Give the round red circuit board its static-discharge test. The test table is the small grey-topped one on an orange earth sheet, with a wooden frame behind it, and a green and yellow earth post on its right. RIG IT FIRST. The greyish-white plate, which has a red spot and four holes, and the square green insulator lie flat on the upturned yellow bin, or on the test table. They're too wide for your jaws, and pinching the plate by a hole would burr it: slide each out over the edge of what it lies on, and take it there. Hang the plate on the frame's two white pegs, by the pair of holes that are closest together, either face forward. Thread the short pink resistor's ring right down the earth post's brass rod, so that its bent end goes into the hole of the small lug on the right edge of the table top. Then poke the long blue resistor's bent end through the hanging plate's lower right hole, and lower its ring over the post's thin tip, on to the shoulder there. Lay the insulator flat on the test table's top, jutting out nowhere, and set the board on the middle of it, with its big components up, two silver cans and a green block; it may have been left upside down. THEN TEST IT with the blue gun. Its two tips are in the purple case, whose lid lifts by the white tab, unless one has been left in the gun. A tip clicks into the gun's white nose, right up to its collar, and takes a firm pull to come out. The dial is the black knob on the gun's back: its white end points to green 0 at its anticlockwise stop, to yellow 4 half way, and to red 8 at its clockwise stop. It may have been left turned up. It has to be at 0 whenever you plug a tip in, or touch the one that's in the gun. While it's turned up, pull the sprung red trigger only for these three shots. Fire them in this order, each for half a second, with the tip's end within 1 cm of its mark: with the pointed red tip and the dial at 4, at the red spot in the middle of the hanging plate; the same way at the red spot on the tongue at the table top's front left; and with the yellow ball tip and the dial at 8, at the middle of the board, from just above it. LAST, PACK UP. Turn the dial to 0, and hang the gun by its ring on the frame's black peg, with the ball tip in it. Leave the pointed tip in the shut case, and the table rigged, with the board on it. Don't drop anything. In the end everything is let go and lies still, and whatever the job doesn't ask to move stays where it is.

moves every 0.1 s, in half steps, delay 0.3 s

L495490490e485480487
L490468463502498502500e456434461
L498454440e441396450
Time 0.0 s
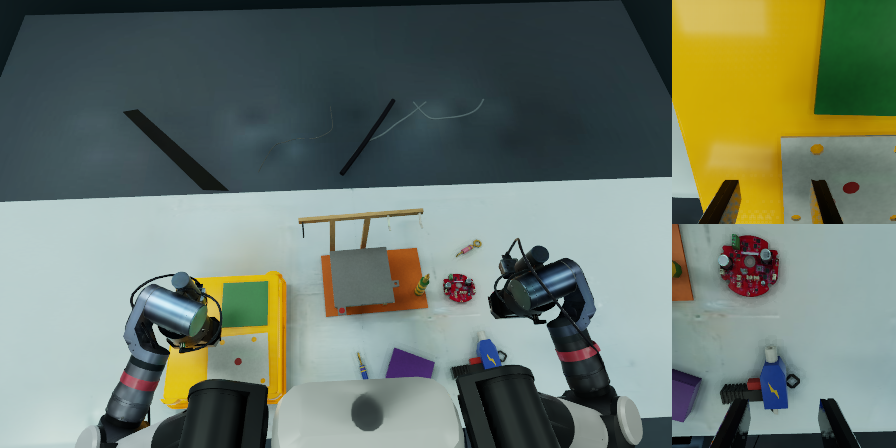C563 R606766324504600507600496507048e621722261 L421773307499600497600502506048e403723247

L505462442498504502500e454406463
L504484470e481454485
L498496492
hold
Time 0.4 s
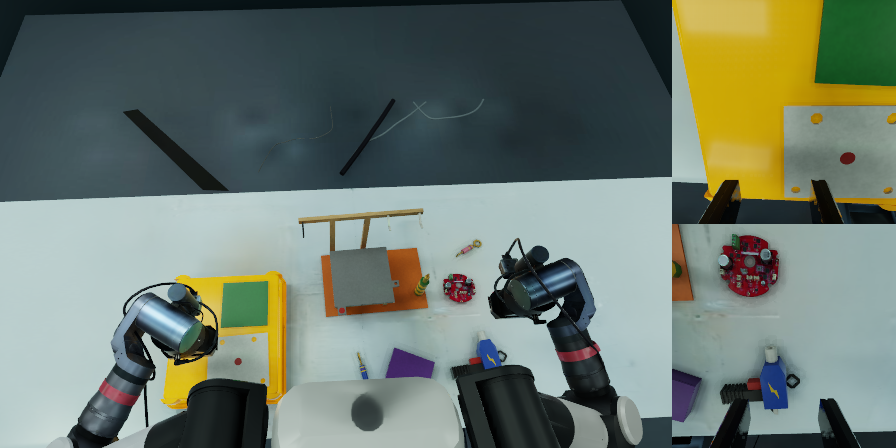C563 R606766324504600507600496507048e621722261 L421767299499600499600502507048e397712242

hold
hold
hold
L500500502e500498502
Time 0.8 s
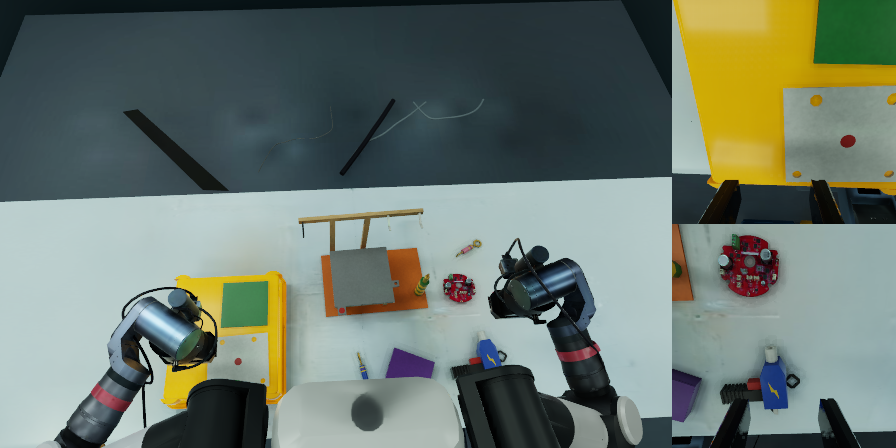C563 R606766324504600507600496507048e621722261 L421766297498600498600502506048e395707240

L502504502500508500500e498494502
L502508504500520498500e494488504
L500510504500528498500e492482506
L498514502500534500500e490478505
L498518502500540500500e489474509
L498520502500546500500e487470511
L496520500500550500500e487466513
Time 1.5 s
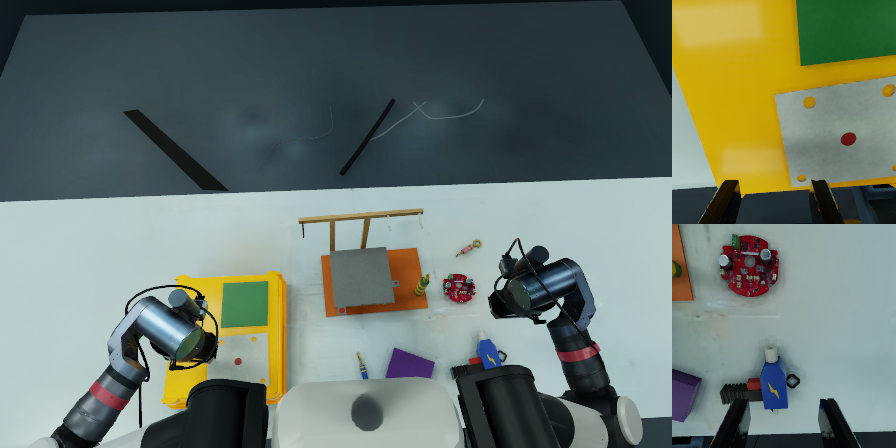C563 R606766324504600507600496507048e621722261 L422767298499600499599501489048e393704241

L496522498498554502500e487464515
L494524496498556502500e489464517
L494524496500556500500e489462517
L492524494500556500500e491460517
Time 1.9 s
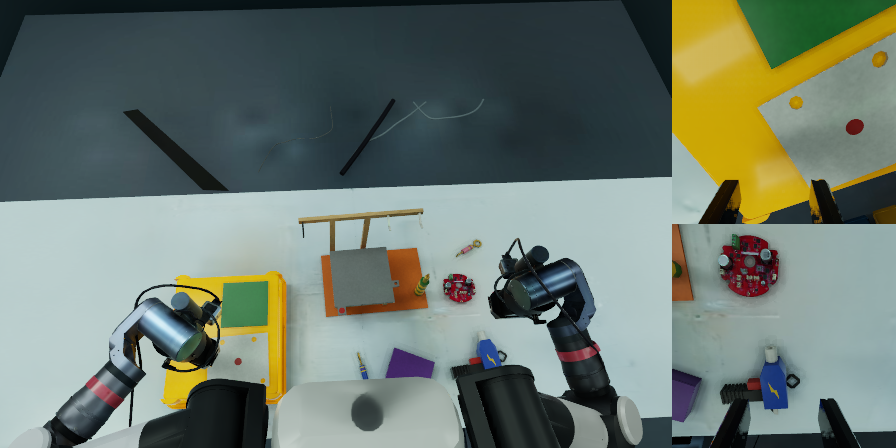C563 R606766324504600507600496507048e621722261 L422771299499600500589501455048e391698243

L491522489498556500500e493462520
L489522489498554502500e493464520
L489520487498550502500e495468520
L489518487498546500500e497470518
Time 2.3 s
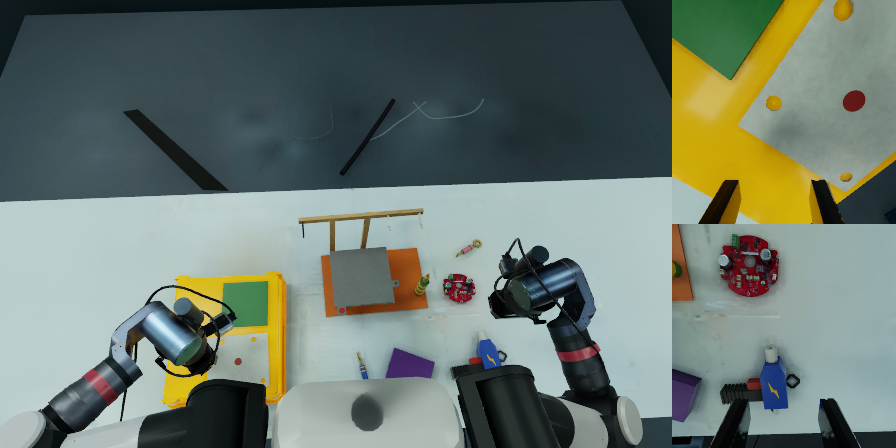C563 R606766324504600507600496507048e621722261 L421775299500600501562501421048e389690247

L489516487498540500500e497472516
L491514487498534500500e499478514
L491512489498530500500e499482512
L492508492498520502500e499486510
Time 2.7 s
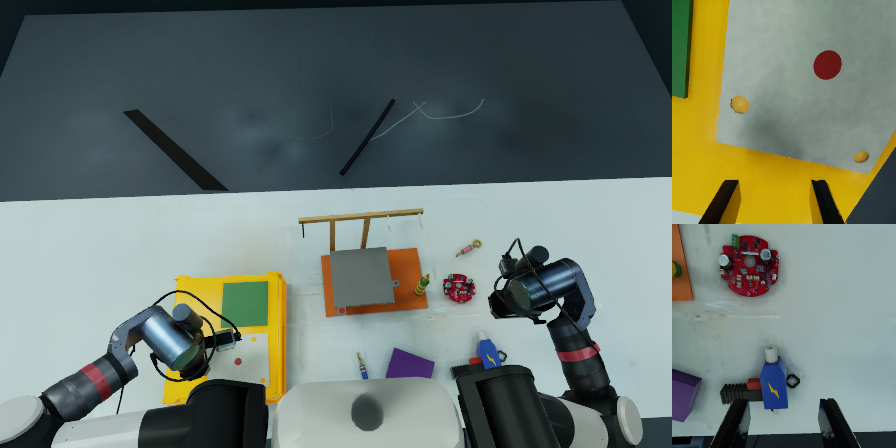C563 R606766324504600507600496507048e621722261 L419779297500600501529501404048e388684251

L494506494500510502500e500492506
Le500496502
hold
hold
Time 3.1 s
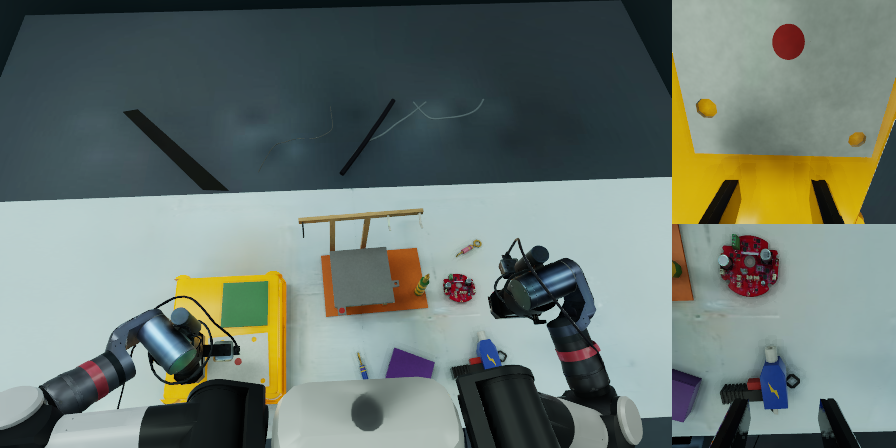C563 R606766324504600507600496507048e621722261 L418781295500600500511500401048e387680253

hold
hold
L500504498498500500460
L500506498498500500460
L500508500500500498472
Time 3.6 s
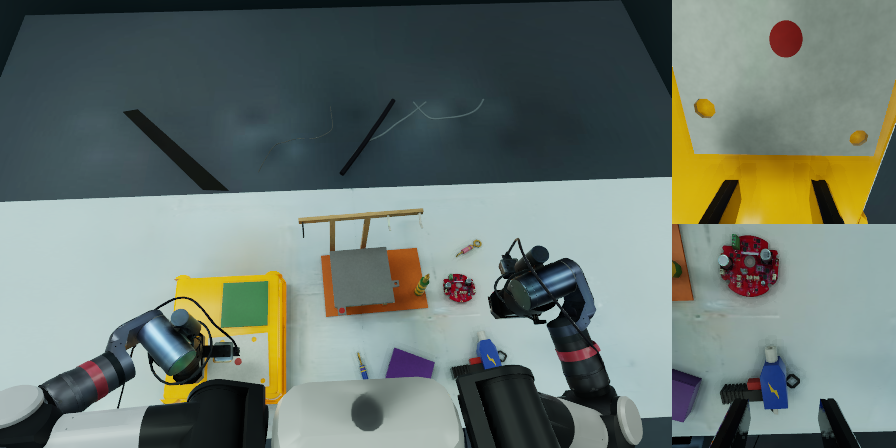C563 R606766324504600507600496507048e621722261 L418781295500600500510501401048e387680253

L500508500500500498491
L500508500
L500506500
L500506500
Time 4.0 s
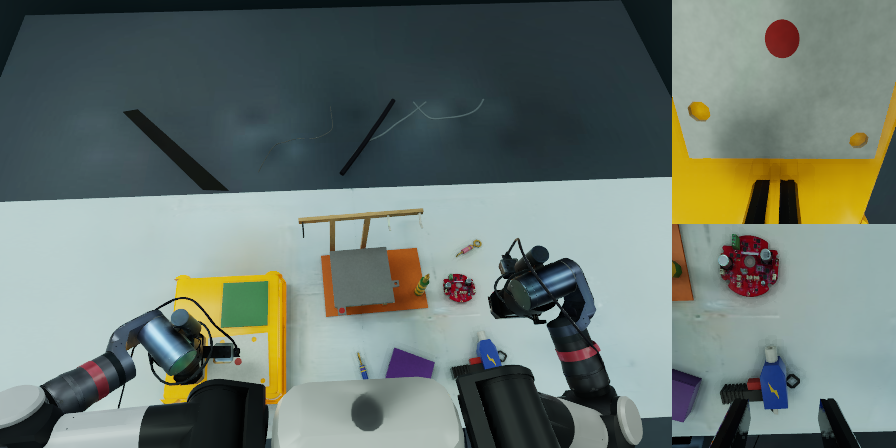C563 R606766324504600507600496507048e621722261 L418782295500600500509500400005e387681253

L500504500
L500504500
L500506500
L500506500
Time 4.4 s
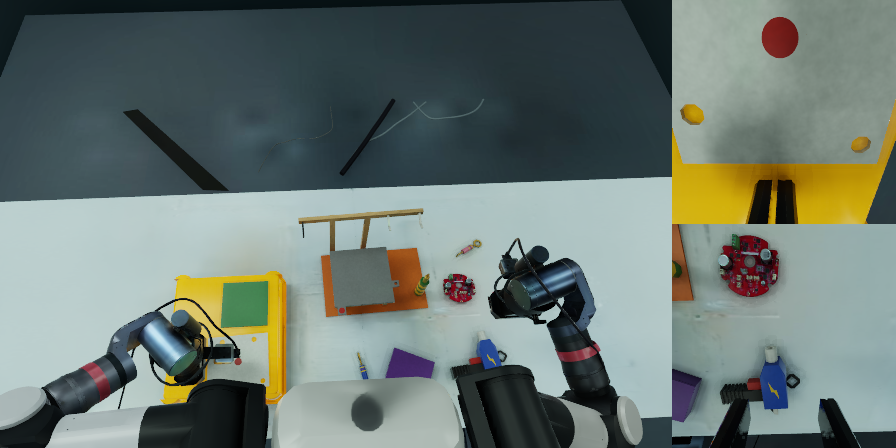C563 R606766324504600507600496507048e621722261 L418783295501600500509500400003e387682253

L500506502
L500506502
L500506500
L500506500
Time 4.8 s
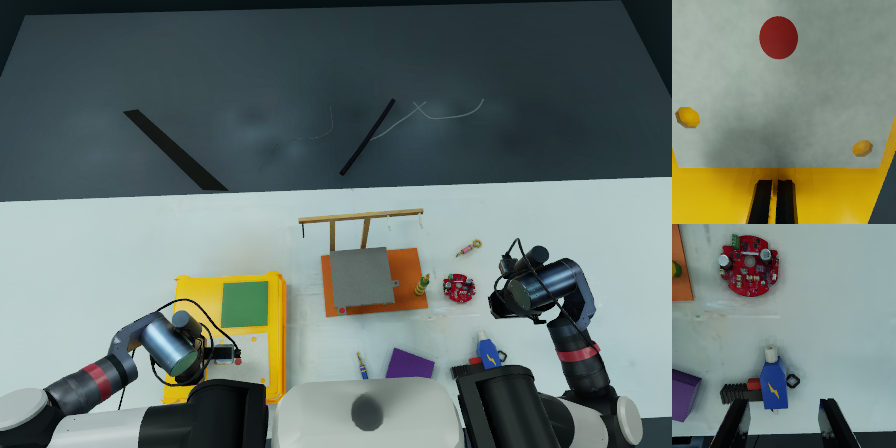C563 R606766324504600507600496507048e621722261 L418784295501600500509500400003e388683252

L500508500
L500508500
L500508500
L500508500
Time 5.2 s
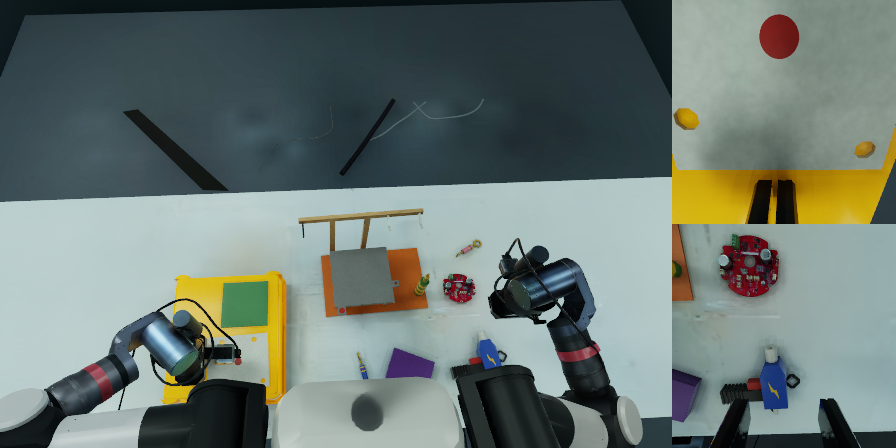C563 R606766324504600507600496507048e621722261 L418784295500600499509499400004e388684252

L500508500
L500508500
L500508500
L500508500
L500508500
L500508500
L500508500
L500508500
L500508500
L500508500
L500502500
L500498502
L512498503
L522498503
L524500503
L524500503
L530500504
L526500504
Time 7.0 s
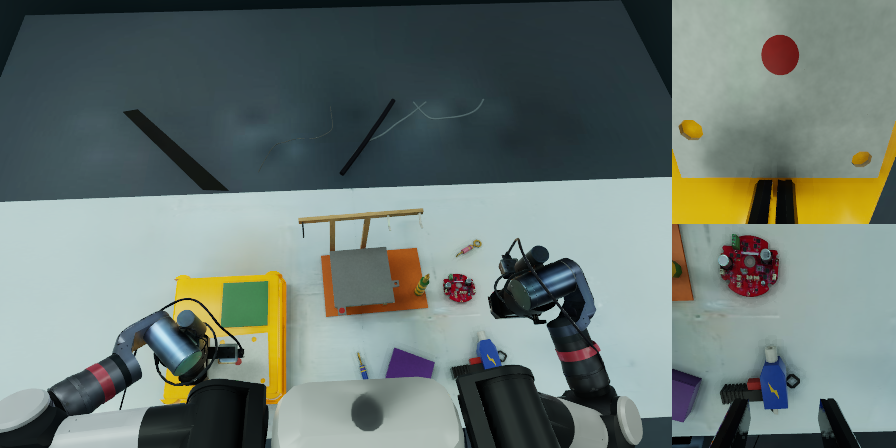C563 R606766324504600507600496507048e621722261 L420784295500600499510499400003e388686253

L526500504
L528500504
L528500504
L528500504
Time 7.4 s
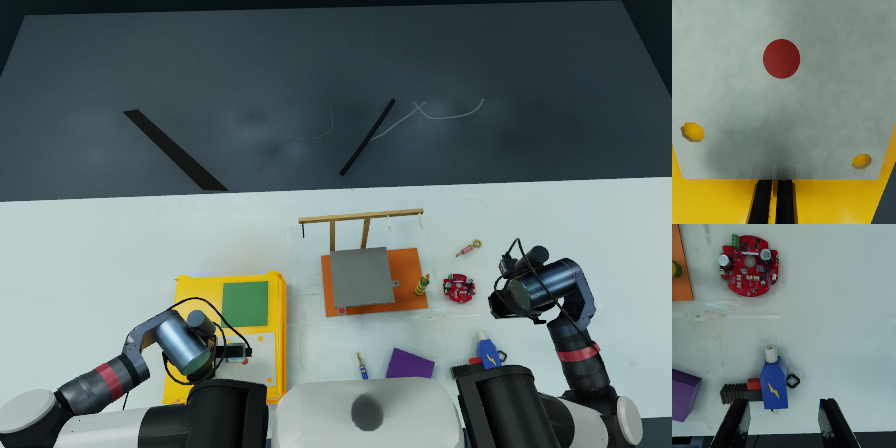C563 R606766324504600507600496507048e621722261 L425784296500600499510499400003e388690253

L528500504
L528500504
L524500503
L524500503
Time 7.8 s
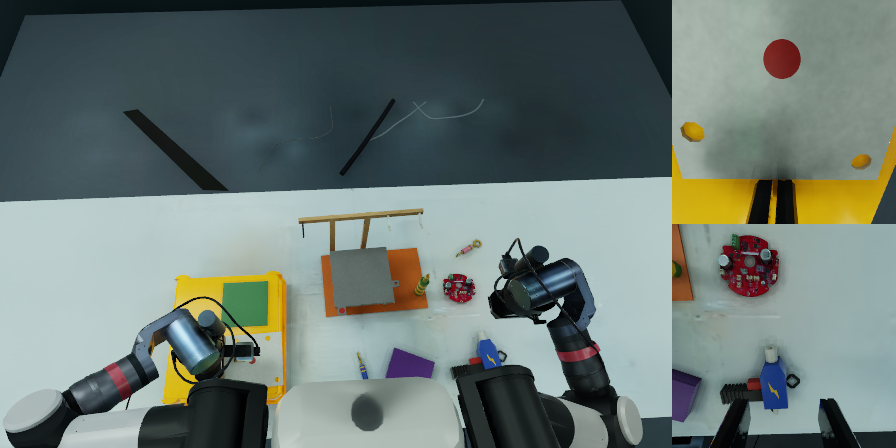C563 R606766324504600507600496507048e621722261 L430784296500600499510499400003e389695254

L524500503
L518500503
L504490500500500500507
L492480500500500500507
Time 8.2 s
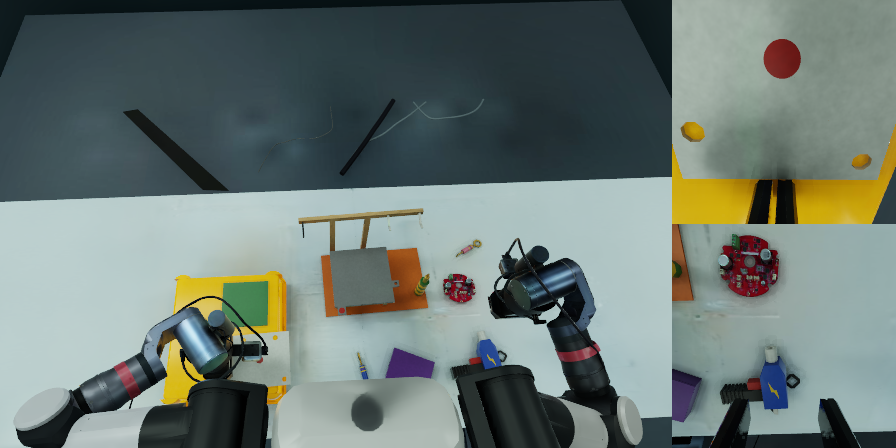C563 R606766324504600507600496507048e621722261 L434784296500600499510499400003e390699255

L486480501
L492478502500500500516
L498474500500500500516
L500472502500500500509
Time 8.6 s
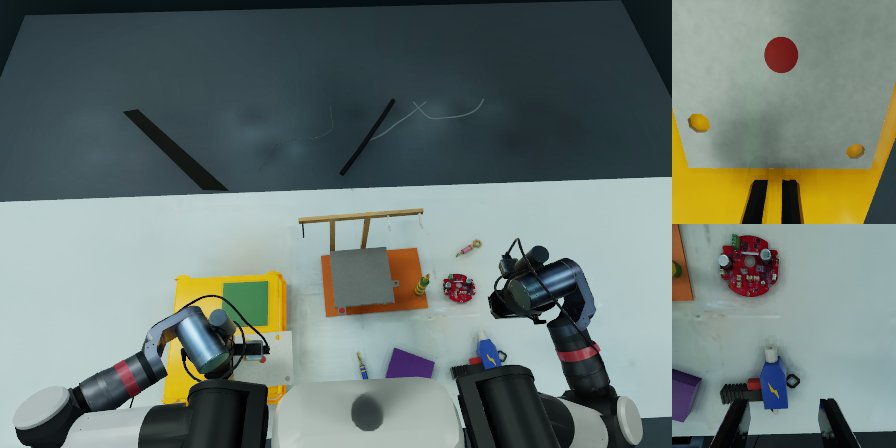C563 R606766324504600507600496507048e621722261 L434782296501600499510499400009e390698255

L500484502
L498494502
hold
hold
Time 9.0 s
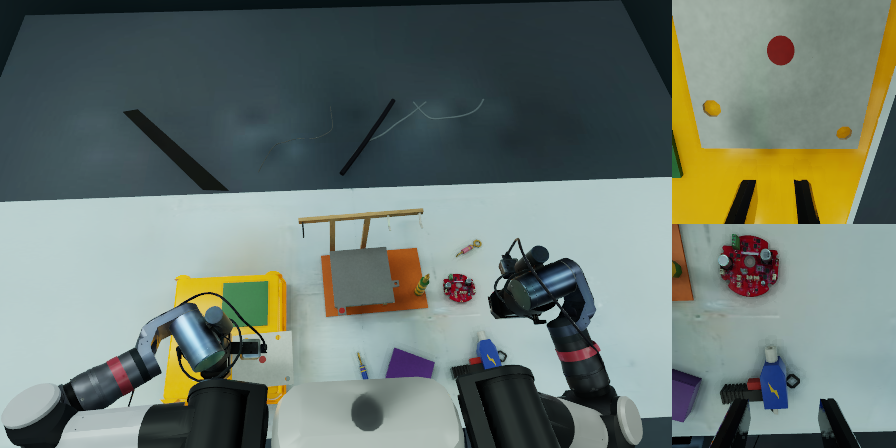C563 R606766324504600507600496507048e621722261 L434777296501600499509499400025e389693256

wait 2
L493494514502490502500e500504500
L476476541502470504500e502510502
L460452566502450504500e504516504
L455436575504440500500e504518506
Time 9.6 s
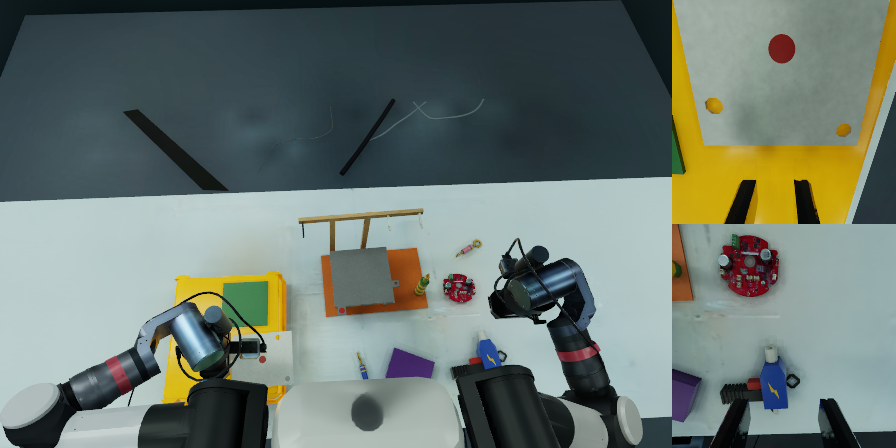C563 R606766324504600507600496507048e621722261 L433776297500600499511499401025e389693256

L462434562502446496500e504516504
L476452539500464496500e504512504
L493480518502486498500e502506502
L500496504
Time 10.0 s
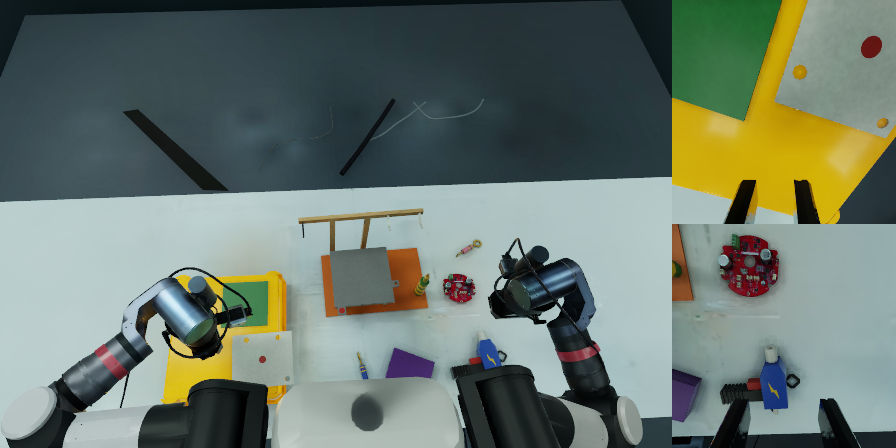C563 R606766324504600507600496507048e621722261 L426766308499600499545500410025e389695257

hold
hold
hold
R492504502500498502500e500502502
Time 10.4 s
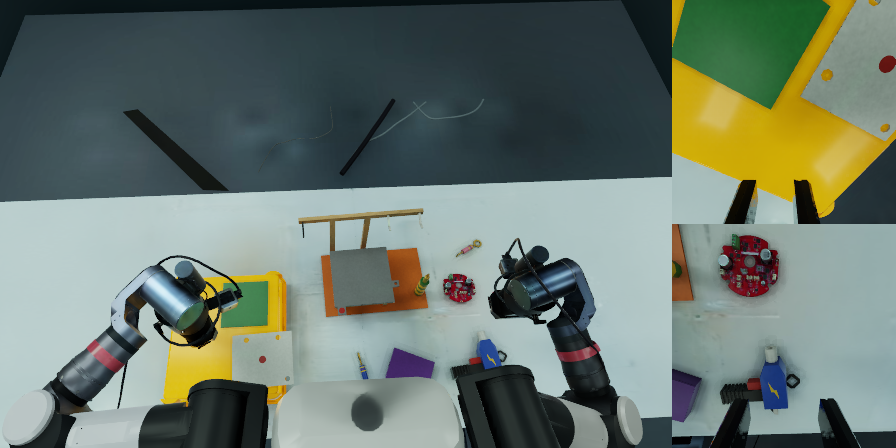C563 R606766324504600507600496507048e621722261 L424762311500600500554500416025e389696257

R468512506499492510500e496504506
R433524510499484522500e491510511
R399534510498476532500e487514515
R369538508497472542500e485516519
R344534503497468550500e480520525
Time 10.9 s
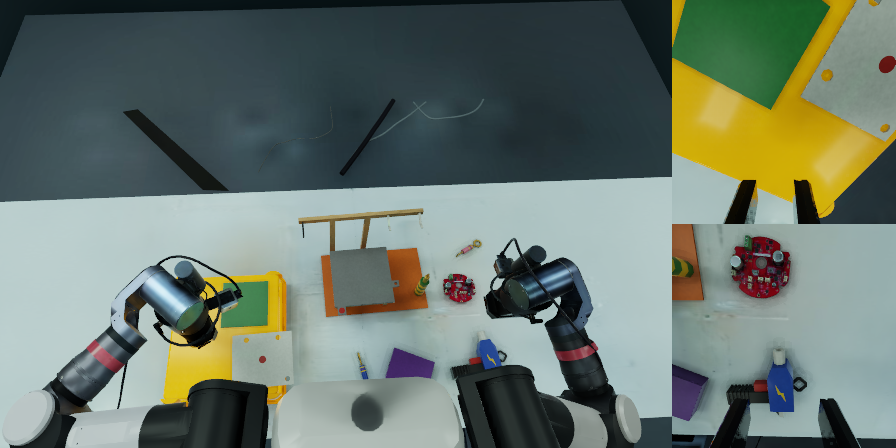C563 R601768325498600506599501511048e620723262 L424762311500600500554500416025e389696257

R324526495497468556500e476522529
R309514484496470562500e474522532
R303500474492474564500e470522534
R306486464490478566500e468522536
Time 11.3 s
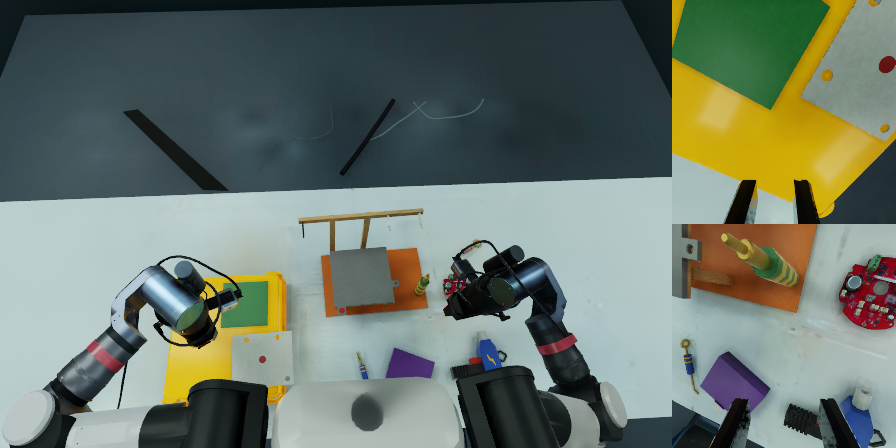C563 R572775326465594501589532532048e617726266 L424762311500600500554500416025e389696257

R316474461488484563500e466520536
R330470458482490559500e464518538
R344470459481496553500e464516540
R364476462477502543500e464514536
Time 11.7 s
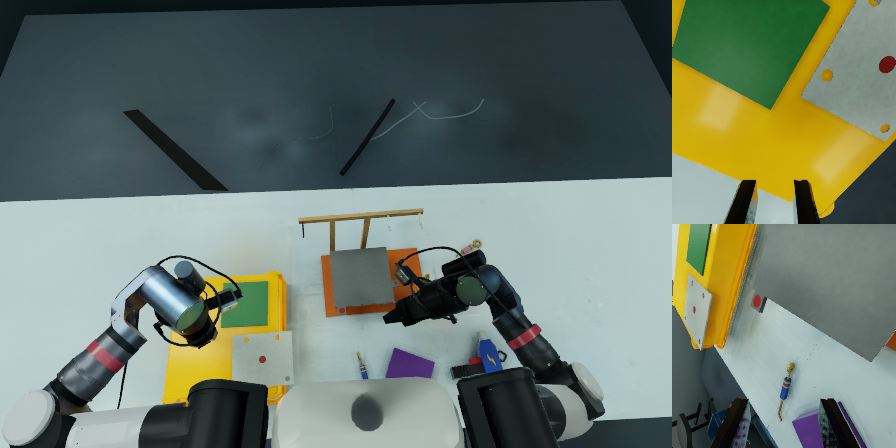C563 R531773321427567488557570542048e611731273 L424762311500600500554500416025e389696257

R382488465476506535500e464512536
R400502472476510525500e464508534
R417518475477512515500e466506532
R431530478478512507500e468504528
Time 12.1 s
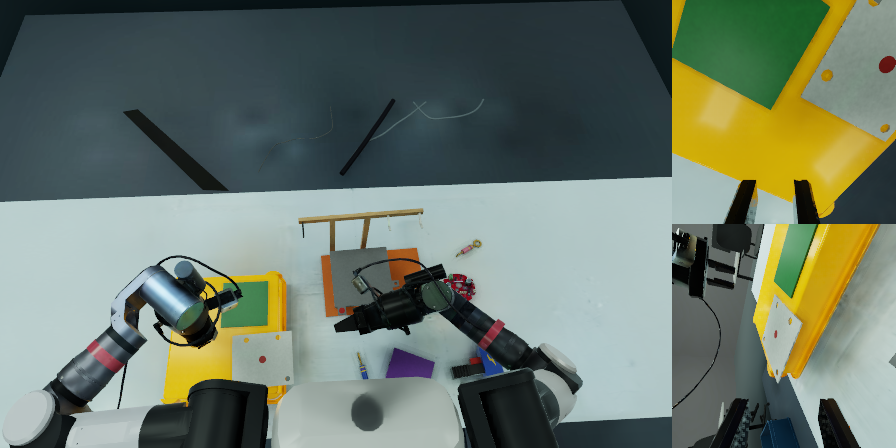C563 R500767313408533480527591531048e603734281 L424762311500600500554500416025e389696257

R447544481480512499500e470504526
R461550484484512493500e475502523
R473550484489510489500e481500519
R483546487493508490500e483500515
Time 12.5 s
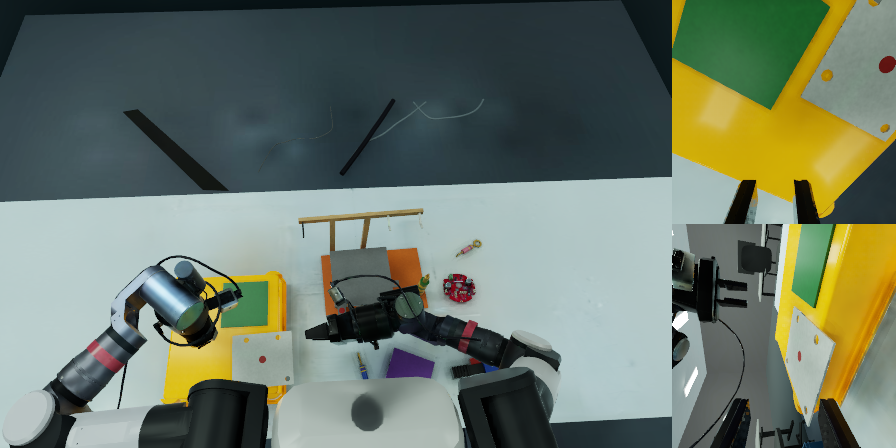C563 R484771309403521485519597513048e596735287 L424762311500600500554500416025e389696257

R490536491494506492500e487500511
R494522494496504496500e492500508
R496508498e496500504
hold
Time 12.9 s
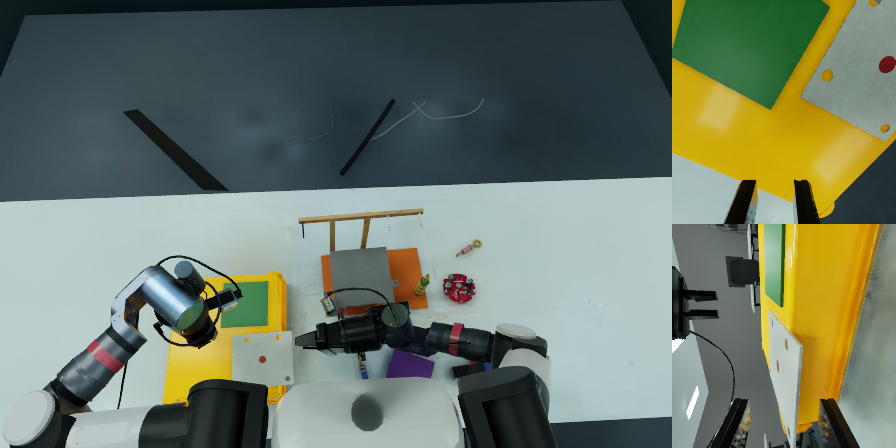C563 R479781306404526491526597503048e593736290 L424762311500600500554500416025e389696257

hold
hold
hold
R488504499500498500481
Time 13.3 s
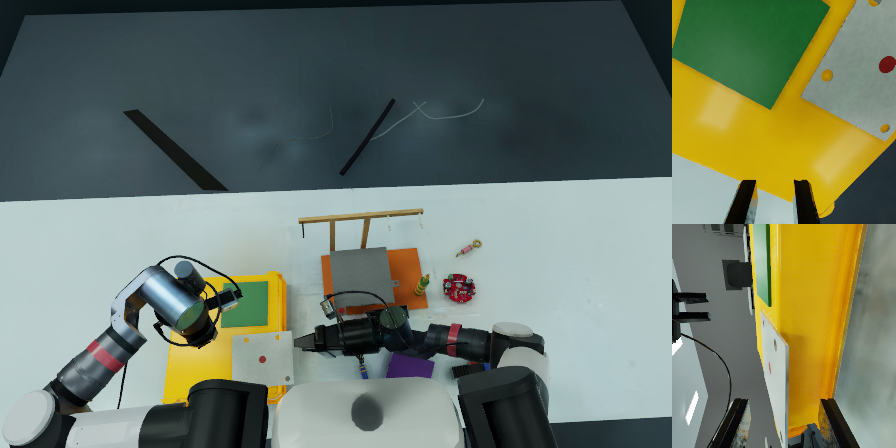C563 R478783306404527492527596502048e592736291 L424762311500600500554500416025e389696257

R476506499500498500481
R480502497500500500490
R480504497500500500494
R476508497500500500494
R472506496
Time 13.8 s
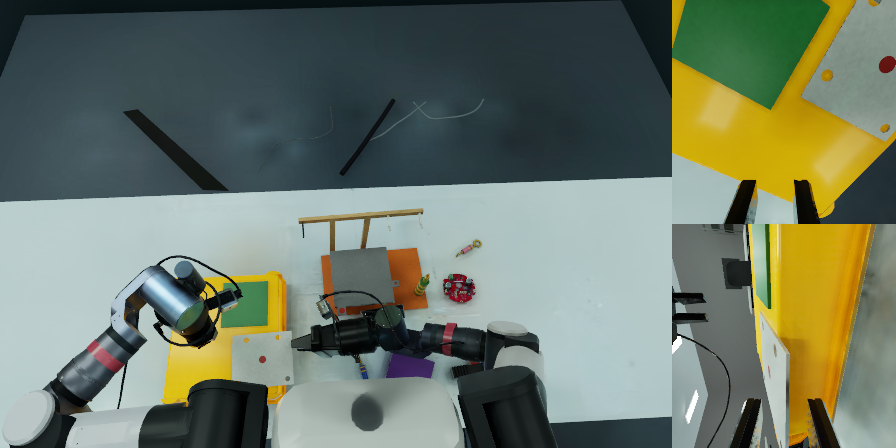C563 R475783306404527491527596502031e589736292 L424762311500600500554500416025e389696257

R474508496
R484504499500500500476
R496502498500500500476
R502502500502500498489
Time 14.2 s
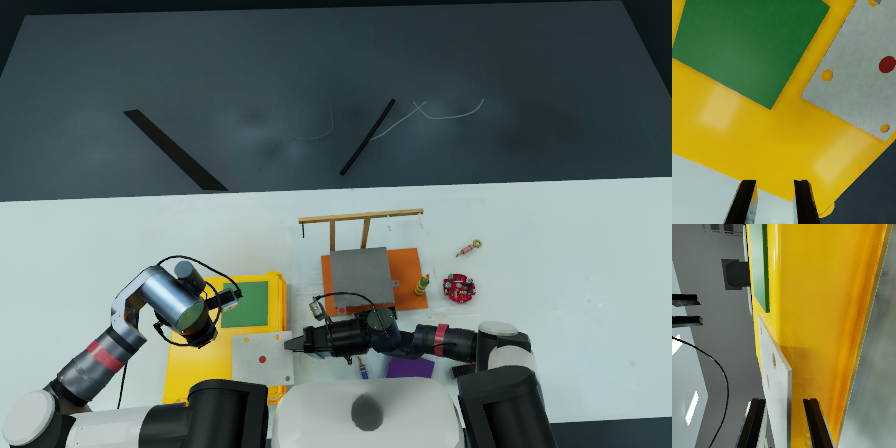C563 R470785305404527491527596502025e585738292 L424762311500600500554500416025e389696257

R502502500500500498493
R502502500500500500493
R502502500500500500493
R502490500
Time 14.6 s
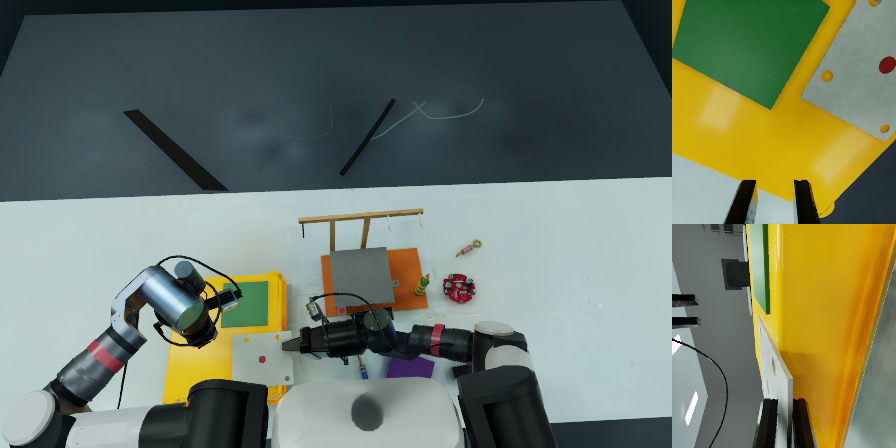C563 R469785305404527491527596502009e584738292 L424762311500600500554500416025e389696257

R500478500
R500470500
R500470500
R500482500
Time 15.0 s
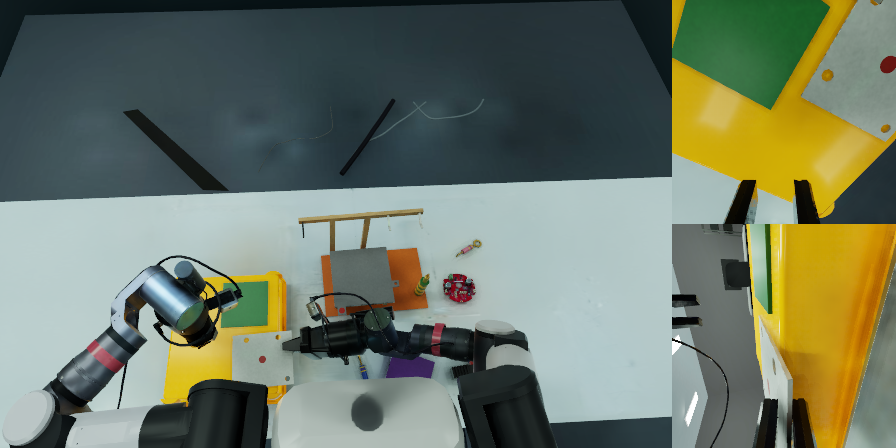C563 R469783305404527491527596502008e584737293 L424762311500600500554500416025e389696257

R500482500
R500474500
R500468500
R502470500
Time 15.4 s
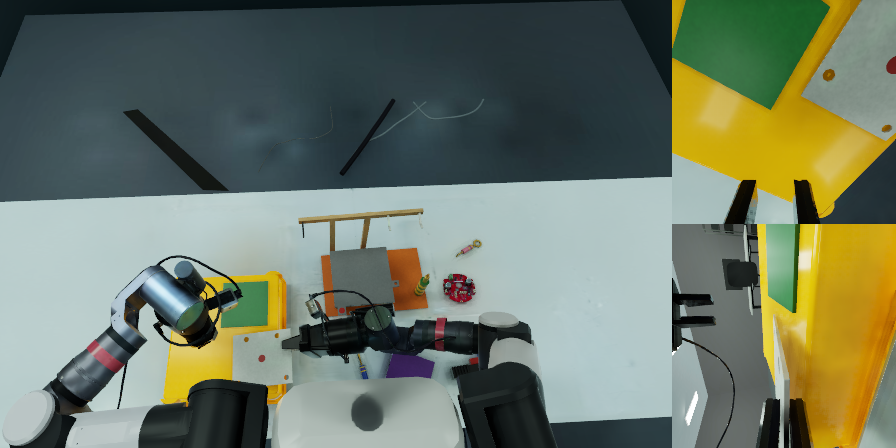C563 R469779305404527492527596502005e586734297 L424762311500600500554500416025e389696257

R500470500
R498466498
R498464498
R498478498
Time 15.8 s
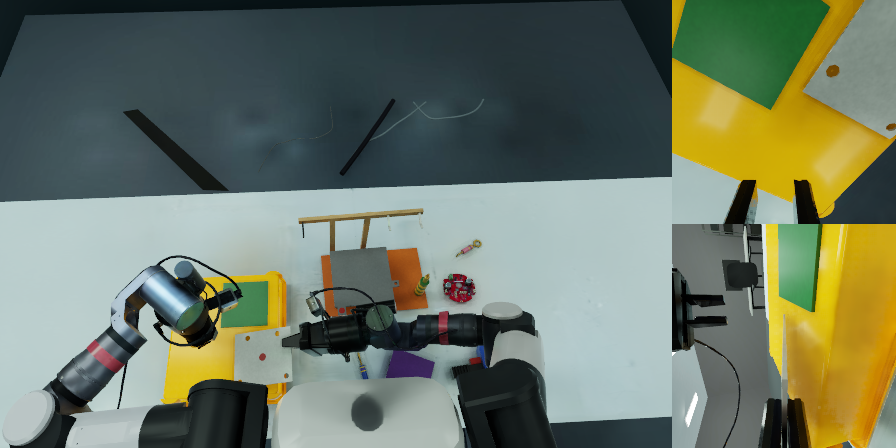C563 R470774305404528492528596502003e588731301 L424762311500600500554500416025e389696257

R498478498
R498472498
R496464498
R498466498
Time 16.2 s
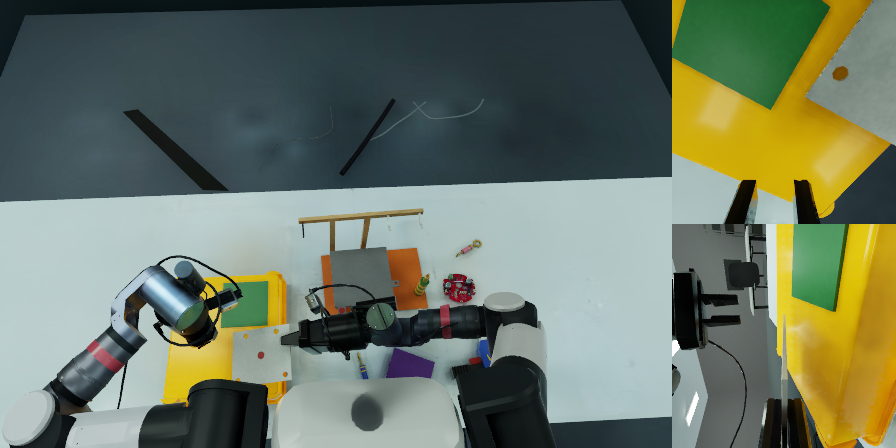C563 R470769305404528492528596502003e589727305 L424762311500600500554500416025e389696257

R498478498
R498490498
R498496496
R498496498
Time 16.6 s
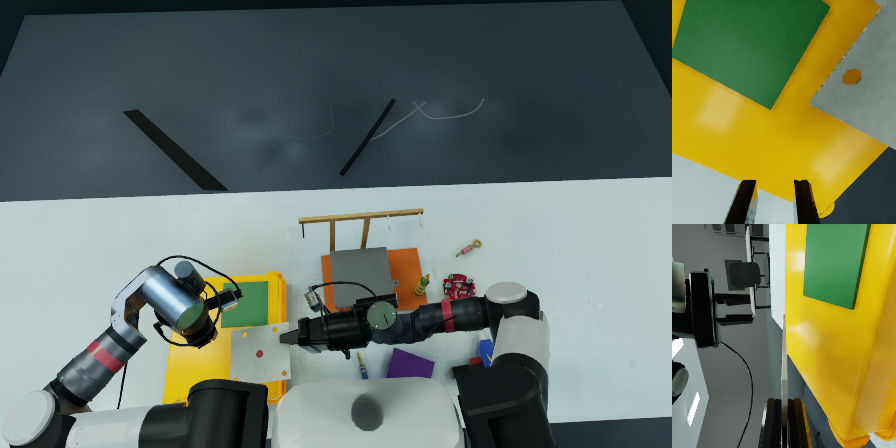C563 R469763305404528492528596502003e590723308 L424762311500600500554500416025e389696257

R498496498
R498496498
R498496498
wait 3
R502488502506498504498e506500496
R514464507521490511498e523502487
R533444516541484517498e543500477
R553434525561480520498e558498465
R573440526575476517498e567496454
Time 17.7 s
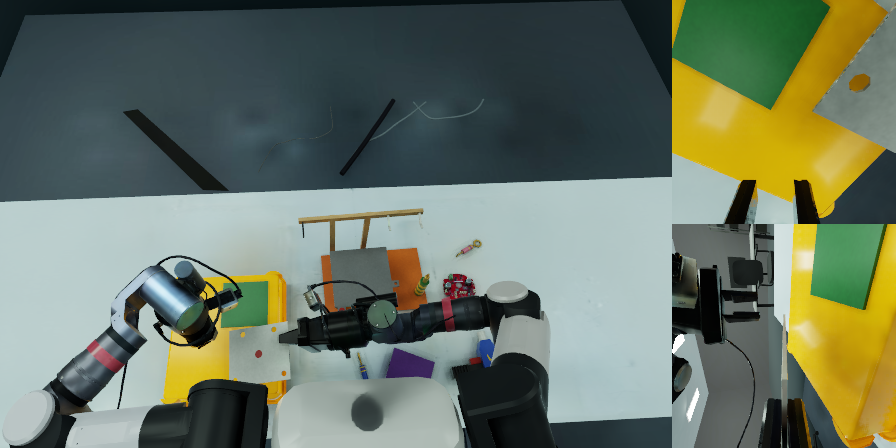C563 R470760305404525490525597507003e591722308 L424762311500600500554500416025e389696257

R591458525582476507498e571490450
R601482526584478497498e569484450
R599502524577480491498e559482453
R583512519559482486498e544482463
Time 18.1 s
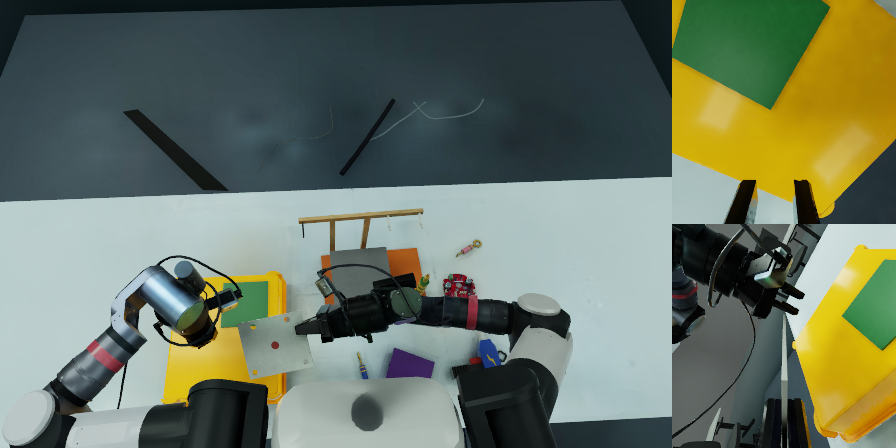C563 R482748308403520483508584554003e602722301 L424762311500600500554500416025e389696257

R553510511535490488498e527488478
R522504505514498495498e511494491
R506502500
hold
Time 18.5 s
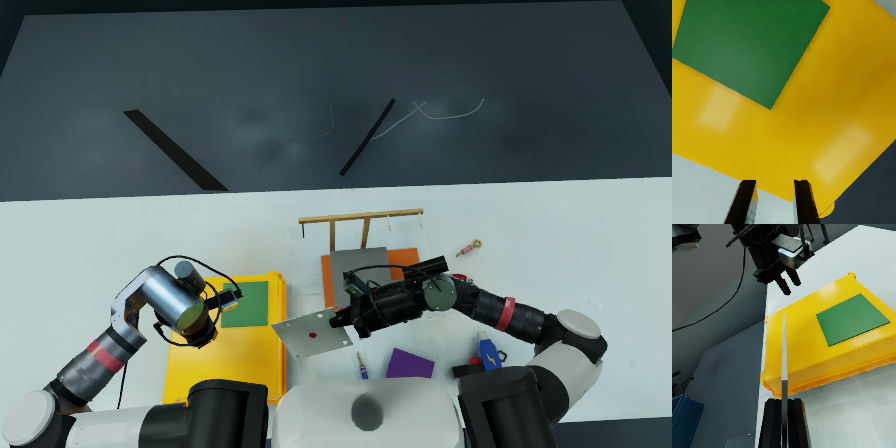C563 R499748312408535482501547588003e613719293 L424762311500600500554500416025e389696257

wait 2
L508500502498500496500e502502504
L526500506495504488500e503508514
L552498509491508477500e506516526
L577490515488510465500e510522539
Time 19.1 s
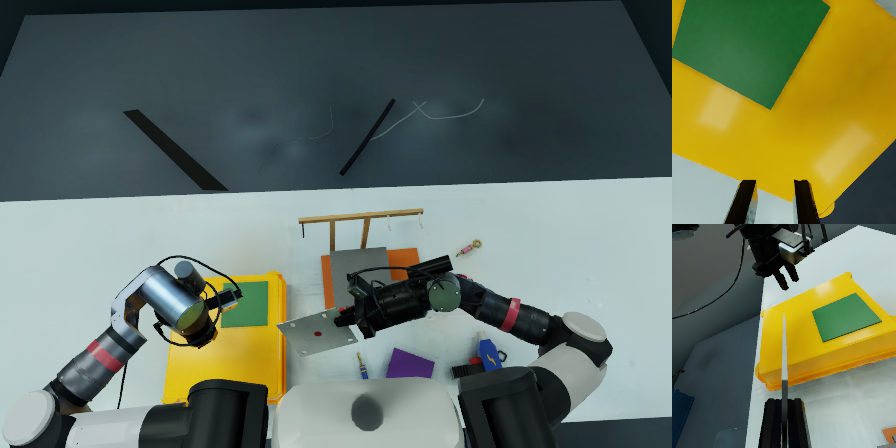C563 R501748313409537483501544590003e614718292 L424762311501600500554499416025e390696258

L597476518487514457500e513524549
L609462523487520453500e516522559
L615448525489524449500e520516567
L613434525489524449500e524510570
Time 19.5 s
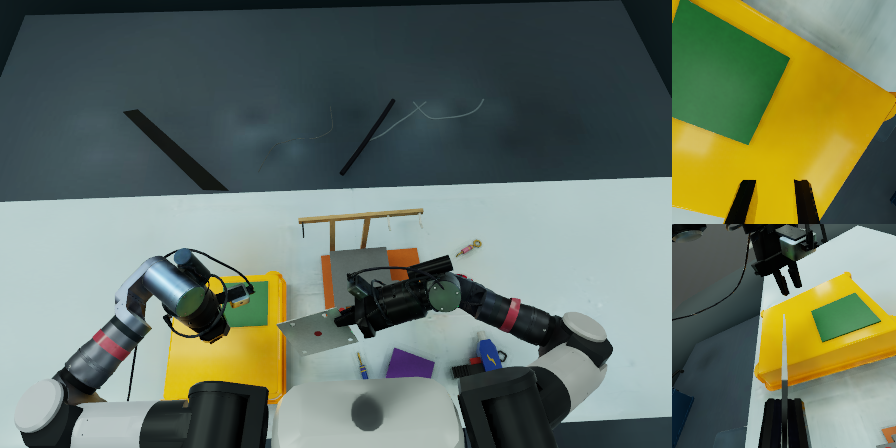C563 R501748313409537483501544590003e614718292 L437761313520597491547482413025e391699264

L603424522491522453500e526506568
L591422520493522457500e526500564
L573428514494520464500e523496555
L555442511496516474500e519494543
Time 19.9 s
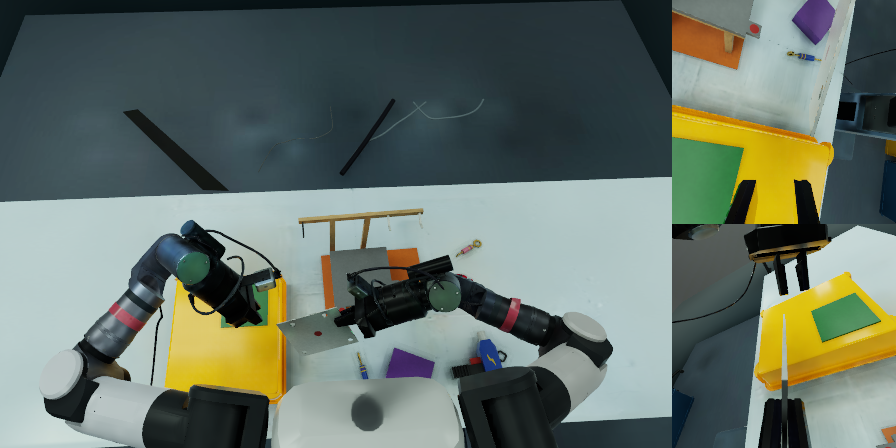C563 R501748313409537483501544590003e614718292 L460749317551583477521462410025e395702276

L532464506499510486500e512494527
L512486503500504494500e503496510
hold
hold
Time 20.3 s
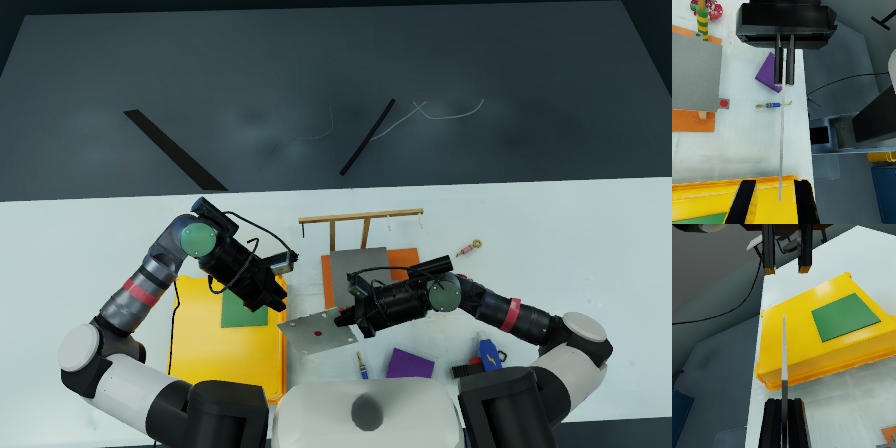C563 R501748313409537483501544590003e614718292 L474736320565568466500456410025e399702286

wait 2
L512516493e502508500
L537540480e508524498
L546546473e512530497
L525524481e506518498
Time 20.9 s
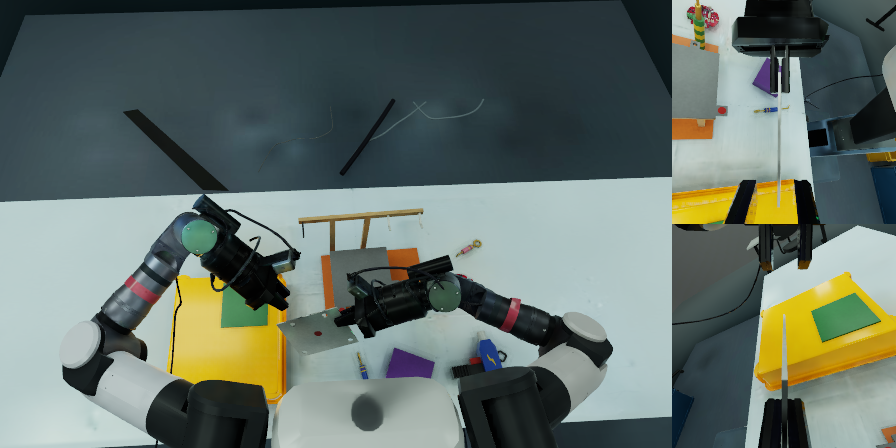C563 R501748313409537483501544590003e614718292 L475735320566567466498456410025e400702287

L506506492
hold
hold
hold
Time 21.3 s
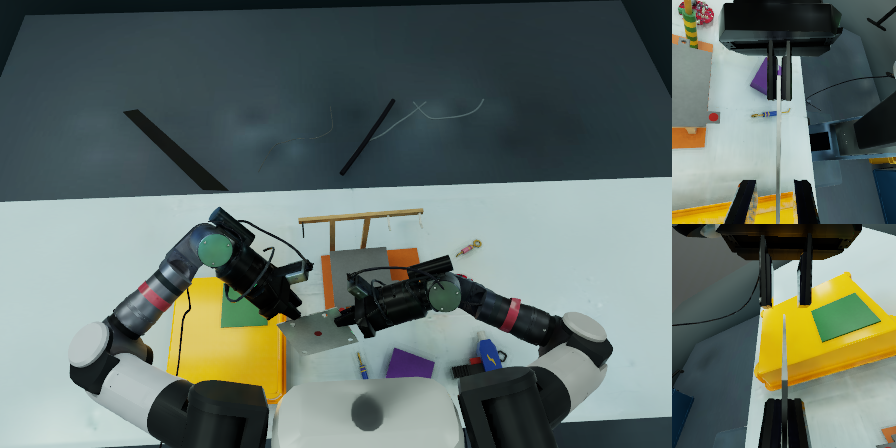C563 R501748313409537483501544590003e614718292 L481741316566567466498456410025e401706287

hold
L506504498
L510510495
L510512493
L511512491
L508508492
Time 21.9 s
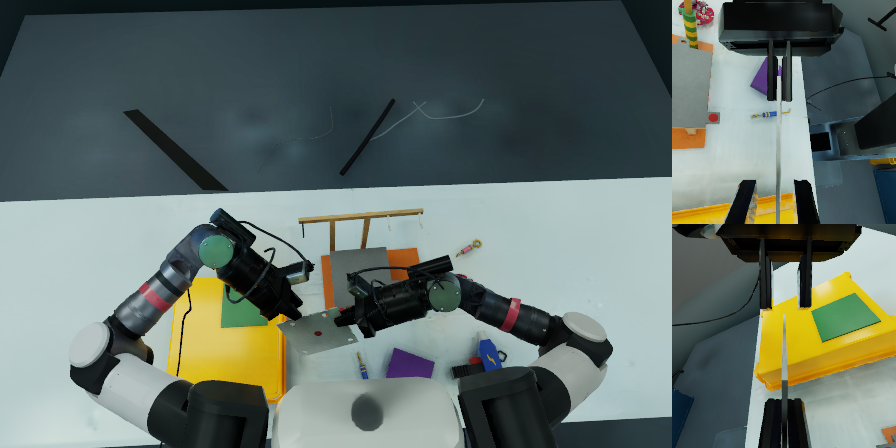C563 R501748313409537483501544590003e614718292 L482742316566567466498456410025e401706286

L506508494
L506510494
L508510494
L508508494
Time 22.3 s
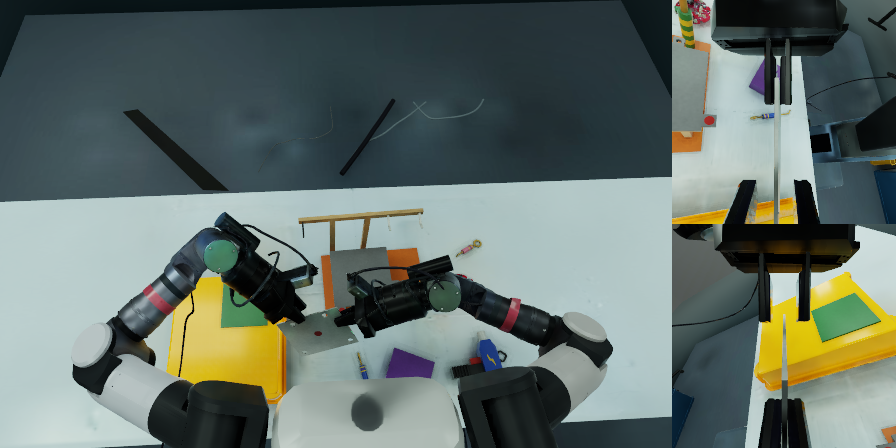C563 R501748313409537483501544590003e614718292 L483744315566567466498456410025e402708286

L506506494
L504506494
L504506496
L506506496
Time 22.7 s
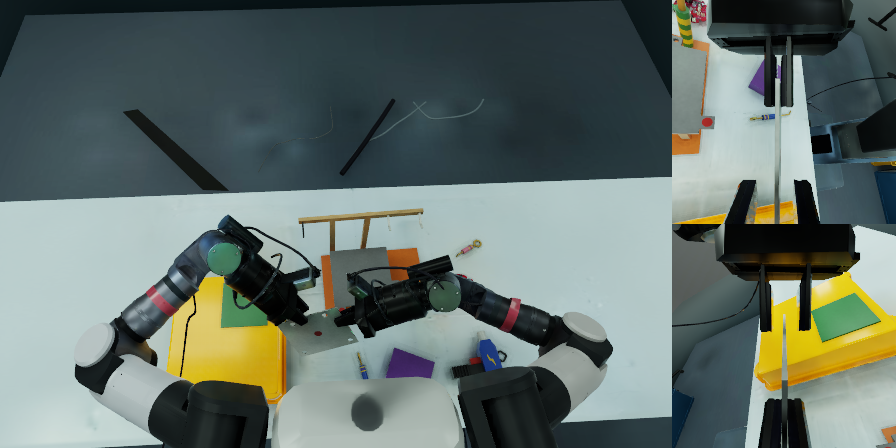C563 R501748313408537483501544590003e614718292 L485745314566567466498456410025e402709286

L504504496
L504504496
L504504496
L504504496
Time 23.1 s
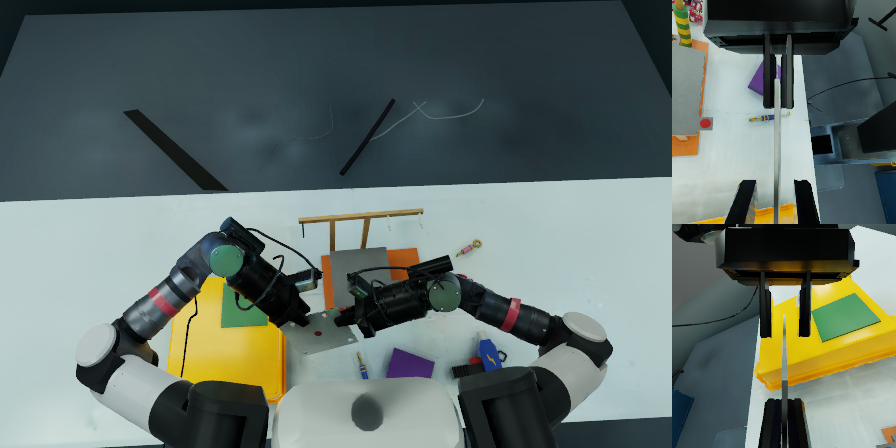C563 R501748313408537483501544590003e614718292 L486746314566567466498456410025e403709286

L504504496
L504506496
L504506496
L504504496
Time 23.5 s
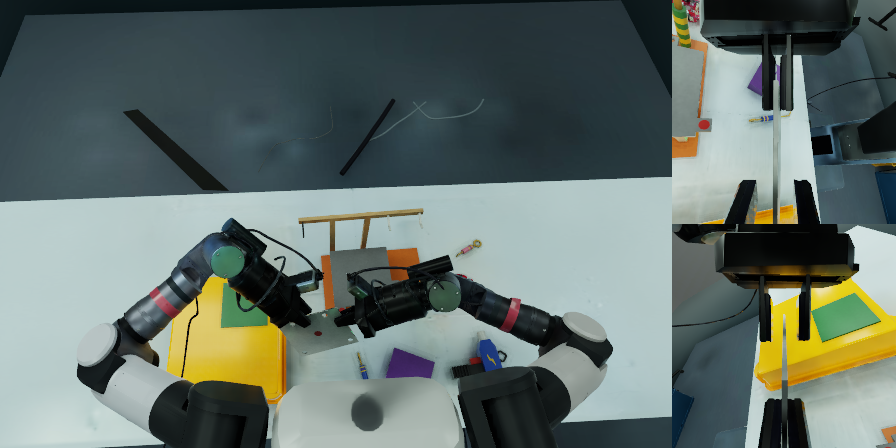C563 R501748313408537483501544590003e614718292 L486747314566567466498456410025e403710286

L504504496
L504504496
L502504496
L502502496500502500475
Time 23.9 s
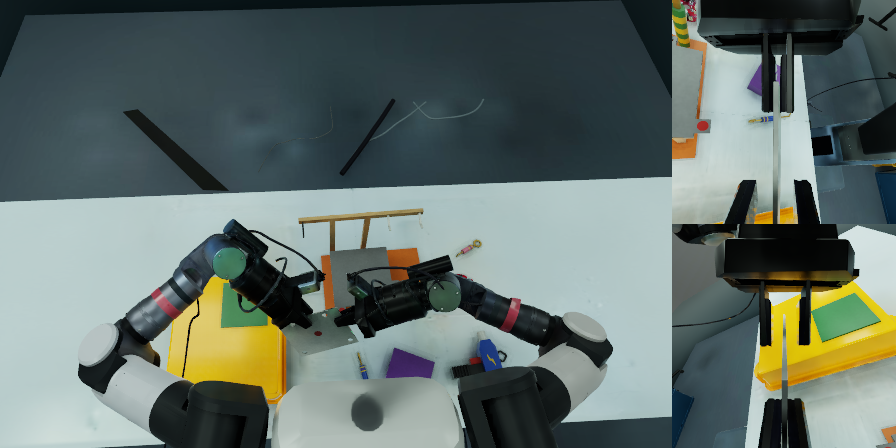C563 R501748313408537483501544590003e614718292 L487748313566567466498456410025e403710286

L500502498500502500475
L500502498500502500488
hold
hold
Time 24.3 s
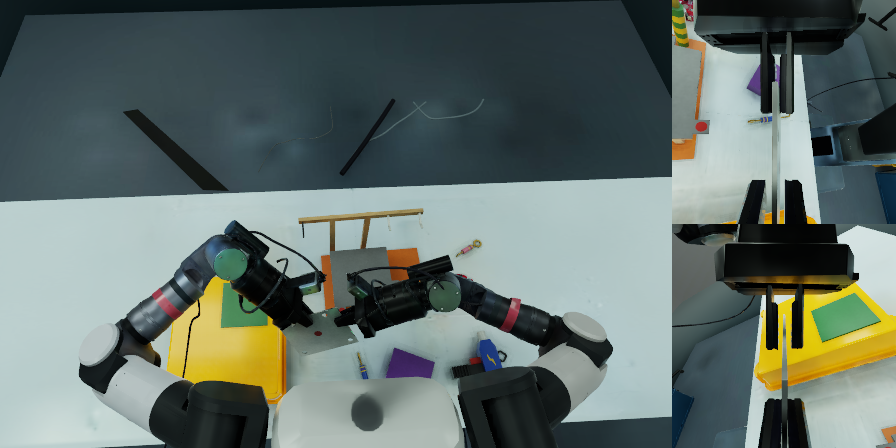C563 R501748313408537483501544590003e614718292 L487748313566567466498456410008e403710286

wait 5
R500500500500498500522
R500500500500498500522
R500500502500500500515 L502498502
L502496504
L502496504
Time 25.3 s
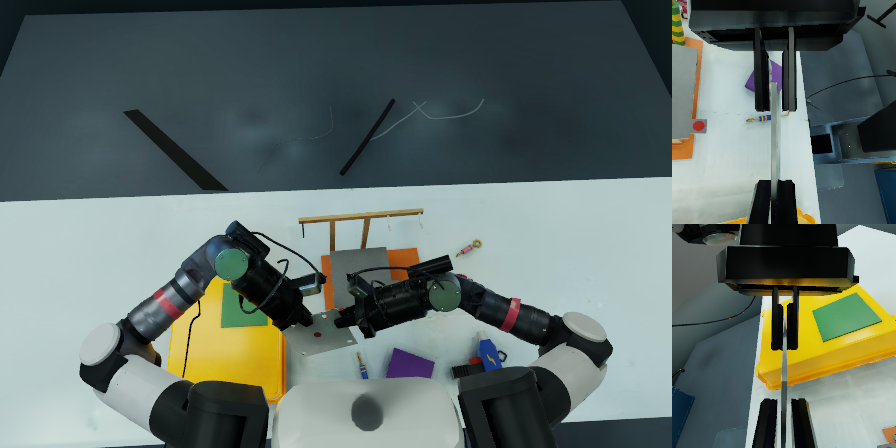C563 R501748313409537483501544590016e614718292 L487749312566567465497456410003e403711286

L502498502
L502498502
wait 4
R524492507e515492489
R567474514e540470470
R579470515e546460467
R542484507e525476481
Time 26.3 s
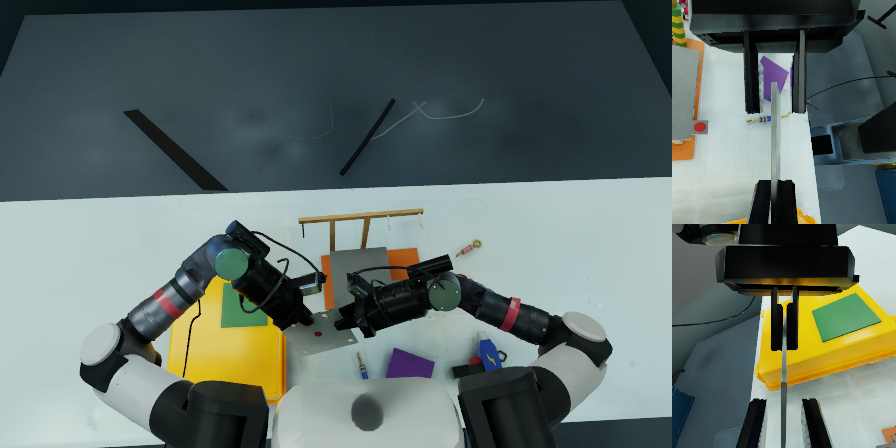C563 R502747313409537483501544590024e615717291 L488748313566567465497456410003e403711286

R510498501
hold
hold
hold
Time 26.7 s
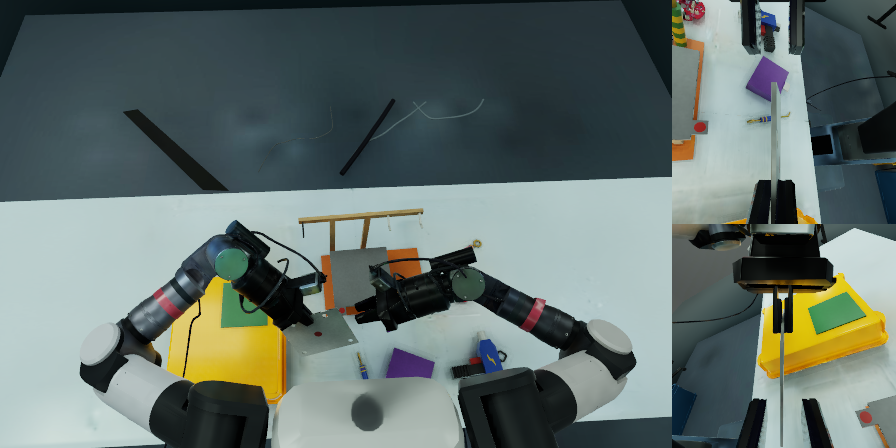C563 R513743315409537483501544590024e621713287 L488748313566567465497456410003e403711286

R499500484498498502500e501510488
R495500452498496504500e498530460
R497498422e496546428
R503496418e494550407
R508498436500504500500e491540409
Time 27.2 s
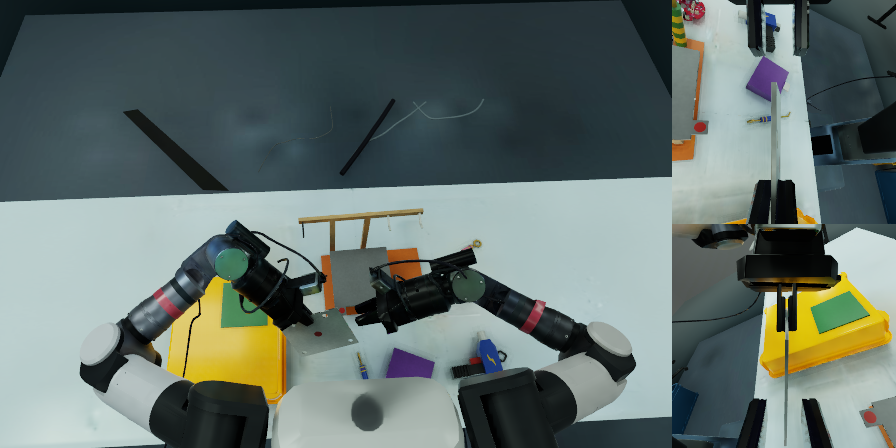C563 R512744313408536482500544590024e621715284 L488748313566567465497456410003e403711286

R506498464502506498500e492524435
R503498486e496510472
hold
hold
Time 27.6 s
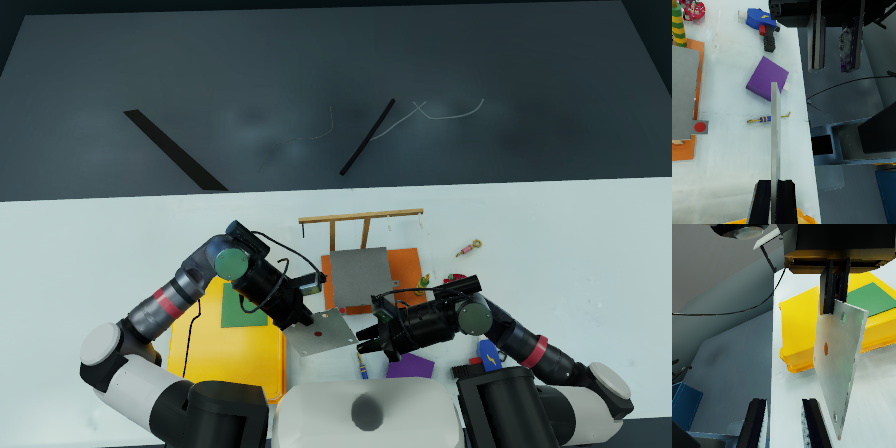C563 R513743299408536482500544590024e620723269 L488748313566567465497456410003e403711286

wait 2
L504500508502498502497e504500506
L518498531506498506497e520504527
L539496558513498513497e543506557
L559490578519498517497e563502578
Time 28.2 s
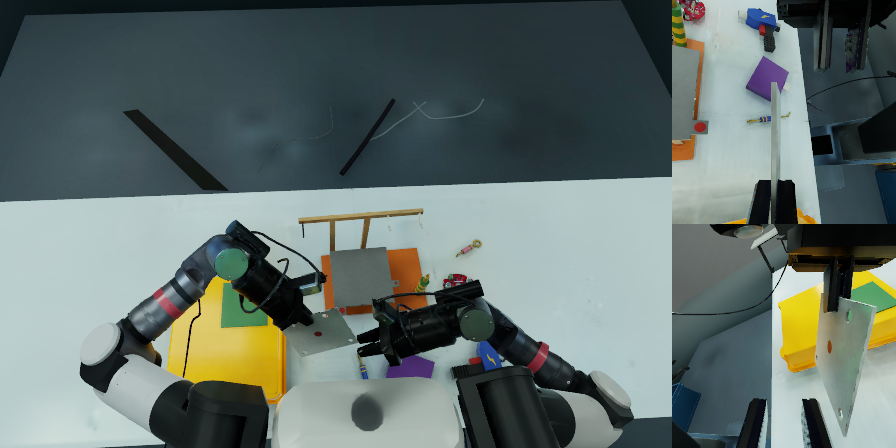C563 R513743298408536483501544590024e619724266 L488748313566567466498456410003e404711288

L573478587521498521497e579492587
L579468587523496521497e587480587
L578462577525496520497e584470575
L563466558521496515497e569470556
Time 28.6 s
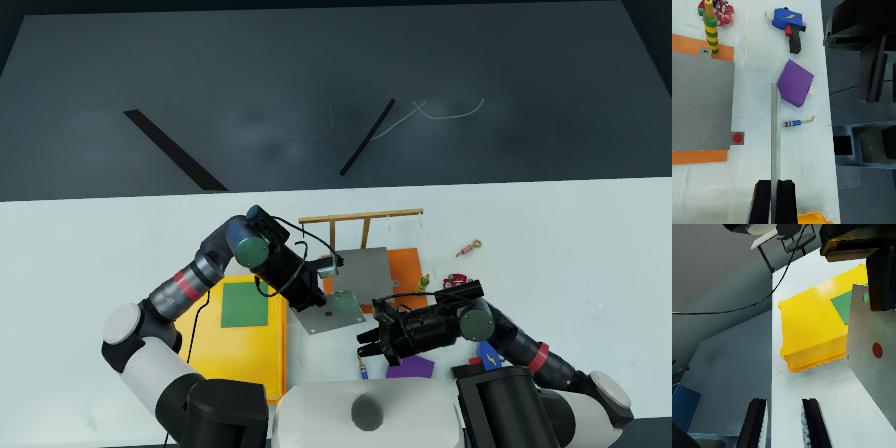C563 R513743298408536483501544590024e619724266 L496747326559577474505465407003e413711298

L540476532513498511497e544478533
L515492513506500504497e519490513
L502500502
hold
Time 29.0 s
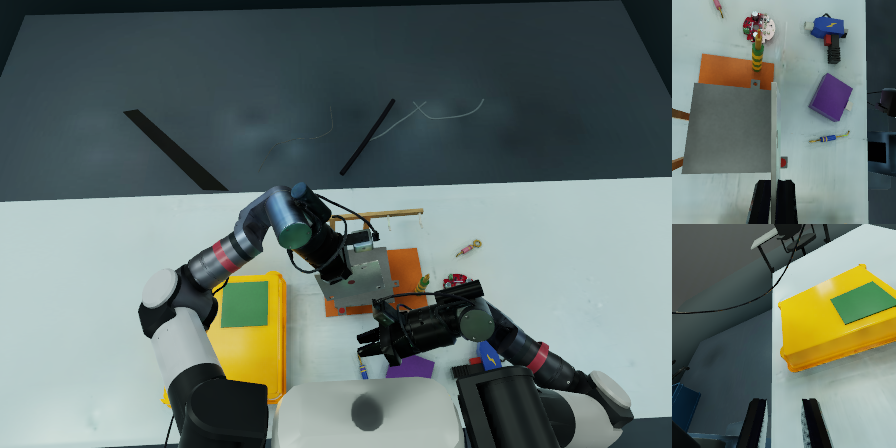C563 R513743298408536483501544590024e619724266 L510740340550586488512480403003e428706312

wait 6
L512504505e510496507
L541508517502500502497e535488520
L578514529504502504497e568476534
L604520538510506507497e596462542
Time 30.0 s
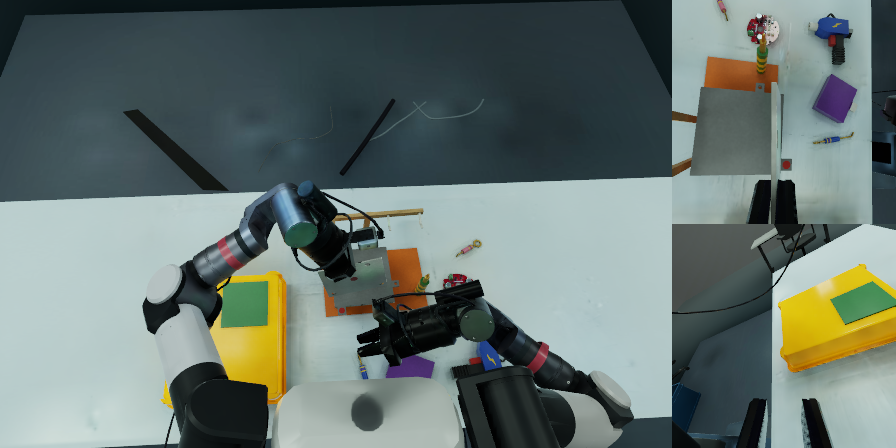C563 R513743298408536483501544590024e619724266 L511740341549587490513481403003e431705314

L611528549517506513497e614450539
L607526559525504520497e624440530
L592518564533504522497e621436517
L572506566535504520497e606440504
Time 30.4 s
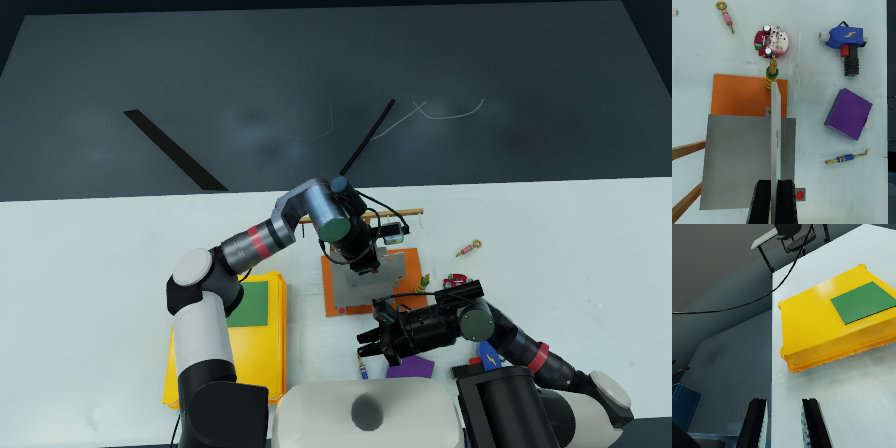C563 R513743298408536483501544590024e619724266 L527744348545589493512487402003e445699319

L549496559533502518497e582452495
L528492540523502511497e550470495
L513494515510502505497e522486497
L504498504
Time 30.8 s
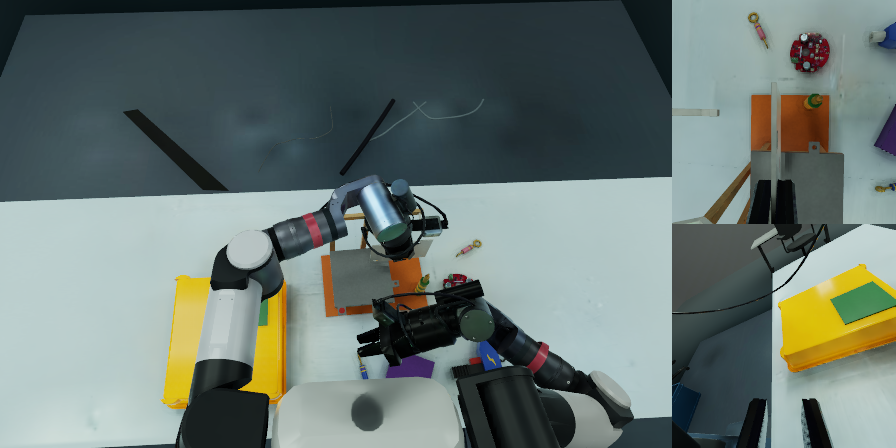C563 R513743298408536483501544590024e619724266 L544748361532594513510510401003e466688323

hold
hold
hold
L502500506
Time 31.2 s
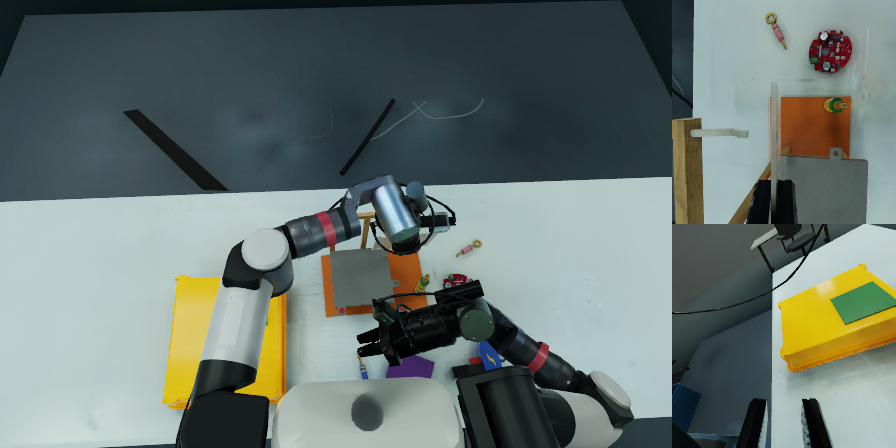C563 R513743298408536483501544590024e619724266 L546747365529594519509517402003e472685322

L501502514
L501502516
L501498514
L502498508
L502498508
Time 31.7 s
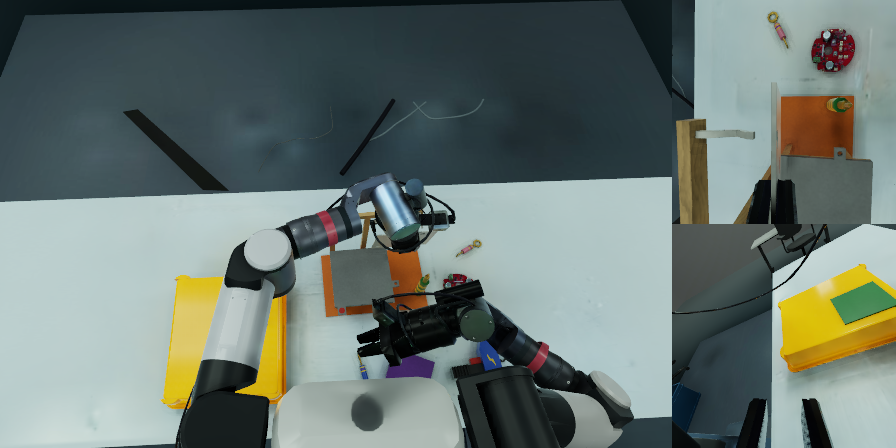C563 R513743298408536483501544590024e619724266 L546748366528594519508518402003e473685322

L504500508
L503500510
L504500508
L502498506
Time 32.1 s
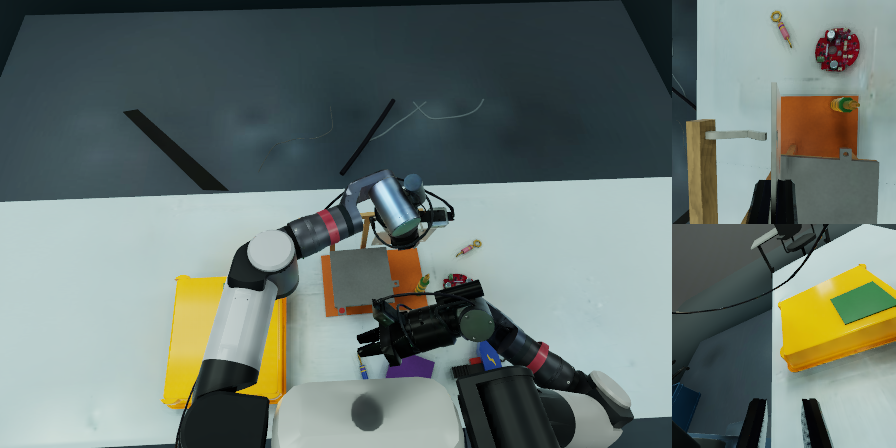C563 R513743298408536483501544590024e619724266 L546748369528594519508518402003e474685321

L502498504
L502500506
L502500506
L502500504
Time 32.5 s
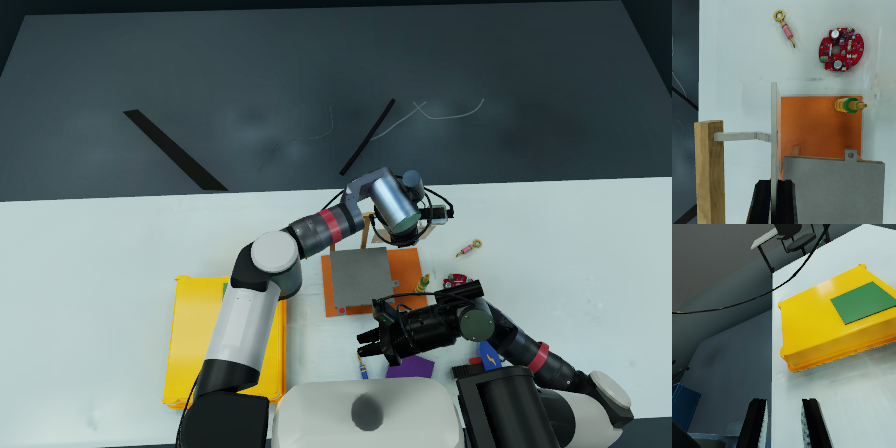C563 R513743298408536483501544590024e619724266 L546748370528594519508518402003e476686321

L502500504
L502502504
L500502504
hold
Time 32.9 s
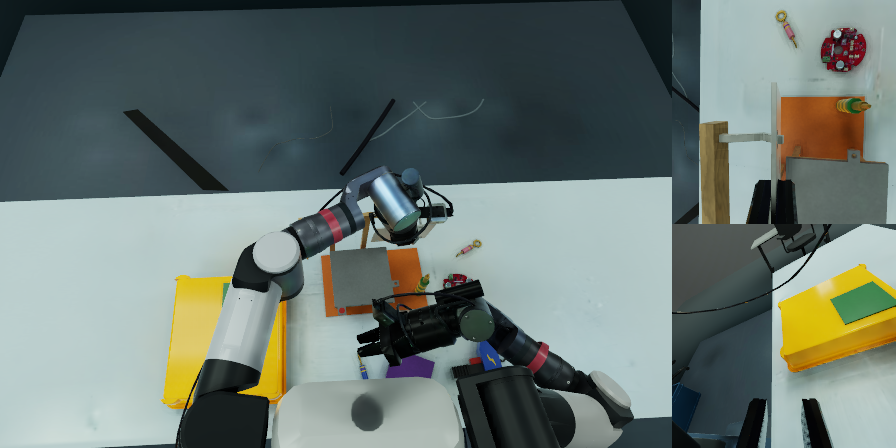C563 R513743298408536483501544590024e619724266 L546748371529594519508518402003e476686321

L502502502
L502502502e506492498
L502502502
L498504504
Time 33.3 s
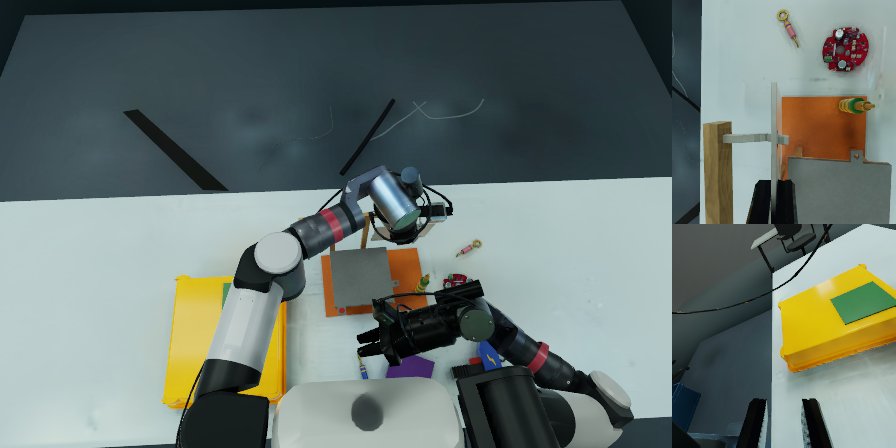C563 R513743298408536483501544590024e619724266 L546749372529594519508518402003e477686321

L500504504
L500504502
L500504502
L500504502
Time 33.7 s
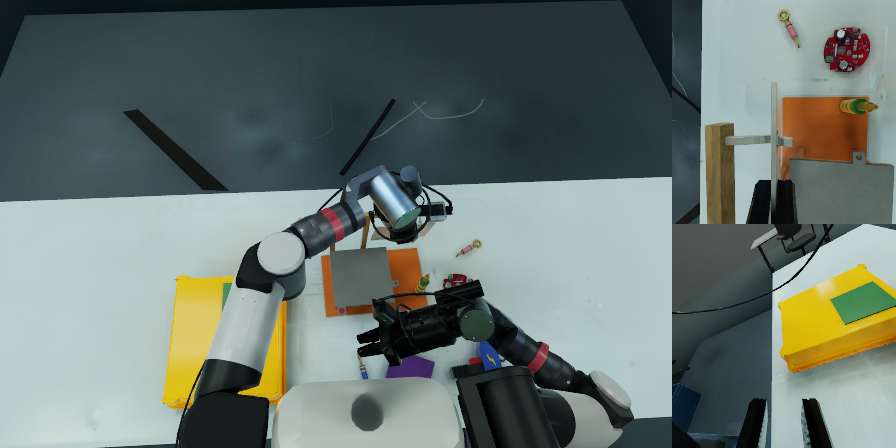C563 R513743298408536483501544590024e619724266 L546749373529594519509518402003e478685320

hold
hold
hold
hold
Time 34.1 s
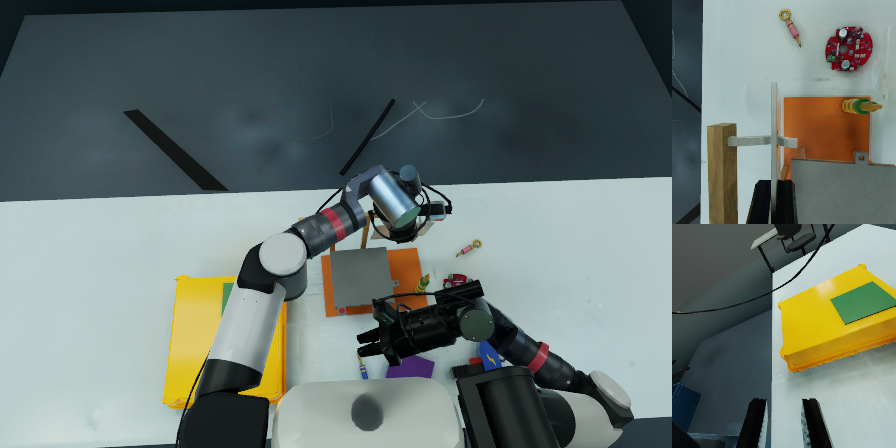C563 R513743298408536483501544590024e619724266 L546750374529594520508518402003e479685320

L500502498498500500514
L500502498498500500512
L500500500500500500509
hold
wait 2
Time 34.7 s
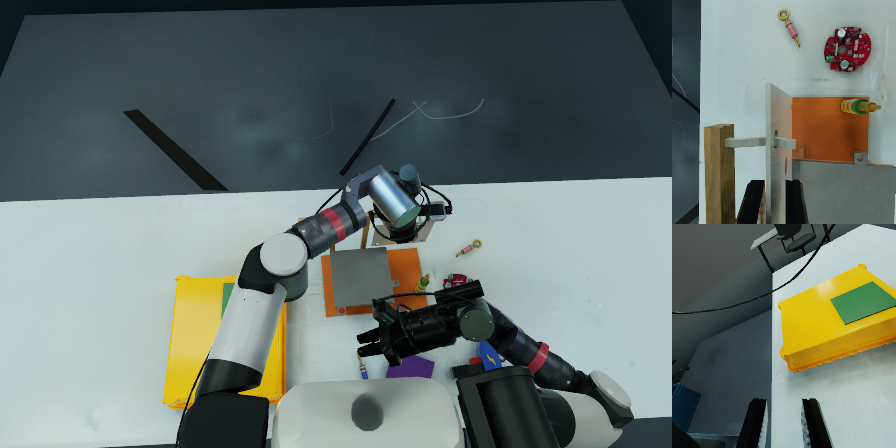C563 R513743298408536483501544590024e619724266 L546750373529594519508517402014e479686320

L496488500
L492478498
L492470496
L492470496
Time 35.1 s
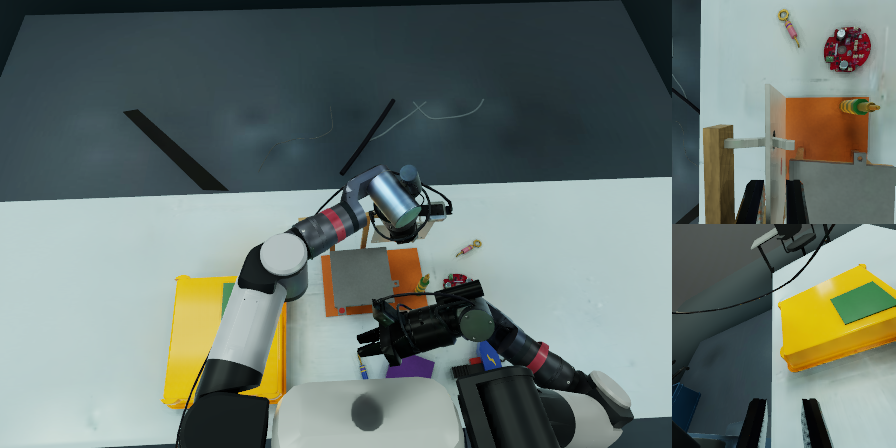C563 R513743298408536483501544590024e619724266 L546750373529594519509517402014e479685320

L494478496
L494478496
L492474496
L492470496
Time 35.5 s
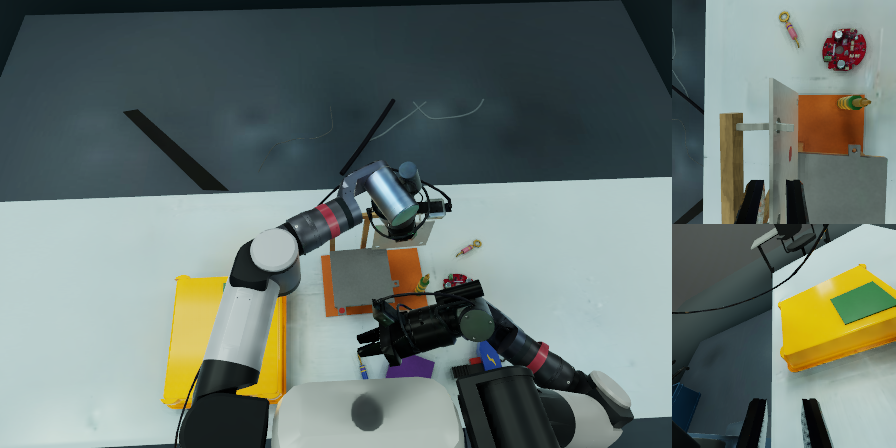C563 R513743298408536483501544590024e619724266 L544745372529594519509517402014e475683321

L492470496
L496480496
L500492498
hold
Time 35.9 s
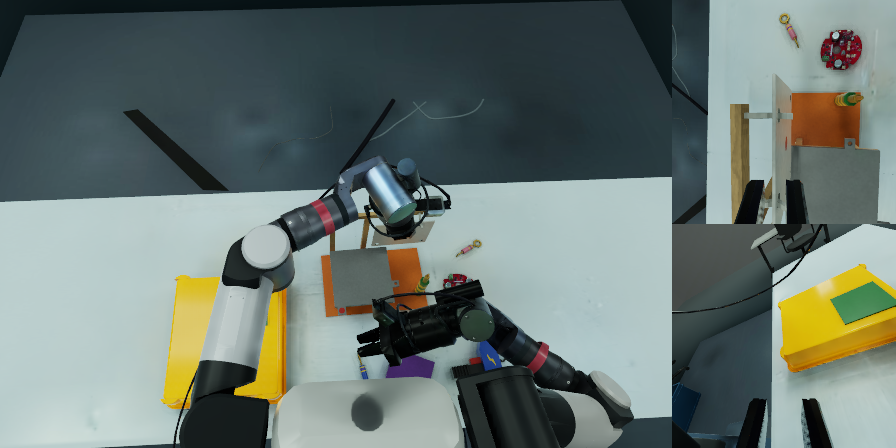C563 R513743298408536483501544590024e619724266 L543740371529594519509517402014e472680322

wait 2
R506508506496502496500e500500502
R523532525491506485500e502498508
R545560555486514471500e503494516
R571580578478524459500e505490522
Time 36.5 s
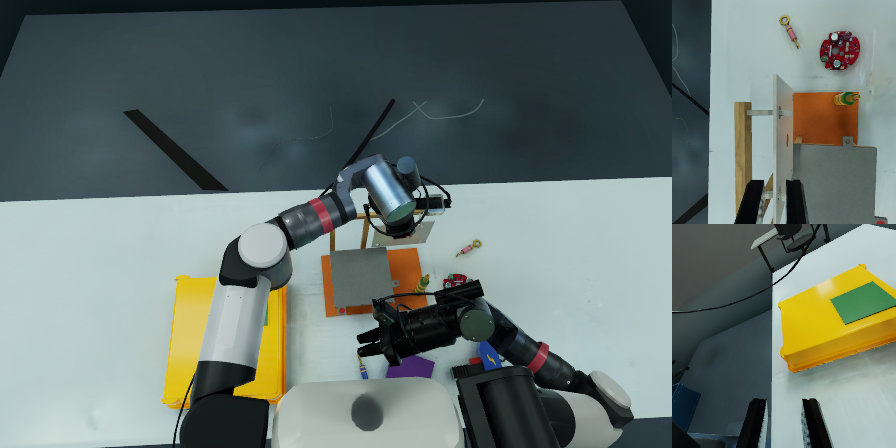C563 R514743298409537483501544590024e619724266 L542738371529594519509517402014e471679322

R597588594473534452500e506488526
R620588605469542448500e506486528
R638580608467550446500e504486530
R648566603469556446500e504484530
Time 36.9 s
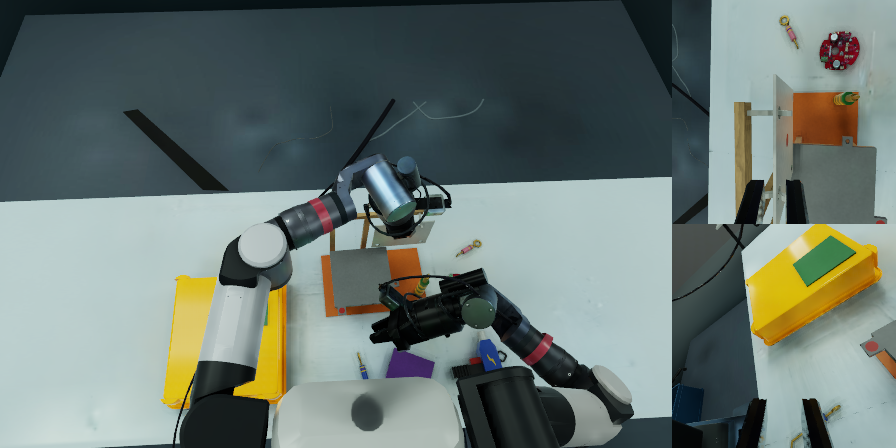C563 R525757309417555488525554581024e620722269 L542738371529594519509517402014e471679322

R649548591471558452500e504482528
R642532575472556460500e504484526
R623518557478552467500e503486522
R594508540483540475500e503488516
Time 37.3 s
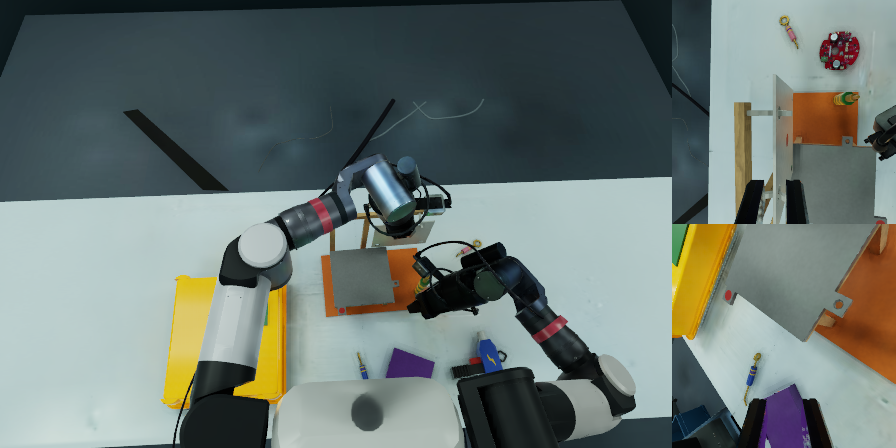C563 R554773330442581498571552548024e621720275 L543738371529594519509517402014e471679322

R557502523491524485500e501492512
R523500511498510494500e500496504
R506498504
hold
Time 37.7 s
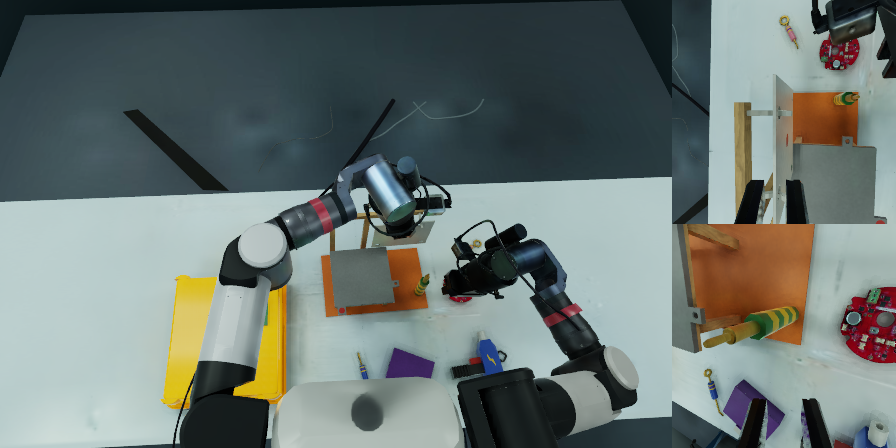C563 R576777340461592501591539514024e622717278 L543738371529594519509517402014e471679322

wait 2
R502502504498502500500e500500504
R501510510496510498500e495502510
R503520518494518496500e491504515
R504532528492526494500e487506521
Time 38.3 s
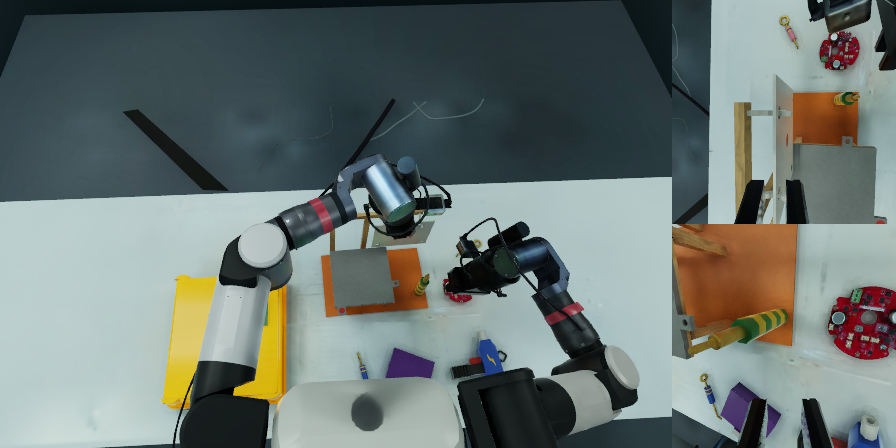C563 R578777341462593501592537511024e621717279 L543738371529594519509517402014e471679322

R508538537491534489500e484506529
R509544543491540487500e480506535
R511546547493544486500e478504539
R515548549493548484500e476502541
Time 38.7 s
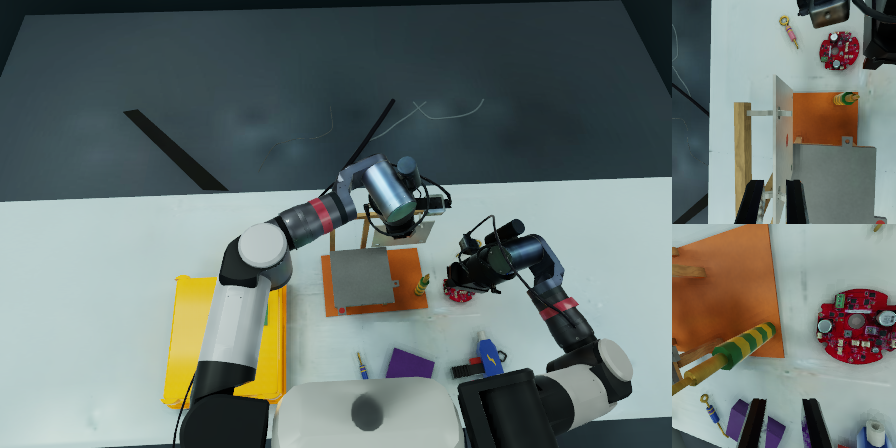C563 R579782345467594503594533494024e620718283 L543738371529594519509517402014e471679322

R521546551495548482500e471500544
R527544554499548478500e469500544
R529538556503546478500e469496544
R531530556505544478500e469494544
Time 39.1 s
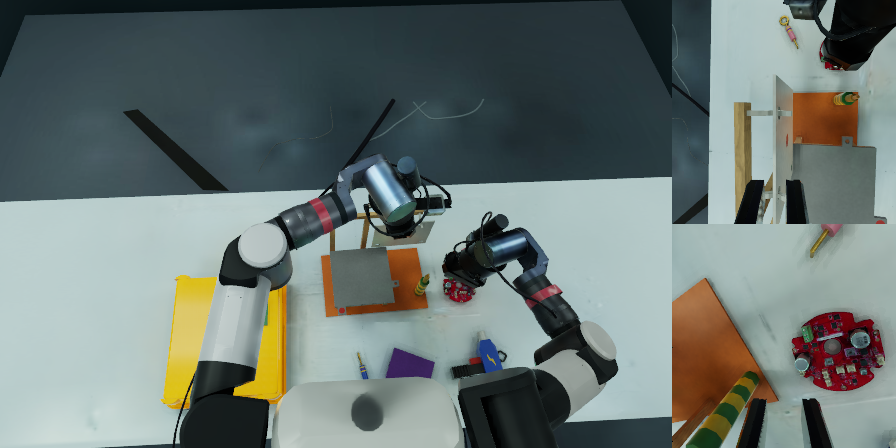C563 R583791355479598507589522459024e615718291 L543738371529594519509517402014e471679322

R535520556507542478500e469492542
R535512554511538481500e472490538
R535504552513532481500e474488534
R533500546513526483500e476490531
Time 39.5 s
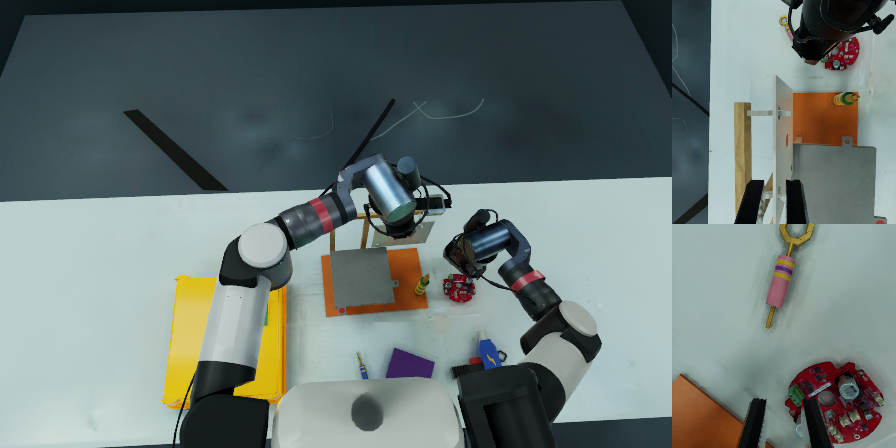C563 R590798367499599513571510431024e609717299 L543738371529594519509517402014e471679322

R526496540511522487500e480492525
R520494527509516490500e485494517
R509494519506508494500e491496510
R504500506e496498504
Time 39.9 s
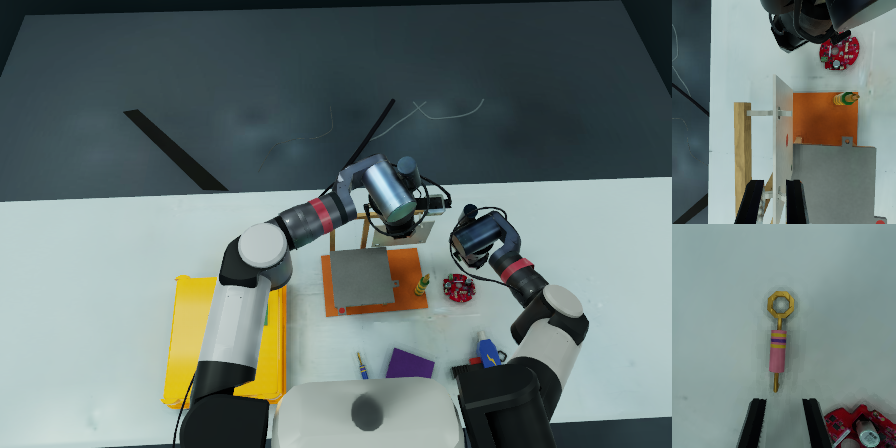C563 R597799377515597521554509417024e604715306 L543738371529594519509517402014e471679322

hold
hold
hold
hold
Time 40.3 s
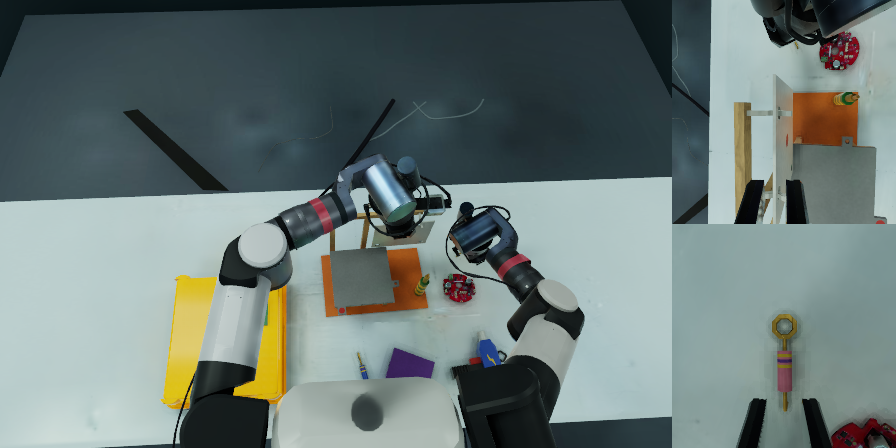C563 R599798380520595523550511414024e602715308 L543738371529594519509517402014e471679322

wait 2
R504510504500500500505
R506522506500500500505
R506528506
R504520504
R504518504
R506524506
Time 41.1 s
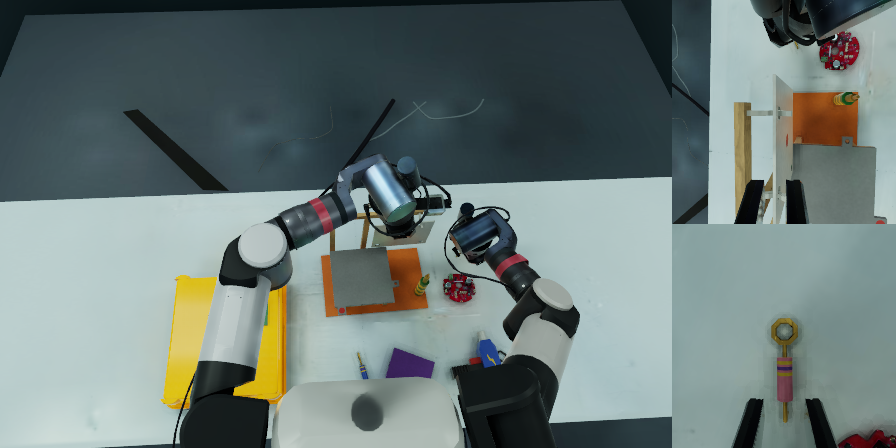C563 R600801381520595523550511414028e600716309 L543738371529594519509517402014e471679322

R504522504
R504520504
R506522506
R502514502500498500472
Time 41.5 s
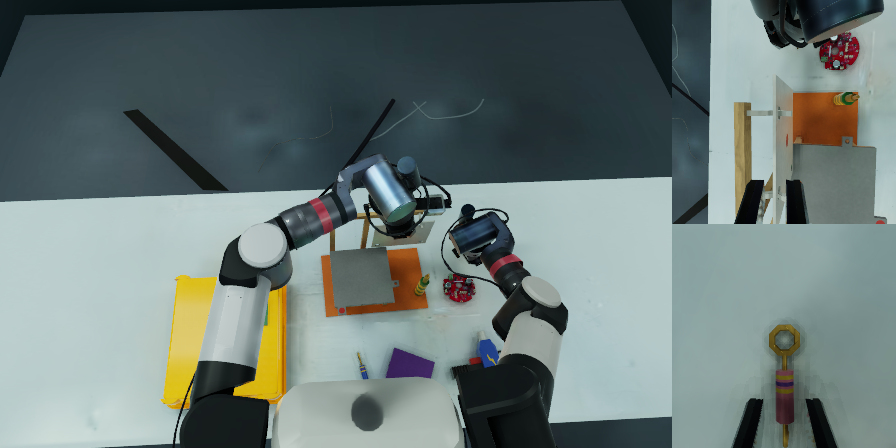C563 R601806382520595523550511414028e595717310 L543738371529594519509517402014e471679322

R500504502500498500472
R500500500500500500486
R500500500500500500487
R500500500500500500487
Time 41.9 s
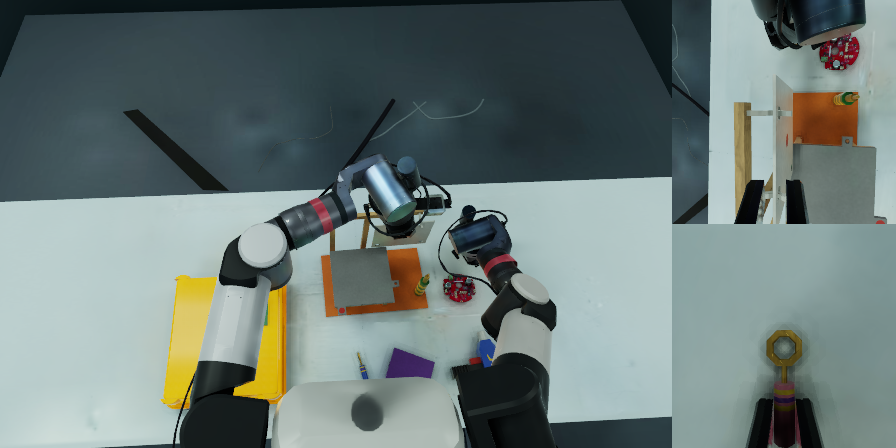C563 R602809383520595524551511414015e591718312 L543738371529594519509517402014e471679322

R502500498500500500487
R502488498
R502476500
R502474502
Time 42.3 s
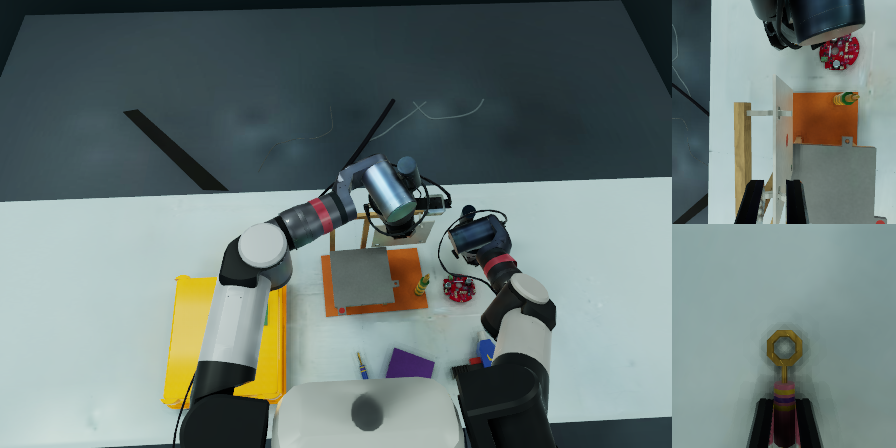C563 R601809383520595524551511414014e591718312 L543738371529594519509517402014e471679322

R500474500
R500472500
R502470500
R500470500
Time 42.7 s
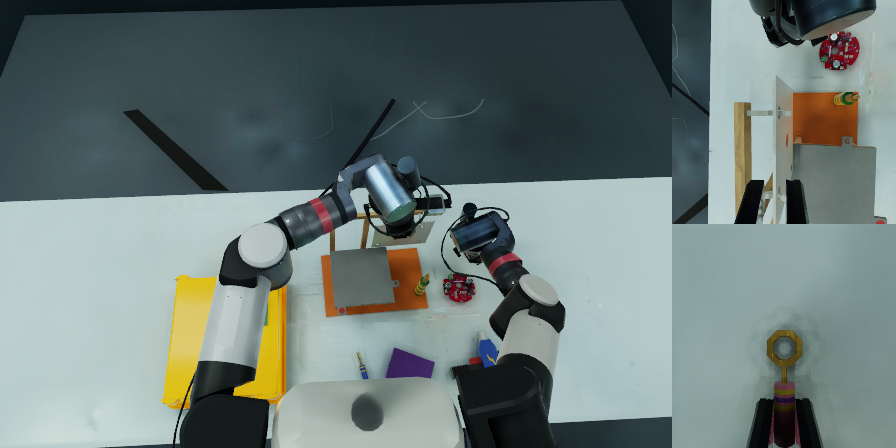C563 R602805383520595524551511414014e595717311 L543738371529594519509517402014e471679322

R500476500
R500476502
R500472500
R500474500
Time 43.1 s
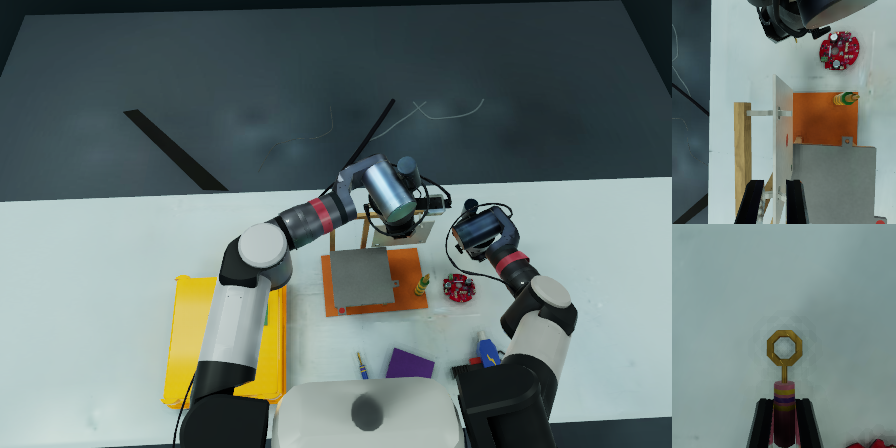C563 R602799383520595524551511414014e600714310 L543738371529594519509517402014e471679322

R500486500
hold
hold
hold
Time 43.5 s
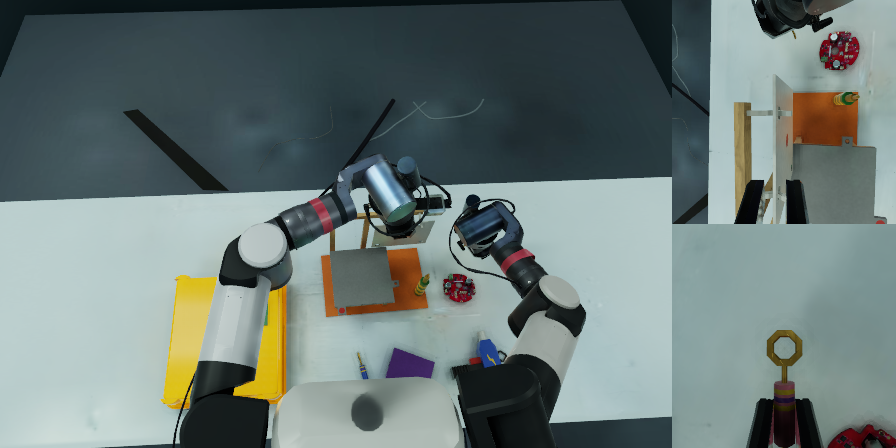C563 R602795383520595524551511415014e602713309 L543738371529594519509517402014e471679322

L486492507e490498501
L447468523498498500500e464490506
L395438544e427480510
L355416553496496498500e399472506
L329402548e386468497
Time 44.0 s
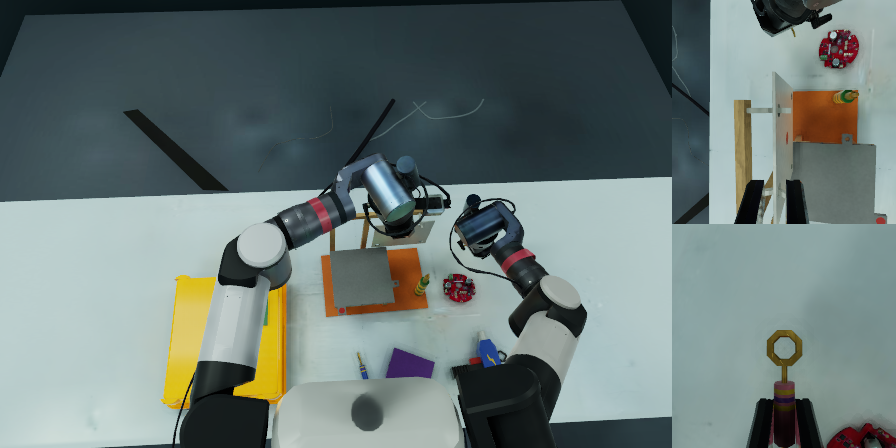C563 R602794383520595524551511414014e603712309 L540737372528594519508517402014e469678323

L322396533502496498500e381468487
L335402518e389470479
L366422504504500498500e413476477
L416450499e445486483
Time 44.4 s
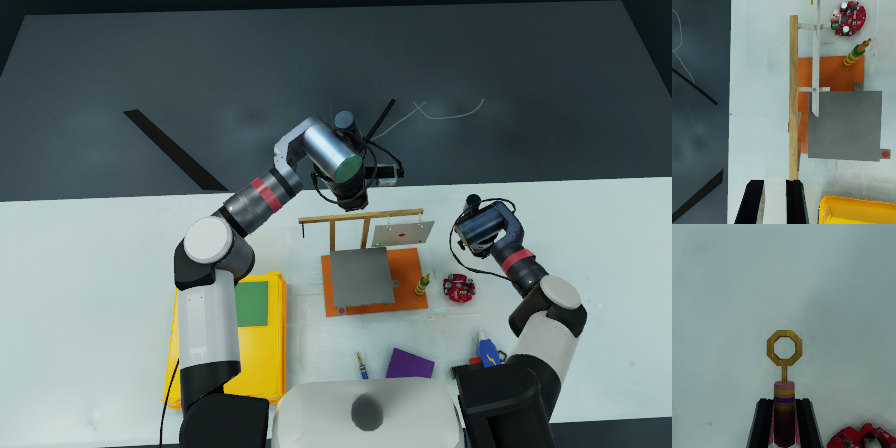C563 R602794383520595524551511414014e603712309 L510720380528594517509515402014e451673323

L466480500e478496493
L494496500
hold
hold
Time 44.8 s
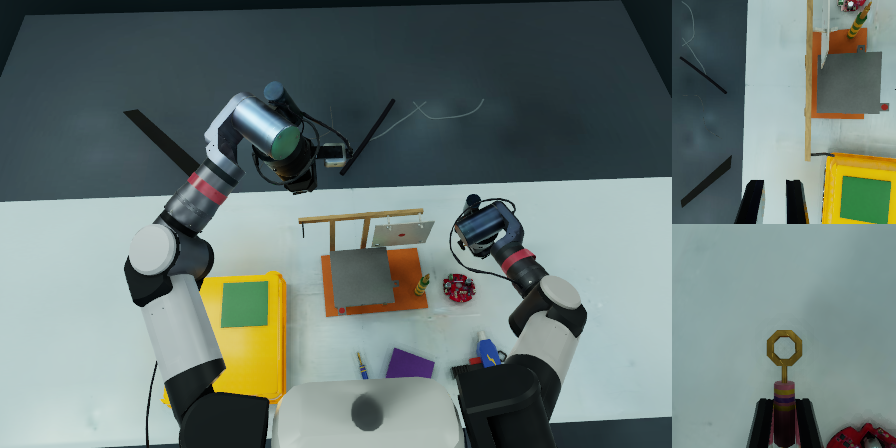C563 R602794383520595524551511414014e603712309 L487706381529594519509517402014e435669319

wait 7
R500498500500502500490e500498500
R496488498500508504490e504494500
R490474497500516508490e512486501
R486460497501526512490e516480501
R484448495501530514490e520474499
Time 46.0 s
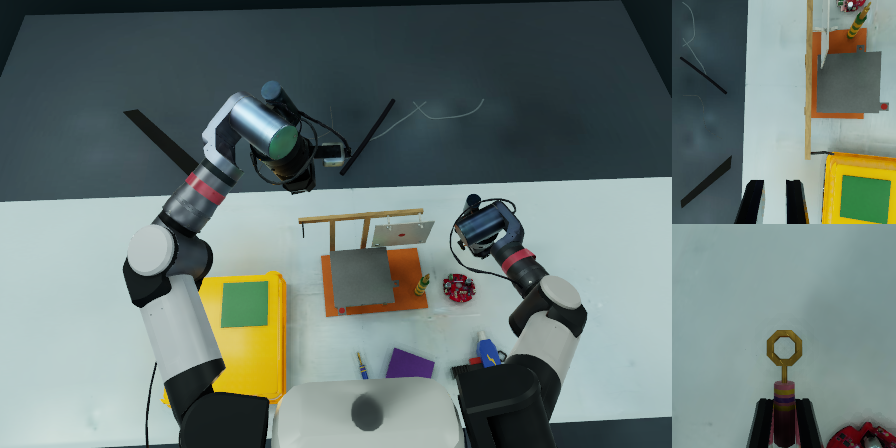C563 R602794383520595523549511414014e603712309 L487706381529594519509517402014e434669319

R481440489499534516490e524468499
R479430483497538518490e526464500
R477424477495540518490e526462498
R478420469493542516490e526458496
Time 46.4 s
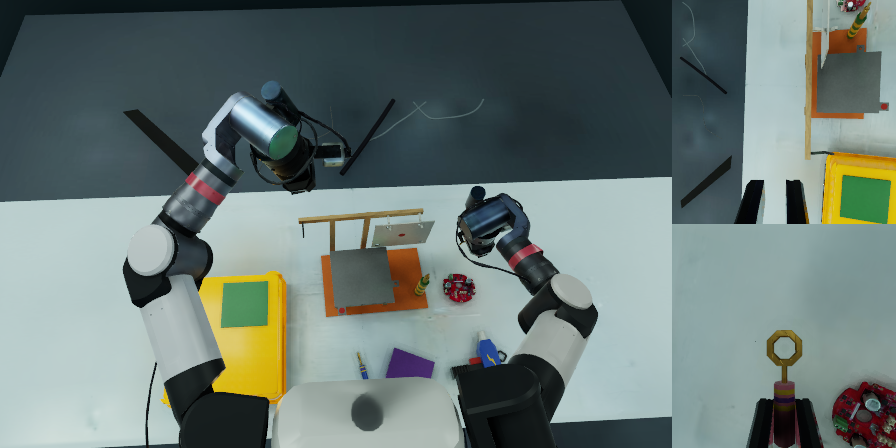C563 R599786381515597519529514405014e607708309 L487706381529594519509517402014e434669319

R476418461491540513490e526456494
R479418455489538509490e527456492
R483422451490536505490e525458491
R485426447488534503490e523458489
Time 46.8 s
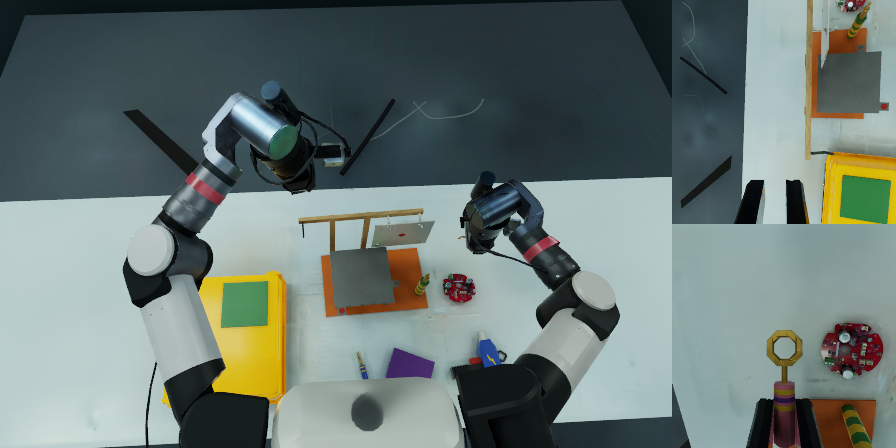C563 R594770374507599510497511401014e612700308 L487706381529594519509517402014e434669319

R489430445488530501490e521460489
R493436447490526497490e519464487
R499448452490522495490e515470489
R501458458492518496490e513476491
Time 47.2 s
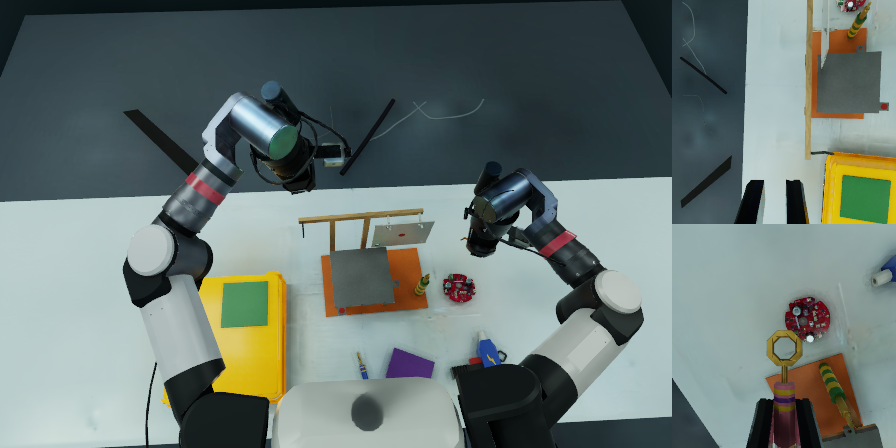C563 R590755362504600499470501405014e617691306 L487706381529594519509517402014e434669319

R500468470496512496490e508482492
R499482484498506498490e504488496
R500492494e502496498
hold
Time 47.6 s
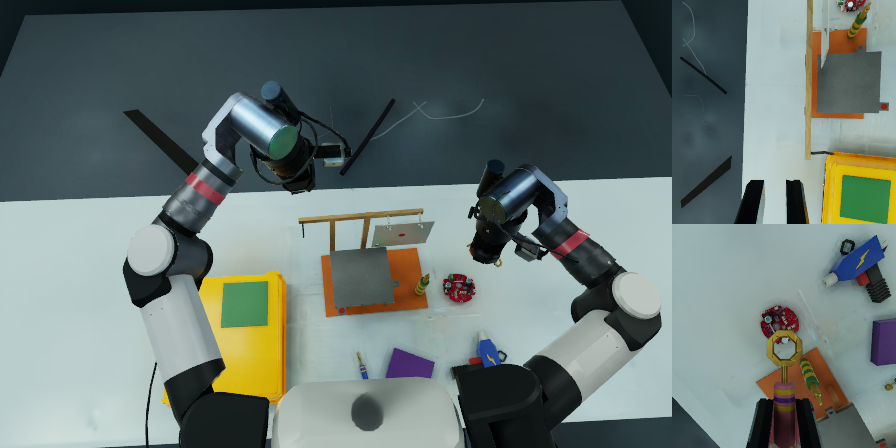C563 R590745353506599492455496411014e620686304 L487706381529594519509517402014e434669319

hold
hold
hold
R494504500e498502504
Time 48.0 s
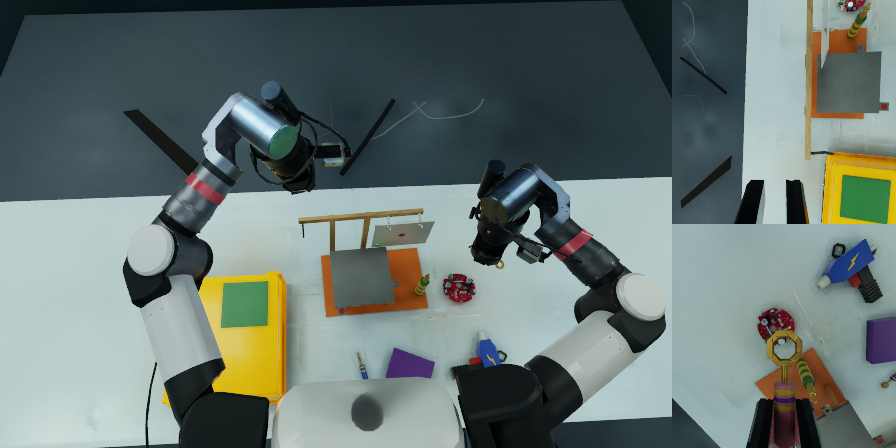C563 R590743351507599491453495412014e621684303 L487706381529594519509517402014e434669319

R480510499498496500490e491504511
R458520497496490500490e483506521
R438526496498486500490e472506530
R422530491496482498490e466506536
R415534485496478496490e455504543
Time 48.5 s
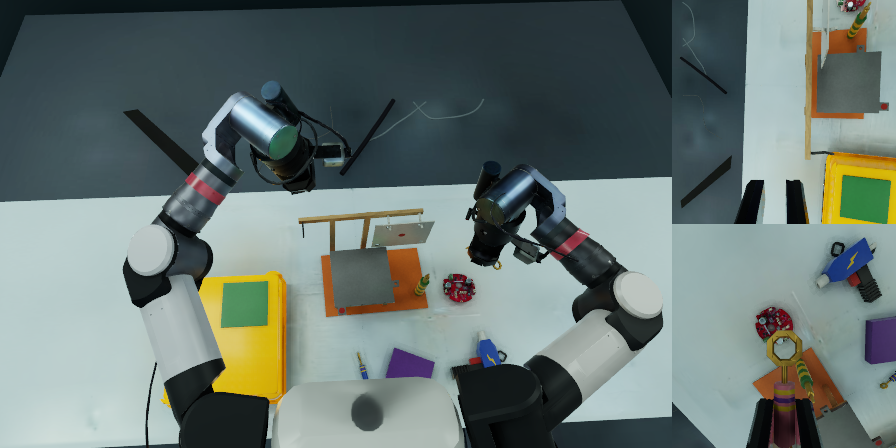C563 R587745351507599490455494411014e619685305 L487706381529594519509517402014e434669319

R409534480496474494490e449500545
R411534475496472492490e443494547
R418532471499470488490e437488546
R430530466501470484490e435482542
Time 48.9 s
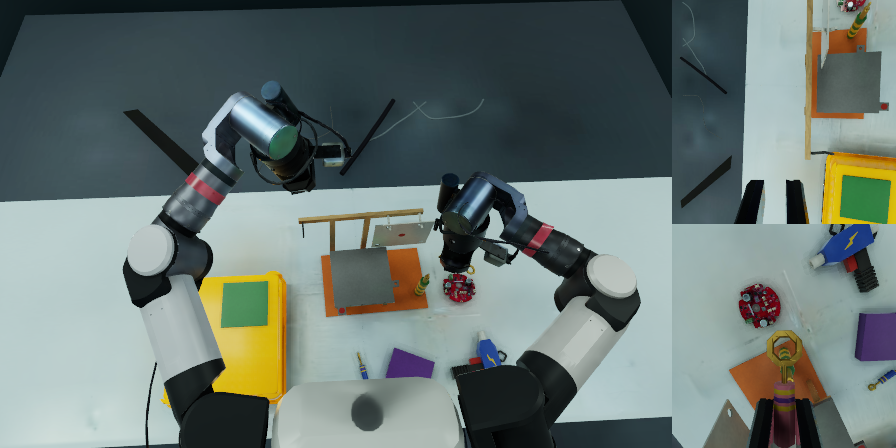C563 R571751348511599489467493406014e612686312 L487706381529594519509517402014e434669319

R444528467503472482490e434476538
R462524470503472482490e434472534
R477518475503474480490e436470526
R489514479505478480490e441470522
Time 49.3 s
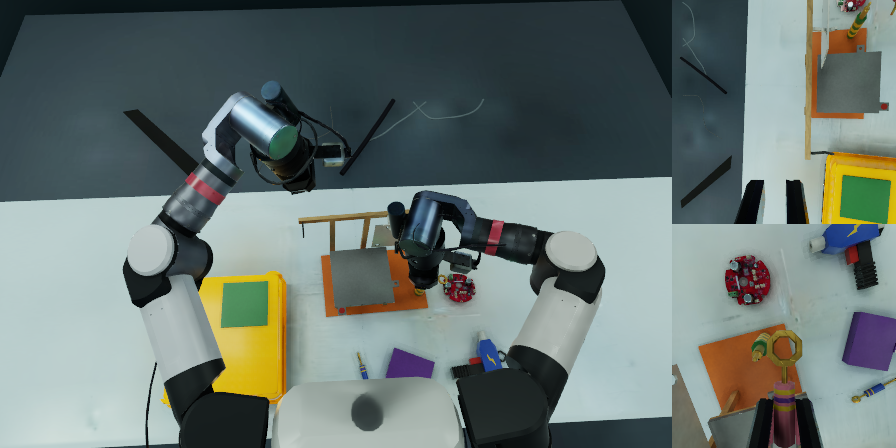C563 R555758342522597491486494401014e599683321 L487706381529594519509517402014e434669319

R497512486507482480490e447472517
R504508492507484482490e455476511
R506504494505488488490e468480506
R506500498502494492490e482486503
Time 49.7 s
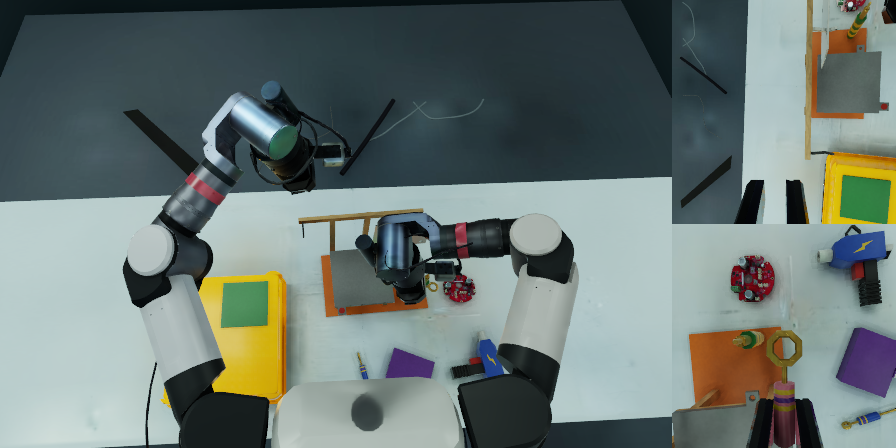C563 R551762337536593499502498400014e587678326 L487706381529594519509517402014e434669319

Re492494502
hold
hold
hold
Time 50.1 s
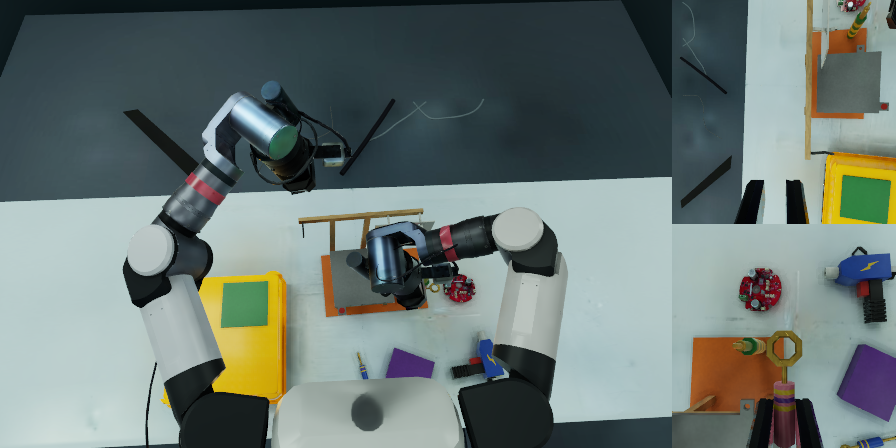C563 R552763336543590504509501400014e581674328 L487706381529594519509517402014e434669319

hold
R497510516e496506502
R493532550e486524503
R496548574e478536505
R500540560e484530503
R502518526e494514502
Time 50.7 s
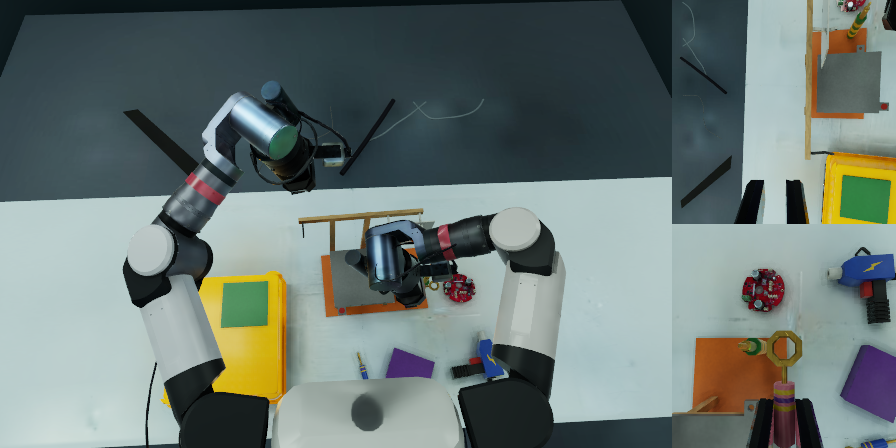C563 R552764339543590505509501400014e580675328 L487706381529594519509517402014e434669319

R500506504
hold
hold
hold
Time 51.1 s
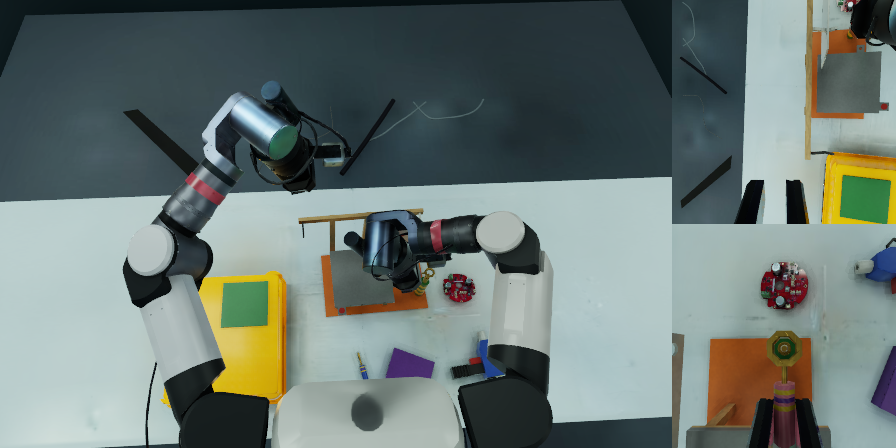C563 R552770348544590505509501400014e577680329 L487706381529594519509517402014e434669319

R500510500
R500516500
R502516498
R500510500
R500510500e508522496
R500512500e508526496
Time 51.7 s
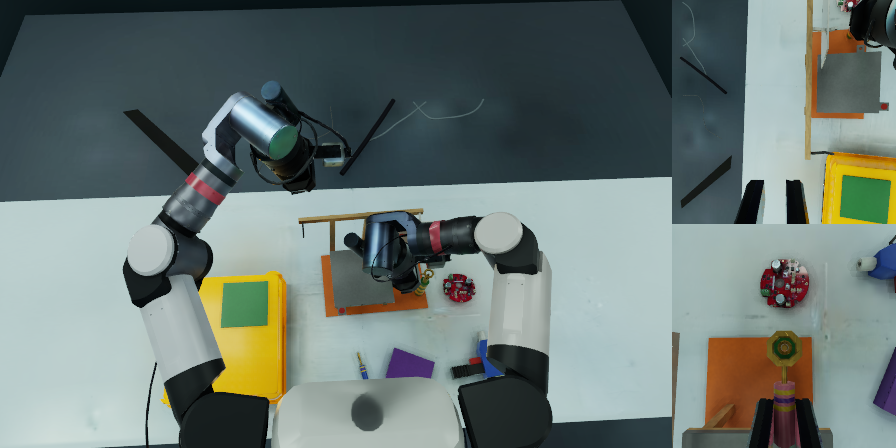C563 R551772348543590505509501400014e576681329 L487706381529594519509517402014e434669319

R500512498
R500510500
R498508500
R498506500
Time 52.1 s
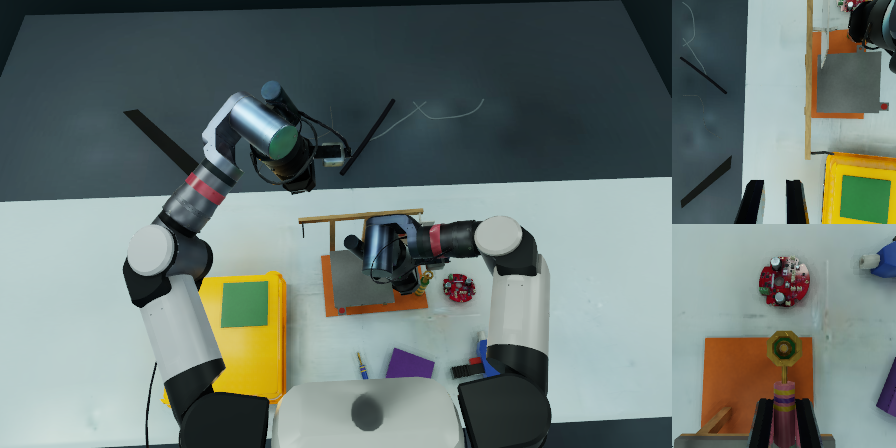C563 R552774348544590504509501400014e577685328 L487706381529594519509517402014e434669319

R500506500
R502508500
R502508500
R500508500
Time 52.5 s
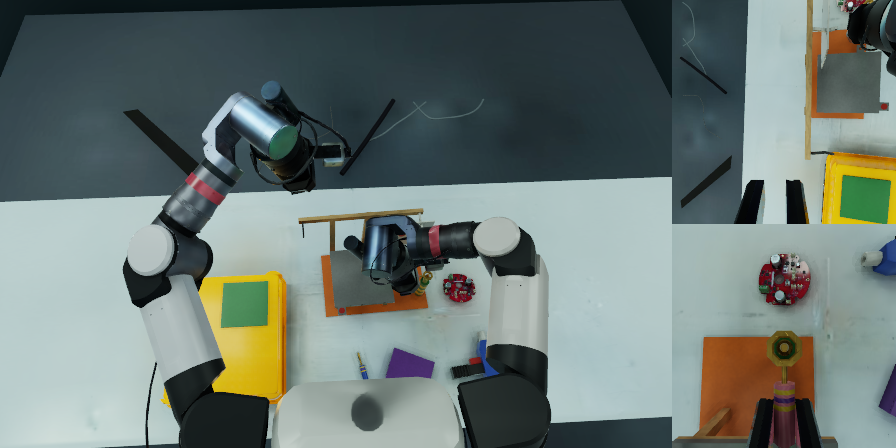C563 R551775348543590505509501400014e577686328 L487706381529594519509517402014e434669319

R500506500e504514498
R500506500e506514498
R498504498
R500504500
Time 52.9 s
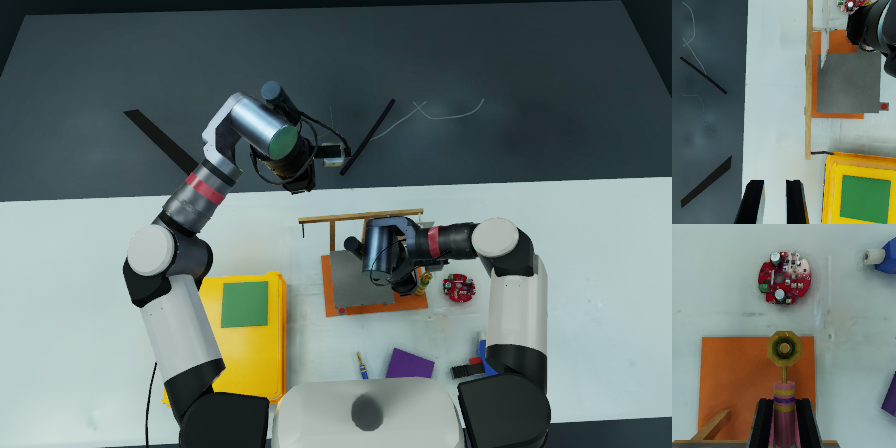C563 R552777348544590505509501400014e577687328 L487706381529594519509517402014e434669319

hold
R498504500
R498506500
R500506500
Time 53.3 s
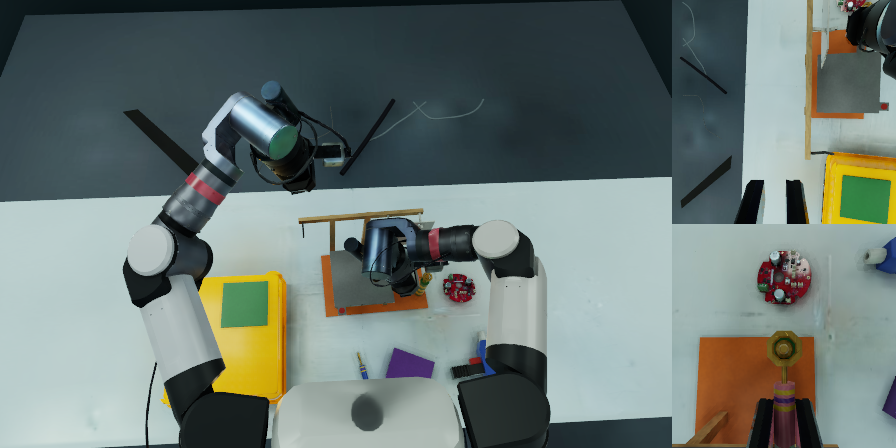C563 R552778348544590504509501400014e577689328 L487706381529594519509517402014e434669319

R500504500
R500506500
R500504500
hold
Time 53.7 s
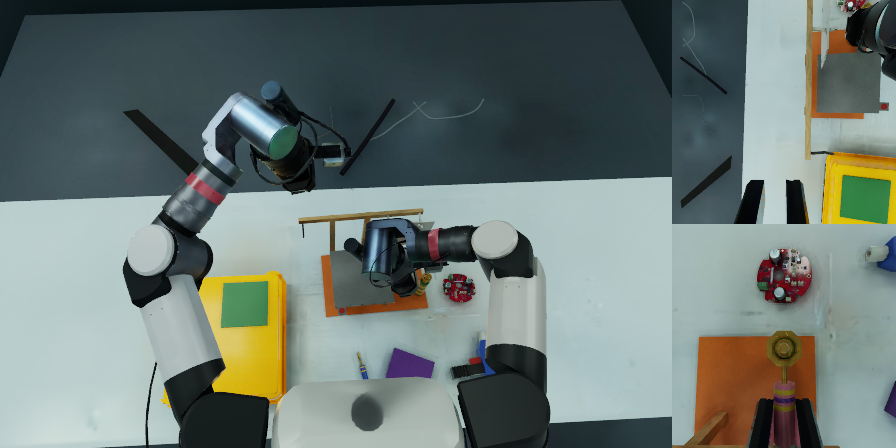C563 R552779348543590504509501400014e577689328 L487706381529594519509517402014e434669319

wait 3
R500510500
R500520500
R500522498
R500520498
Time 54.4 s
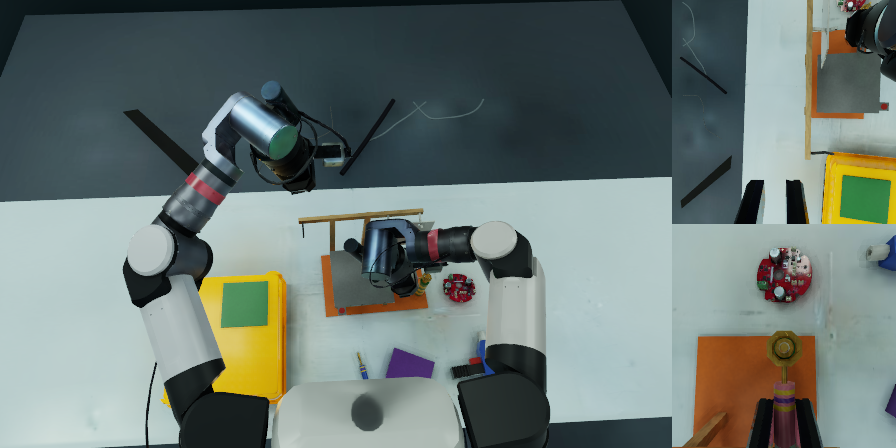C563 R552779348543590505509501400014e577690328 L487706381529594519509517402014e434669319

R500518500
R502518500
R500510500500500500514
R500504498500500500513
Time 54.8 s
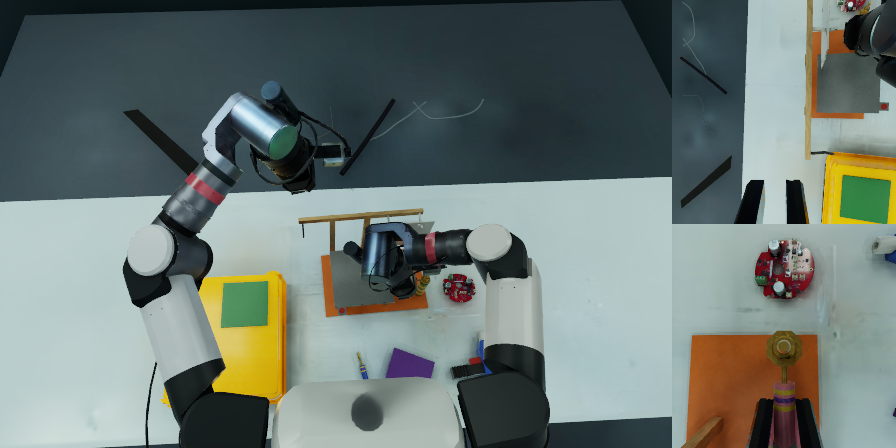C563 R551783348543590505509501400014e576692328 L487706381529594519509517402014e434669319

R500502500500500500510
hold
hold
hold
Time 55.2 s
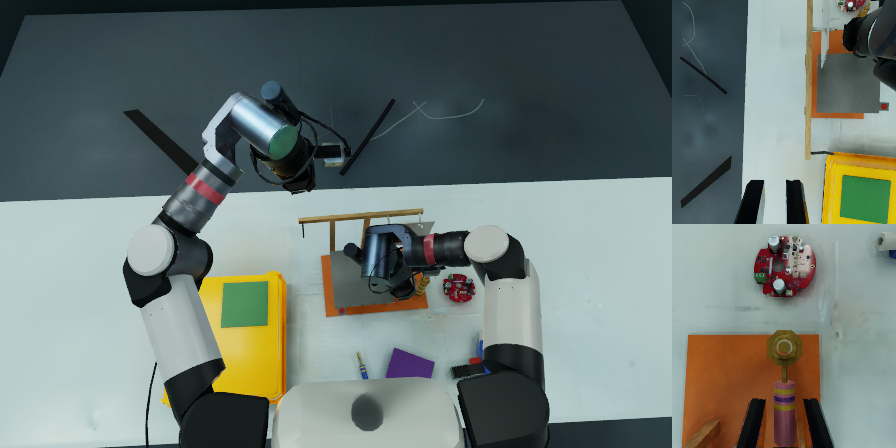C563 R552785348543590505509501400025e575693327 L487706381529594519509517402014e434669319

R500488498
R500476500
R500468502
R498474502
R498474502
R498470502
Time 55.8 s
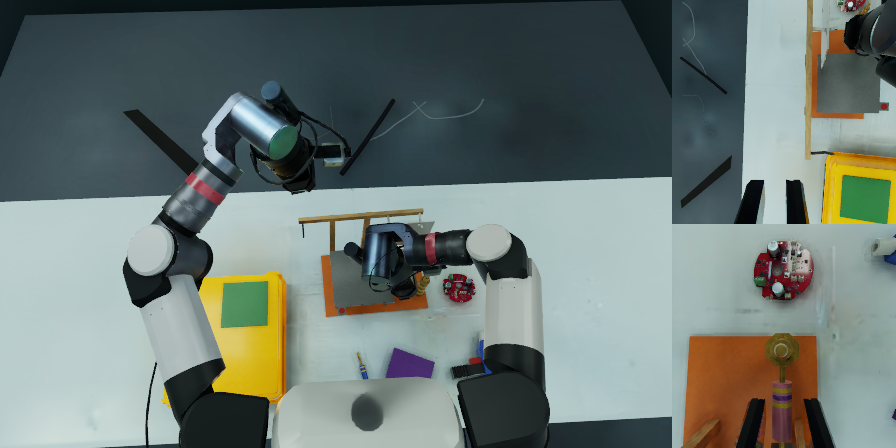C563 R552783348544590504509500400026e576692328 L487706381529594519509517402014e434669319

R498468504
R498468502
R498468502
R498470502
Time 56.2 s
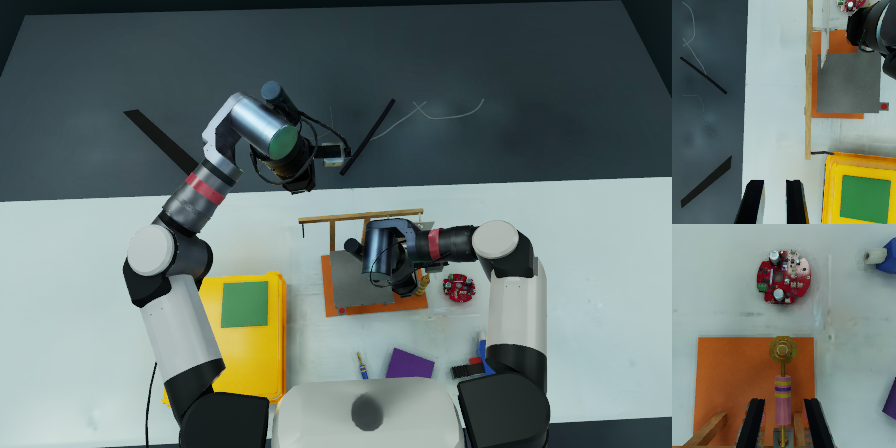C563 R552778348544590504509500400026e577688328 L487706381529594519509517402014e434669319

R498470502
R498468502
R498466502
R498476502
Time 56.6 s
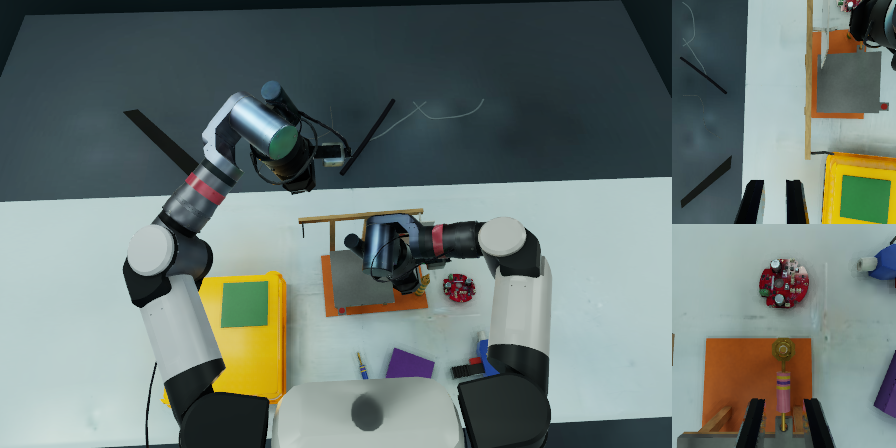C563 R552772348544590504509500400026e579685328 L487706381529594519509517402014e434669319

R498488502
R500496500
R500496502
R498496502
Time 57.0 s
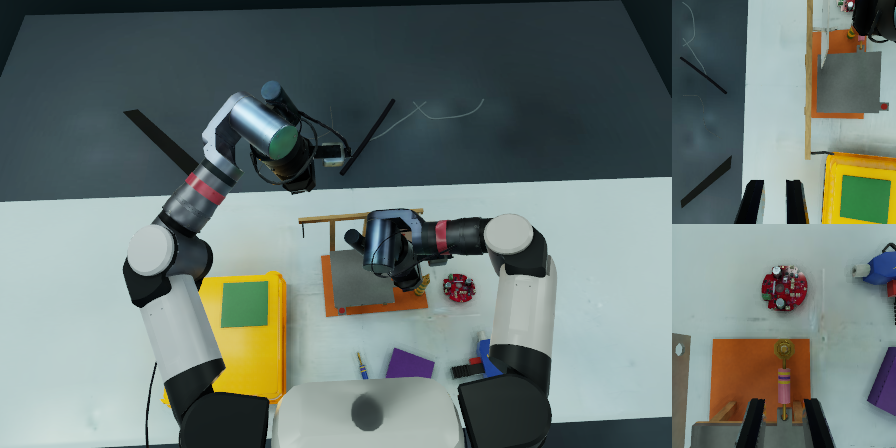C563 R552767348544590504509501400026e580682328 L487706381529594519509517402014e434669319

hold
hold
hold
hold
R499500486e502498500
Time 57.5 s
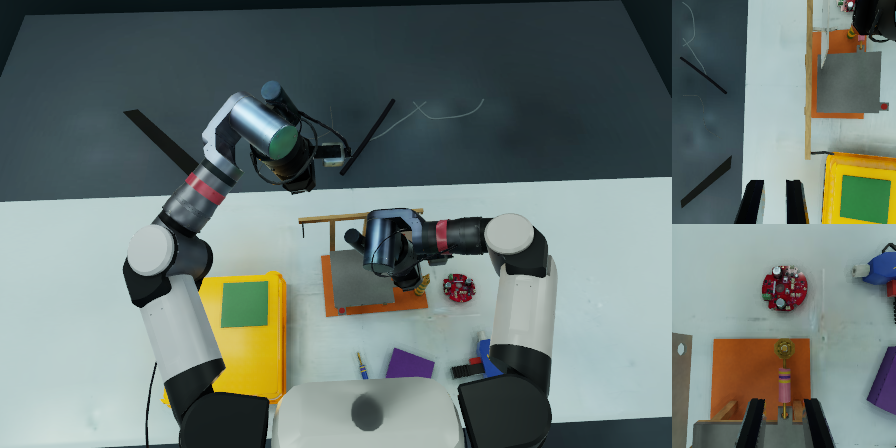C563 R552767348543590505509501400026e580682328 L487706381529594519509517402014e434669319

R501500452e508492498
R507502424e512486499
R508502434e510488499
R506500468e504496498
R502500492
hold
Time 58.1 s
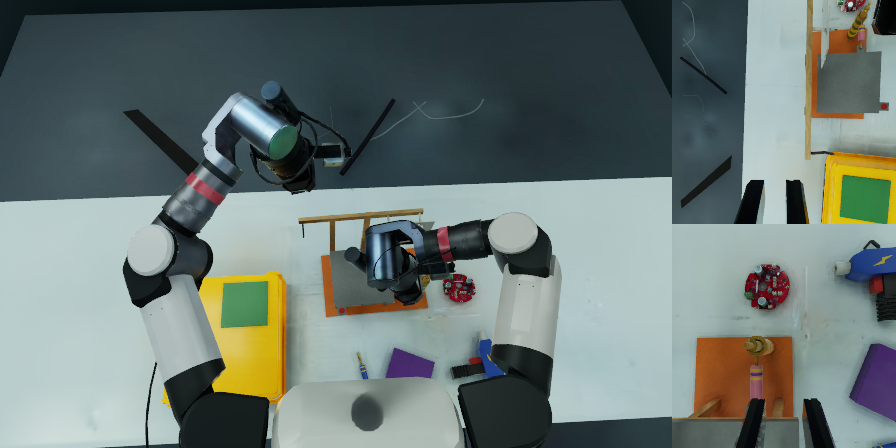C563 R552767338543590505508501400026e581680328 L487706381529594519509517402014e434669319

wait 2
R498506494498502500500e496502500
R489520475494512502500e486506503
R475538450488526505500e472512504
R464550430484536505500e460516506
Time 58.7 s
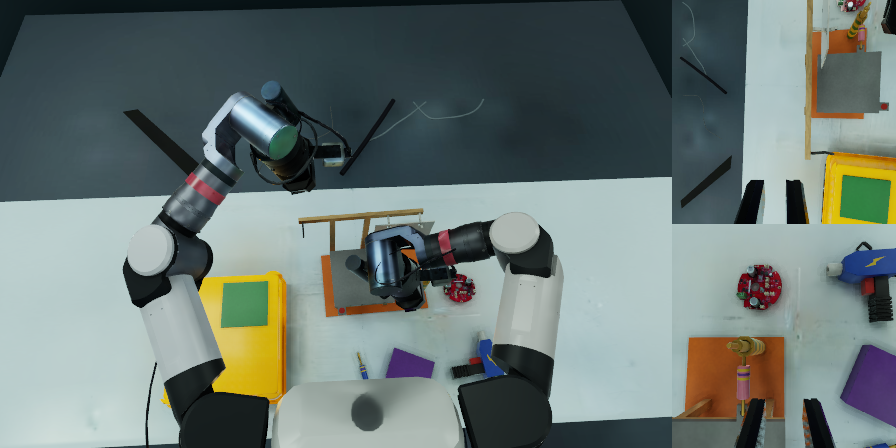C563 R552767336543590504509501400026e581680328 L487706381529594519509517402014e434669319

R459556415484548501500e448520505
R452558407484558497500e440522504
R448558407484564495500e436524500
R443556412489568491500e432524498
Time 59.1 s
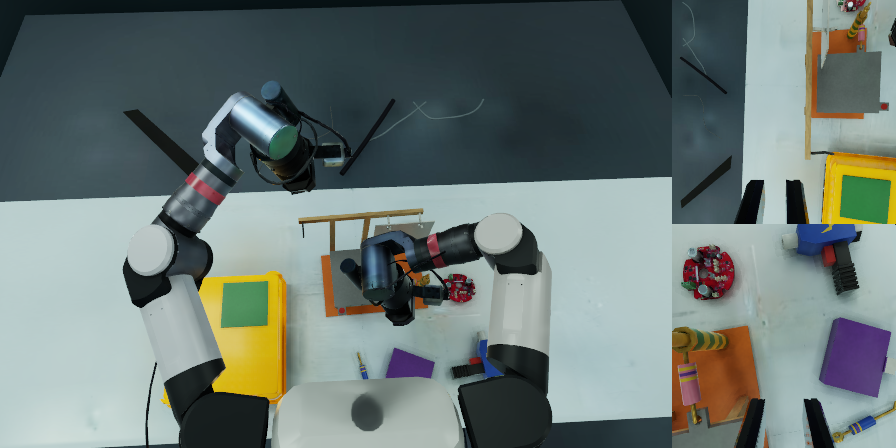C563 R546775324540591486486491401026e575682329 L487706381529594519509517402014e434669319

R442554424495572486500e432524494
R441552440499572482500e434524490
R447550457503566482500e439522488
R450546471507558484500e447516487
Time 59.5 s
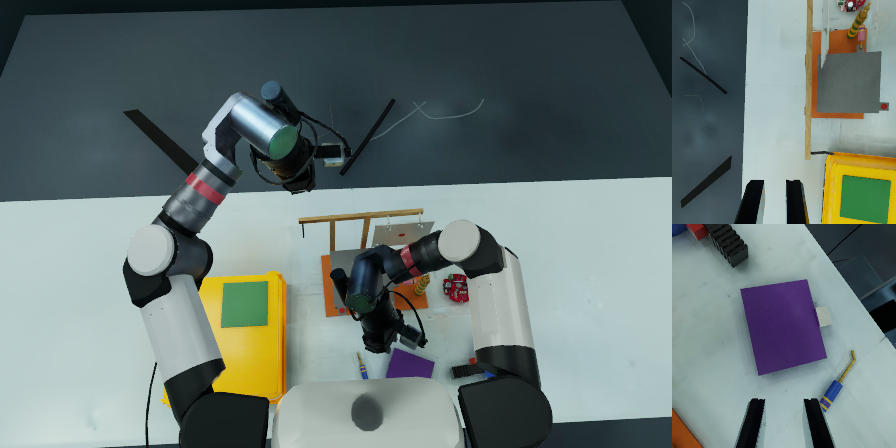C563 R535787304530587460440485422026e563687329 L487706381529594519509517402014e434669319

R457540477507550488500e447506487
R467530488505538490500e445494489
R480520495502522494500e446482491
R492510498502508498500e450472495
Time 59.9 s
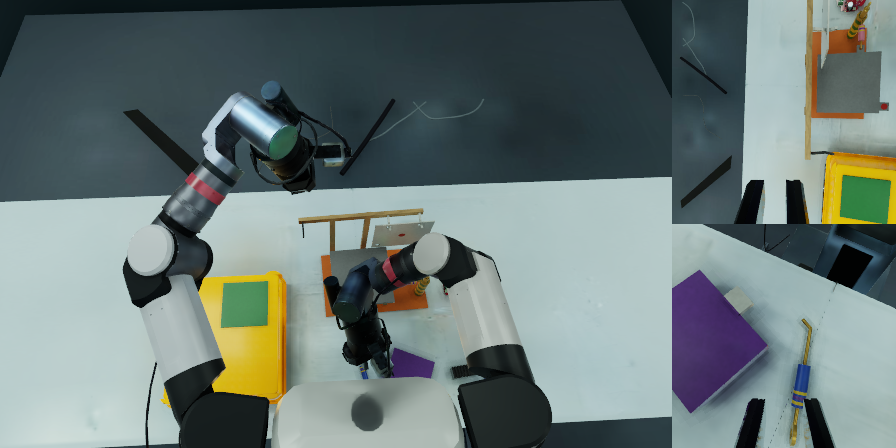C563 R524796296519585451409496458026e554694327 L487706381529594519509517402014e434669319

Re454466497
Re454466497
Re454466497
Re454466497
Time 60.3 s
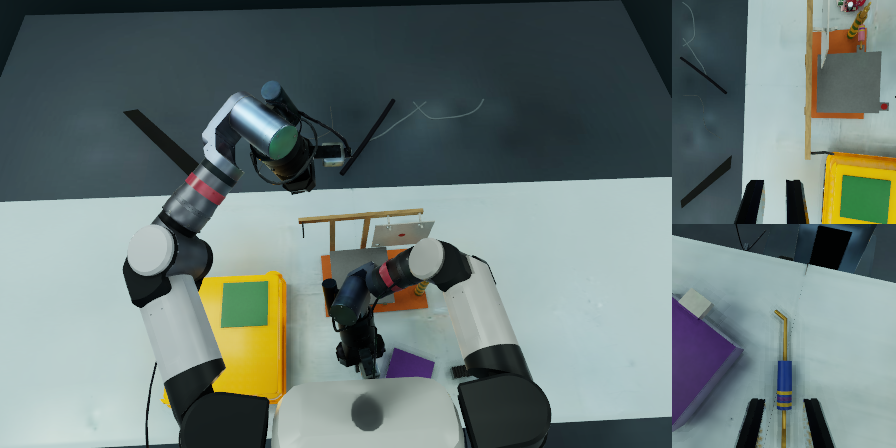C563 R520799295515586450404500471026e553697326 L487706381529594519509517402014e434669319

R502510492498500506500
R505520486495500514500
R509524487493502514500
R507516490495502510500e547536493
R502518492498502508500e541540490
R499520486498502506500
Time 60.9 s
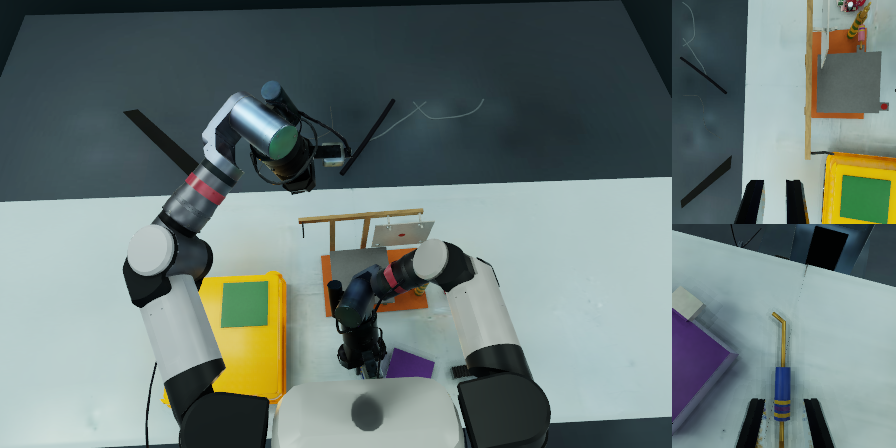C563 R521802293510585448405494471026e556699325 L487706381529594519509517402014e434669319

R501518488
R499518490e519532487
R503522488e523540483
R498512492498502502475
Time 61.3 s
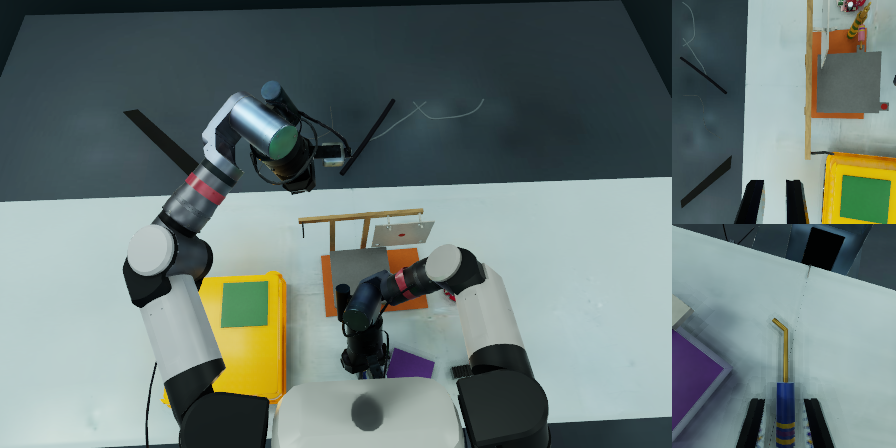C563 R522806290506585447405489472026e562706324 L487706381529594519509517402014e434669319

R498504500500502502475
R500500500500500500487
R500500500500500500487
R500500500500500500487
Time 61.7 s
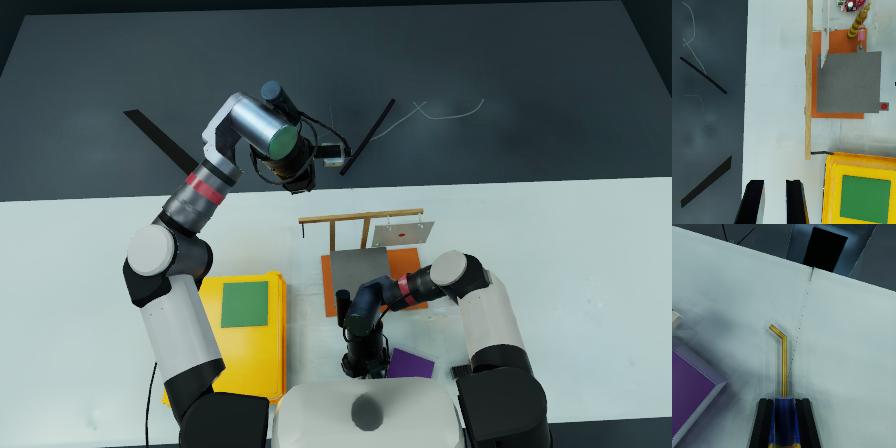C563 R522808288506584447405488471014e564710322 L487706381529594519509517402014e434669319

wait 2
R500488500
R500476502
R500474504
R498472504e522496501
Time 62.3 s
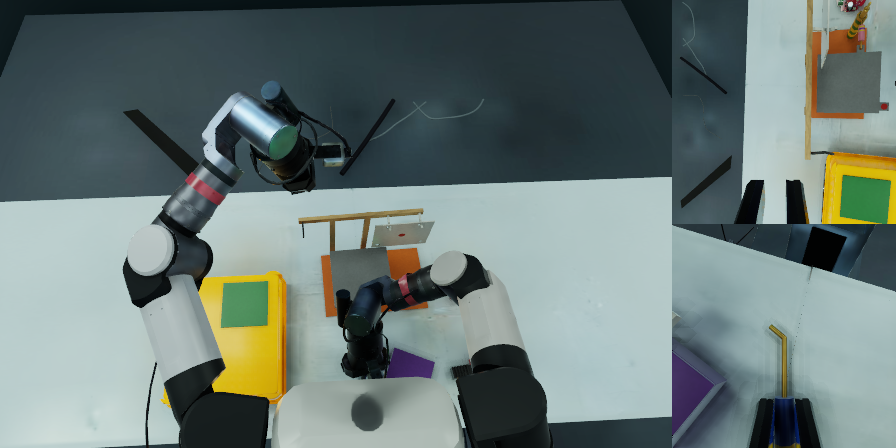C563 R522808288506584447405488472014e565710322 L487706381529594519509517402014e434669319

R498470502e524498501
R496470500
R498470502
R498474504
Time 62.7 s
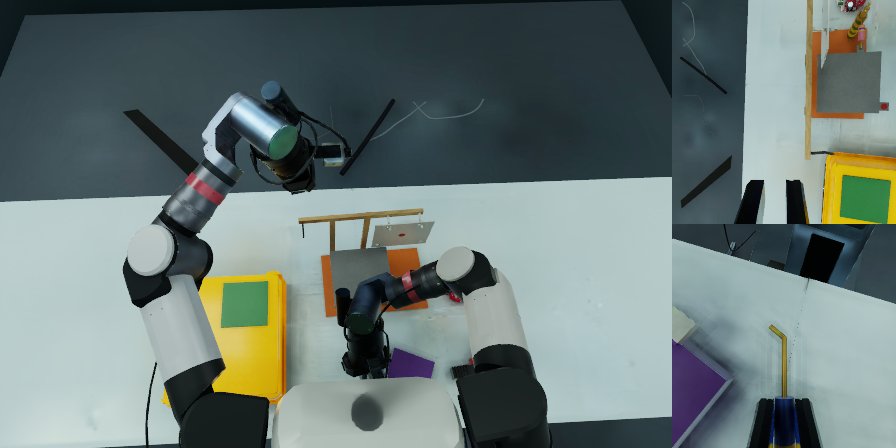C563 R522803288506584447405489471014e567708323 L487706381529594519509517402014e434669319

R500474502
R500470502
R498472504e514492503
R498484504e510500499
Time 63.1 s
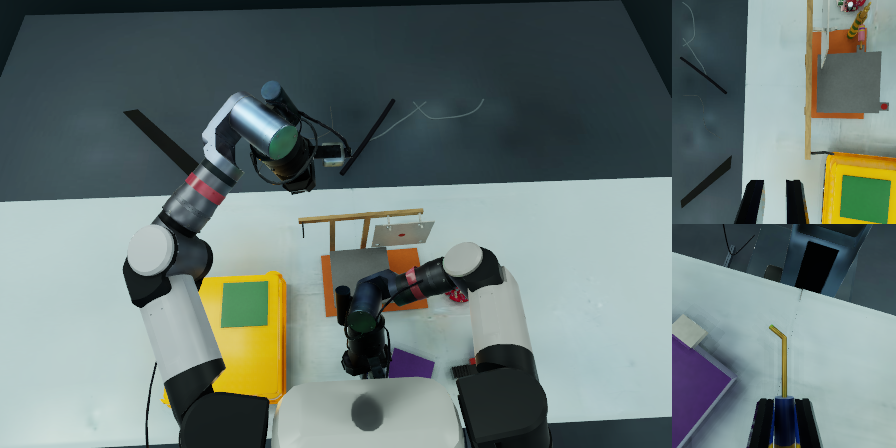C563 R522797288506584447405488472014e569705324 L487706381529594519509517402014e434669319

R498496500
hold
hold
Re502500500
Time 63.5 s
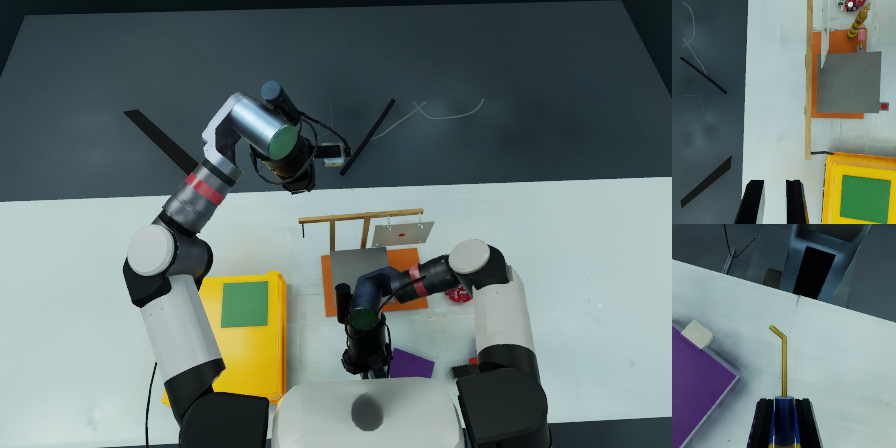C563 R522793288506584447405488472014e571704325 L487706381529594519509517402014e434669319

R496498500500498504490e502502500
R494496498498496506490e504502498
R492494496496494508490e506504498
R492492496495492512490e508506496
R490492495495492514490e512508497
R486490493495490516490e512510495
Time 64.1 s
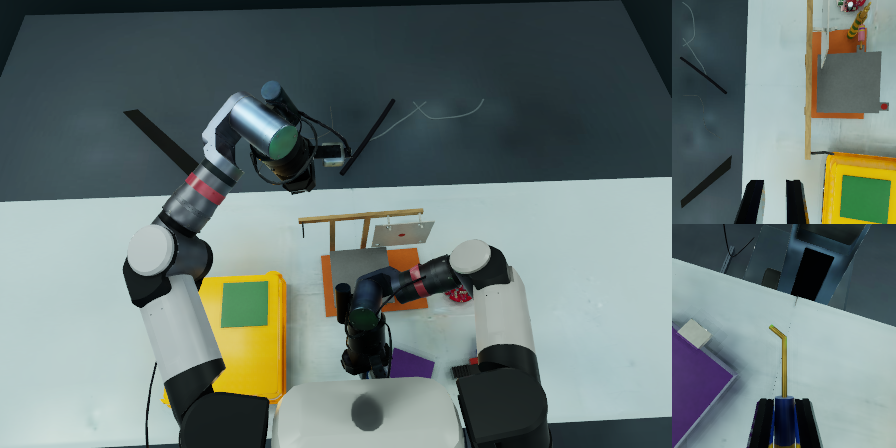C563 R521793288504584446406485470014e572704325 L487706381529594519509517402014e434669319

R485488491493488520490e512510495
R484486493493486522490e514512493
R484486493493486524490e517512491
R484484493494484526490e519514491
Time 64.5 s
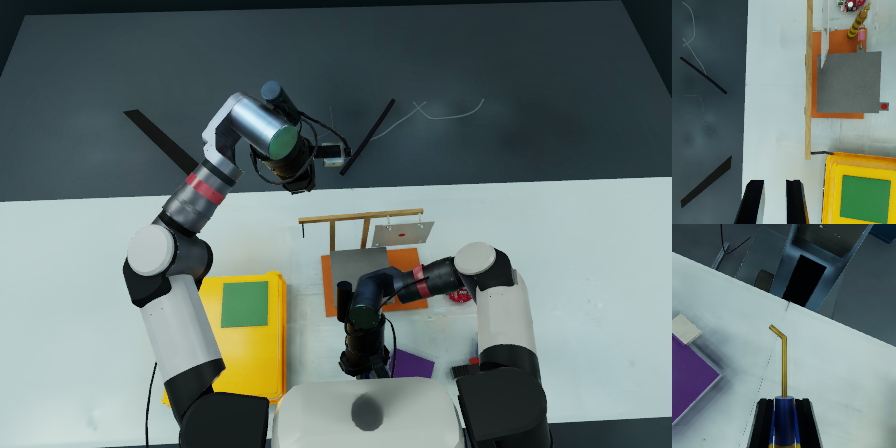C563 R519791287500582443411474464014e574706324 L487706381529594519509517402014e434669319

R484482495494484528490e521514489
R482480497494482532490e521514489
R482480497496482532490e521514487
R484480499496484534490e523516487
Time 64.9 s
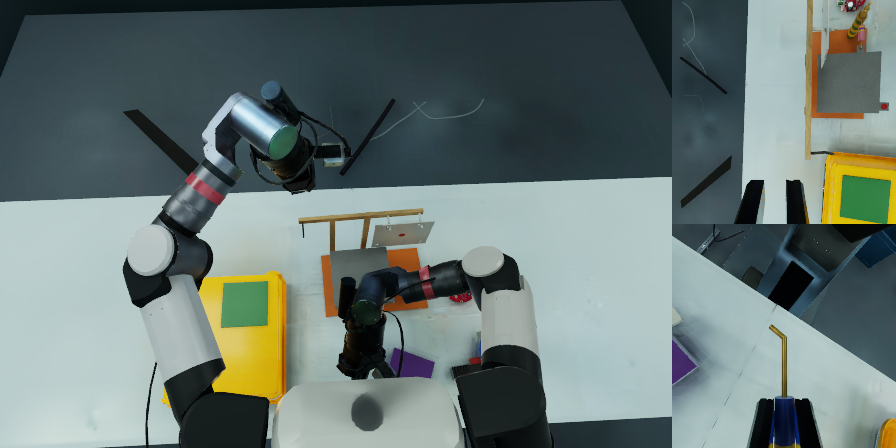C563 R516788285492579439422457455014e577708322 L487706381529594519509517402014e434669319

R486478501498482536490e525516485
R488476505500482536490e525514485
R488476505502482538490e525514483
R489476509502482540490e527516482
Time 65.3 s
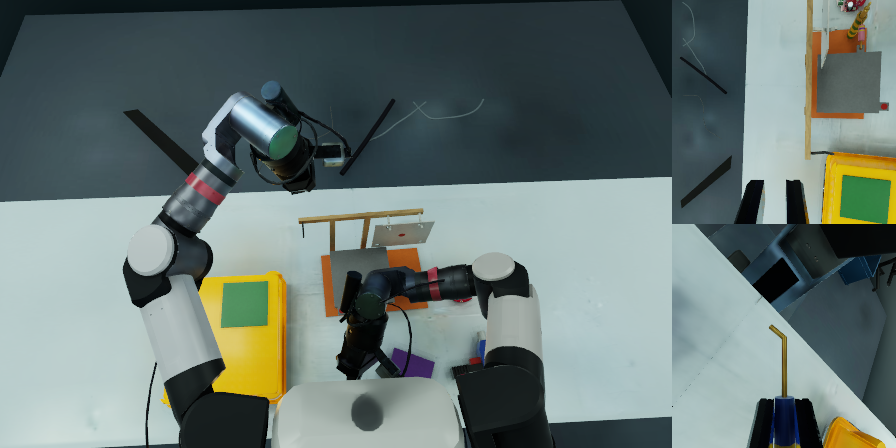C563 R512784285482574435442439447014e582711319 L487706381529594519509517402014e434669319

R491476511504482540490e527516482
R493476514506484540490e529514480
R497476516508484541490e531512480
R501476518509484543490e531512478
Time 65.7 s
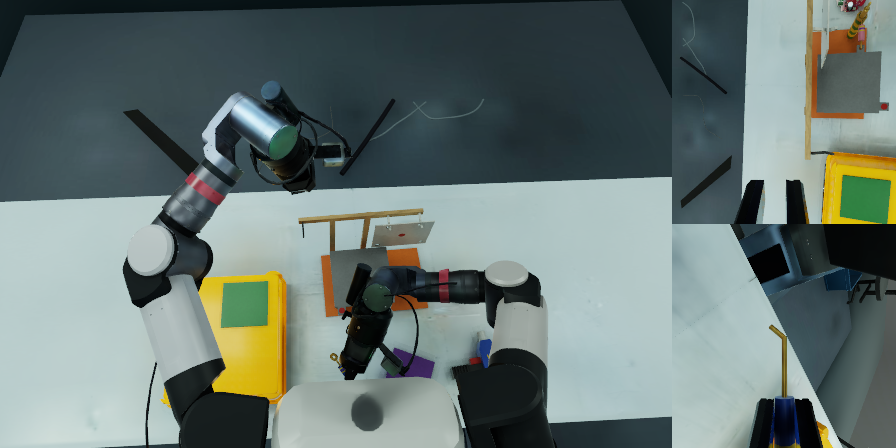C563 R510779286471568432470427439014e587714316 L487706381529594519509517402014e434669319

R503476518513486543490e532510476
R507476518514486541490e532510476
R509476523516486541490e530510476
R511480525518486541490e528508476
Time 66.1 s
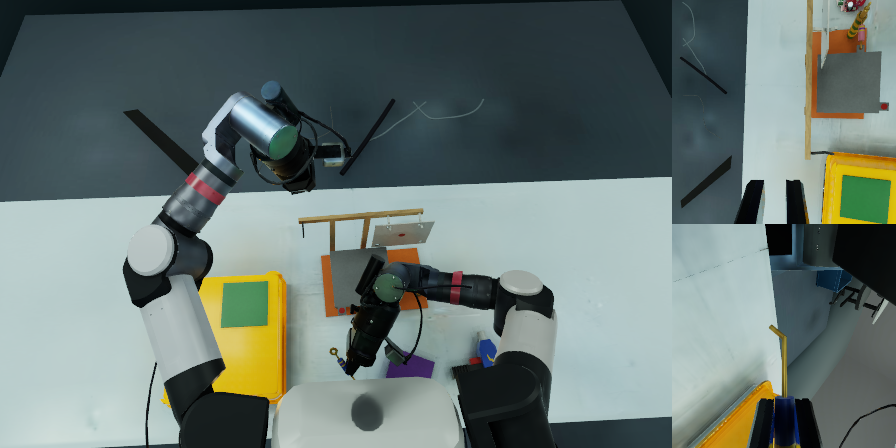C563 R509774290460562432502427432014e593717312 L487706381529594519509517402014e434669319

R513480523520486539490e530506476
R517480523522488537490e530506474
R519480525524488537490e530504472
R523482523524488536490e528504474
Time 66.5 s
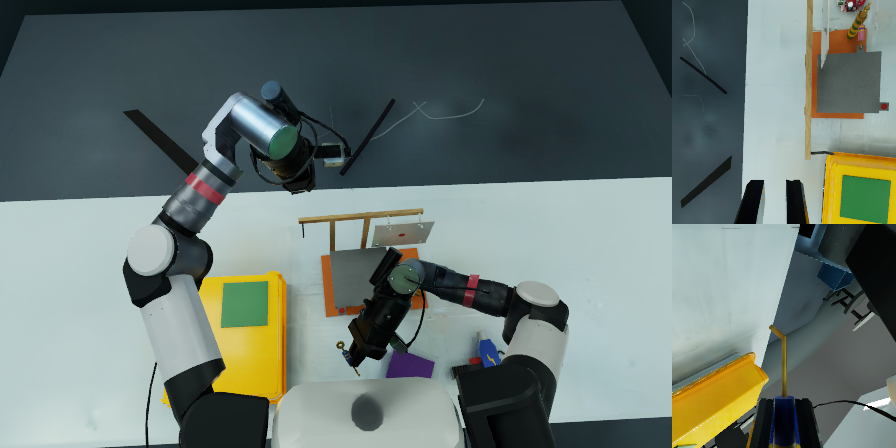C563 R511769294449556435531441425014e599719307 L487706381529594519509517402014e434669319

R523484523526490536490e528502474
R525484524526490534490e528500474
R527484524528490532490e526500473
R529486522528490530490e526500473
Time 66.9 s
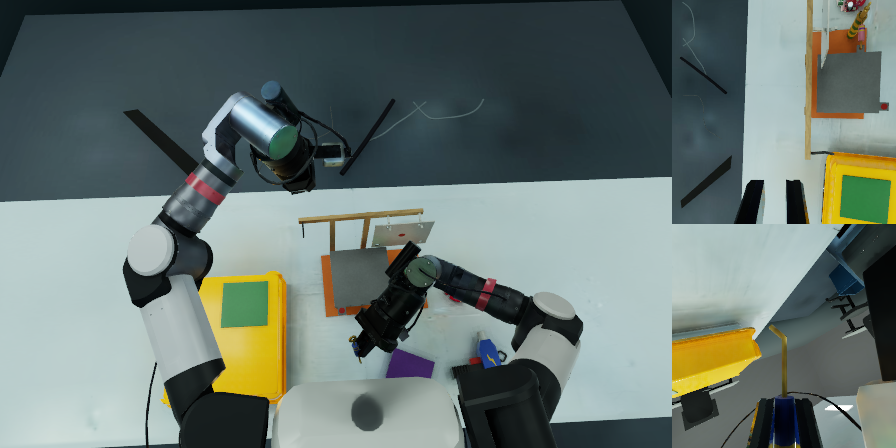C563 R515766299441552439551466421014e604720301 L487706381529594519509517402014e434669319

R529486520528490528490e524498475
R529486518529490526490e522496475
R529488518529490524490e521496477
R531488516527490522490e519496477
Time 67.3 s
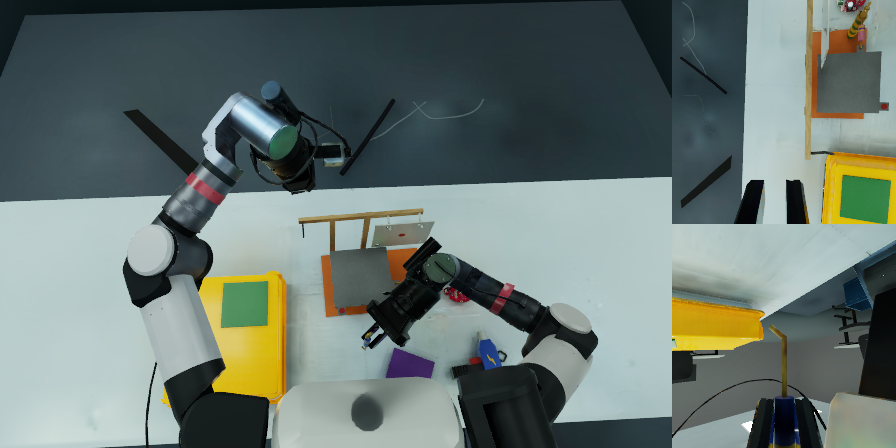C563 R521763304433550445562497422014e610720296 L487706381529594519509517402014e434669319

R529488514527492520490e519496477
R527490514527492520490e519494479
R527490512525492518490e517494481
R527490512523492515490e515494481
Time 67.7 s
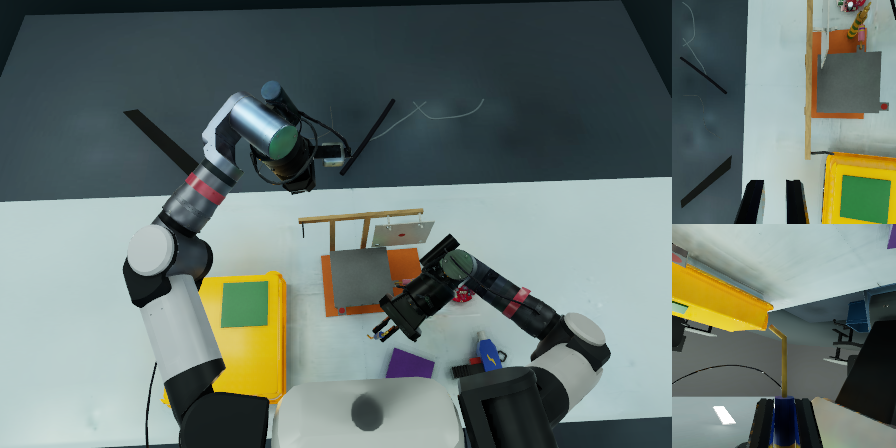C563 R527760307429549450567524429014e614719292 L487706381529594519509517402014e434669319

R525492510523492513490e513494483
R523492509521494511490e513494485
R522492507519494511490e511494487
R518494505517494509490e509496489
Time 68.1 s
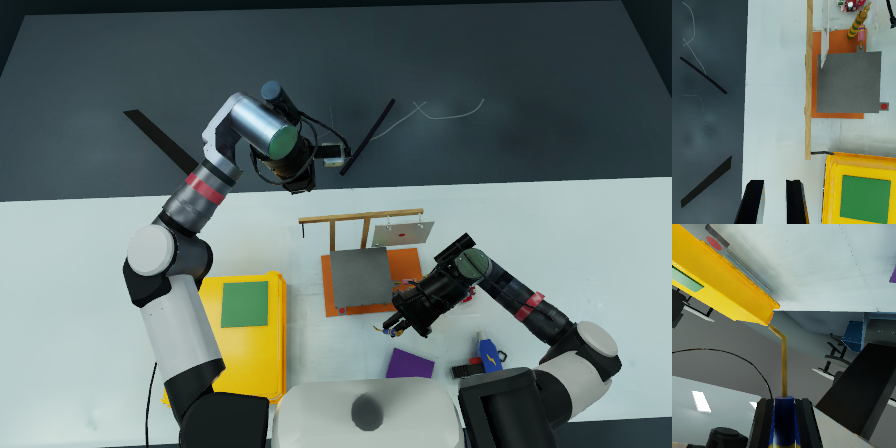C563 R532758310426549454566544440014e617718288 L487706381529594519509517402014e434669319

R516494505514496507490e509496490
R514496505512496507490e506496492
R512496503510496505490e504496494
R508498502506498502490e504498496
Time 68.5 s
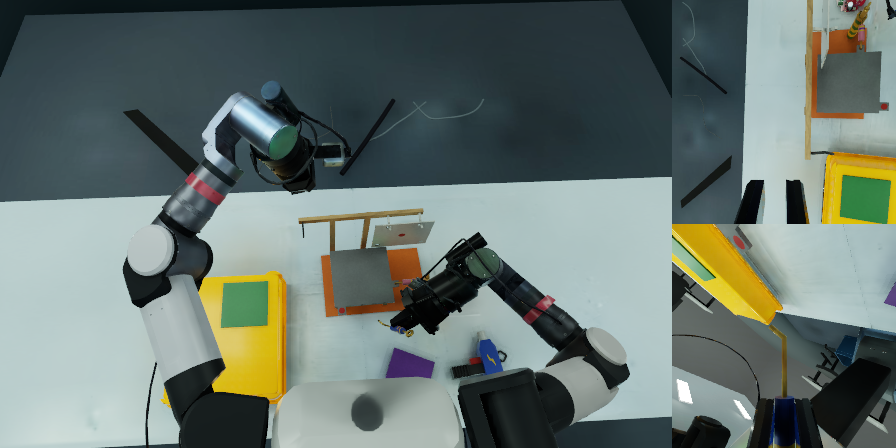C563 R536757311424549457565557450014e619717285 L487706381529594519509517402014e434669319

R504498502504498502490e502498498
Re500500498
hold
hold
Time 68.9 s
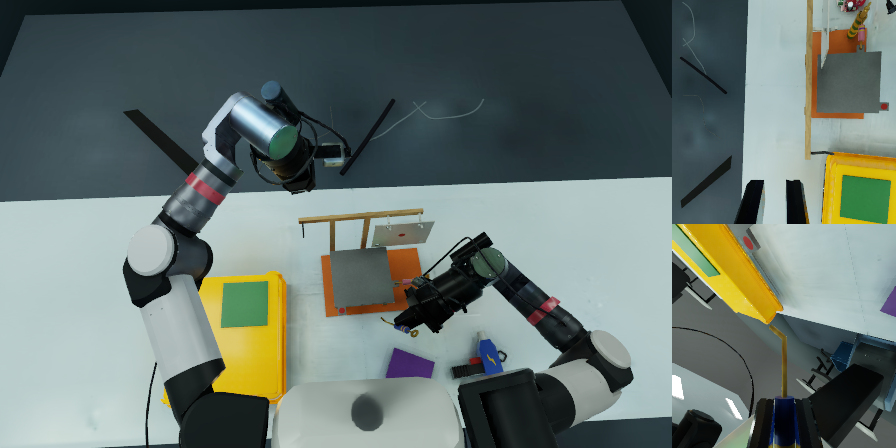C563 R538756311424549458564561454014e620716284 L487706381529594519509517402014e434669319

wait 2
R499500510504504504490e500502494
R500496536509516517490e499510486
R504492572514530529490e498518474
R520494601520544533490e496524466
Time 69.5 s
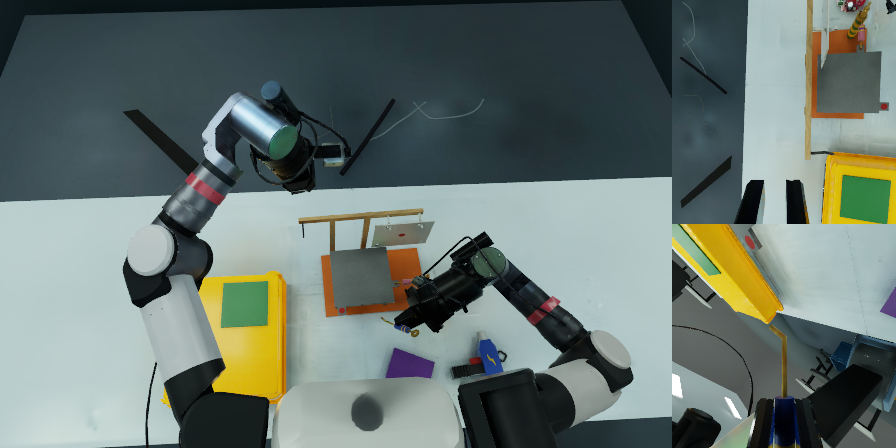C563 R538756312423549459564563455014e620717283 L487706381529594519509517402014e434669319

R545498621526558532490e497526456
R577508627530566528490e495524448
R603518616529566520490e495522450
R614524595523562509490e495518454
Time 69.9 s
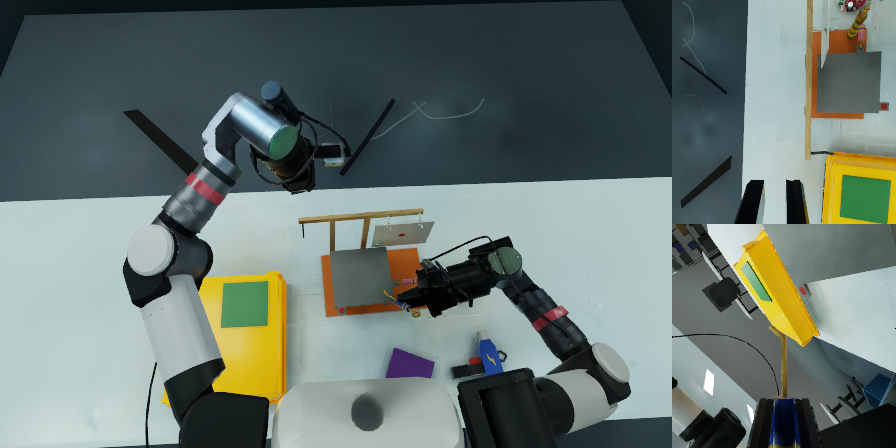C563 R541755329407535486537580453014e619720278 L487706381529594519509517402014e434669319

R606524567518552503490e496514462
R570518536510532501490e497508476
R529508514504512500490e498504492
R506500504
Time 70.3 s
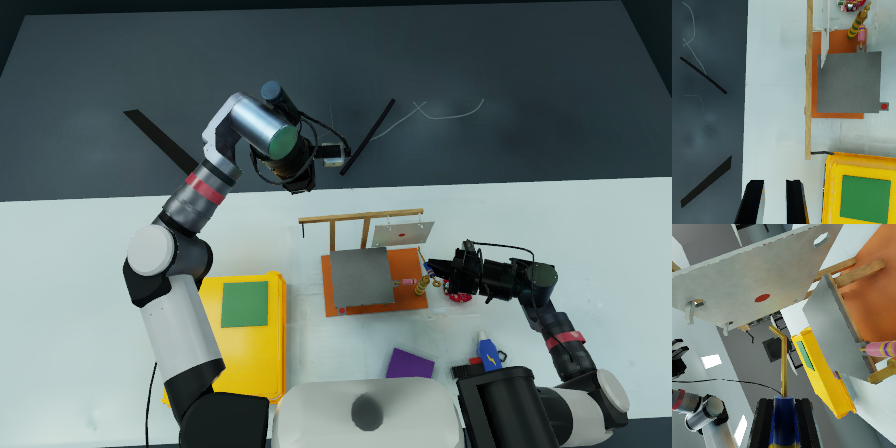C563 R561758351409522535507592461014e619724269 L487706381529594519509517402014e434669319

hold
hold
hold
hold
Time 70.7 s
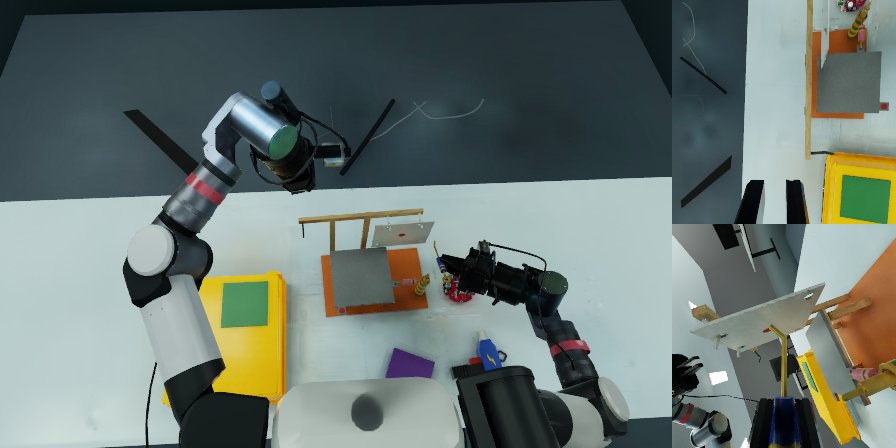C563 R567760354413521544504593463014e618726266 L487706381529594519509517402014e434669319

hold
hold
R502520500e492508506
R502558500e475524517
R496570498e471528518
R494538498e483514511
R496508500
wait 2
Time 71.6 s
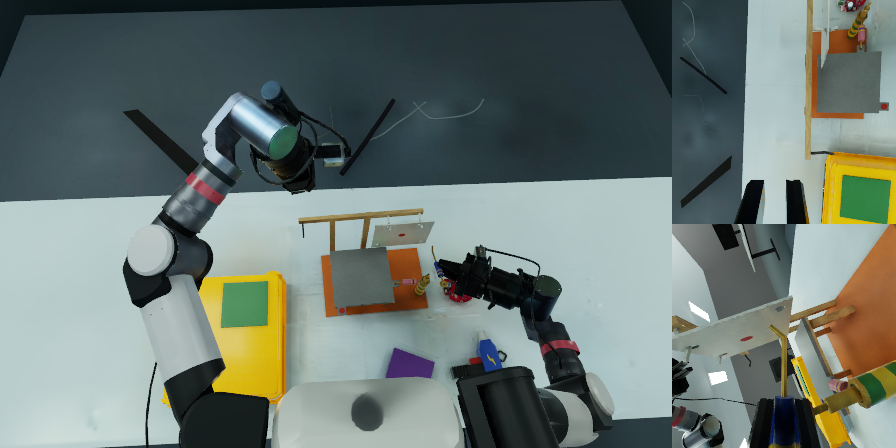C563 R568769354413520544503593464014e614729269 L487706381529594519509517402014e434669319

hold
R490506503
R484510507
R479510509
R481510509
R488508505
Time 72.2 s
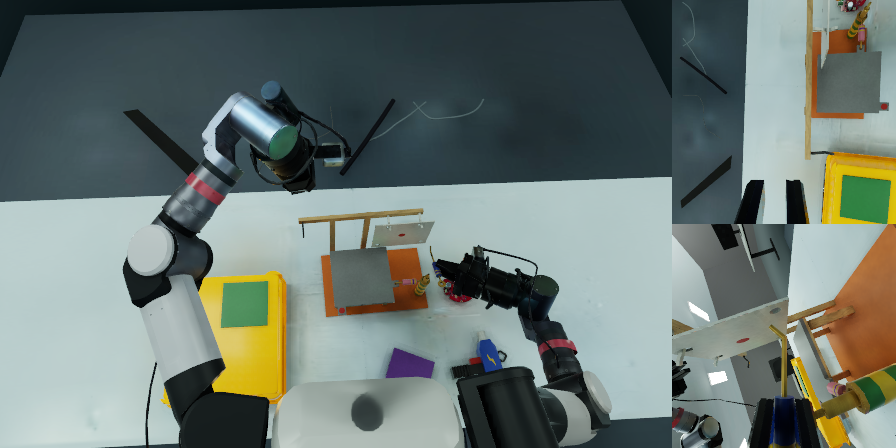C563 R566770355413520544503593464014e613729269 L487706381529594519509517402014e434669319

R492506508
R489506511502500500490
R489506511
R493506510504500500490
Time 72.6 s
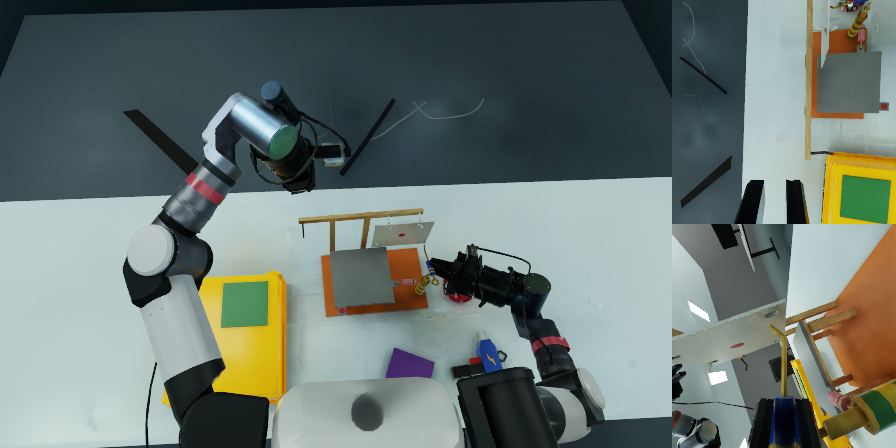C563 R563771356412520544503593464014e611731271 L487706381529594519509517402014e434669319

R497504510506500500490
R499502512506500502490
R499500512506500502490
R500498508
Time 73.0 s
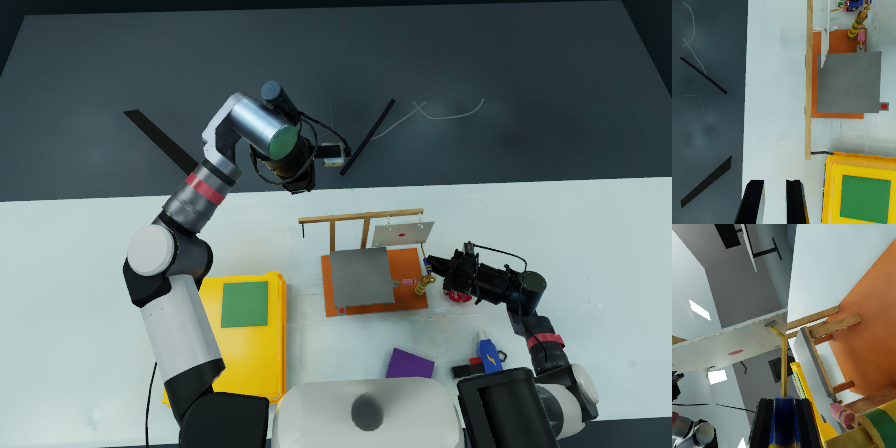C563 R561772359412519544503594466014e610732273 L487706381529594519509517402014e434669319

R500500508506502500490
R502500508508502500490
R500500508506500500490
R502498508506500500490
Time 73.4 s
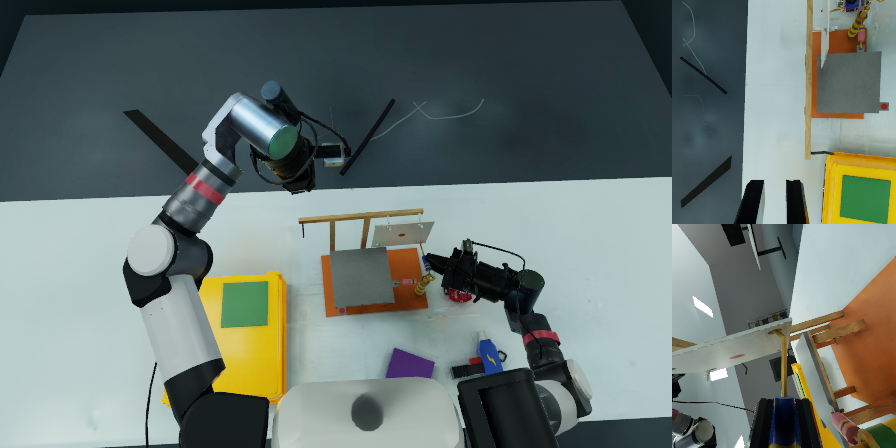C563 R561773360412517545503595470014e608733276 L487706381529594519509517402014e434669319

R500498508506500502490
R500500506504500502490
R500500506504500500490
R502500506
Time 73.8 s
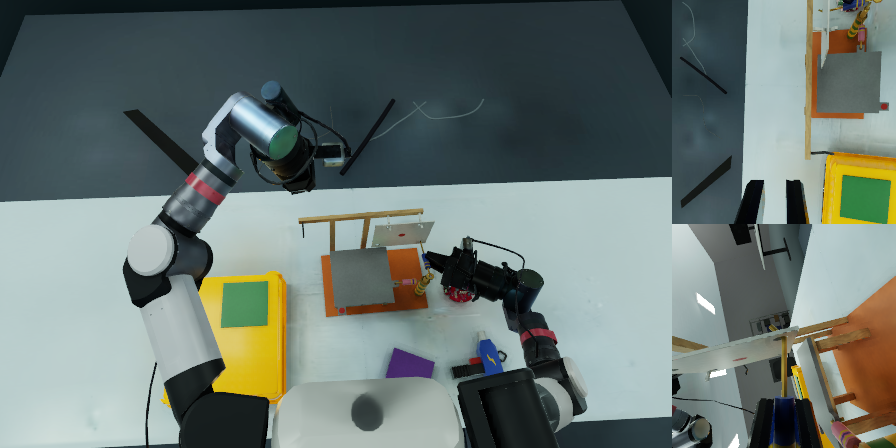C563 R561773362412514546503597475014e606733277 L487706381529594519509517402014e434669319

R502500504504500500490
R502500504
R500502506504502502490
R500500506
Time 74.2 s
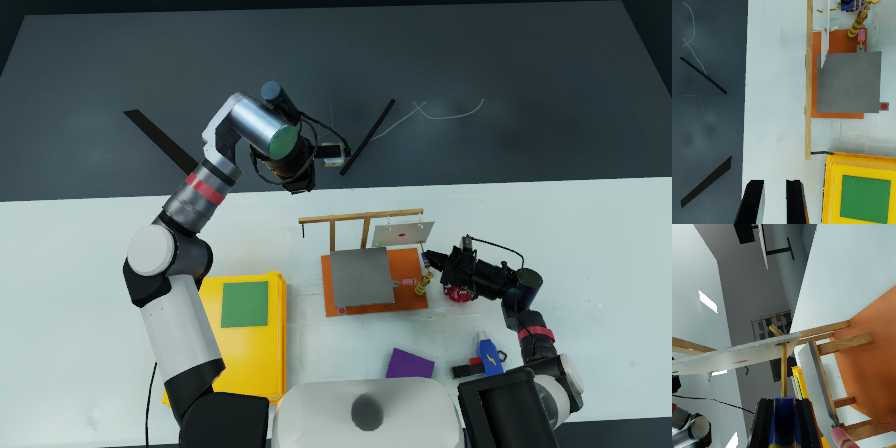C563 R561773363412513546502597477014e605734279 L487706381529594519509517402014e434669319

R500502504504500500490
R502500506
R500500506504500502490
R500500504
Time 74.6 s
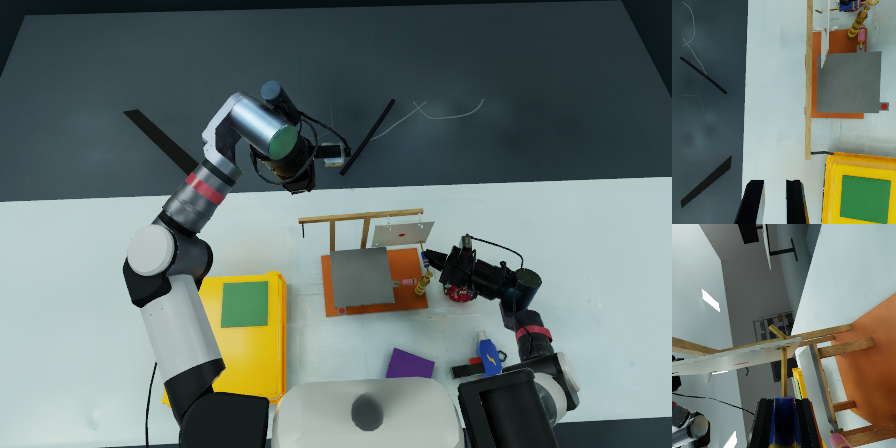C563 R561773364412511547502598480014e604734280 L487706381529594519509517402014e434669319

hold
hold
hold
hold
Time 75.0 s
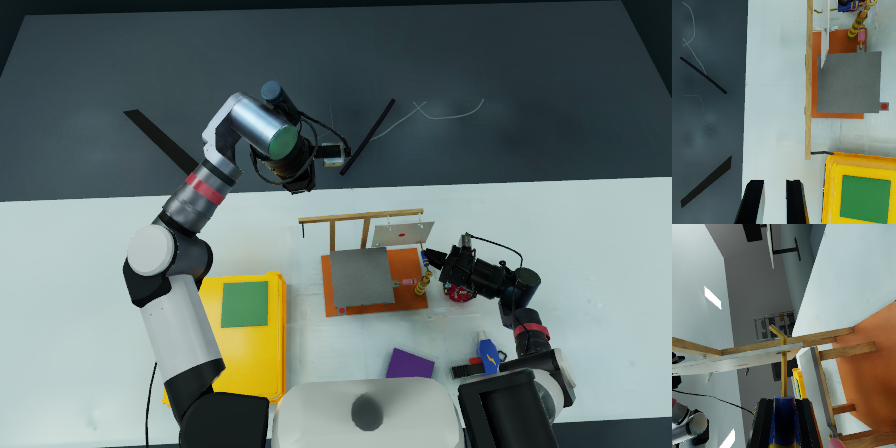C563 R561773364412510547501598482014e603734282 L487706381529594519509517402014e434669319

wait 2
R500502502504500500490
R500504502508500500490
R500504502510502501490
R502504500510502501490
R500504500510500501490
R500504502510500501490
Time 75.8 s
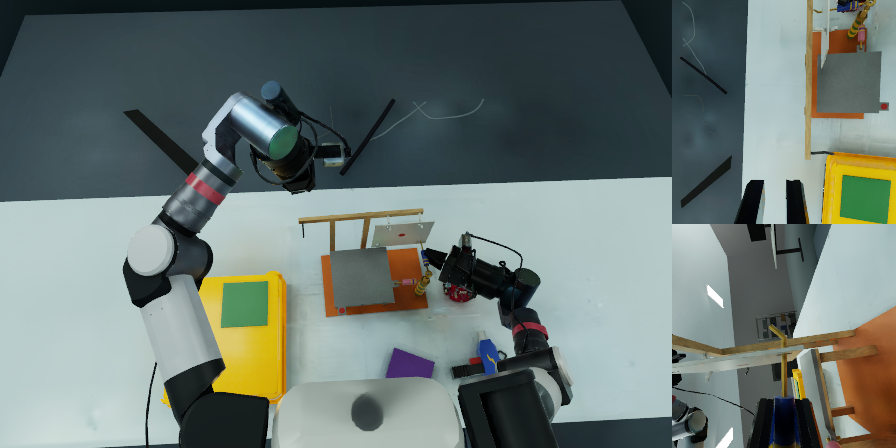C563 R561774365412508547501599486014e601734283 L487706381529594519509517402014e434669319

hold
hold
hold
hold
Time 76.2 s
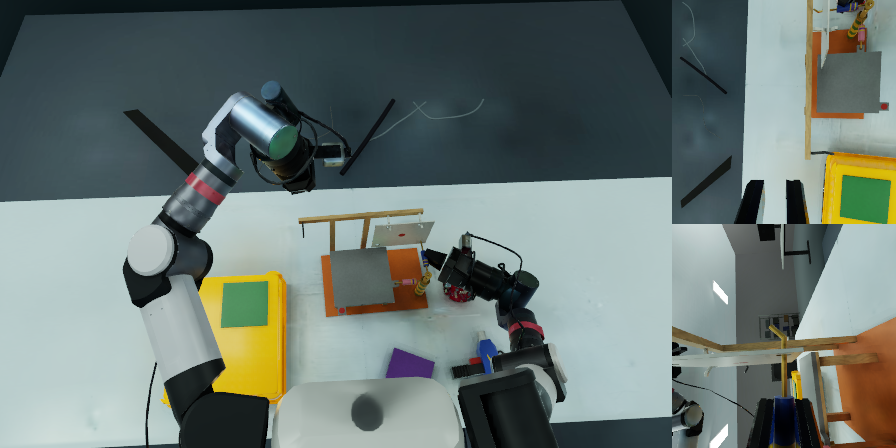C563 R561775365412504548501600492014e599735285 L487706381529594519509517402014e434669319

R500506500510500501490
R502510500520500501490
R500506502512500503514
R500502502502500502513
R500502502500500500510
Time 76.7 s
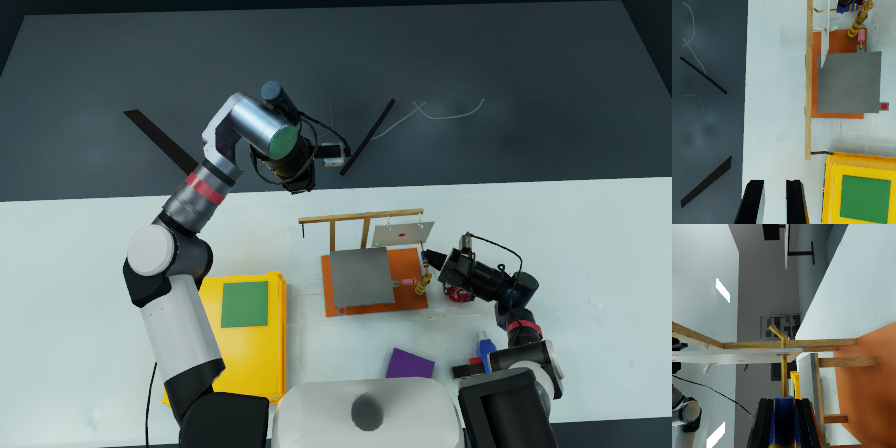C563 R561775365412501548501600498014e598734287 L487706381529594519509517402014e434669319

hold
hold
hold
R510502493
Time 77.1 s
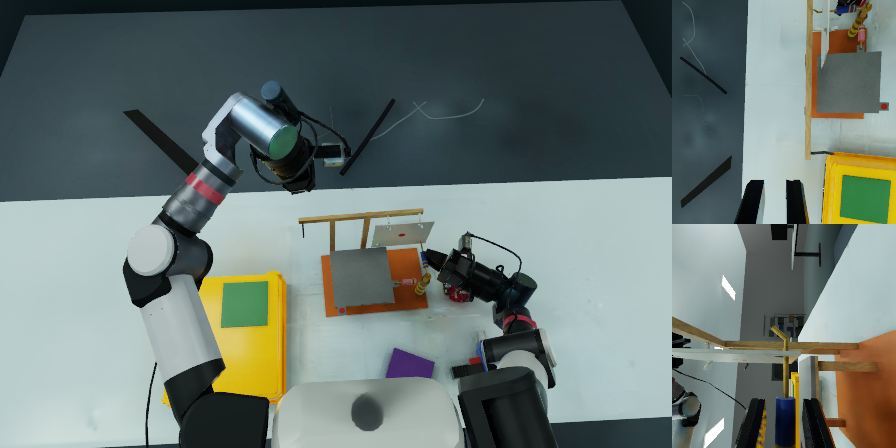C563 R561776365412499548500600501025e595733292 L487706381529594519509517402014e434669319

R521502487
R529500486e512498493
R525498489e512498493
R525496489
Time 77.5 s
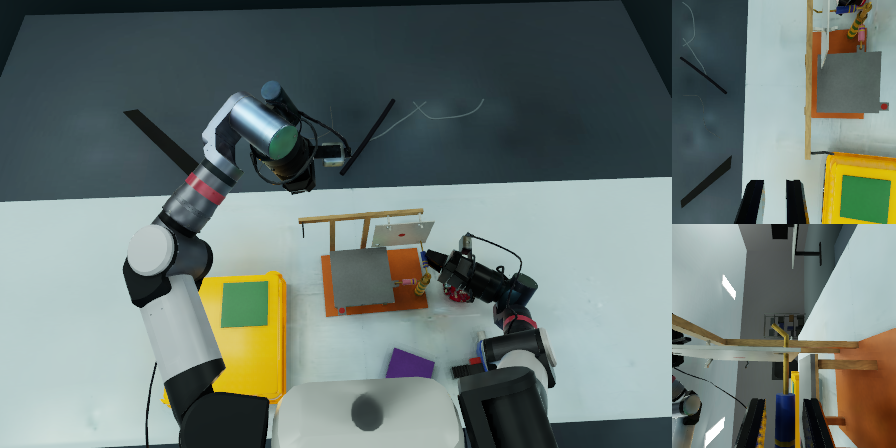C563 R562776364412499548500600502025e596733293 L487706381529594519509517402014e434669319

R523494487
R521492487
R521492491
R520492493
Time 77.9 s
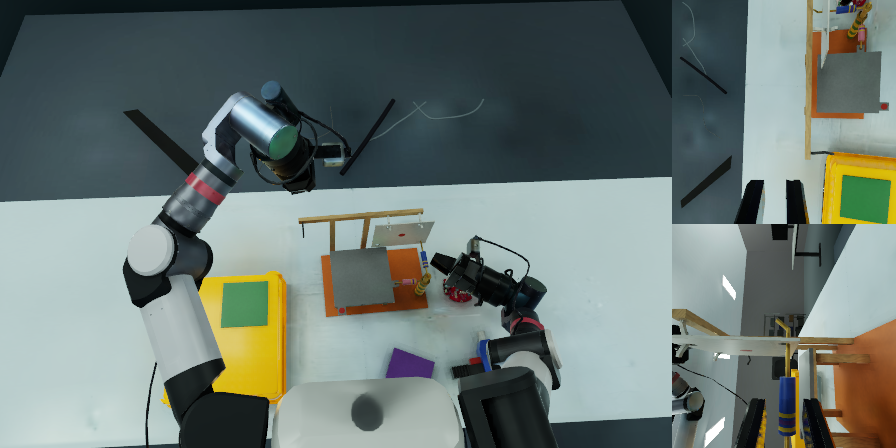C563 R567775362412499548500600502025e598732291 L487706381529594519509517402014e434669319

R518492493
R514494493
R514494495
R512494495
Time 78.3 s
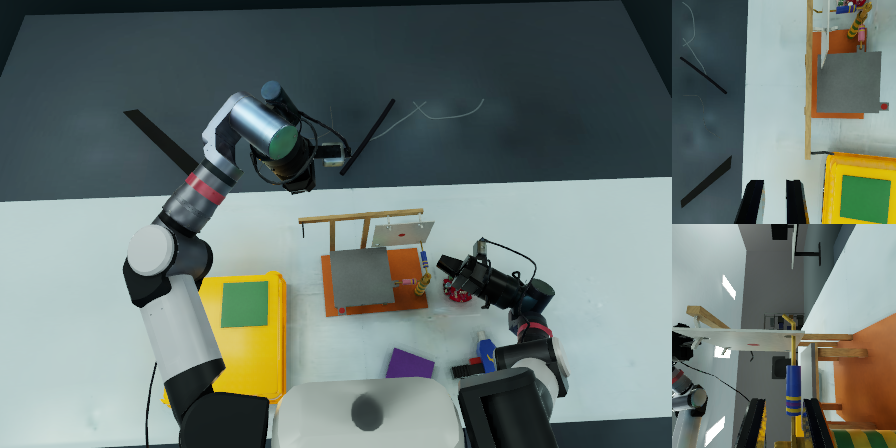C563 R570774360412499548500600501025e601732288 L487706381529594519509517402014e434669319

R510496497
R512490495
R518482493
R523480491
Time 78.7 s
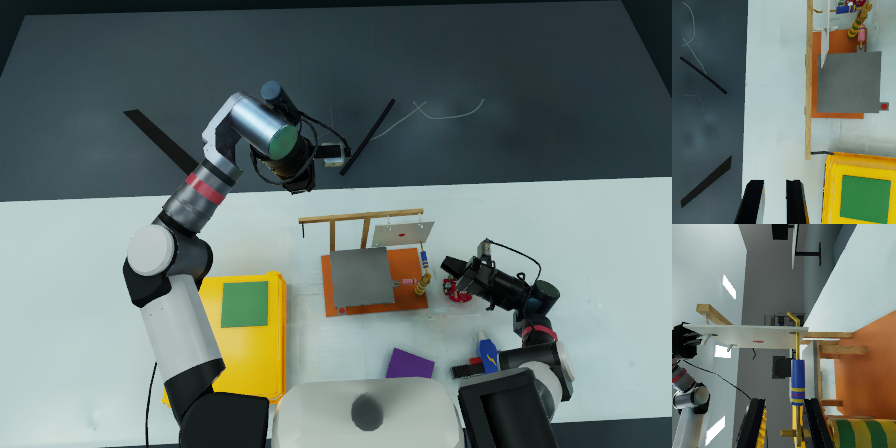C563 R573773358412499548500600502025e603732285 L487706381529594519509517402014e434669319

R518484493
R510492497
R504498498
hold
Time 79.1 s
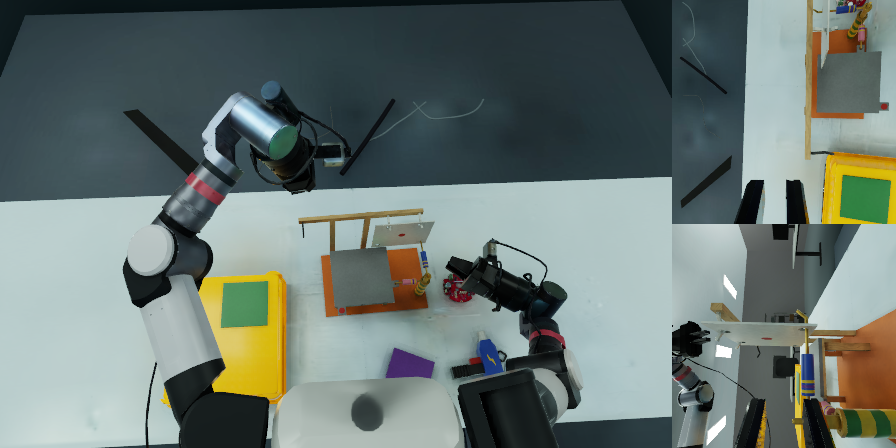C563 R575769357412499548500600501025e605732282 L487706381529594519509517402014e434669319

hold
hold
hold
L496504502e500502500
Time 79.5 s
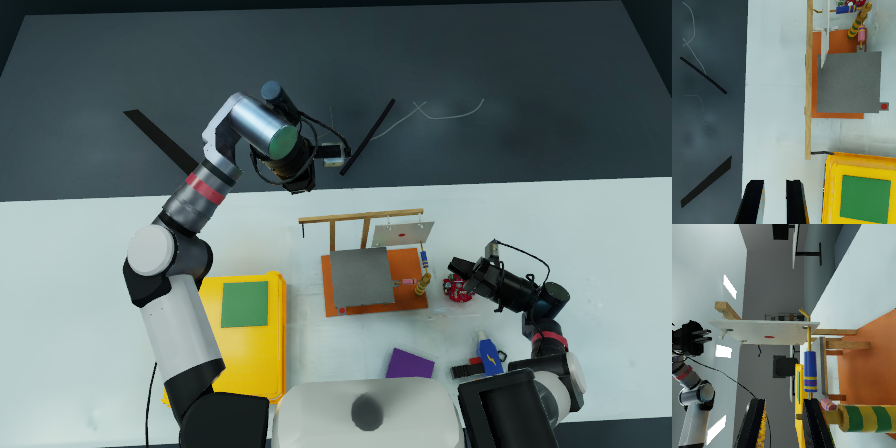C563 R576769356412499548500600502025e606732281 L487706381529594519509517402014e434669319

L490516501496492500500e496508500
L482532503494482500500e490514499
L472548502492474502500e484522497
L462564500488466501500e480530495
L456576497486460501500e476534493
L450586493484456501500e473538490
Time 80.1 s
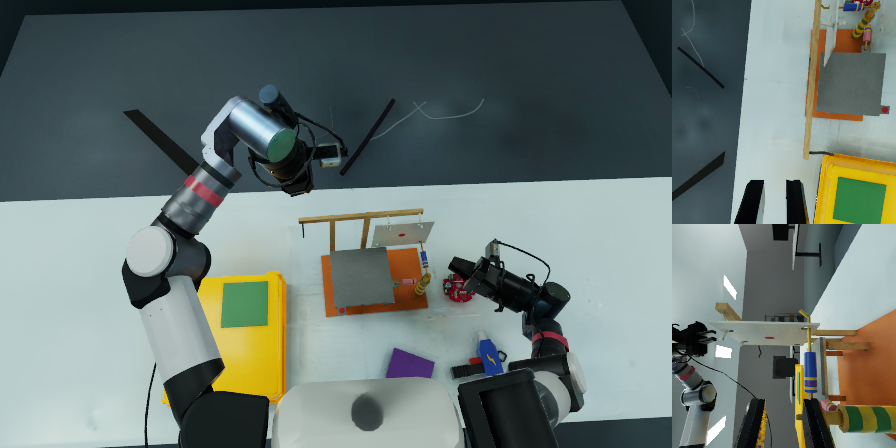C563 R576769357412499548500600501025e606732281 L484710382527594519518514403014e433671319

L447596487484452503500e469542488
L441602480484448503500e467544484
L440604472482448503500e465544480
L436604466482446505500e465544478
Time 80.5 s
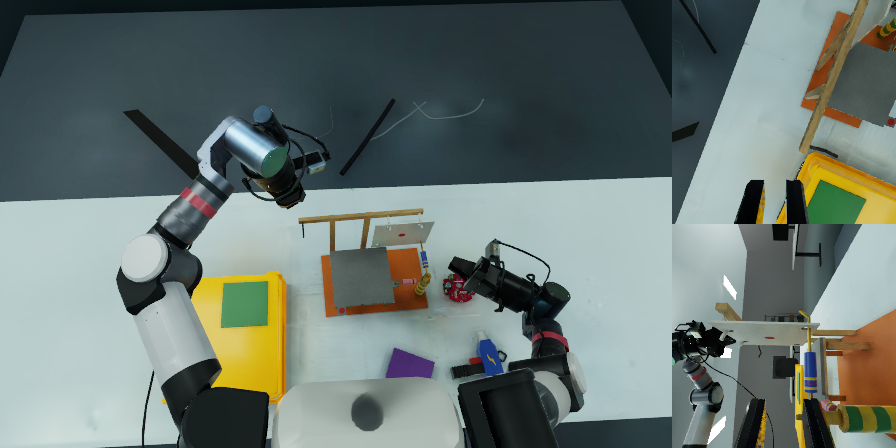C563 R576769357412499548500600501025e606732280 L475726381521596517547505412014e428678317

L438604460484446505500e466544474
L439602454486448505500e464542470
L441598448486448505500e466538468
L445592445486450507500e468534468
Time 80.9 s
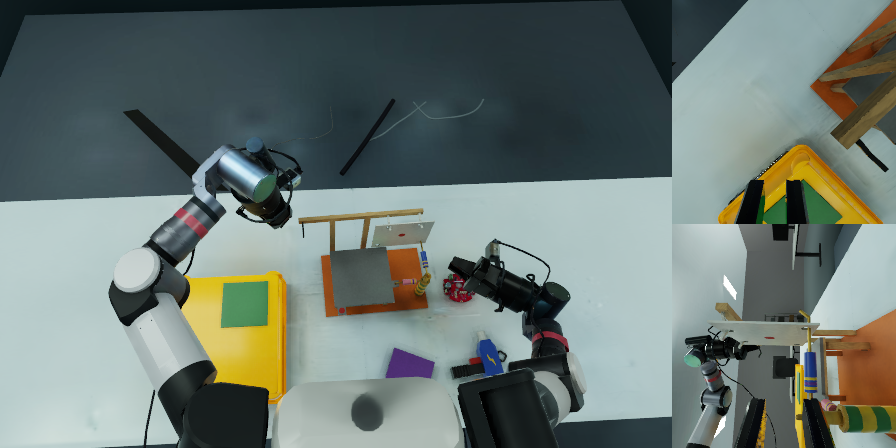C563 R576769357412499548500600501025e606732280 L463747375513598512578497438014e421687313

L447584443488454507500e472530468
L453574443490460505500e472526468
L459564447492464506500e476522470
L467554452492470506500e479518475
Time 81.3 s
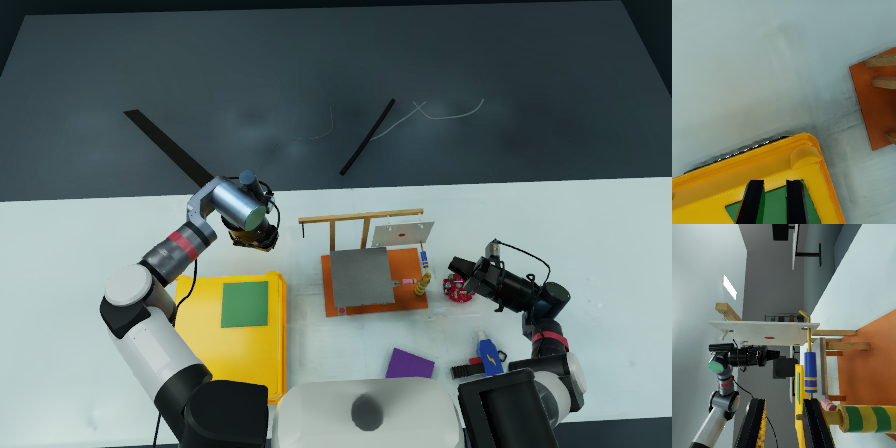C563 R576769357412499548500600501025e606732280 L452766365506600506596496473014e414694307

L474542458494476504500e483514479
L480530471496482502500e487510483
L487518481498490502500e493506490
L494506494e496502496
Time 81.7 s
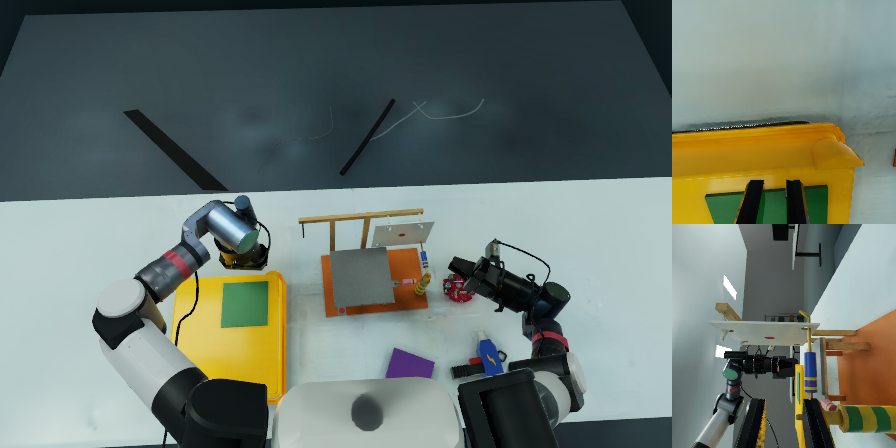C563 R576769357412499548500600501026e606732280 L444778355501600501600499498014e410699302

hold
hold
hold
hold
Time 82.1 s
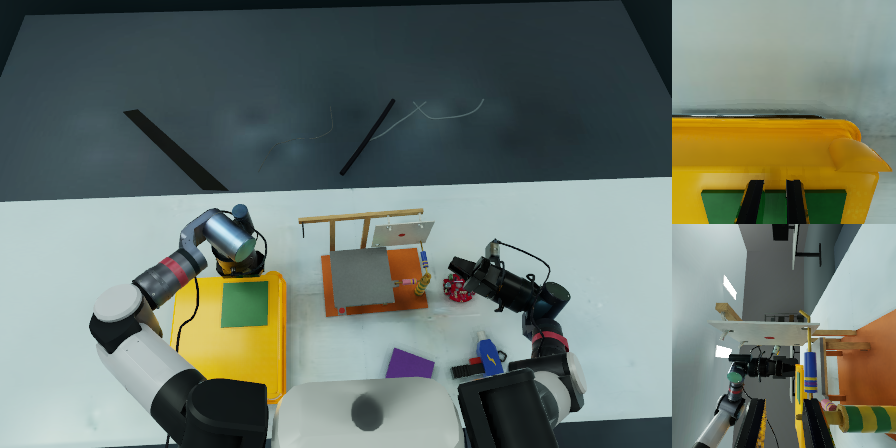C563 R576769357412499548500600501026e606732280 L442781352500600500600500505014e408700300

L500504500500500500525
L498508500500500500525
L500510500500500500514
L502510498
L502508498
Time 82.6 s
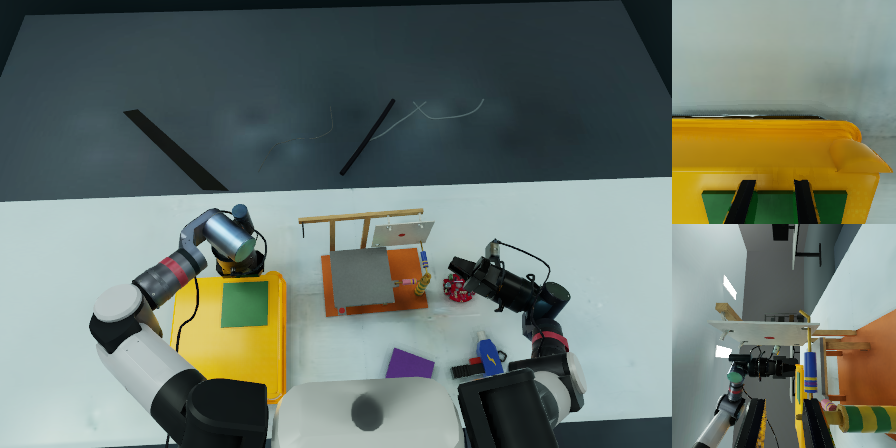C563 R576769357412499548500600501026e606732280 L442781353500600500600500505031e409700300

L500508498
L500508498
L500508498
L502508498
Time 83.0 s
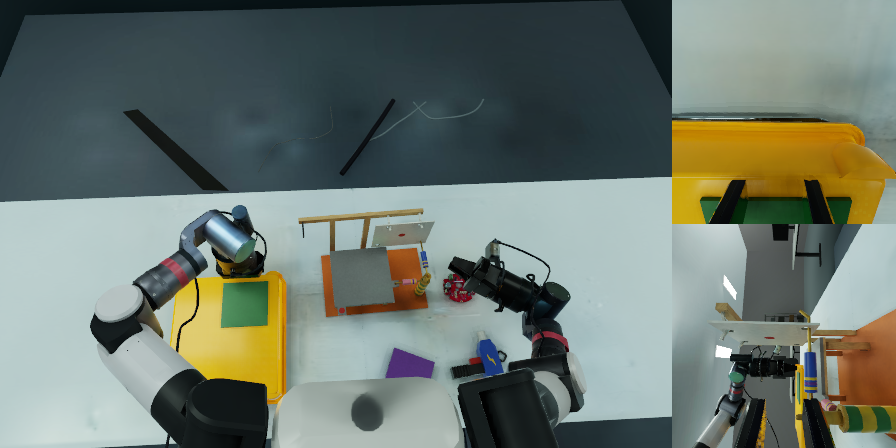C563 R576769357412499548500600501026e606732280 L441782353500600501600500505039e409701300

L502508498
L502508498
L502508498
L502508498
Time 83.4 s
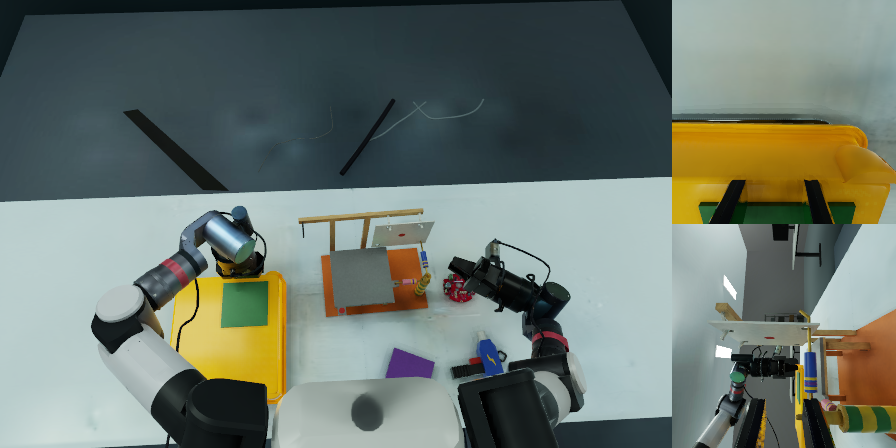C563 R576769357412499548500600501026e606732280 L441783353500600501600500505039e409701300

L502508498
L502508498
L502506498
L502506498
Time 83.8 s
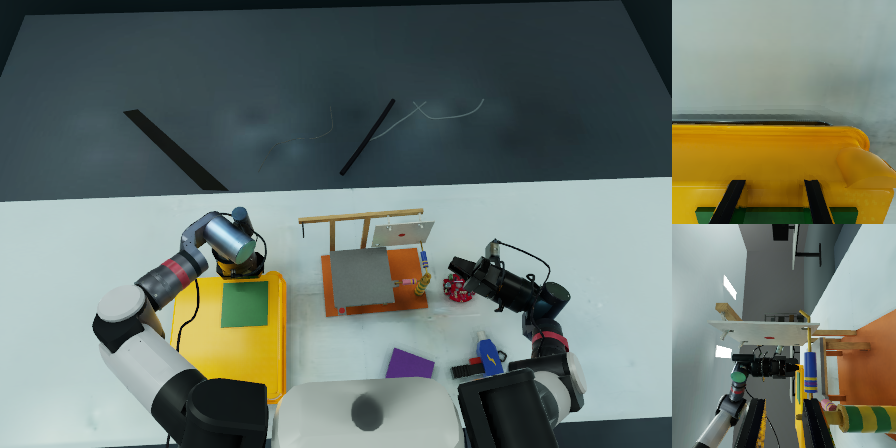C563 R576769357412499548500600501026e606732280 L441784353500600501600500505039e409702300

L502506498
L502506498
L502506498
L502506498
L502506498
L502506498
L502506498
L502506496
L502506496
L502506496
L502506496
L502506496
L504500496
L506496496
L505496484
L502498474
L500500472
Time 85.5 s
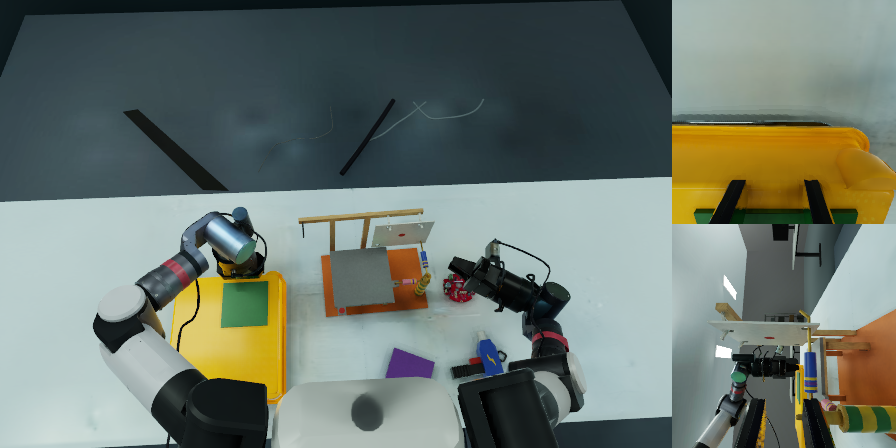C563 R576769357412499548500600501026e606732280 L441784353500600501600500505039e409702300

L502500472
L502502470
L500502468
L500502468
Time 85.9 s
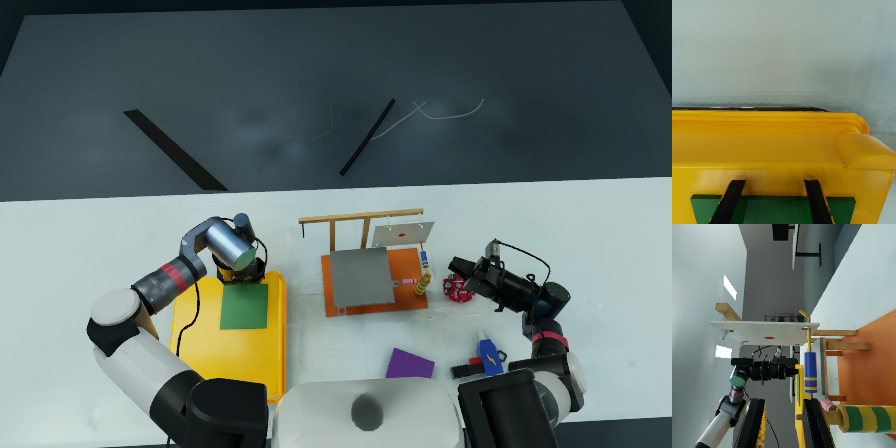C563 R576769357412499548500600501026e606732280 L442784348500600500600500505039e407701298

L500502470
L500502470
L500502468
L502502468
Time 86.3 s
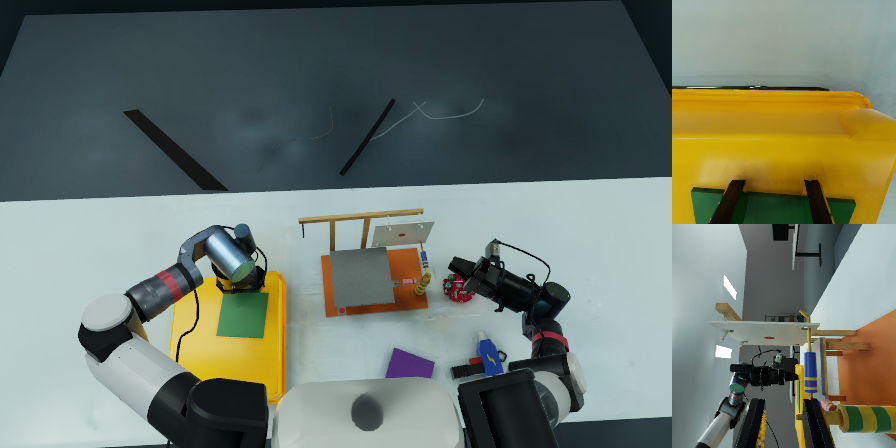C563 R576769357412499548500600501026e606732280 L442784342500600501600500505039e404699295

L502502468
L500502470
L500502468
L500502468
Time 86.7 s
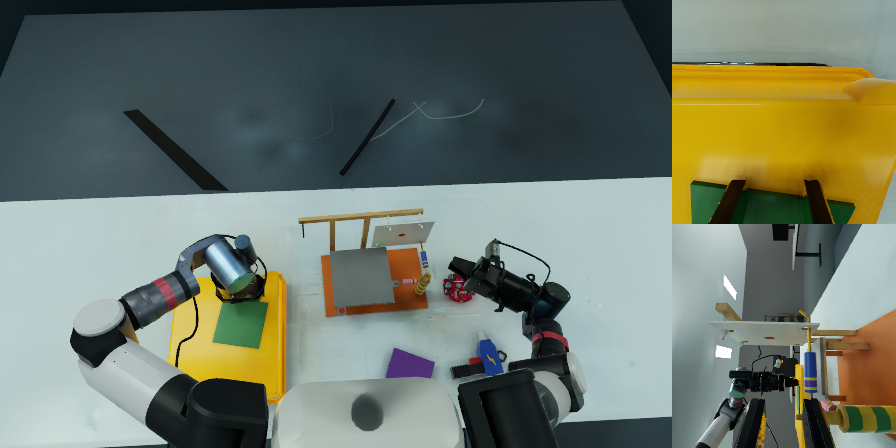C563 R576769357412499548500600501026e606732280 L443784337500600501600500505039e401698292

L502502468
L500502468
L500502470
L500502470
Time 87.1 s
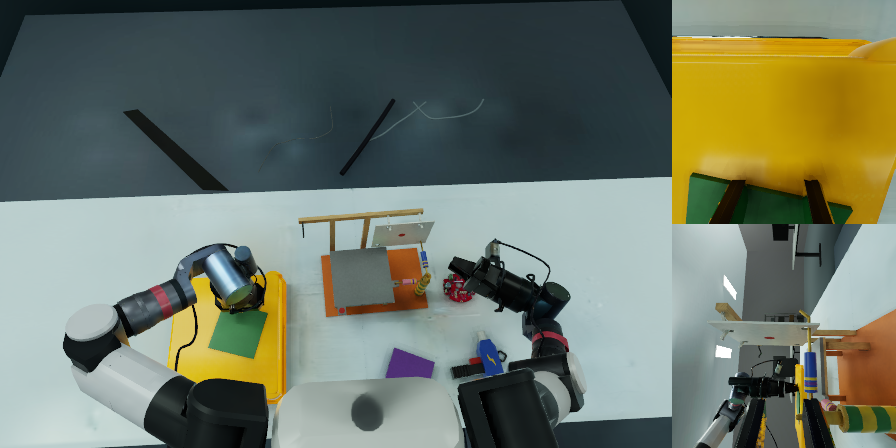C563 R576769357412499548500600501026e606732280 L443784331500600501600500505039e399697289

L502502468
L502502468
L502502468
L500502466
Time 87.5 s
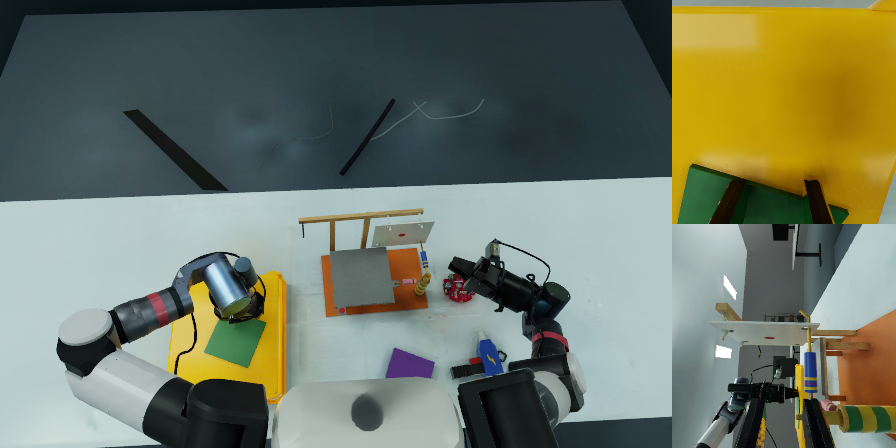C563 R576769357412499548500600501026e606732280 L443784325500600501600500505039e397696287

L500502466
L500502468
L502502468
L502502466
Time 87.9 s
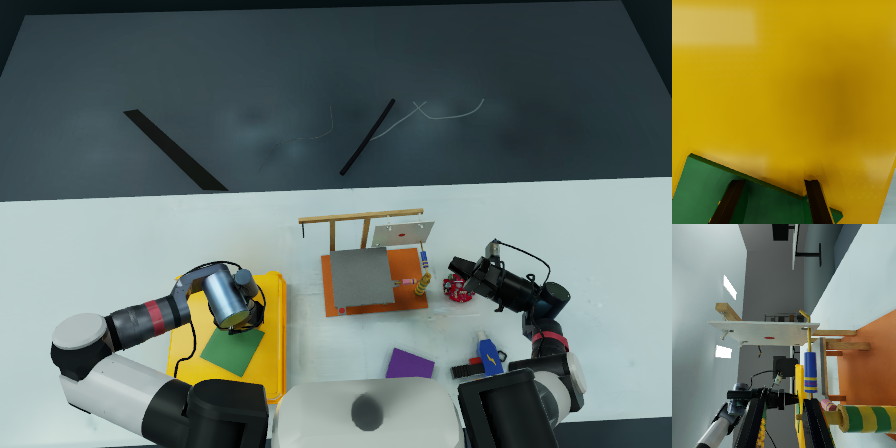C563 R576769357412499548500600501026e606732280 L443784319500600501600500505039e396694284

L502502466
L500502466
L500502468
L500502468
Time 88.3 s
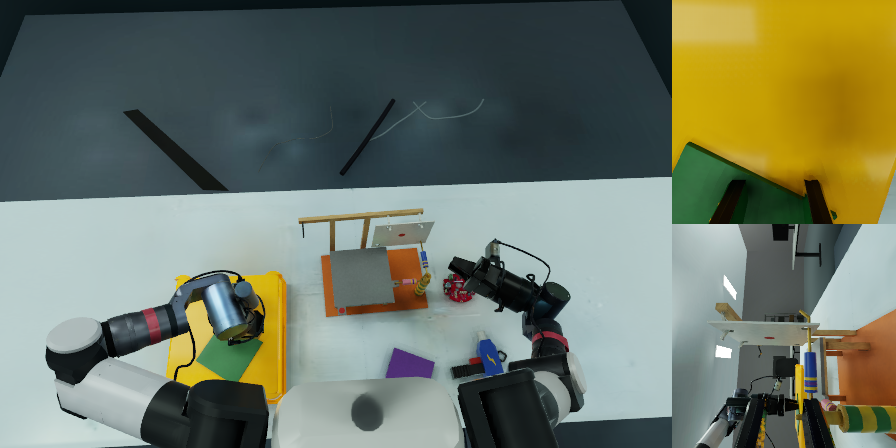C563 R576769357412499548500600501026e606732280 L444784314500600501600500505039e394693282

L502502466
L502502466
L499502478
L499502480
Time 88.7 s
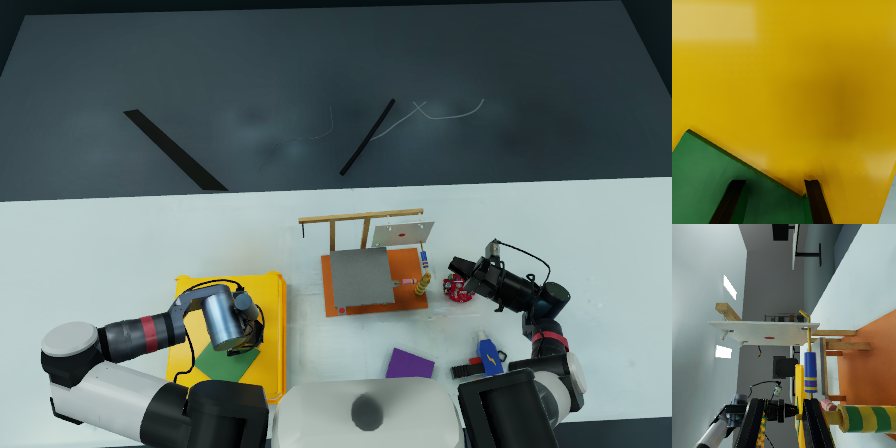C563 R576769357412499548500600501026e606732280 L444784308500600501600500505039e393692280

L499502476
L502502472
L502502474
L501492490
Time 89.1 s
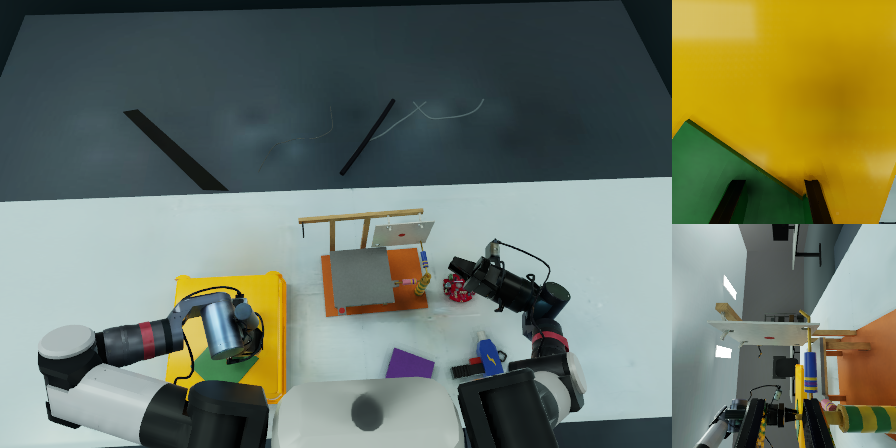C563 R576769357412499548500600501026e606732280 L444784304500600501600500505039e393691278

L500482504
L499480514
L499476510
L500472504
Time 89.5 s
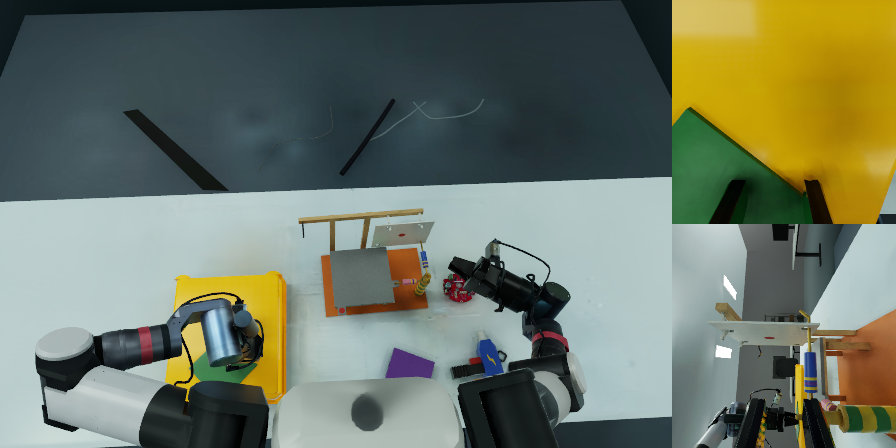C563 R576769357412499548500600501026e606732280 L444783301500600500600500505039e392690277

L500470502
L500482502
L500494502
hold
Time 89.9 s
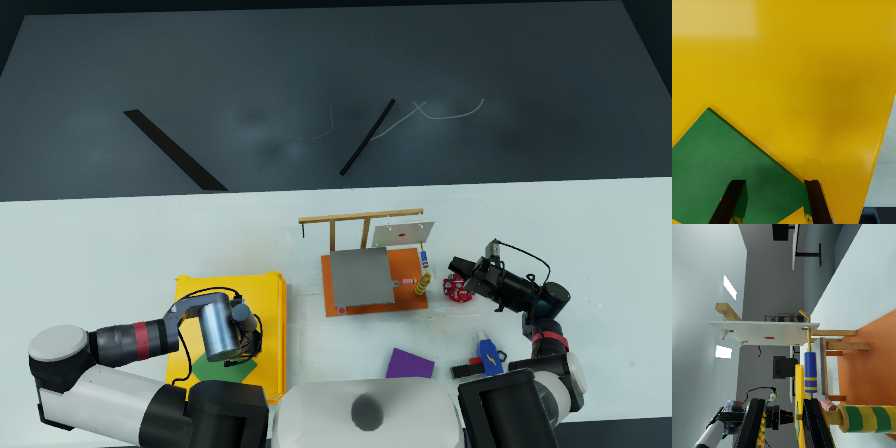C563 R576769357412499548500600501026e606732280 L444778302500600500600500505039e392687277

hold
L502498502500502500500e500500502
L502490506500510500500e500498502
L502482508500522500500e500496502
L501474514500530500500e500492502
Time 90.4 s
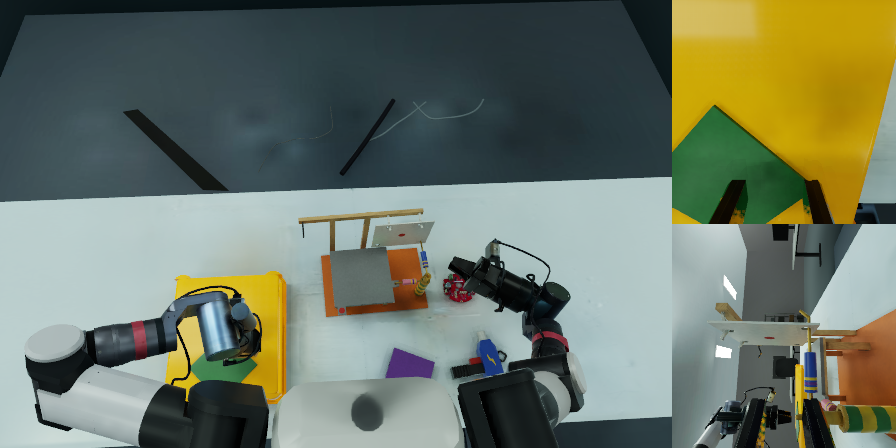C563 R576769357412499548500600501026e606732280 L444776302500600500600500504039e391685277

L503468514500538500500e500490502
L503464518502542500500e500490502
L505460516502546500500e500488502
L503460514500546500500e500488502
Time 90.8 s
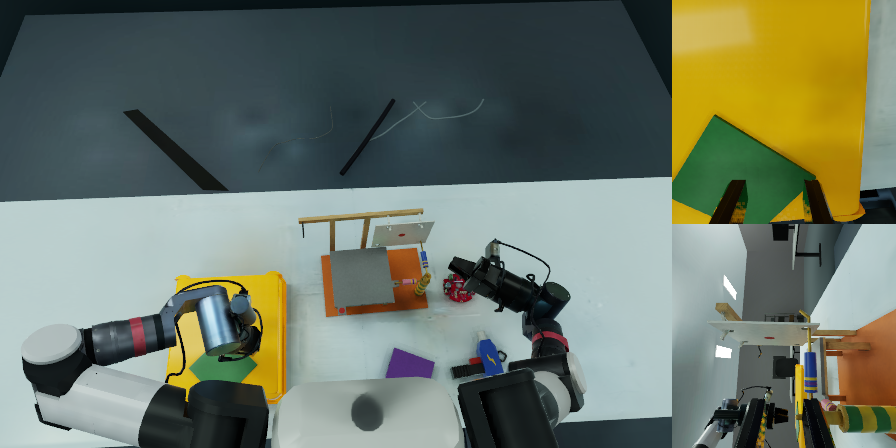C563 R576769357412499548500600501026e606732280 L444772304500600500599500486039e391684277

L503460514500546500500e500488502
L503464512500542500500e500488502
L504468508502534500500e500490500
L504476506502526500500e500492500
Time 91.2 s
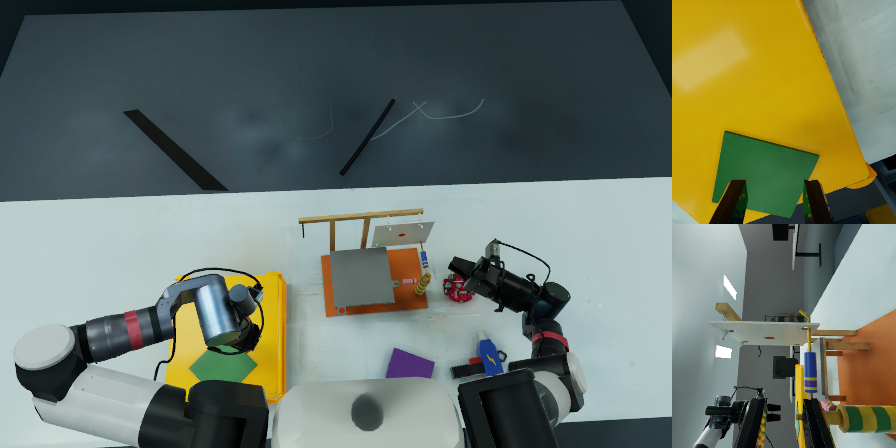C563 R576769357412499548500600501026e606732280 L445764307500600500588500453039e391682277

L502486502500516500500e500496500
L500494502500506500500e500498500
hold
hold
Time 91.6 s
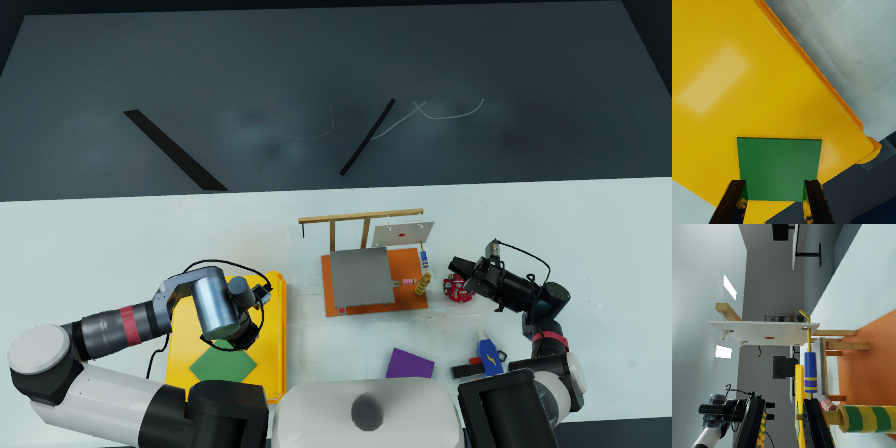C563 R576769357412499548500600501026e606732280 L446759308500600500575500434039e391680277

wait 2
L500512502e500510502
L502544506e502534504
L504582504498498498500e506560506
L504604496e508574500
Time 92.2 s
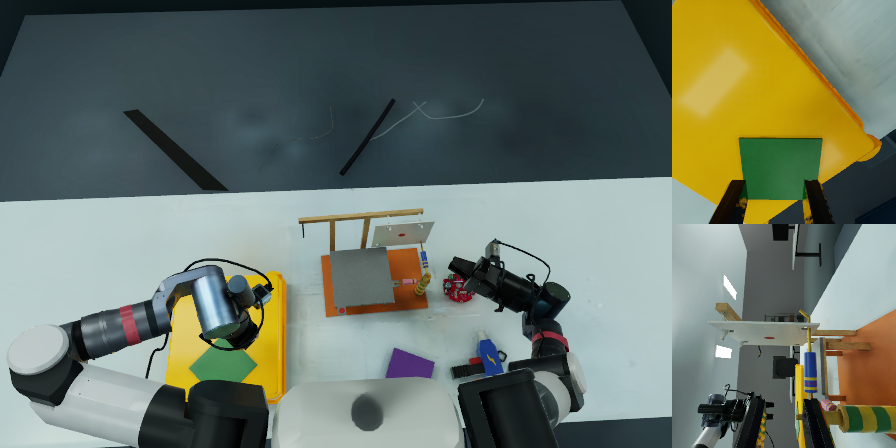C563 R576769357412499548500600501026e606732280 L446759309500600500574500433039e392681278

L503600486498500500500e510570497
L505570484e508548496
L505530490e504520498
L502506498
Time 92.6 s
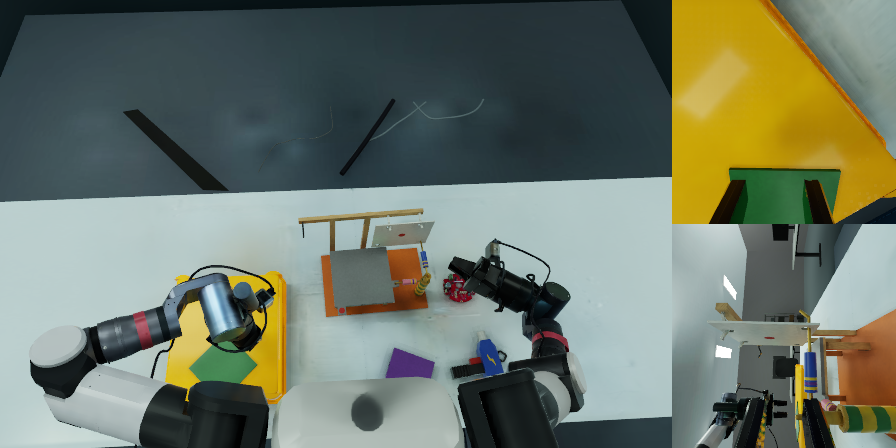C563 R576769357412499548500600501026e606732280 L446775310500600501575500433039e393691278

hold
hold
hold
L502506498
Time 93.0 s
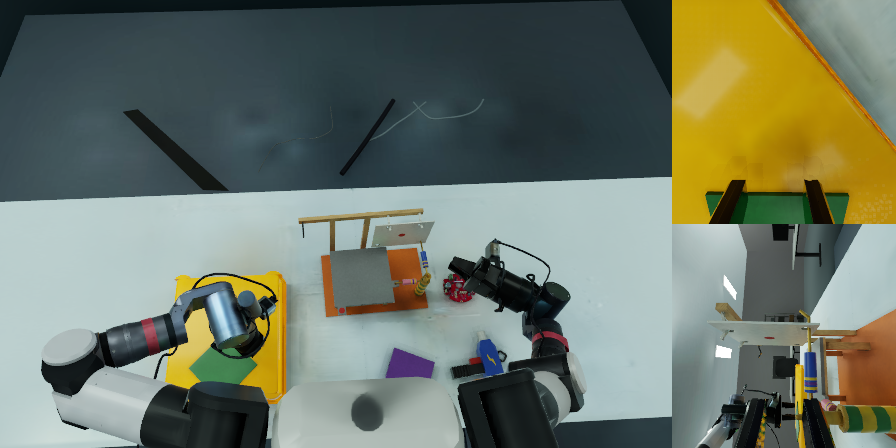C563 R576769357412499548500600501026e606732280 L446781309500600500575500433039e394696278

L502508498
L500508498
L500508500
L500508498
L502508498
L502506498
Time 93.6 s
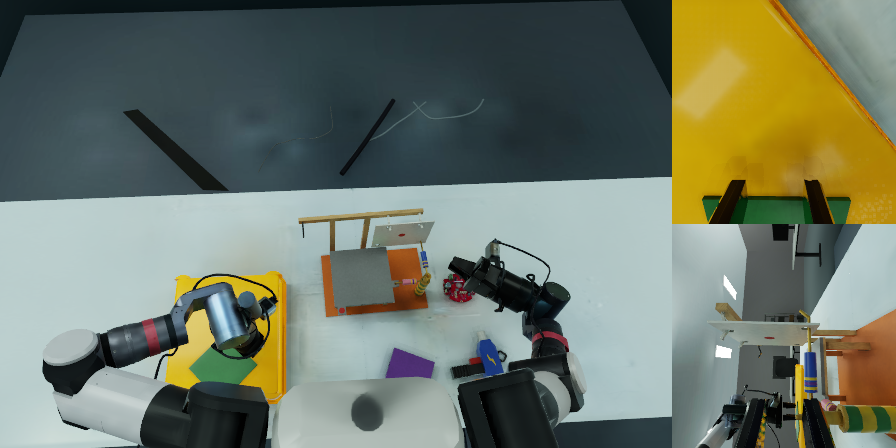C563 R576769357412499548500600501026e606732280 L446782308500600500575500434039e394696278

L502506500
L500506500
L500506498
L502506498
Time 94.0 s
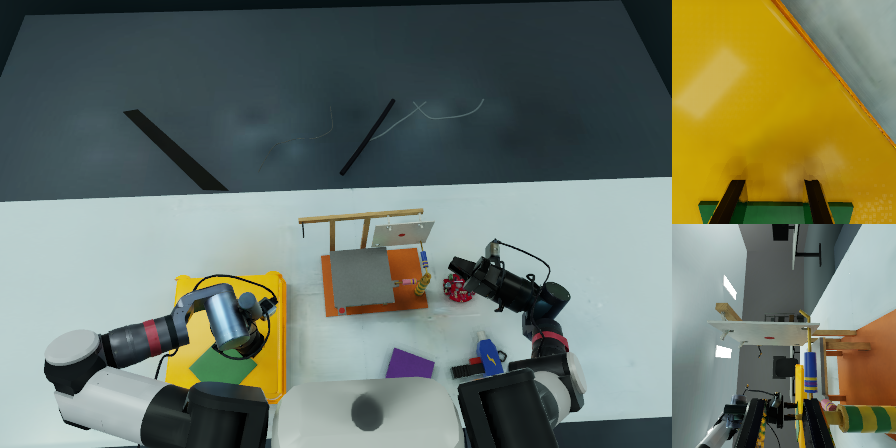C563 R576769357412499548500600501026e606732280 L446783308500600500575500433039e394697278

L502506500
L500506500
L500506500
L502506498
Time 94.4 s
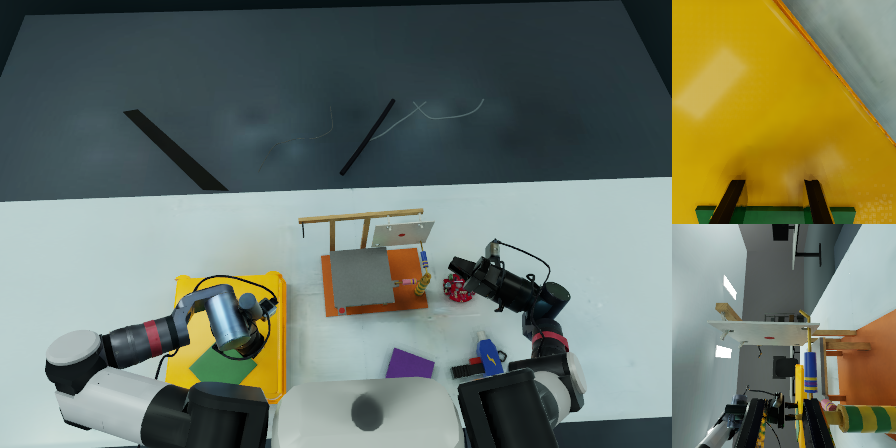C563 R576769357412499548500600501026e606732280 L446784308500600500575500433039e394698278

L502506498
L502506498
L502506498
L502506498
L502506498
L502506498
L502506498
L502506498
L502506498
L502506498
L502506498
L502506498
L502506498
L502506498
L502502498
L502496498
L495496490
L485498483
L485500485
L485500485
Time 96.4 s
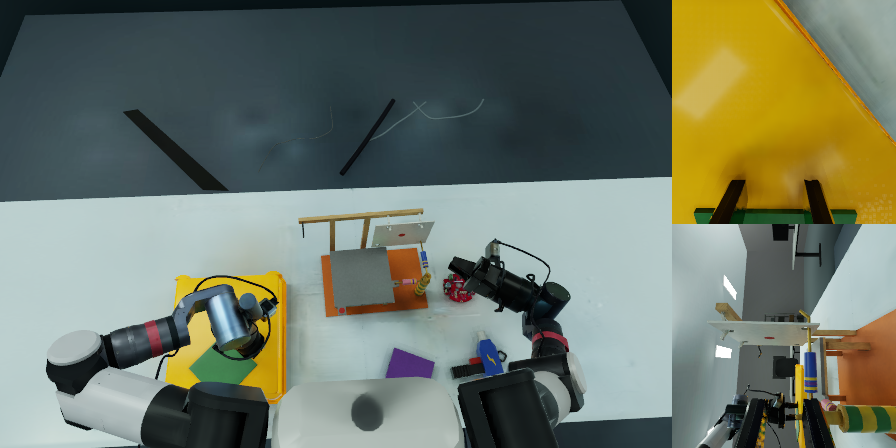C563 R576769357412499548500600501026e606732280 L446784308500600500575500433039e394698277

L483500481
L483500483
L483500483
L483500481
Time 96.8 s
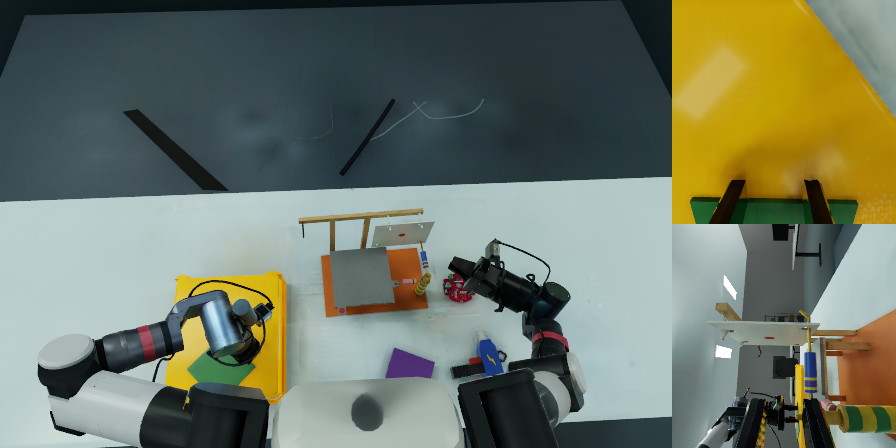C563 R576769357412499548500600501026e606732280 L443784305501600500575500433039e392695275

L483500481
L485500483
L485500483
L485500483
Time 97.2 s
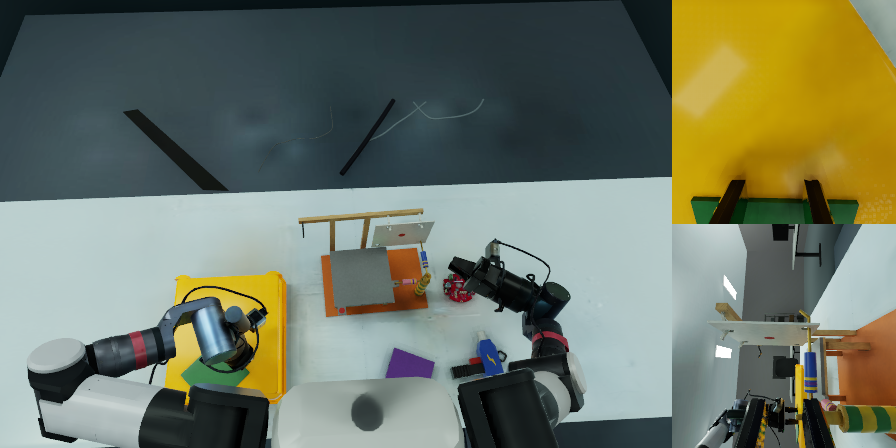C563 R576769357412499548500600501026e606732280 L440784301501600500575500433039e391691272

L491500487
L500490498
L508480506
L507480512
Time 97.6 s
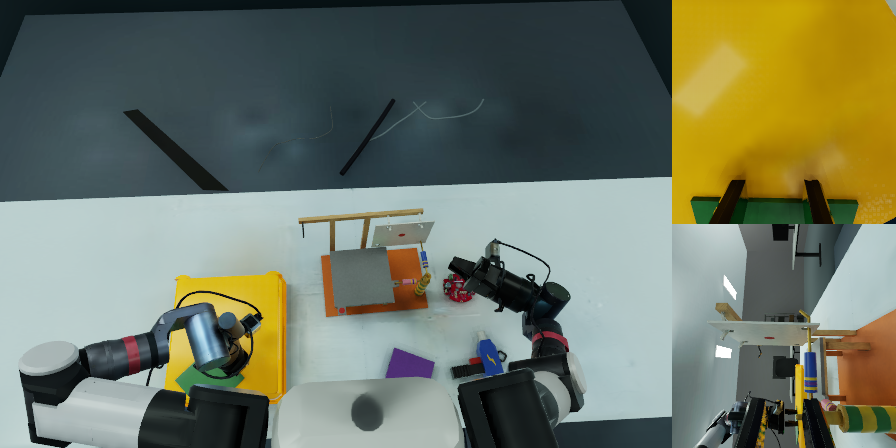C563 R576769357412499548500600501026e606732280 L437784299500600500575500433039e390687271

L503476510502502500487
L500472504500502500487
L500470504500502500492
L500482504
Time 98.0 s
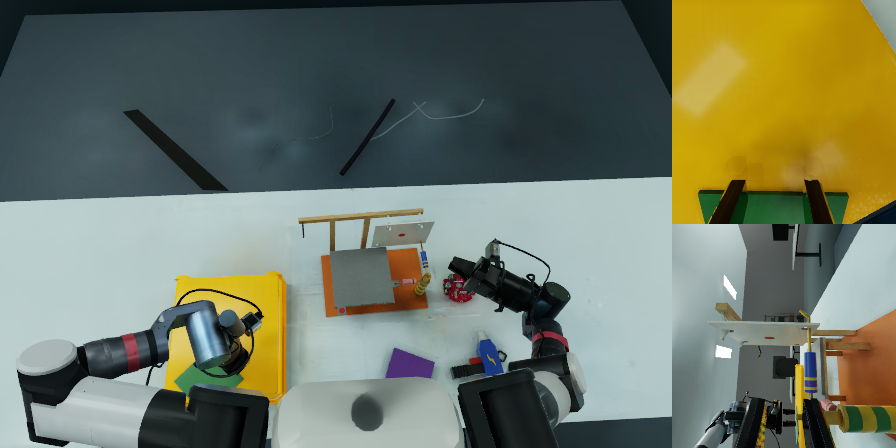C563 R576769357412499548500600501026e606732280 L438781299501600500575499433036e390686271

L500494504
hold
hold
L493498512504500506500e500506500
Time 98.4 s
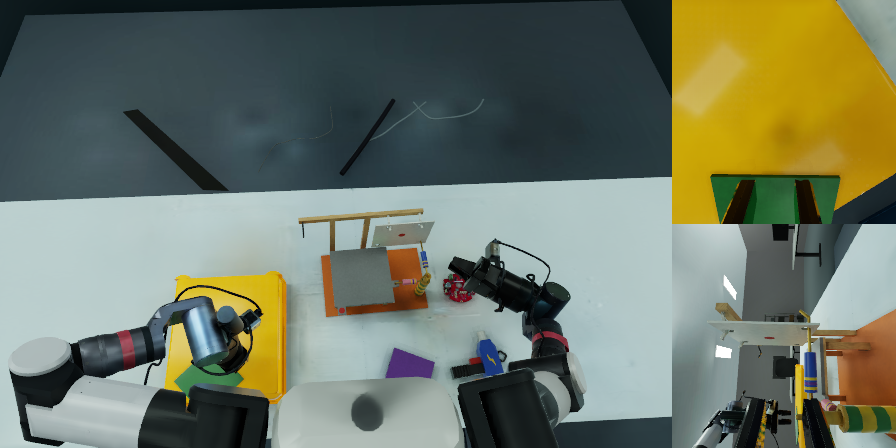C563 R576769357412499548500600501026e606732280 L438777299501600499574499433026e390682271

L474496536515500517500e500520500
L454488569526500528500e502536496
L437476584532492536500e502548494
L429464586536484538500e505552490
L436460566532480532500e505544488
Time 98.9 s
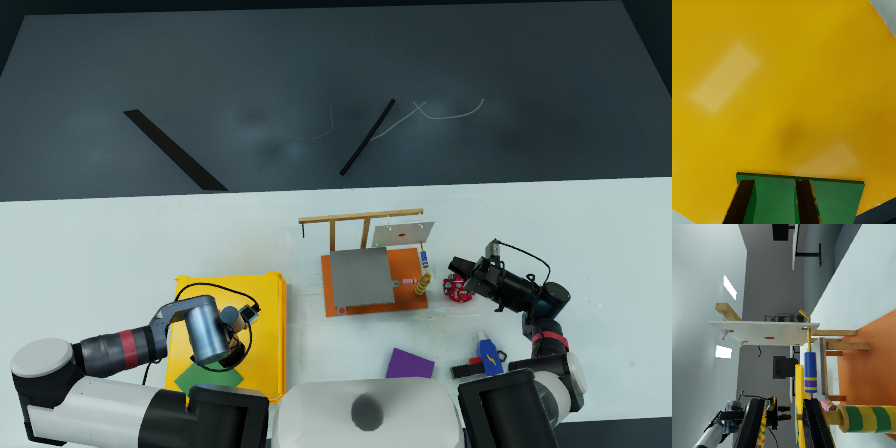C563 R576769357412499548500600501026e606732280 L434776305491599507573511433026e390685271

L458472538523484519500e504530492
L485490515510492507500e502512496
L498498502
hold
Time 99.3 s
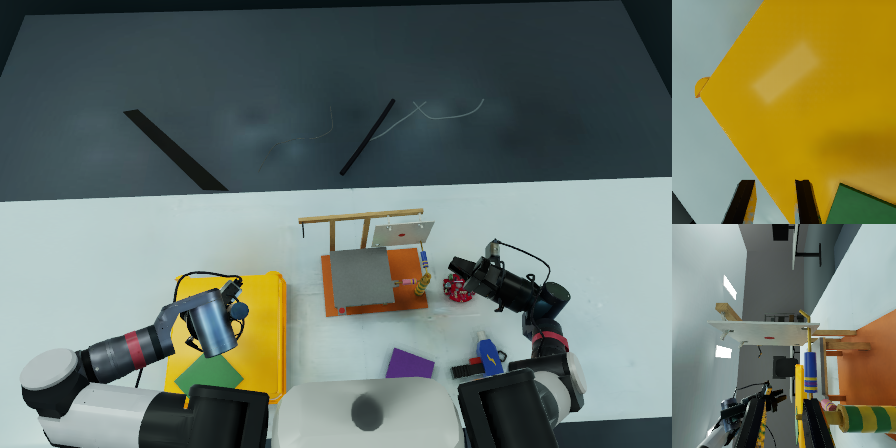C563 R576769357412499548500600501026e606732280 L420769320465590527573544447026e390693269

hold
hold
hold
L500502500e500502500
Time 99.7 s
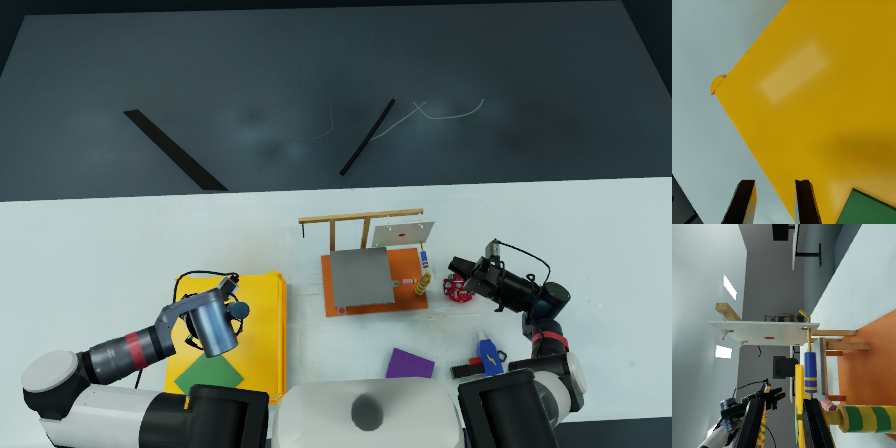C563 R576769357412499548500600501026e606732280 L419768321463589528573546450026e391694269

L500504504504498500500e502508498
L500506508508496500500e502516496
L502510508510494499500e504522492
L499512512512490499500e505528490
L497512516516486499500e507534486
L497514516520484497500e509540483
L495516514522482497500e511542477
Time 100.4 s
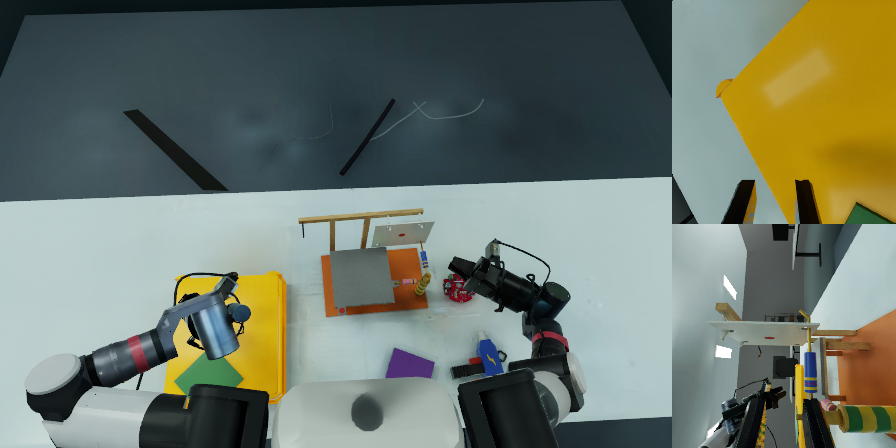C563 R576769357412499548500600501026e606732280 L418769323462587533575549456026e391697268

L491516511522480497500e514546473
L487514509524476499500e518548469
L484512505528472500500e520550463
L480512499530472500500e523550457
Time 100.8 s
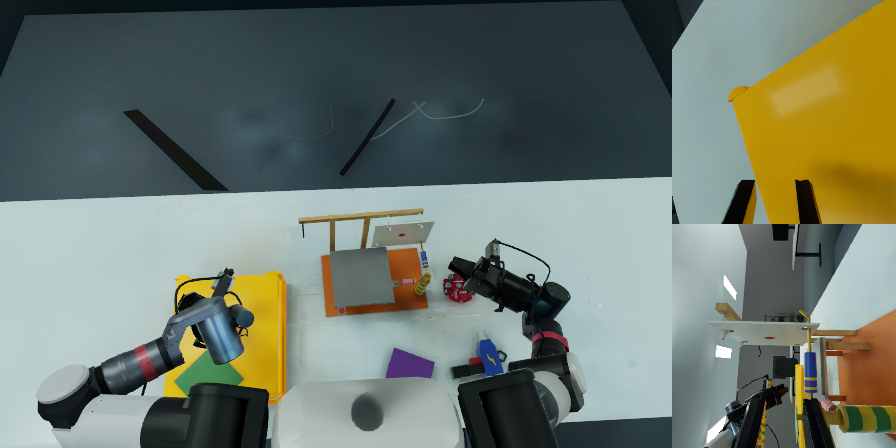C563 R576769357412499548500600501026e606732280 L417771327459581541580554473026e393705264

L474510492530470500500e527548452
L471508484530468500500e531548448
L467504476532466502500e535546446
L462502466532464506500e539544444
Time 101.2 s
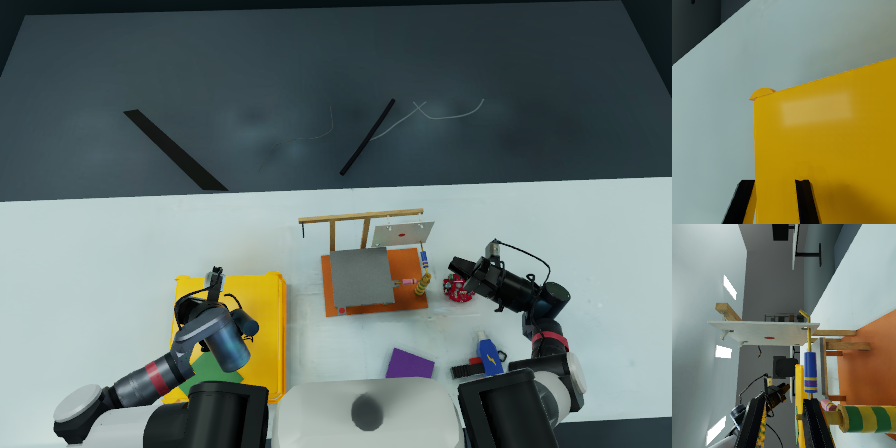C563 R576769357412499548500600501026e606732280 L413773329450571549582557502026e397715256

L458498457530462508500e544542441
L459494447529462510500e548538439
L460490439531462512500e550530437
L460488429529464514500e552524435
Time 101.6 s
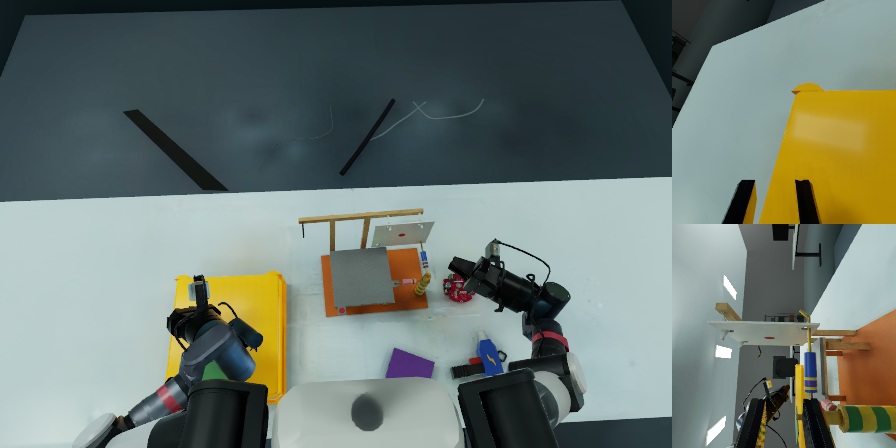C563 R576769357412499548500600501026e606732280 L406772324435557551576555536026e404724245

L463482424527466516500e554520435
L467478416525466520500e558514437
L471474412525468522500e560512439
L477472412523470521500e560506443
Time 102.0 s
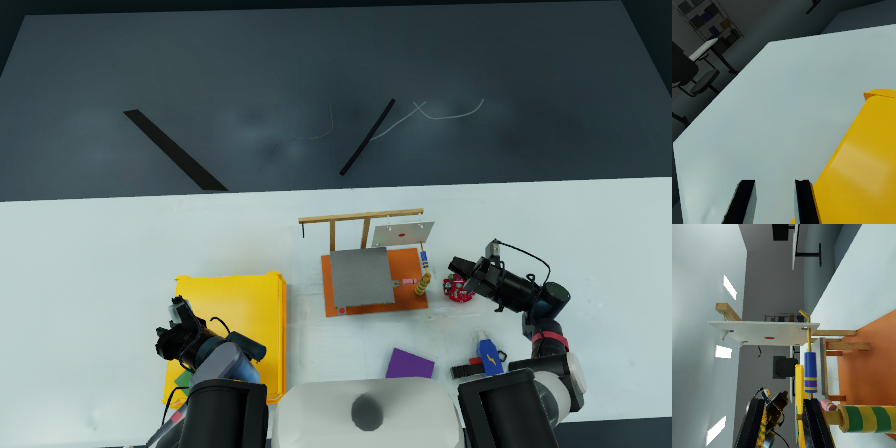C563 R576769357412499548500600501026e606732280 L397769312418538543557549566026e415730233

L483468413519472523500e559502447
L491464415517476525500e557498451
L497462418517480525500e557494453
L503462422513482525500e555492459
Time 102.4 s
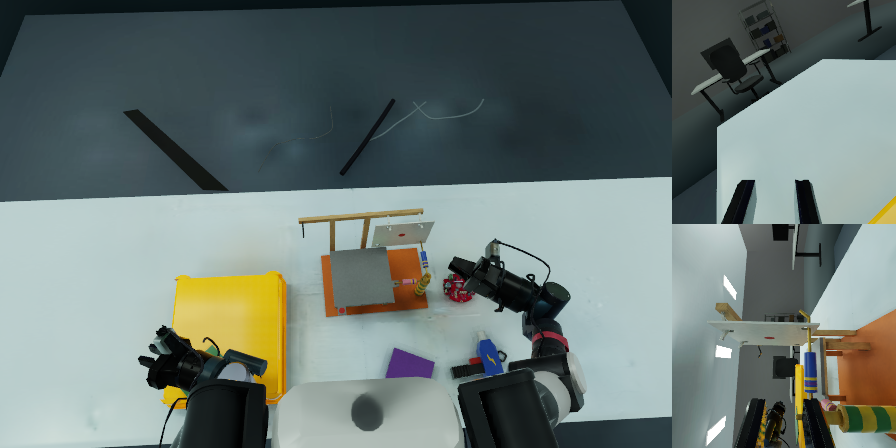C563 R576769357412499548500600501026e606732280 L392762295406517529533542585026e426732221

L506464430509484525500e552492465
L510466436509486523500e548492471
L511468445507488520500e542490474
L513470453505490518500e537490478
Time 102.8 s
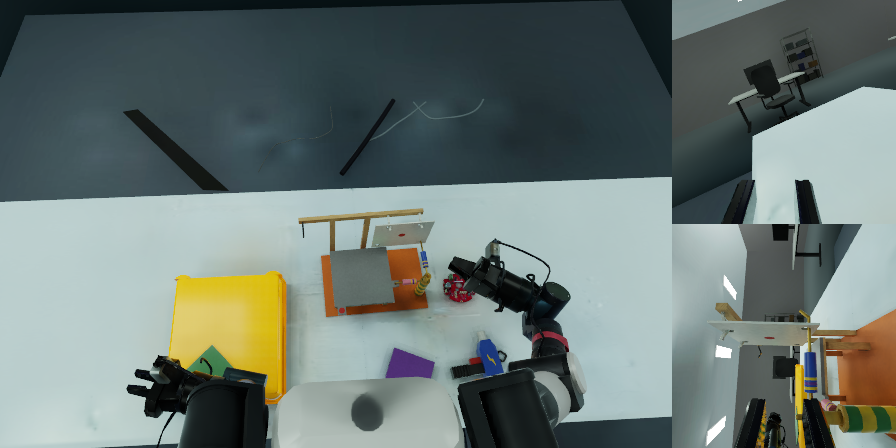C563 R576769357412499548500600501026e606732280 L392753280402496517514536592026e437731212

L512474463503494516500e533490482
L510480471503496512500e527492486
L507488478502496508500e519494491
L505492486e510498495
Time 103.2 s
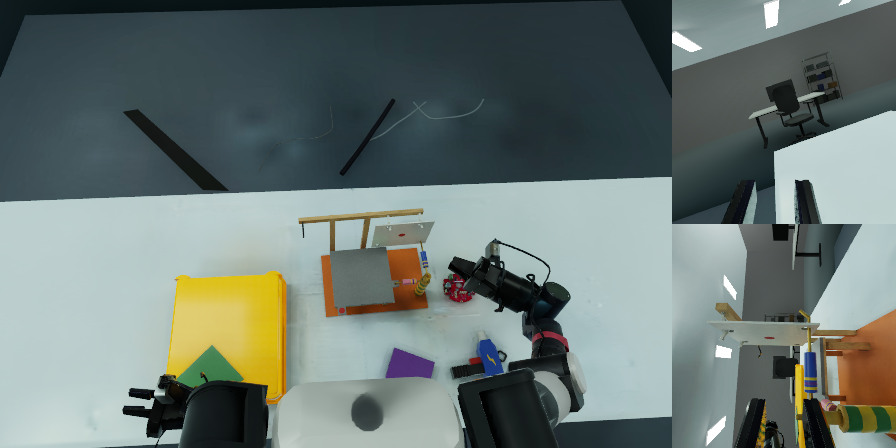C563 R576769357412499548500600501026e606732280 L394746270402481509503532595026e445729207

L502496492e504498498
hold
hold
hold
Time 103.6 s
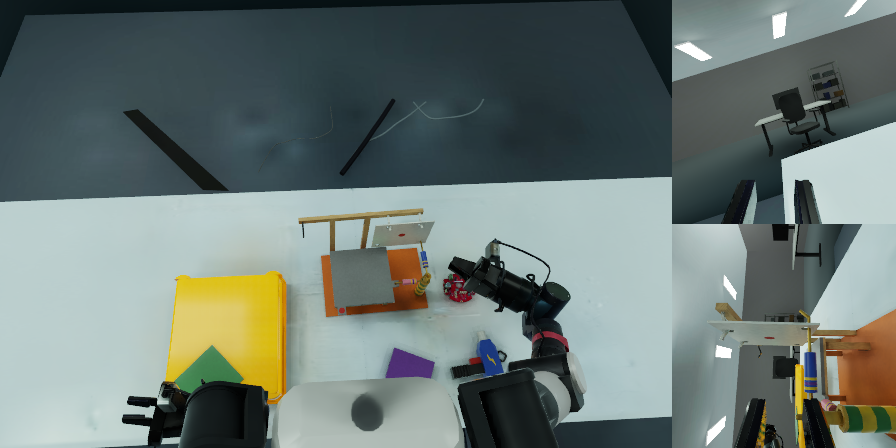C563 R576769357412499548500600501026e606732280 L395744266403476508500531595026e449728206

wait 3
L506508504490504503500e496496498
L521526511461518508500e487484487
L547552515427538516500e474464472
L574580504402554522500e464448464
L597602480390564527500e460438464
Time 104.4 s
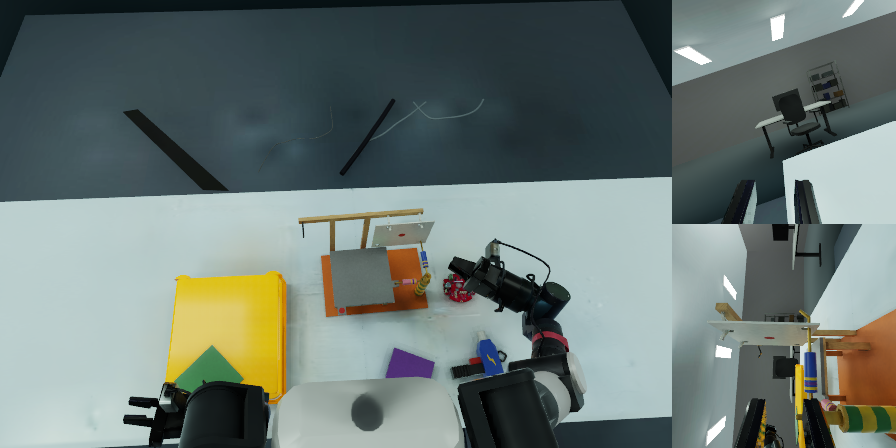C563 R576769357412499548500600501026e606732280 L397745267404474512501538593026e448727205

L613608447390570529500e462434466
L613602417402570526500e466436470
L596578410425558520500e471446480
L560546431453538513500e481466489
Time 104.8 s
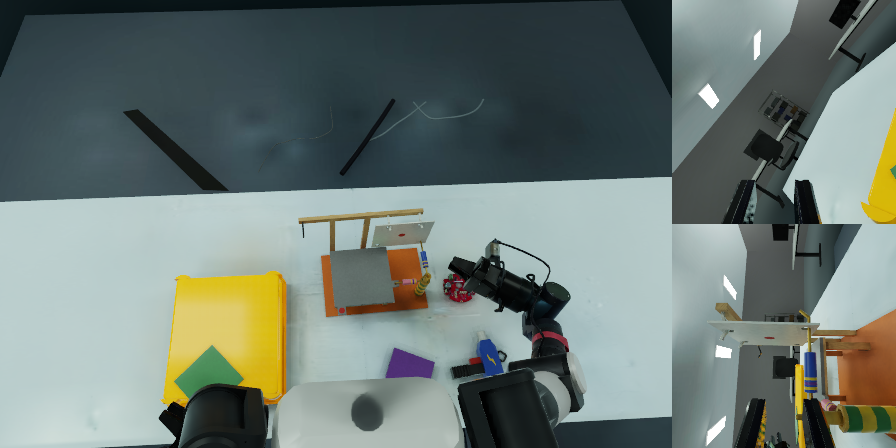C563 R576769357412499548500600501026e606732280 L414762266424486563517589541026e442717198

L522518469482516505500e492486496
L502504494496504502500
hold
hold
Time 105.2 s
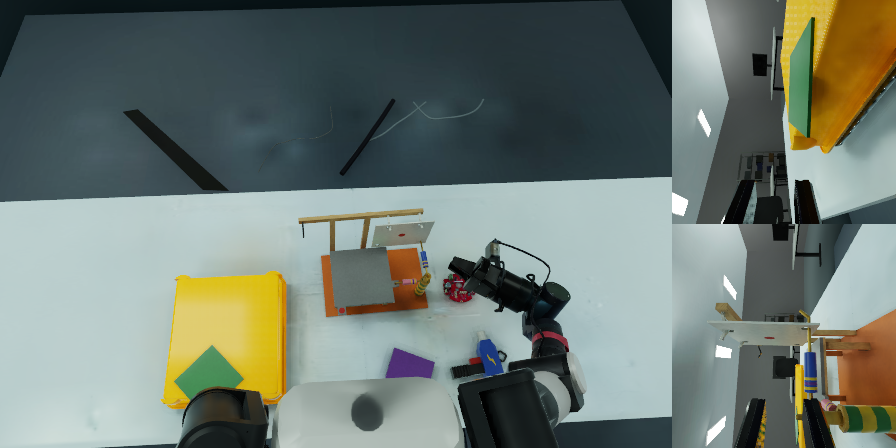C563 R576769357412499548500600501026e606732280 L430775251450512586511599492026e437708194

hold
L496518526e500516508
L496546574e501546524
L497550588e502556530
L497524550e501530518
L497506512
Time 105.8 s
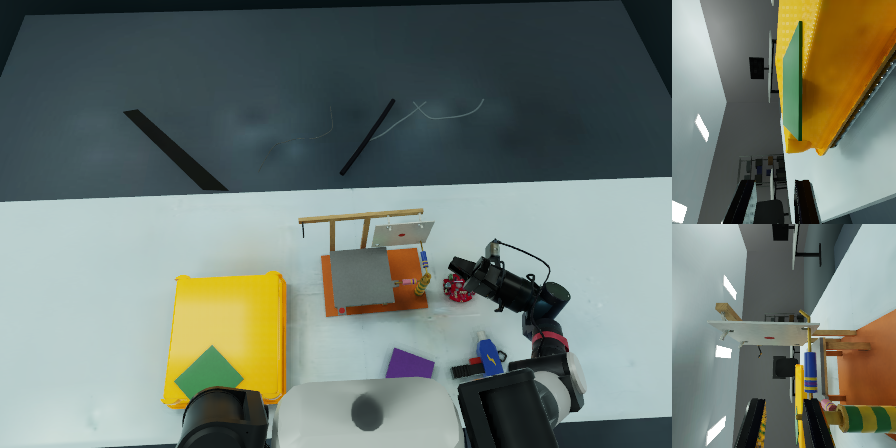C563 R576769357412499548500600501026e606732280 L430778255451514586510599490026e437710195

hold
hold
hold
L493504510
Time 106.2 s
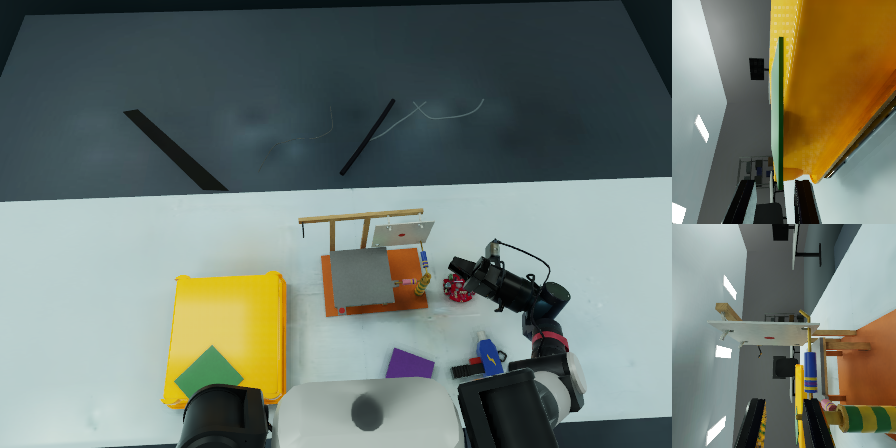C563 R576769357412499548500600501026e606732280 L430783263451513586510599491026e437716199

L489506519
L491504519
L491502519
L489502523
L484502525
L484502525
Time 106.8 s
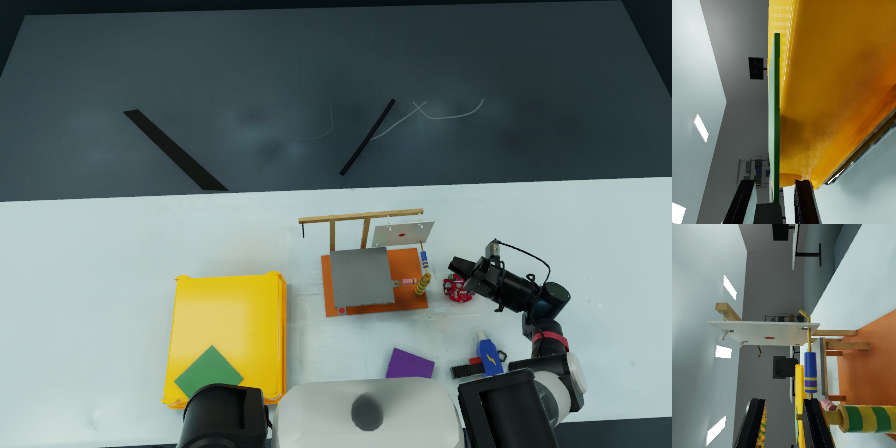C563 R576769357412499548500600501026e606732280 L428784266451513586510599490026e436717199

L491500515500500500473
L498498506500500500473
L500500500500500500487
L500502500498502500494
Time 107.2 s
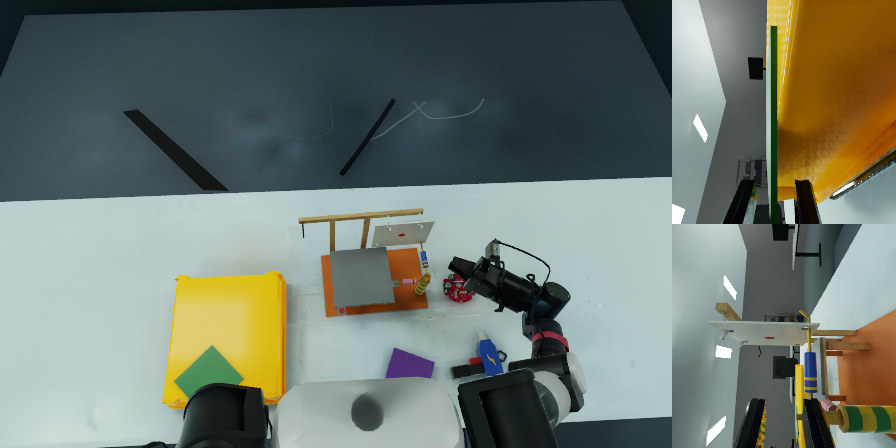C563 R576769357412499548500600501026e606732280 L426785271451513586510599490020e435718201

L500502500498502500494
L500502500500500500494
L500490498
L500478498
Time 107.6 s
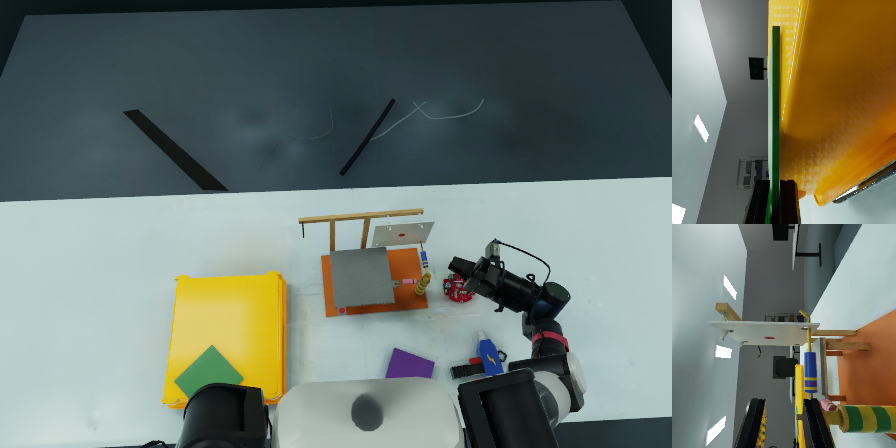C563 R576769357412499548500600501026e606732280 L425784271451513586510599491006e434718201

L500472500
L500478500498500500495
L498476500
L498470500
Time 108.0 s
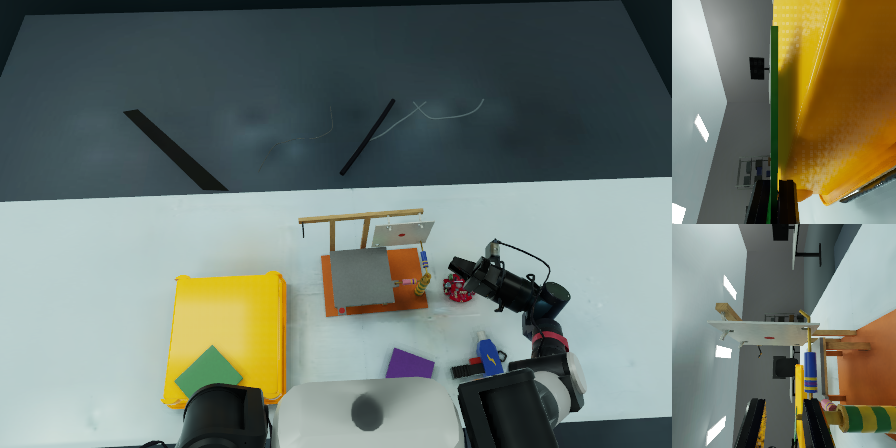C563 R576769357412499548500600501026e606732280 L426781271451513586510599491005e434716200

L498468500
L498468500
L498468502
L498470502
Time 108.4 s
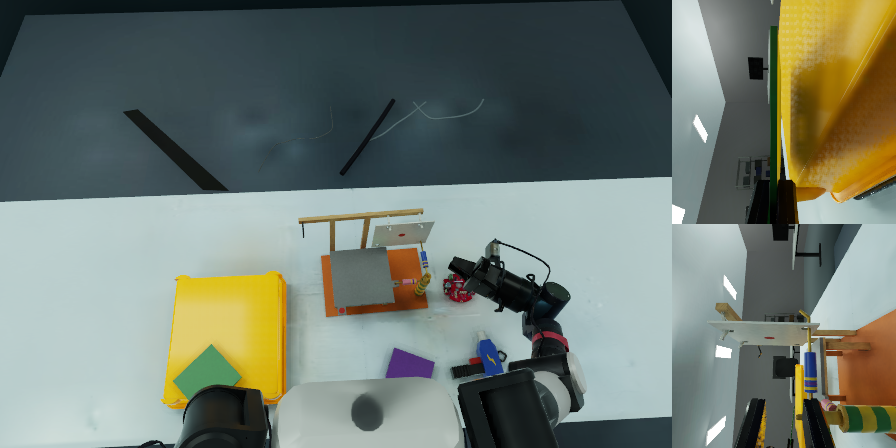C563 R576769357412499548500600501026e606732280 L426777271451514586510599490004e432711198

L498470500
L498468500
L498466500
L498476502
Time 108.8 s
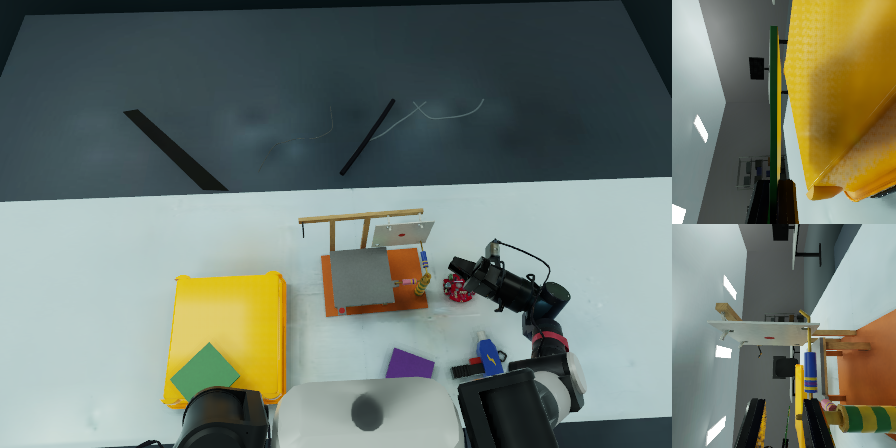C563 R576769357412499548500600501026e606732280 L426771271451514586510599490004e431707196

L498488502
L498494502
L498496500
L498496502
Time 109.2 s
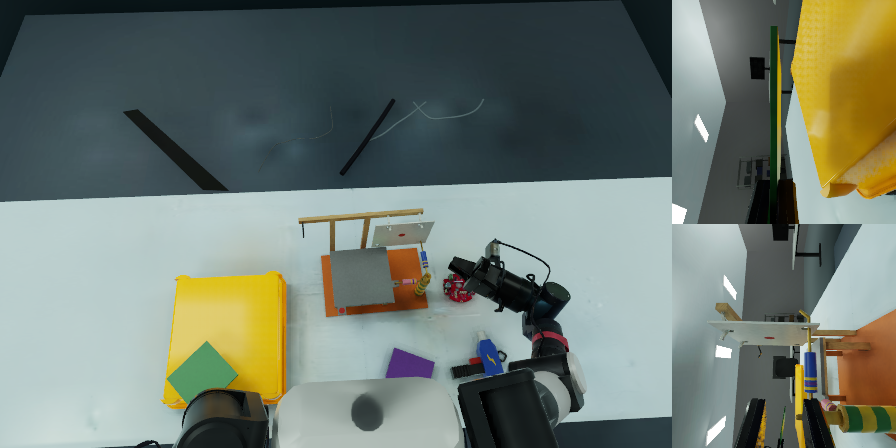C563 R576769357412499548500600501026e606732280 L426766271451514586511599490004e430703195

L498496502
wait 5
L513498513504512498496e486502507
L548494541510540493496e450506529
L584492561515568489496e417510553
L599490556515582489496e403508572
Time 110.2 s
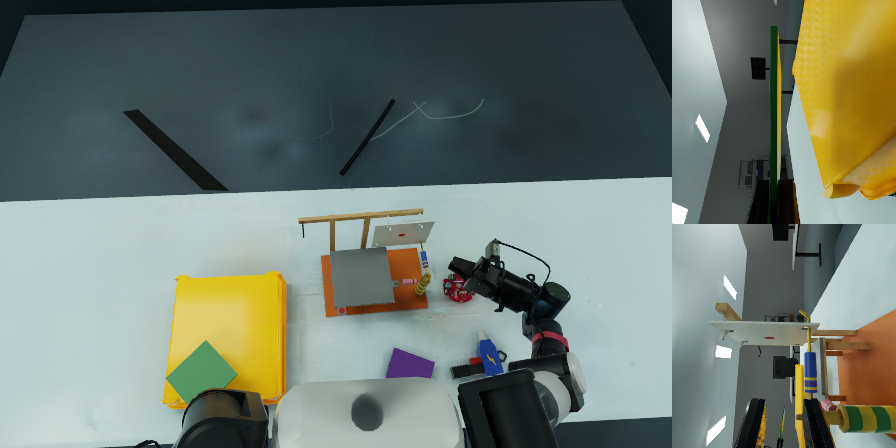C563 R576769357412499548500600501026e606732280 L426766272452513587510599491004e428703196

L588492533508578492496e413500573
L557496513504552496496e443496553
L522500503502520498496e476500525
L506502500
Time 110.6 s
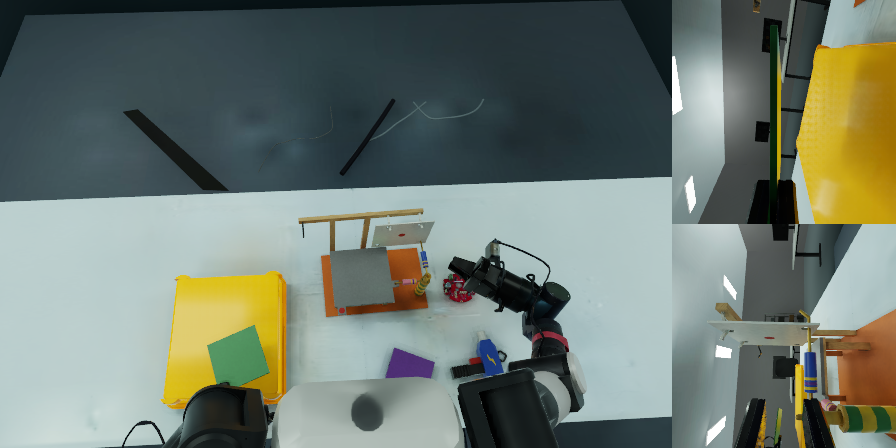C563 R576769357412499548500600501026e606732280 L442763282498506600514599494004e415704205

hold
hold
hold
R502496500e502500494
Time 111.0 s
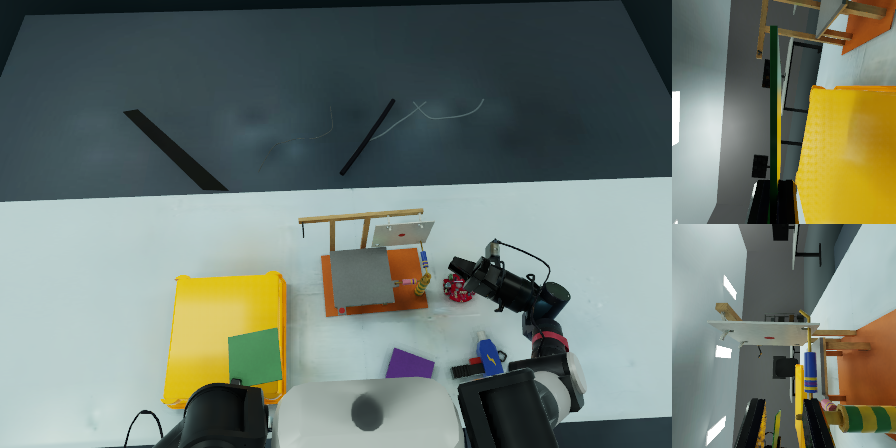C563 R576769357412499548500600501026e607732280 L447763283514504599514599494004e408704211

R508488498e509500483
R514476495500504500500e518498469
R519464491e525496451
R519452485502504498500e527492446
R517442481e530488442
R510436473e530484440
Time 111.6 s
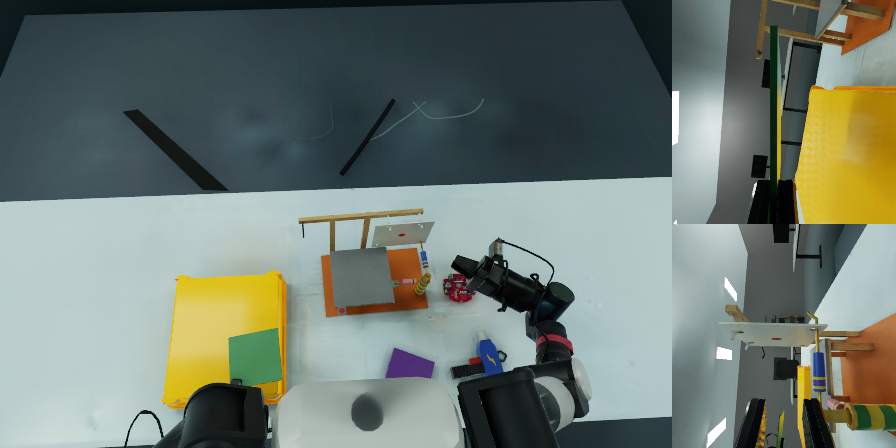C563 R578765356413499549499600501026e609731276 L447763283514504599514599494004e408704211

R502432470e530480440
R494432468500498500500e527476444
R488438465e523476449
R484448469500496500500e519478457
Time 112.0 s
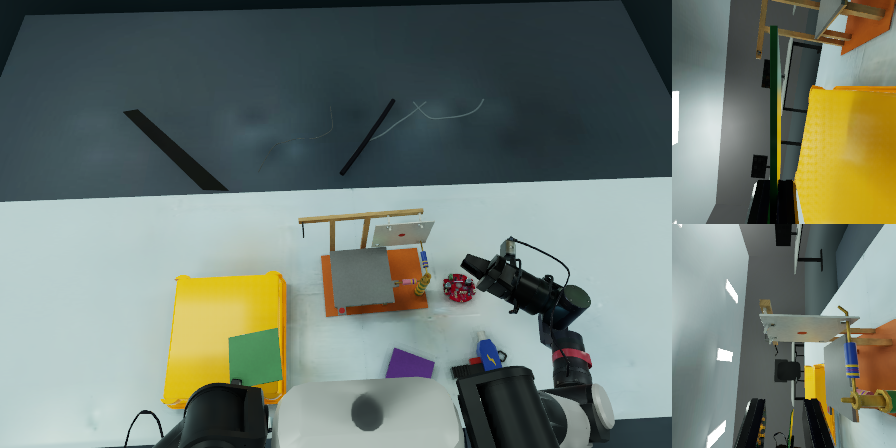C563 R580753352414499550500600502026e615729264 L447763283514504599514599494004e408704211

R486460473e514482471
R491474483e507488482
R496490494e502496494
hold
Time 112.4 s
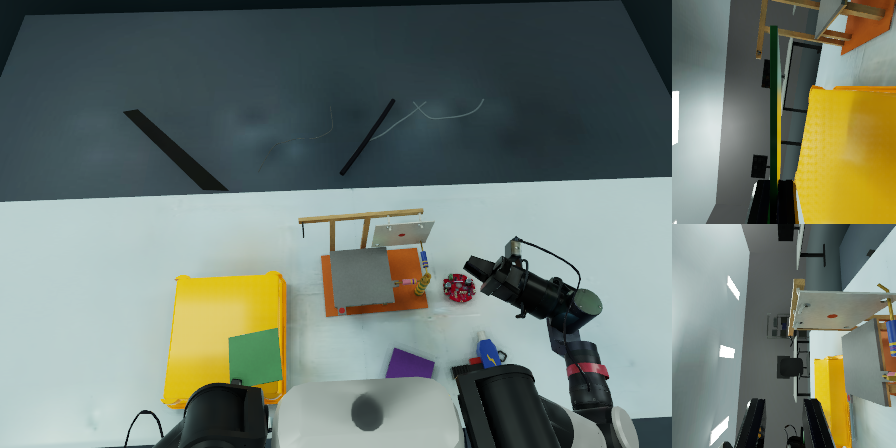C563 R578741345413499548500600502026e619724255 L447763283514504599514599494004e408704211

hold
hold
hold
R494504502498498500500e500500504
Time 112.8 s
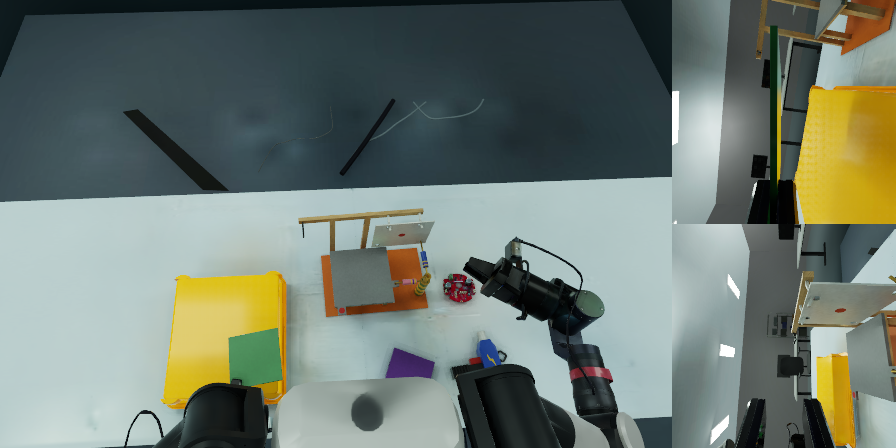C563 R577739344412499548500600502026e619723253 L447763283514504599514599494004e408704211

R474516502494496502500e495506510
R444532503490492501500e489514515
R414544499488488501500e483522521
R388552495488482501500e478526529
R366554488486480501500e472530534
R347552477486476499500e468532536
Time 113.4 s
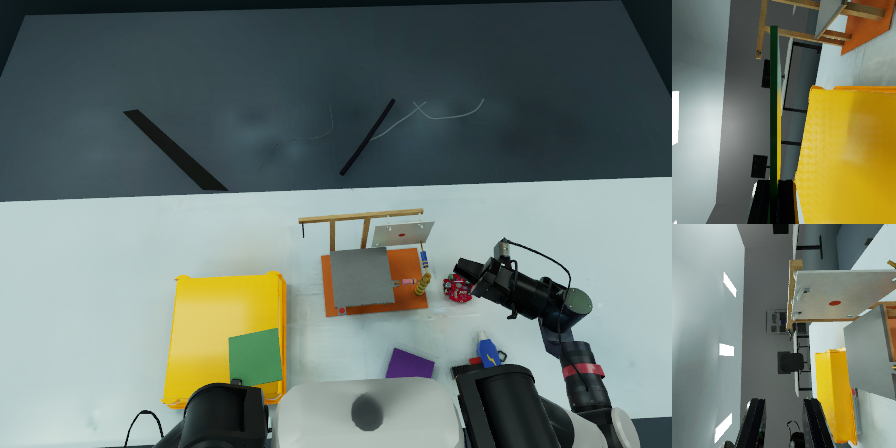C563 R569743345411501545500600496026e618725255 L447763283514504599514599494004e408704211

R334548462488472499500e464530540
R327540449490472497500e461530544
R324530433494470496500e459528544
R331520420498468498500e457524546
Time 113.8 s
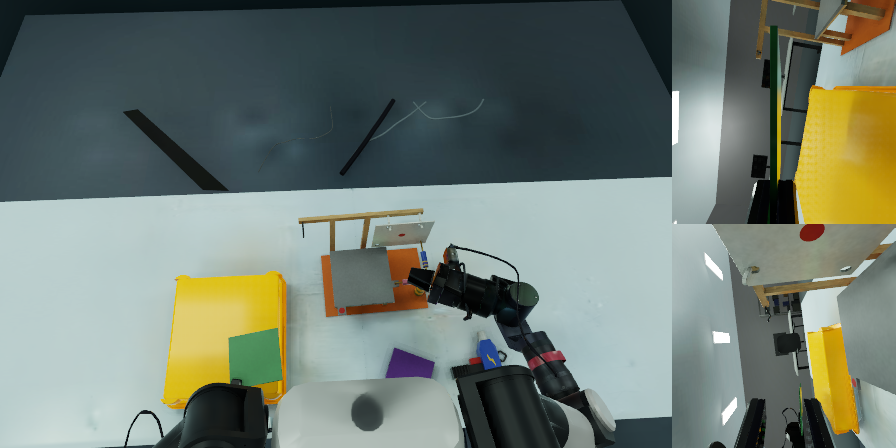C563 R541755341405506531502599486026e612731262 L447763283514504599514599494004e408704211

R341512410500468498500e457522546
R358504403502468496500e457518542
R376498400504470498500e460514538
R396496404506474498500e464510534
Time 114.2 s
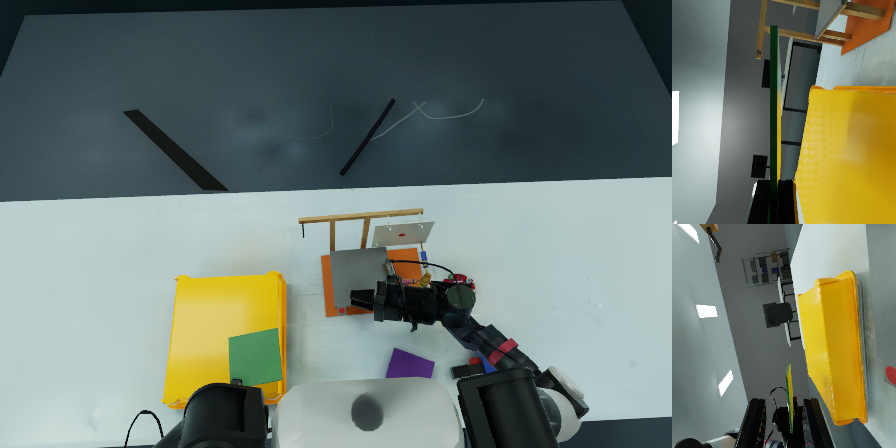C563 R506761327401510511508598483026e604736270 L447763283514504599514599494004e408704211

R415494409506478498500e470506530
R435492422508480500500e474504525
R456494439506484500500e481504517
R474496464502492500500e489502509
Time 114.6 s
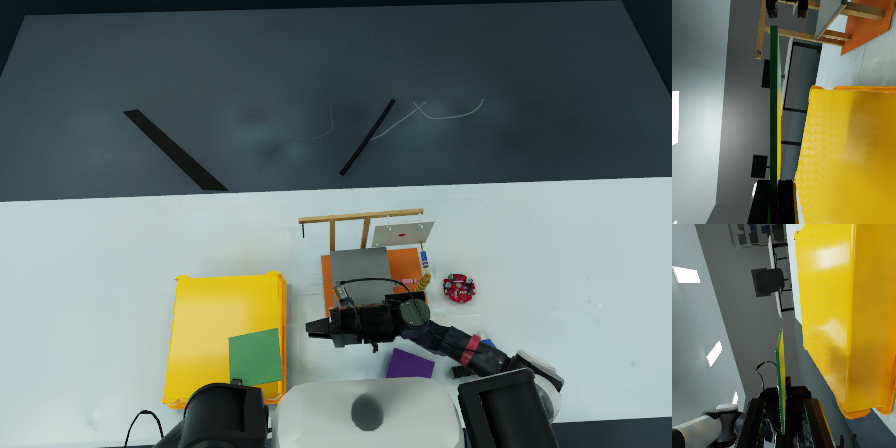C563 R482761308401512492513598488026e597739278 L447763283514504599514599494004e408704211

R491498485e496500504
R498500496
R498500498
hold
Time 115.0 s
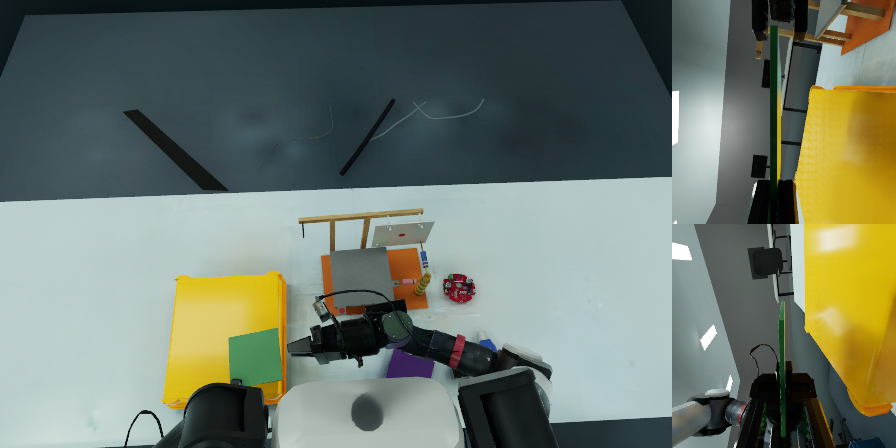C563 R475760298402512484514599492026e593739281 L447763283514504599514599494004e408704211

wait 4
R492500498
R486502497
R482502497
R484502499
R488500499
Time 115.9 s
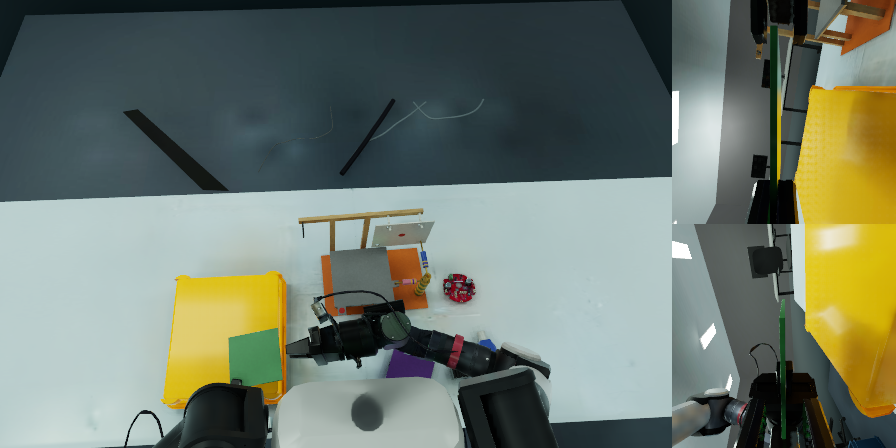C563 R473760297402512483513599493026e592740281 L447763283514504599514599494004e408704211

R490500499
R490502499
R490502499
R490502499502500500500
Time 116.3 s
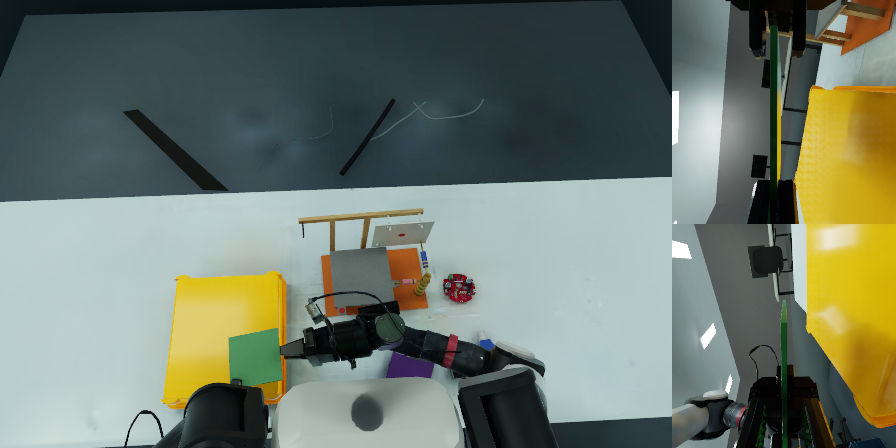C563 R471760297402512483513599493026e590740282 L447763283514504599514599494004e408704211

R490502499
R492502500
R494502500
R494502500
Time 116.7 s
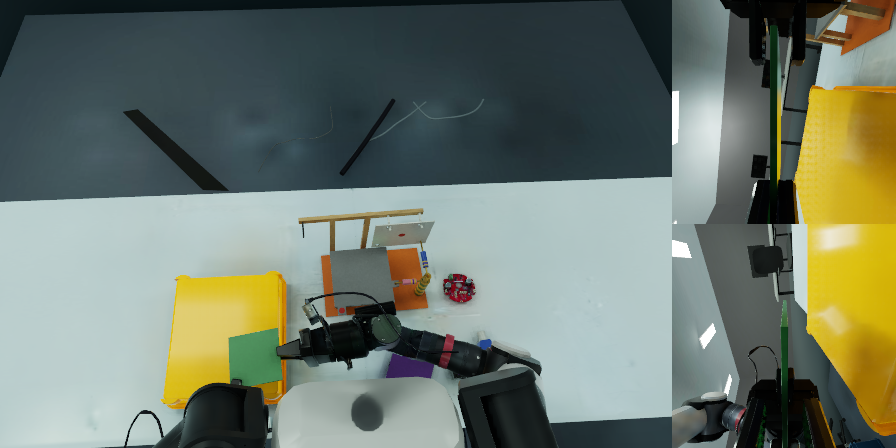C563 R468761297402512483513599493026e588741283 L447763283514504599514599494004e408704211

R494500502
R496500502
R496502500
R494502500
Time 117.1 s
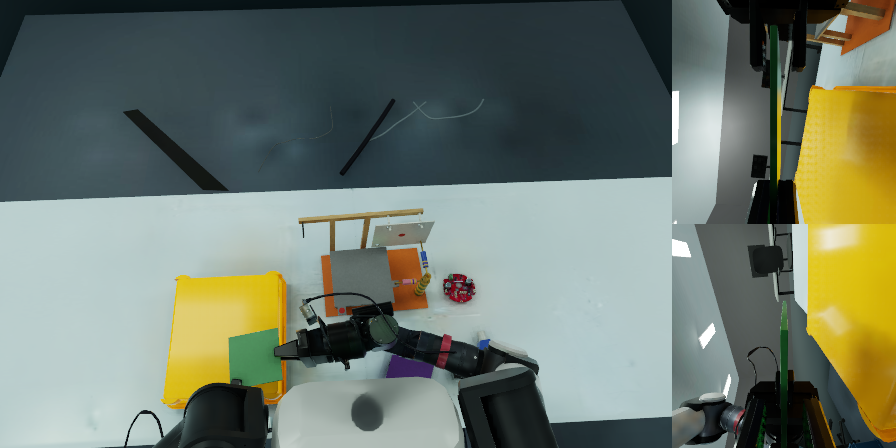C563 R467761296402512483513599494026e587741283 L447763283514504599514599494004e408704211

R494500500
R496500500
R496502500
R494502502
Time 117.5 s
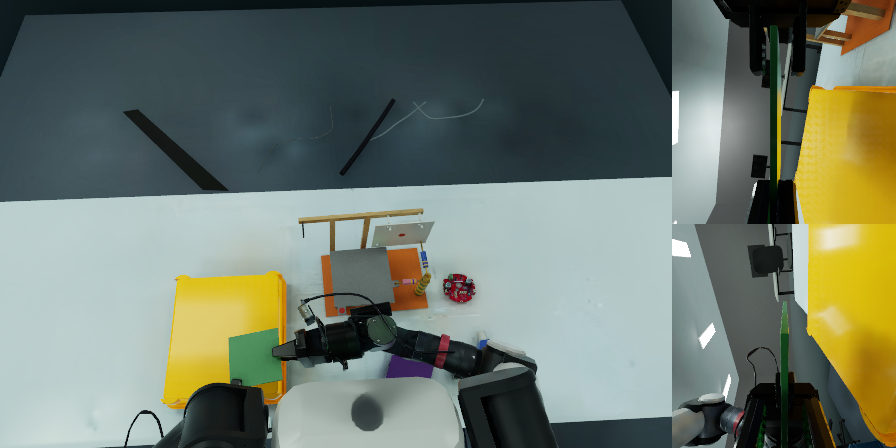C563 R466761296402512483513599494026e586741283 L447763283514504599514599494004e408704211

R494502502
R496502500
R496502500
R498500500500500498475
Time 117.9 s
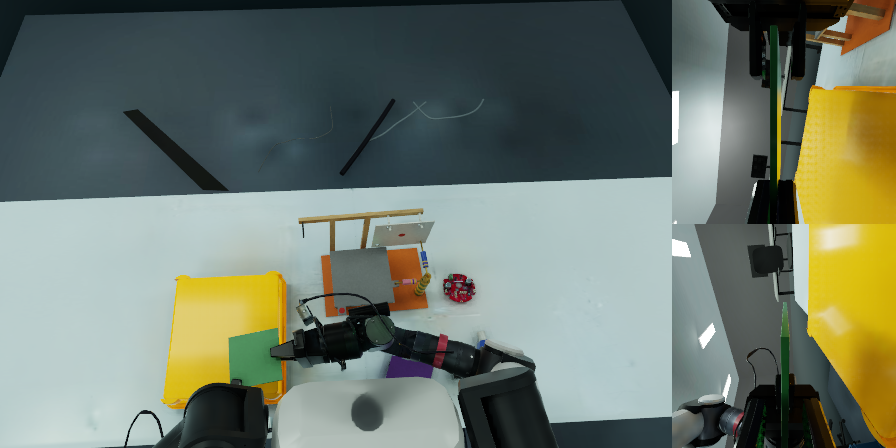C563 R465761296402512483513599494026e586741283 L447763283514504599514599494004e408704211

R500500502500500498475
R500498500500500500488
R500500500
hold
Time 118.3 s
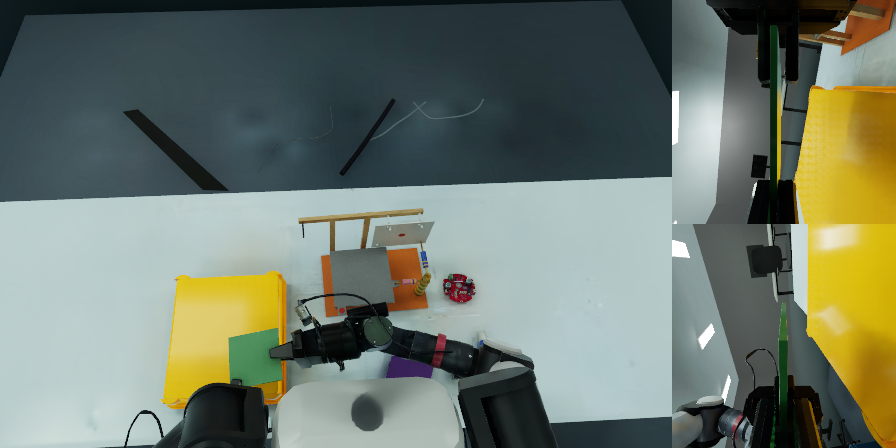C563 R464761296402513483514599493008e585741284 L447763283514504599514599494004e408704211

hold
hold
hold
hold
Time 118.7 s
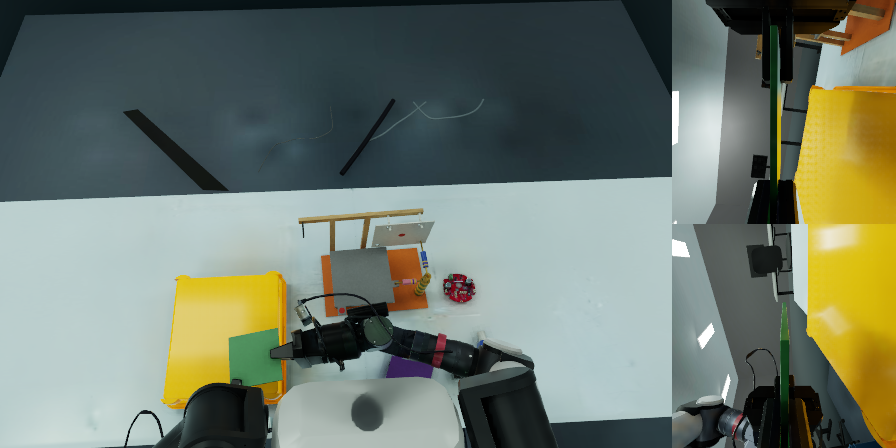C563 R464761296402513483514599493004e585741284 L447763283514504599514599494004e408704211

hold
L500500500500500500520
L500500500500500500520
L500500500500500500515
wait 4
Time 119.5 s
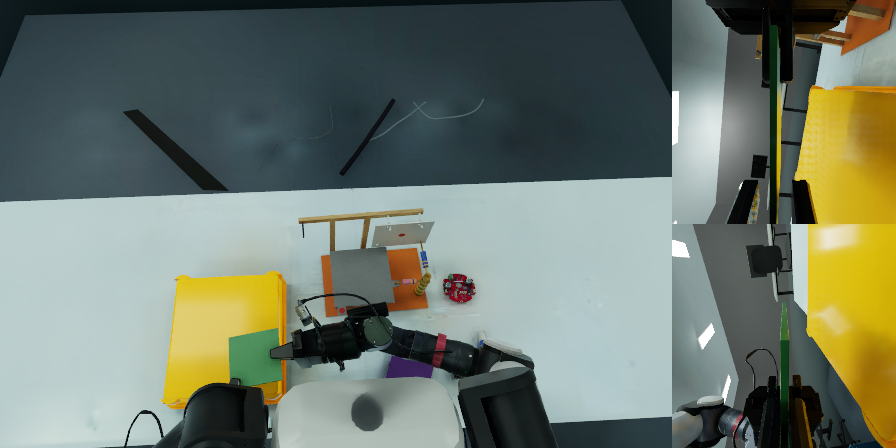C563 R464761296402513483514599493004e585741284 L447763283514504599514599494023e408704211

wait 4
L496500474e500492494
L488498427e507480482
L489500411e509478481
L497502452e505486488
L501500488
hold
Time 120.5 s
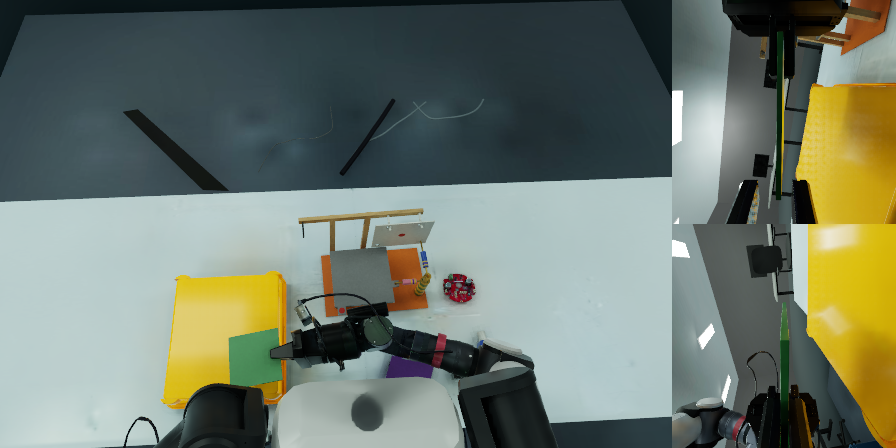C563 R464761296402513483514599493004e585741284 L445762274514503599514599495023e409702209

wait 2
R500500502500502500497e500500498
R499500510502506500497e502502494
R497500518502514502497e503504490
R496498526502520504497e503504484
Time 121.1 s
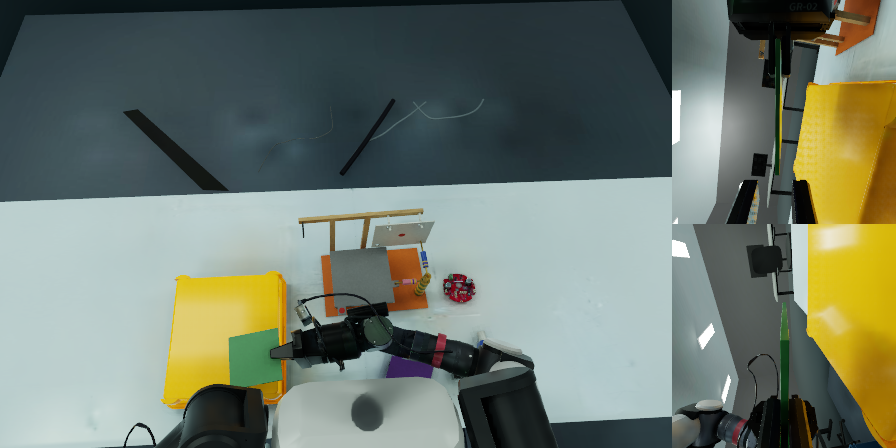C563 R464761296402513483514599493004e585741284 L445762270514504599514599494023e410701208

R498498528502524504497e505506480
R502498536504530504497e506506474
R508498541504536504497e506508470
R513496547504540504497e506508466
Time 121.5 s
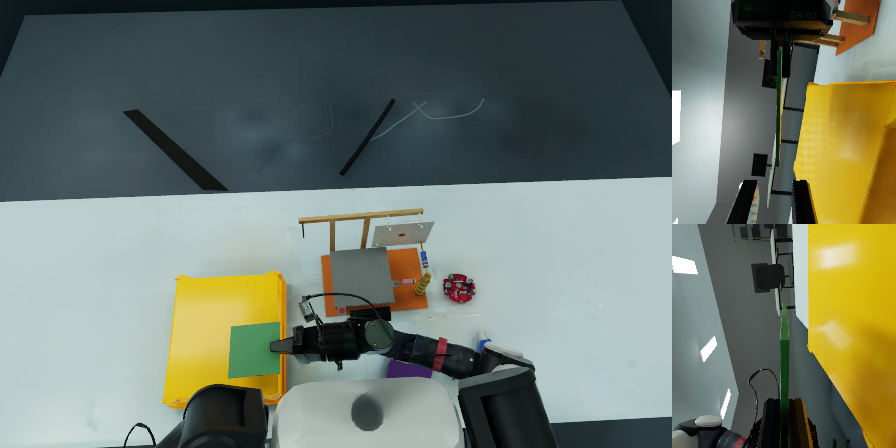C563 R464761301401511495512599493004e586742281 L445762270514504599514599494023e410701208

R521494549504542504497e506506464
R531494552504546504497e506506464
R543494553504548504497e506504462
R553490549506548502497e507504458
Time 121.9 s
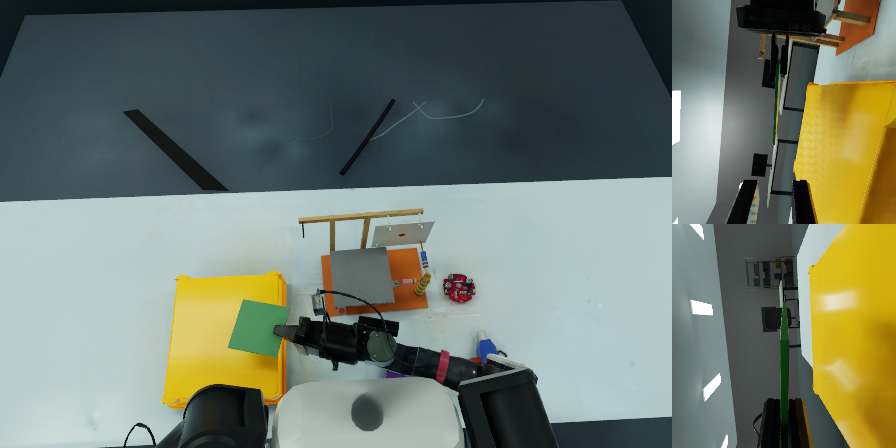C563 R466761312403508523507600494004e587743275 L445762270514504599514599494023e410701208

R565488548504552502497e507504456
R574488543504552504497e505502458
R580488535504550502497e505500458
R587488527502550502497e505500458
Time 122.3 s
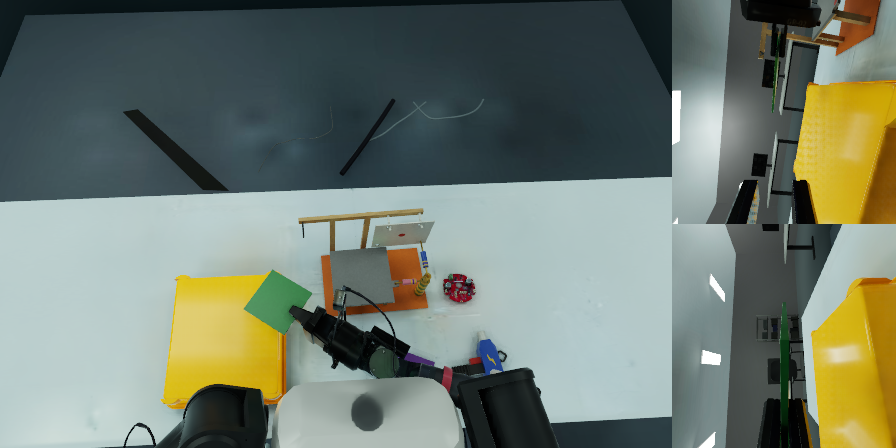C563 R477759324418505557503600496004e588744267 L445762270514504599514599494023e410701208

R589488519502550502497e502498460
R589488511502546502497e502498464
R588488503502544502497e502496466
R584490497502540500497e502496468
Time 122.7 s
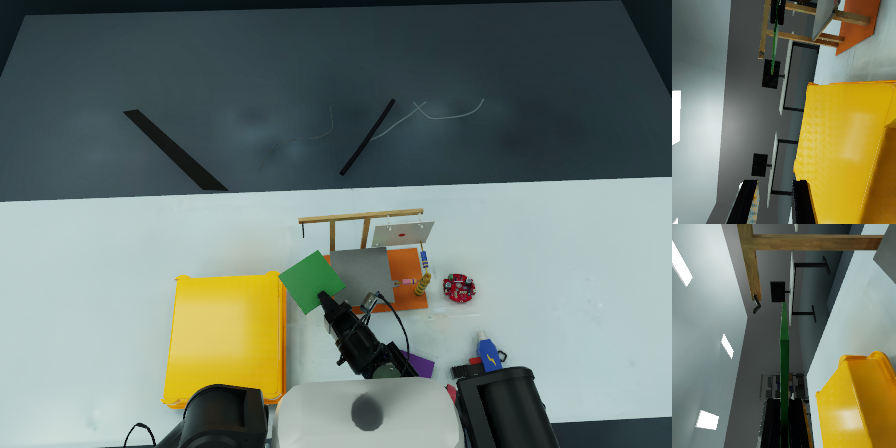C563 R495757332445502584501600498004e589745259 L445762270514504599514599494023e410701208

R575492492502534500497e502496472
R565492492500530500497e501496476
R551492489500524500497e499498482
R537494490500518502497e501498486
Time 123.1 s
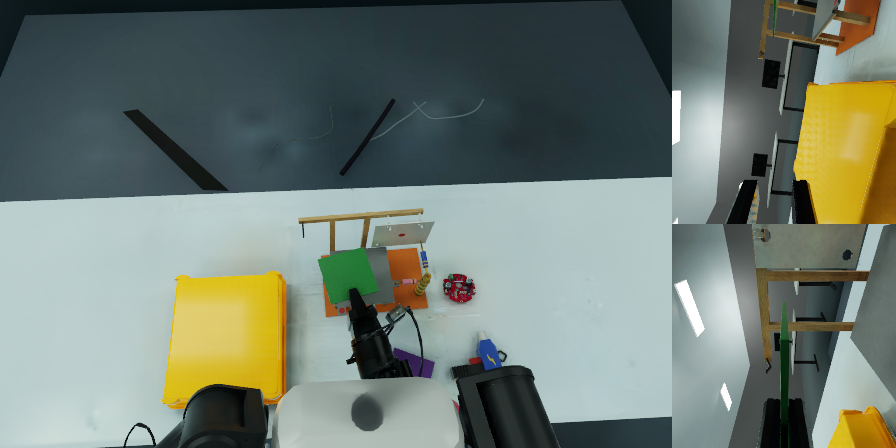C563 R513755333474500597500600500004e589744252 L445762270514504599514599494023e410701208

R520496493500510502497e500498492
R506496496e500498496
hold
hold
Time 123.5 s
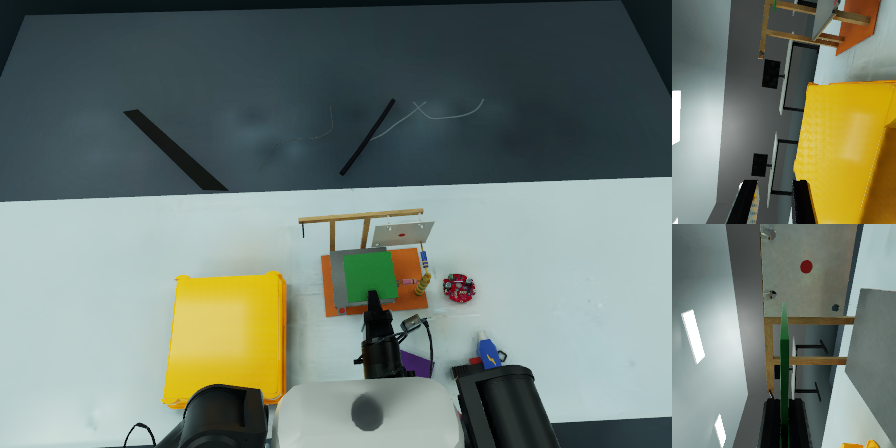C563 R523754332490500599500600500004e589743248 L445762270514504599514599494023e410701208

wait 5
R500510500e498500502
R498538500e492504504
R498570502e481508509
R498586502e475510511
R502588502e473510512
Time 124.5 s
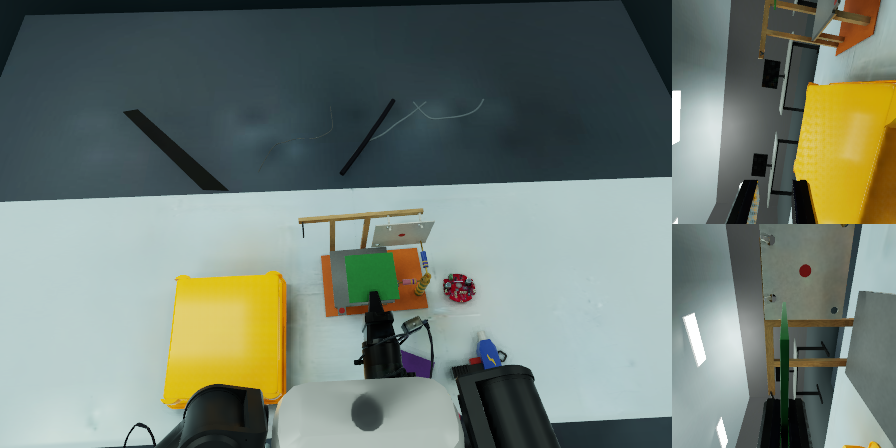C563 R524756331491500600499600500004e589744248 L445762270514504599514599494023e410701208

R504574502e475508513
R506546502e483506509
R504518502e494502504
R502504504
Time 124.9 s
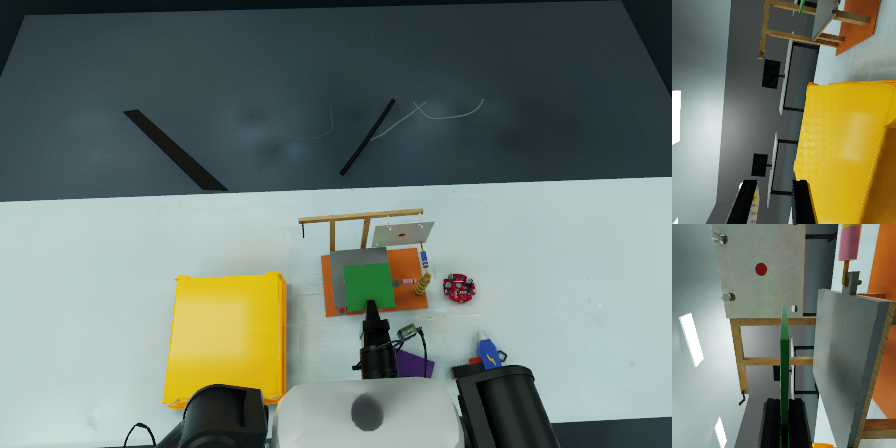C563 R523772331490500600499600500004e585745250 L445762270514504599514599494023e410701208

R502500504
R502500504
hold
R502500504
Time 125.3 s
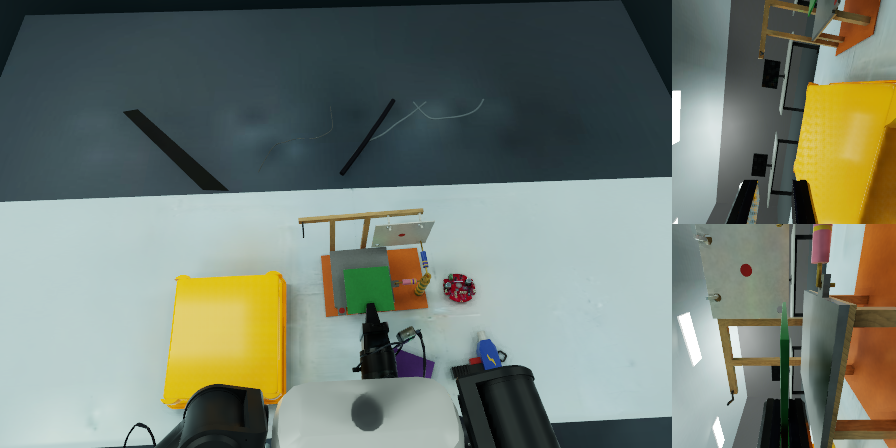C563 R524776331491500600499600500004e583746251 L445762270514504599514599494023e410701208

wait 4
R500512500
R500524500
R500528500
R498520498
R498518498
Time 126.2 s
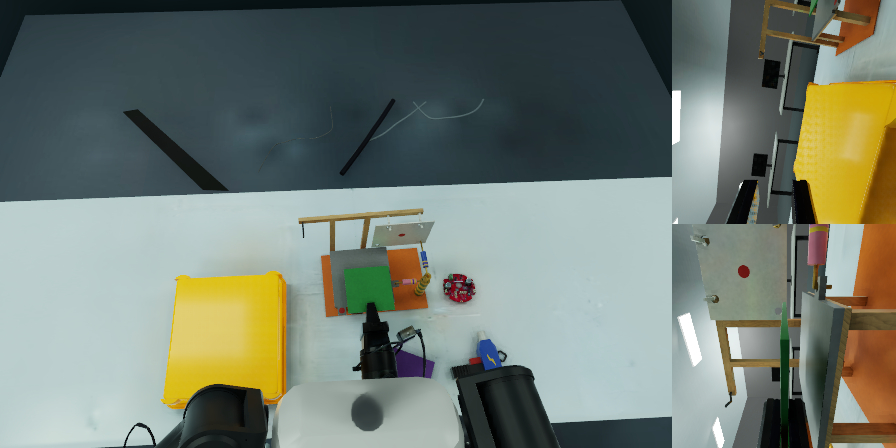C563 R524778331491500600499600500004e582746251 L445762270514504599514599494023e410701208

R498520498
R498514498
R496504498500498500527
R496500498500498500527
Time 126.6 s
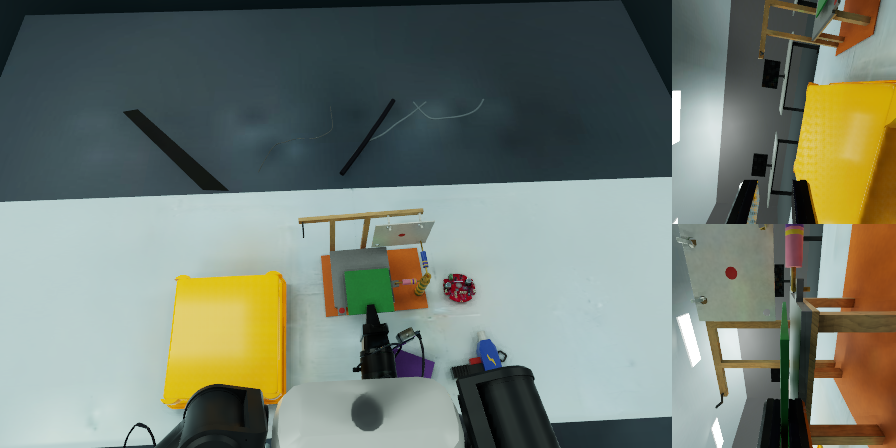C563 R524783331491500600500600500004e580747252 L445762270514504599514599494023e410701208

R498500498500498500519
hold
hold
hold
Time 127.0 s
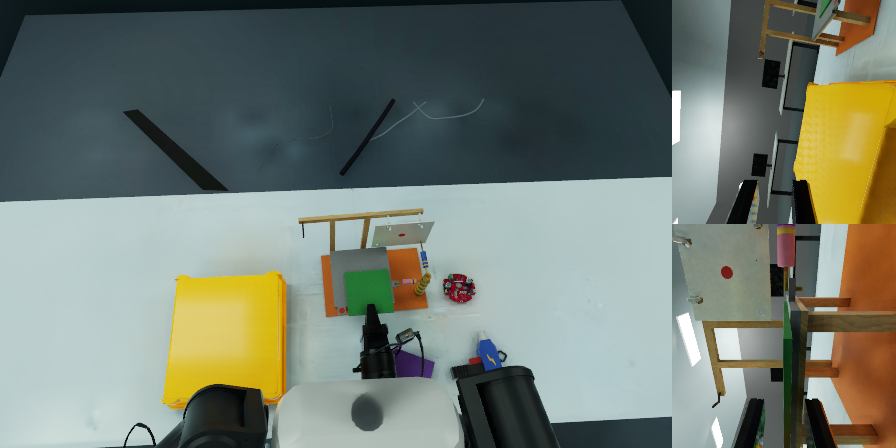C563 R524784331491500600500600500028e580747253 L445762270514504599514599494023e410701208

hold
R500500492
R501500484
R503502480
R503502482
R503502484
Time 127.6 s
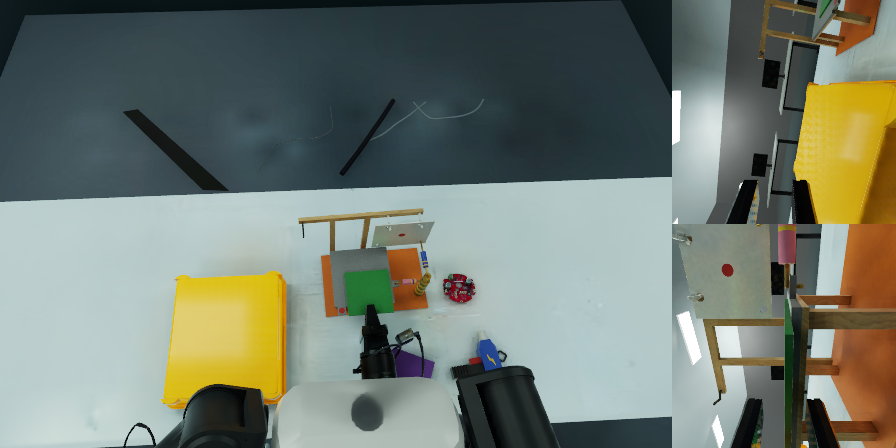C563 R524784330490500599500600500030e580747253 L445762270514504599514599494023e410701208

R503504486
R503504486
R503504486
R503504488
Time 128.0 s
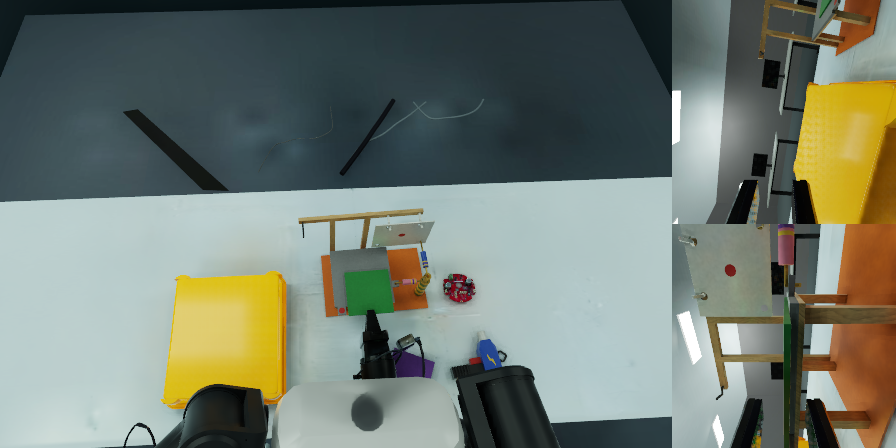C563 R524784327490500599499600500030e580746251 L445762270514504599514599494023e410701208

R503506490
R503506490e495498484
R502504494e495498484
R504506498
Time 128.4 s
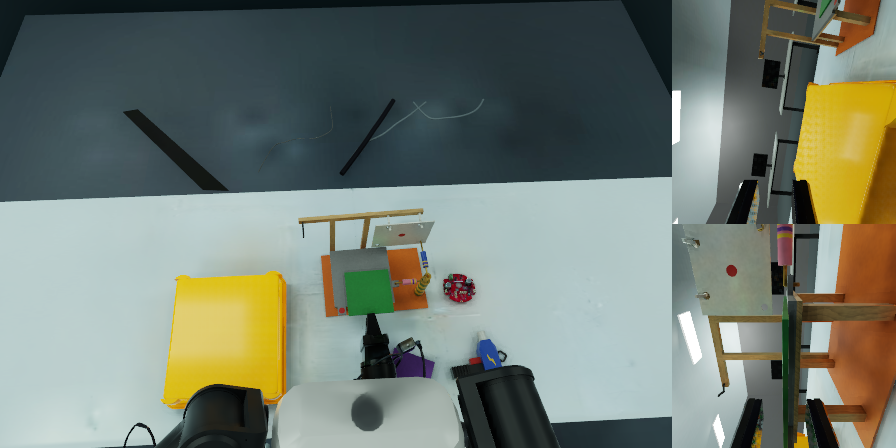C563 R524784325490500599499600500030e580746250 L445762270514504599514599494023e410701208

R504506500
R504508500
R504508500
R502506502
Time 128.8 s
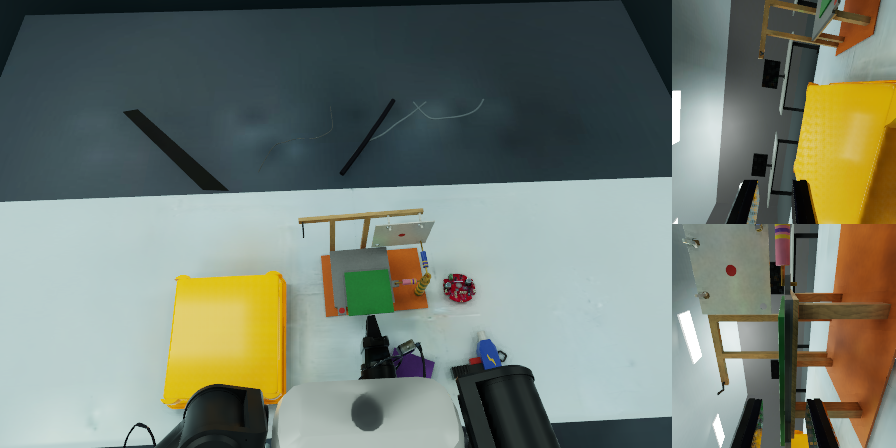C563 R524785324490500599499600500030e580746248 L445762270514504599514599494023e410701208

R502504502
R502504502
R502506502
R502506502
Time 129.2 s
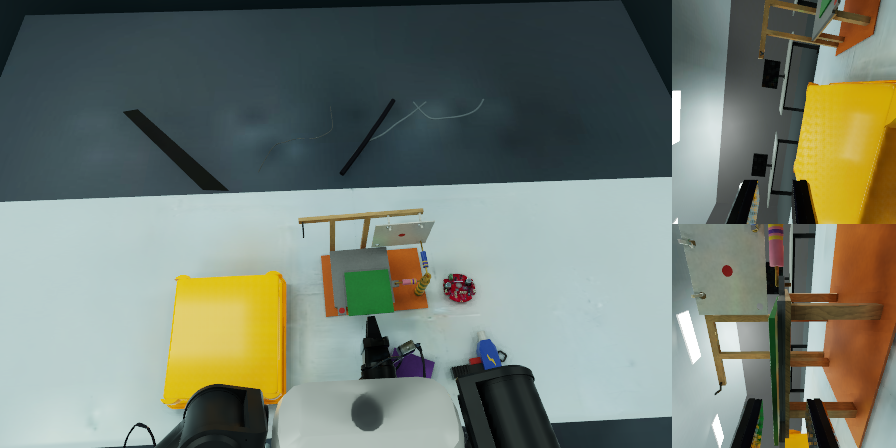C563 R524786324490500599499600500030e579746248 L445762270514504599514599494023e410701208

R502504502
R502504502
R502504502
R502504500
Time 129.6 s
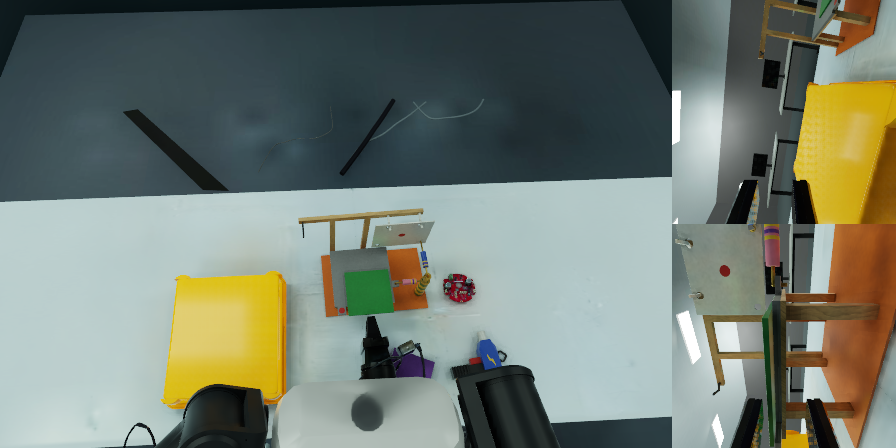C563 R524787324490500599499600500030e579746249 L445762270514504599514599494023e410701208

hold
hold
hold
hold
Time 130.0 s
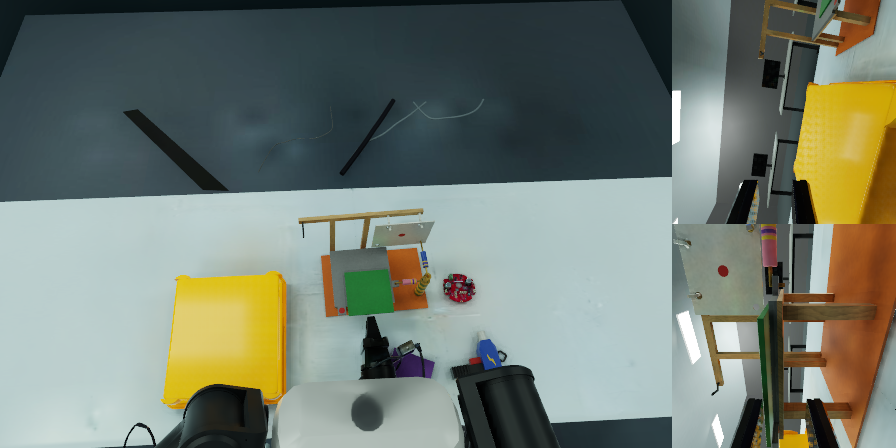C563 R524788324490500599500600500030e578747249 L445762270514504599514599494023e410701208

R501502514
R502500526500502498500
R501500522
R499500520
R498502526
R500500526
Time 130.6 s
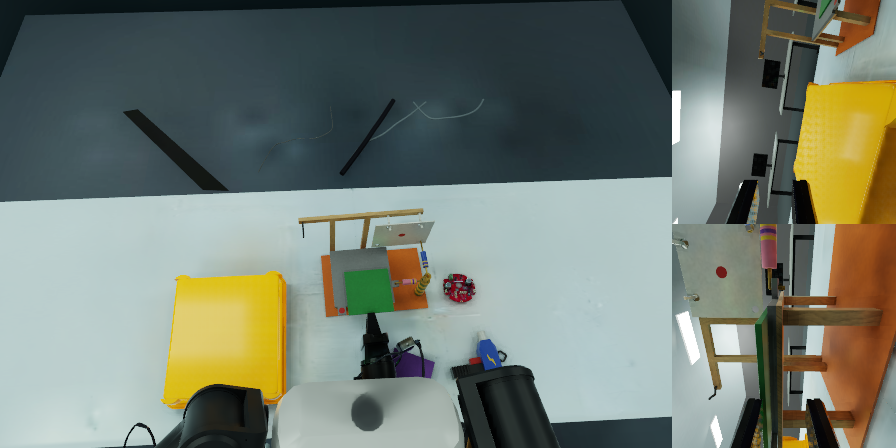C563 R525788327490500600500600500030e578747250 L445762270514504599514599494023e410701208

R499500524
R498502526
R499502524
R498500526
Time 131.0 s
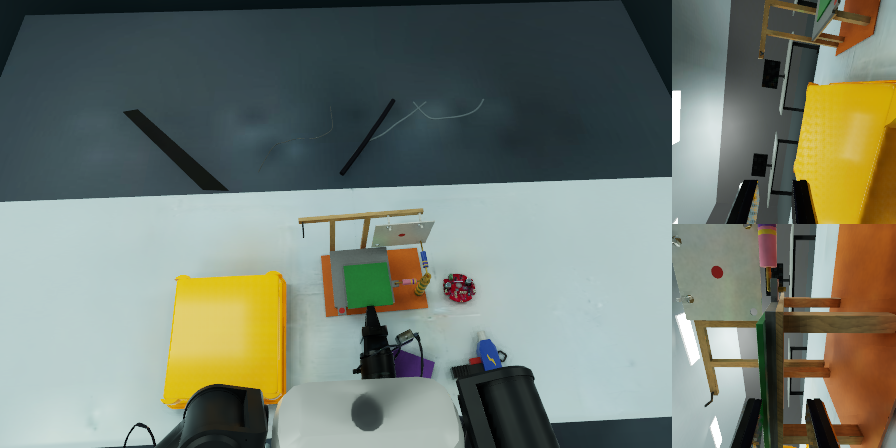C563 R524788332491500600500600500030e577747253 L445762270514504599514599494023e410701208

R498500528
R499500524
R500502500
R503502480
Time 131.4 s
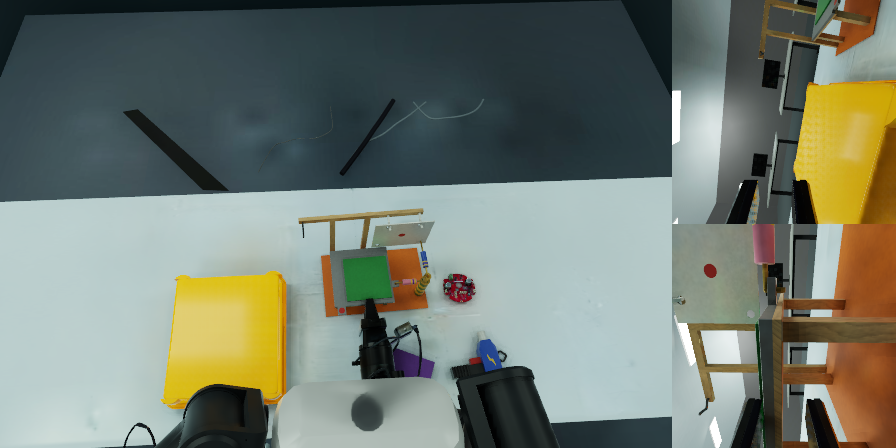C563 R524788337491500600500600500030e576748256 L445762270514504599514599494023e410701208

R504502468e508498492
R502502472e508498494
R500498474
R502494472
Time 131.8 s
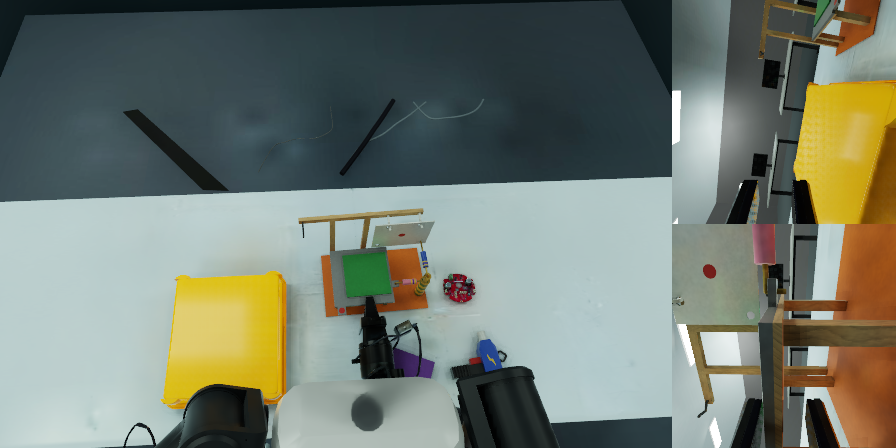C563 R524788336491500600500600500030e576748256 L445762270514504599514599494023e410701208

R504494468
R504494468
R502494472
R501486480
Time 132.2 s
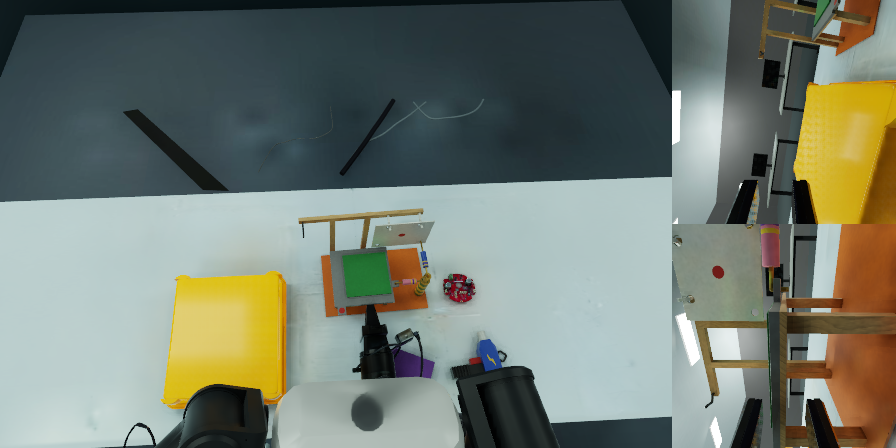C563 R524787331491500600500600500030e578747254 L445762270514504599514599494023e410701208

R501476486
R501474488
R501476488
R501476488
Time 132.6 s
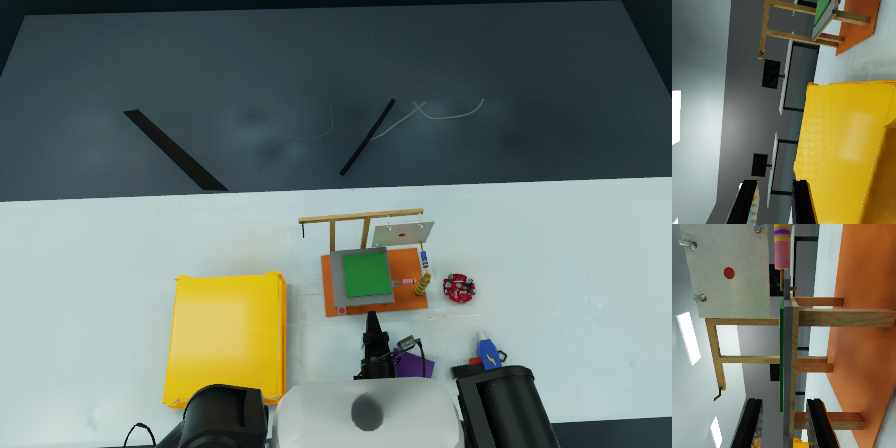C563 R525784327491500600501600500030e580746250 L445762270514504599514599494023e410701208

R501476488
R501476488e510492475
R501486490e503494478
R504486492
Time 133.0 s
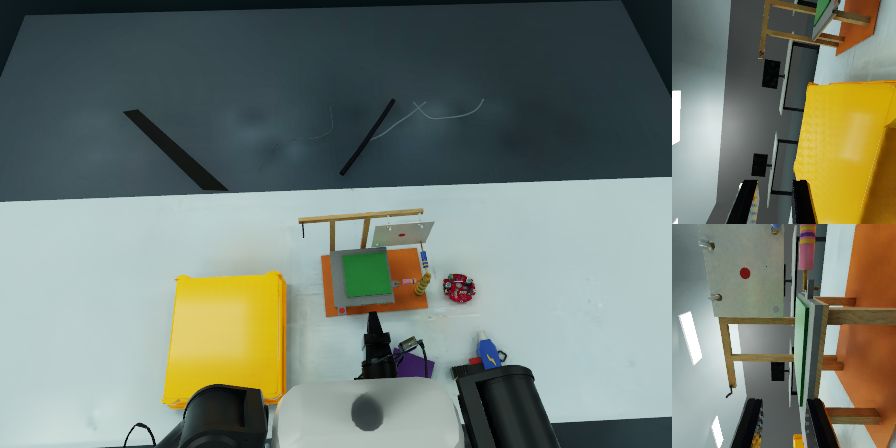C563 R525778325491499600501600501030e583745247 L445762270514504599514599494023e410701208

R502478492
R503474490
R501474490
R500486492
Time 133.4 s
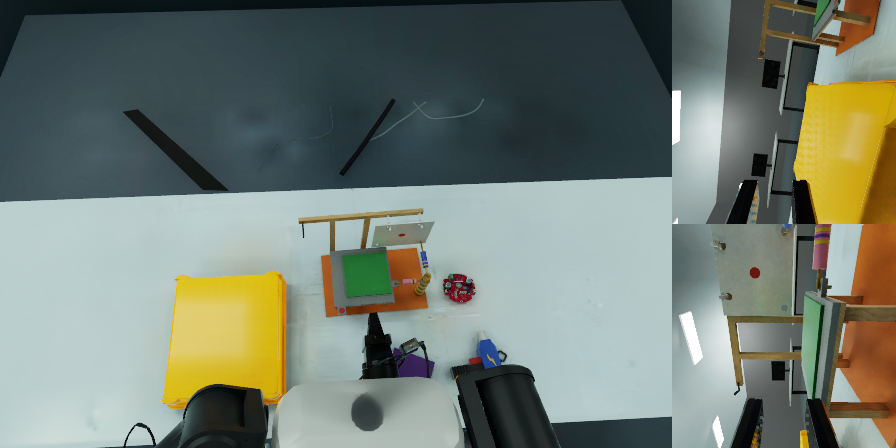C563 R525774323491500600500600500030e585744244 L445762270514504599514599494023e410701208

R500498496
hold
hold
hold
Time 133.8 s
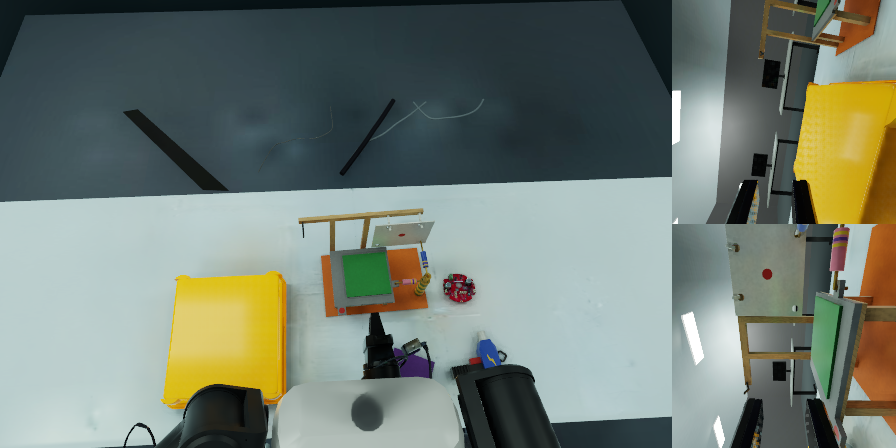C563 R525770322491500600500600500030e586743242 L445762270514504599514599494023e410701208

hold
Re502500500
R500502504500494500500e508498502
R497502510502488498500e518496505
R501502514502484496500e526494508
R499502516502478494500e535490512
R501504518500474492500e543486515
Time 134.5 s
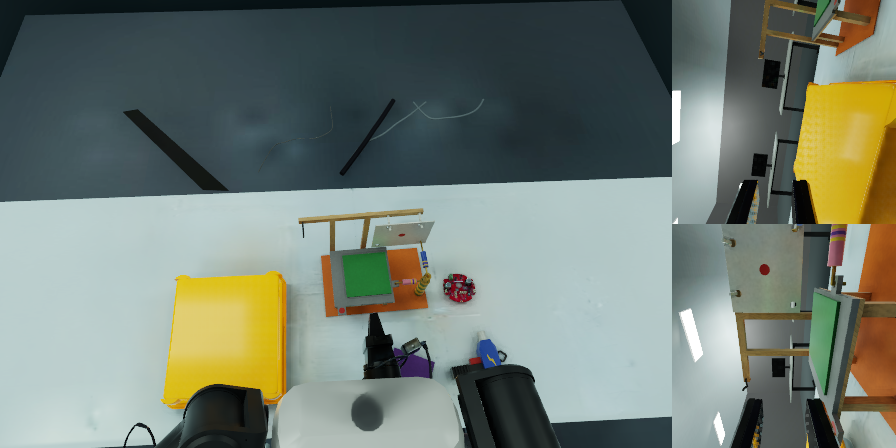C563 R525771322487500599501600500030e588743242 L445762270514504599514599494023e410701208

R501506518501470490500e547482517
R503508516499466488500e553478519
R505512512497462484500e557474521
R508516508495462482500e557470523
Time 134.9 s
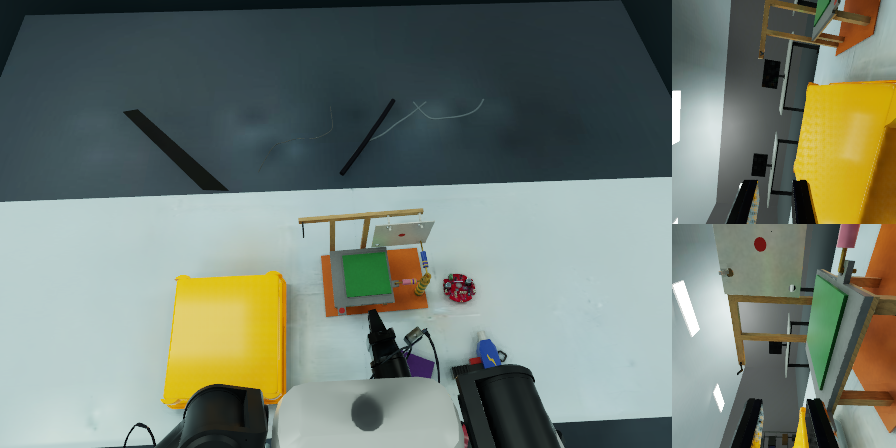C563 R524772325470501595505600500030e595740245 L445762270514504599514599494023e410701208

R514520505491462477500e556466527
R520524501489460475500e558460528
R530526498488460471500e556456529
R538530494486464465500e554452529
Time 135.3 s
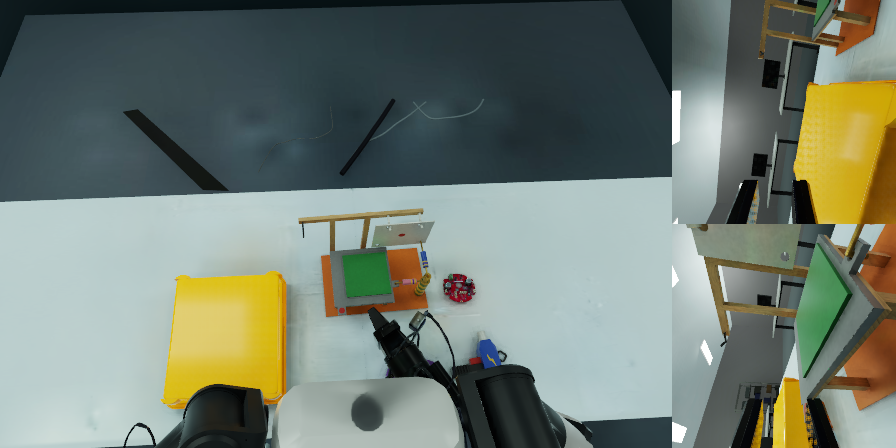C563 R524776326445511583517599499030e607734249 L445762270514504599514599494023e410701208

R549530493486466463500e552448531
R559530492484468463500e548446531
R570528494484472459500e544444531
R578524495485476455500e538442528
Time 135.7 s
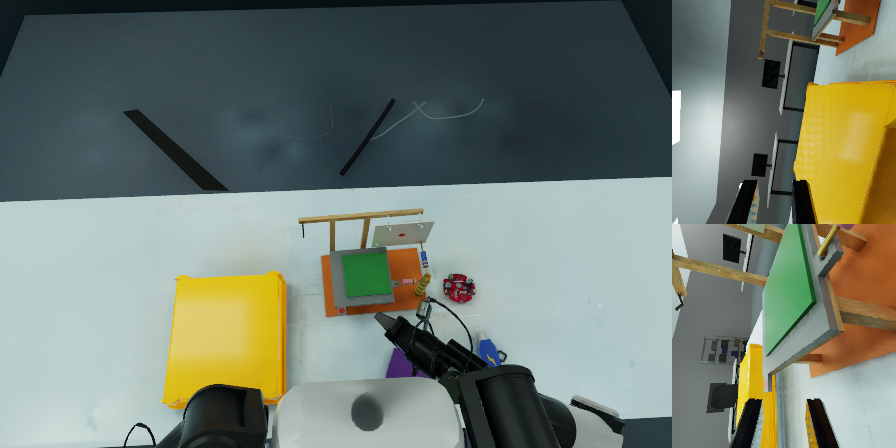C563 R530783323429533562539592496030e618725255 L445762270514504599514599494023e410701208

R582518497485480457500e534442528
R588514501489482457500e529444526
R586506503488486459500e523448523
R584502505490490461500e519452521
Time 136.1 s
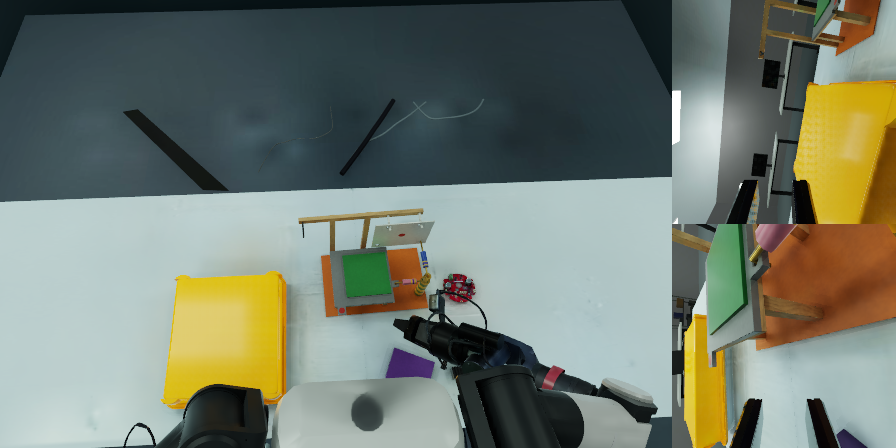C563 R545790321433562541566575495030e627713261 L445762270514504599514599494023e410701208

R576496509494492466500e515456519
R568492508494494470500e511462517
R554490509495496476500e509468513
R540490508499498482500e505476510
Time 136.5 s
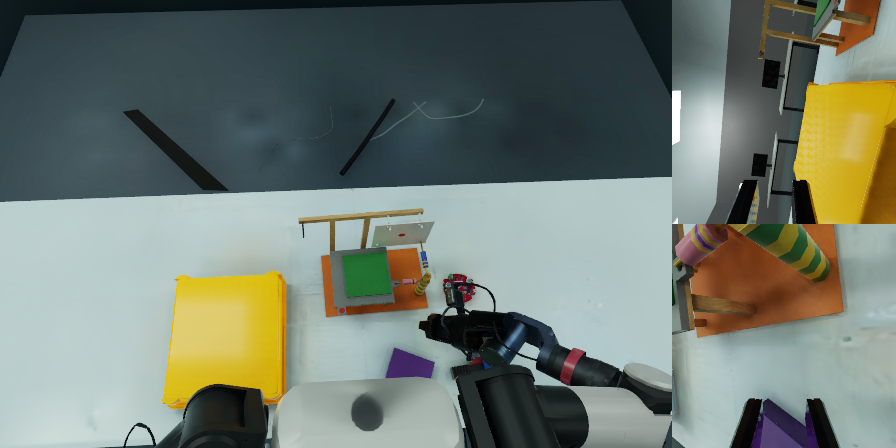C563 R563792320451582529585552496030e632703265 L445762270514504599514599494023e410701208

R524492507501498490500e504486504
R508496504e502496502
hold
hold
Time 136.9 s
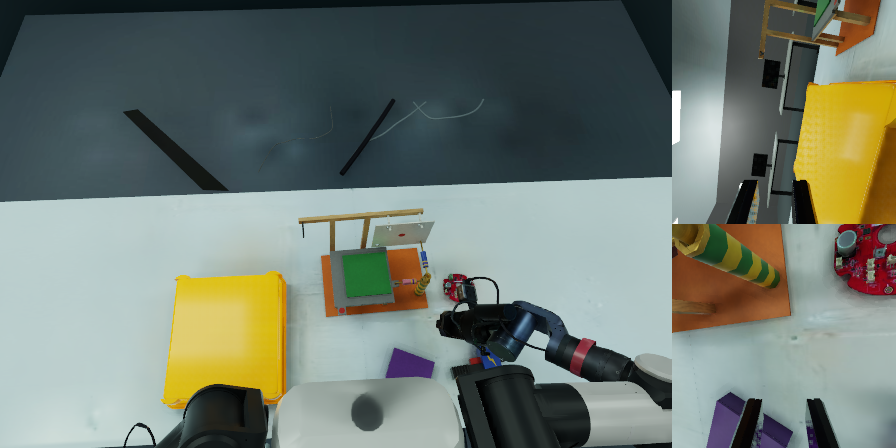C563 R574791321464590525593537497030e633697268 L445762270514504599514599494023e410701208

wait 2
R507504510500504498500e498504504
R526516532499510490500e493516512
R551528557495516482500e486532525
R563534578491524477500e478544541
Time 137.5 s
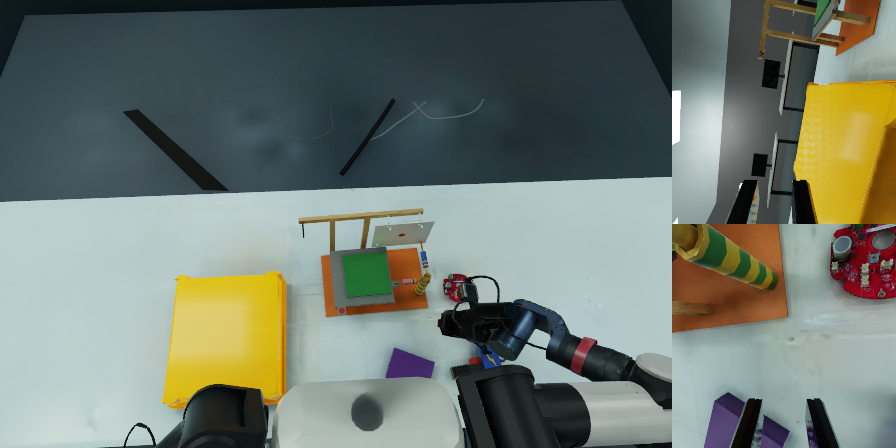C563 R574790322465590525593536497030e633697268 L445762270514504599514599494023e410701208

R569532590488530473500e469550556
R562526594486532473500e460550568
R549514589483534475500e453542577
R533502578481532479500e447532581
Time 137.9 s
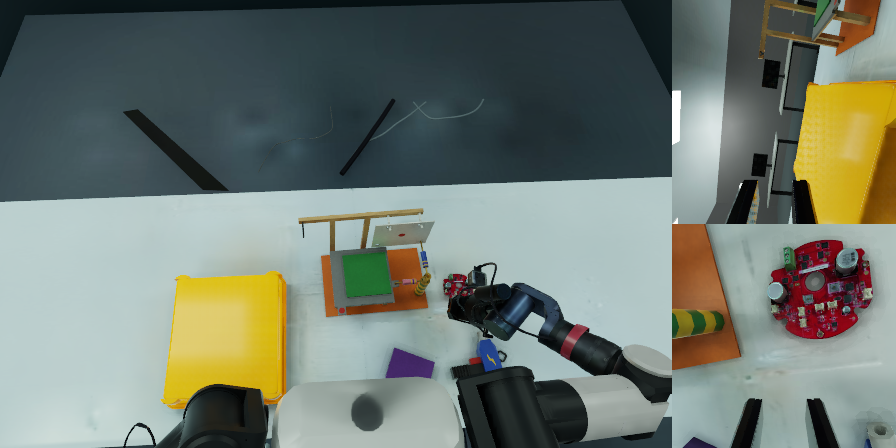C563 R586797333483596524596522482030e630703274 L445762270514504599514599494023e410701208

R518488567481528483500e445524577
R507482551483526485500e450514567
R496482536487520489500e459506554
R495488520492510494500e474502532
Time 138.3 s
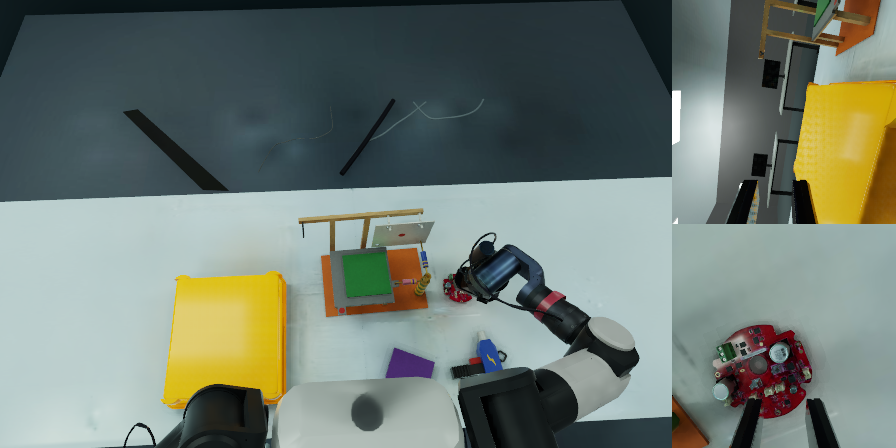C563 R597799350505599512591500458030e621711289 L445762270514504599514599494023e410701208

R495494510e489500511
hold
hold
hold
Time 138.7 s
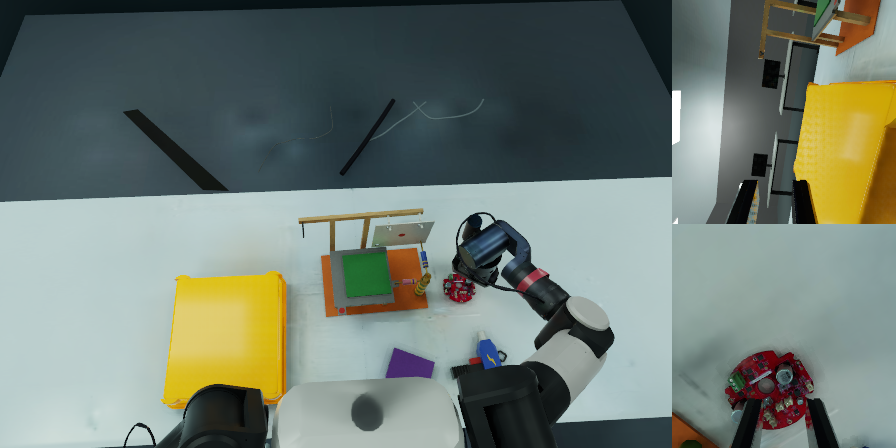C563 R597796356513599503585490448030e613713299 L445762270514504599514599494023e410701208

hold
R502512500
R504524500
R502530498498500502500
R502522498
R502522500
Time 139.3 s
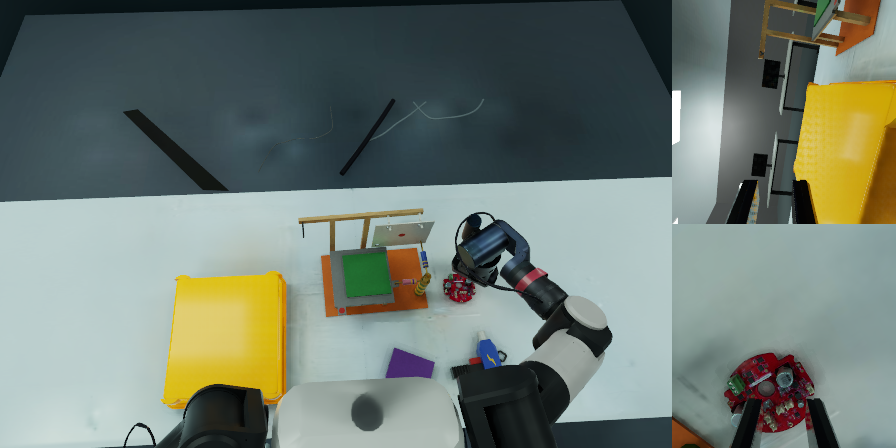C563 R597797356513599502585490448030e613713299 L445762270514504599514599494023e410701208

R502524500
R500522498
R502522500
R504526500
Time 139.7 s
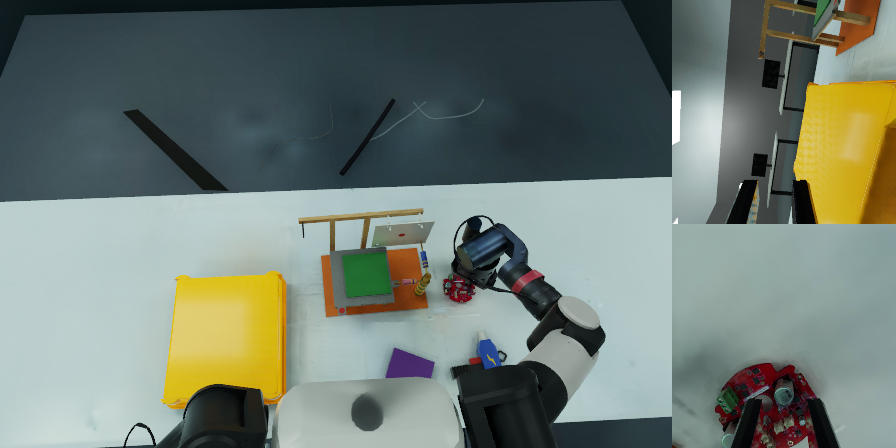C563 R598802356513599502585490448030e611716299 L445762270514504599514599494023e410701208

R502516500500500500470
R498506500500500500470
R498500502500500500484
R498500500500500500486
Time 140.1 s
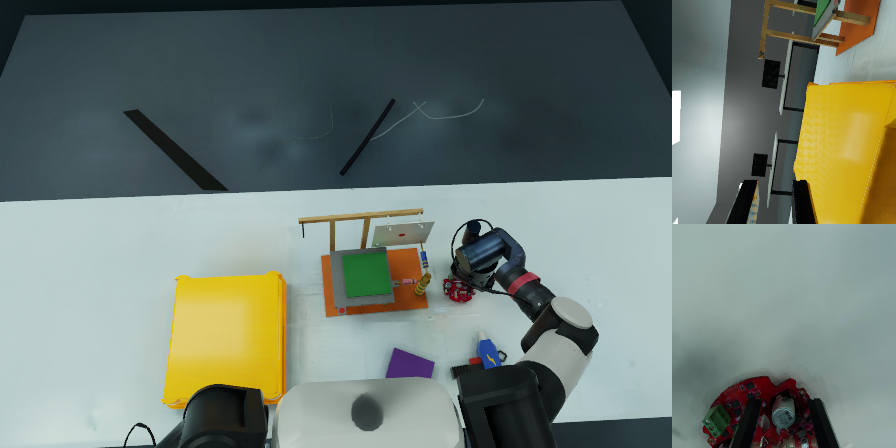C563 R599807356513599501585490448023e609717300 L445762270514504599514599494023e410701208

R500500500500500500486
R500500500500500500486
R500488500
R500476500
R500472502
R502472502
R500470500
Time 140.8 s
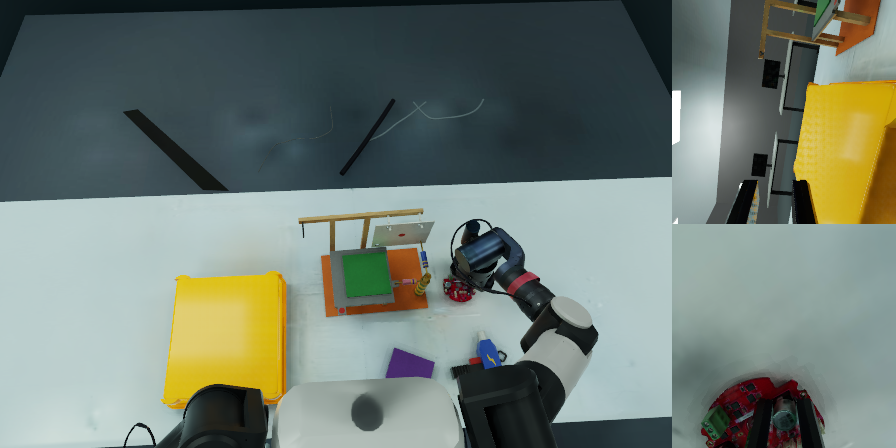C563 R598806356513599501585489448015e609717300 L445762270514504599514599494023e410701208

R502470500
R500470500
R502476502
R500476502
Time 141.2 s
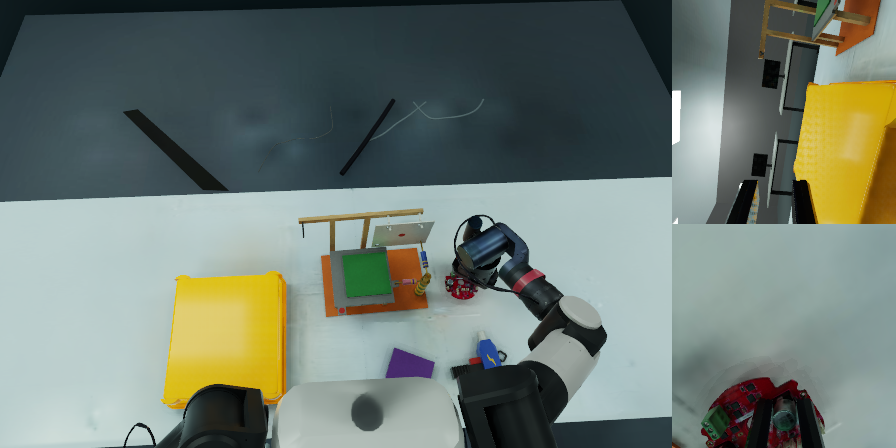C563 R598800356513599501585489448015e611714299 L445762270514504599514599494023e410701208

R500472502
R500472504
R500484504
R500492504
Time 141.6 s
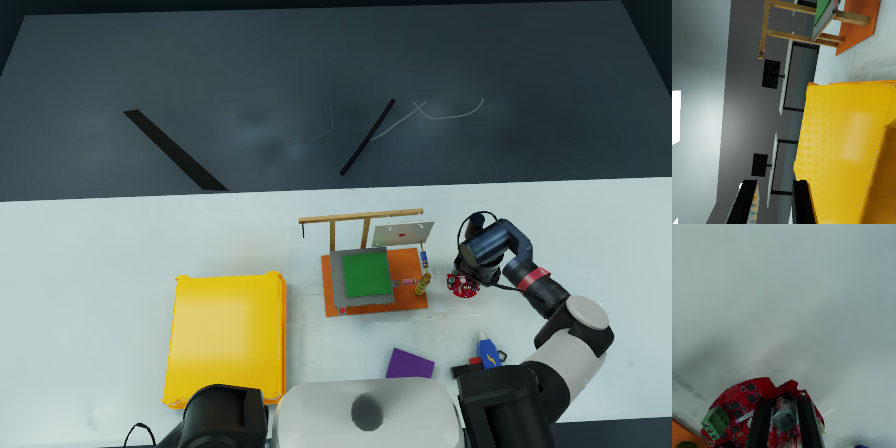C563 R599795356513599501585489448015e613712299 L445762270514504599514599494023e410701208

R500496502
R500496502
hold
hold
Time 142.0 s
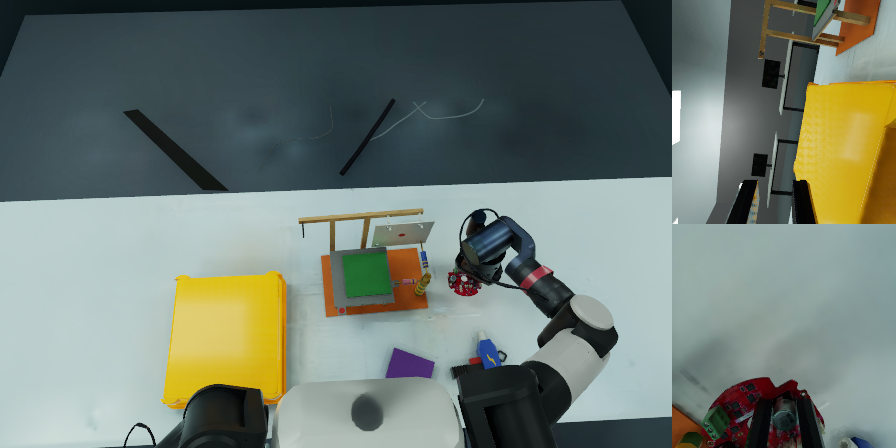C563 R599793356513599501585489448016e614711299 L445762270514504599514599494023e410701208

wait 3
R500498500500498500490e500500500
R498494500498494502490e502496502
R498486500496486502490e504494502
R496478502496478502490e504490502
R492470504496472504490e508486502
R492464504496466504490e508482502
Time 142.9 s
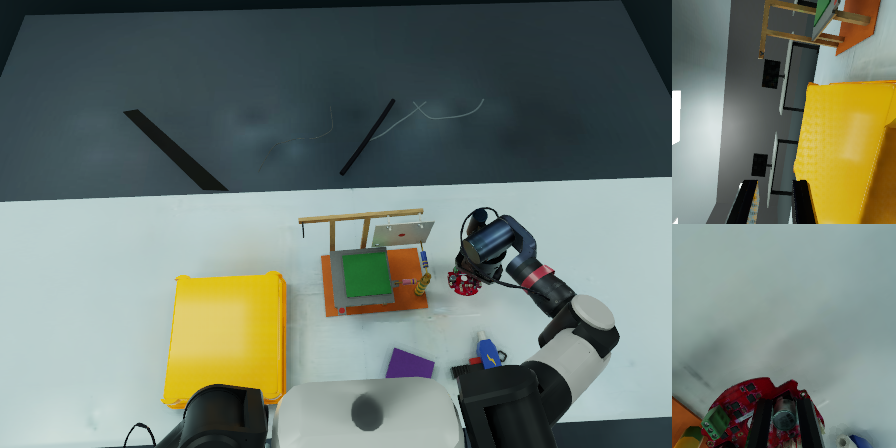C563 R598791356512599500587490451016e615710299 L445762270514504599514599494023e410701208

R492458504496462504490e510480501
R490454501496458506490e510478501
R488450499496452508490e512476501
R488448497494450506490e510476501
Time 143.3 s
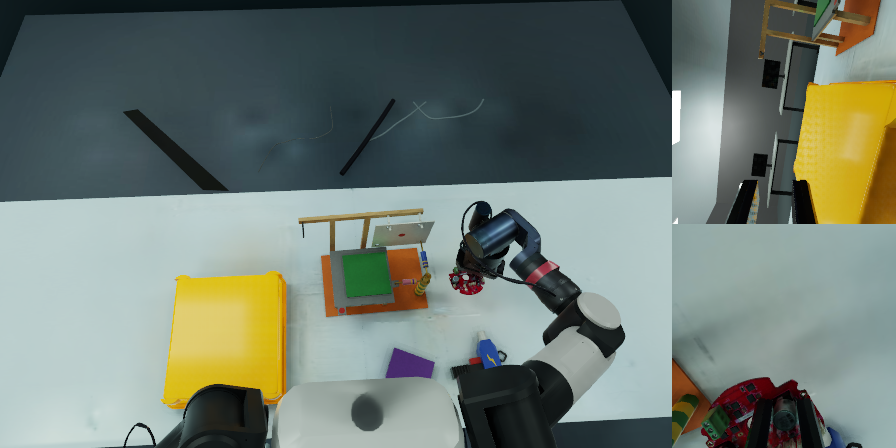C563 R597785356510600499596490472016e616707299 L445762270514504599514599494023e410701208

R488446495494448506490e510474503
R488444495496444508490e512472501
R490444491496444506490e512472499
R491446489496444506490e510474501
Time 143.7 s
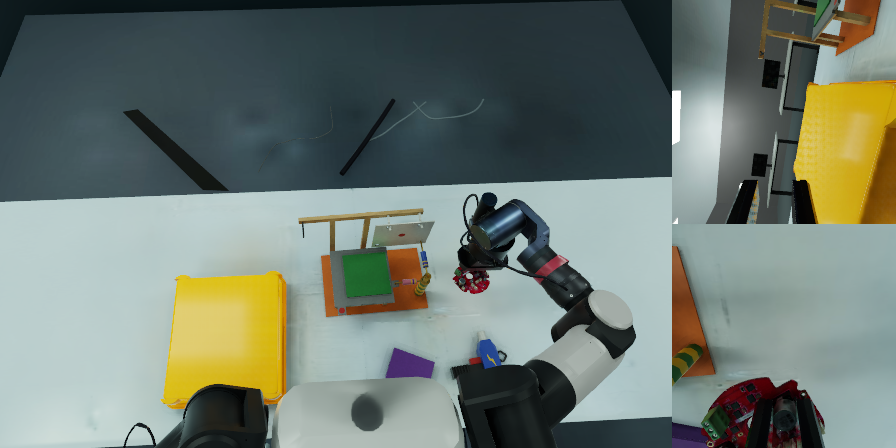C563 R595775355506600497600494508016e618703300 L445762270514504599514599494023e410701208

R489446489496444506490e510474499
R491446487496446506490e508474498
R491450485496448506490e508476498
R495454486498452504490e508476496
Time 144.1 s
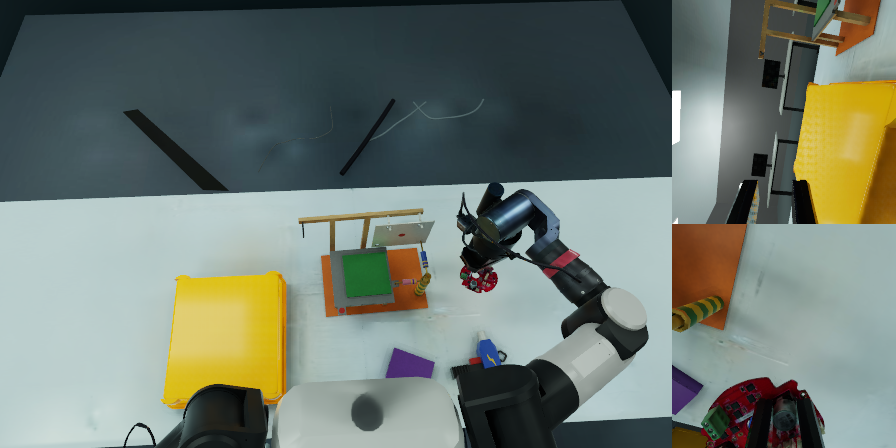C563 R592764353503600495587500549016e621697299 L445762270514504599514599494023e410701208

R495458486498456504490e508478496
R495464488498460504490e506482498
R497470490498466504490e504484498
R497474490498472502490e504486498
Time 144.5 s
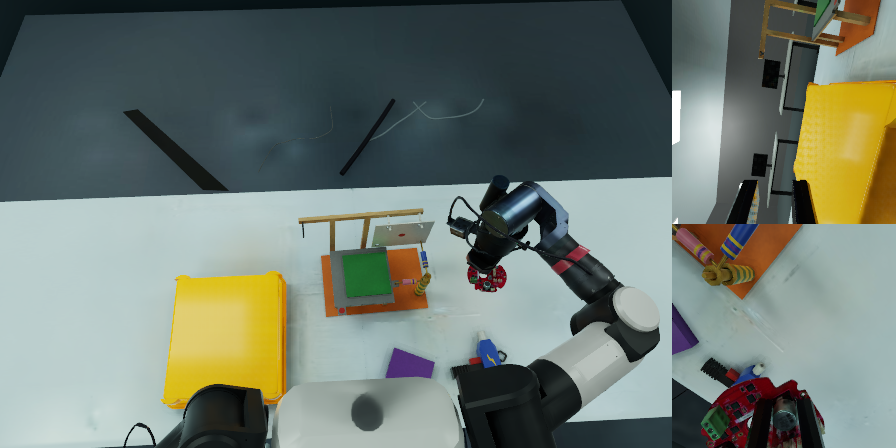C563 R591754349501600492563505578016e622692299 L445762270514504599514599494023e410701208

R498480492500480502490e502490498
R498490496500488502490e502496498
Re500498500
hold
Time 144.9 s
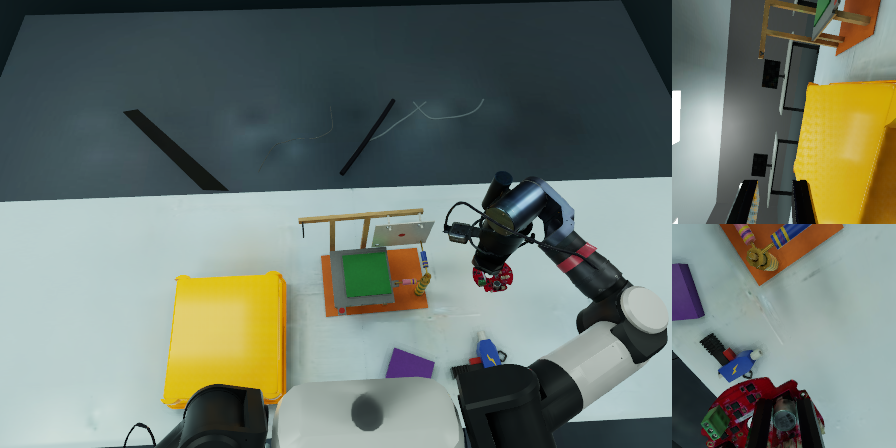C563 R590748347501600491543508590016e623689299 L445762270514504599514599494023e410701208

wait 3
R492502504e496502506
R467508512502496504490e487506515
R433516522503492510490e476512531
R402520528503488514490e463514544
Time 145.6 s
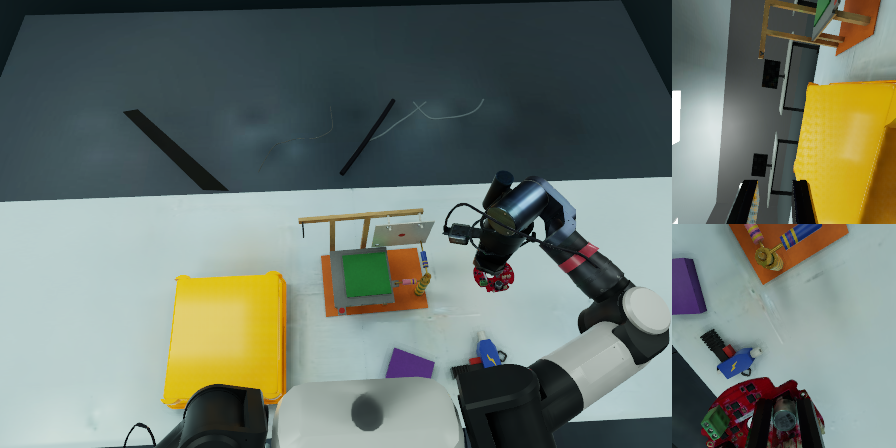C563 R590747347501600490540508591016e623689299 L445762270514504599514599494023e410701208

R376520531505484514490e448510557
R356516529507480512490e436504564
R346512525507474510490e424496568
R345506519510472509490e414484567
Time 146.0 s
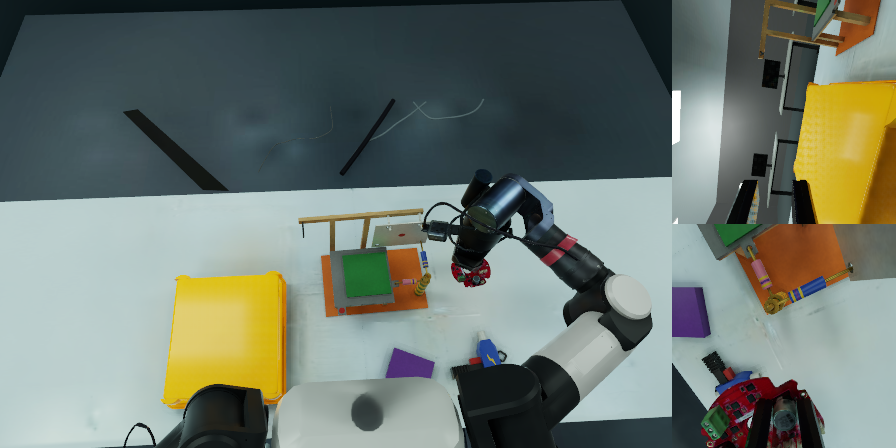C563 R574750351494600493533509594016e617690306 L445762270514504599514599494023e410701208

R351502511512474505490e408474561
R365498506512474499490e407466554
R384498503514474495490e407460544
R404496502514478495490e418458533
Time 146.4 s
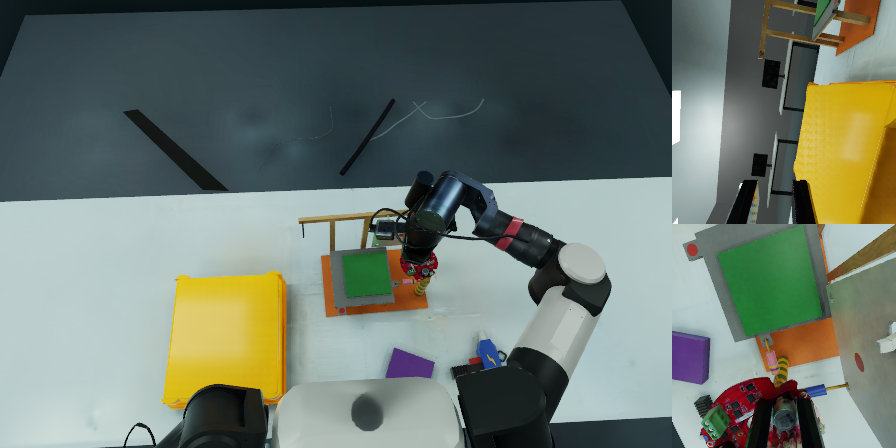C563 R543753356487599497515505599016e602689319 L445762270514504599514599494023e410701208

R428498502512482493490e431462522
R450498503512488493490e447470513
R472498502508492496490e470482506
R490498501e488492501
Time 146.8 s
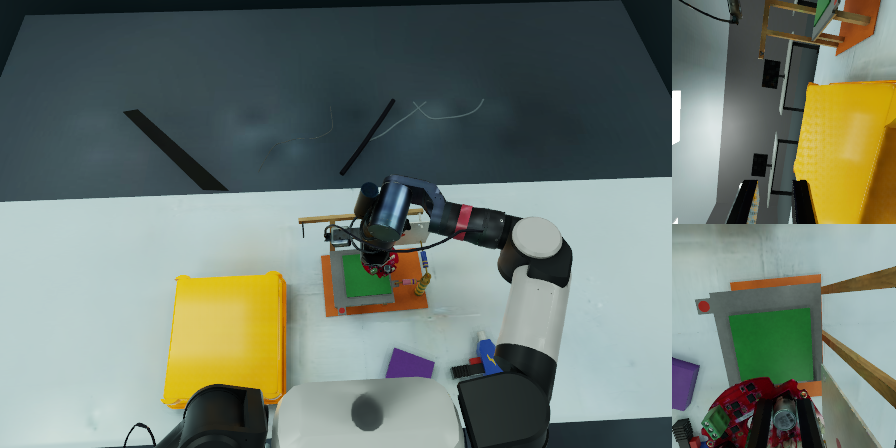C563 R520752357490599505498495600016e585681327 L445762270514504599514599494023e410701208

hold
hold
hold
hold
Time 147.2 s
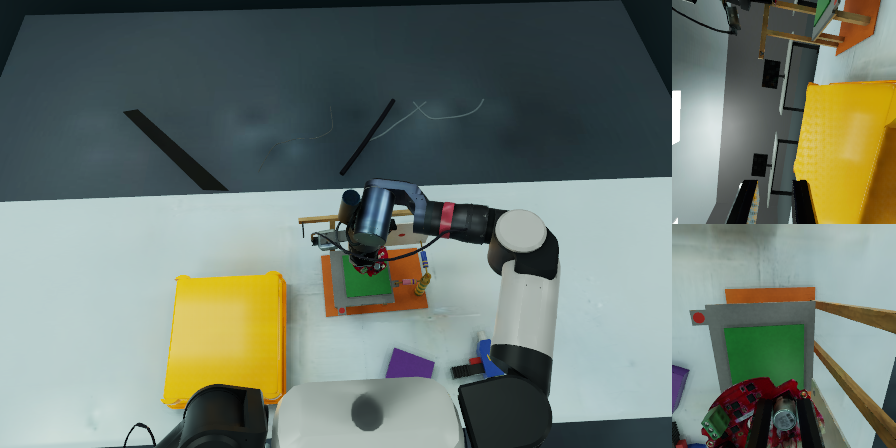C563 R515752357492599509493490599016e579678328 L445762270514504599514599494023e410701208

R498548504e490526501
R498634504e478572501
R505660490e478586497
R507590486e488548495
R502518496
hold
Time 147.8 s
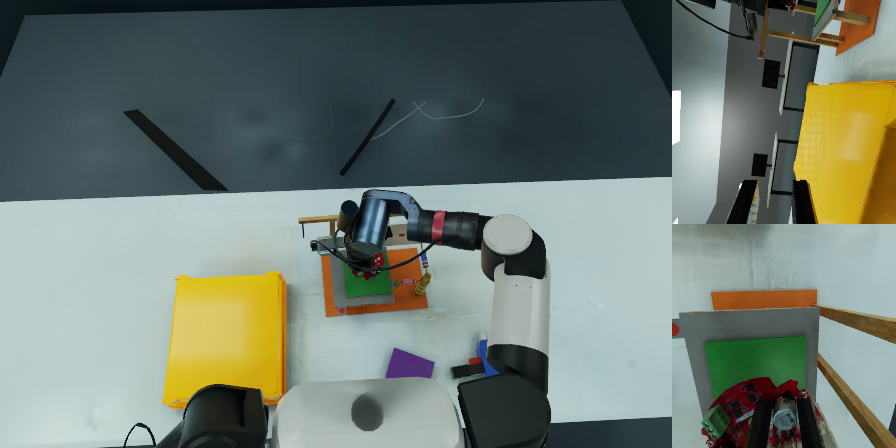C563 R514768358491599510493489599016e577684328 L445762270514504599514599494023e410701208

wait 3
R500506502
R500514502
R500520500
R502522498
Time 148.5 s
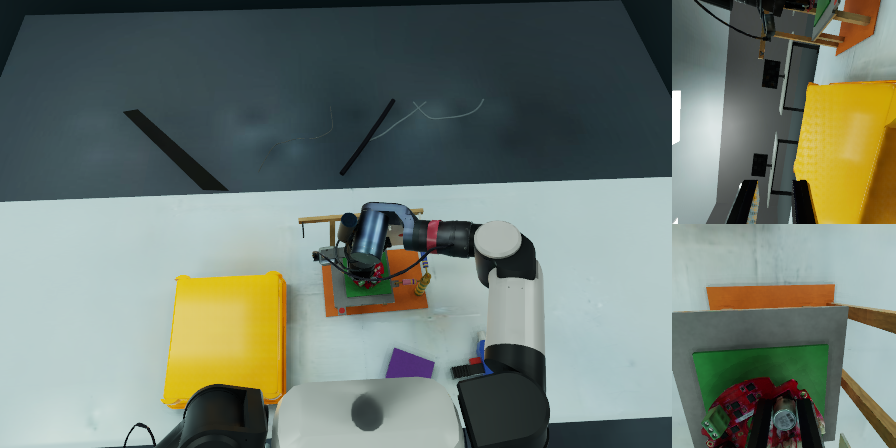C563 R515775357492599509493490599016e576690328 L445762270514504599514599494023e410701208

R502520498498500500490
R502522498
R502514498498500500516
R502508498498500500516
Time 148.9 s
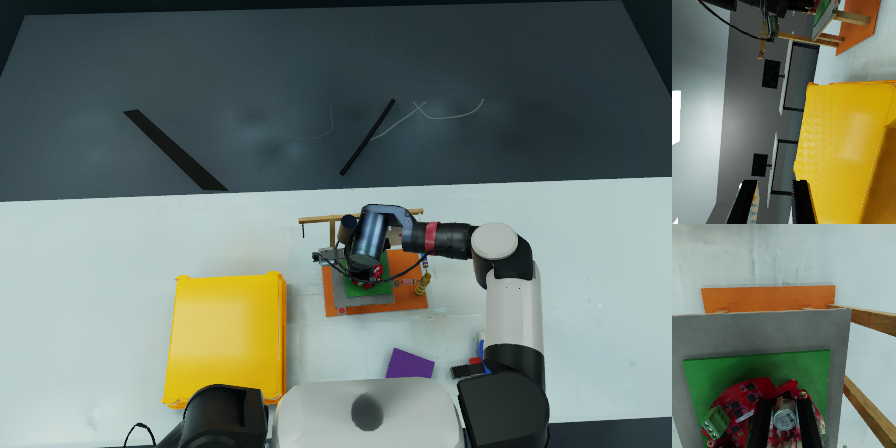C563 R515778357491599509493490599016e575691328 L445762270514504599514599494023e410701208

R502502498498500500513
hold
hold
hold
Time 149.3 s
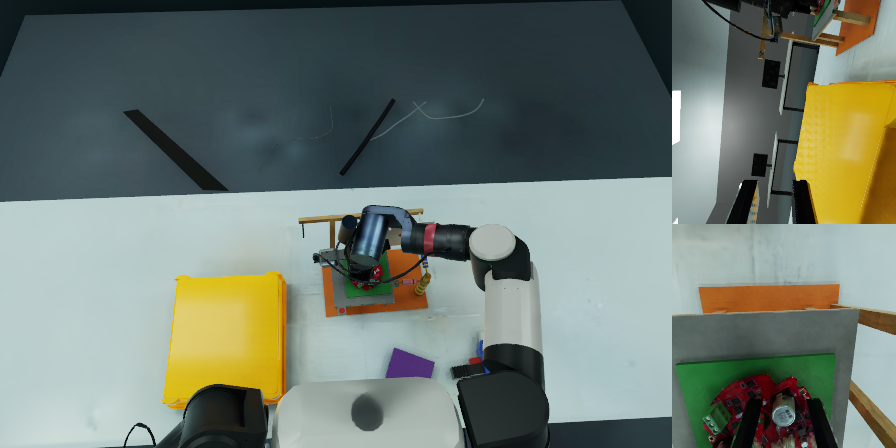C563 R515780357491599508493491599029e575693328 L445762270514504599514599494023e410701208

hold
R500490496
R500478494
R498470494
R498472496
R501476488502500500512
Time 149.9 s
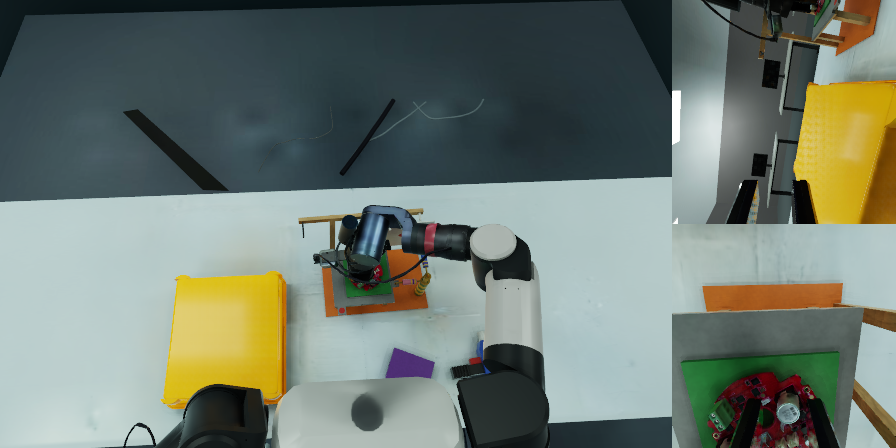C563 R515779356492599508493492599030e575692328 L445762270514504599514599494023e410701208

R501478480502500500512
R501480478500500500507
R501482480
R499482478
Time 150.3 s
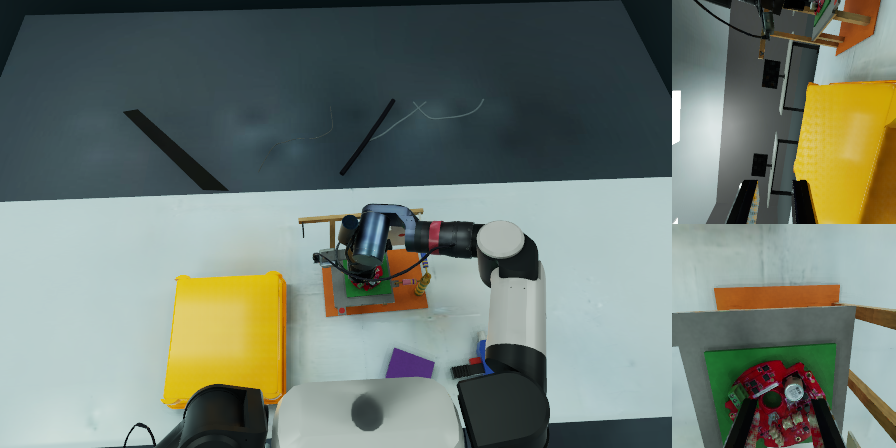C563 R515774354491599508494491599038e577689328 L445762270514504599514599494023e410701208

R499480478
R501480478
R501486488
R501488488502498500506
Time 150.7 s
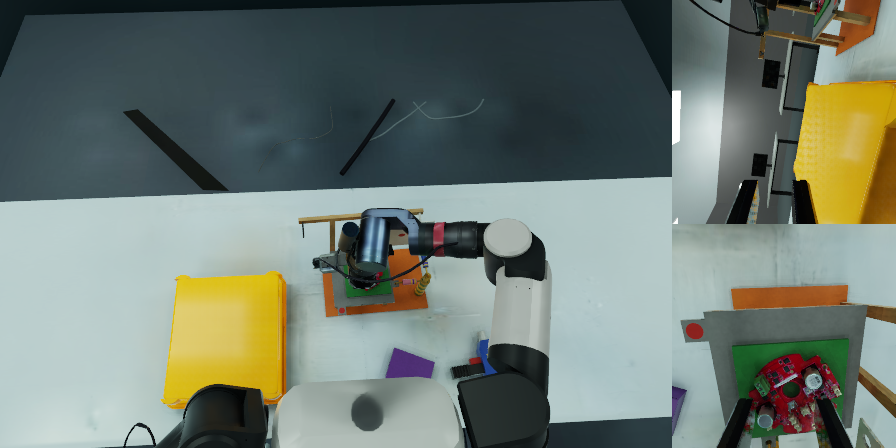C563 R515770349492599508494492599042e579687328 L445762270514504599514599494023e410701208

R501484482502500500506
R501480478
R499480478
R499486488
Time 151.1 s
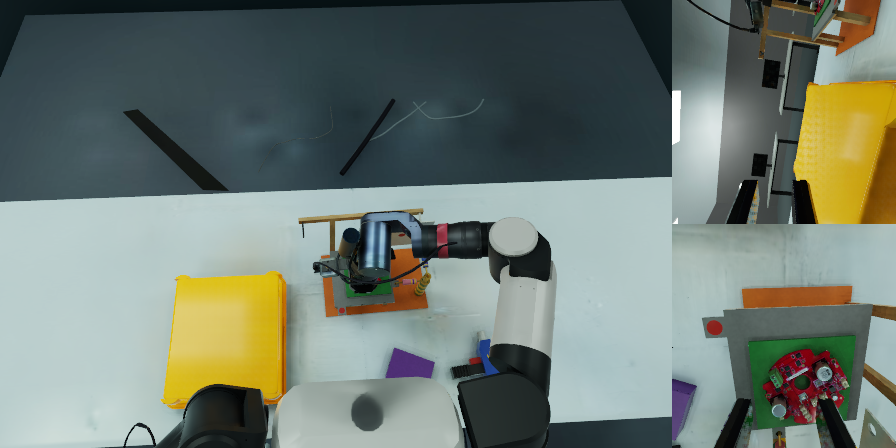C563 R516768345492599508494491599046e581685328 L445762270514504599514599494023e410701208

R500494498
hold
hold
hold
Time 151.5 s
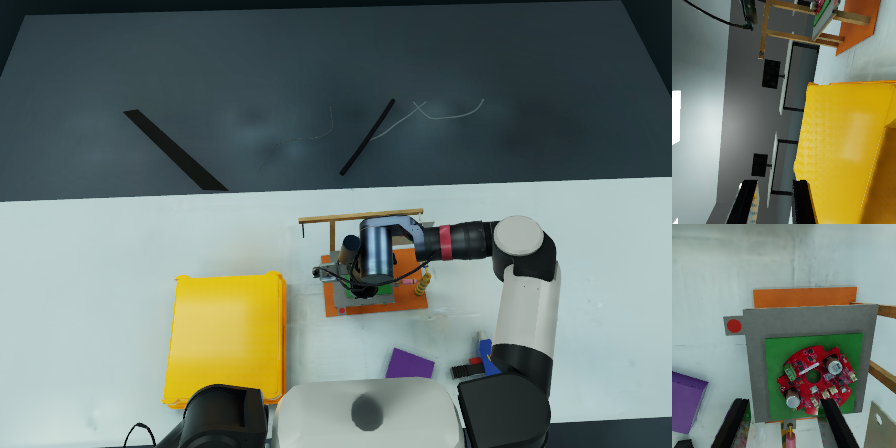C563 R516765342491599508494491599048e582684328 L445762270514504599514599494023e410701208

R496502500500500502500e504504498
R490510499501502510500e514520495
R482522499503504522500e533540488
R480530499504508530500e547554479
R480528501506510536500e556564467
R484524501508512541500e563568458
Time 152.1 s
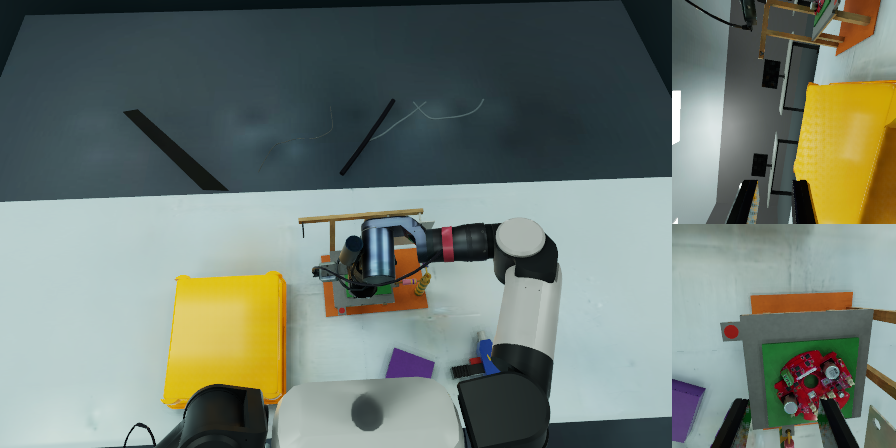C563 R514766342486599510495490599048e584686327 L445762270514504599514599494023e410701208

R492516504510516541500e567568448
R502510504512516539500e566562440
R512502507514516535500e562552436
R520498505514514529500e554542437
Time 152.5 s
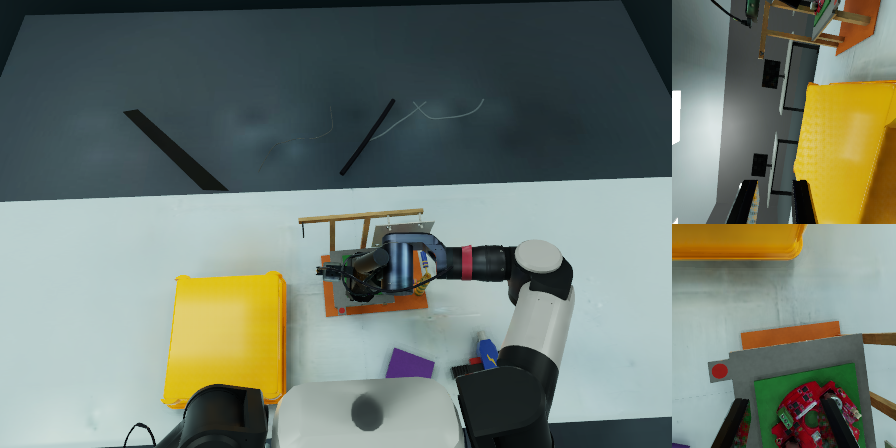C563 R510770344461590518506483598048e596698320 L445762270514504599514599494023e410701208

R520494503513510523500e543530445
R518494499509508517500e533520458
R512496499506506508500e520510473
R506500498e507504488
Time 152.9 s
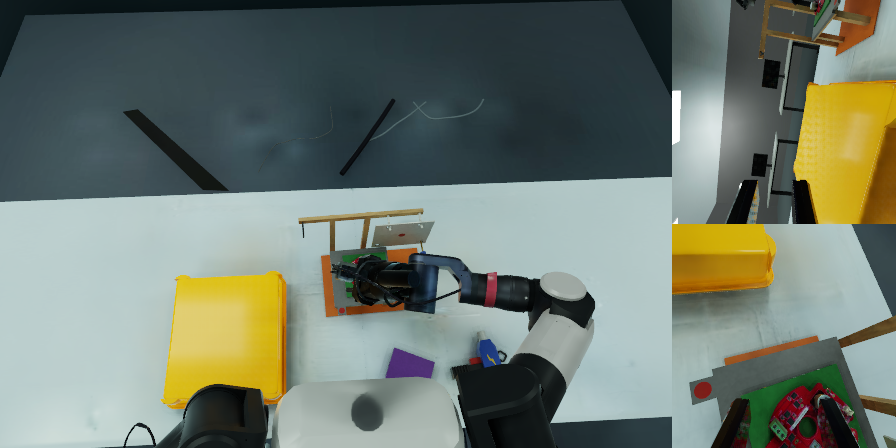C563 R512770345443576532521476595048e607708308 L445762270514504599514599494023e410701208

hold
hold
hold
hold
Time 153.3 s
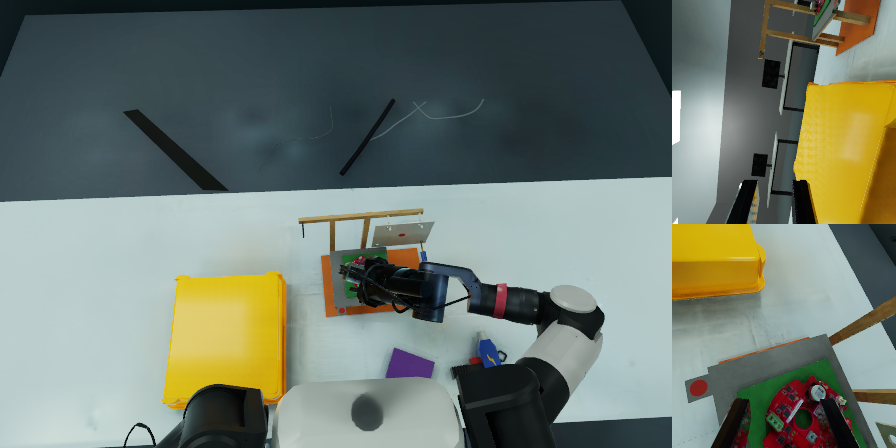C563 R514769345440572536525474593048e611711303 L445762270514504599514599494023e410701208

R500500500500500502500e502500498
R498498504502502506500e502506492
R498500508503506512500e505514482
R499502510503510518500e508524470
R504502508505512520500e510530461
R508502508507514524500e511534451
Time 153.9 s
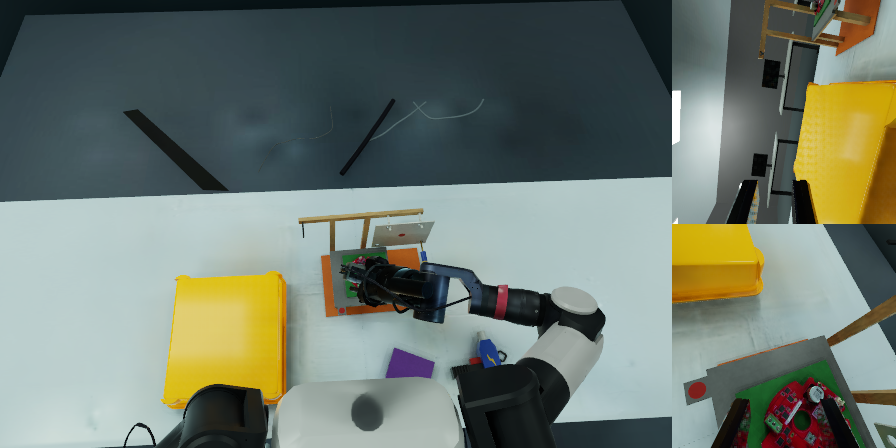C563 R514769346439569538527474593048e612712301 L445762270514504599514599494023e410701208

R514504505508516527500e514536441
R522508499508516527500e514534431
R531510488509514525500e515532423
R539514478507512522500e515528413
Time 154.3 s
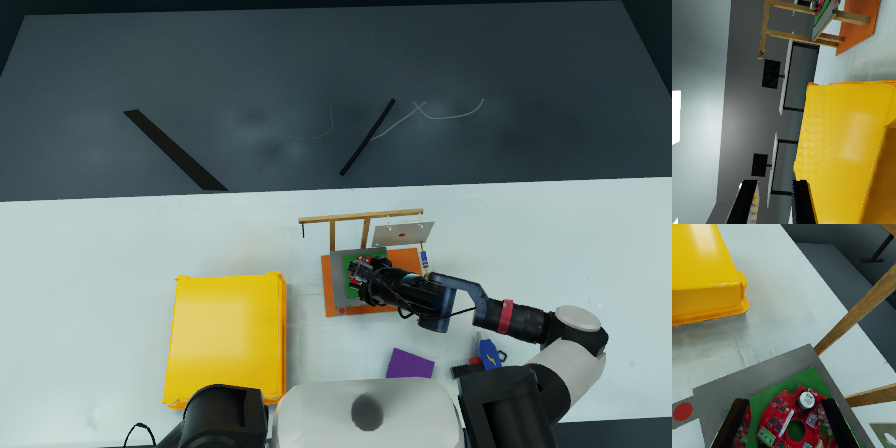C563 R514768348432556547539474588048e614718292 L445762270514504599514599494023e410701208

R546520467507508520500e514522405
R553526453505506516500e512516401
R558534435501504510500e510506396
R559540421500500506500e508496396
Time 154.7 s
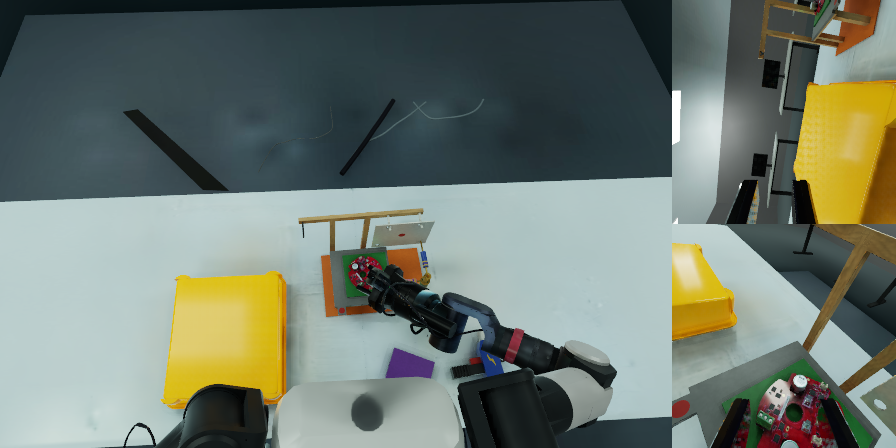C563 R521770345428540556551477583048e617723276 L445762270514504599514599494023e410701208

R558546407496496504500e504488396
R557554391492492498500e498484394
R558560373486490493500e494474393
R558562367481488491500e496466404
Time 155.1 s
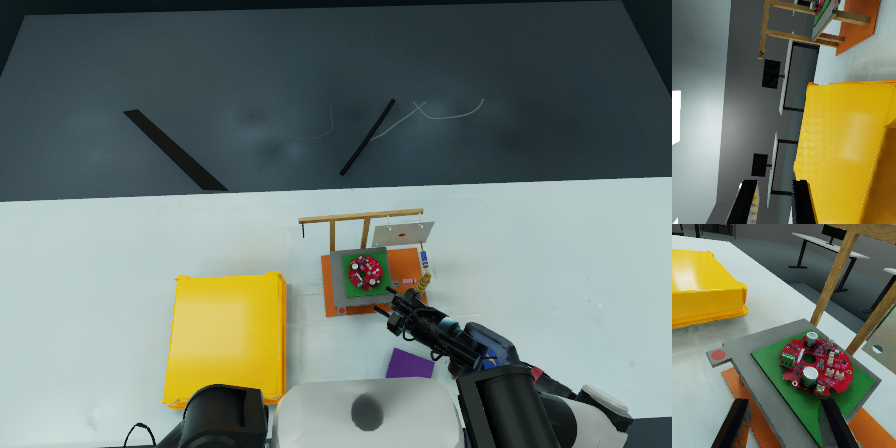C563 R532776332425533558553479582048e619724256 L445762270514504599514599494023e410701208

R552552371479488491500e493464419
R552548371477488489500e492462427
R546542377477488489500e492462437
R541534390479490491500e491466449
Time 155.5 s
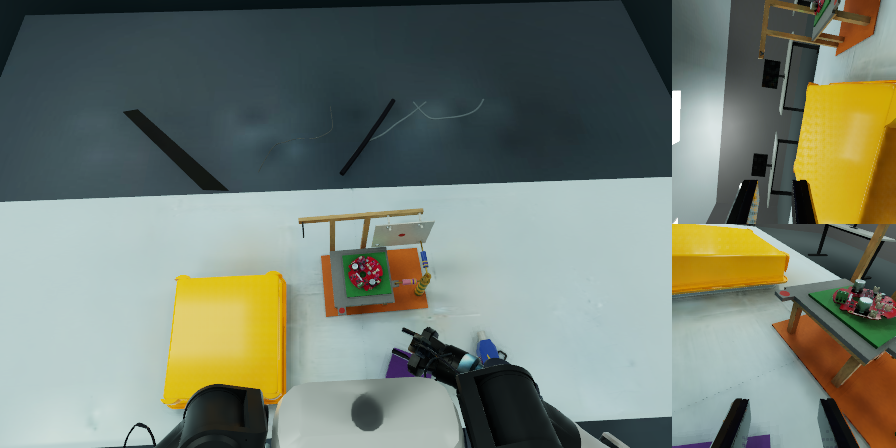C563 R543787306422542547545485588048e618719236 L445762270514504599514599494023e410701208

R534526408480492493500e490472459
R526518429484494493500e494478472
R515510459490498495500e497486484
R505504484e498496494
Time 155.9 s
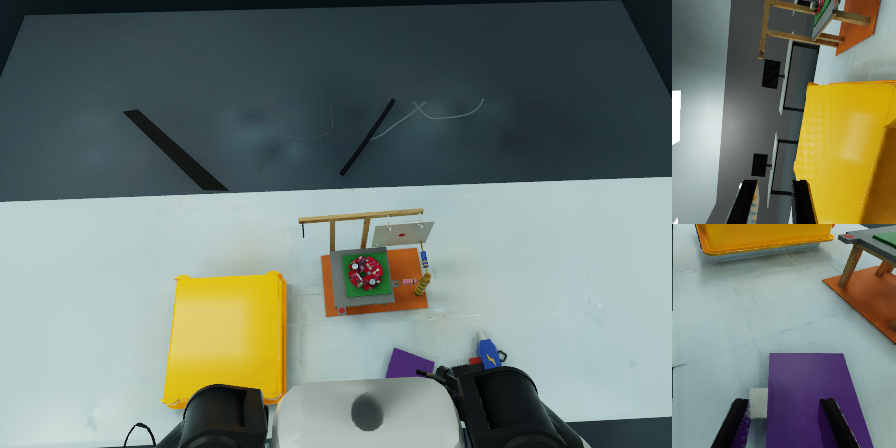C563 R551794282422554533536496593048e617712224 L445762270514504599514599494023e410701208

hold
hold
hold
hold
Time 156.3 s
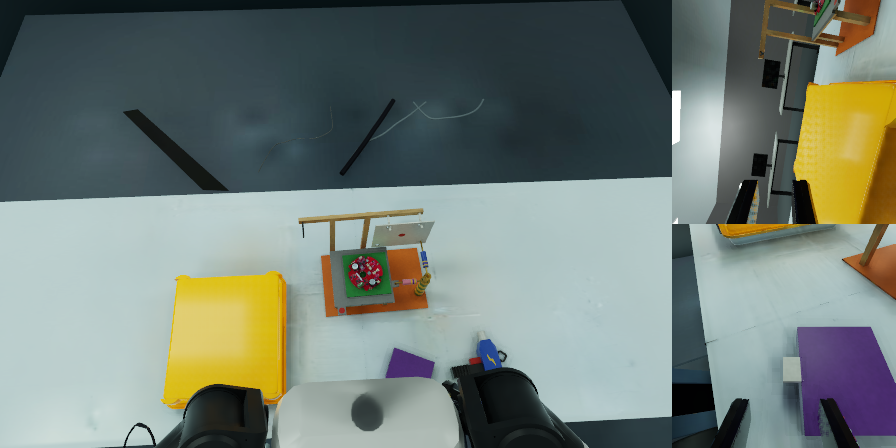C563 R554796275423558528535500594048e616709221 L445762270514504599514599494023e410701208

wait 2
R500500498500500500460
R500500498500500500460
R500500500500500500467
R500500500500500500487
hold
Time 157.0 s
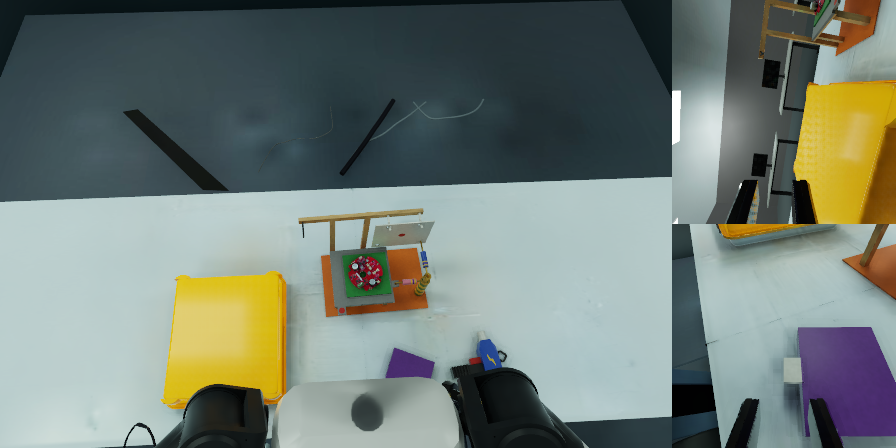C563 R554796275423557528535501594024e616709221 L445762270514504599514599494023e410701208

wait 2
R498512502
R496524504
R492528504
R490528501
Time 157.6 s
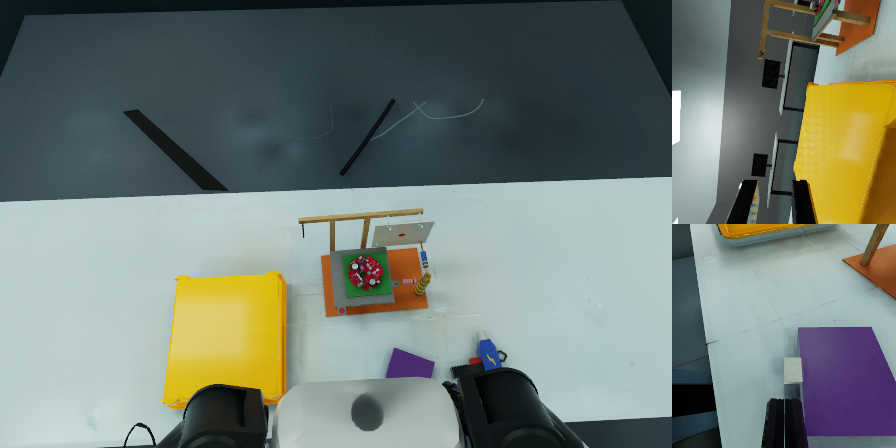C563 R554797275423558528535501594000e616709221 L445762270514504599514599494023e410701208

R488526501
R488526503
R492516502
R488514503
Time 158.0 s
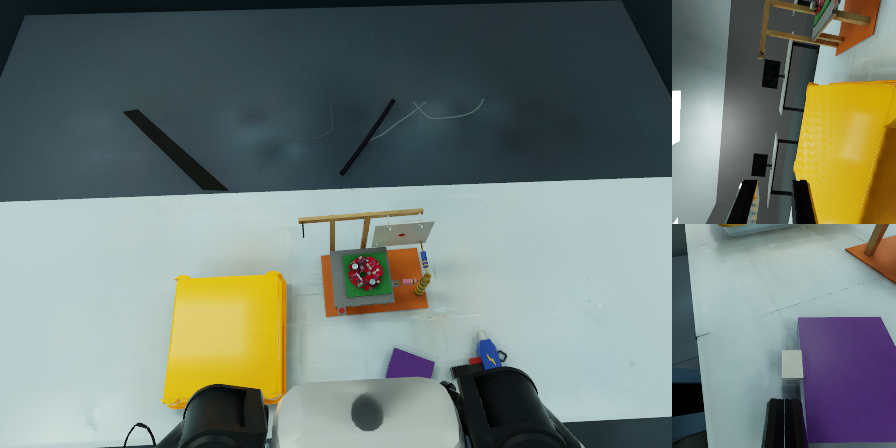C563 R553802275423558528535501594000e614714222 L445762270514504599514599494023e410701208

R482518505
R484514505
R482506505
R478504507
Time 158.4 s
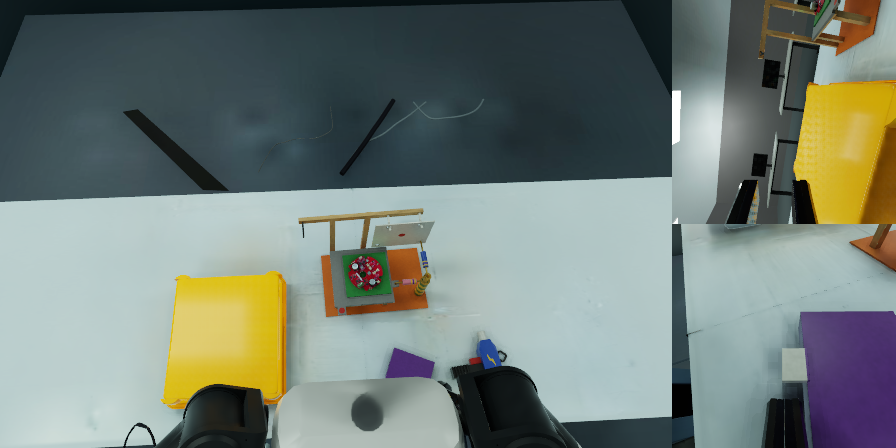C563 R551806276423558528535501594000e612717223 L445762270514504599514599494023e410701208

R482488507
R492474506
R500472502
R500472502
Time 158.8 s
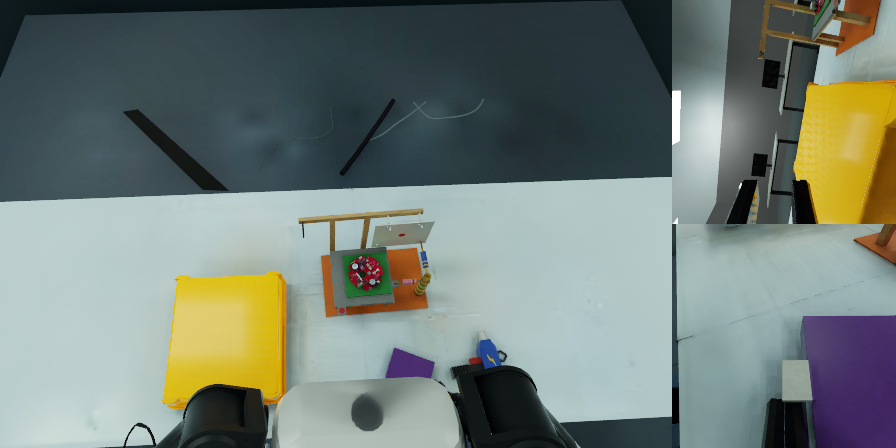C563 R548808277423558528535501594000e611719225 L445762270514504599514599494023e410701208

R502472504
R502474506
R504474508
R503472510
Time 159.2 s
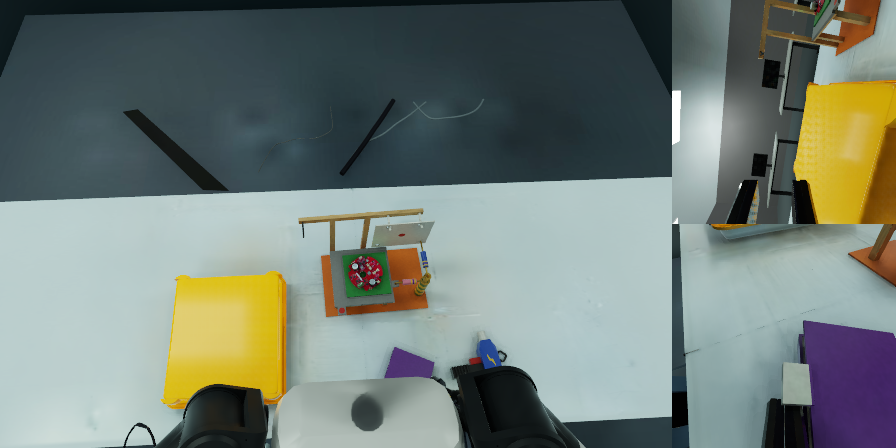C563 R548802278423557528535501594000e614716225 L445762270514504599514599494023e410701208

R503474510
R502486506
R500496502
hold
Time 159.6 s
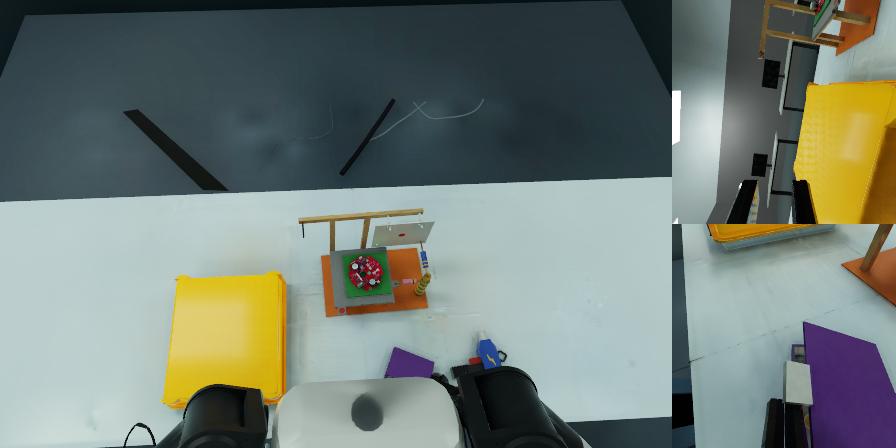C563 R548797280423557528535501594000e617713225 L445762270514504599514599494023e410701208

hold
R500488508
R501478514502502500500
R503476516
R503480514500504500500
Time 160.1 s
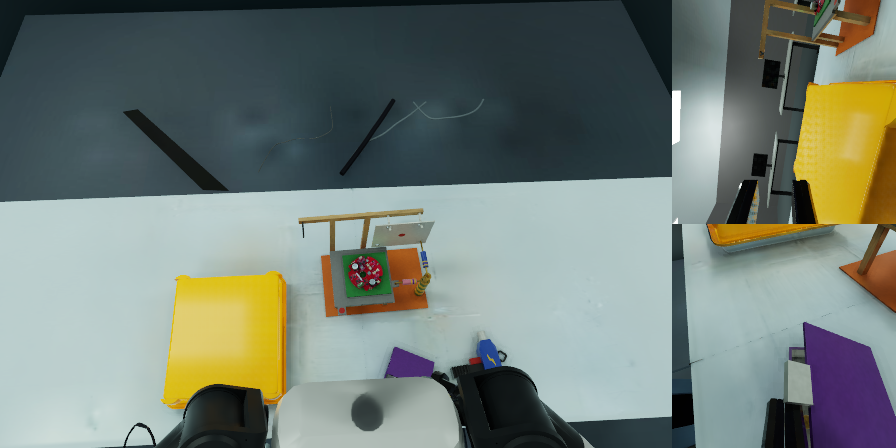C563 R549796281423557528535501594000e618711226 L445762270514504599514599494023e410701208

R505480516
R505480518
R507478520
R507478522
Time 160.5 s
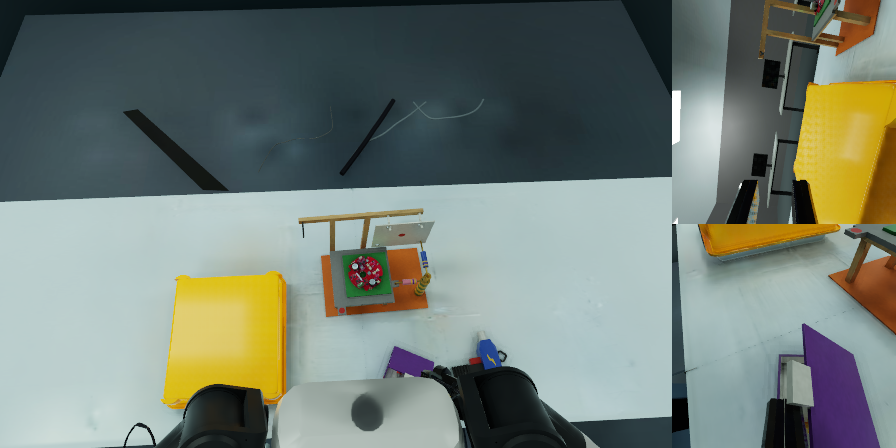C563 R549791284424557530537500593000e620709227 L445762270514504599514599494023e410701208

R505486514
R505488516
R507486520
R508482527
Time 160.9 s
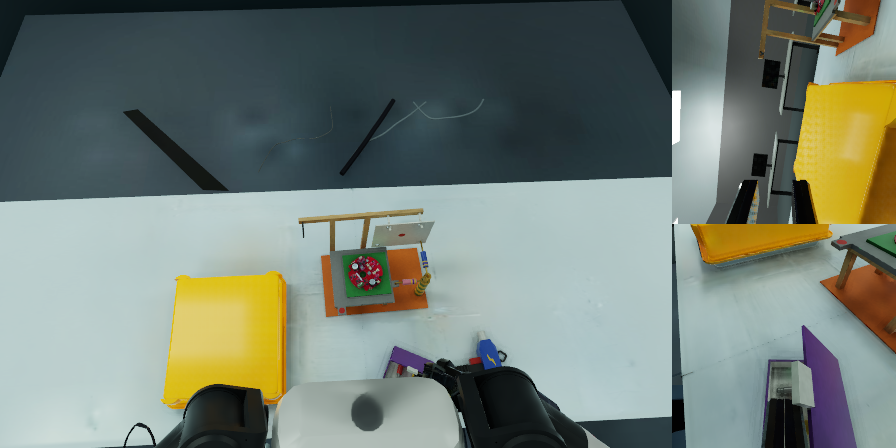C563 R551787287424557530537500593000e623706230 L445762270514504599514599494023e410701208

R509482525
R505490516
R505492516
R507490522
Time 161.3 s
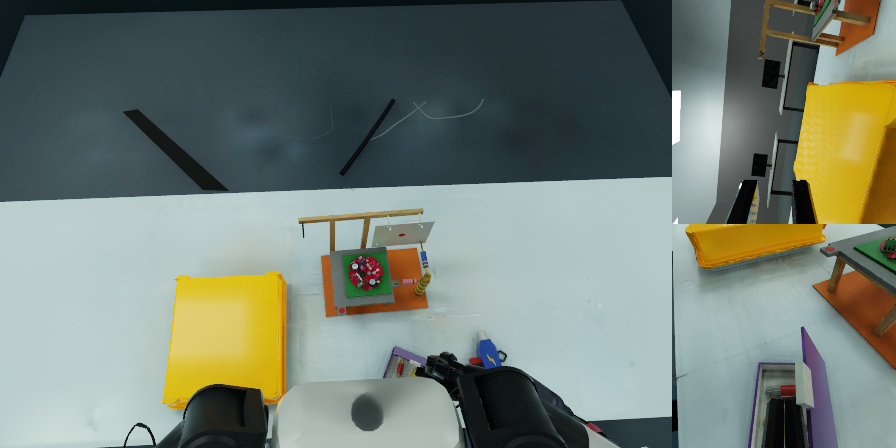C563 R552785291424557530537501593000e625705232 L445762270514504599514599494023e410701208

R510488529
R508488529
R505494516
R507498516
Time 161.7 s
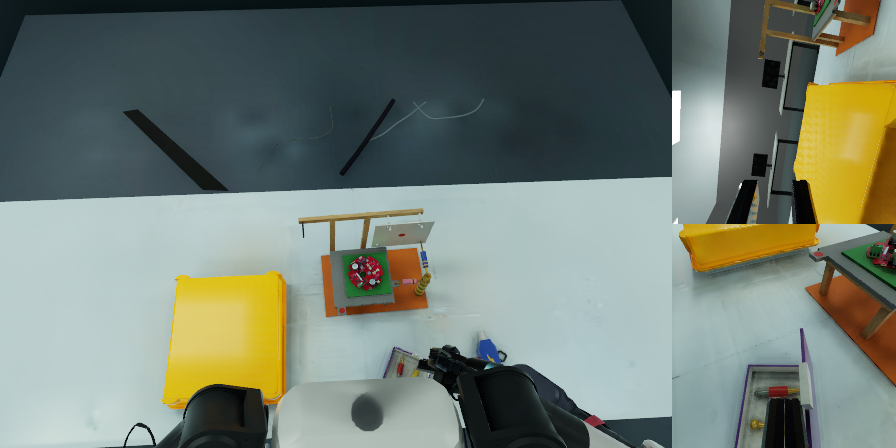C563 R554783295424557530537500593000e627704235 L445762270514504599514599494023e410701208

R511498523
R512496531
R510496529
R507498518
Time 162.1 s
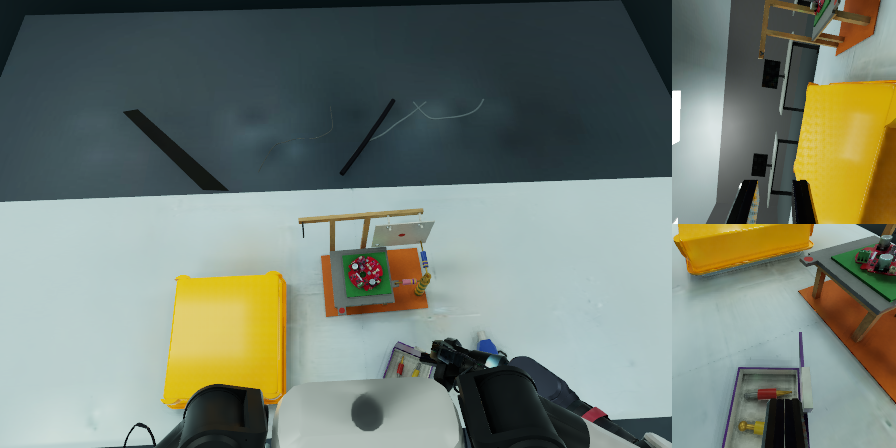C563 R555781299424557530537500593000e628704238 L445762270514504599514599494023e410701208

R507500518
R511502523
R512502529
R506500506500500500514
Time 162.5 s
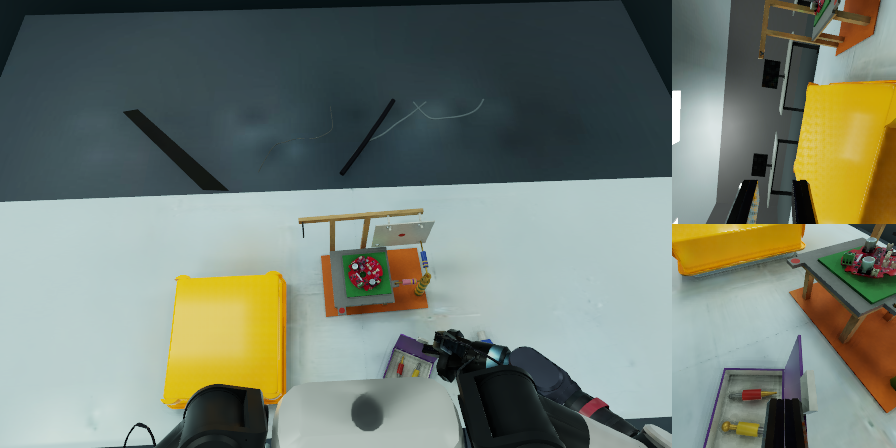C563 R557781304424557530537500593000e628704241 L445762270514504599514599494023e410701208

R501498486500500500511
R497498476500500500507
R497498482
R499498484
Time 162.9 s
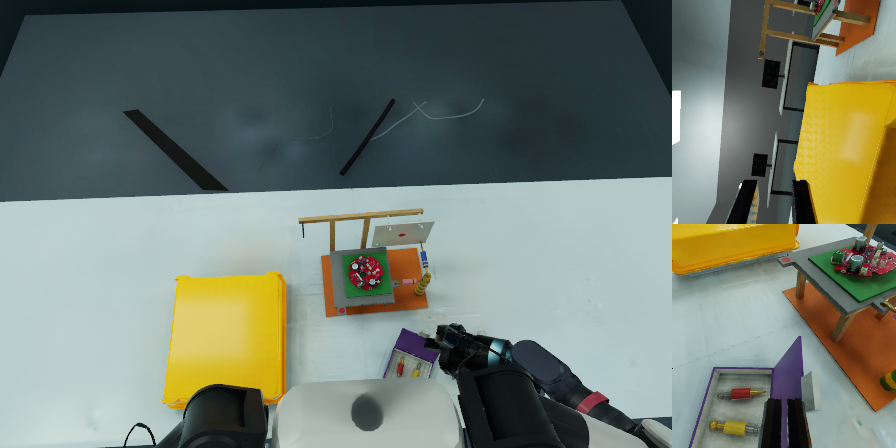C563 R558781306424557530537500593007e629705242 L445762270514504599514599494023e410701208

R499498484
R497498486
R497498488500500500535
R499498488500500500535
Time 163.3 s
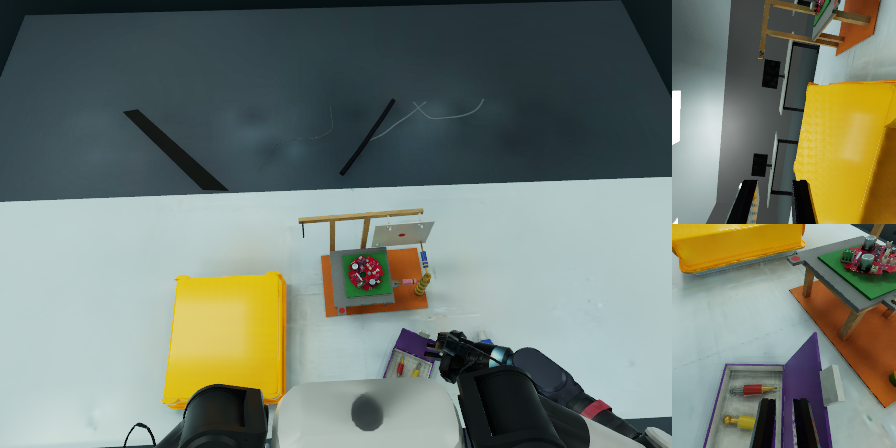C563 R558781302424557530537500593011e628704239 L445762270514504599514599494023e410701208

R499498490500500500522
R499498490
R498498492
R498500492
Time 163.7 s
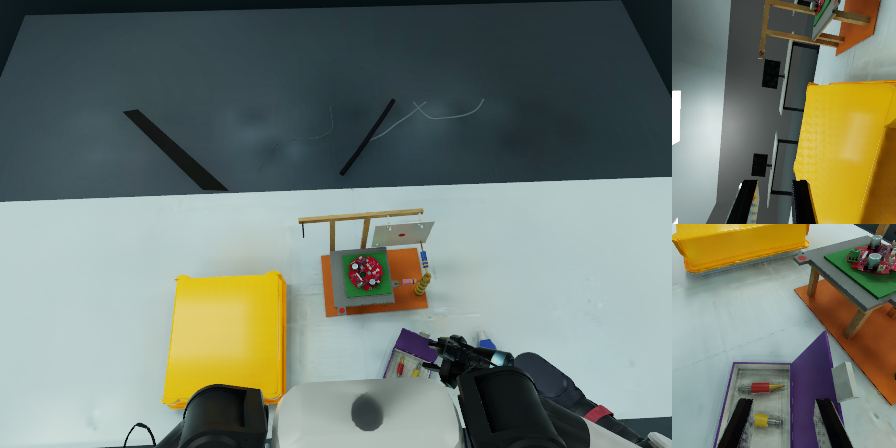C563 R558781299424558530537500593044e628703237 L445762270514504599514599494023e410701208

R498500494
R500498494
R500498496
R498498496
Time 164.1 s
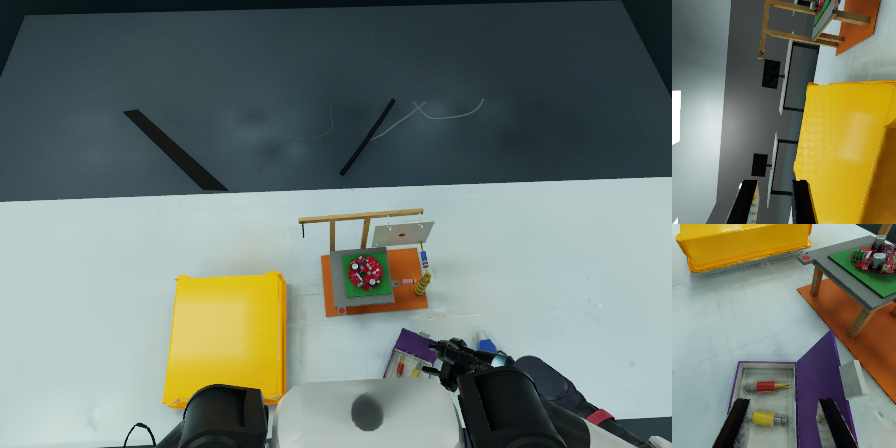C563 R557780298424558530537500593046e628702236 L445762270514504599514599494023e410701208

R498498494
R498500494
R498500496
R498498496
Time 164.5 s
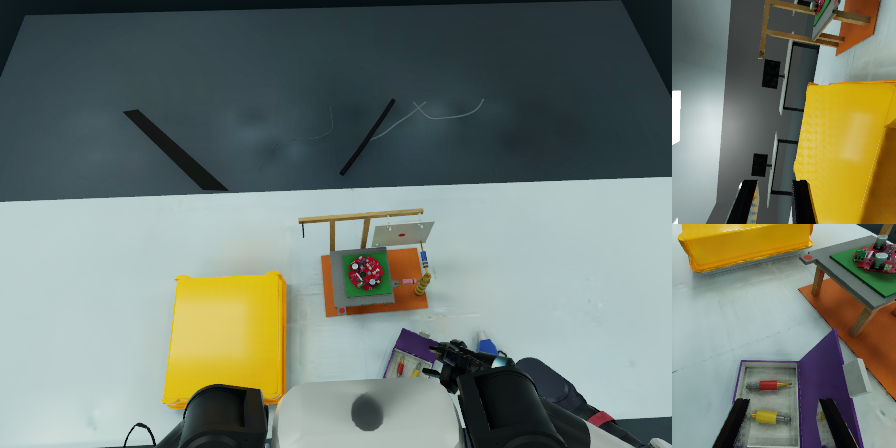C563 R558780297424558530537500593046e628702235 L445762270514504599514599494023e410701208

R498498494
R498498494
R498498496
R498498496
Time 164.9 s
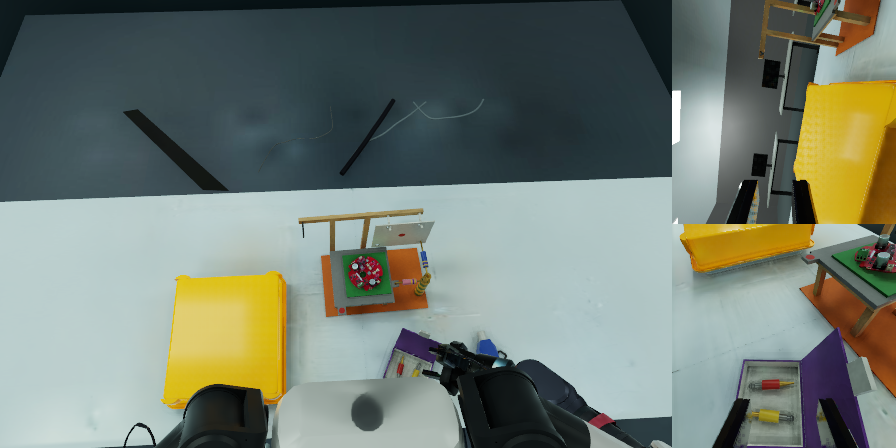C563 R557780296424558530537500593046e627701234 L445762270514504599514599494023e410701208

R498500496
hold
hold
hold
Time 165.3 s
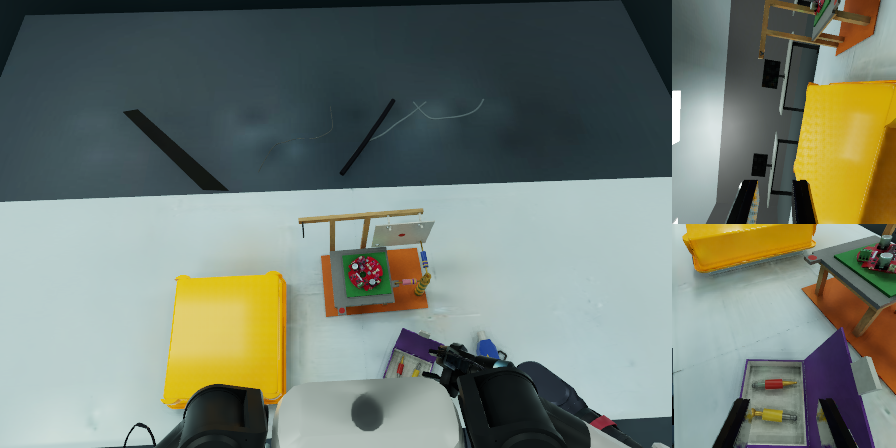C563 R557780295424558530537500593046e627701234 L445762270514504599514599494023e410701208

hold
R516498497500490494500e508488508
R559496490499468476500e526458532
R613490489497444452500e540424561
R642484497494434436500e539408577
R642478511494440436500e529414578
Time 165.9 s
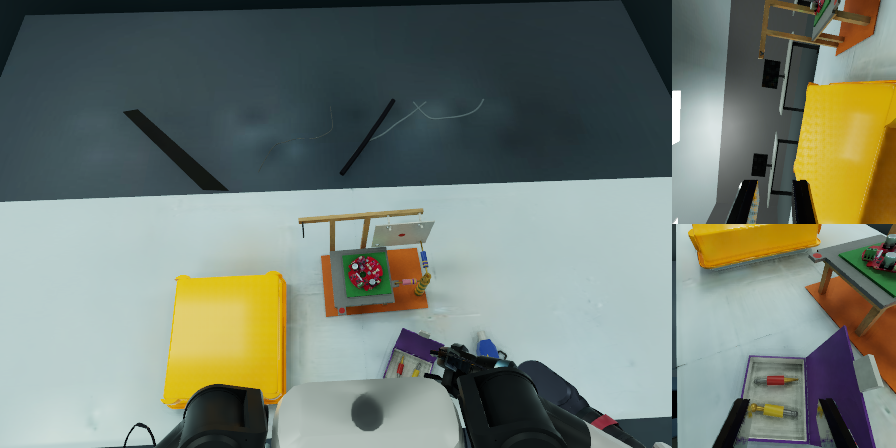C563 R560780294425561525531499595046e629698236 L445762270514504599514599494023e410701208

R597478516497462456500e515442555
R539488510499486482500e505476522
R506498500
hold
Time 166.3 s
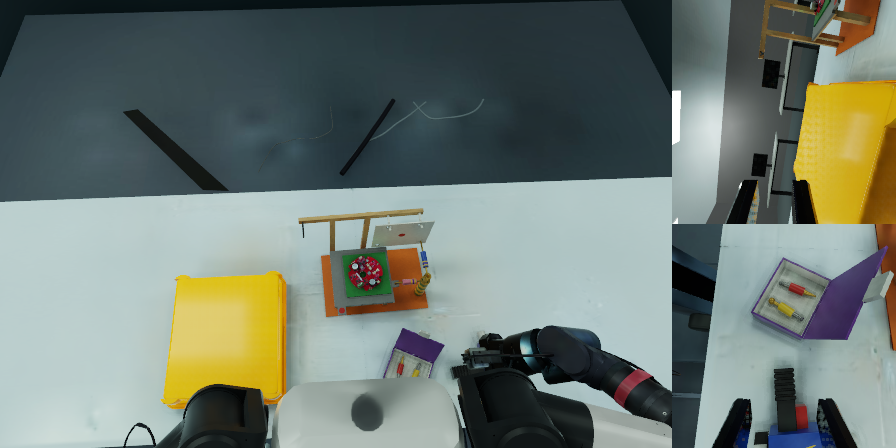C563 R586777293452587495489499599046e635683248 L445762270514504599514599494023e410701208

hold
hold
hold
R502508500e500506502
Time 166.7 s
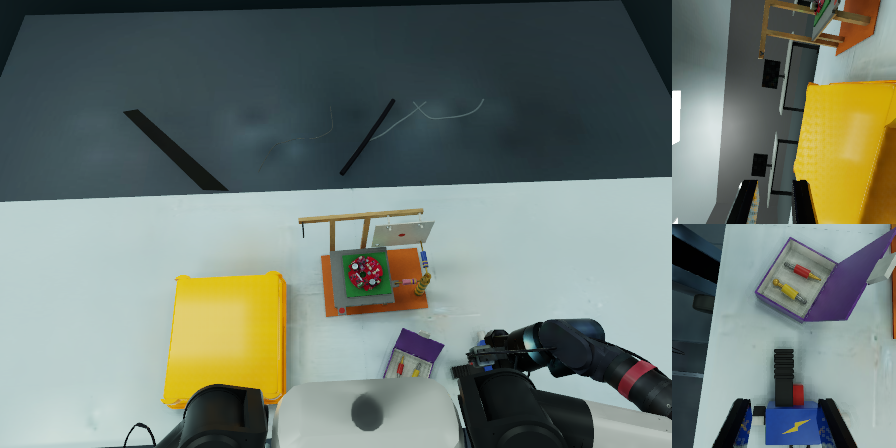C563 R589776294456590494486500599046e636681251 L445762270514504599514599494023e410701208

R508532504500502500500e498526500
R514564507502504498500e496552502
R506584502e492568506
R494588498500500502500e489572513
R488578497498496502500e487562517
R490552497e491542515
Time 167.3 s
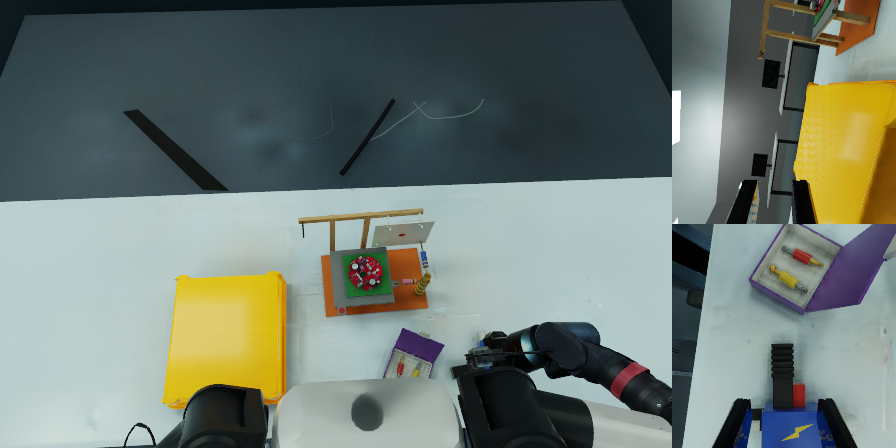C563 R591785295457590494487500599046e635688251 L445762270514504599514599494023e410701208

R494520500e496518506
R500504500
hold
hold
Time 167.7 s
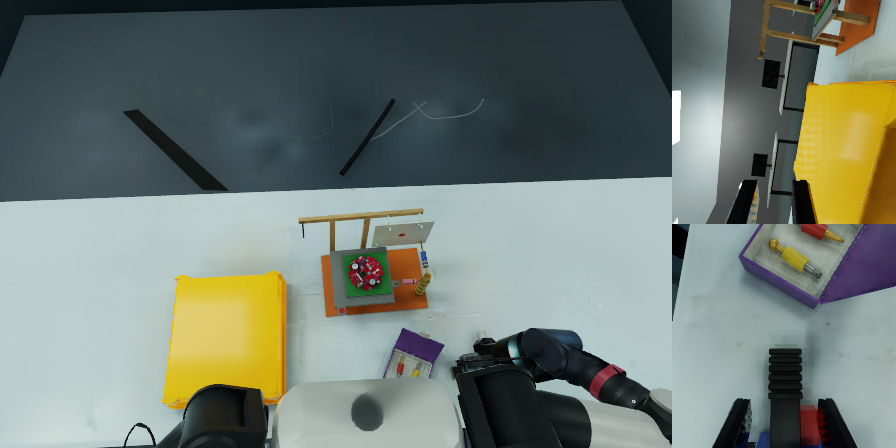C563 R589798294456590493485500599046e633698254 L445762270514504599514599494023e410701208

hold
R496512502
R490522499
R486526497
R492518498
R490518499
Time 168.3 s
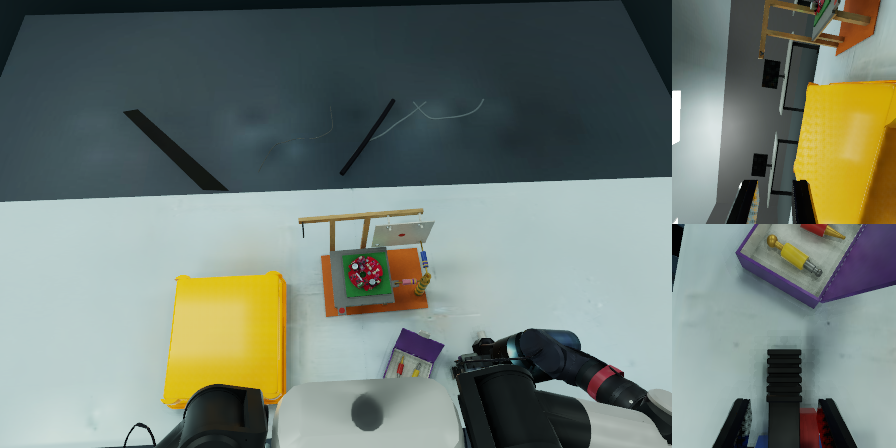C563 R589800294456590493485500599046e633700254 L445762270514504599514599494023e410701208

R488524499
R490520497
R490520497
R488524499
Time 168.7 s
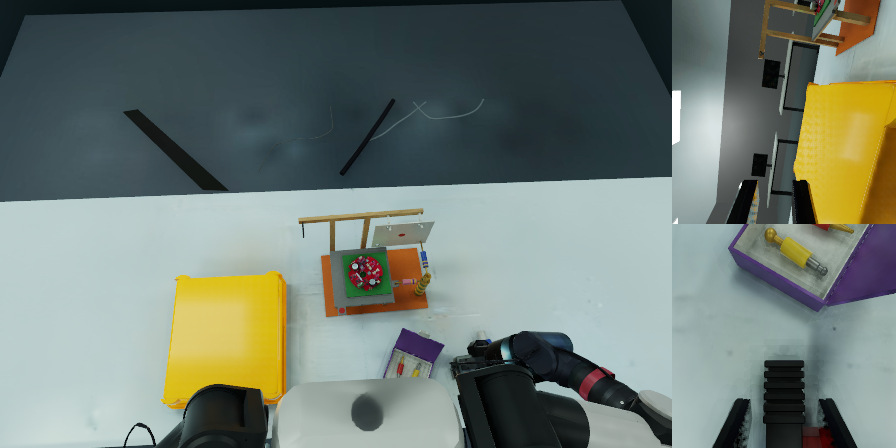C563 R587804294456590493485500599046e631704254 L445762270514504599514599494023e410701208

R490514499500500500460
R498504500500500500460
R500500502500500500469
R500500500500500500471
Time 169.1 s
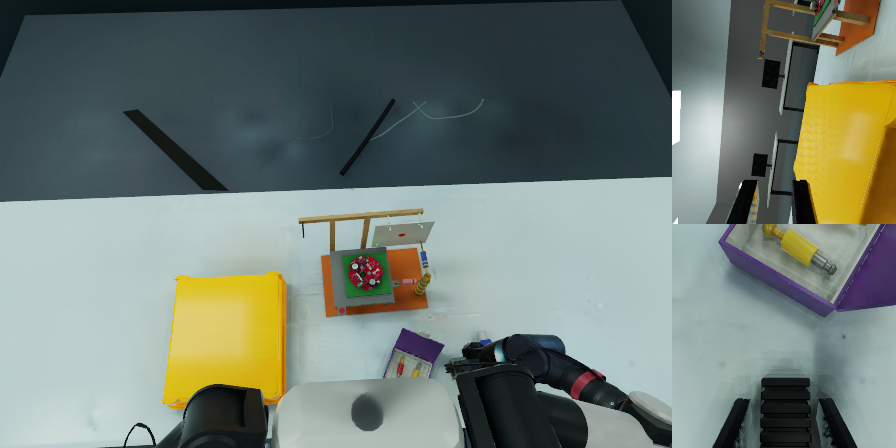C563 R585808293456590493485500599039e629708254 L445762270514504599514599494023e410701208

R500500500500500500471
R500500500500500500471
R500488500
R500476500
R500474502
R500474502
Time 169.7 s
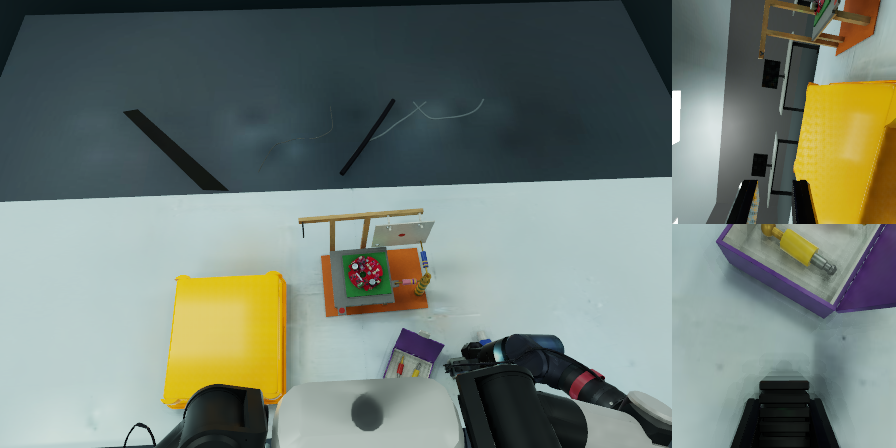C563 R585808293456590493485501599030e630708254 L445762270514504599514599494023e410701208

R500470502
R500470502
R500470502
R500474502
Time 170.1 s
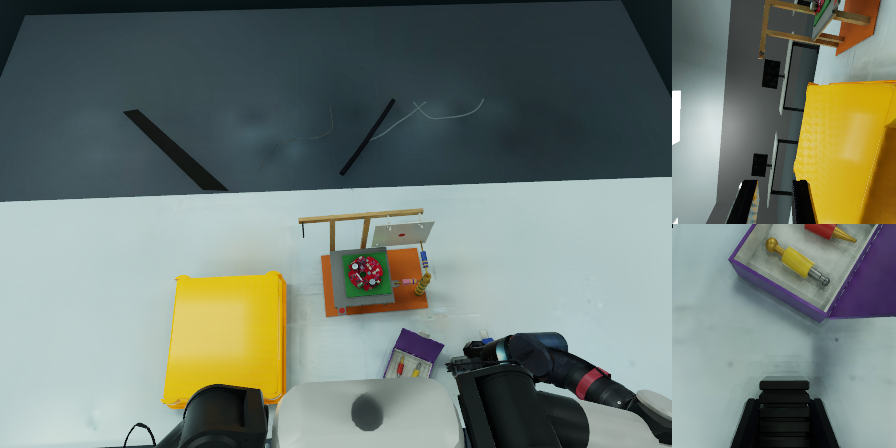C563 R585803293456590493485501599030e631704254 L445762270514504599514599494023e410701208

R500474502
R500472500
R500474502
R500486502
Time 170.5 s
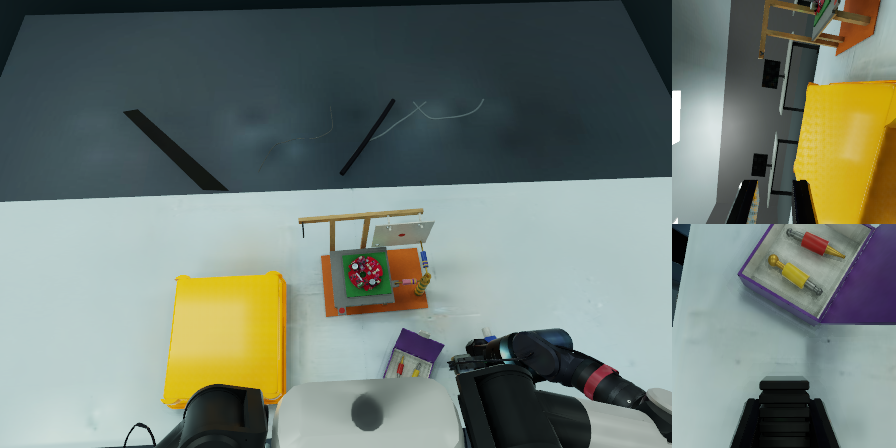C563 R585797293456590493485501599030e633699254 L445762270514504599514599494023e410701208

R500496502
hold
hold
hold
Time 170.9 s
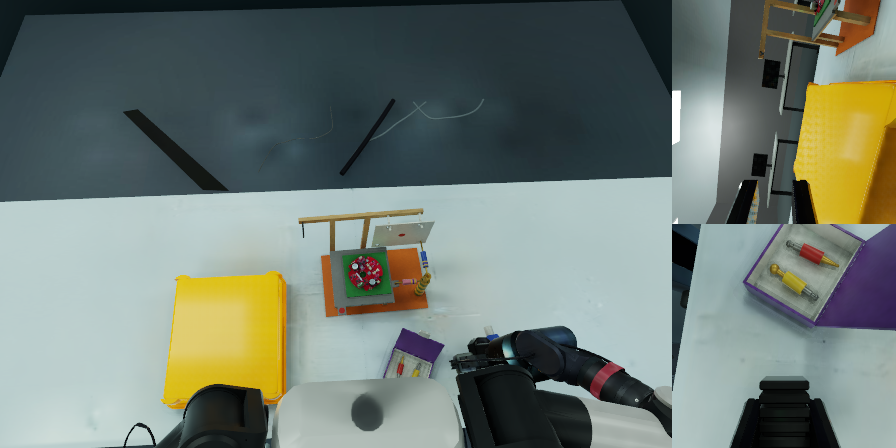C563 R585794293457590493485501599030e634695254 L445762270514504599514599494023e409701208

R490490503504492500490 L502492504498506502500
R482482503508486502490 L506484508496510504500
R480478505508484502490 L506480508494512504500
R484480503506486500490 L506482508494510502500
R482480505508484500490 L504482508496510504500
R482478505508484502490 L504480508496510504500
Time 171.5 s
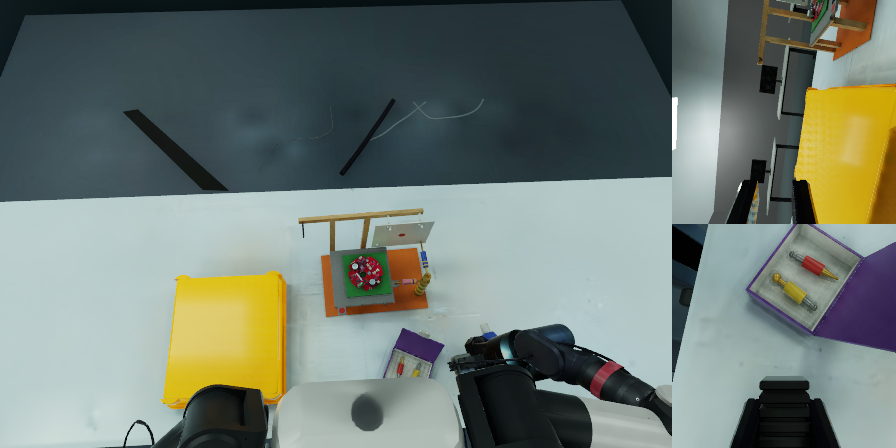C563 R582791293456590493479497598030e634694255 L446760271518507598513599491023e407698210

R480478505508484502490 L506480508496510504500
R480478505508484500490 L506482508496510504500
R486482505506488500490 L504486506496508502500
R486482505506488500490 L504486506496510502506
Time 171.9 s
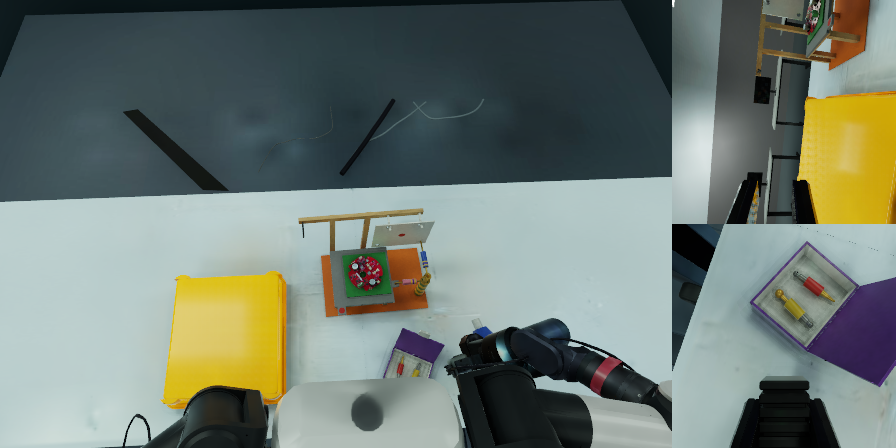C563 R578787294456589493468492594030e635692256 L447756273525510596509599487023e402692213

R482482505508484500490 L506482508496512504506
R478480507508482502490 L505480510496512504500
R480478505508484502490 L505482510494512504500
R486484503506488500490 L504488506496508502500
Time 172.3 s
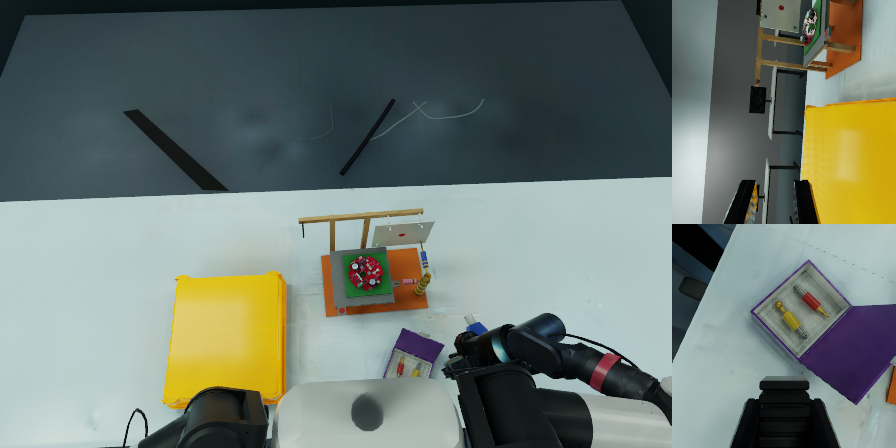C563 R575784295456589493459487590030e635690258 L449753275532514594507598483027e399687217

R486488503506486500490 L504488506496510502500
R480486505508484502490 L505486510494512504500
R476482505510482503490 L507482512494514504500
R478484503508482500490 L508484508496512504500
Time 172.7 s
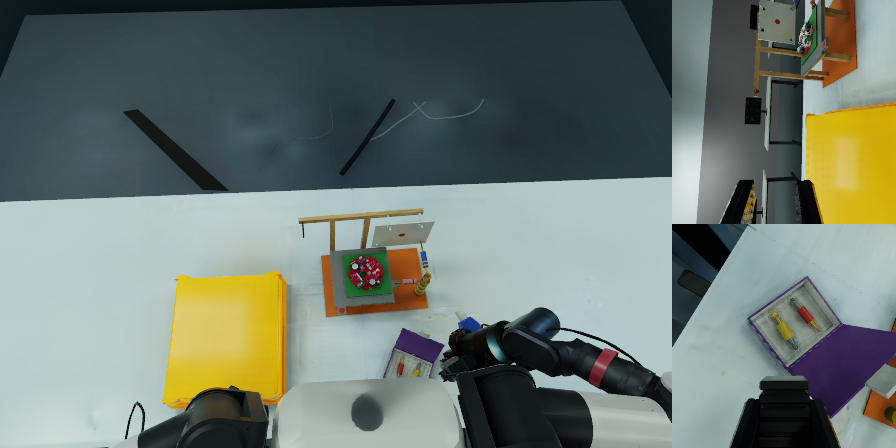C563 R571780296456589492450483585030e635690260 L450750276539518590503598480028e395682223

R478486503508482500490 L508488508494514504500
R476486505508480502490 L507488510494514504500
R474486504510480503490 L509488513494516504500
R478490503508484502490 L508492508494512504500
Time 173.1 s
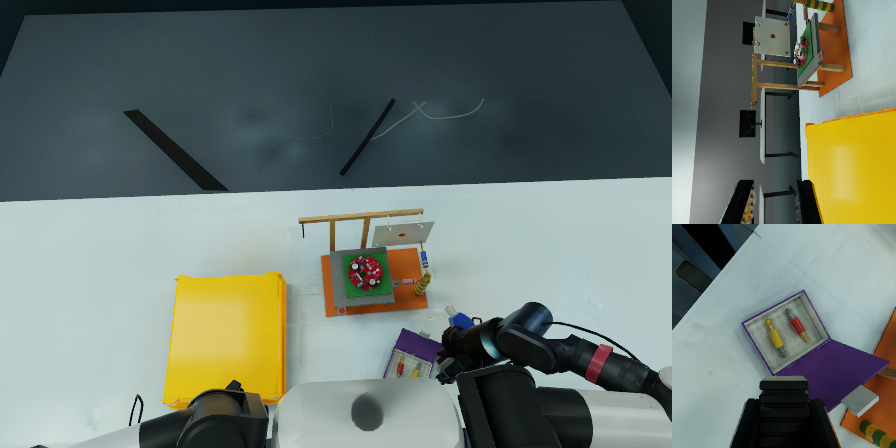C563 R567777296456589492441477577030e635690262 L451747278546522586499597476028e392676231

R478492501508482502490 L508492508496512504500
R474490504510480503490 L507492510494514504500
R470490504510480503490 L509490513494516504500
R480492503506486502490 L508492508496512502500
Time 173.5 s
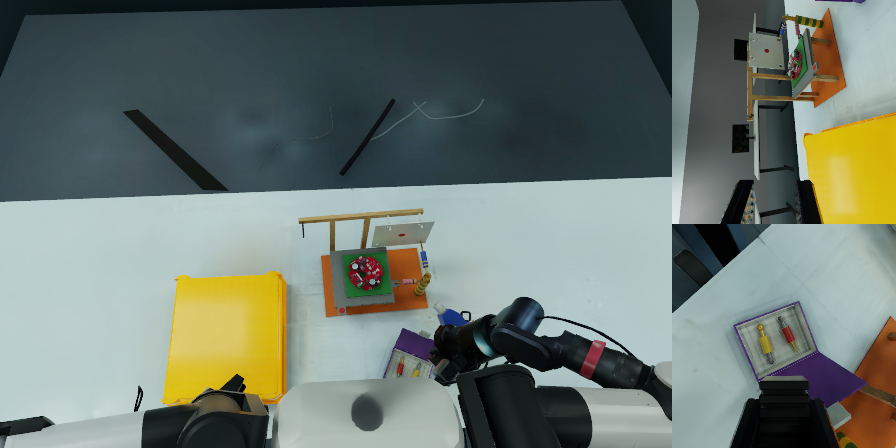C563 R563774297456589492431472567030e635692264 L452745280554527580494596472028e389672241

R480494503506484502490 L508494508494512502505
R474494504510480501490 L507494510494514504505
R468492506512478503490 L509492513494518506500
R480494503506484502490 L506496508496512504500
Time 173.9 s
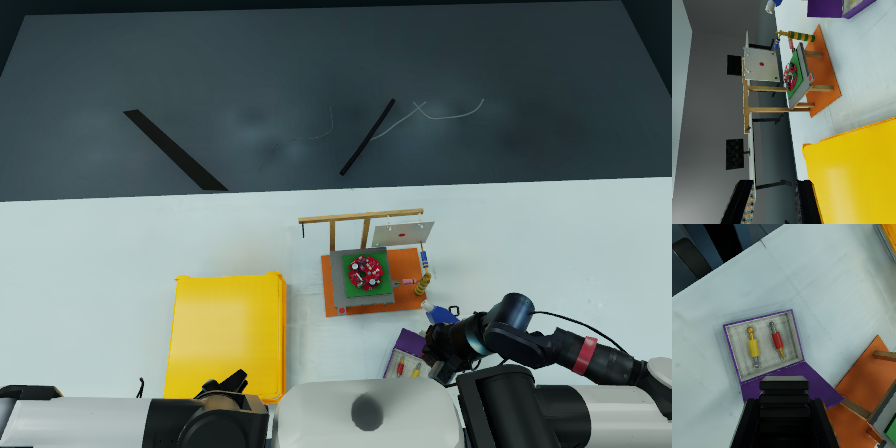C563 R558773298455589491424467556030e634695267 L454743282560531573489594469029e389668253

R480496503506484502490 L508496506496512502500
R474498504510480503490 L509496511494514504500
R470496504512478503490 L509496513492516504500
R480496503506486502490 L506496508496510502500
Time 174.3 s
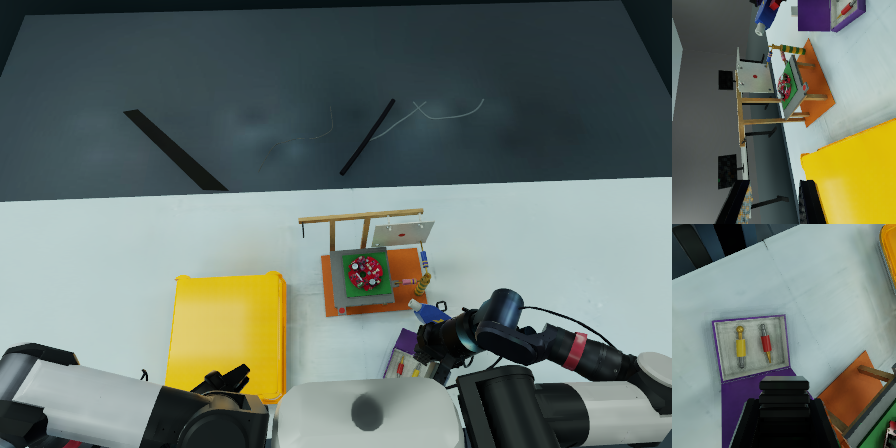C563 R553772299455589491418463544030e632699270 L455742284566536566483593466033e391664267

R480496503506486502490 L506498508496512504500
R476498505510482501490 L507498510494514504500
R472496504512478503490 L509496513494516504500
R480496503506484502490 L506498506496510504500
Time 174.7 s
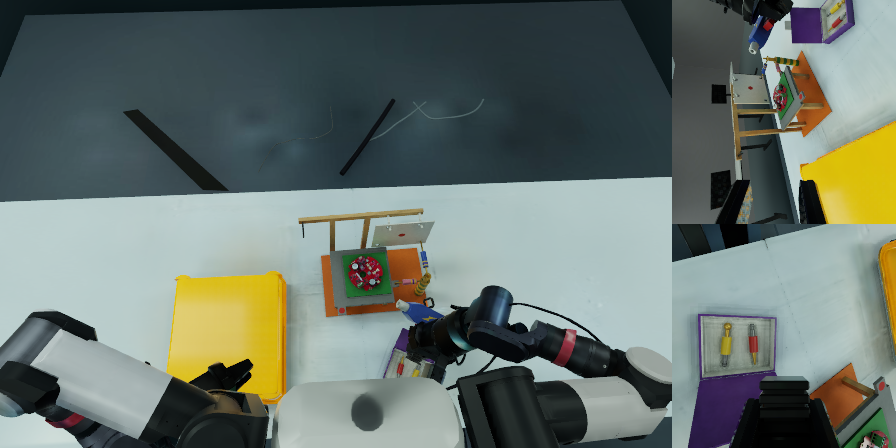C563 R548771300455589491414460530030e630703273 L457742286571540558478591464033e395661278

R480496503506486500490 L506498506496512504500
R476496505510480503490 L507496510494514504500
R470496504510478503490 L509496513494516506500
R482498503506486500490 L506498508496510504500
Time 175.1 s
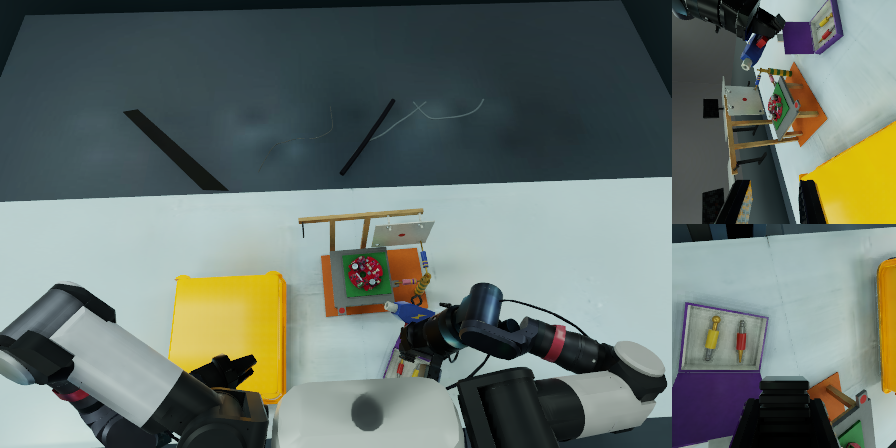C563 R544770300456589491411457517030e628707276 L458741288575544549472589463033e400658287

R480498505508486502490 L506498508496512504500
R476498505510480503490 L507498510494516504500
R472496506510478503490 L507498512494518504500
R482498505506486500490e490498527 L506498508498512504500
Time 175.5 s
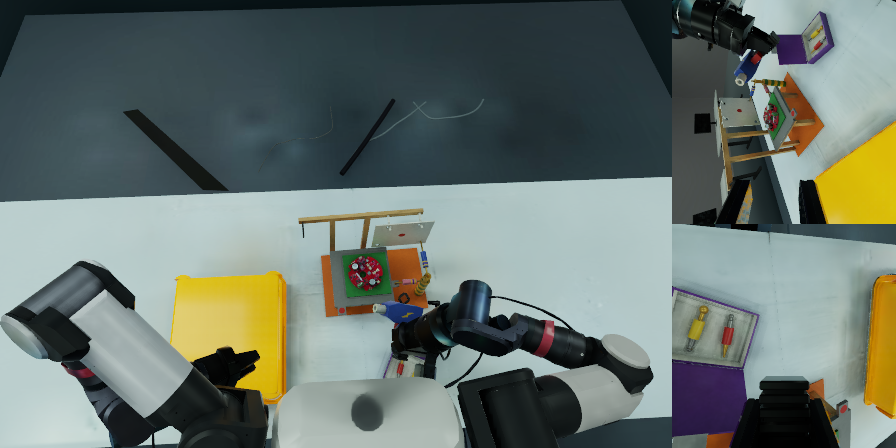C563 R539770301455589490411455503030e625711280 L460741290578548540467586462033e407654295

R482498505506486500490e490496529 L506498508498512504500
R478498505510482501490 L507498510494514504500
R472496506512478503490 L509498513494518504500
R480498503506486502490 L506498508496512504500
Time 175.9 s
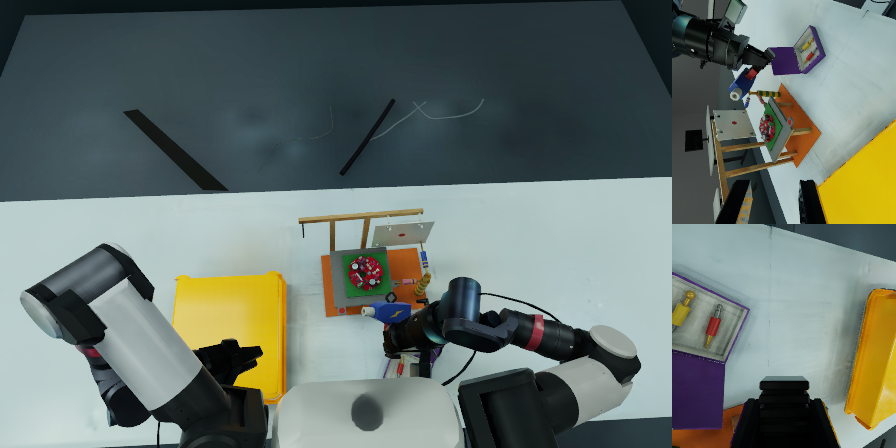C563 R535769302455589490412454489030e622713285 L461740292580551531461584462033e414650300

R482498505506486500490 L506498508498512504500
R478498505510480501490e484496533 L507498510494514504500
R470496506512478503490e482492539 L509496513494518504500
R484498505506486500490 L506498508498512504500e509478490
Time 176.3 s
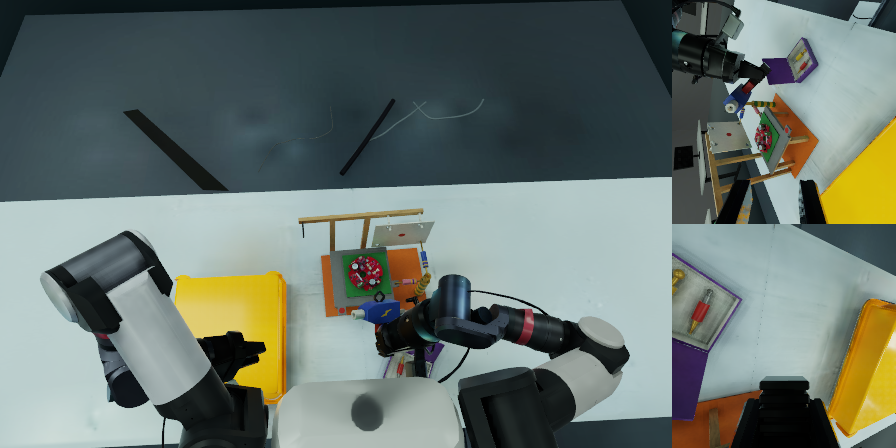C563 R530768303456589489414454475030e619714289 L462740294581554521455581462033e421646304

R482498505506486502490 L506498508498512504505e501478484
R476498505510480503490 L507494512496514502505
R470496504512478503490 L509496515496518504500
R482498503506486500490e484490527 L506498508498512504500
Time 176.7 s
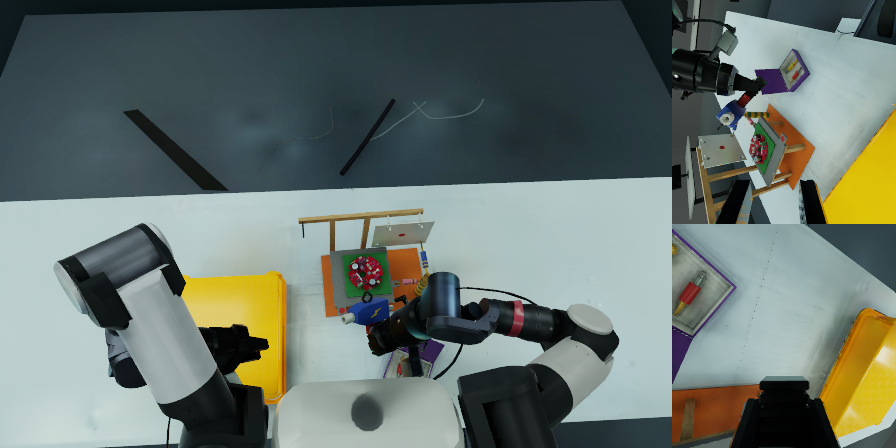C563 R526768304456589489419455462030e616714295 L463740295581558511449578463034e427643305

R482498505506486500490e484486529 L506498508496512502500e495484486
R478498507510480501490 L507500510494516504500e493484484
R470498506512478503490 L509498519498518504500
R482500505506488500490 L505498510498510502500
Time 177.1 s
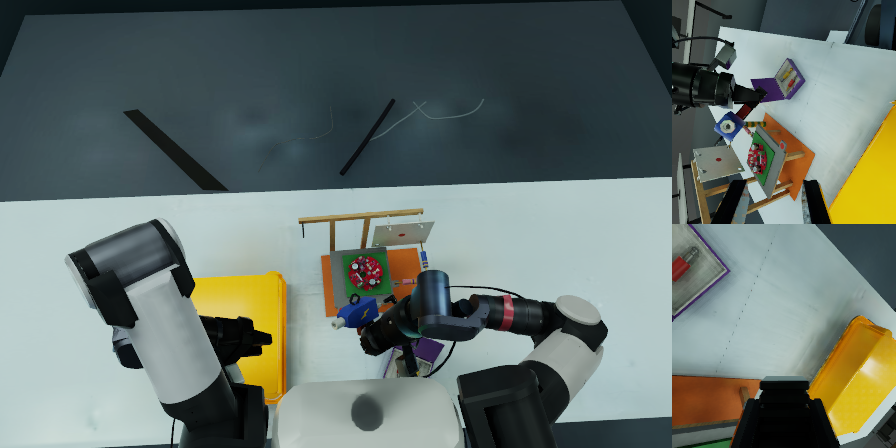C563 R521767304456589489425457449030e612714299 L465739297580560501444575465037e431640305

R482500503506486500490 L506500508496510502500e496496494
R476502505510480503490e478490527 L507502510494516504500e494496494
R472502506510478503490e474488530 L511502517496518504500
R484502505508486500490 L507502510498510502500
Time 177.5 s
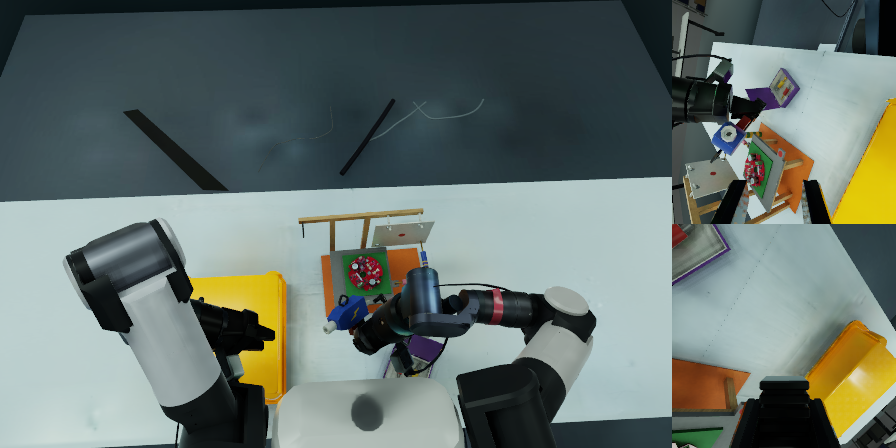C563 R517767305456589489433459438030e607714304 L466739299578561491439573468037e433638304

R482504503506486500490 L506504506496512502500e494502500
R476506503508480502490 L506506508494514504500e492506502
R472506504510478503490 L509506517496516504500
R482504503508486500490 L506504508496512502500
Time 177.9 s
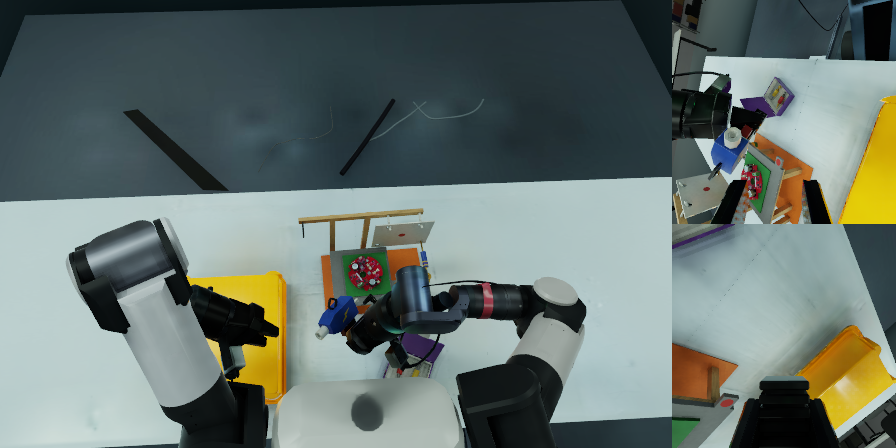C563 R512767306457589489442463428030e603713308 L467740301576563481435570471037e434638305

R482506505508488500490e481492517 L506508506496512502505e492510504
R478512505508482500490e477492519 L506512508494514504505e488514505
R474512506510480503490 L509512515496514502500
R480510503508486502490 L505510510496510502500
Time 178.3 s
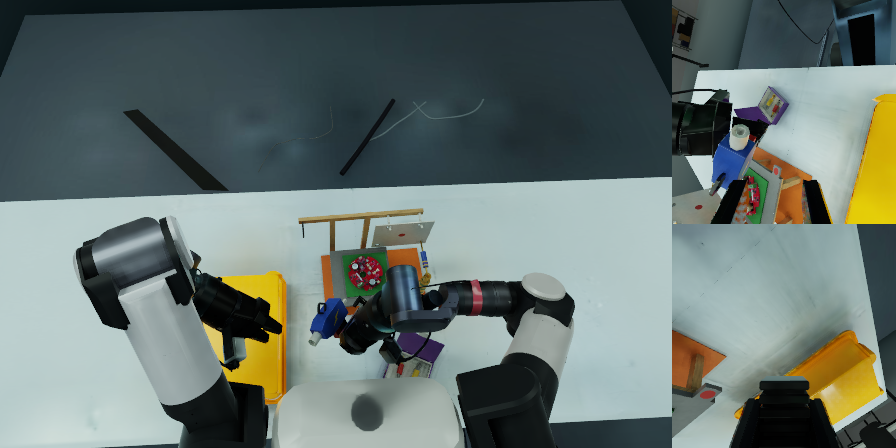C563 R508768307457589488452466419030e599714311 L468741303572563471431567475038e435640306

R480512503508486500490 L504512508496512504500
R478514505508482500490 L506516508494514504500e493520512
R476514505508482502490 L508516508494514504500e485524509
R478514505508484502490 L507514510498512502500
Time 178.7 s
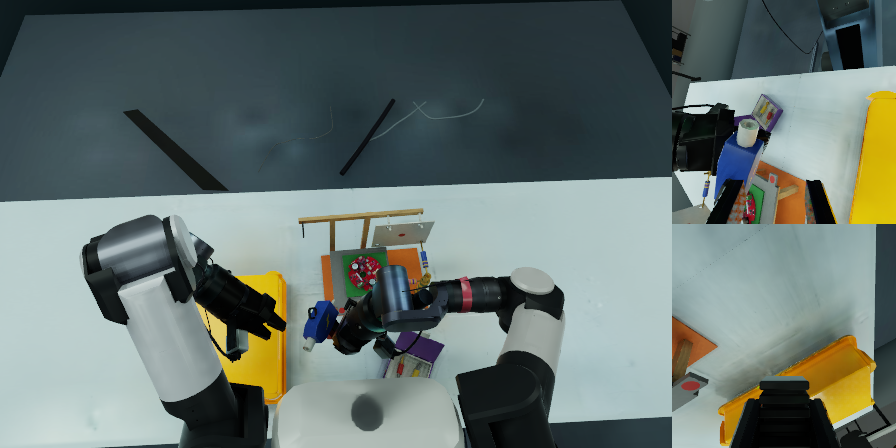C563 R503771308457590489463471412030e594714313 L469743305568564463427565478042e435643308

R480514503508486500490 L506514508496510502500
R484514503506488500490 L506514506496510502500
R486512503504488500490 L504512506496510502500e488520505
R486510503504490500490 L504510504496508502500e480518503
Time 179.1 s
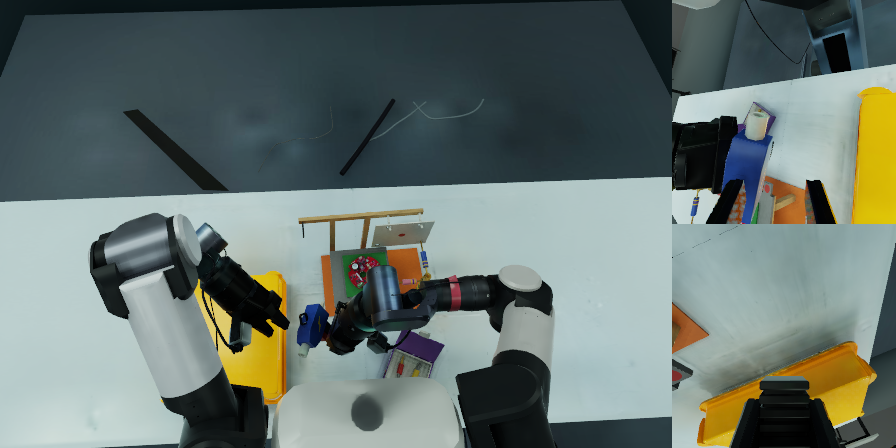C563 R499773308457590489474476406030e590715315 L471746307562564455424562483042e435647311

R486508503506490502490 L506510508500506500500
R488510503506490502490 L504508506498506500500
R490510501504492500490 L504508504498506502500
R494504502 L502506502
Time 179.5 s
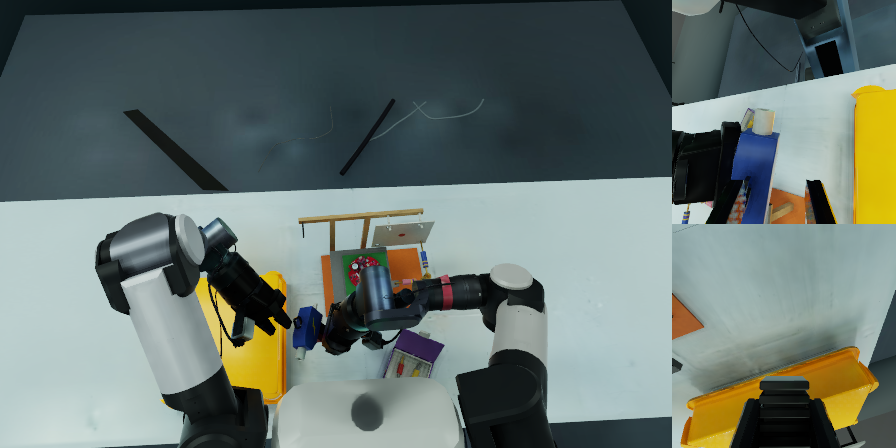C563 R496776309458590488482479404030e587715316 L471749308558563449422561486042e435650313

R494504502502496500490 L502504500498502500506e488510499
R492506502502494500490 L502506502498504500506e486512501
R492506502502494500490 L502506504
R492504502504496500490 L502504504498504500500
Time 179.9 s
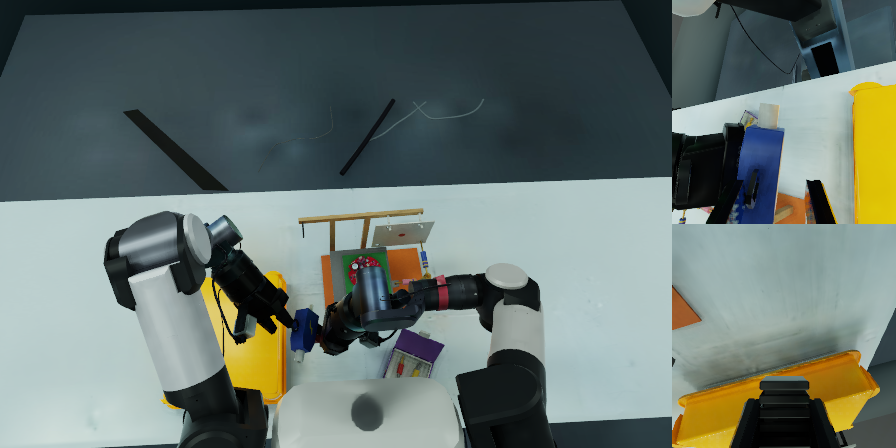C563 R494777309458590488487481403030e585716316 L472750309556563446421560488043e436652314

R494504500504496500490 L502504502
R494504500502496500490 L502504502498504502500
R494504502502496500490 L502504502
R494504502 L502504502
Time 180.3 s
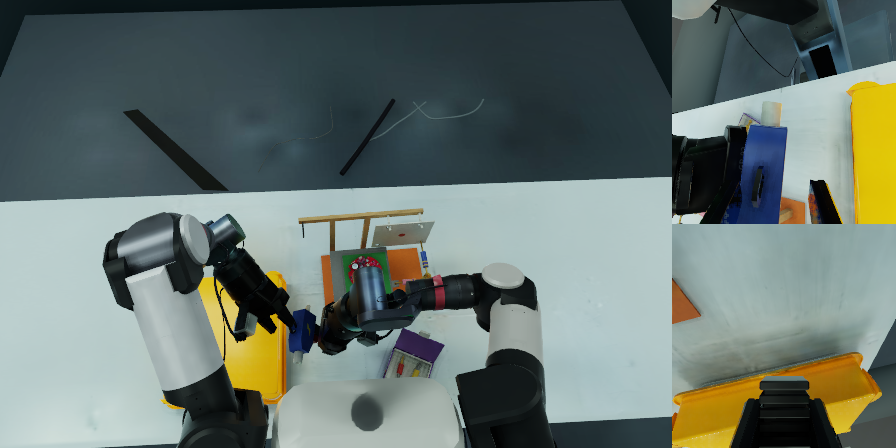C563 R493778310458590489490483402030e583716316 L472751309555563444420560489047e435654315

R496504502502496500490 L502504500500502500500
R496504502 L502504502498504500500
R496502500502496500490 L502502502
R494502500 L502504502e496506502
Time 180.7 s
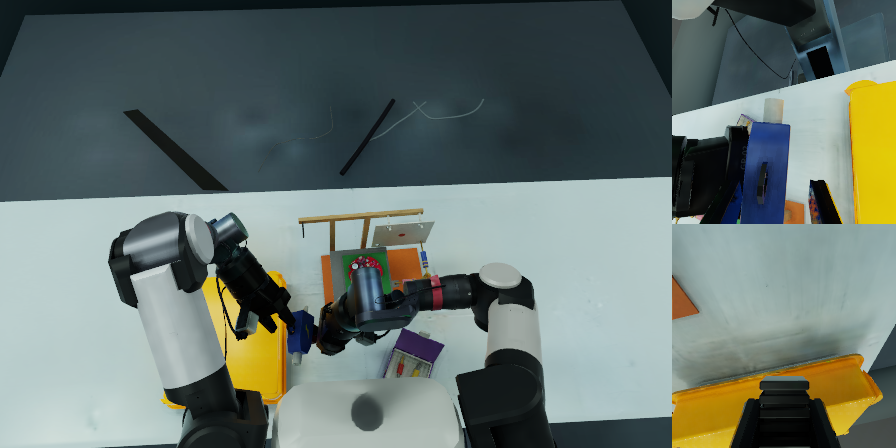C563 R492779310458590489493484402030e582716316 L472752310553563443420559490047e437655316

R494504502502496500490 L502504500500502502500
R496504502 L502504502
R496504502502496500490 L502502502500504500500
R494502500 L502502502
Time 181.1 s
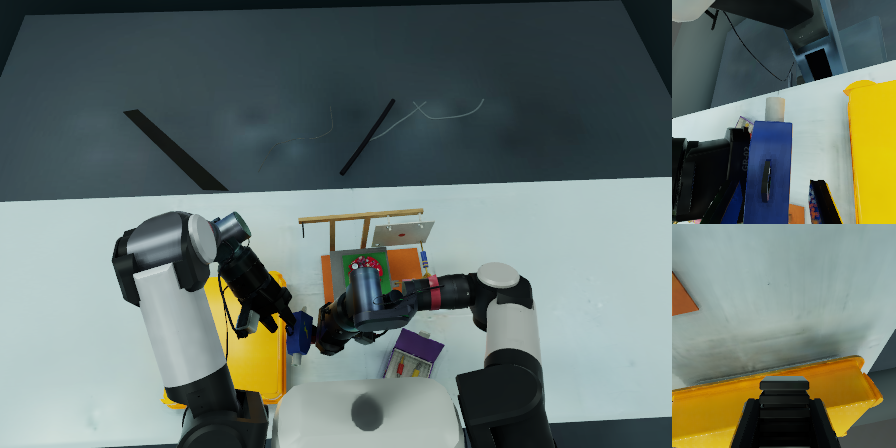C563 R491779310458590489495485401030e581716317 L472752310552562441419558491047e437656316

R494502500502496500490 L502504502498502500500
hold
hold
hold
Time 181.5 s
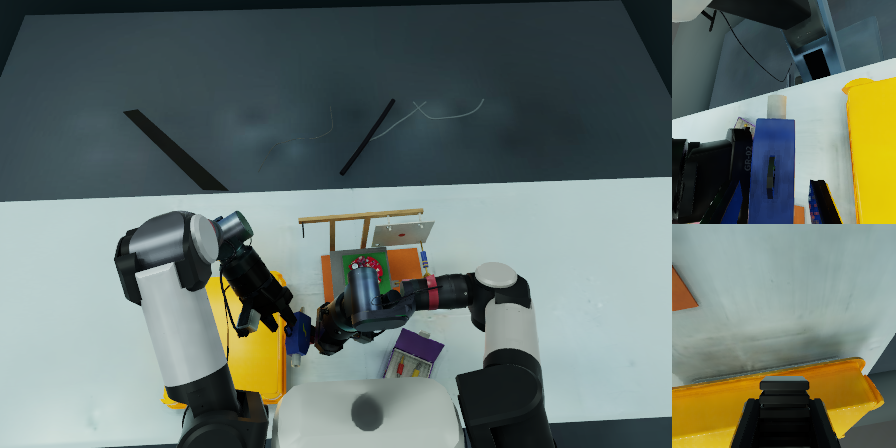C563 R490780310458590489497486401030e580716317 L473753310551562441419558492047e438657317

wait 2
L513514485e500506502
L535540456502502502500e498516504
L539542446e496520506
L522518469e496510502
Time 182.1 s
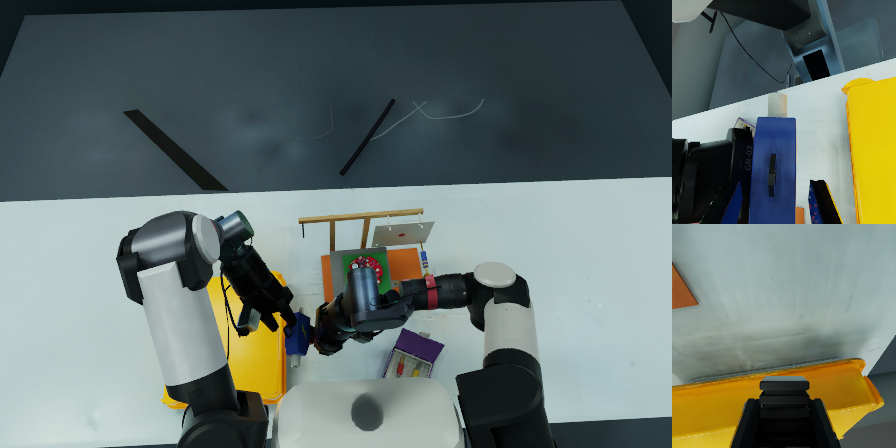C563 R490780310458590489498487401030e580716317 L473754310551562440419558492047e438658317

L504504492
hold
hold
hold
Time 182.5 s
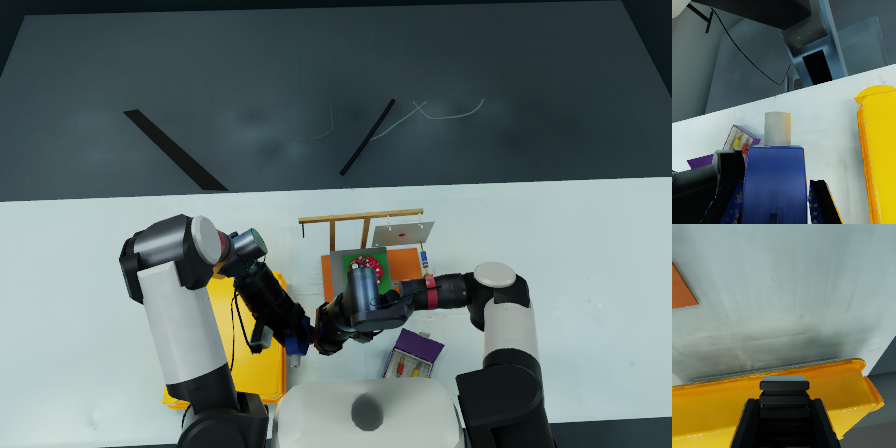C563 R490780310458590489498487401030e580716317 L479760303549563440418557493047e438661318

L500500500502500498460
L500500500502502498460
L500500500500500500462
L500500500500500500462
L500500500500500500462
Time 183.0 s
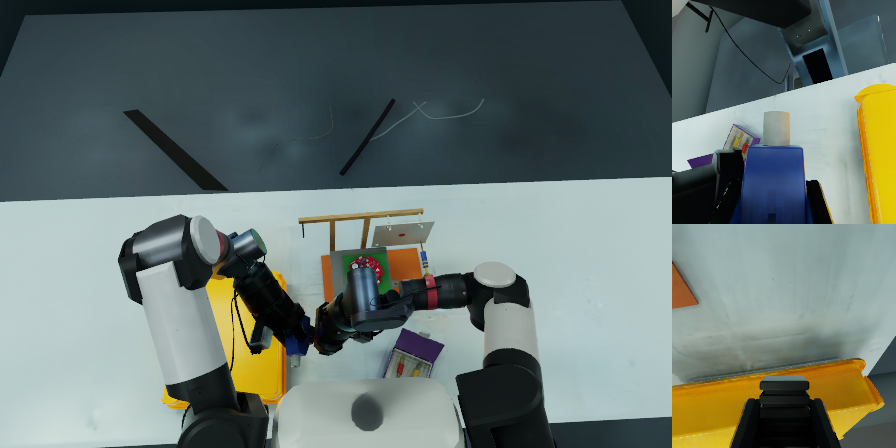C563 R490780310458590489498487401030e580716317 L479760303550563440419558493038e437661318

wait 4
R500500500500500500514
R500500500500500500513
R502500500500500500511
hold
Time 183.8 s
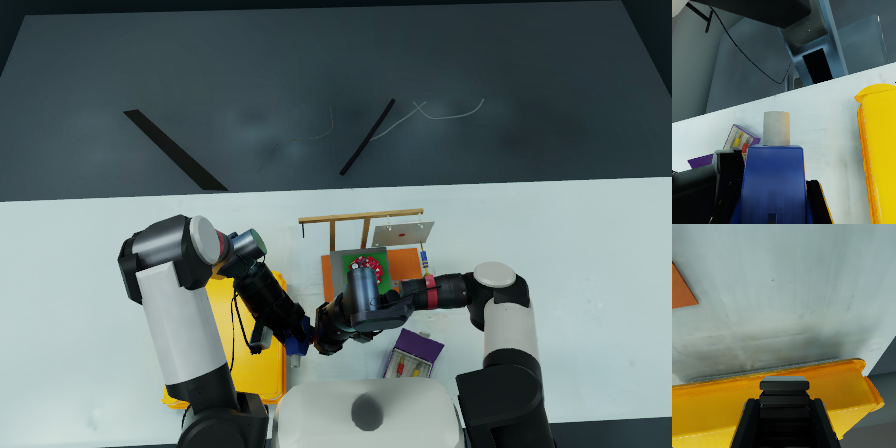C563 R490780310458590489498487401031e580716317 L479760303550563440419558494038e437661318

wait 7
R504490500
R510480503
R512472507
R512472507
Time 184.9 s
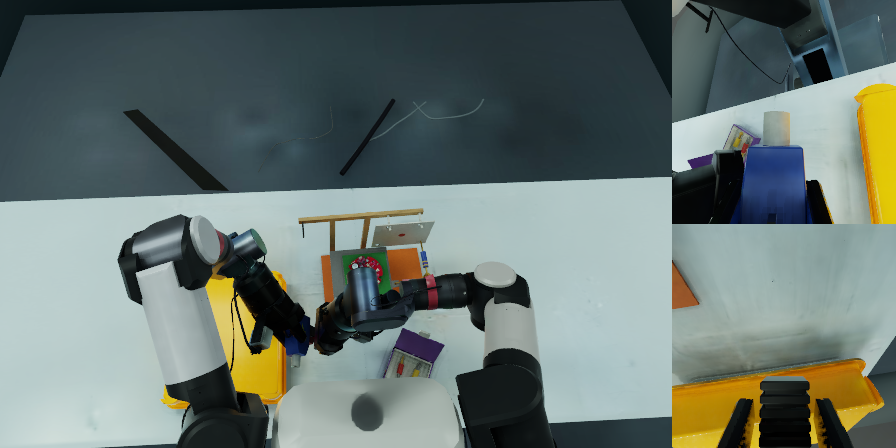C563 R490780310458590489498487401042e580716317 L479760303550563440419558494038e437661318

R506480506
R514488505500504500500
R522490501498508500500
R528492502498510498500
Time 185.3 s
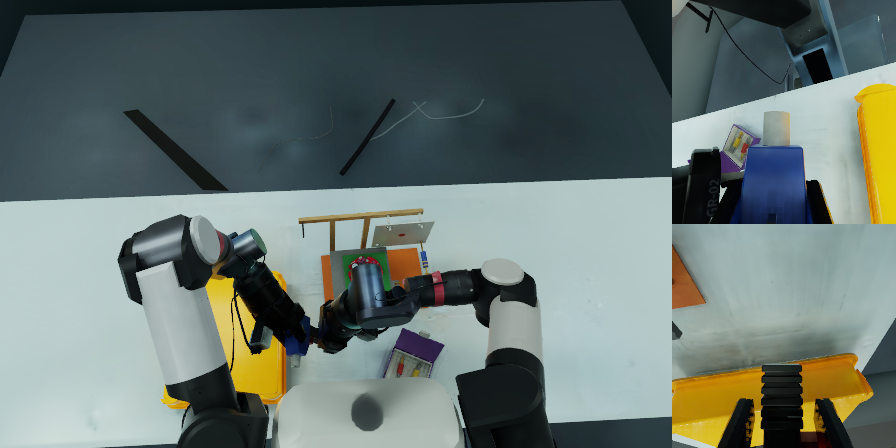C563 R493775310458590488498487401042e583714318 L479760303550563440419558494038e437661318

R528490502498510498500
R528490502500510498500
R528490502500510498500
R518494501
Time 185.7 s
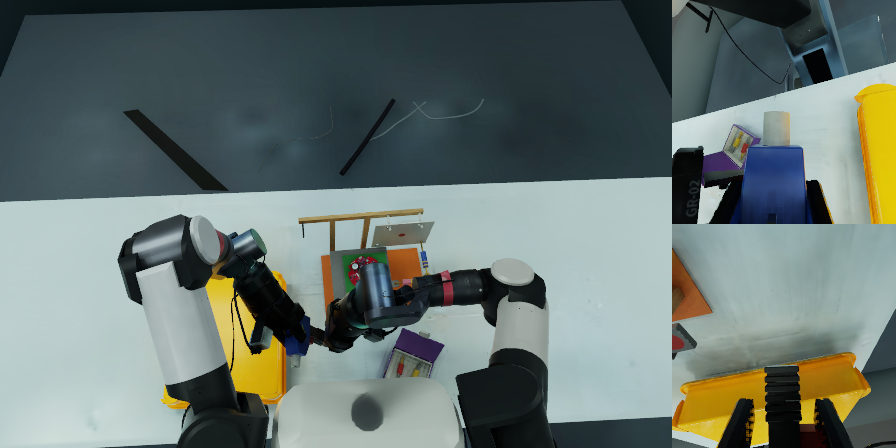C563 R497773310458590489493485401042e587712317 L479760303550563440419558494038e437661318

R518498501498506498500 L502498500504506496490
R524498499498510498500 L504498500508512492490
R530498500498512496500 L506496502511514491490
R530498500498510496500 L506496502511514491490
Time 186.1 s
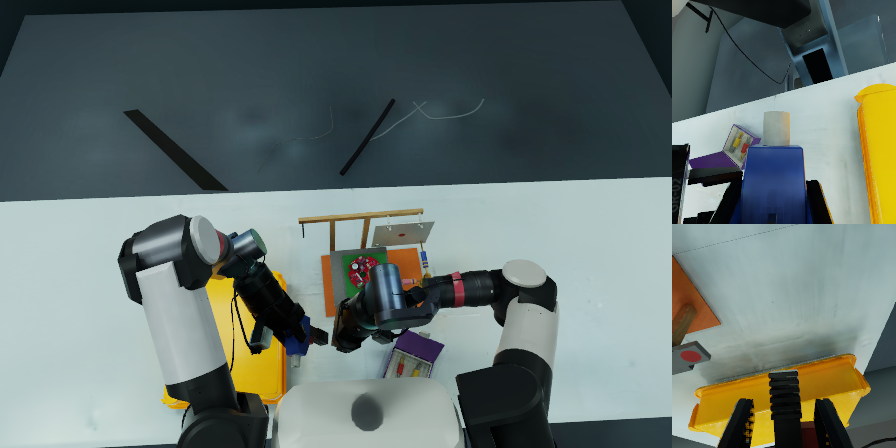C563 R502772310459591491487485402042e592711316 L479760303549563440419558494038e437661318

R516498501 L504496502506508494490e510492501
R516498501500508498500 L504496502508508494490e512490501
R524498499500512498500 L502498500510512493490
R530500498498512498500 L504496500513514491490
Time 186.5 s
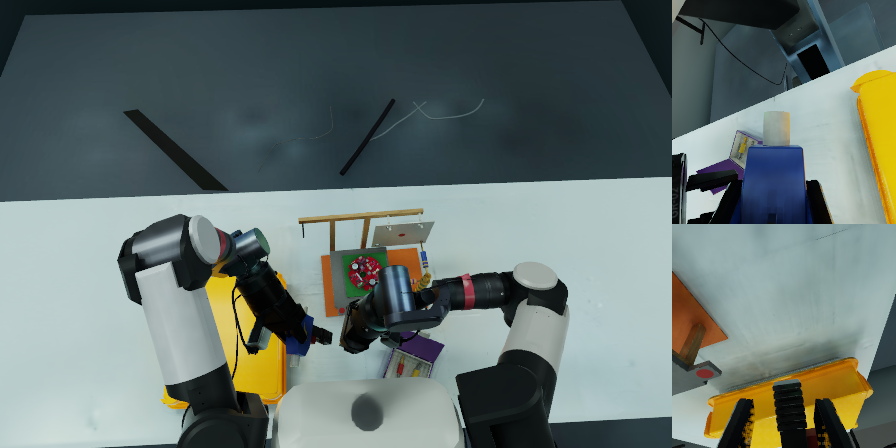C563 R507772310460592492480483403042e596710314 L479759303548564440422563506038e438660318

R524500499498510498500 L506496502511512491490
R522500499498512498500 L506494502511514491490
R526500500498514498500 L506496502515518489490
R530500498498514496500 L508494502515518487490
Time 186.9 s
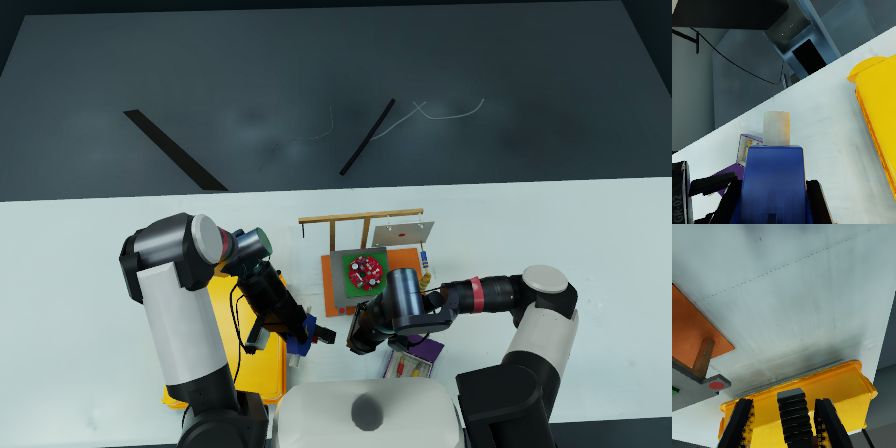C563 R512771309461592494473483405042e601709312 L480759303546566441427566517038e439658318

R528502498498516496500 L508494502515518487490e514486499
R528504498498518496500 L508494504517520485490e518484499
R522504499498514496500 L504496502515518491490
R522504497498514496500 L504496502515518489490
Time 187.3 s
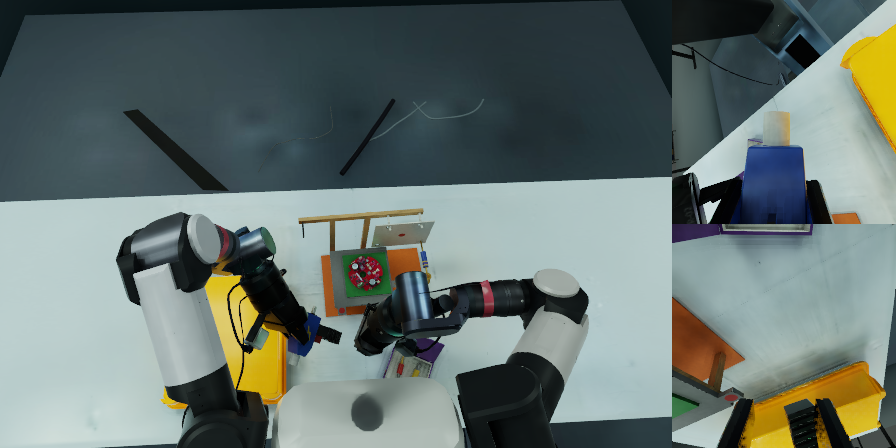C563 R518772309463593496463482409042e605708310 L481758304545568442436570532038e439657317

R526504498498516496500 L506494500517522485490
R520504497498512498500 L506494502513516489490
R520506499498516496500 L508494502515518489490e512486497
R522508497496520496500 L510494505519524483490e514484497
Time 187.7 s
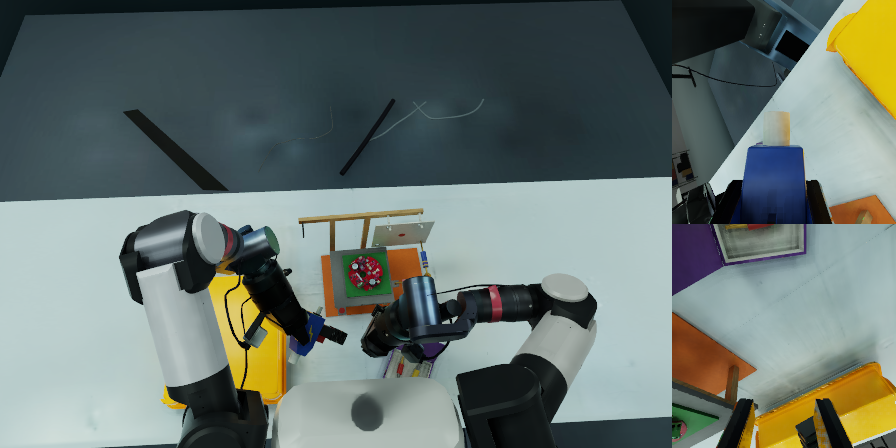C563 R523772308465594499452481414042e608708307 L482757304542570443448570549038e441655317

R516504497498512498500e508490498 L504496502513514491490
R516504497498512496500e508490498 L504496502513514491490
R522508497498518494500 L506494502519522485490
R526512494496522494500 L510492503521526481490
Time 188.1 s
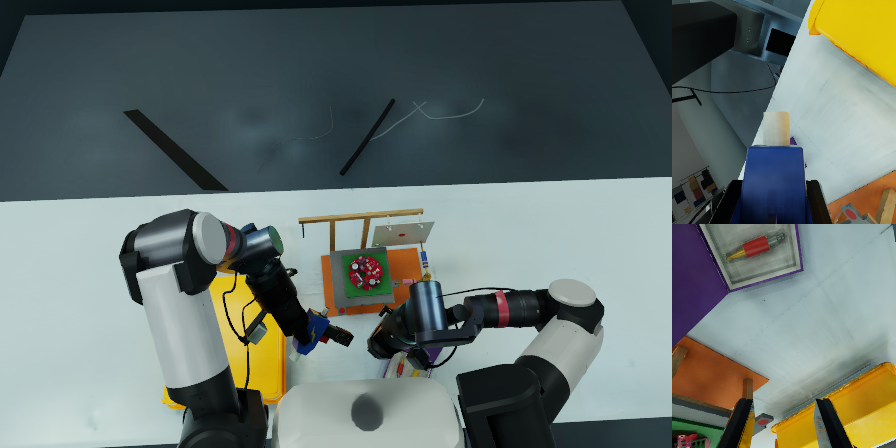C563 R527774307467595501442481421042e611708305 L483756305541573445463569563038e442652316

R524512493496522496500 L510492503521526481490e510484495
R522510495496522496500 L512492505521526481490e516482495
R524510495496522494500 L506494502521526485490
R522510495498520494500e508492496 L508494502521528483490
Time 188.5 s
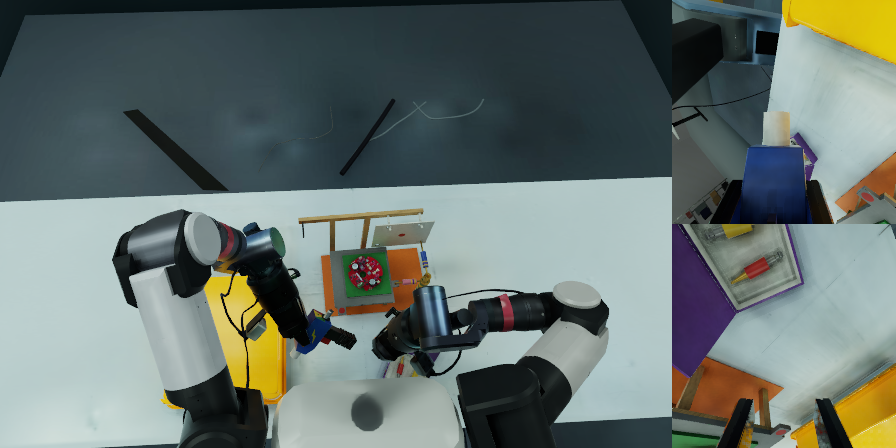C563 R531775306471596503431481430042e613707303 L485755305541575448482563576038e440651315

R522510493498520496500e508492496 L510492503523528481490
R522510493496520496500 L512492505523526481490e504484492
R522512493494522494500 L512492503521526481490e510484495
R522512493496522494500 L506494502521526483490
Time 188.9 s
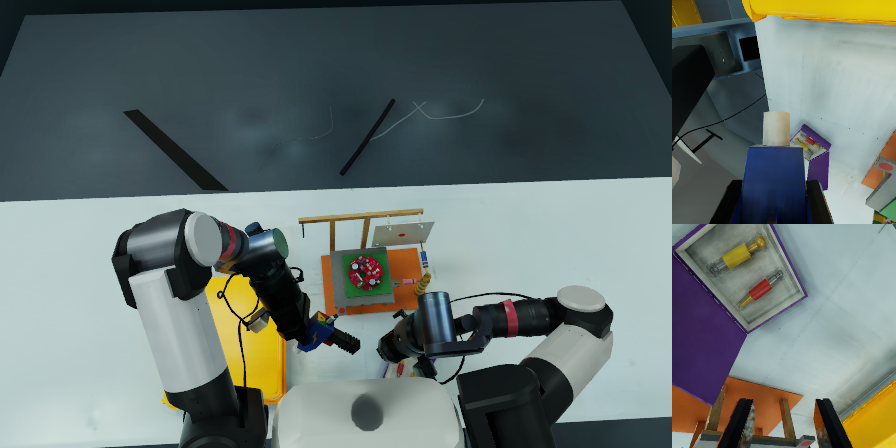C563 R536778305475597505420482442042e615707301 L486754305540578452505551586038e441648314

R520512495498522496500 L506494502521526483490
R522512493496522496500 L510492505521526481490e498490494
R522510495496522494500e506490500 L512492505521526481490e504488494
R522510495496522494500e504490504 L508494502521524485490
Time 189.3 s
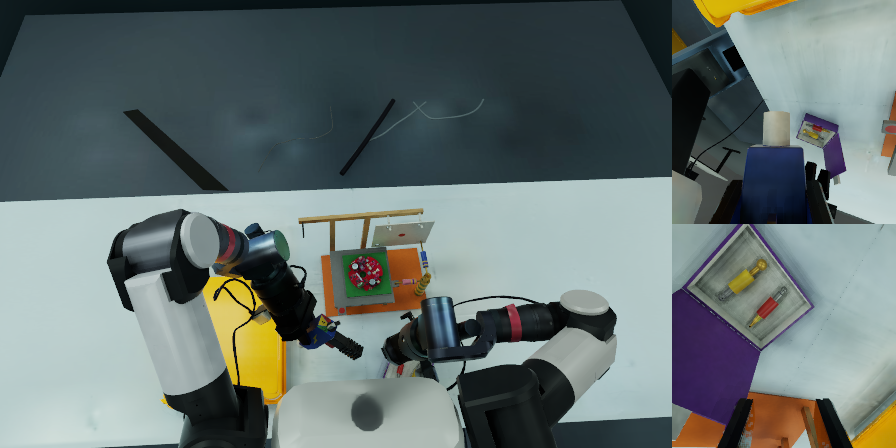C563 R541780303480598505412484456042e616707299 L488753306542580456529534589038e441646312

R520512495498520494500 L508492502521526483490
R518514495496520496500 L510490503521528481490
R519514491494520496500 L512492503521526481490e496494494
R516516495496522494500 L512494503521526481490e500492496
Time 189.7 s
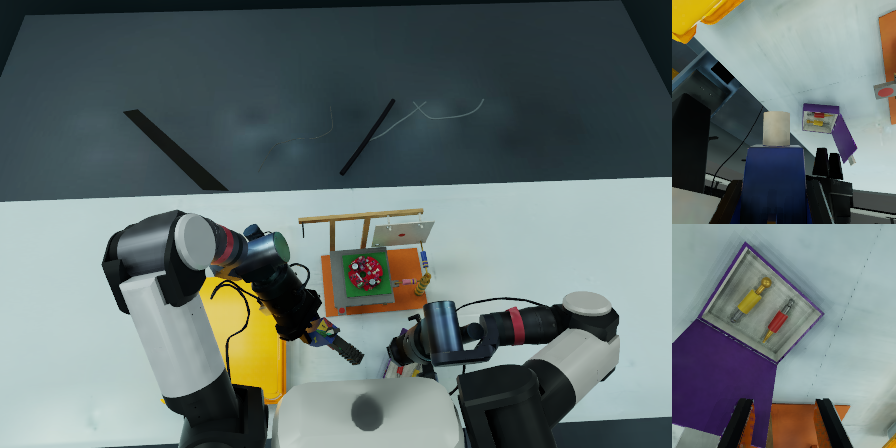C563 R545782302484599506405486472042e618707298 L489752307544581460550515585038e440644311

R514516495498522494500e494502506 L506494502521526483490
R506518494496522496500e489504509 L508492502521526483490
R504520496496520494500 L510492503521526481490
R500522494496522494500 L510492503519526481490
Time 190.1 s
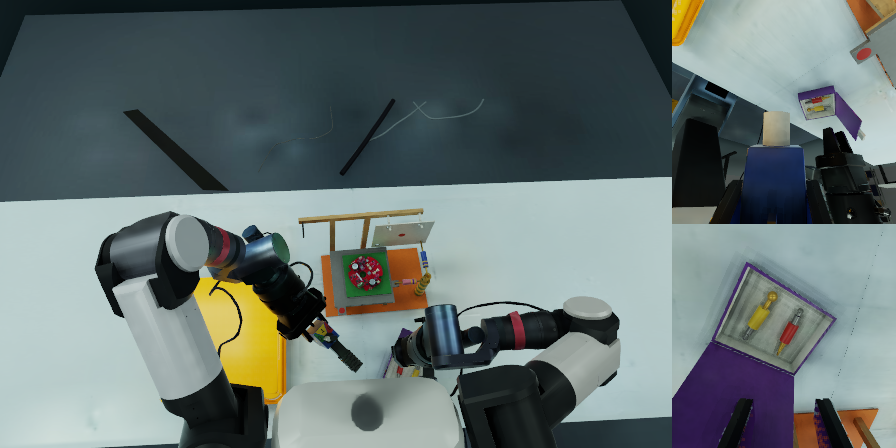C563 R548785300489599505401489488042e618709296 L491750307547581464567494574038e438643310

R498522492496520494500 L510492503519524483490e500496498
R498514496498512496500e487504513 L508496502513514489490e514490499
R494512496498510498500e487500517 L502498500508510492490
R494514500500510498500 L502498500510512493490
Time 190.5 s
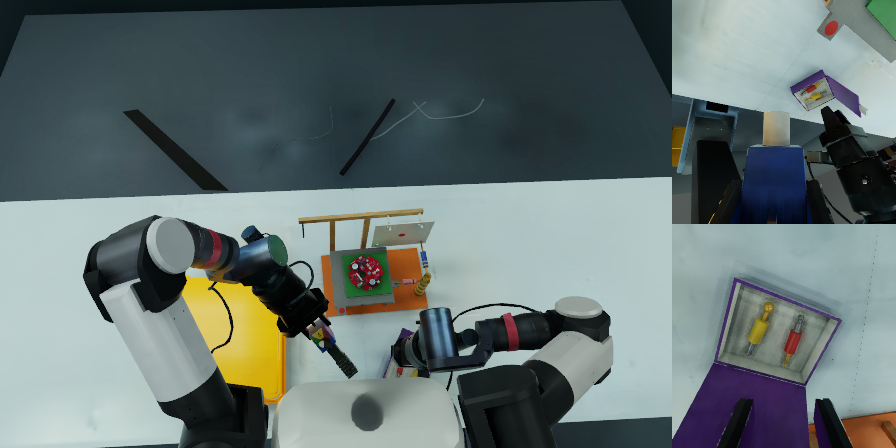C563 R549789299493600503400493504042e616711297 L493749308551579466578474557038e434644309

R492514498498510498500 L506496500511512491490
R496514496498510496500 L506496500511512491490e506496500
R496512498498510496500e483500519 L504496502509512490490e512492501
R494512498498508498500e485494523 L502498500506510494490
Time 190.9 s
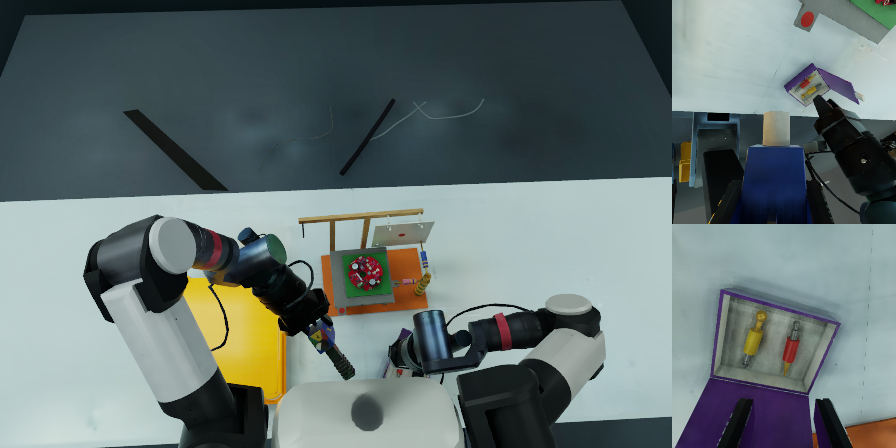C563 R548792298495600503401495512042e613713299 L494748308553579468581465547038e434643309

R494510502500506498500 L502498502508508494490
R496508498 L504498502508508494490
R496508500500504498500 L504496500506508494490
R498508498498506498500e487494517 L504496500506506494490e508496500
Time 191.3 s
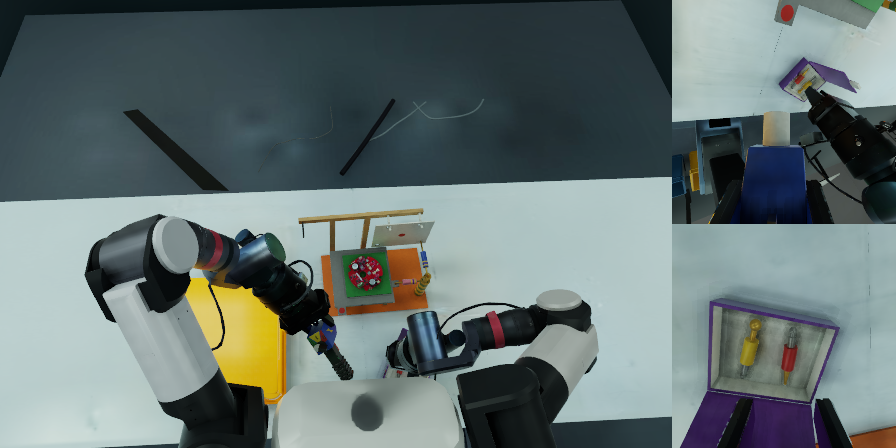C563 R547794297497600501402497519042e610714301 L495748308555578468582458538038e435643309

R498506498e487490521 L504498500504504496490e510494501
R498504504500502498500 L500500500502504498490
R498506502500504498500 L500498500504506496490
R498506500 L502498502504506496490
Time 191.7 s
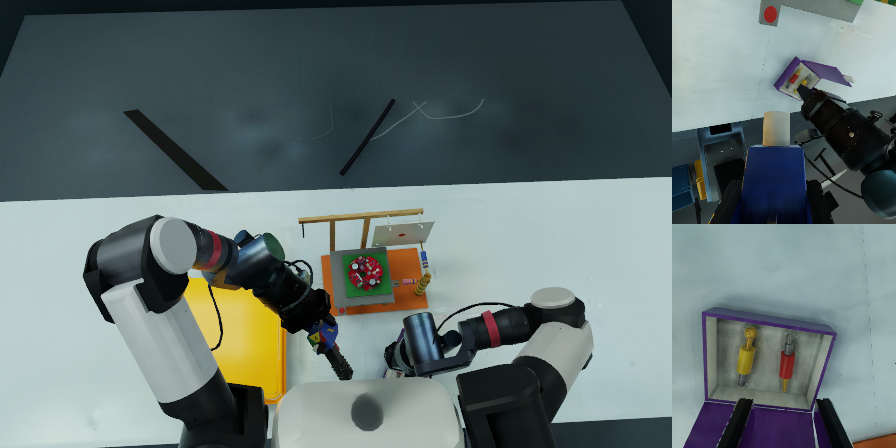C563 R546795296498600501403498522042e608714303 L495747309556577469582453532038e435643309

R498506500500504500500e489492515 L504498500504504496490
R498506500e487490519 L504498500504504496490
R498504504500502498500 L502498500502504496490e506498500
R498504500500504498500 L502498500502504496490e506496500
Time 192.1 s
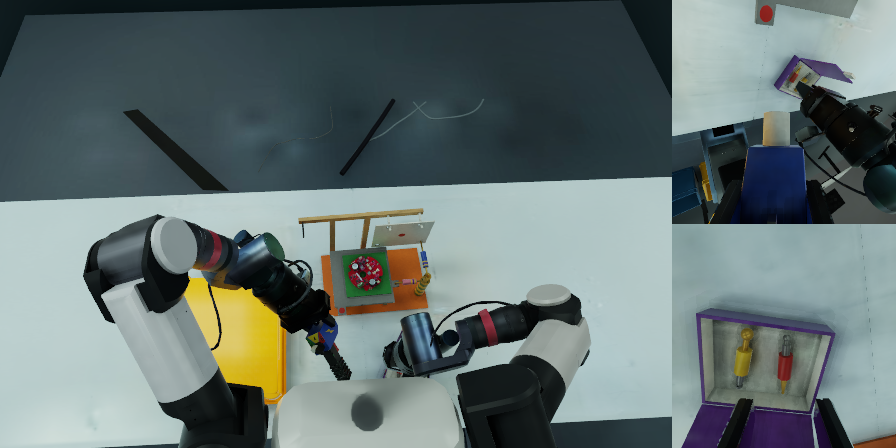C563 R546796296498600500403498525042e607714304 L495747309556577469583451527038e435643309

R498504500 L500500502504504498490
R498506500500504498500e487494513 L502498502504504498490
R498506500e485492517 L502498502504504498490
R498504504500502498500 L502496500504506496490
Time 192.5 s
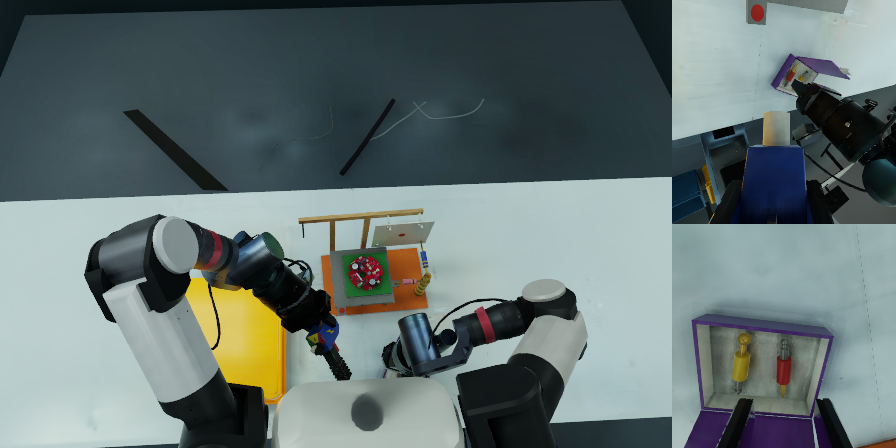C563 R545797296499600500404499527042e605713307 L496747309557576469582448524038e435643309

R498504502 L502496502504506496490
R498504502 L504498502
hold
Re495492510
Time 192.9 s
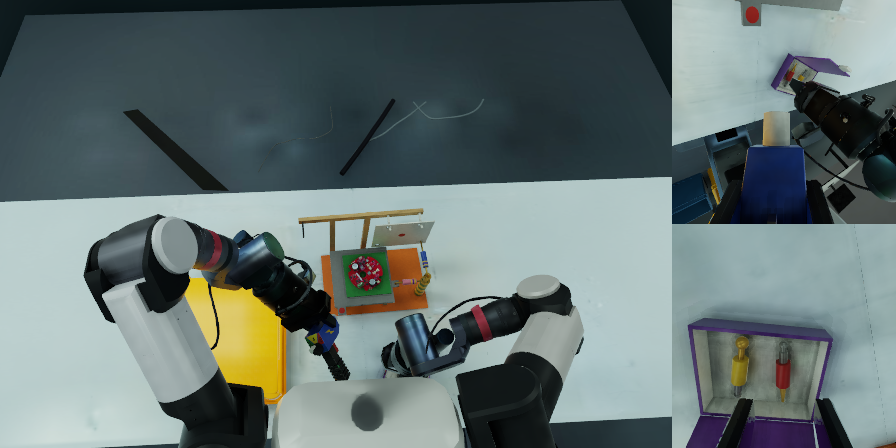C563 R545798295500600499404500529042e603712308 L496747309557576469582446520038e435643309

Re495492510
hold
hold
hold
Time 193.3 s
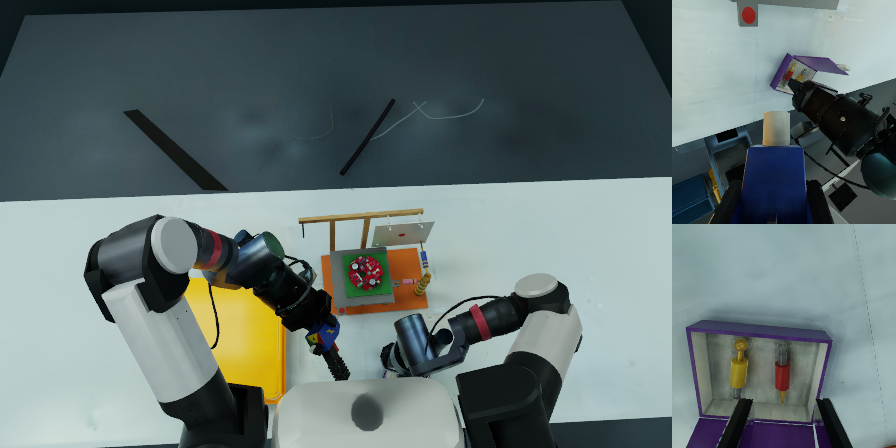C563 R544798296500600500404500529042e603712309 L496747309557576469582446519038e435643309

hold
R502512500500502500487
R502524500500502502487
R504528498500500502493
R504520498
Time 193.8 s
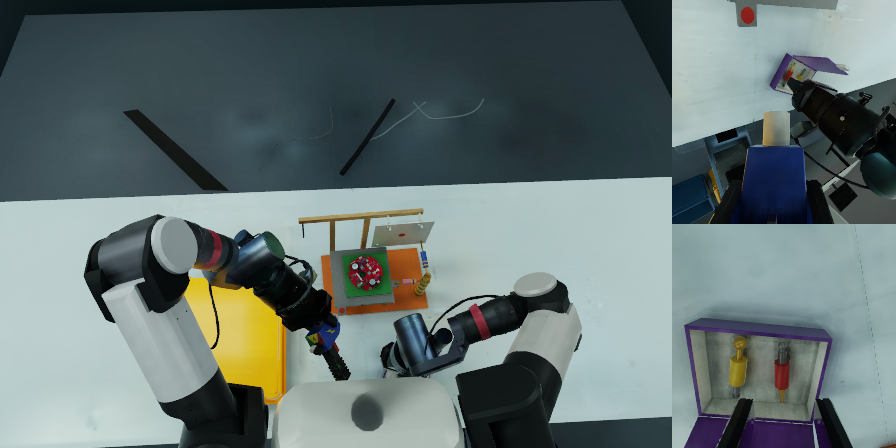C563 R544799296500600500404500529039e602712309 L496747309557576469582446519038e435643309

R502520498500500500494
R500526498500500500494
R502522498e490506503
R502522498e492506504
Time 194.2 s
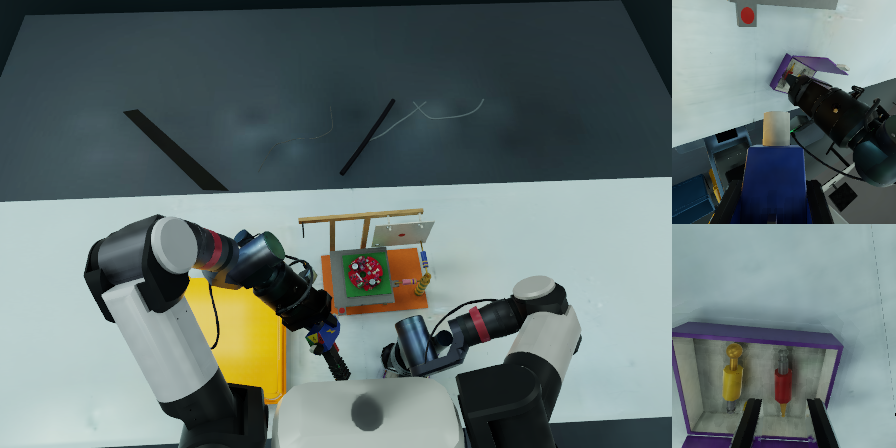C563 R545803296499600500405499530029e602714308 L496747309557576469582446519038e435643309

R500524502
R500516498500500500476
R500506496498500500476
R500502498498500500488
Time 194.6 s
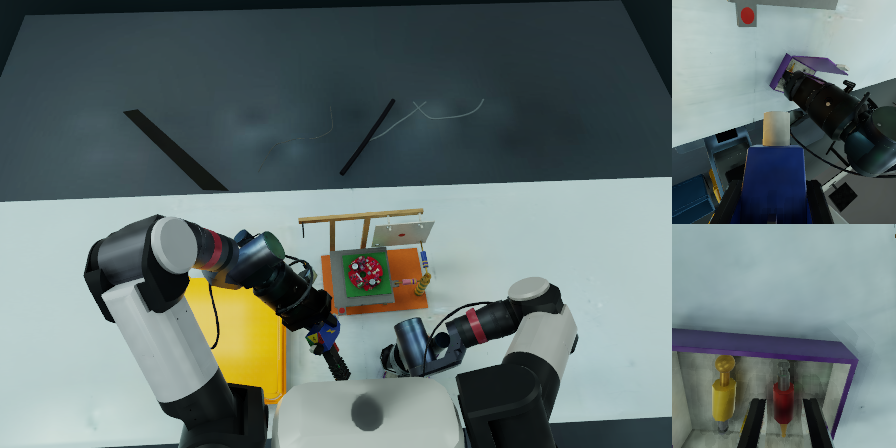C563 R545808296499600500405499530024e601715308 L496747309557576469582446519038e435643309

R500500498500500500488
R500500498500500500488
R500490498
R500478498
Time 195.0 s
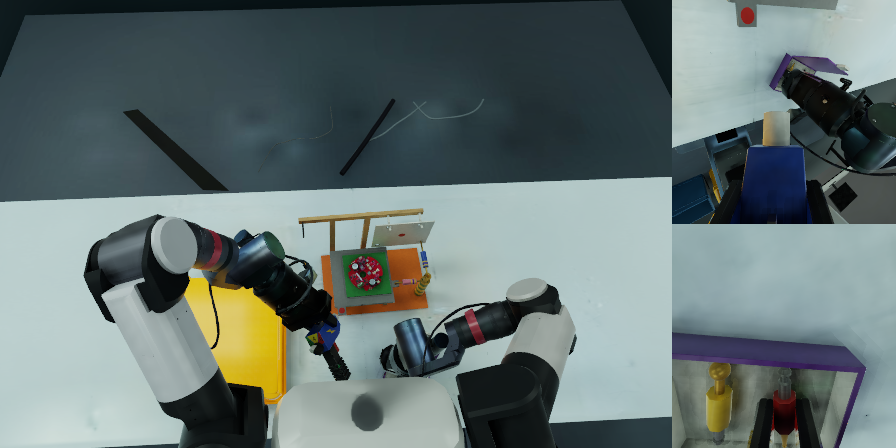C563 R545809296499600500405499530013e601716308 L496747309557576469582446519038e435643309

R500470502
R500478504
R500478504
R500472502
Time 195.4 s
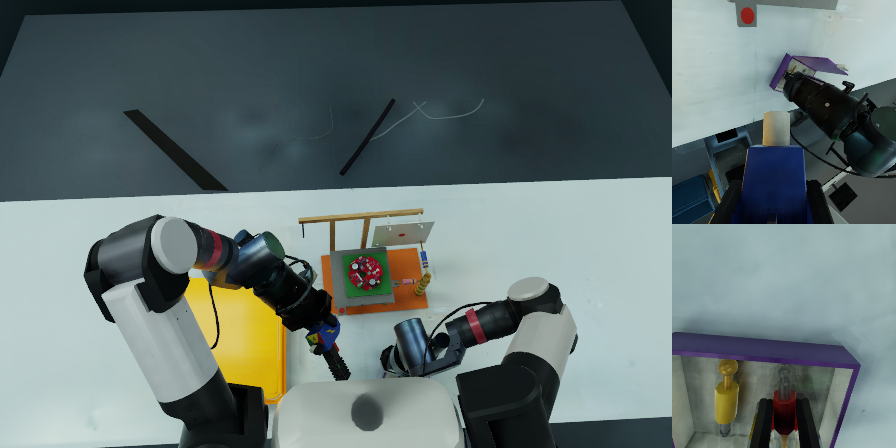C563 R545807296500600499405500530013e601715308 L496747309557576469582446519038e435643309

R498468504
R498468504
R498468504
R500476502
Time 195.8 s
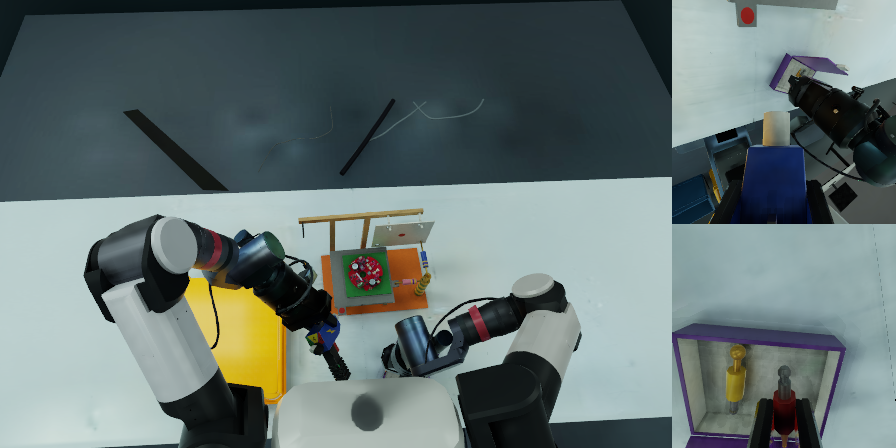C563 R545802296500600499405500530013e602712309 L496747309557576469582446519038e435643309

R500476502
R500472502e497474518
R498468504e495470522
R500480504
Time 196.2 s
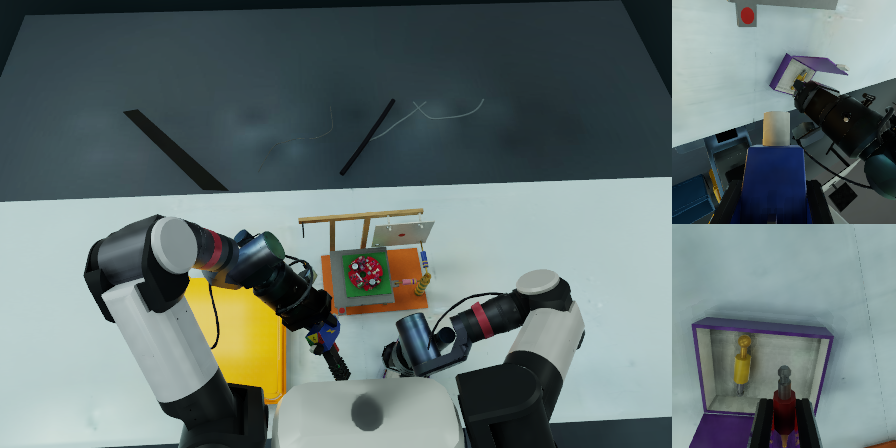C563 R545797295500600499405500530013e603709311 L496747309557576469582446519038e435643309

R502494502
hold
hold
hold
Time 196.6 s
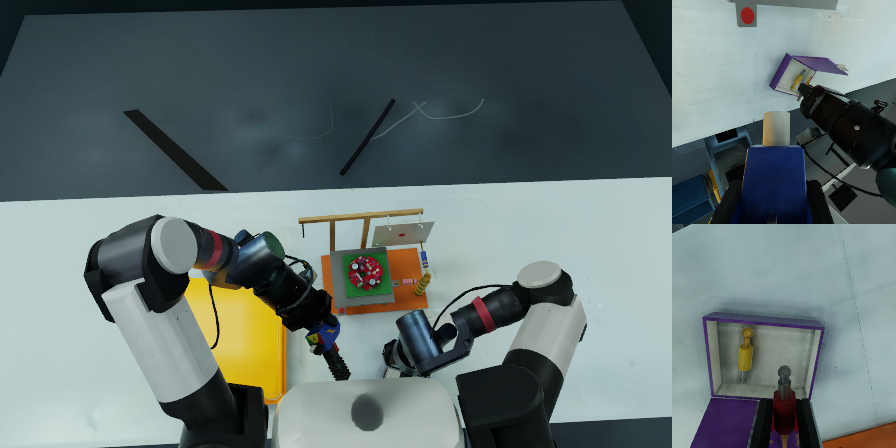C563 R545792296499600500405499530013e603705313 L496747309557576469582446519038e435643309

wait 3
R494490506498502504490
R487482513496504506490
R483480521496506508490
R483482519496506508490
R487482519496506506490
R485482521496504508490
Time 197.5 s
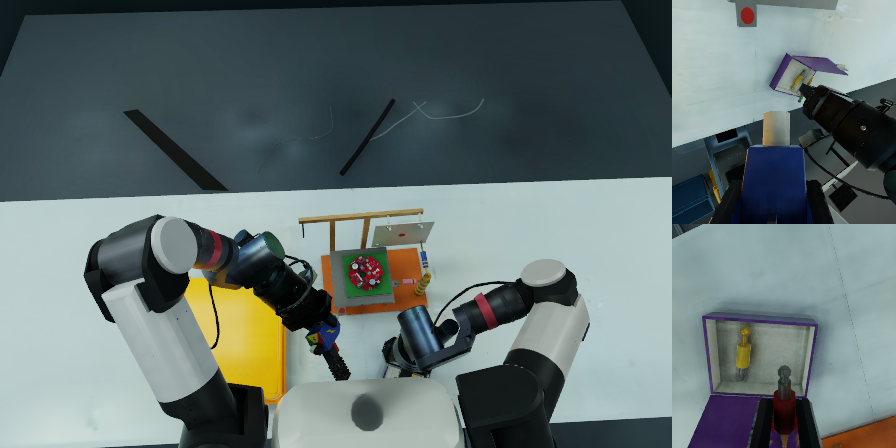C563 R544790297497600497405498532013e604703313 L496747309557576469582446519038e435643309

R485480523496504508490
R485480521496506508490
R483480521496506508490
R485480521494506508490
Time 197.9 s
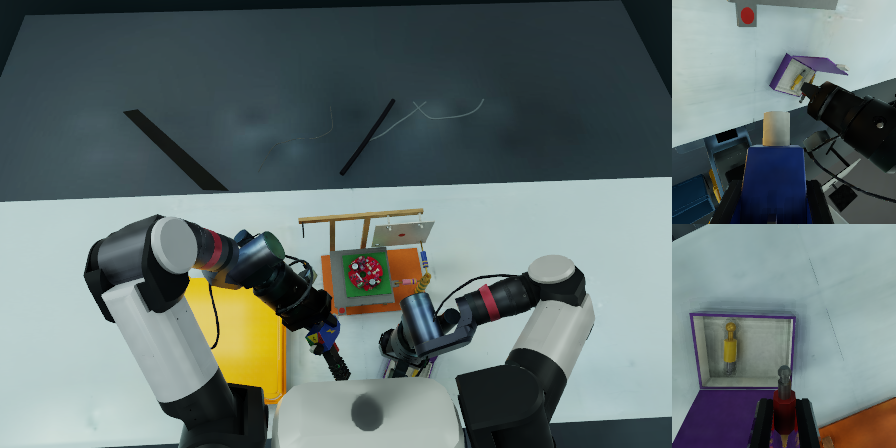C563 R541786300491599493406494535013e605700314 L496747309557576469582446519038e435643309

R487486519496504506490
R487486519498506506490
R485482517496506506490
R485480521496506508490
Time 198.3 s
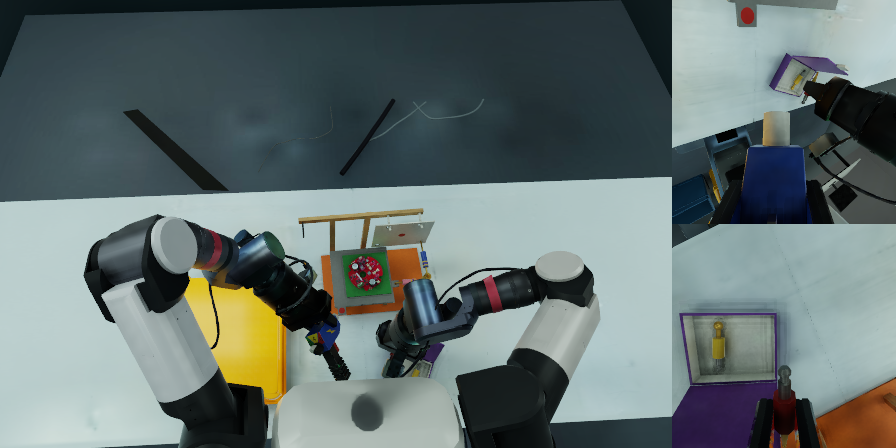C563 R538783303486598489408491539013e606696315 L496747309557576469582446519038e435643309

R483482523496506508490
R485482523496506508490
R483480523496506508490
R489486517496504506490
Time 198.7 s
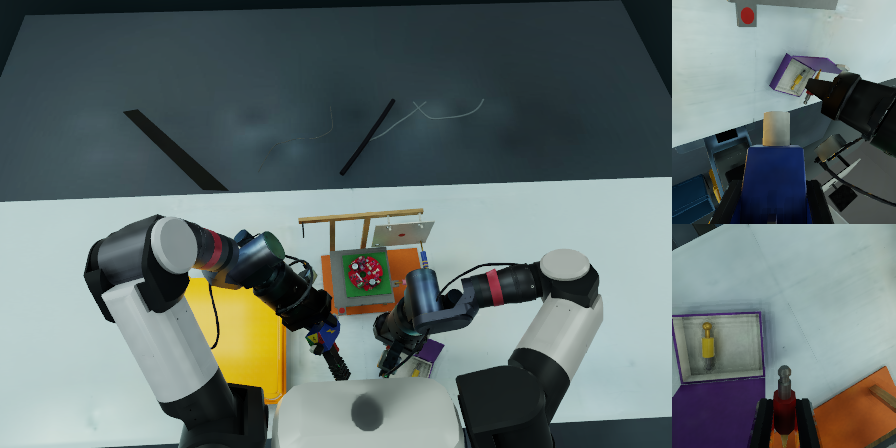C563 R535779306481597486410489542013e606694315 L496747309557576469582446519038e435643309

R487488517496504506490
R485486519496506508490
R480484525495506510490
R480484525493506510490
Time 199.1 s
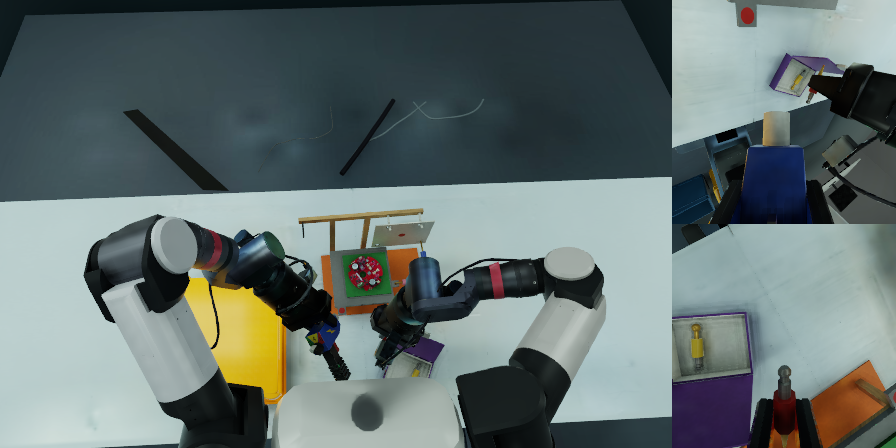C563 R532776309476595483412486546014e607692315 L496747309557576469582446519038e435643309

R480484525493508510490
R485488519496506508490
R485490519496506508490
R483490521494506508490
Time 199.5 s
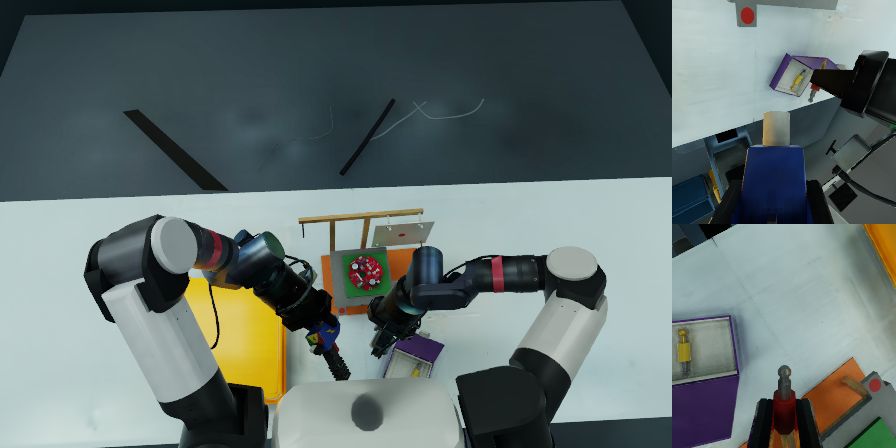C563 R529773313469593479415483550014e607692315 L496747309557576469582446519038e435643309

R479490523491506510490
R479490523491508510490
R481490523493508510490
R485494515496504506490
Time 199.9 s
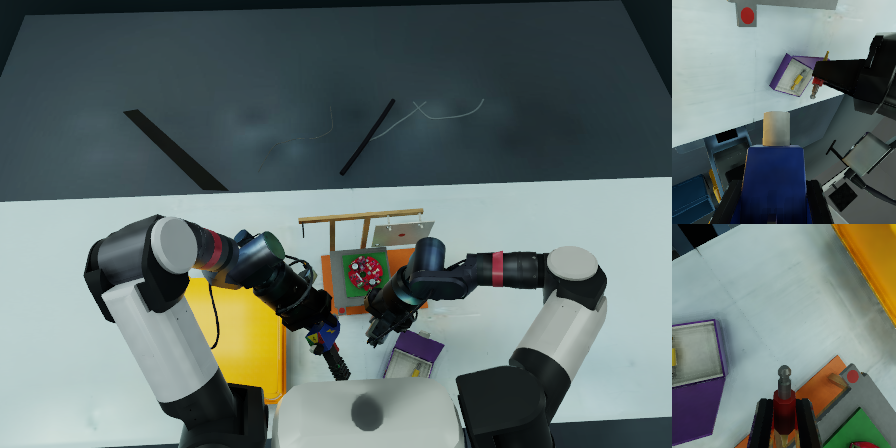C563 R526771317463590476418481554014e606692315 L496747309557576469582446519038e435643309

R485496513496504506490 L504502502500498494490
R485494515494504508490 L508504506501496490490
R485494519494506508490 L510504509499496490490e490518507
R485496517496506508490 L511502509498498492490e496516508
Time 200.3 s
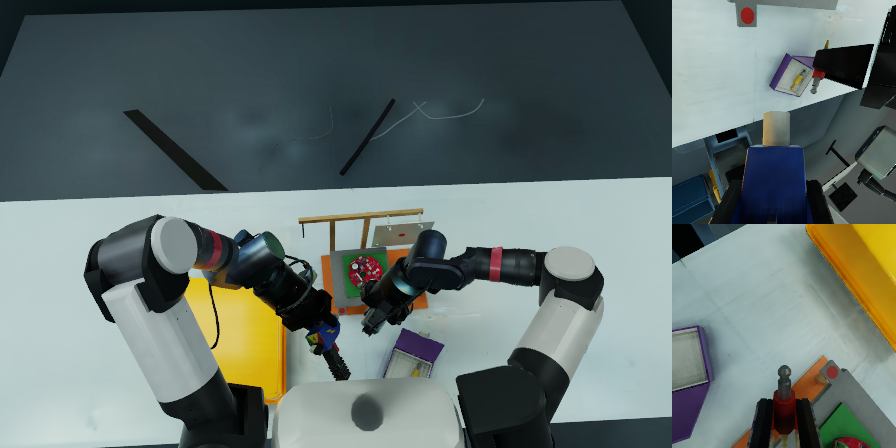C563 R522769321458587474421479558014e605693316 L496747309558575469581445518038e434644309

R487496513496504506490 L510504505498498492490
R487496511496504506490 L508504504498498492490
R487496511496504506490 L506504504498498494490
R489496511496504506490 L508500504498498494490
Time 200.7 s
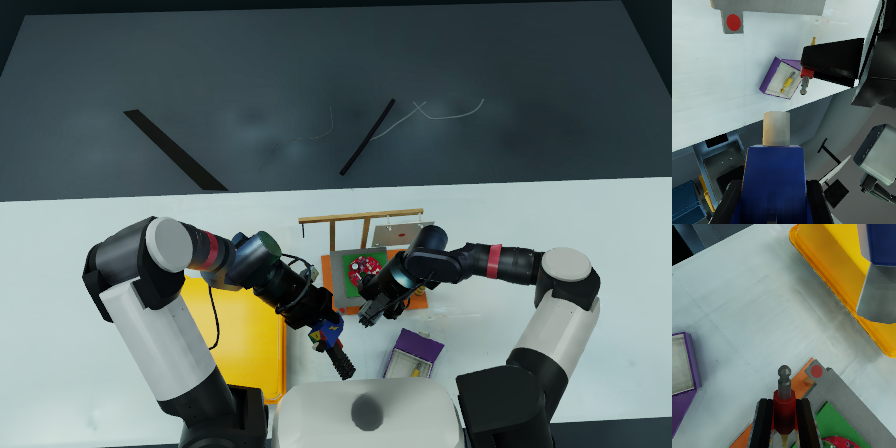C563 R520768324453583472424478562014e604695316 L498747311563571470577440520038e432647310

R494498508 L506500502
R494498506498502502490 L506502502498500496490
R492498506498502504490 L506502504498500494490
R492496508498502504490 L506502504498498494490
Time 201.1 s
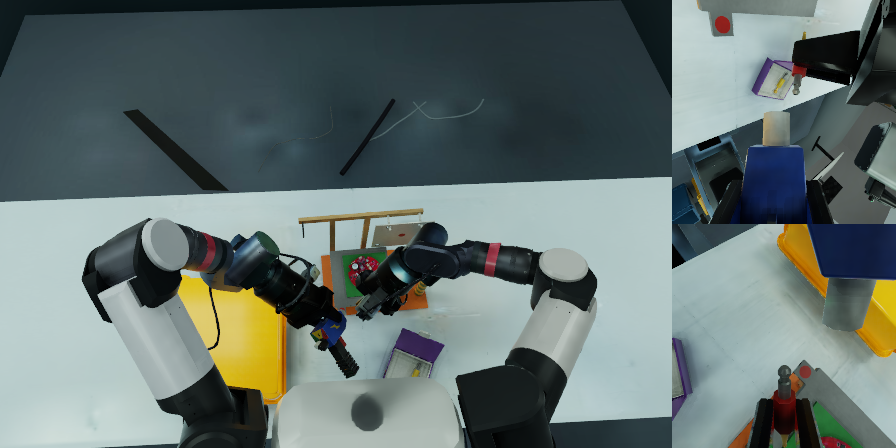C563 R518768326449581471427477564014e604696316 L500748312567568470574436521038e430650311

R494498508496502502490 L506500504500498494490
R494498508498502502490 L506500502500498494490
R494496508498502504490 L506502504
R494496506 L504502504498498496490
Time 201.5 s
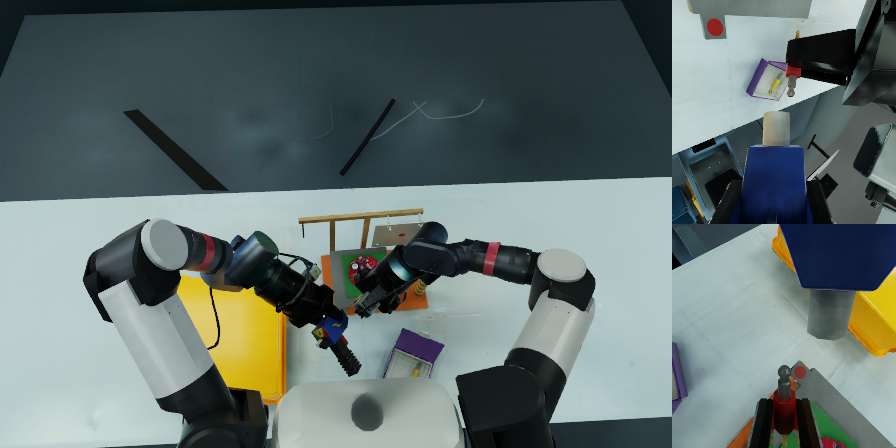C563 R517767327447580470428477565014e603697316 L501748312570565470572434522038e429653311

R496498506 L506500502
R496498504498502502490 L504500500498500496490
R496498506 L504500502
R494498504498502502490 L504502502500498496490
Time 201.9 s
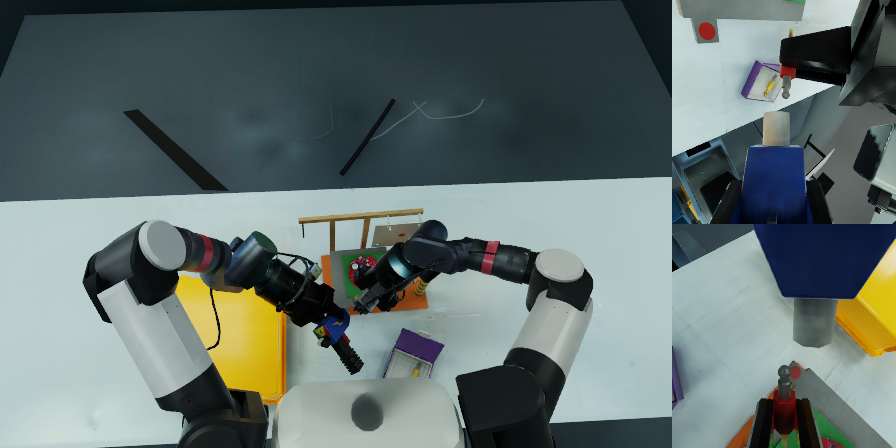C563 R516767328446578470429476566014e602697317 L501749313572563471569432523038e427655312

R494498504 L506500502
R496498504500502504490 L504500500498498498490
R496498506 L504500502498500496490
R496498506498502502490 L504502502
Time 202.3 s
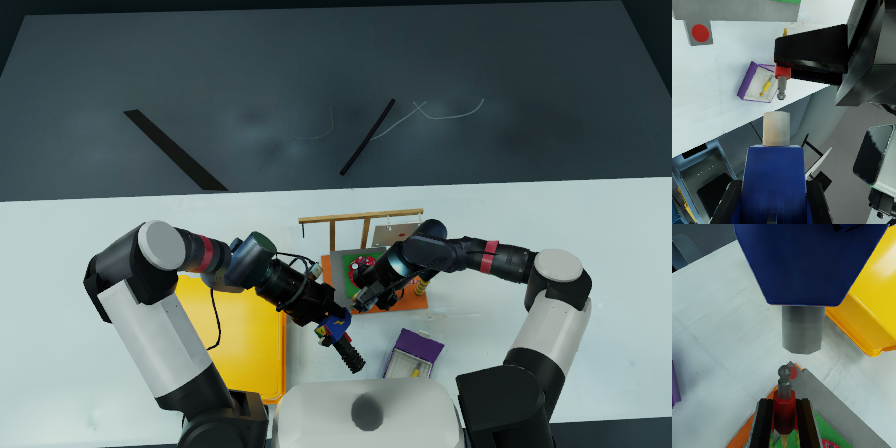C563 R515767329445578469430477567014e602698317 L502749314573562471568430523038e427656312

R496498506 L504502502500498496490
R496498504498502502490 L504500500
R496496504 L502500500
R496498502
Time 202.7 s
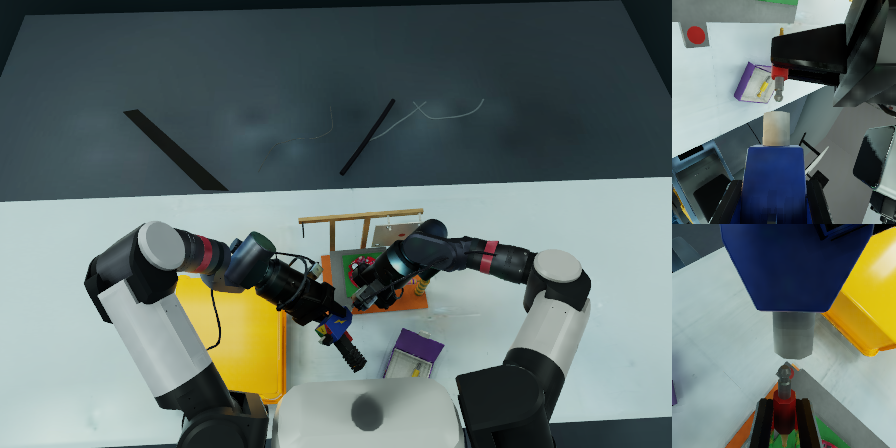C563 R514767329444577469431476568014e602698317 L503749314575560472566429523038e426658312

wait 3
R494494498500500502490
R490488493
R491484487
R491484489
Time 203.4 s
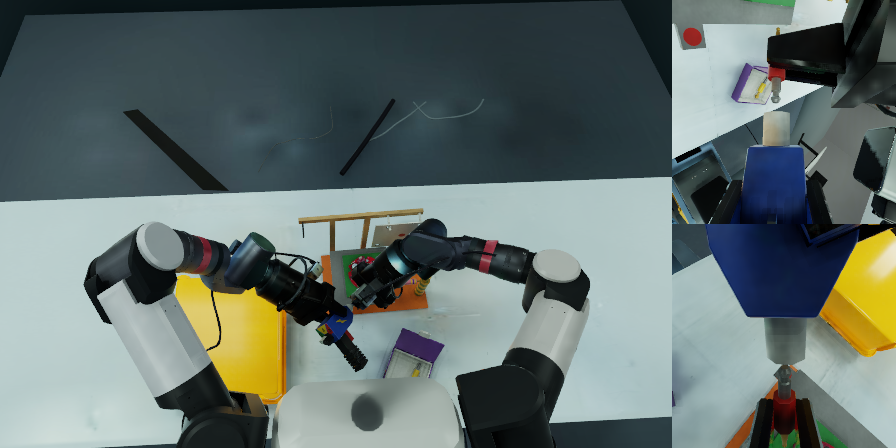C563 R514766330443576469431476569014e601699317 L503749315576559472565428524038e426658312

R491486487
R489486485
R489486487
R489486487
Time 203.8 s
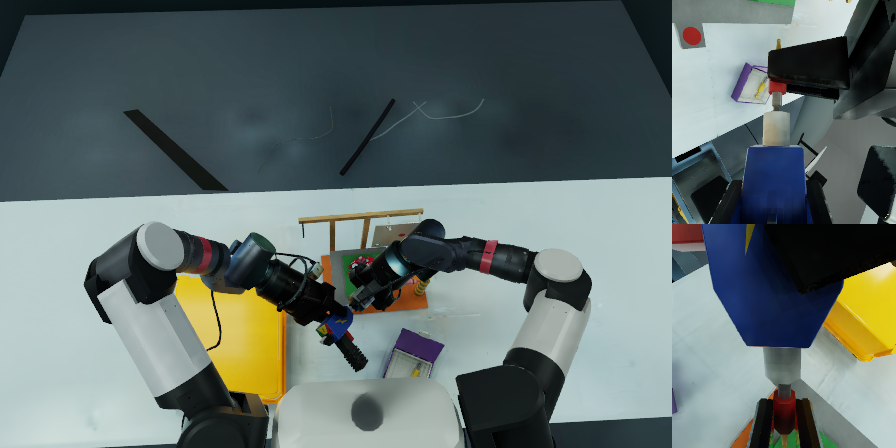C563 R512764327443576469431476569014e602698317 L503749315576559472565428524038e426658312

R490488491
R496494498
R496496500
R494496500
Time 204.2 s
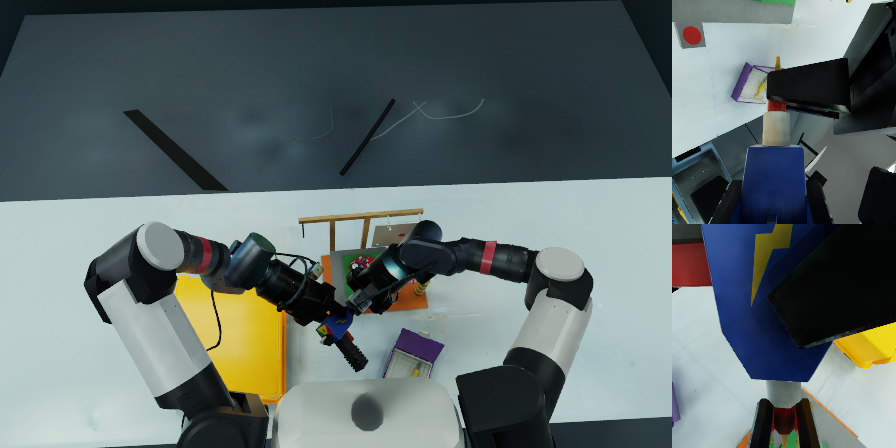C563 R511762325443576469431476569013e602697317 L503749314576559472565428524038e426658312

R494496500
R496496500
R496496500
R496496500
R496496500
R496496500
R496496500
R496496500
R496496500
R496498500500500504516
R498498502500500504516
R500502504500500500512
R508510500
R508508500
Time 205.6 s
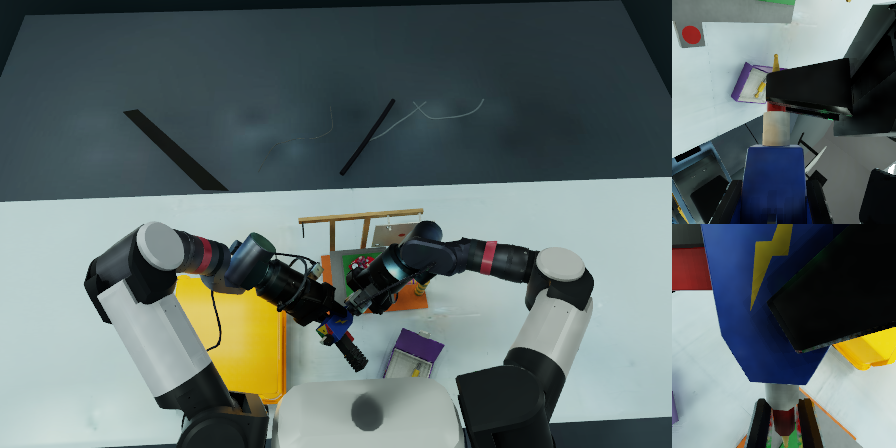C563 R510761325441575469432475569022e602697317 L503749314576559472565428524038e426658312

R510508501
R510510501
R508508500
R506506500
R504502500
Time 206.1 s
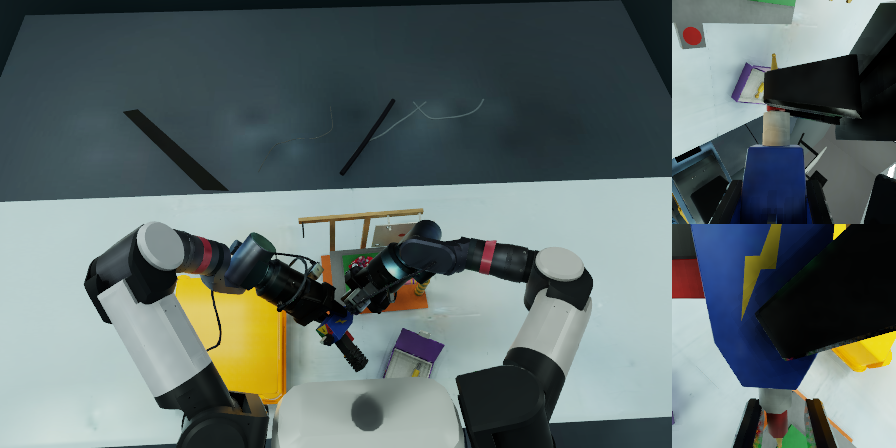C563 R509761325441575469432475568028e602697317 L503749315576559472565428524038e426658312

hold
hold
hold
R506492502
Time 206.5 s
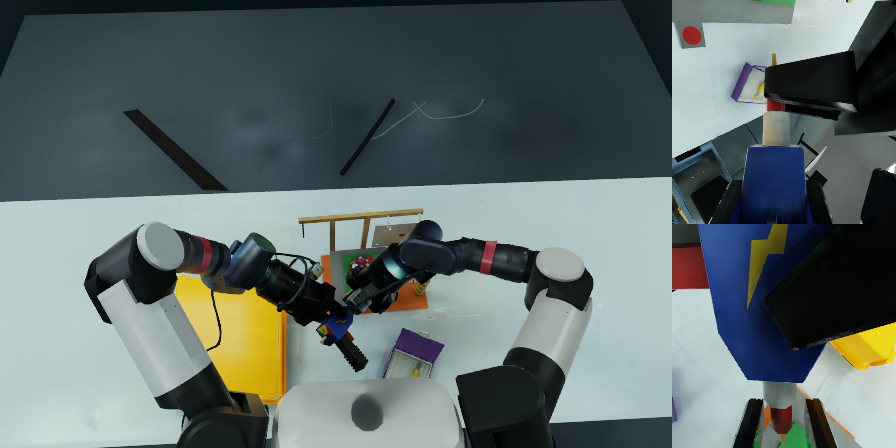C563 R510761325442575469431475568028e602697317 L503749314576559472565428524038e426658312

R514482507
R515474511
R513474511
R516476507
R518476505
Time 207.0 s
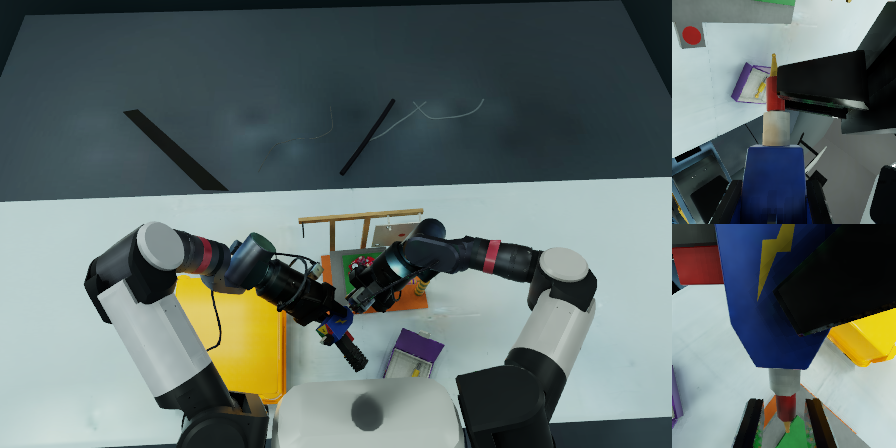C563 R512760326442575469431476569028e603696317 L503749314576559472565428524038e426658312

R518476503
R518478503
R520478503
R520478501
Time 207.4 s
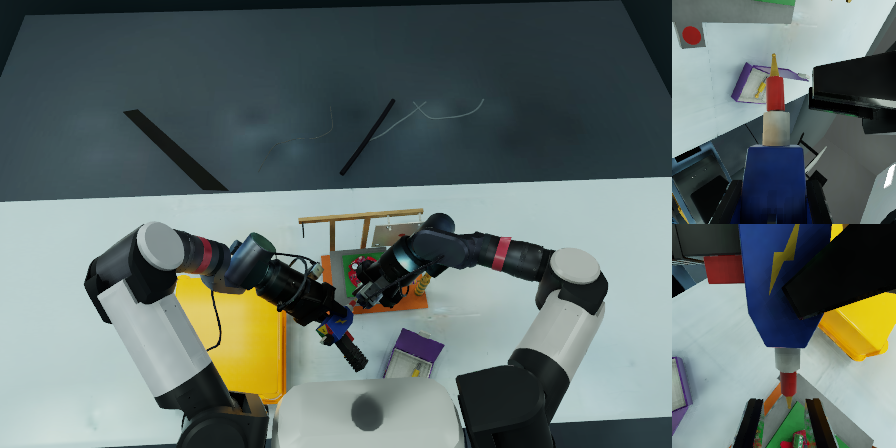C563 R516756327442576469431476569028e606693315 L503749314576559472565428524038e426658312

R518478501
R510486501 L498500500490490507490
R502494500 L494500498479480515490
L490502495477478519490
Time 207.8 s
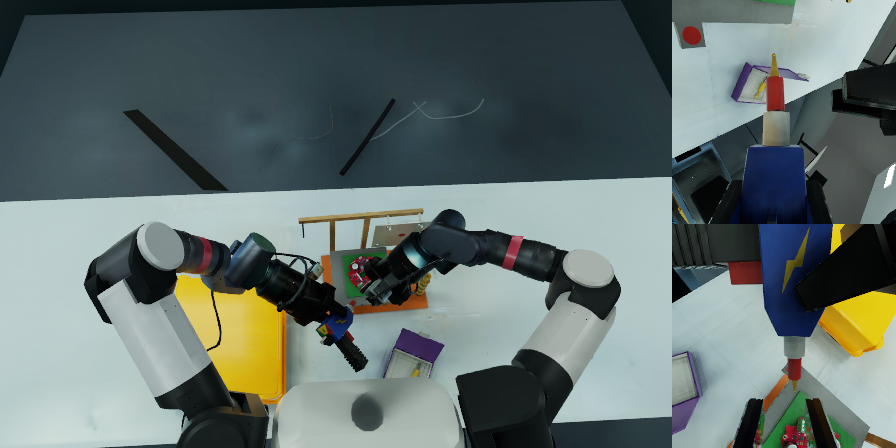C563 R521752328442576469431476569028e609690314 L503749314576559472565428524038e426658312

L490502495479478521490
R498496500 L490502495479478521490
L490502495477478519490e510480495
L488502495477476519490e510482495
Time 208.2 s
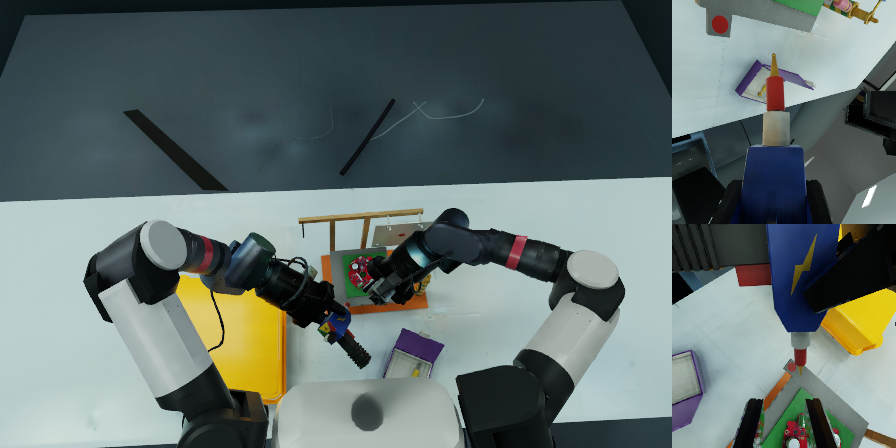C563 R522751328442576469431476569028e610689313 L502749315573563474567439543038e428655312

L490500495479478519490
R508492500498502500500 L492502496483484515490
R516484499 L494502496489488511490
R522480499 L494502496489490509490
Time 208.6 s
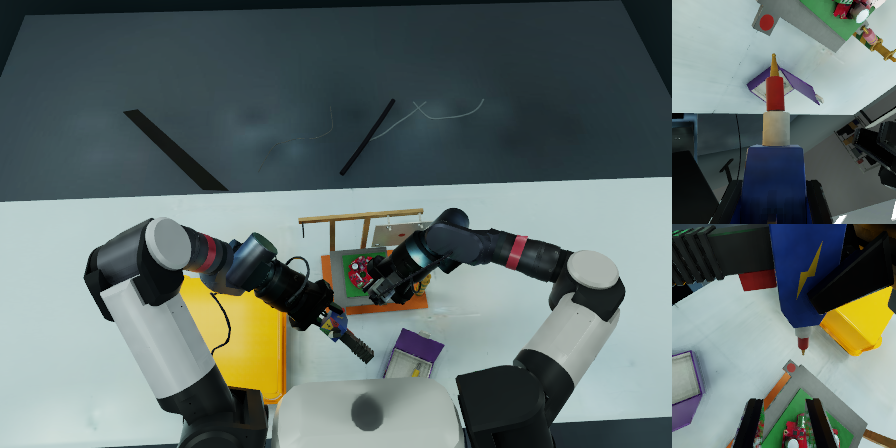C563 R521750328442575469431475569028e611689313 L500749314569568475565458563038e431650311

R522480497498500498500 L494502498489490509490
R516486499 L494502498492492508490e498498498
R512482499 L494502498491492510490e496496496
R514476497498502500500 L496500498489488509490
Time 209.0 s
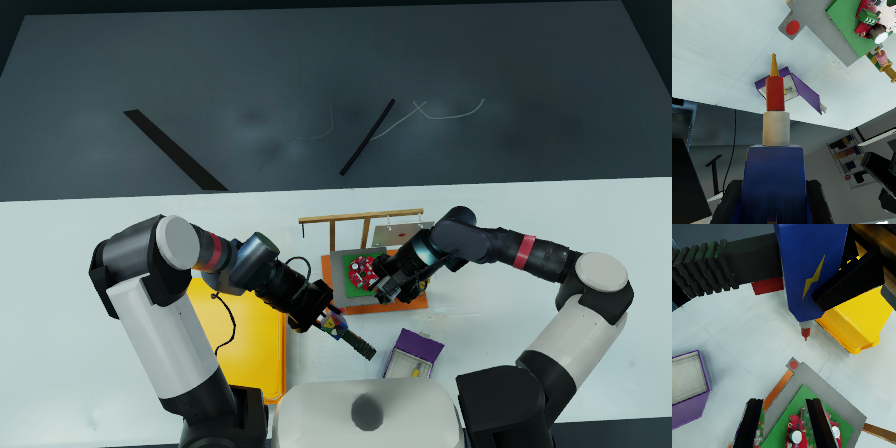C563 R525747327442575469432476569028e613687311 L499749313566571475561469573038e434647311

R514474497 L496500498489488509490
R514478497498502498500 L494502496489490509490
R508476494498502498500 L494502496487488511490
R502474494498502498500 L494502496485486513490
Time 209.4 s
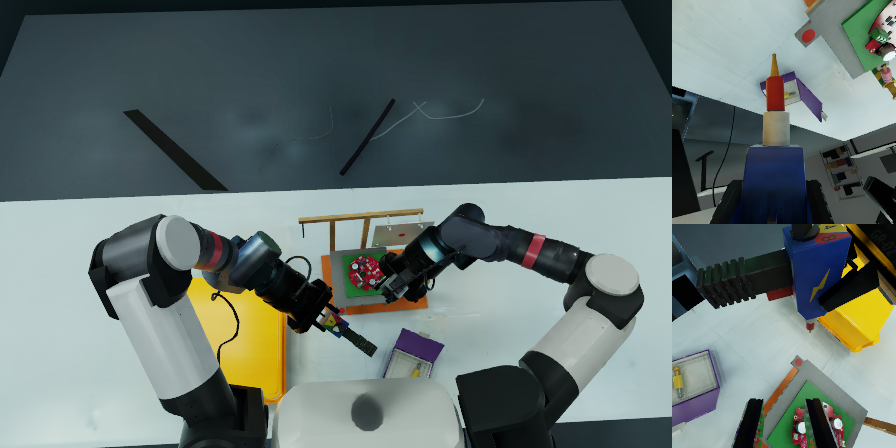C563 R528743327442575468432478570028e615684310 L498749313563574475557478579038e435646310

R500472494496502498500 L492500496487486513490e506492498
R500480496 L494500498491492510490e494498498
R494480496498502498500 L498500500492492508490
R489478491 L496500500487486509490
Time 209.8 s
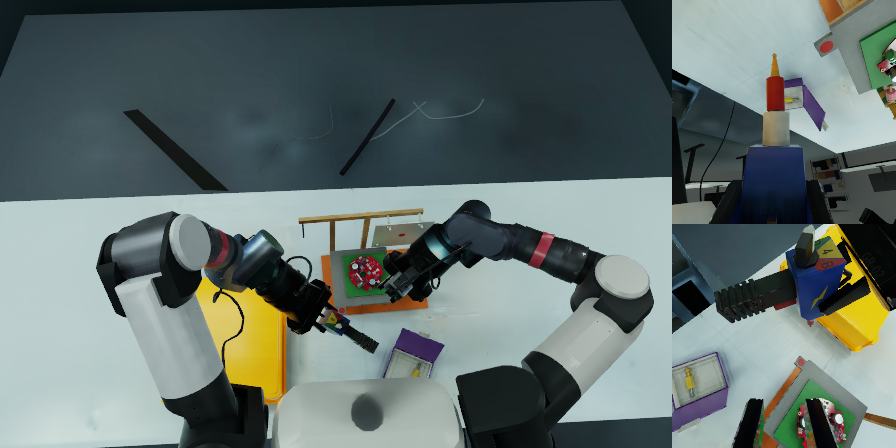C563 R530738325443575467433480572028e616681308 L497749313559576474550491586038e439643310

R485476491498502498500 L492502498485484511490
R490484493 L494502498491490510490
R486486495498502500500 L494502500491492510490
R480484493496502498500 L492502498487488511490e500500500
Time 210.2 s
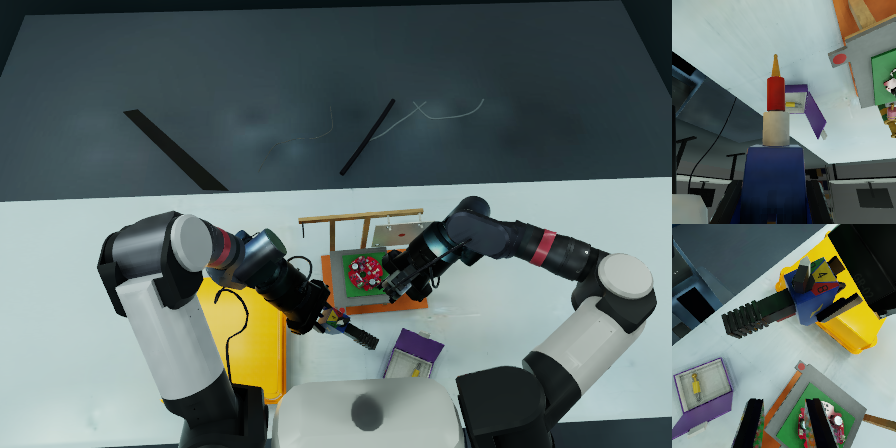C563 R528734324444575467434483573028e616679309 L497749312557578472542501591038e440642310

R475482490 L492502500487486513490e496500500
R482488493498500500500 L498500500492490508490
R482496497 L498500500494492506490
R476500497 L496500498492490508490
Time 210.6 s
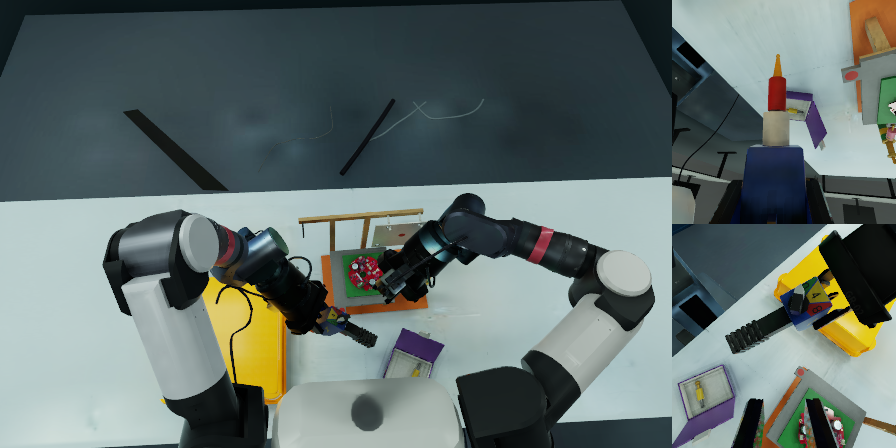C563 R525731322444575466435485574028e615678310 L495749312553579470534512593038e442641310

R474502496500502498500 L494502500490490507490
R476502497 L494502500492492508490e496502502
R478502497 L494502500494492508490e492504500
R484502497 L498500500496496504490
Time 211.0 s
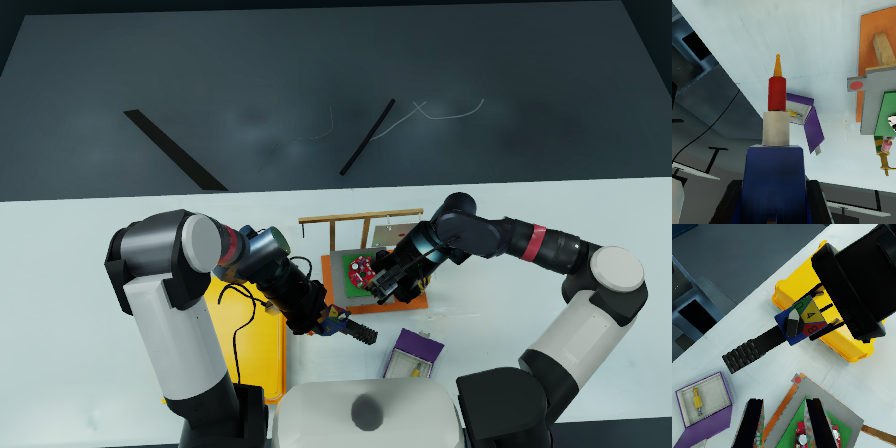C563 R521730321444575466435486575028e612679312 L495749312551580469526520594038e443641310

R486502497498500500500 L498500498494496506490
R486502497e489514509 L496502498494494508490
R486502499 L496502500494492506490e498502500
R486502499 L496502500494492506490e494504502
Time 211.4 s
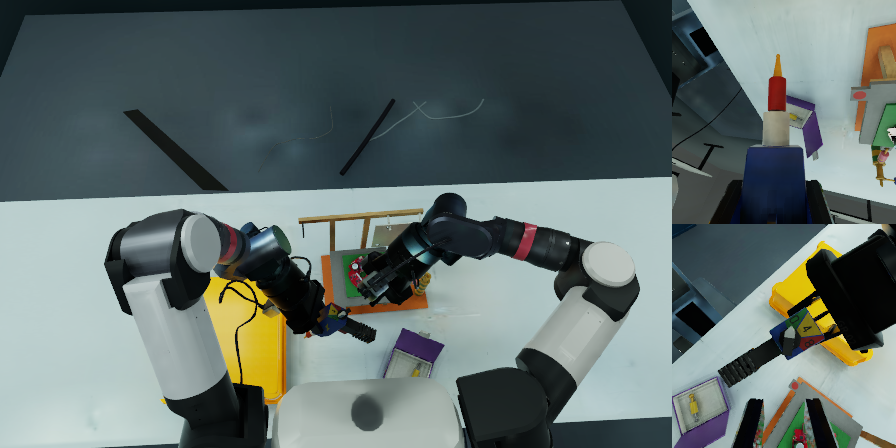C563 R517730321444575466435487575028e610679314 L494749312549581467521526594038e443641310

R488502501 L498500500494494504490
R488502501500502498500 L498500498496496504490
R490502501 L496502498496496506490
R490502499 L496502498496494506490
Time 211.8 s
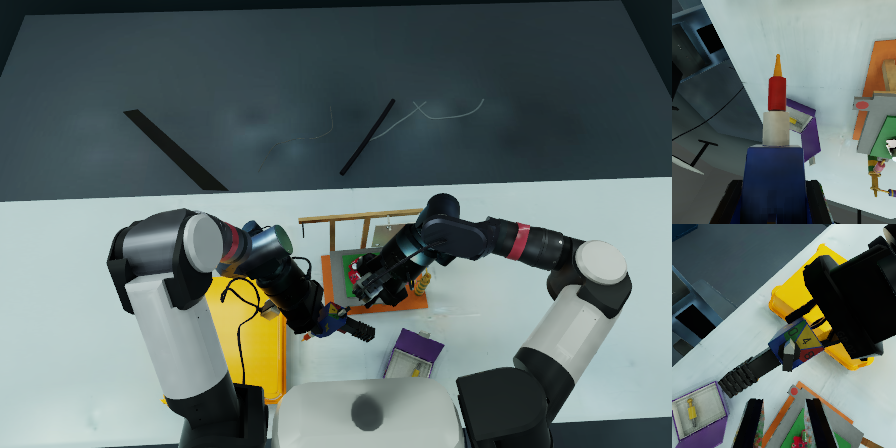C563 R515730320444575465435487575028e608681316 L494749311548581466515531594038e444641310

R494502500
R494502502 L496502500498498502490
R494502502 L496502500496496504490e494504502
R494502502 L496502500496496504490
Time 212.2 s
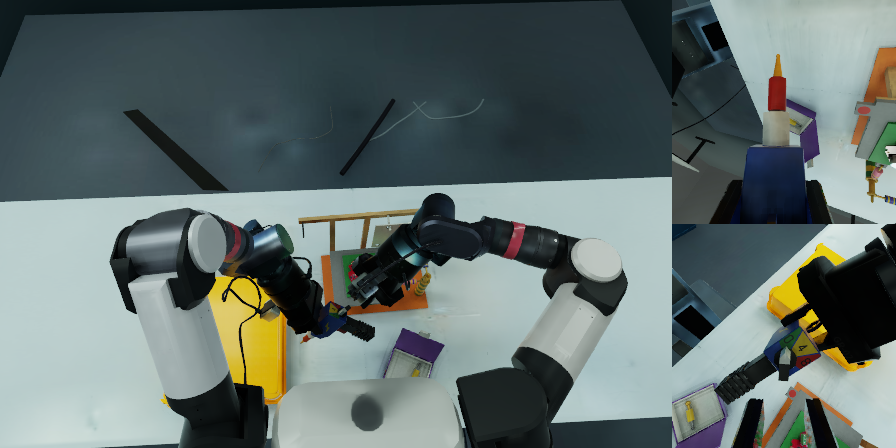C563 R513730320445576465436488575028e607681317 L493749311547581465511534593038e445641310

R494502502 L500500500496496502490
R494502502 L500500500496496504490
R494502500 L498500500496496504490
R494502500
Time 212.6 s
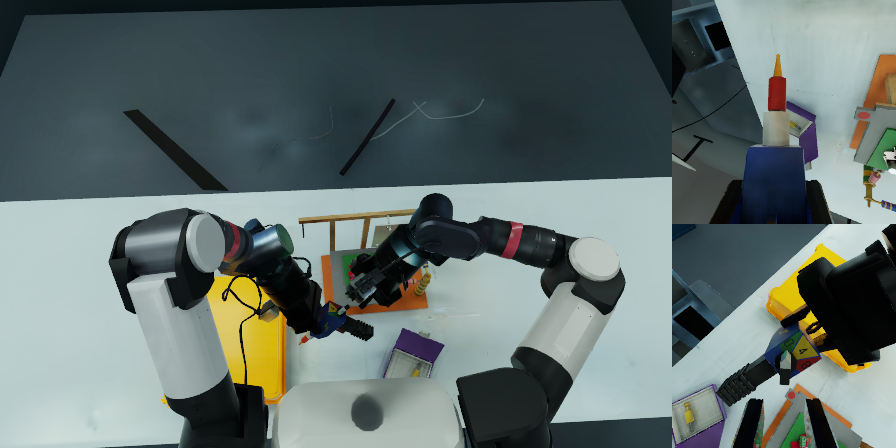C563 R512730320445576465435488575028e606681317 L493749311546581464508536593038e444641310

R494502500498500500500 L498500500498496504490
R494502500 L498500500496496504490
R494502502 L496500498496496504490
R494502502 L496502500496496504490
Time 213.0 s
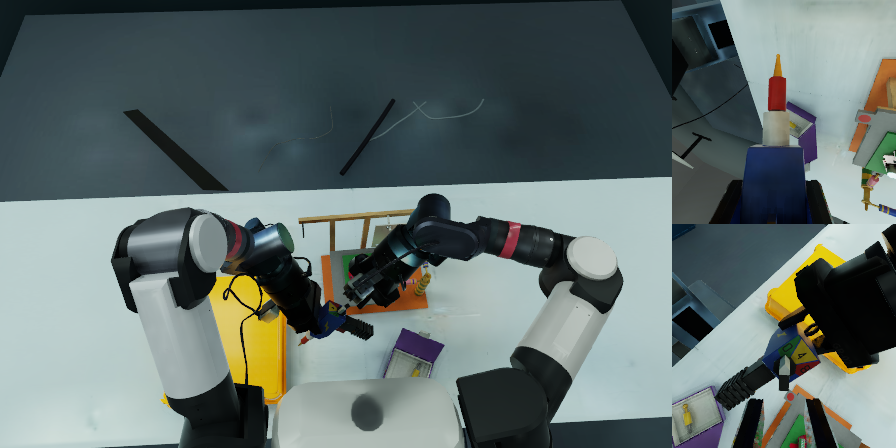C563 R511730320445576465436488576028e605682318 L493749311545581464505538592038e445641310

R496502500 L498502498496496504490e494504502
R496502500 Le492504502
R496502500 L500500500498498500490
R496502500
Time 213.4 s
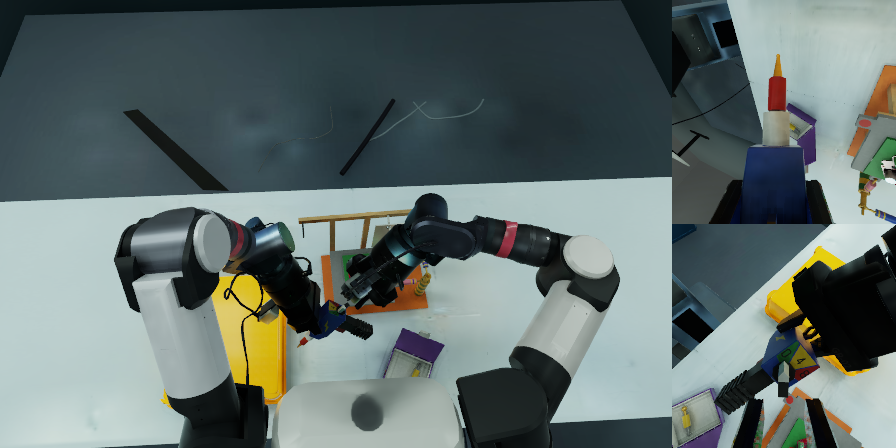C563 R510731319445575465436488575028e604682318 L492749311544581462502541591038e446641310

hold
hold
hold
R490516495e494508504
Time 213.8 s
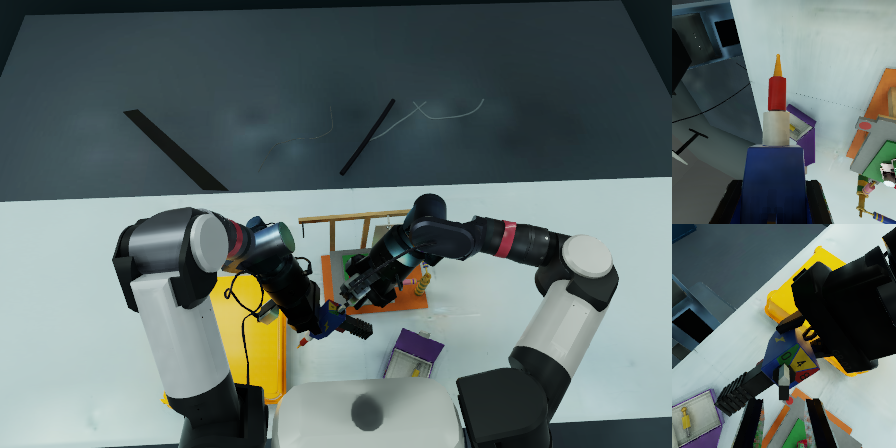C563 R509731319445575465435488575028e603683319 L492749311544581462501542591038e445641311

R473540484500504500500e483520509
R469546476e481524509
R485526481e488514505
R496506494
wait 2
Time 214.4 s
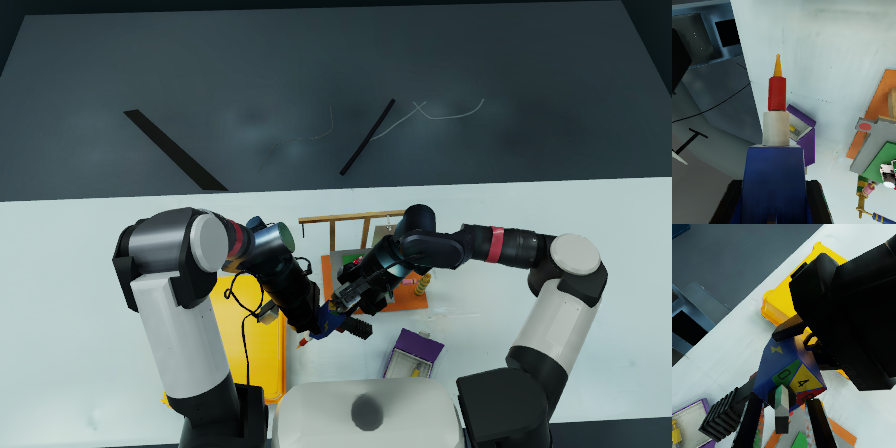C563 R505737317444575466437488577028e601685320 L492749311544581462500542591038e445641311

hold
R500502498498500500480
R500502498498500500480
R502502500500500500489
hold
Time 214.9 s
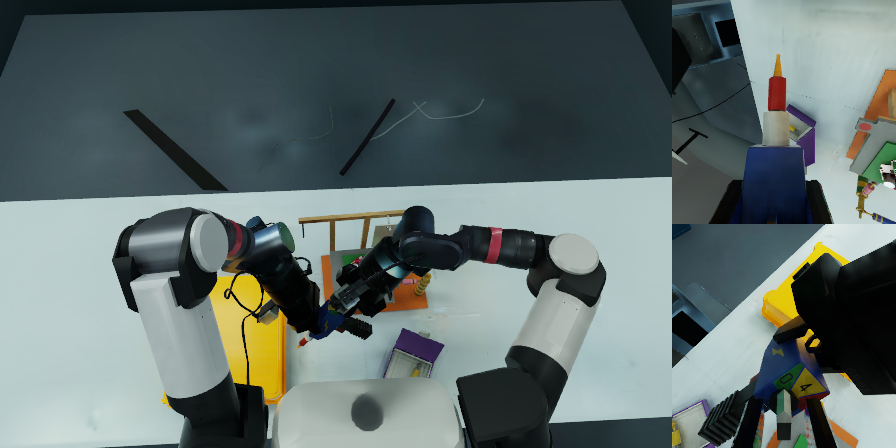C563 R504737316444575466437488577024e601686320 L492749311544581462500542591038e445641311

hold
hold
R502500500488514493500
R502500500479526487500
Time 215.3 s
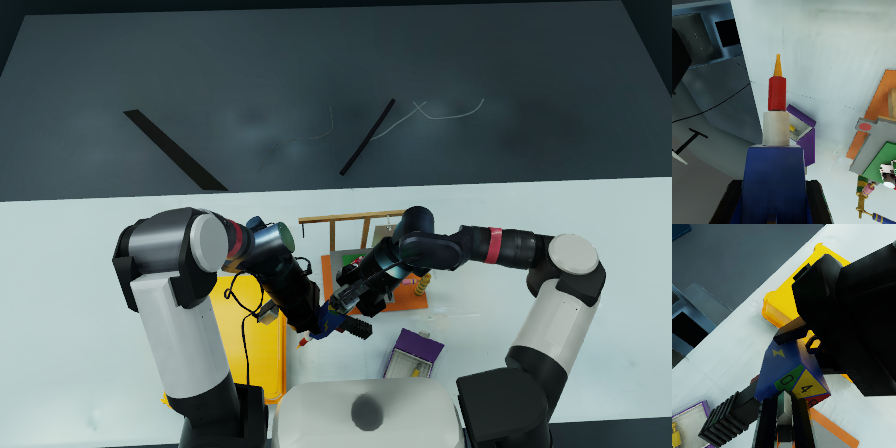C563 R504737316444575465437488577009e601686320 L492749311544581462500542591038e445641311

R502502500469542480500
R502502500462554474500
R502500500460554474500
R502500500460552474500
R502502500467542478500
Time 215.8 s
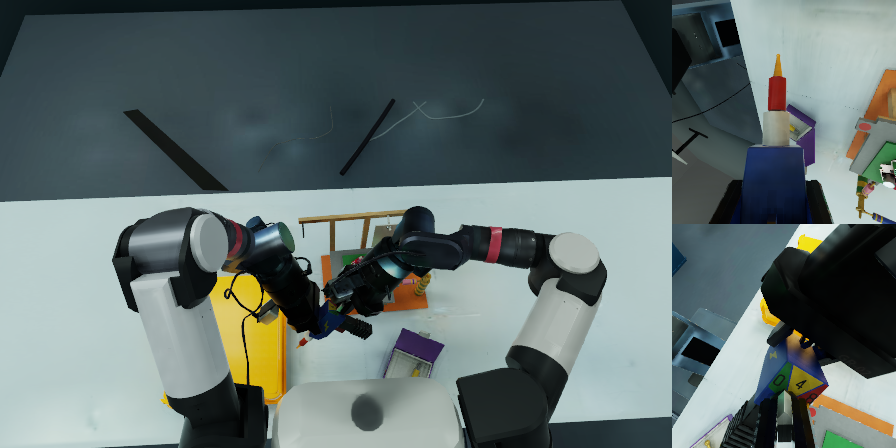C563 R504737316444575465458510590009e601684320 L492749311544581462500542591038e445641311

R502502500477532485500
R502500500489518491539
R502500500496504498540
R498498500500500500527
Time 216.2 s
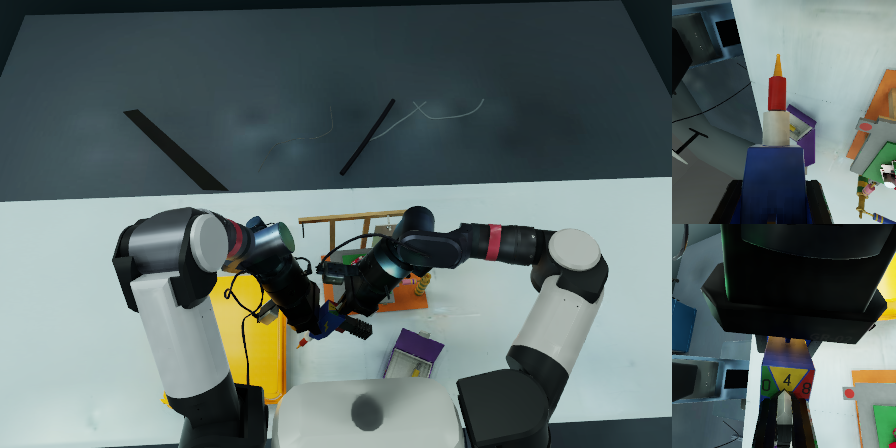C563 R504737316444575465495539592009e600681321 L492749311544581462500542591038e445641311

R498498500500500500507
hold
hold
hold
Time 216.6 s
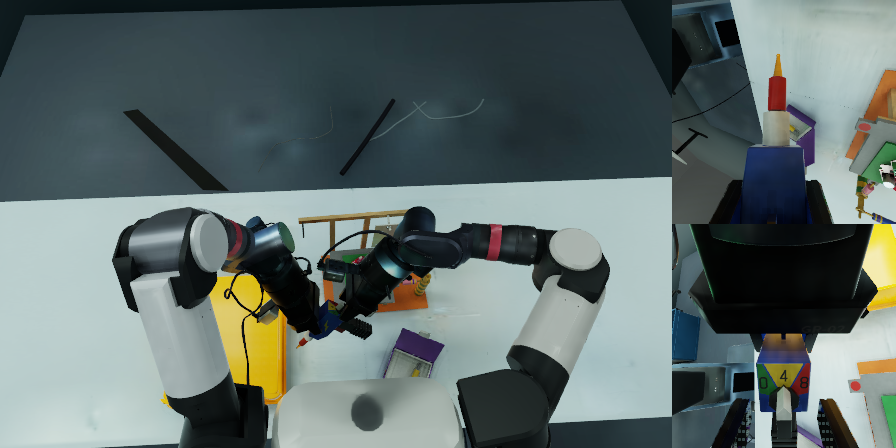C563 R505738317444576465501542591047e601681320 L492749311544581462500542591038e445641311

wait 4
R506490504
R513482509
R517478515
R517478515
R519484517
R521490519
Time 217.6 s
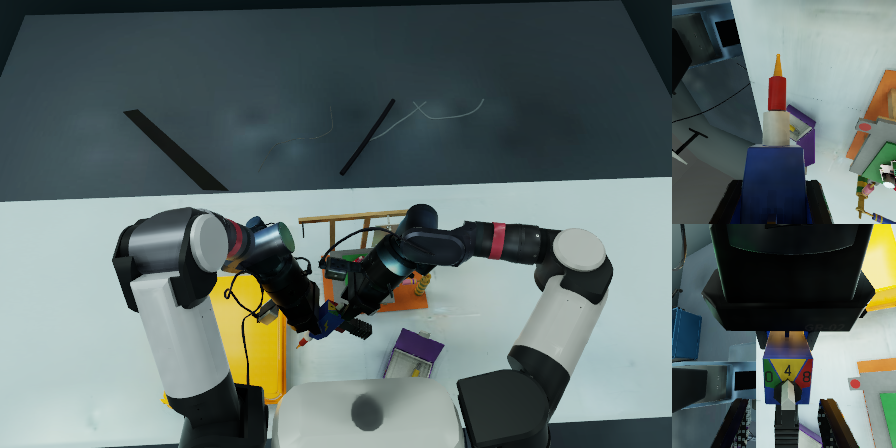C563 R506735317445575464500543590048e602680320 L492749311544581462500542591038e445641311

R523494521500504498500
R525494520
R525494520
R525494520500502498500
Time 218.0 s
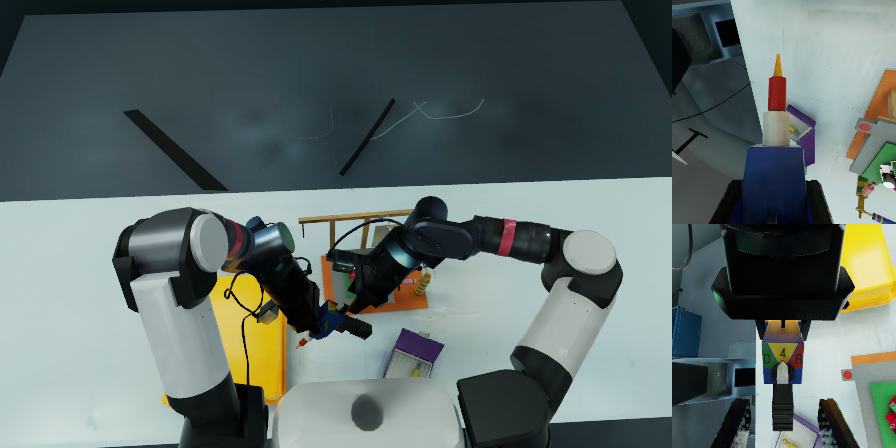C563 R510732320445576465500542591048e604678318 L492749311544581462500542591038e445641311

R521496517
R521498517500504498500 L510500509510502495490
R523500519 L519502517519504491490
R523500519 L523500517519504489490
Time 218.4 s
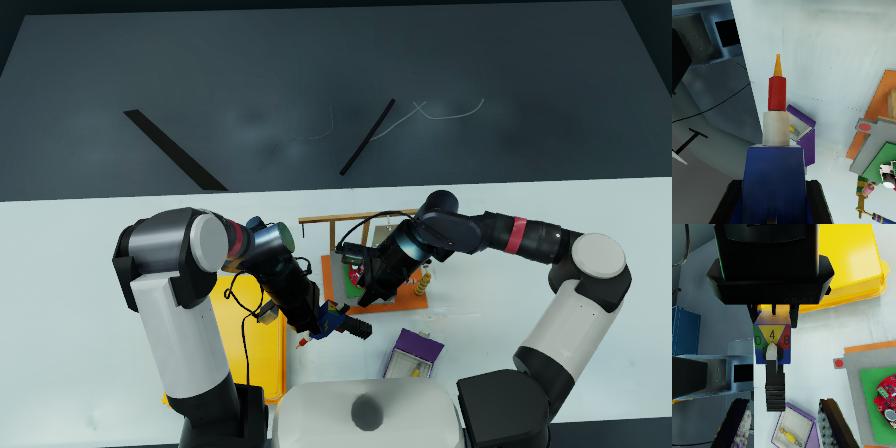C563 R515731323445576465501542591048e607677317 L492749311544581462500542591038e445641311

R523500519500502496500 L523502515519506489490
R523500519 L523502515521506489490
R523498519 L523502515521506487490
R523500519500504498500 L523500517519506487490
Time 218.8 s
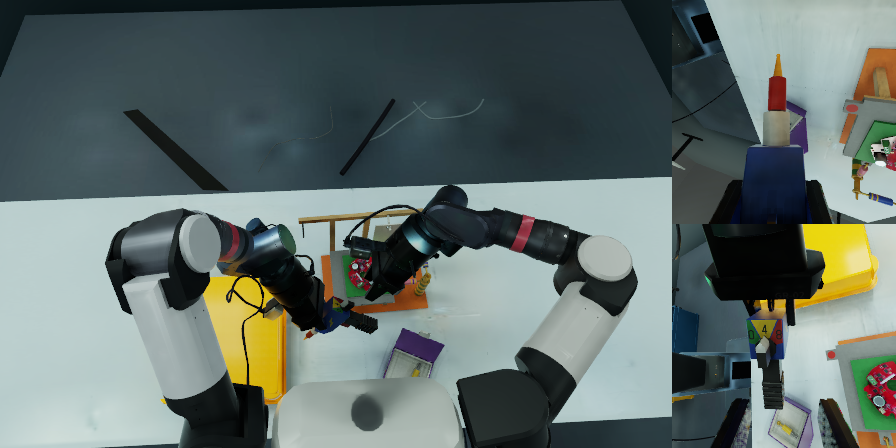C563 R519731326446577466503542591048e608676316 L496749314548582471505531595038e442642310

R523500519 L523502517519504489490
R523500517 L523502517521504489490
R525500518500504498500 L523502515521506487490
R525500518 L523502517521506487490
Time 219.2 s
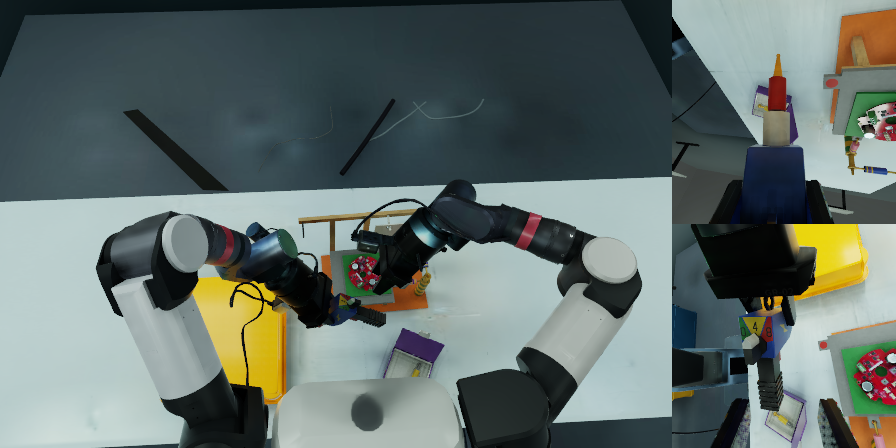C563 R523730330447578467504542591048e609675315 L500750318554582481511515598038e438644310

R525500520 L523502515519504489490e484520505
R523500519500502498500 L523500515519504489490e484522505
R523500519500504496500 L523502517519504489490
R523500517 L523502517521504487490
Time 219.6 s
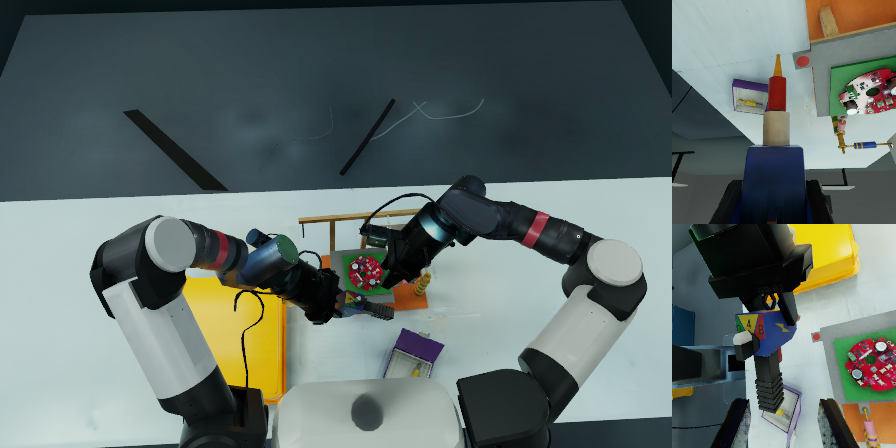C563 R528730333447578467505541591048e611675313 L505750322561579491516498599038e433648311

R525500520 L523502515521504487490
R525500520500502498500 L523502515519506487490
R525500518e502484498 L523502517519506489490
R523500517500504498500e502484496 L521502519521504489490
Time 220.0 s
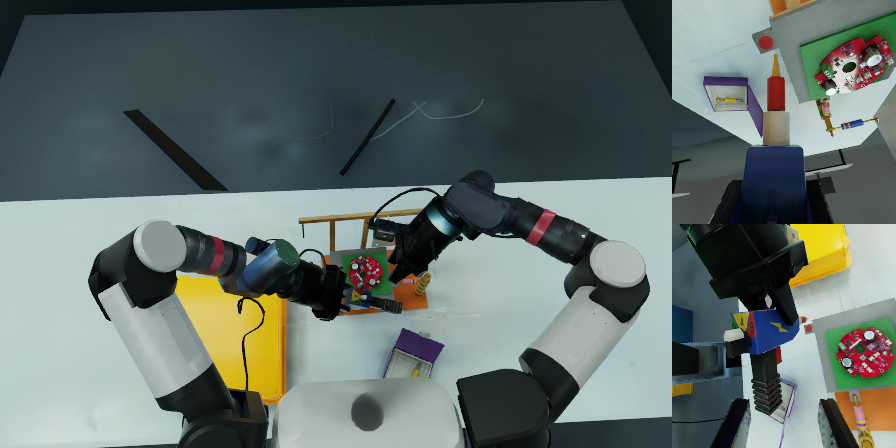C563 R532730336448579468507541591048e612674313 L510750326567574501519482597038e428655312

R525502520500504496500 L521502517521504487490
R525502518 L521502517519504487490
R523502515500504496500 L523502519519504489490
R523504515500504496500 L523502519521504489490
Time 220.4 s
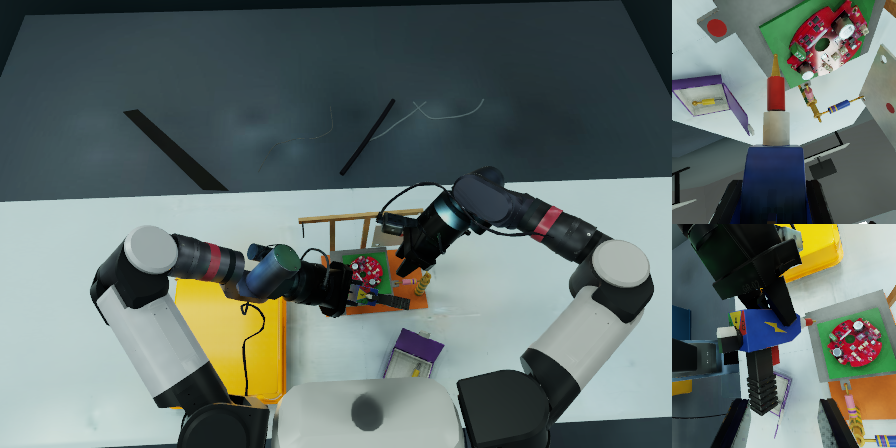C563 R537730339449580469508541591048e612672312 L515750330573567508521466591038e423664312

R525506516 L523502519521504487490e479568491
R521512509500504496500 L523504517519504487490e479572489
R518520501498506494500e502486496 L521504519517502487490
R516522499498506492500e502486496 L523504517517502487490
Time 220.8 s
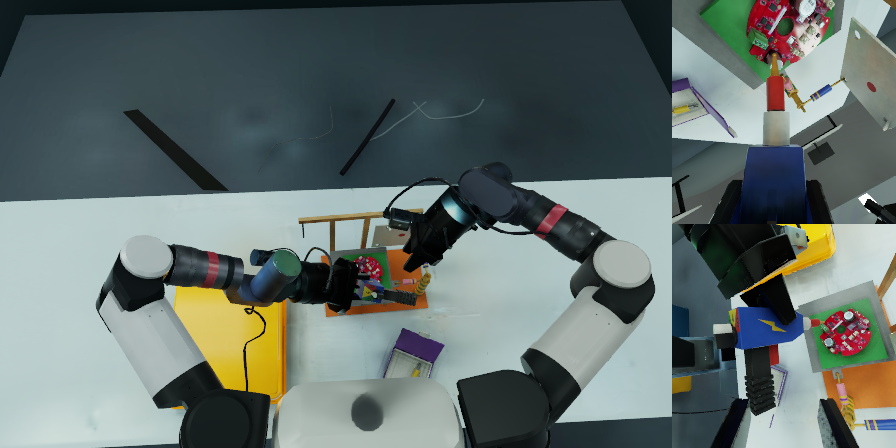C563 R541730342450581469510540591048e612672312 L520750334579559515521450584038e419675312

R516520501500504492500 L523502515519504489490
R516520501502504494500 L523502515521506489490
R516522499500504494500 L525502516521506487490
R514520497498504496500 L523504515517504487490
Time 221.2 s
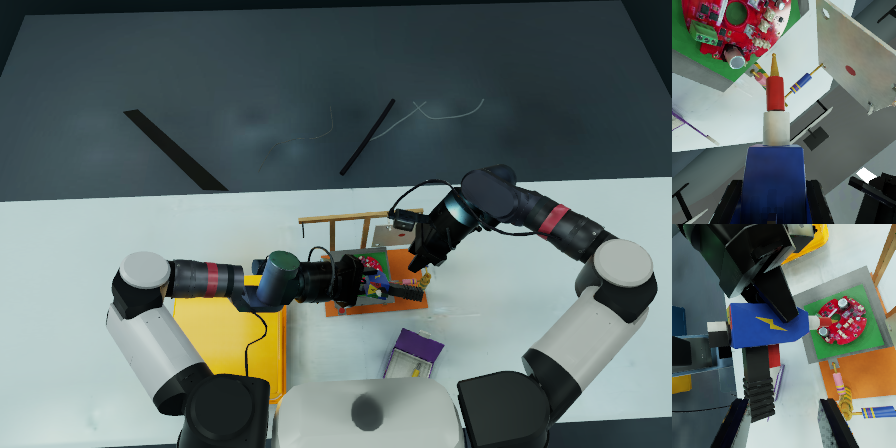C563 R544733343452583471514540590048e613671311 L524750338585549521519436575038e417688310

R510518497500504496500 L521502513515504489490
R510516497 L519502513515504491490
R508514496500502496500 L517500511513502491490
R506512498 L515502509512502493490
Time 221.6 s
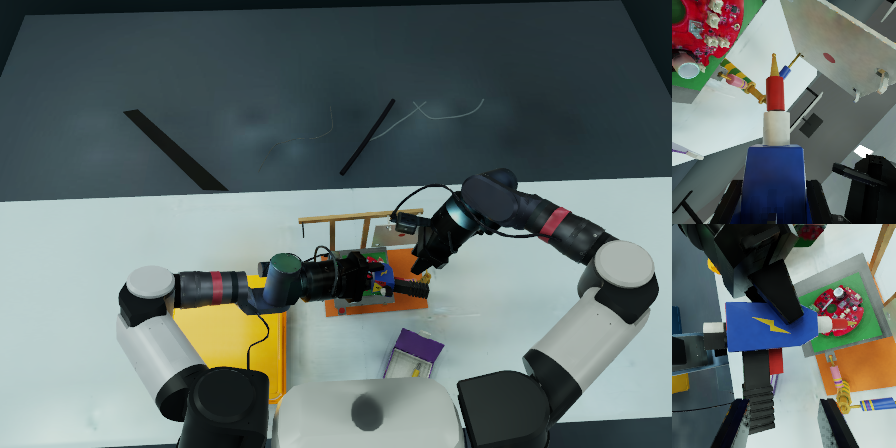C563 R546737343454584472517539590048e613671311 L528751341589539524516425564038e417699307

R504510498498504498500 L515502509510502493490
R504510496 L513500509508502492490
R506510496e500490498 L514500507508502494490
R506510498500502498500e498488500 L512500507508502494490
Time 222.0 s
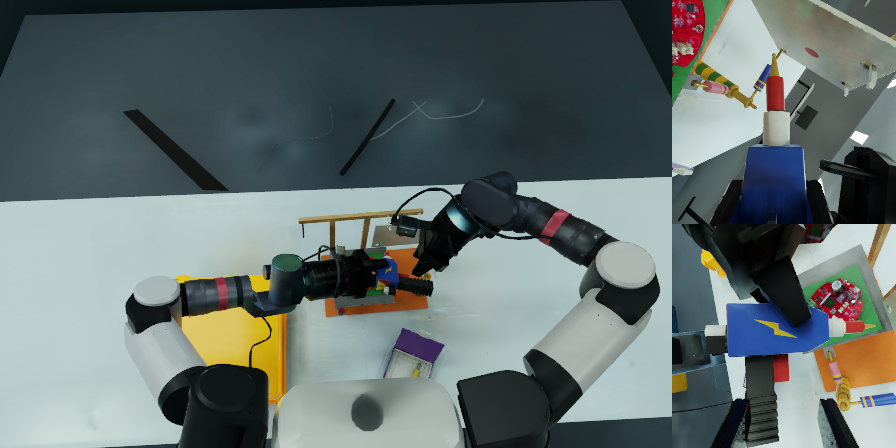C563 R547739342455585473519538590048e614671310 L532751344592531525513418555038e419707305

R504506500 L512500505508504494490
R502506498 L510500505506502496490
R504506498500502498500 L510500505506502496490
R504506498 L508498504506502496490
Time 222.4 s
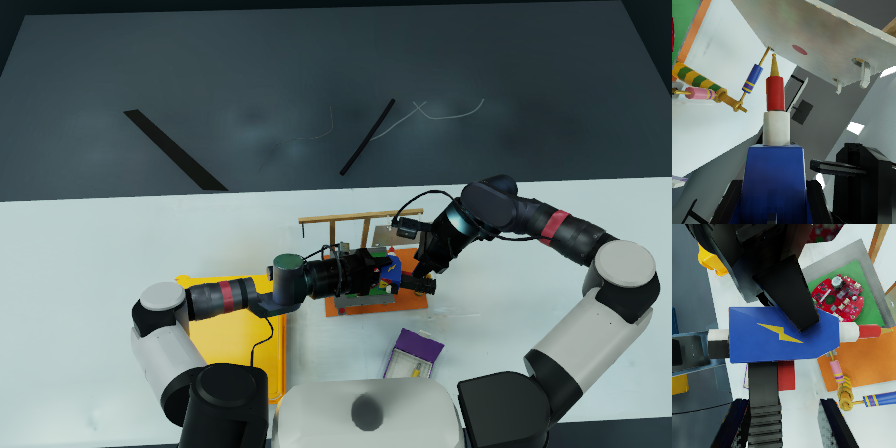C563 R548740342456586473520539590048e614670310 L534751345593526525510414550038e421711304

R504506498 L508500504e508498506
R504506498 L508500502504500496490e508496508
R504506498500502498500 L508500500
R504506500 L508502500502502498490
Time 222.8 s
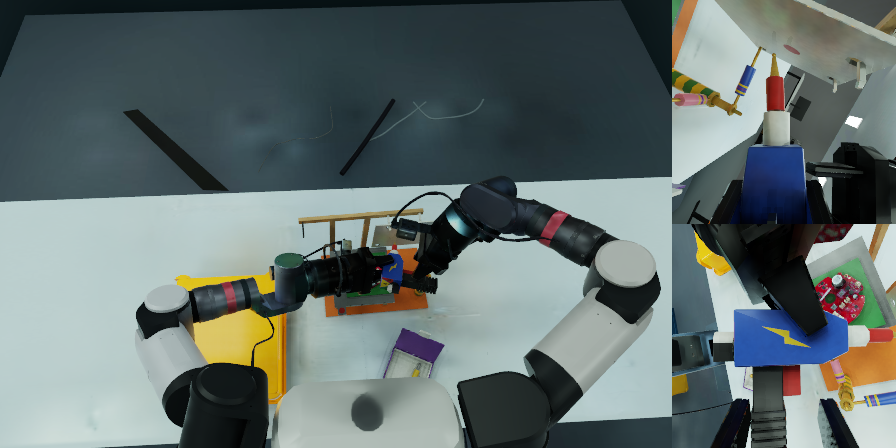C563 R548741341456586474521538590048e614670310 L535751347594523526509411545038e422713303

R504504500 L508500500
R504504500 L506502500504502498490
R504506500 L506500500
R504506498500500498500 L506500500504502496490
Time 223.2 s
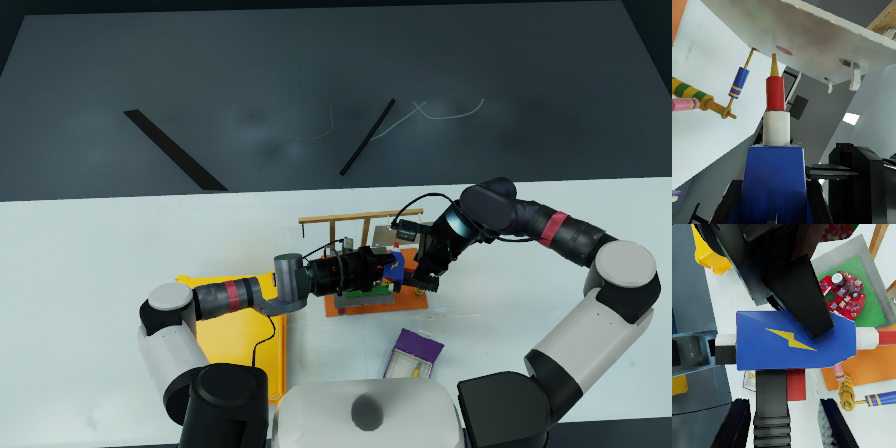C563 R548742341456586474521538590048e614670310 L536751348594521526508410543038e423713304

R502504498 L508498500
L508500502502500498490
R500502500 L508498502504500498490
R502504500500502498500 L506498502504502496490
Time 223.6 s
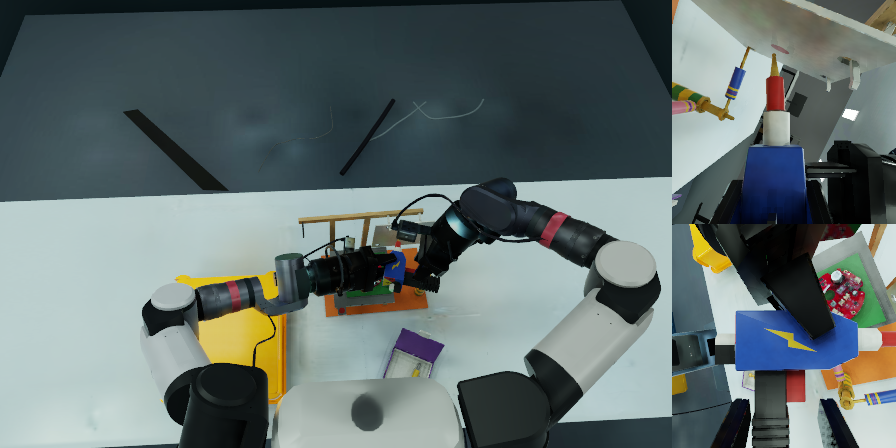C563 R548742341457586474522538590048e614670310 L537751348595518525507409540038e424714304

R502504498 L506500500e508496508
L504502500e506494508
L504500498
hold
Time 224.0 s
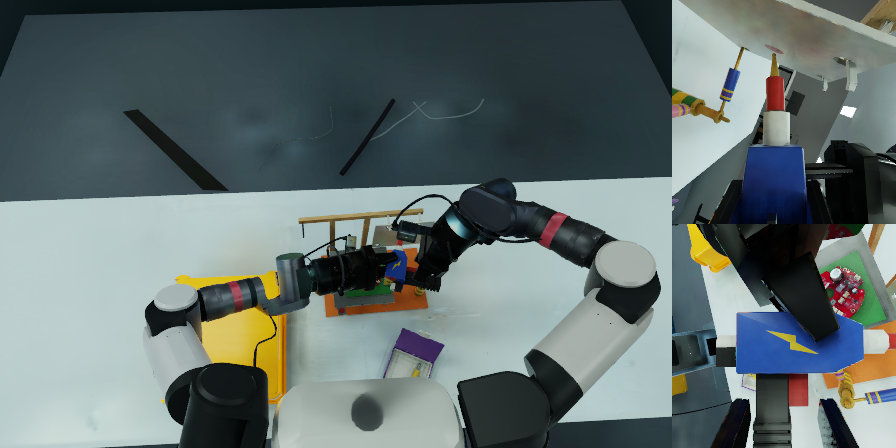C563 R548743341457587474522538590048e614670310 L537751349595516525505408538038e425715304

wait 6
R492512498e496506506
R481534491498498498500e489514511
R477542485e487518515
R487524489e494510508
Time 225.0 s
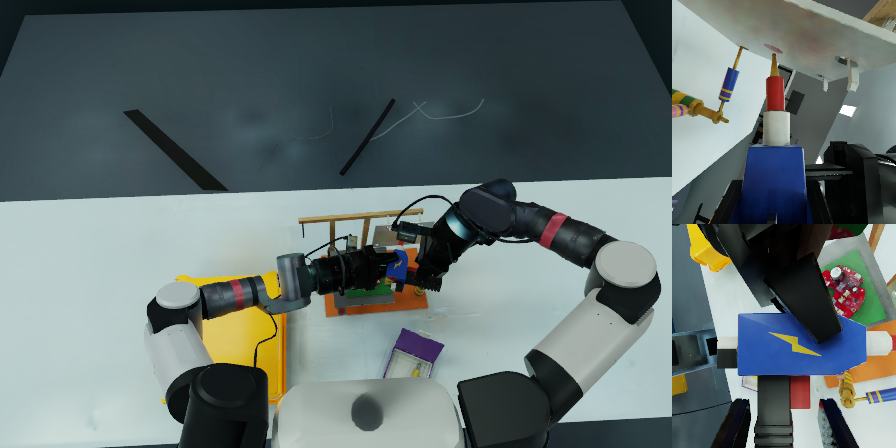C563 R548743341458587475523537590048e614670310 L538751349596516525505408538038e426714305

R498506496
hold
hold
hold
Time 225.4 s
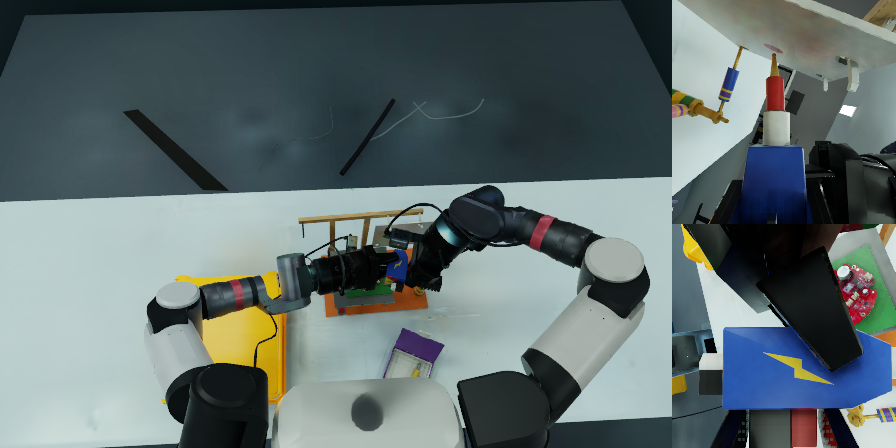C563 R545749339459587474522538590048e612672312 L538751349596516525505408538038e426714305

R498500496500500500482
R498500494500500500482
R500500496500500500489
R500500500500500500495
R500500500500500500495
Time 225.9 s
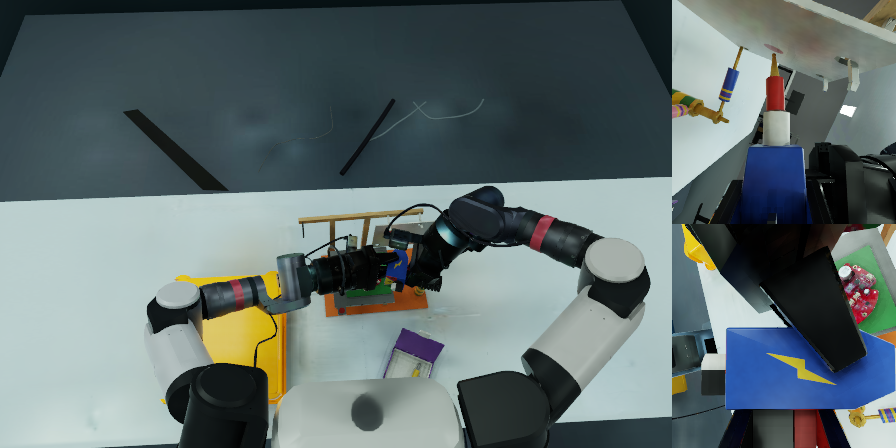C563 R545749339459587473522538590038e612672312 L538751349596516525506408538038e426714305

R500500500500500500495
R500500500500500500505
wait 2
R502500502500500500514
R502502504500500500514
R500502504500500500508
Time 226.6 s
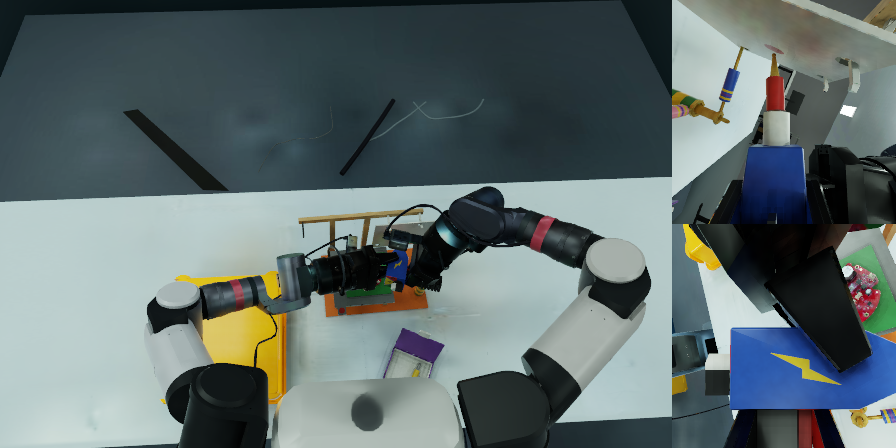C563 R545749338459587473522538590035e613672312 L538751349596516525506408538038e426714305

hold
hold
hold
hold
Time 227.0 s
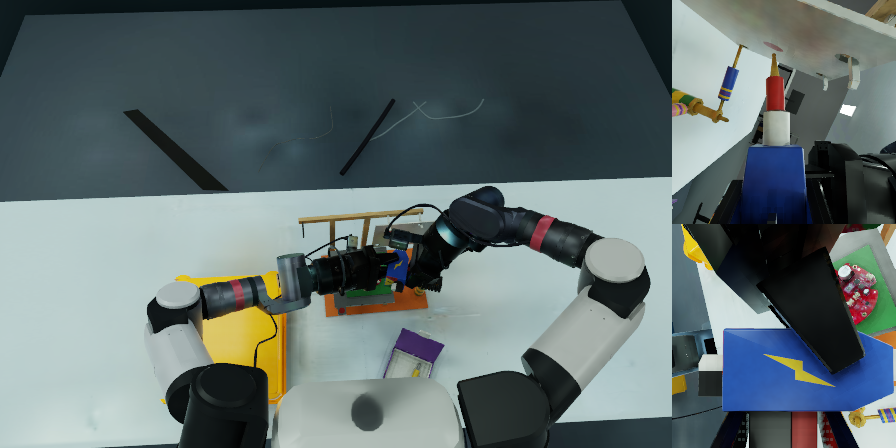C563 R545749339459587474522538590048e613672312 L538751348596516525505408538038e426714305

R506490504
R512480507
R511472511
R511470511
R508480508
R494490498498502504500
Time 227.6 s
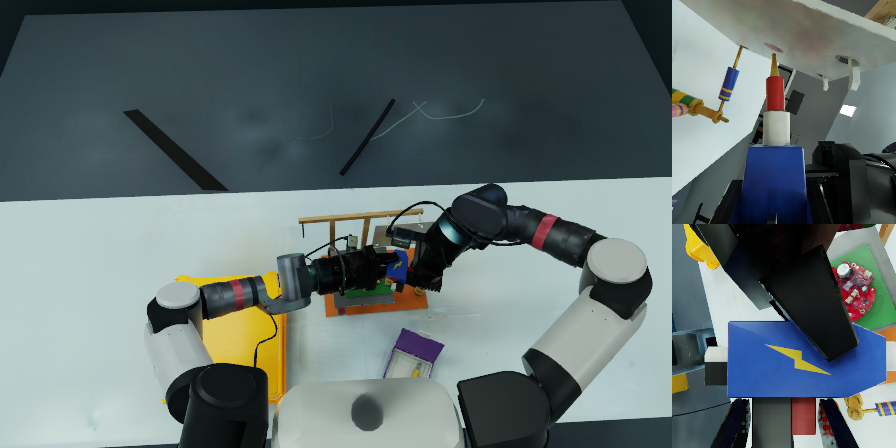C563 R547747340459587473522538590048e613672311 L538751349596516525505408538038e426714305

R481496485492500506500
R477500479490500507500
R477500479490502507500
R483500481492502506500
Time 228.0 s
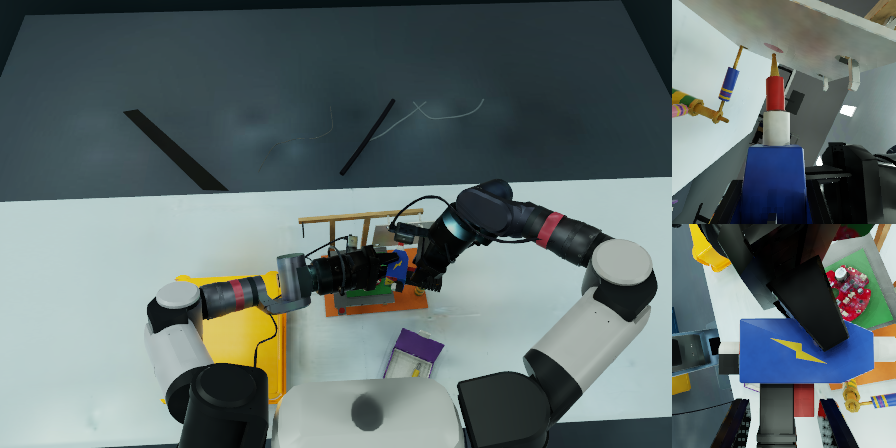C563 R547744340457586472522540589048e613670311 L538751349596516525505408538038e426714305

R489500485 L493498490498500502490
R493500490 L485494483496502502490
R496500496 L481492479494502502490e478476501
L483494479494502504490
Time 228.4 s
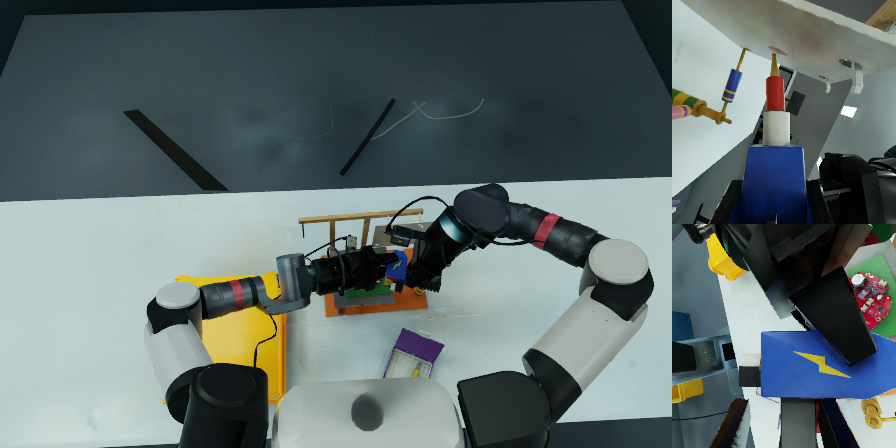C563 R544743337454583468522546586048e613672311 L537751348595517525506408539038e425714305

L483496479492502506490
L481500479492502506490
L479500477494502506490
L479500477494500506490
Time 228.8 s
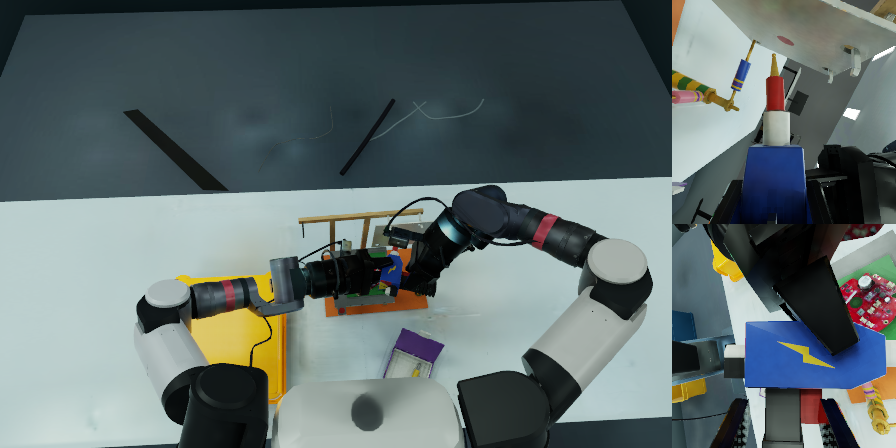C563 R543743336453582467521547586048e613672311 L534750345595520523508410543038e421710305

L479500477492500506490
L479500477492502506490
L481502479494502504490
L481504479494502504490
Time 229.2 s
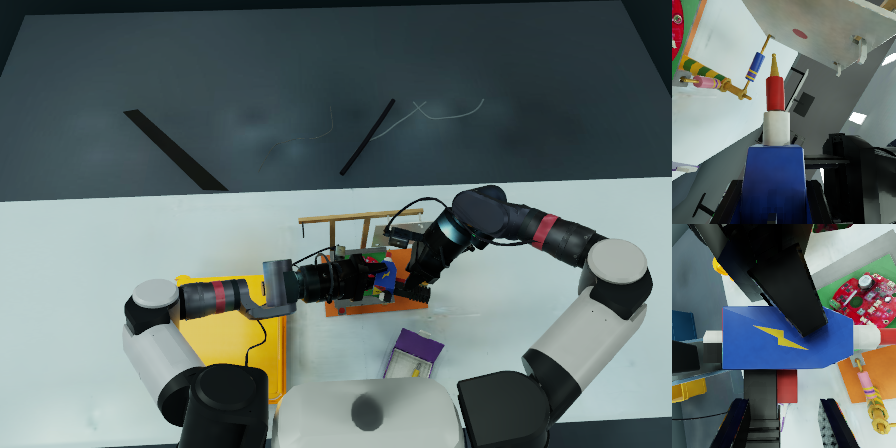C563 R543743336453582467521547586048e613672311 L530750341594525522512413547038e417707304

L479506477492502506490
L479506477492502506490
L479504479492500506490
L479506477492500506490
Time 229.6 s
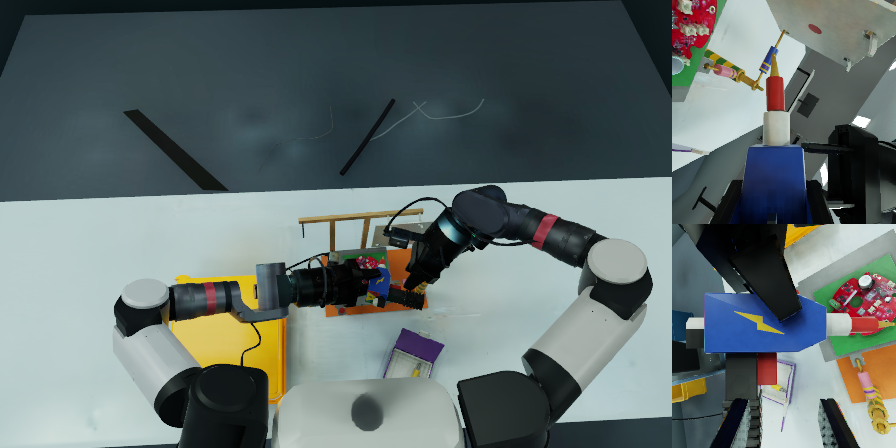C563 R543743336453582467521547586048e613672311 L526750337594528520515416551038e413703303

L479506477492502506490
L479506477492502506490
L479508479492502506490
L479512477492502506490
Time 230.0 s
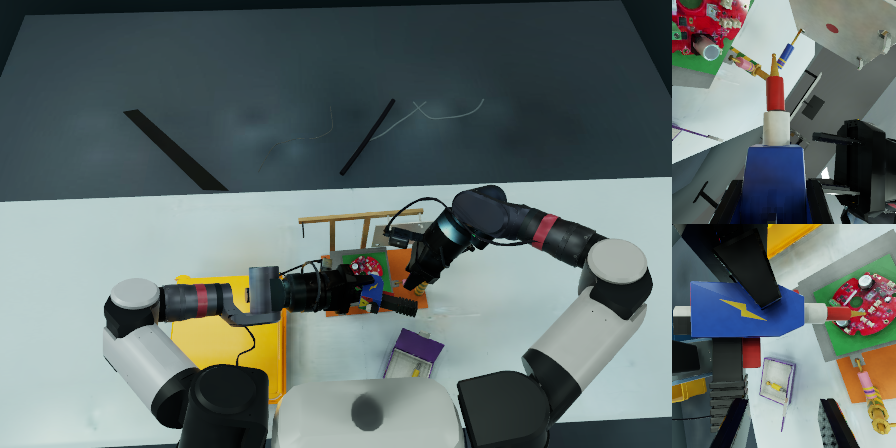C563 R543743336453582467521547586048e613672311 L521750332593533518518419556038e410699302

L479512479494502506490
L481510479494500504490
L481512479492500504490
L479514477492502506490
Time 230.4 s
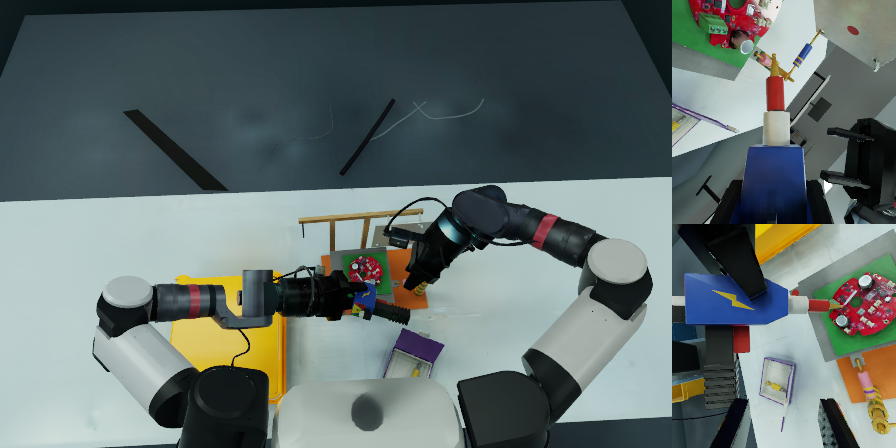C563 R543743336453582467521547586048e613672311 L517752328592537515521423561038e408695301

L479512477492502506490
R490504491498500502500 L481512479494502504490
R483506483494500504500 L483514481494502504490
R479508479492500506500 L483514481494502506490
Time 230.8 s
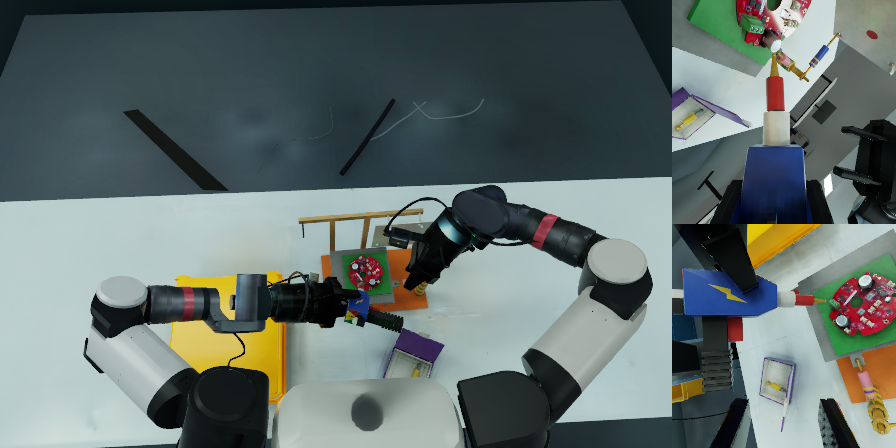C563 R543743336453582467521547586048e613672312 L513754324591541512524427564038e406692300

R479508481492502506500 L483512481494502506490
R479508481492502506500 L483512481494500504490
R479508481492502506500 L483512481494500504490
R479508481492500506500 L483514479494502504490
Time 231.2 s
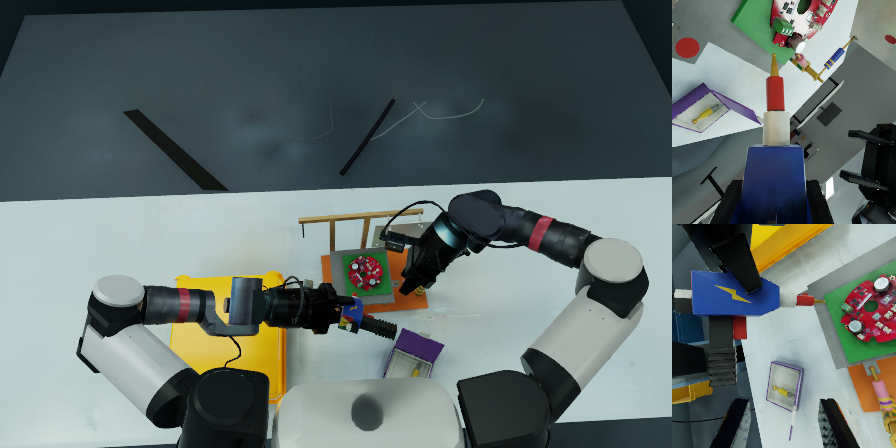C563 R540745333451579463520551584048e612674312 L510757321589544510527431568038e405689300

R483506483494500504500 L487512483496502504490
R483508485494502504500 L489510487496500502490
R481508483492502506500 L489508487496500502490
R479508479492500506500 L489508487496502504490
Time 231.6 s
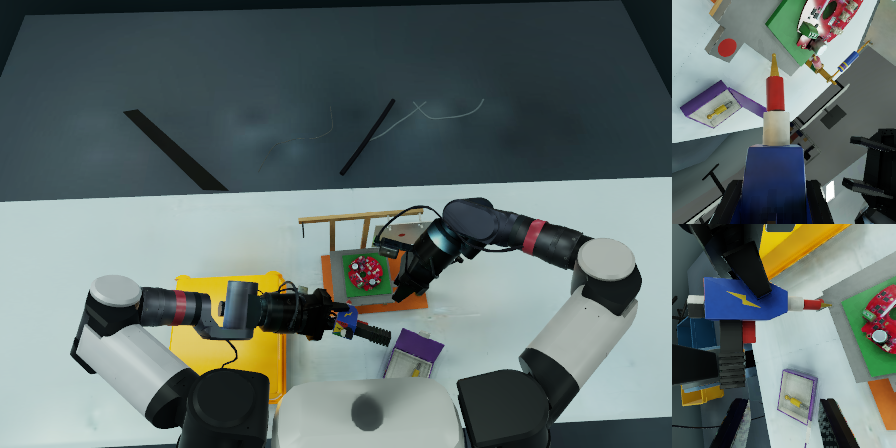C563 R536746329448575459518556581048e611676313 L507759318588546508528435570038e405687299

R479508481492500506500 L491508487
R479508479492502506500 L493506490496502502490
R479508481492502504500 L491508487
R479508481492500504500 L491508489498500502490
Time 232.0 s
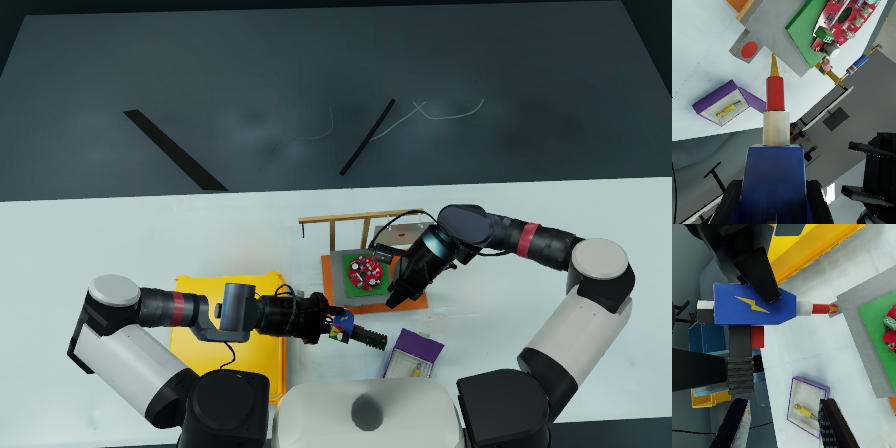C563 R532748325446571455517561577048e610678314 L505760316587548506530437572038e404686299

R483508485494500504500 L490508491
R485508485494502506500 L494506492
R481508483494502506500 L498504494
R479508481492502506500 L498502496
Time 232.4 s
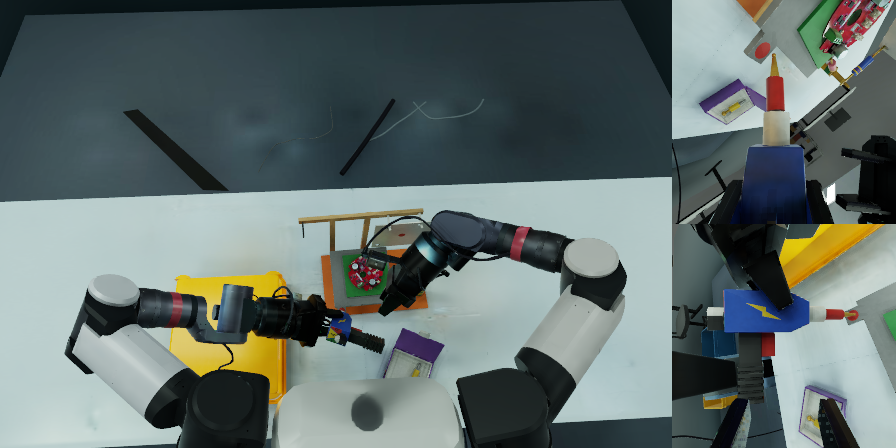C563 R527749321444567452515566574048e609681315 L503761314587549505530438573038e404686298

R481506483492502504500 L498502496
R485506485494500504500
R485506487496500504500
R487506489496502504500
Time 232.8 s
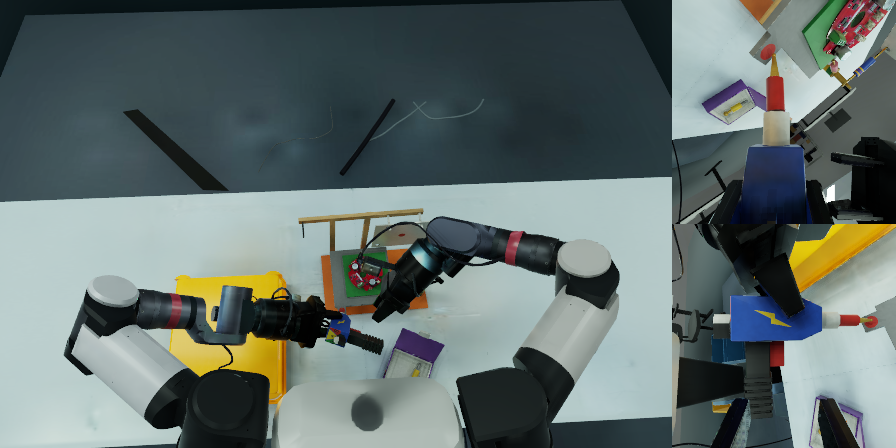C563 R524751317441562449514570570048e608684315 L503762314587549505530439573038e404686298

R487504489494502504500
R489504489
R490504493498500502500
R494502496
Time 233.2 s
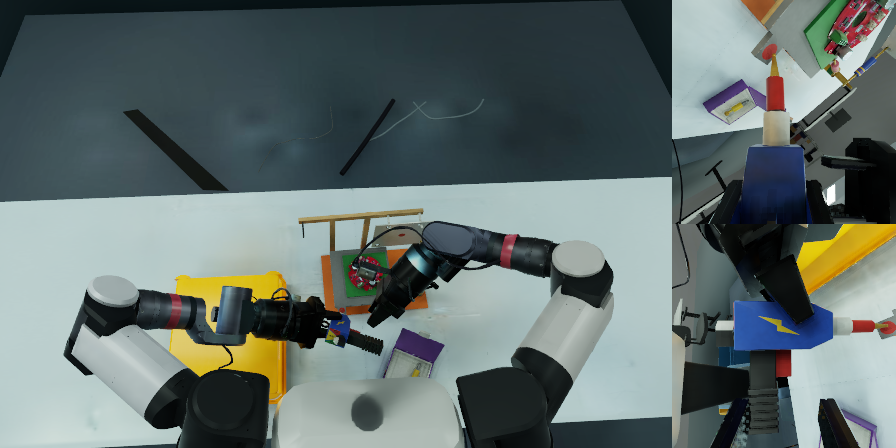C563 R521752314439559447512573567048e607686316 L502762314587549505531439573038e404686298

R494502496498502502500
R492502494496502502500
R492502492
R492502496498500502500
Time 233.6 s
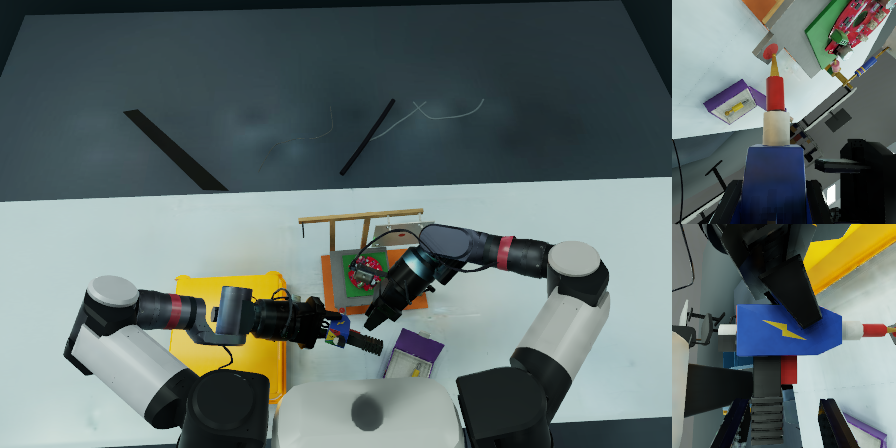C563 R519753313438557446512575566048e606688316 L502762314587549505531439573038e404686298

R494504496
R494504496498500502500
R496502498
R496502498498502502500
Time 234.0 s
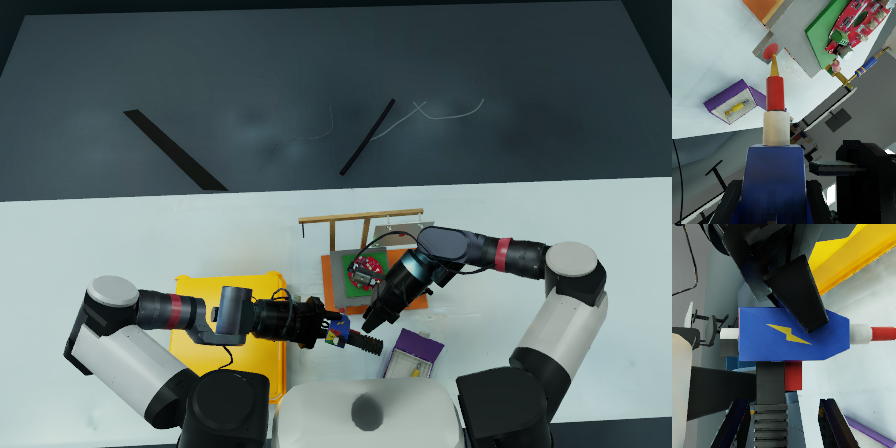C563 R518753312438555445511576564048e606689316 L502762313587549505531439573038e404686298

R496502498
R496500498
R494500498
R494500498498500502500
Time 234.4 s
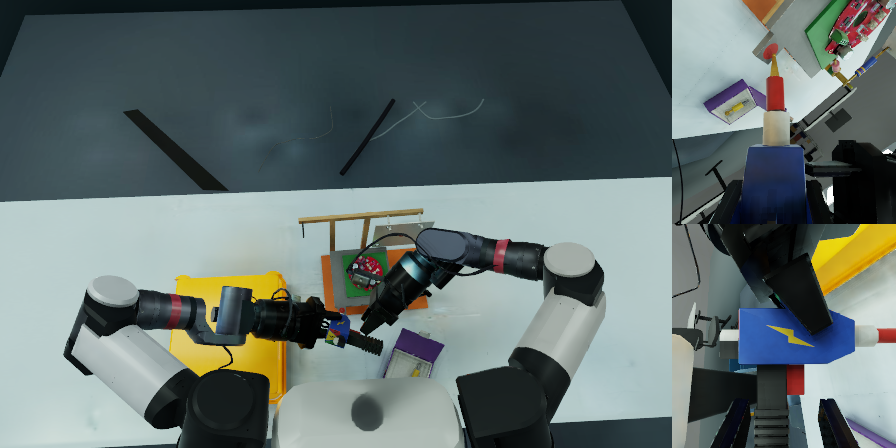C563 R517754311437554444510577563048e605690316 L502762313587549505531439573038e404686298

R496502498
R498502500
R496500500
R496500500498502502500
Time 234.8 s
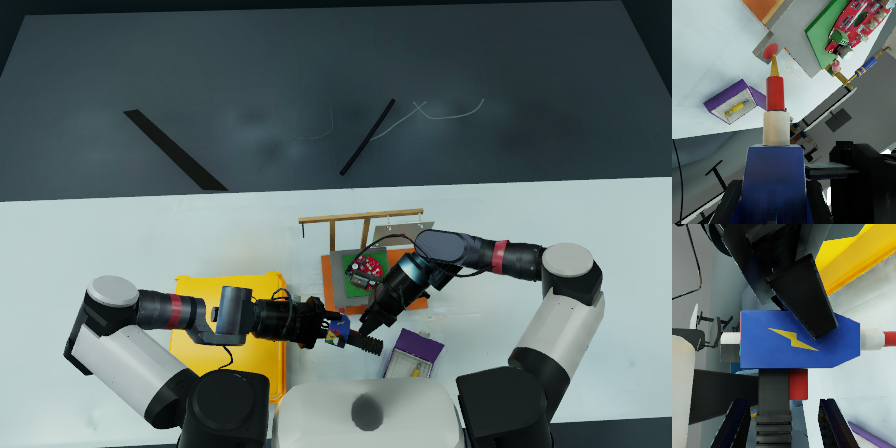C563 R516754310437553444510578562048e605691317 L502762313587549505531439573038e404686298

R496502498
R496502500
R496500502
hold
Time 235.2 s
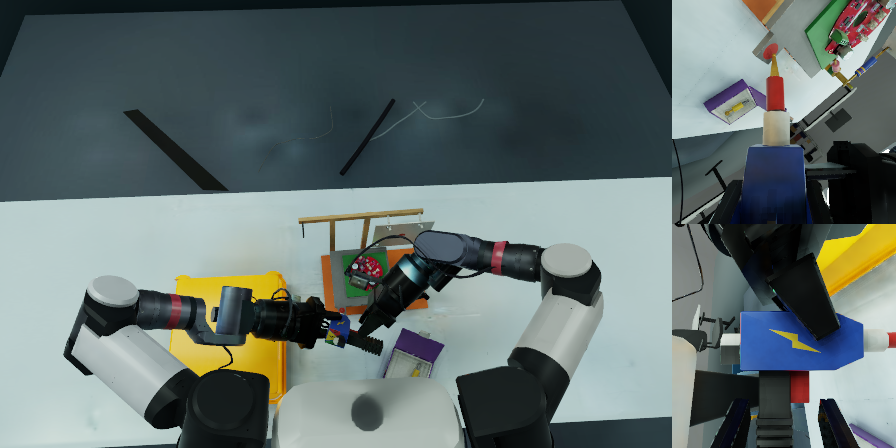C563 R516754309436552443509578561048e605691317 L502762313587549505531439573038e404686298

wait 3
R489508491e494506504
R470524474e482518507
R468528466e480520507
R485514477e490512503
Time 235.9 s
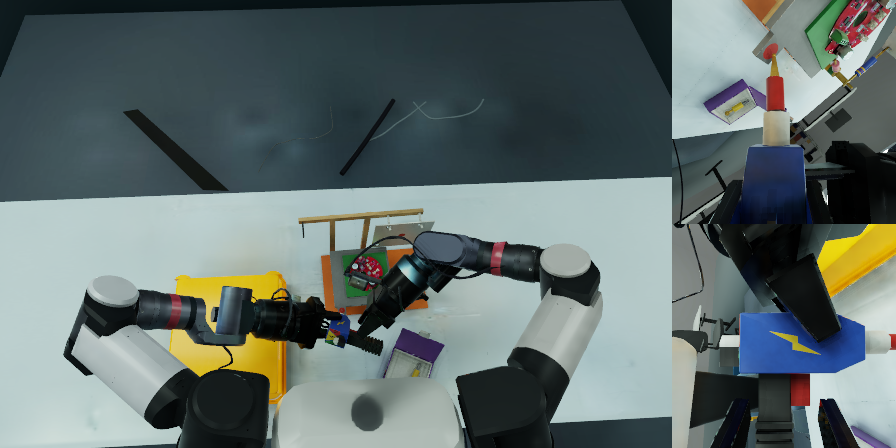C563 R515755309435552444510578561048e605692317 L502762313587549505531439573038e404686298

R498504494
hold
hold
hold
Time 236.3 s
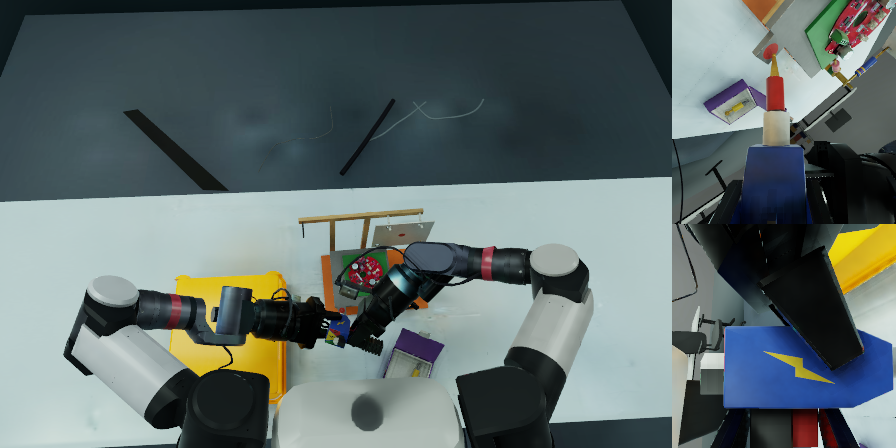C563 R510758305436552444509578561048e602694318 L502762313587549505531439573038e404686298

R500498496500498500481
R500496496500498500481
R500496496500500500490
R500498500500500500495
R500500500500500500495
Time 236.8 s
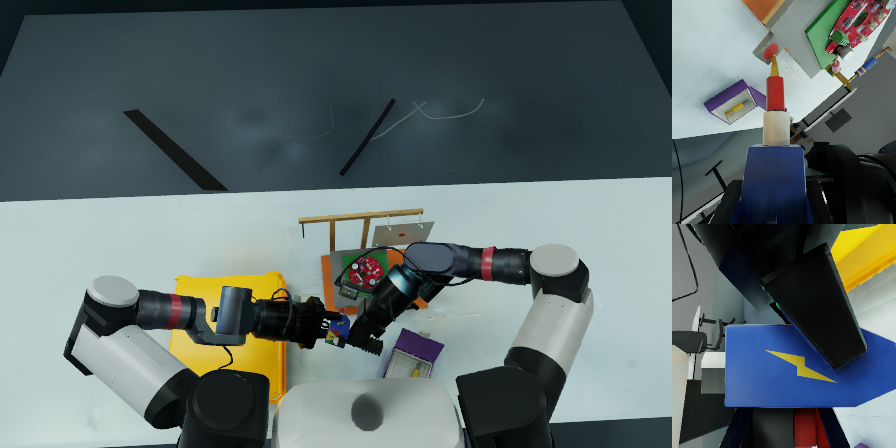C563 R510758304436552443509579561038e602694318 L502762313587549505531439573038e404686298

R500500500500500500495
R500500500500500500505
hold
R500502502500500500514
R502504502500500500514
R500504502500500500509
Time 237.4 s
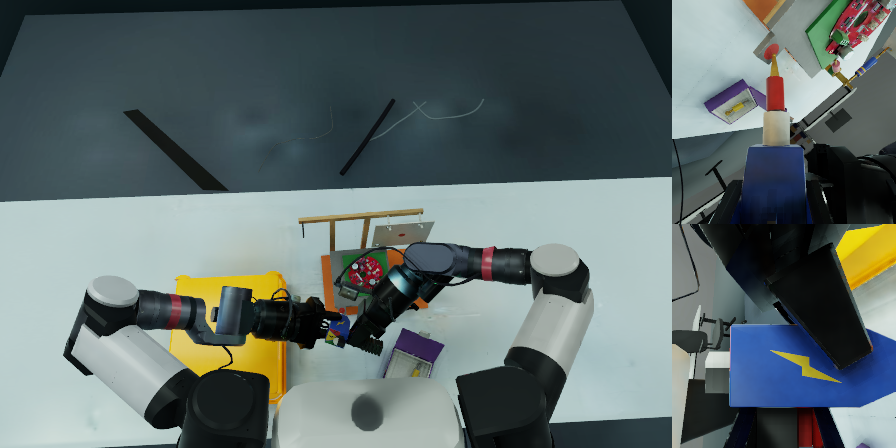C563 R510758304436551443509579561035e602694318 L502762313587549505531439573038e403686298

hold
hold
hold
hold
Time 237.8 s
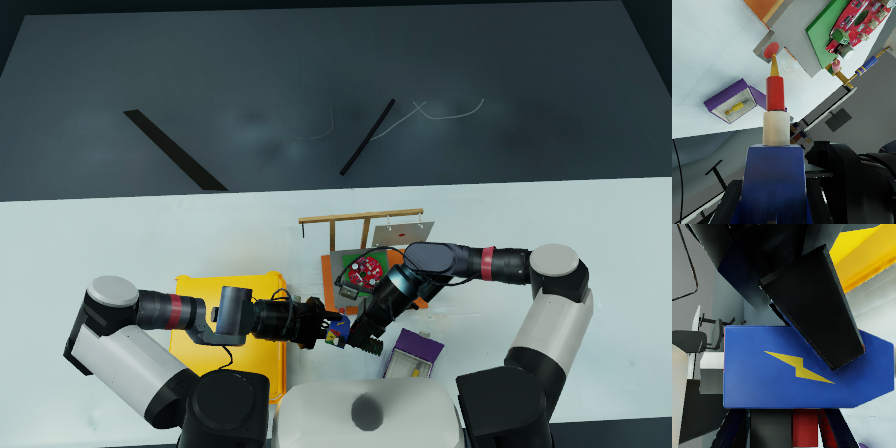C563 R510758305436552443509578561048e602694318 L502762313587549505531439573038e403686298

R510494507
R517488513
R519484521
R517482521
R513486517
R516486507504500500500
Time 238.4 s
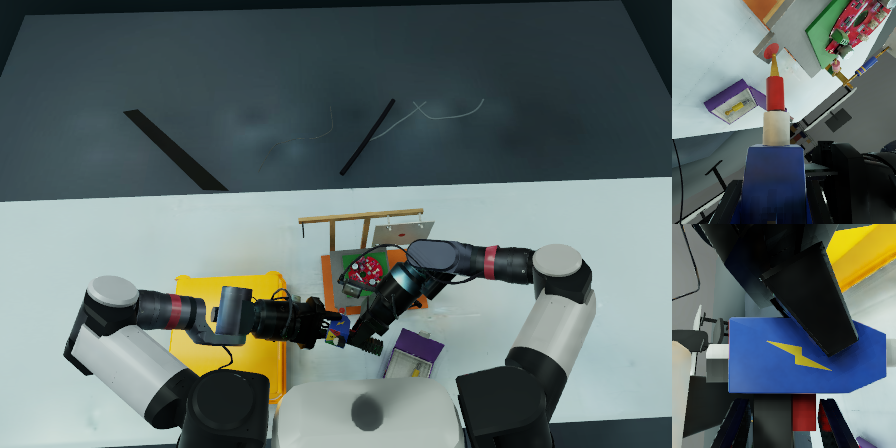C563 R512757306436551443509579561048e603694317 L502762313587549505531439573038e403686298

R520484501508498502500
R522480499510498503500
R522480497508498502500
R522480497508498502500
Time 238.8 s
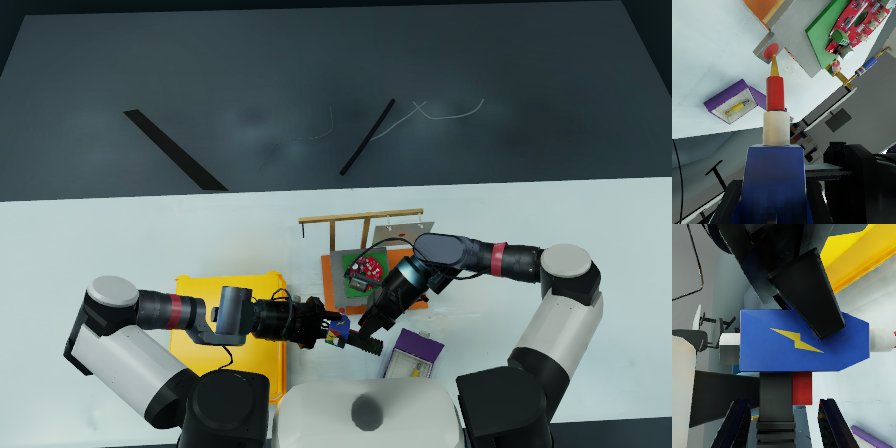C563 R516754308436552444509578562048e606691316 L502762313587549505531439573038e403686298

R522482497508498502500
R522482497508498502500
R516486497
R516486495506498502500
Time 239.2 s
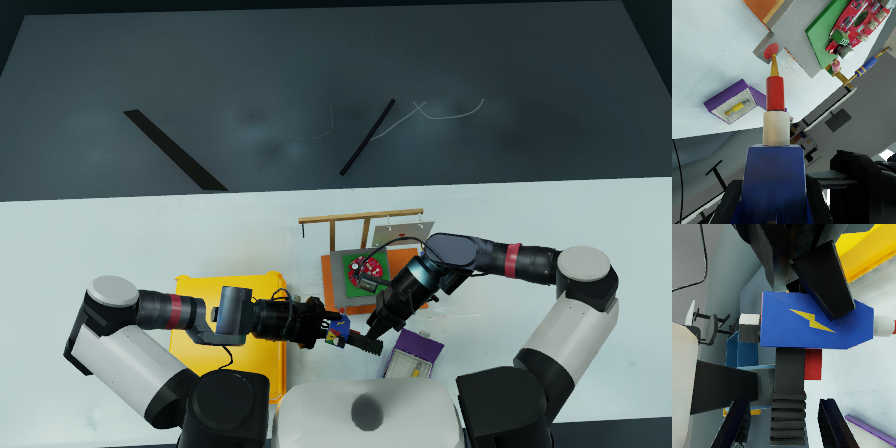C563 R521750307436554445507575566048e610687313 L502762313587549505531439573038e403686298

R518484493508498502500
R522482493508498502500
R518486495508498502500
R518486493508498502500
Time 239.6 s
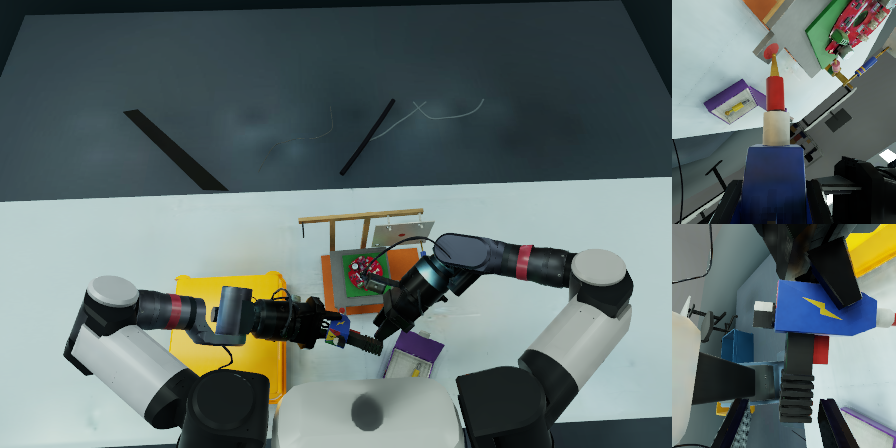C563 R525748306436555447505572569048e614684310 L502762313587549505531439573038e403686298

R521484491508498502500
R522482493508500502500
R518486493508500502500
R516486495508498502500 L504488498492494508490
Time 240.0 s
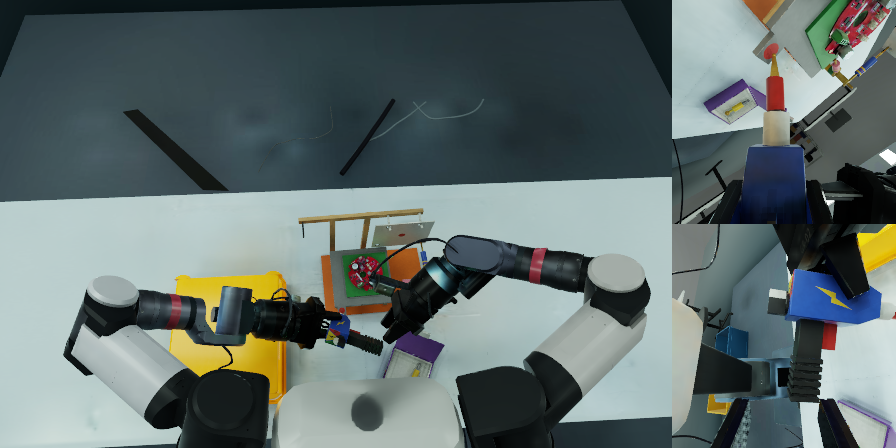C563 R529744305436557449502568573048e618680307 L502762313587549505531439573038e404686298

R518486495508498502500 L508478496485488515490
R520486493510498503500 L508472492485488515490
R520484493510498503500 L508474492485488515490
R522484493512498505500 L510476493483486517490
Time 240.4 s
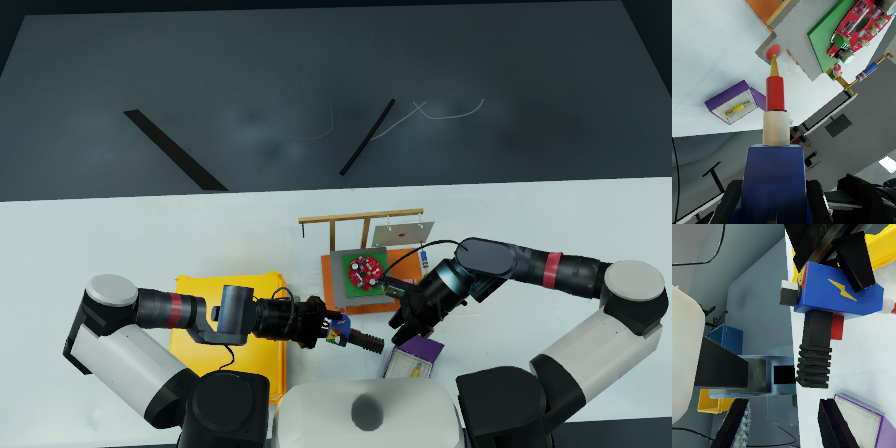C563 R533742304435559452500564577048e622676302 L503761313585553506531443576038e404684298

R518488495510498505500 L510480495487488513490
R514494499510498503500 L510488495485488515490
R512494503514496505500 L511496491479482521490
R508500506516496505500 L517496489479482523490
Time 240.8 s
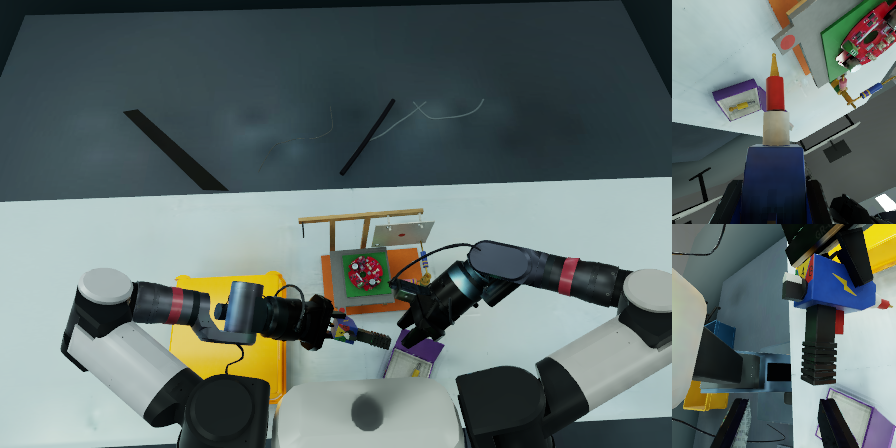C563 R537739302434560455497558582048e625672297 L504757312577564507529456585038e405679300

R503506510516498505500 L517498489477482521490
R499510512516496505500 L515498489479484521490
R497512514516496505500 L515498489479484523490e552478541
R491516515516496505500 L515498489479484521490e554476539
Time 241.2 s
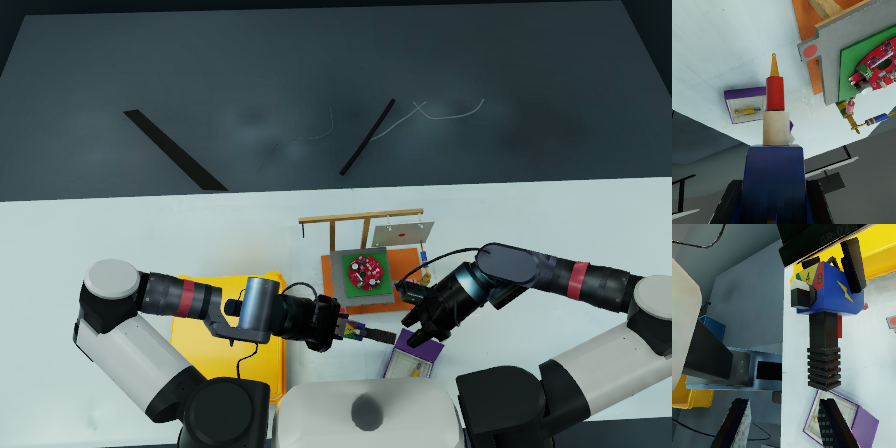C563 R539739303433563459493550587048e626670294 L506756311565576506521474594038e409678304

R489518515514498505500 L510502493483486519490
R491514513510498503500 L506504494487488515490
R493514512508498502500 L510502495487490513490
R491514513510498503500 L508504494487490513490
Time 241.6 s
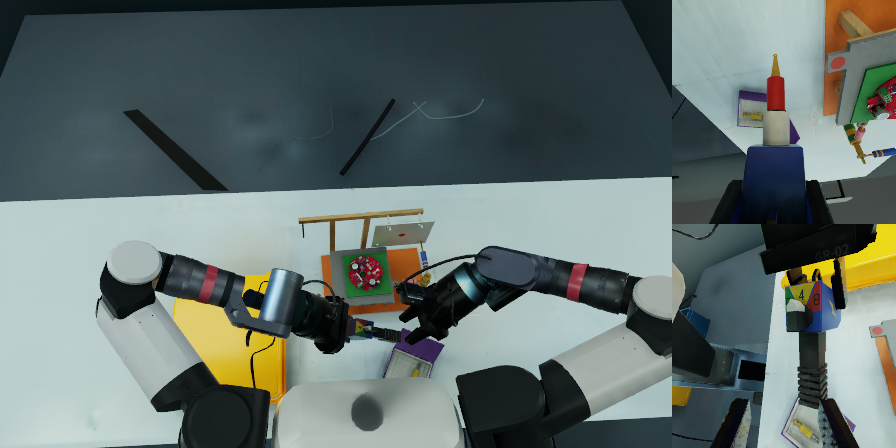C563 R538741306432564464489539591048e626671294 L509756309552585500511493599038e418674311

R493514512510498503500 L508502496489490513490
R496510508506498502500 L506502496491492510490
R496510508504500502500 L506506496492494508490
R496510508506500500500 L504512496489492509490
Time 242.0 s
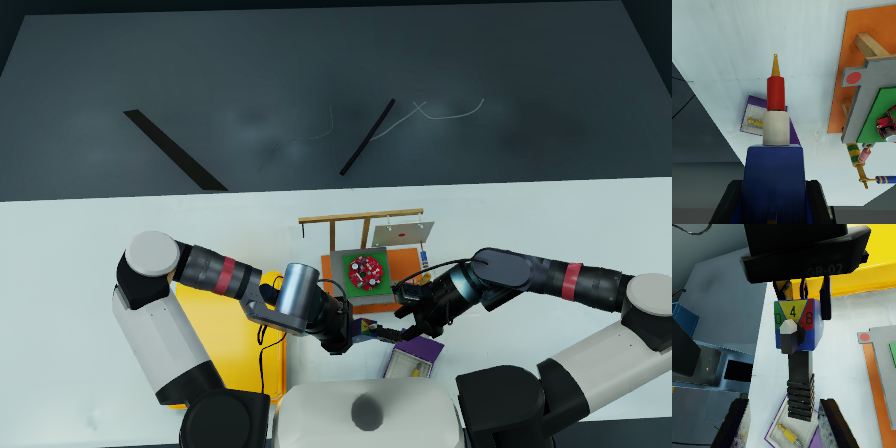C563 R536744308431565468487532594048e626673296 L510757308543590496503503600038e425673315

R496510508506498500500 L506512496489492511490
R494506506 L506510496491492510490
R496506506504500502500 L506510496494494508490
R498504504 L502506496496496506490
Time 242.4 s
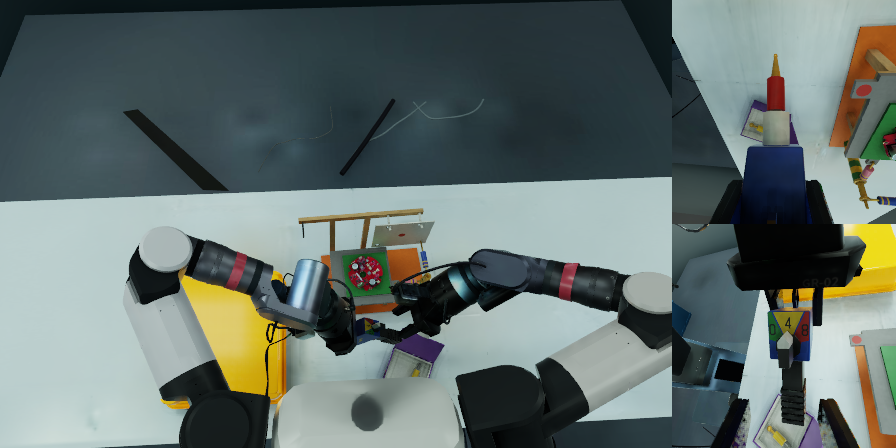C563 R536746310431566470486528595048e625674297 L511758307537593492497510599038e430673317

R500504502 L502506498496496504490
R498504504502500500500 L502508498496496504490
R498504504 L502508496496496504490
R498504502502500500500 L500508496494498504490
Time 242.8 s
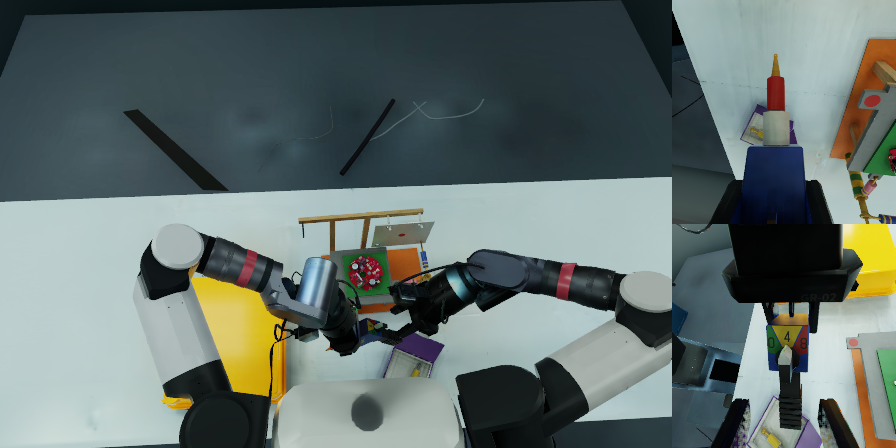C563 R535747311430566471485526595048e625675297 L512760307533594489492514599038e433674319

R498504504 L500508496496498504490
R498504502502498500500 L500508498496496504490
R500504502 L500508496e502516502
R500502502 L500508498498498504490e502518502
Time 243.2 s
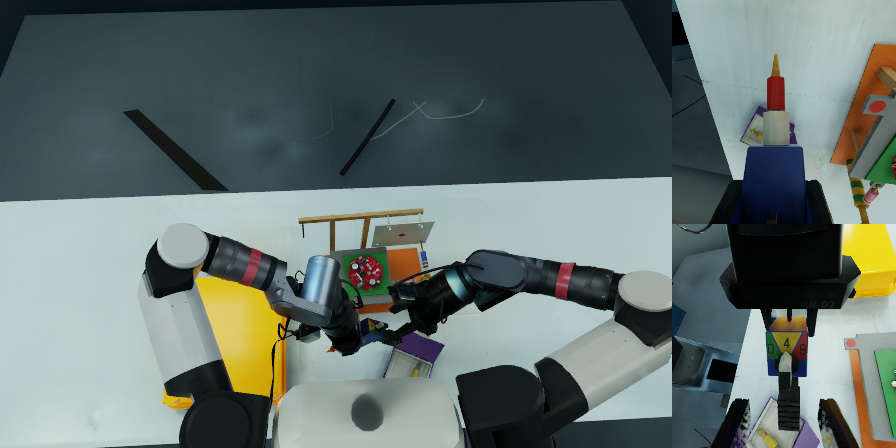C563 R534748311430566472485525596048e625676298 L512761307531594487490517598038e435675320

R500502502502500500500 L502506496496498504490
R500504502 L502506496
R498504502 L500506496498498502490
R498502502502500502500 L500506496496496504490
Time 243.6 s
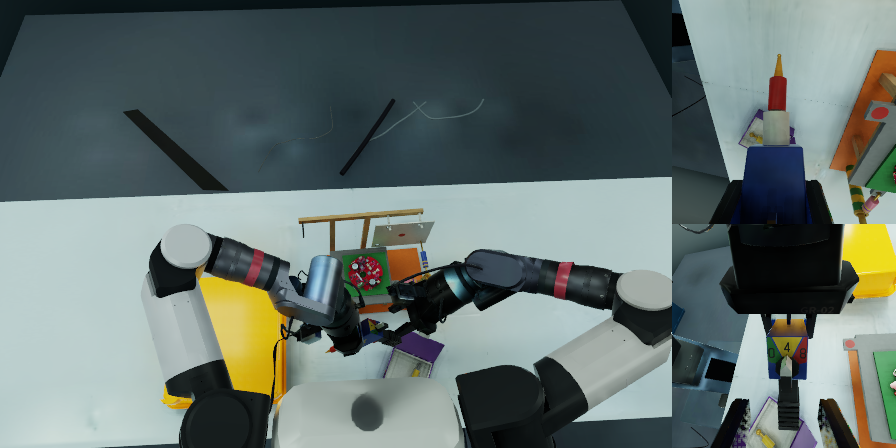C563 R534748312430566472484524596048e625676298 L513762306529595486488518598038e436677320

R500502504 L500506498496496504490
R500502504 L500506498
R498502504 L500508496498498504490
R498502504502500500500 L500508496
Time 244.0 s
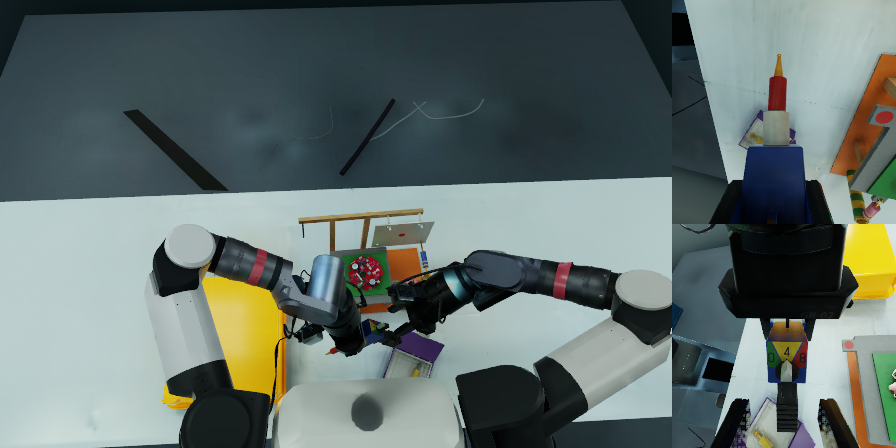C563 R534749312430566472483523596048e624676298 L513763306527595485485520597038e437677320

L498504496e498514500
L496502498e494512500
hold
hold
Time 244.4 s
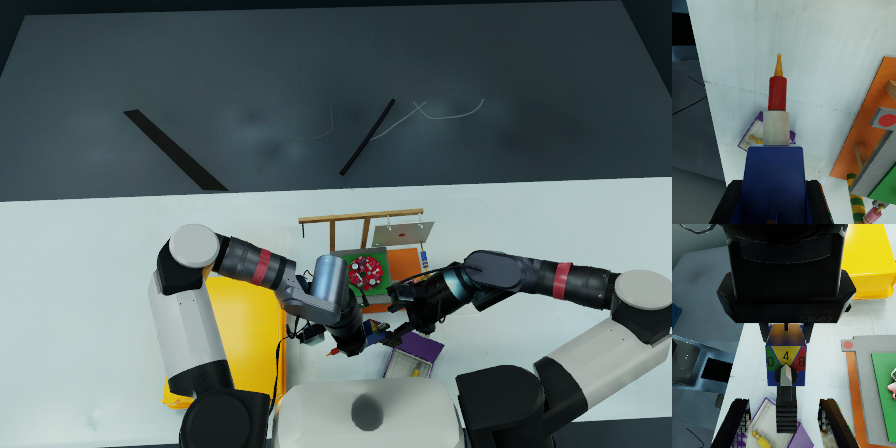C563 R534749312430566472483522596048e624677299 L513764306526595484484520597038e438678321

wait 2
R488512497e496508508
R465532488504500500500e485526521
R459536482e483530523
R477516483e491516511
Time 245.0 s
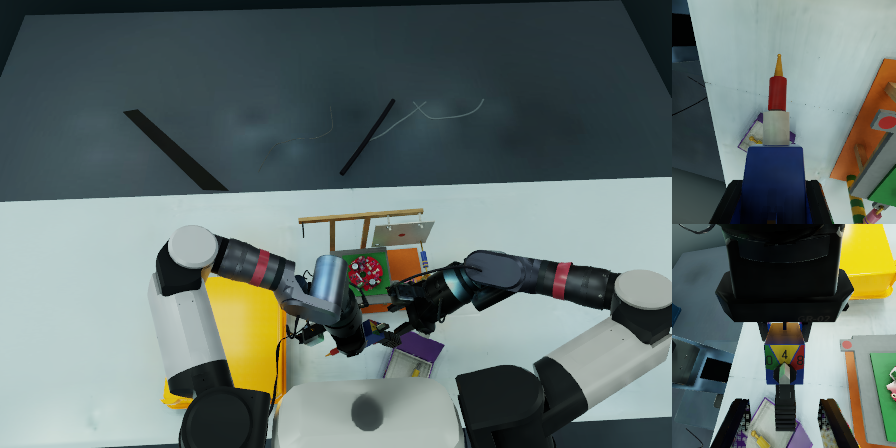C563 R533750313430566473484522596048e624677299 L513764306526595484484521597038e438679321

R494504494
hold
hold
hold
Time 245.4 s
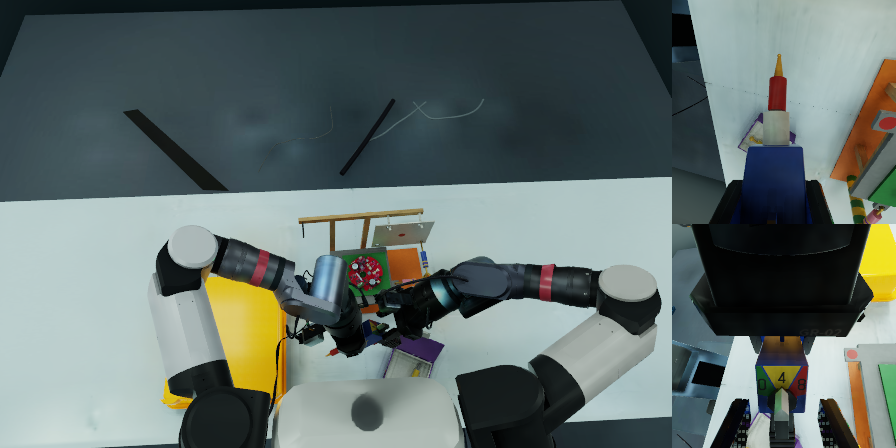C563 R528755311430566474484520597048e622681302 L513764306526595484484521596038e438679321

hold
R500500498500500502460
R500500498500500502460
R500498500500502500474
R500498502500500500494
hold
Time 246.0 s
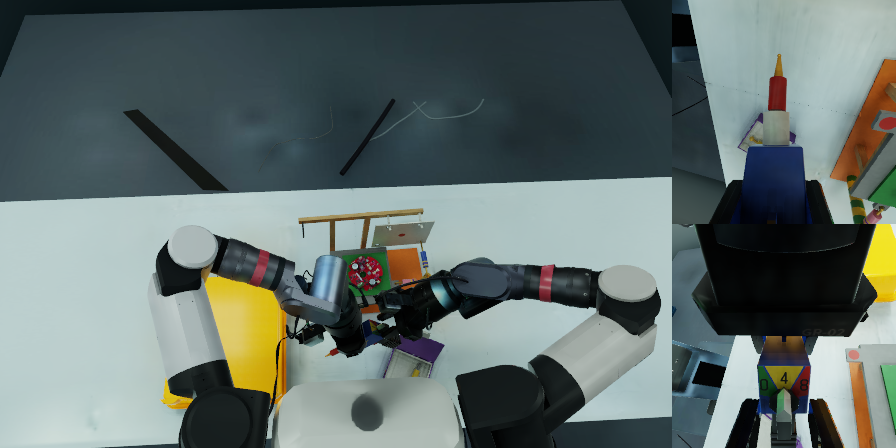C563 R528755310430566474483520596024e622681302 L513764306526595484484521596038e438679321

hold
hold
R500500500514488505500
R500500500527476510500
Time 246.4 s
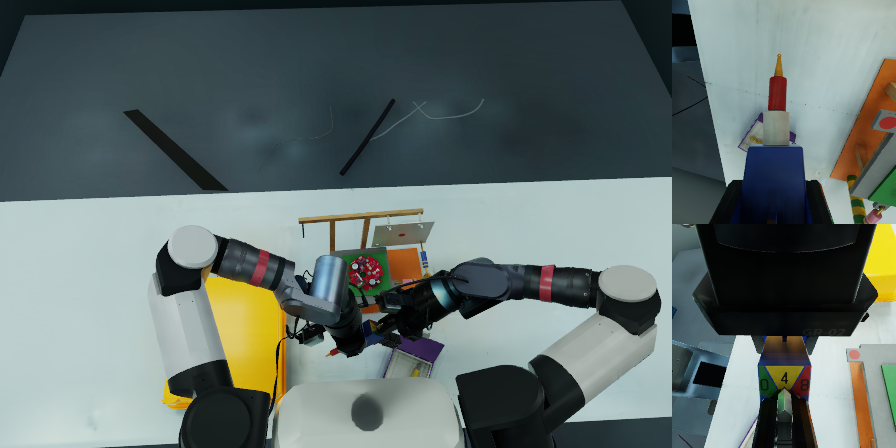C563 R528755310430566474483521596009e622681302 L513764306526595484484521597038e438679321

R500500500541462517500
R500500500551452519500
R500500500555450519500
R498500498555448519500
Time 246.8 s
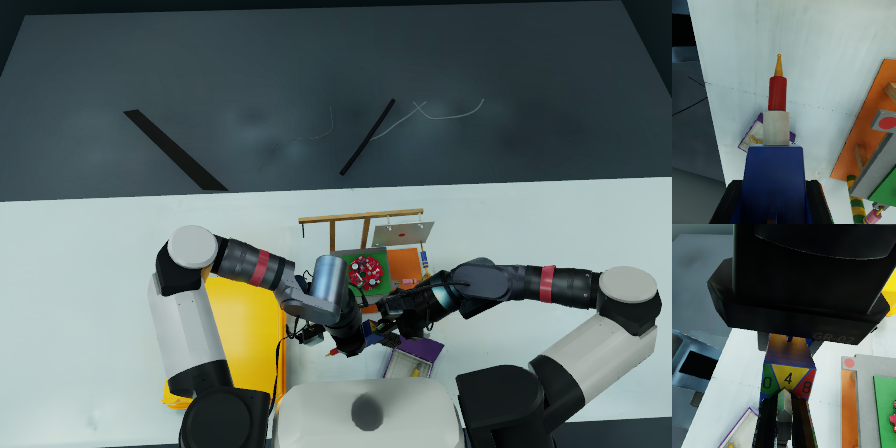C563 R528755310429566474470505595009e622682302 L513764306526595484484521597038e438679321

R498500498543458517500
R498500498531470512500
R500500498516486507519
R500500498504496502519
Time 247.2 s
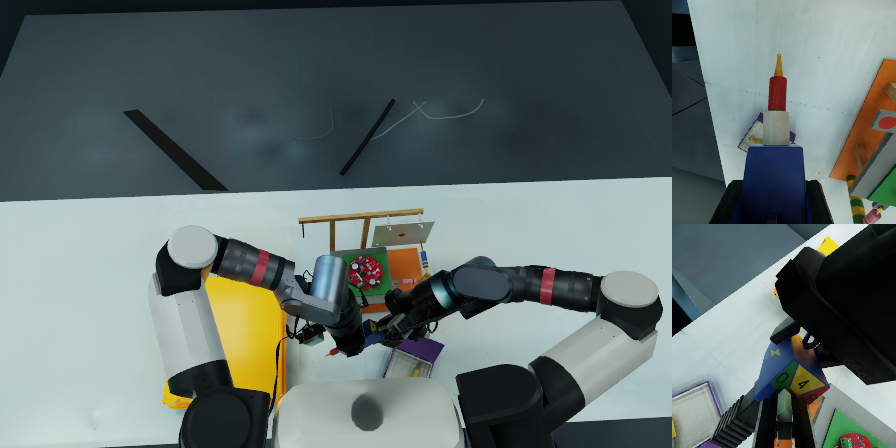C563 R528755310430566474440464571009e623684300 L513764306526595484484521597038e438679321

R500502498500500500512
hold
hold
hold
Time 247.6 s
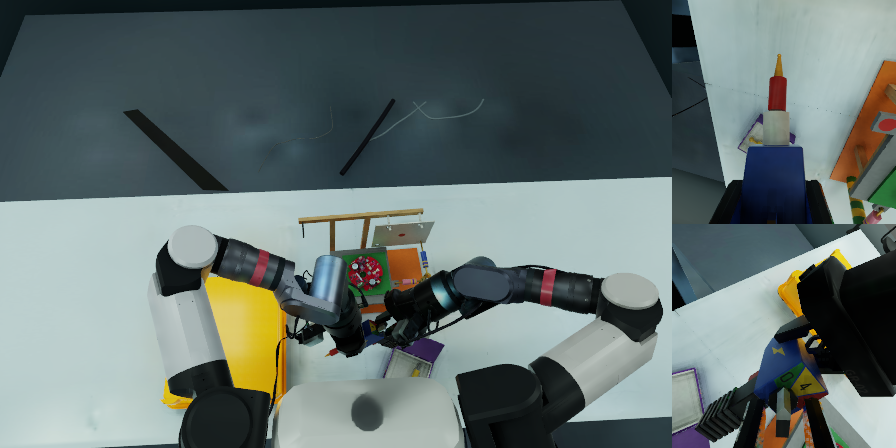C563 R528755310429566475435454561027e623685300 L513764306525595484484521596038e438679321

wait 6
R508492502
R518484505
R521480511
R521480511
R517484509
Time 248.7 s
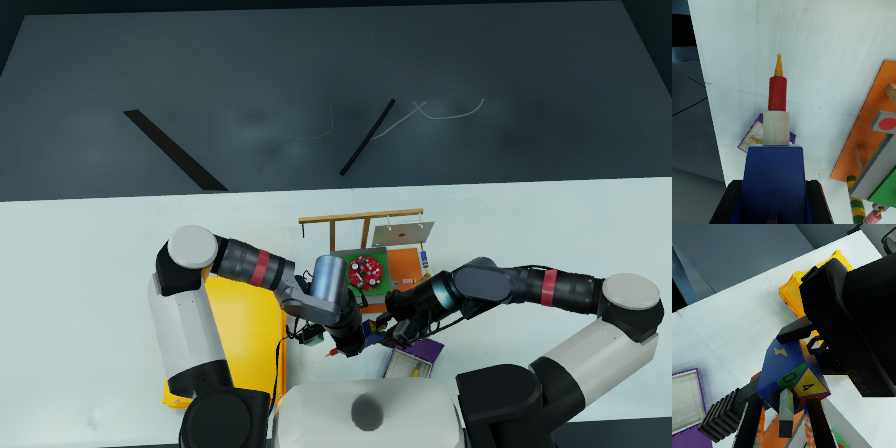C563 R529754310429566474435455561028e624684299 L513764306526595484484521596038e438679321

R506482508504498500500
R494474508506496502500
R490468507510496505500
R492470506510498505500 Le496512498
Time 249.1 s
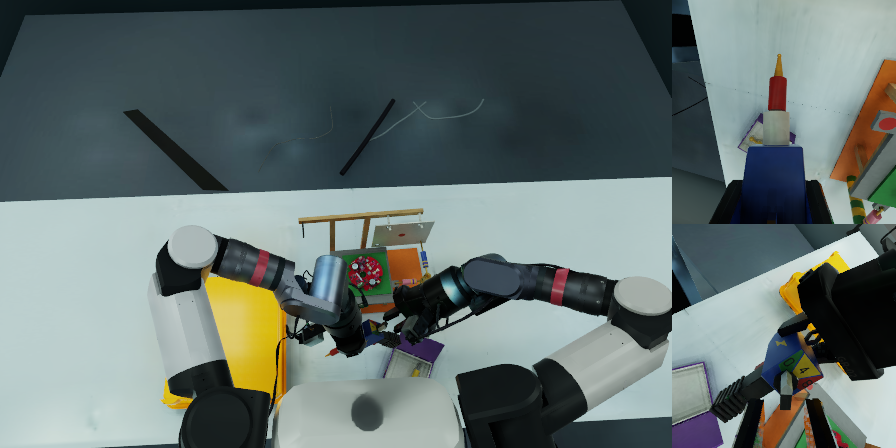C563 R532750311429566474435454561028e625681297 L513764306526595484484521596038e438679321

R492470506510496503500 Le496512498
R490470507510496503500
R492472508508496504500
R496482506 L490498507494494496490
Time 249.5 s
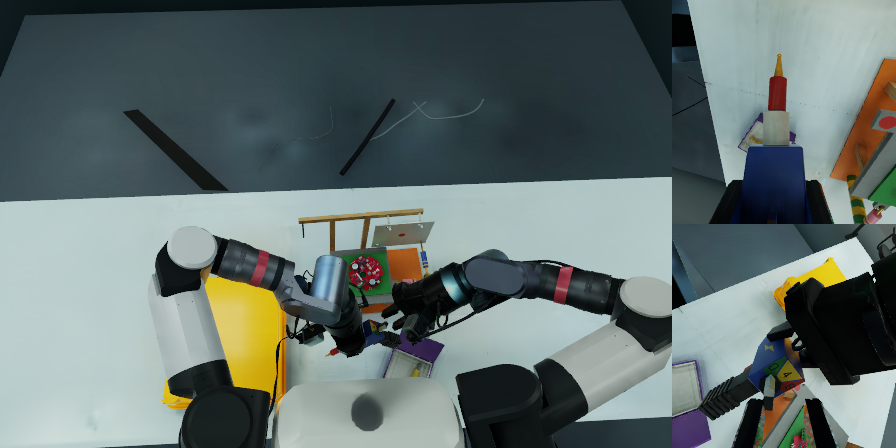C563 R530745312429566476435450557028e626679297 L513764306526595484484521597038e437680321

R500492504 L481496513488488493490
L477494521487482491490
L485494513492488494490
L483496513492488494490
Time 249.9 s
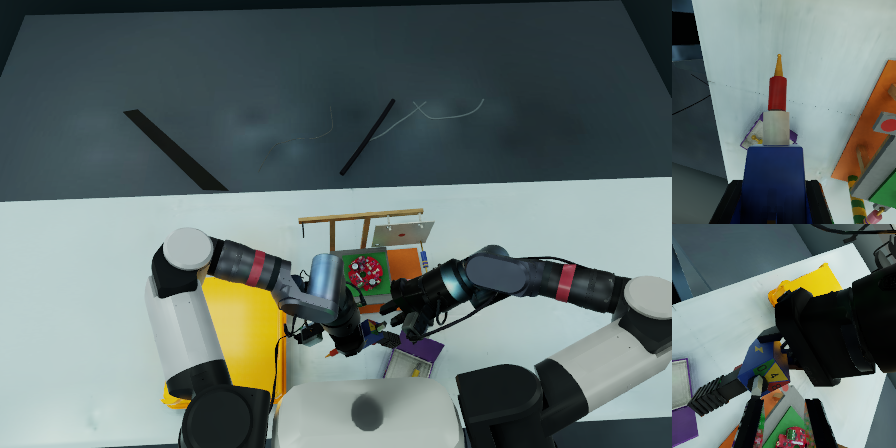C563 R529741313428565476435447554028e626677296 L512764306528594481483524596038e435681320

L483494513489488491490
L477494519487484491490
L483494515490488493490
L481496515492488494490
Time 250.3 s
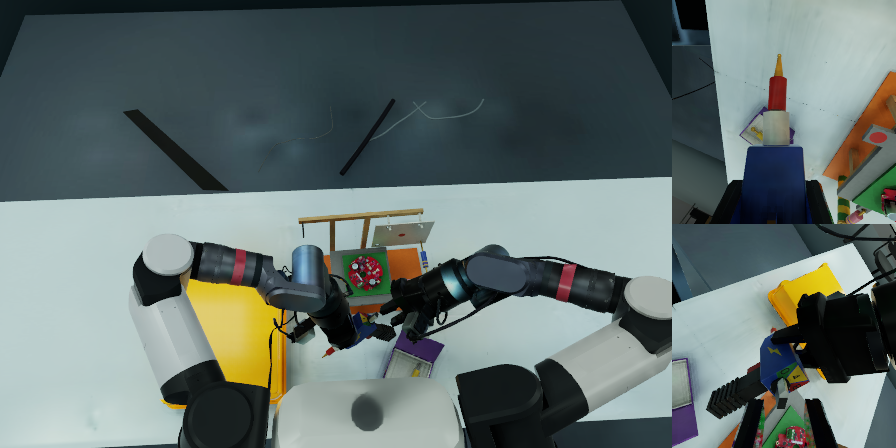C563 R529741313428565477435446553028e626677296 L508763309535591477476532592038e427682317

L479494515489486491490
L475494519487482491490
L483494515490486495490
L483496513490488493490
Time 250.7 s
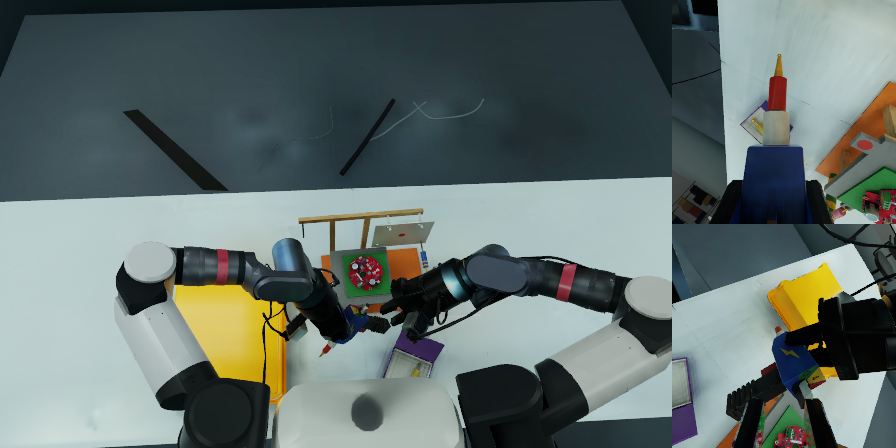C563 R529741313428565477435446553028e626677296 L505761311542587474471540587038e421683313

L479494515489488491490
L473494518489484491490
L481494513492488494490
R490492501506498500500 L485498509492490496490
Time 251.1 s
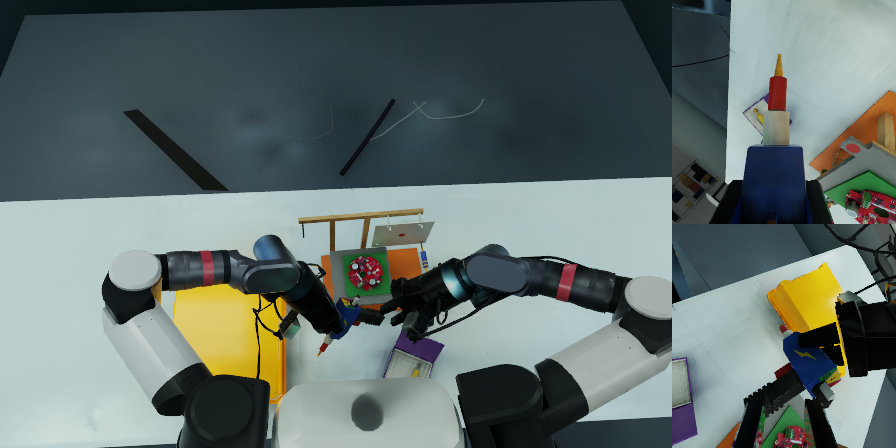C563 R529741313428565477435446553028e626677296 L501760314550582471465549580038e415684309

R482484501510496503500 L487496509492492496490
R478478501512494507500 L483496511492490496490
R478478501512494507500 L483496511492490496490
R478478501512494505500 L481496511490490495490
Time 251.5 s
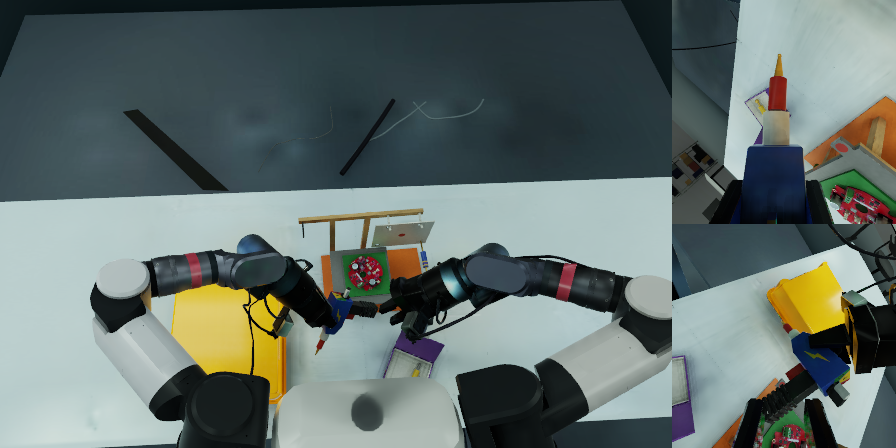C563 R528740313428565478434445551028e626676297 L498759317556578471462555574038e411685306

R482484501510496505500 L485498509492492496490
R480490501512494507500 L485498509492492494490
R474492500516492507500 L481494511490490493490
R470492500516492507500 L477494515488486493490
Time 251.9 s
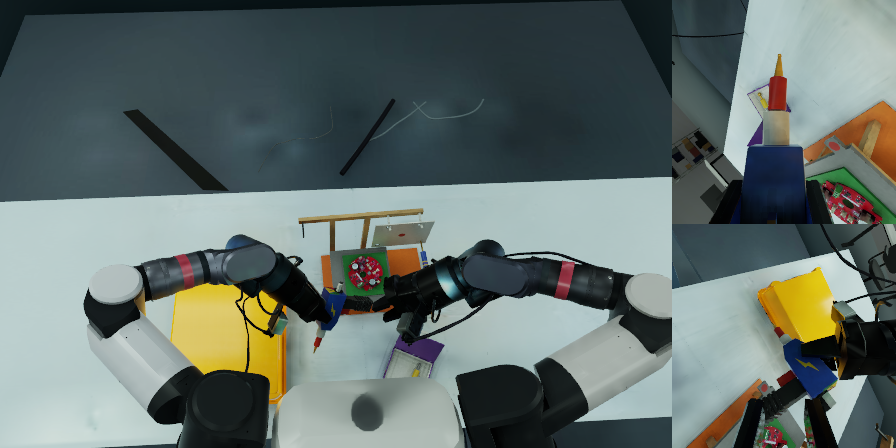C563 R524735314426564480435438544028e625676298 L495758319560574470459561568038e409686304

R472492500514492507500 L479494515490486493490
R472498498516492507500 L477496513488488493490
R470502500516492507500 L477494513489488491490
R470504498516492507500 L477494515489486491490e491494489
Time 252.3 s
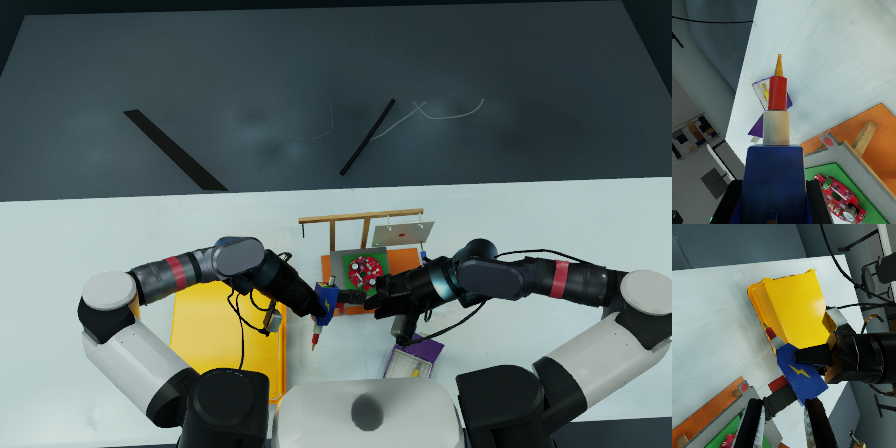C563 R519734314424563483436431534028e623677300 L492757321566569470458567561038e406687301

R472502500514492507500 L479494513490488493490e492492494
R472502498514492507500 L477496513490488495490
R470504500516492507500 L477494513488488493490
R470504498516492507500 L477494515489486491490
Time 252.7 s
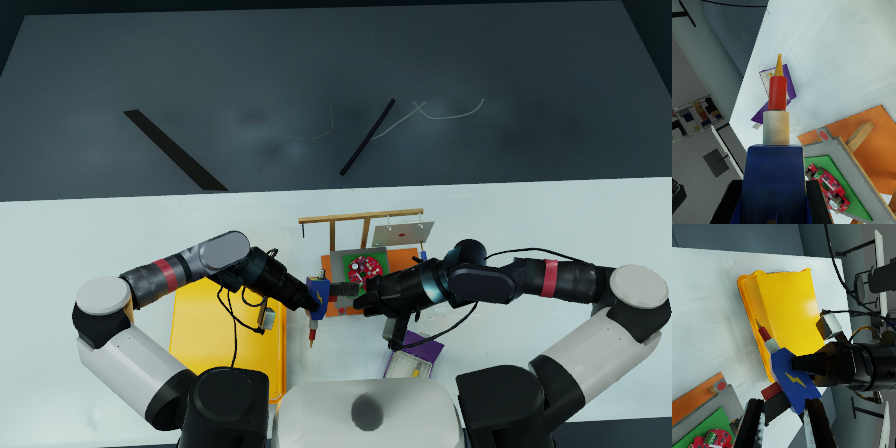C563 R513734315422561487438425521028e621680303 L488755324573562472457574551038e404687299

R472504498514492507500 L479494513489488491490
R474506498514492507500 L479496511488488493490
R472508500516492507500 L479494513488488493490
R472508500516492507500 L477494513490488491490
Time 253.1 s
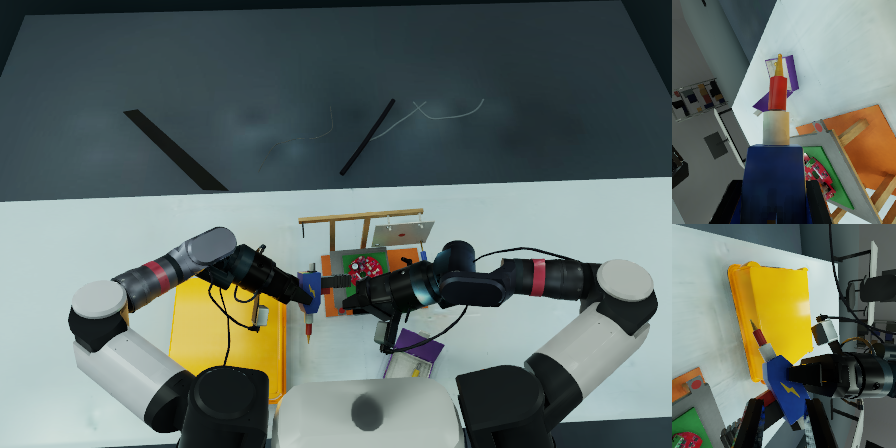C563 R507734316420558489441420508028e618682306 L484754327579556474457580541038e403688297

R472508500514492507500 L479494513490488491490e496496498
R474512500512494507500 L479494511490490493490e498494500
R476516501512494507500 L479496511490492495490
R476520501512494507500 L481496509490490493490
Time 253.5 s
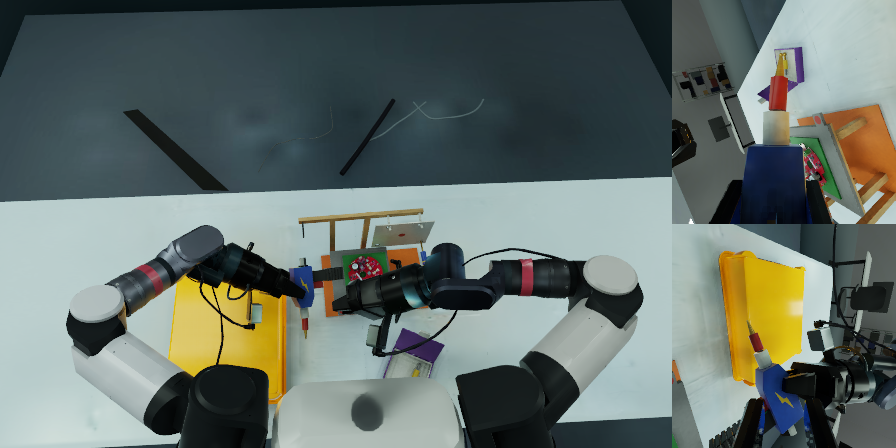C563 R502735316417555491445417496028e615686309 L480753330584549477459585532038e402689295

R476520501514494507500 L484496507490490493490
R480518499510494505500 L486494507492492494490
R484520499508494504500 L492496506
R484524499508496504500
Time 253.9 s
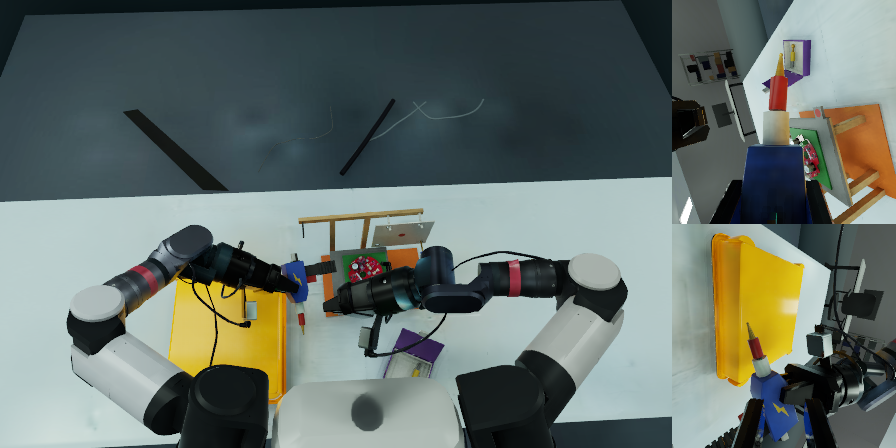C563 R497738317415552493449415484028e612690311 L477752332588544480460589523038e401689295

R486528497506496502500
R486526497506496502500
R488522499506498502500
R490520497504498502500
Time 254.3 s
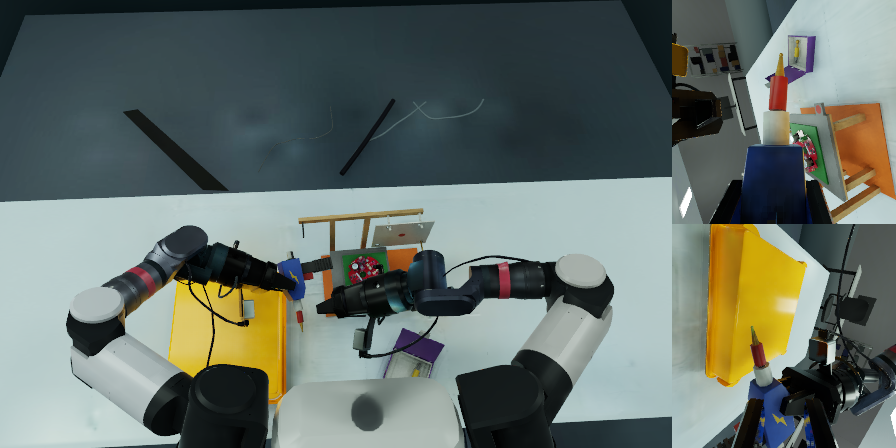C563 R493742317414550493453415476028e609694313 L476751333589542482461590520038e401689294

R490520497504498502500
R492518498504498502500
R492516498502498502500
R494512498
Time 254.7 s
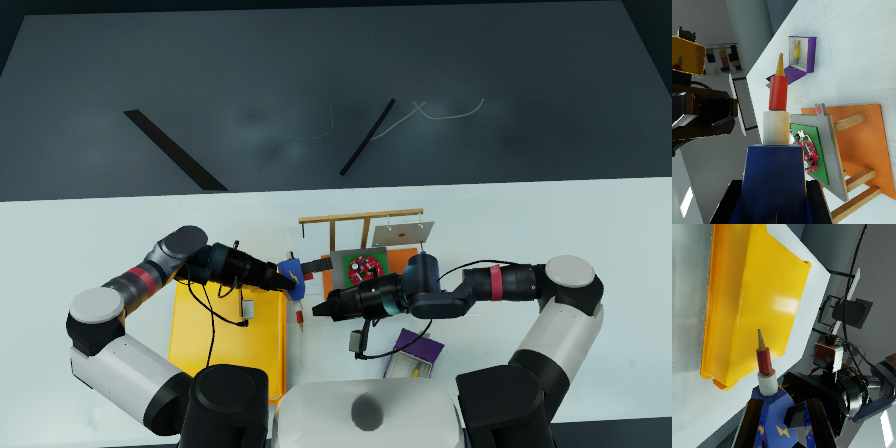C563 R491745317413549494455416471028e607698313 L475751333589542482462590520038e401689294

R496512498502498502500
R496512498
R496512498
R494512498502498500500
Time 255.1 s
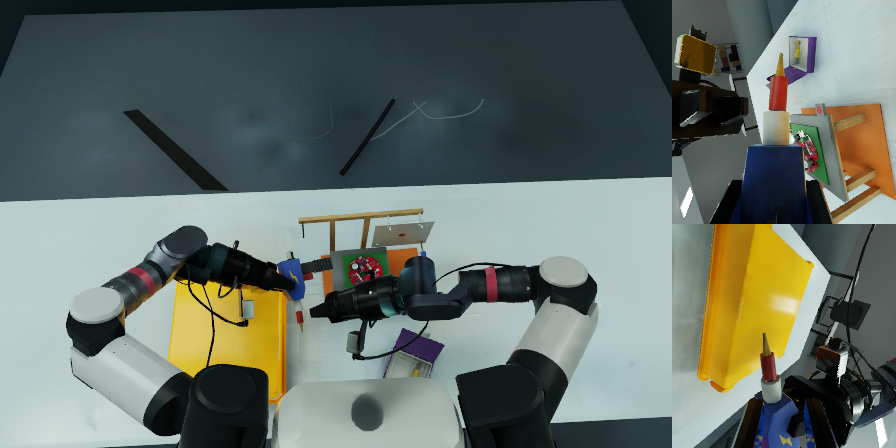C563 R489748317412548494457416468028e606700313 L475751333589542482462590520038e401689294

R496512498
R496510498
R496508498500500502500
R496508498
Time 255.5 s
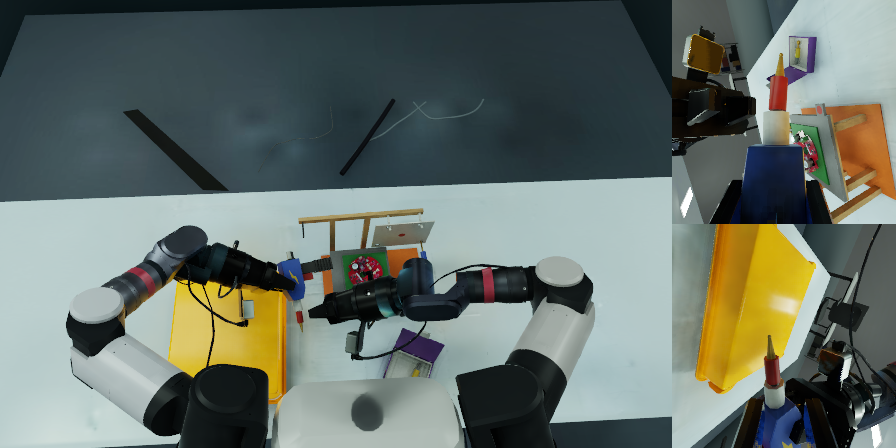C563 R489750317412547493457416466028e605701314 L475751333589542482462590520038e401689294

R498510498500500500500 Le502492504
R498508498 Le502492504
R498508498500498500500
R498508498
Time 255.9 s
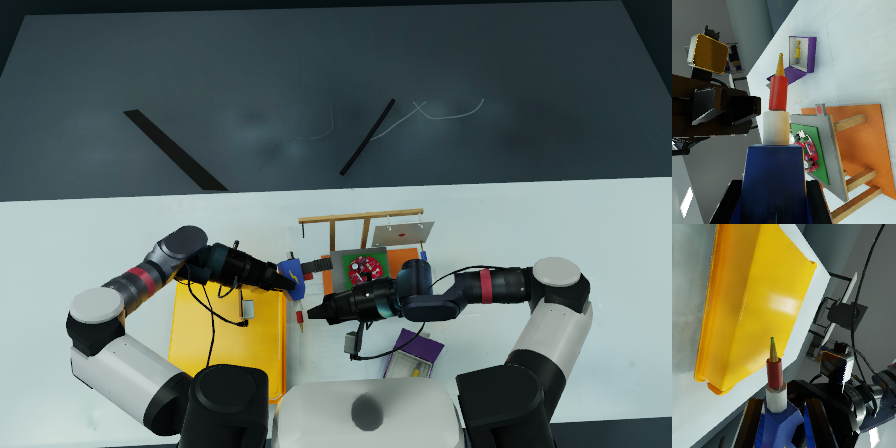C563 R488751317412547494458416465028e604702314 L476751333589541482462590520038e401689294

R496506498502500502500
R496506498
R498506498
R498506498
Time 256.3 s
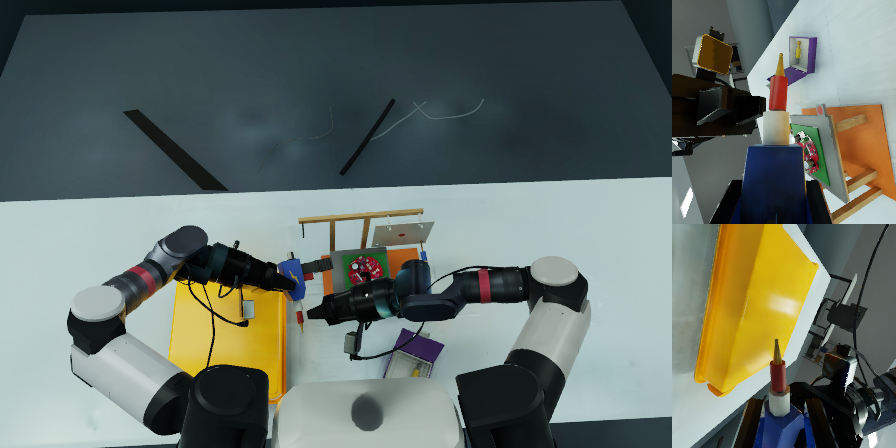C563 R487752317412547493459416464028e603702314 L476751333589541481462590520038e401689295

R498508496500498500500
R498508498
R496506500
R498504498
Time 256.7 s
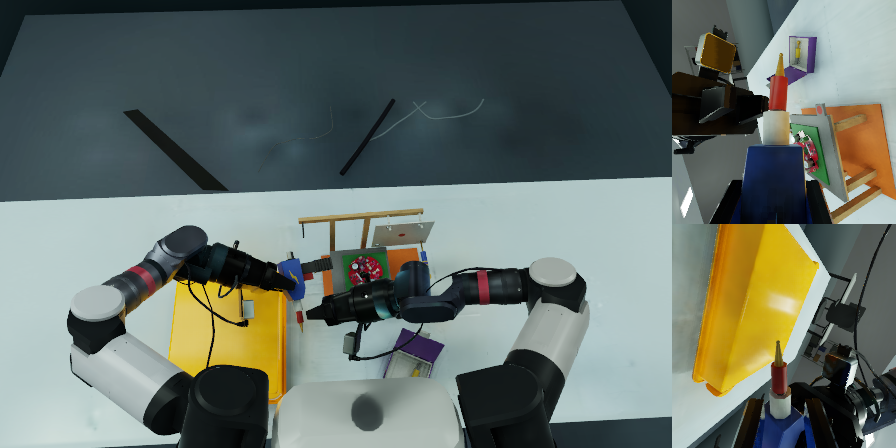C563 R487753317411546494459416463028e603703314 L476751333589542482462590520038e401688295

R500502498
R500502498
hold
hold
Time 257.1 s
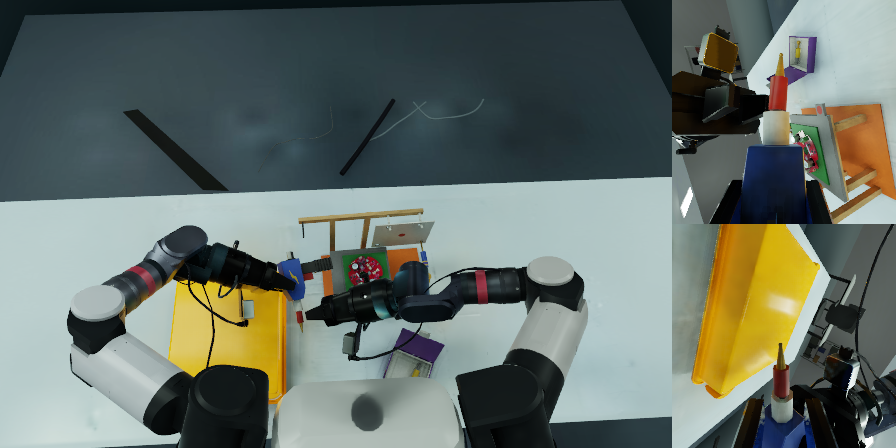C563 R487753317411546493460416463028e602703314 L476751333589542482462590520038e401688295

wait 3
R484510499e488516501
R456526497e462536506
R450526497e453538507
R472512496e474518504
R494502500
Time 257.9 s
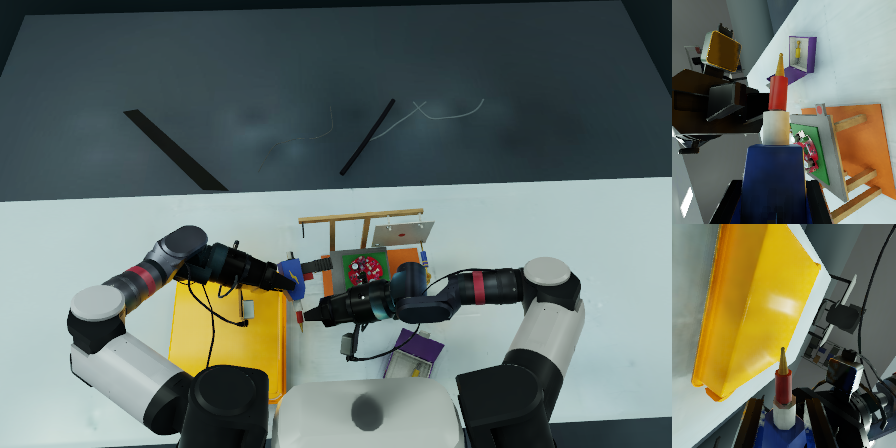C563 R484755317412546493459416463028e601705315 L476751333589542482462590520038e401688295

hold
hold
hold
R500500502500500500472
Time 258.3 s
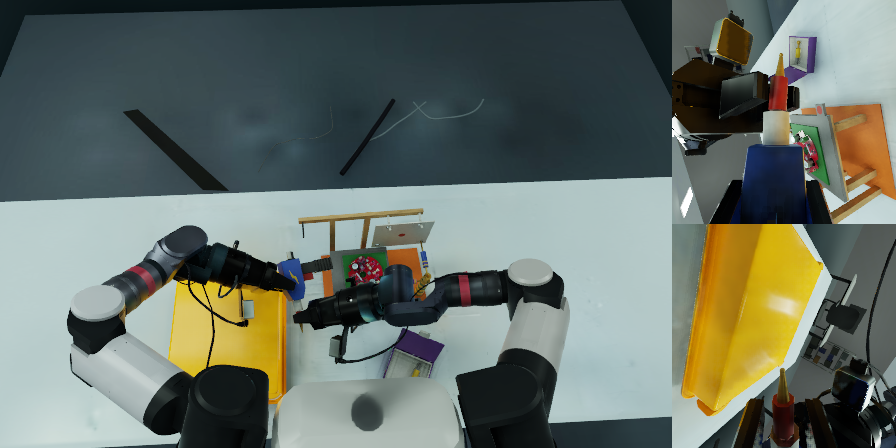C563 R479758317411546493459416463028e596709316 L476751333589542482462590520038e401688295

R500500500500500500472
R500500500500500498486
R500500500500500500487
R500500500500500500487
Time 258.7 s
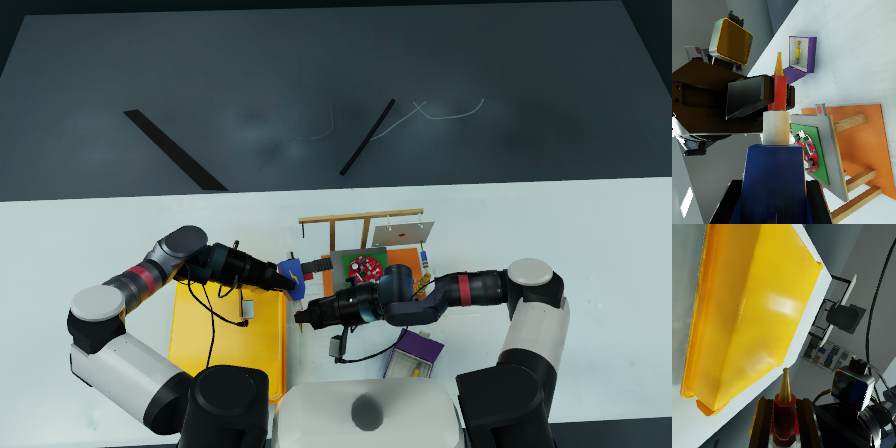C563 R479758317411546493460416463014e596708316 L476751333589542482462590520038e401688295

R500500500500500500487
R500502494
R503504488
R503504486
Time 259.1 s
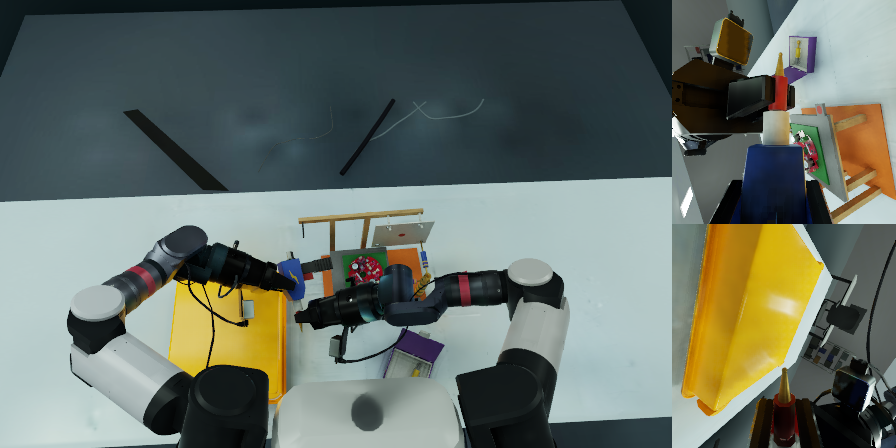C563 R479758317412546493459416463014e596709315 L475751333589542482462590520038e401688295

R503506484
R505508482
R505508480 L498502504
R505510480 L498500506
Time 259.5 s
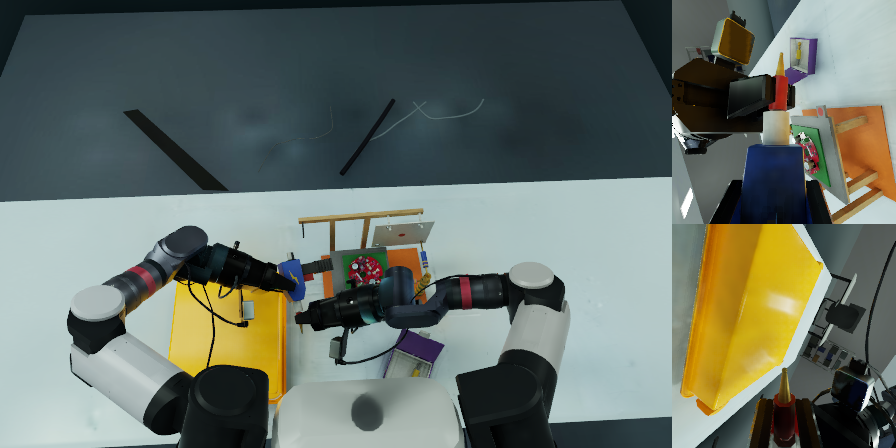C563 R479758316411545494460416463014e597710314 L476751332589541481462591519038e401688295

R503506488
R500502492
R500500492
R500500492
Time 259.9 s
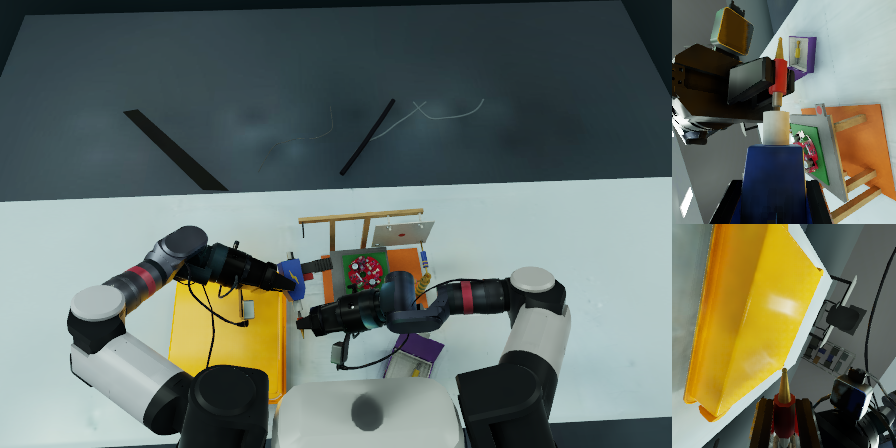C563 R480759313412546493459416463014e598712312 L475751333589542482462590519038e401688295

R500500494
R500500496
R500500496
R500500494
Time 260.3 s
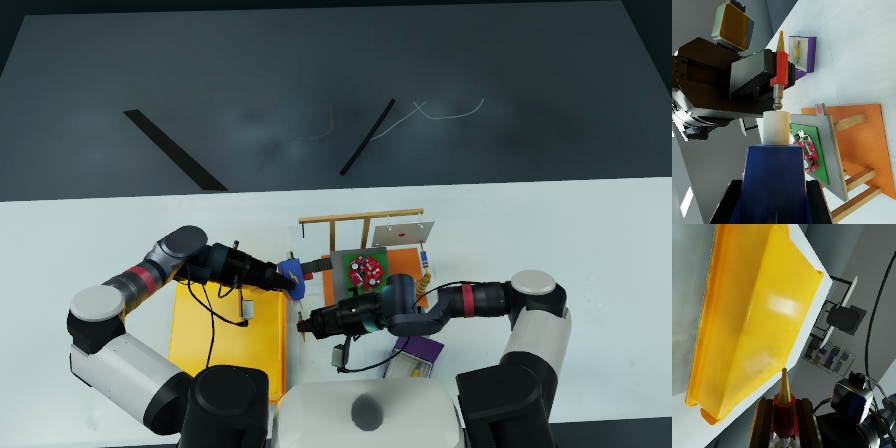C563 R481760312412546493459416463014e598713311 L475751333589542482462590520038e401688295

R500498494
R498498494
R498500494
R500500494
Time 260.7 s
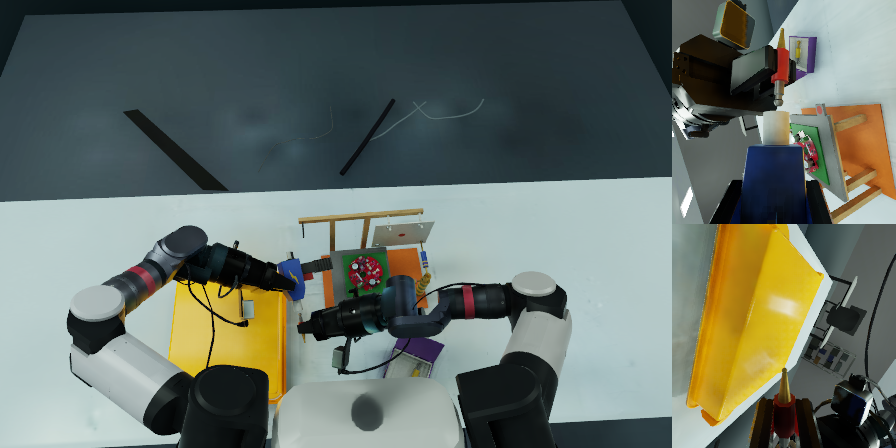C563 R481760311412546493459416463014e598714311 L476751333589542482462590520038e401688295

R500500494
R500500496
hold
hold
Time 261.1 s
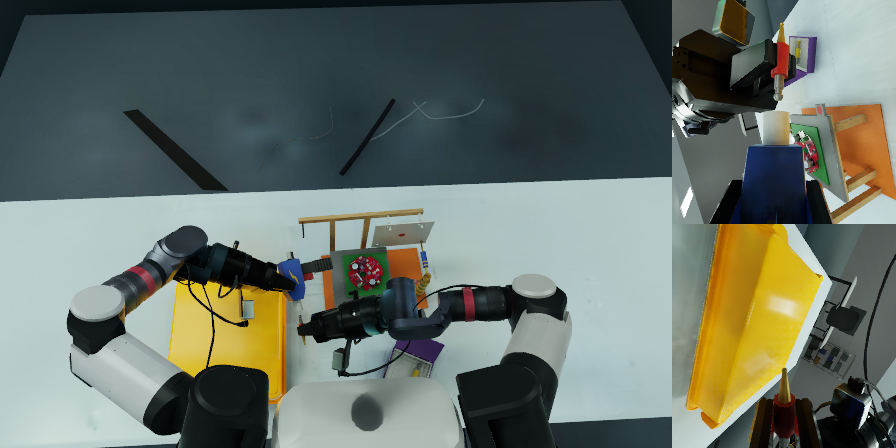C563 R481760310412546493459416463014e599715310 L476751333589542482462590520038e401688295

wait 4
R502504496498500498490e500500500
R513518491493500490490e502498500
R525536481487502481490e504496500
R540552472482506473490e508496498
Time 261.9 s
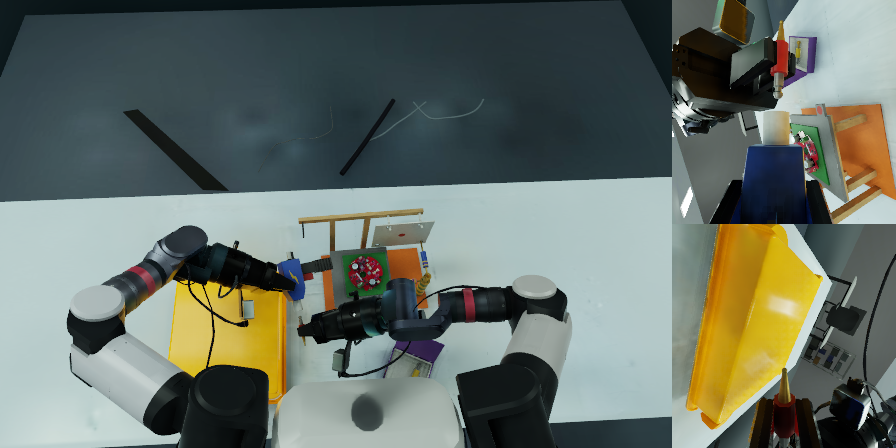C563 R481760309412546493459416463014e599715309 L476751333589542482462590520038e401688295

R556566467480508465490e508494498
R568572466478510459490e510494497
R582576465477514453490e510494497
R592574467477518451490e512492497
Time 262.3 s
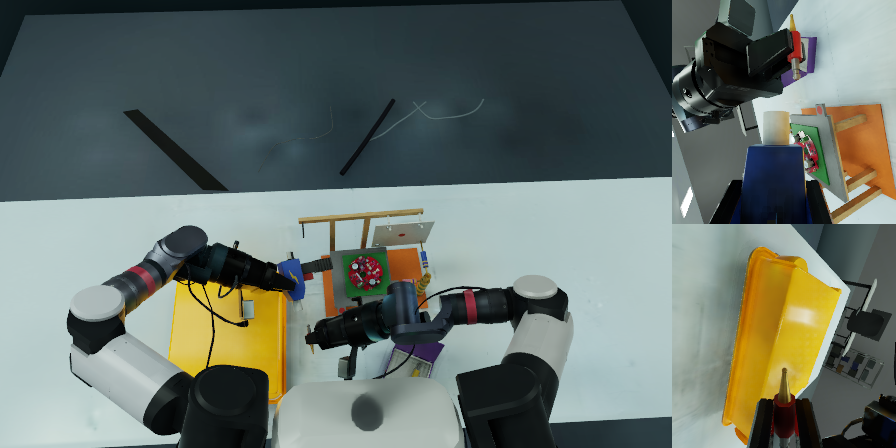C563 R487769305420559490445420474014e600715309 L476751333589542482462590520038e401688295

R604572470481522449490e514492497
R610564475485526447490e514492497
R611552479489528447490e512492497
R609542487495530452490e512492497
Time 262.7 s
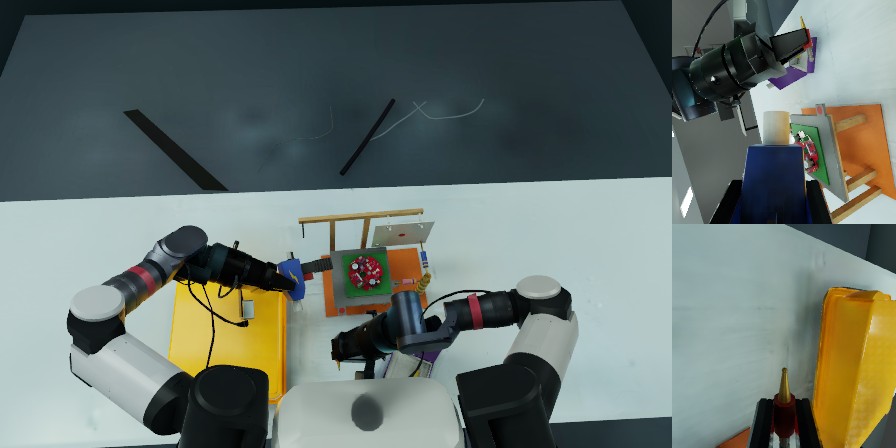C563 R505784298443581487419442495014e602714308 L476751333589542482462590520038e401688295

R607532492499530456490e512490497
R599524494500528460490e512492497
R586514497504524466490e508494496
R570508498504520472490e508494498
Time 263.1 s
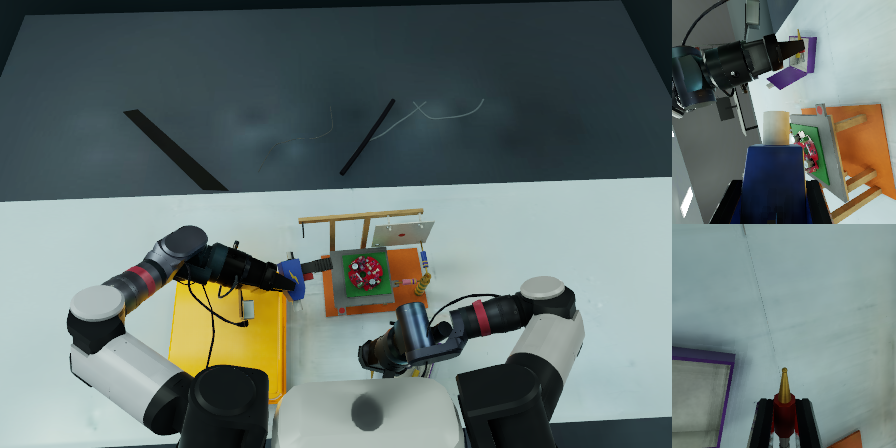C563 R528795295473596490405476519014e604712308 L476751333589542482462590520038e401688295

R552506499503516478490e504496498
R530502502503508488490e502498500
R512500499e502498500
R506500500
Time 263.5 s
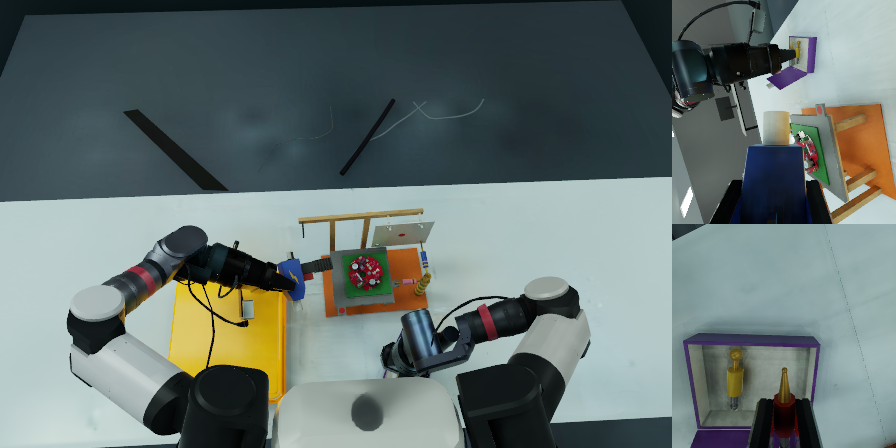C563 R544797294495600495407497536014e606711307 L476751333589542482462590520038e401688295

hold
hold
hold
R502512500
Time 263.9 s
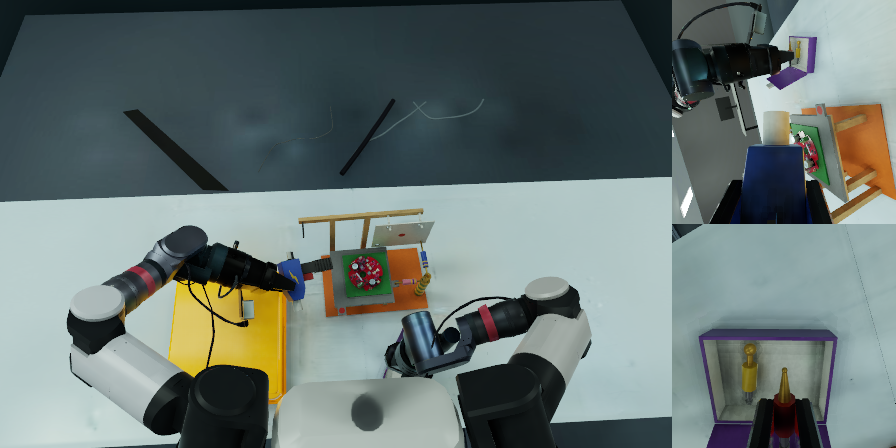C563 R547797294498600496407500538014e606711307 L476751333589542482462590520038e401688295

R502524500
R502530500500502500490
R502532498
R502532498
R502528498
R500526498
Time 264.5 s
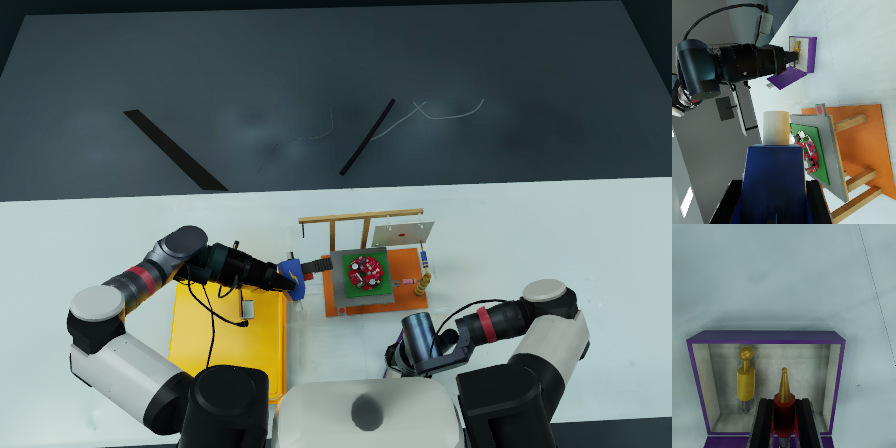C563 R547802295498600496408500538014e606713306 L476751333589542482462590520038e401688295

R500528498
R500518498500500500514
R502506498500500498509
R500502498500500500507
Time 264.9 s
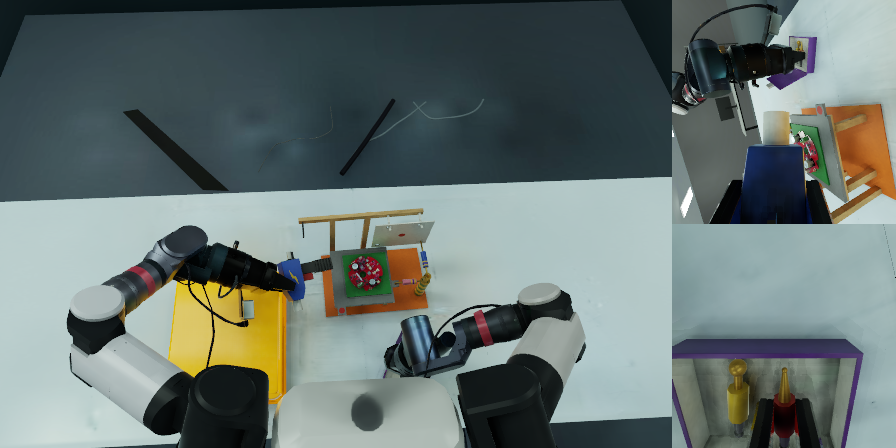C563 R547807295498600496408500538014e605715305 L476751333589542482462590520038e401688295

hold
Re496496506
Re496496508
R502488500
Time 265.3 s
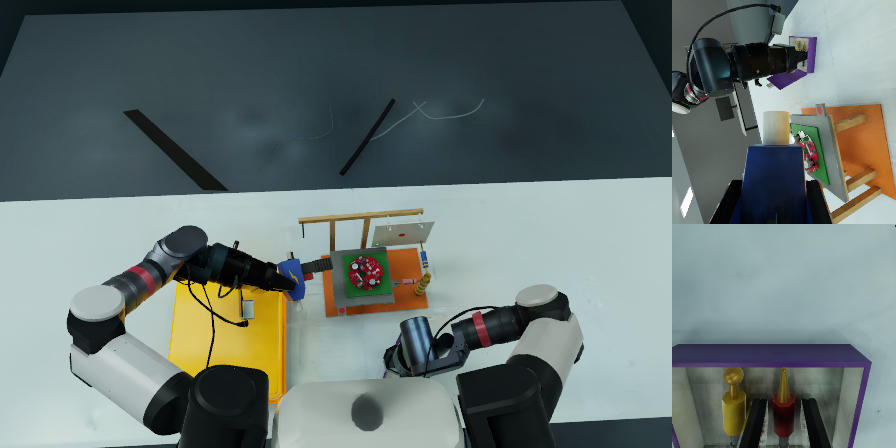C563 R547809295498600496408500538023e604716305 L476751333589542482462590520038e401688295

R504476498
R502470500
R500480502
R510490497502506498500
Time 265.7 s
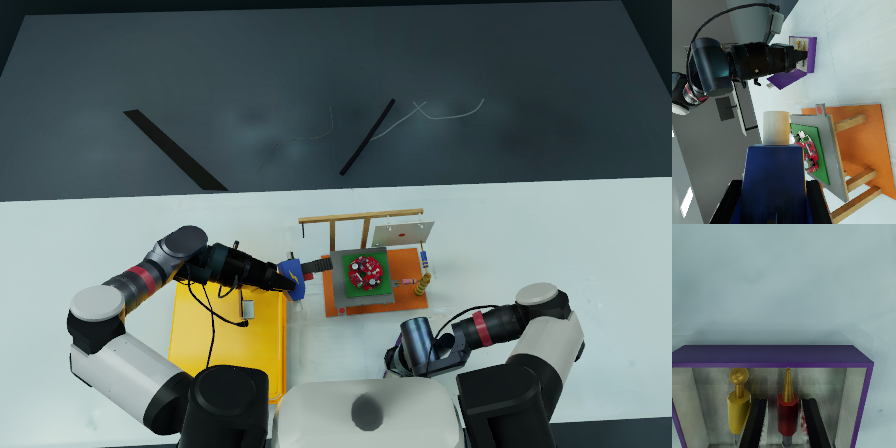C563 R547808294498600496408500538023e605715305 L476751333589542482462590520038e401688295

R523496491504508498500
R527498488504508498500
R523500485502508498500
R519510489
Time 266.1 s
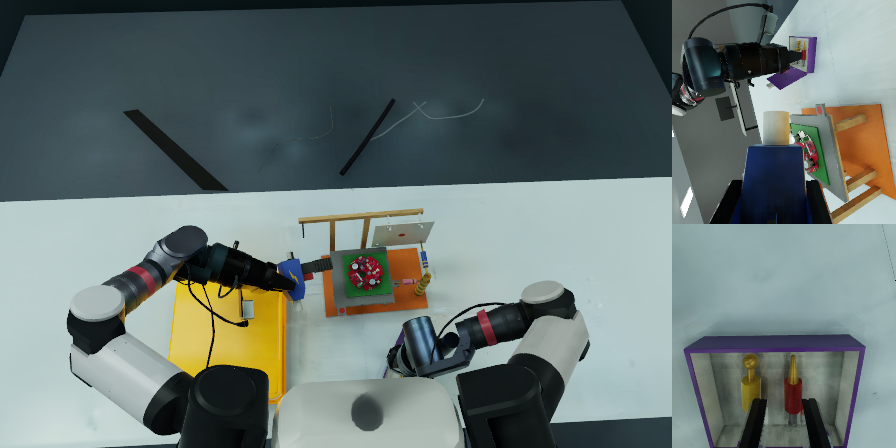C563 R549804294499600498409500540023e606713305 L476751333589542482462590520038e401688295

R517518489500504500500
R512516493
R506520494
R502526498
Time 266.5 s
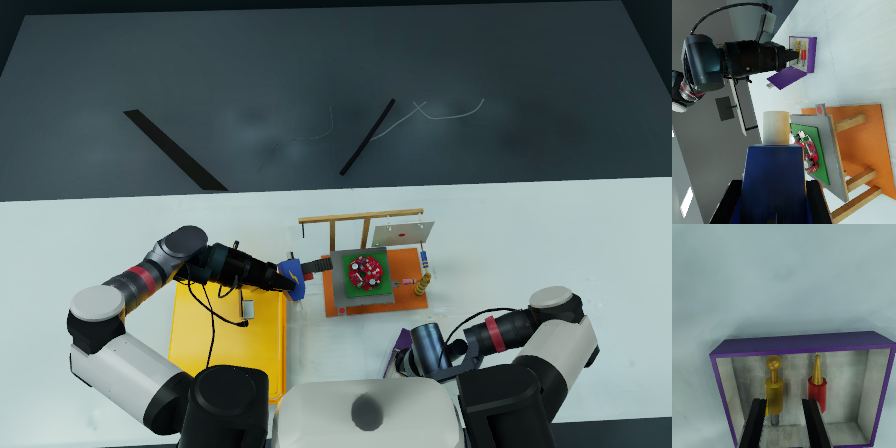C563 R553805292499600499410500544023e610713302 L476751333589542482462590520038e401688295

R500516496500502500477
R500504498500502500478
R500500498500500500487
R500500498500500500487
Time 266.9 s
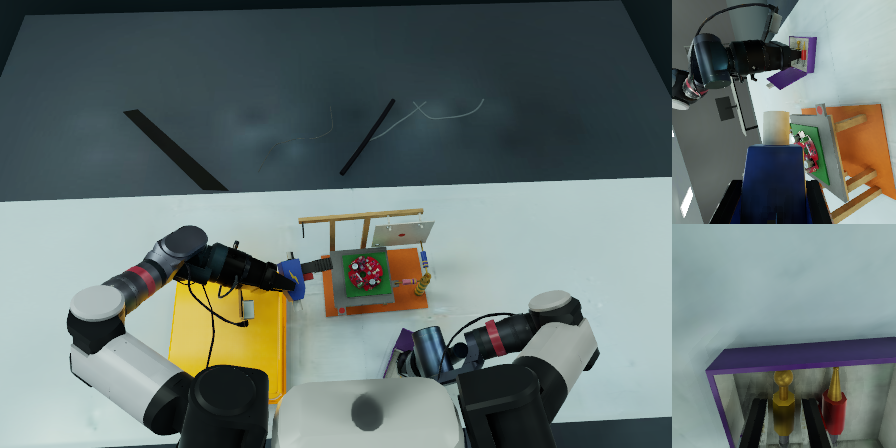C563 R555809291500600500411500546018e610714301 L476751333589542482462590520038e401688295

R500500498500500500487
R498488498
R498476498
R500472502
R500480504
R498478504
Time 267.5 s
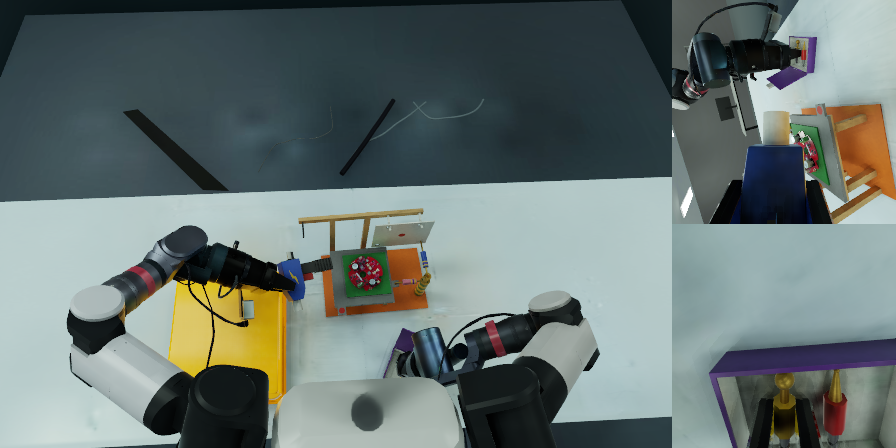C563 R555808291500600499411500546014e610714301 L476751333589542482462590520038e401688295

R498472504
R498470506
R500470504
R498470504e501476516
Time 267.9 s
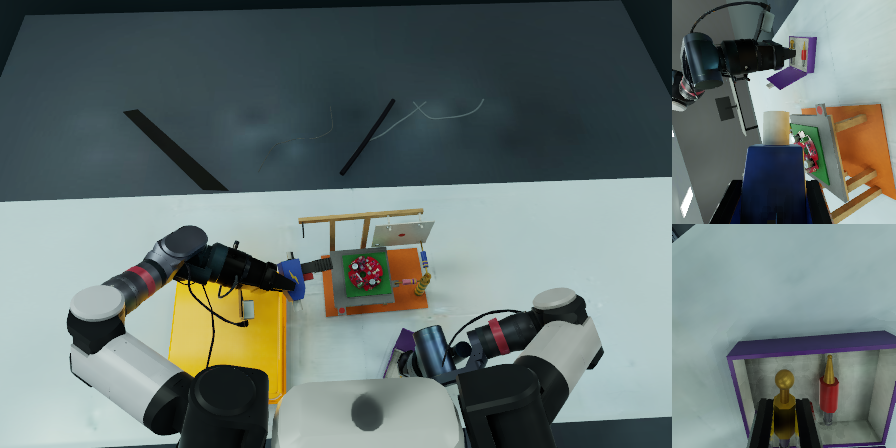C563 R555803291500600499411500546014e611712302 L476751333589542482462590520038e401688295

R498478504e497478518
R500478502
R500472500
R500470500
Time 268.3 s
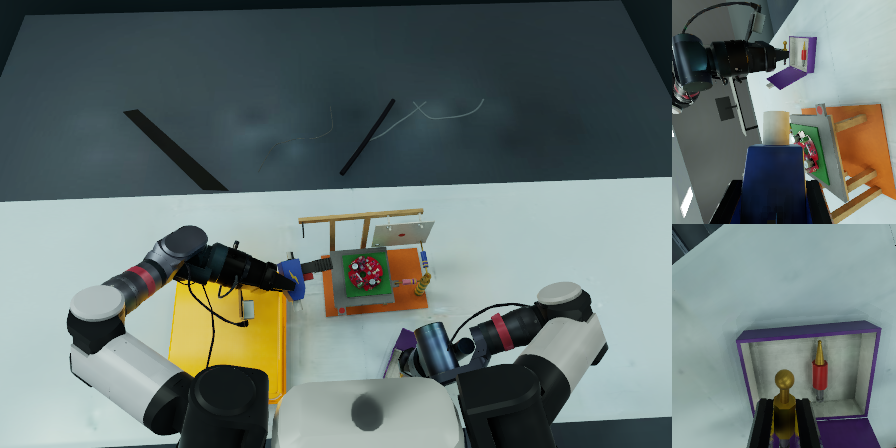C563 R555798291500600500411500546014e612708304 L476751333589542482462590520038e401688295

R498480504
R498492504
R498498504
hold
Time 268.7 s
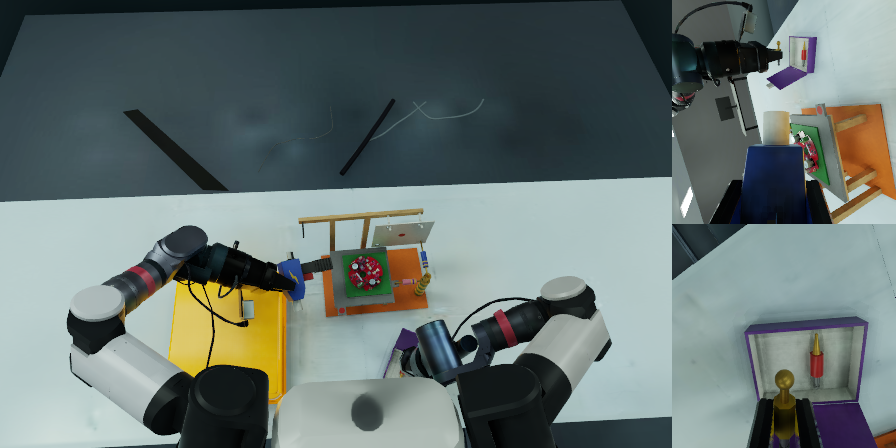C563 R555793291500600499411500546014e612705305 L476751333589542482462590520038e401688295

hold
R492500504500498504490e500500502
R471502508501492512490e496500504
R443502519503486520490e490504507
R414500527504478530490e483508511
R392494536506474540490e481506515
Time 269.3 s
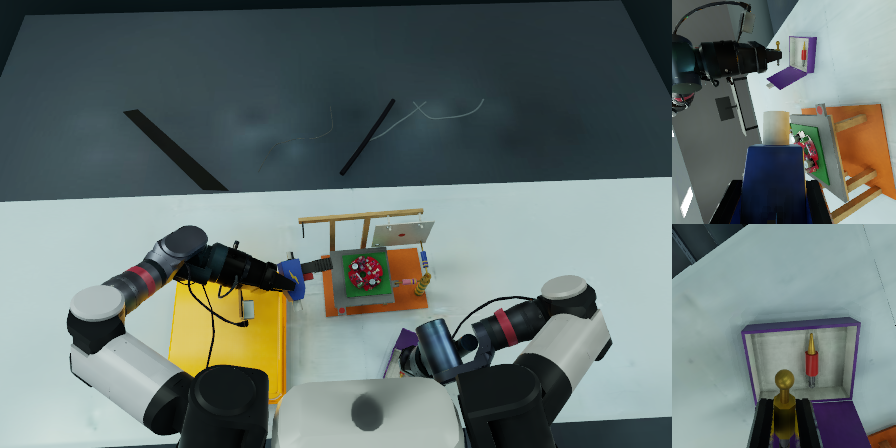C563 R553792291497600500411498545014e612705306 L476751333589542482462590520038e401688295

R377484539509470545490e477506517
R365470542515466549490e473508518
R359456542519462553490e471508518
R363444540523462555490e471506518
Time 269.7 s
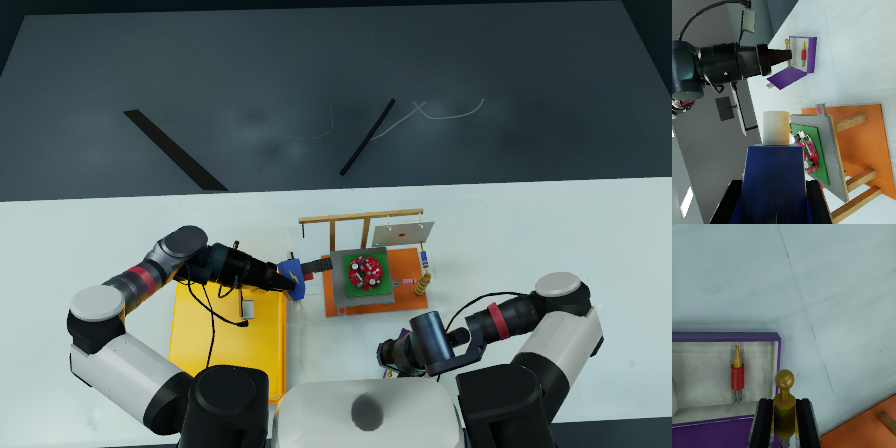C563 R534791297473596500408474528014e609706308 L476751333589542482462590520038e401688295

R372432536525464554490e471504518
R382424531527466552490e471504518
R396420528525470548490e473504516
R417424521525474544490e477502513
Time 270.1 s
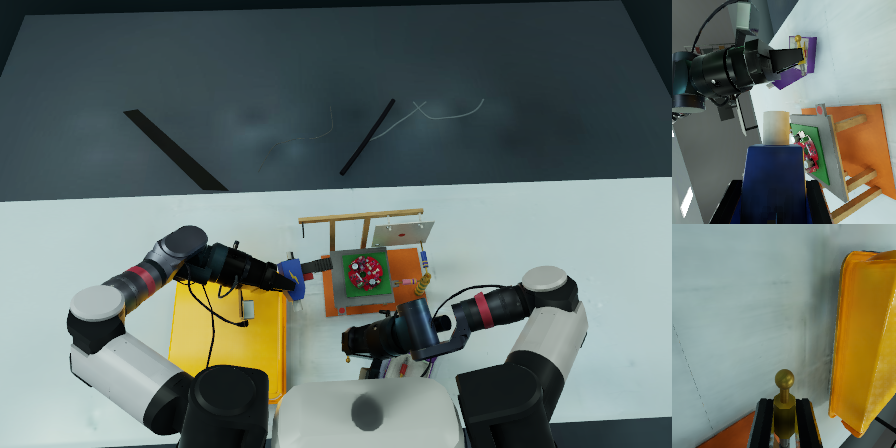C563 R505781305438578500422438497014e603707312 L476751333589542482462590520038e401688295

R435434516522480535490e481502511
R455452509517486525490e484502507
R472468506509492517490e490500505
R490488503504496506490e496500502
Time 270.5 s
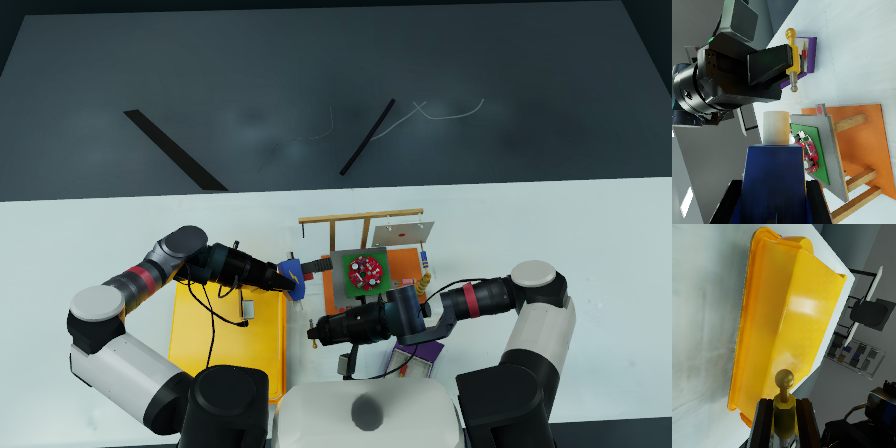C563 R485765309416554497450419470014e598708314 L476751333589542482462590520038e401688295

hold
hold
hold
hold
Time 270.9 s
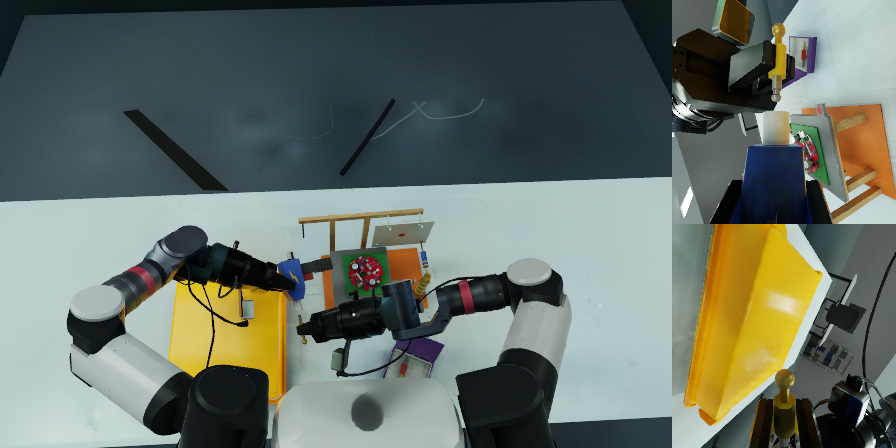C563 R481760310411545495460417463014e597708315 L476751333589542482462590520038e401688295

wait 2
R500498504
R499496510498498498490
R499496512
R499498512
R499500510
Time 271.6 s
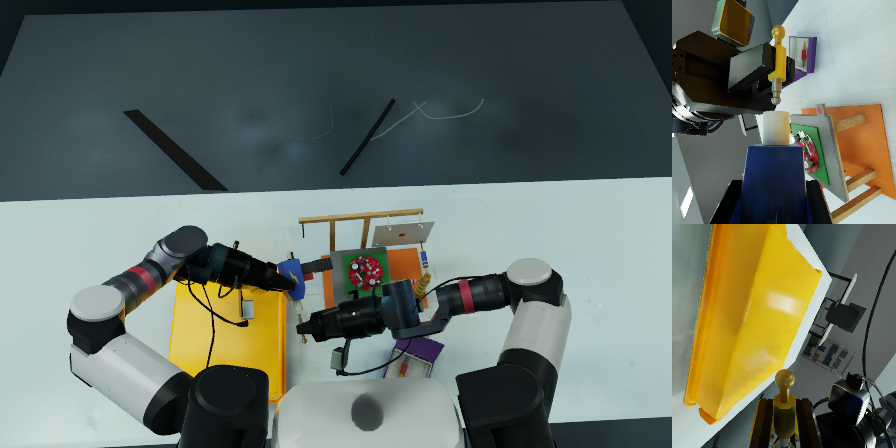C563 R480759311411545494460416463014e596707316 L476751333589542482462590520038e401688295

R499498510
R500498508
R500498506
R500498506
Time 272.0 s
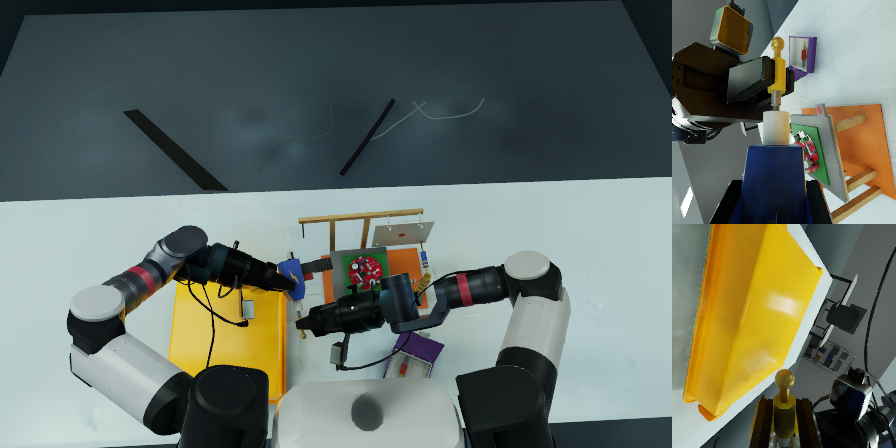C563 R480759313411546494459417463014e595704318 L476751333589542482462590520038e401688295

R498498506
R498498506
R500498504
R500500504
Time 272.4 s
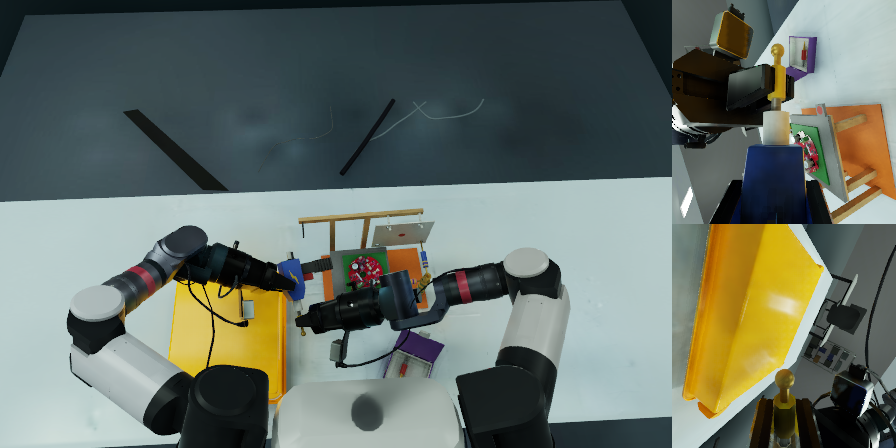C563 R480758315411546494459417463014e594703319 L476751333589542482462590520038e401688295

R500498504
R498498504
R498498504
R498496506
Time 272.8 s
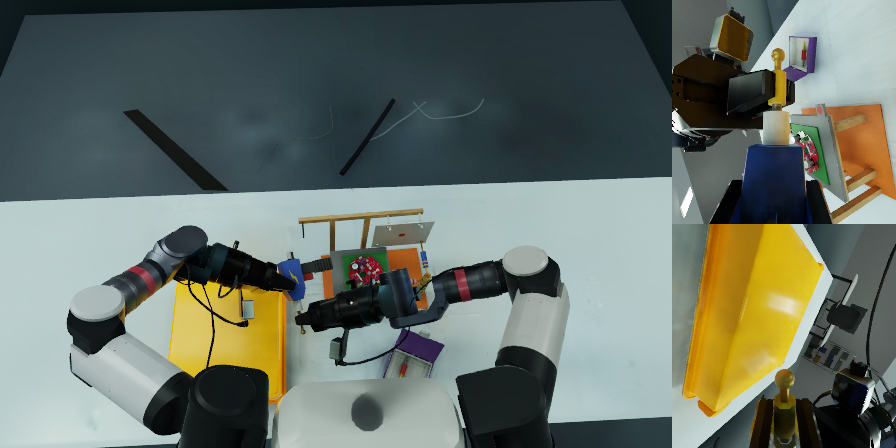C563 R480758316412546494459417463014e593702320 L476751333589542482462590520038e401688295

R498496506
R498496508
R498498504
R500500504
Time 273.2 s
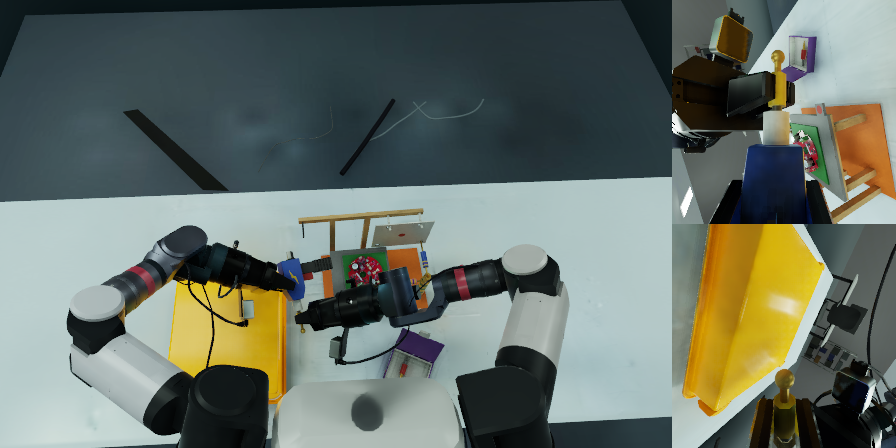C563 R479758316412546494459417463014e593701320 L475751333589542482462590520038e401688295

R500498506
R500498504
R500498504
hold
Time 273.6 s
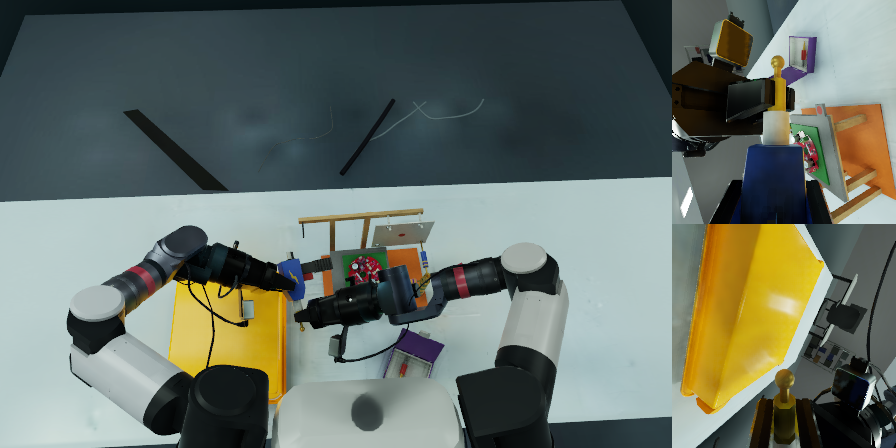C563 R479757317411546494459417463014e593700321 L475751333589542482462590520038e401688295

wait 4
R500500500500500500515
R502500498500500500515
R502500496498500500512
R502504492
R503504490
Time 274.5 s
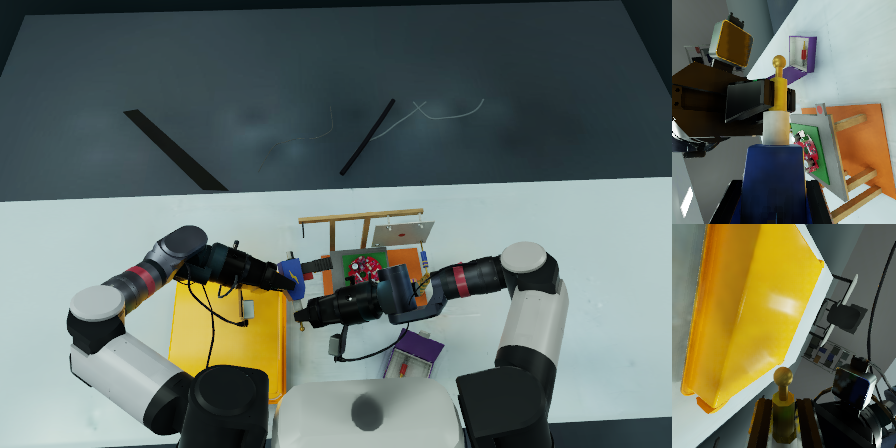C563 R479757318412546494459417463021e592700321 L476751333589542482462590520038e401688295

R502504492
R502504492
R502506492
R502504494
R500502496
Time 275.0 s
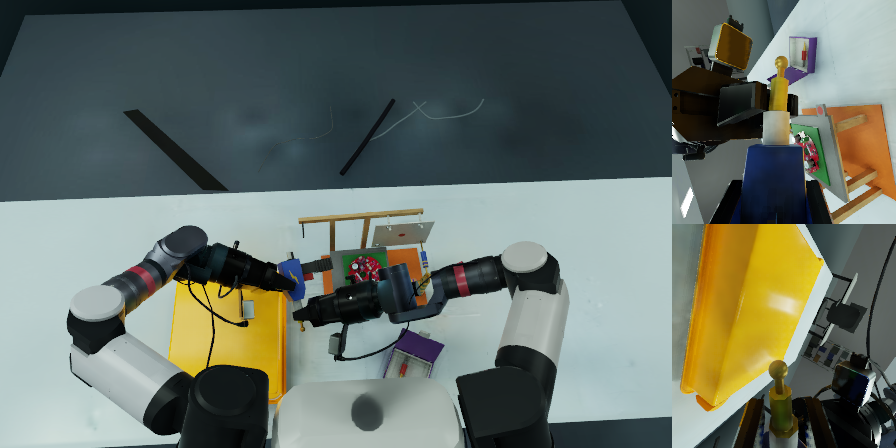C563 R479757318411546494459416463028e592699321 L476751333589541481462590520038e401688295

hold
hold
hold
R510496499
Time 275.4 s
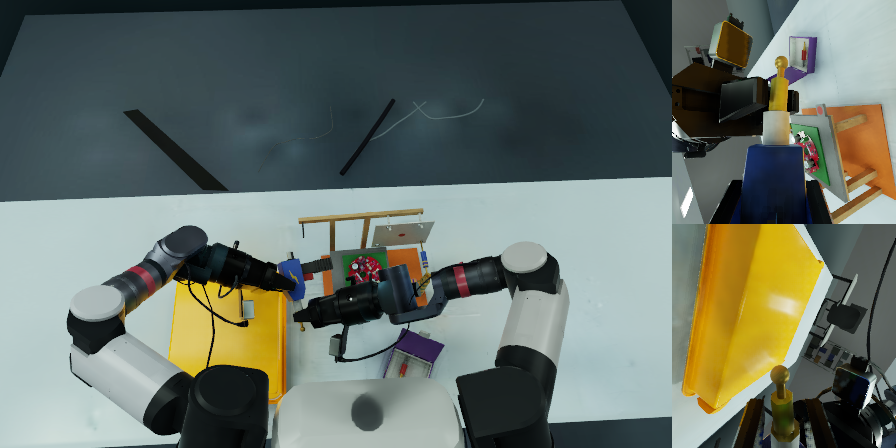C563 R479757317412546493459416464028e593699321 L476751333589542481462590520038e401688295

R522490499
R528486504
R526486506
R516490503
R512486507500504500500
R511478509496506500500
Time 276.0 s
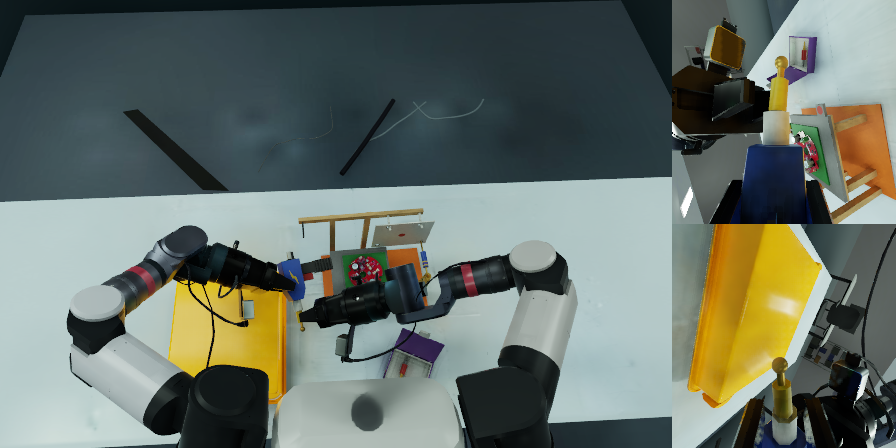C563 R483755317412546493459416464028e596697320 L476751333589542482462590520038e401688295

R511474511494506498500
R511472511496506498500
R513474511496506498500
R511472511496506498500
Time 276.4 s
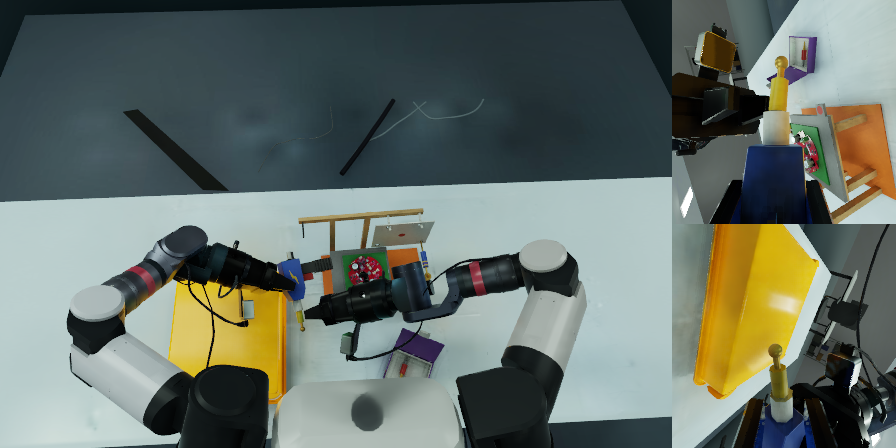C563 R486752318412546494458416467028e599693320 L476751333589542482462590520038e401688295

R510476509498504498500
R508476508496506498500
R507474512494508498500
R505470512494506498500
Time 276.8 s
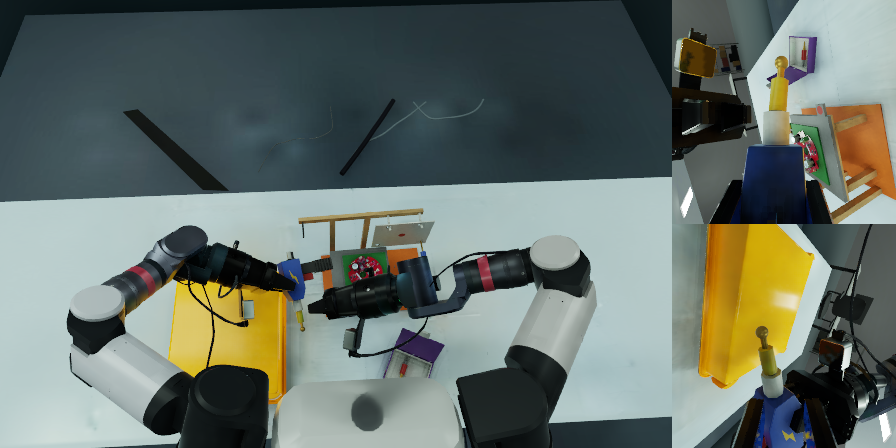C563 R489747319412548496455415472028e601688319 L476751333589542482462590520038e401688295

R505470512496506498500
R504482508
R504480508496504498500
R505474510494506498500
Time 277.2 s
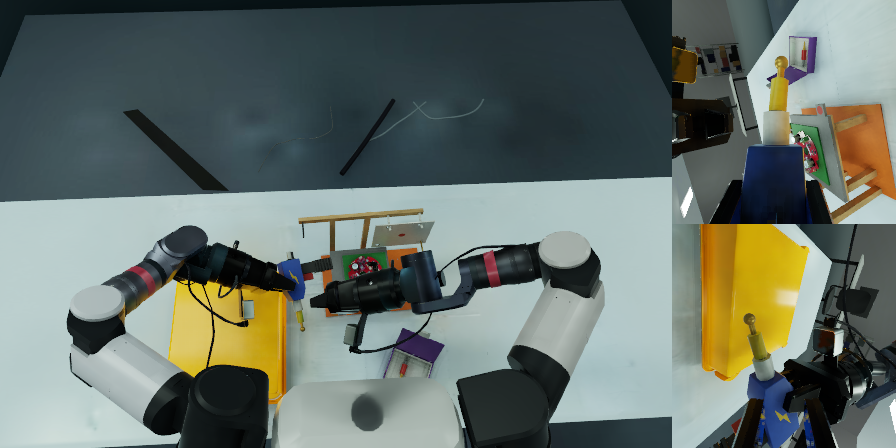C563 R490742321413549498452415478028e602683319 L476751333589542482462590520038e401688295

R507470512496508498500
R507474510494508498500
R502480508
R504482508498504498500 L506500502506504504490
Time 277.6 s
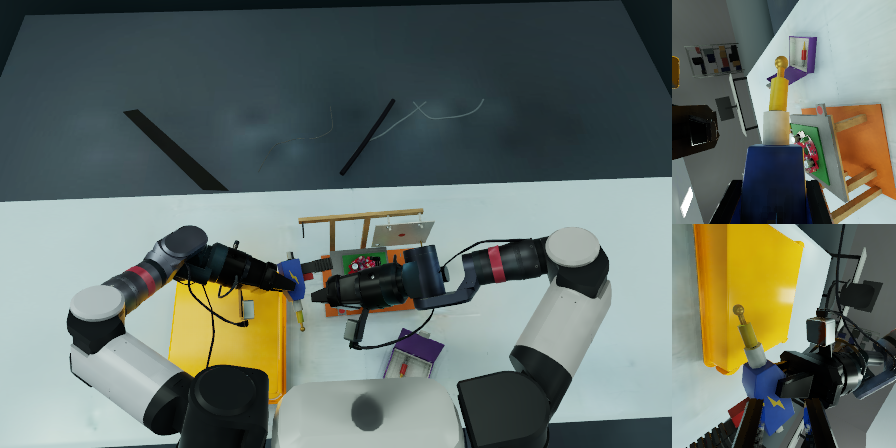C563 R491738323414551499450415483028e603678319 L476751333589542482462590520038e401688295

R508478508494506496500 L514500505512510507490
R507472510494506498500 L520496505514512505490
R507472510496506498500 L520496505514512505490
R509474511494508496500 L520496505514512507490
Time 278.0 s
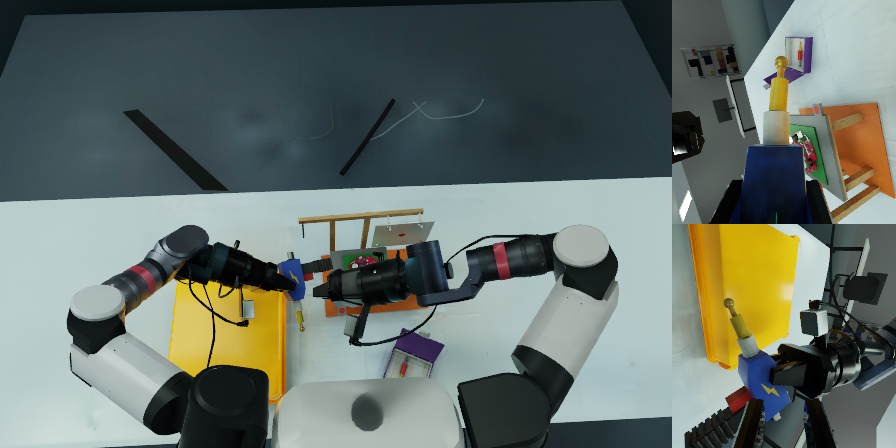C563 R492734324415552501448415489028e604673318 L476752333588544481460589523038e402688295

R511474513494508496500 L522496507516512507490
R511474513494508498500 L524496505516514507490
R509480511496506498500 L518496503512512505490
R509480511494508498500 L520496505512512505490
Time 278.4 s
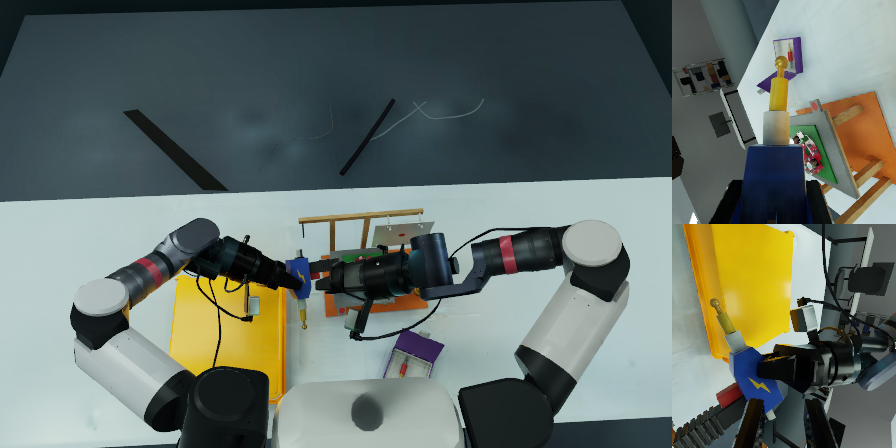C563 R494728326416554503445416496028e604665317 L479752334584550479458584535038e404687298

R513478513492508498500e519498487 L522498507516512507490
R515476513494508496500e529516486 L526496508518514507490
R511484509494508498500 L516496503510510505490
R511486511494506500500 L518496505512510505490
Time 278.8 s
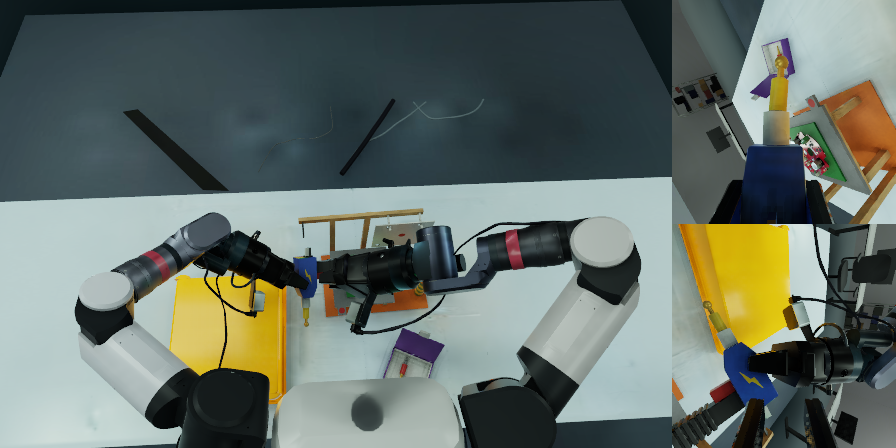C563 R496724328418556505444417503028e603658315 L483752336579556477458578546038e406685300

R519488513492508498500 L522498505515514509490
R521486517492512498500 L526494506518516507490
R521486515492510496500e521512487 L526494508518516507490
R521488515492510496500e523516487 L526498508517516509490
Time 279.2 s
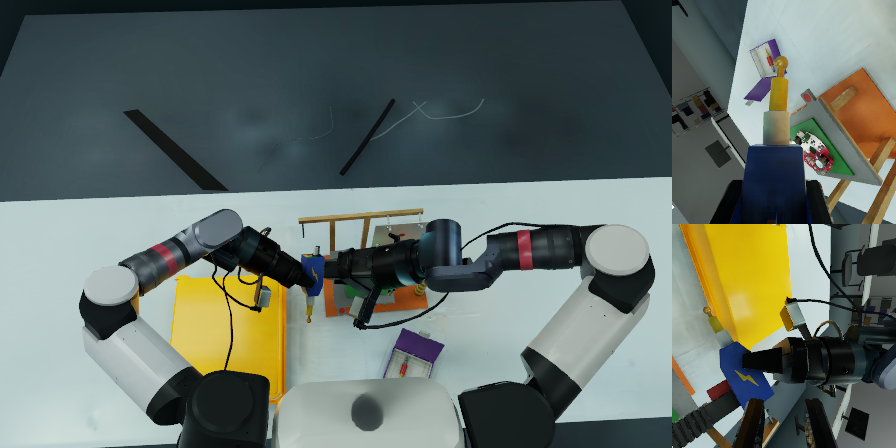C563 R499721329419559505442419511028e608660313 L487752337574563477458571557038e408684303

R521490517492510498500 L526496508517514509490
R523496515492508498500 L524496505516514507490
R525500516494508498500 L522496505516514507490
R527504516494510498500 L522496505516512507490
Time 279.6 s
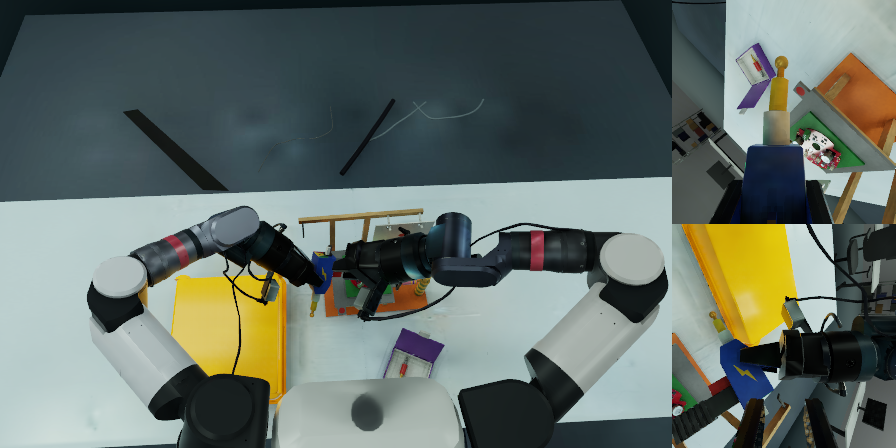C563 R503719332421561507441422520028e612661310 L491751338568570477461560570038e412682307

R521504513494508498500 L518496505512510505490
R523504513494508498500 L518496505512510505490
R525504514494508498500 L520498505514512507490
R527506516494508496500 L522496505516514507490
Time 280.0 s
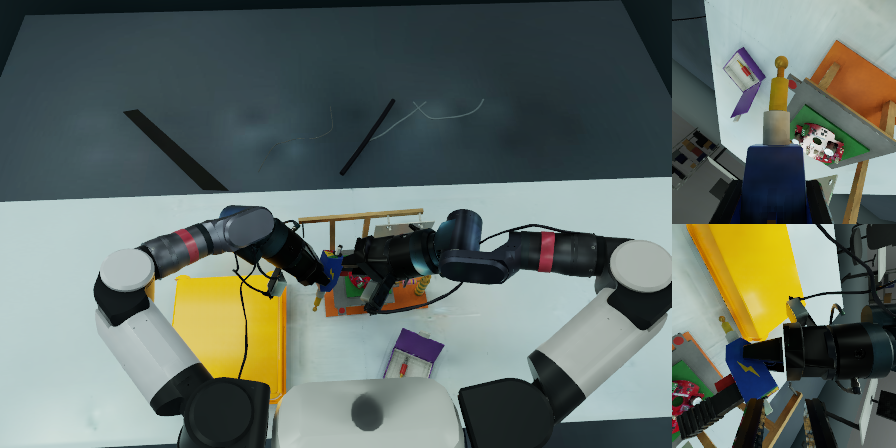C563 R508720334423563508441424528028e614661307 L495751340562576480464550579038e415679309

R523506513494508498500 L518496505512512505490
R521506513496506498500 L516496505512510505490
R523508513496506498500 L516498505512510507490
R525510514494508498500 L520498505512510507490
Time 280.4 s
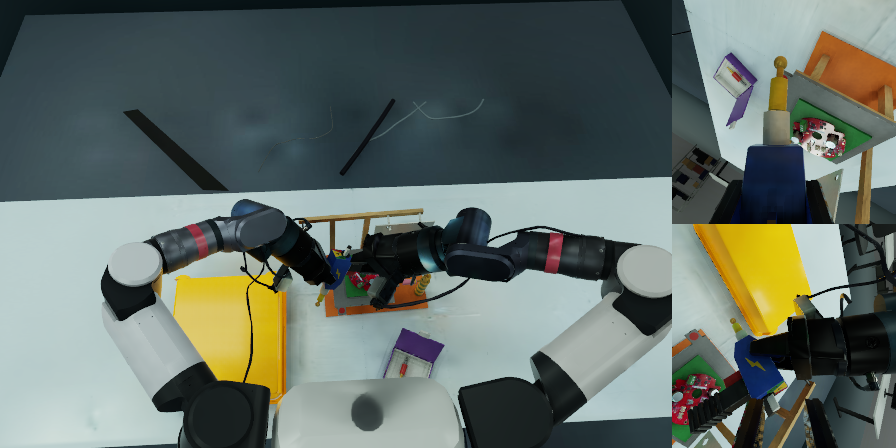C563 R513721336425566509441427535028e616662305 L499751341557580482469541586038e418677312

R527510514494508498500 L520498505514510505490
R519506509496506498500 L514496503510508503490
R519506509496506498500 L512496503508508504490
R523510511496506498500 L514498505512510507490
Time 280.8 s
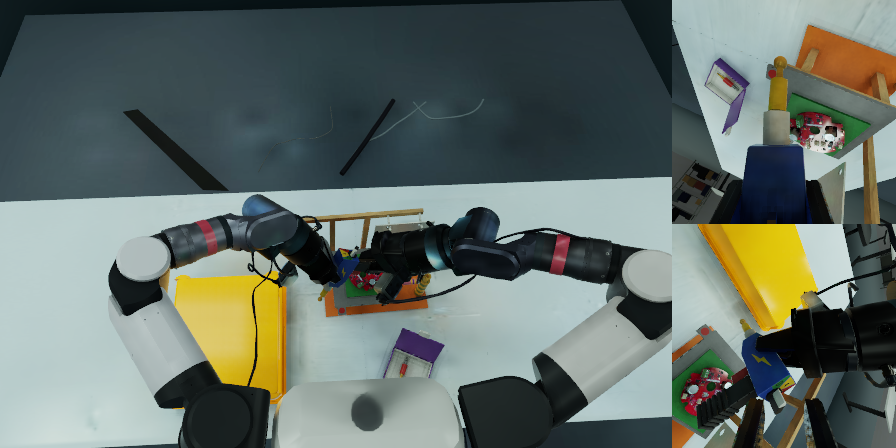C563 R518724338427567510441430541028e618662303 L502751342552584486473532591038e422676314

R527512514494508498500 L518498505514512507490
R527512512494508498500 L520496503512512507490
R517508509496504498500 L514496503508508502490
R517508509496504498500 L512498503508508502490
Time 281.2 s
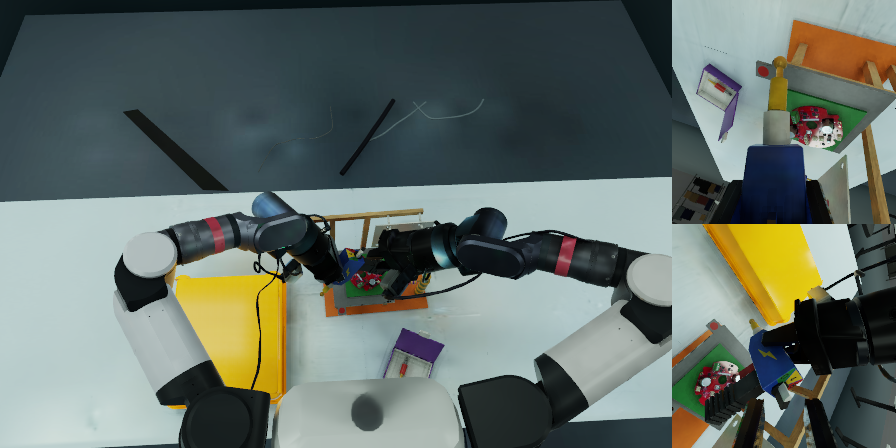C563 R522725340428569510442432546028e620662302 L504751343548587489478524595038e425674315

R519510509496506498500 L514498505510508505490
R521510511496506498500 L516496503512508505490
R521510509494506498500 L514496503510508505490
R519508509496506498500 L512498503508508504490
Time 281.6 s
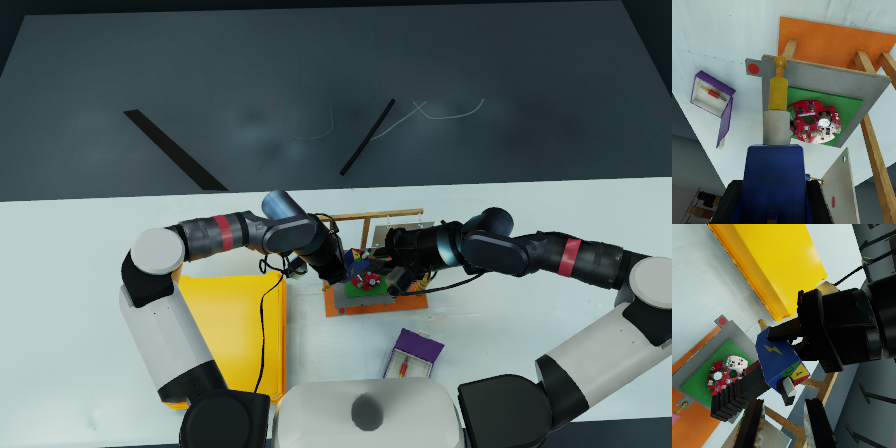C563 R526727341429570510443435550028e621663301 L507750344544589492483517597038e428673317

R515506509498504498500 L510498505508506504490
R514506507496504498500 L510498505508506504490
R514506507 L514498503508508502490
R514506507498504498500 L514498503510508503490
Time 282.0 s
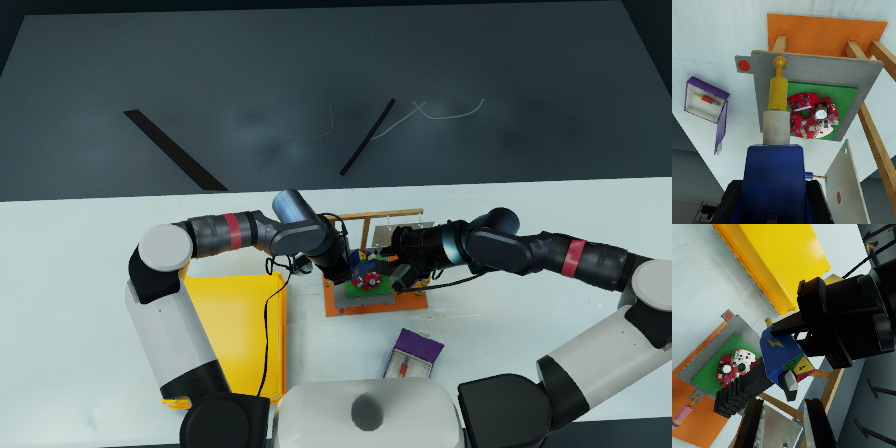C563 R529729342431571510444437554028e622663299 L509750345541591496488510599038e431671318

R514506507 L512498503510508505490
R512504507498504498500 L512498503508508504490
R512504507 L510498503506506504490
R510504505498502498500 L508498502506504502490
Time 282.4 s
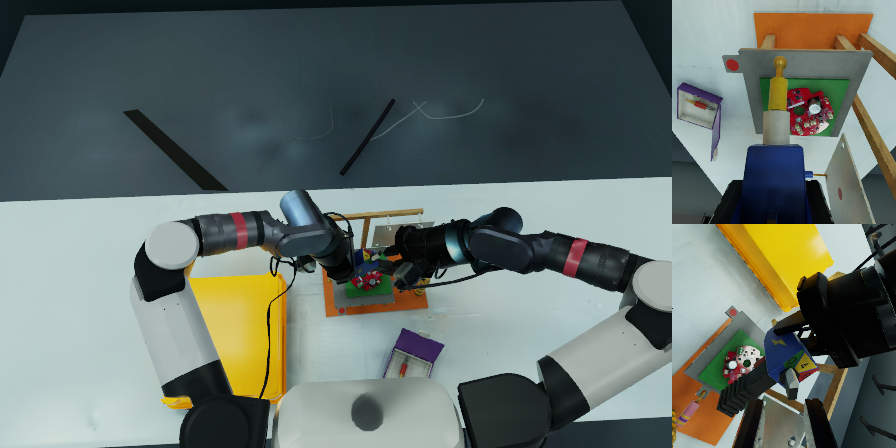C563 R532730343432572510444439556028e622663299 L511750346538592499492504600038e433670319

R508502504 L506498502
R506502504 L506498500504504502490
R506502504 L506498502504504502490
R508502504498502500500 L506498502504504502490e504506502
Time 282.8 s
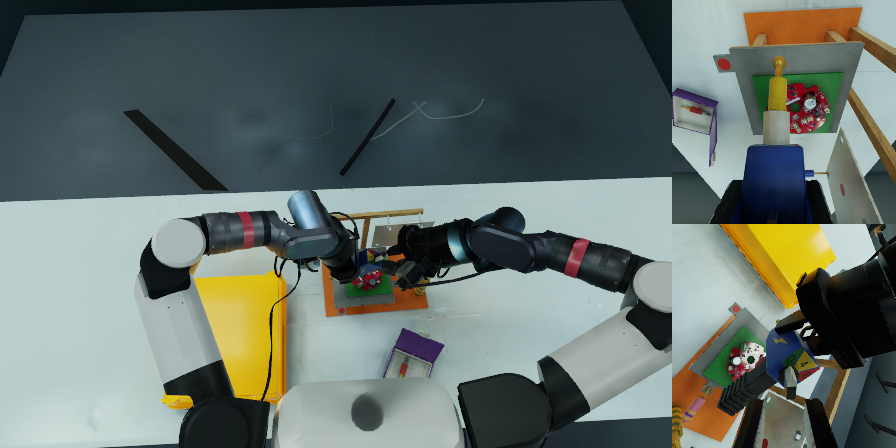C563 R533731344433573510444441558028e622663299 L513750346536593502496500600038e436669319

R508502504 L506498502504504502490e502508502
R506502504 L508496500504504500490
R506500504 L508498502
R506500504500502500500 L508498500504502502490
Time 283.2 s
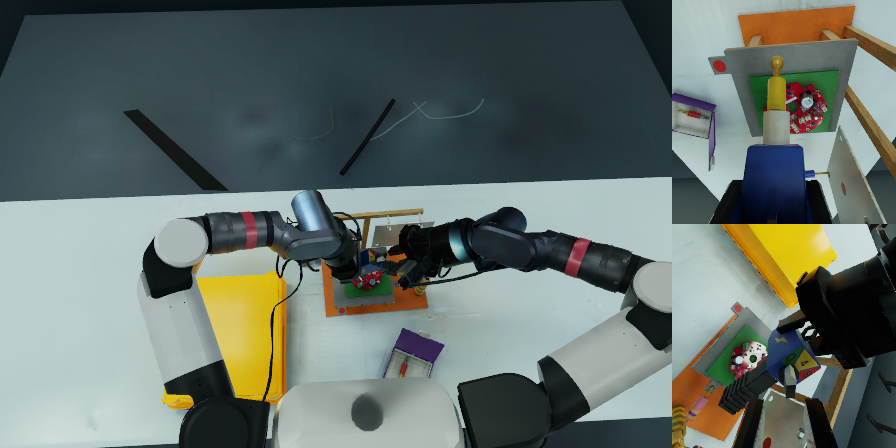C563 R534731344433573510445441559028e622663299 L514750347535594503499497600038e437669320

R506500506 L508496502506504502490
R506500506500502500500 L506496500504504502490
R506500504500502498500 L506498500504504502490
R506502504 L506500502
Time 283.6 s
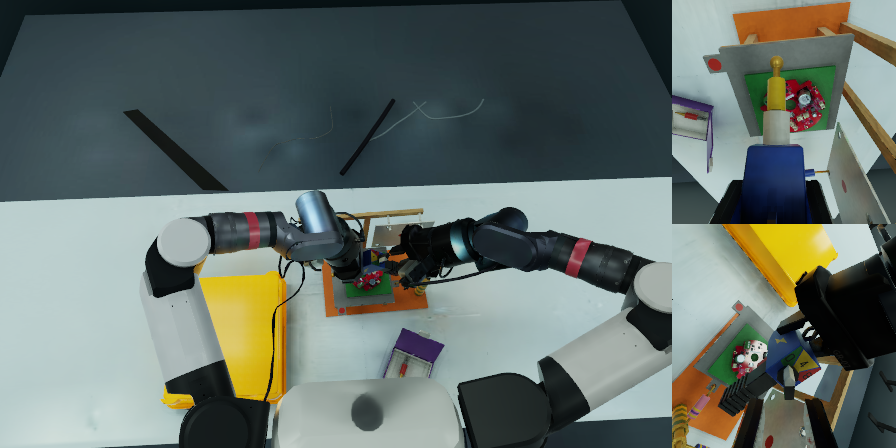C563 R535732344433573510445442560028e623663298 L515750347534594505500494600038e438669320

R506502504500502500500 L506498502504504500490
R506502504 L506498502504504502490
R506502504 L506498500
R504500504
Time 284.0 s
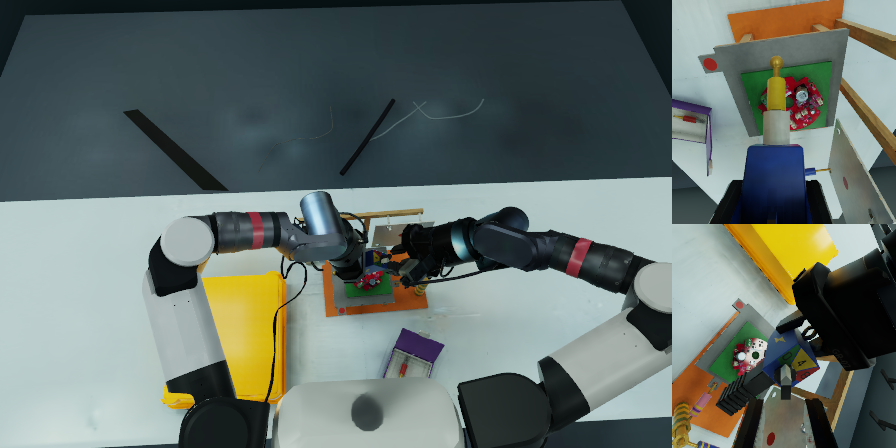C563 R536732345433574510445442561028e623663298 L516750348533594507503492600038e439669320

R504500502
R504500502
hold
hold
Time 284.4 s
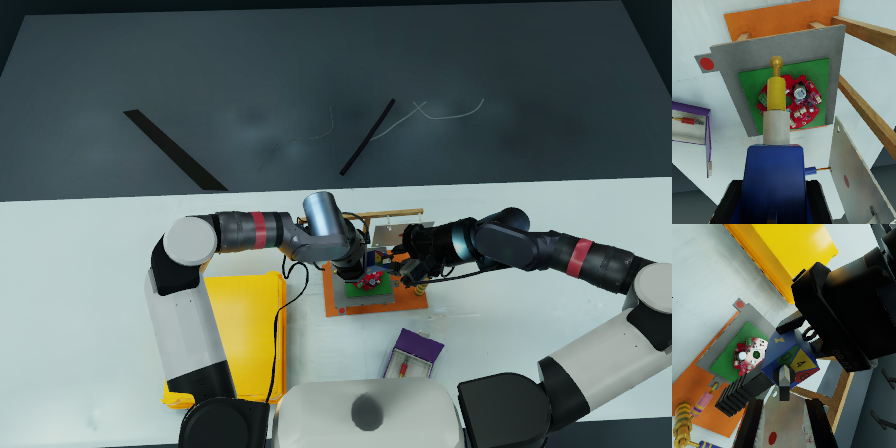C563 R536732345433574510446442561028e623664298 L517750348532594507504491599038e440668320

hold
R488514505e491506513
R465538508498500500500e478518539
R458544503e473522542
R476526501e485514523
R494508500
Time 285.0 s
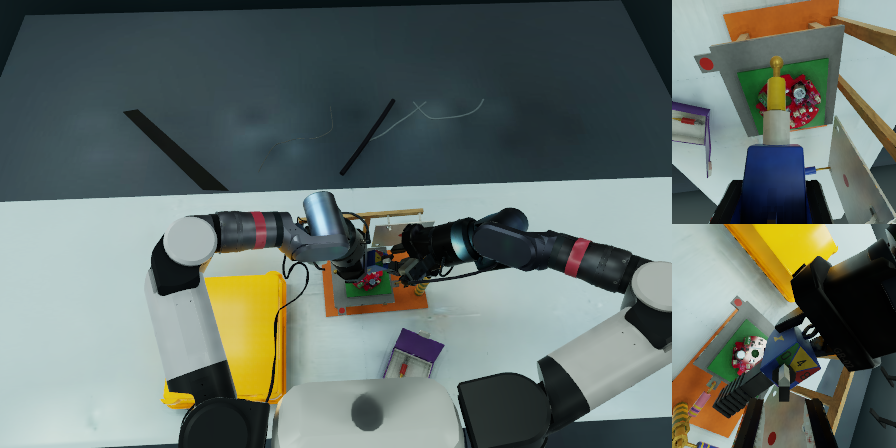C563 R535735346433574511446442561028e622664299 L517750348532594507504491599038e440668320

hold
hold
hold
R498500500500500500480
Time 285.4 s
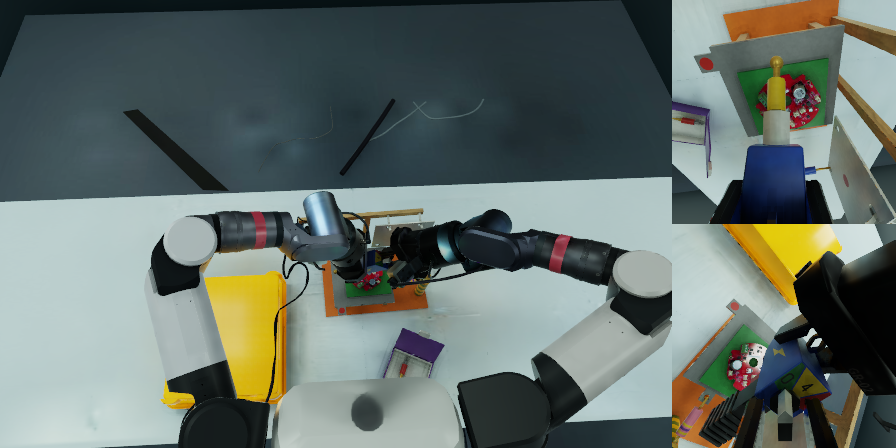C563 R531739346433574510446443562028e619667304 L517750348532594507504491599038e440668320

R500500500500500500480
R500500500500500500490
hold
hold
hold
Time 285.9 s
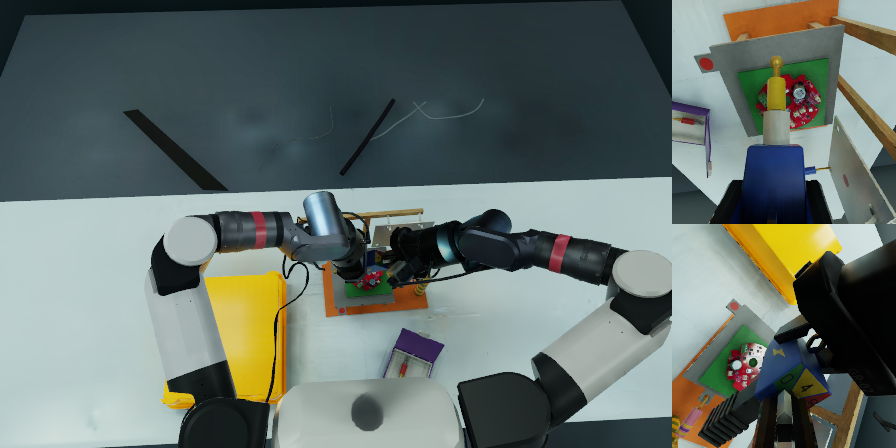C563 R531739346433574510446443562009e619667304 L517750348532594507504491599038e440668320

R500500500484516503500
R500500500470534504500
R500500500454552505500
R500500500443562509500
R500500498439566508500
R500500500439568508500
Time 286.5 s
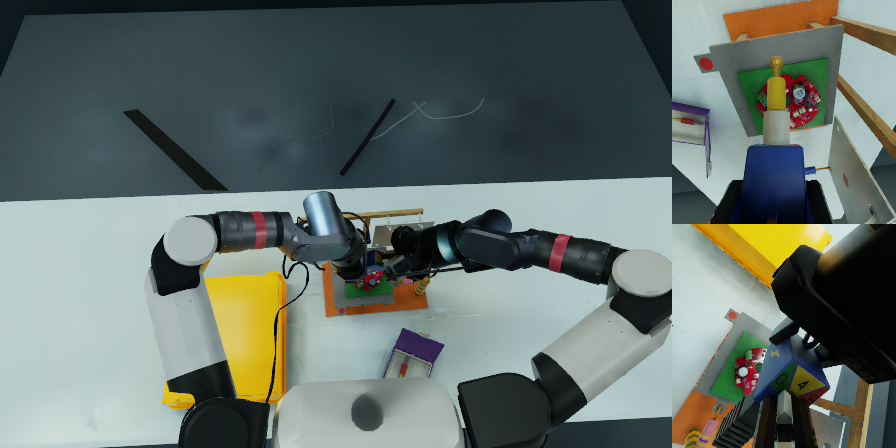C563 R531739346433574510461454580009e619666304 L517750348532594508504491599038e440668320

R500500500439566508500
R500500500439566508500
R500500500439566508500
R500500500441566508500e502502498
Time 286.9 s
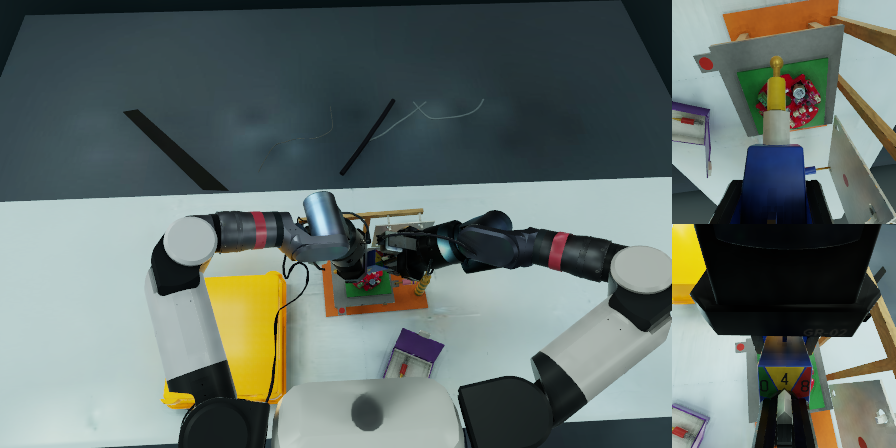C563 R531739346433574510510496599009e618664305 L517750348532594507504491599038e440668320

R500500500453554507500e504508498
R500500500464540506500
R500500500482520503539
R500500500496504500539
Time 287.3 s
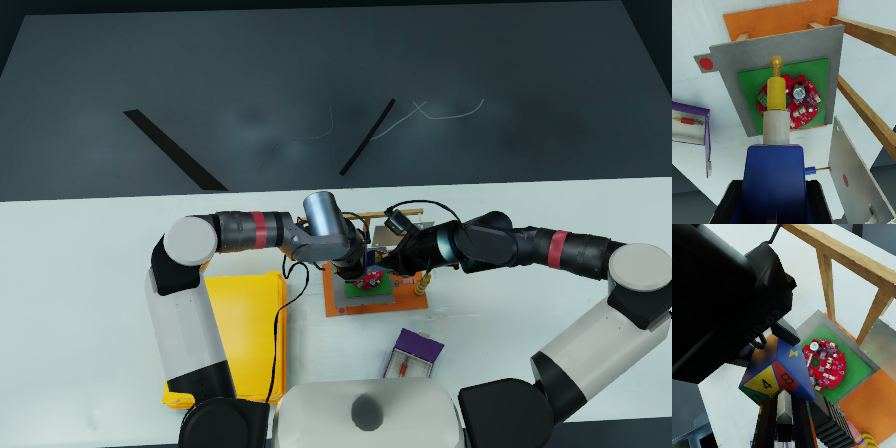C563 R531739346433574510554539575009e617662305 L517750348532594507504491599038e440668320

R500498500500500500526
R500500498500500500507
hold
hold
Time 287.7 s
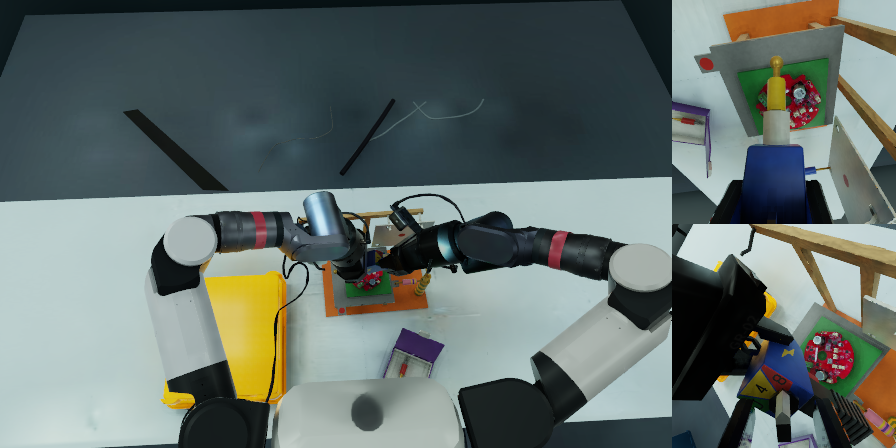C563 R531739346433574510562548562044e617662305 L517750348532594507504491599038e440668320

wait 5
R506490498
R514482497
R518476499
R518476499
R512482499
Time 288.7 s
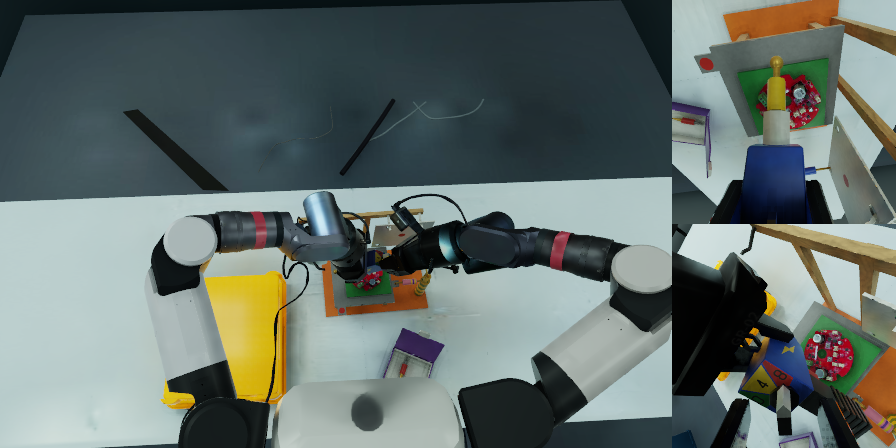C563 R532738346433574510562548562048e618662304 L517750348532594507504491599038e440668320

R516490501500504504500
R524494501498508508500e522514475
R530498502495510510500e524514473
R528498502495508510500
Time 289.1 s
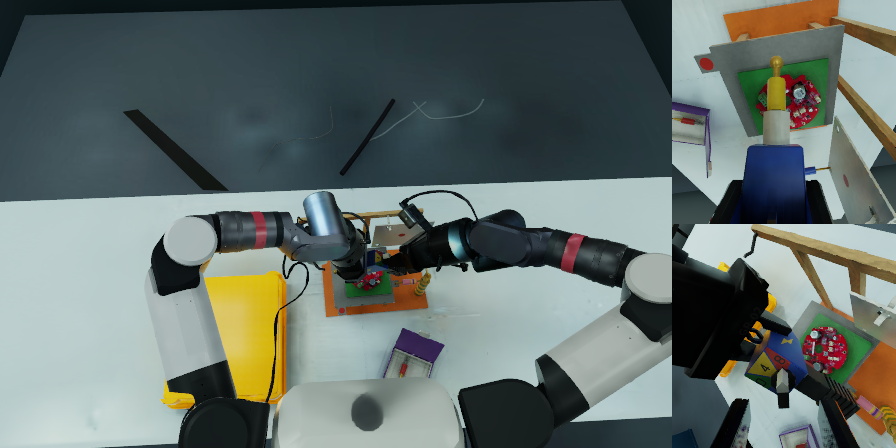C563 R535734346433574510562548562048e621661300 L517750348532594507504491599038e440668320

R522498503498508506500
R522502505498510508500 L506496504500496496490
R524504503497510512500 L511490509499490490490
R530508506495512512500 L515488511499488488490e490512499
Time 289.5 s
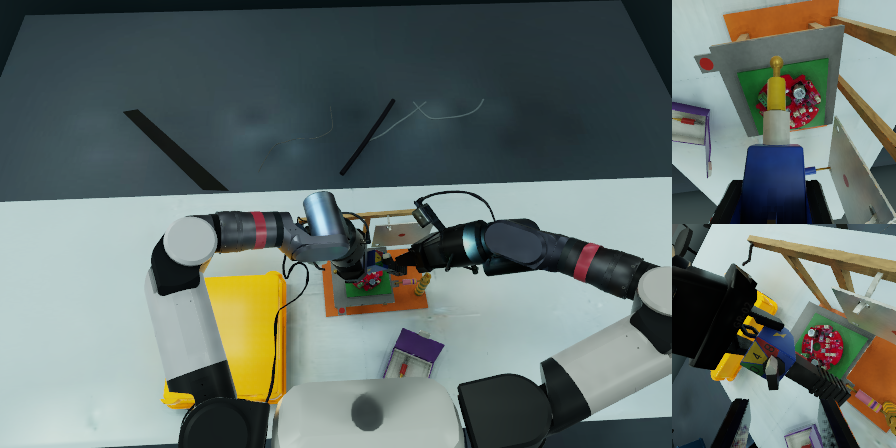C563 R541734346429570512563553557048e624663295 L517750348532594507504491599038e440668320

R530506508495514510500 L515488511499488490490
R522504505498510508500 L512492507498492494490
R522506505497512510500 L515494511497490490490
R526508508495516514500 L521494513495484486490
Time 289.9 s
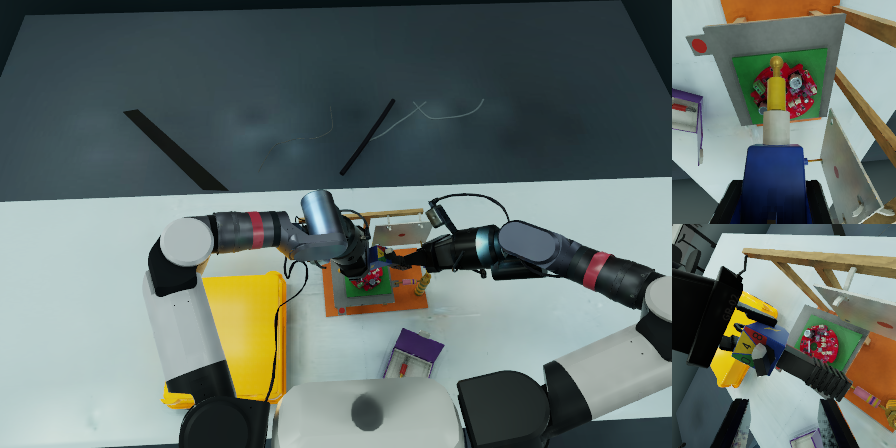C563 R545735346425564516562559551048e627664291 L519748349537592509497491600038e439669320

R530510508493518516500 L523494515497482484490
R520506505495512510500 L515496509499490490490
R514506505498510508500 L513508509498492492490
R512504507497512512500 L517516511497488490490
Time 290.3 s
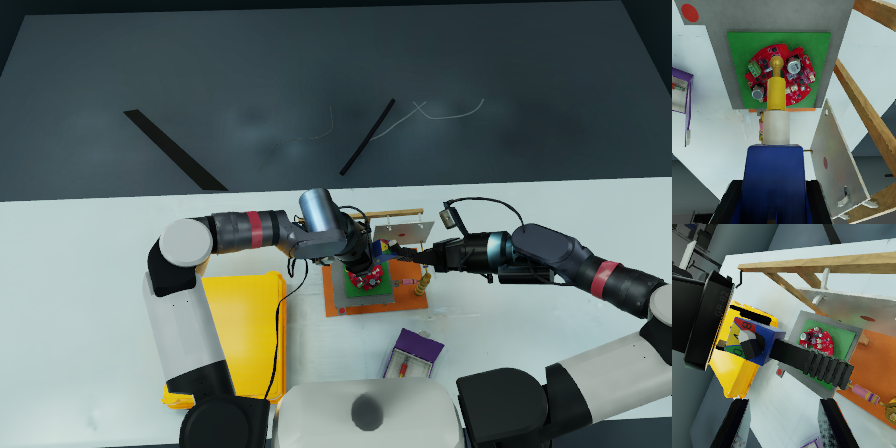C563 R550736347421558522561566544048e628665288 L522746352544589511487494599038e439671320

R516508507495514512500 L519522509497488488490
R516508505495514512500 L517522509497488488490
R512506505495514514500 L515524509497488490490
R510508505495514514500 L516524507496490492490
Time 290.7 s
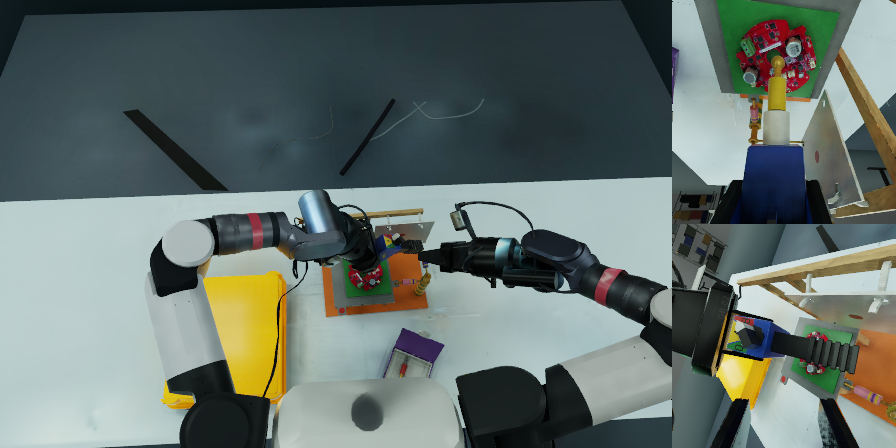C563 R553737348419552527559572537048e629666287 L526748354550586513479497598038e439673321

R508508504495514514500 L516526507496490492490
R506506504495512512500 L516524507496490492490
R506508506493518518500 L508514502498496496490
R506510508493524524500 L502506498
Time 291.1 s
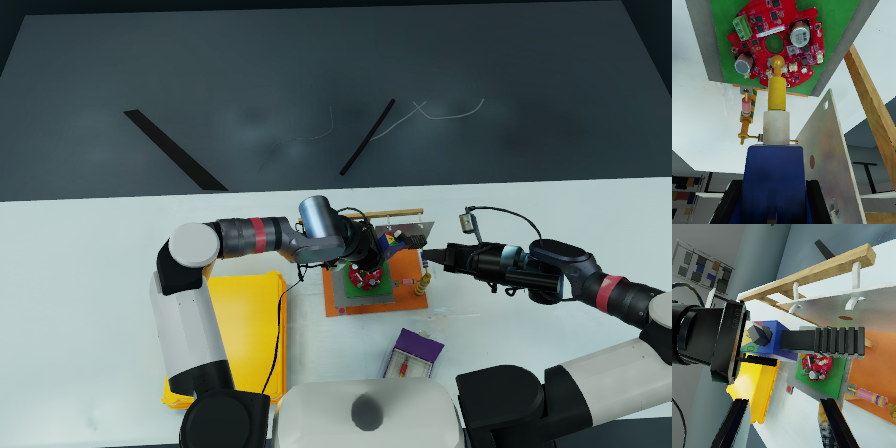C563 R555738349418545534555579528048e630667286 L529752357555582516470501595038e440677321

R506516504490526525500
R504514504490526525500
R504514504490526525500
R504514504490526525500
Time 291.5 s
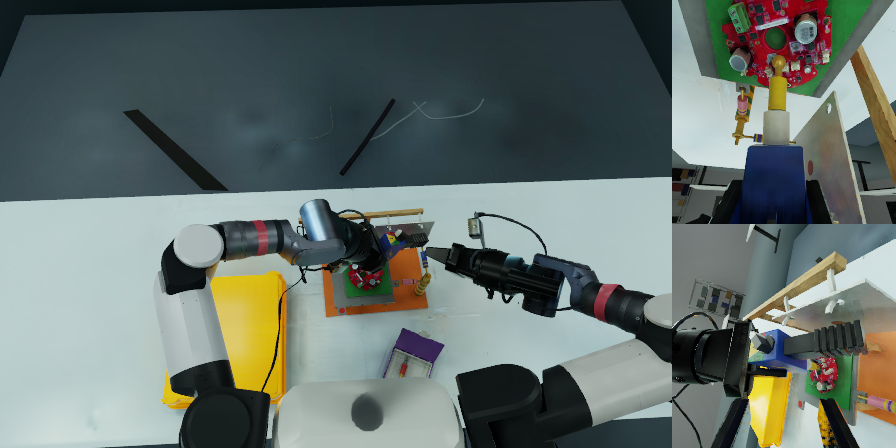C563 R556740351418536544547587517048e631670285 L530754357557580517467503595038e440679321

R504514504490526527500
R504514504490526527500
R504514506490526525500
R504514506492524526500
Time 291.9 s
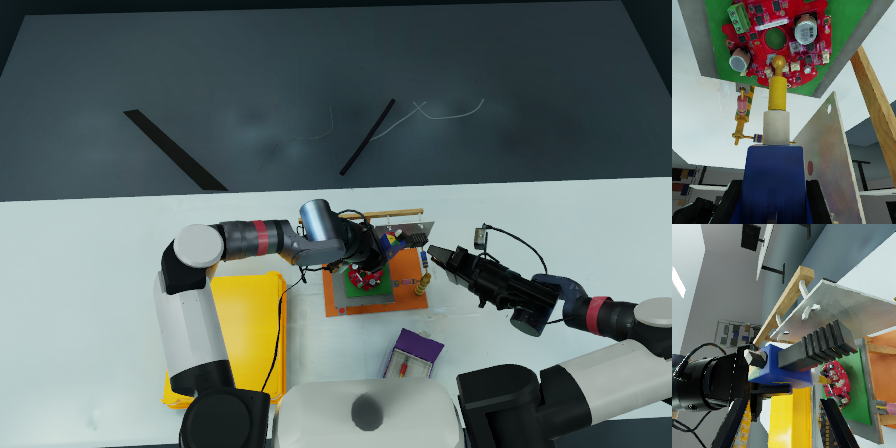C563 R558742352422524558532595504048e631676286 L530754357557580517467503594038e440679321

R500512506492524526500
R500514506490526525500 Le496510500
R492512506492526526500 Le496510500
R488514505492526526500
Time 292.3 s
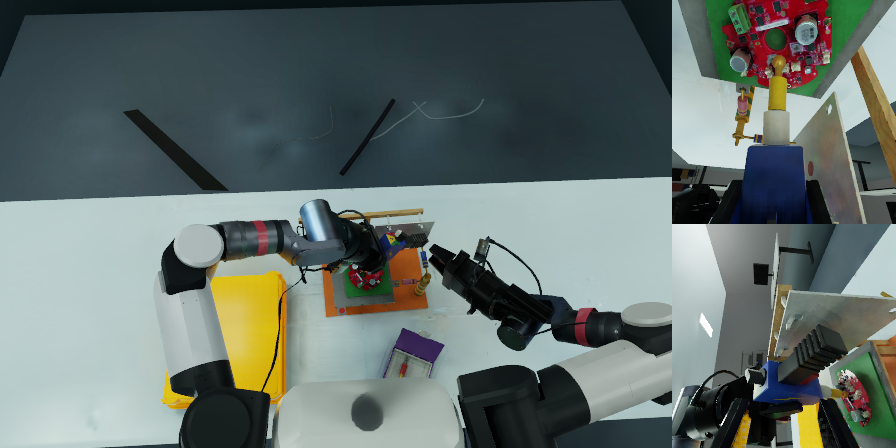C563 R559745354431514571513599493048e631684286 L530754357557580517467503595038e440680321

R482512505493524524500
R478510503493520522500
R478508501495516518500
R482506501495514514500
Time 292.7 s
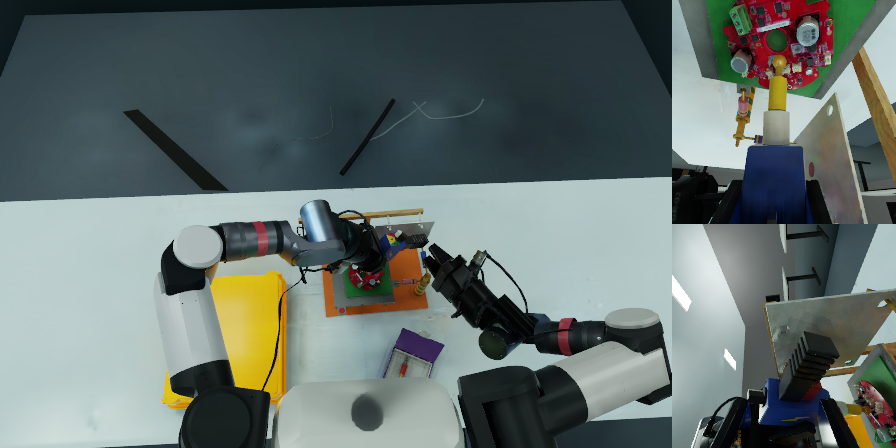C563 R557748355443507582493599487048e629693286 L530754357557580517468503595038e440680321

R482504503497512512500
R484502503497510510500
R486504501498508508500
R488502501498508508500
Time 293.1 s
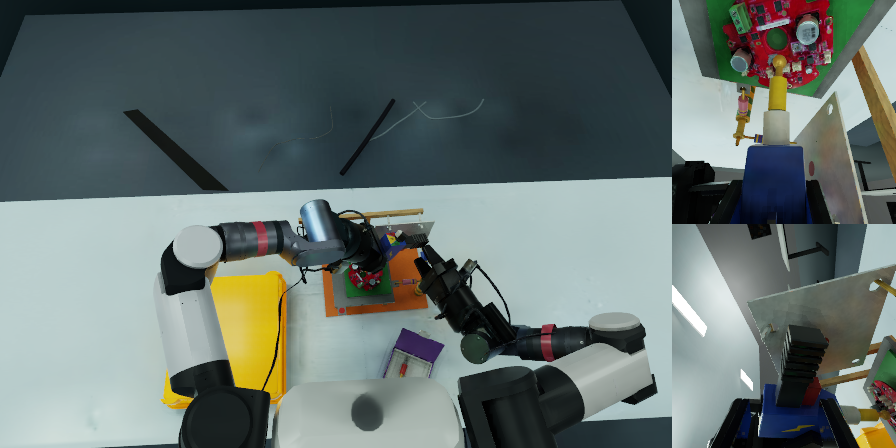C563 R553749355452504588480597485048e627701287 L530754357557580517468503595038e440681321

R488504501498508506500
R490502501500506506500
R490502501500506506500
R494502504498506504500
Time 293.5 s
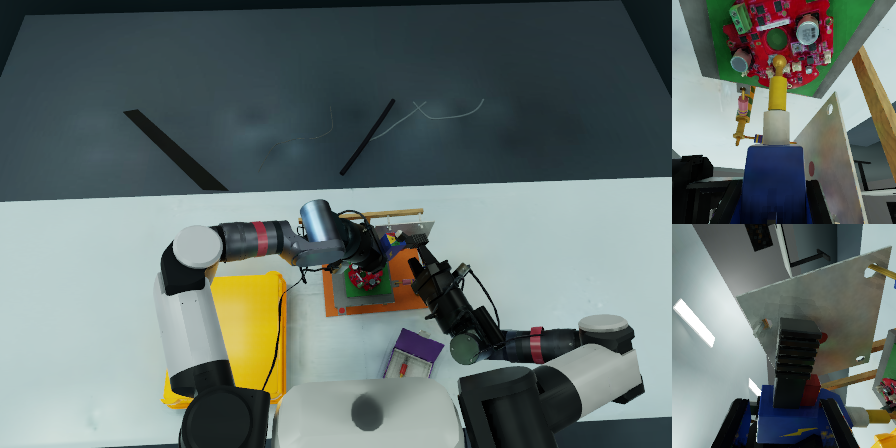C563 R550750355457504590474595484048e624706287 L530754357557580517468503595038e440681321

R494502502498504504500
R494500502500504504500
R494502502500504504500
R496502502500504504500
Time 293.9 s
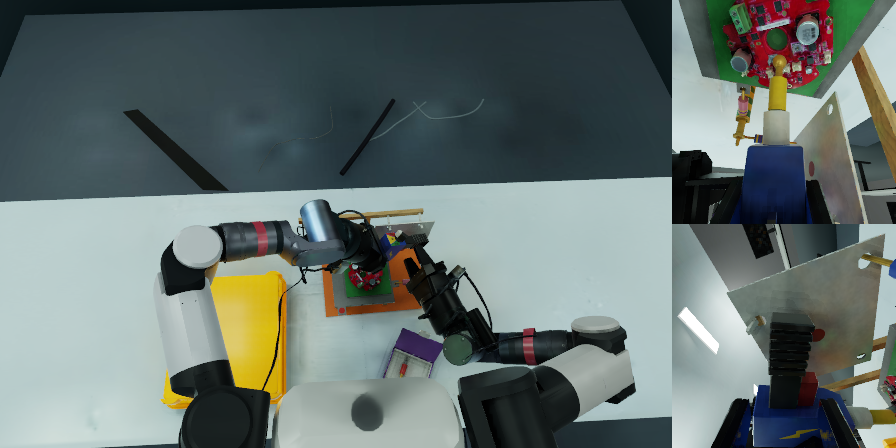C563 R548751356460503592471594484048e623710287 L530754357557580517468503595038e440681321

R498502502500504502500
R498502502498504502500
R498502502
R496502502500504502500
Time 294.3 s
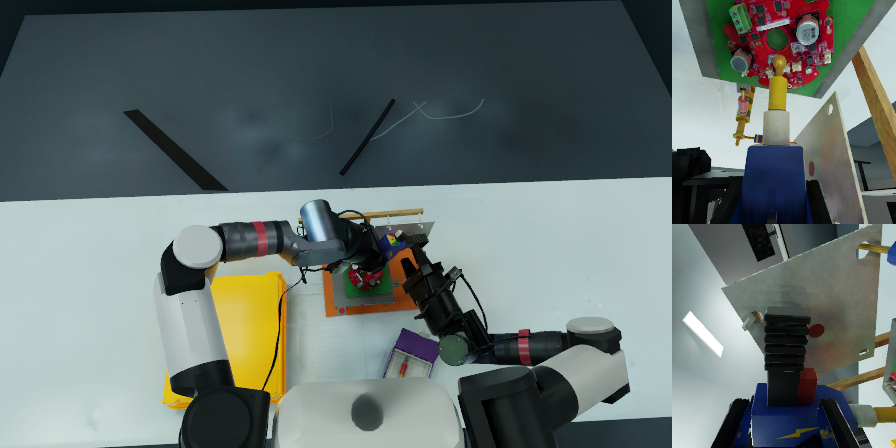C563 R546751356462503592468593484048e621712288 L530754357557580517468503595038e440681321

R496502502
R498502502500504502500
R500502502500504504500
R498502502
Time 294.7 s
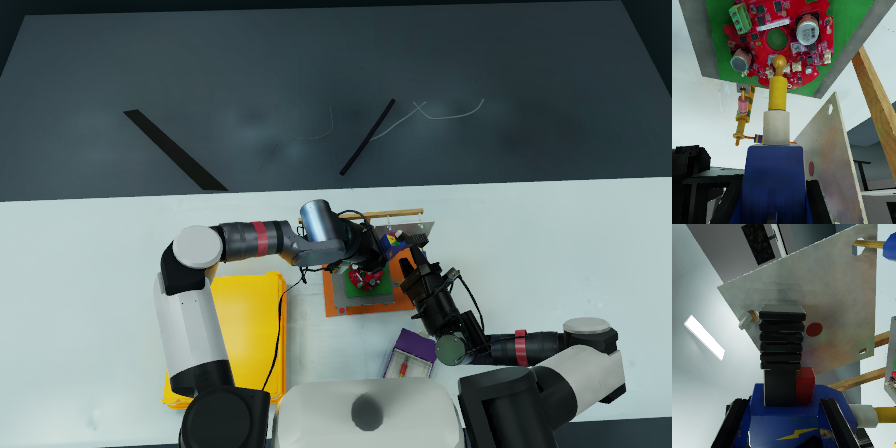C563 R545751356464503593466593484048e620713288 L530754357557580517468503595038e440681321

R498502502500504502500
R498502502
R498502502498504502500
hold
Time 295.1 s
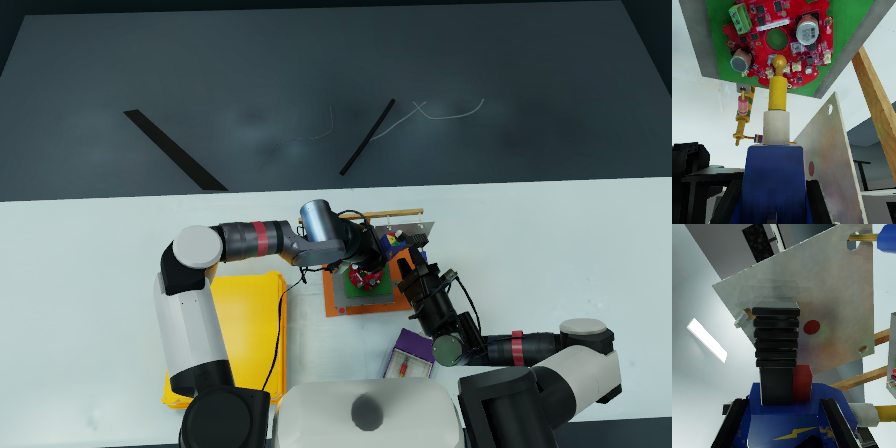C563 R545751356465502594464592484048e619715288 L530754357557580517468503595038e440681321

hold
hold
hold
R497502516e494504506
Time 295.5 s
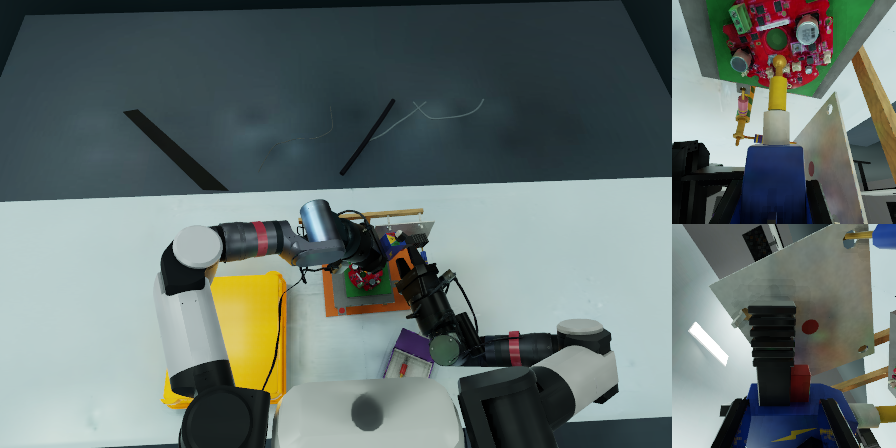C563 R544752356467503594463591484048e618716288 L530754357557580517468503595038e440681321

R487502543e483508517
R483500549e481508523
R490496527e489504513
R498500508
hold
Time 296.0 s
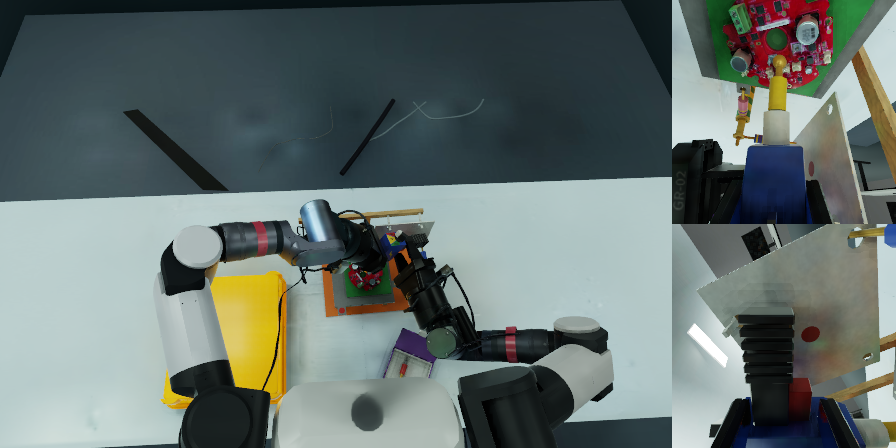C563 R543752361467503594463591484048e617717289 L530754357557580517468503595038e440681321

hold
hold
R500496502500502500482
R502494502500502500482
R500494500500500500489
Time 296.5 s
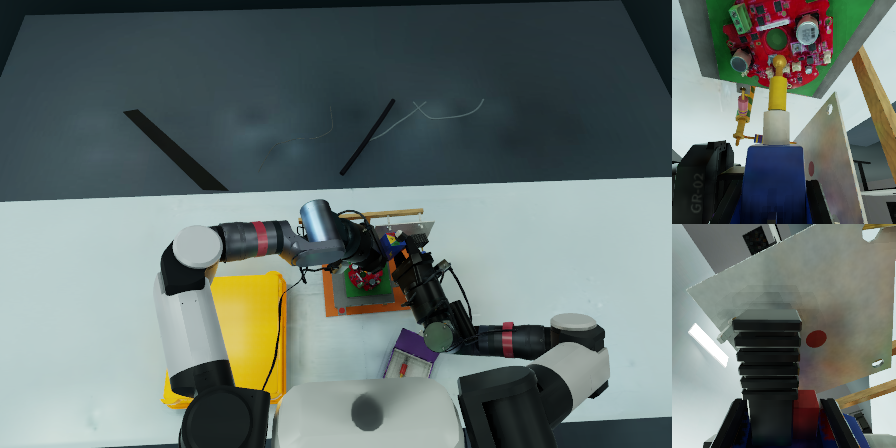C563 R542752363467503594463591484048e616717291 L530754357557580517468503595038e440681321

R500498500500498500495
R500498500500500500495
R500500500500500500495
R500500500500500500505
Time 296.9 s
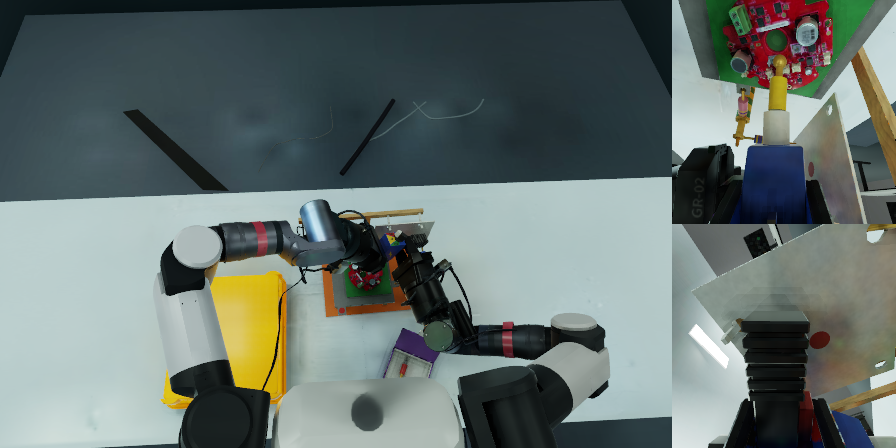C563 R542751363468503595463591484035e616717291 L530754357557580517467503595038e440681321

hold
R498502500500500500514
R498504500500500500514
R498504498500500500509
hold
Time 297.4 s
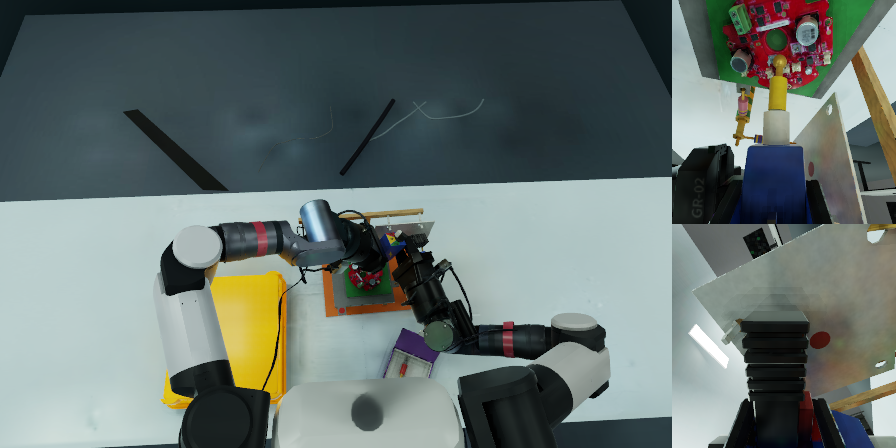C563 R542751363468503595463591484037e616717291 L530754357557580517468503595038e440681321

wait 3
R505502488
R507502476
R510500473
R512500473
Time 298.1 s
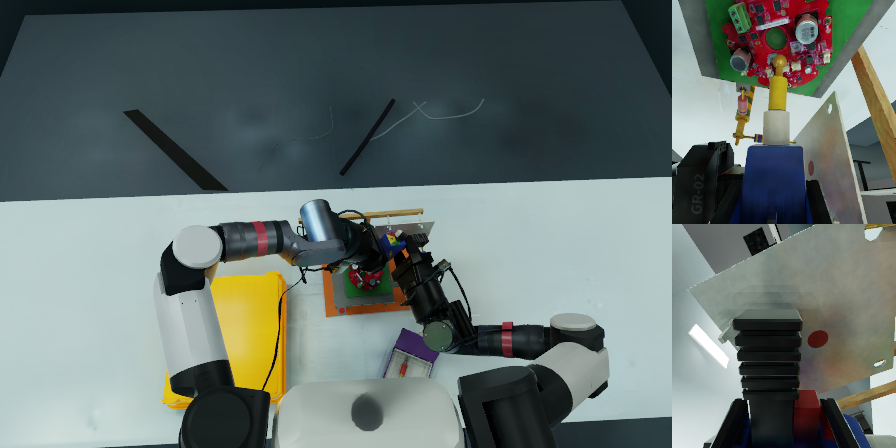C563 R542752363468503595463591485048e616717290 L530754357557580517468503595038e440681321

R509500481
R503496480502494496500
R501488476504490492500
R504488474505488490500
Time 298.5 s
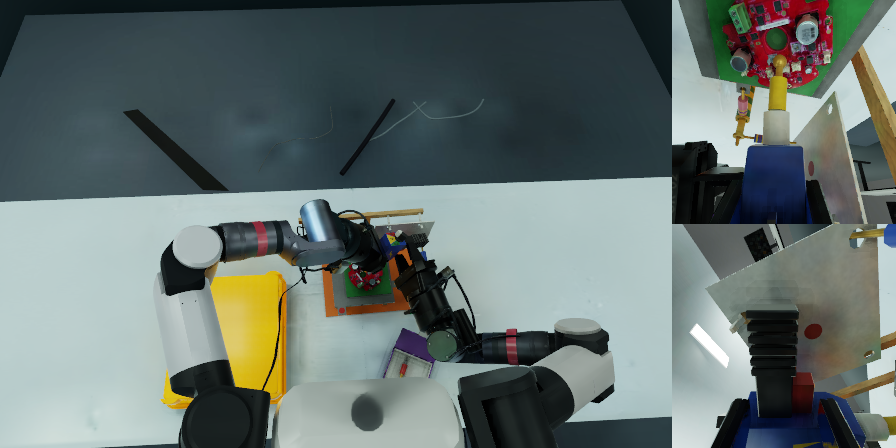C563 R544752358468503595463591484048e618716288 L530754357557580517468503595038e440681321

R501490478502490492500
R499488480505488490500 L492492498500500504490
R495482478507484486500 L484484495502502508490
R497480478507484484500 L480476497504502508490
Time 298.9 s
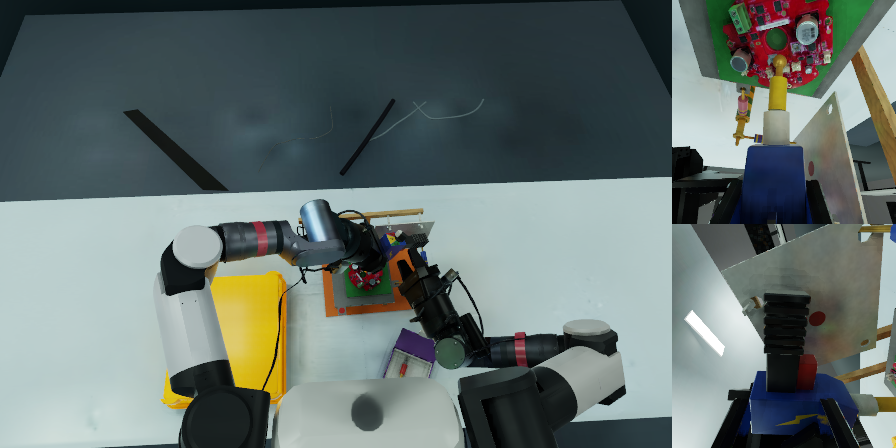C563 R544750353462502592468594485048e621713287 L530754357557580517468503595038e440680321

R497484486505490490500 L486484499502502506490
R499488490502490492500 L484486499502502508490
R497488488505488490500 L478482497503502510490
R497486488507488490500 L476478497503502510490
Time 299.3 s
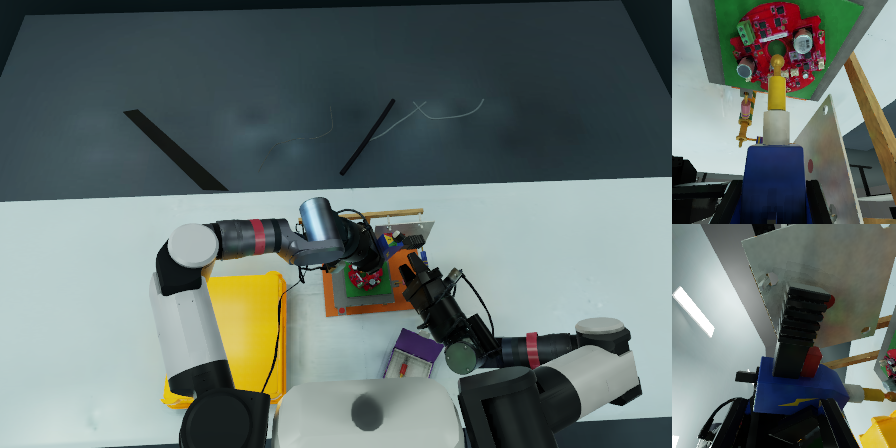C563 R544746349453502588478597486048e624707286 L528752356553583517468501595038e439677321

R497486488505488490500 L476480497503504512490
R499488490504490492500 L480482497501504510490
R496490492504490492500 L478494497501502510490
R494490492505488490500 L474502496503502512490
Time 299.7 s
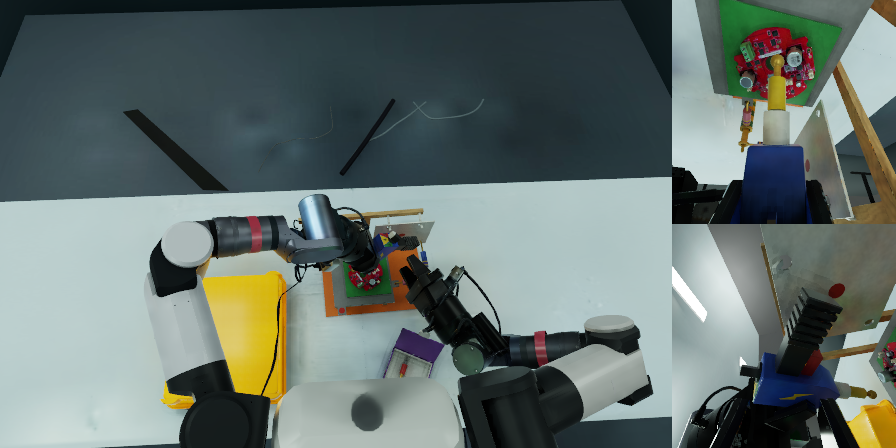C563 R543744346446502584485598488048e626703286 L523749355547587517470498595038e438674320

R496488492507488488500 L472506494503504514490
R496488492507488488500 L472506494503504512490
R498492496502492492500 L482502497504502508490
R496490496505488490500 L482506497502502508490
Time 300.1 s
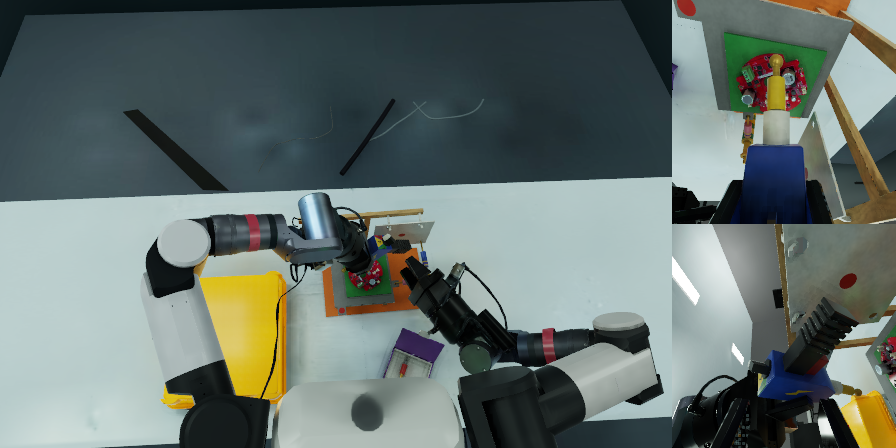C563 R542742345440503580493599491048e628698286 L519749354540590517473494596038e438671320

R494490494507484486500 L478510497501504510490
R496488496507482484500 L474514494503504512490
R494488498509478483500 L486506499504502506490
R492486500511476479500 L494500500
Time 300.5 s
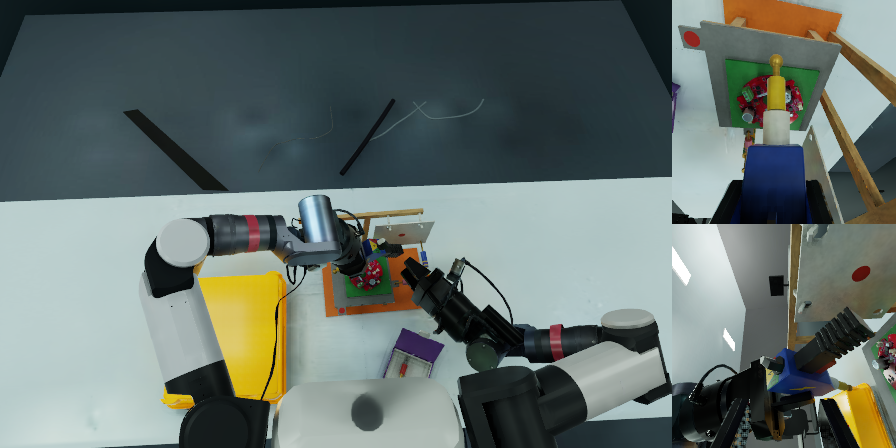C563 R541740343433505574501600494048e629693286 L515750352534593517475492596038e437669320

R494488502513474477500 L498498502
R494486504513474477500
R496488506513474477500
R494486504513474477500
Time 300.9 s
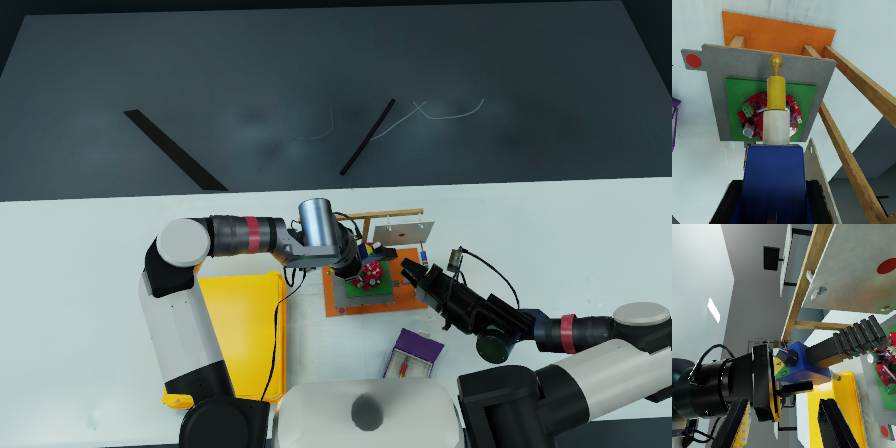C563 R540738342423510562515599502048e630686287 L512752352530594517477489597038e437669320

R496488506513474477500 Le496510500
R496488504513474477500 Le496512500
R496488504513474477500
R494488504513474477500
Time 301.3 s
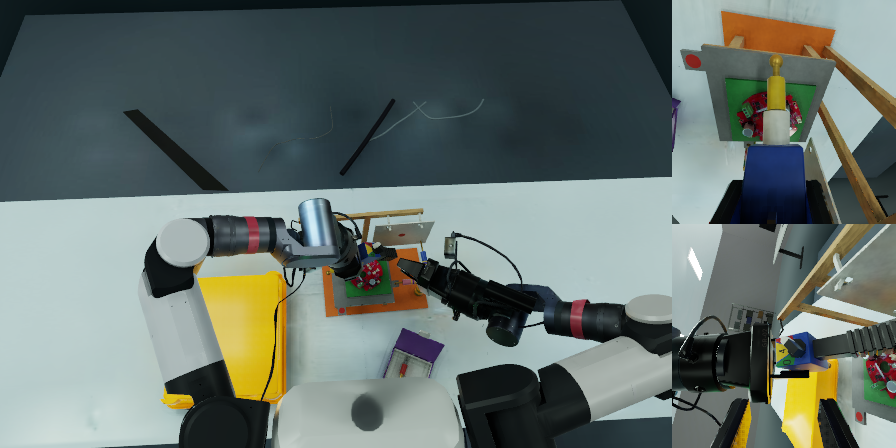C563 R538736342414519547529594515048e630678288 L512752352530594518477489597038e437669320

R494488506515474477500
R496486506515474477500
R496486506513476477500
R494486506513476477500
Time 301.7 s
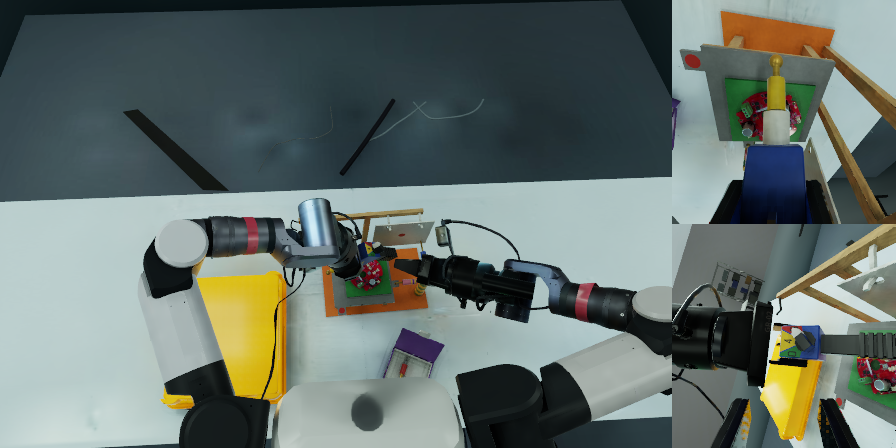C563 R536734342410530532540587530048e629672290 L512752352530594518477489597038e437670320

R494488508515474477500
R493490510515472479500
R493494514513472479500
R491496517513474477500
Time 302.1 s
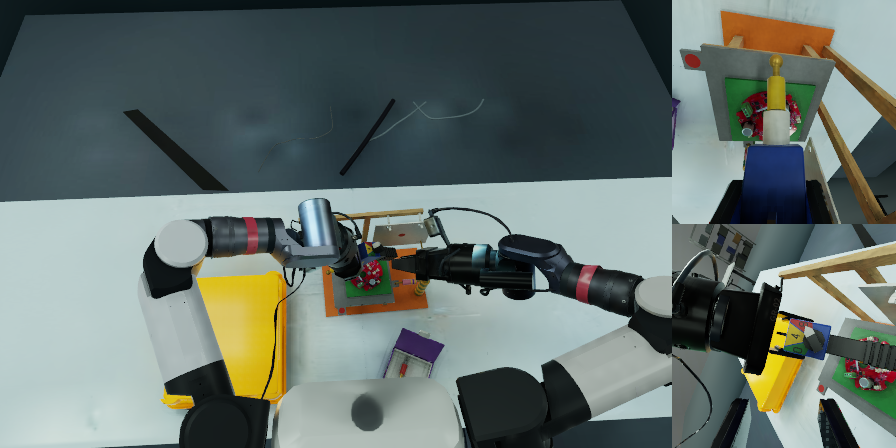C563 R535732342412544518547576545048e626667293 L512752352530594518477489597038e437670320

R491498521511476481500
R493500522509480485500
R495502520509484487500e485506523
R495500510504490492500e495510512
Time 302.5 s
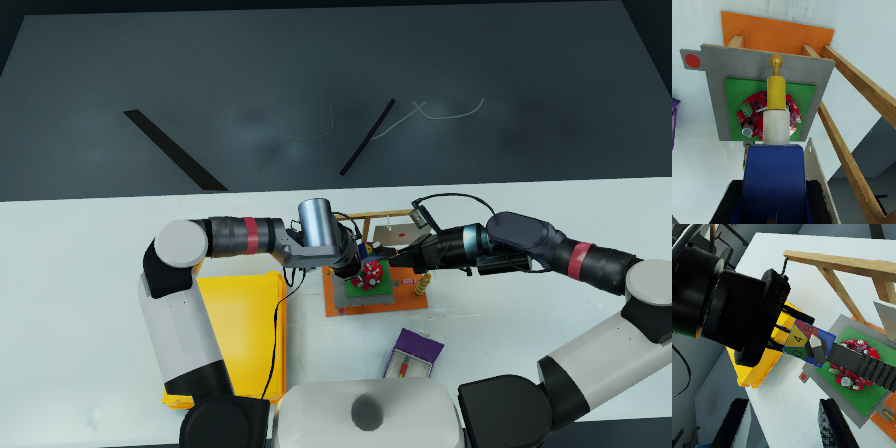C563 R534732345418556505547563561048e622664299 L512752352530594518477489597038e436670320

R495500510504492494500
R497502512504492492500
R495500516504492492500
R497502512504492492500
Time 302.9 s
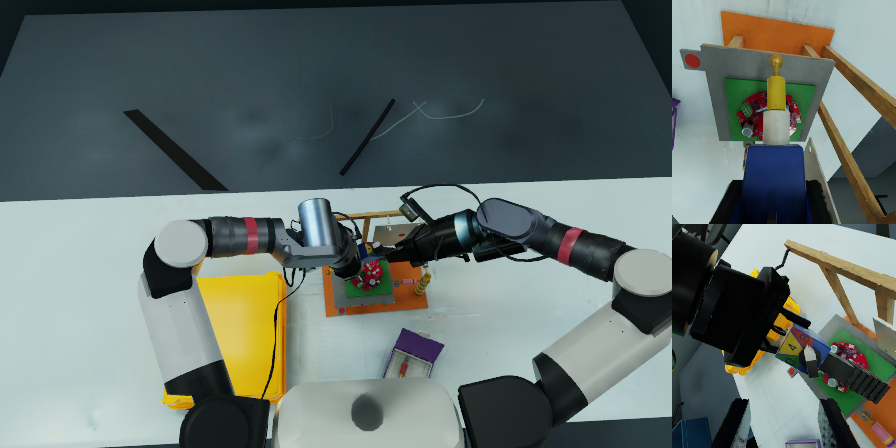C563 R533732348422563500546556569048e619664304 L512752352530594518477489597038e436670320

R497502510504492494500
R497502510502492494500 Le498510500
R498500508502494496500 Le498512500
R498500508502496496500e498510506
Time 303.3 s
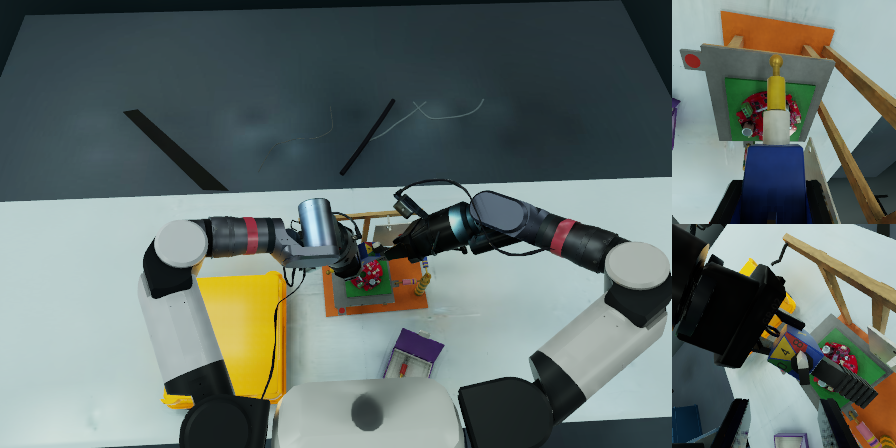C563 R532733350426567497545552573048e616664307 L512752352530594518477489597038e436671320

R500500508502496496500e498510506
R496500508502496498500
R498500506502496498500
R498498506502496498500
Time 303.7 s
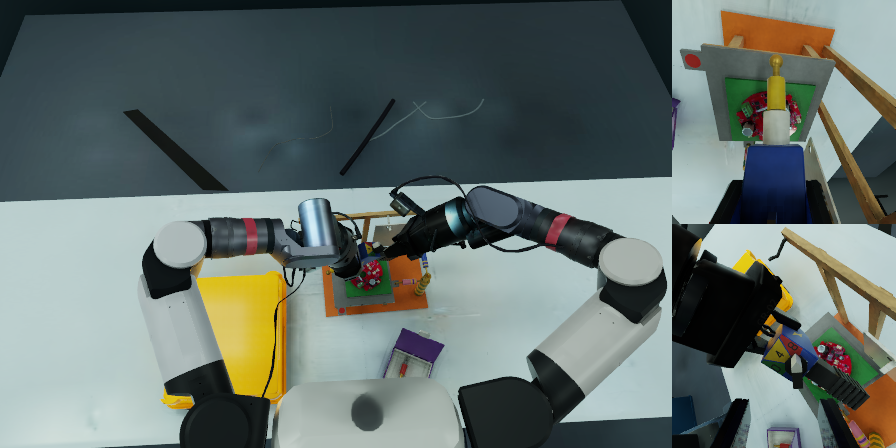C563 R532733352429570495543549576048e614664309 L512752352530594518477489597038e436672320

R498498508502496496500
R498498506502496496500
R498500504502496498500
R498500506502496498500
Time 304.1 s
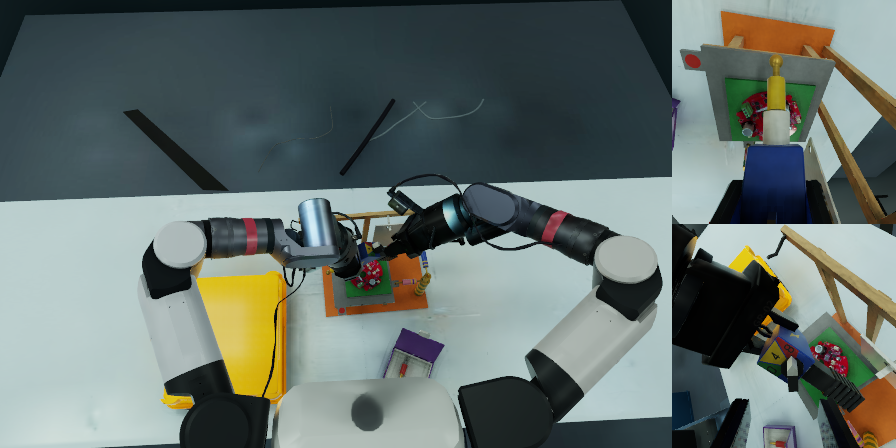C563 R532734353430572494542547577048e613665310 L512752352530594518477489597038e436672320

R498500506
R498500506502496498500
R500500504502496496500
R498498506
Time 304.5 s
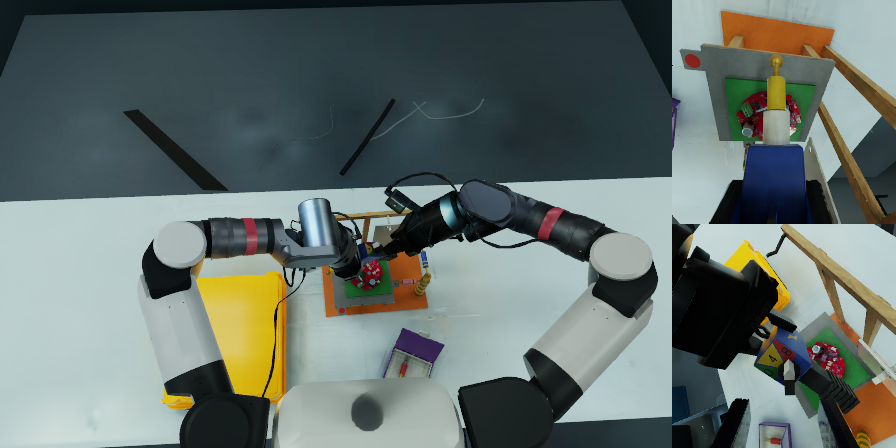C563 R532734354432573493541546579048e612665311 L512752352530594518477489597038e436672320

R498500506502496498500
hold
hold
hold
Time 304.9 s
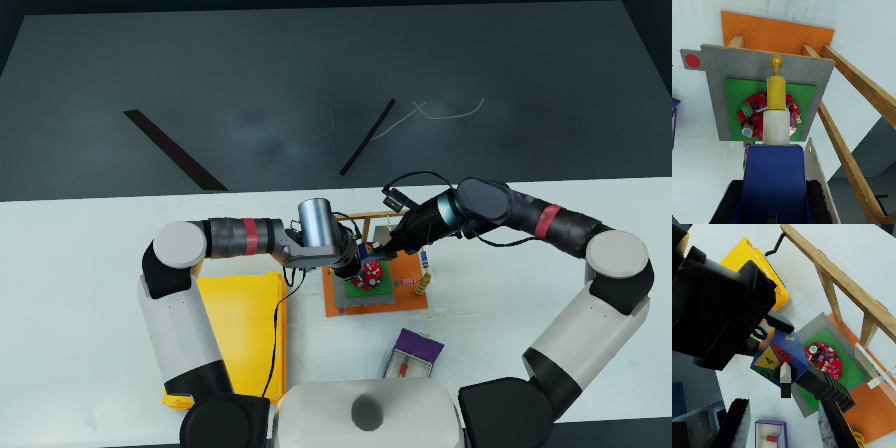C563 R531734355434574493540544580048e610665312 L512752352530594518477489597038e436672320

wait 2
R488512499e494504508
R466540496e481518519
R460550492e479524521
R479530491e489514511
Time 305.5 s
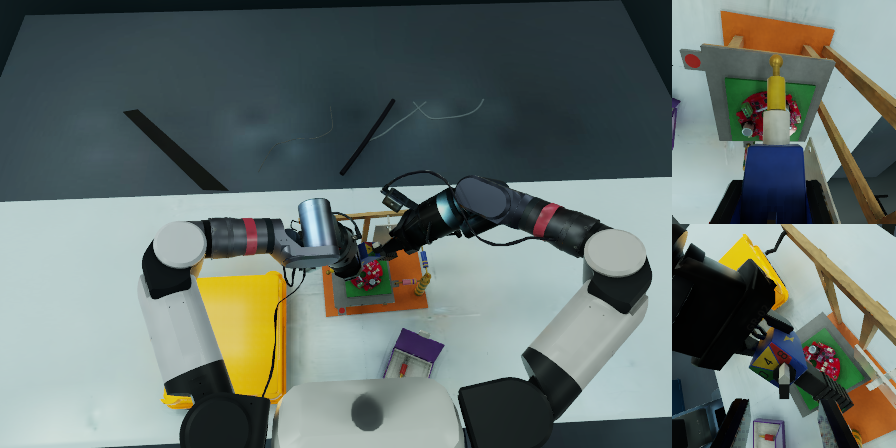C563 R531735355434575492540543581048e610665313 L512752352530594518477489597038e436672320

R494508496
hold
hold
hold
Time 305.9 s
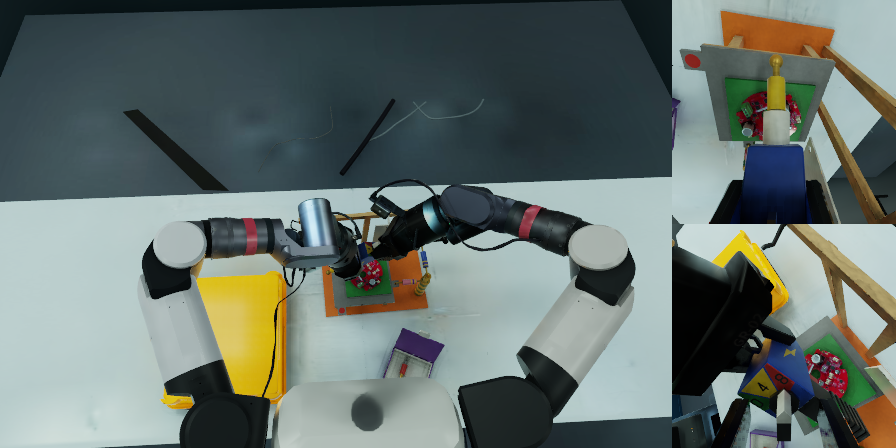C563 R526741354434575492539543581048e607668316 L512752352530594518477489597038e436672320

R500500498500500500460
R500500498500500500460
R502500500500500500474
R502500500500500500494
hold
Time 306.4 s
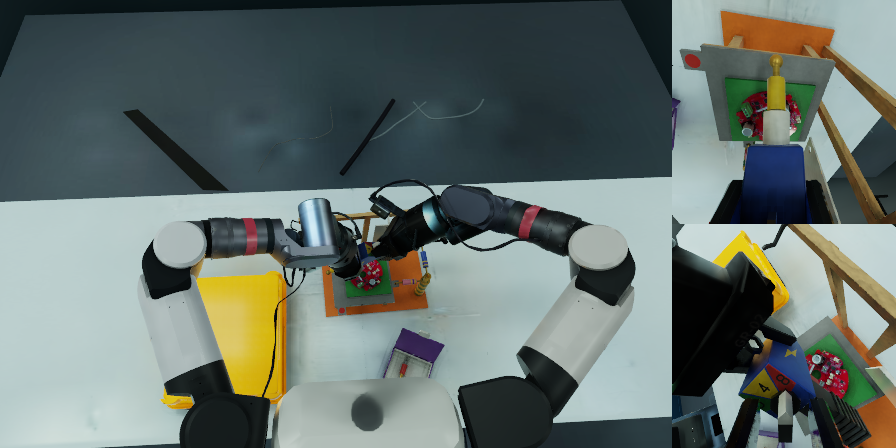C563 R525741354434575492539543581024e607668316 L512752352530594518477489597038e436672320

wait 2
R500500500516484501500
R500500500532466504500
R500500500546448505500
R500500500556436505500
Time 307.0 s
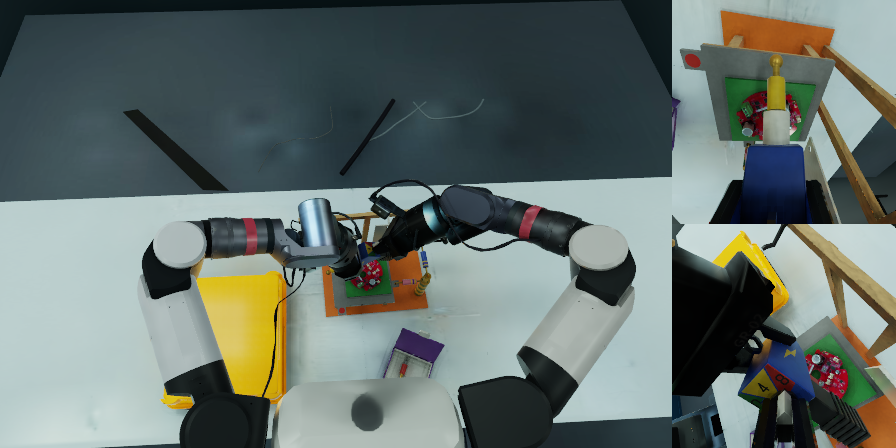C563 R526741354434575493537541583009e607668316 L512752352530594518477489597038e436672320

R500500500560432506500
R500500500560432508500
R500500500560432508500
R500500500560432508500
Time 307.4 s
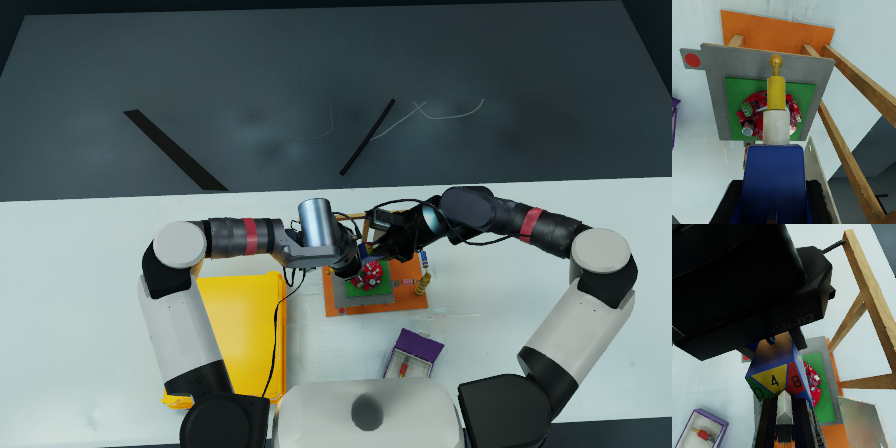C563 R526741354434575493497507600009e608671315 L512752352530594518477489597038e436672320

R500500500560432506500
R498500500560432506500
R498500500548446505500
R498500500536460504500
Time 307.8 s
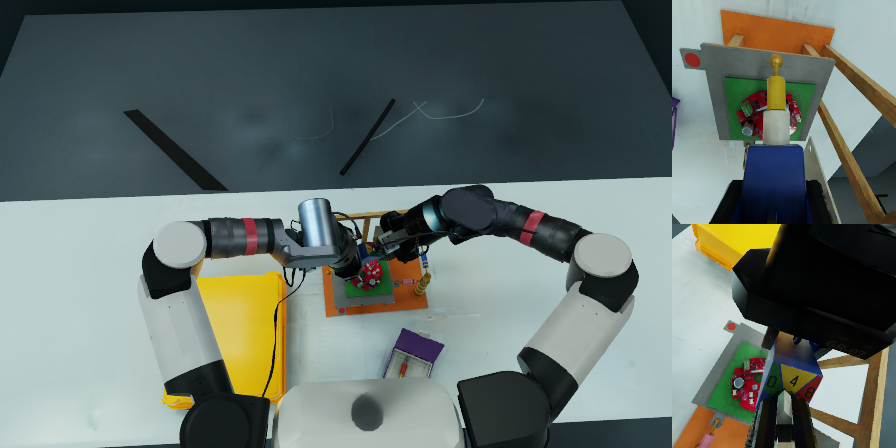C563 R526741354434575492449463578009e609674315 L512752352530594518477489597038e436672320

R500500500520480503535
R500500500504494500535
R498500502500500500523
R496498504502500502505
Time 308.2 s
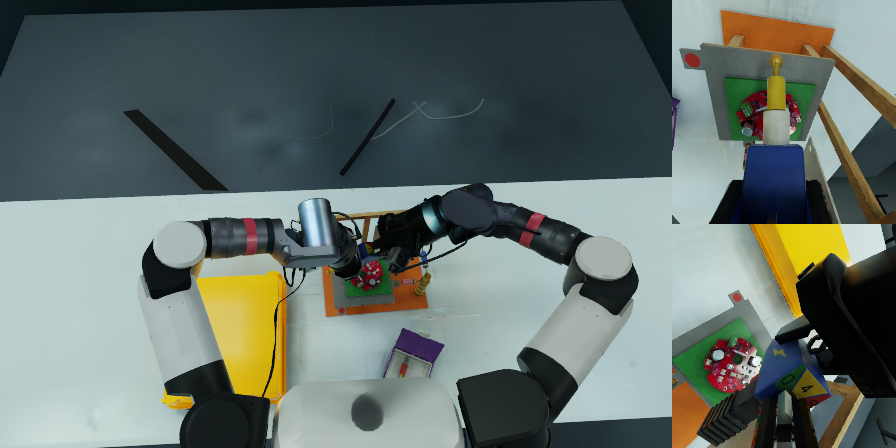C563 R526741354434575493429442540015e610676314 L512752352530594518477489597038e436672320

R496498502
hold
hold
hold
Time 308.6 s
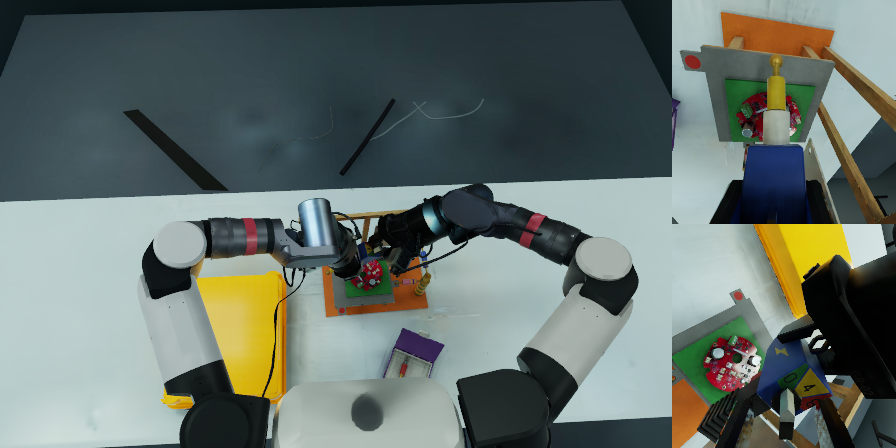C563 R526741354434575493429441538044e610677314 L512752352530594518477489597038e436672320

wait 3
R508490500
R516482503
R520478503
R520476503
R514484503
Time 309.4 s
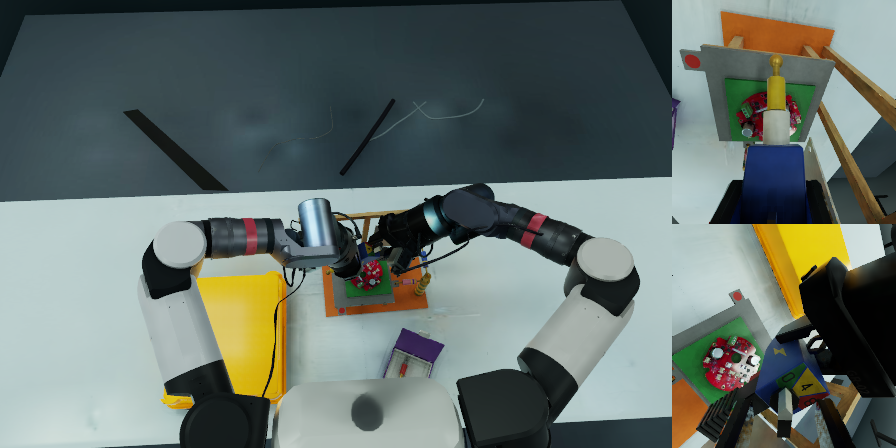C563 R526740354434575493429441538044e611676314 L512752352530594518477489597038e436672320

R505488490504496498500
R499488478506492498500
R497486476508490498500
R497488476508490498500
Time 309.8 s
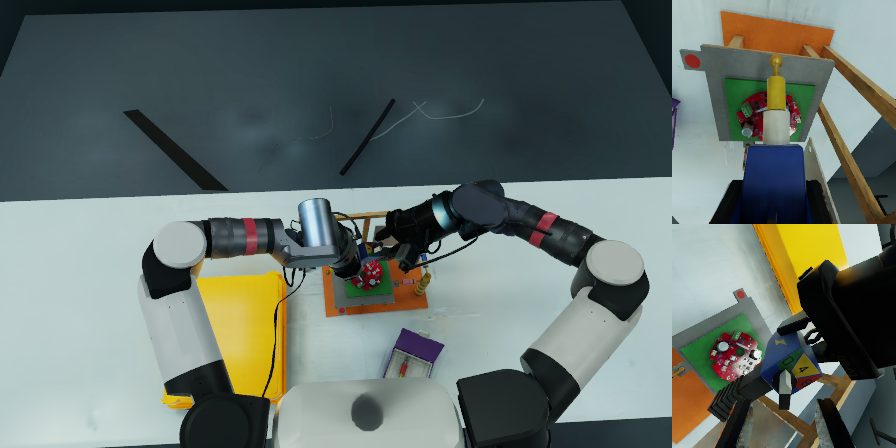C563 R530736354434575493429441537044e613674312 L512752352530594518477489597038e436672320

R497488480508492500500
R499494490504496500500 L494498498506514502490
L486498493512528505490
L480498493516532505490
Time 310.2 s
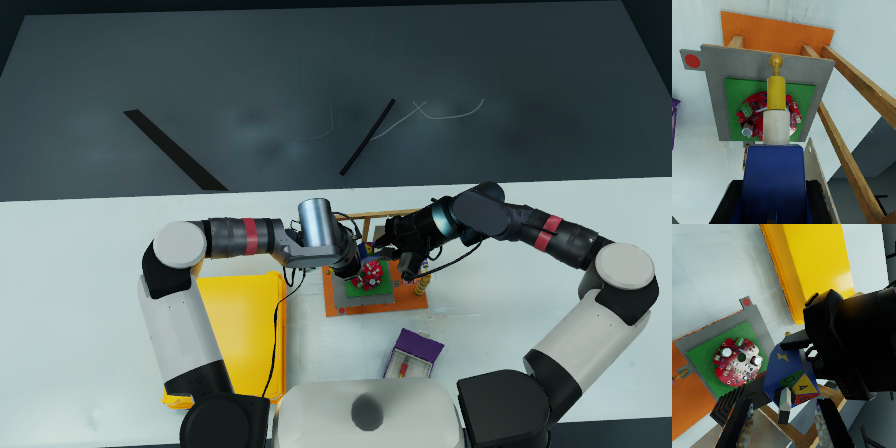C563 R529734349435576492426440530044e614672310 L512752352530594518477489597038e436672320

L478498493516532505490
L480498493514532503490
L480500493514532503490
L478502493516532505490
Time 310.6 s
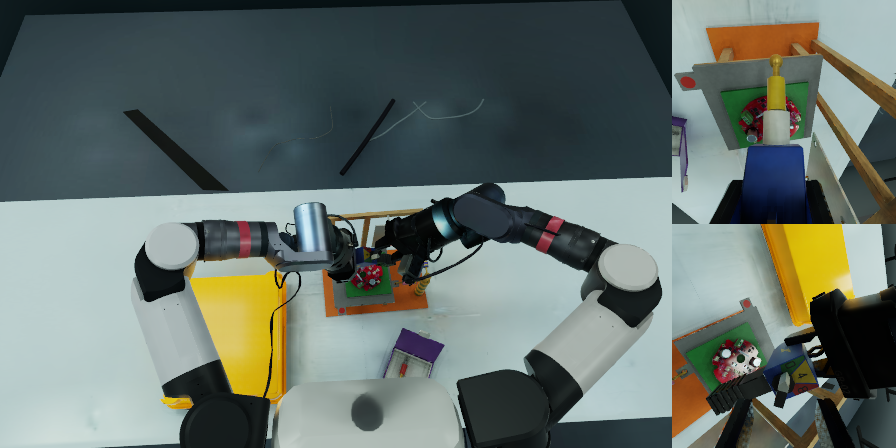C563 R529734348435576493426439528044e615672310 L510751351531593520497480598038e433671318

L479500491516532505490
R497500490504494500500 L484500493510524505490
R493498478508490498500 L488502497506514502490
R492496473510490499500 L490502497506512502490
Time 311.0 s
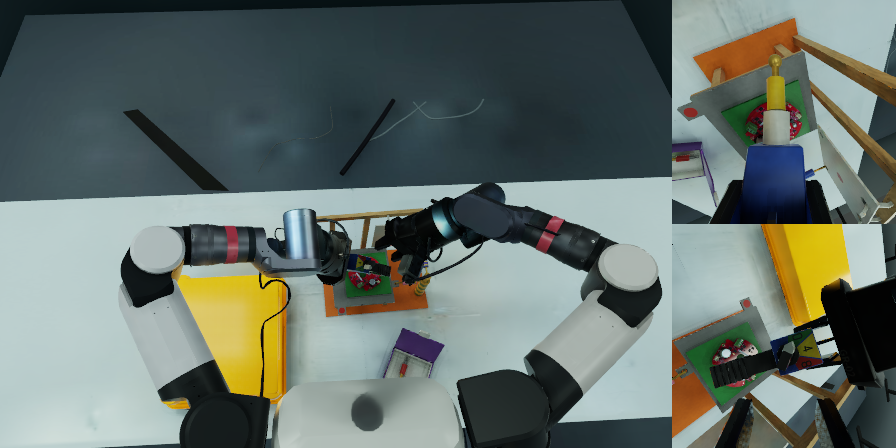C563 R529733348435576493426439528044e615672309 L506751349535591523522469592038e428670316

R490496473510490501500 L488502497506512502490
R490498473508490500500 L490502495506512502490
R495498482506492500500 L492502498504508502490
R493500484508492498500 L492502496504510502490
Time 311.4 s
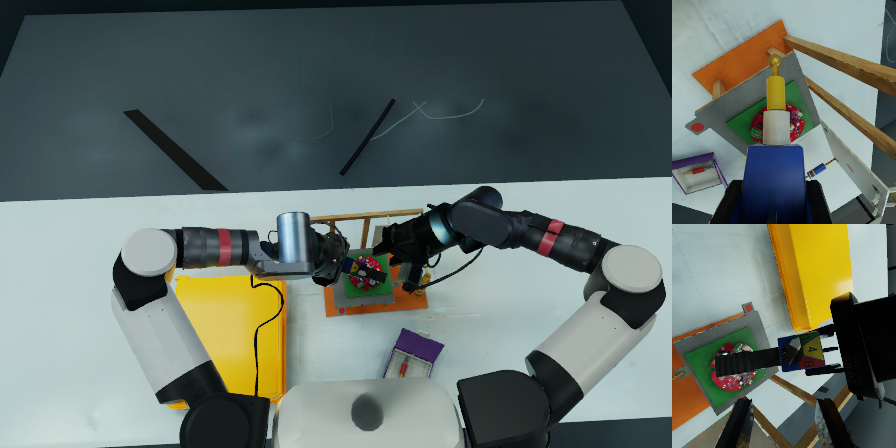C563 R527733344436577493424438520044e616671309 L504750348536590523534464587038e425669315

R489504479512488499500 L490500495506516502490
R486504473512484499500 L486502495508518502490
R487504475510486499500 L488502497506514502490
R485504477512486501500 L488502495508516502490
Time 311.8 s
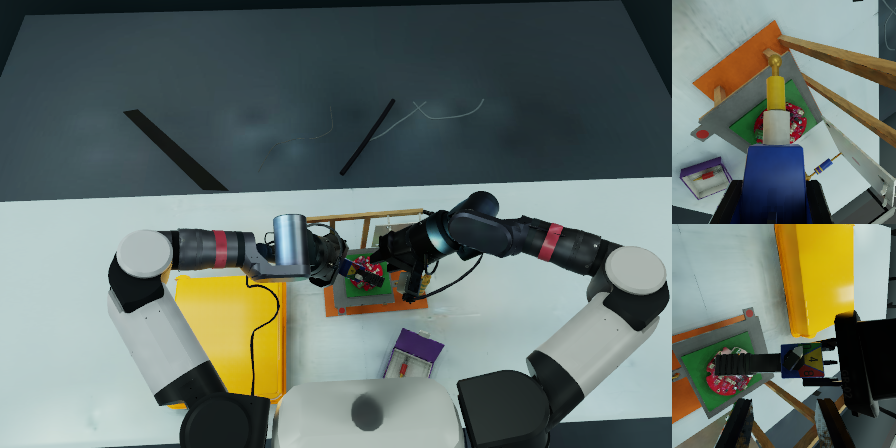C563 R526733340437577493422438511044e616670308 L503750348537590524542461582038e424669314

R483508479514484501500 L486500493508518502490
R481508477514482499500 L484502493508520502490
R487506483510488499500 L488502497506514502490
R487508485510488501500 L488502495506514502490
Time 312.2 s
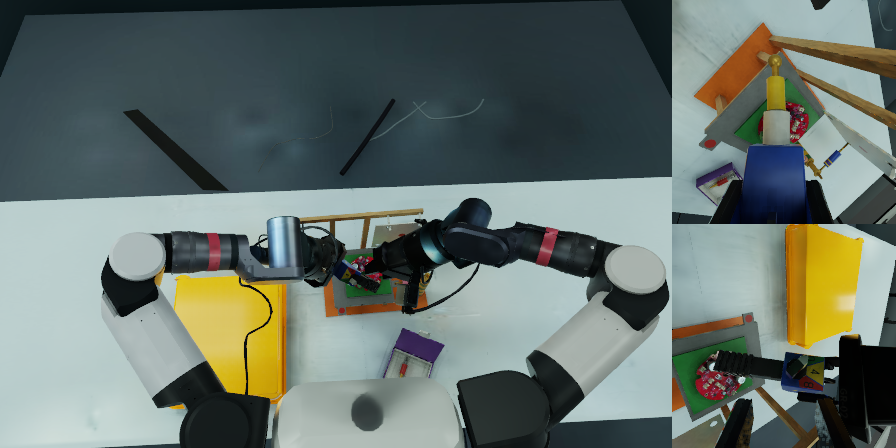C563 R523734335438578493422438497044e616670308 L501750347539589524553457573038e421668312

R483512483514482499500 L488502493508518502490
R481512479514480499500 L486502493510520503490e492482492
R487506487508488500500 L490502495506512502490e500480496
R489508487510490501500 L488498499506512502490
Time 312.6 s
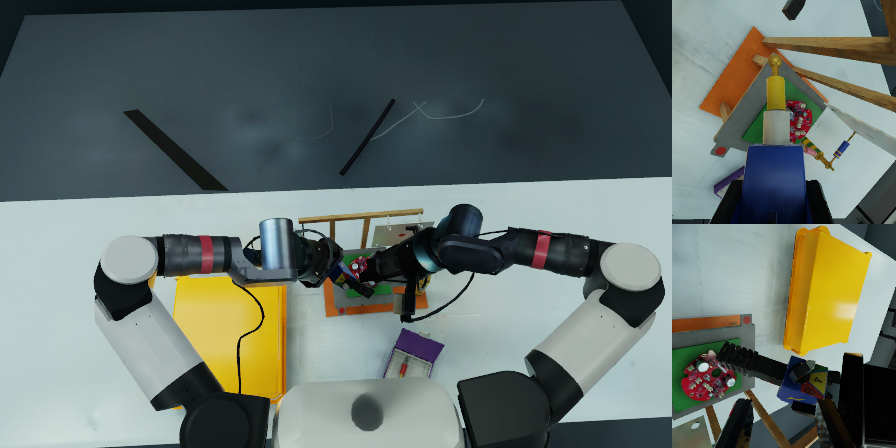C563 R520736332440579494422440483044e615670310 L499750346541588524563453563038e419668311

R483512485514484499500 L488498497508520502490
R479514479514480499500 L484500495510520503490
R481512481516480499500 L486500493510520503490
R481512481516482499500 L486500493510522505490e566390500
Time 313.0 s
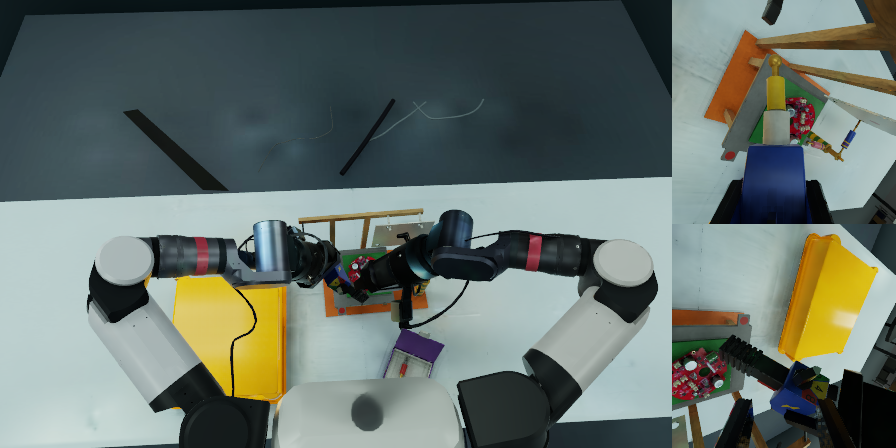C563 R517738329441580495424442470044e613671311 L498749345543587524570451551038e418664309

R479512481514482499500 L484498497512524507490e590382501
R479514481514480499500 L480494503514524507490
R481514481514480499500 L480498499512522507490
R481512481516480499500 L484500495512522505490
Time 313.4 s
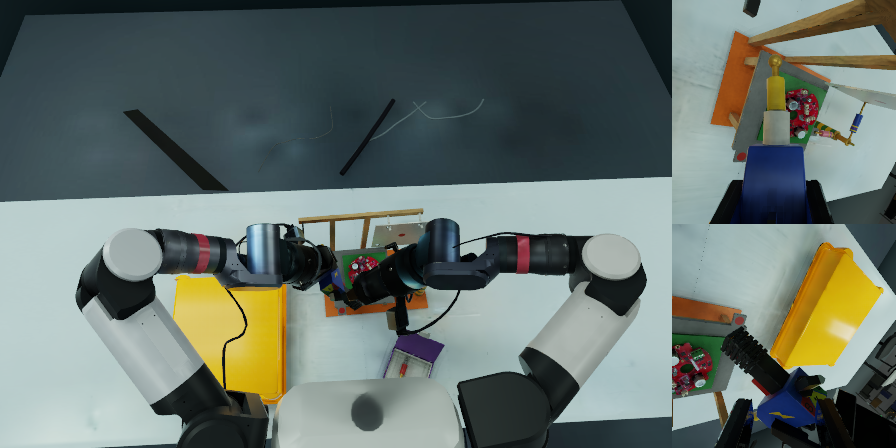C563 R513740325442581496429448453044e609672314 L496750343546586523578448536038e423654308

R481514483516480499500 L484500495510522505490
R479516485514480499500 L484498495510522503490e512484495
R481518485514482499500 L484498497512522505490
R483520491514482499500 L486500495510520503490
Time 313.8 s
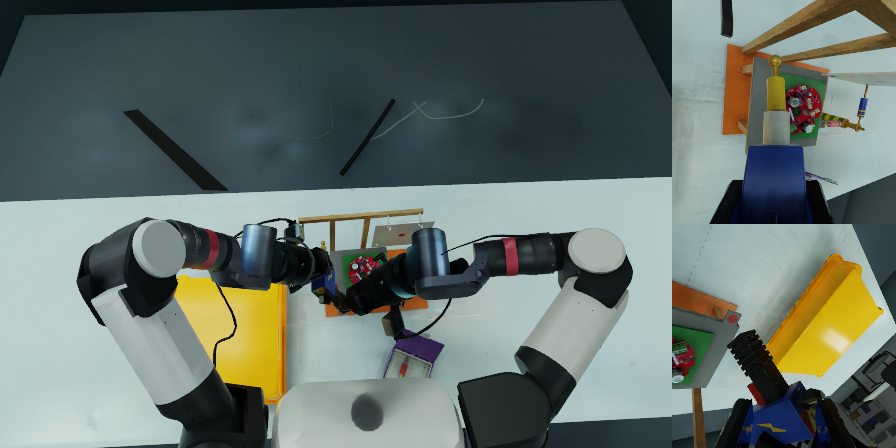C563 R509743322443582498436455438044e606673317 L493749343548585522584448518038e431644308

R482522493514482499500 L486500495510520503490
R482522499514484499500 L484500497510520503490
R490516497508488498500 L488498499506512502490
R492516502506492498500 L490498501504508502490
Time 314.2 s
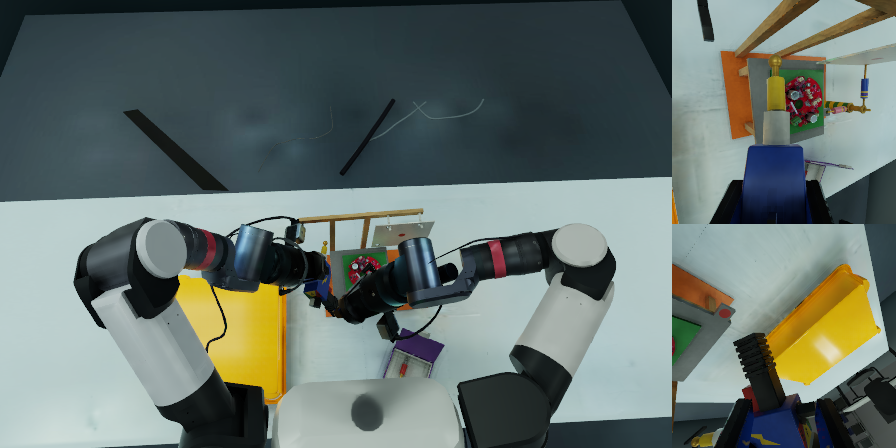C563 R505747320444583500446463425044e601675320 L491749341550584521586449499038e432642306

R492518506508492498500 L492500500506510502490
R492518506506490498500 L492502500506512502490
R494516506506492498500 L492500498504510502490
R492514506506494500500 L492500500504508502490
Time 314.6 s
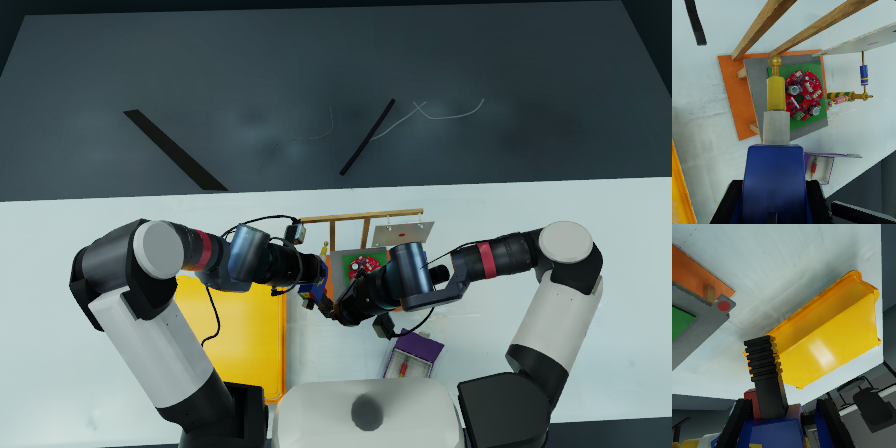C563 R502750320445583501452469418044e598677322 L489748341551584520586451488038e431641306

R492514504504494500500 L494500500504508502490e484506497
R494514504504494500500 L494500500504506500490e480508497
R498508502 L496500504
R498508502502496498500
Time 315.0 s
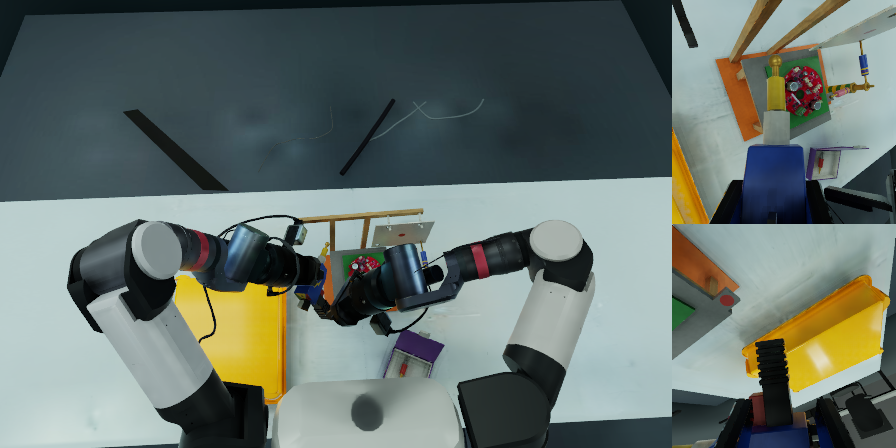C563 R500753322445583502457473414044e595679323 L488748340551584518586452480038e430641305

R496508504
R496508504502496500500
R498508504504496500500
R498508502
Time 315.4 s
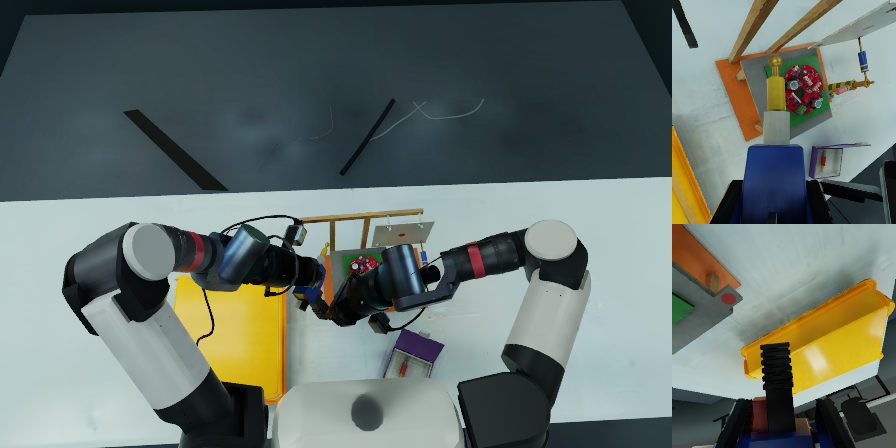C563 R499754322445584502460476412044e594680324 L488748340552584518585452478038e428642305

R498508502502498500500
R498508502
R498506502502498500500
R498506502
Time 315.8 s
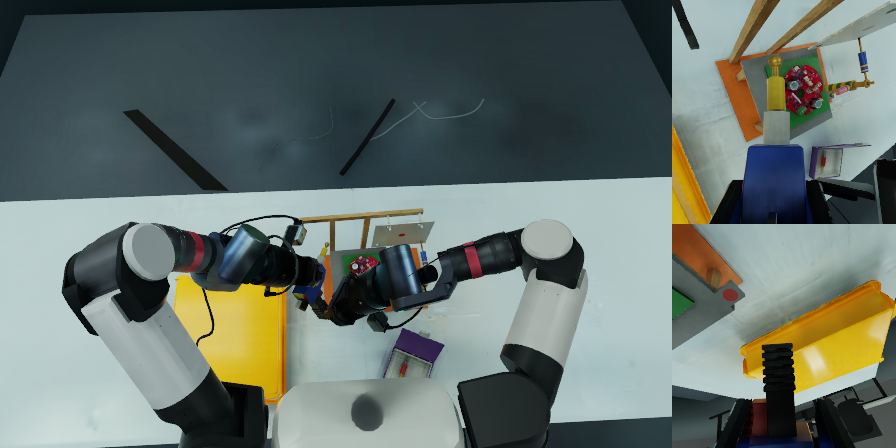C563 R498756323445583503462478410044e593681324 L488748340552584518585452478038e428642305

R498506502500498500500
R498506502500496498500
R498506502
R498504502502498500500
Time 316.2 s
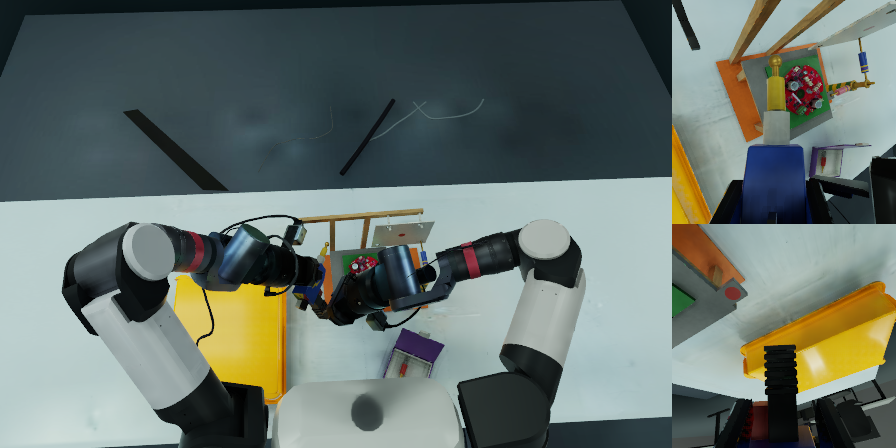C563 R498756324445583503463479410044e592681324 L488748340552584519585452478038e428642305

R500504502
R498506500502498500500
R498506500
R500506500502498500500
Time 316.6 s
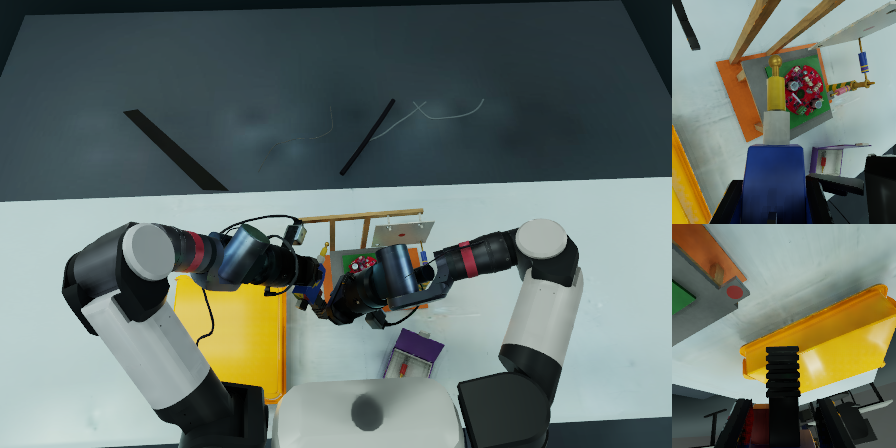C563 R497757324445584503465480409044e591681325 L488748340552584519585453478038e428642305

R500506502
R500504500
hold
hold
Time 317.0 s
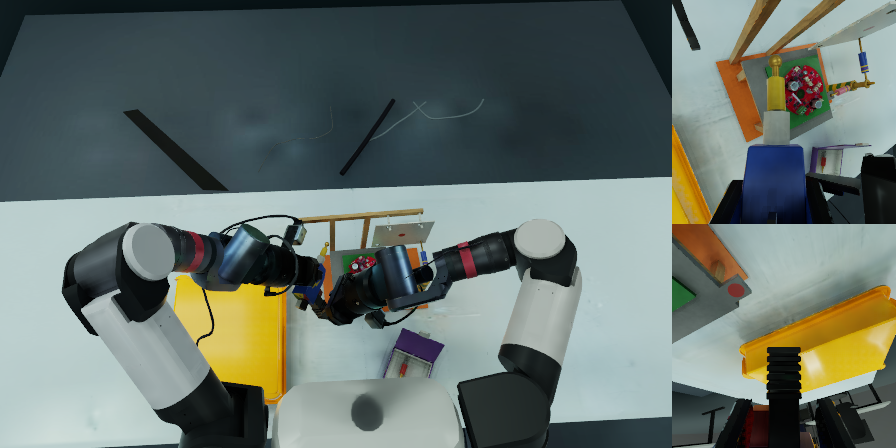C563 R497758324445584504466482408044e591682325 L488748340552584519585453478038e428642305

hold
R490520501e486514505
R468554504e459542510
R462562500e453550509
R480534495e474528504
R494508498
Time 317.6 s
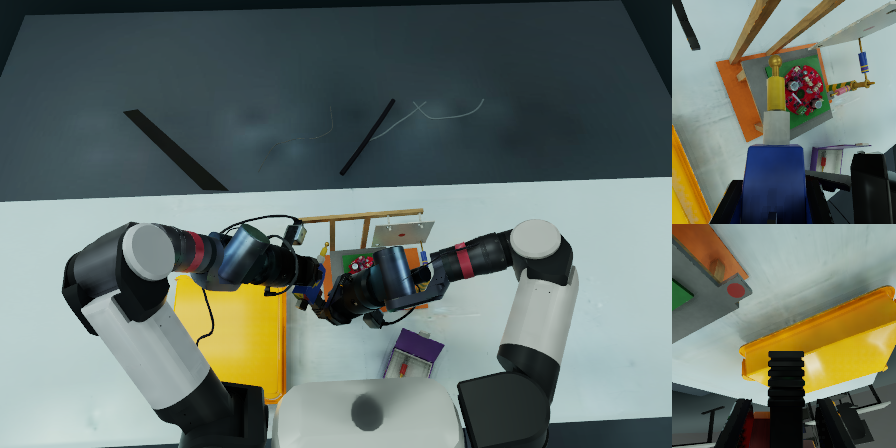C563 R495761325445583504466482408044e589684325 L488748340552584519585453478038e428642305

hold
hold
hold
R500500500500500498460
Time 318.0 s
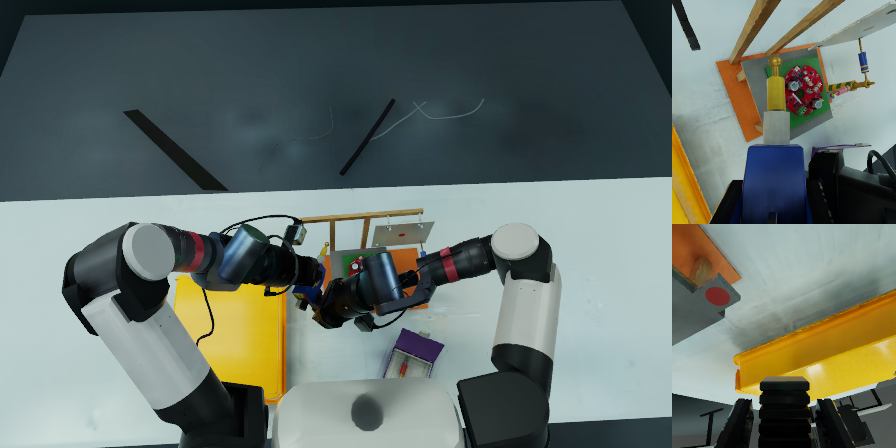C563 R491767325445584503466482408044e584689326 L488748340552584519585453478038e428642305

R500500500500500498460
R500498502500500500471
R500500500500500500471
R500500500500500500471
hold
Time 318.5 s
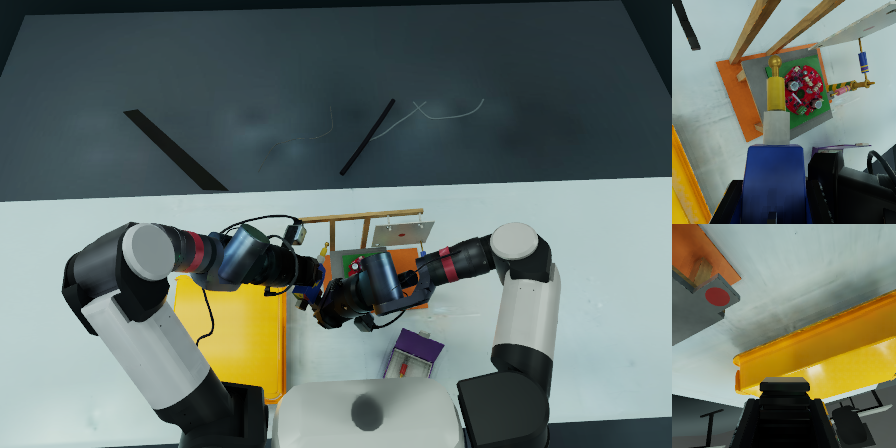C563 R491767325446584503466482408030e584689326 L487748340552584519585453478038e428642305

hold
hold
hold
L500500500500500500514
L500500500500500500510
L500500500500500500509
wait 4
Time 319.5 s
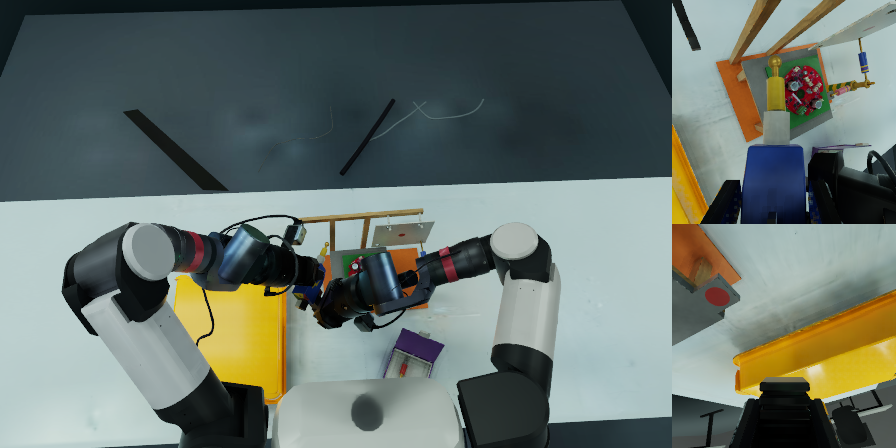C563 R491767325446584503466482408030e584689326 L487748340552584519585453478047e428642305

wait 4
L496492500e502490494
L484472497e501472478
L472452492e496456460
L467442488e491452447
L469446486e489458449
L479464489e492472463
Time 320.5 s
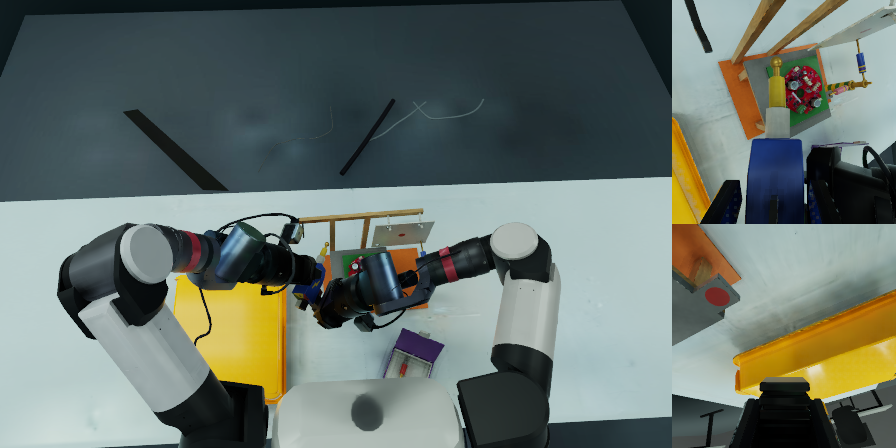C563 R491767325446584503466482408030e584689326 L485745340552584518585452478047e428639302

L490484495e497488484
L498496498
hold
hold
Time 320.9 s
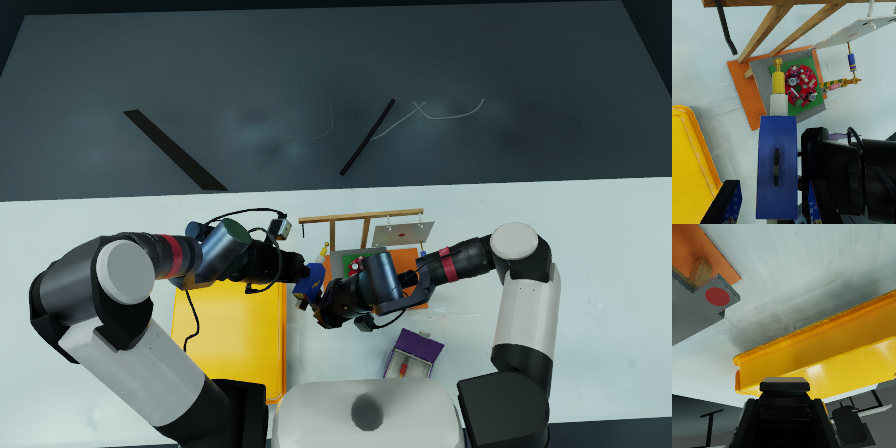C563 R491767325446584503466482408030e584689326 L480736338551584519585453478047e427632294

hold
L498498504500496500500e500498498
L487494519502484498500e490500493
L470488540504468496500e479502485
L451484555506452494500e467506478
L432480564507440490500e458510471
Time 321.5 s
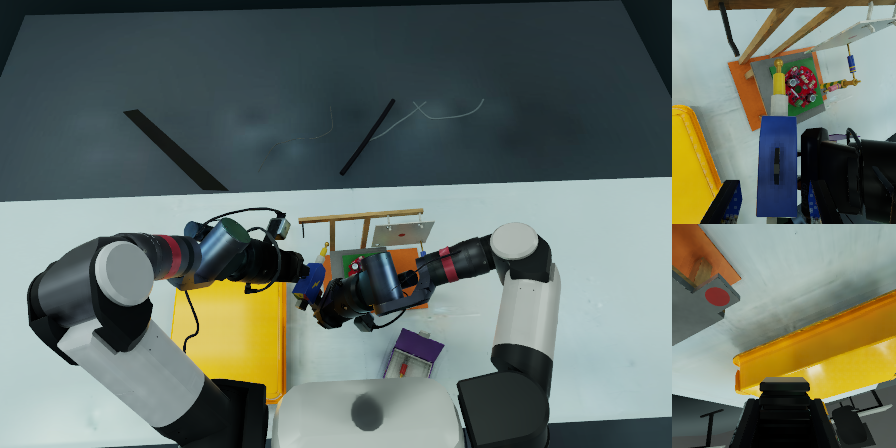C563 R491767325446584503466482408030e584689326 L479735339551583520586452480047e426631293

L414482563505428488500e450514467
L394488558501418486500e446520463
L381496541497414486500e444526461
L371510518491410483500e441534456
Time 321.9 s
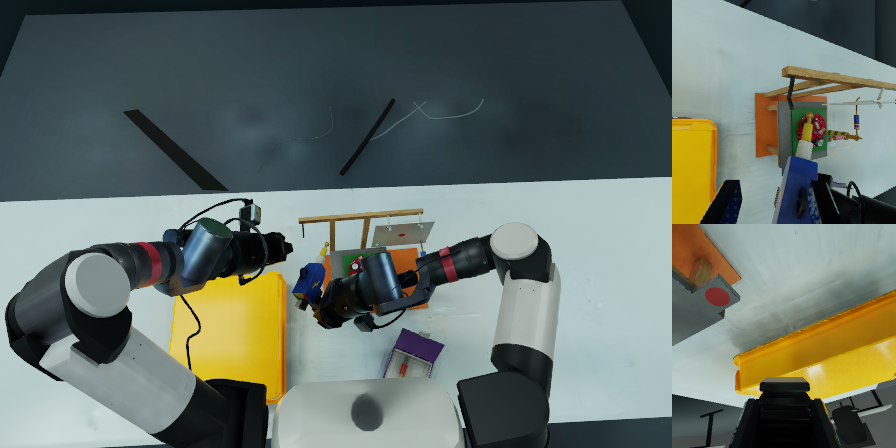C563 R491767325446584503466482408030e584689326 L467732350543580542585448512047e419633288

L372526492485408479500e441542456
L380544467479408479500e444548459
L399558440473412478500e448554463
L423568419467420478500e452558465
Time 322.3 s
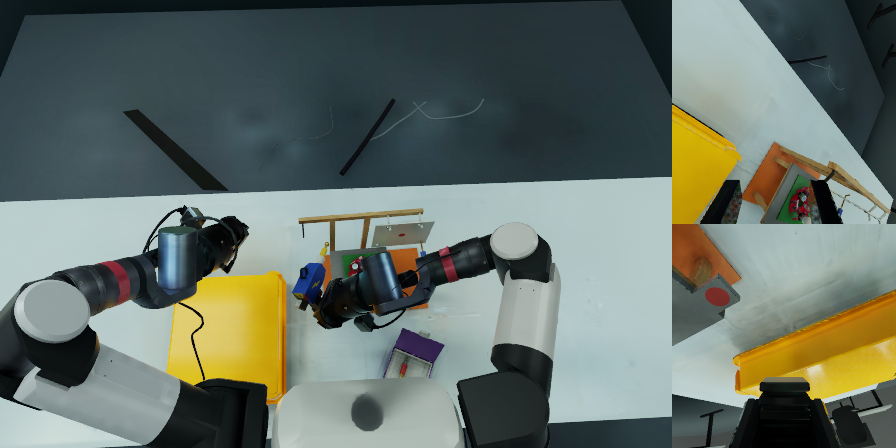C563 R491767325446584503466482408030e584689326 L442733357517579559554442561047e407639280

L448574403463428478500e458560469
L472572394461434480500e466562474
L496566394459444482500e471560480
L514556399461454484500e477556485
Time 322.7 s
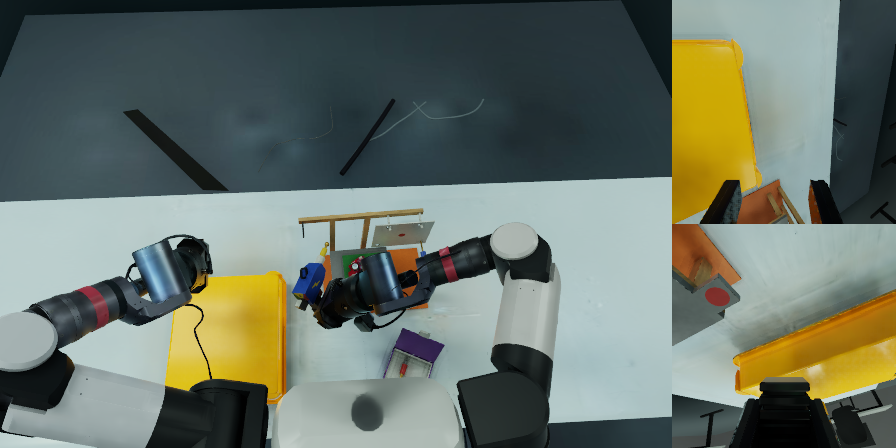C563 R491767325446584503466482408030e584689326 L421745344496590544496455589047e397650273

L522544409465464486500e483550487
L529530426471476486500e488538493
L521518445479484491500e492526494
L512512465486490495500e496518498
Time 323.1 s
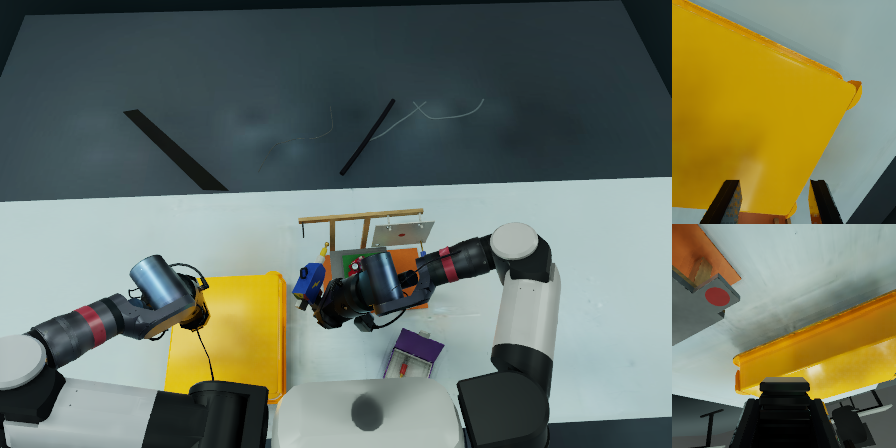C563 R491767325446584503466482408030e584689326 L420759321495599514456485589047e391662268

L505506486494496498500e498508500
hold
hold
hold
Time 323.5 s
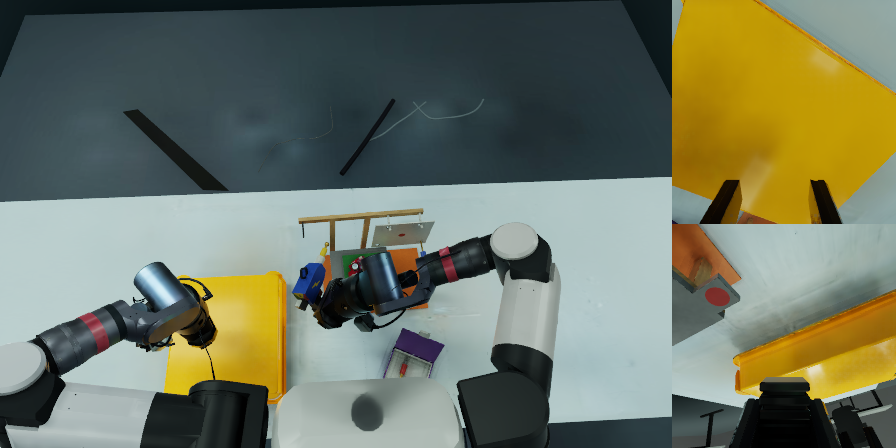C563 R491767325446584503466482408030e584689326 L424762312500600501447500585047e390667267

hold
R499484478e502494500
R502456440e506488500
R500446432e508488500
R498468466e504494500
R498490494
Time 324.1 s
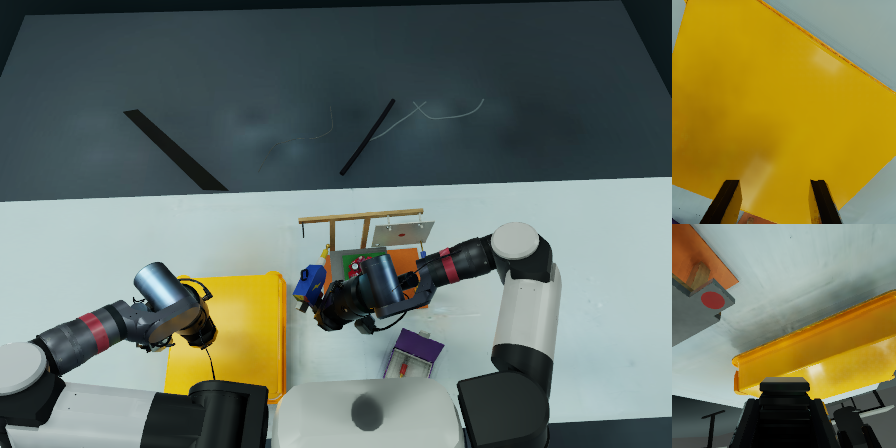C563 R492765321446584504465482408030e584688327 L424762311500600500446500584047e390667267

hold
hold
hold
R498500504500502500490e498500500
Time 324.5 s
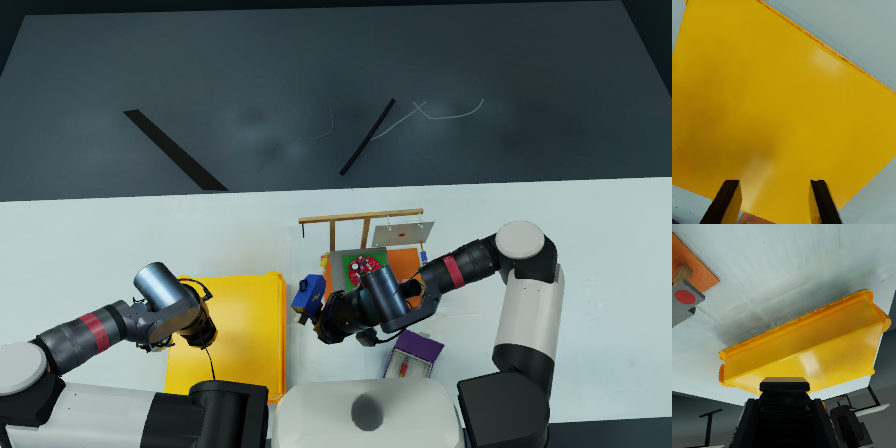C563 R492760315446584503466482408030e585687327 L424762311500600500446500584047e390667267

R497510512500506498490e490504501
R494524526502514494490e480510505
R492536536503522490490e468516506
R487542541505528490490e460522506
R485546549506534492490e452524503
R485550553508536492490e448528503
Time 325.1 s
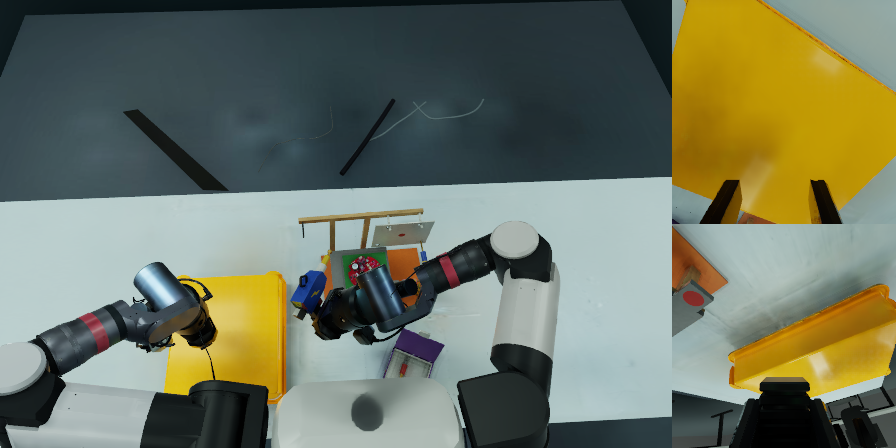C563 R491763319449585508458483411030e582688327 L424762311500600500446500584047e390667267

R485550557512540493490e442528499
R481544557514542497490e438530496
R477538557518542501490e438530492
R477530555520540505490e439528488
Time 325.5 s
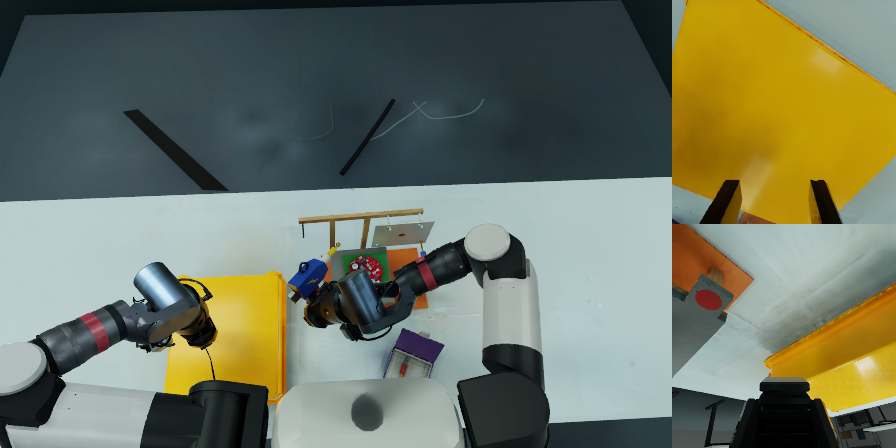C563 R488772330458587526435491424030e572693328 L424762311500600500446500584047e390667267

R473520548521538509490e439526486
R473510546521536513490e441526482
R470504538521532515490e445524481
R472498532521528515490e449522481
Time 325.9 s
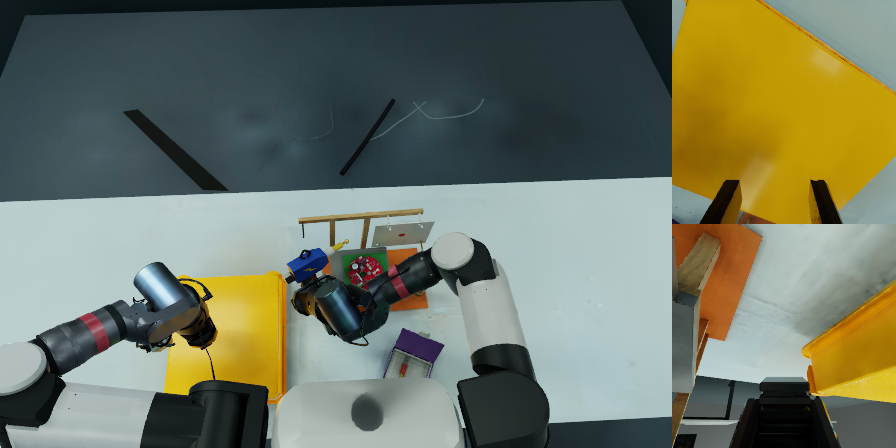C563 R483778342467581549415497448030e559699326 L424762311500600500446500584047e390667267

R473492522519522517490e457518481
R479492517517518515490e467514484
R485494511513512511490e475510486
R492496506508506506490e484506493
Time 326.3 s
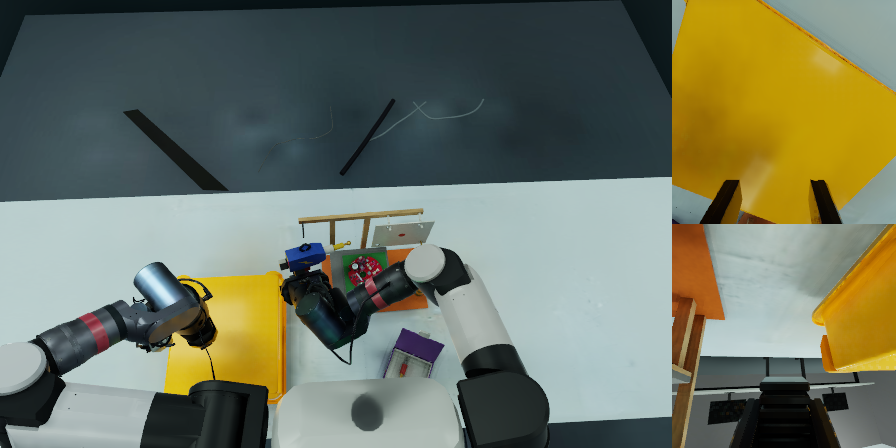C563 R477777351472568568406492468030e549703323 L424762311500600500446500584047e390667267

R498500502e494502498
hold
hold
hold
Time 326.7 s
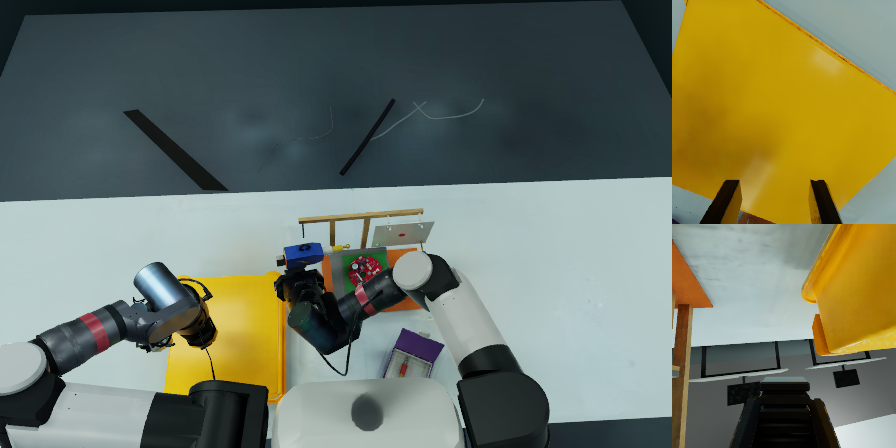C563 R474776353472560575404487475030e544705320 L424762311500600500446500584047e390667267

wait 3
R499500510
R499500518
R499502520
R499502518
R499500510
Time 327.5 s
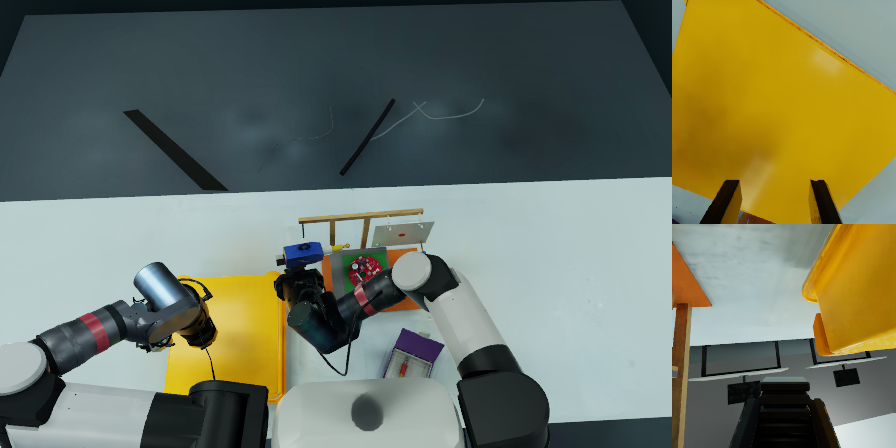C563 R474776354472560575404488475030e544705320 L424762311500600500446500584047e390667267

R497500510
R497500512
R499500512
R497500510
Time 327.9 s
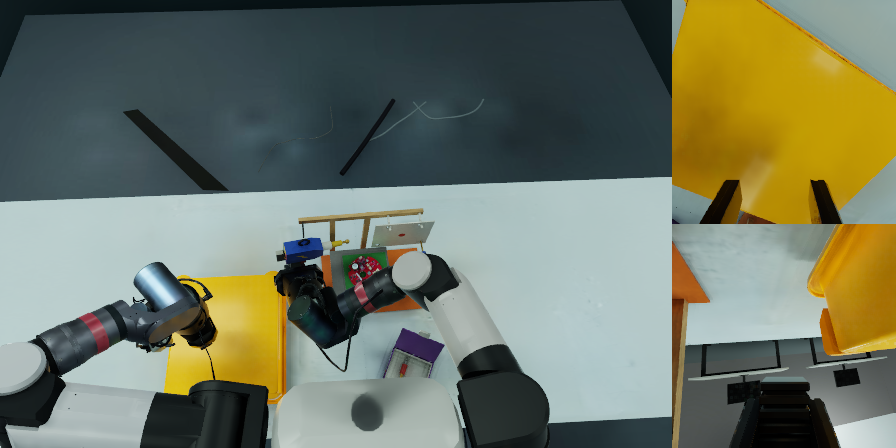C563 R474777357472560575404488475030e544705320 L424762311500600500446500584047e390667267

R499500510
R500500508
R500502508
R500502508
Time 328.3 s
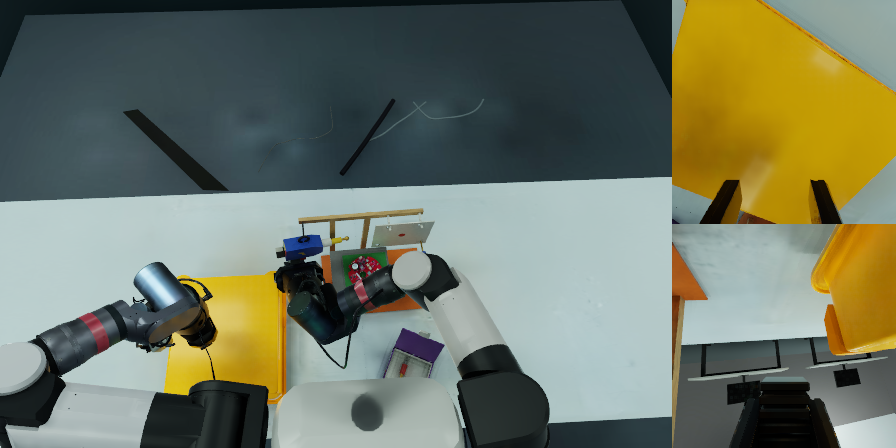C563 R473777359472560575404488475030e544704320 L424762311500600500446500584047e390667267

R500502506
R498504504
R498504504
R500504502
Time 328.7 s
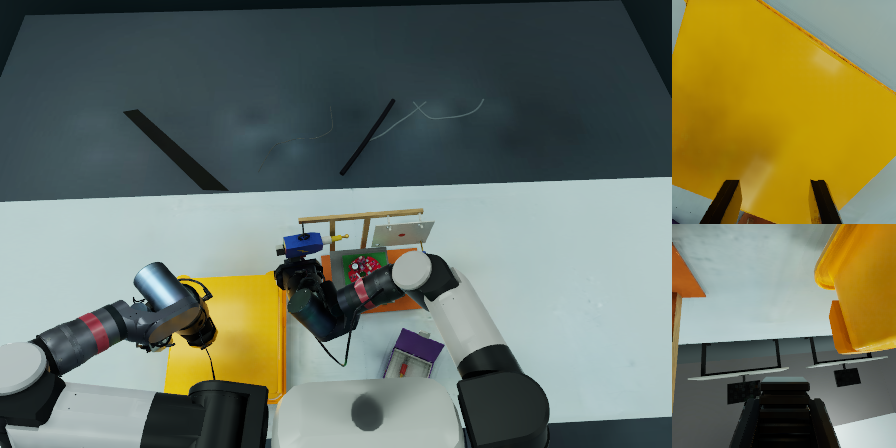C563 R473777361472560575404488475030e544704320 L424762311500600500446500584047e390667267

R500504502
R500504502
R500504502
R500506500
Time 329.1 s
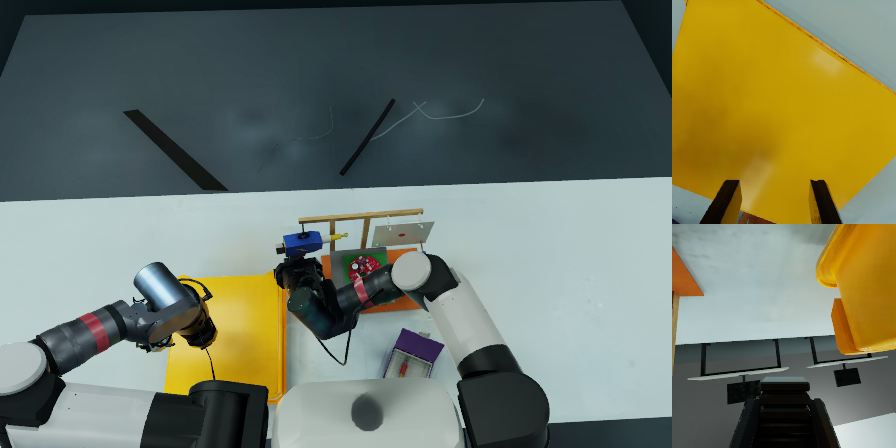C563 R473777362472559576404488475030e543705320 L424762311500600500446500584047e390667267

R500506500
R498506500
R500508502e502512496
R500508502e504514496
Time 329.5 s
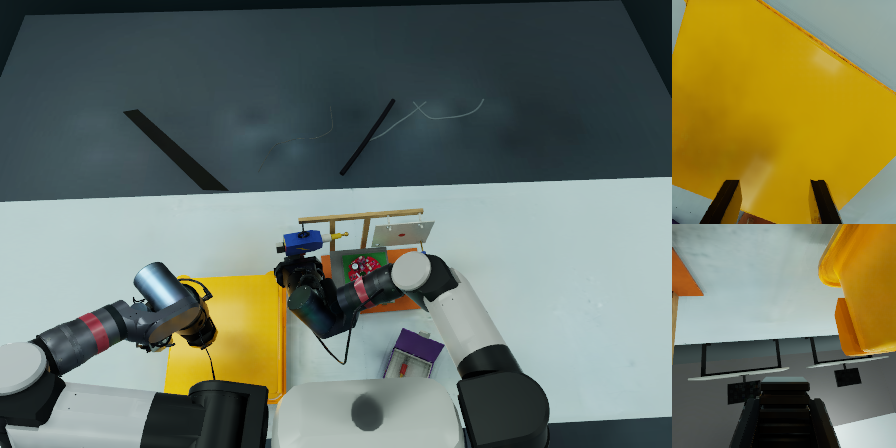C563 R473778362473560576404488475030e543705320 L424762311500600500446500584047e390667267

R500506502
hold
hold
hold
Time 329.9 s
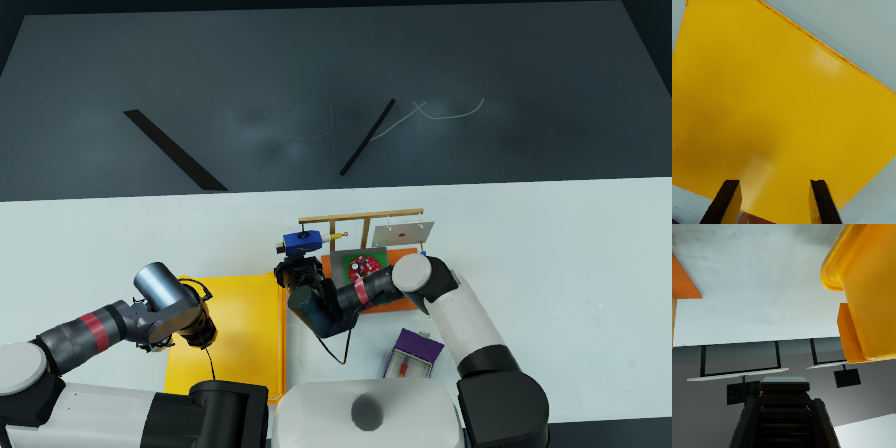C563 R473779363473560575404488475030e544706320 L424762311500600500446500584047e390667267

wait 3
R500500500500500500519
R500500500500500500519
R500500500500500500516
hold
hold
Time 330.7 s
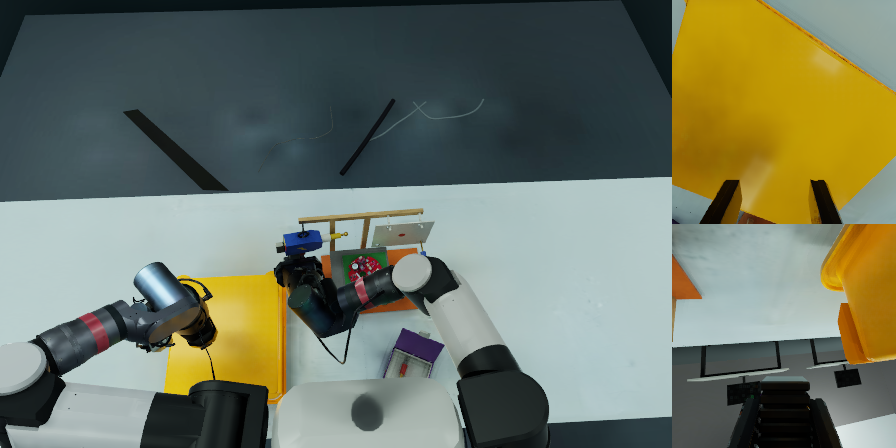C563 R473779363472560575404488475039e544707319 L424762311500600500446500584047e390667267

hold
hold
hold
hold
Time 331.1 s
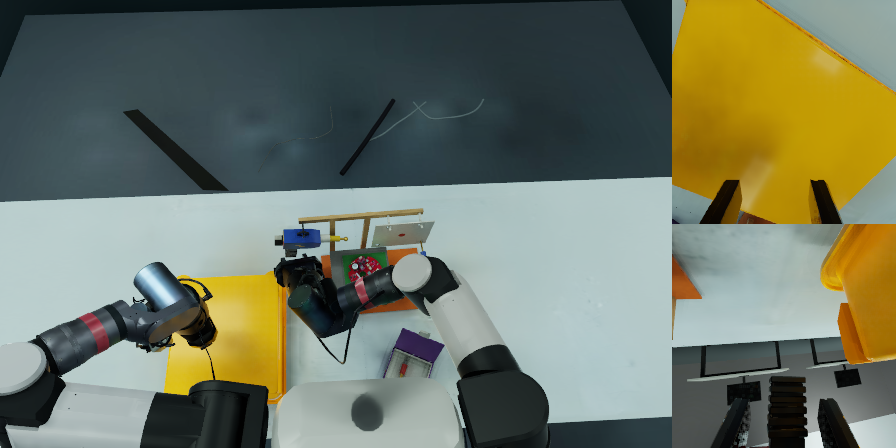C563 R473779363472560575404488475048e544707319 L424762311500600500446500584047e390667267

hold
hold
hold
hold
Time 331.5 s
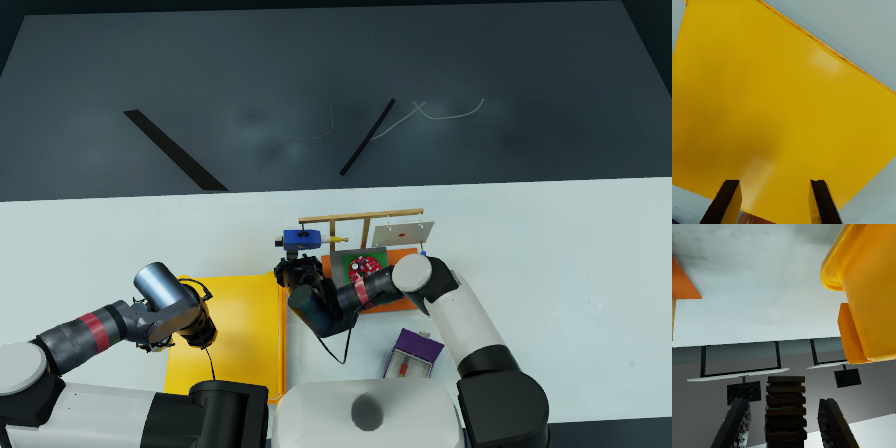C563 R473779363472560575404488475048e544707319 L424762311500600500446500584047e390667267

hold
R498494492e498492502
R498476470e493472510
R503458448500498502500e491446517
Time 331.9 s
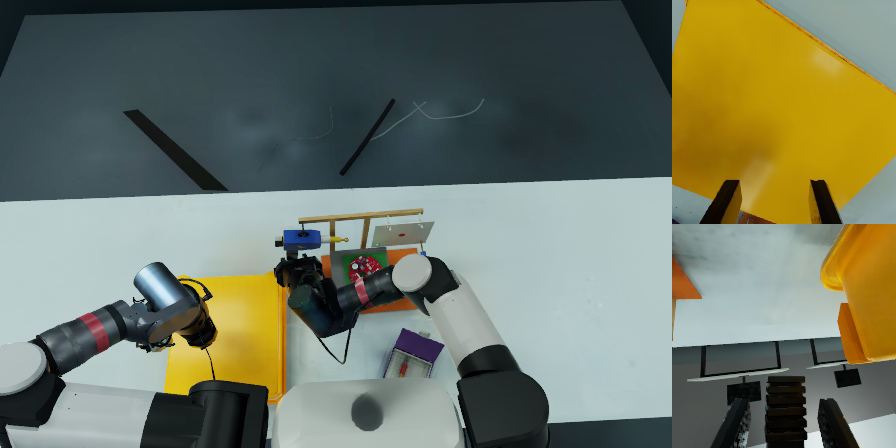C563 R473779363472560575404488475048e544706320 L424762311500600500446500584047e390667267

R518450441e491432519
R533456452502500496500e493436516
R528472470e493456510
R513488489e498480504
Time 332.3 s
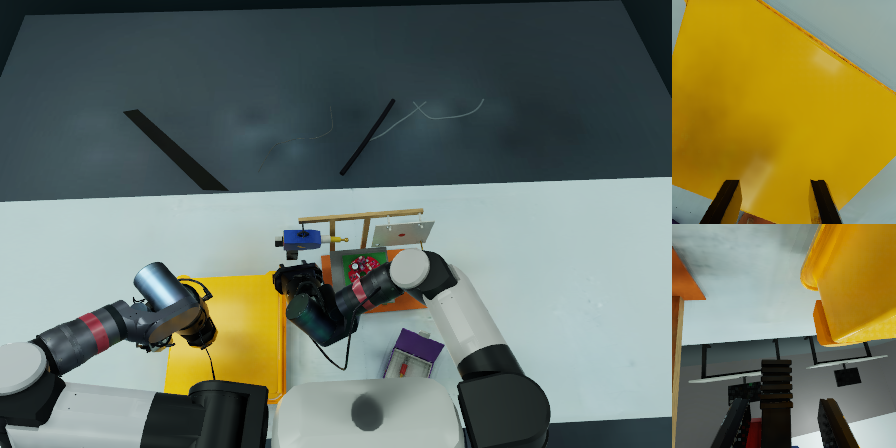C563 R473773355472560575404486475048e542700321 L424762311500600500446500584047e390667267

R506496498
R504500500
hold
hold
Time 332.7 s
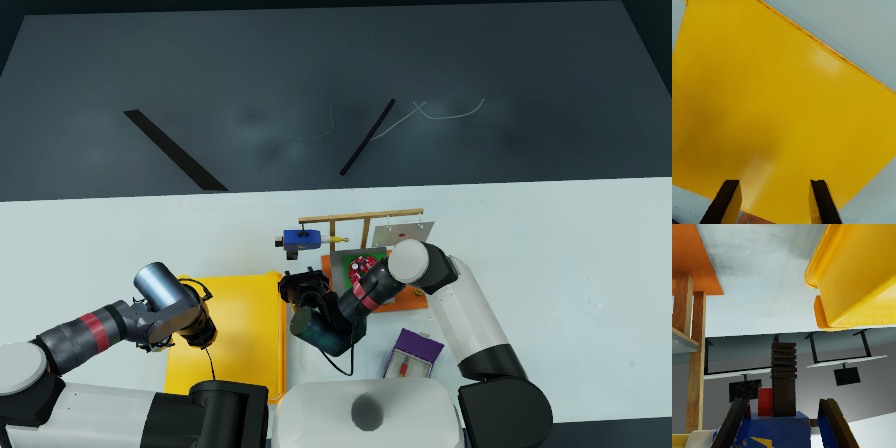C563 R477769350473560575404488475048e541692323 L424762311500600500446500584047e390667267

R502476504e502478506
R500420508e505432512
R498374504e509396513
R496390498e510410507
R496448496e504458502
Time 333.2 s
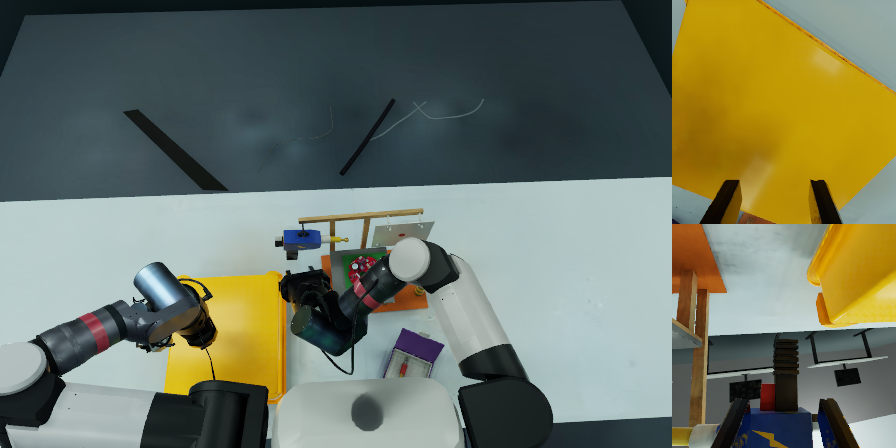C563 R478765350473561575404488475048e542689324 L424762311500600500446500584047e390667267

R498488498
hold
hold
hold
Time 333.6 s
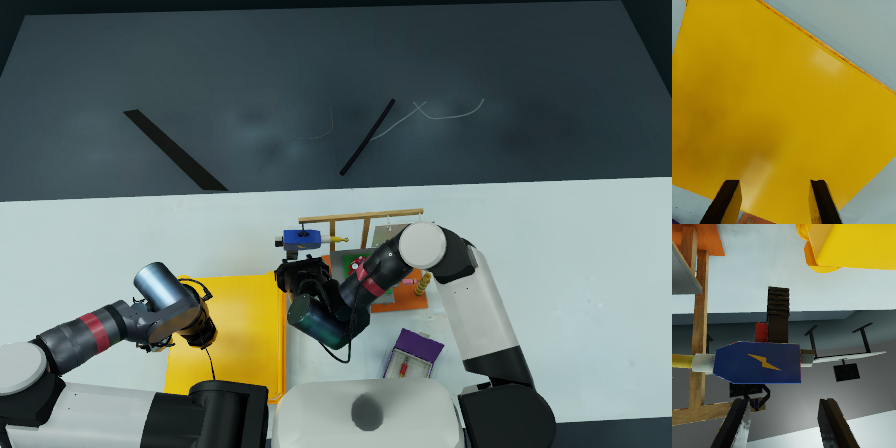C563 R478749350473560575404488475048e543676325 L424762311500600500446500584047e390667267

R510504503496502498500e508500502
R538518508488508493500e527504510
R575538513477516489500e555512517
R610556511463524486500e583518521
R636564500453528485500e605522518
R653568481445530485500e624526509
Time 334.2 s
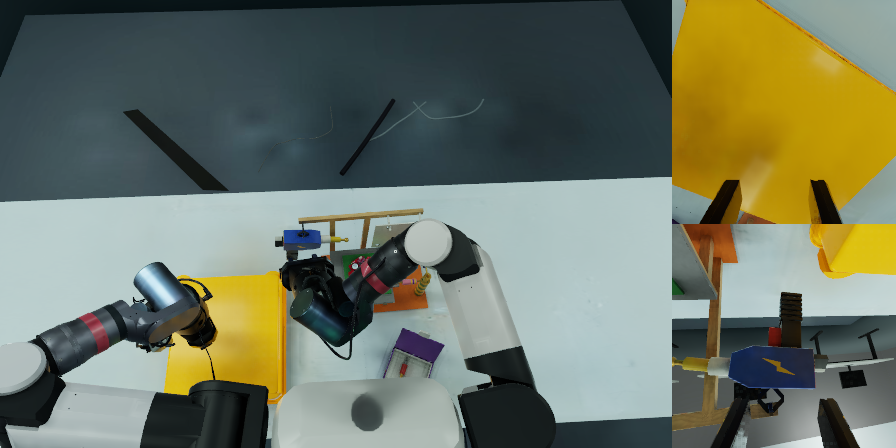C563 R483751351478565573403490480048e548676327 L424762311500600500446500584047e390667267

R661566462439530488500e634528498
R660558442436530494500e643524483
R653544425436530500500e644518467
R635530414442530506500e637512452
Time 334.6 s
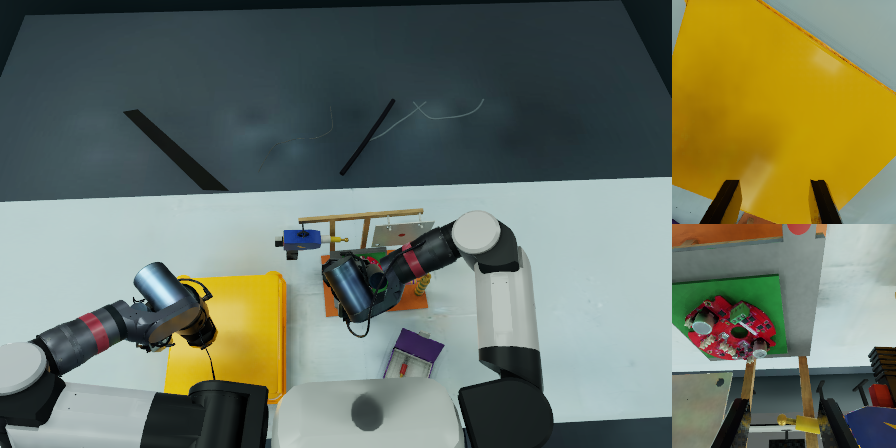C563 R512764349499588547400499501048e569680329 L424762311500600500446500584047e390667267

R619514415447530511500e626502441
R601500418455526513500e610494435
R580490431465524514500e592488435
R560488441473522514500e569486444
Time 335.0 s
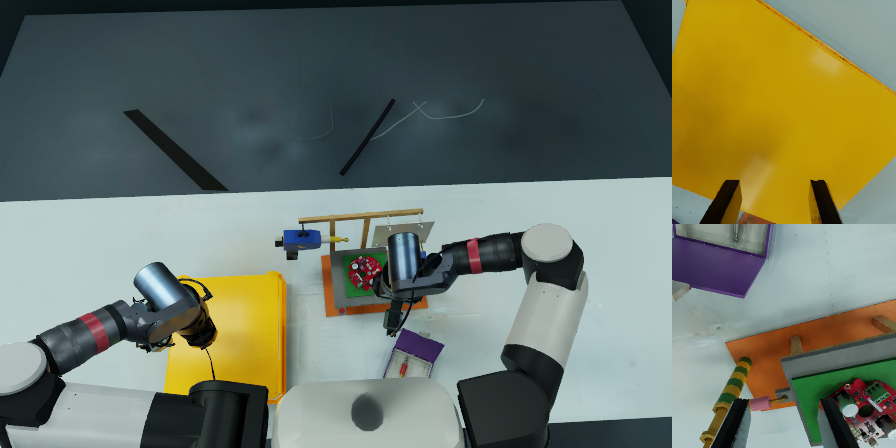C563 R542772333504600503402503521048e597683322 L424762311500600500446500584047e390667267

R541488458481516511500e549486457
R526492475490510505500e526492473
R508498492496504502500e509498490
hold
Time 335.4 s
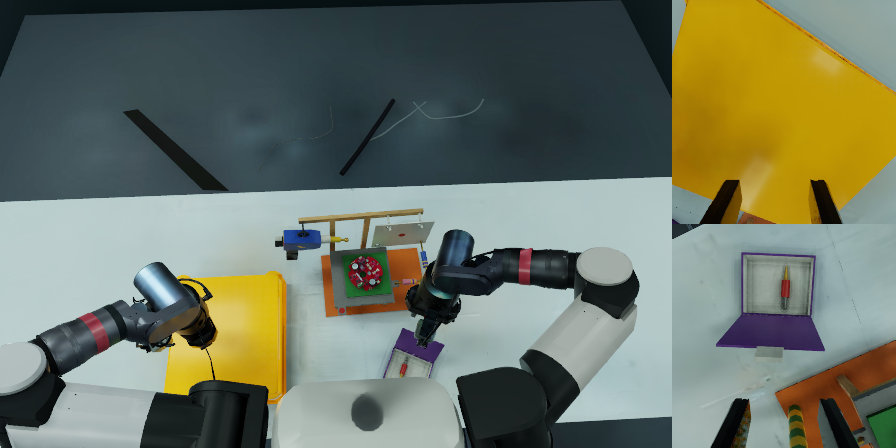C563 R558770319492597479406500535048e615681310 L424762311500600500446500584047e390667267

hold
hold
hold
R500522500e496512504
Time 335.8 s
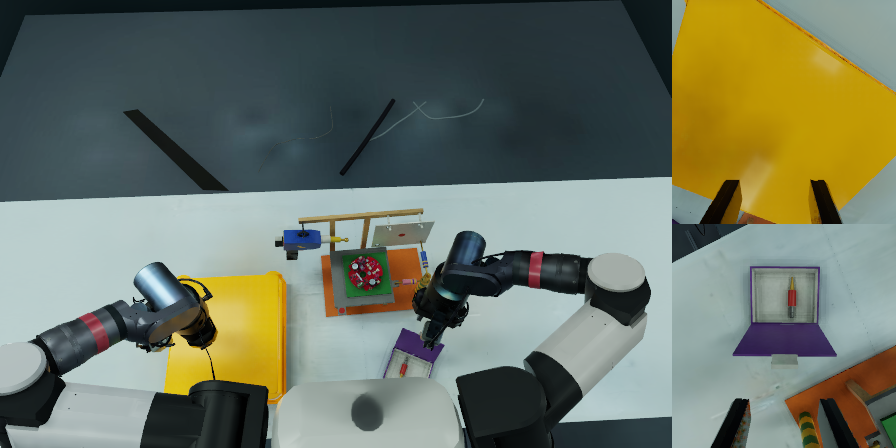C563 R560769317490597476407500538048e617681308 L424762311500600500446500584047e390667267

R500560500e489534509
R500570496e487540509
R502538492e494522504
R502510496
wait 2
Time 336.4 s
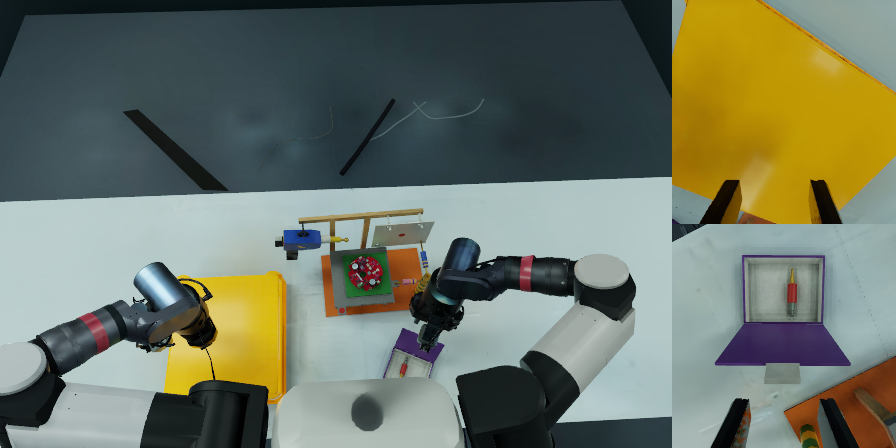C563 R559779317490597476408500538048e616685309 L424762311500600500446500584047e390667267

hold
R502514500500500500491
R502526500500500500491
R500530498500500500495
R500524498
R495514488500500500495
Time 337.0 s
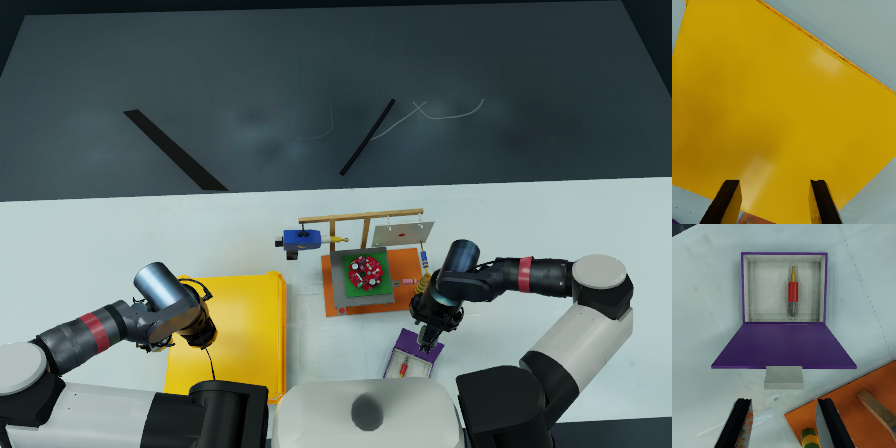C563 R560781317490597476408500538042e615687309 L424762311500600500446500584047e390667267

R491510477500500500495
R488508471
R491506477
R489502477
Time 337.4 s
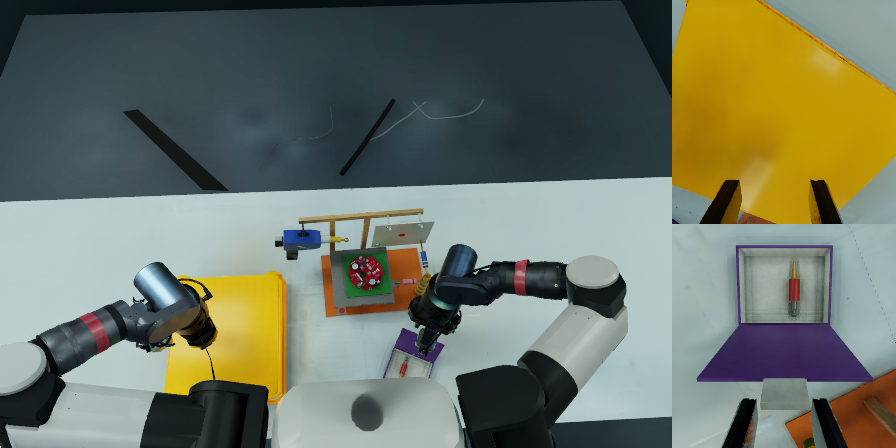C563 R559785316490597477408500538036e615689309 L424762311500600500446500584047e390667267

R488498471
R486498469
R488498469
R493498480
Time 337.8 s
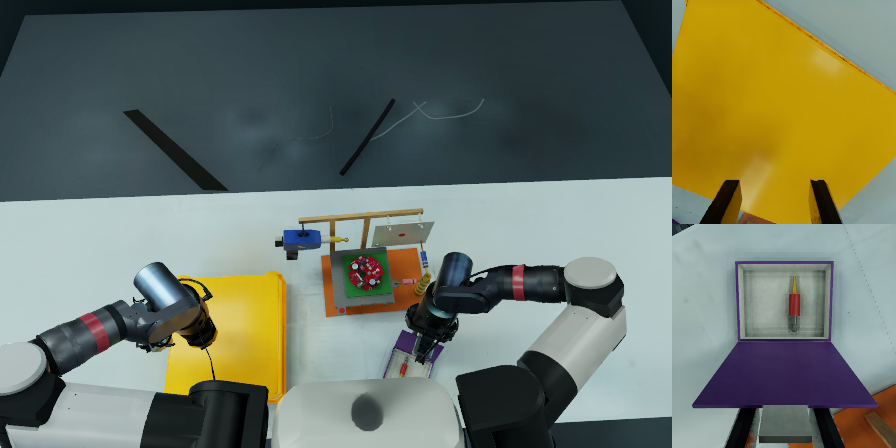C563 R557786312490597477408500538035e615690309 L424762311500600500446500584047e390667267

R493504480
R489508475
R488510469
R488508471
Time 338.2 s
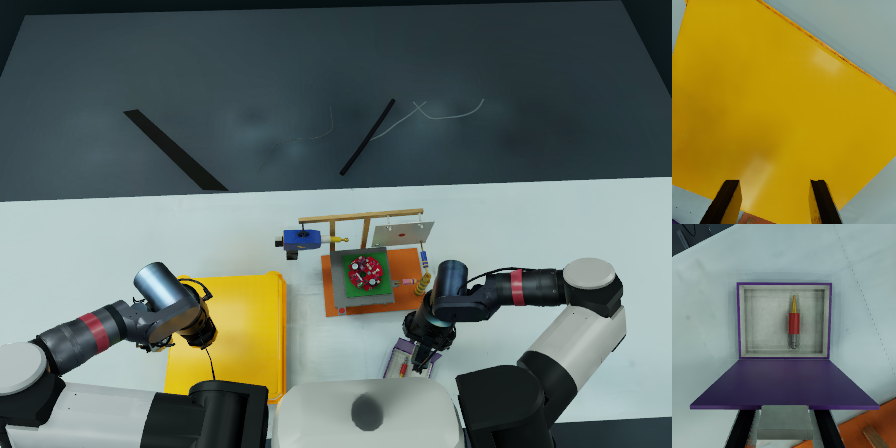C563 R556786307490597477408500538035e614691309 L424762311500600500446500584047e390667267

R491506479
R491508481
R491514477
R490516473
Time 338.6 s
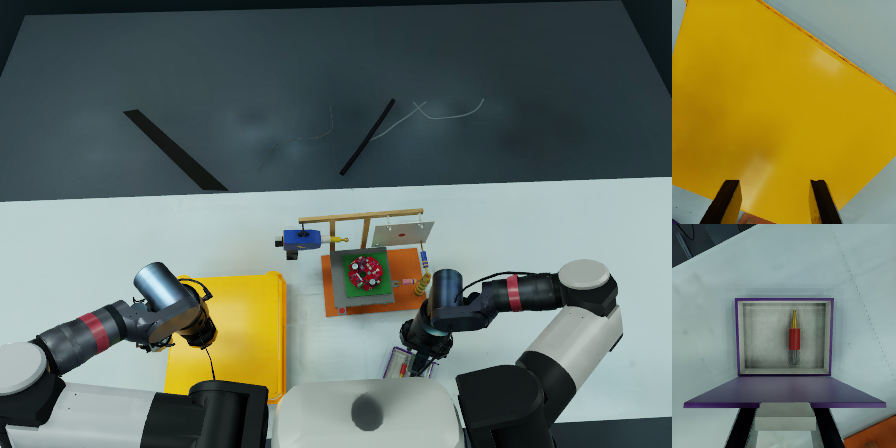C563 R554787302490597477408500538035e614693309 L424762311500600500446500584047e390667267

R490516473
R493510482
R493514484
R493518484
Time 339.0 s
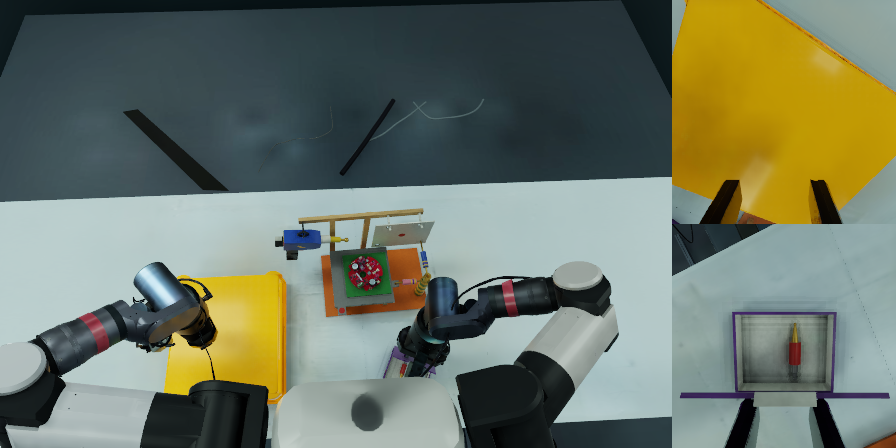C563 R552790299490597477408500538035e613696309 L424762311500600500446500584047e390667267

R493522480
R493522482
R491520477
R491518475
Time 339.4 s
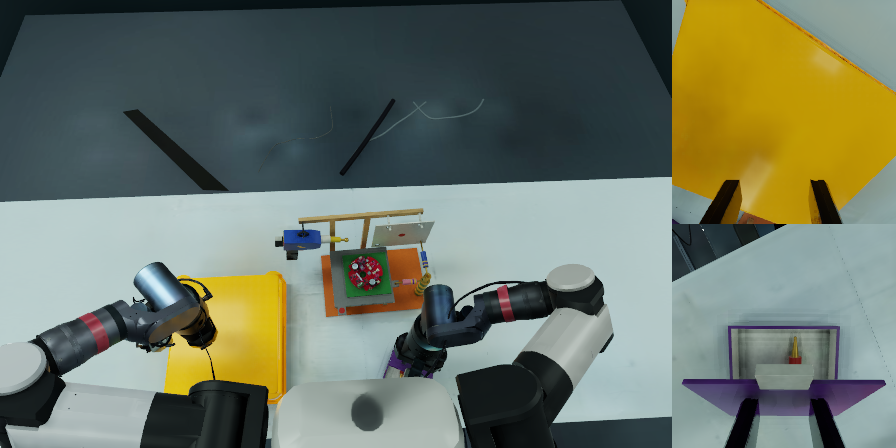C563 R551793295490597477407500538035e612699309 L424762311500600500446500584047e390667267

R490516473
R489514475
R491518477
R493522480
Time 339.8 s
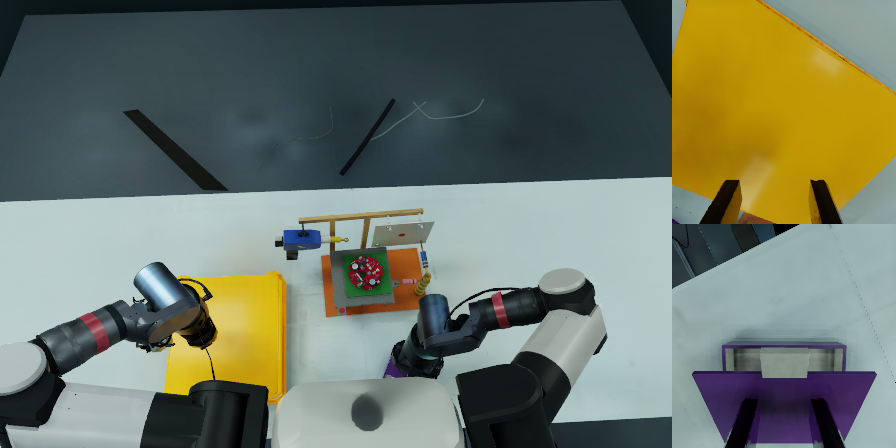C563 R549797291490597477408500538035e610703308 L424762311500600500446500584047e390667267

R495520484
R499514490
R500512496
R500512498
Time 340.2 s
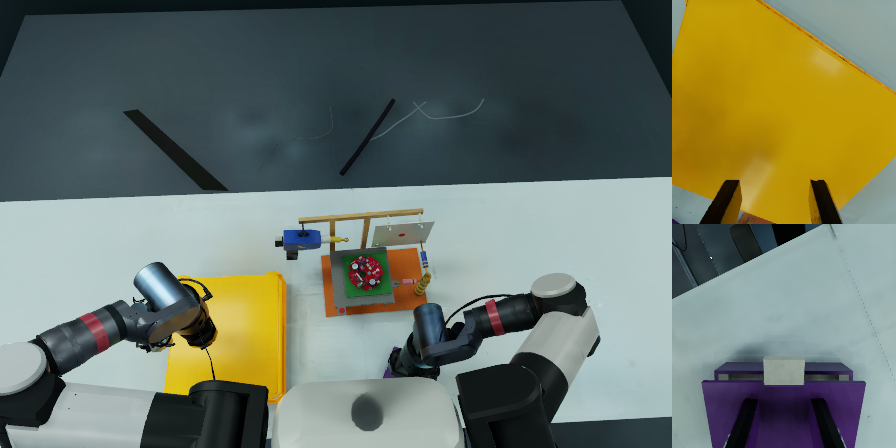C563 R547801287490597476407500538035e609707307 L424762311500600500446500584047e390667267

R498510498
R500506498
R500506498
R500494498
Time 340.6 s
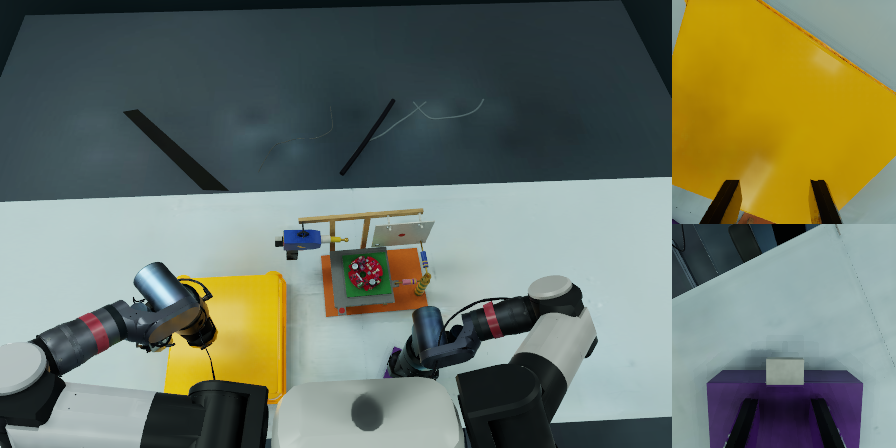C563 R547803287490597476408500538035e608709307 L424762311500600500446500584047e390667267

R500482498
R500472500
R498468504
R498478504
R498478502
R498472502
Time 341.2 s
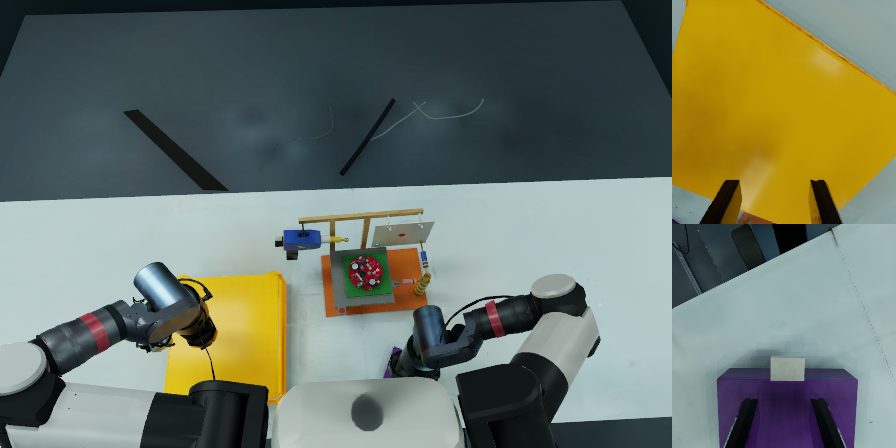C563 R547800286490597476407500538035e609707307 L424762311500600500446500584047e390667267

R498470504
R498470504
R500470502
R500468502
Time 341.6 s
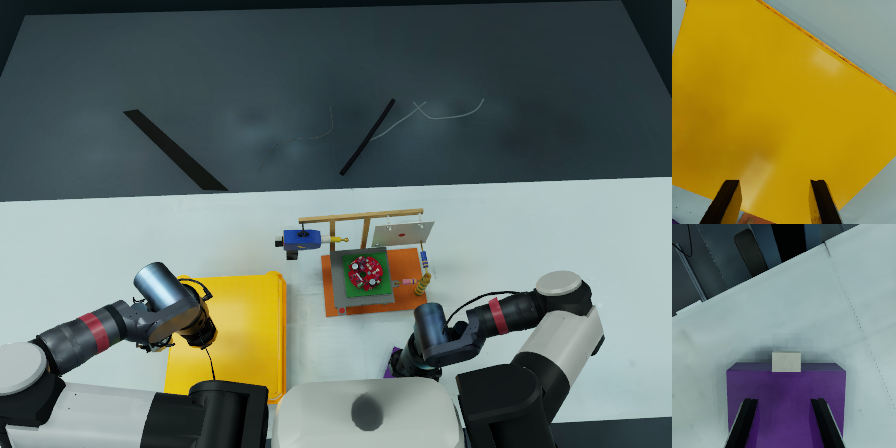C563 R547795286490597476407500538035e610704308 L424762311500600500446500584047e390667267

R498468502
R498478504
R498480504
R500474502
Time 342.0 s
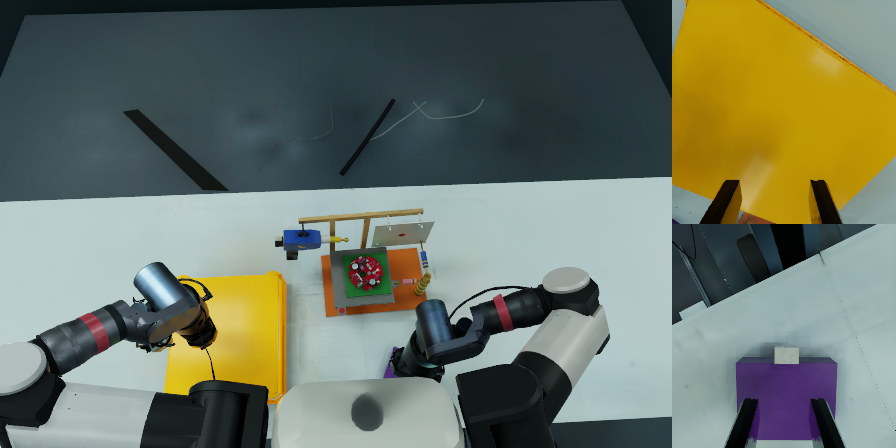C563 R547789286490597476408500538035e611701308 L424762311500600500446500584047e390667267

R498470502
R500468502
R498480502
R498492502
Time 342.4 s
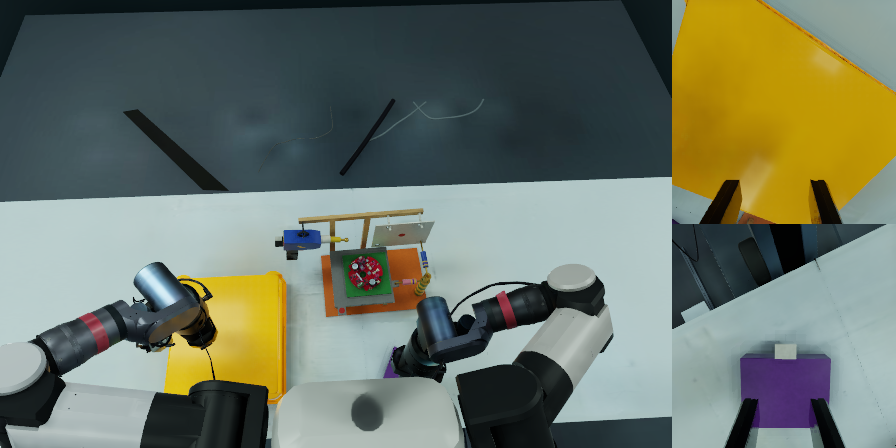C563 R547784286490597476408500538035e612698309 L424762311500600500446500584047e390667267

hold
hold
hold
hold
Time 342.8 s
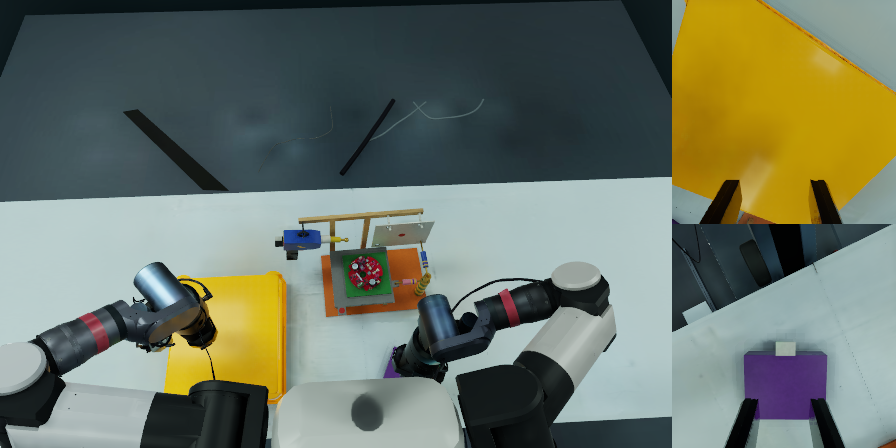C563 R547781286490597476408500538035e613696309 L424762311500600500446500584047e390667267

hold
hold
hold
hold
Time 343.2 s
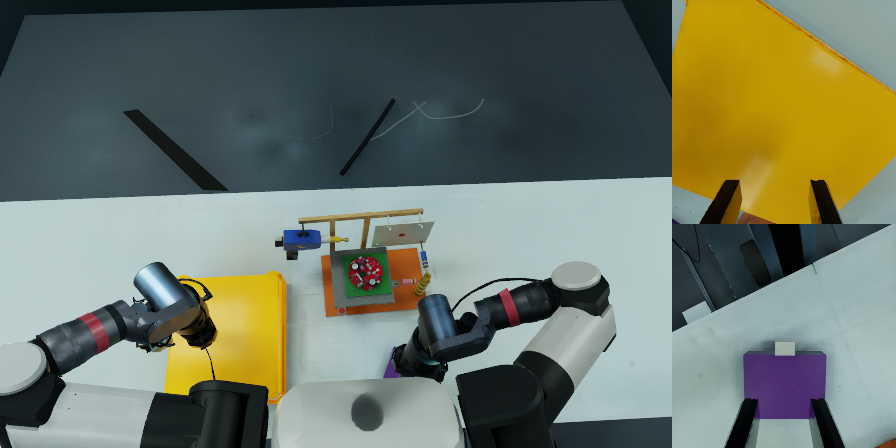C563 R547781286490597476408500538035e612696309 L424762311500600500446500584047e390667267

hold
hold
hold
hold
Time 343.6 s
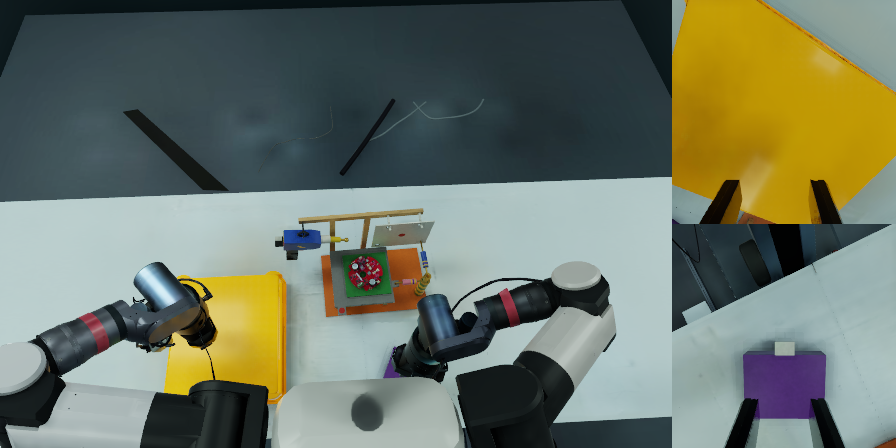C563 R547781287490597476408500538035e612696309 L424762311500600500446500584047e390667267

hold
hold
hold
hold
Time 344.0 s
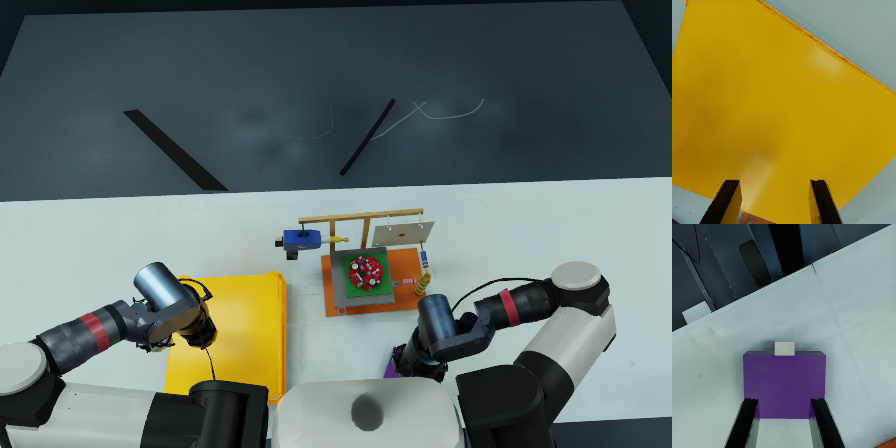C563 R547781287490597476408500538035e612696309 L424762311500600500446500584047e390667267

done
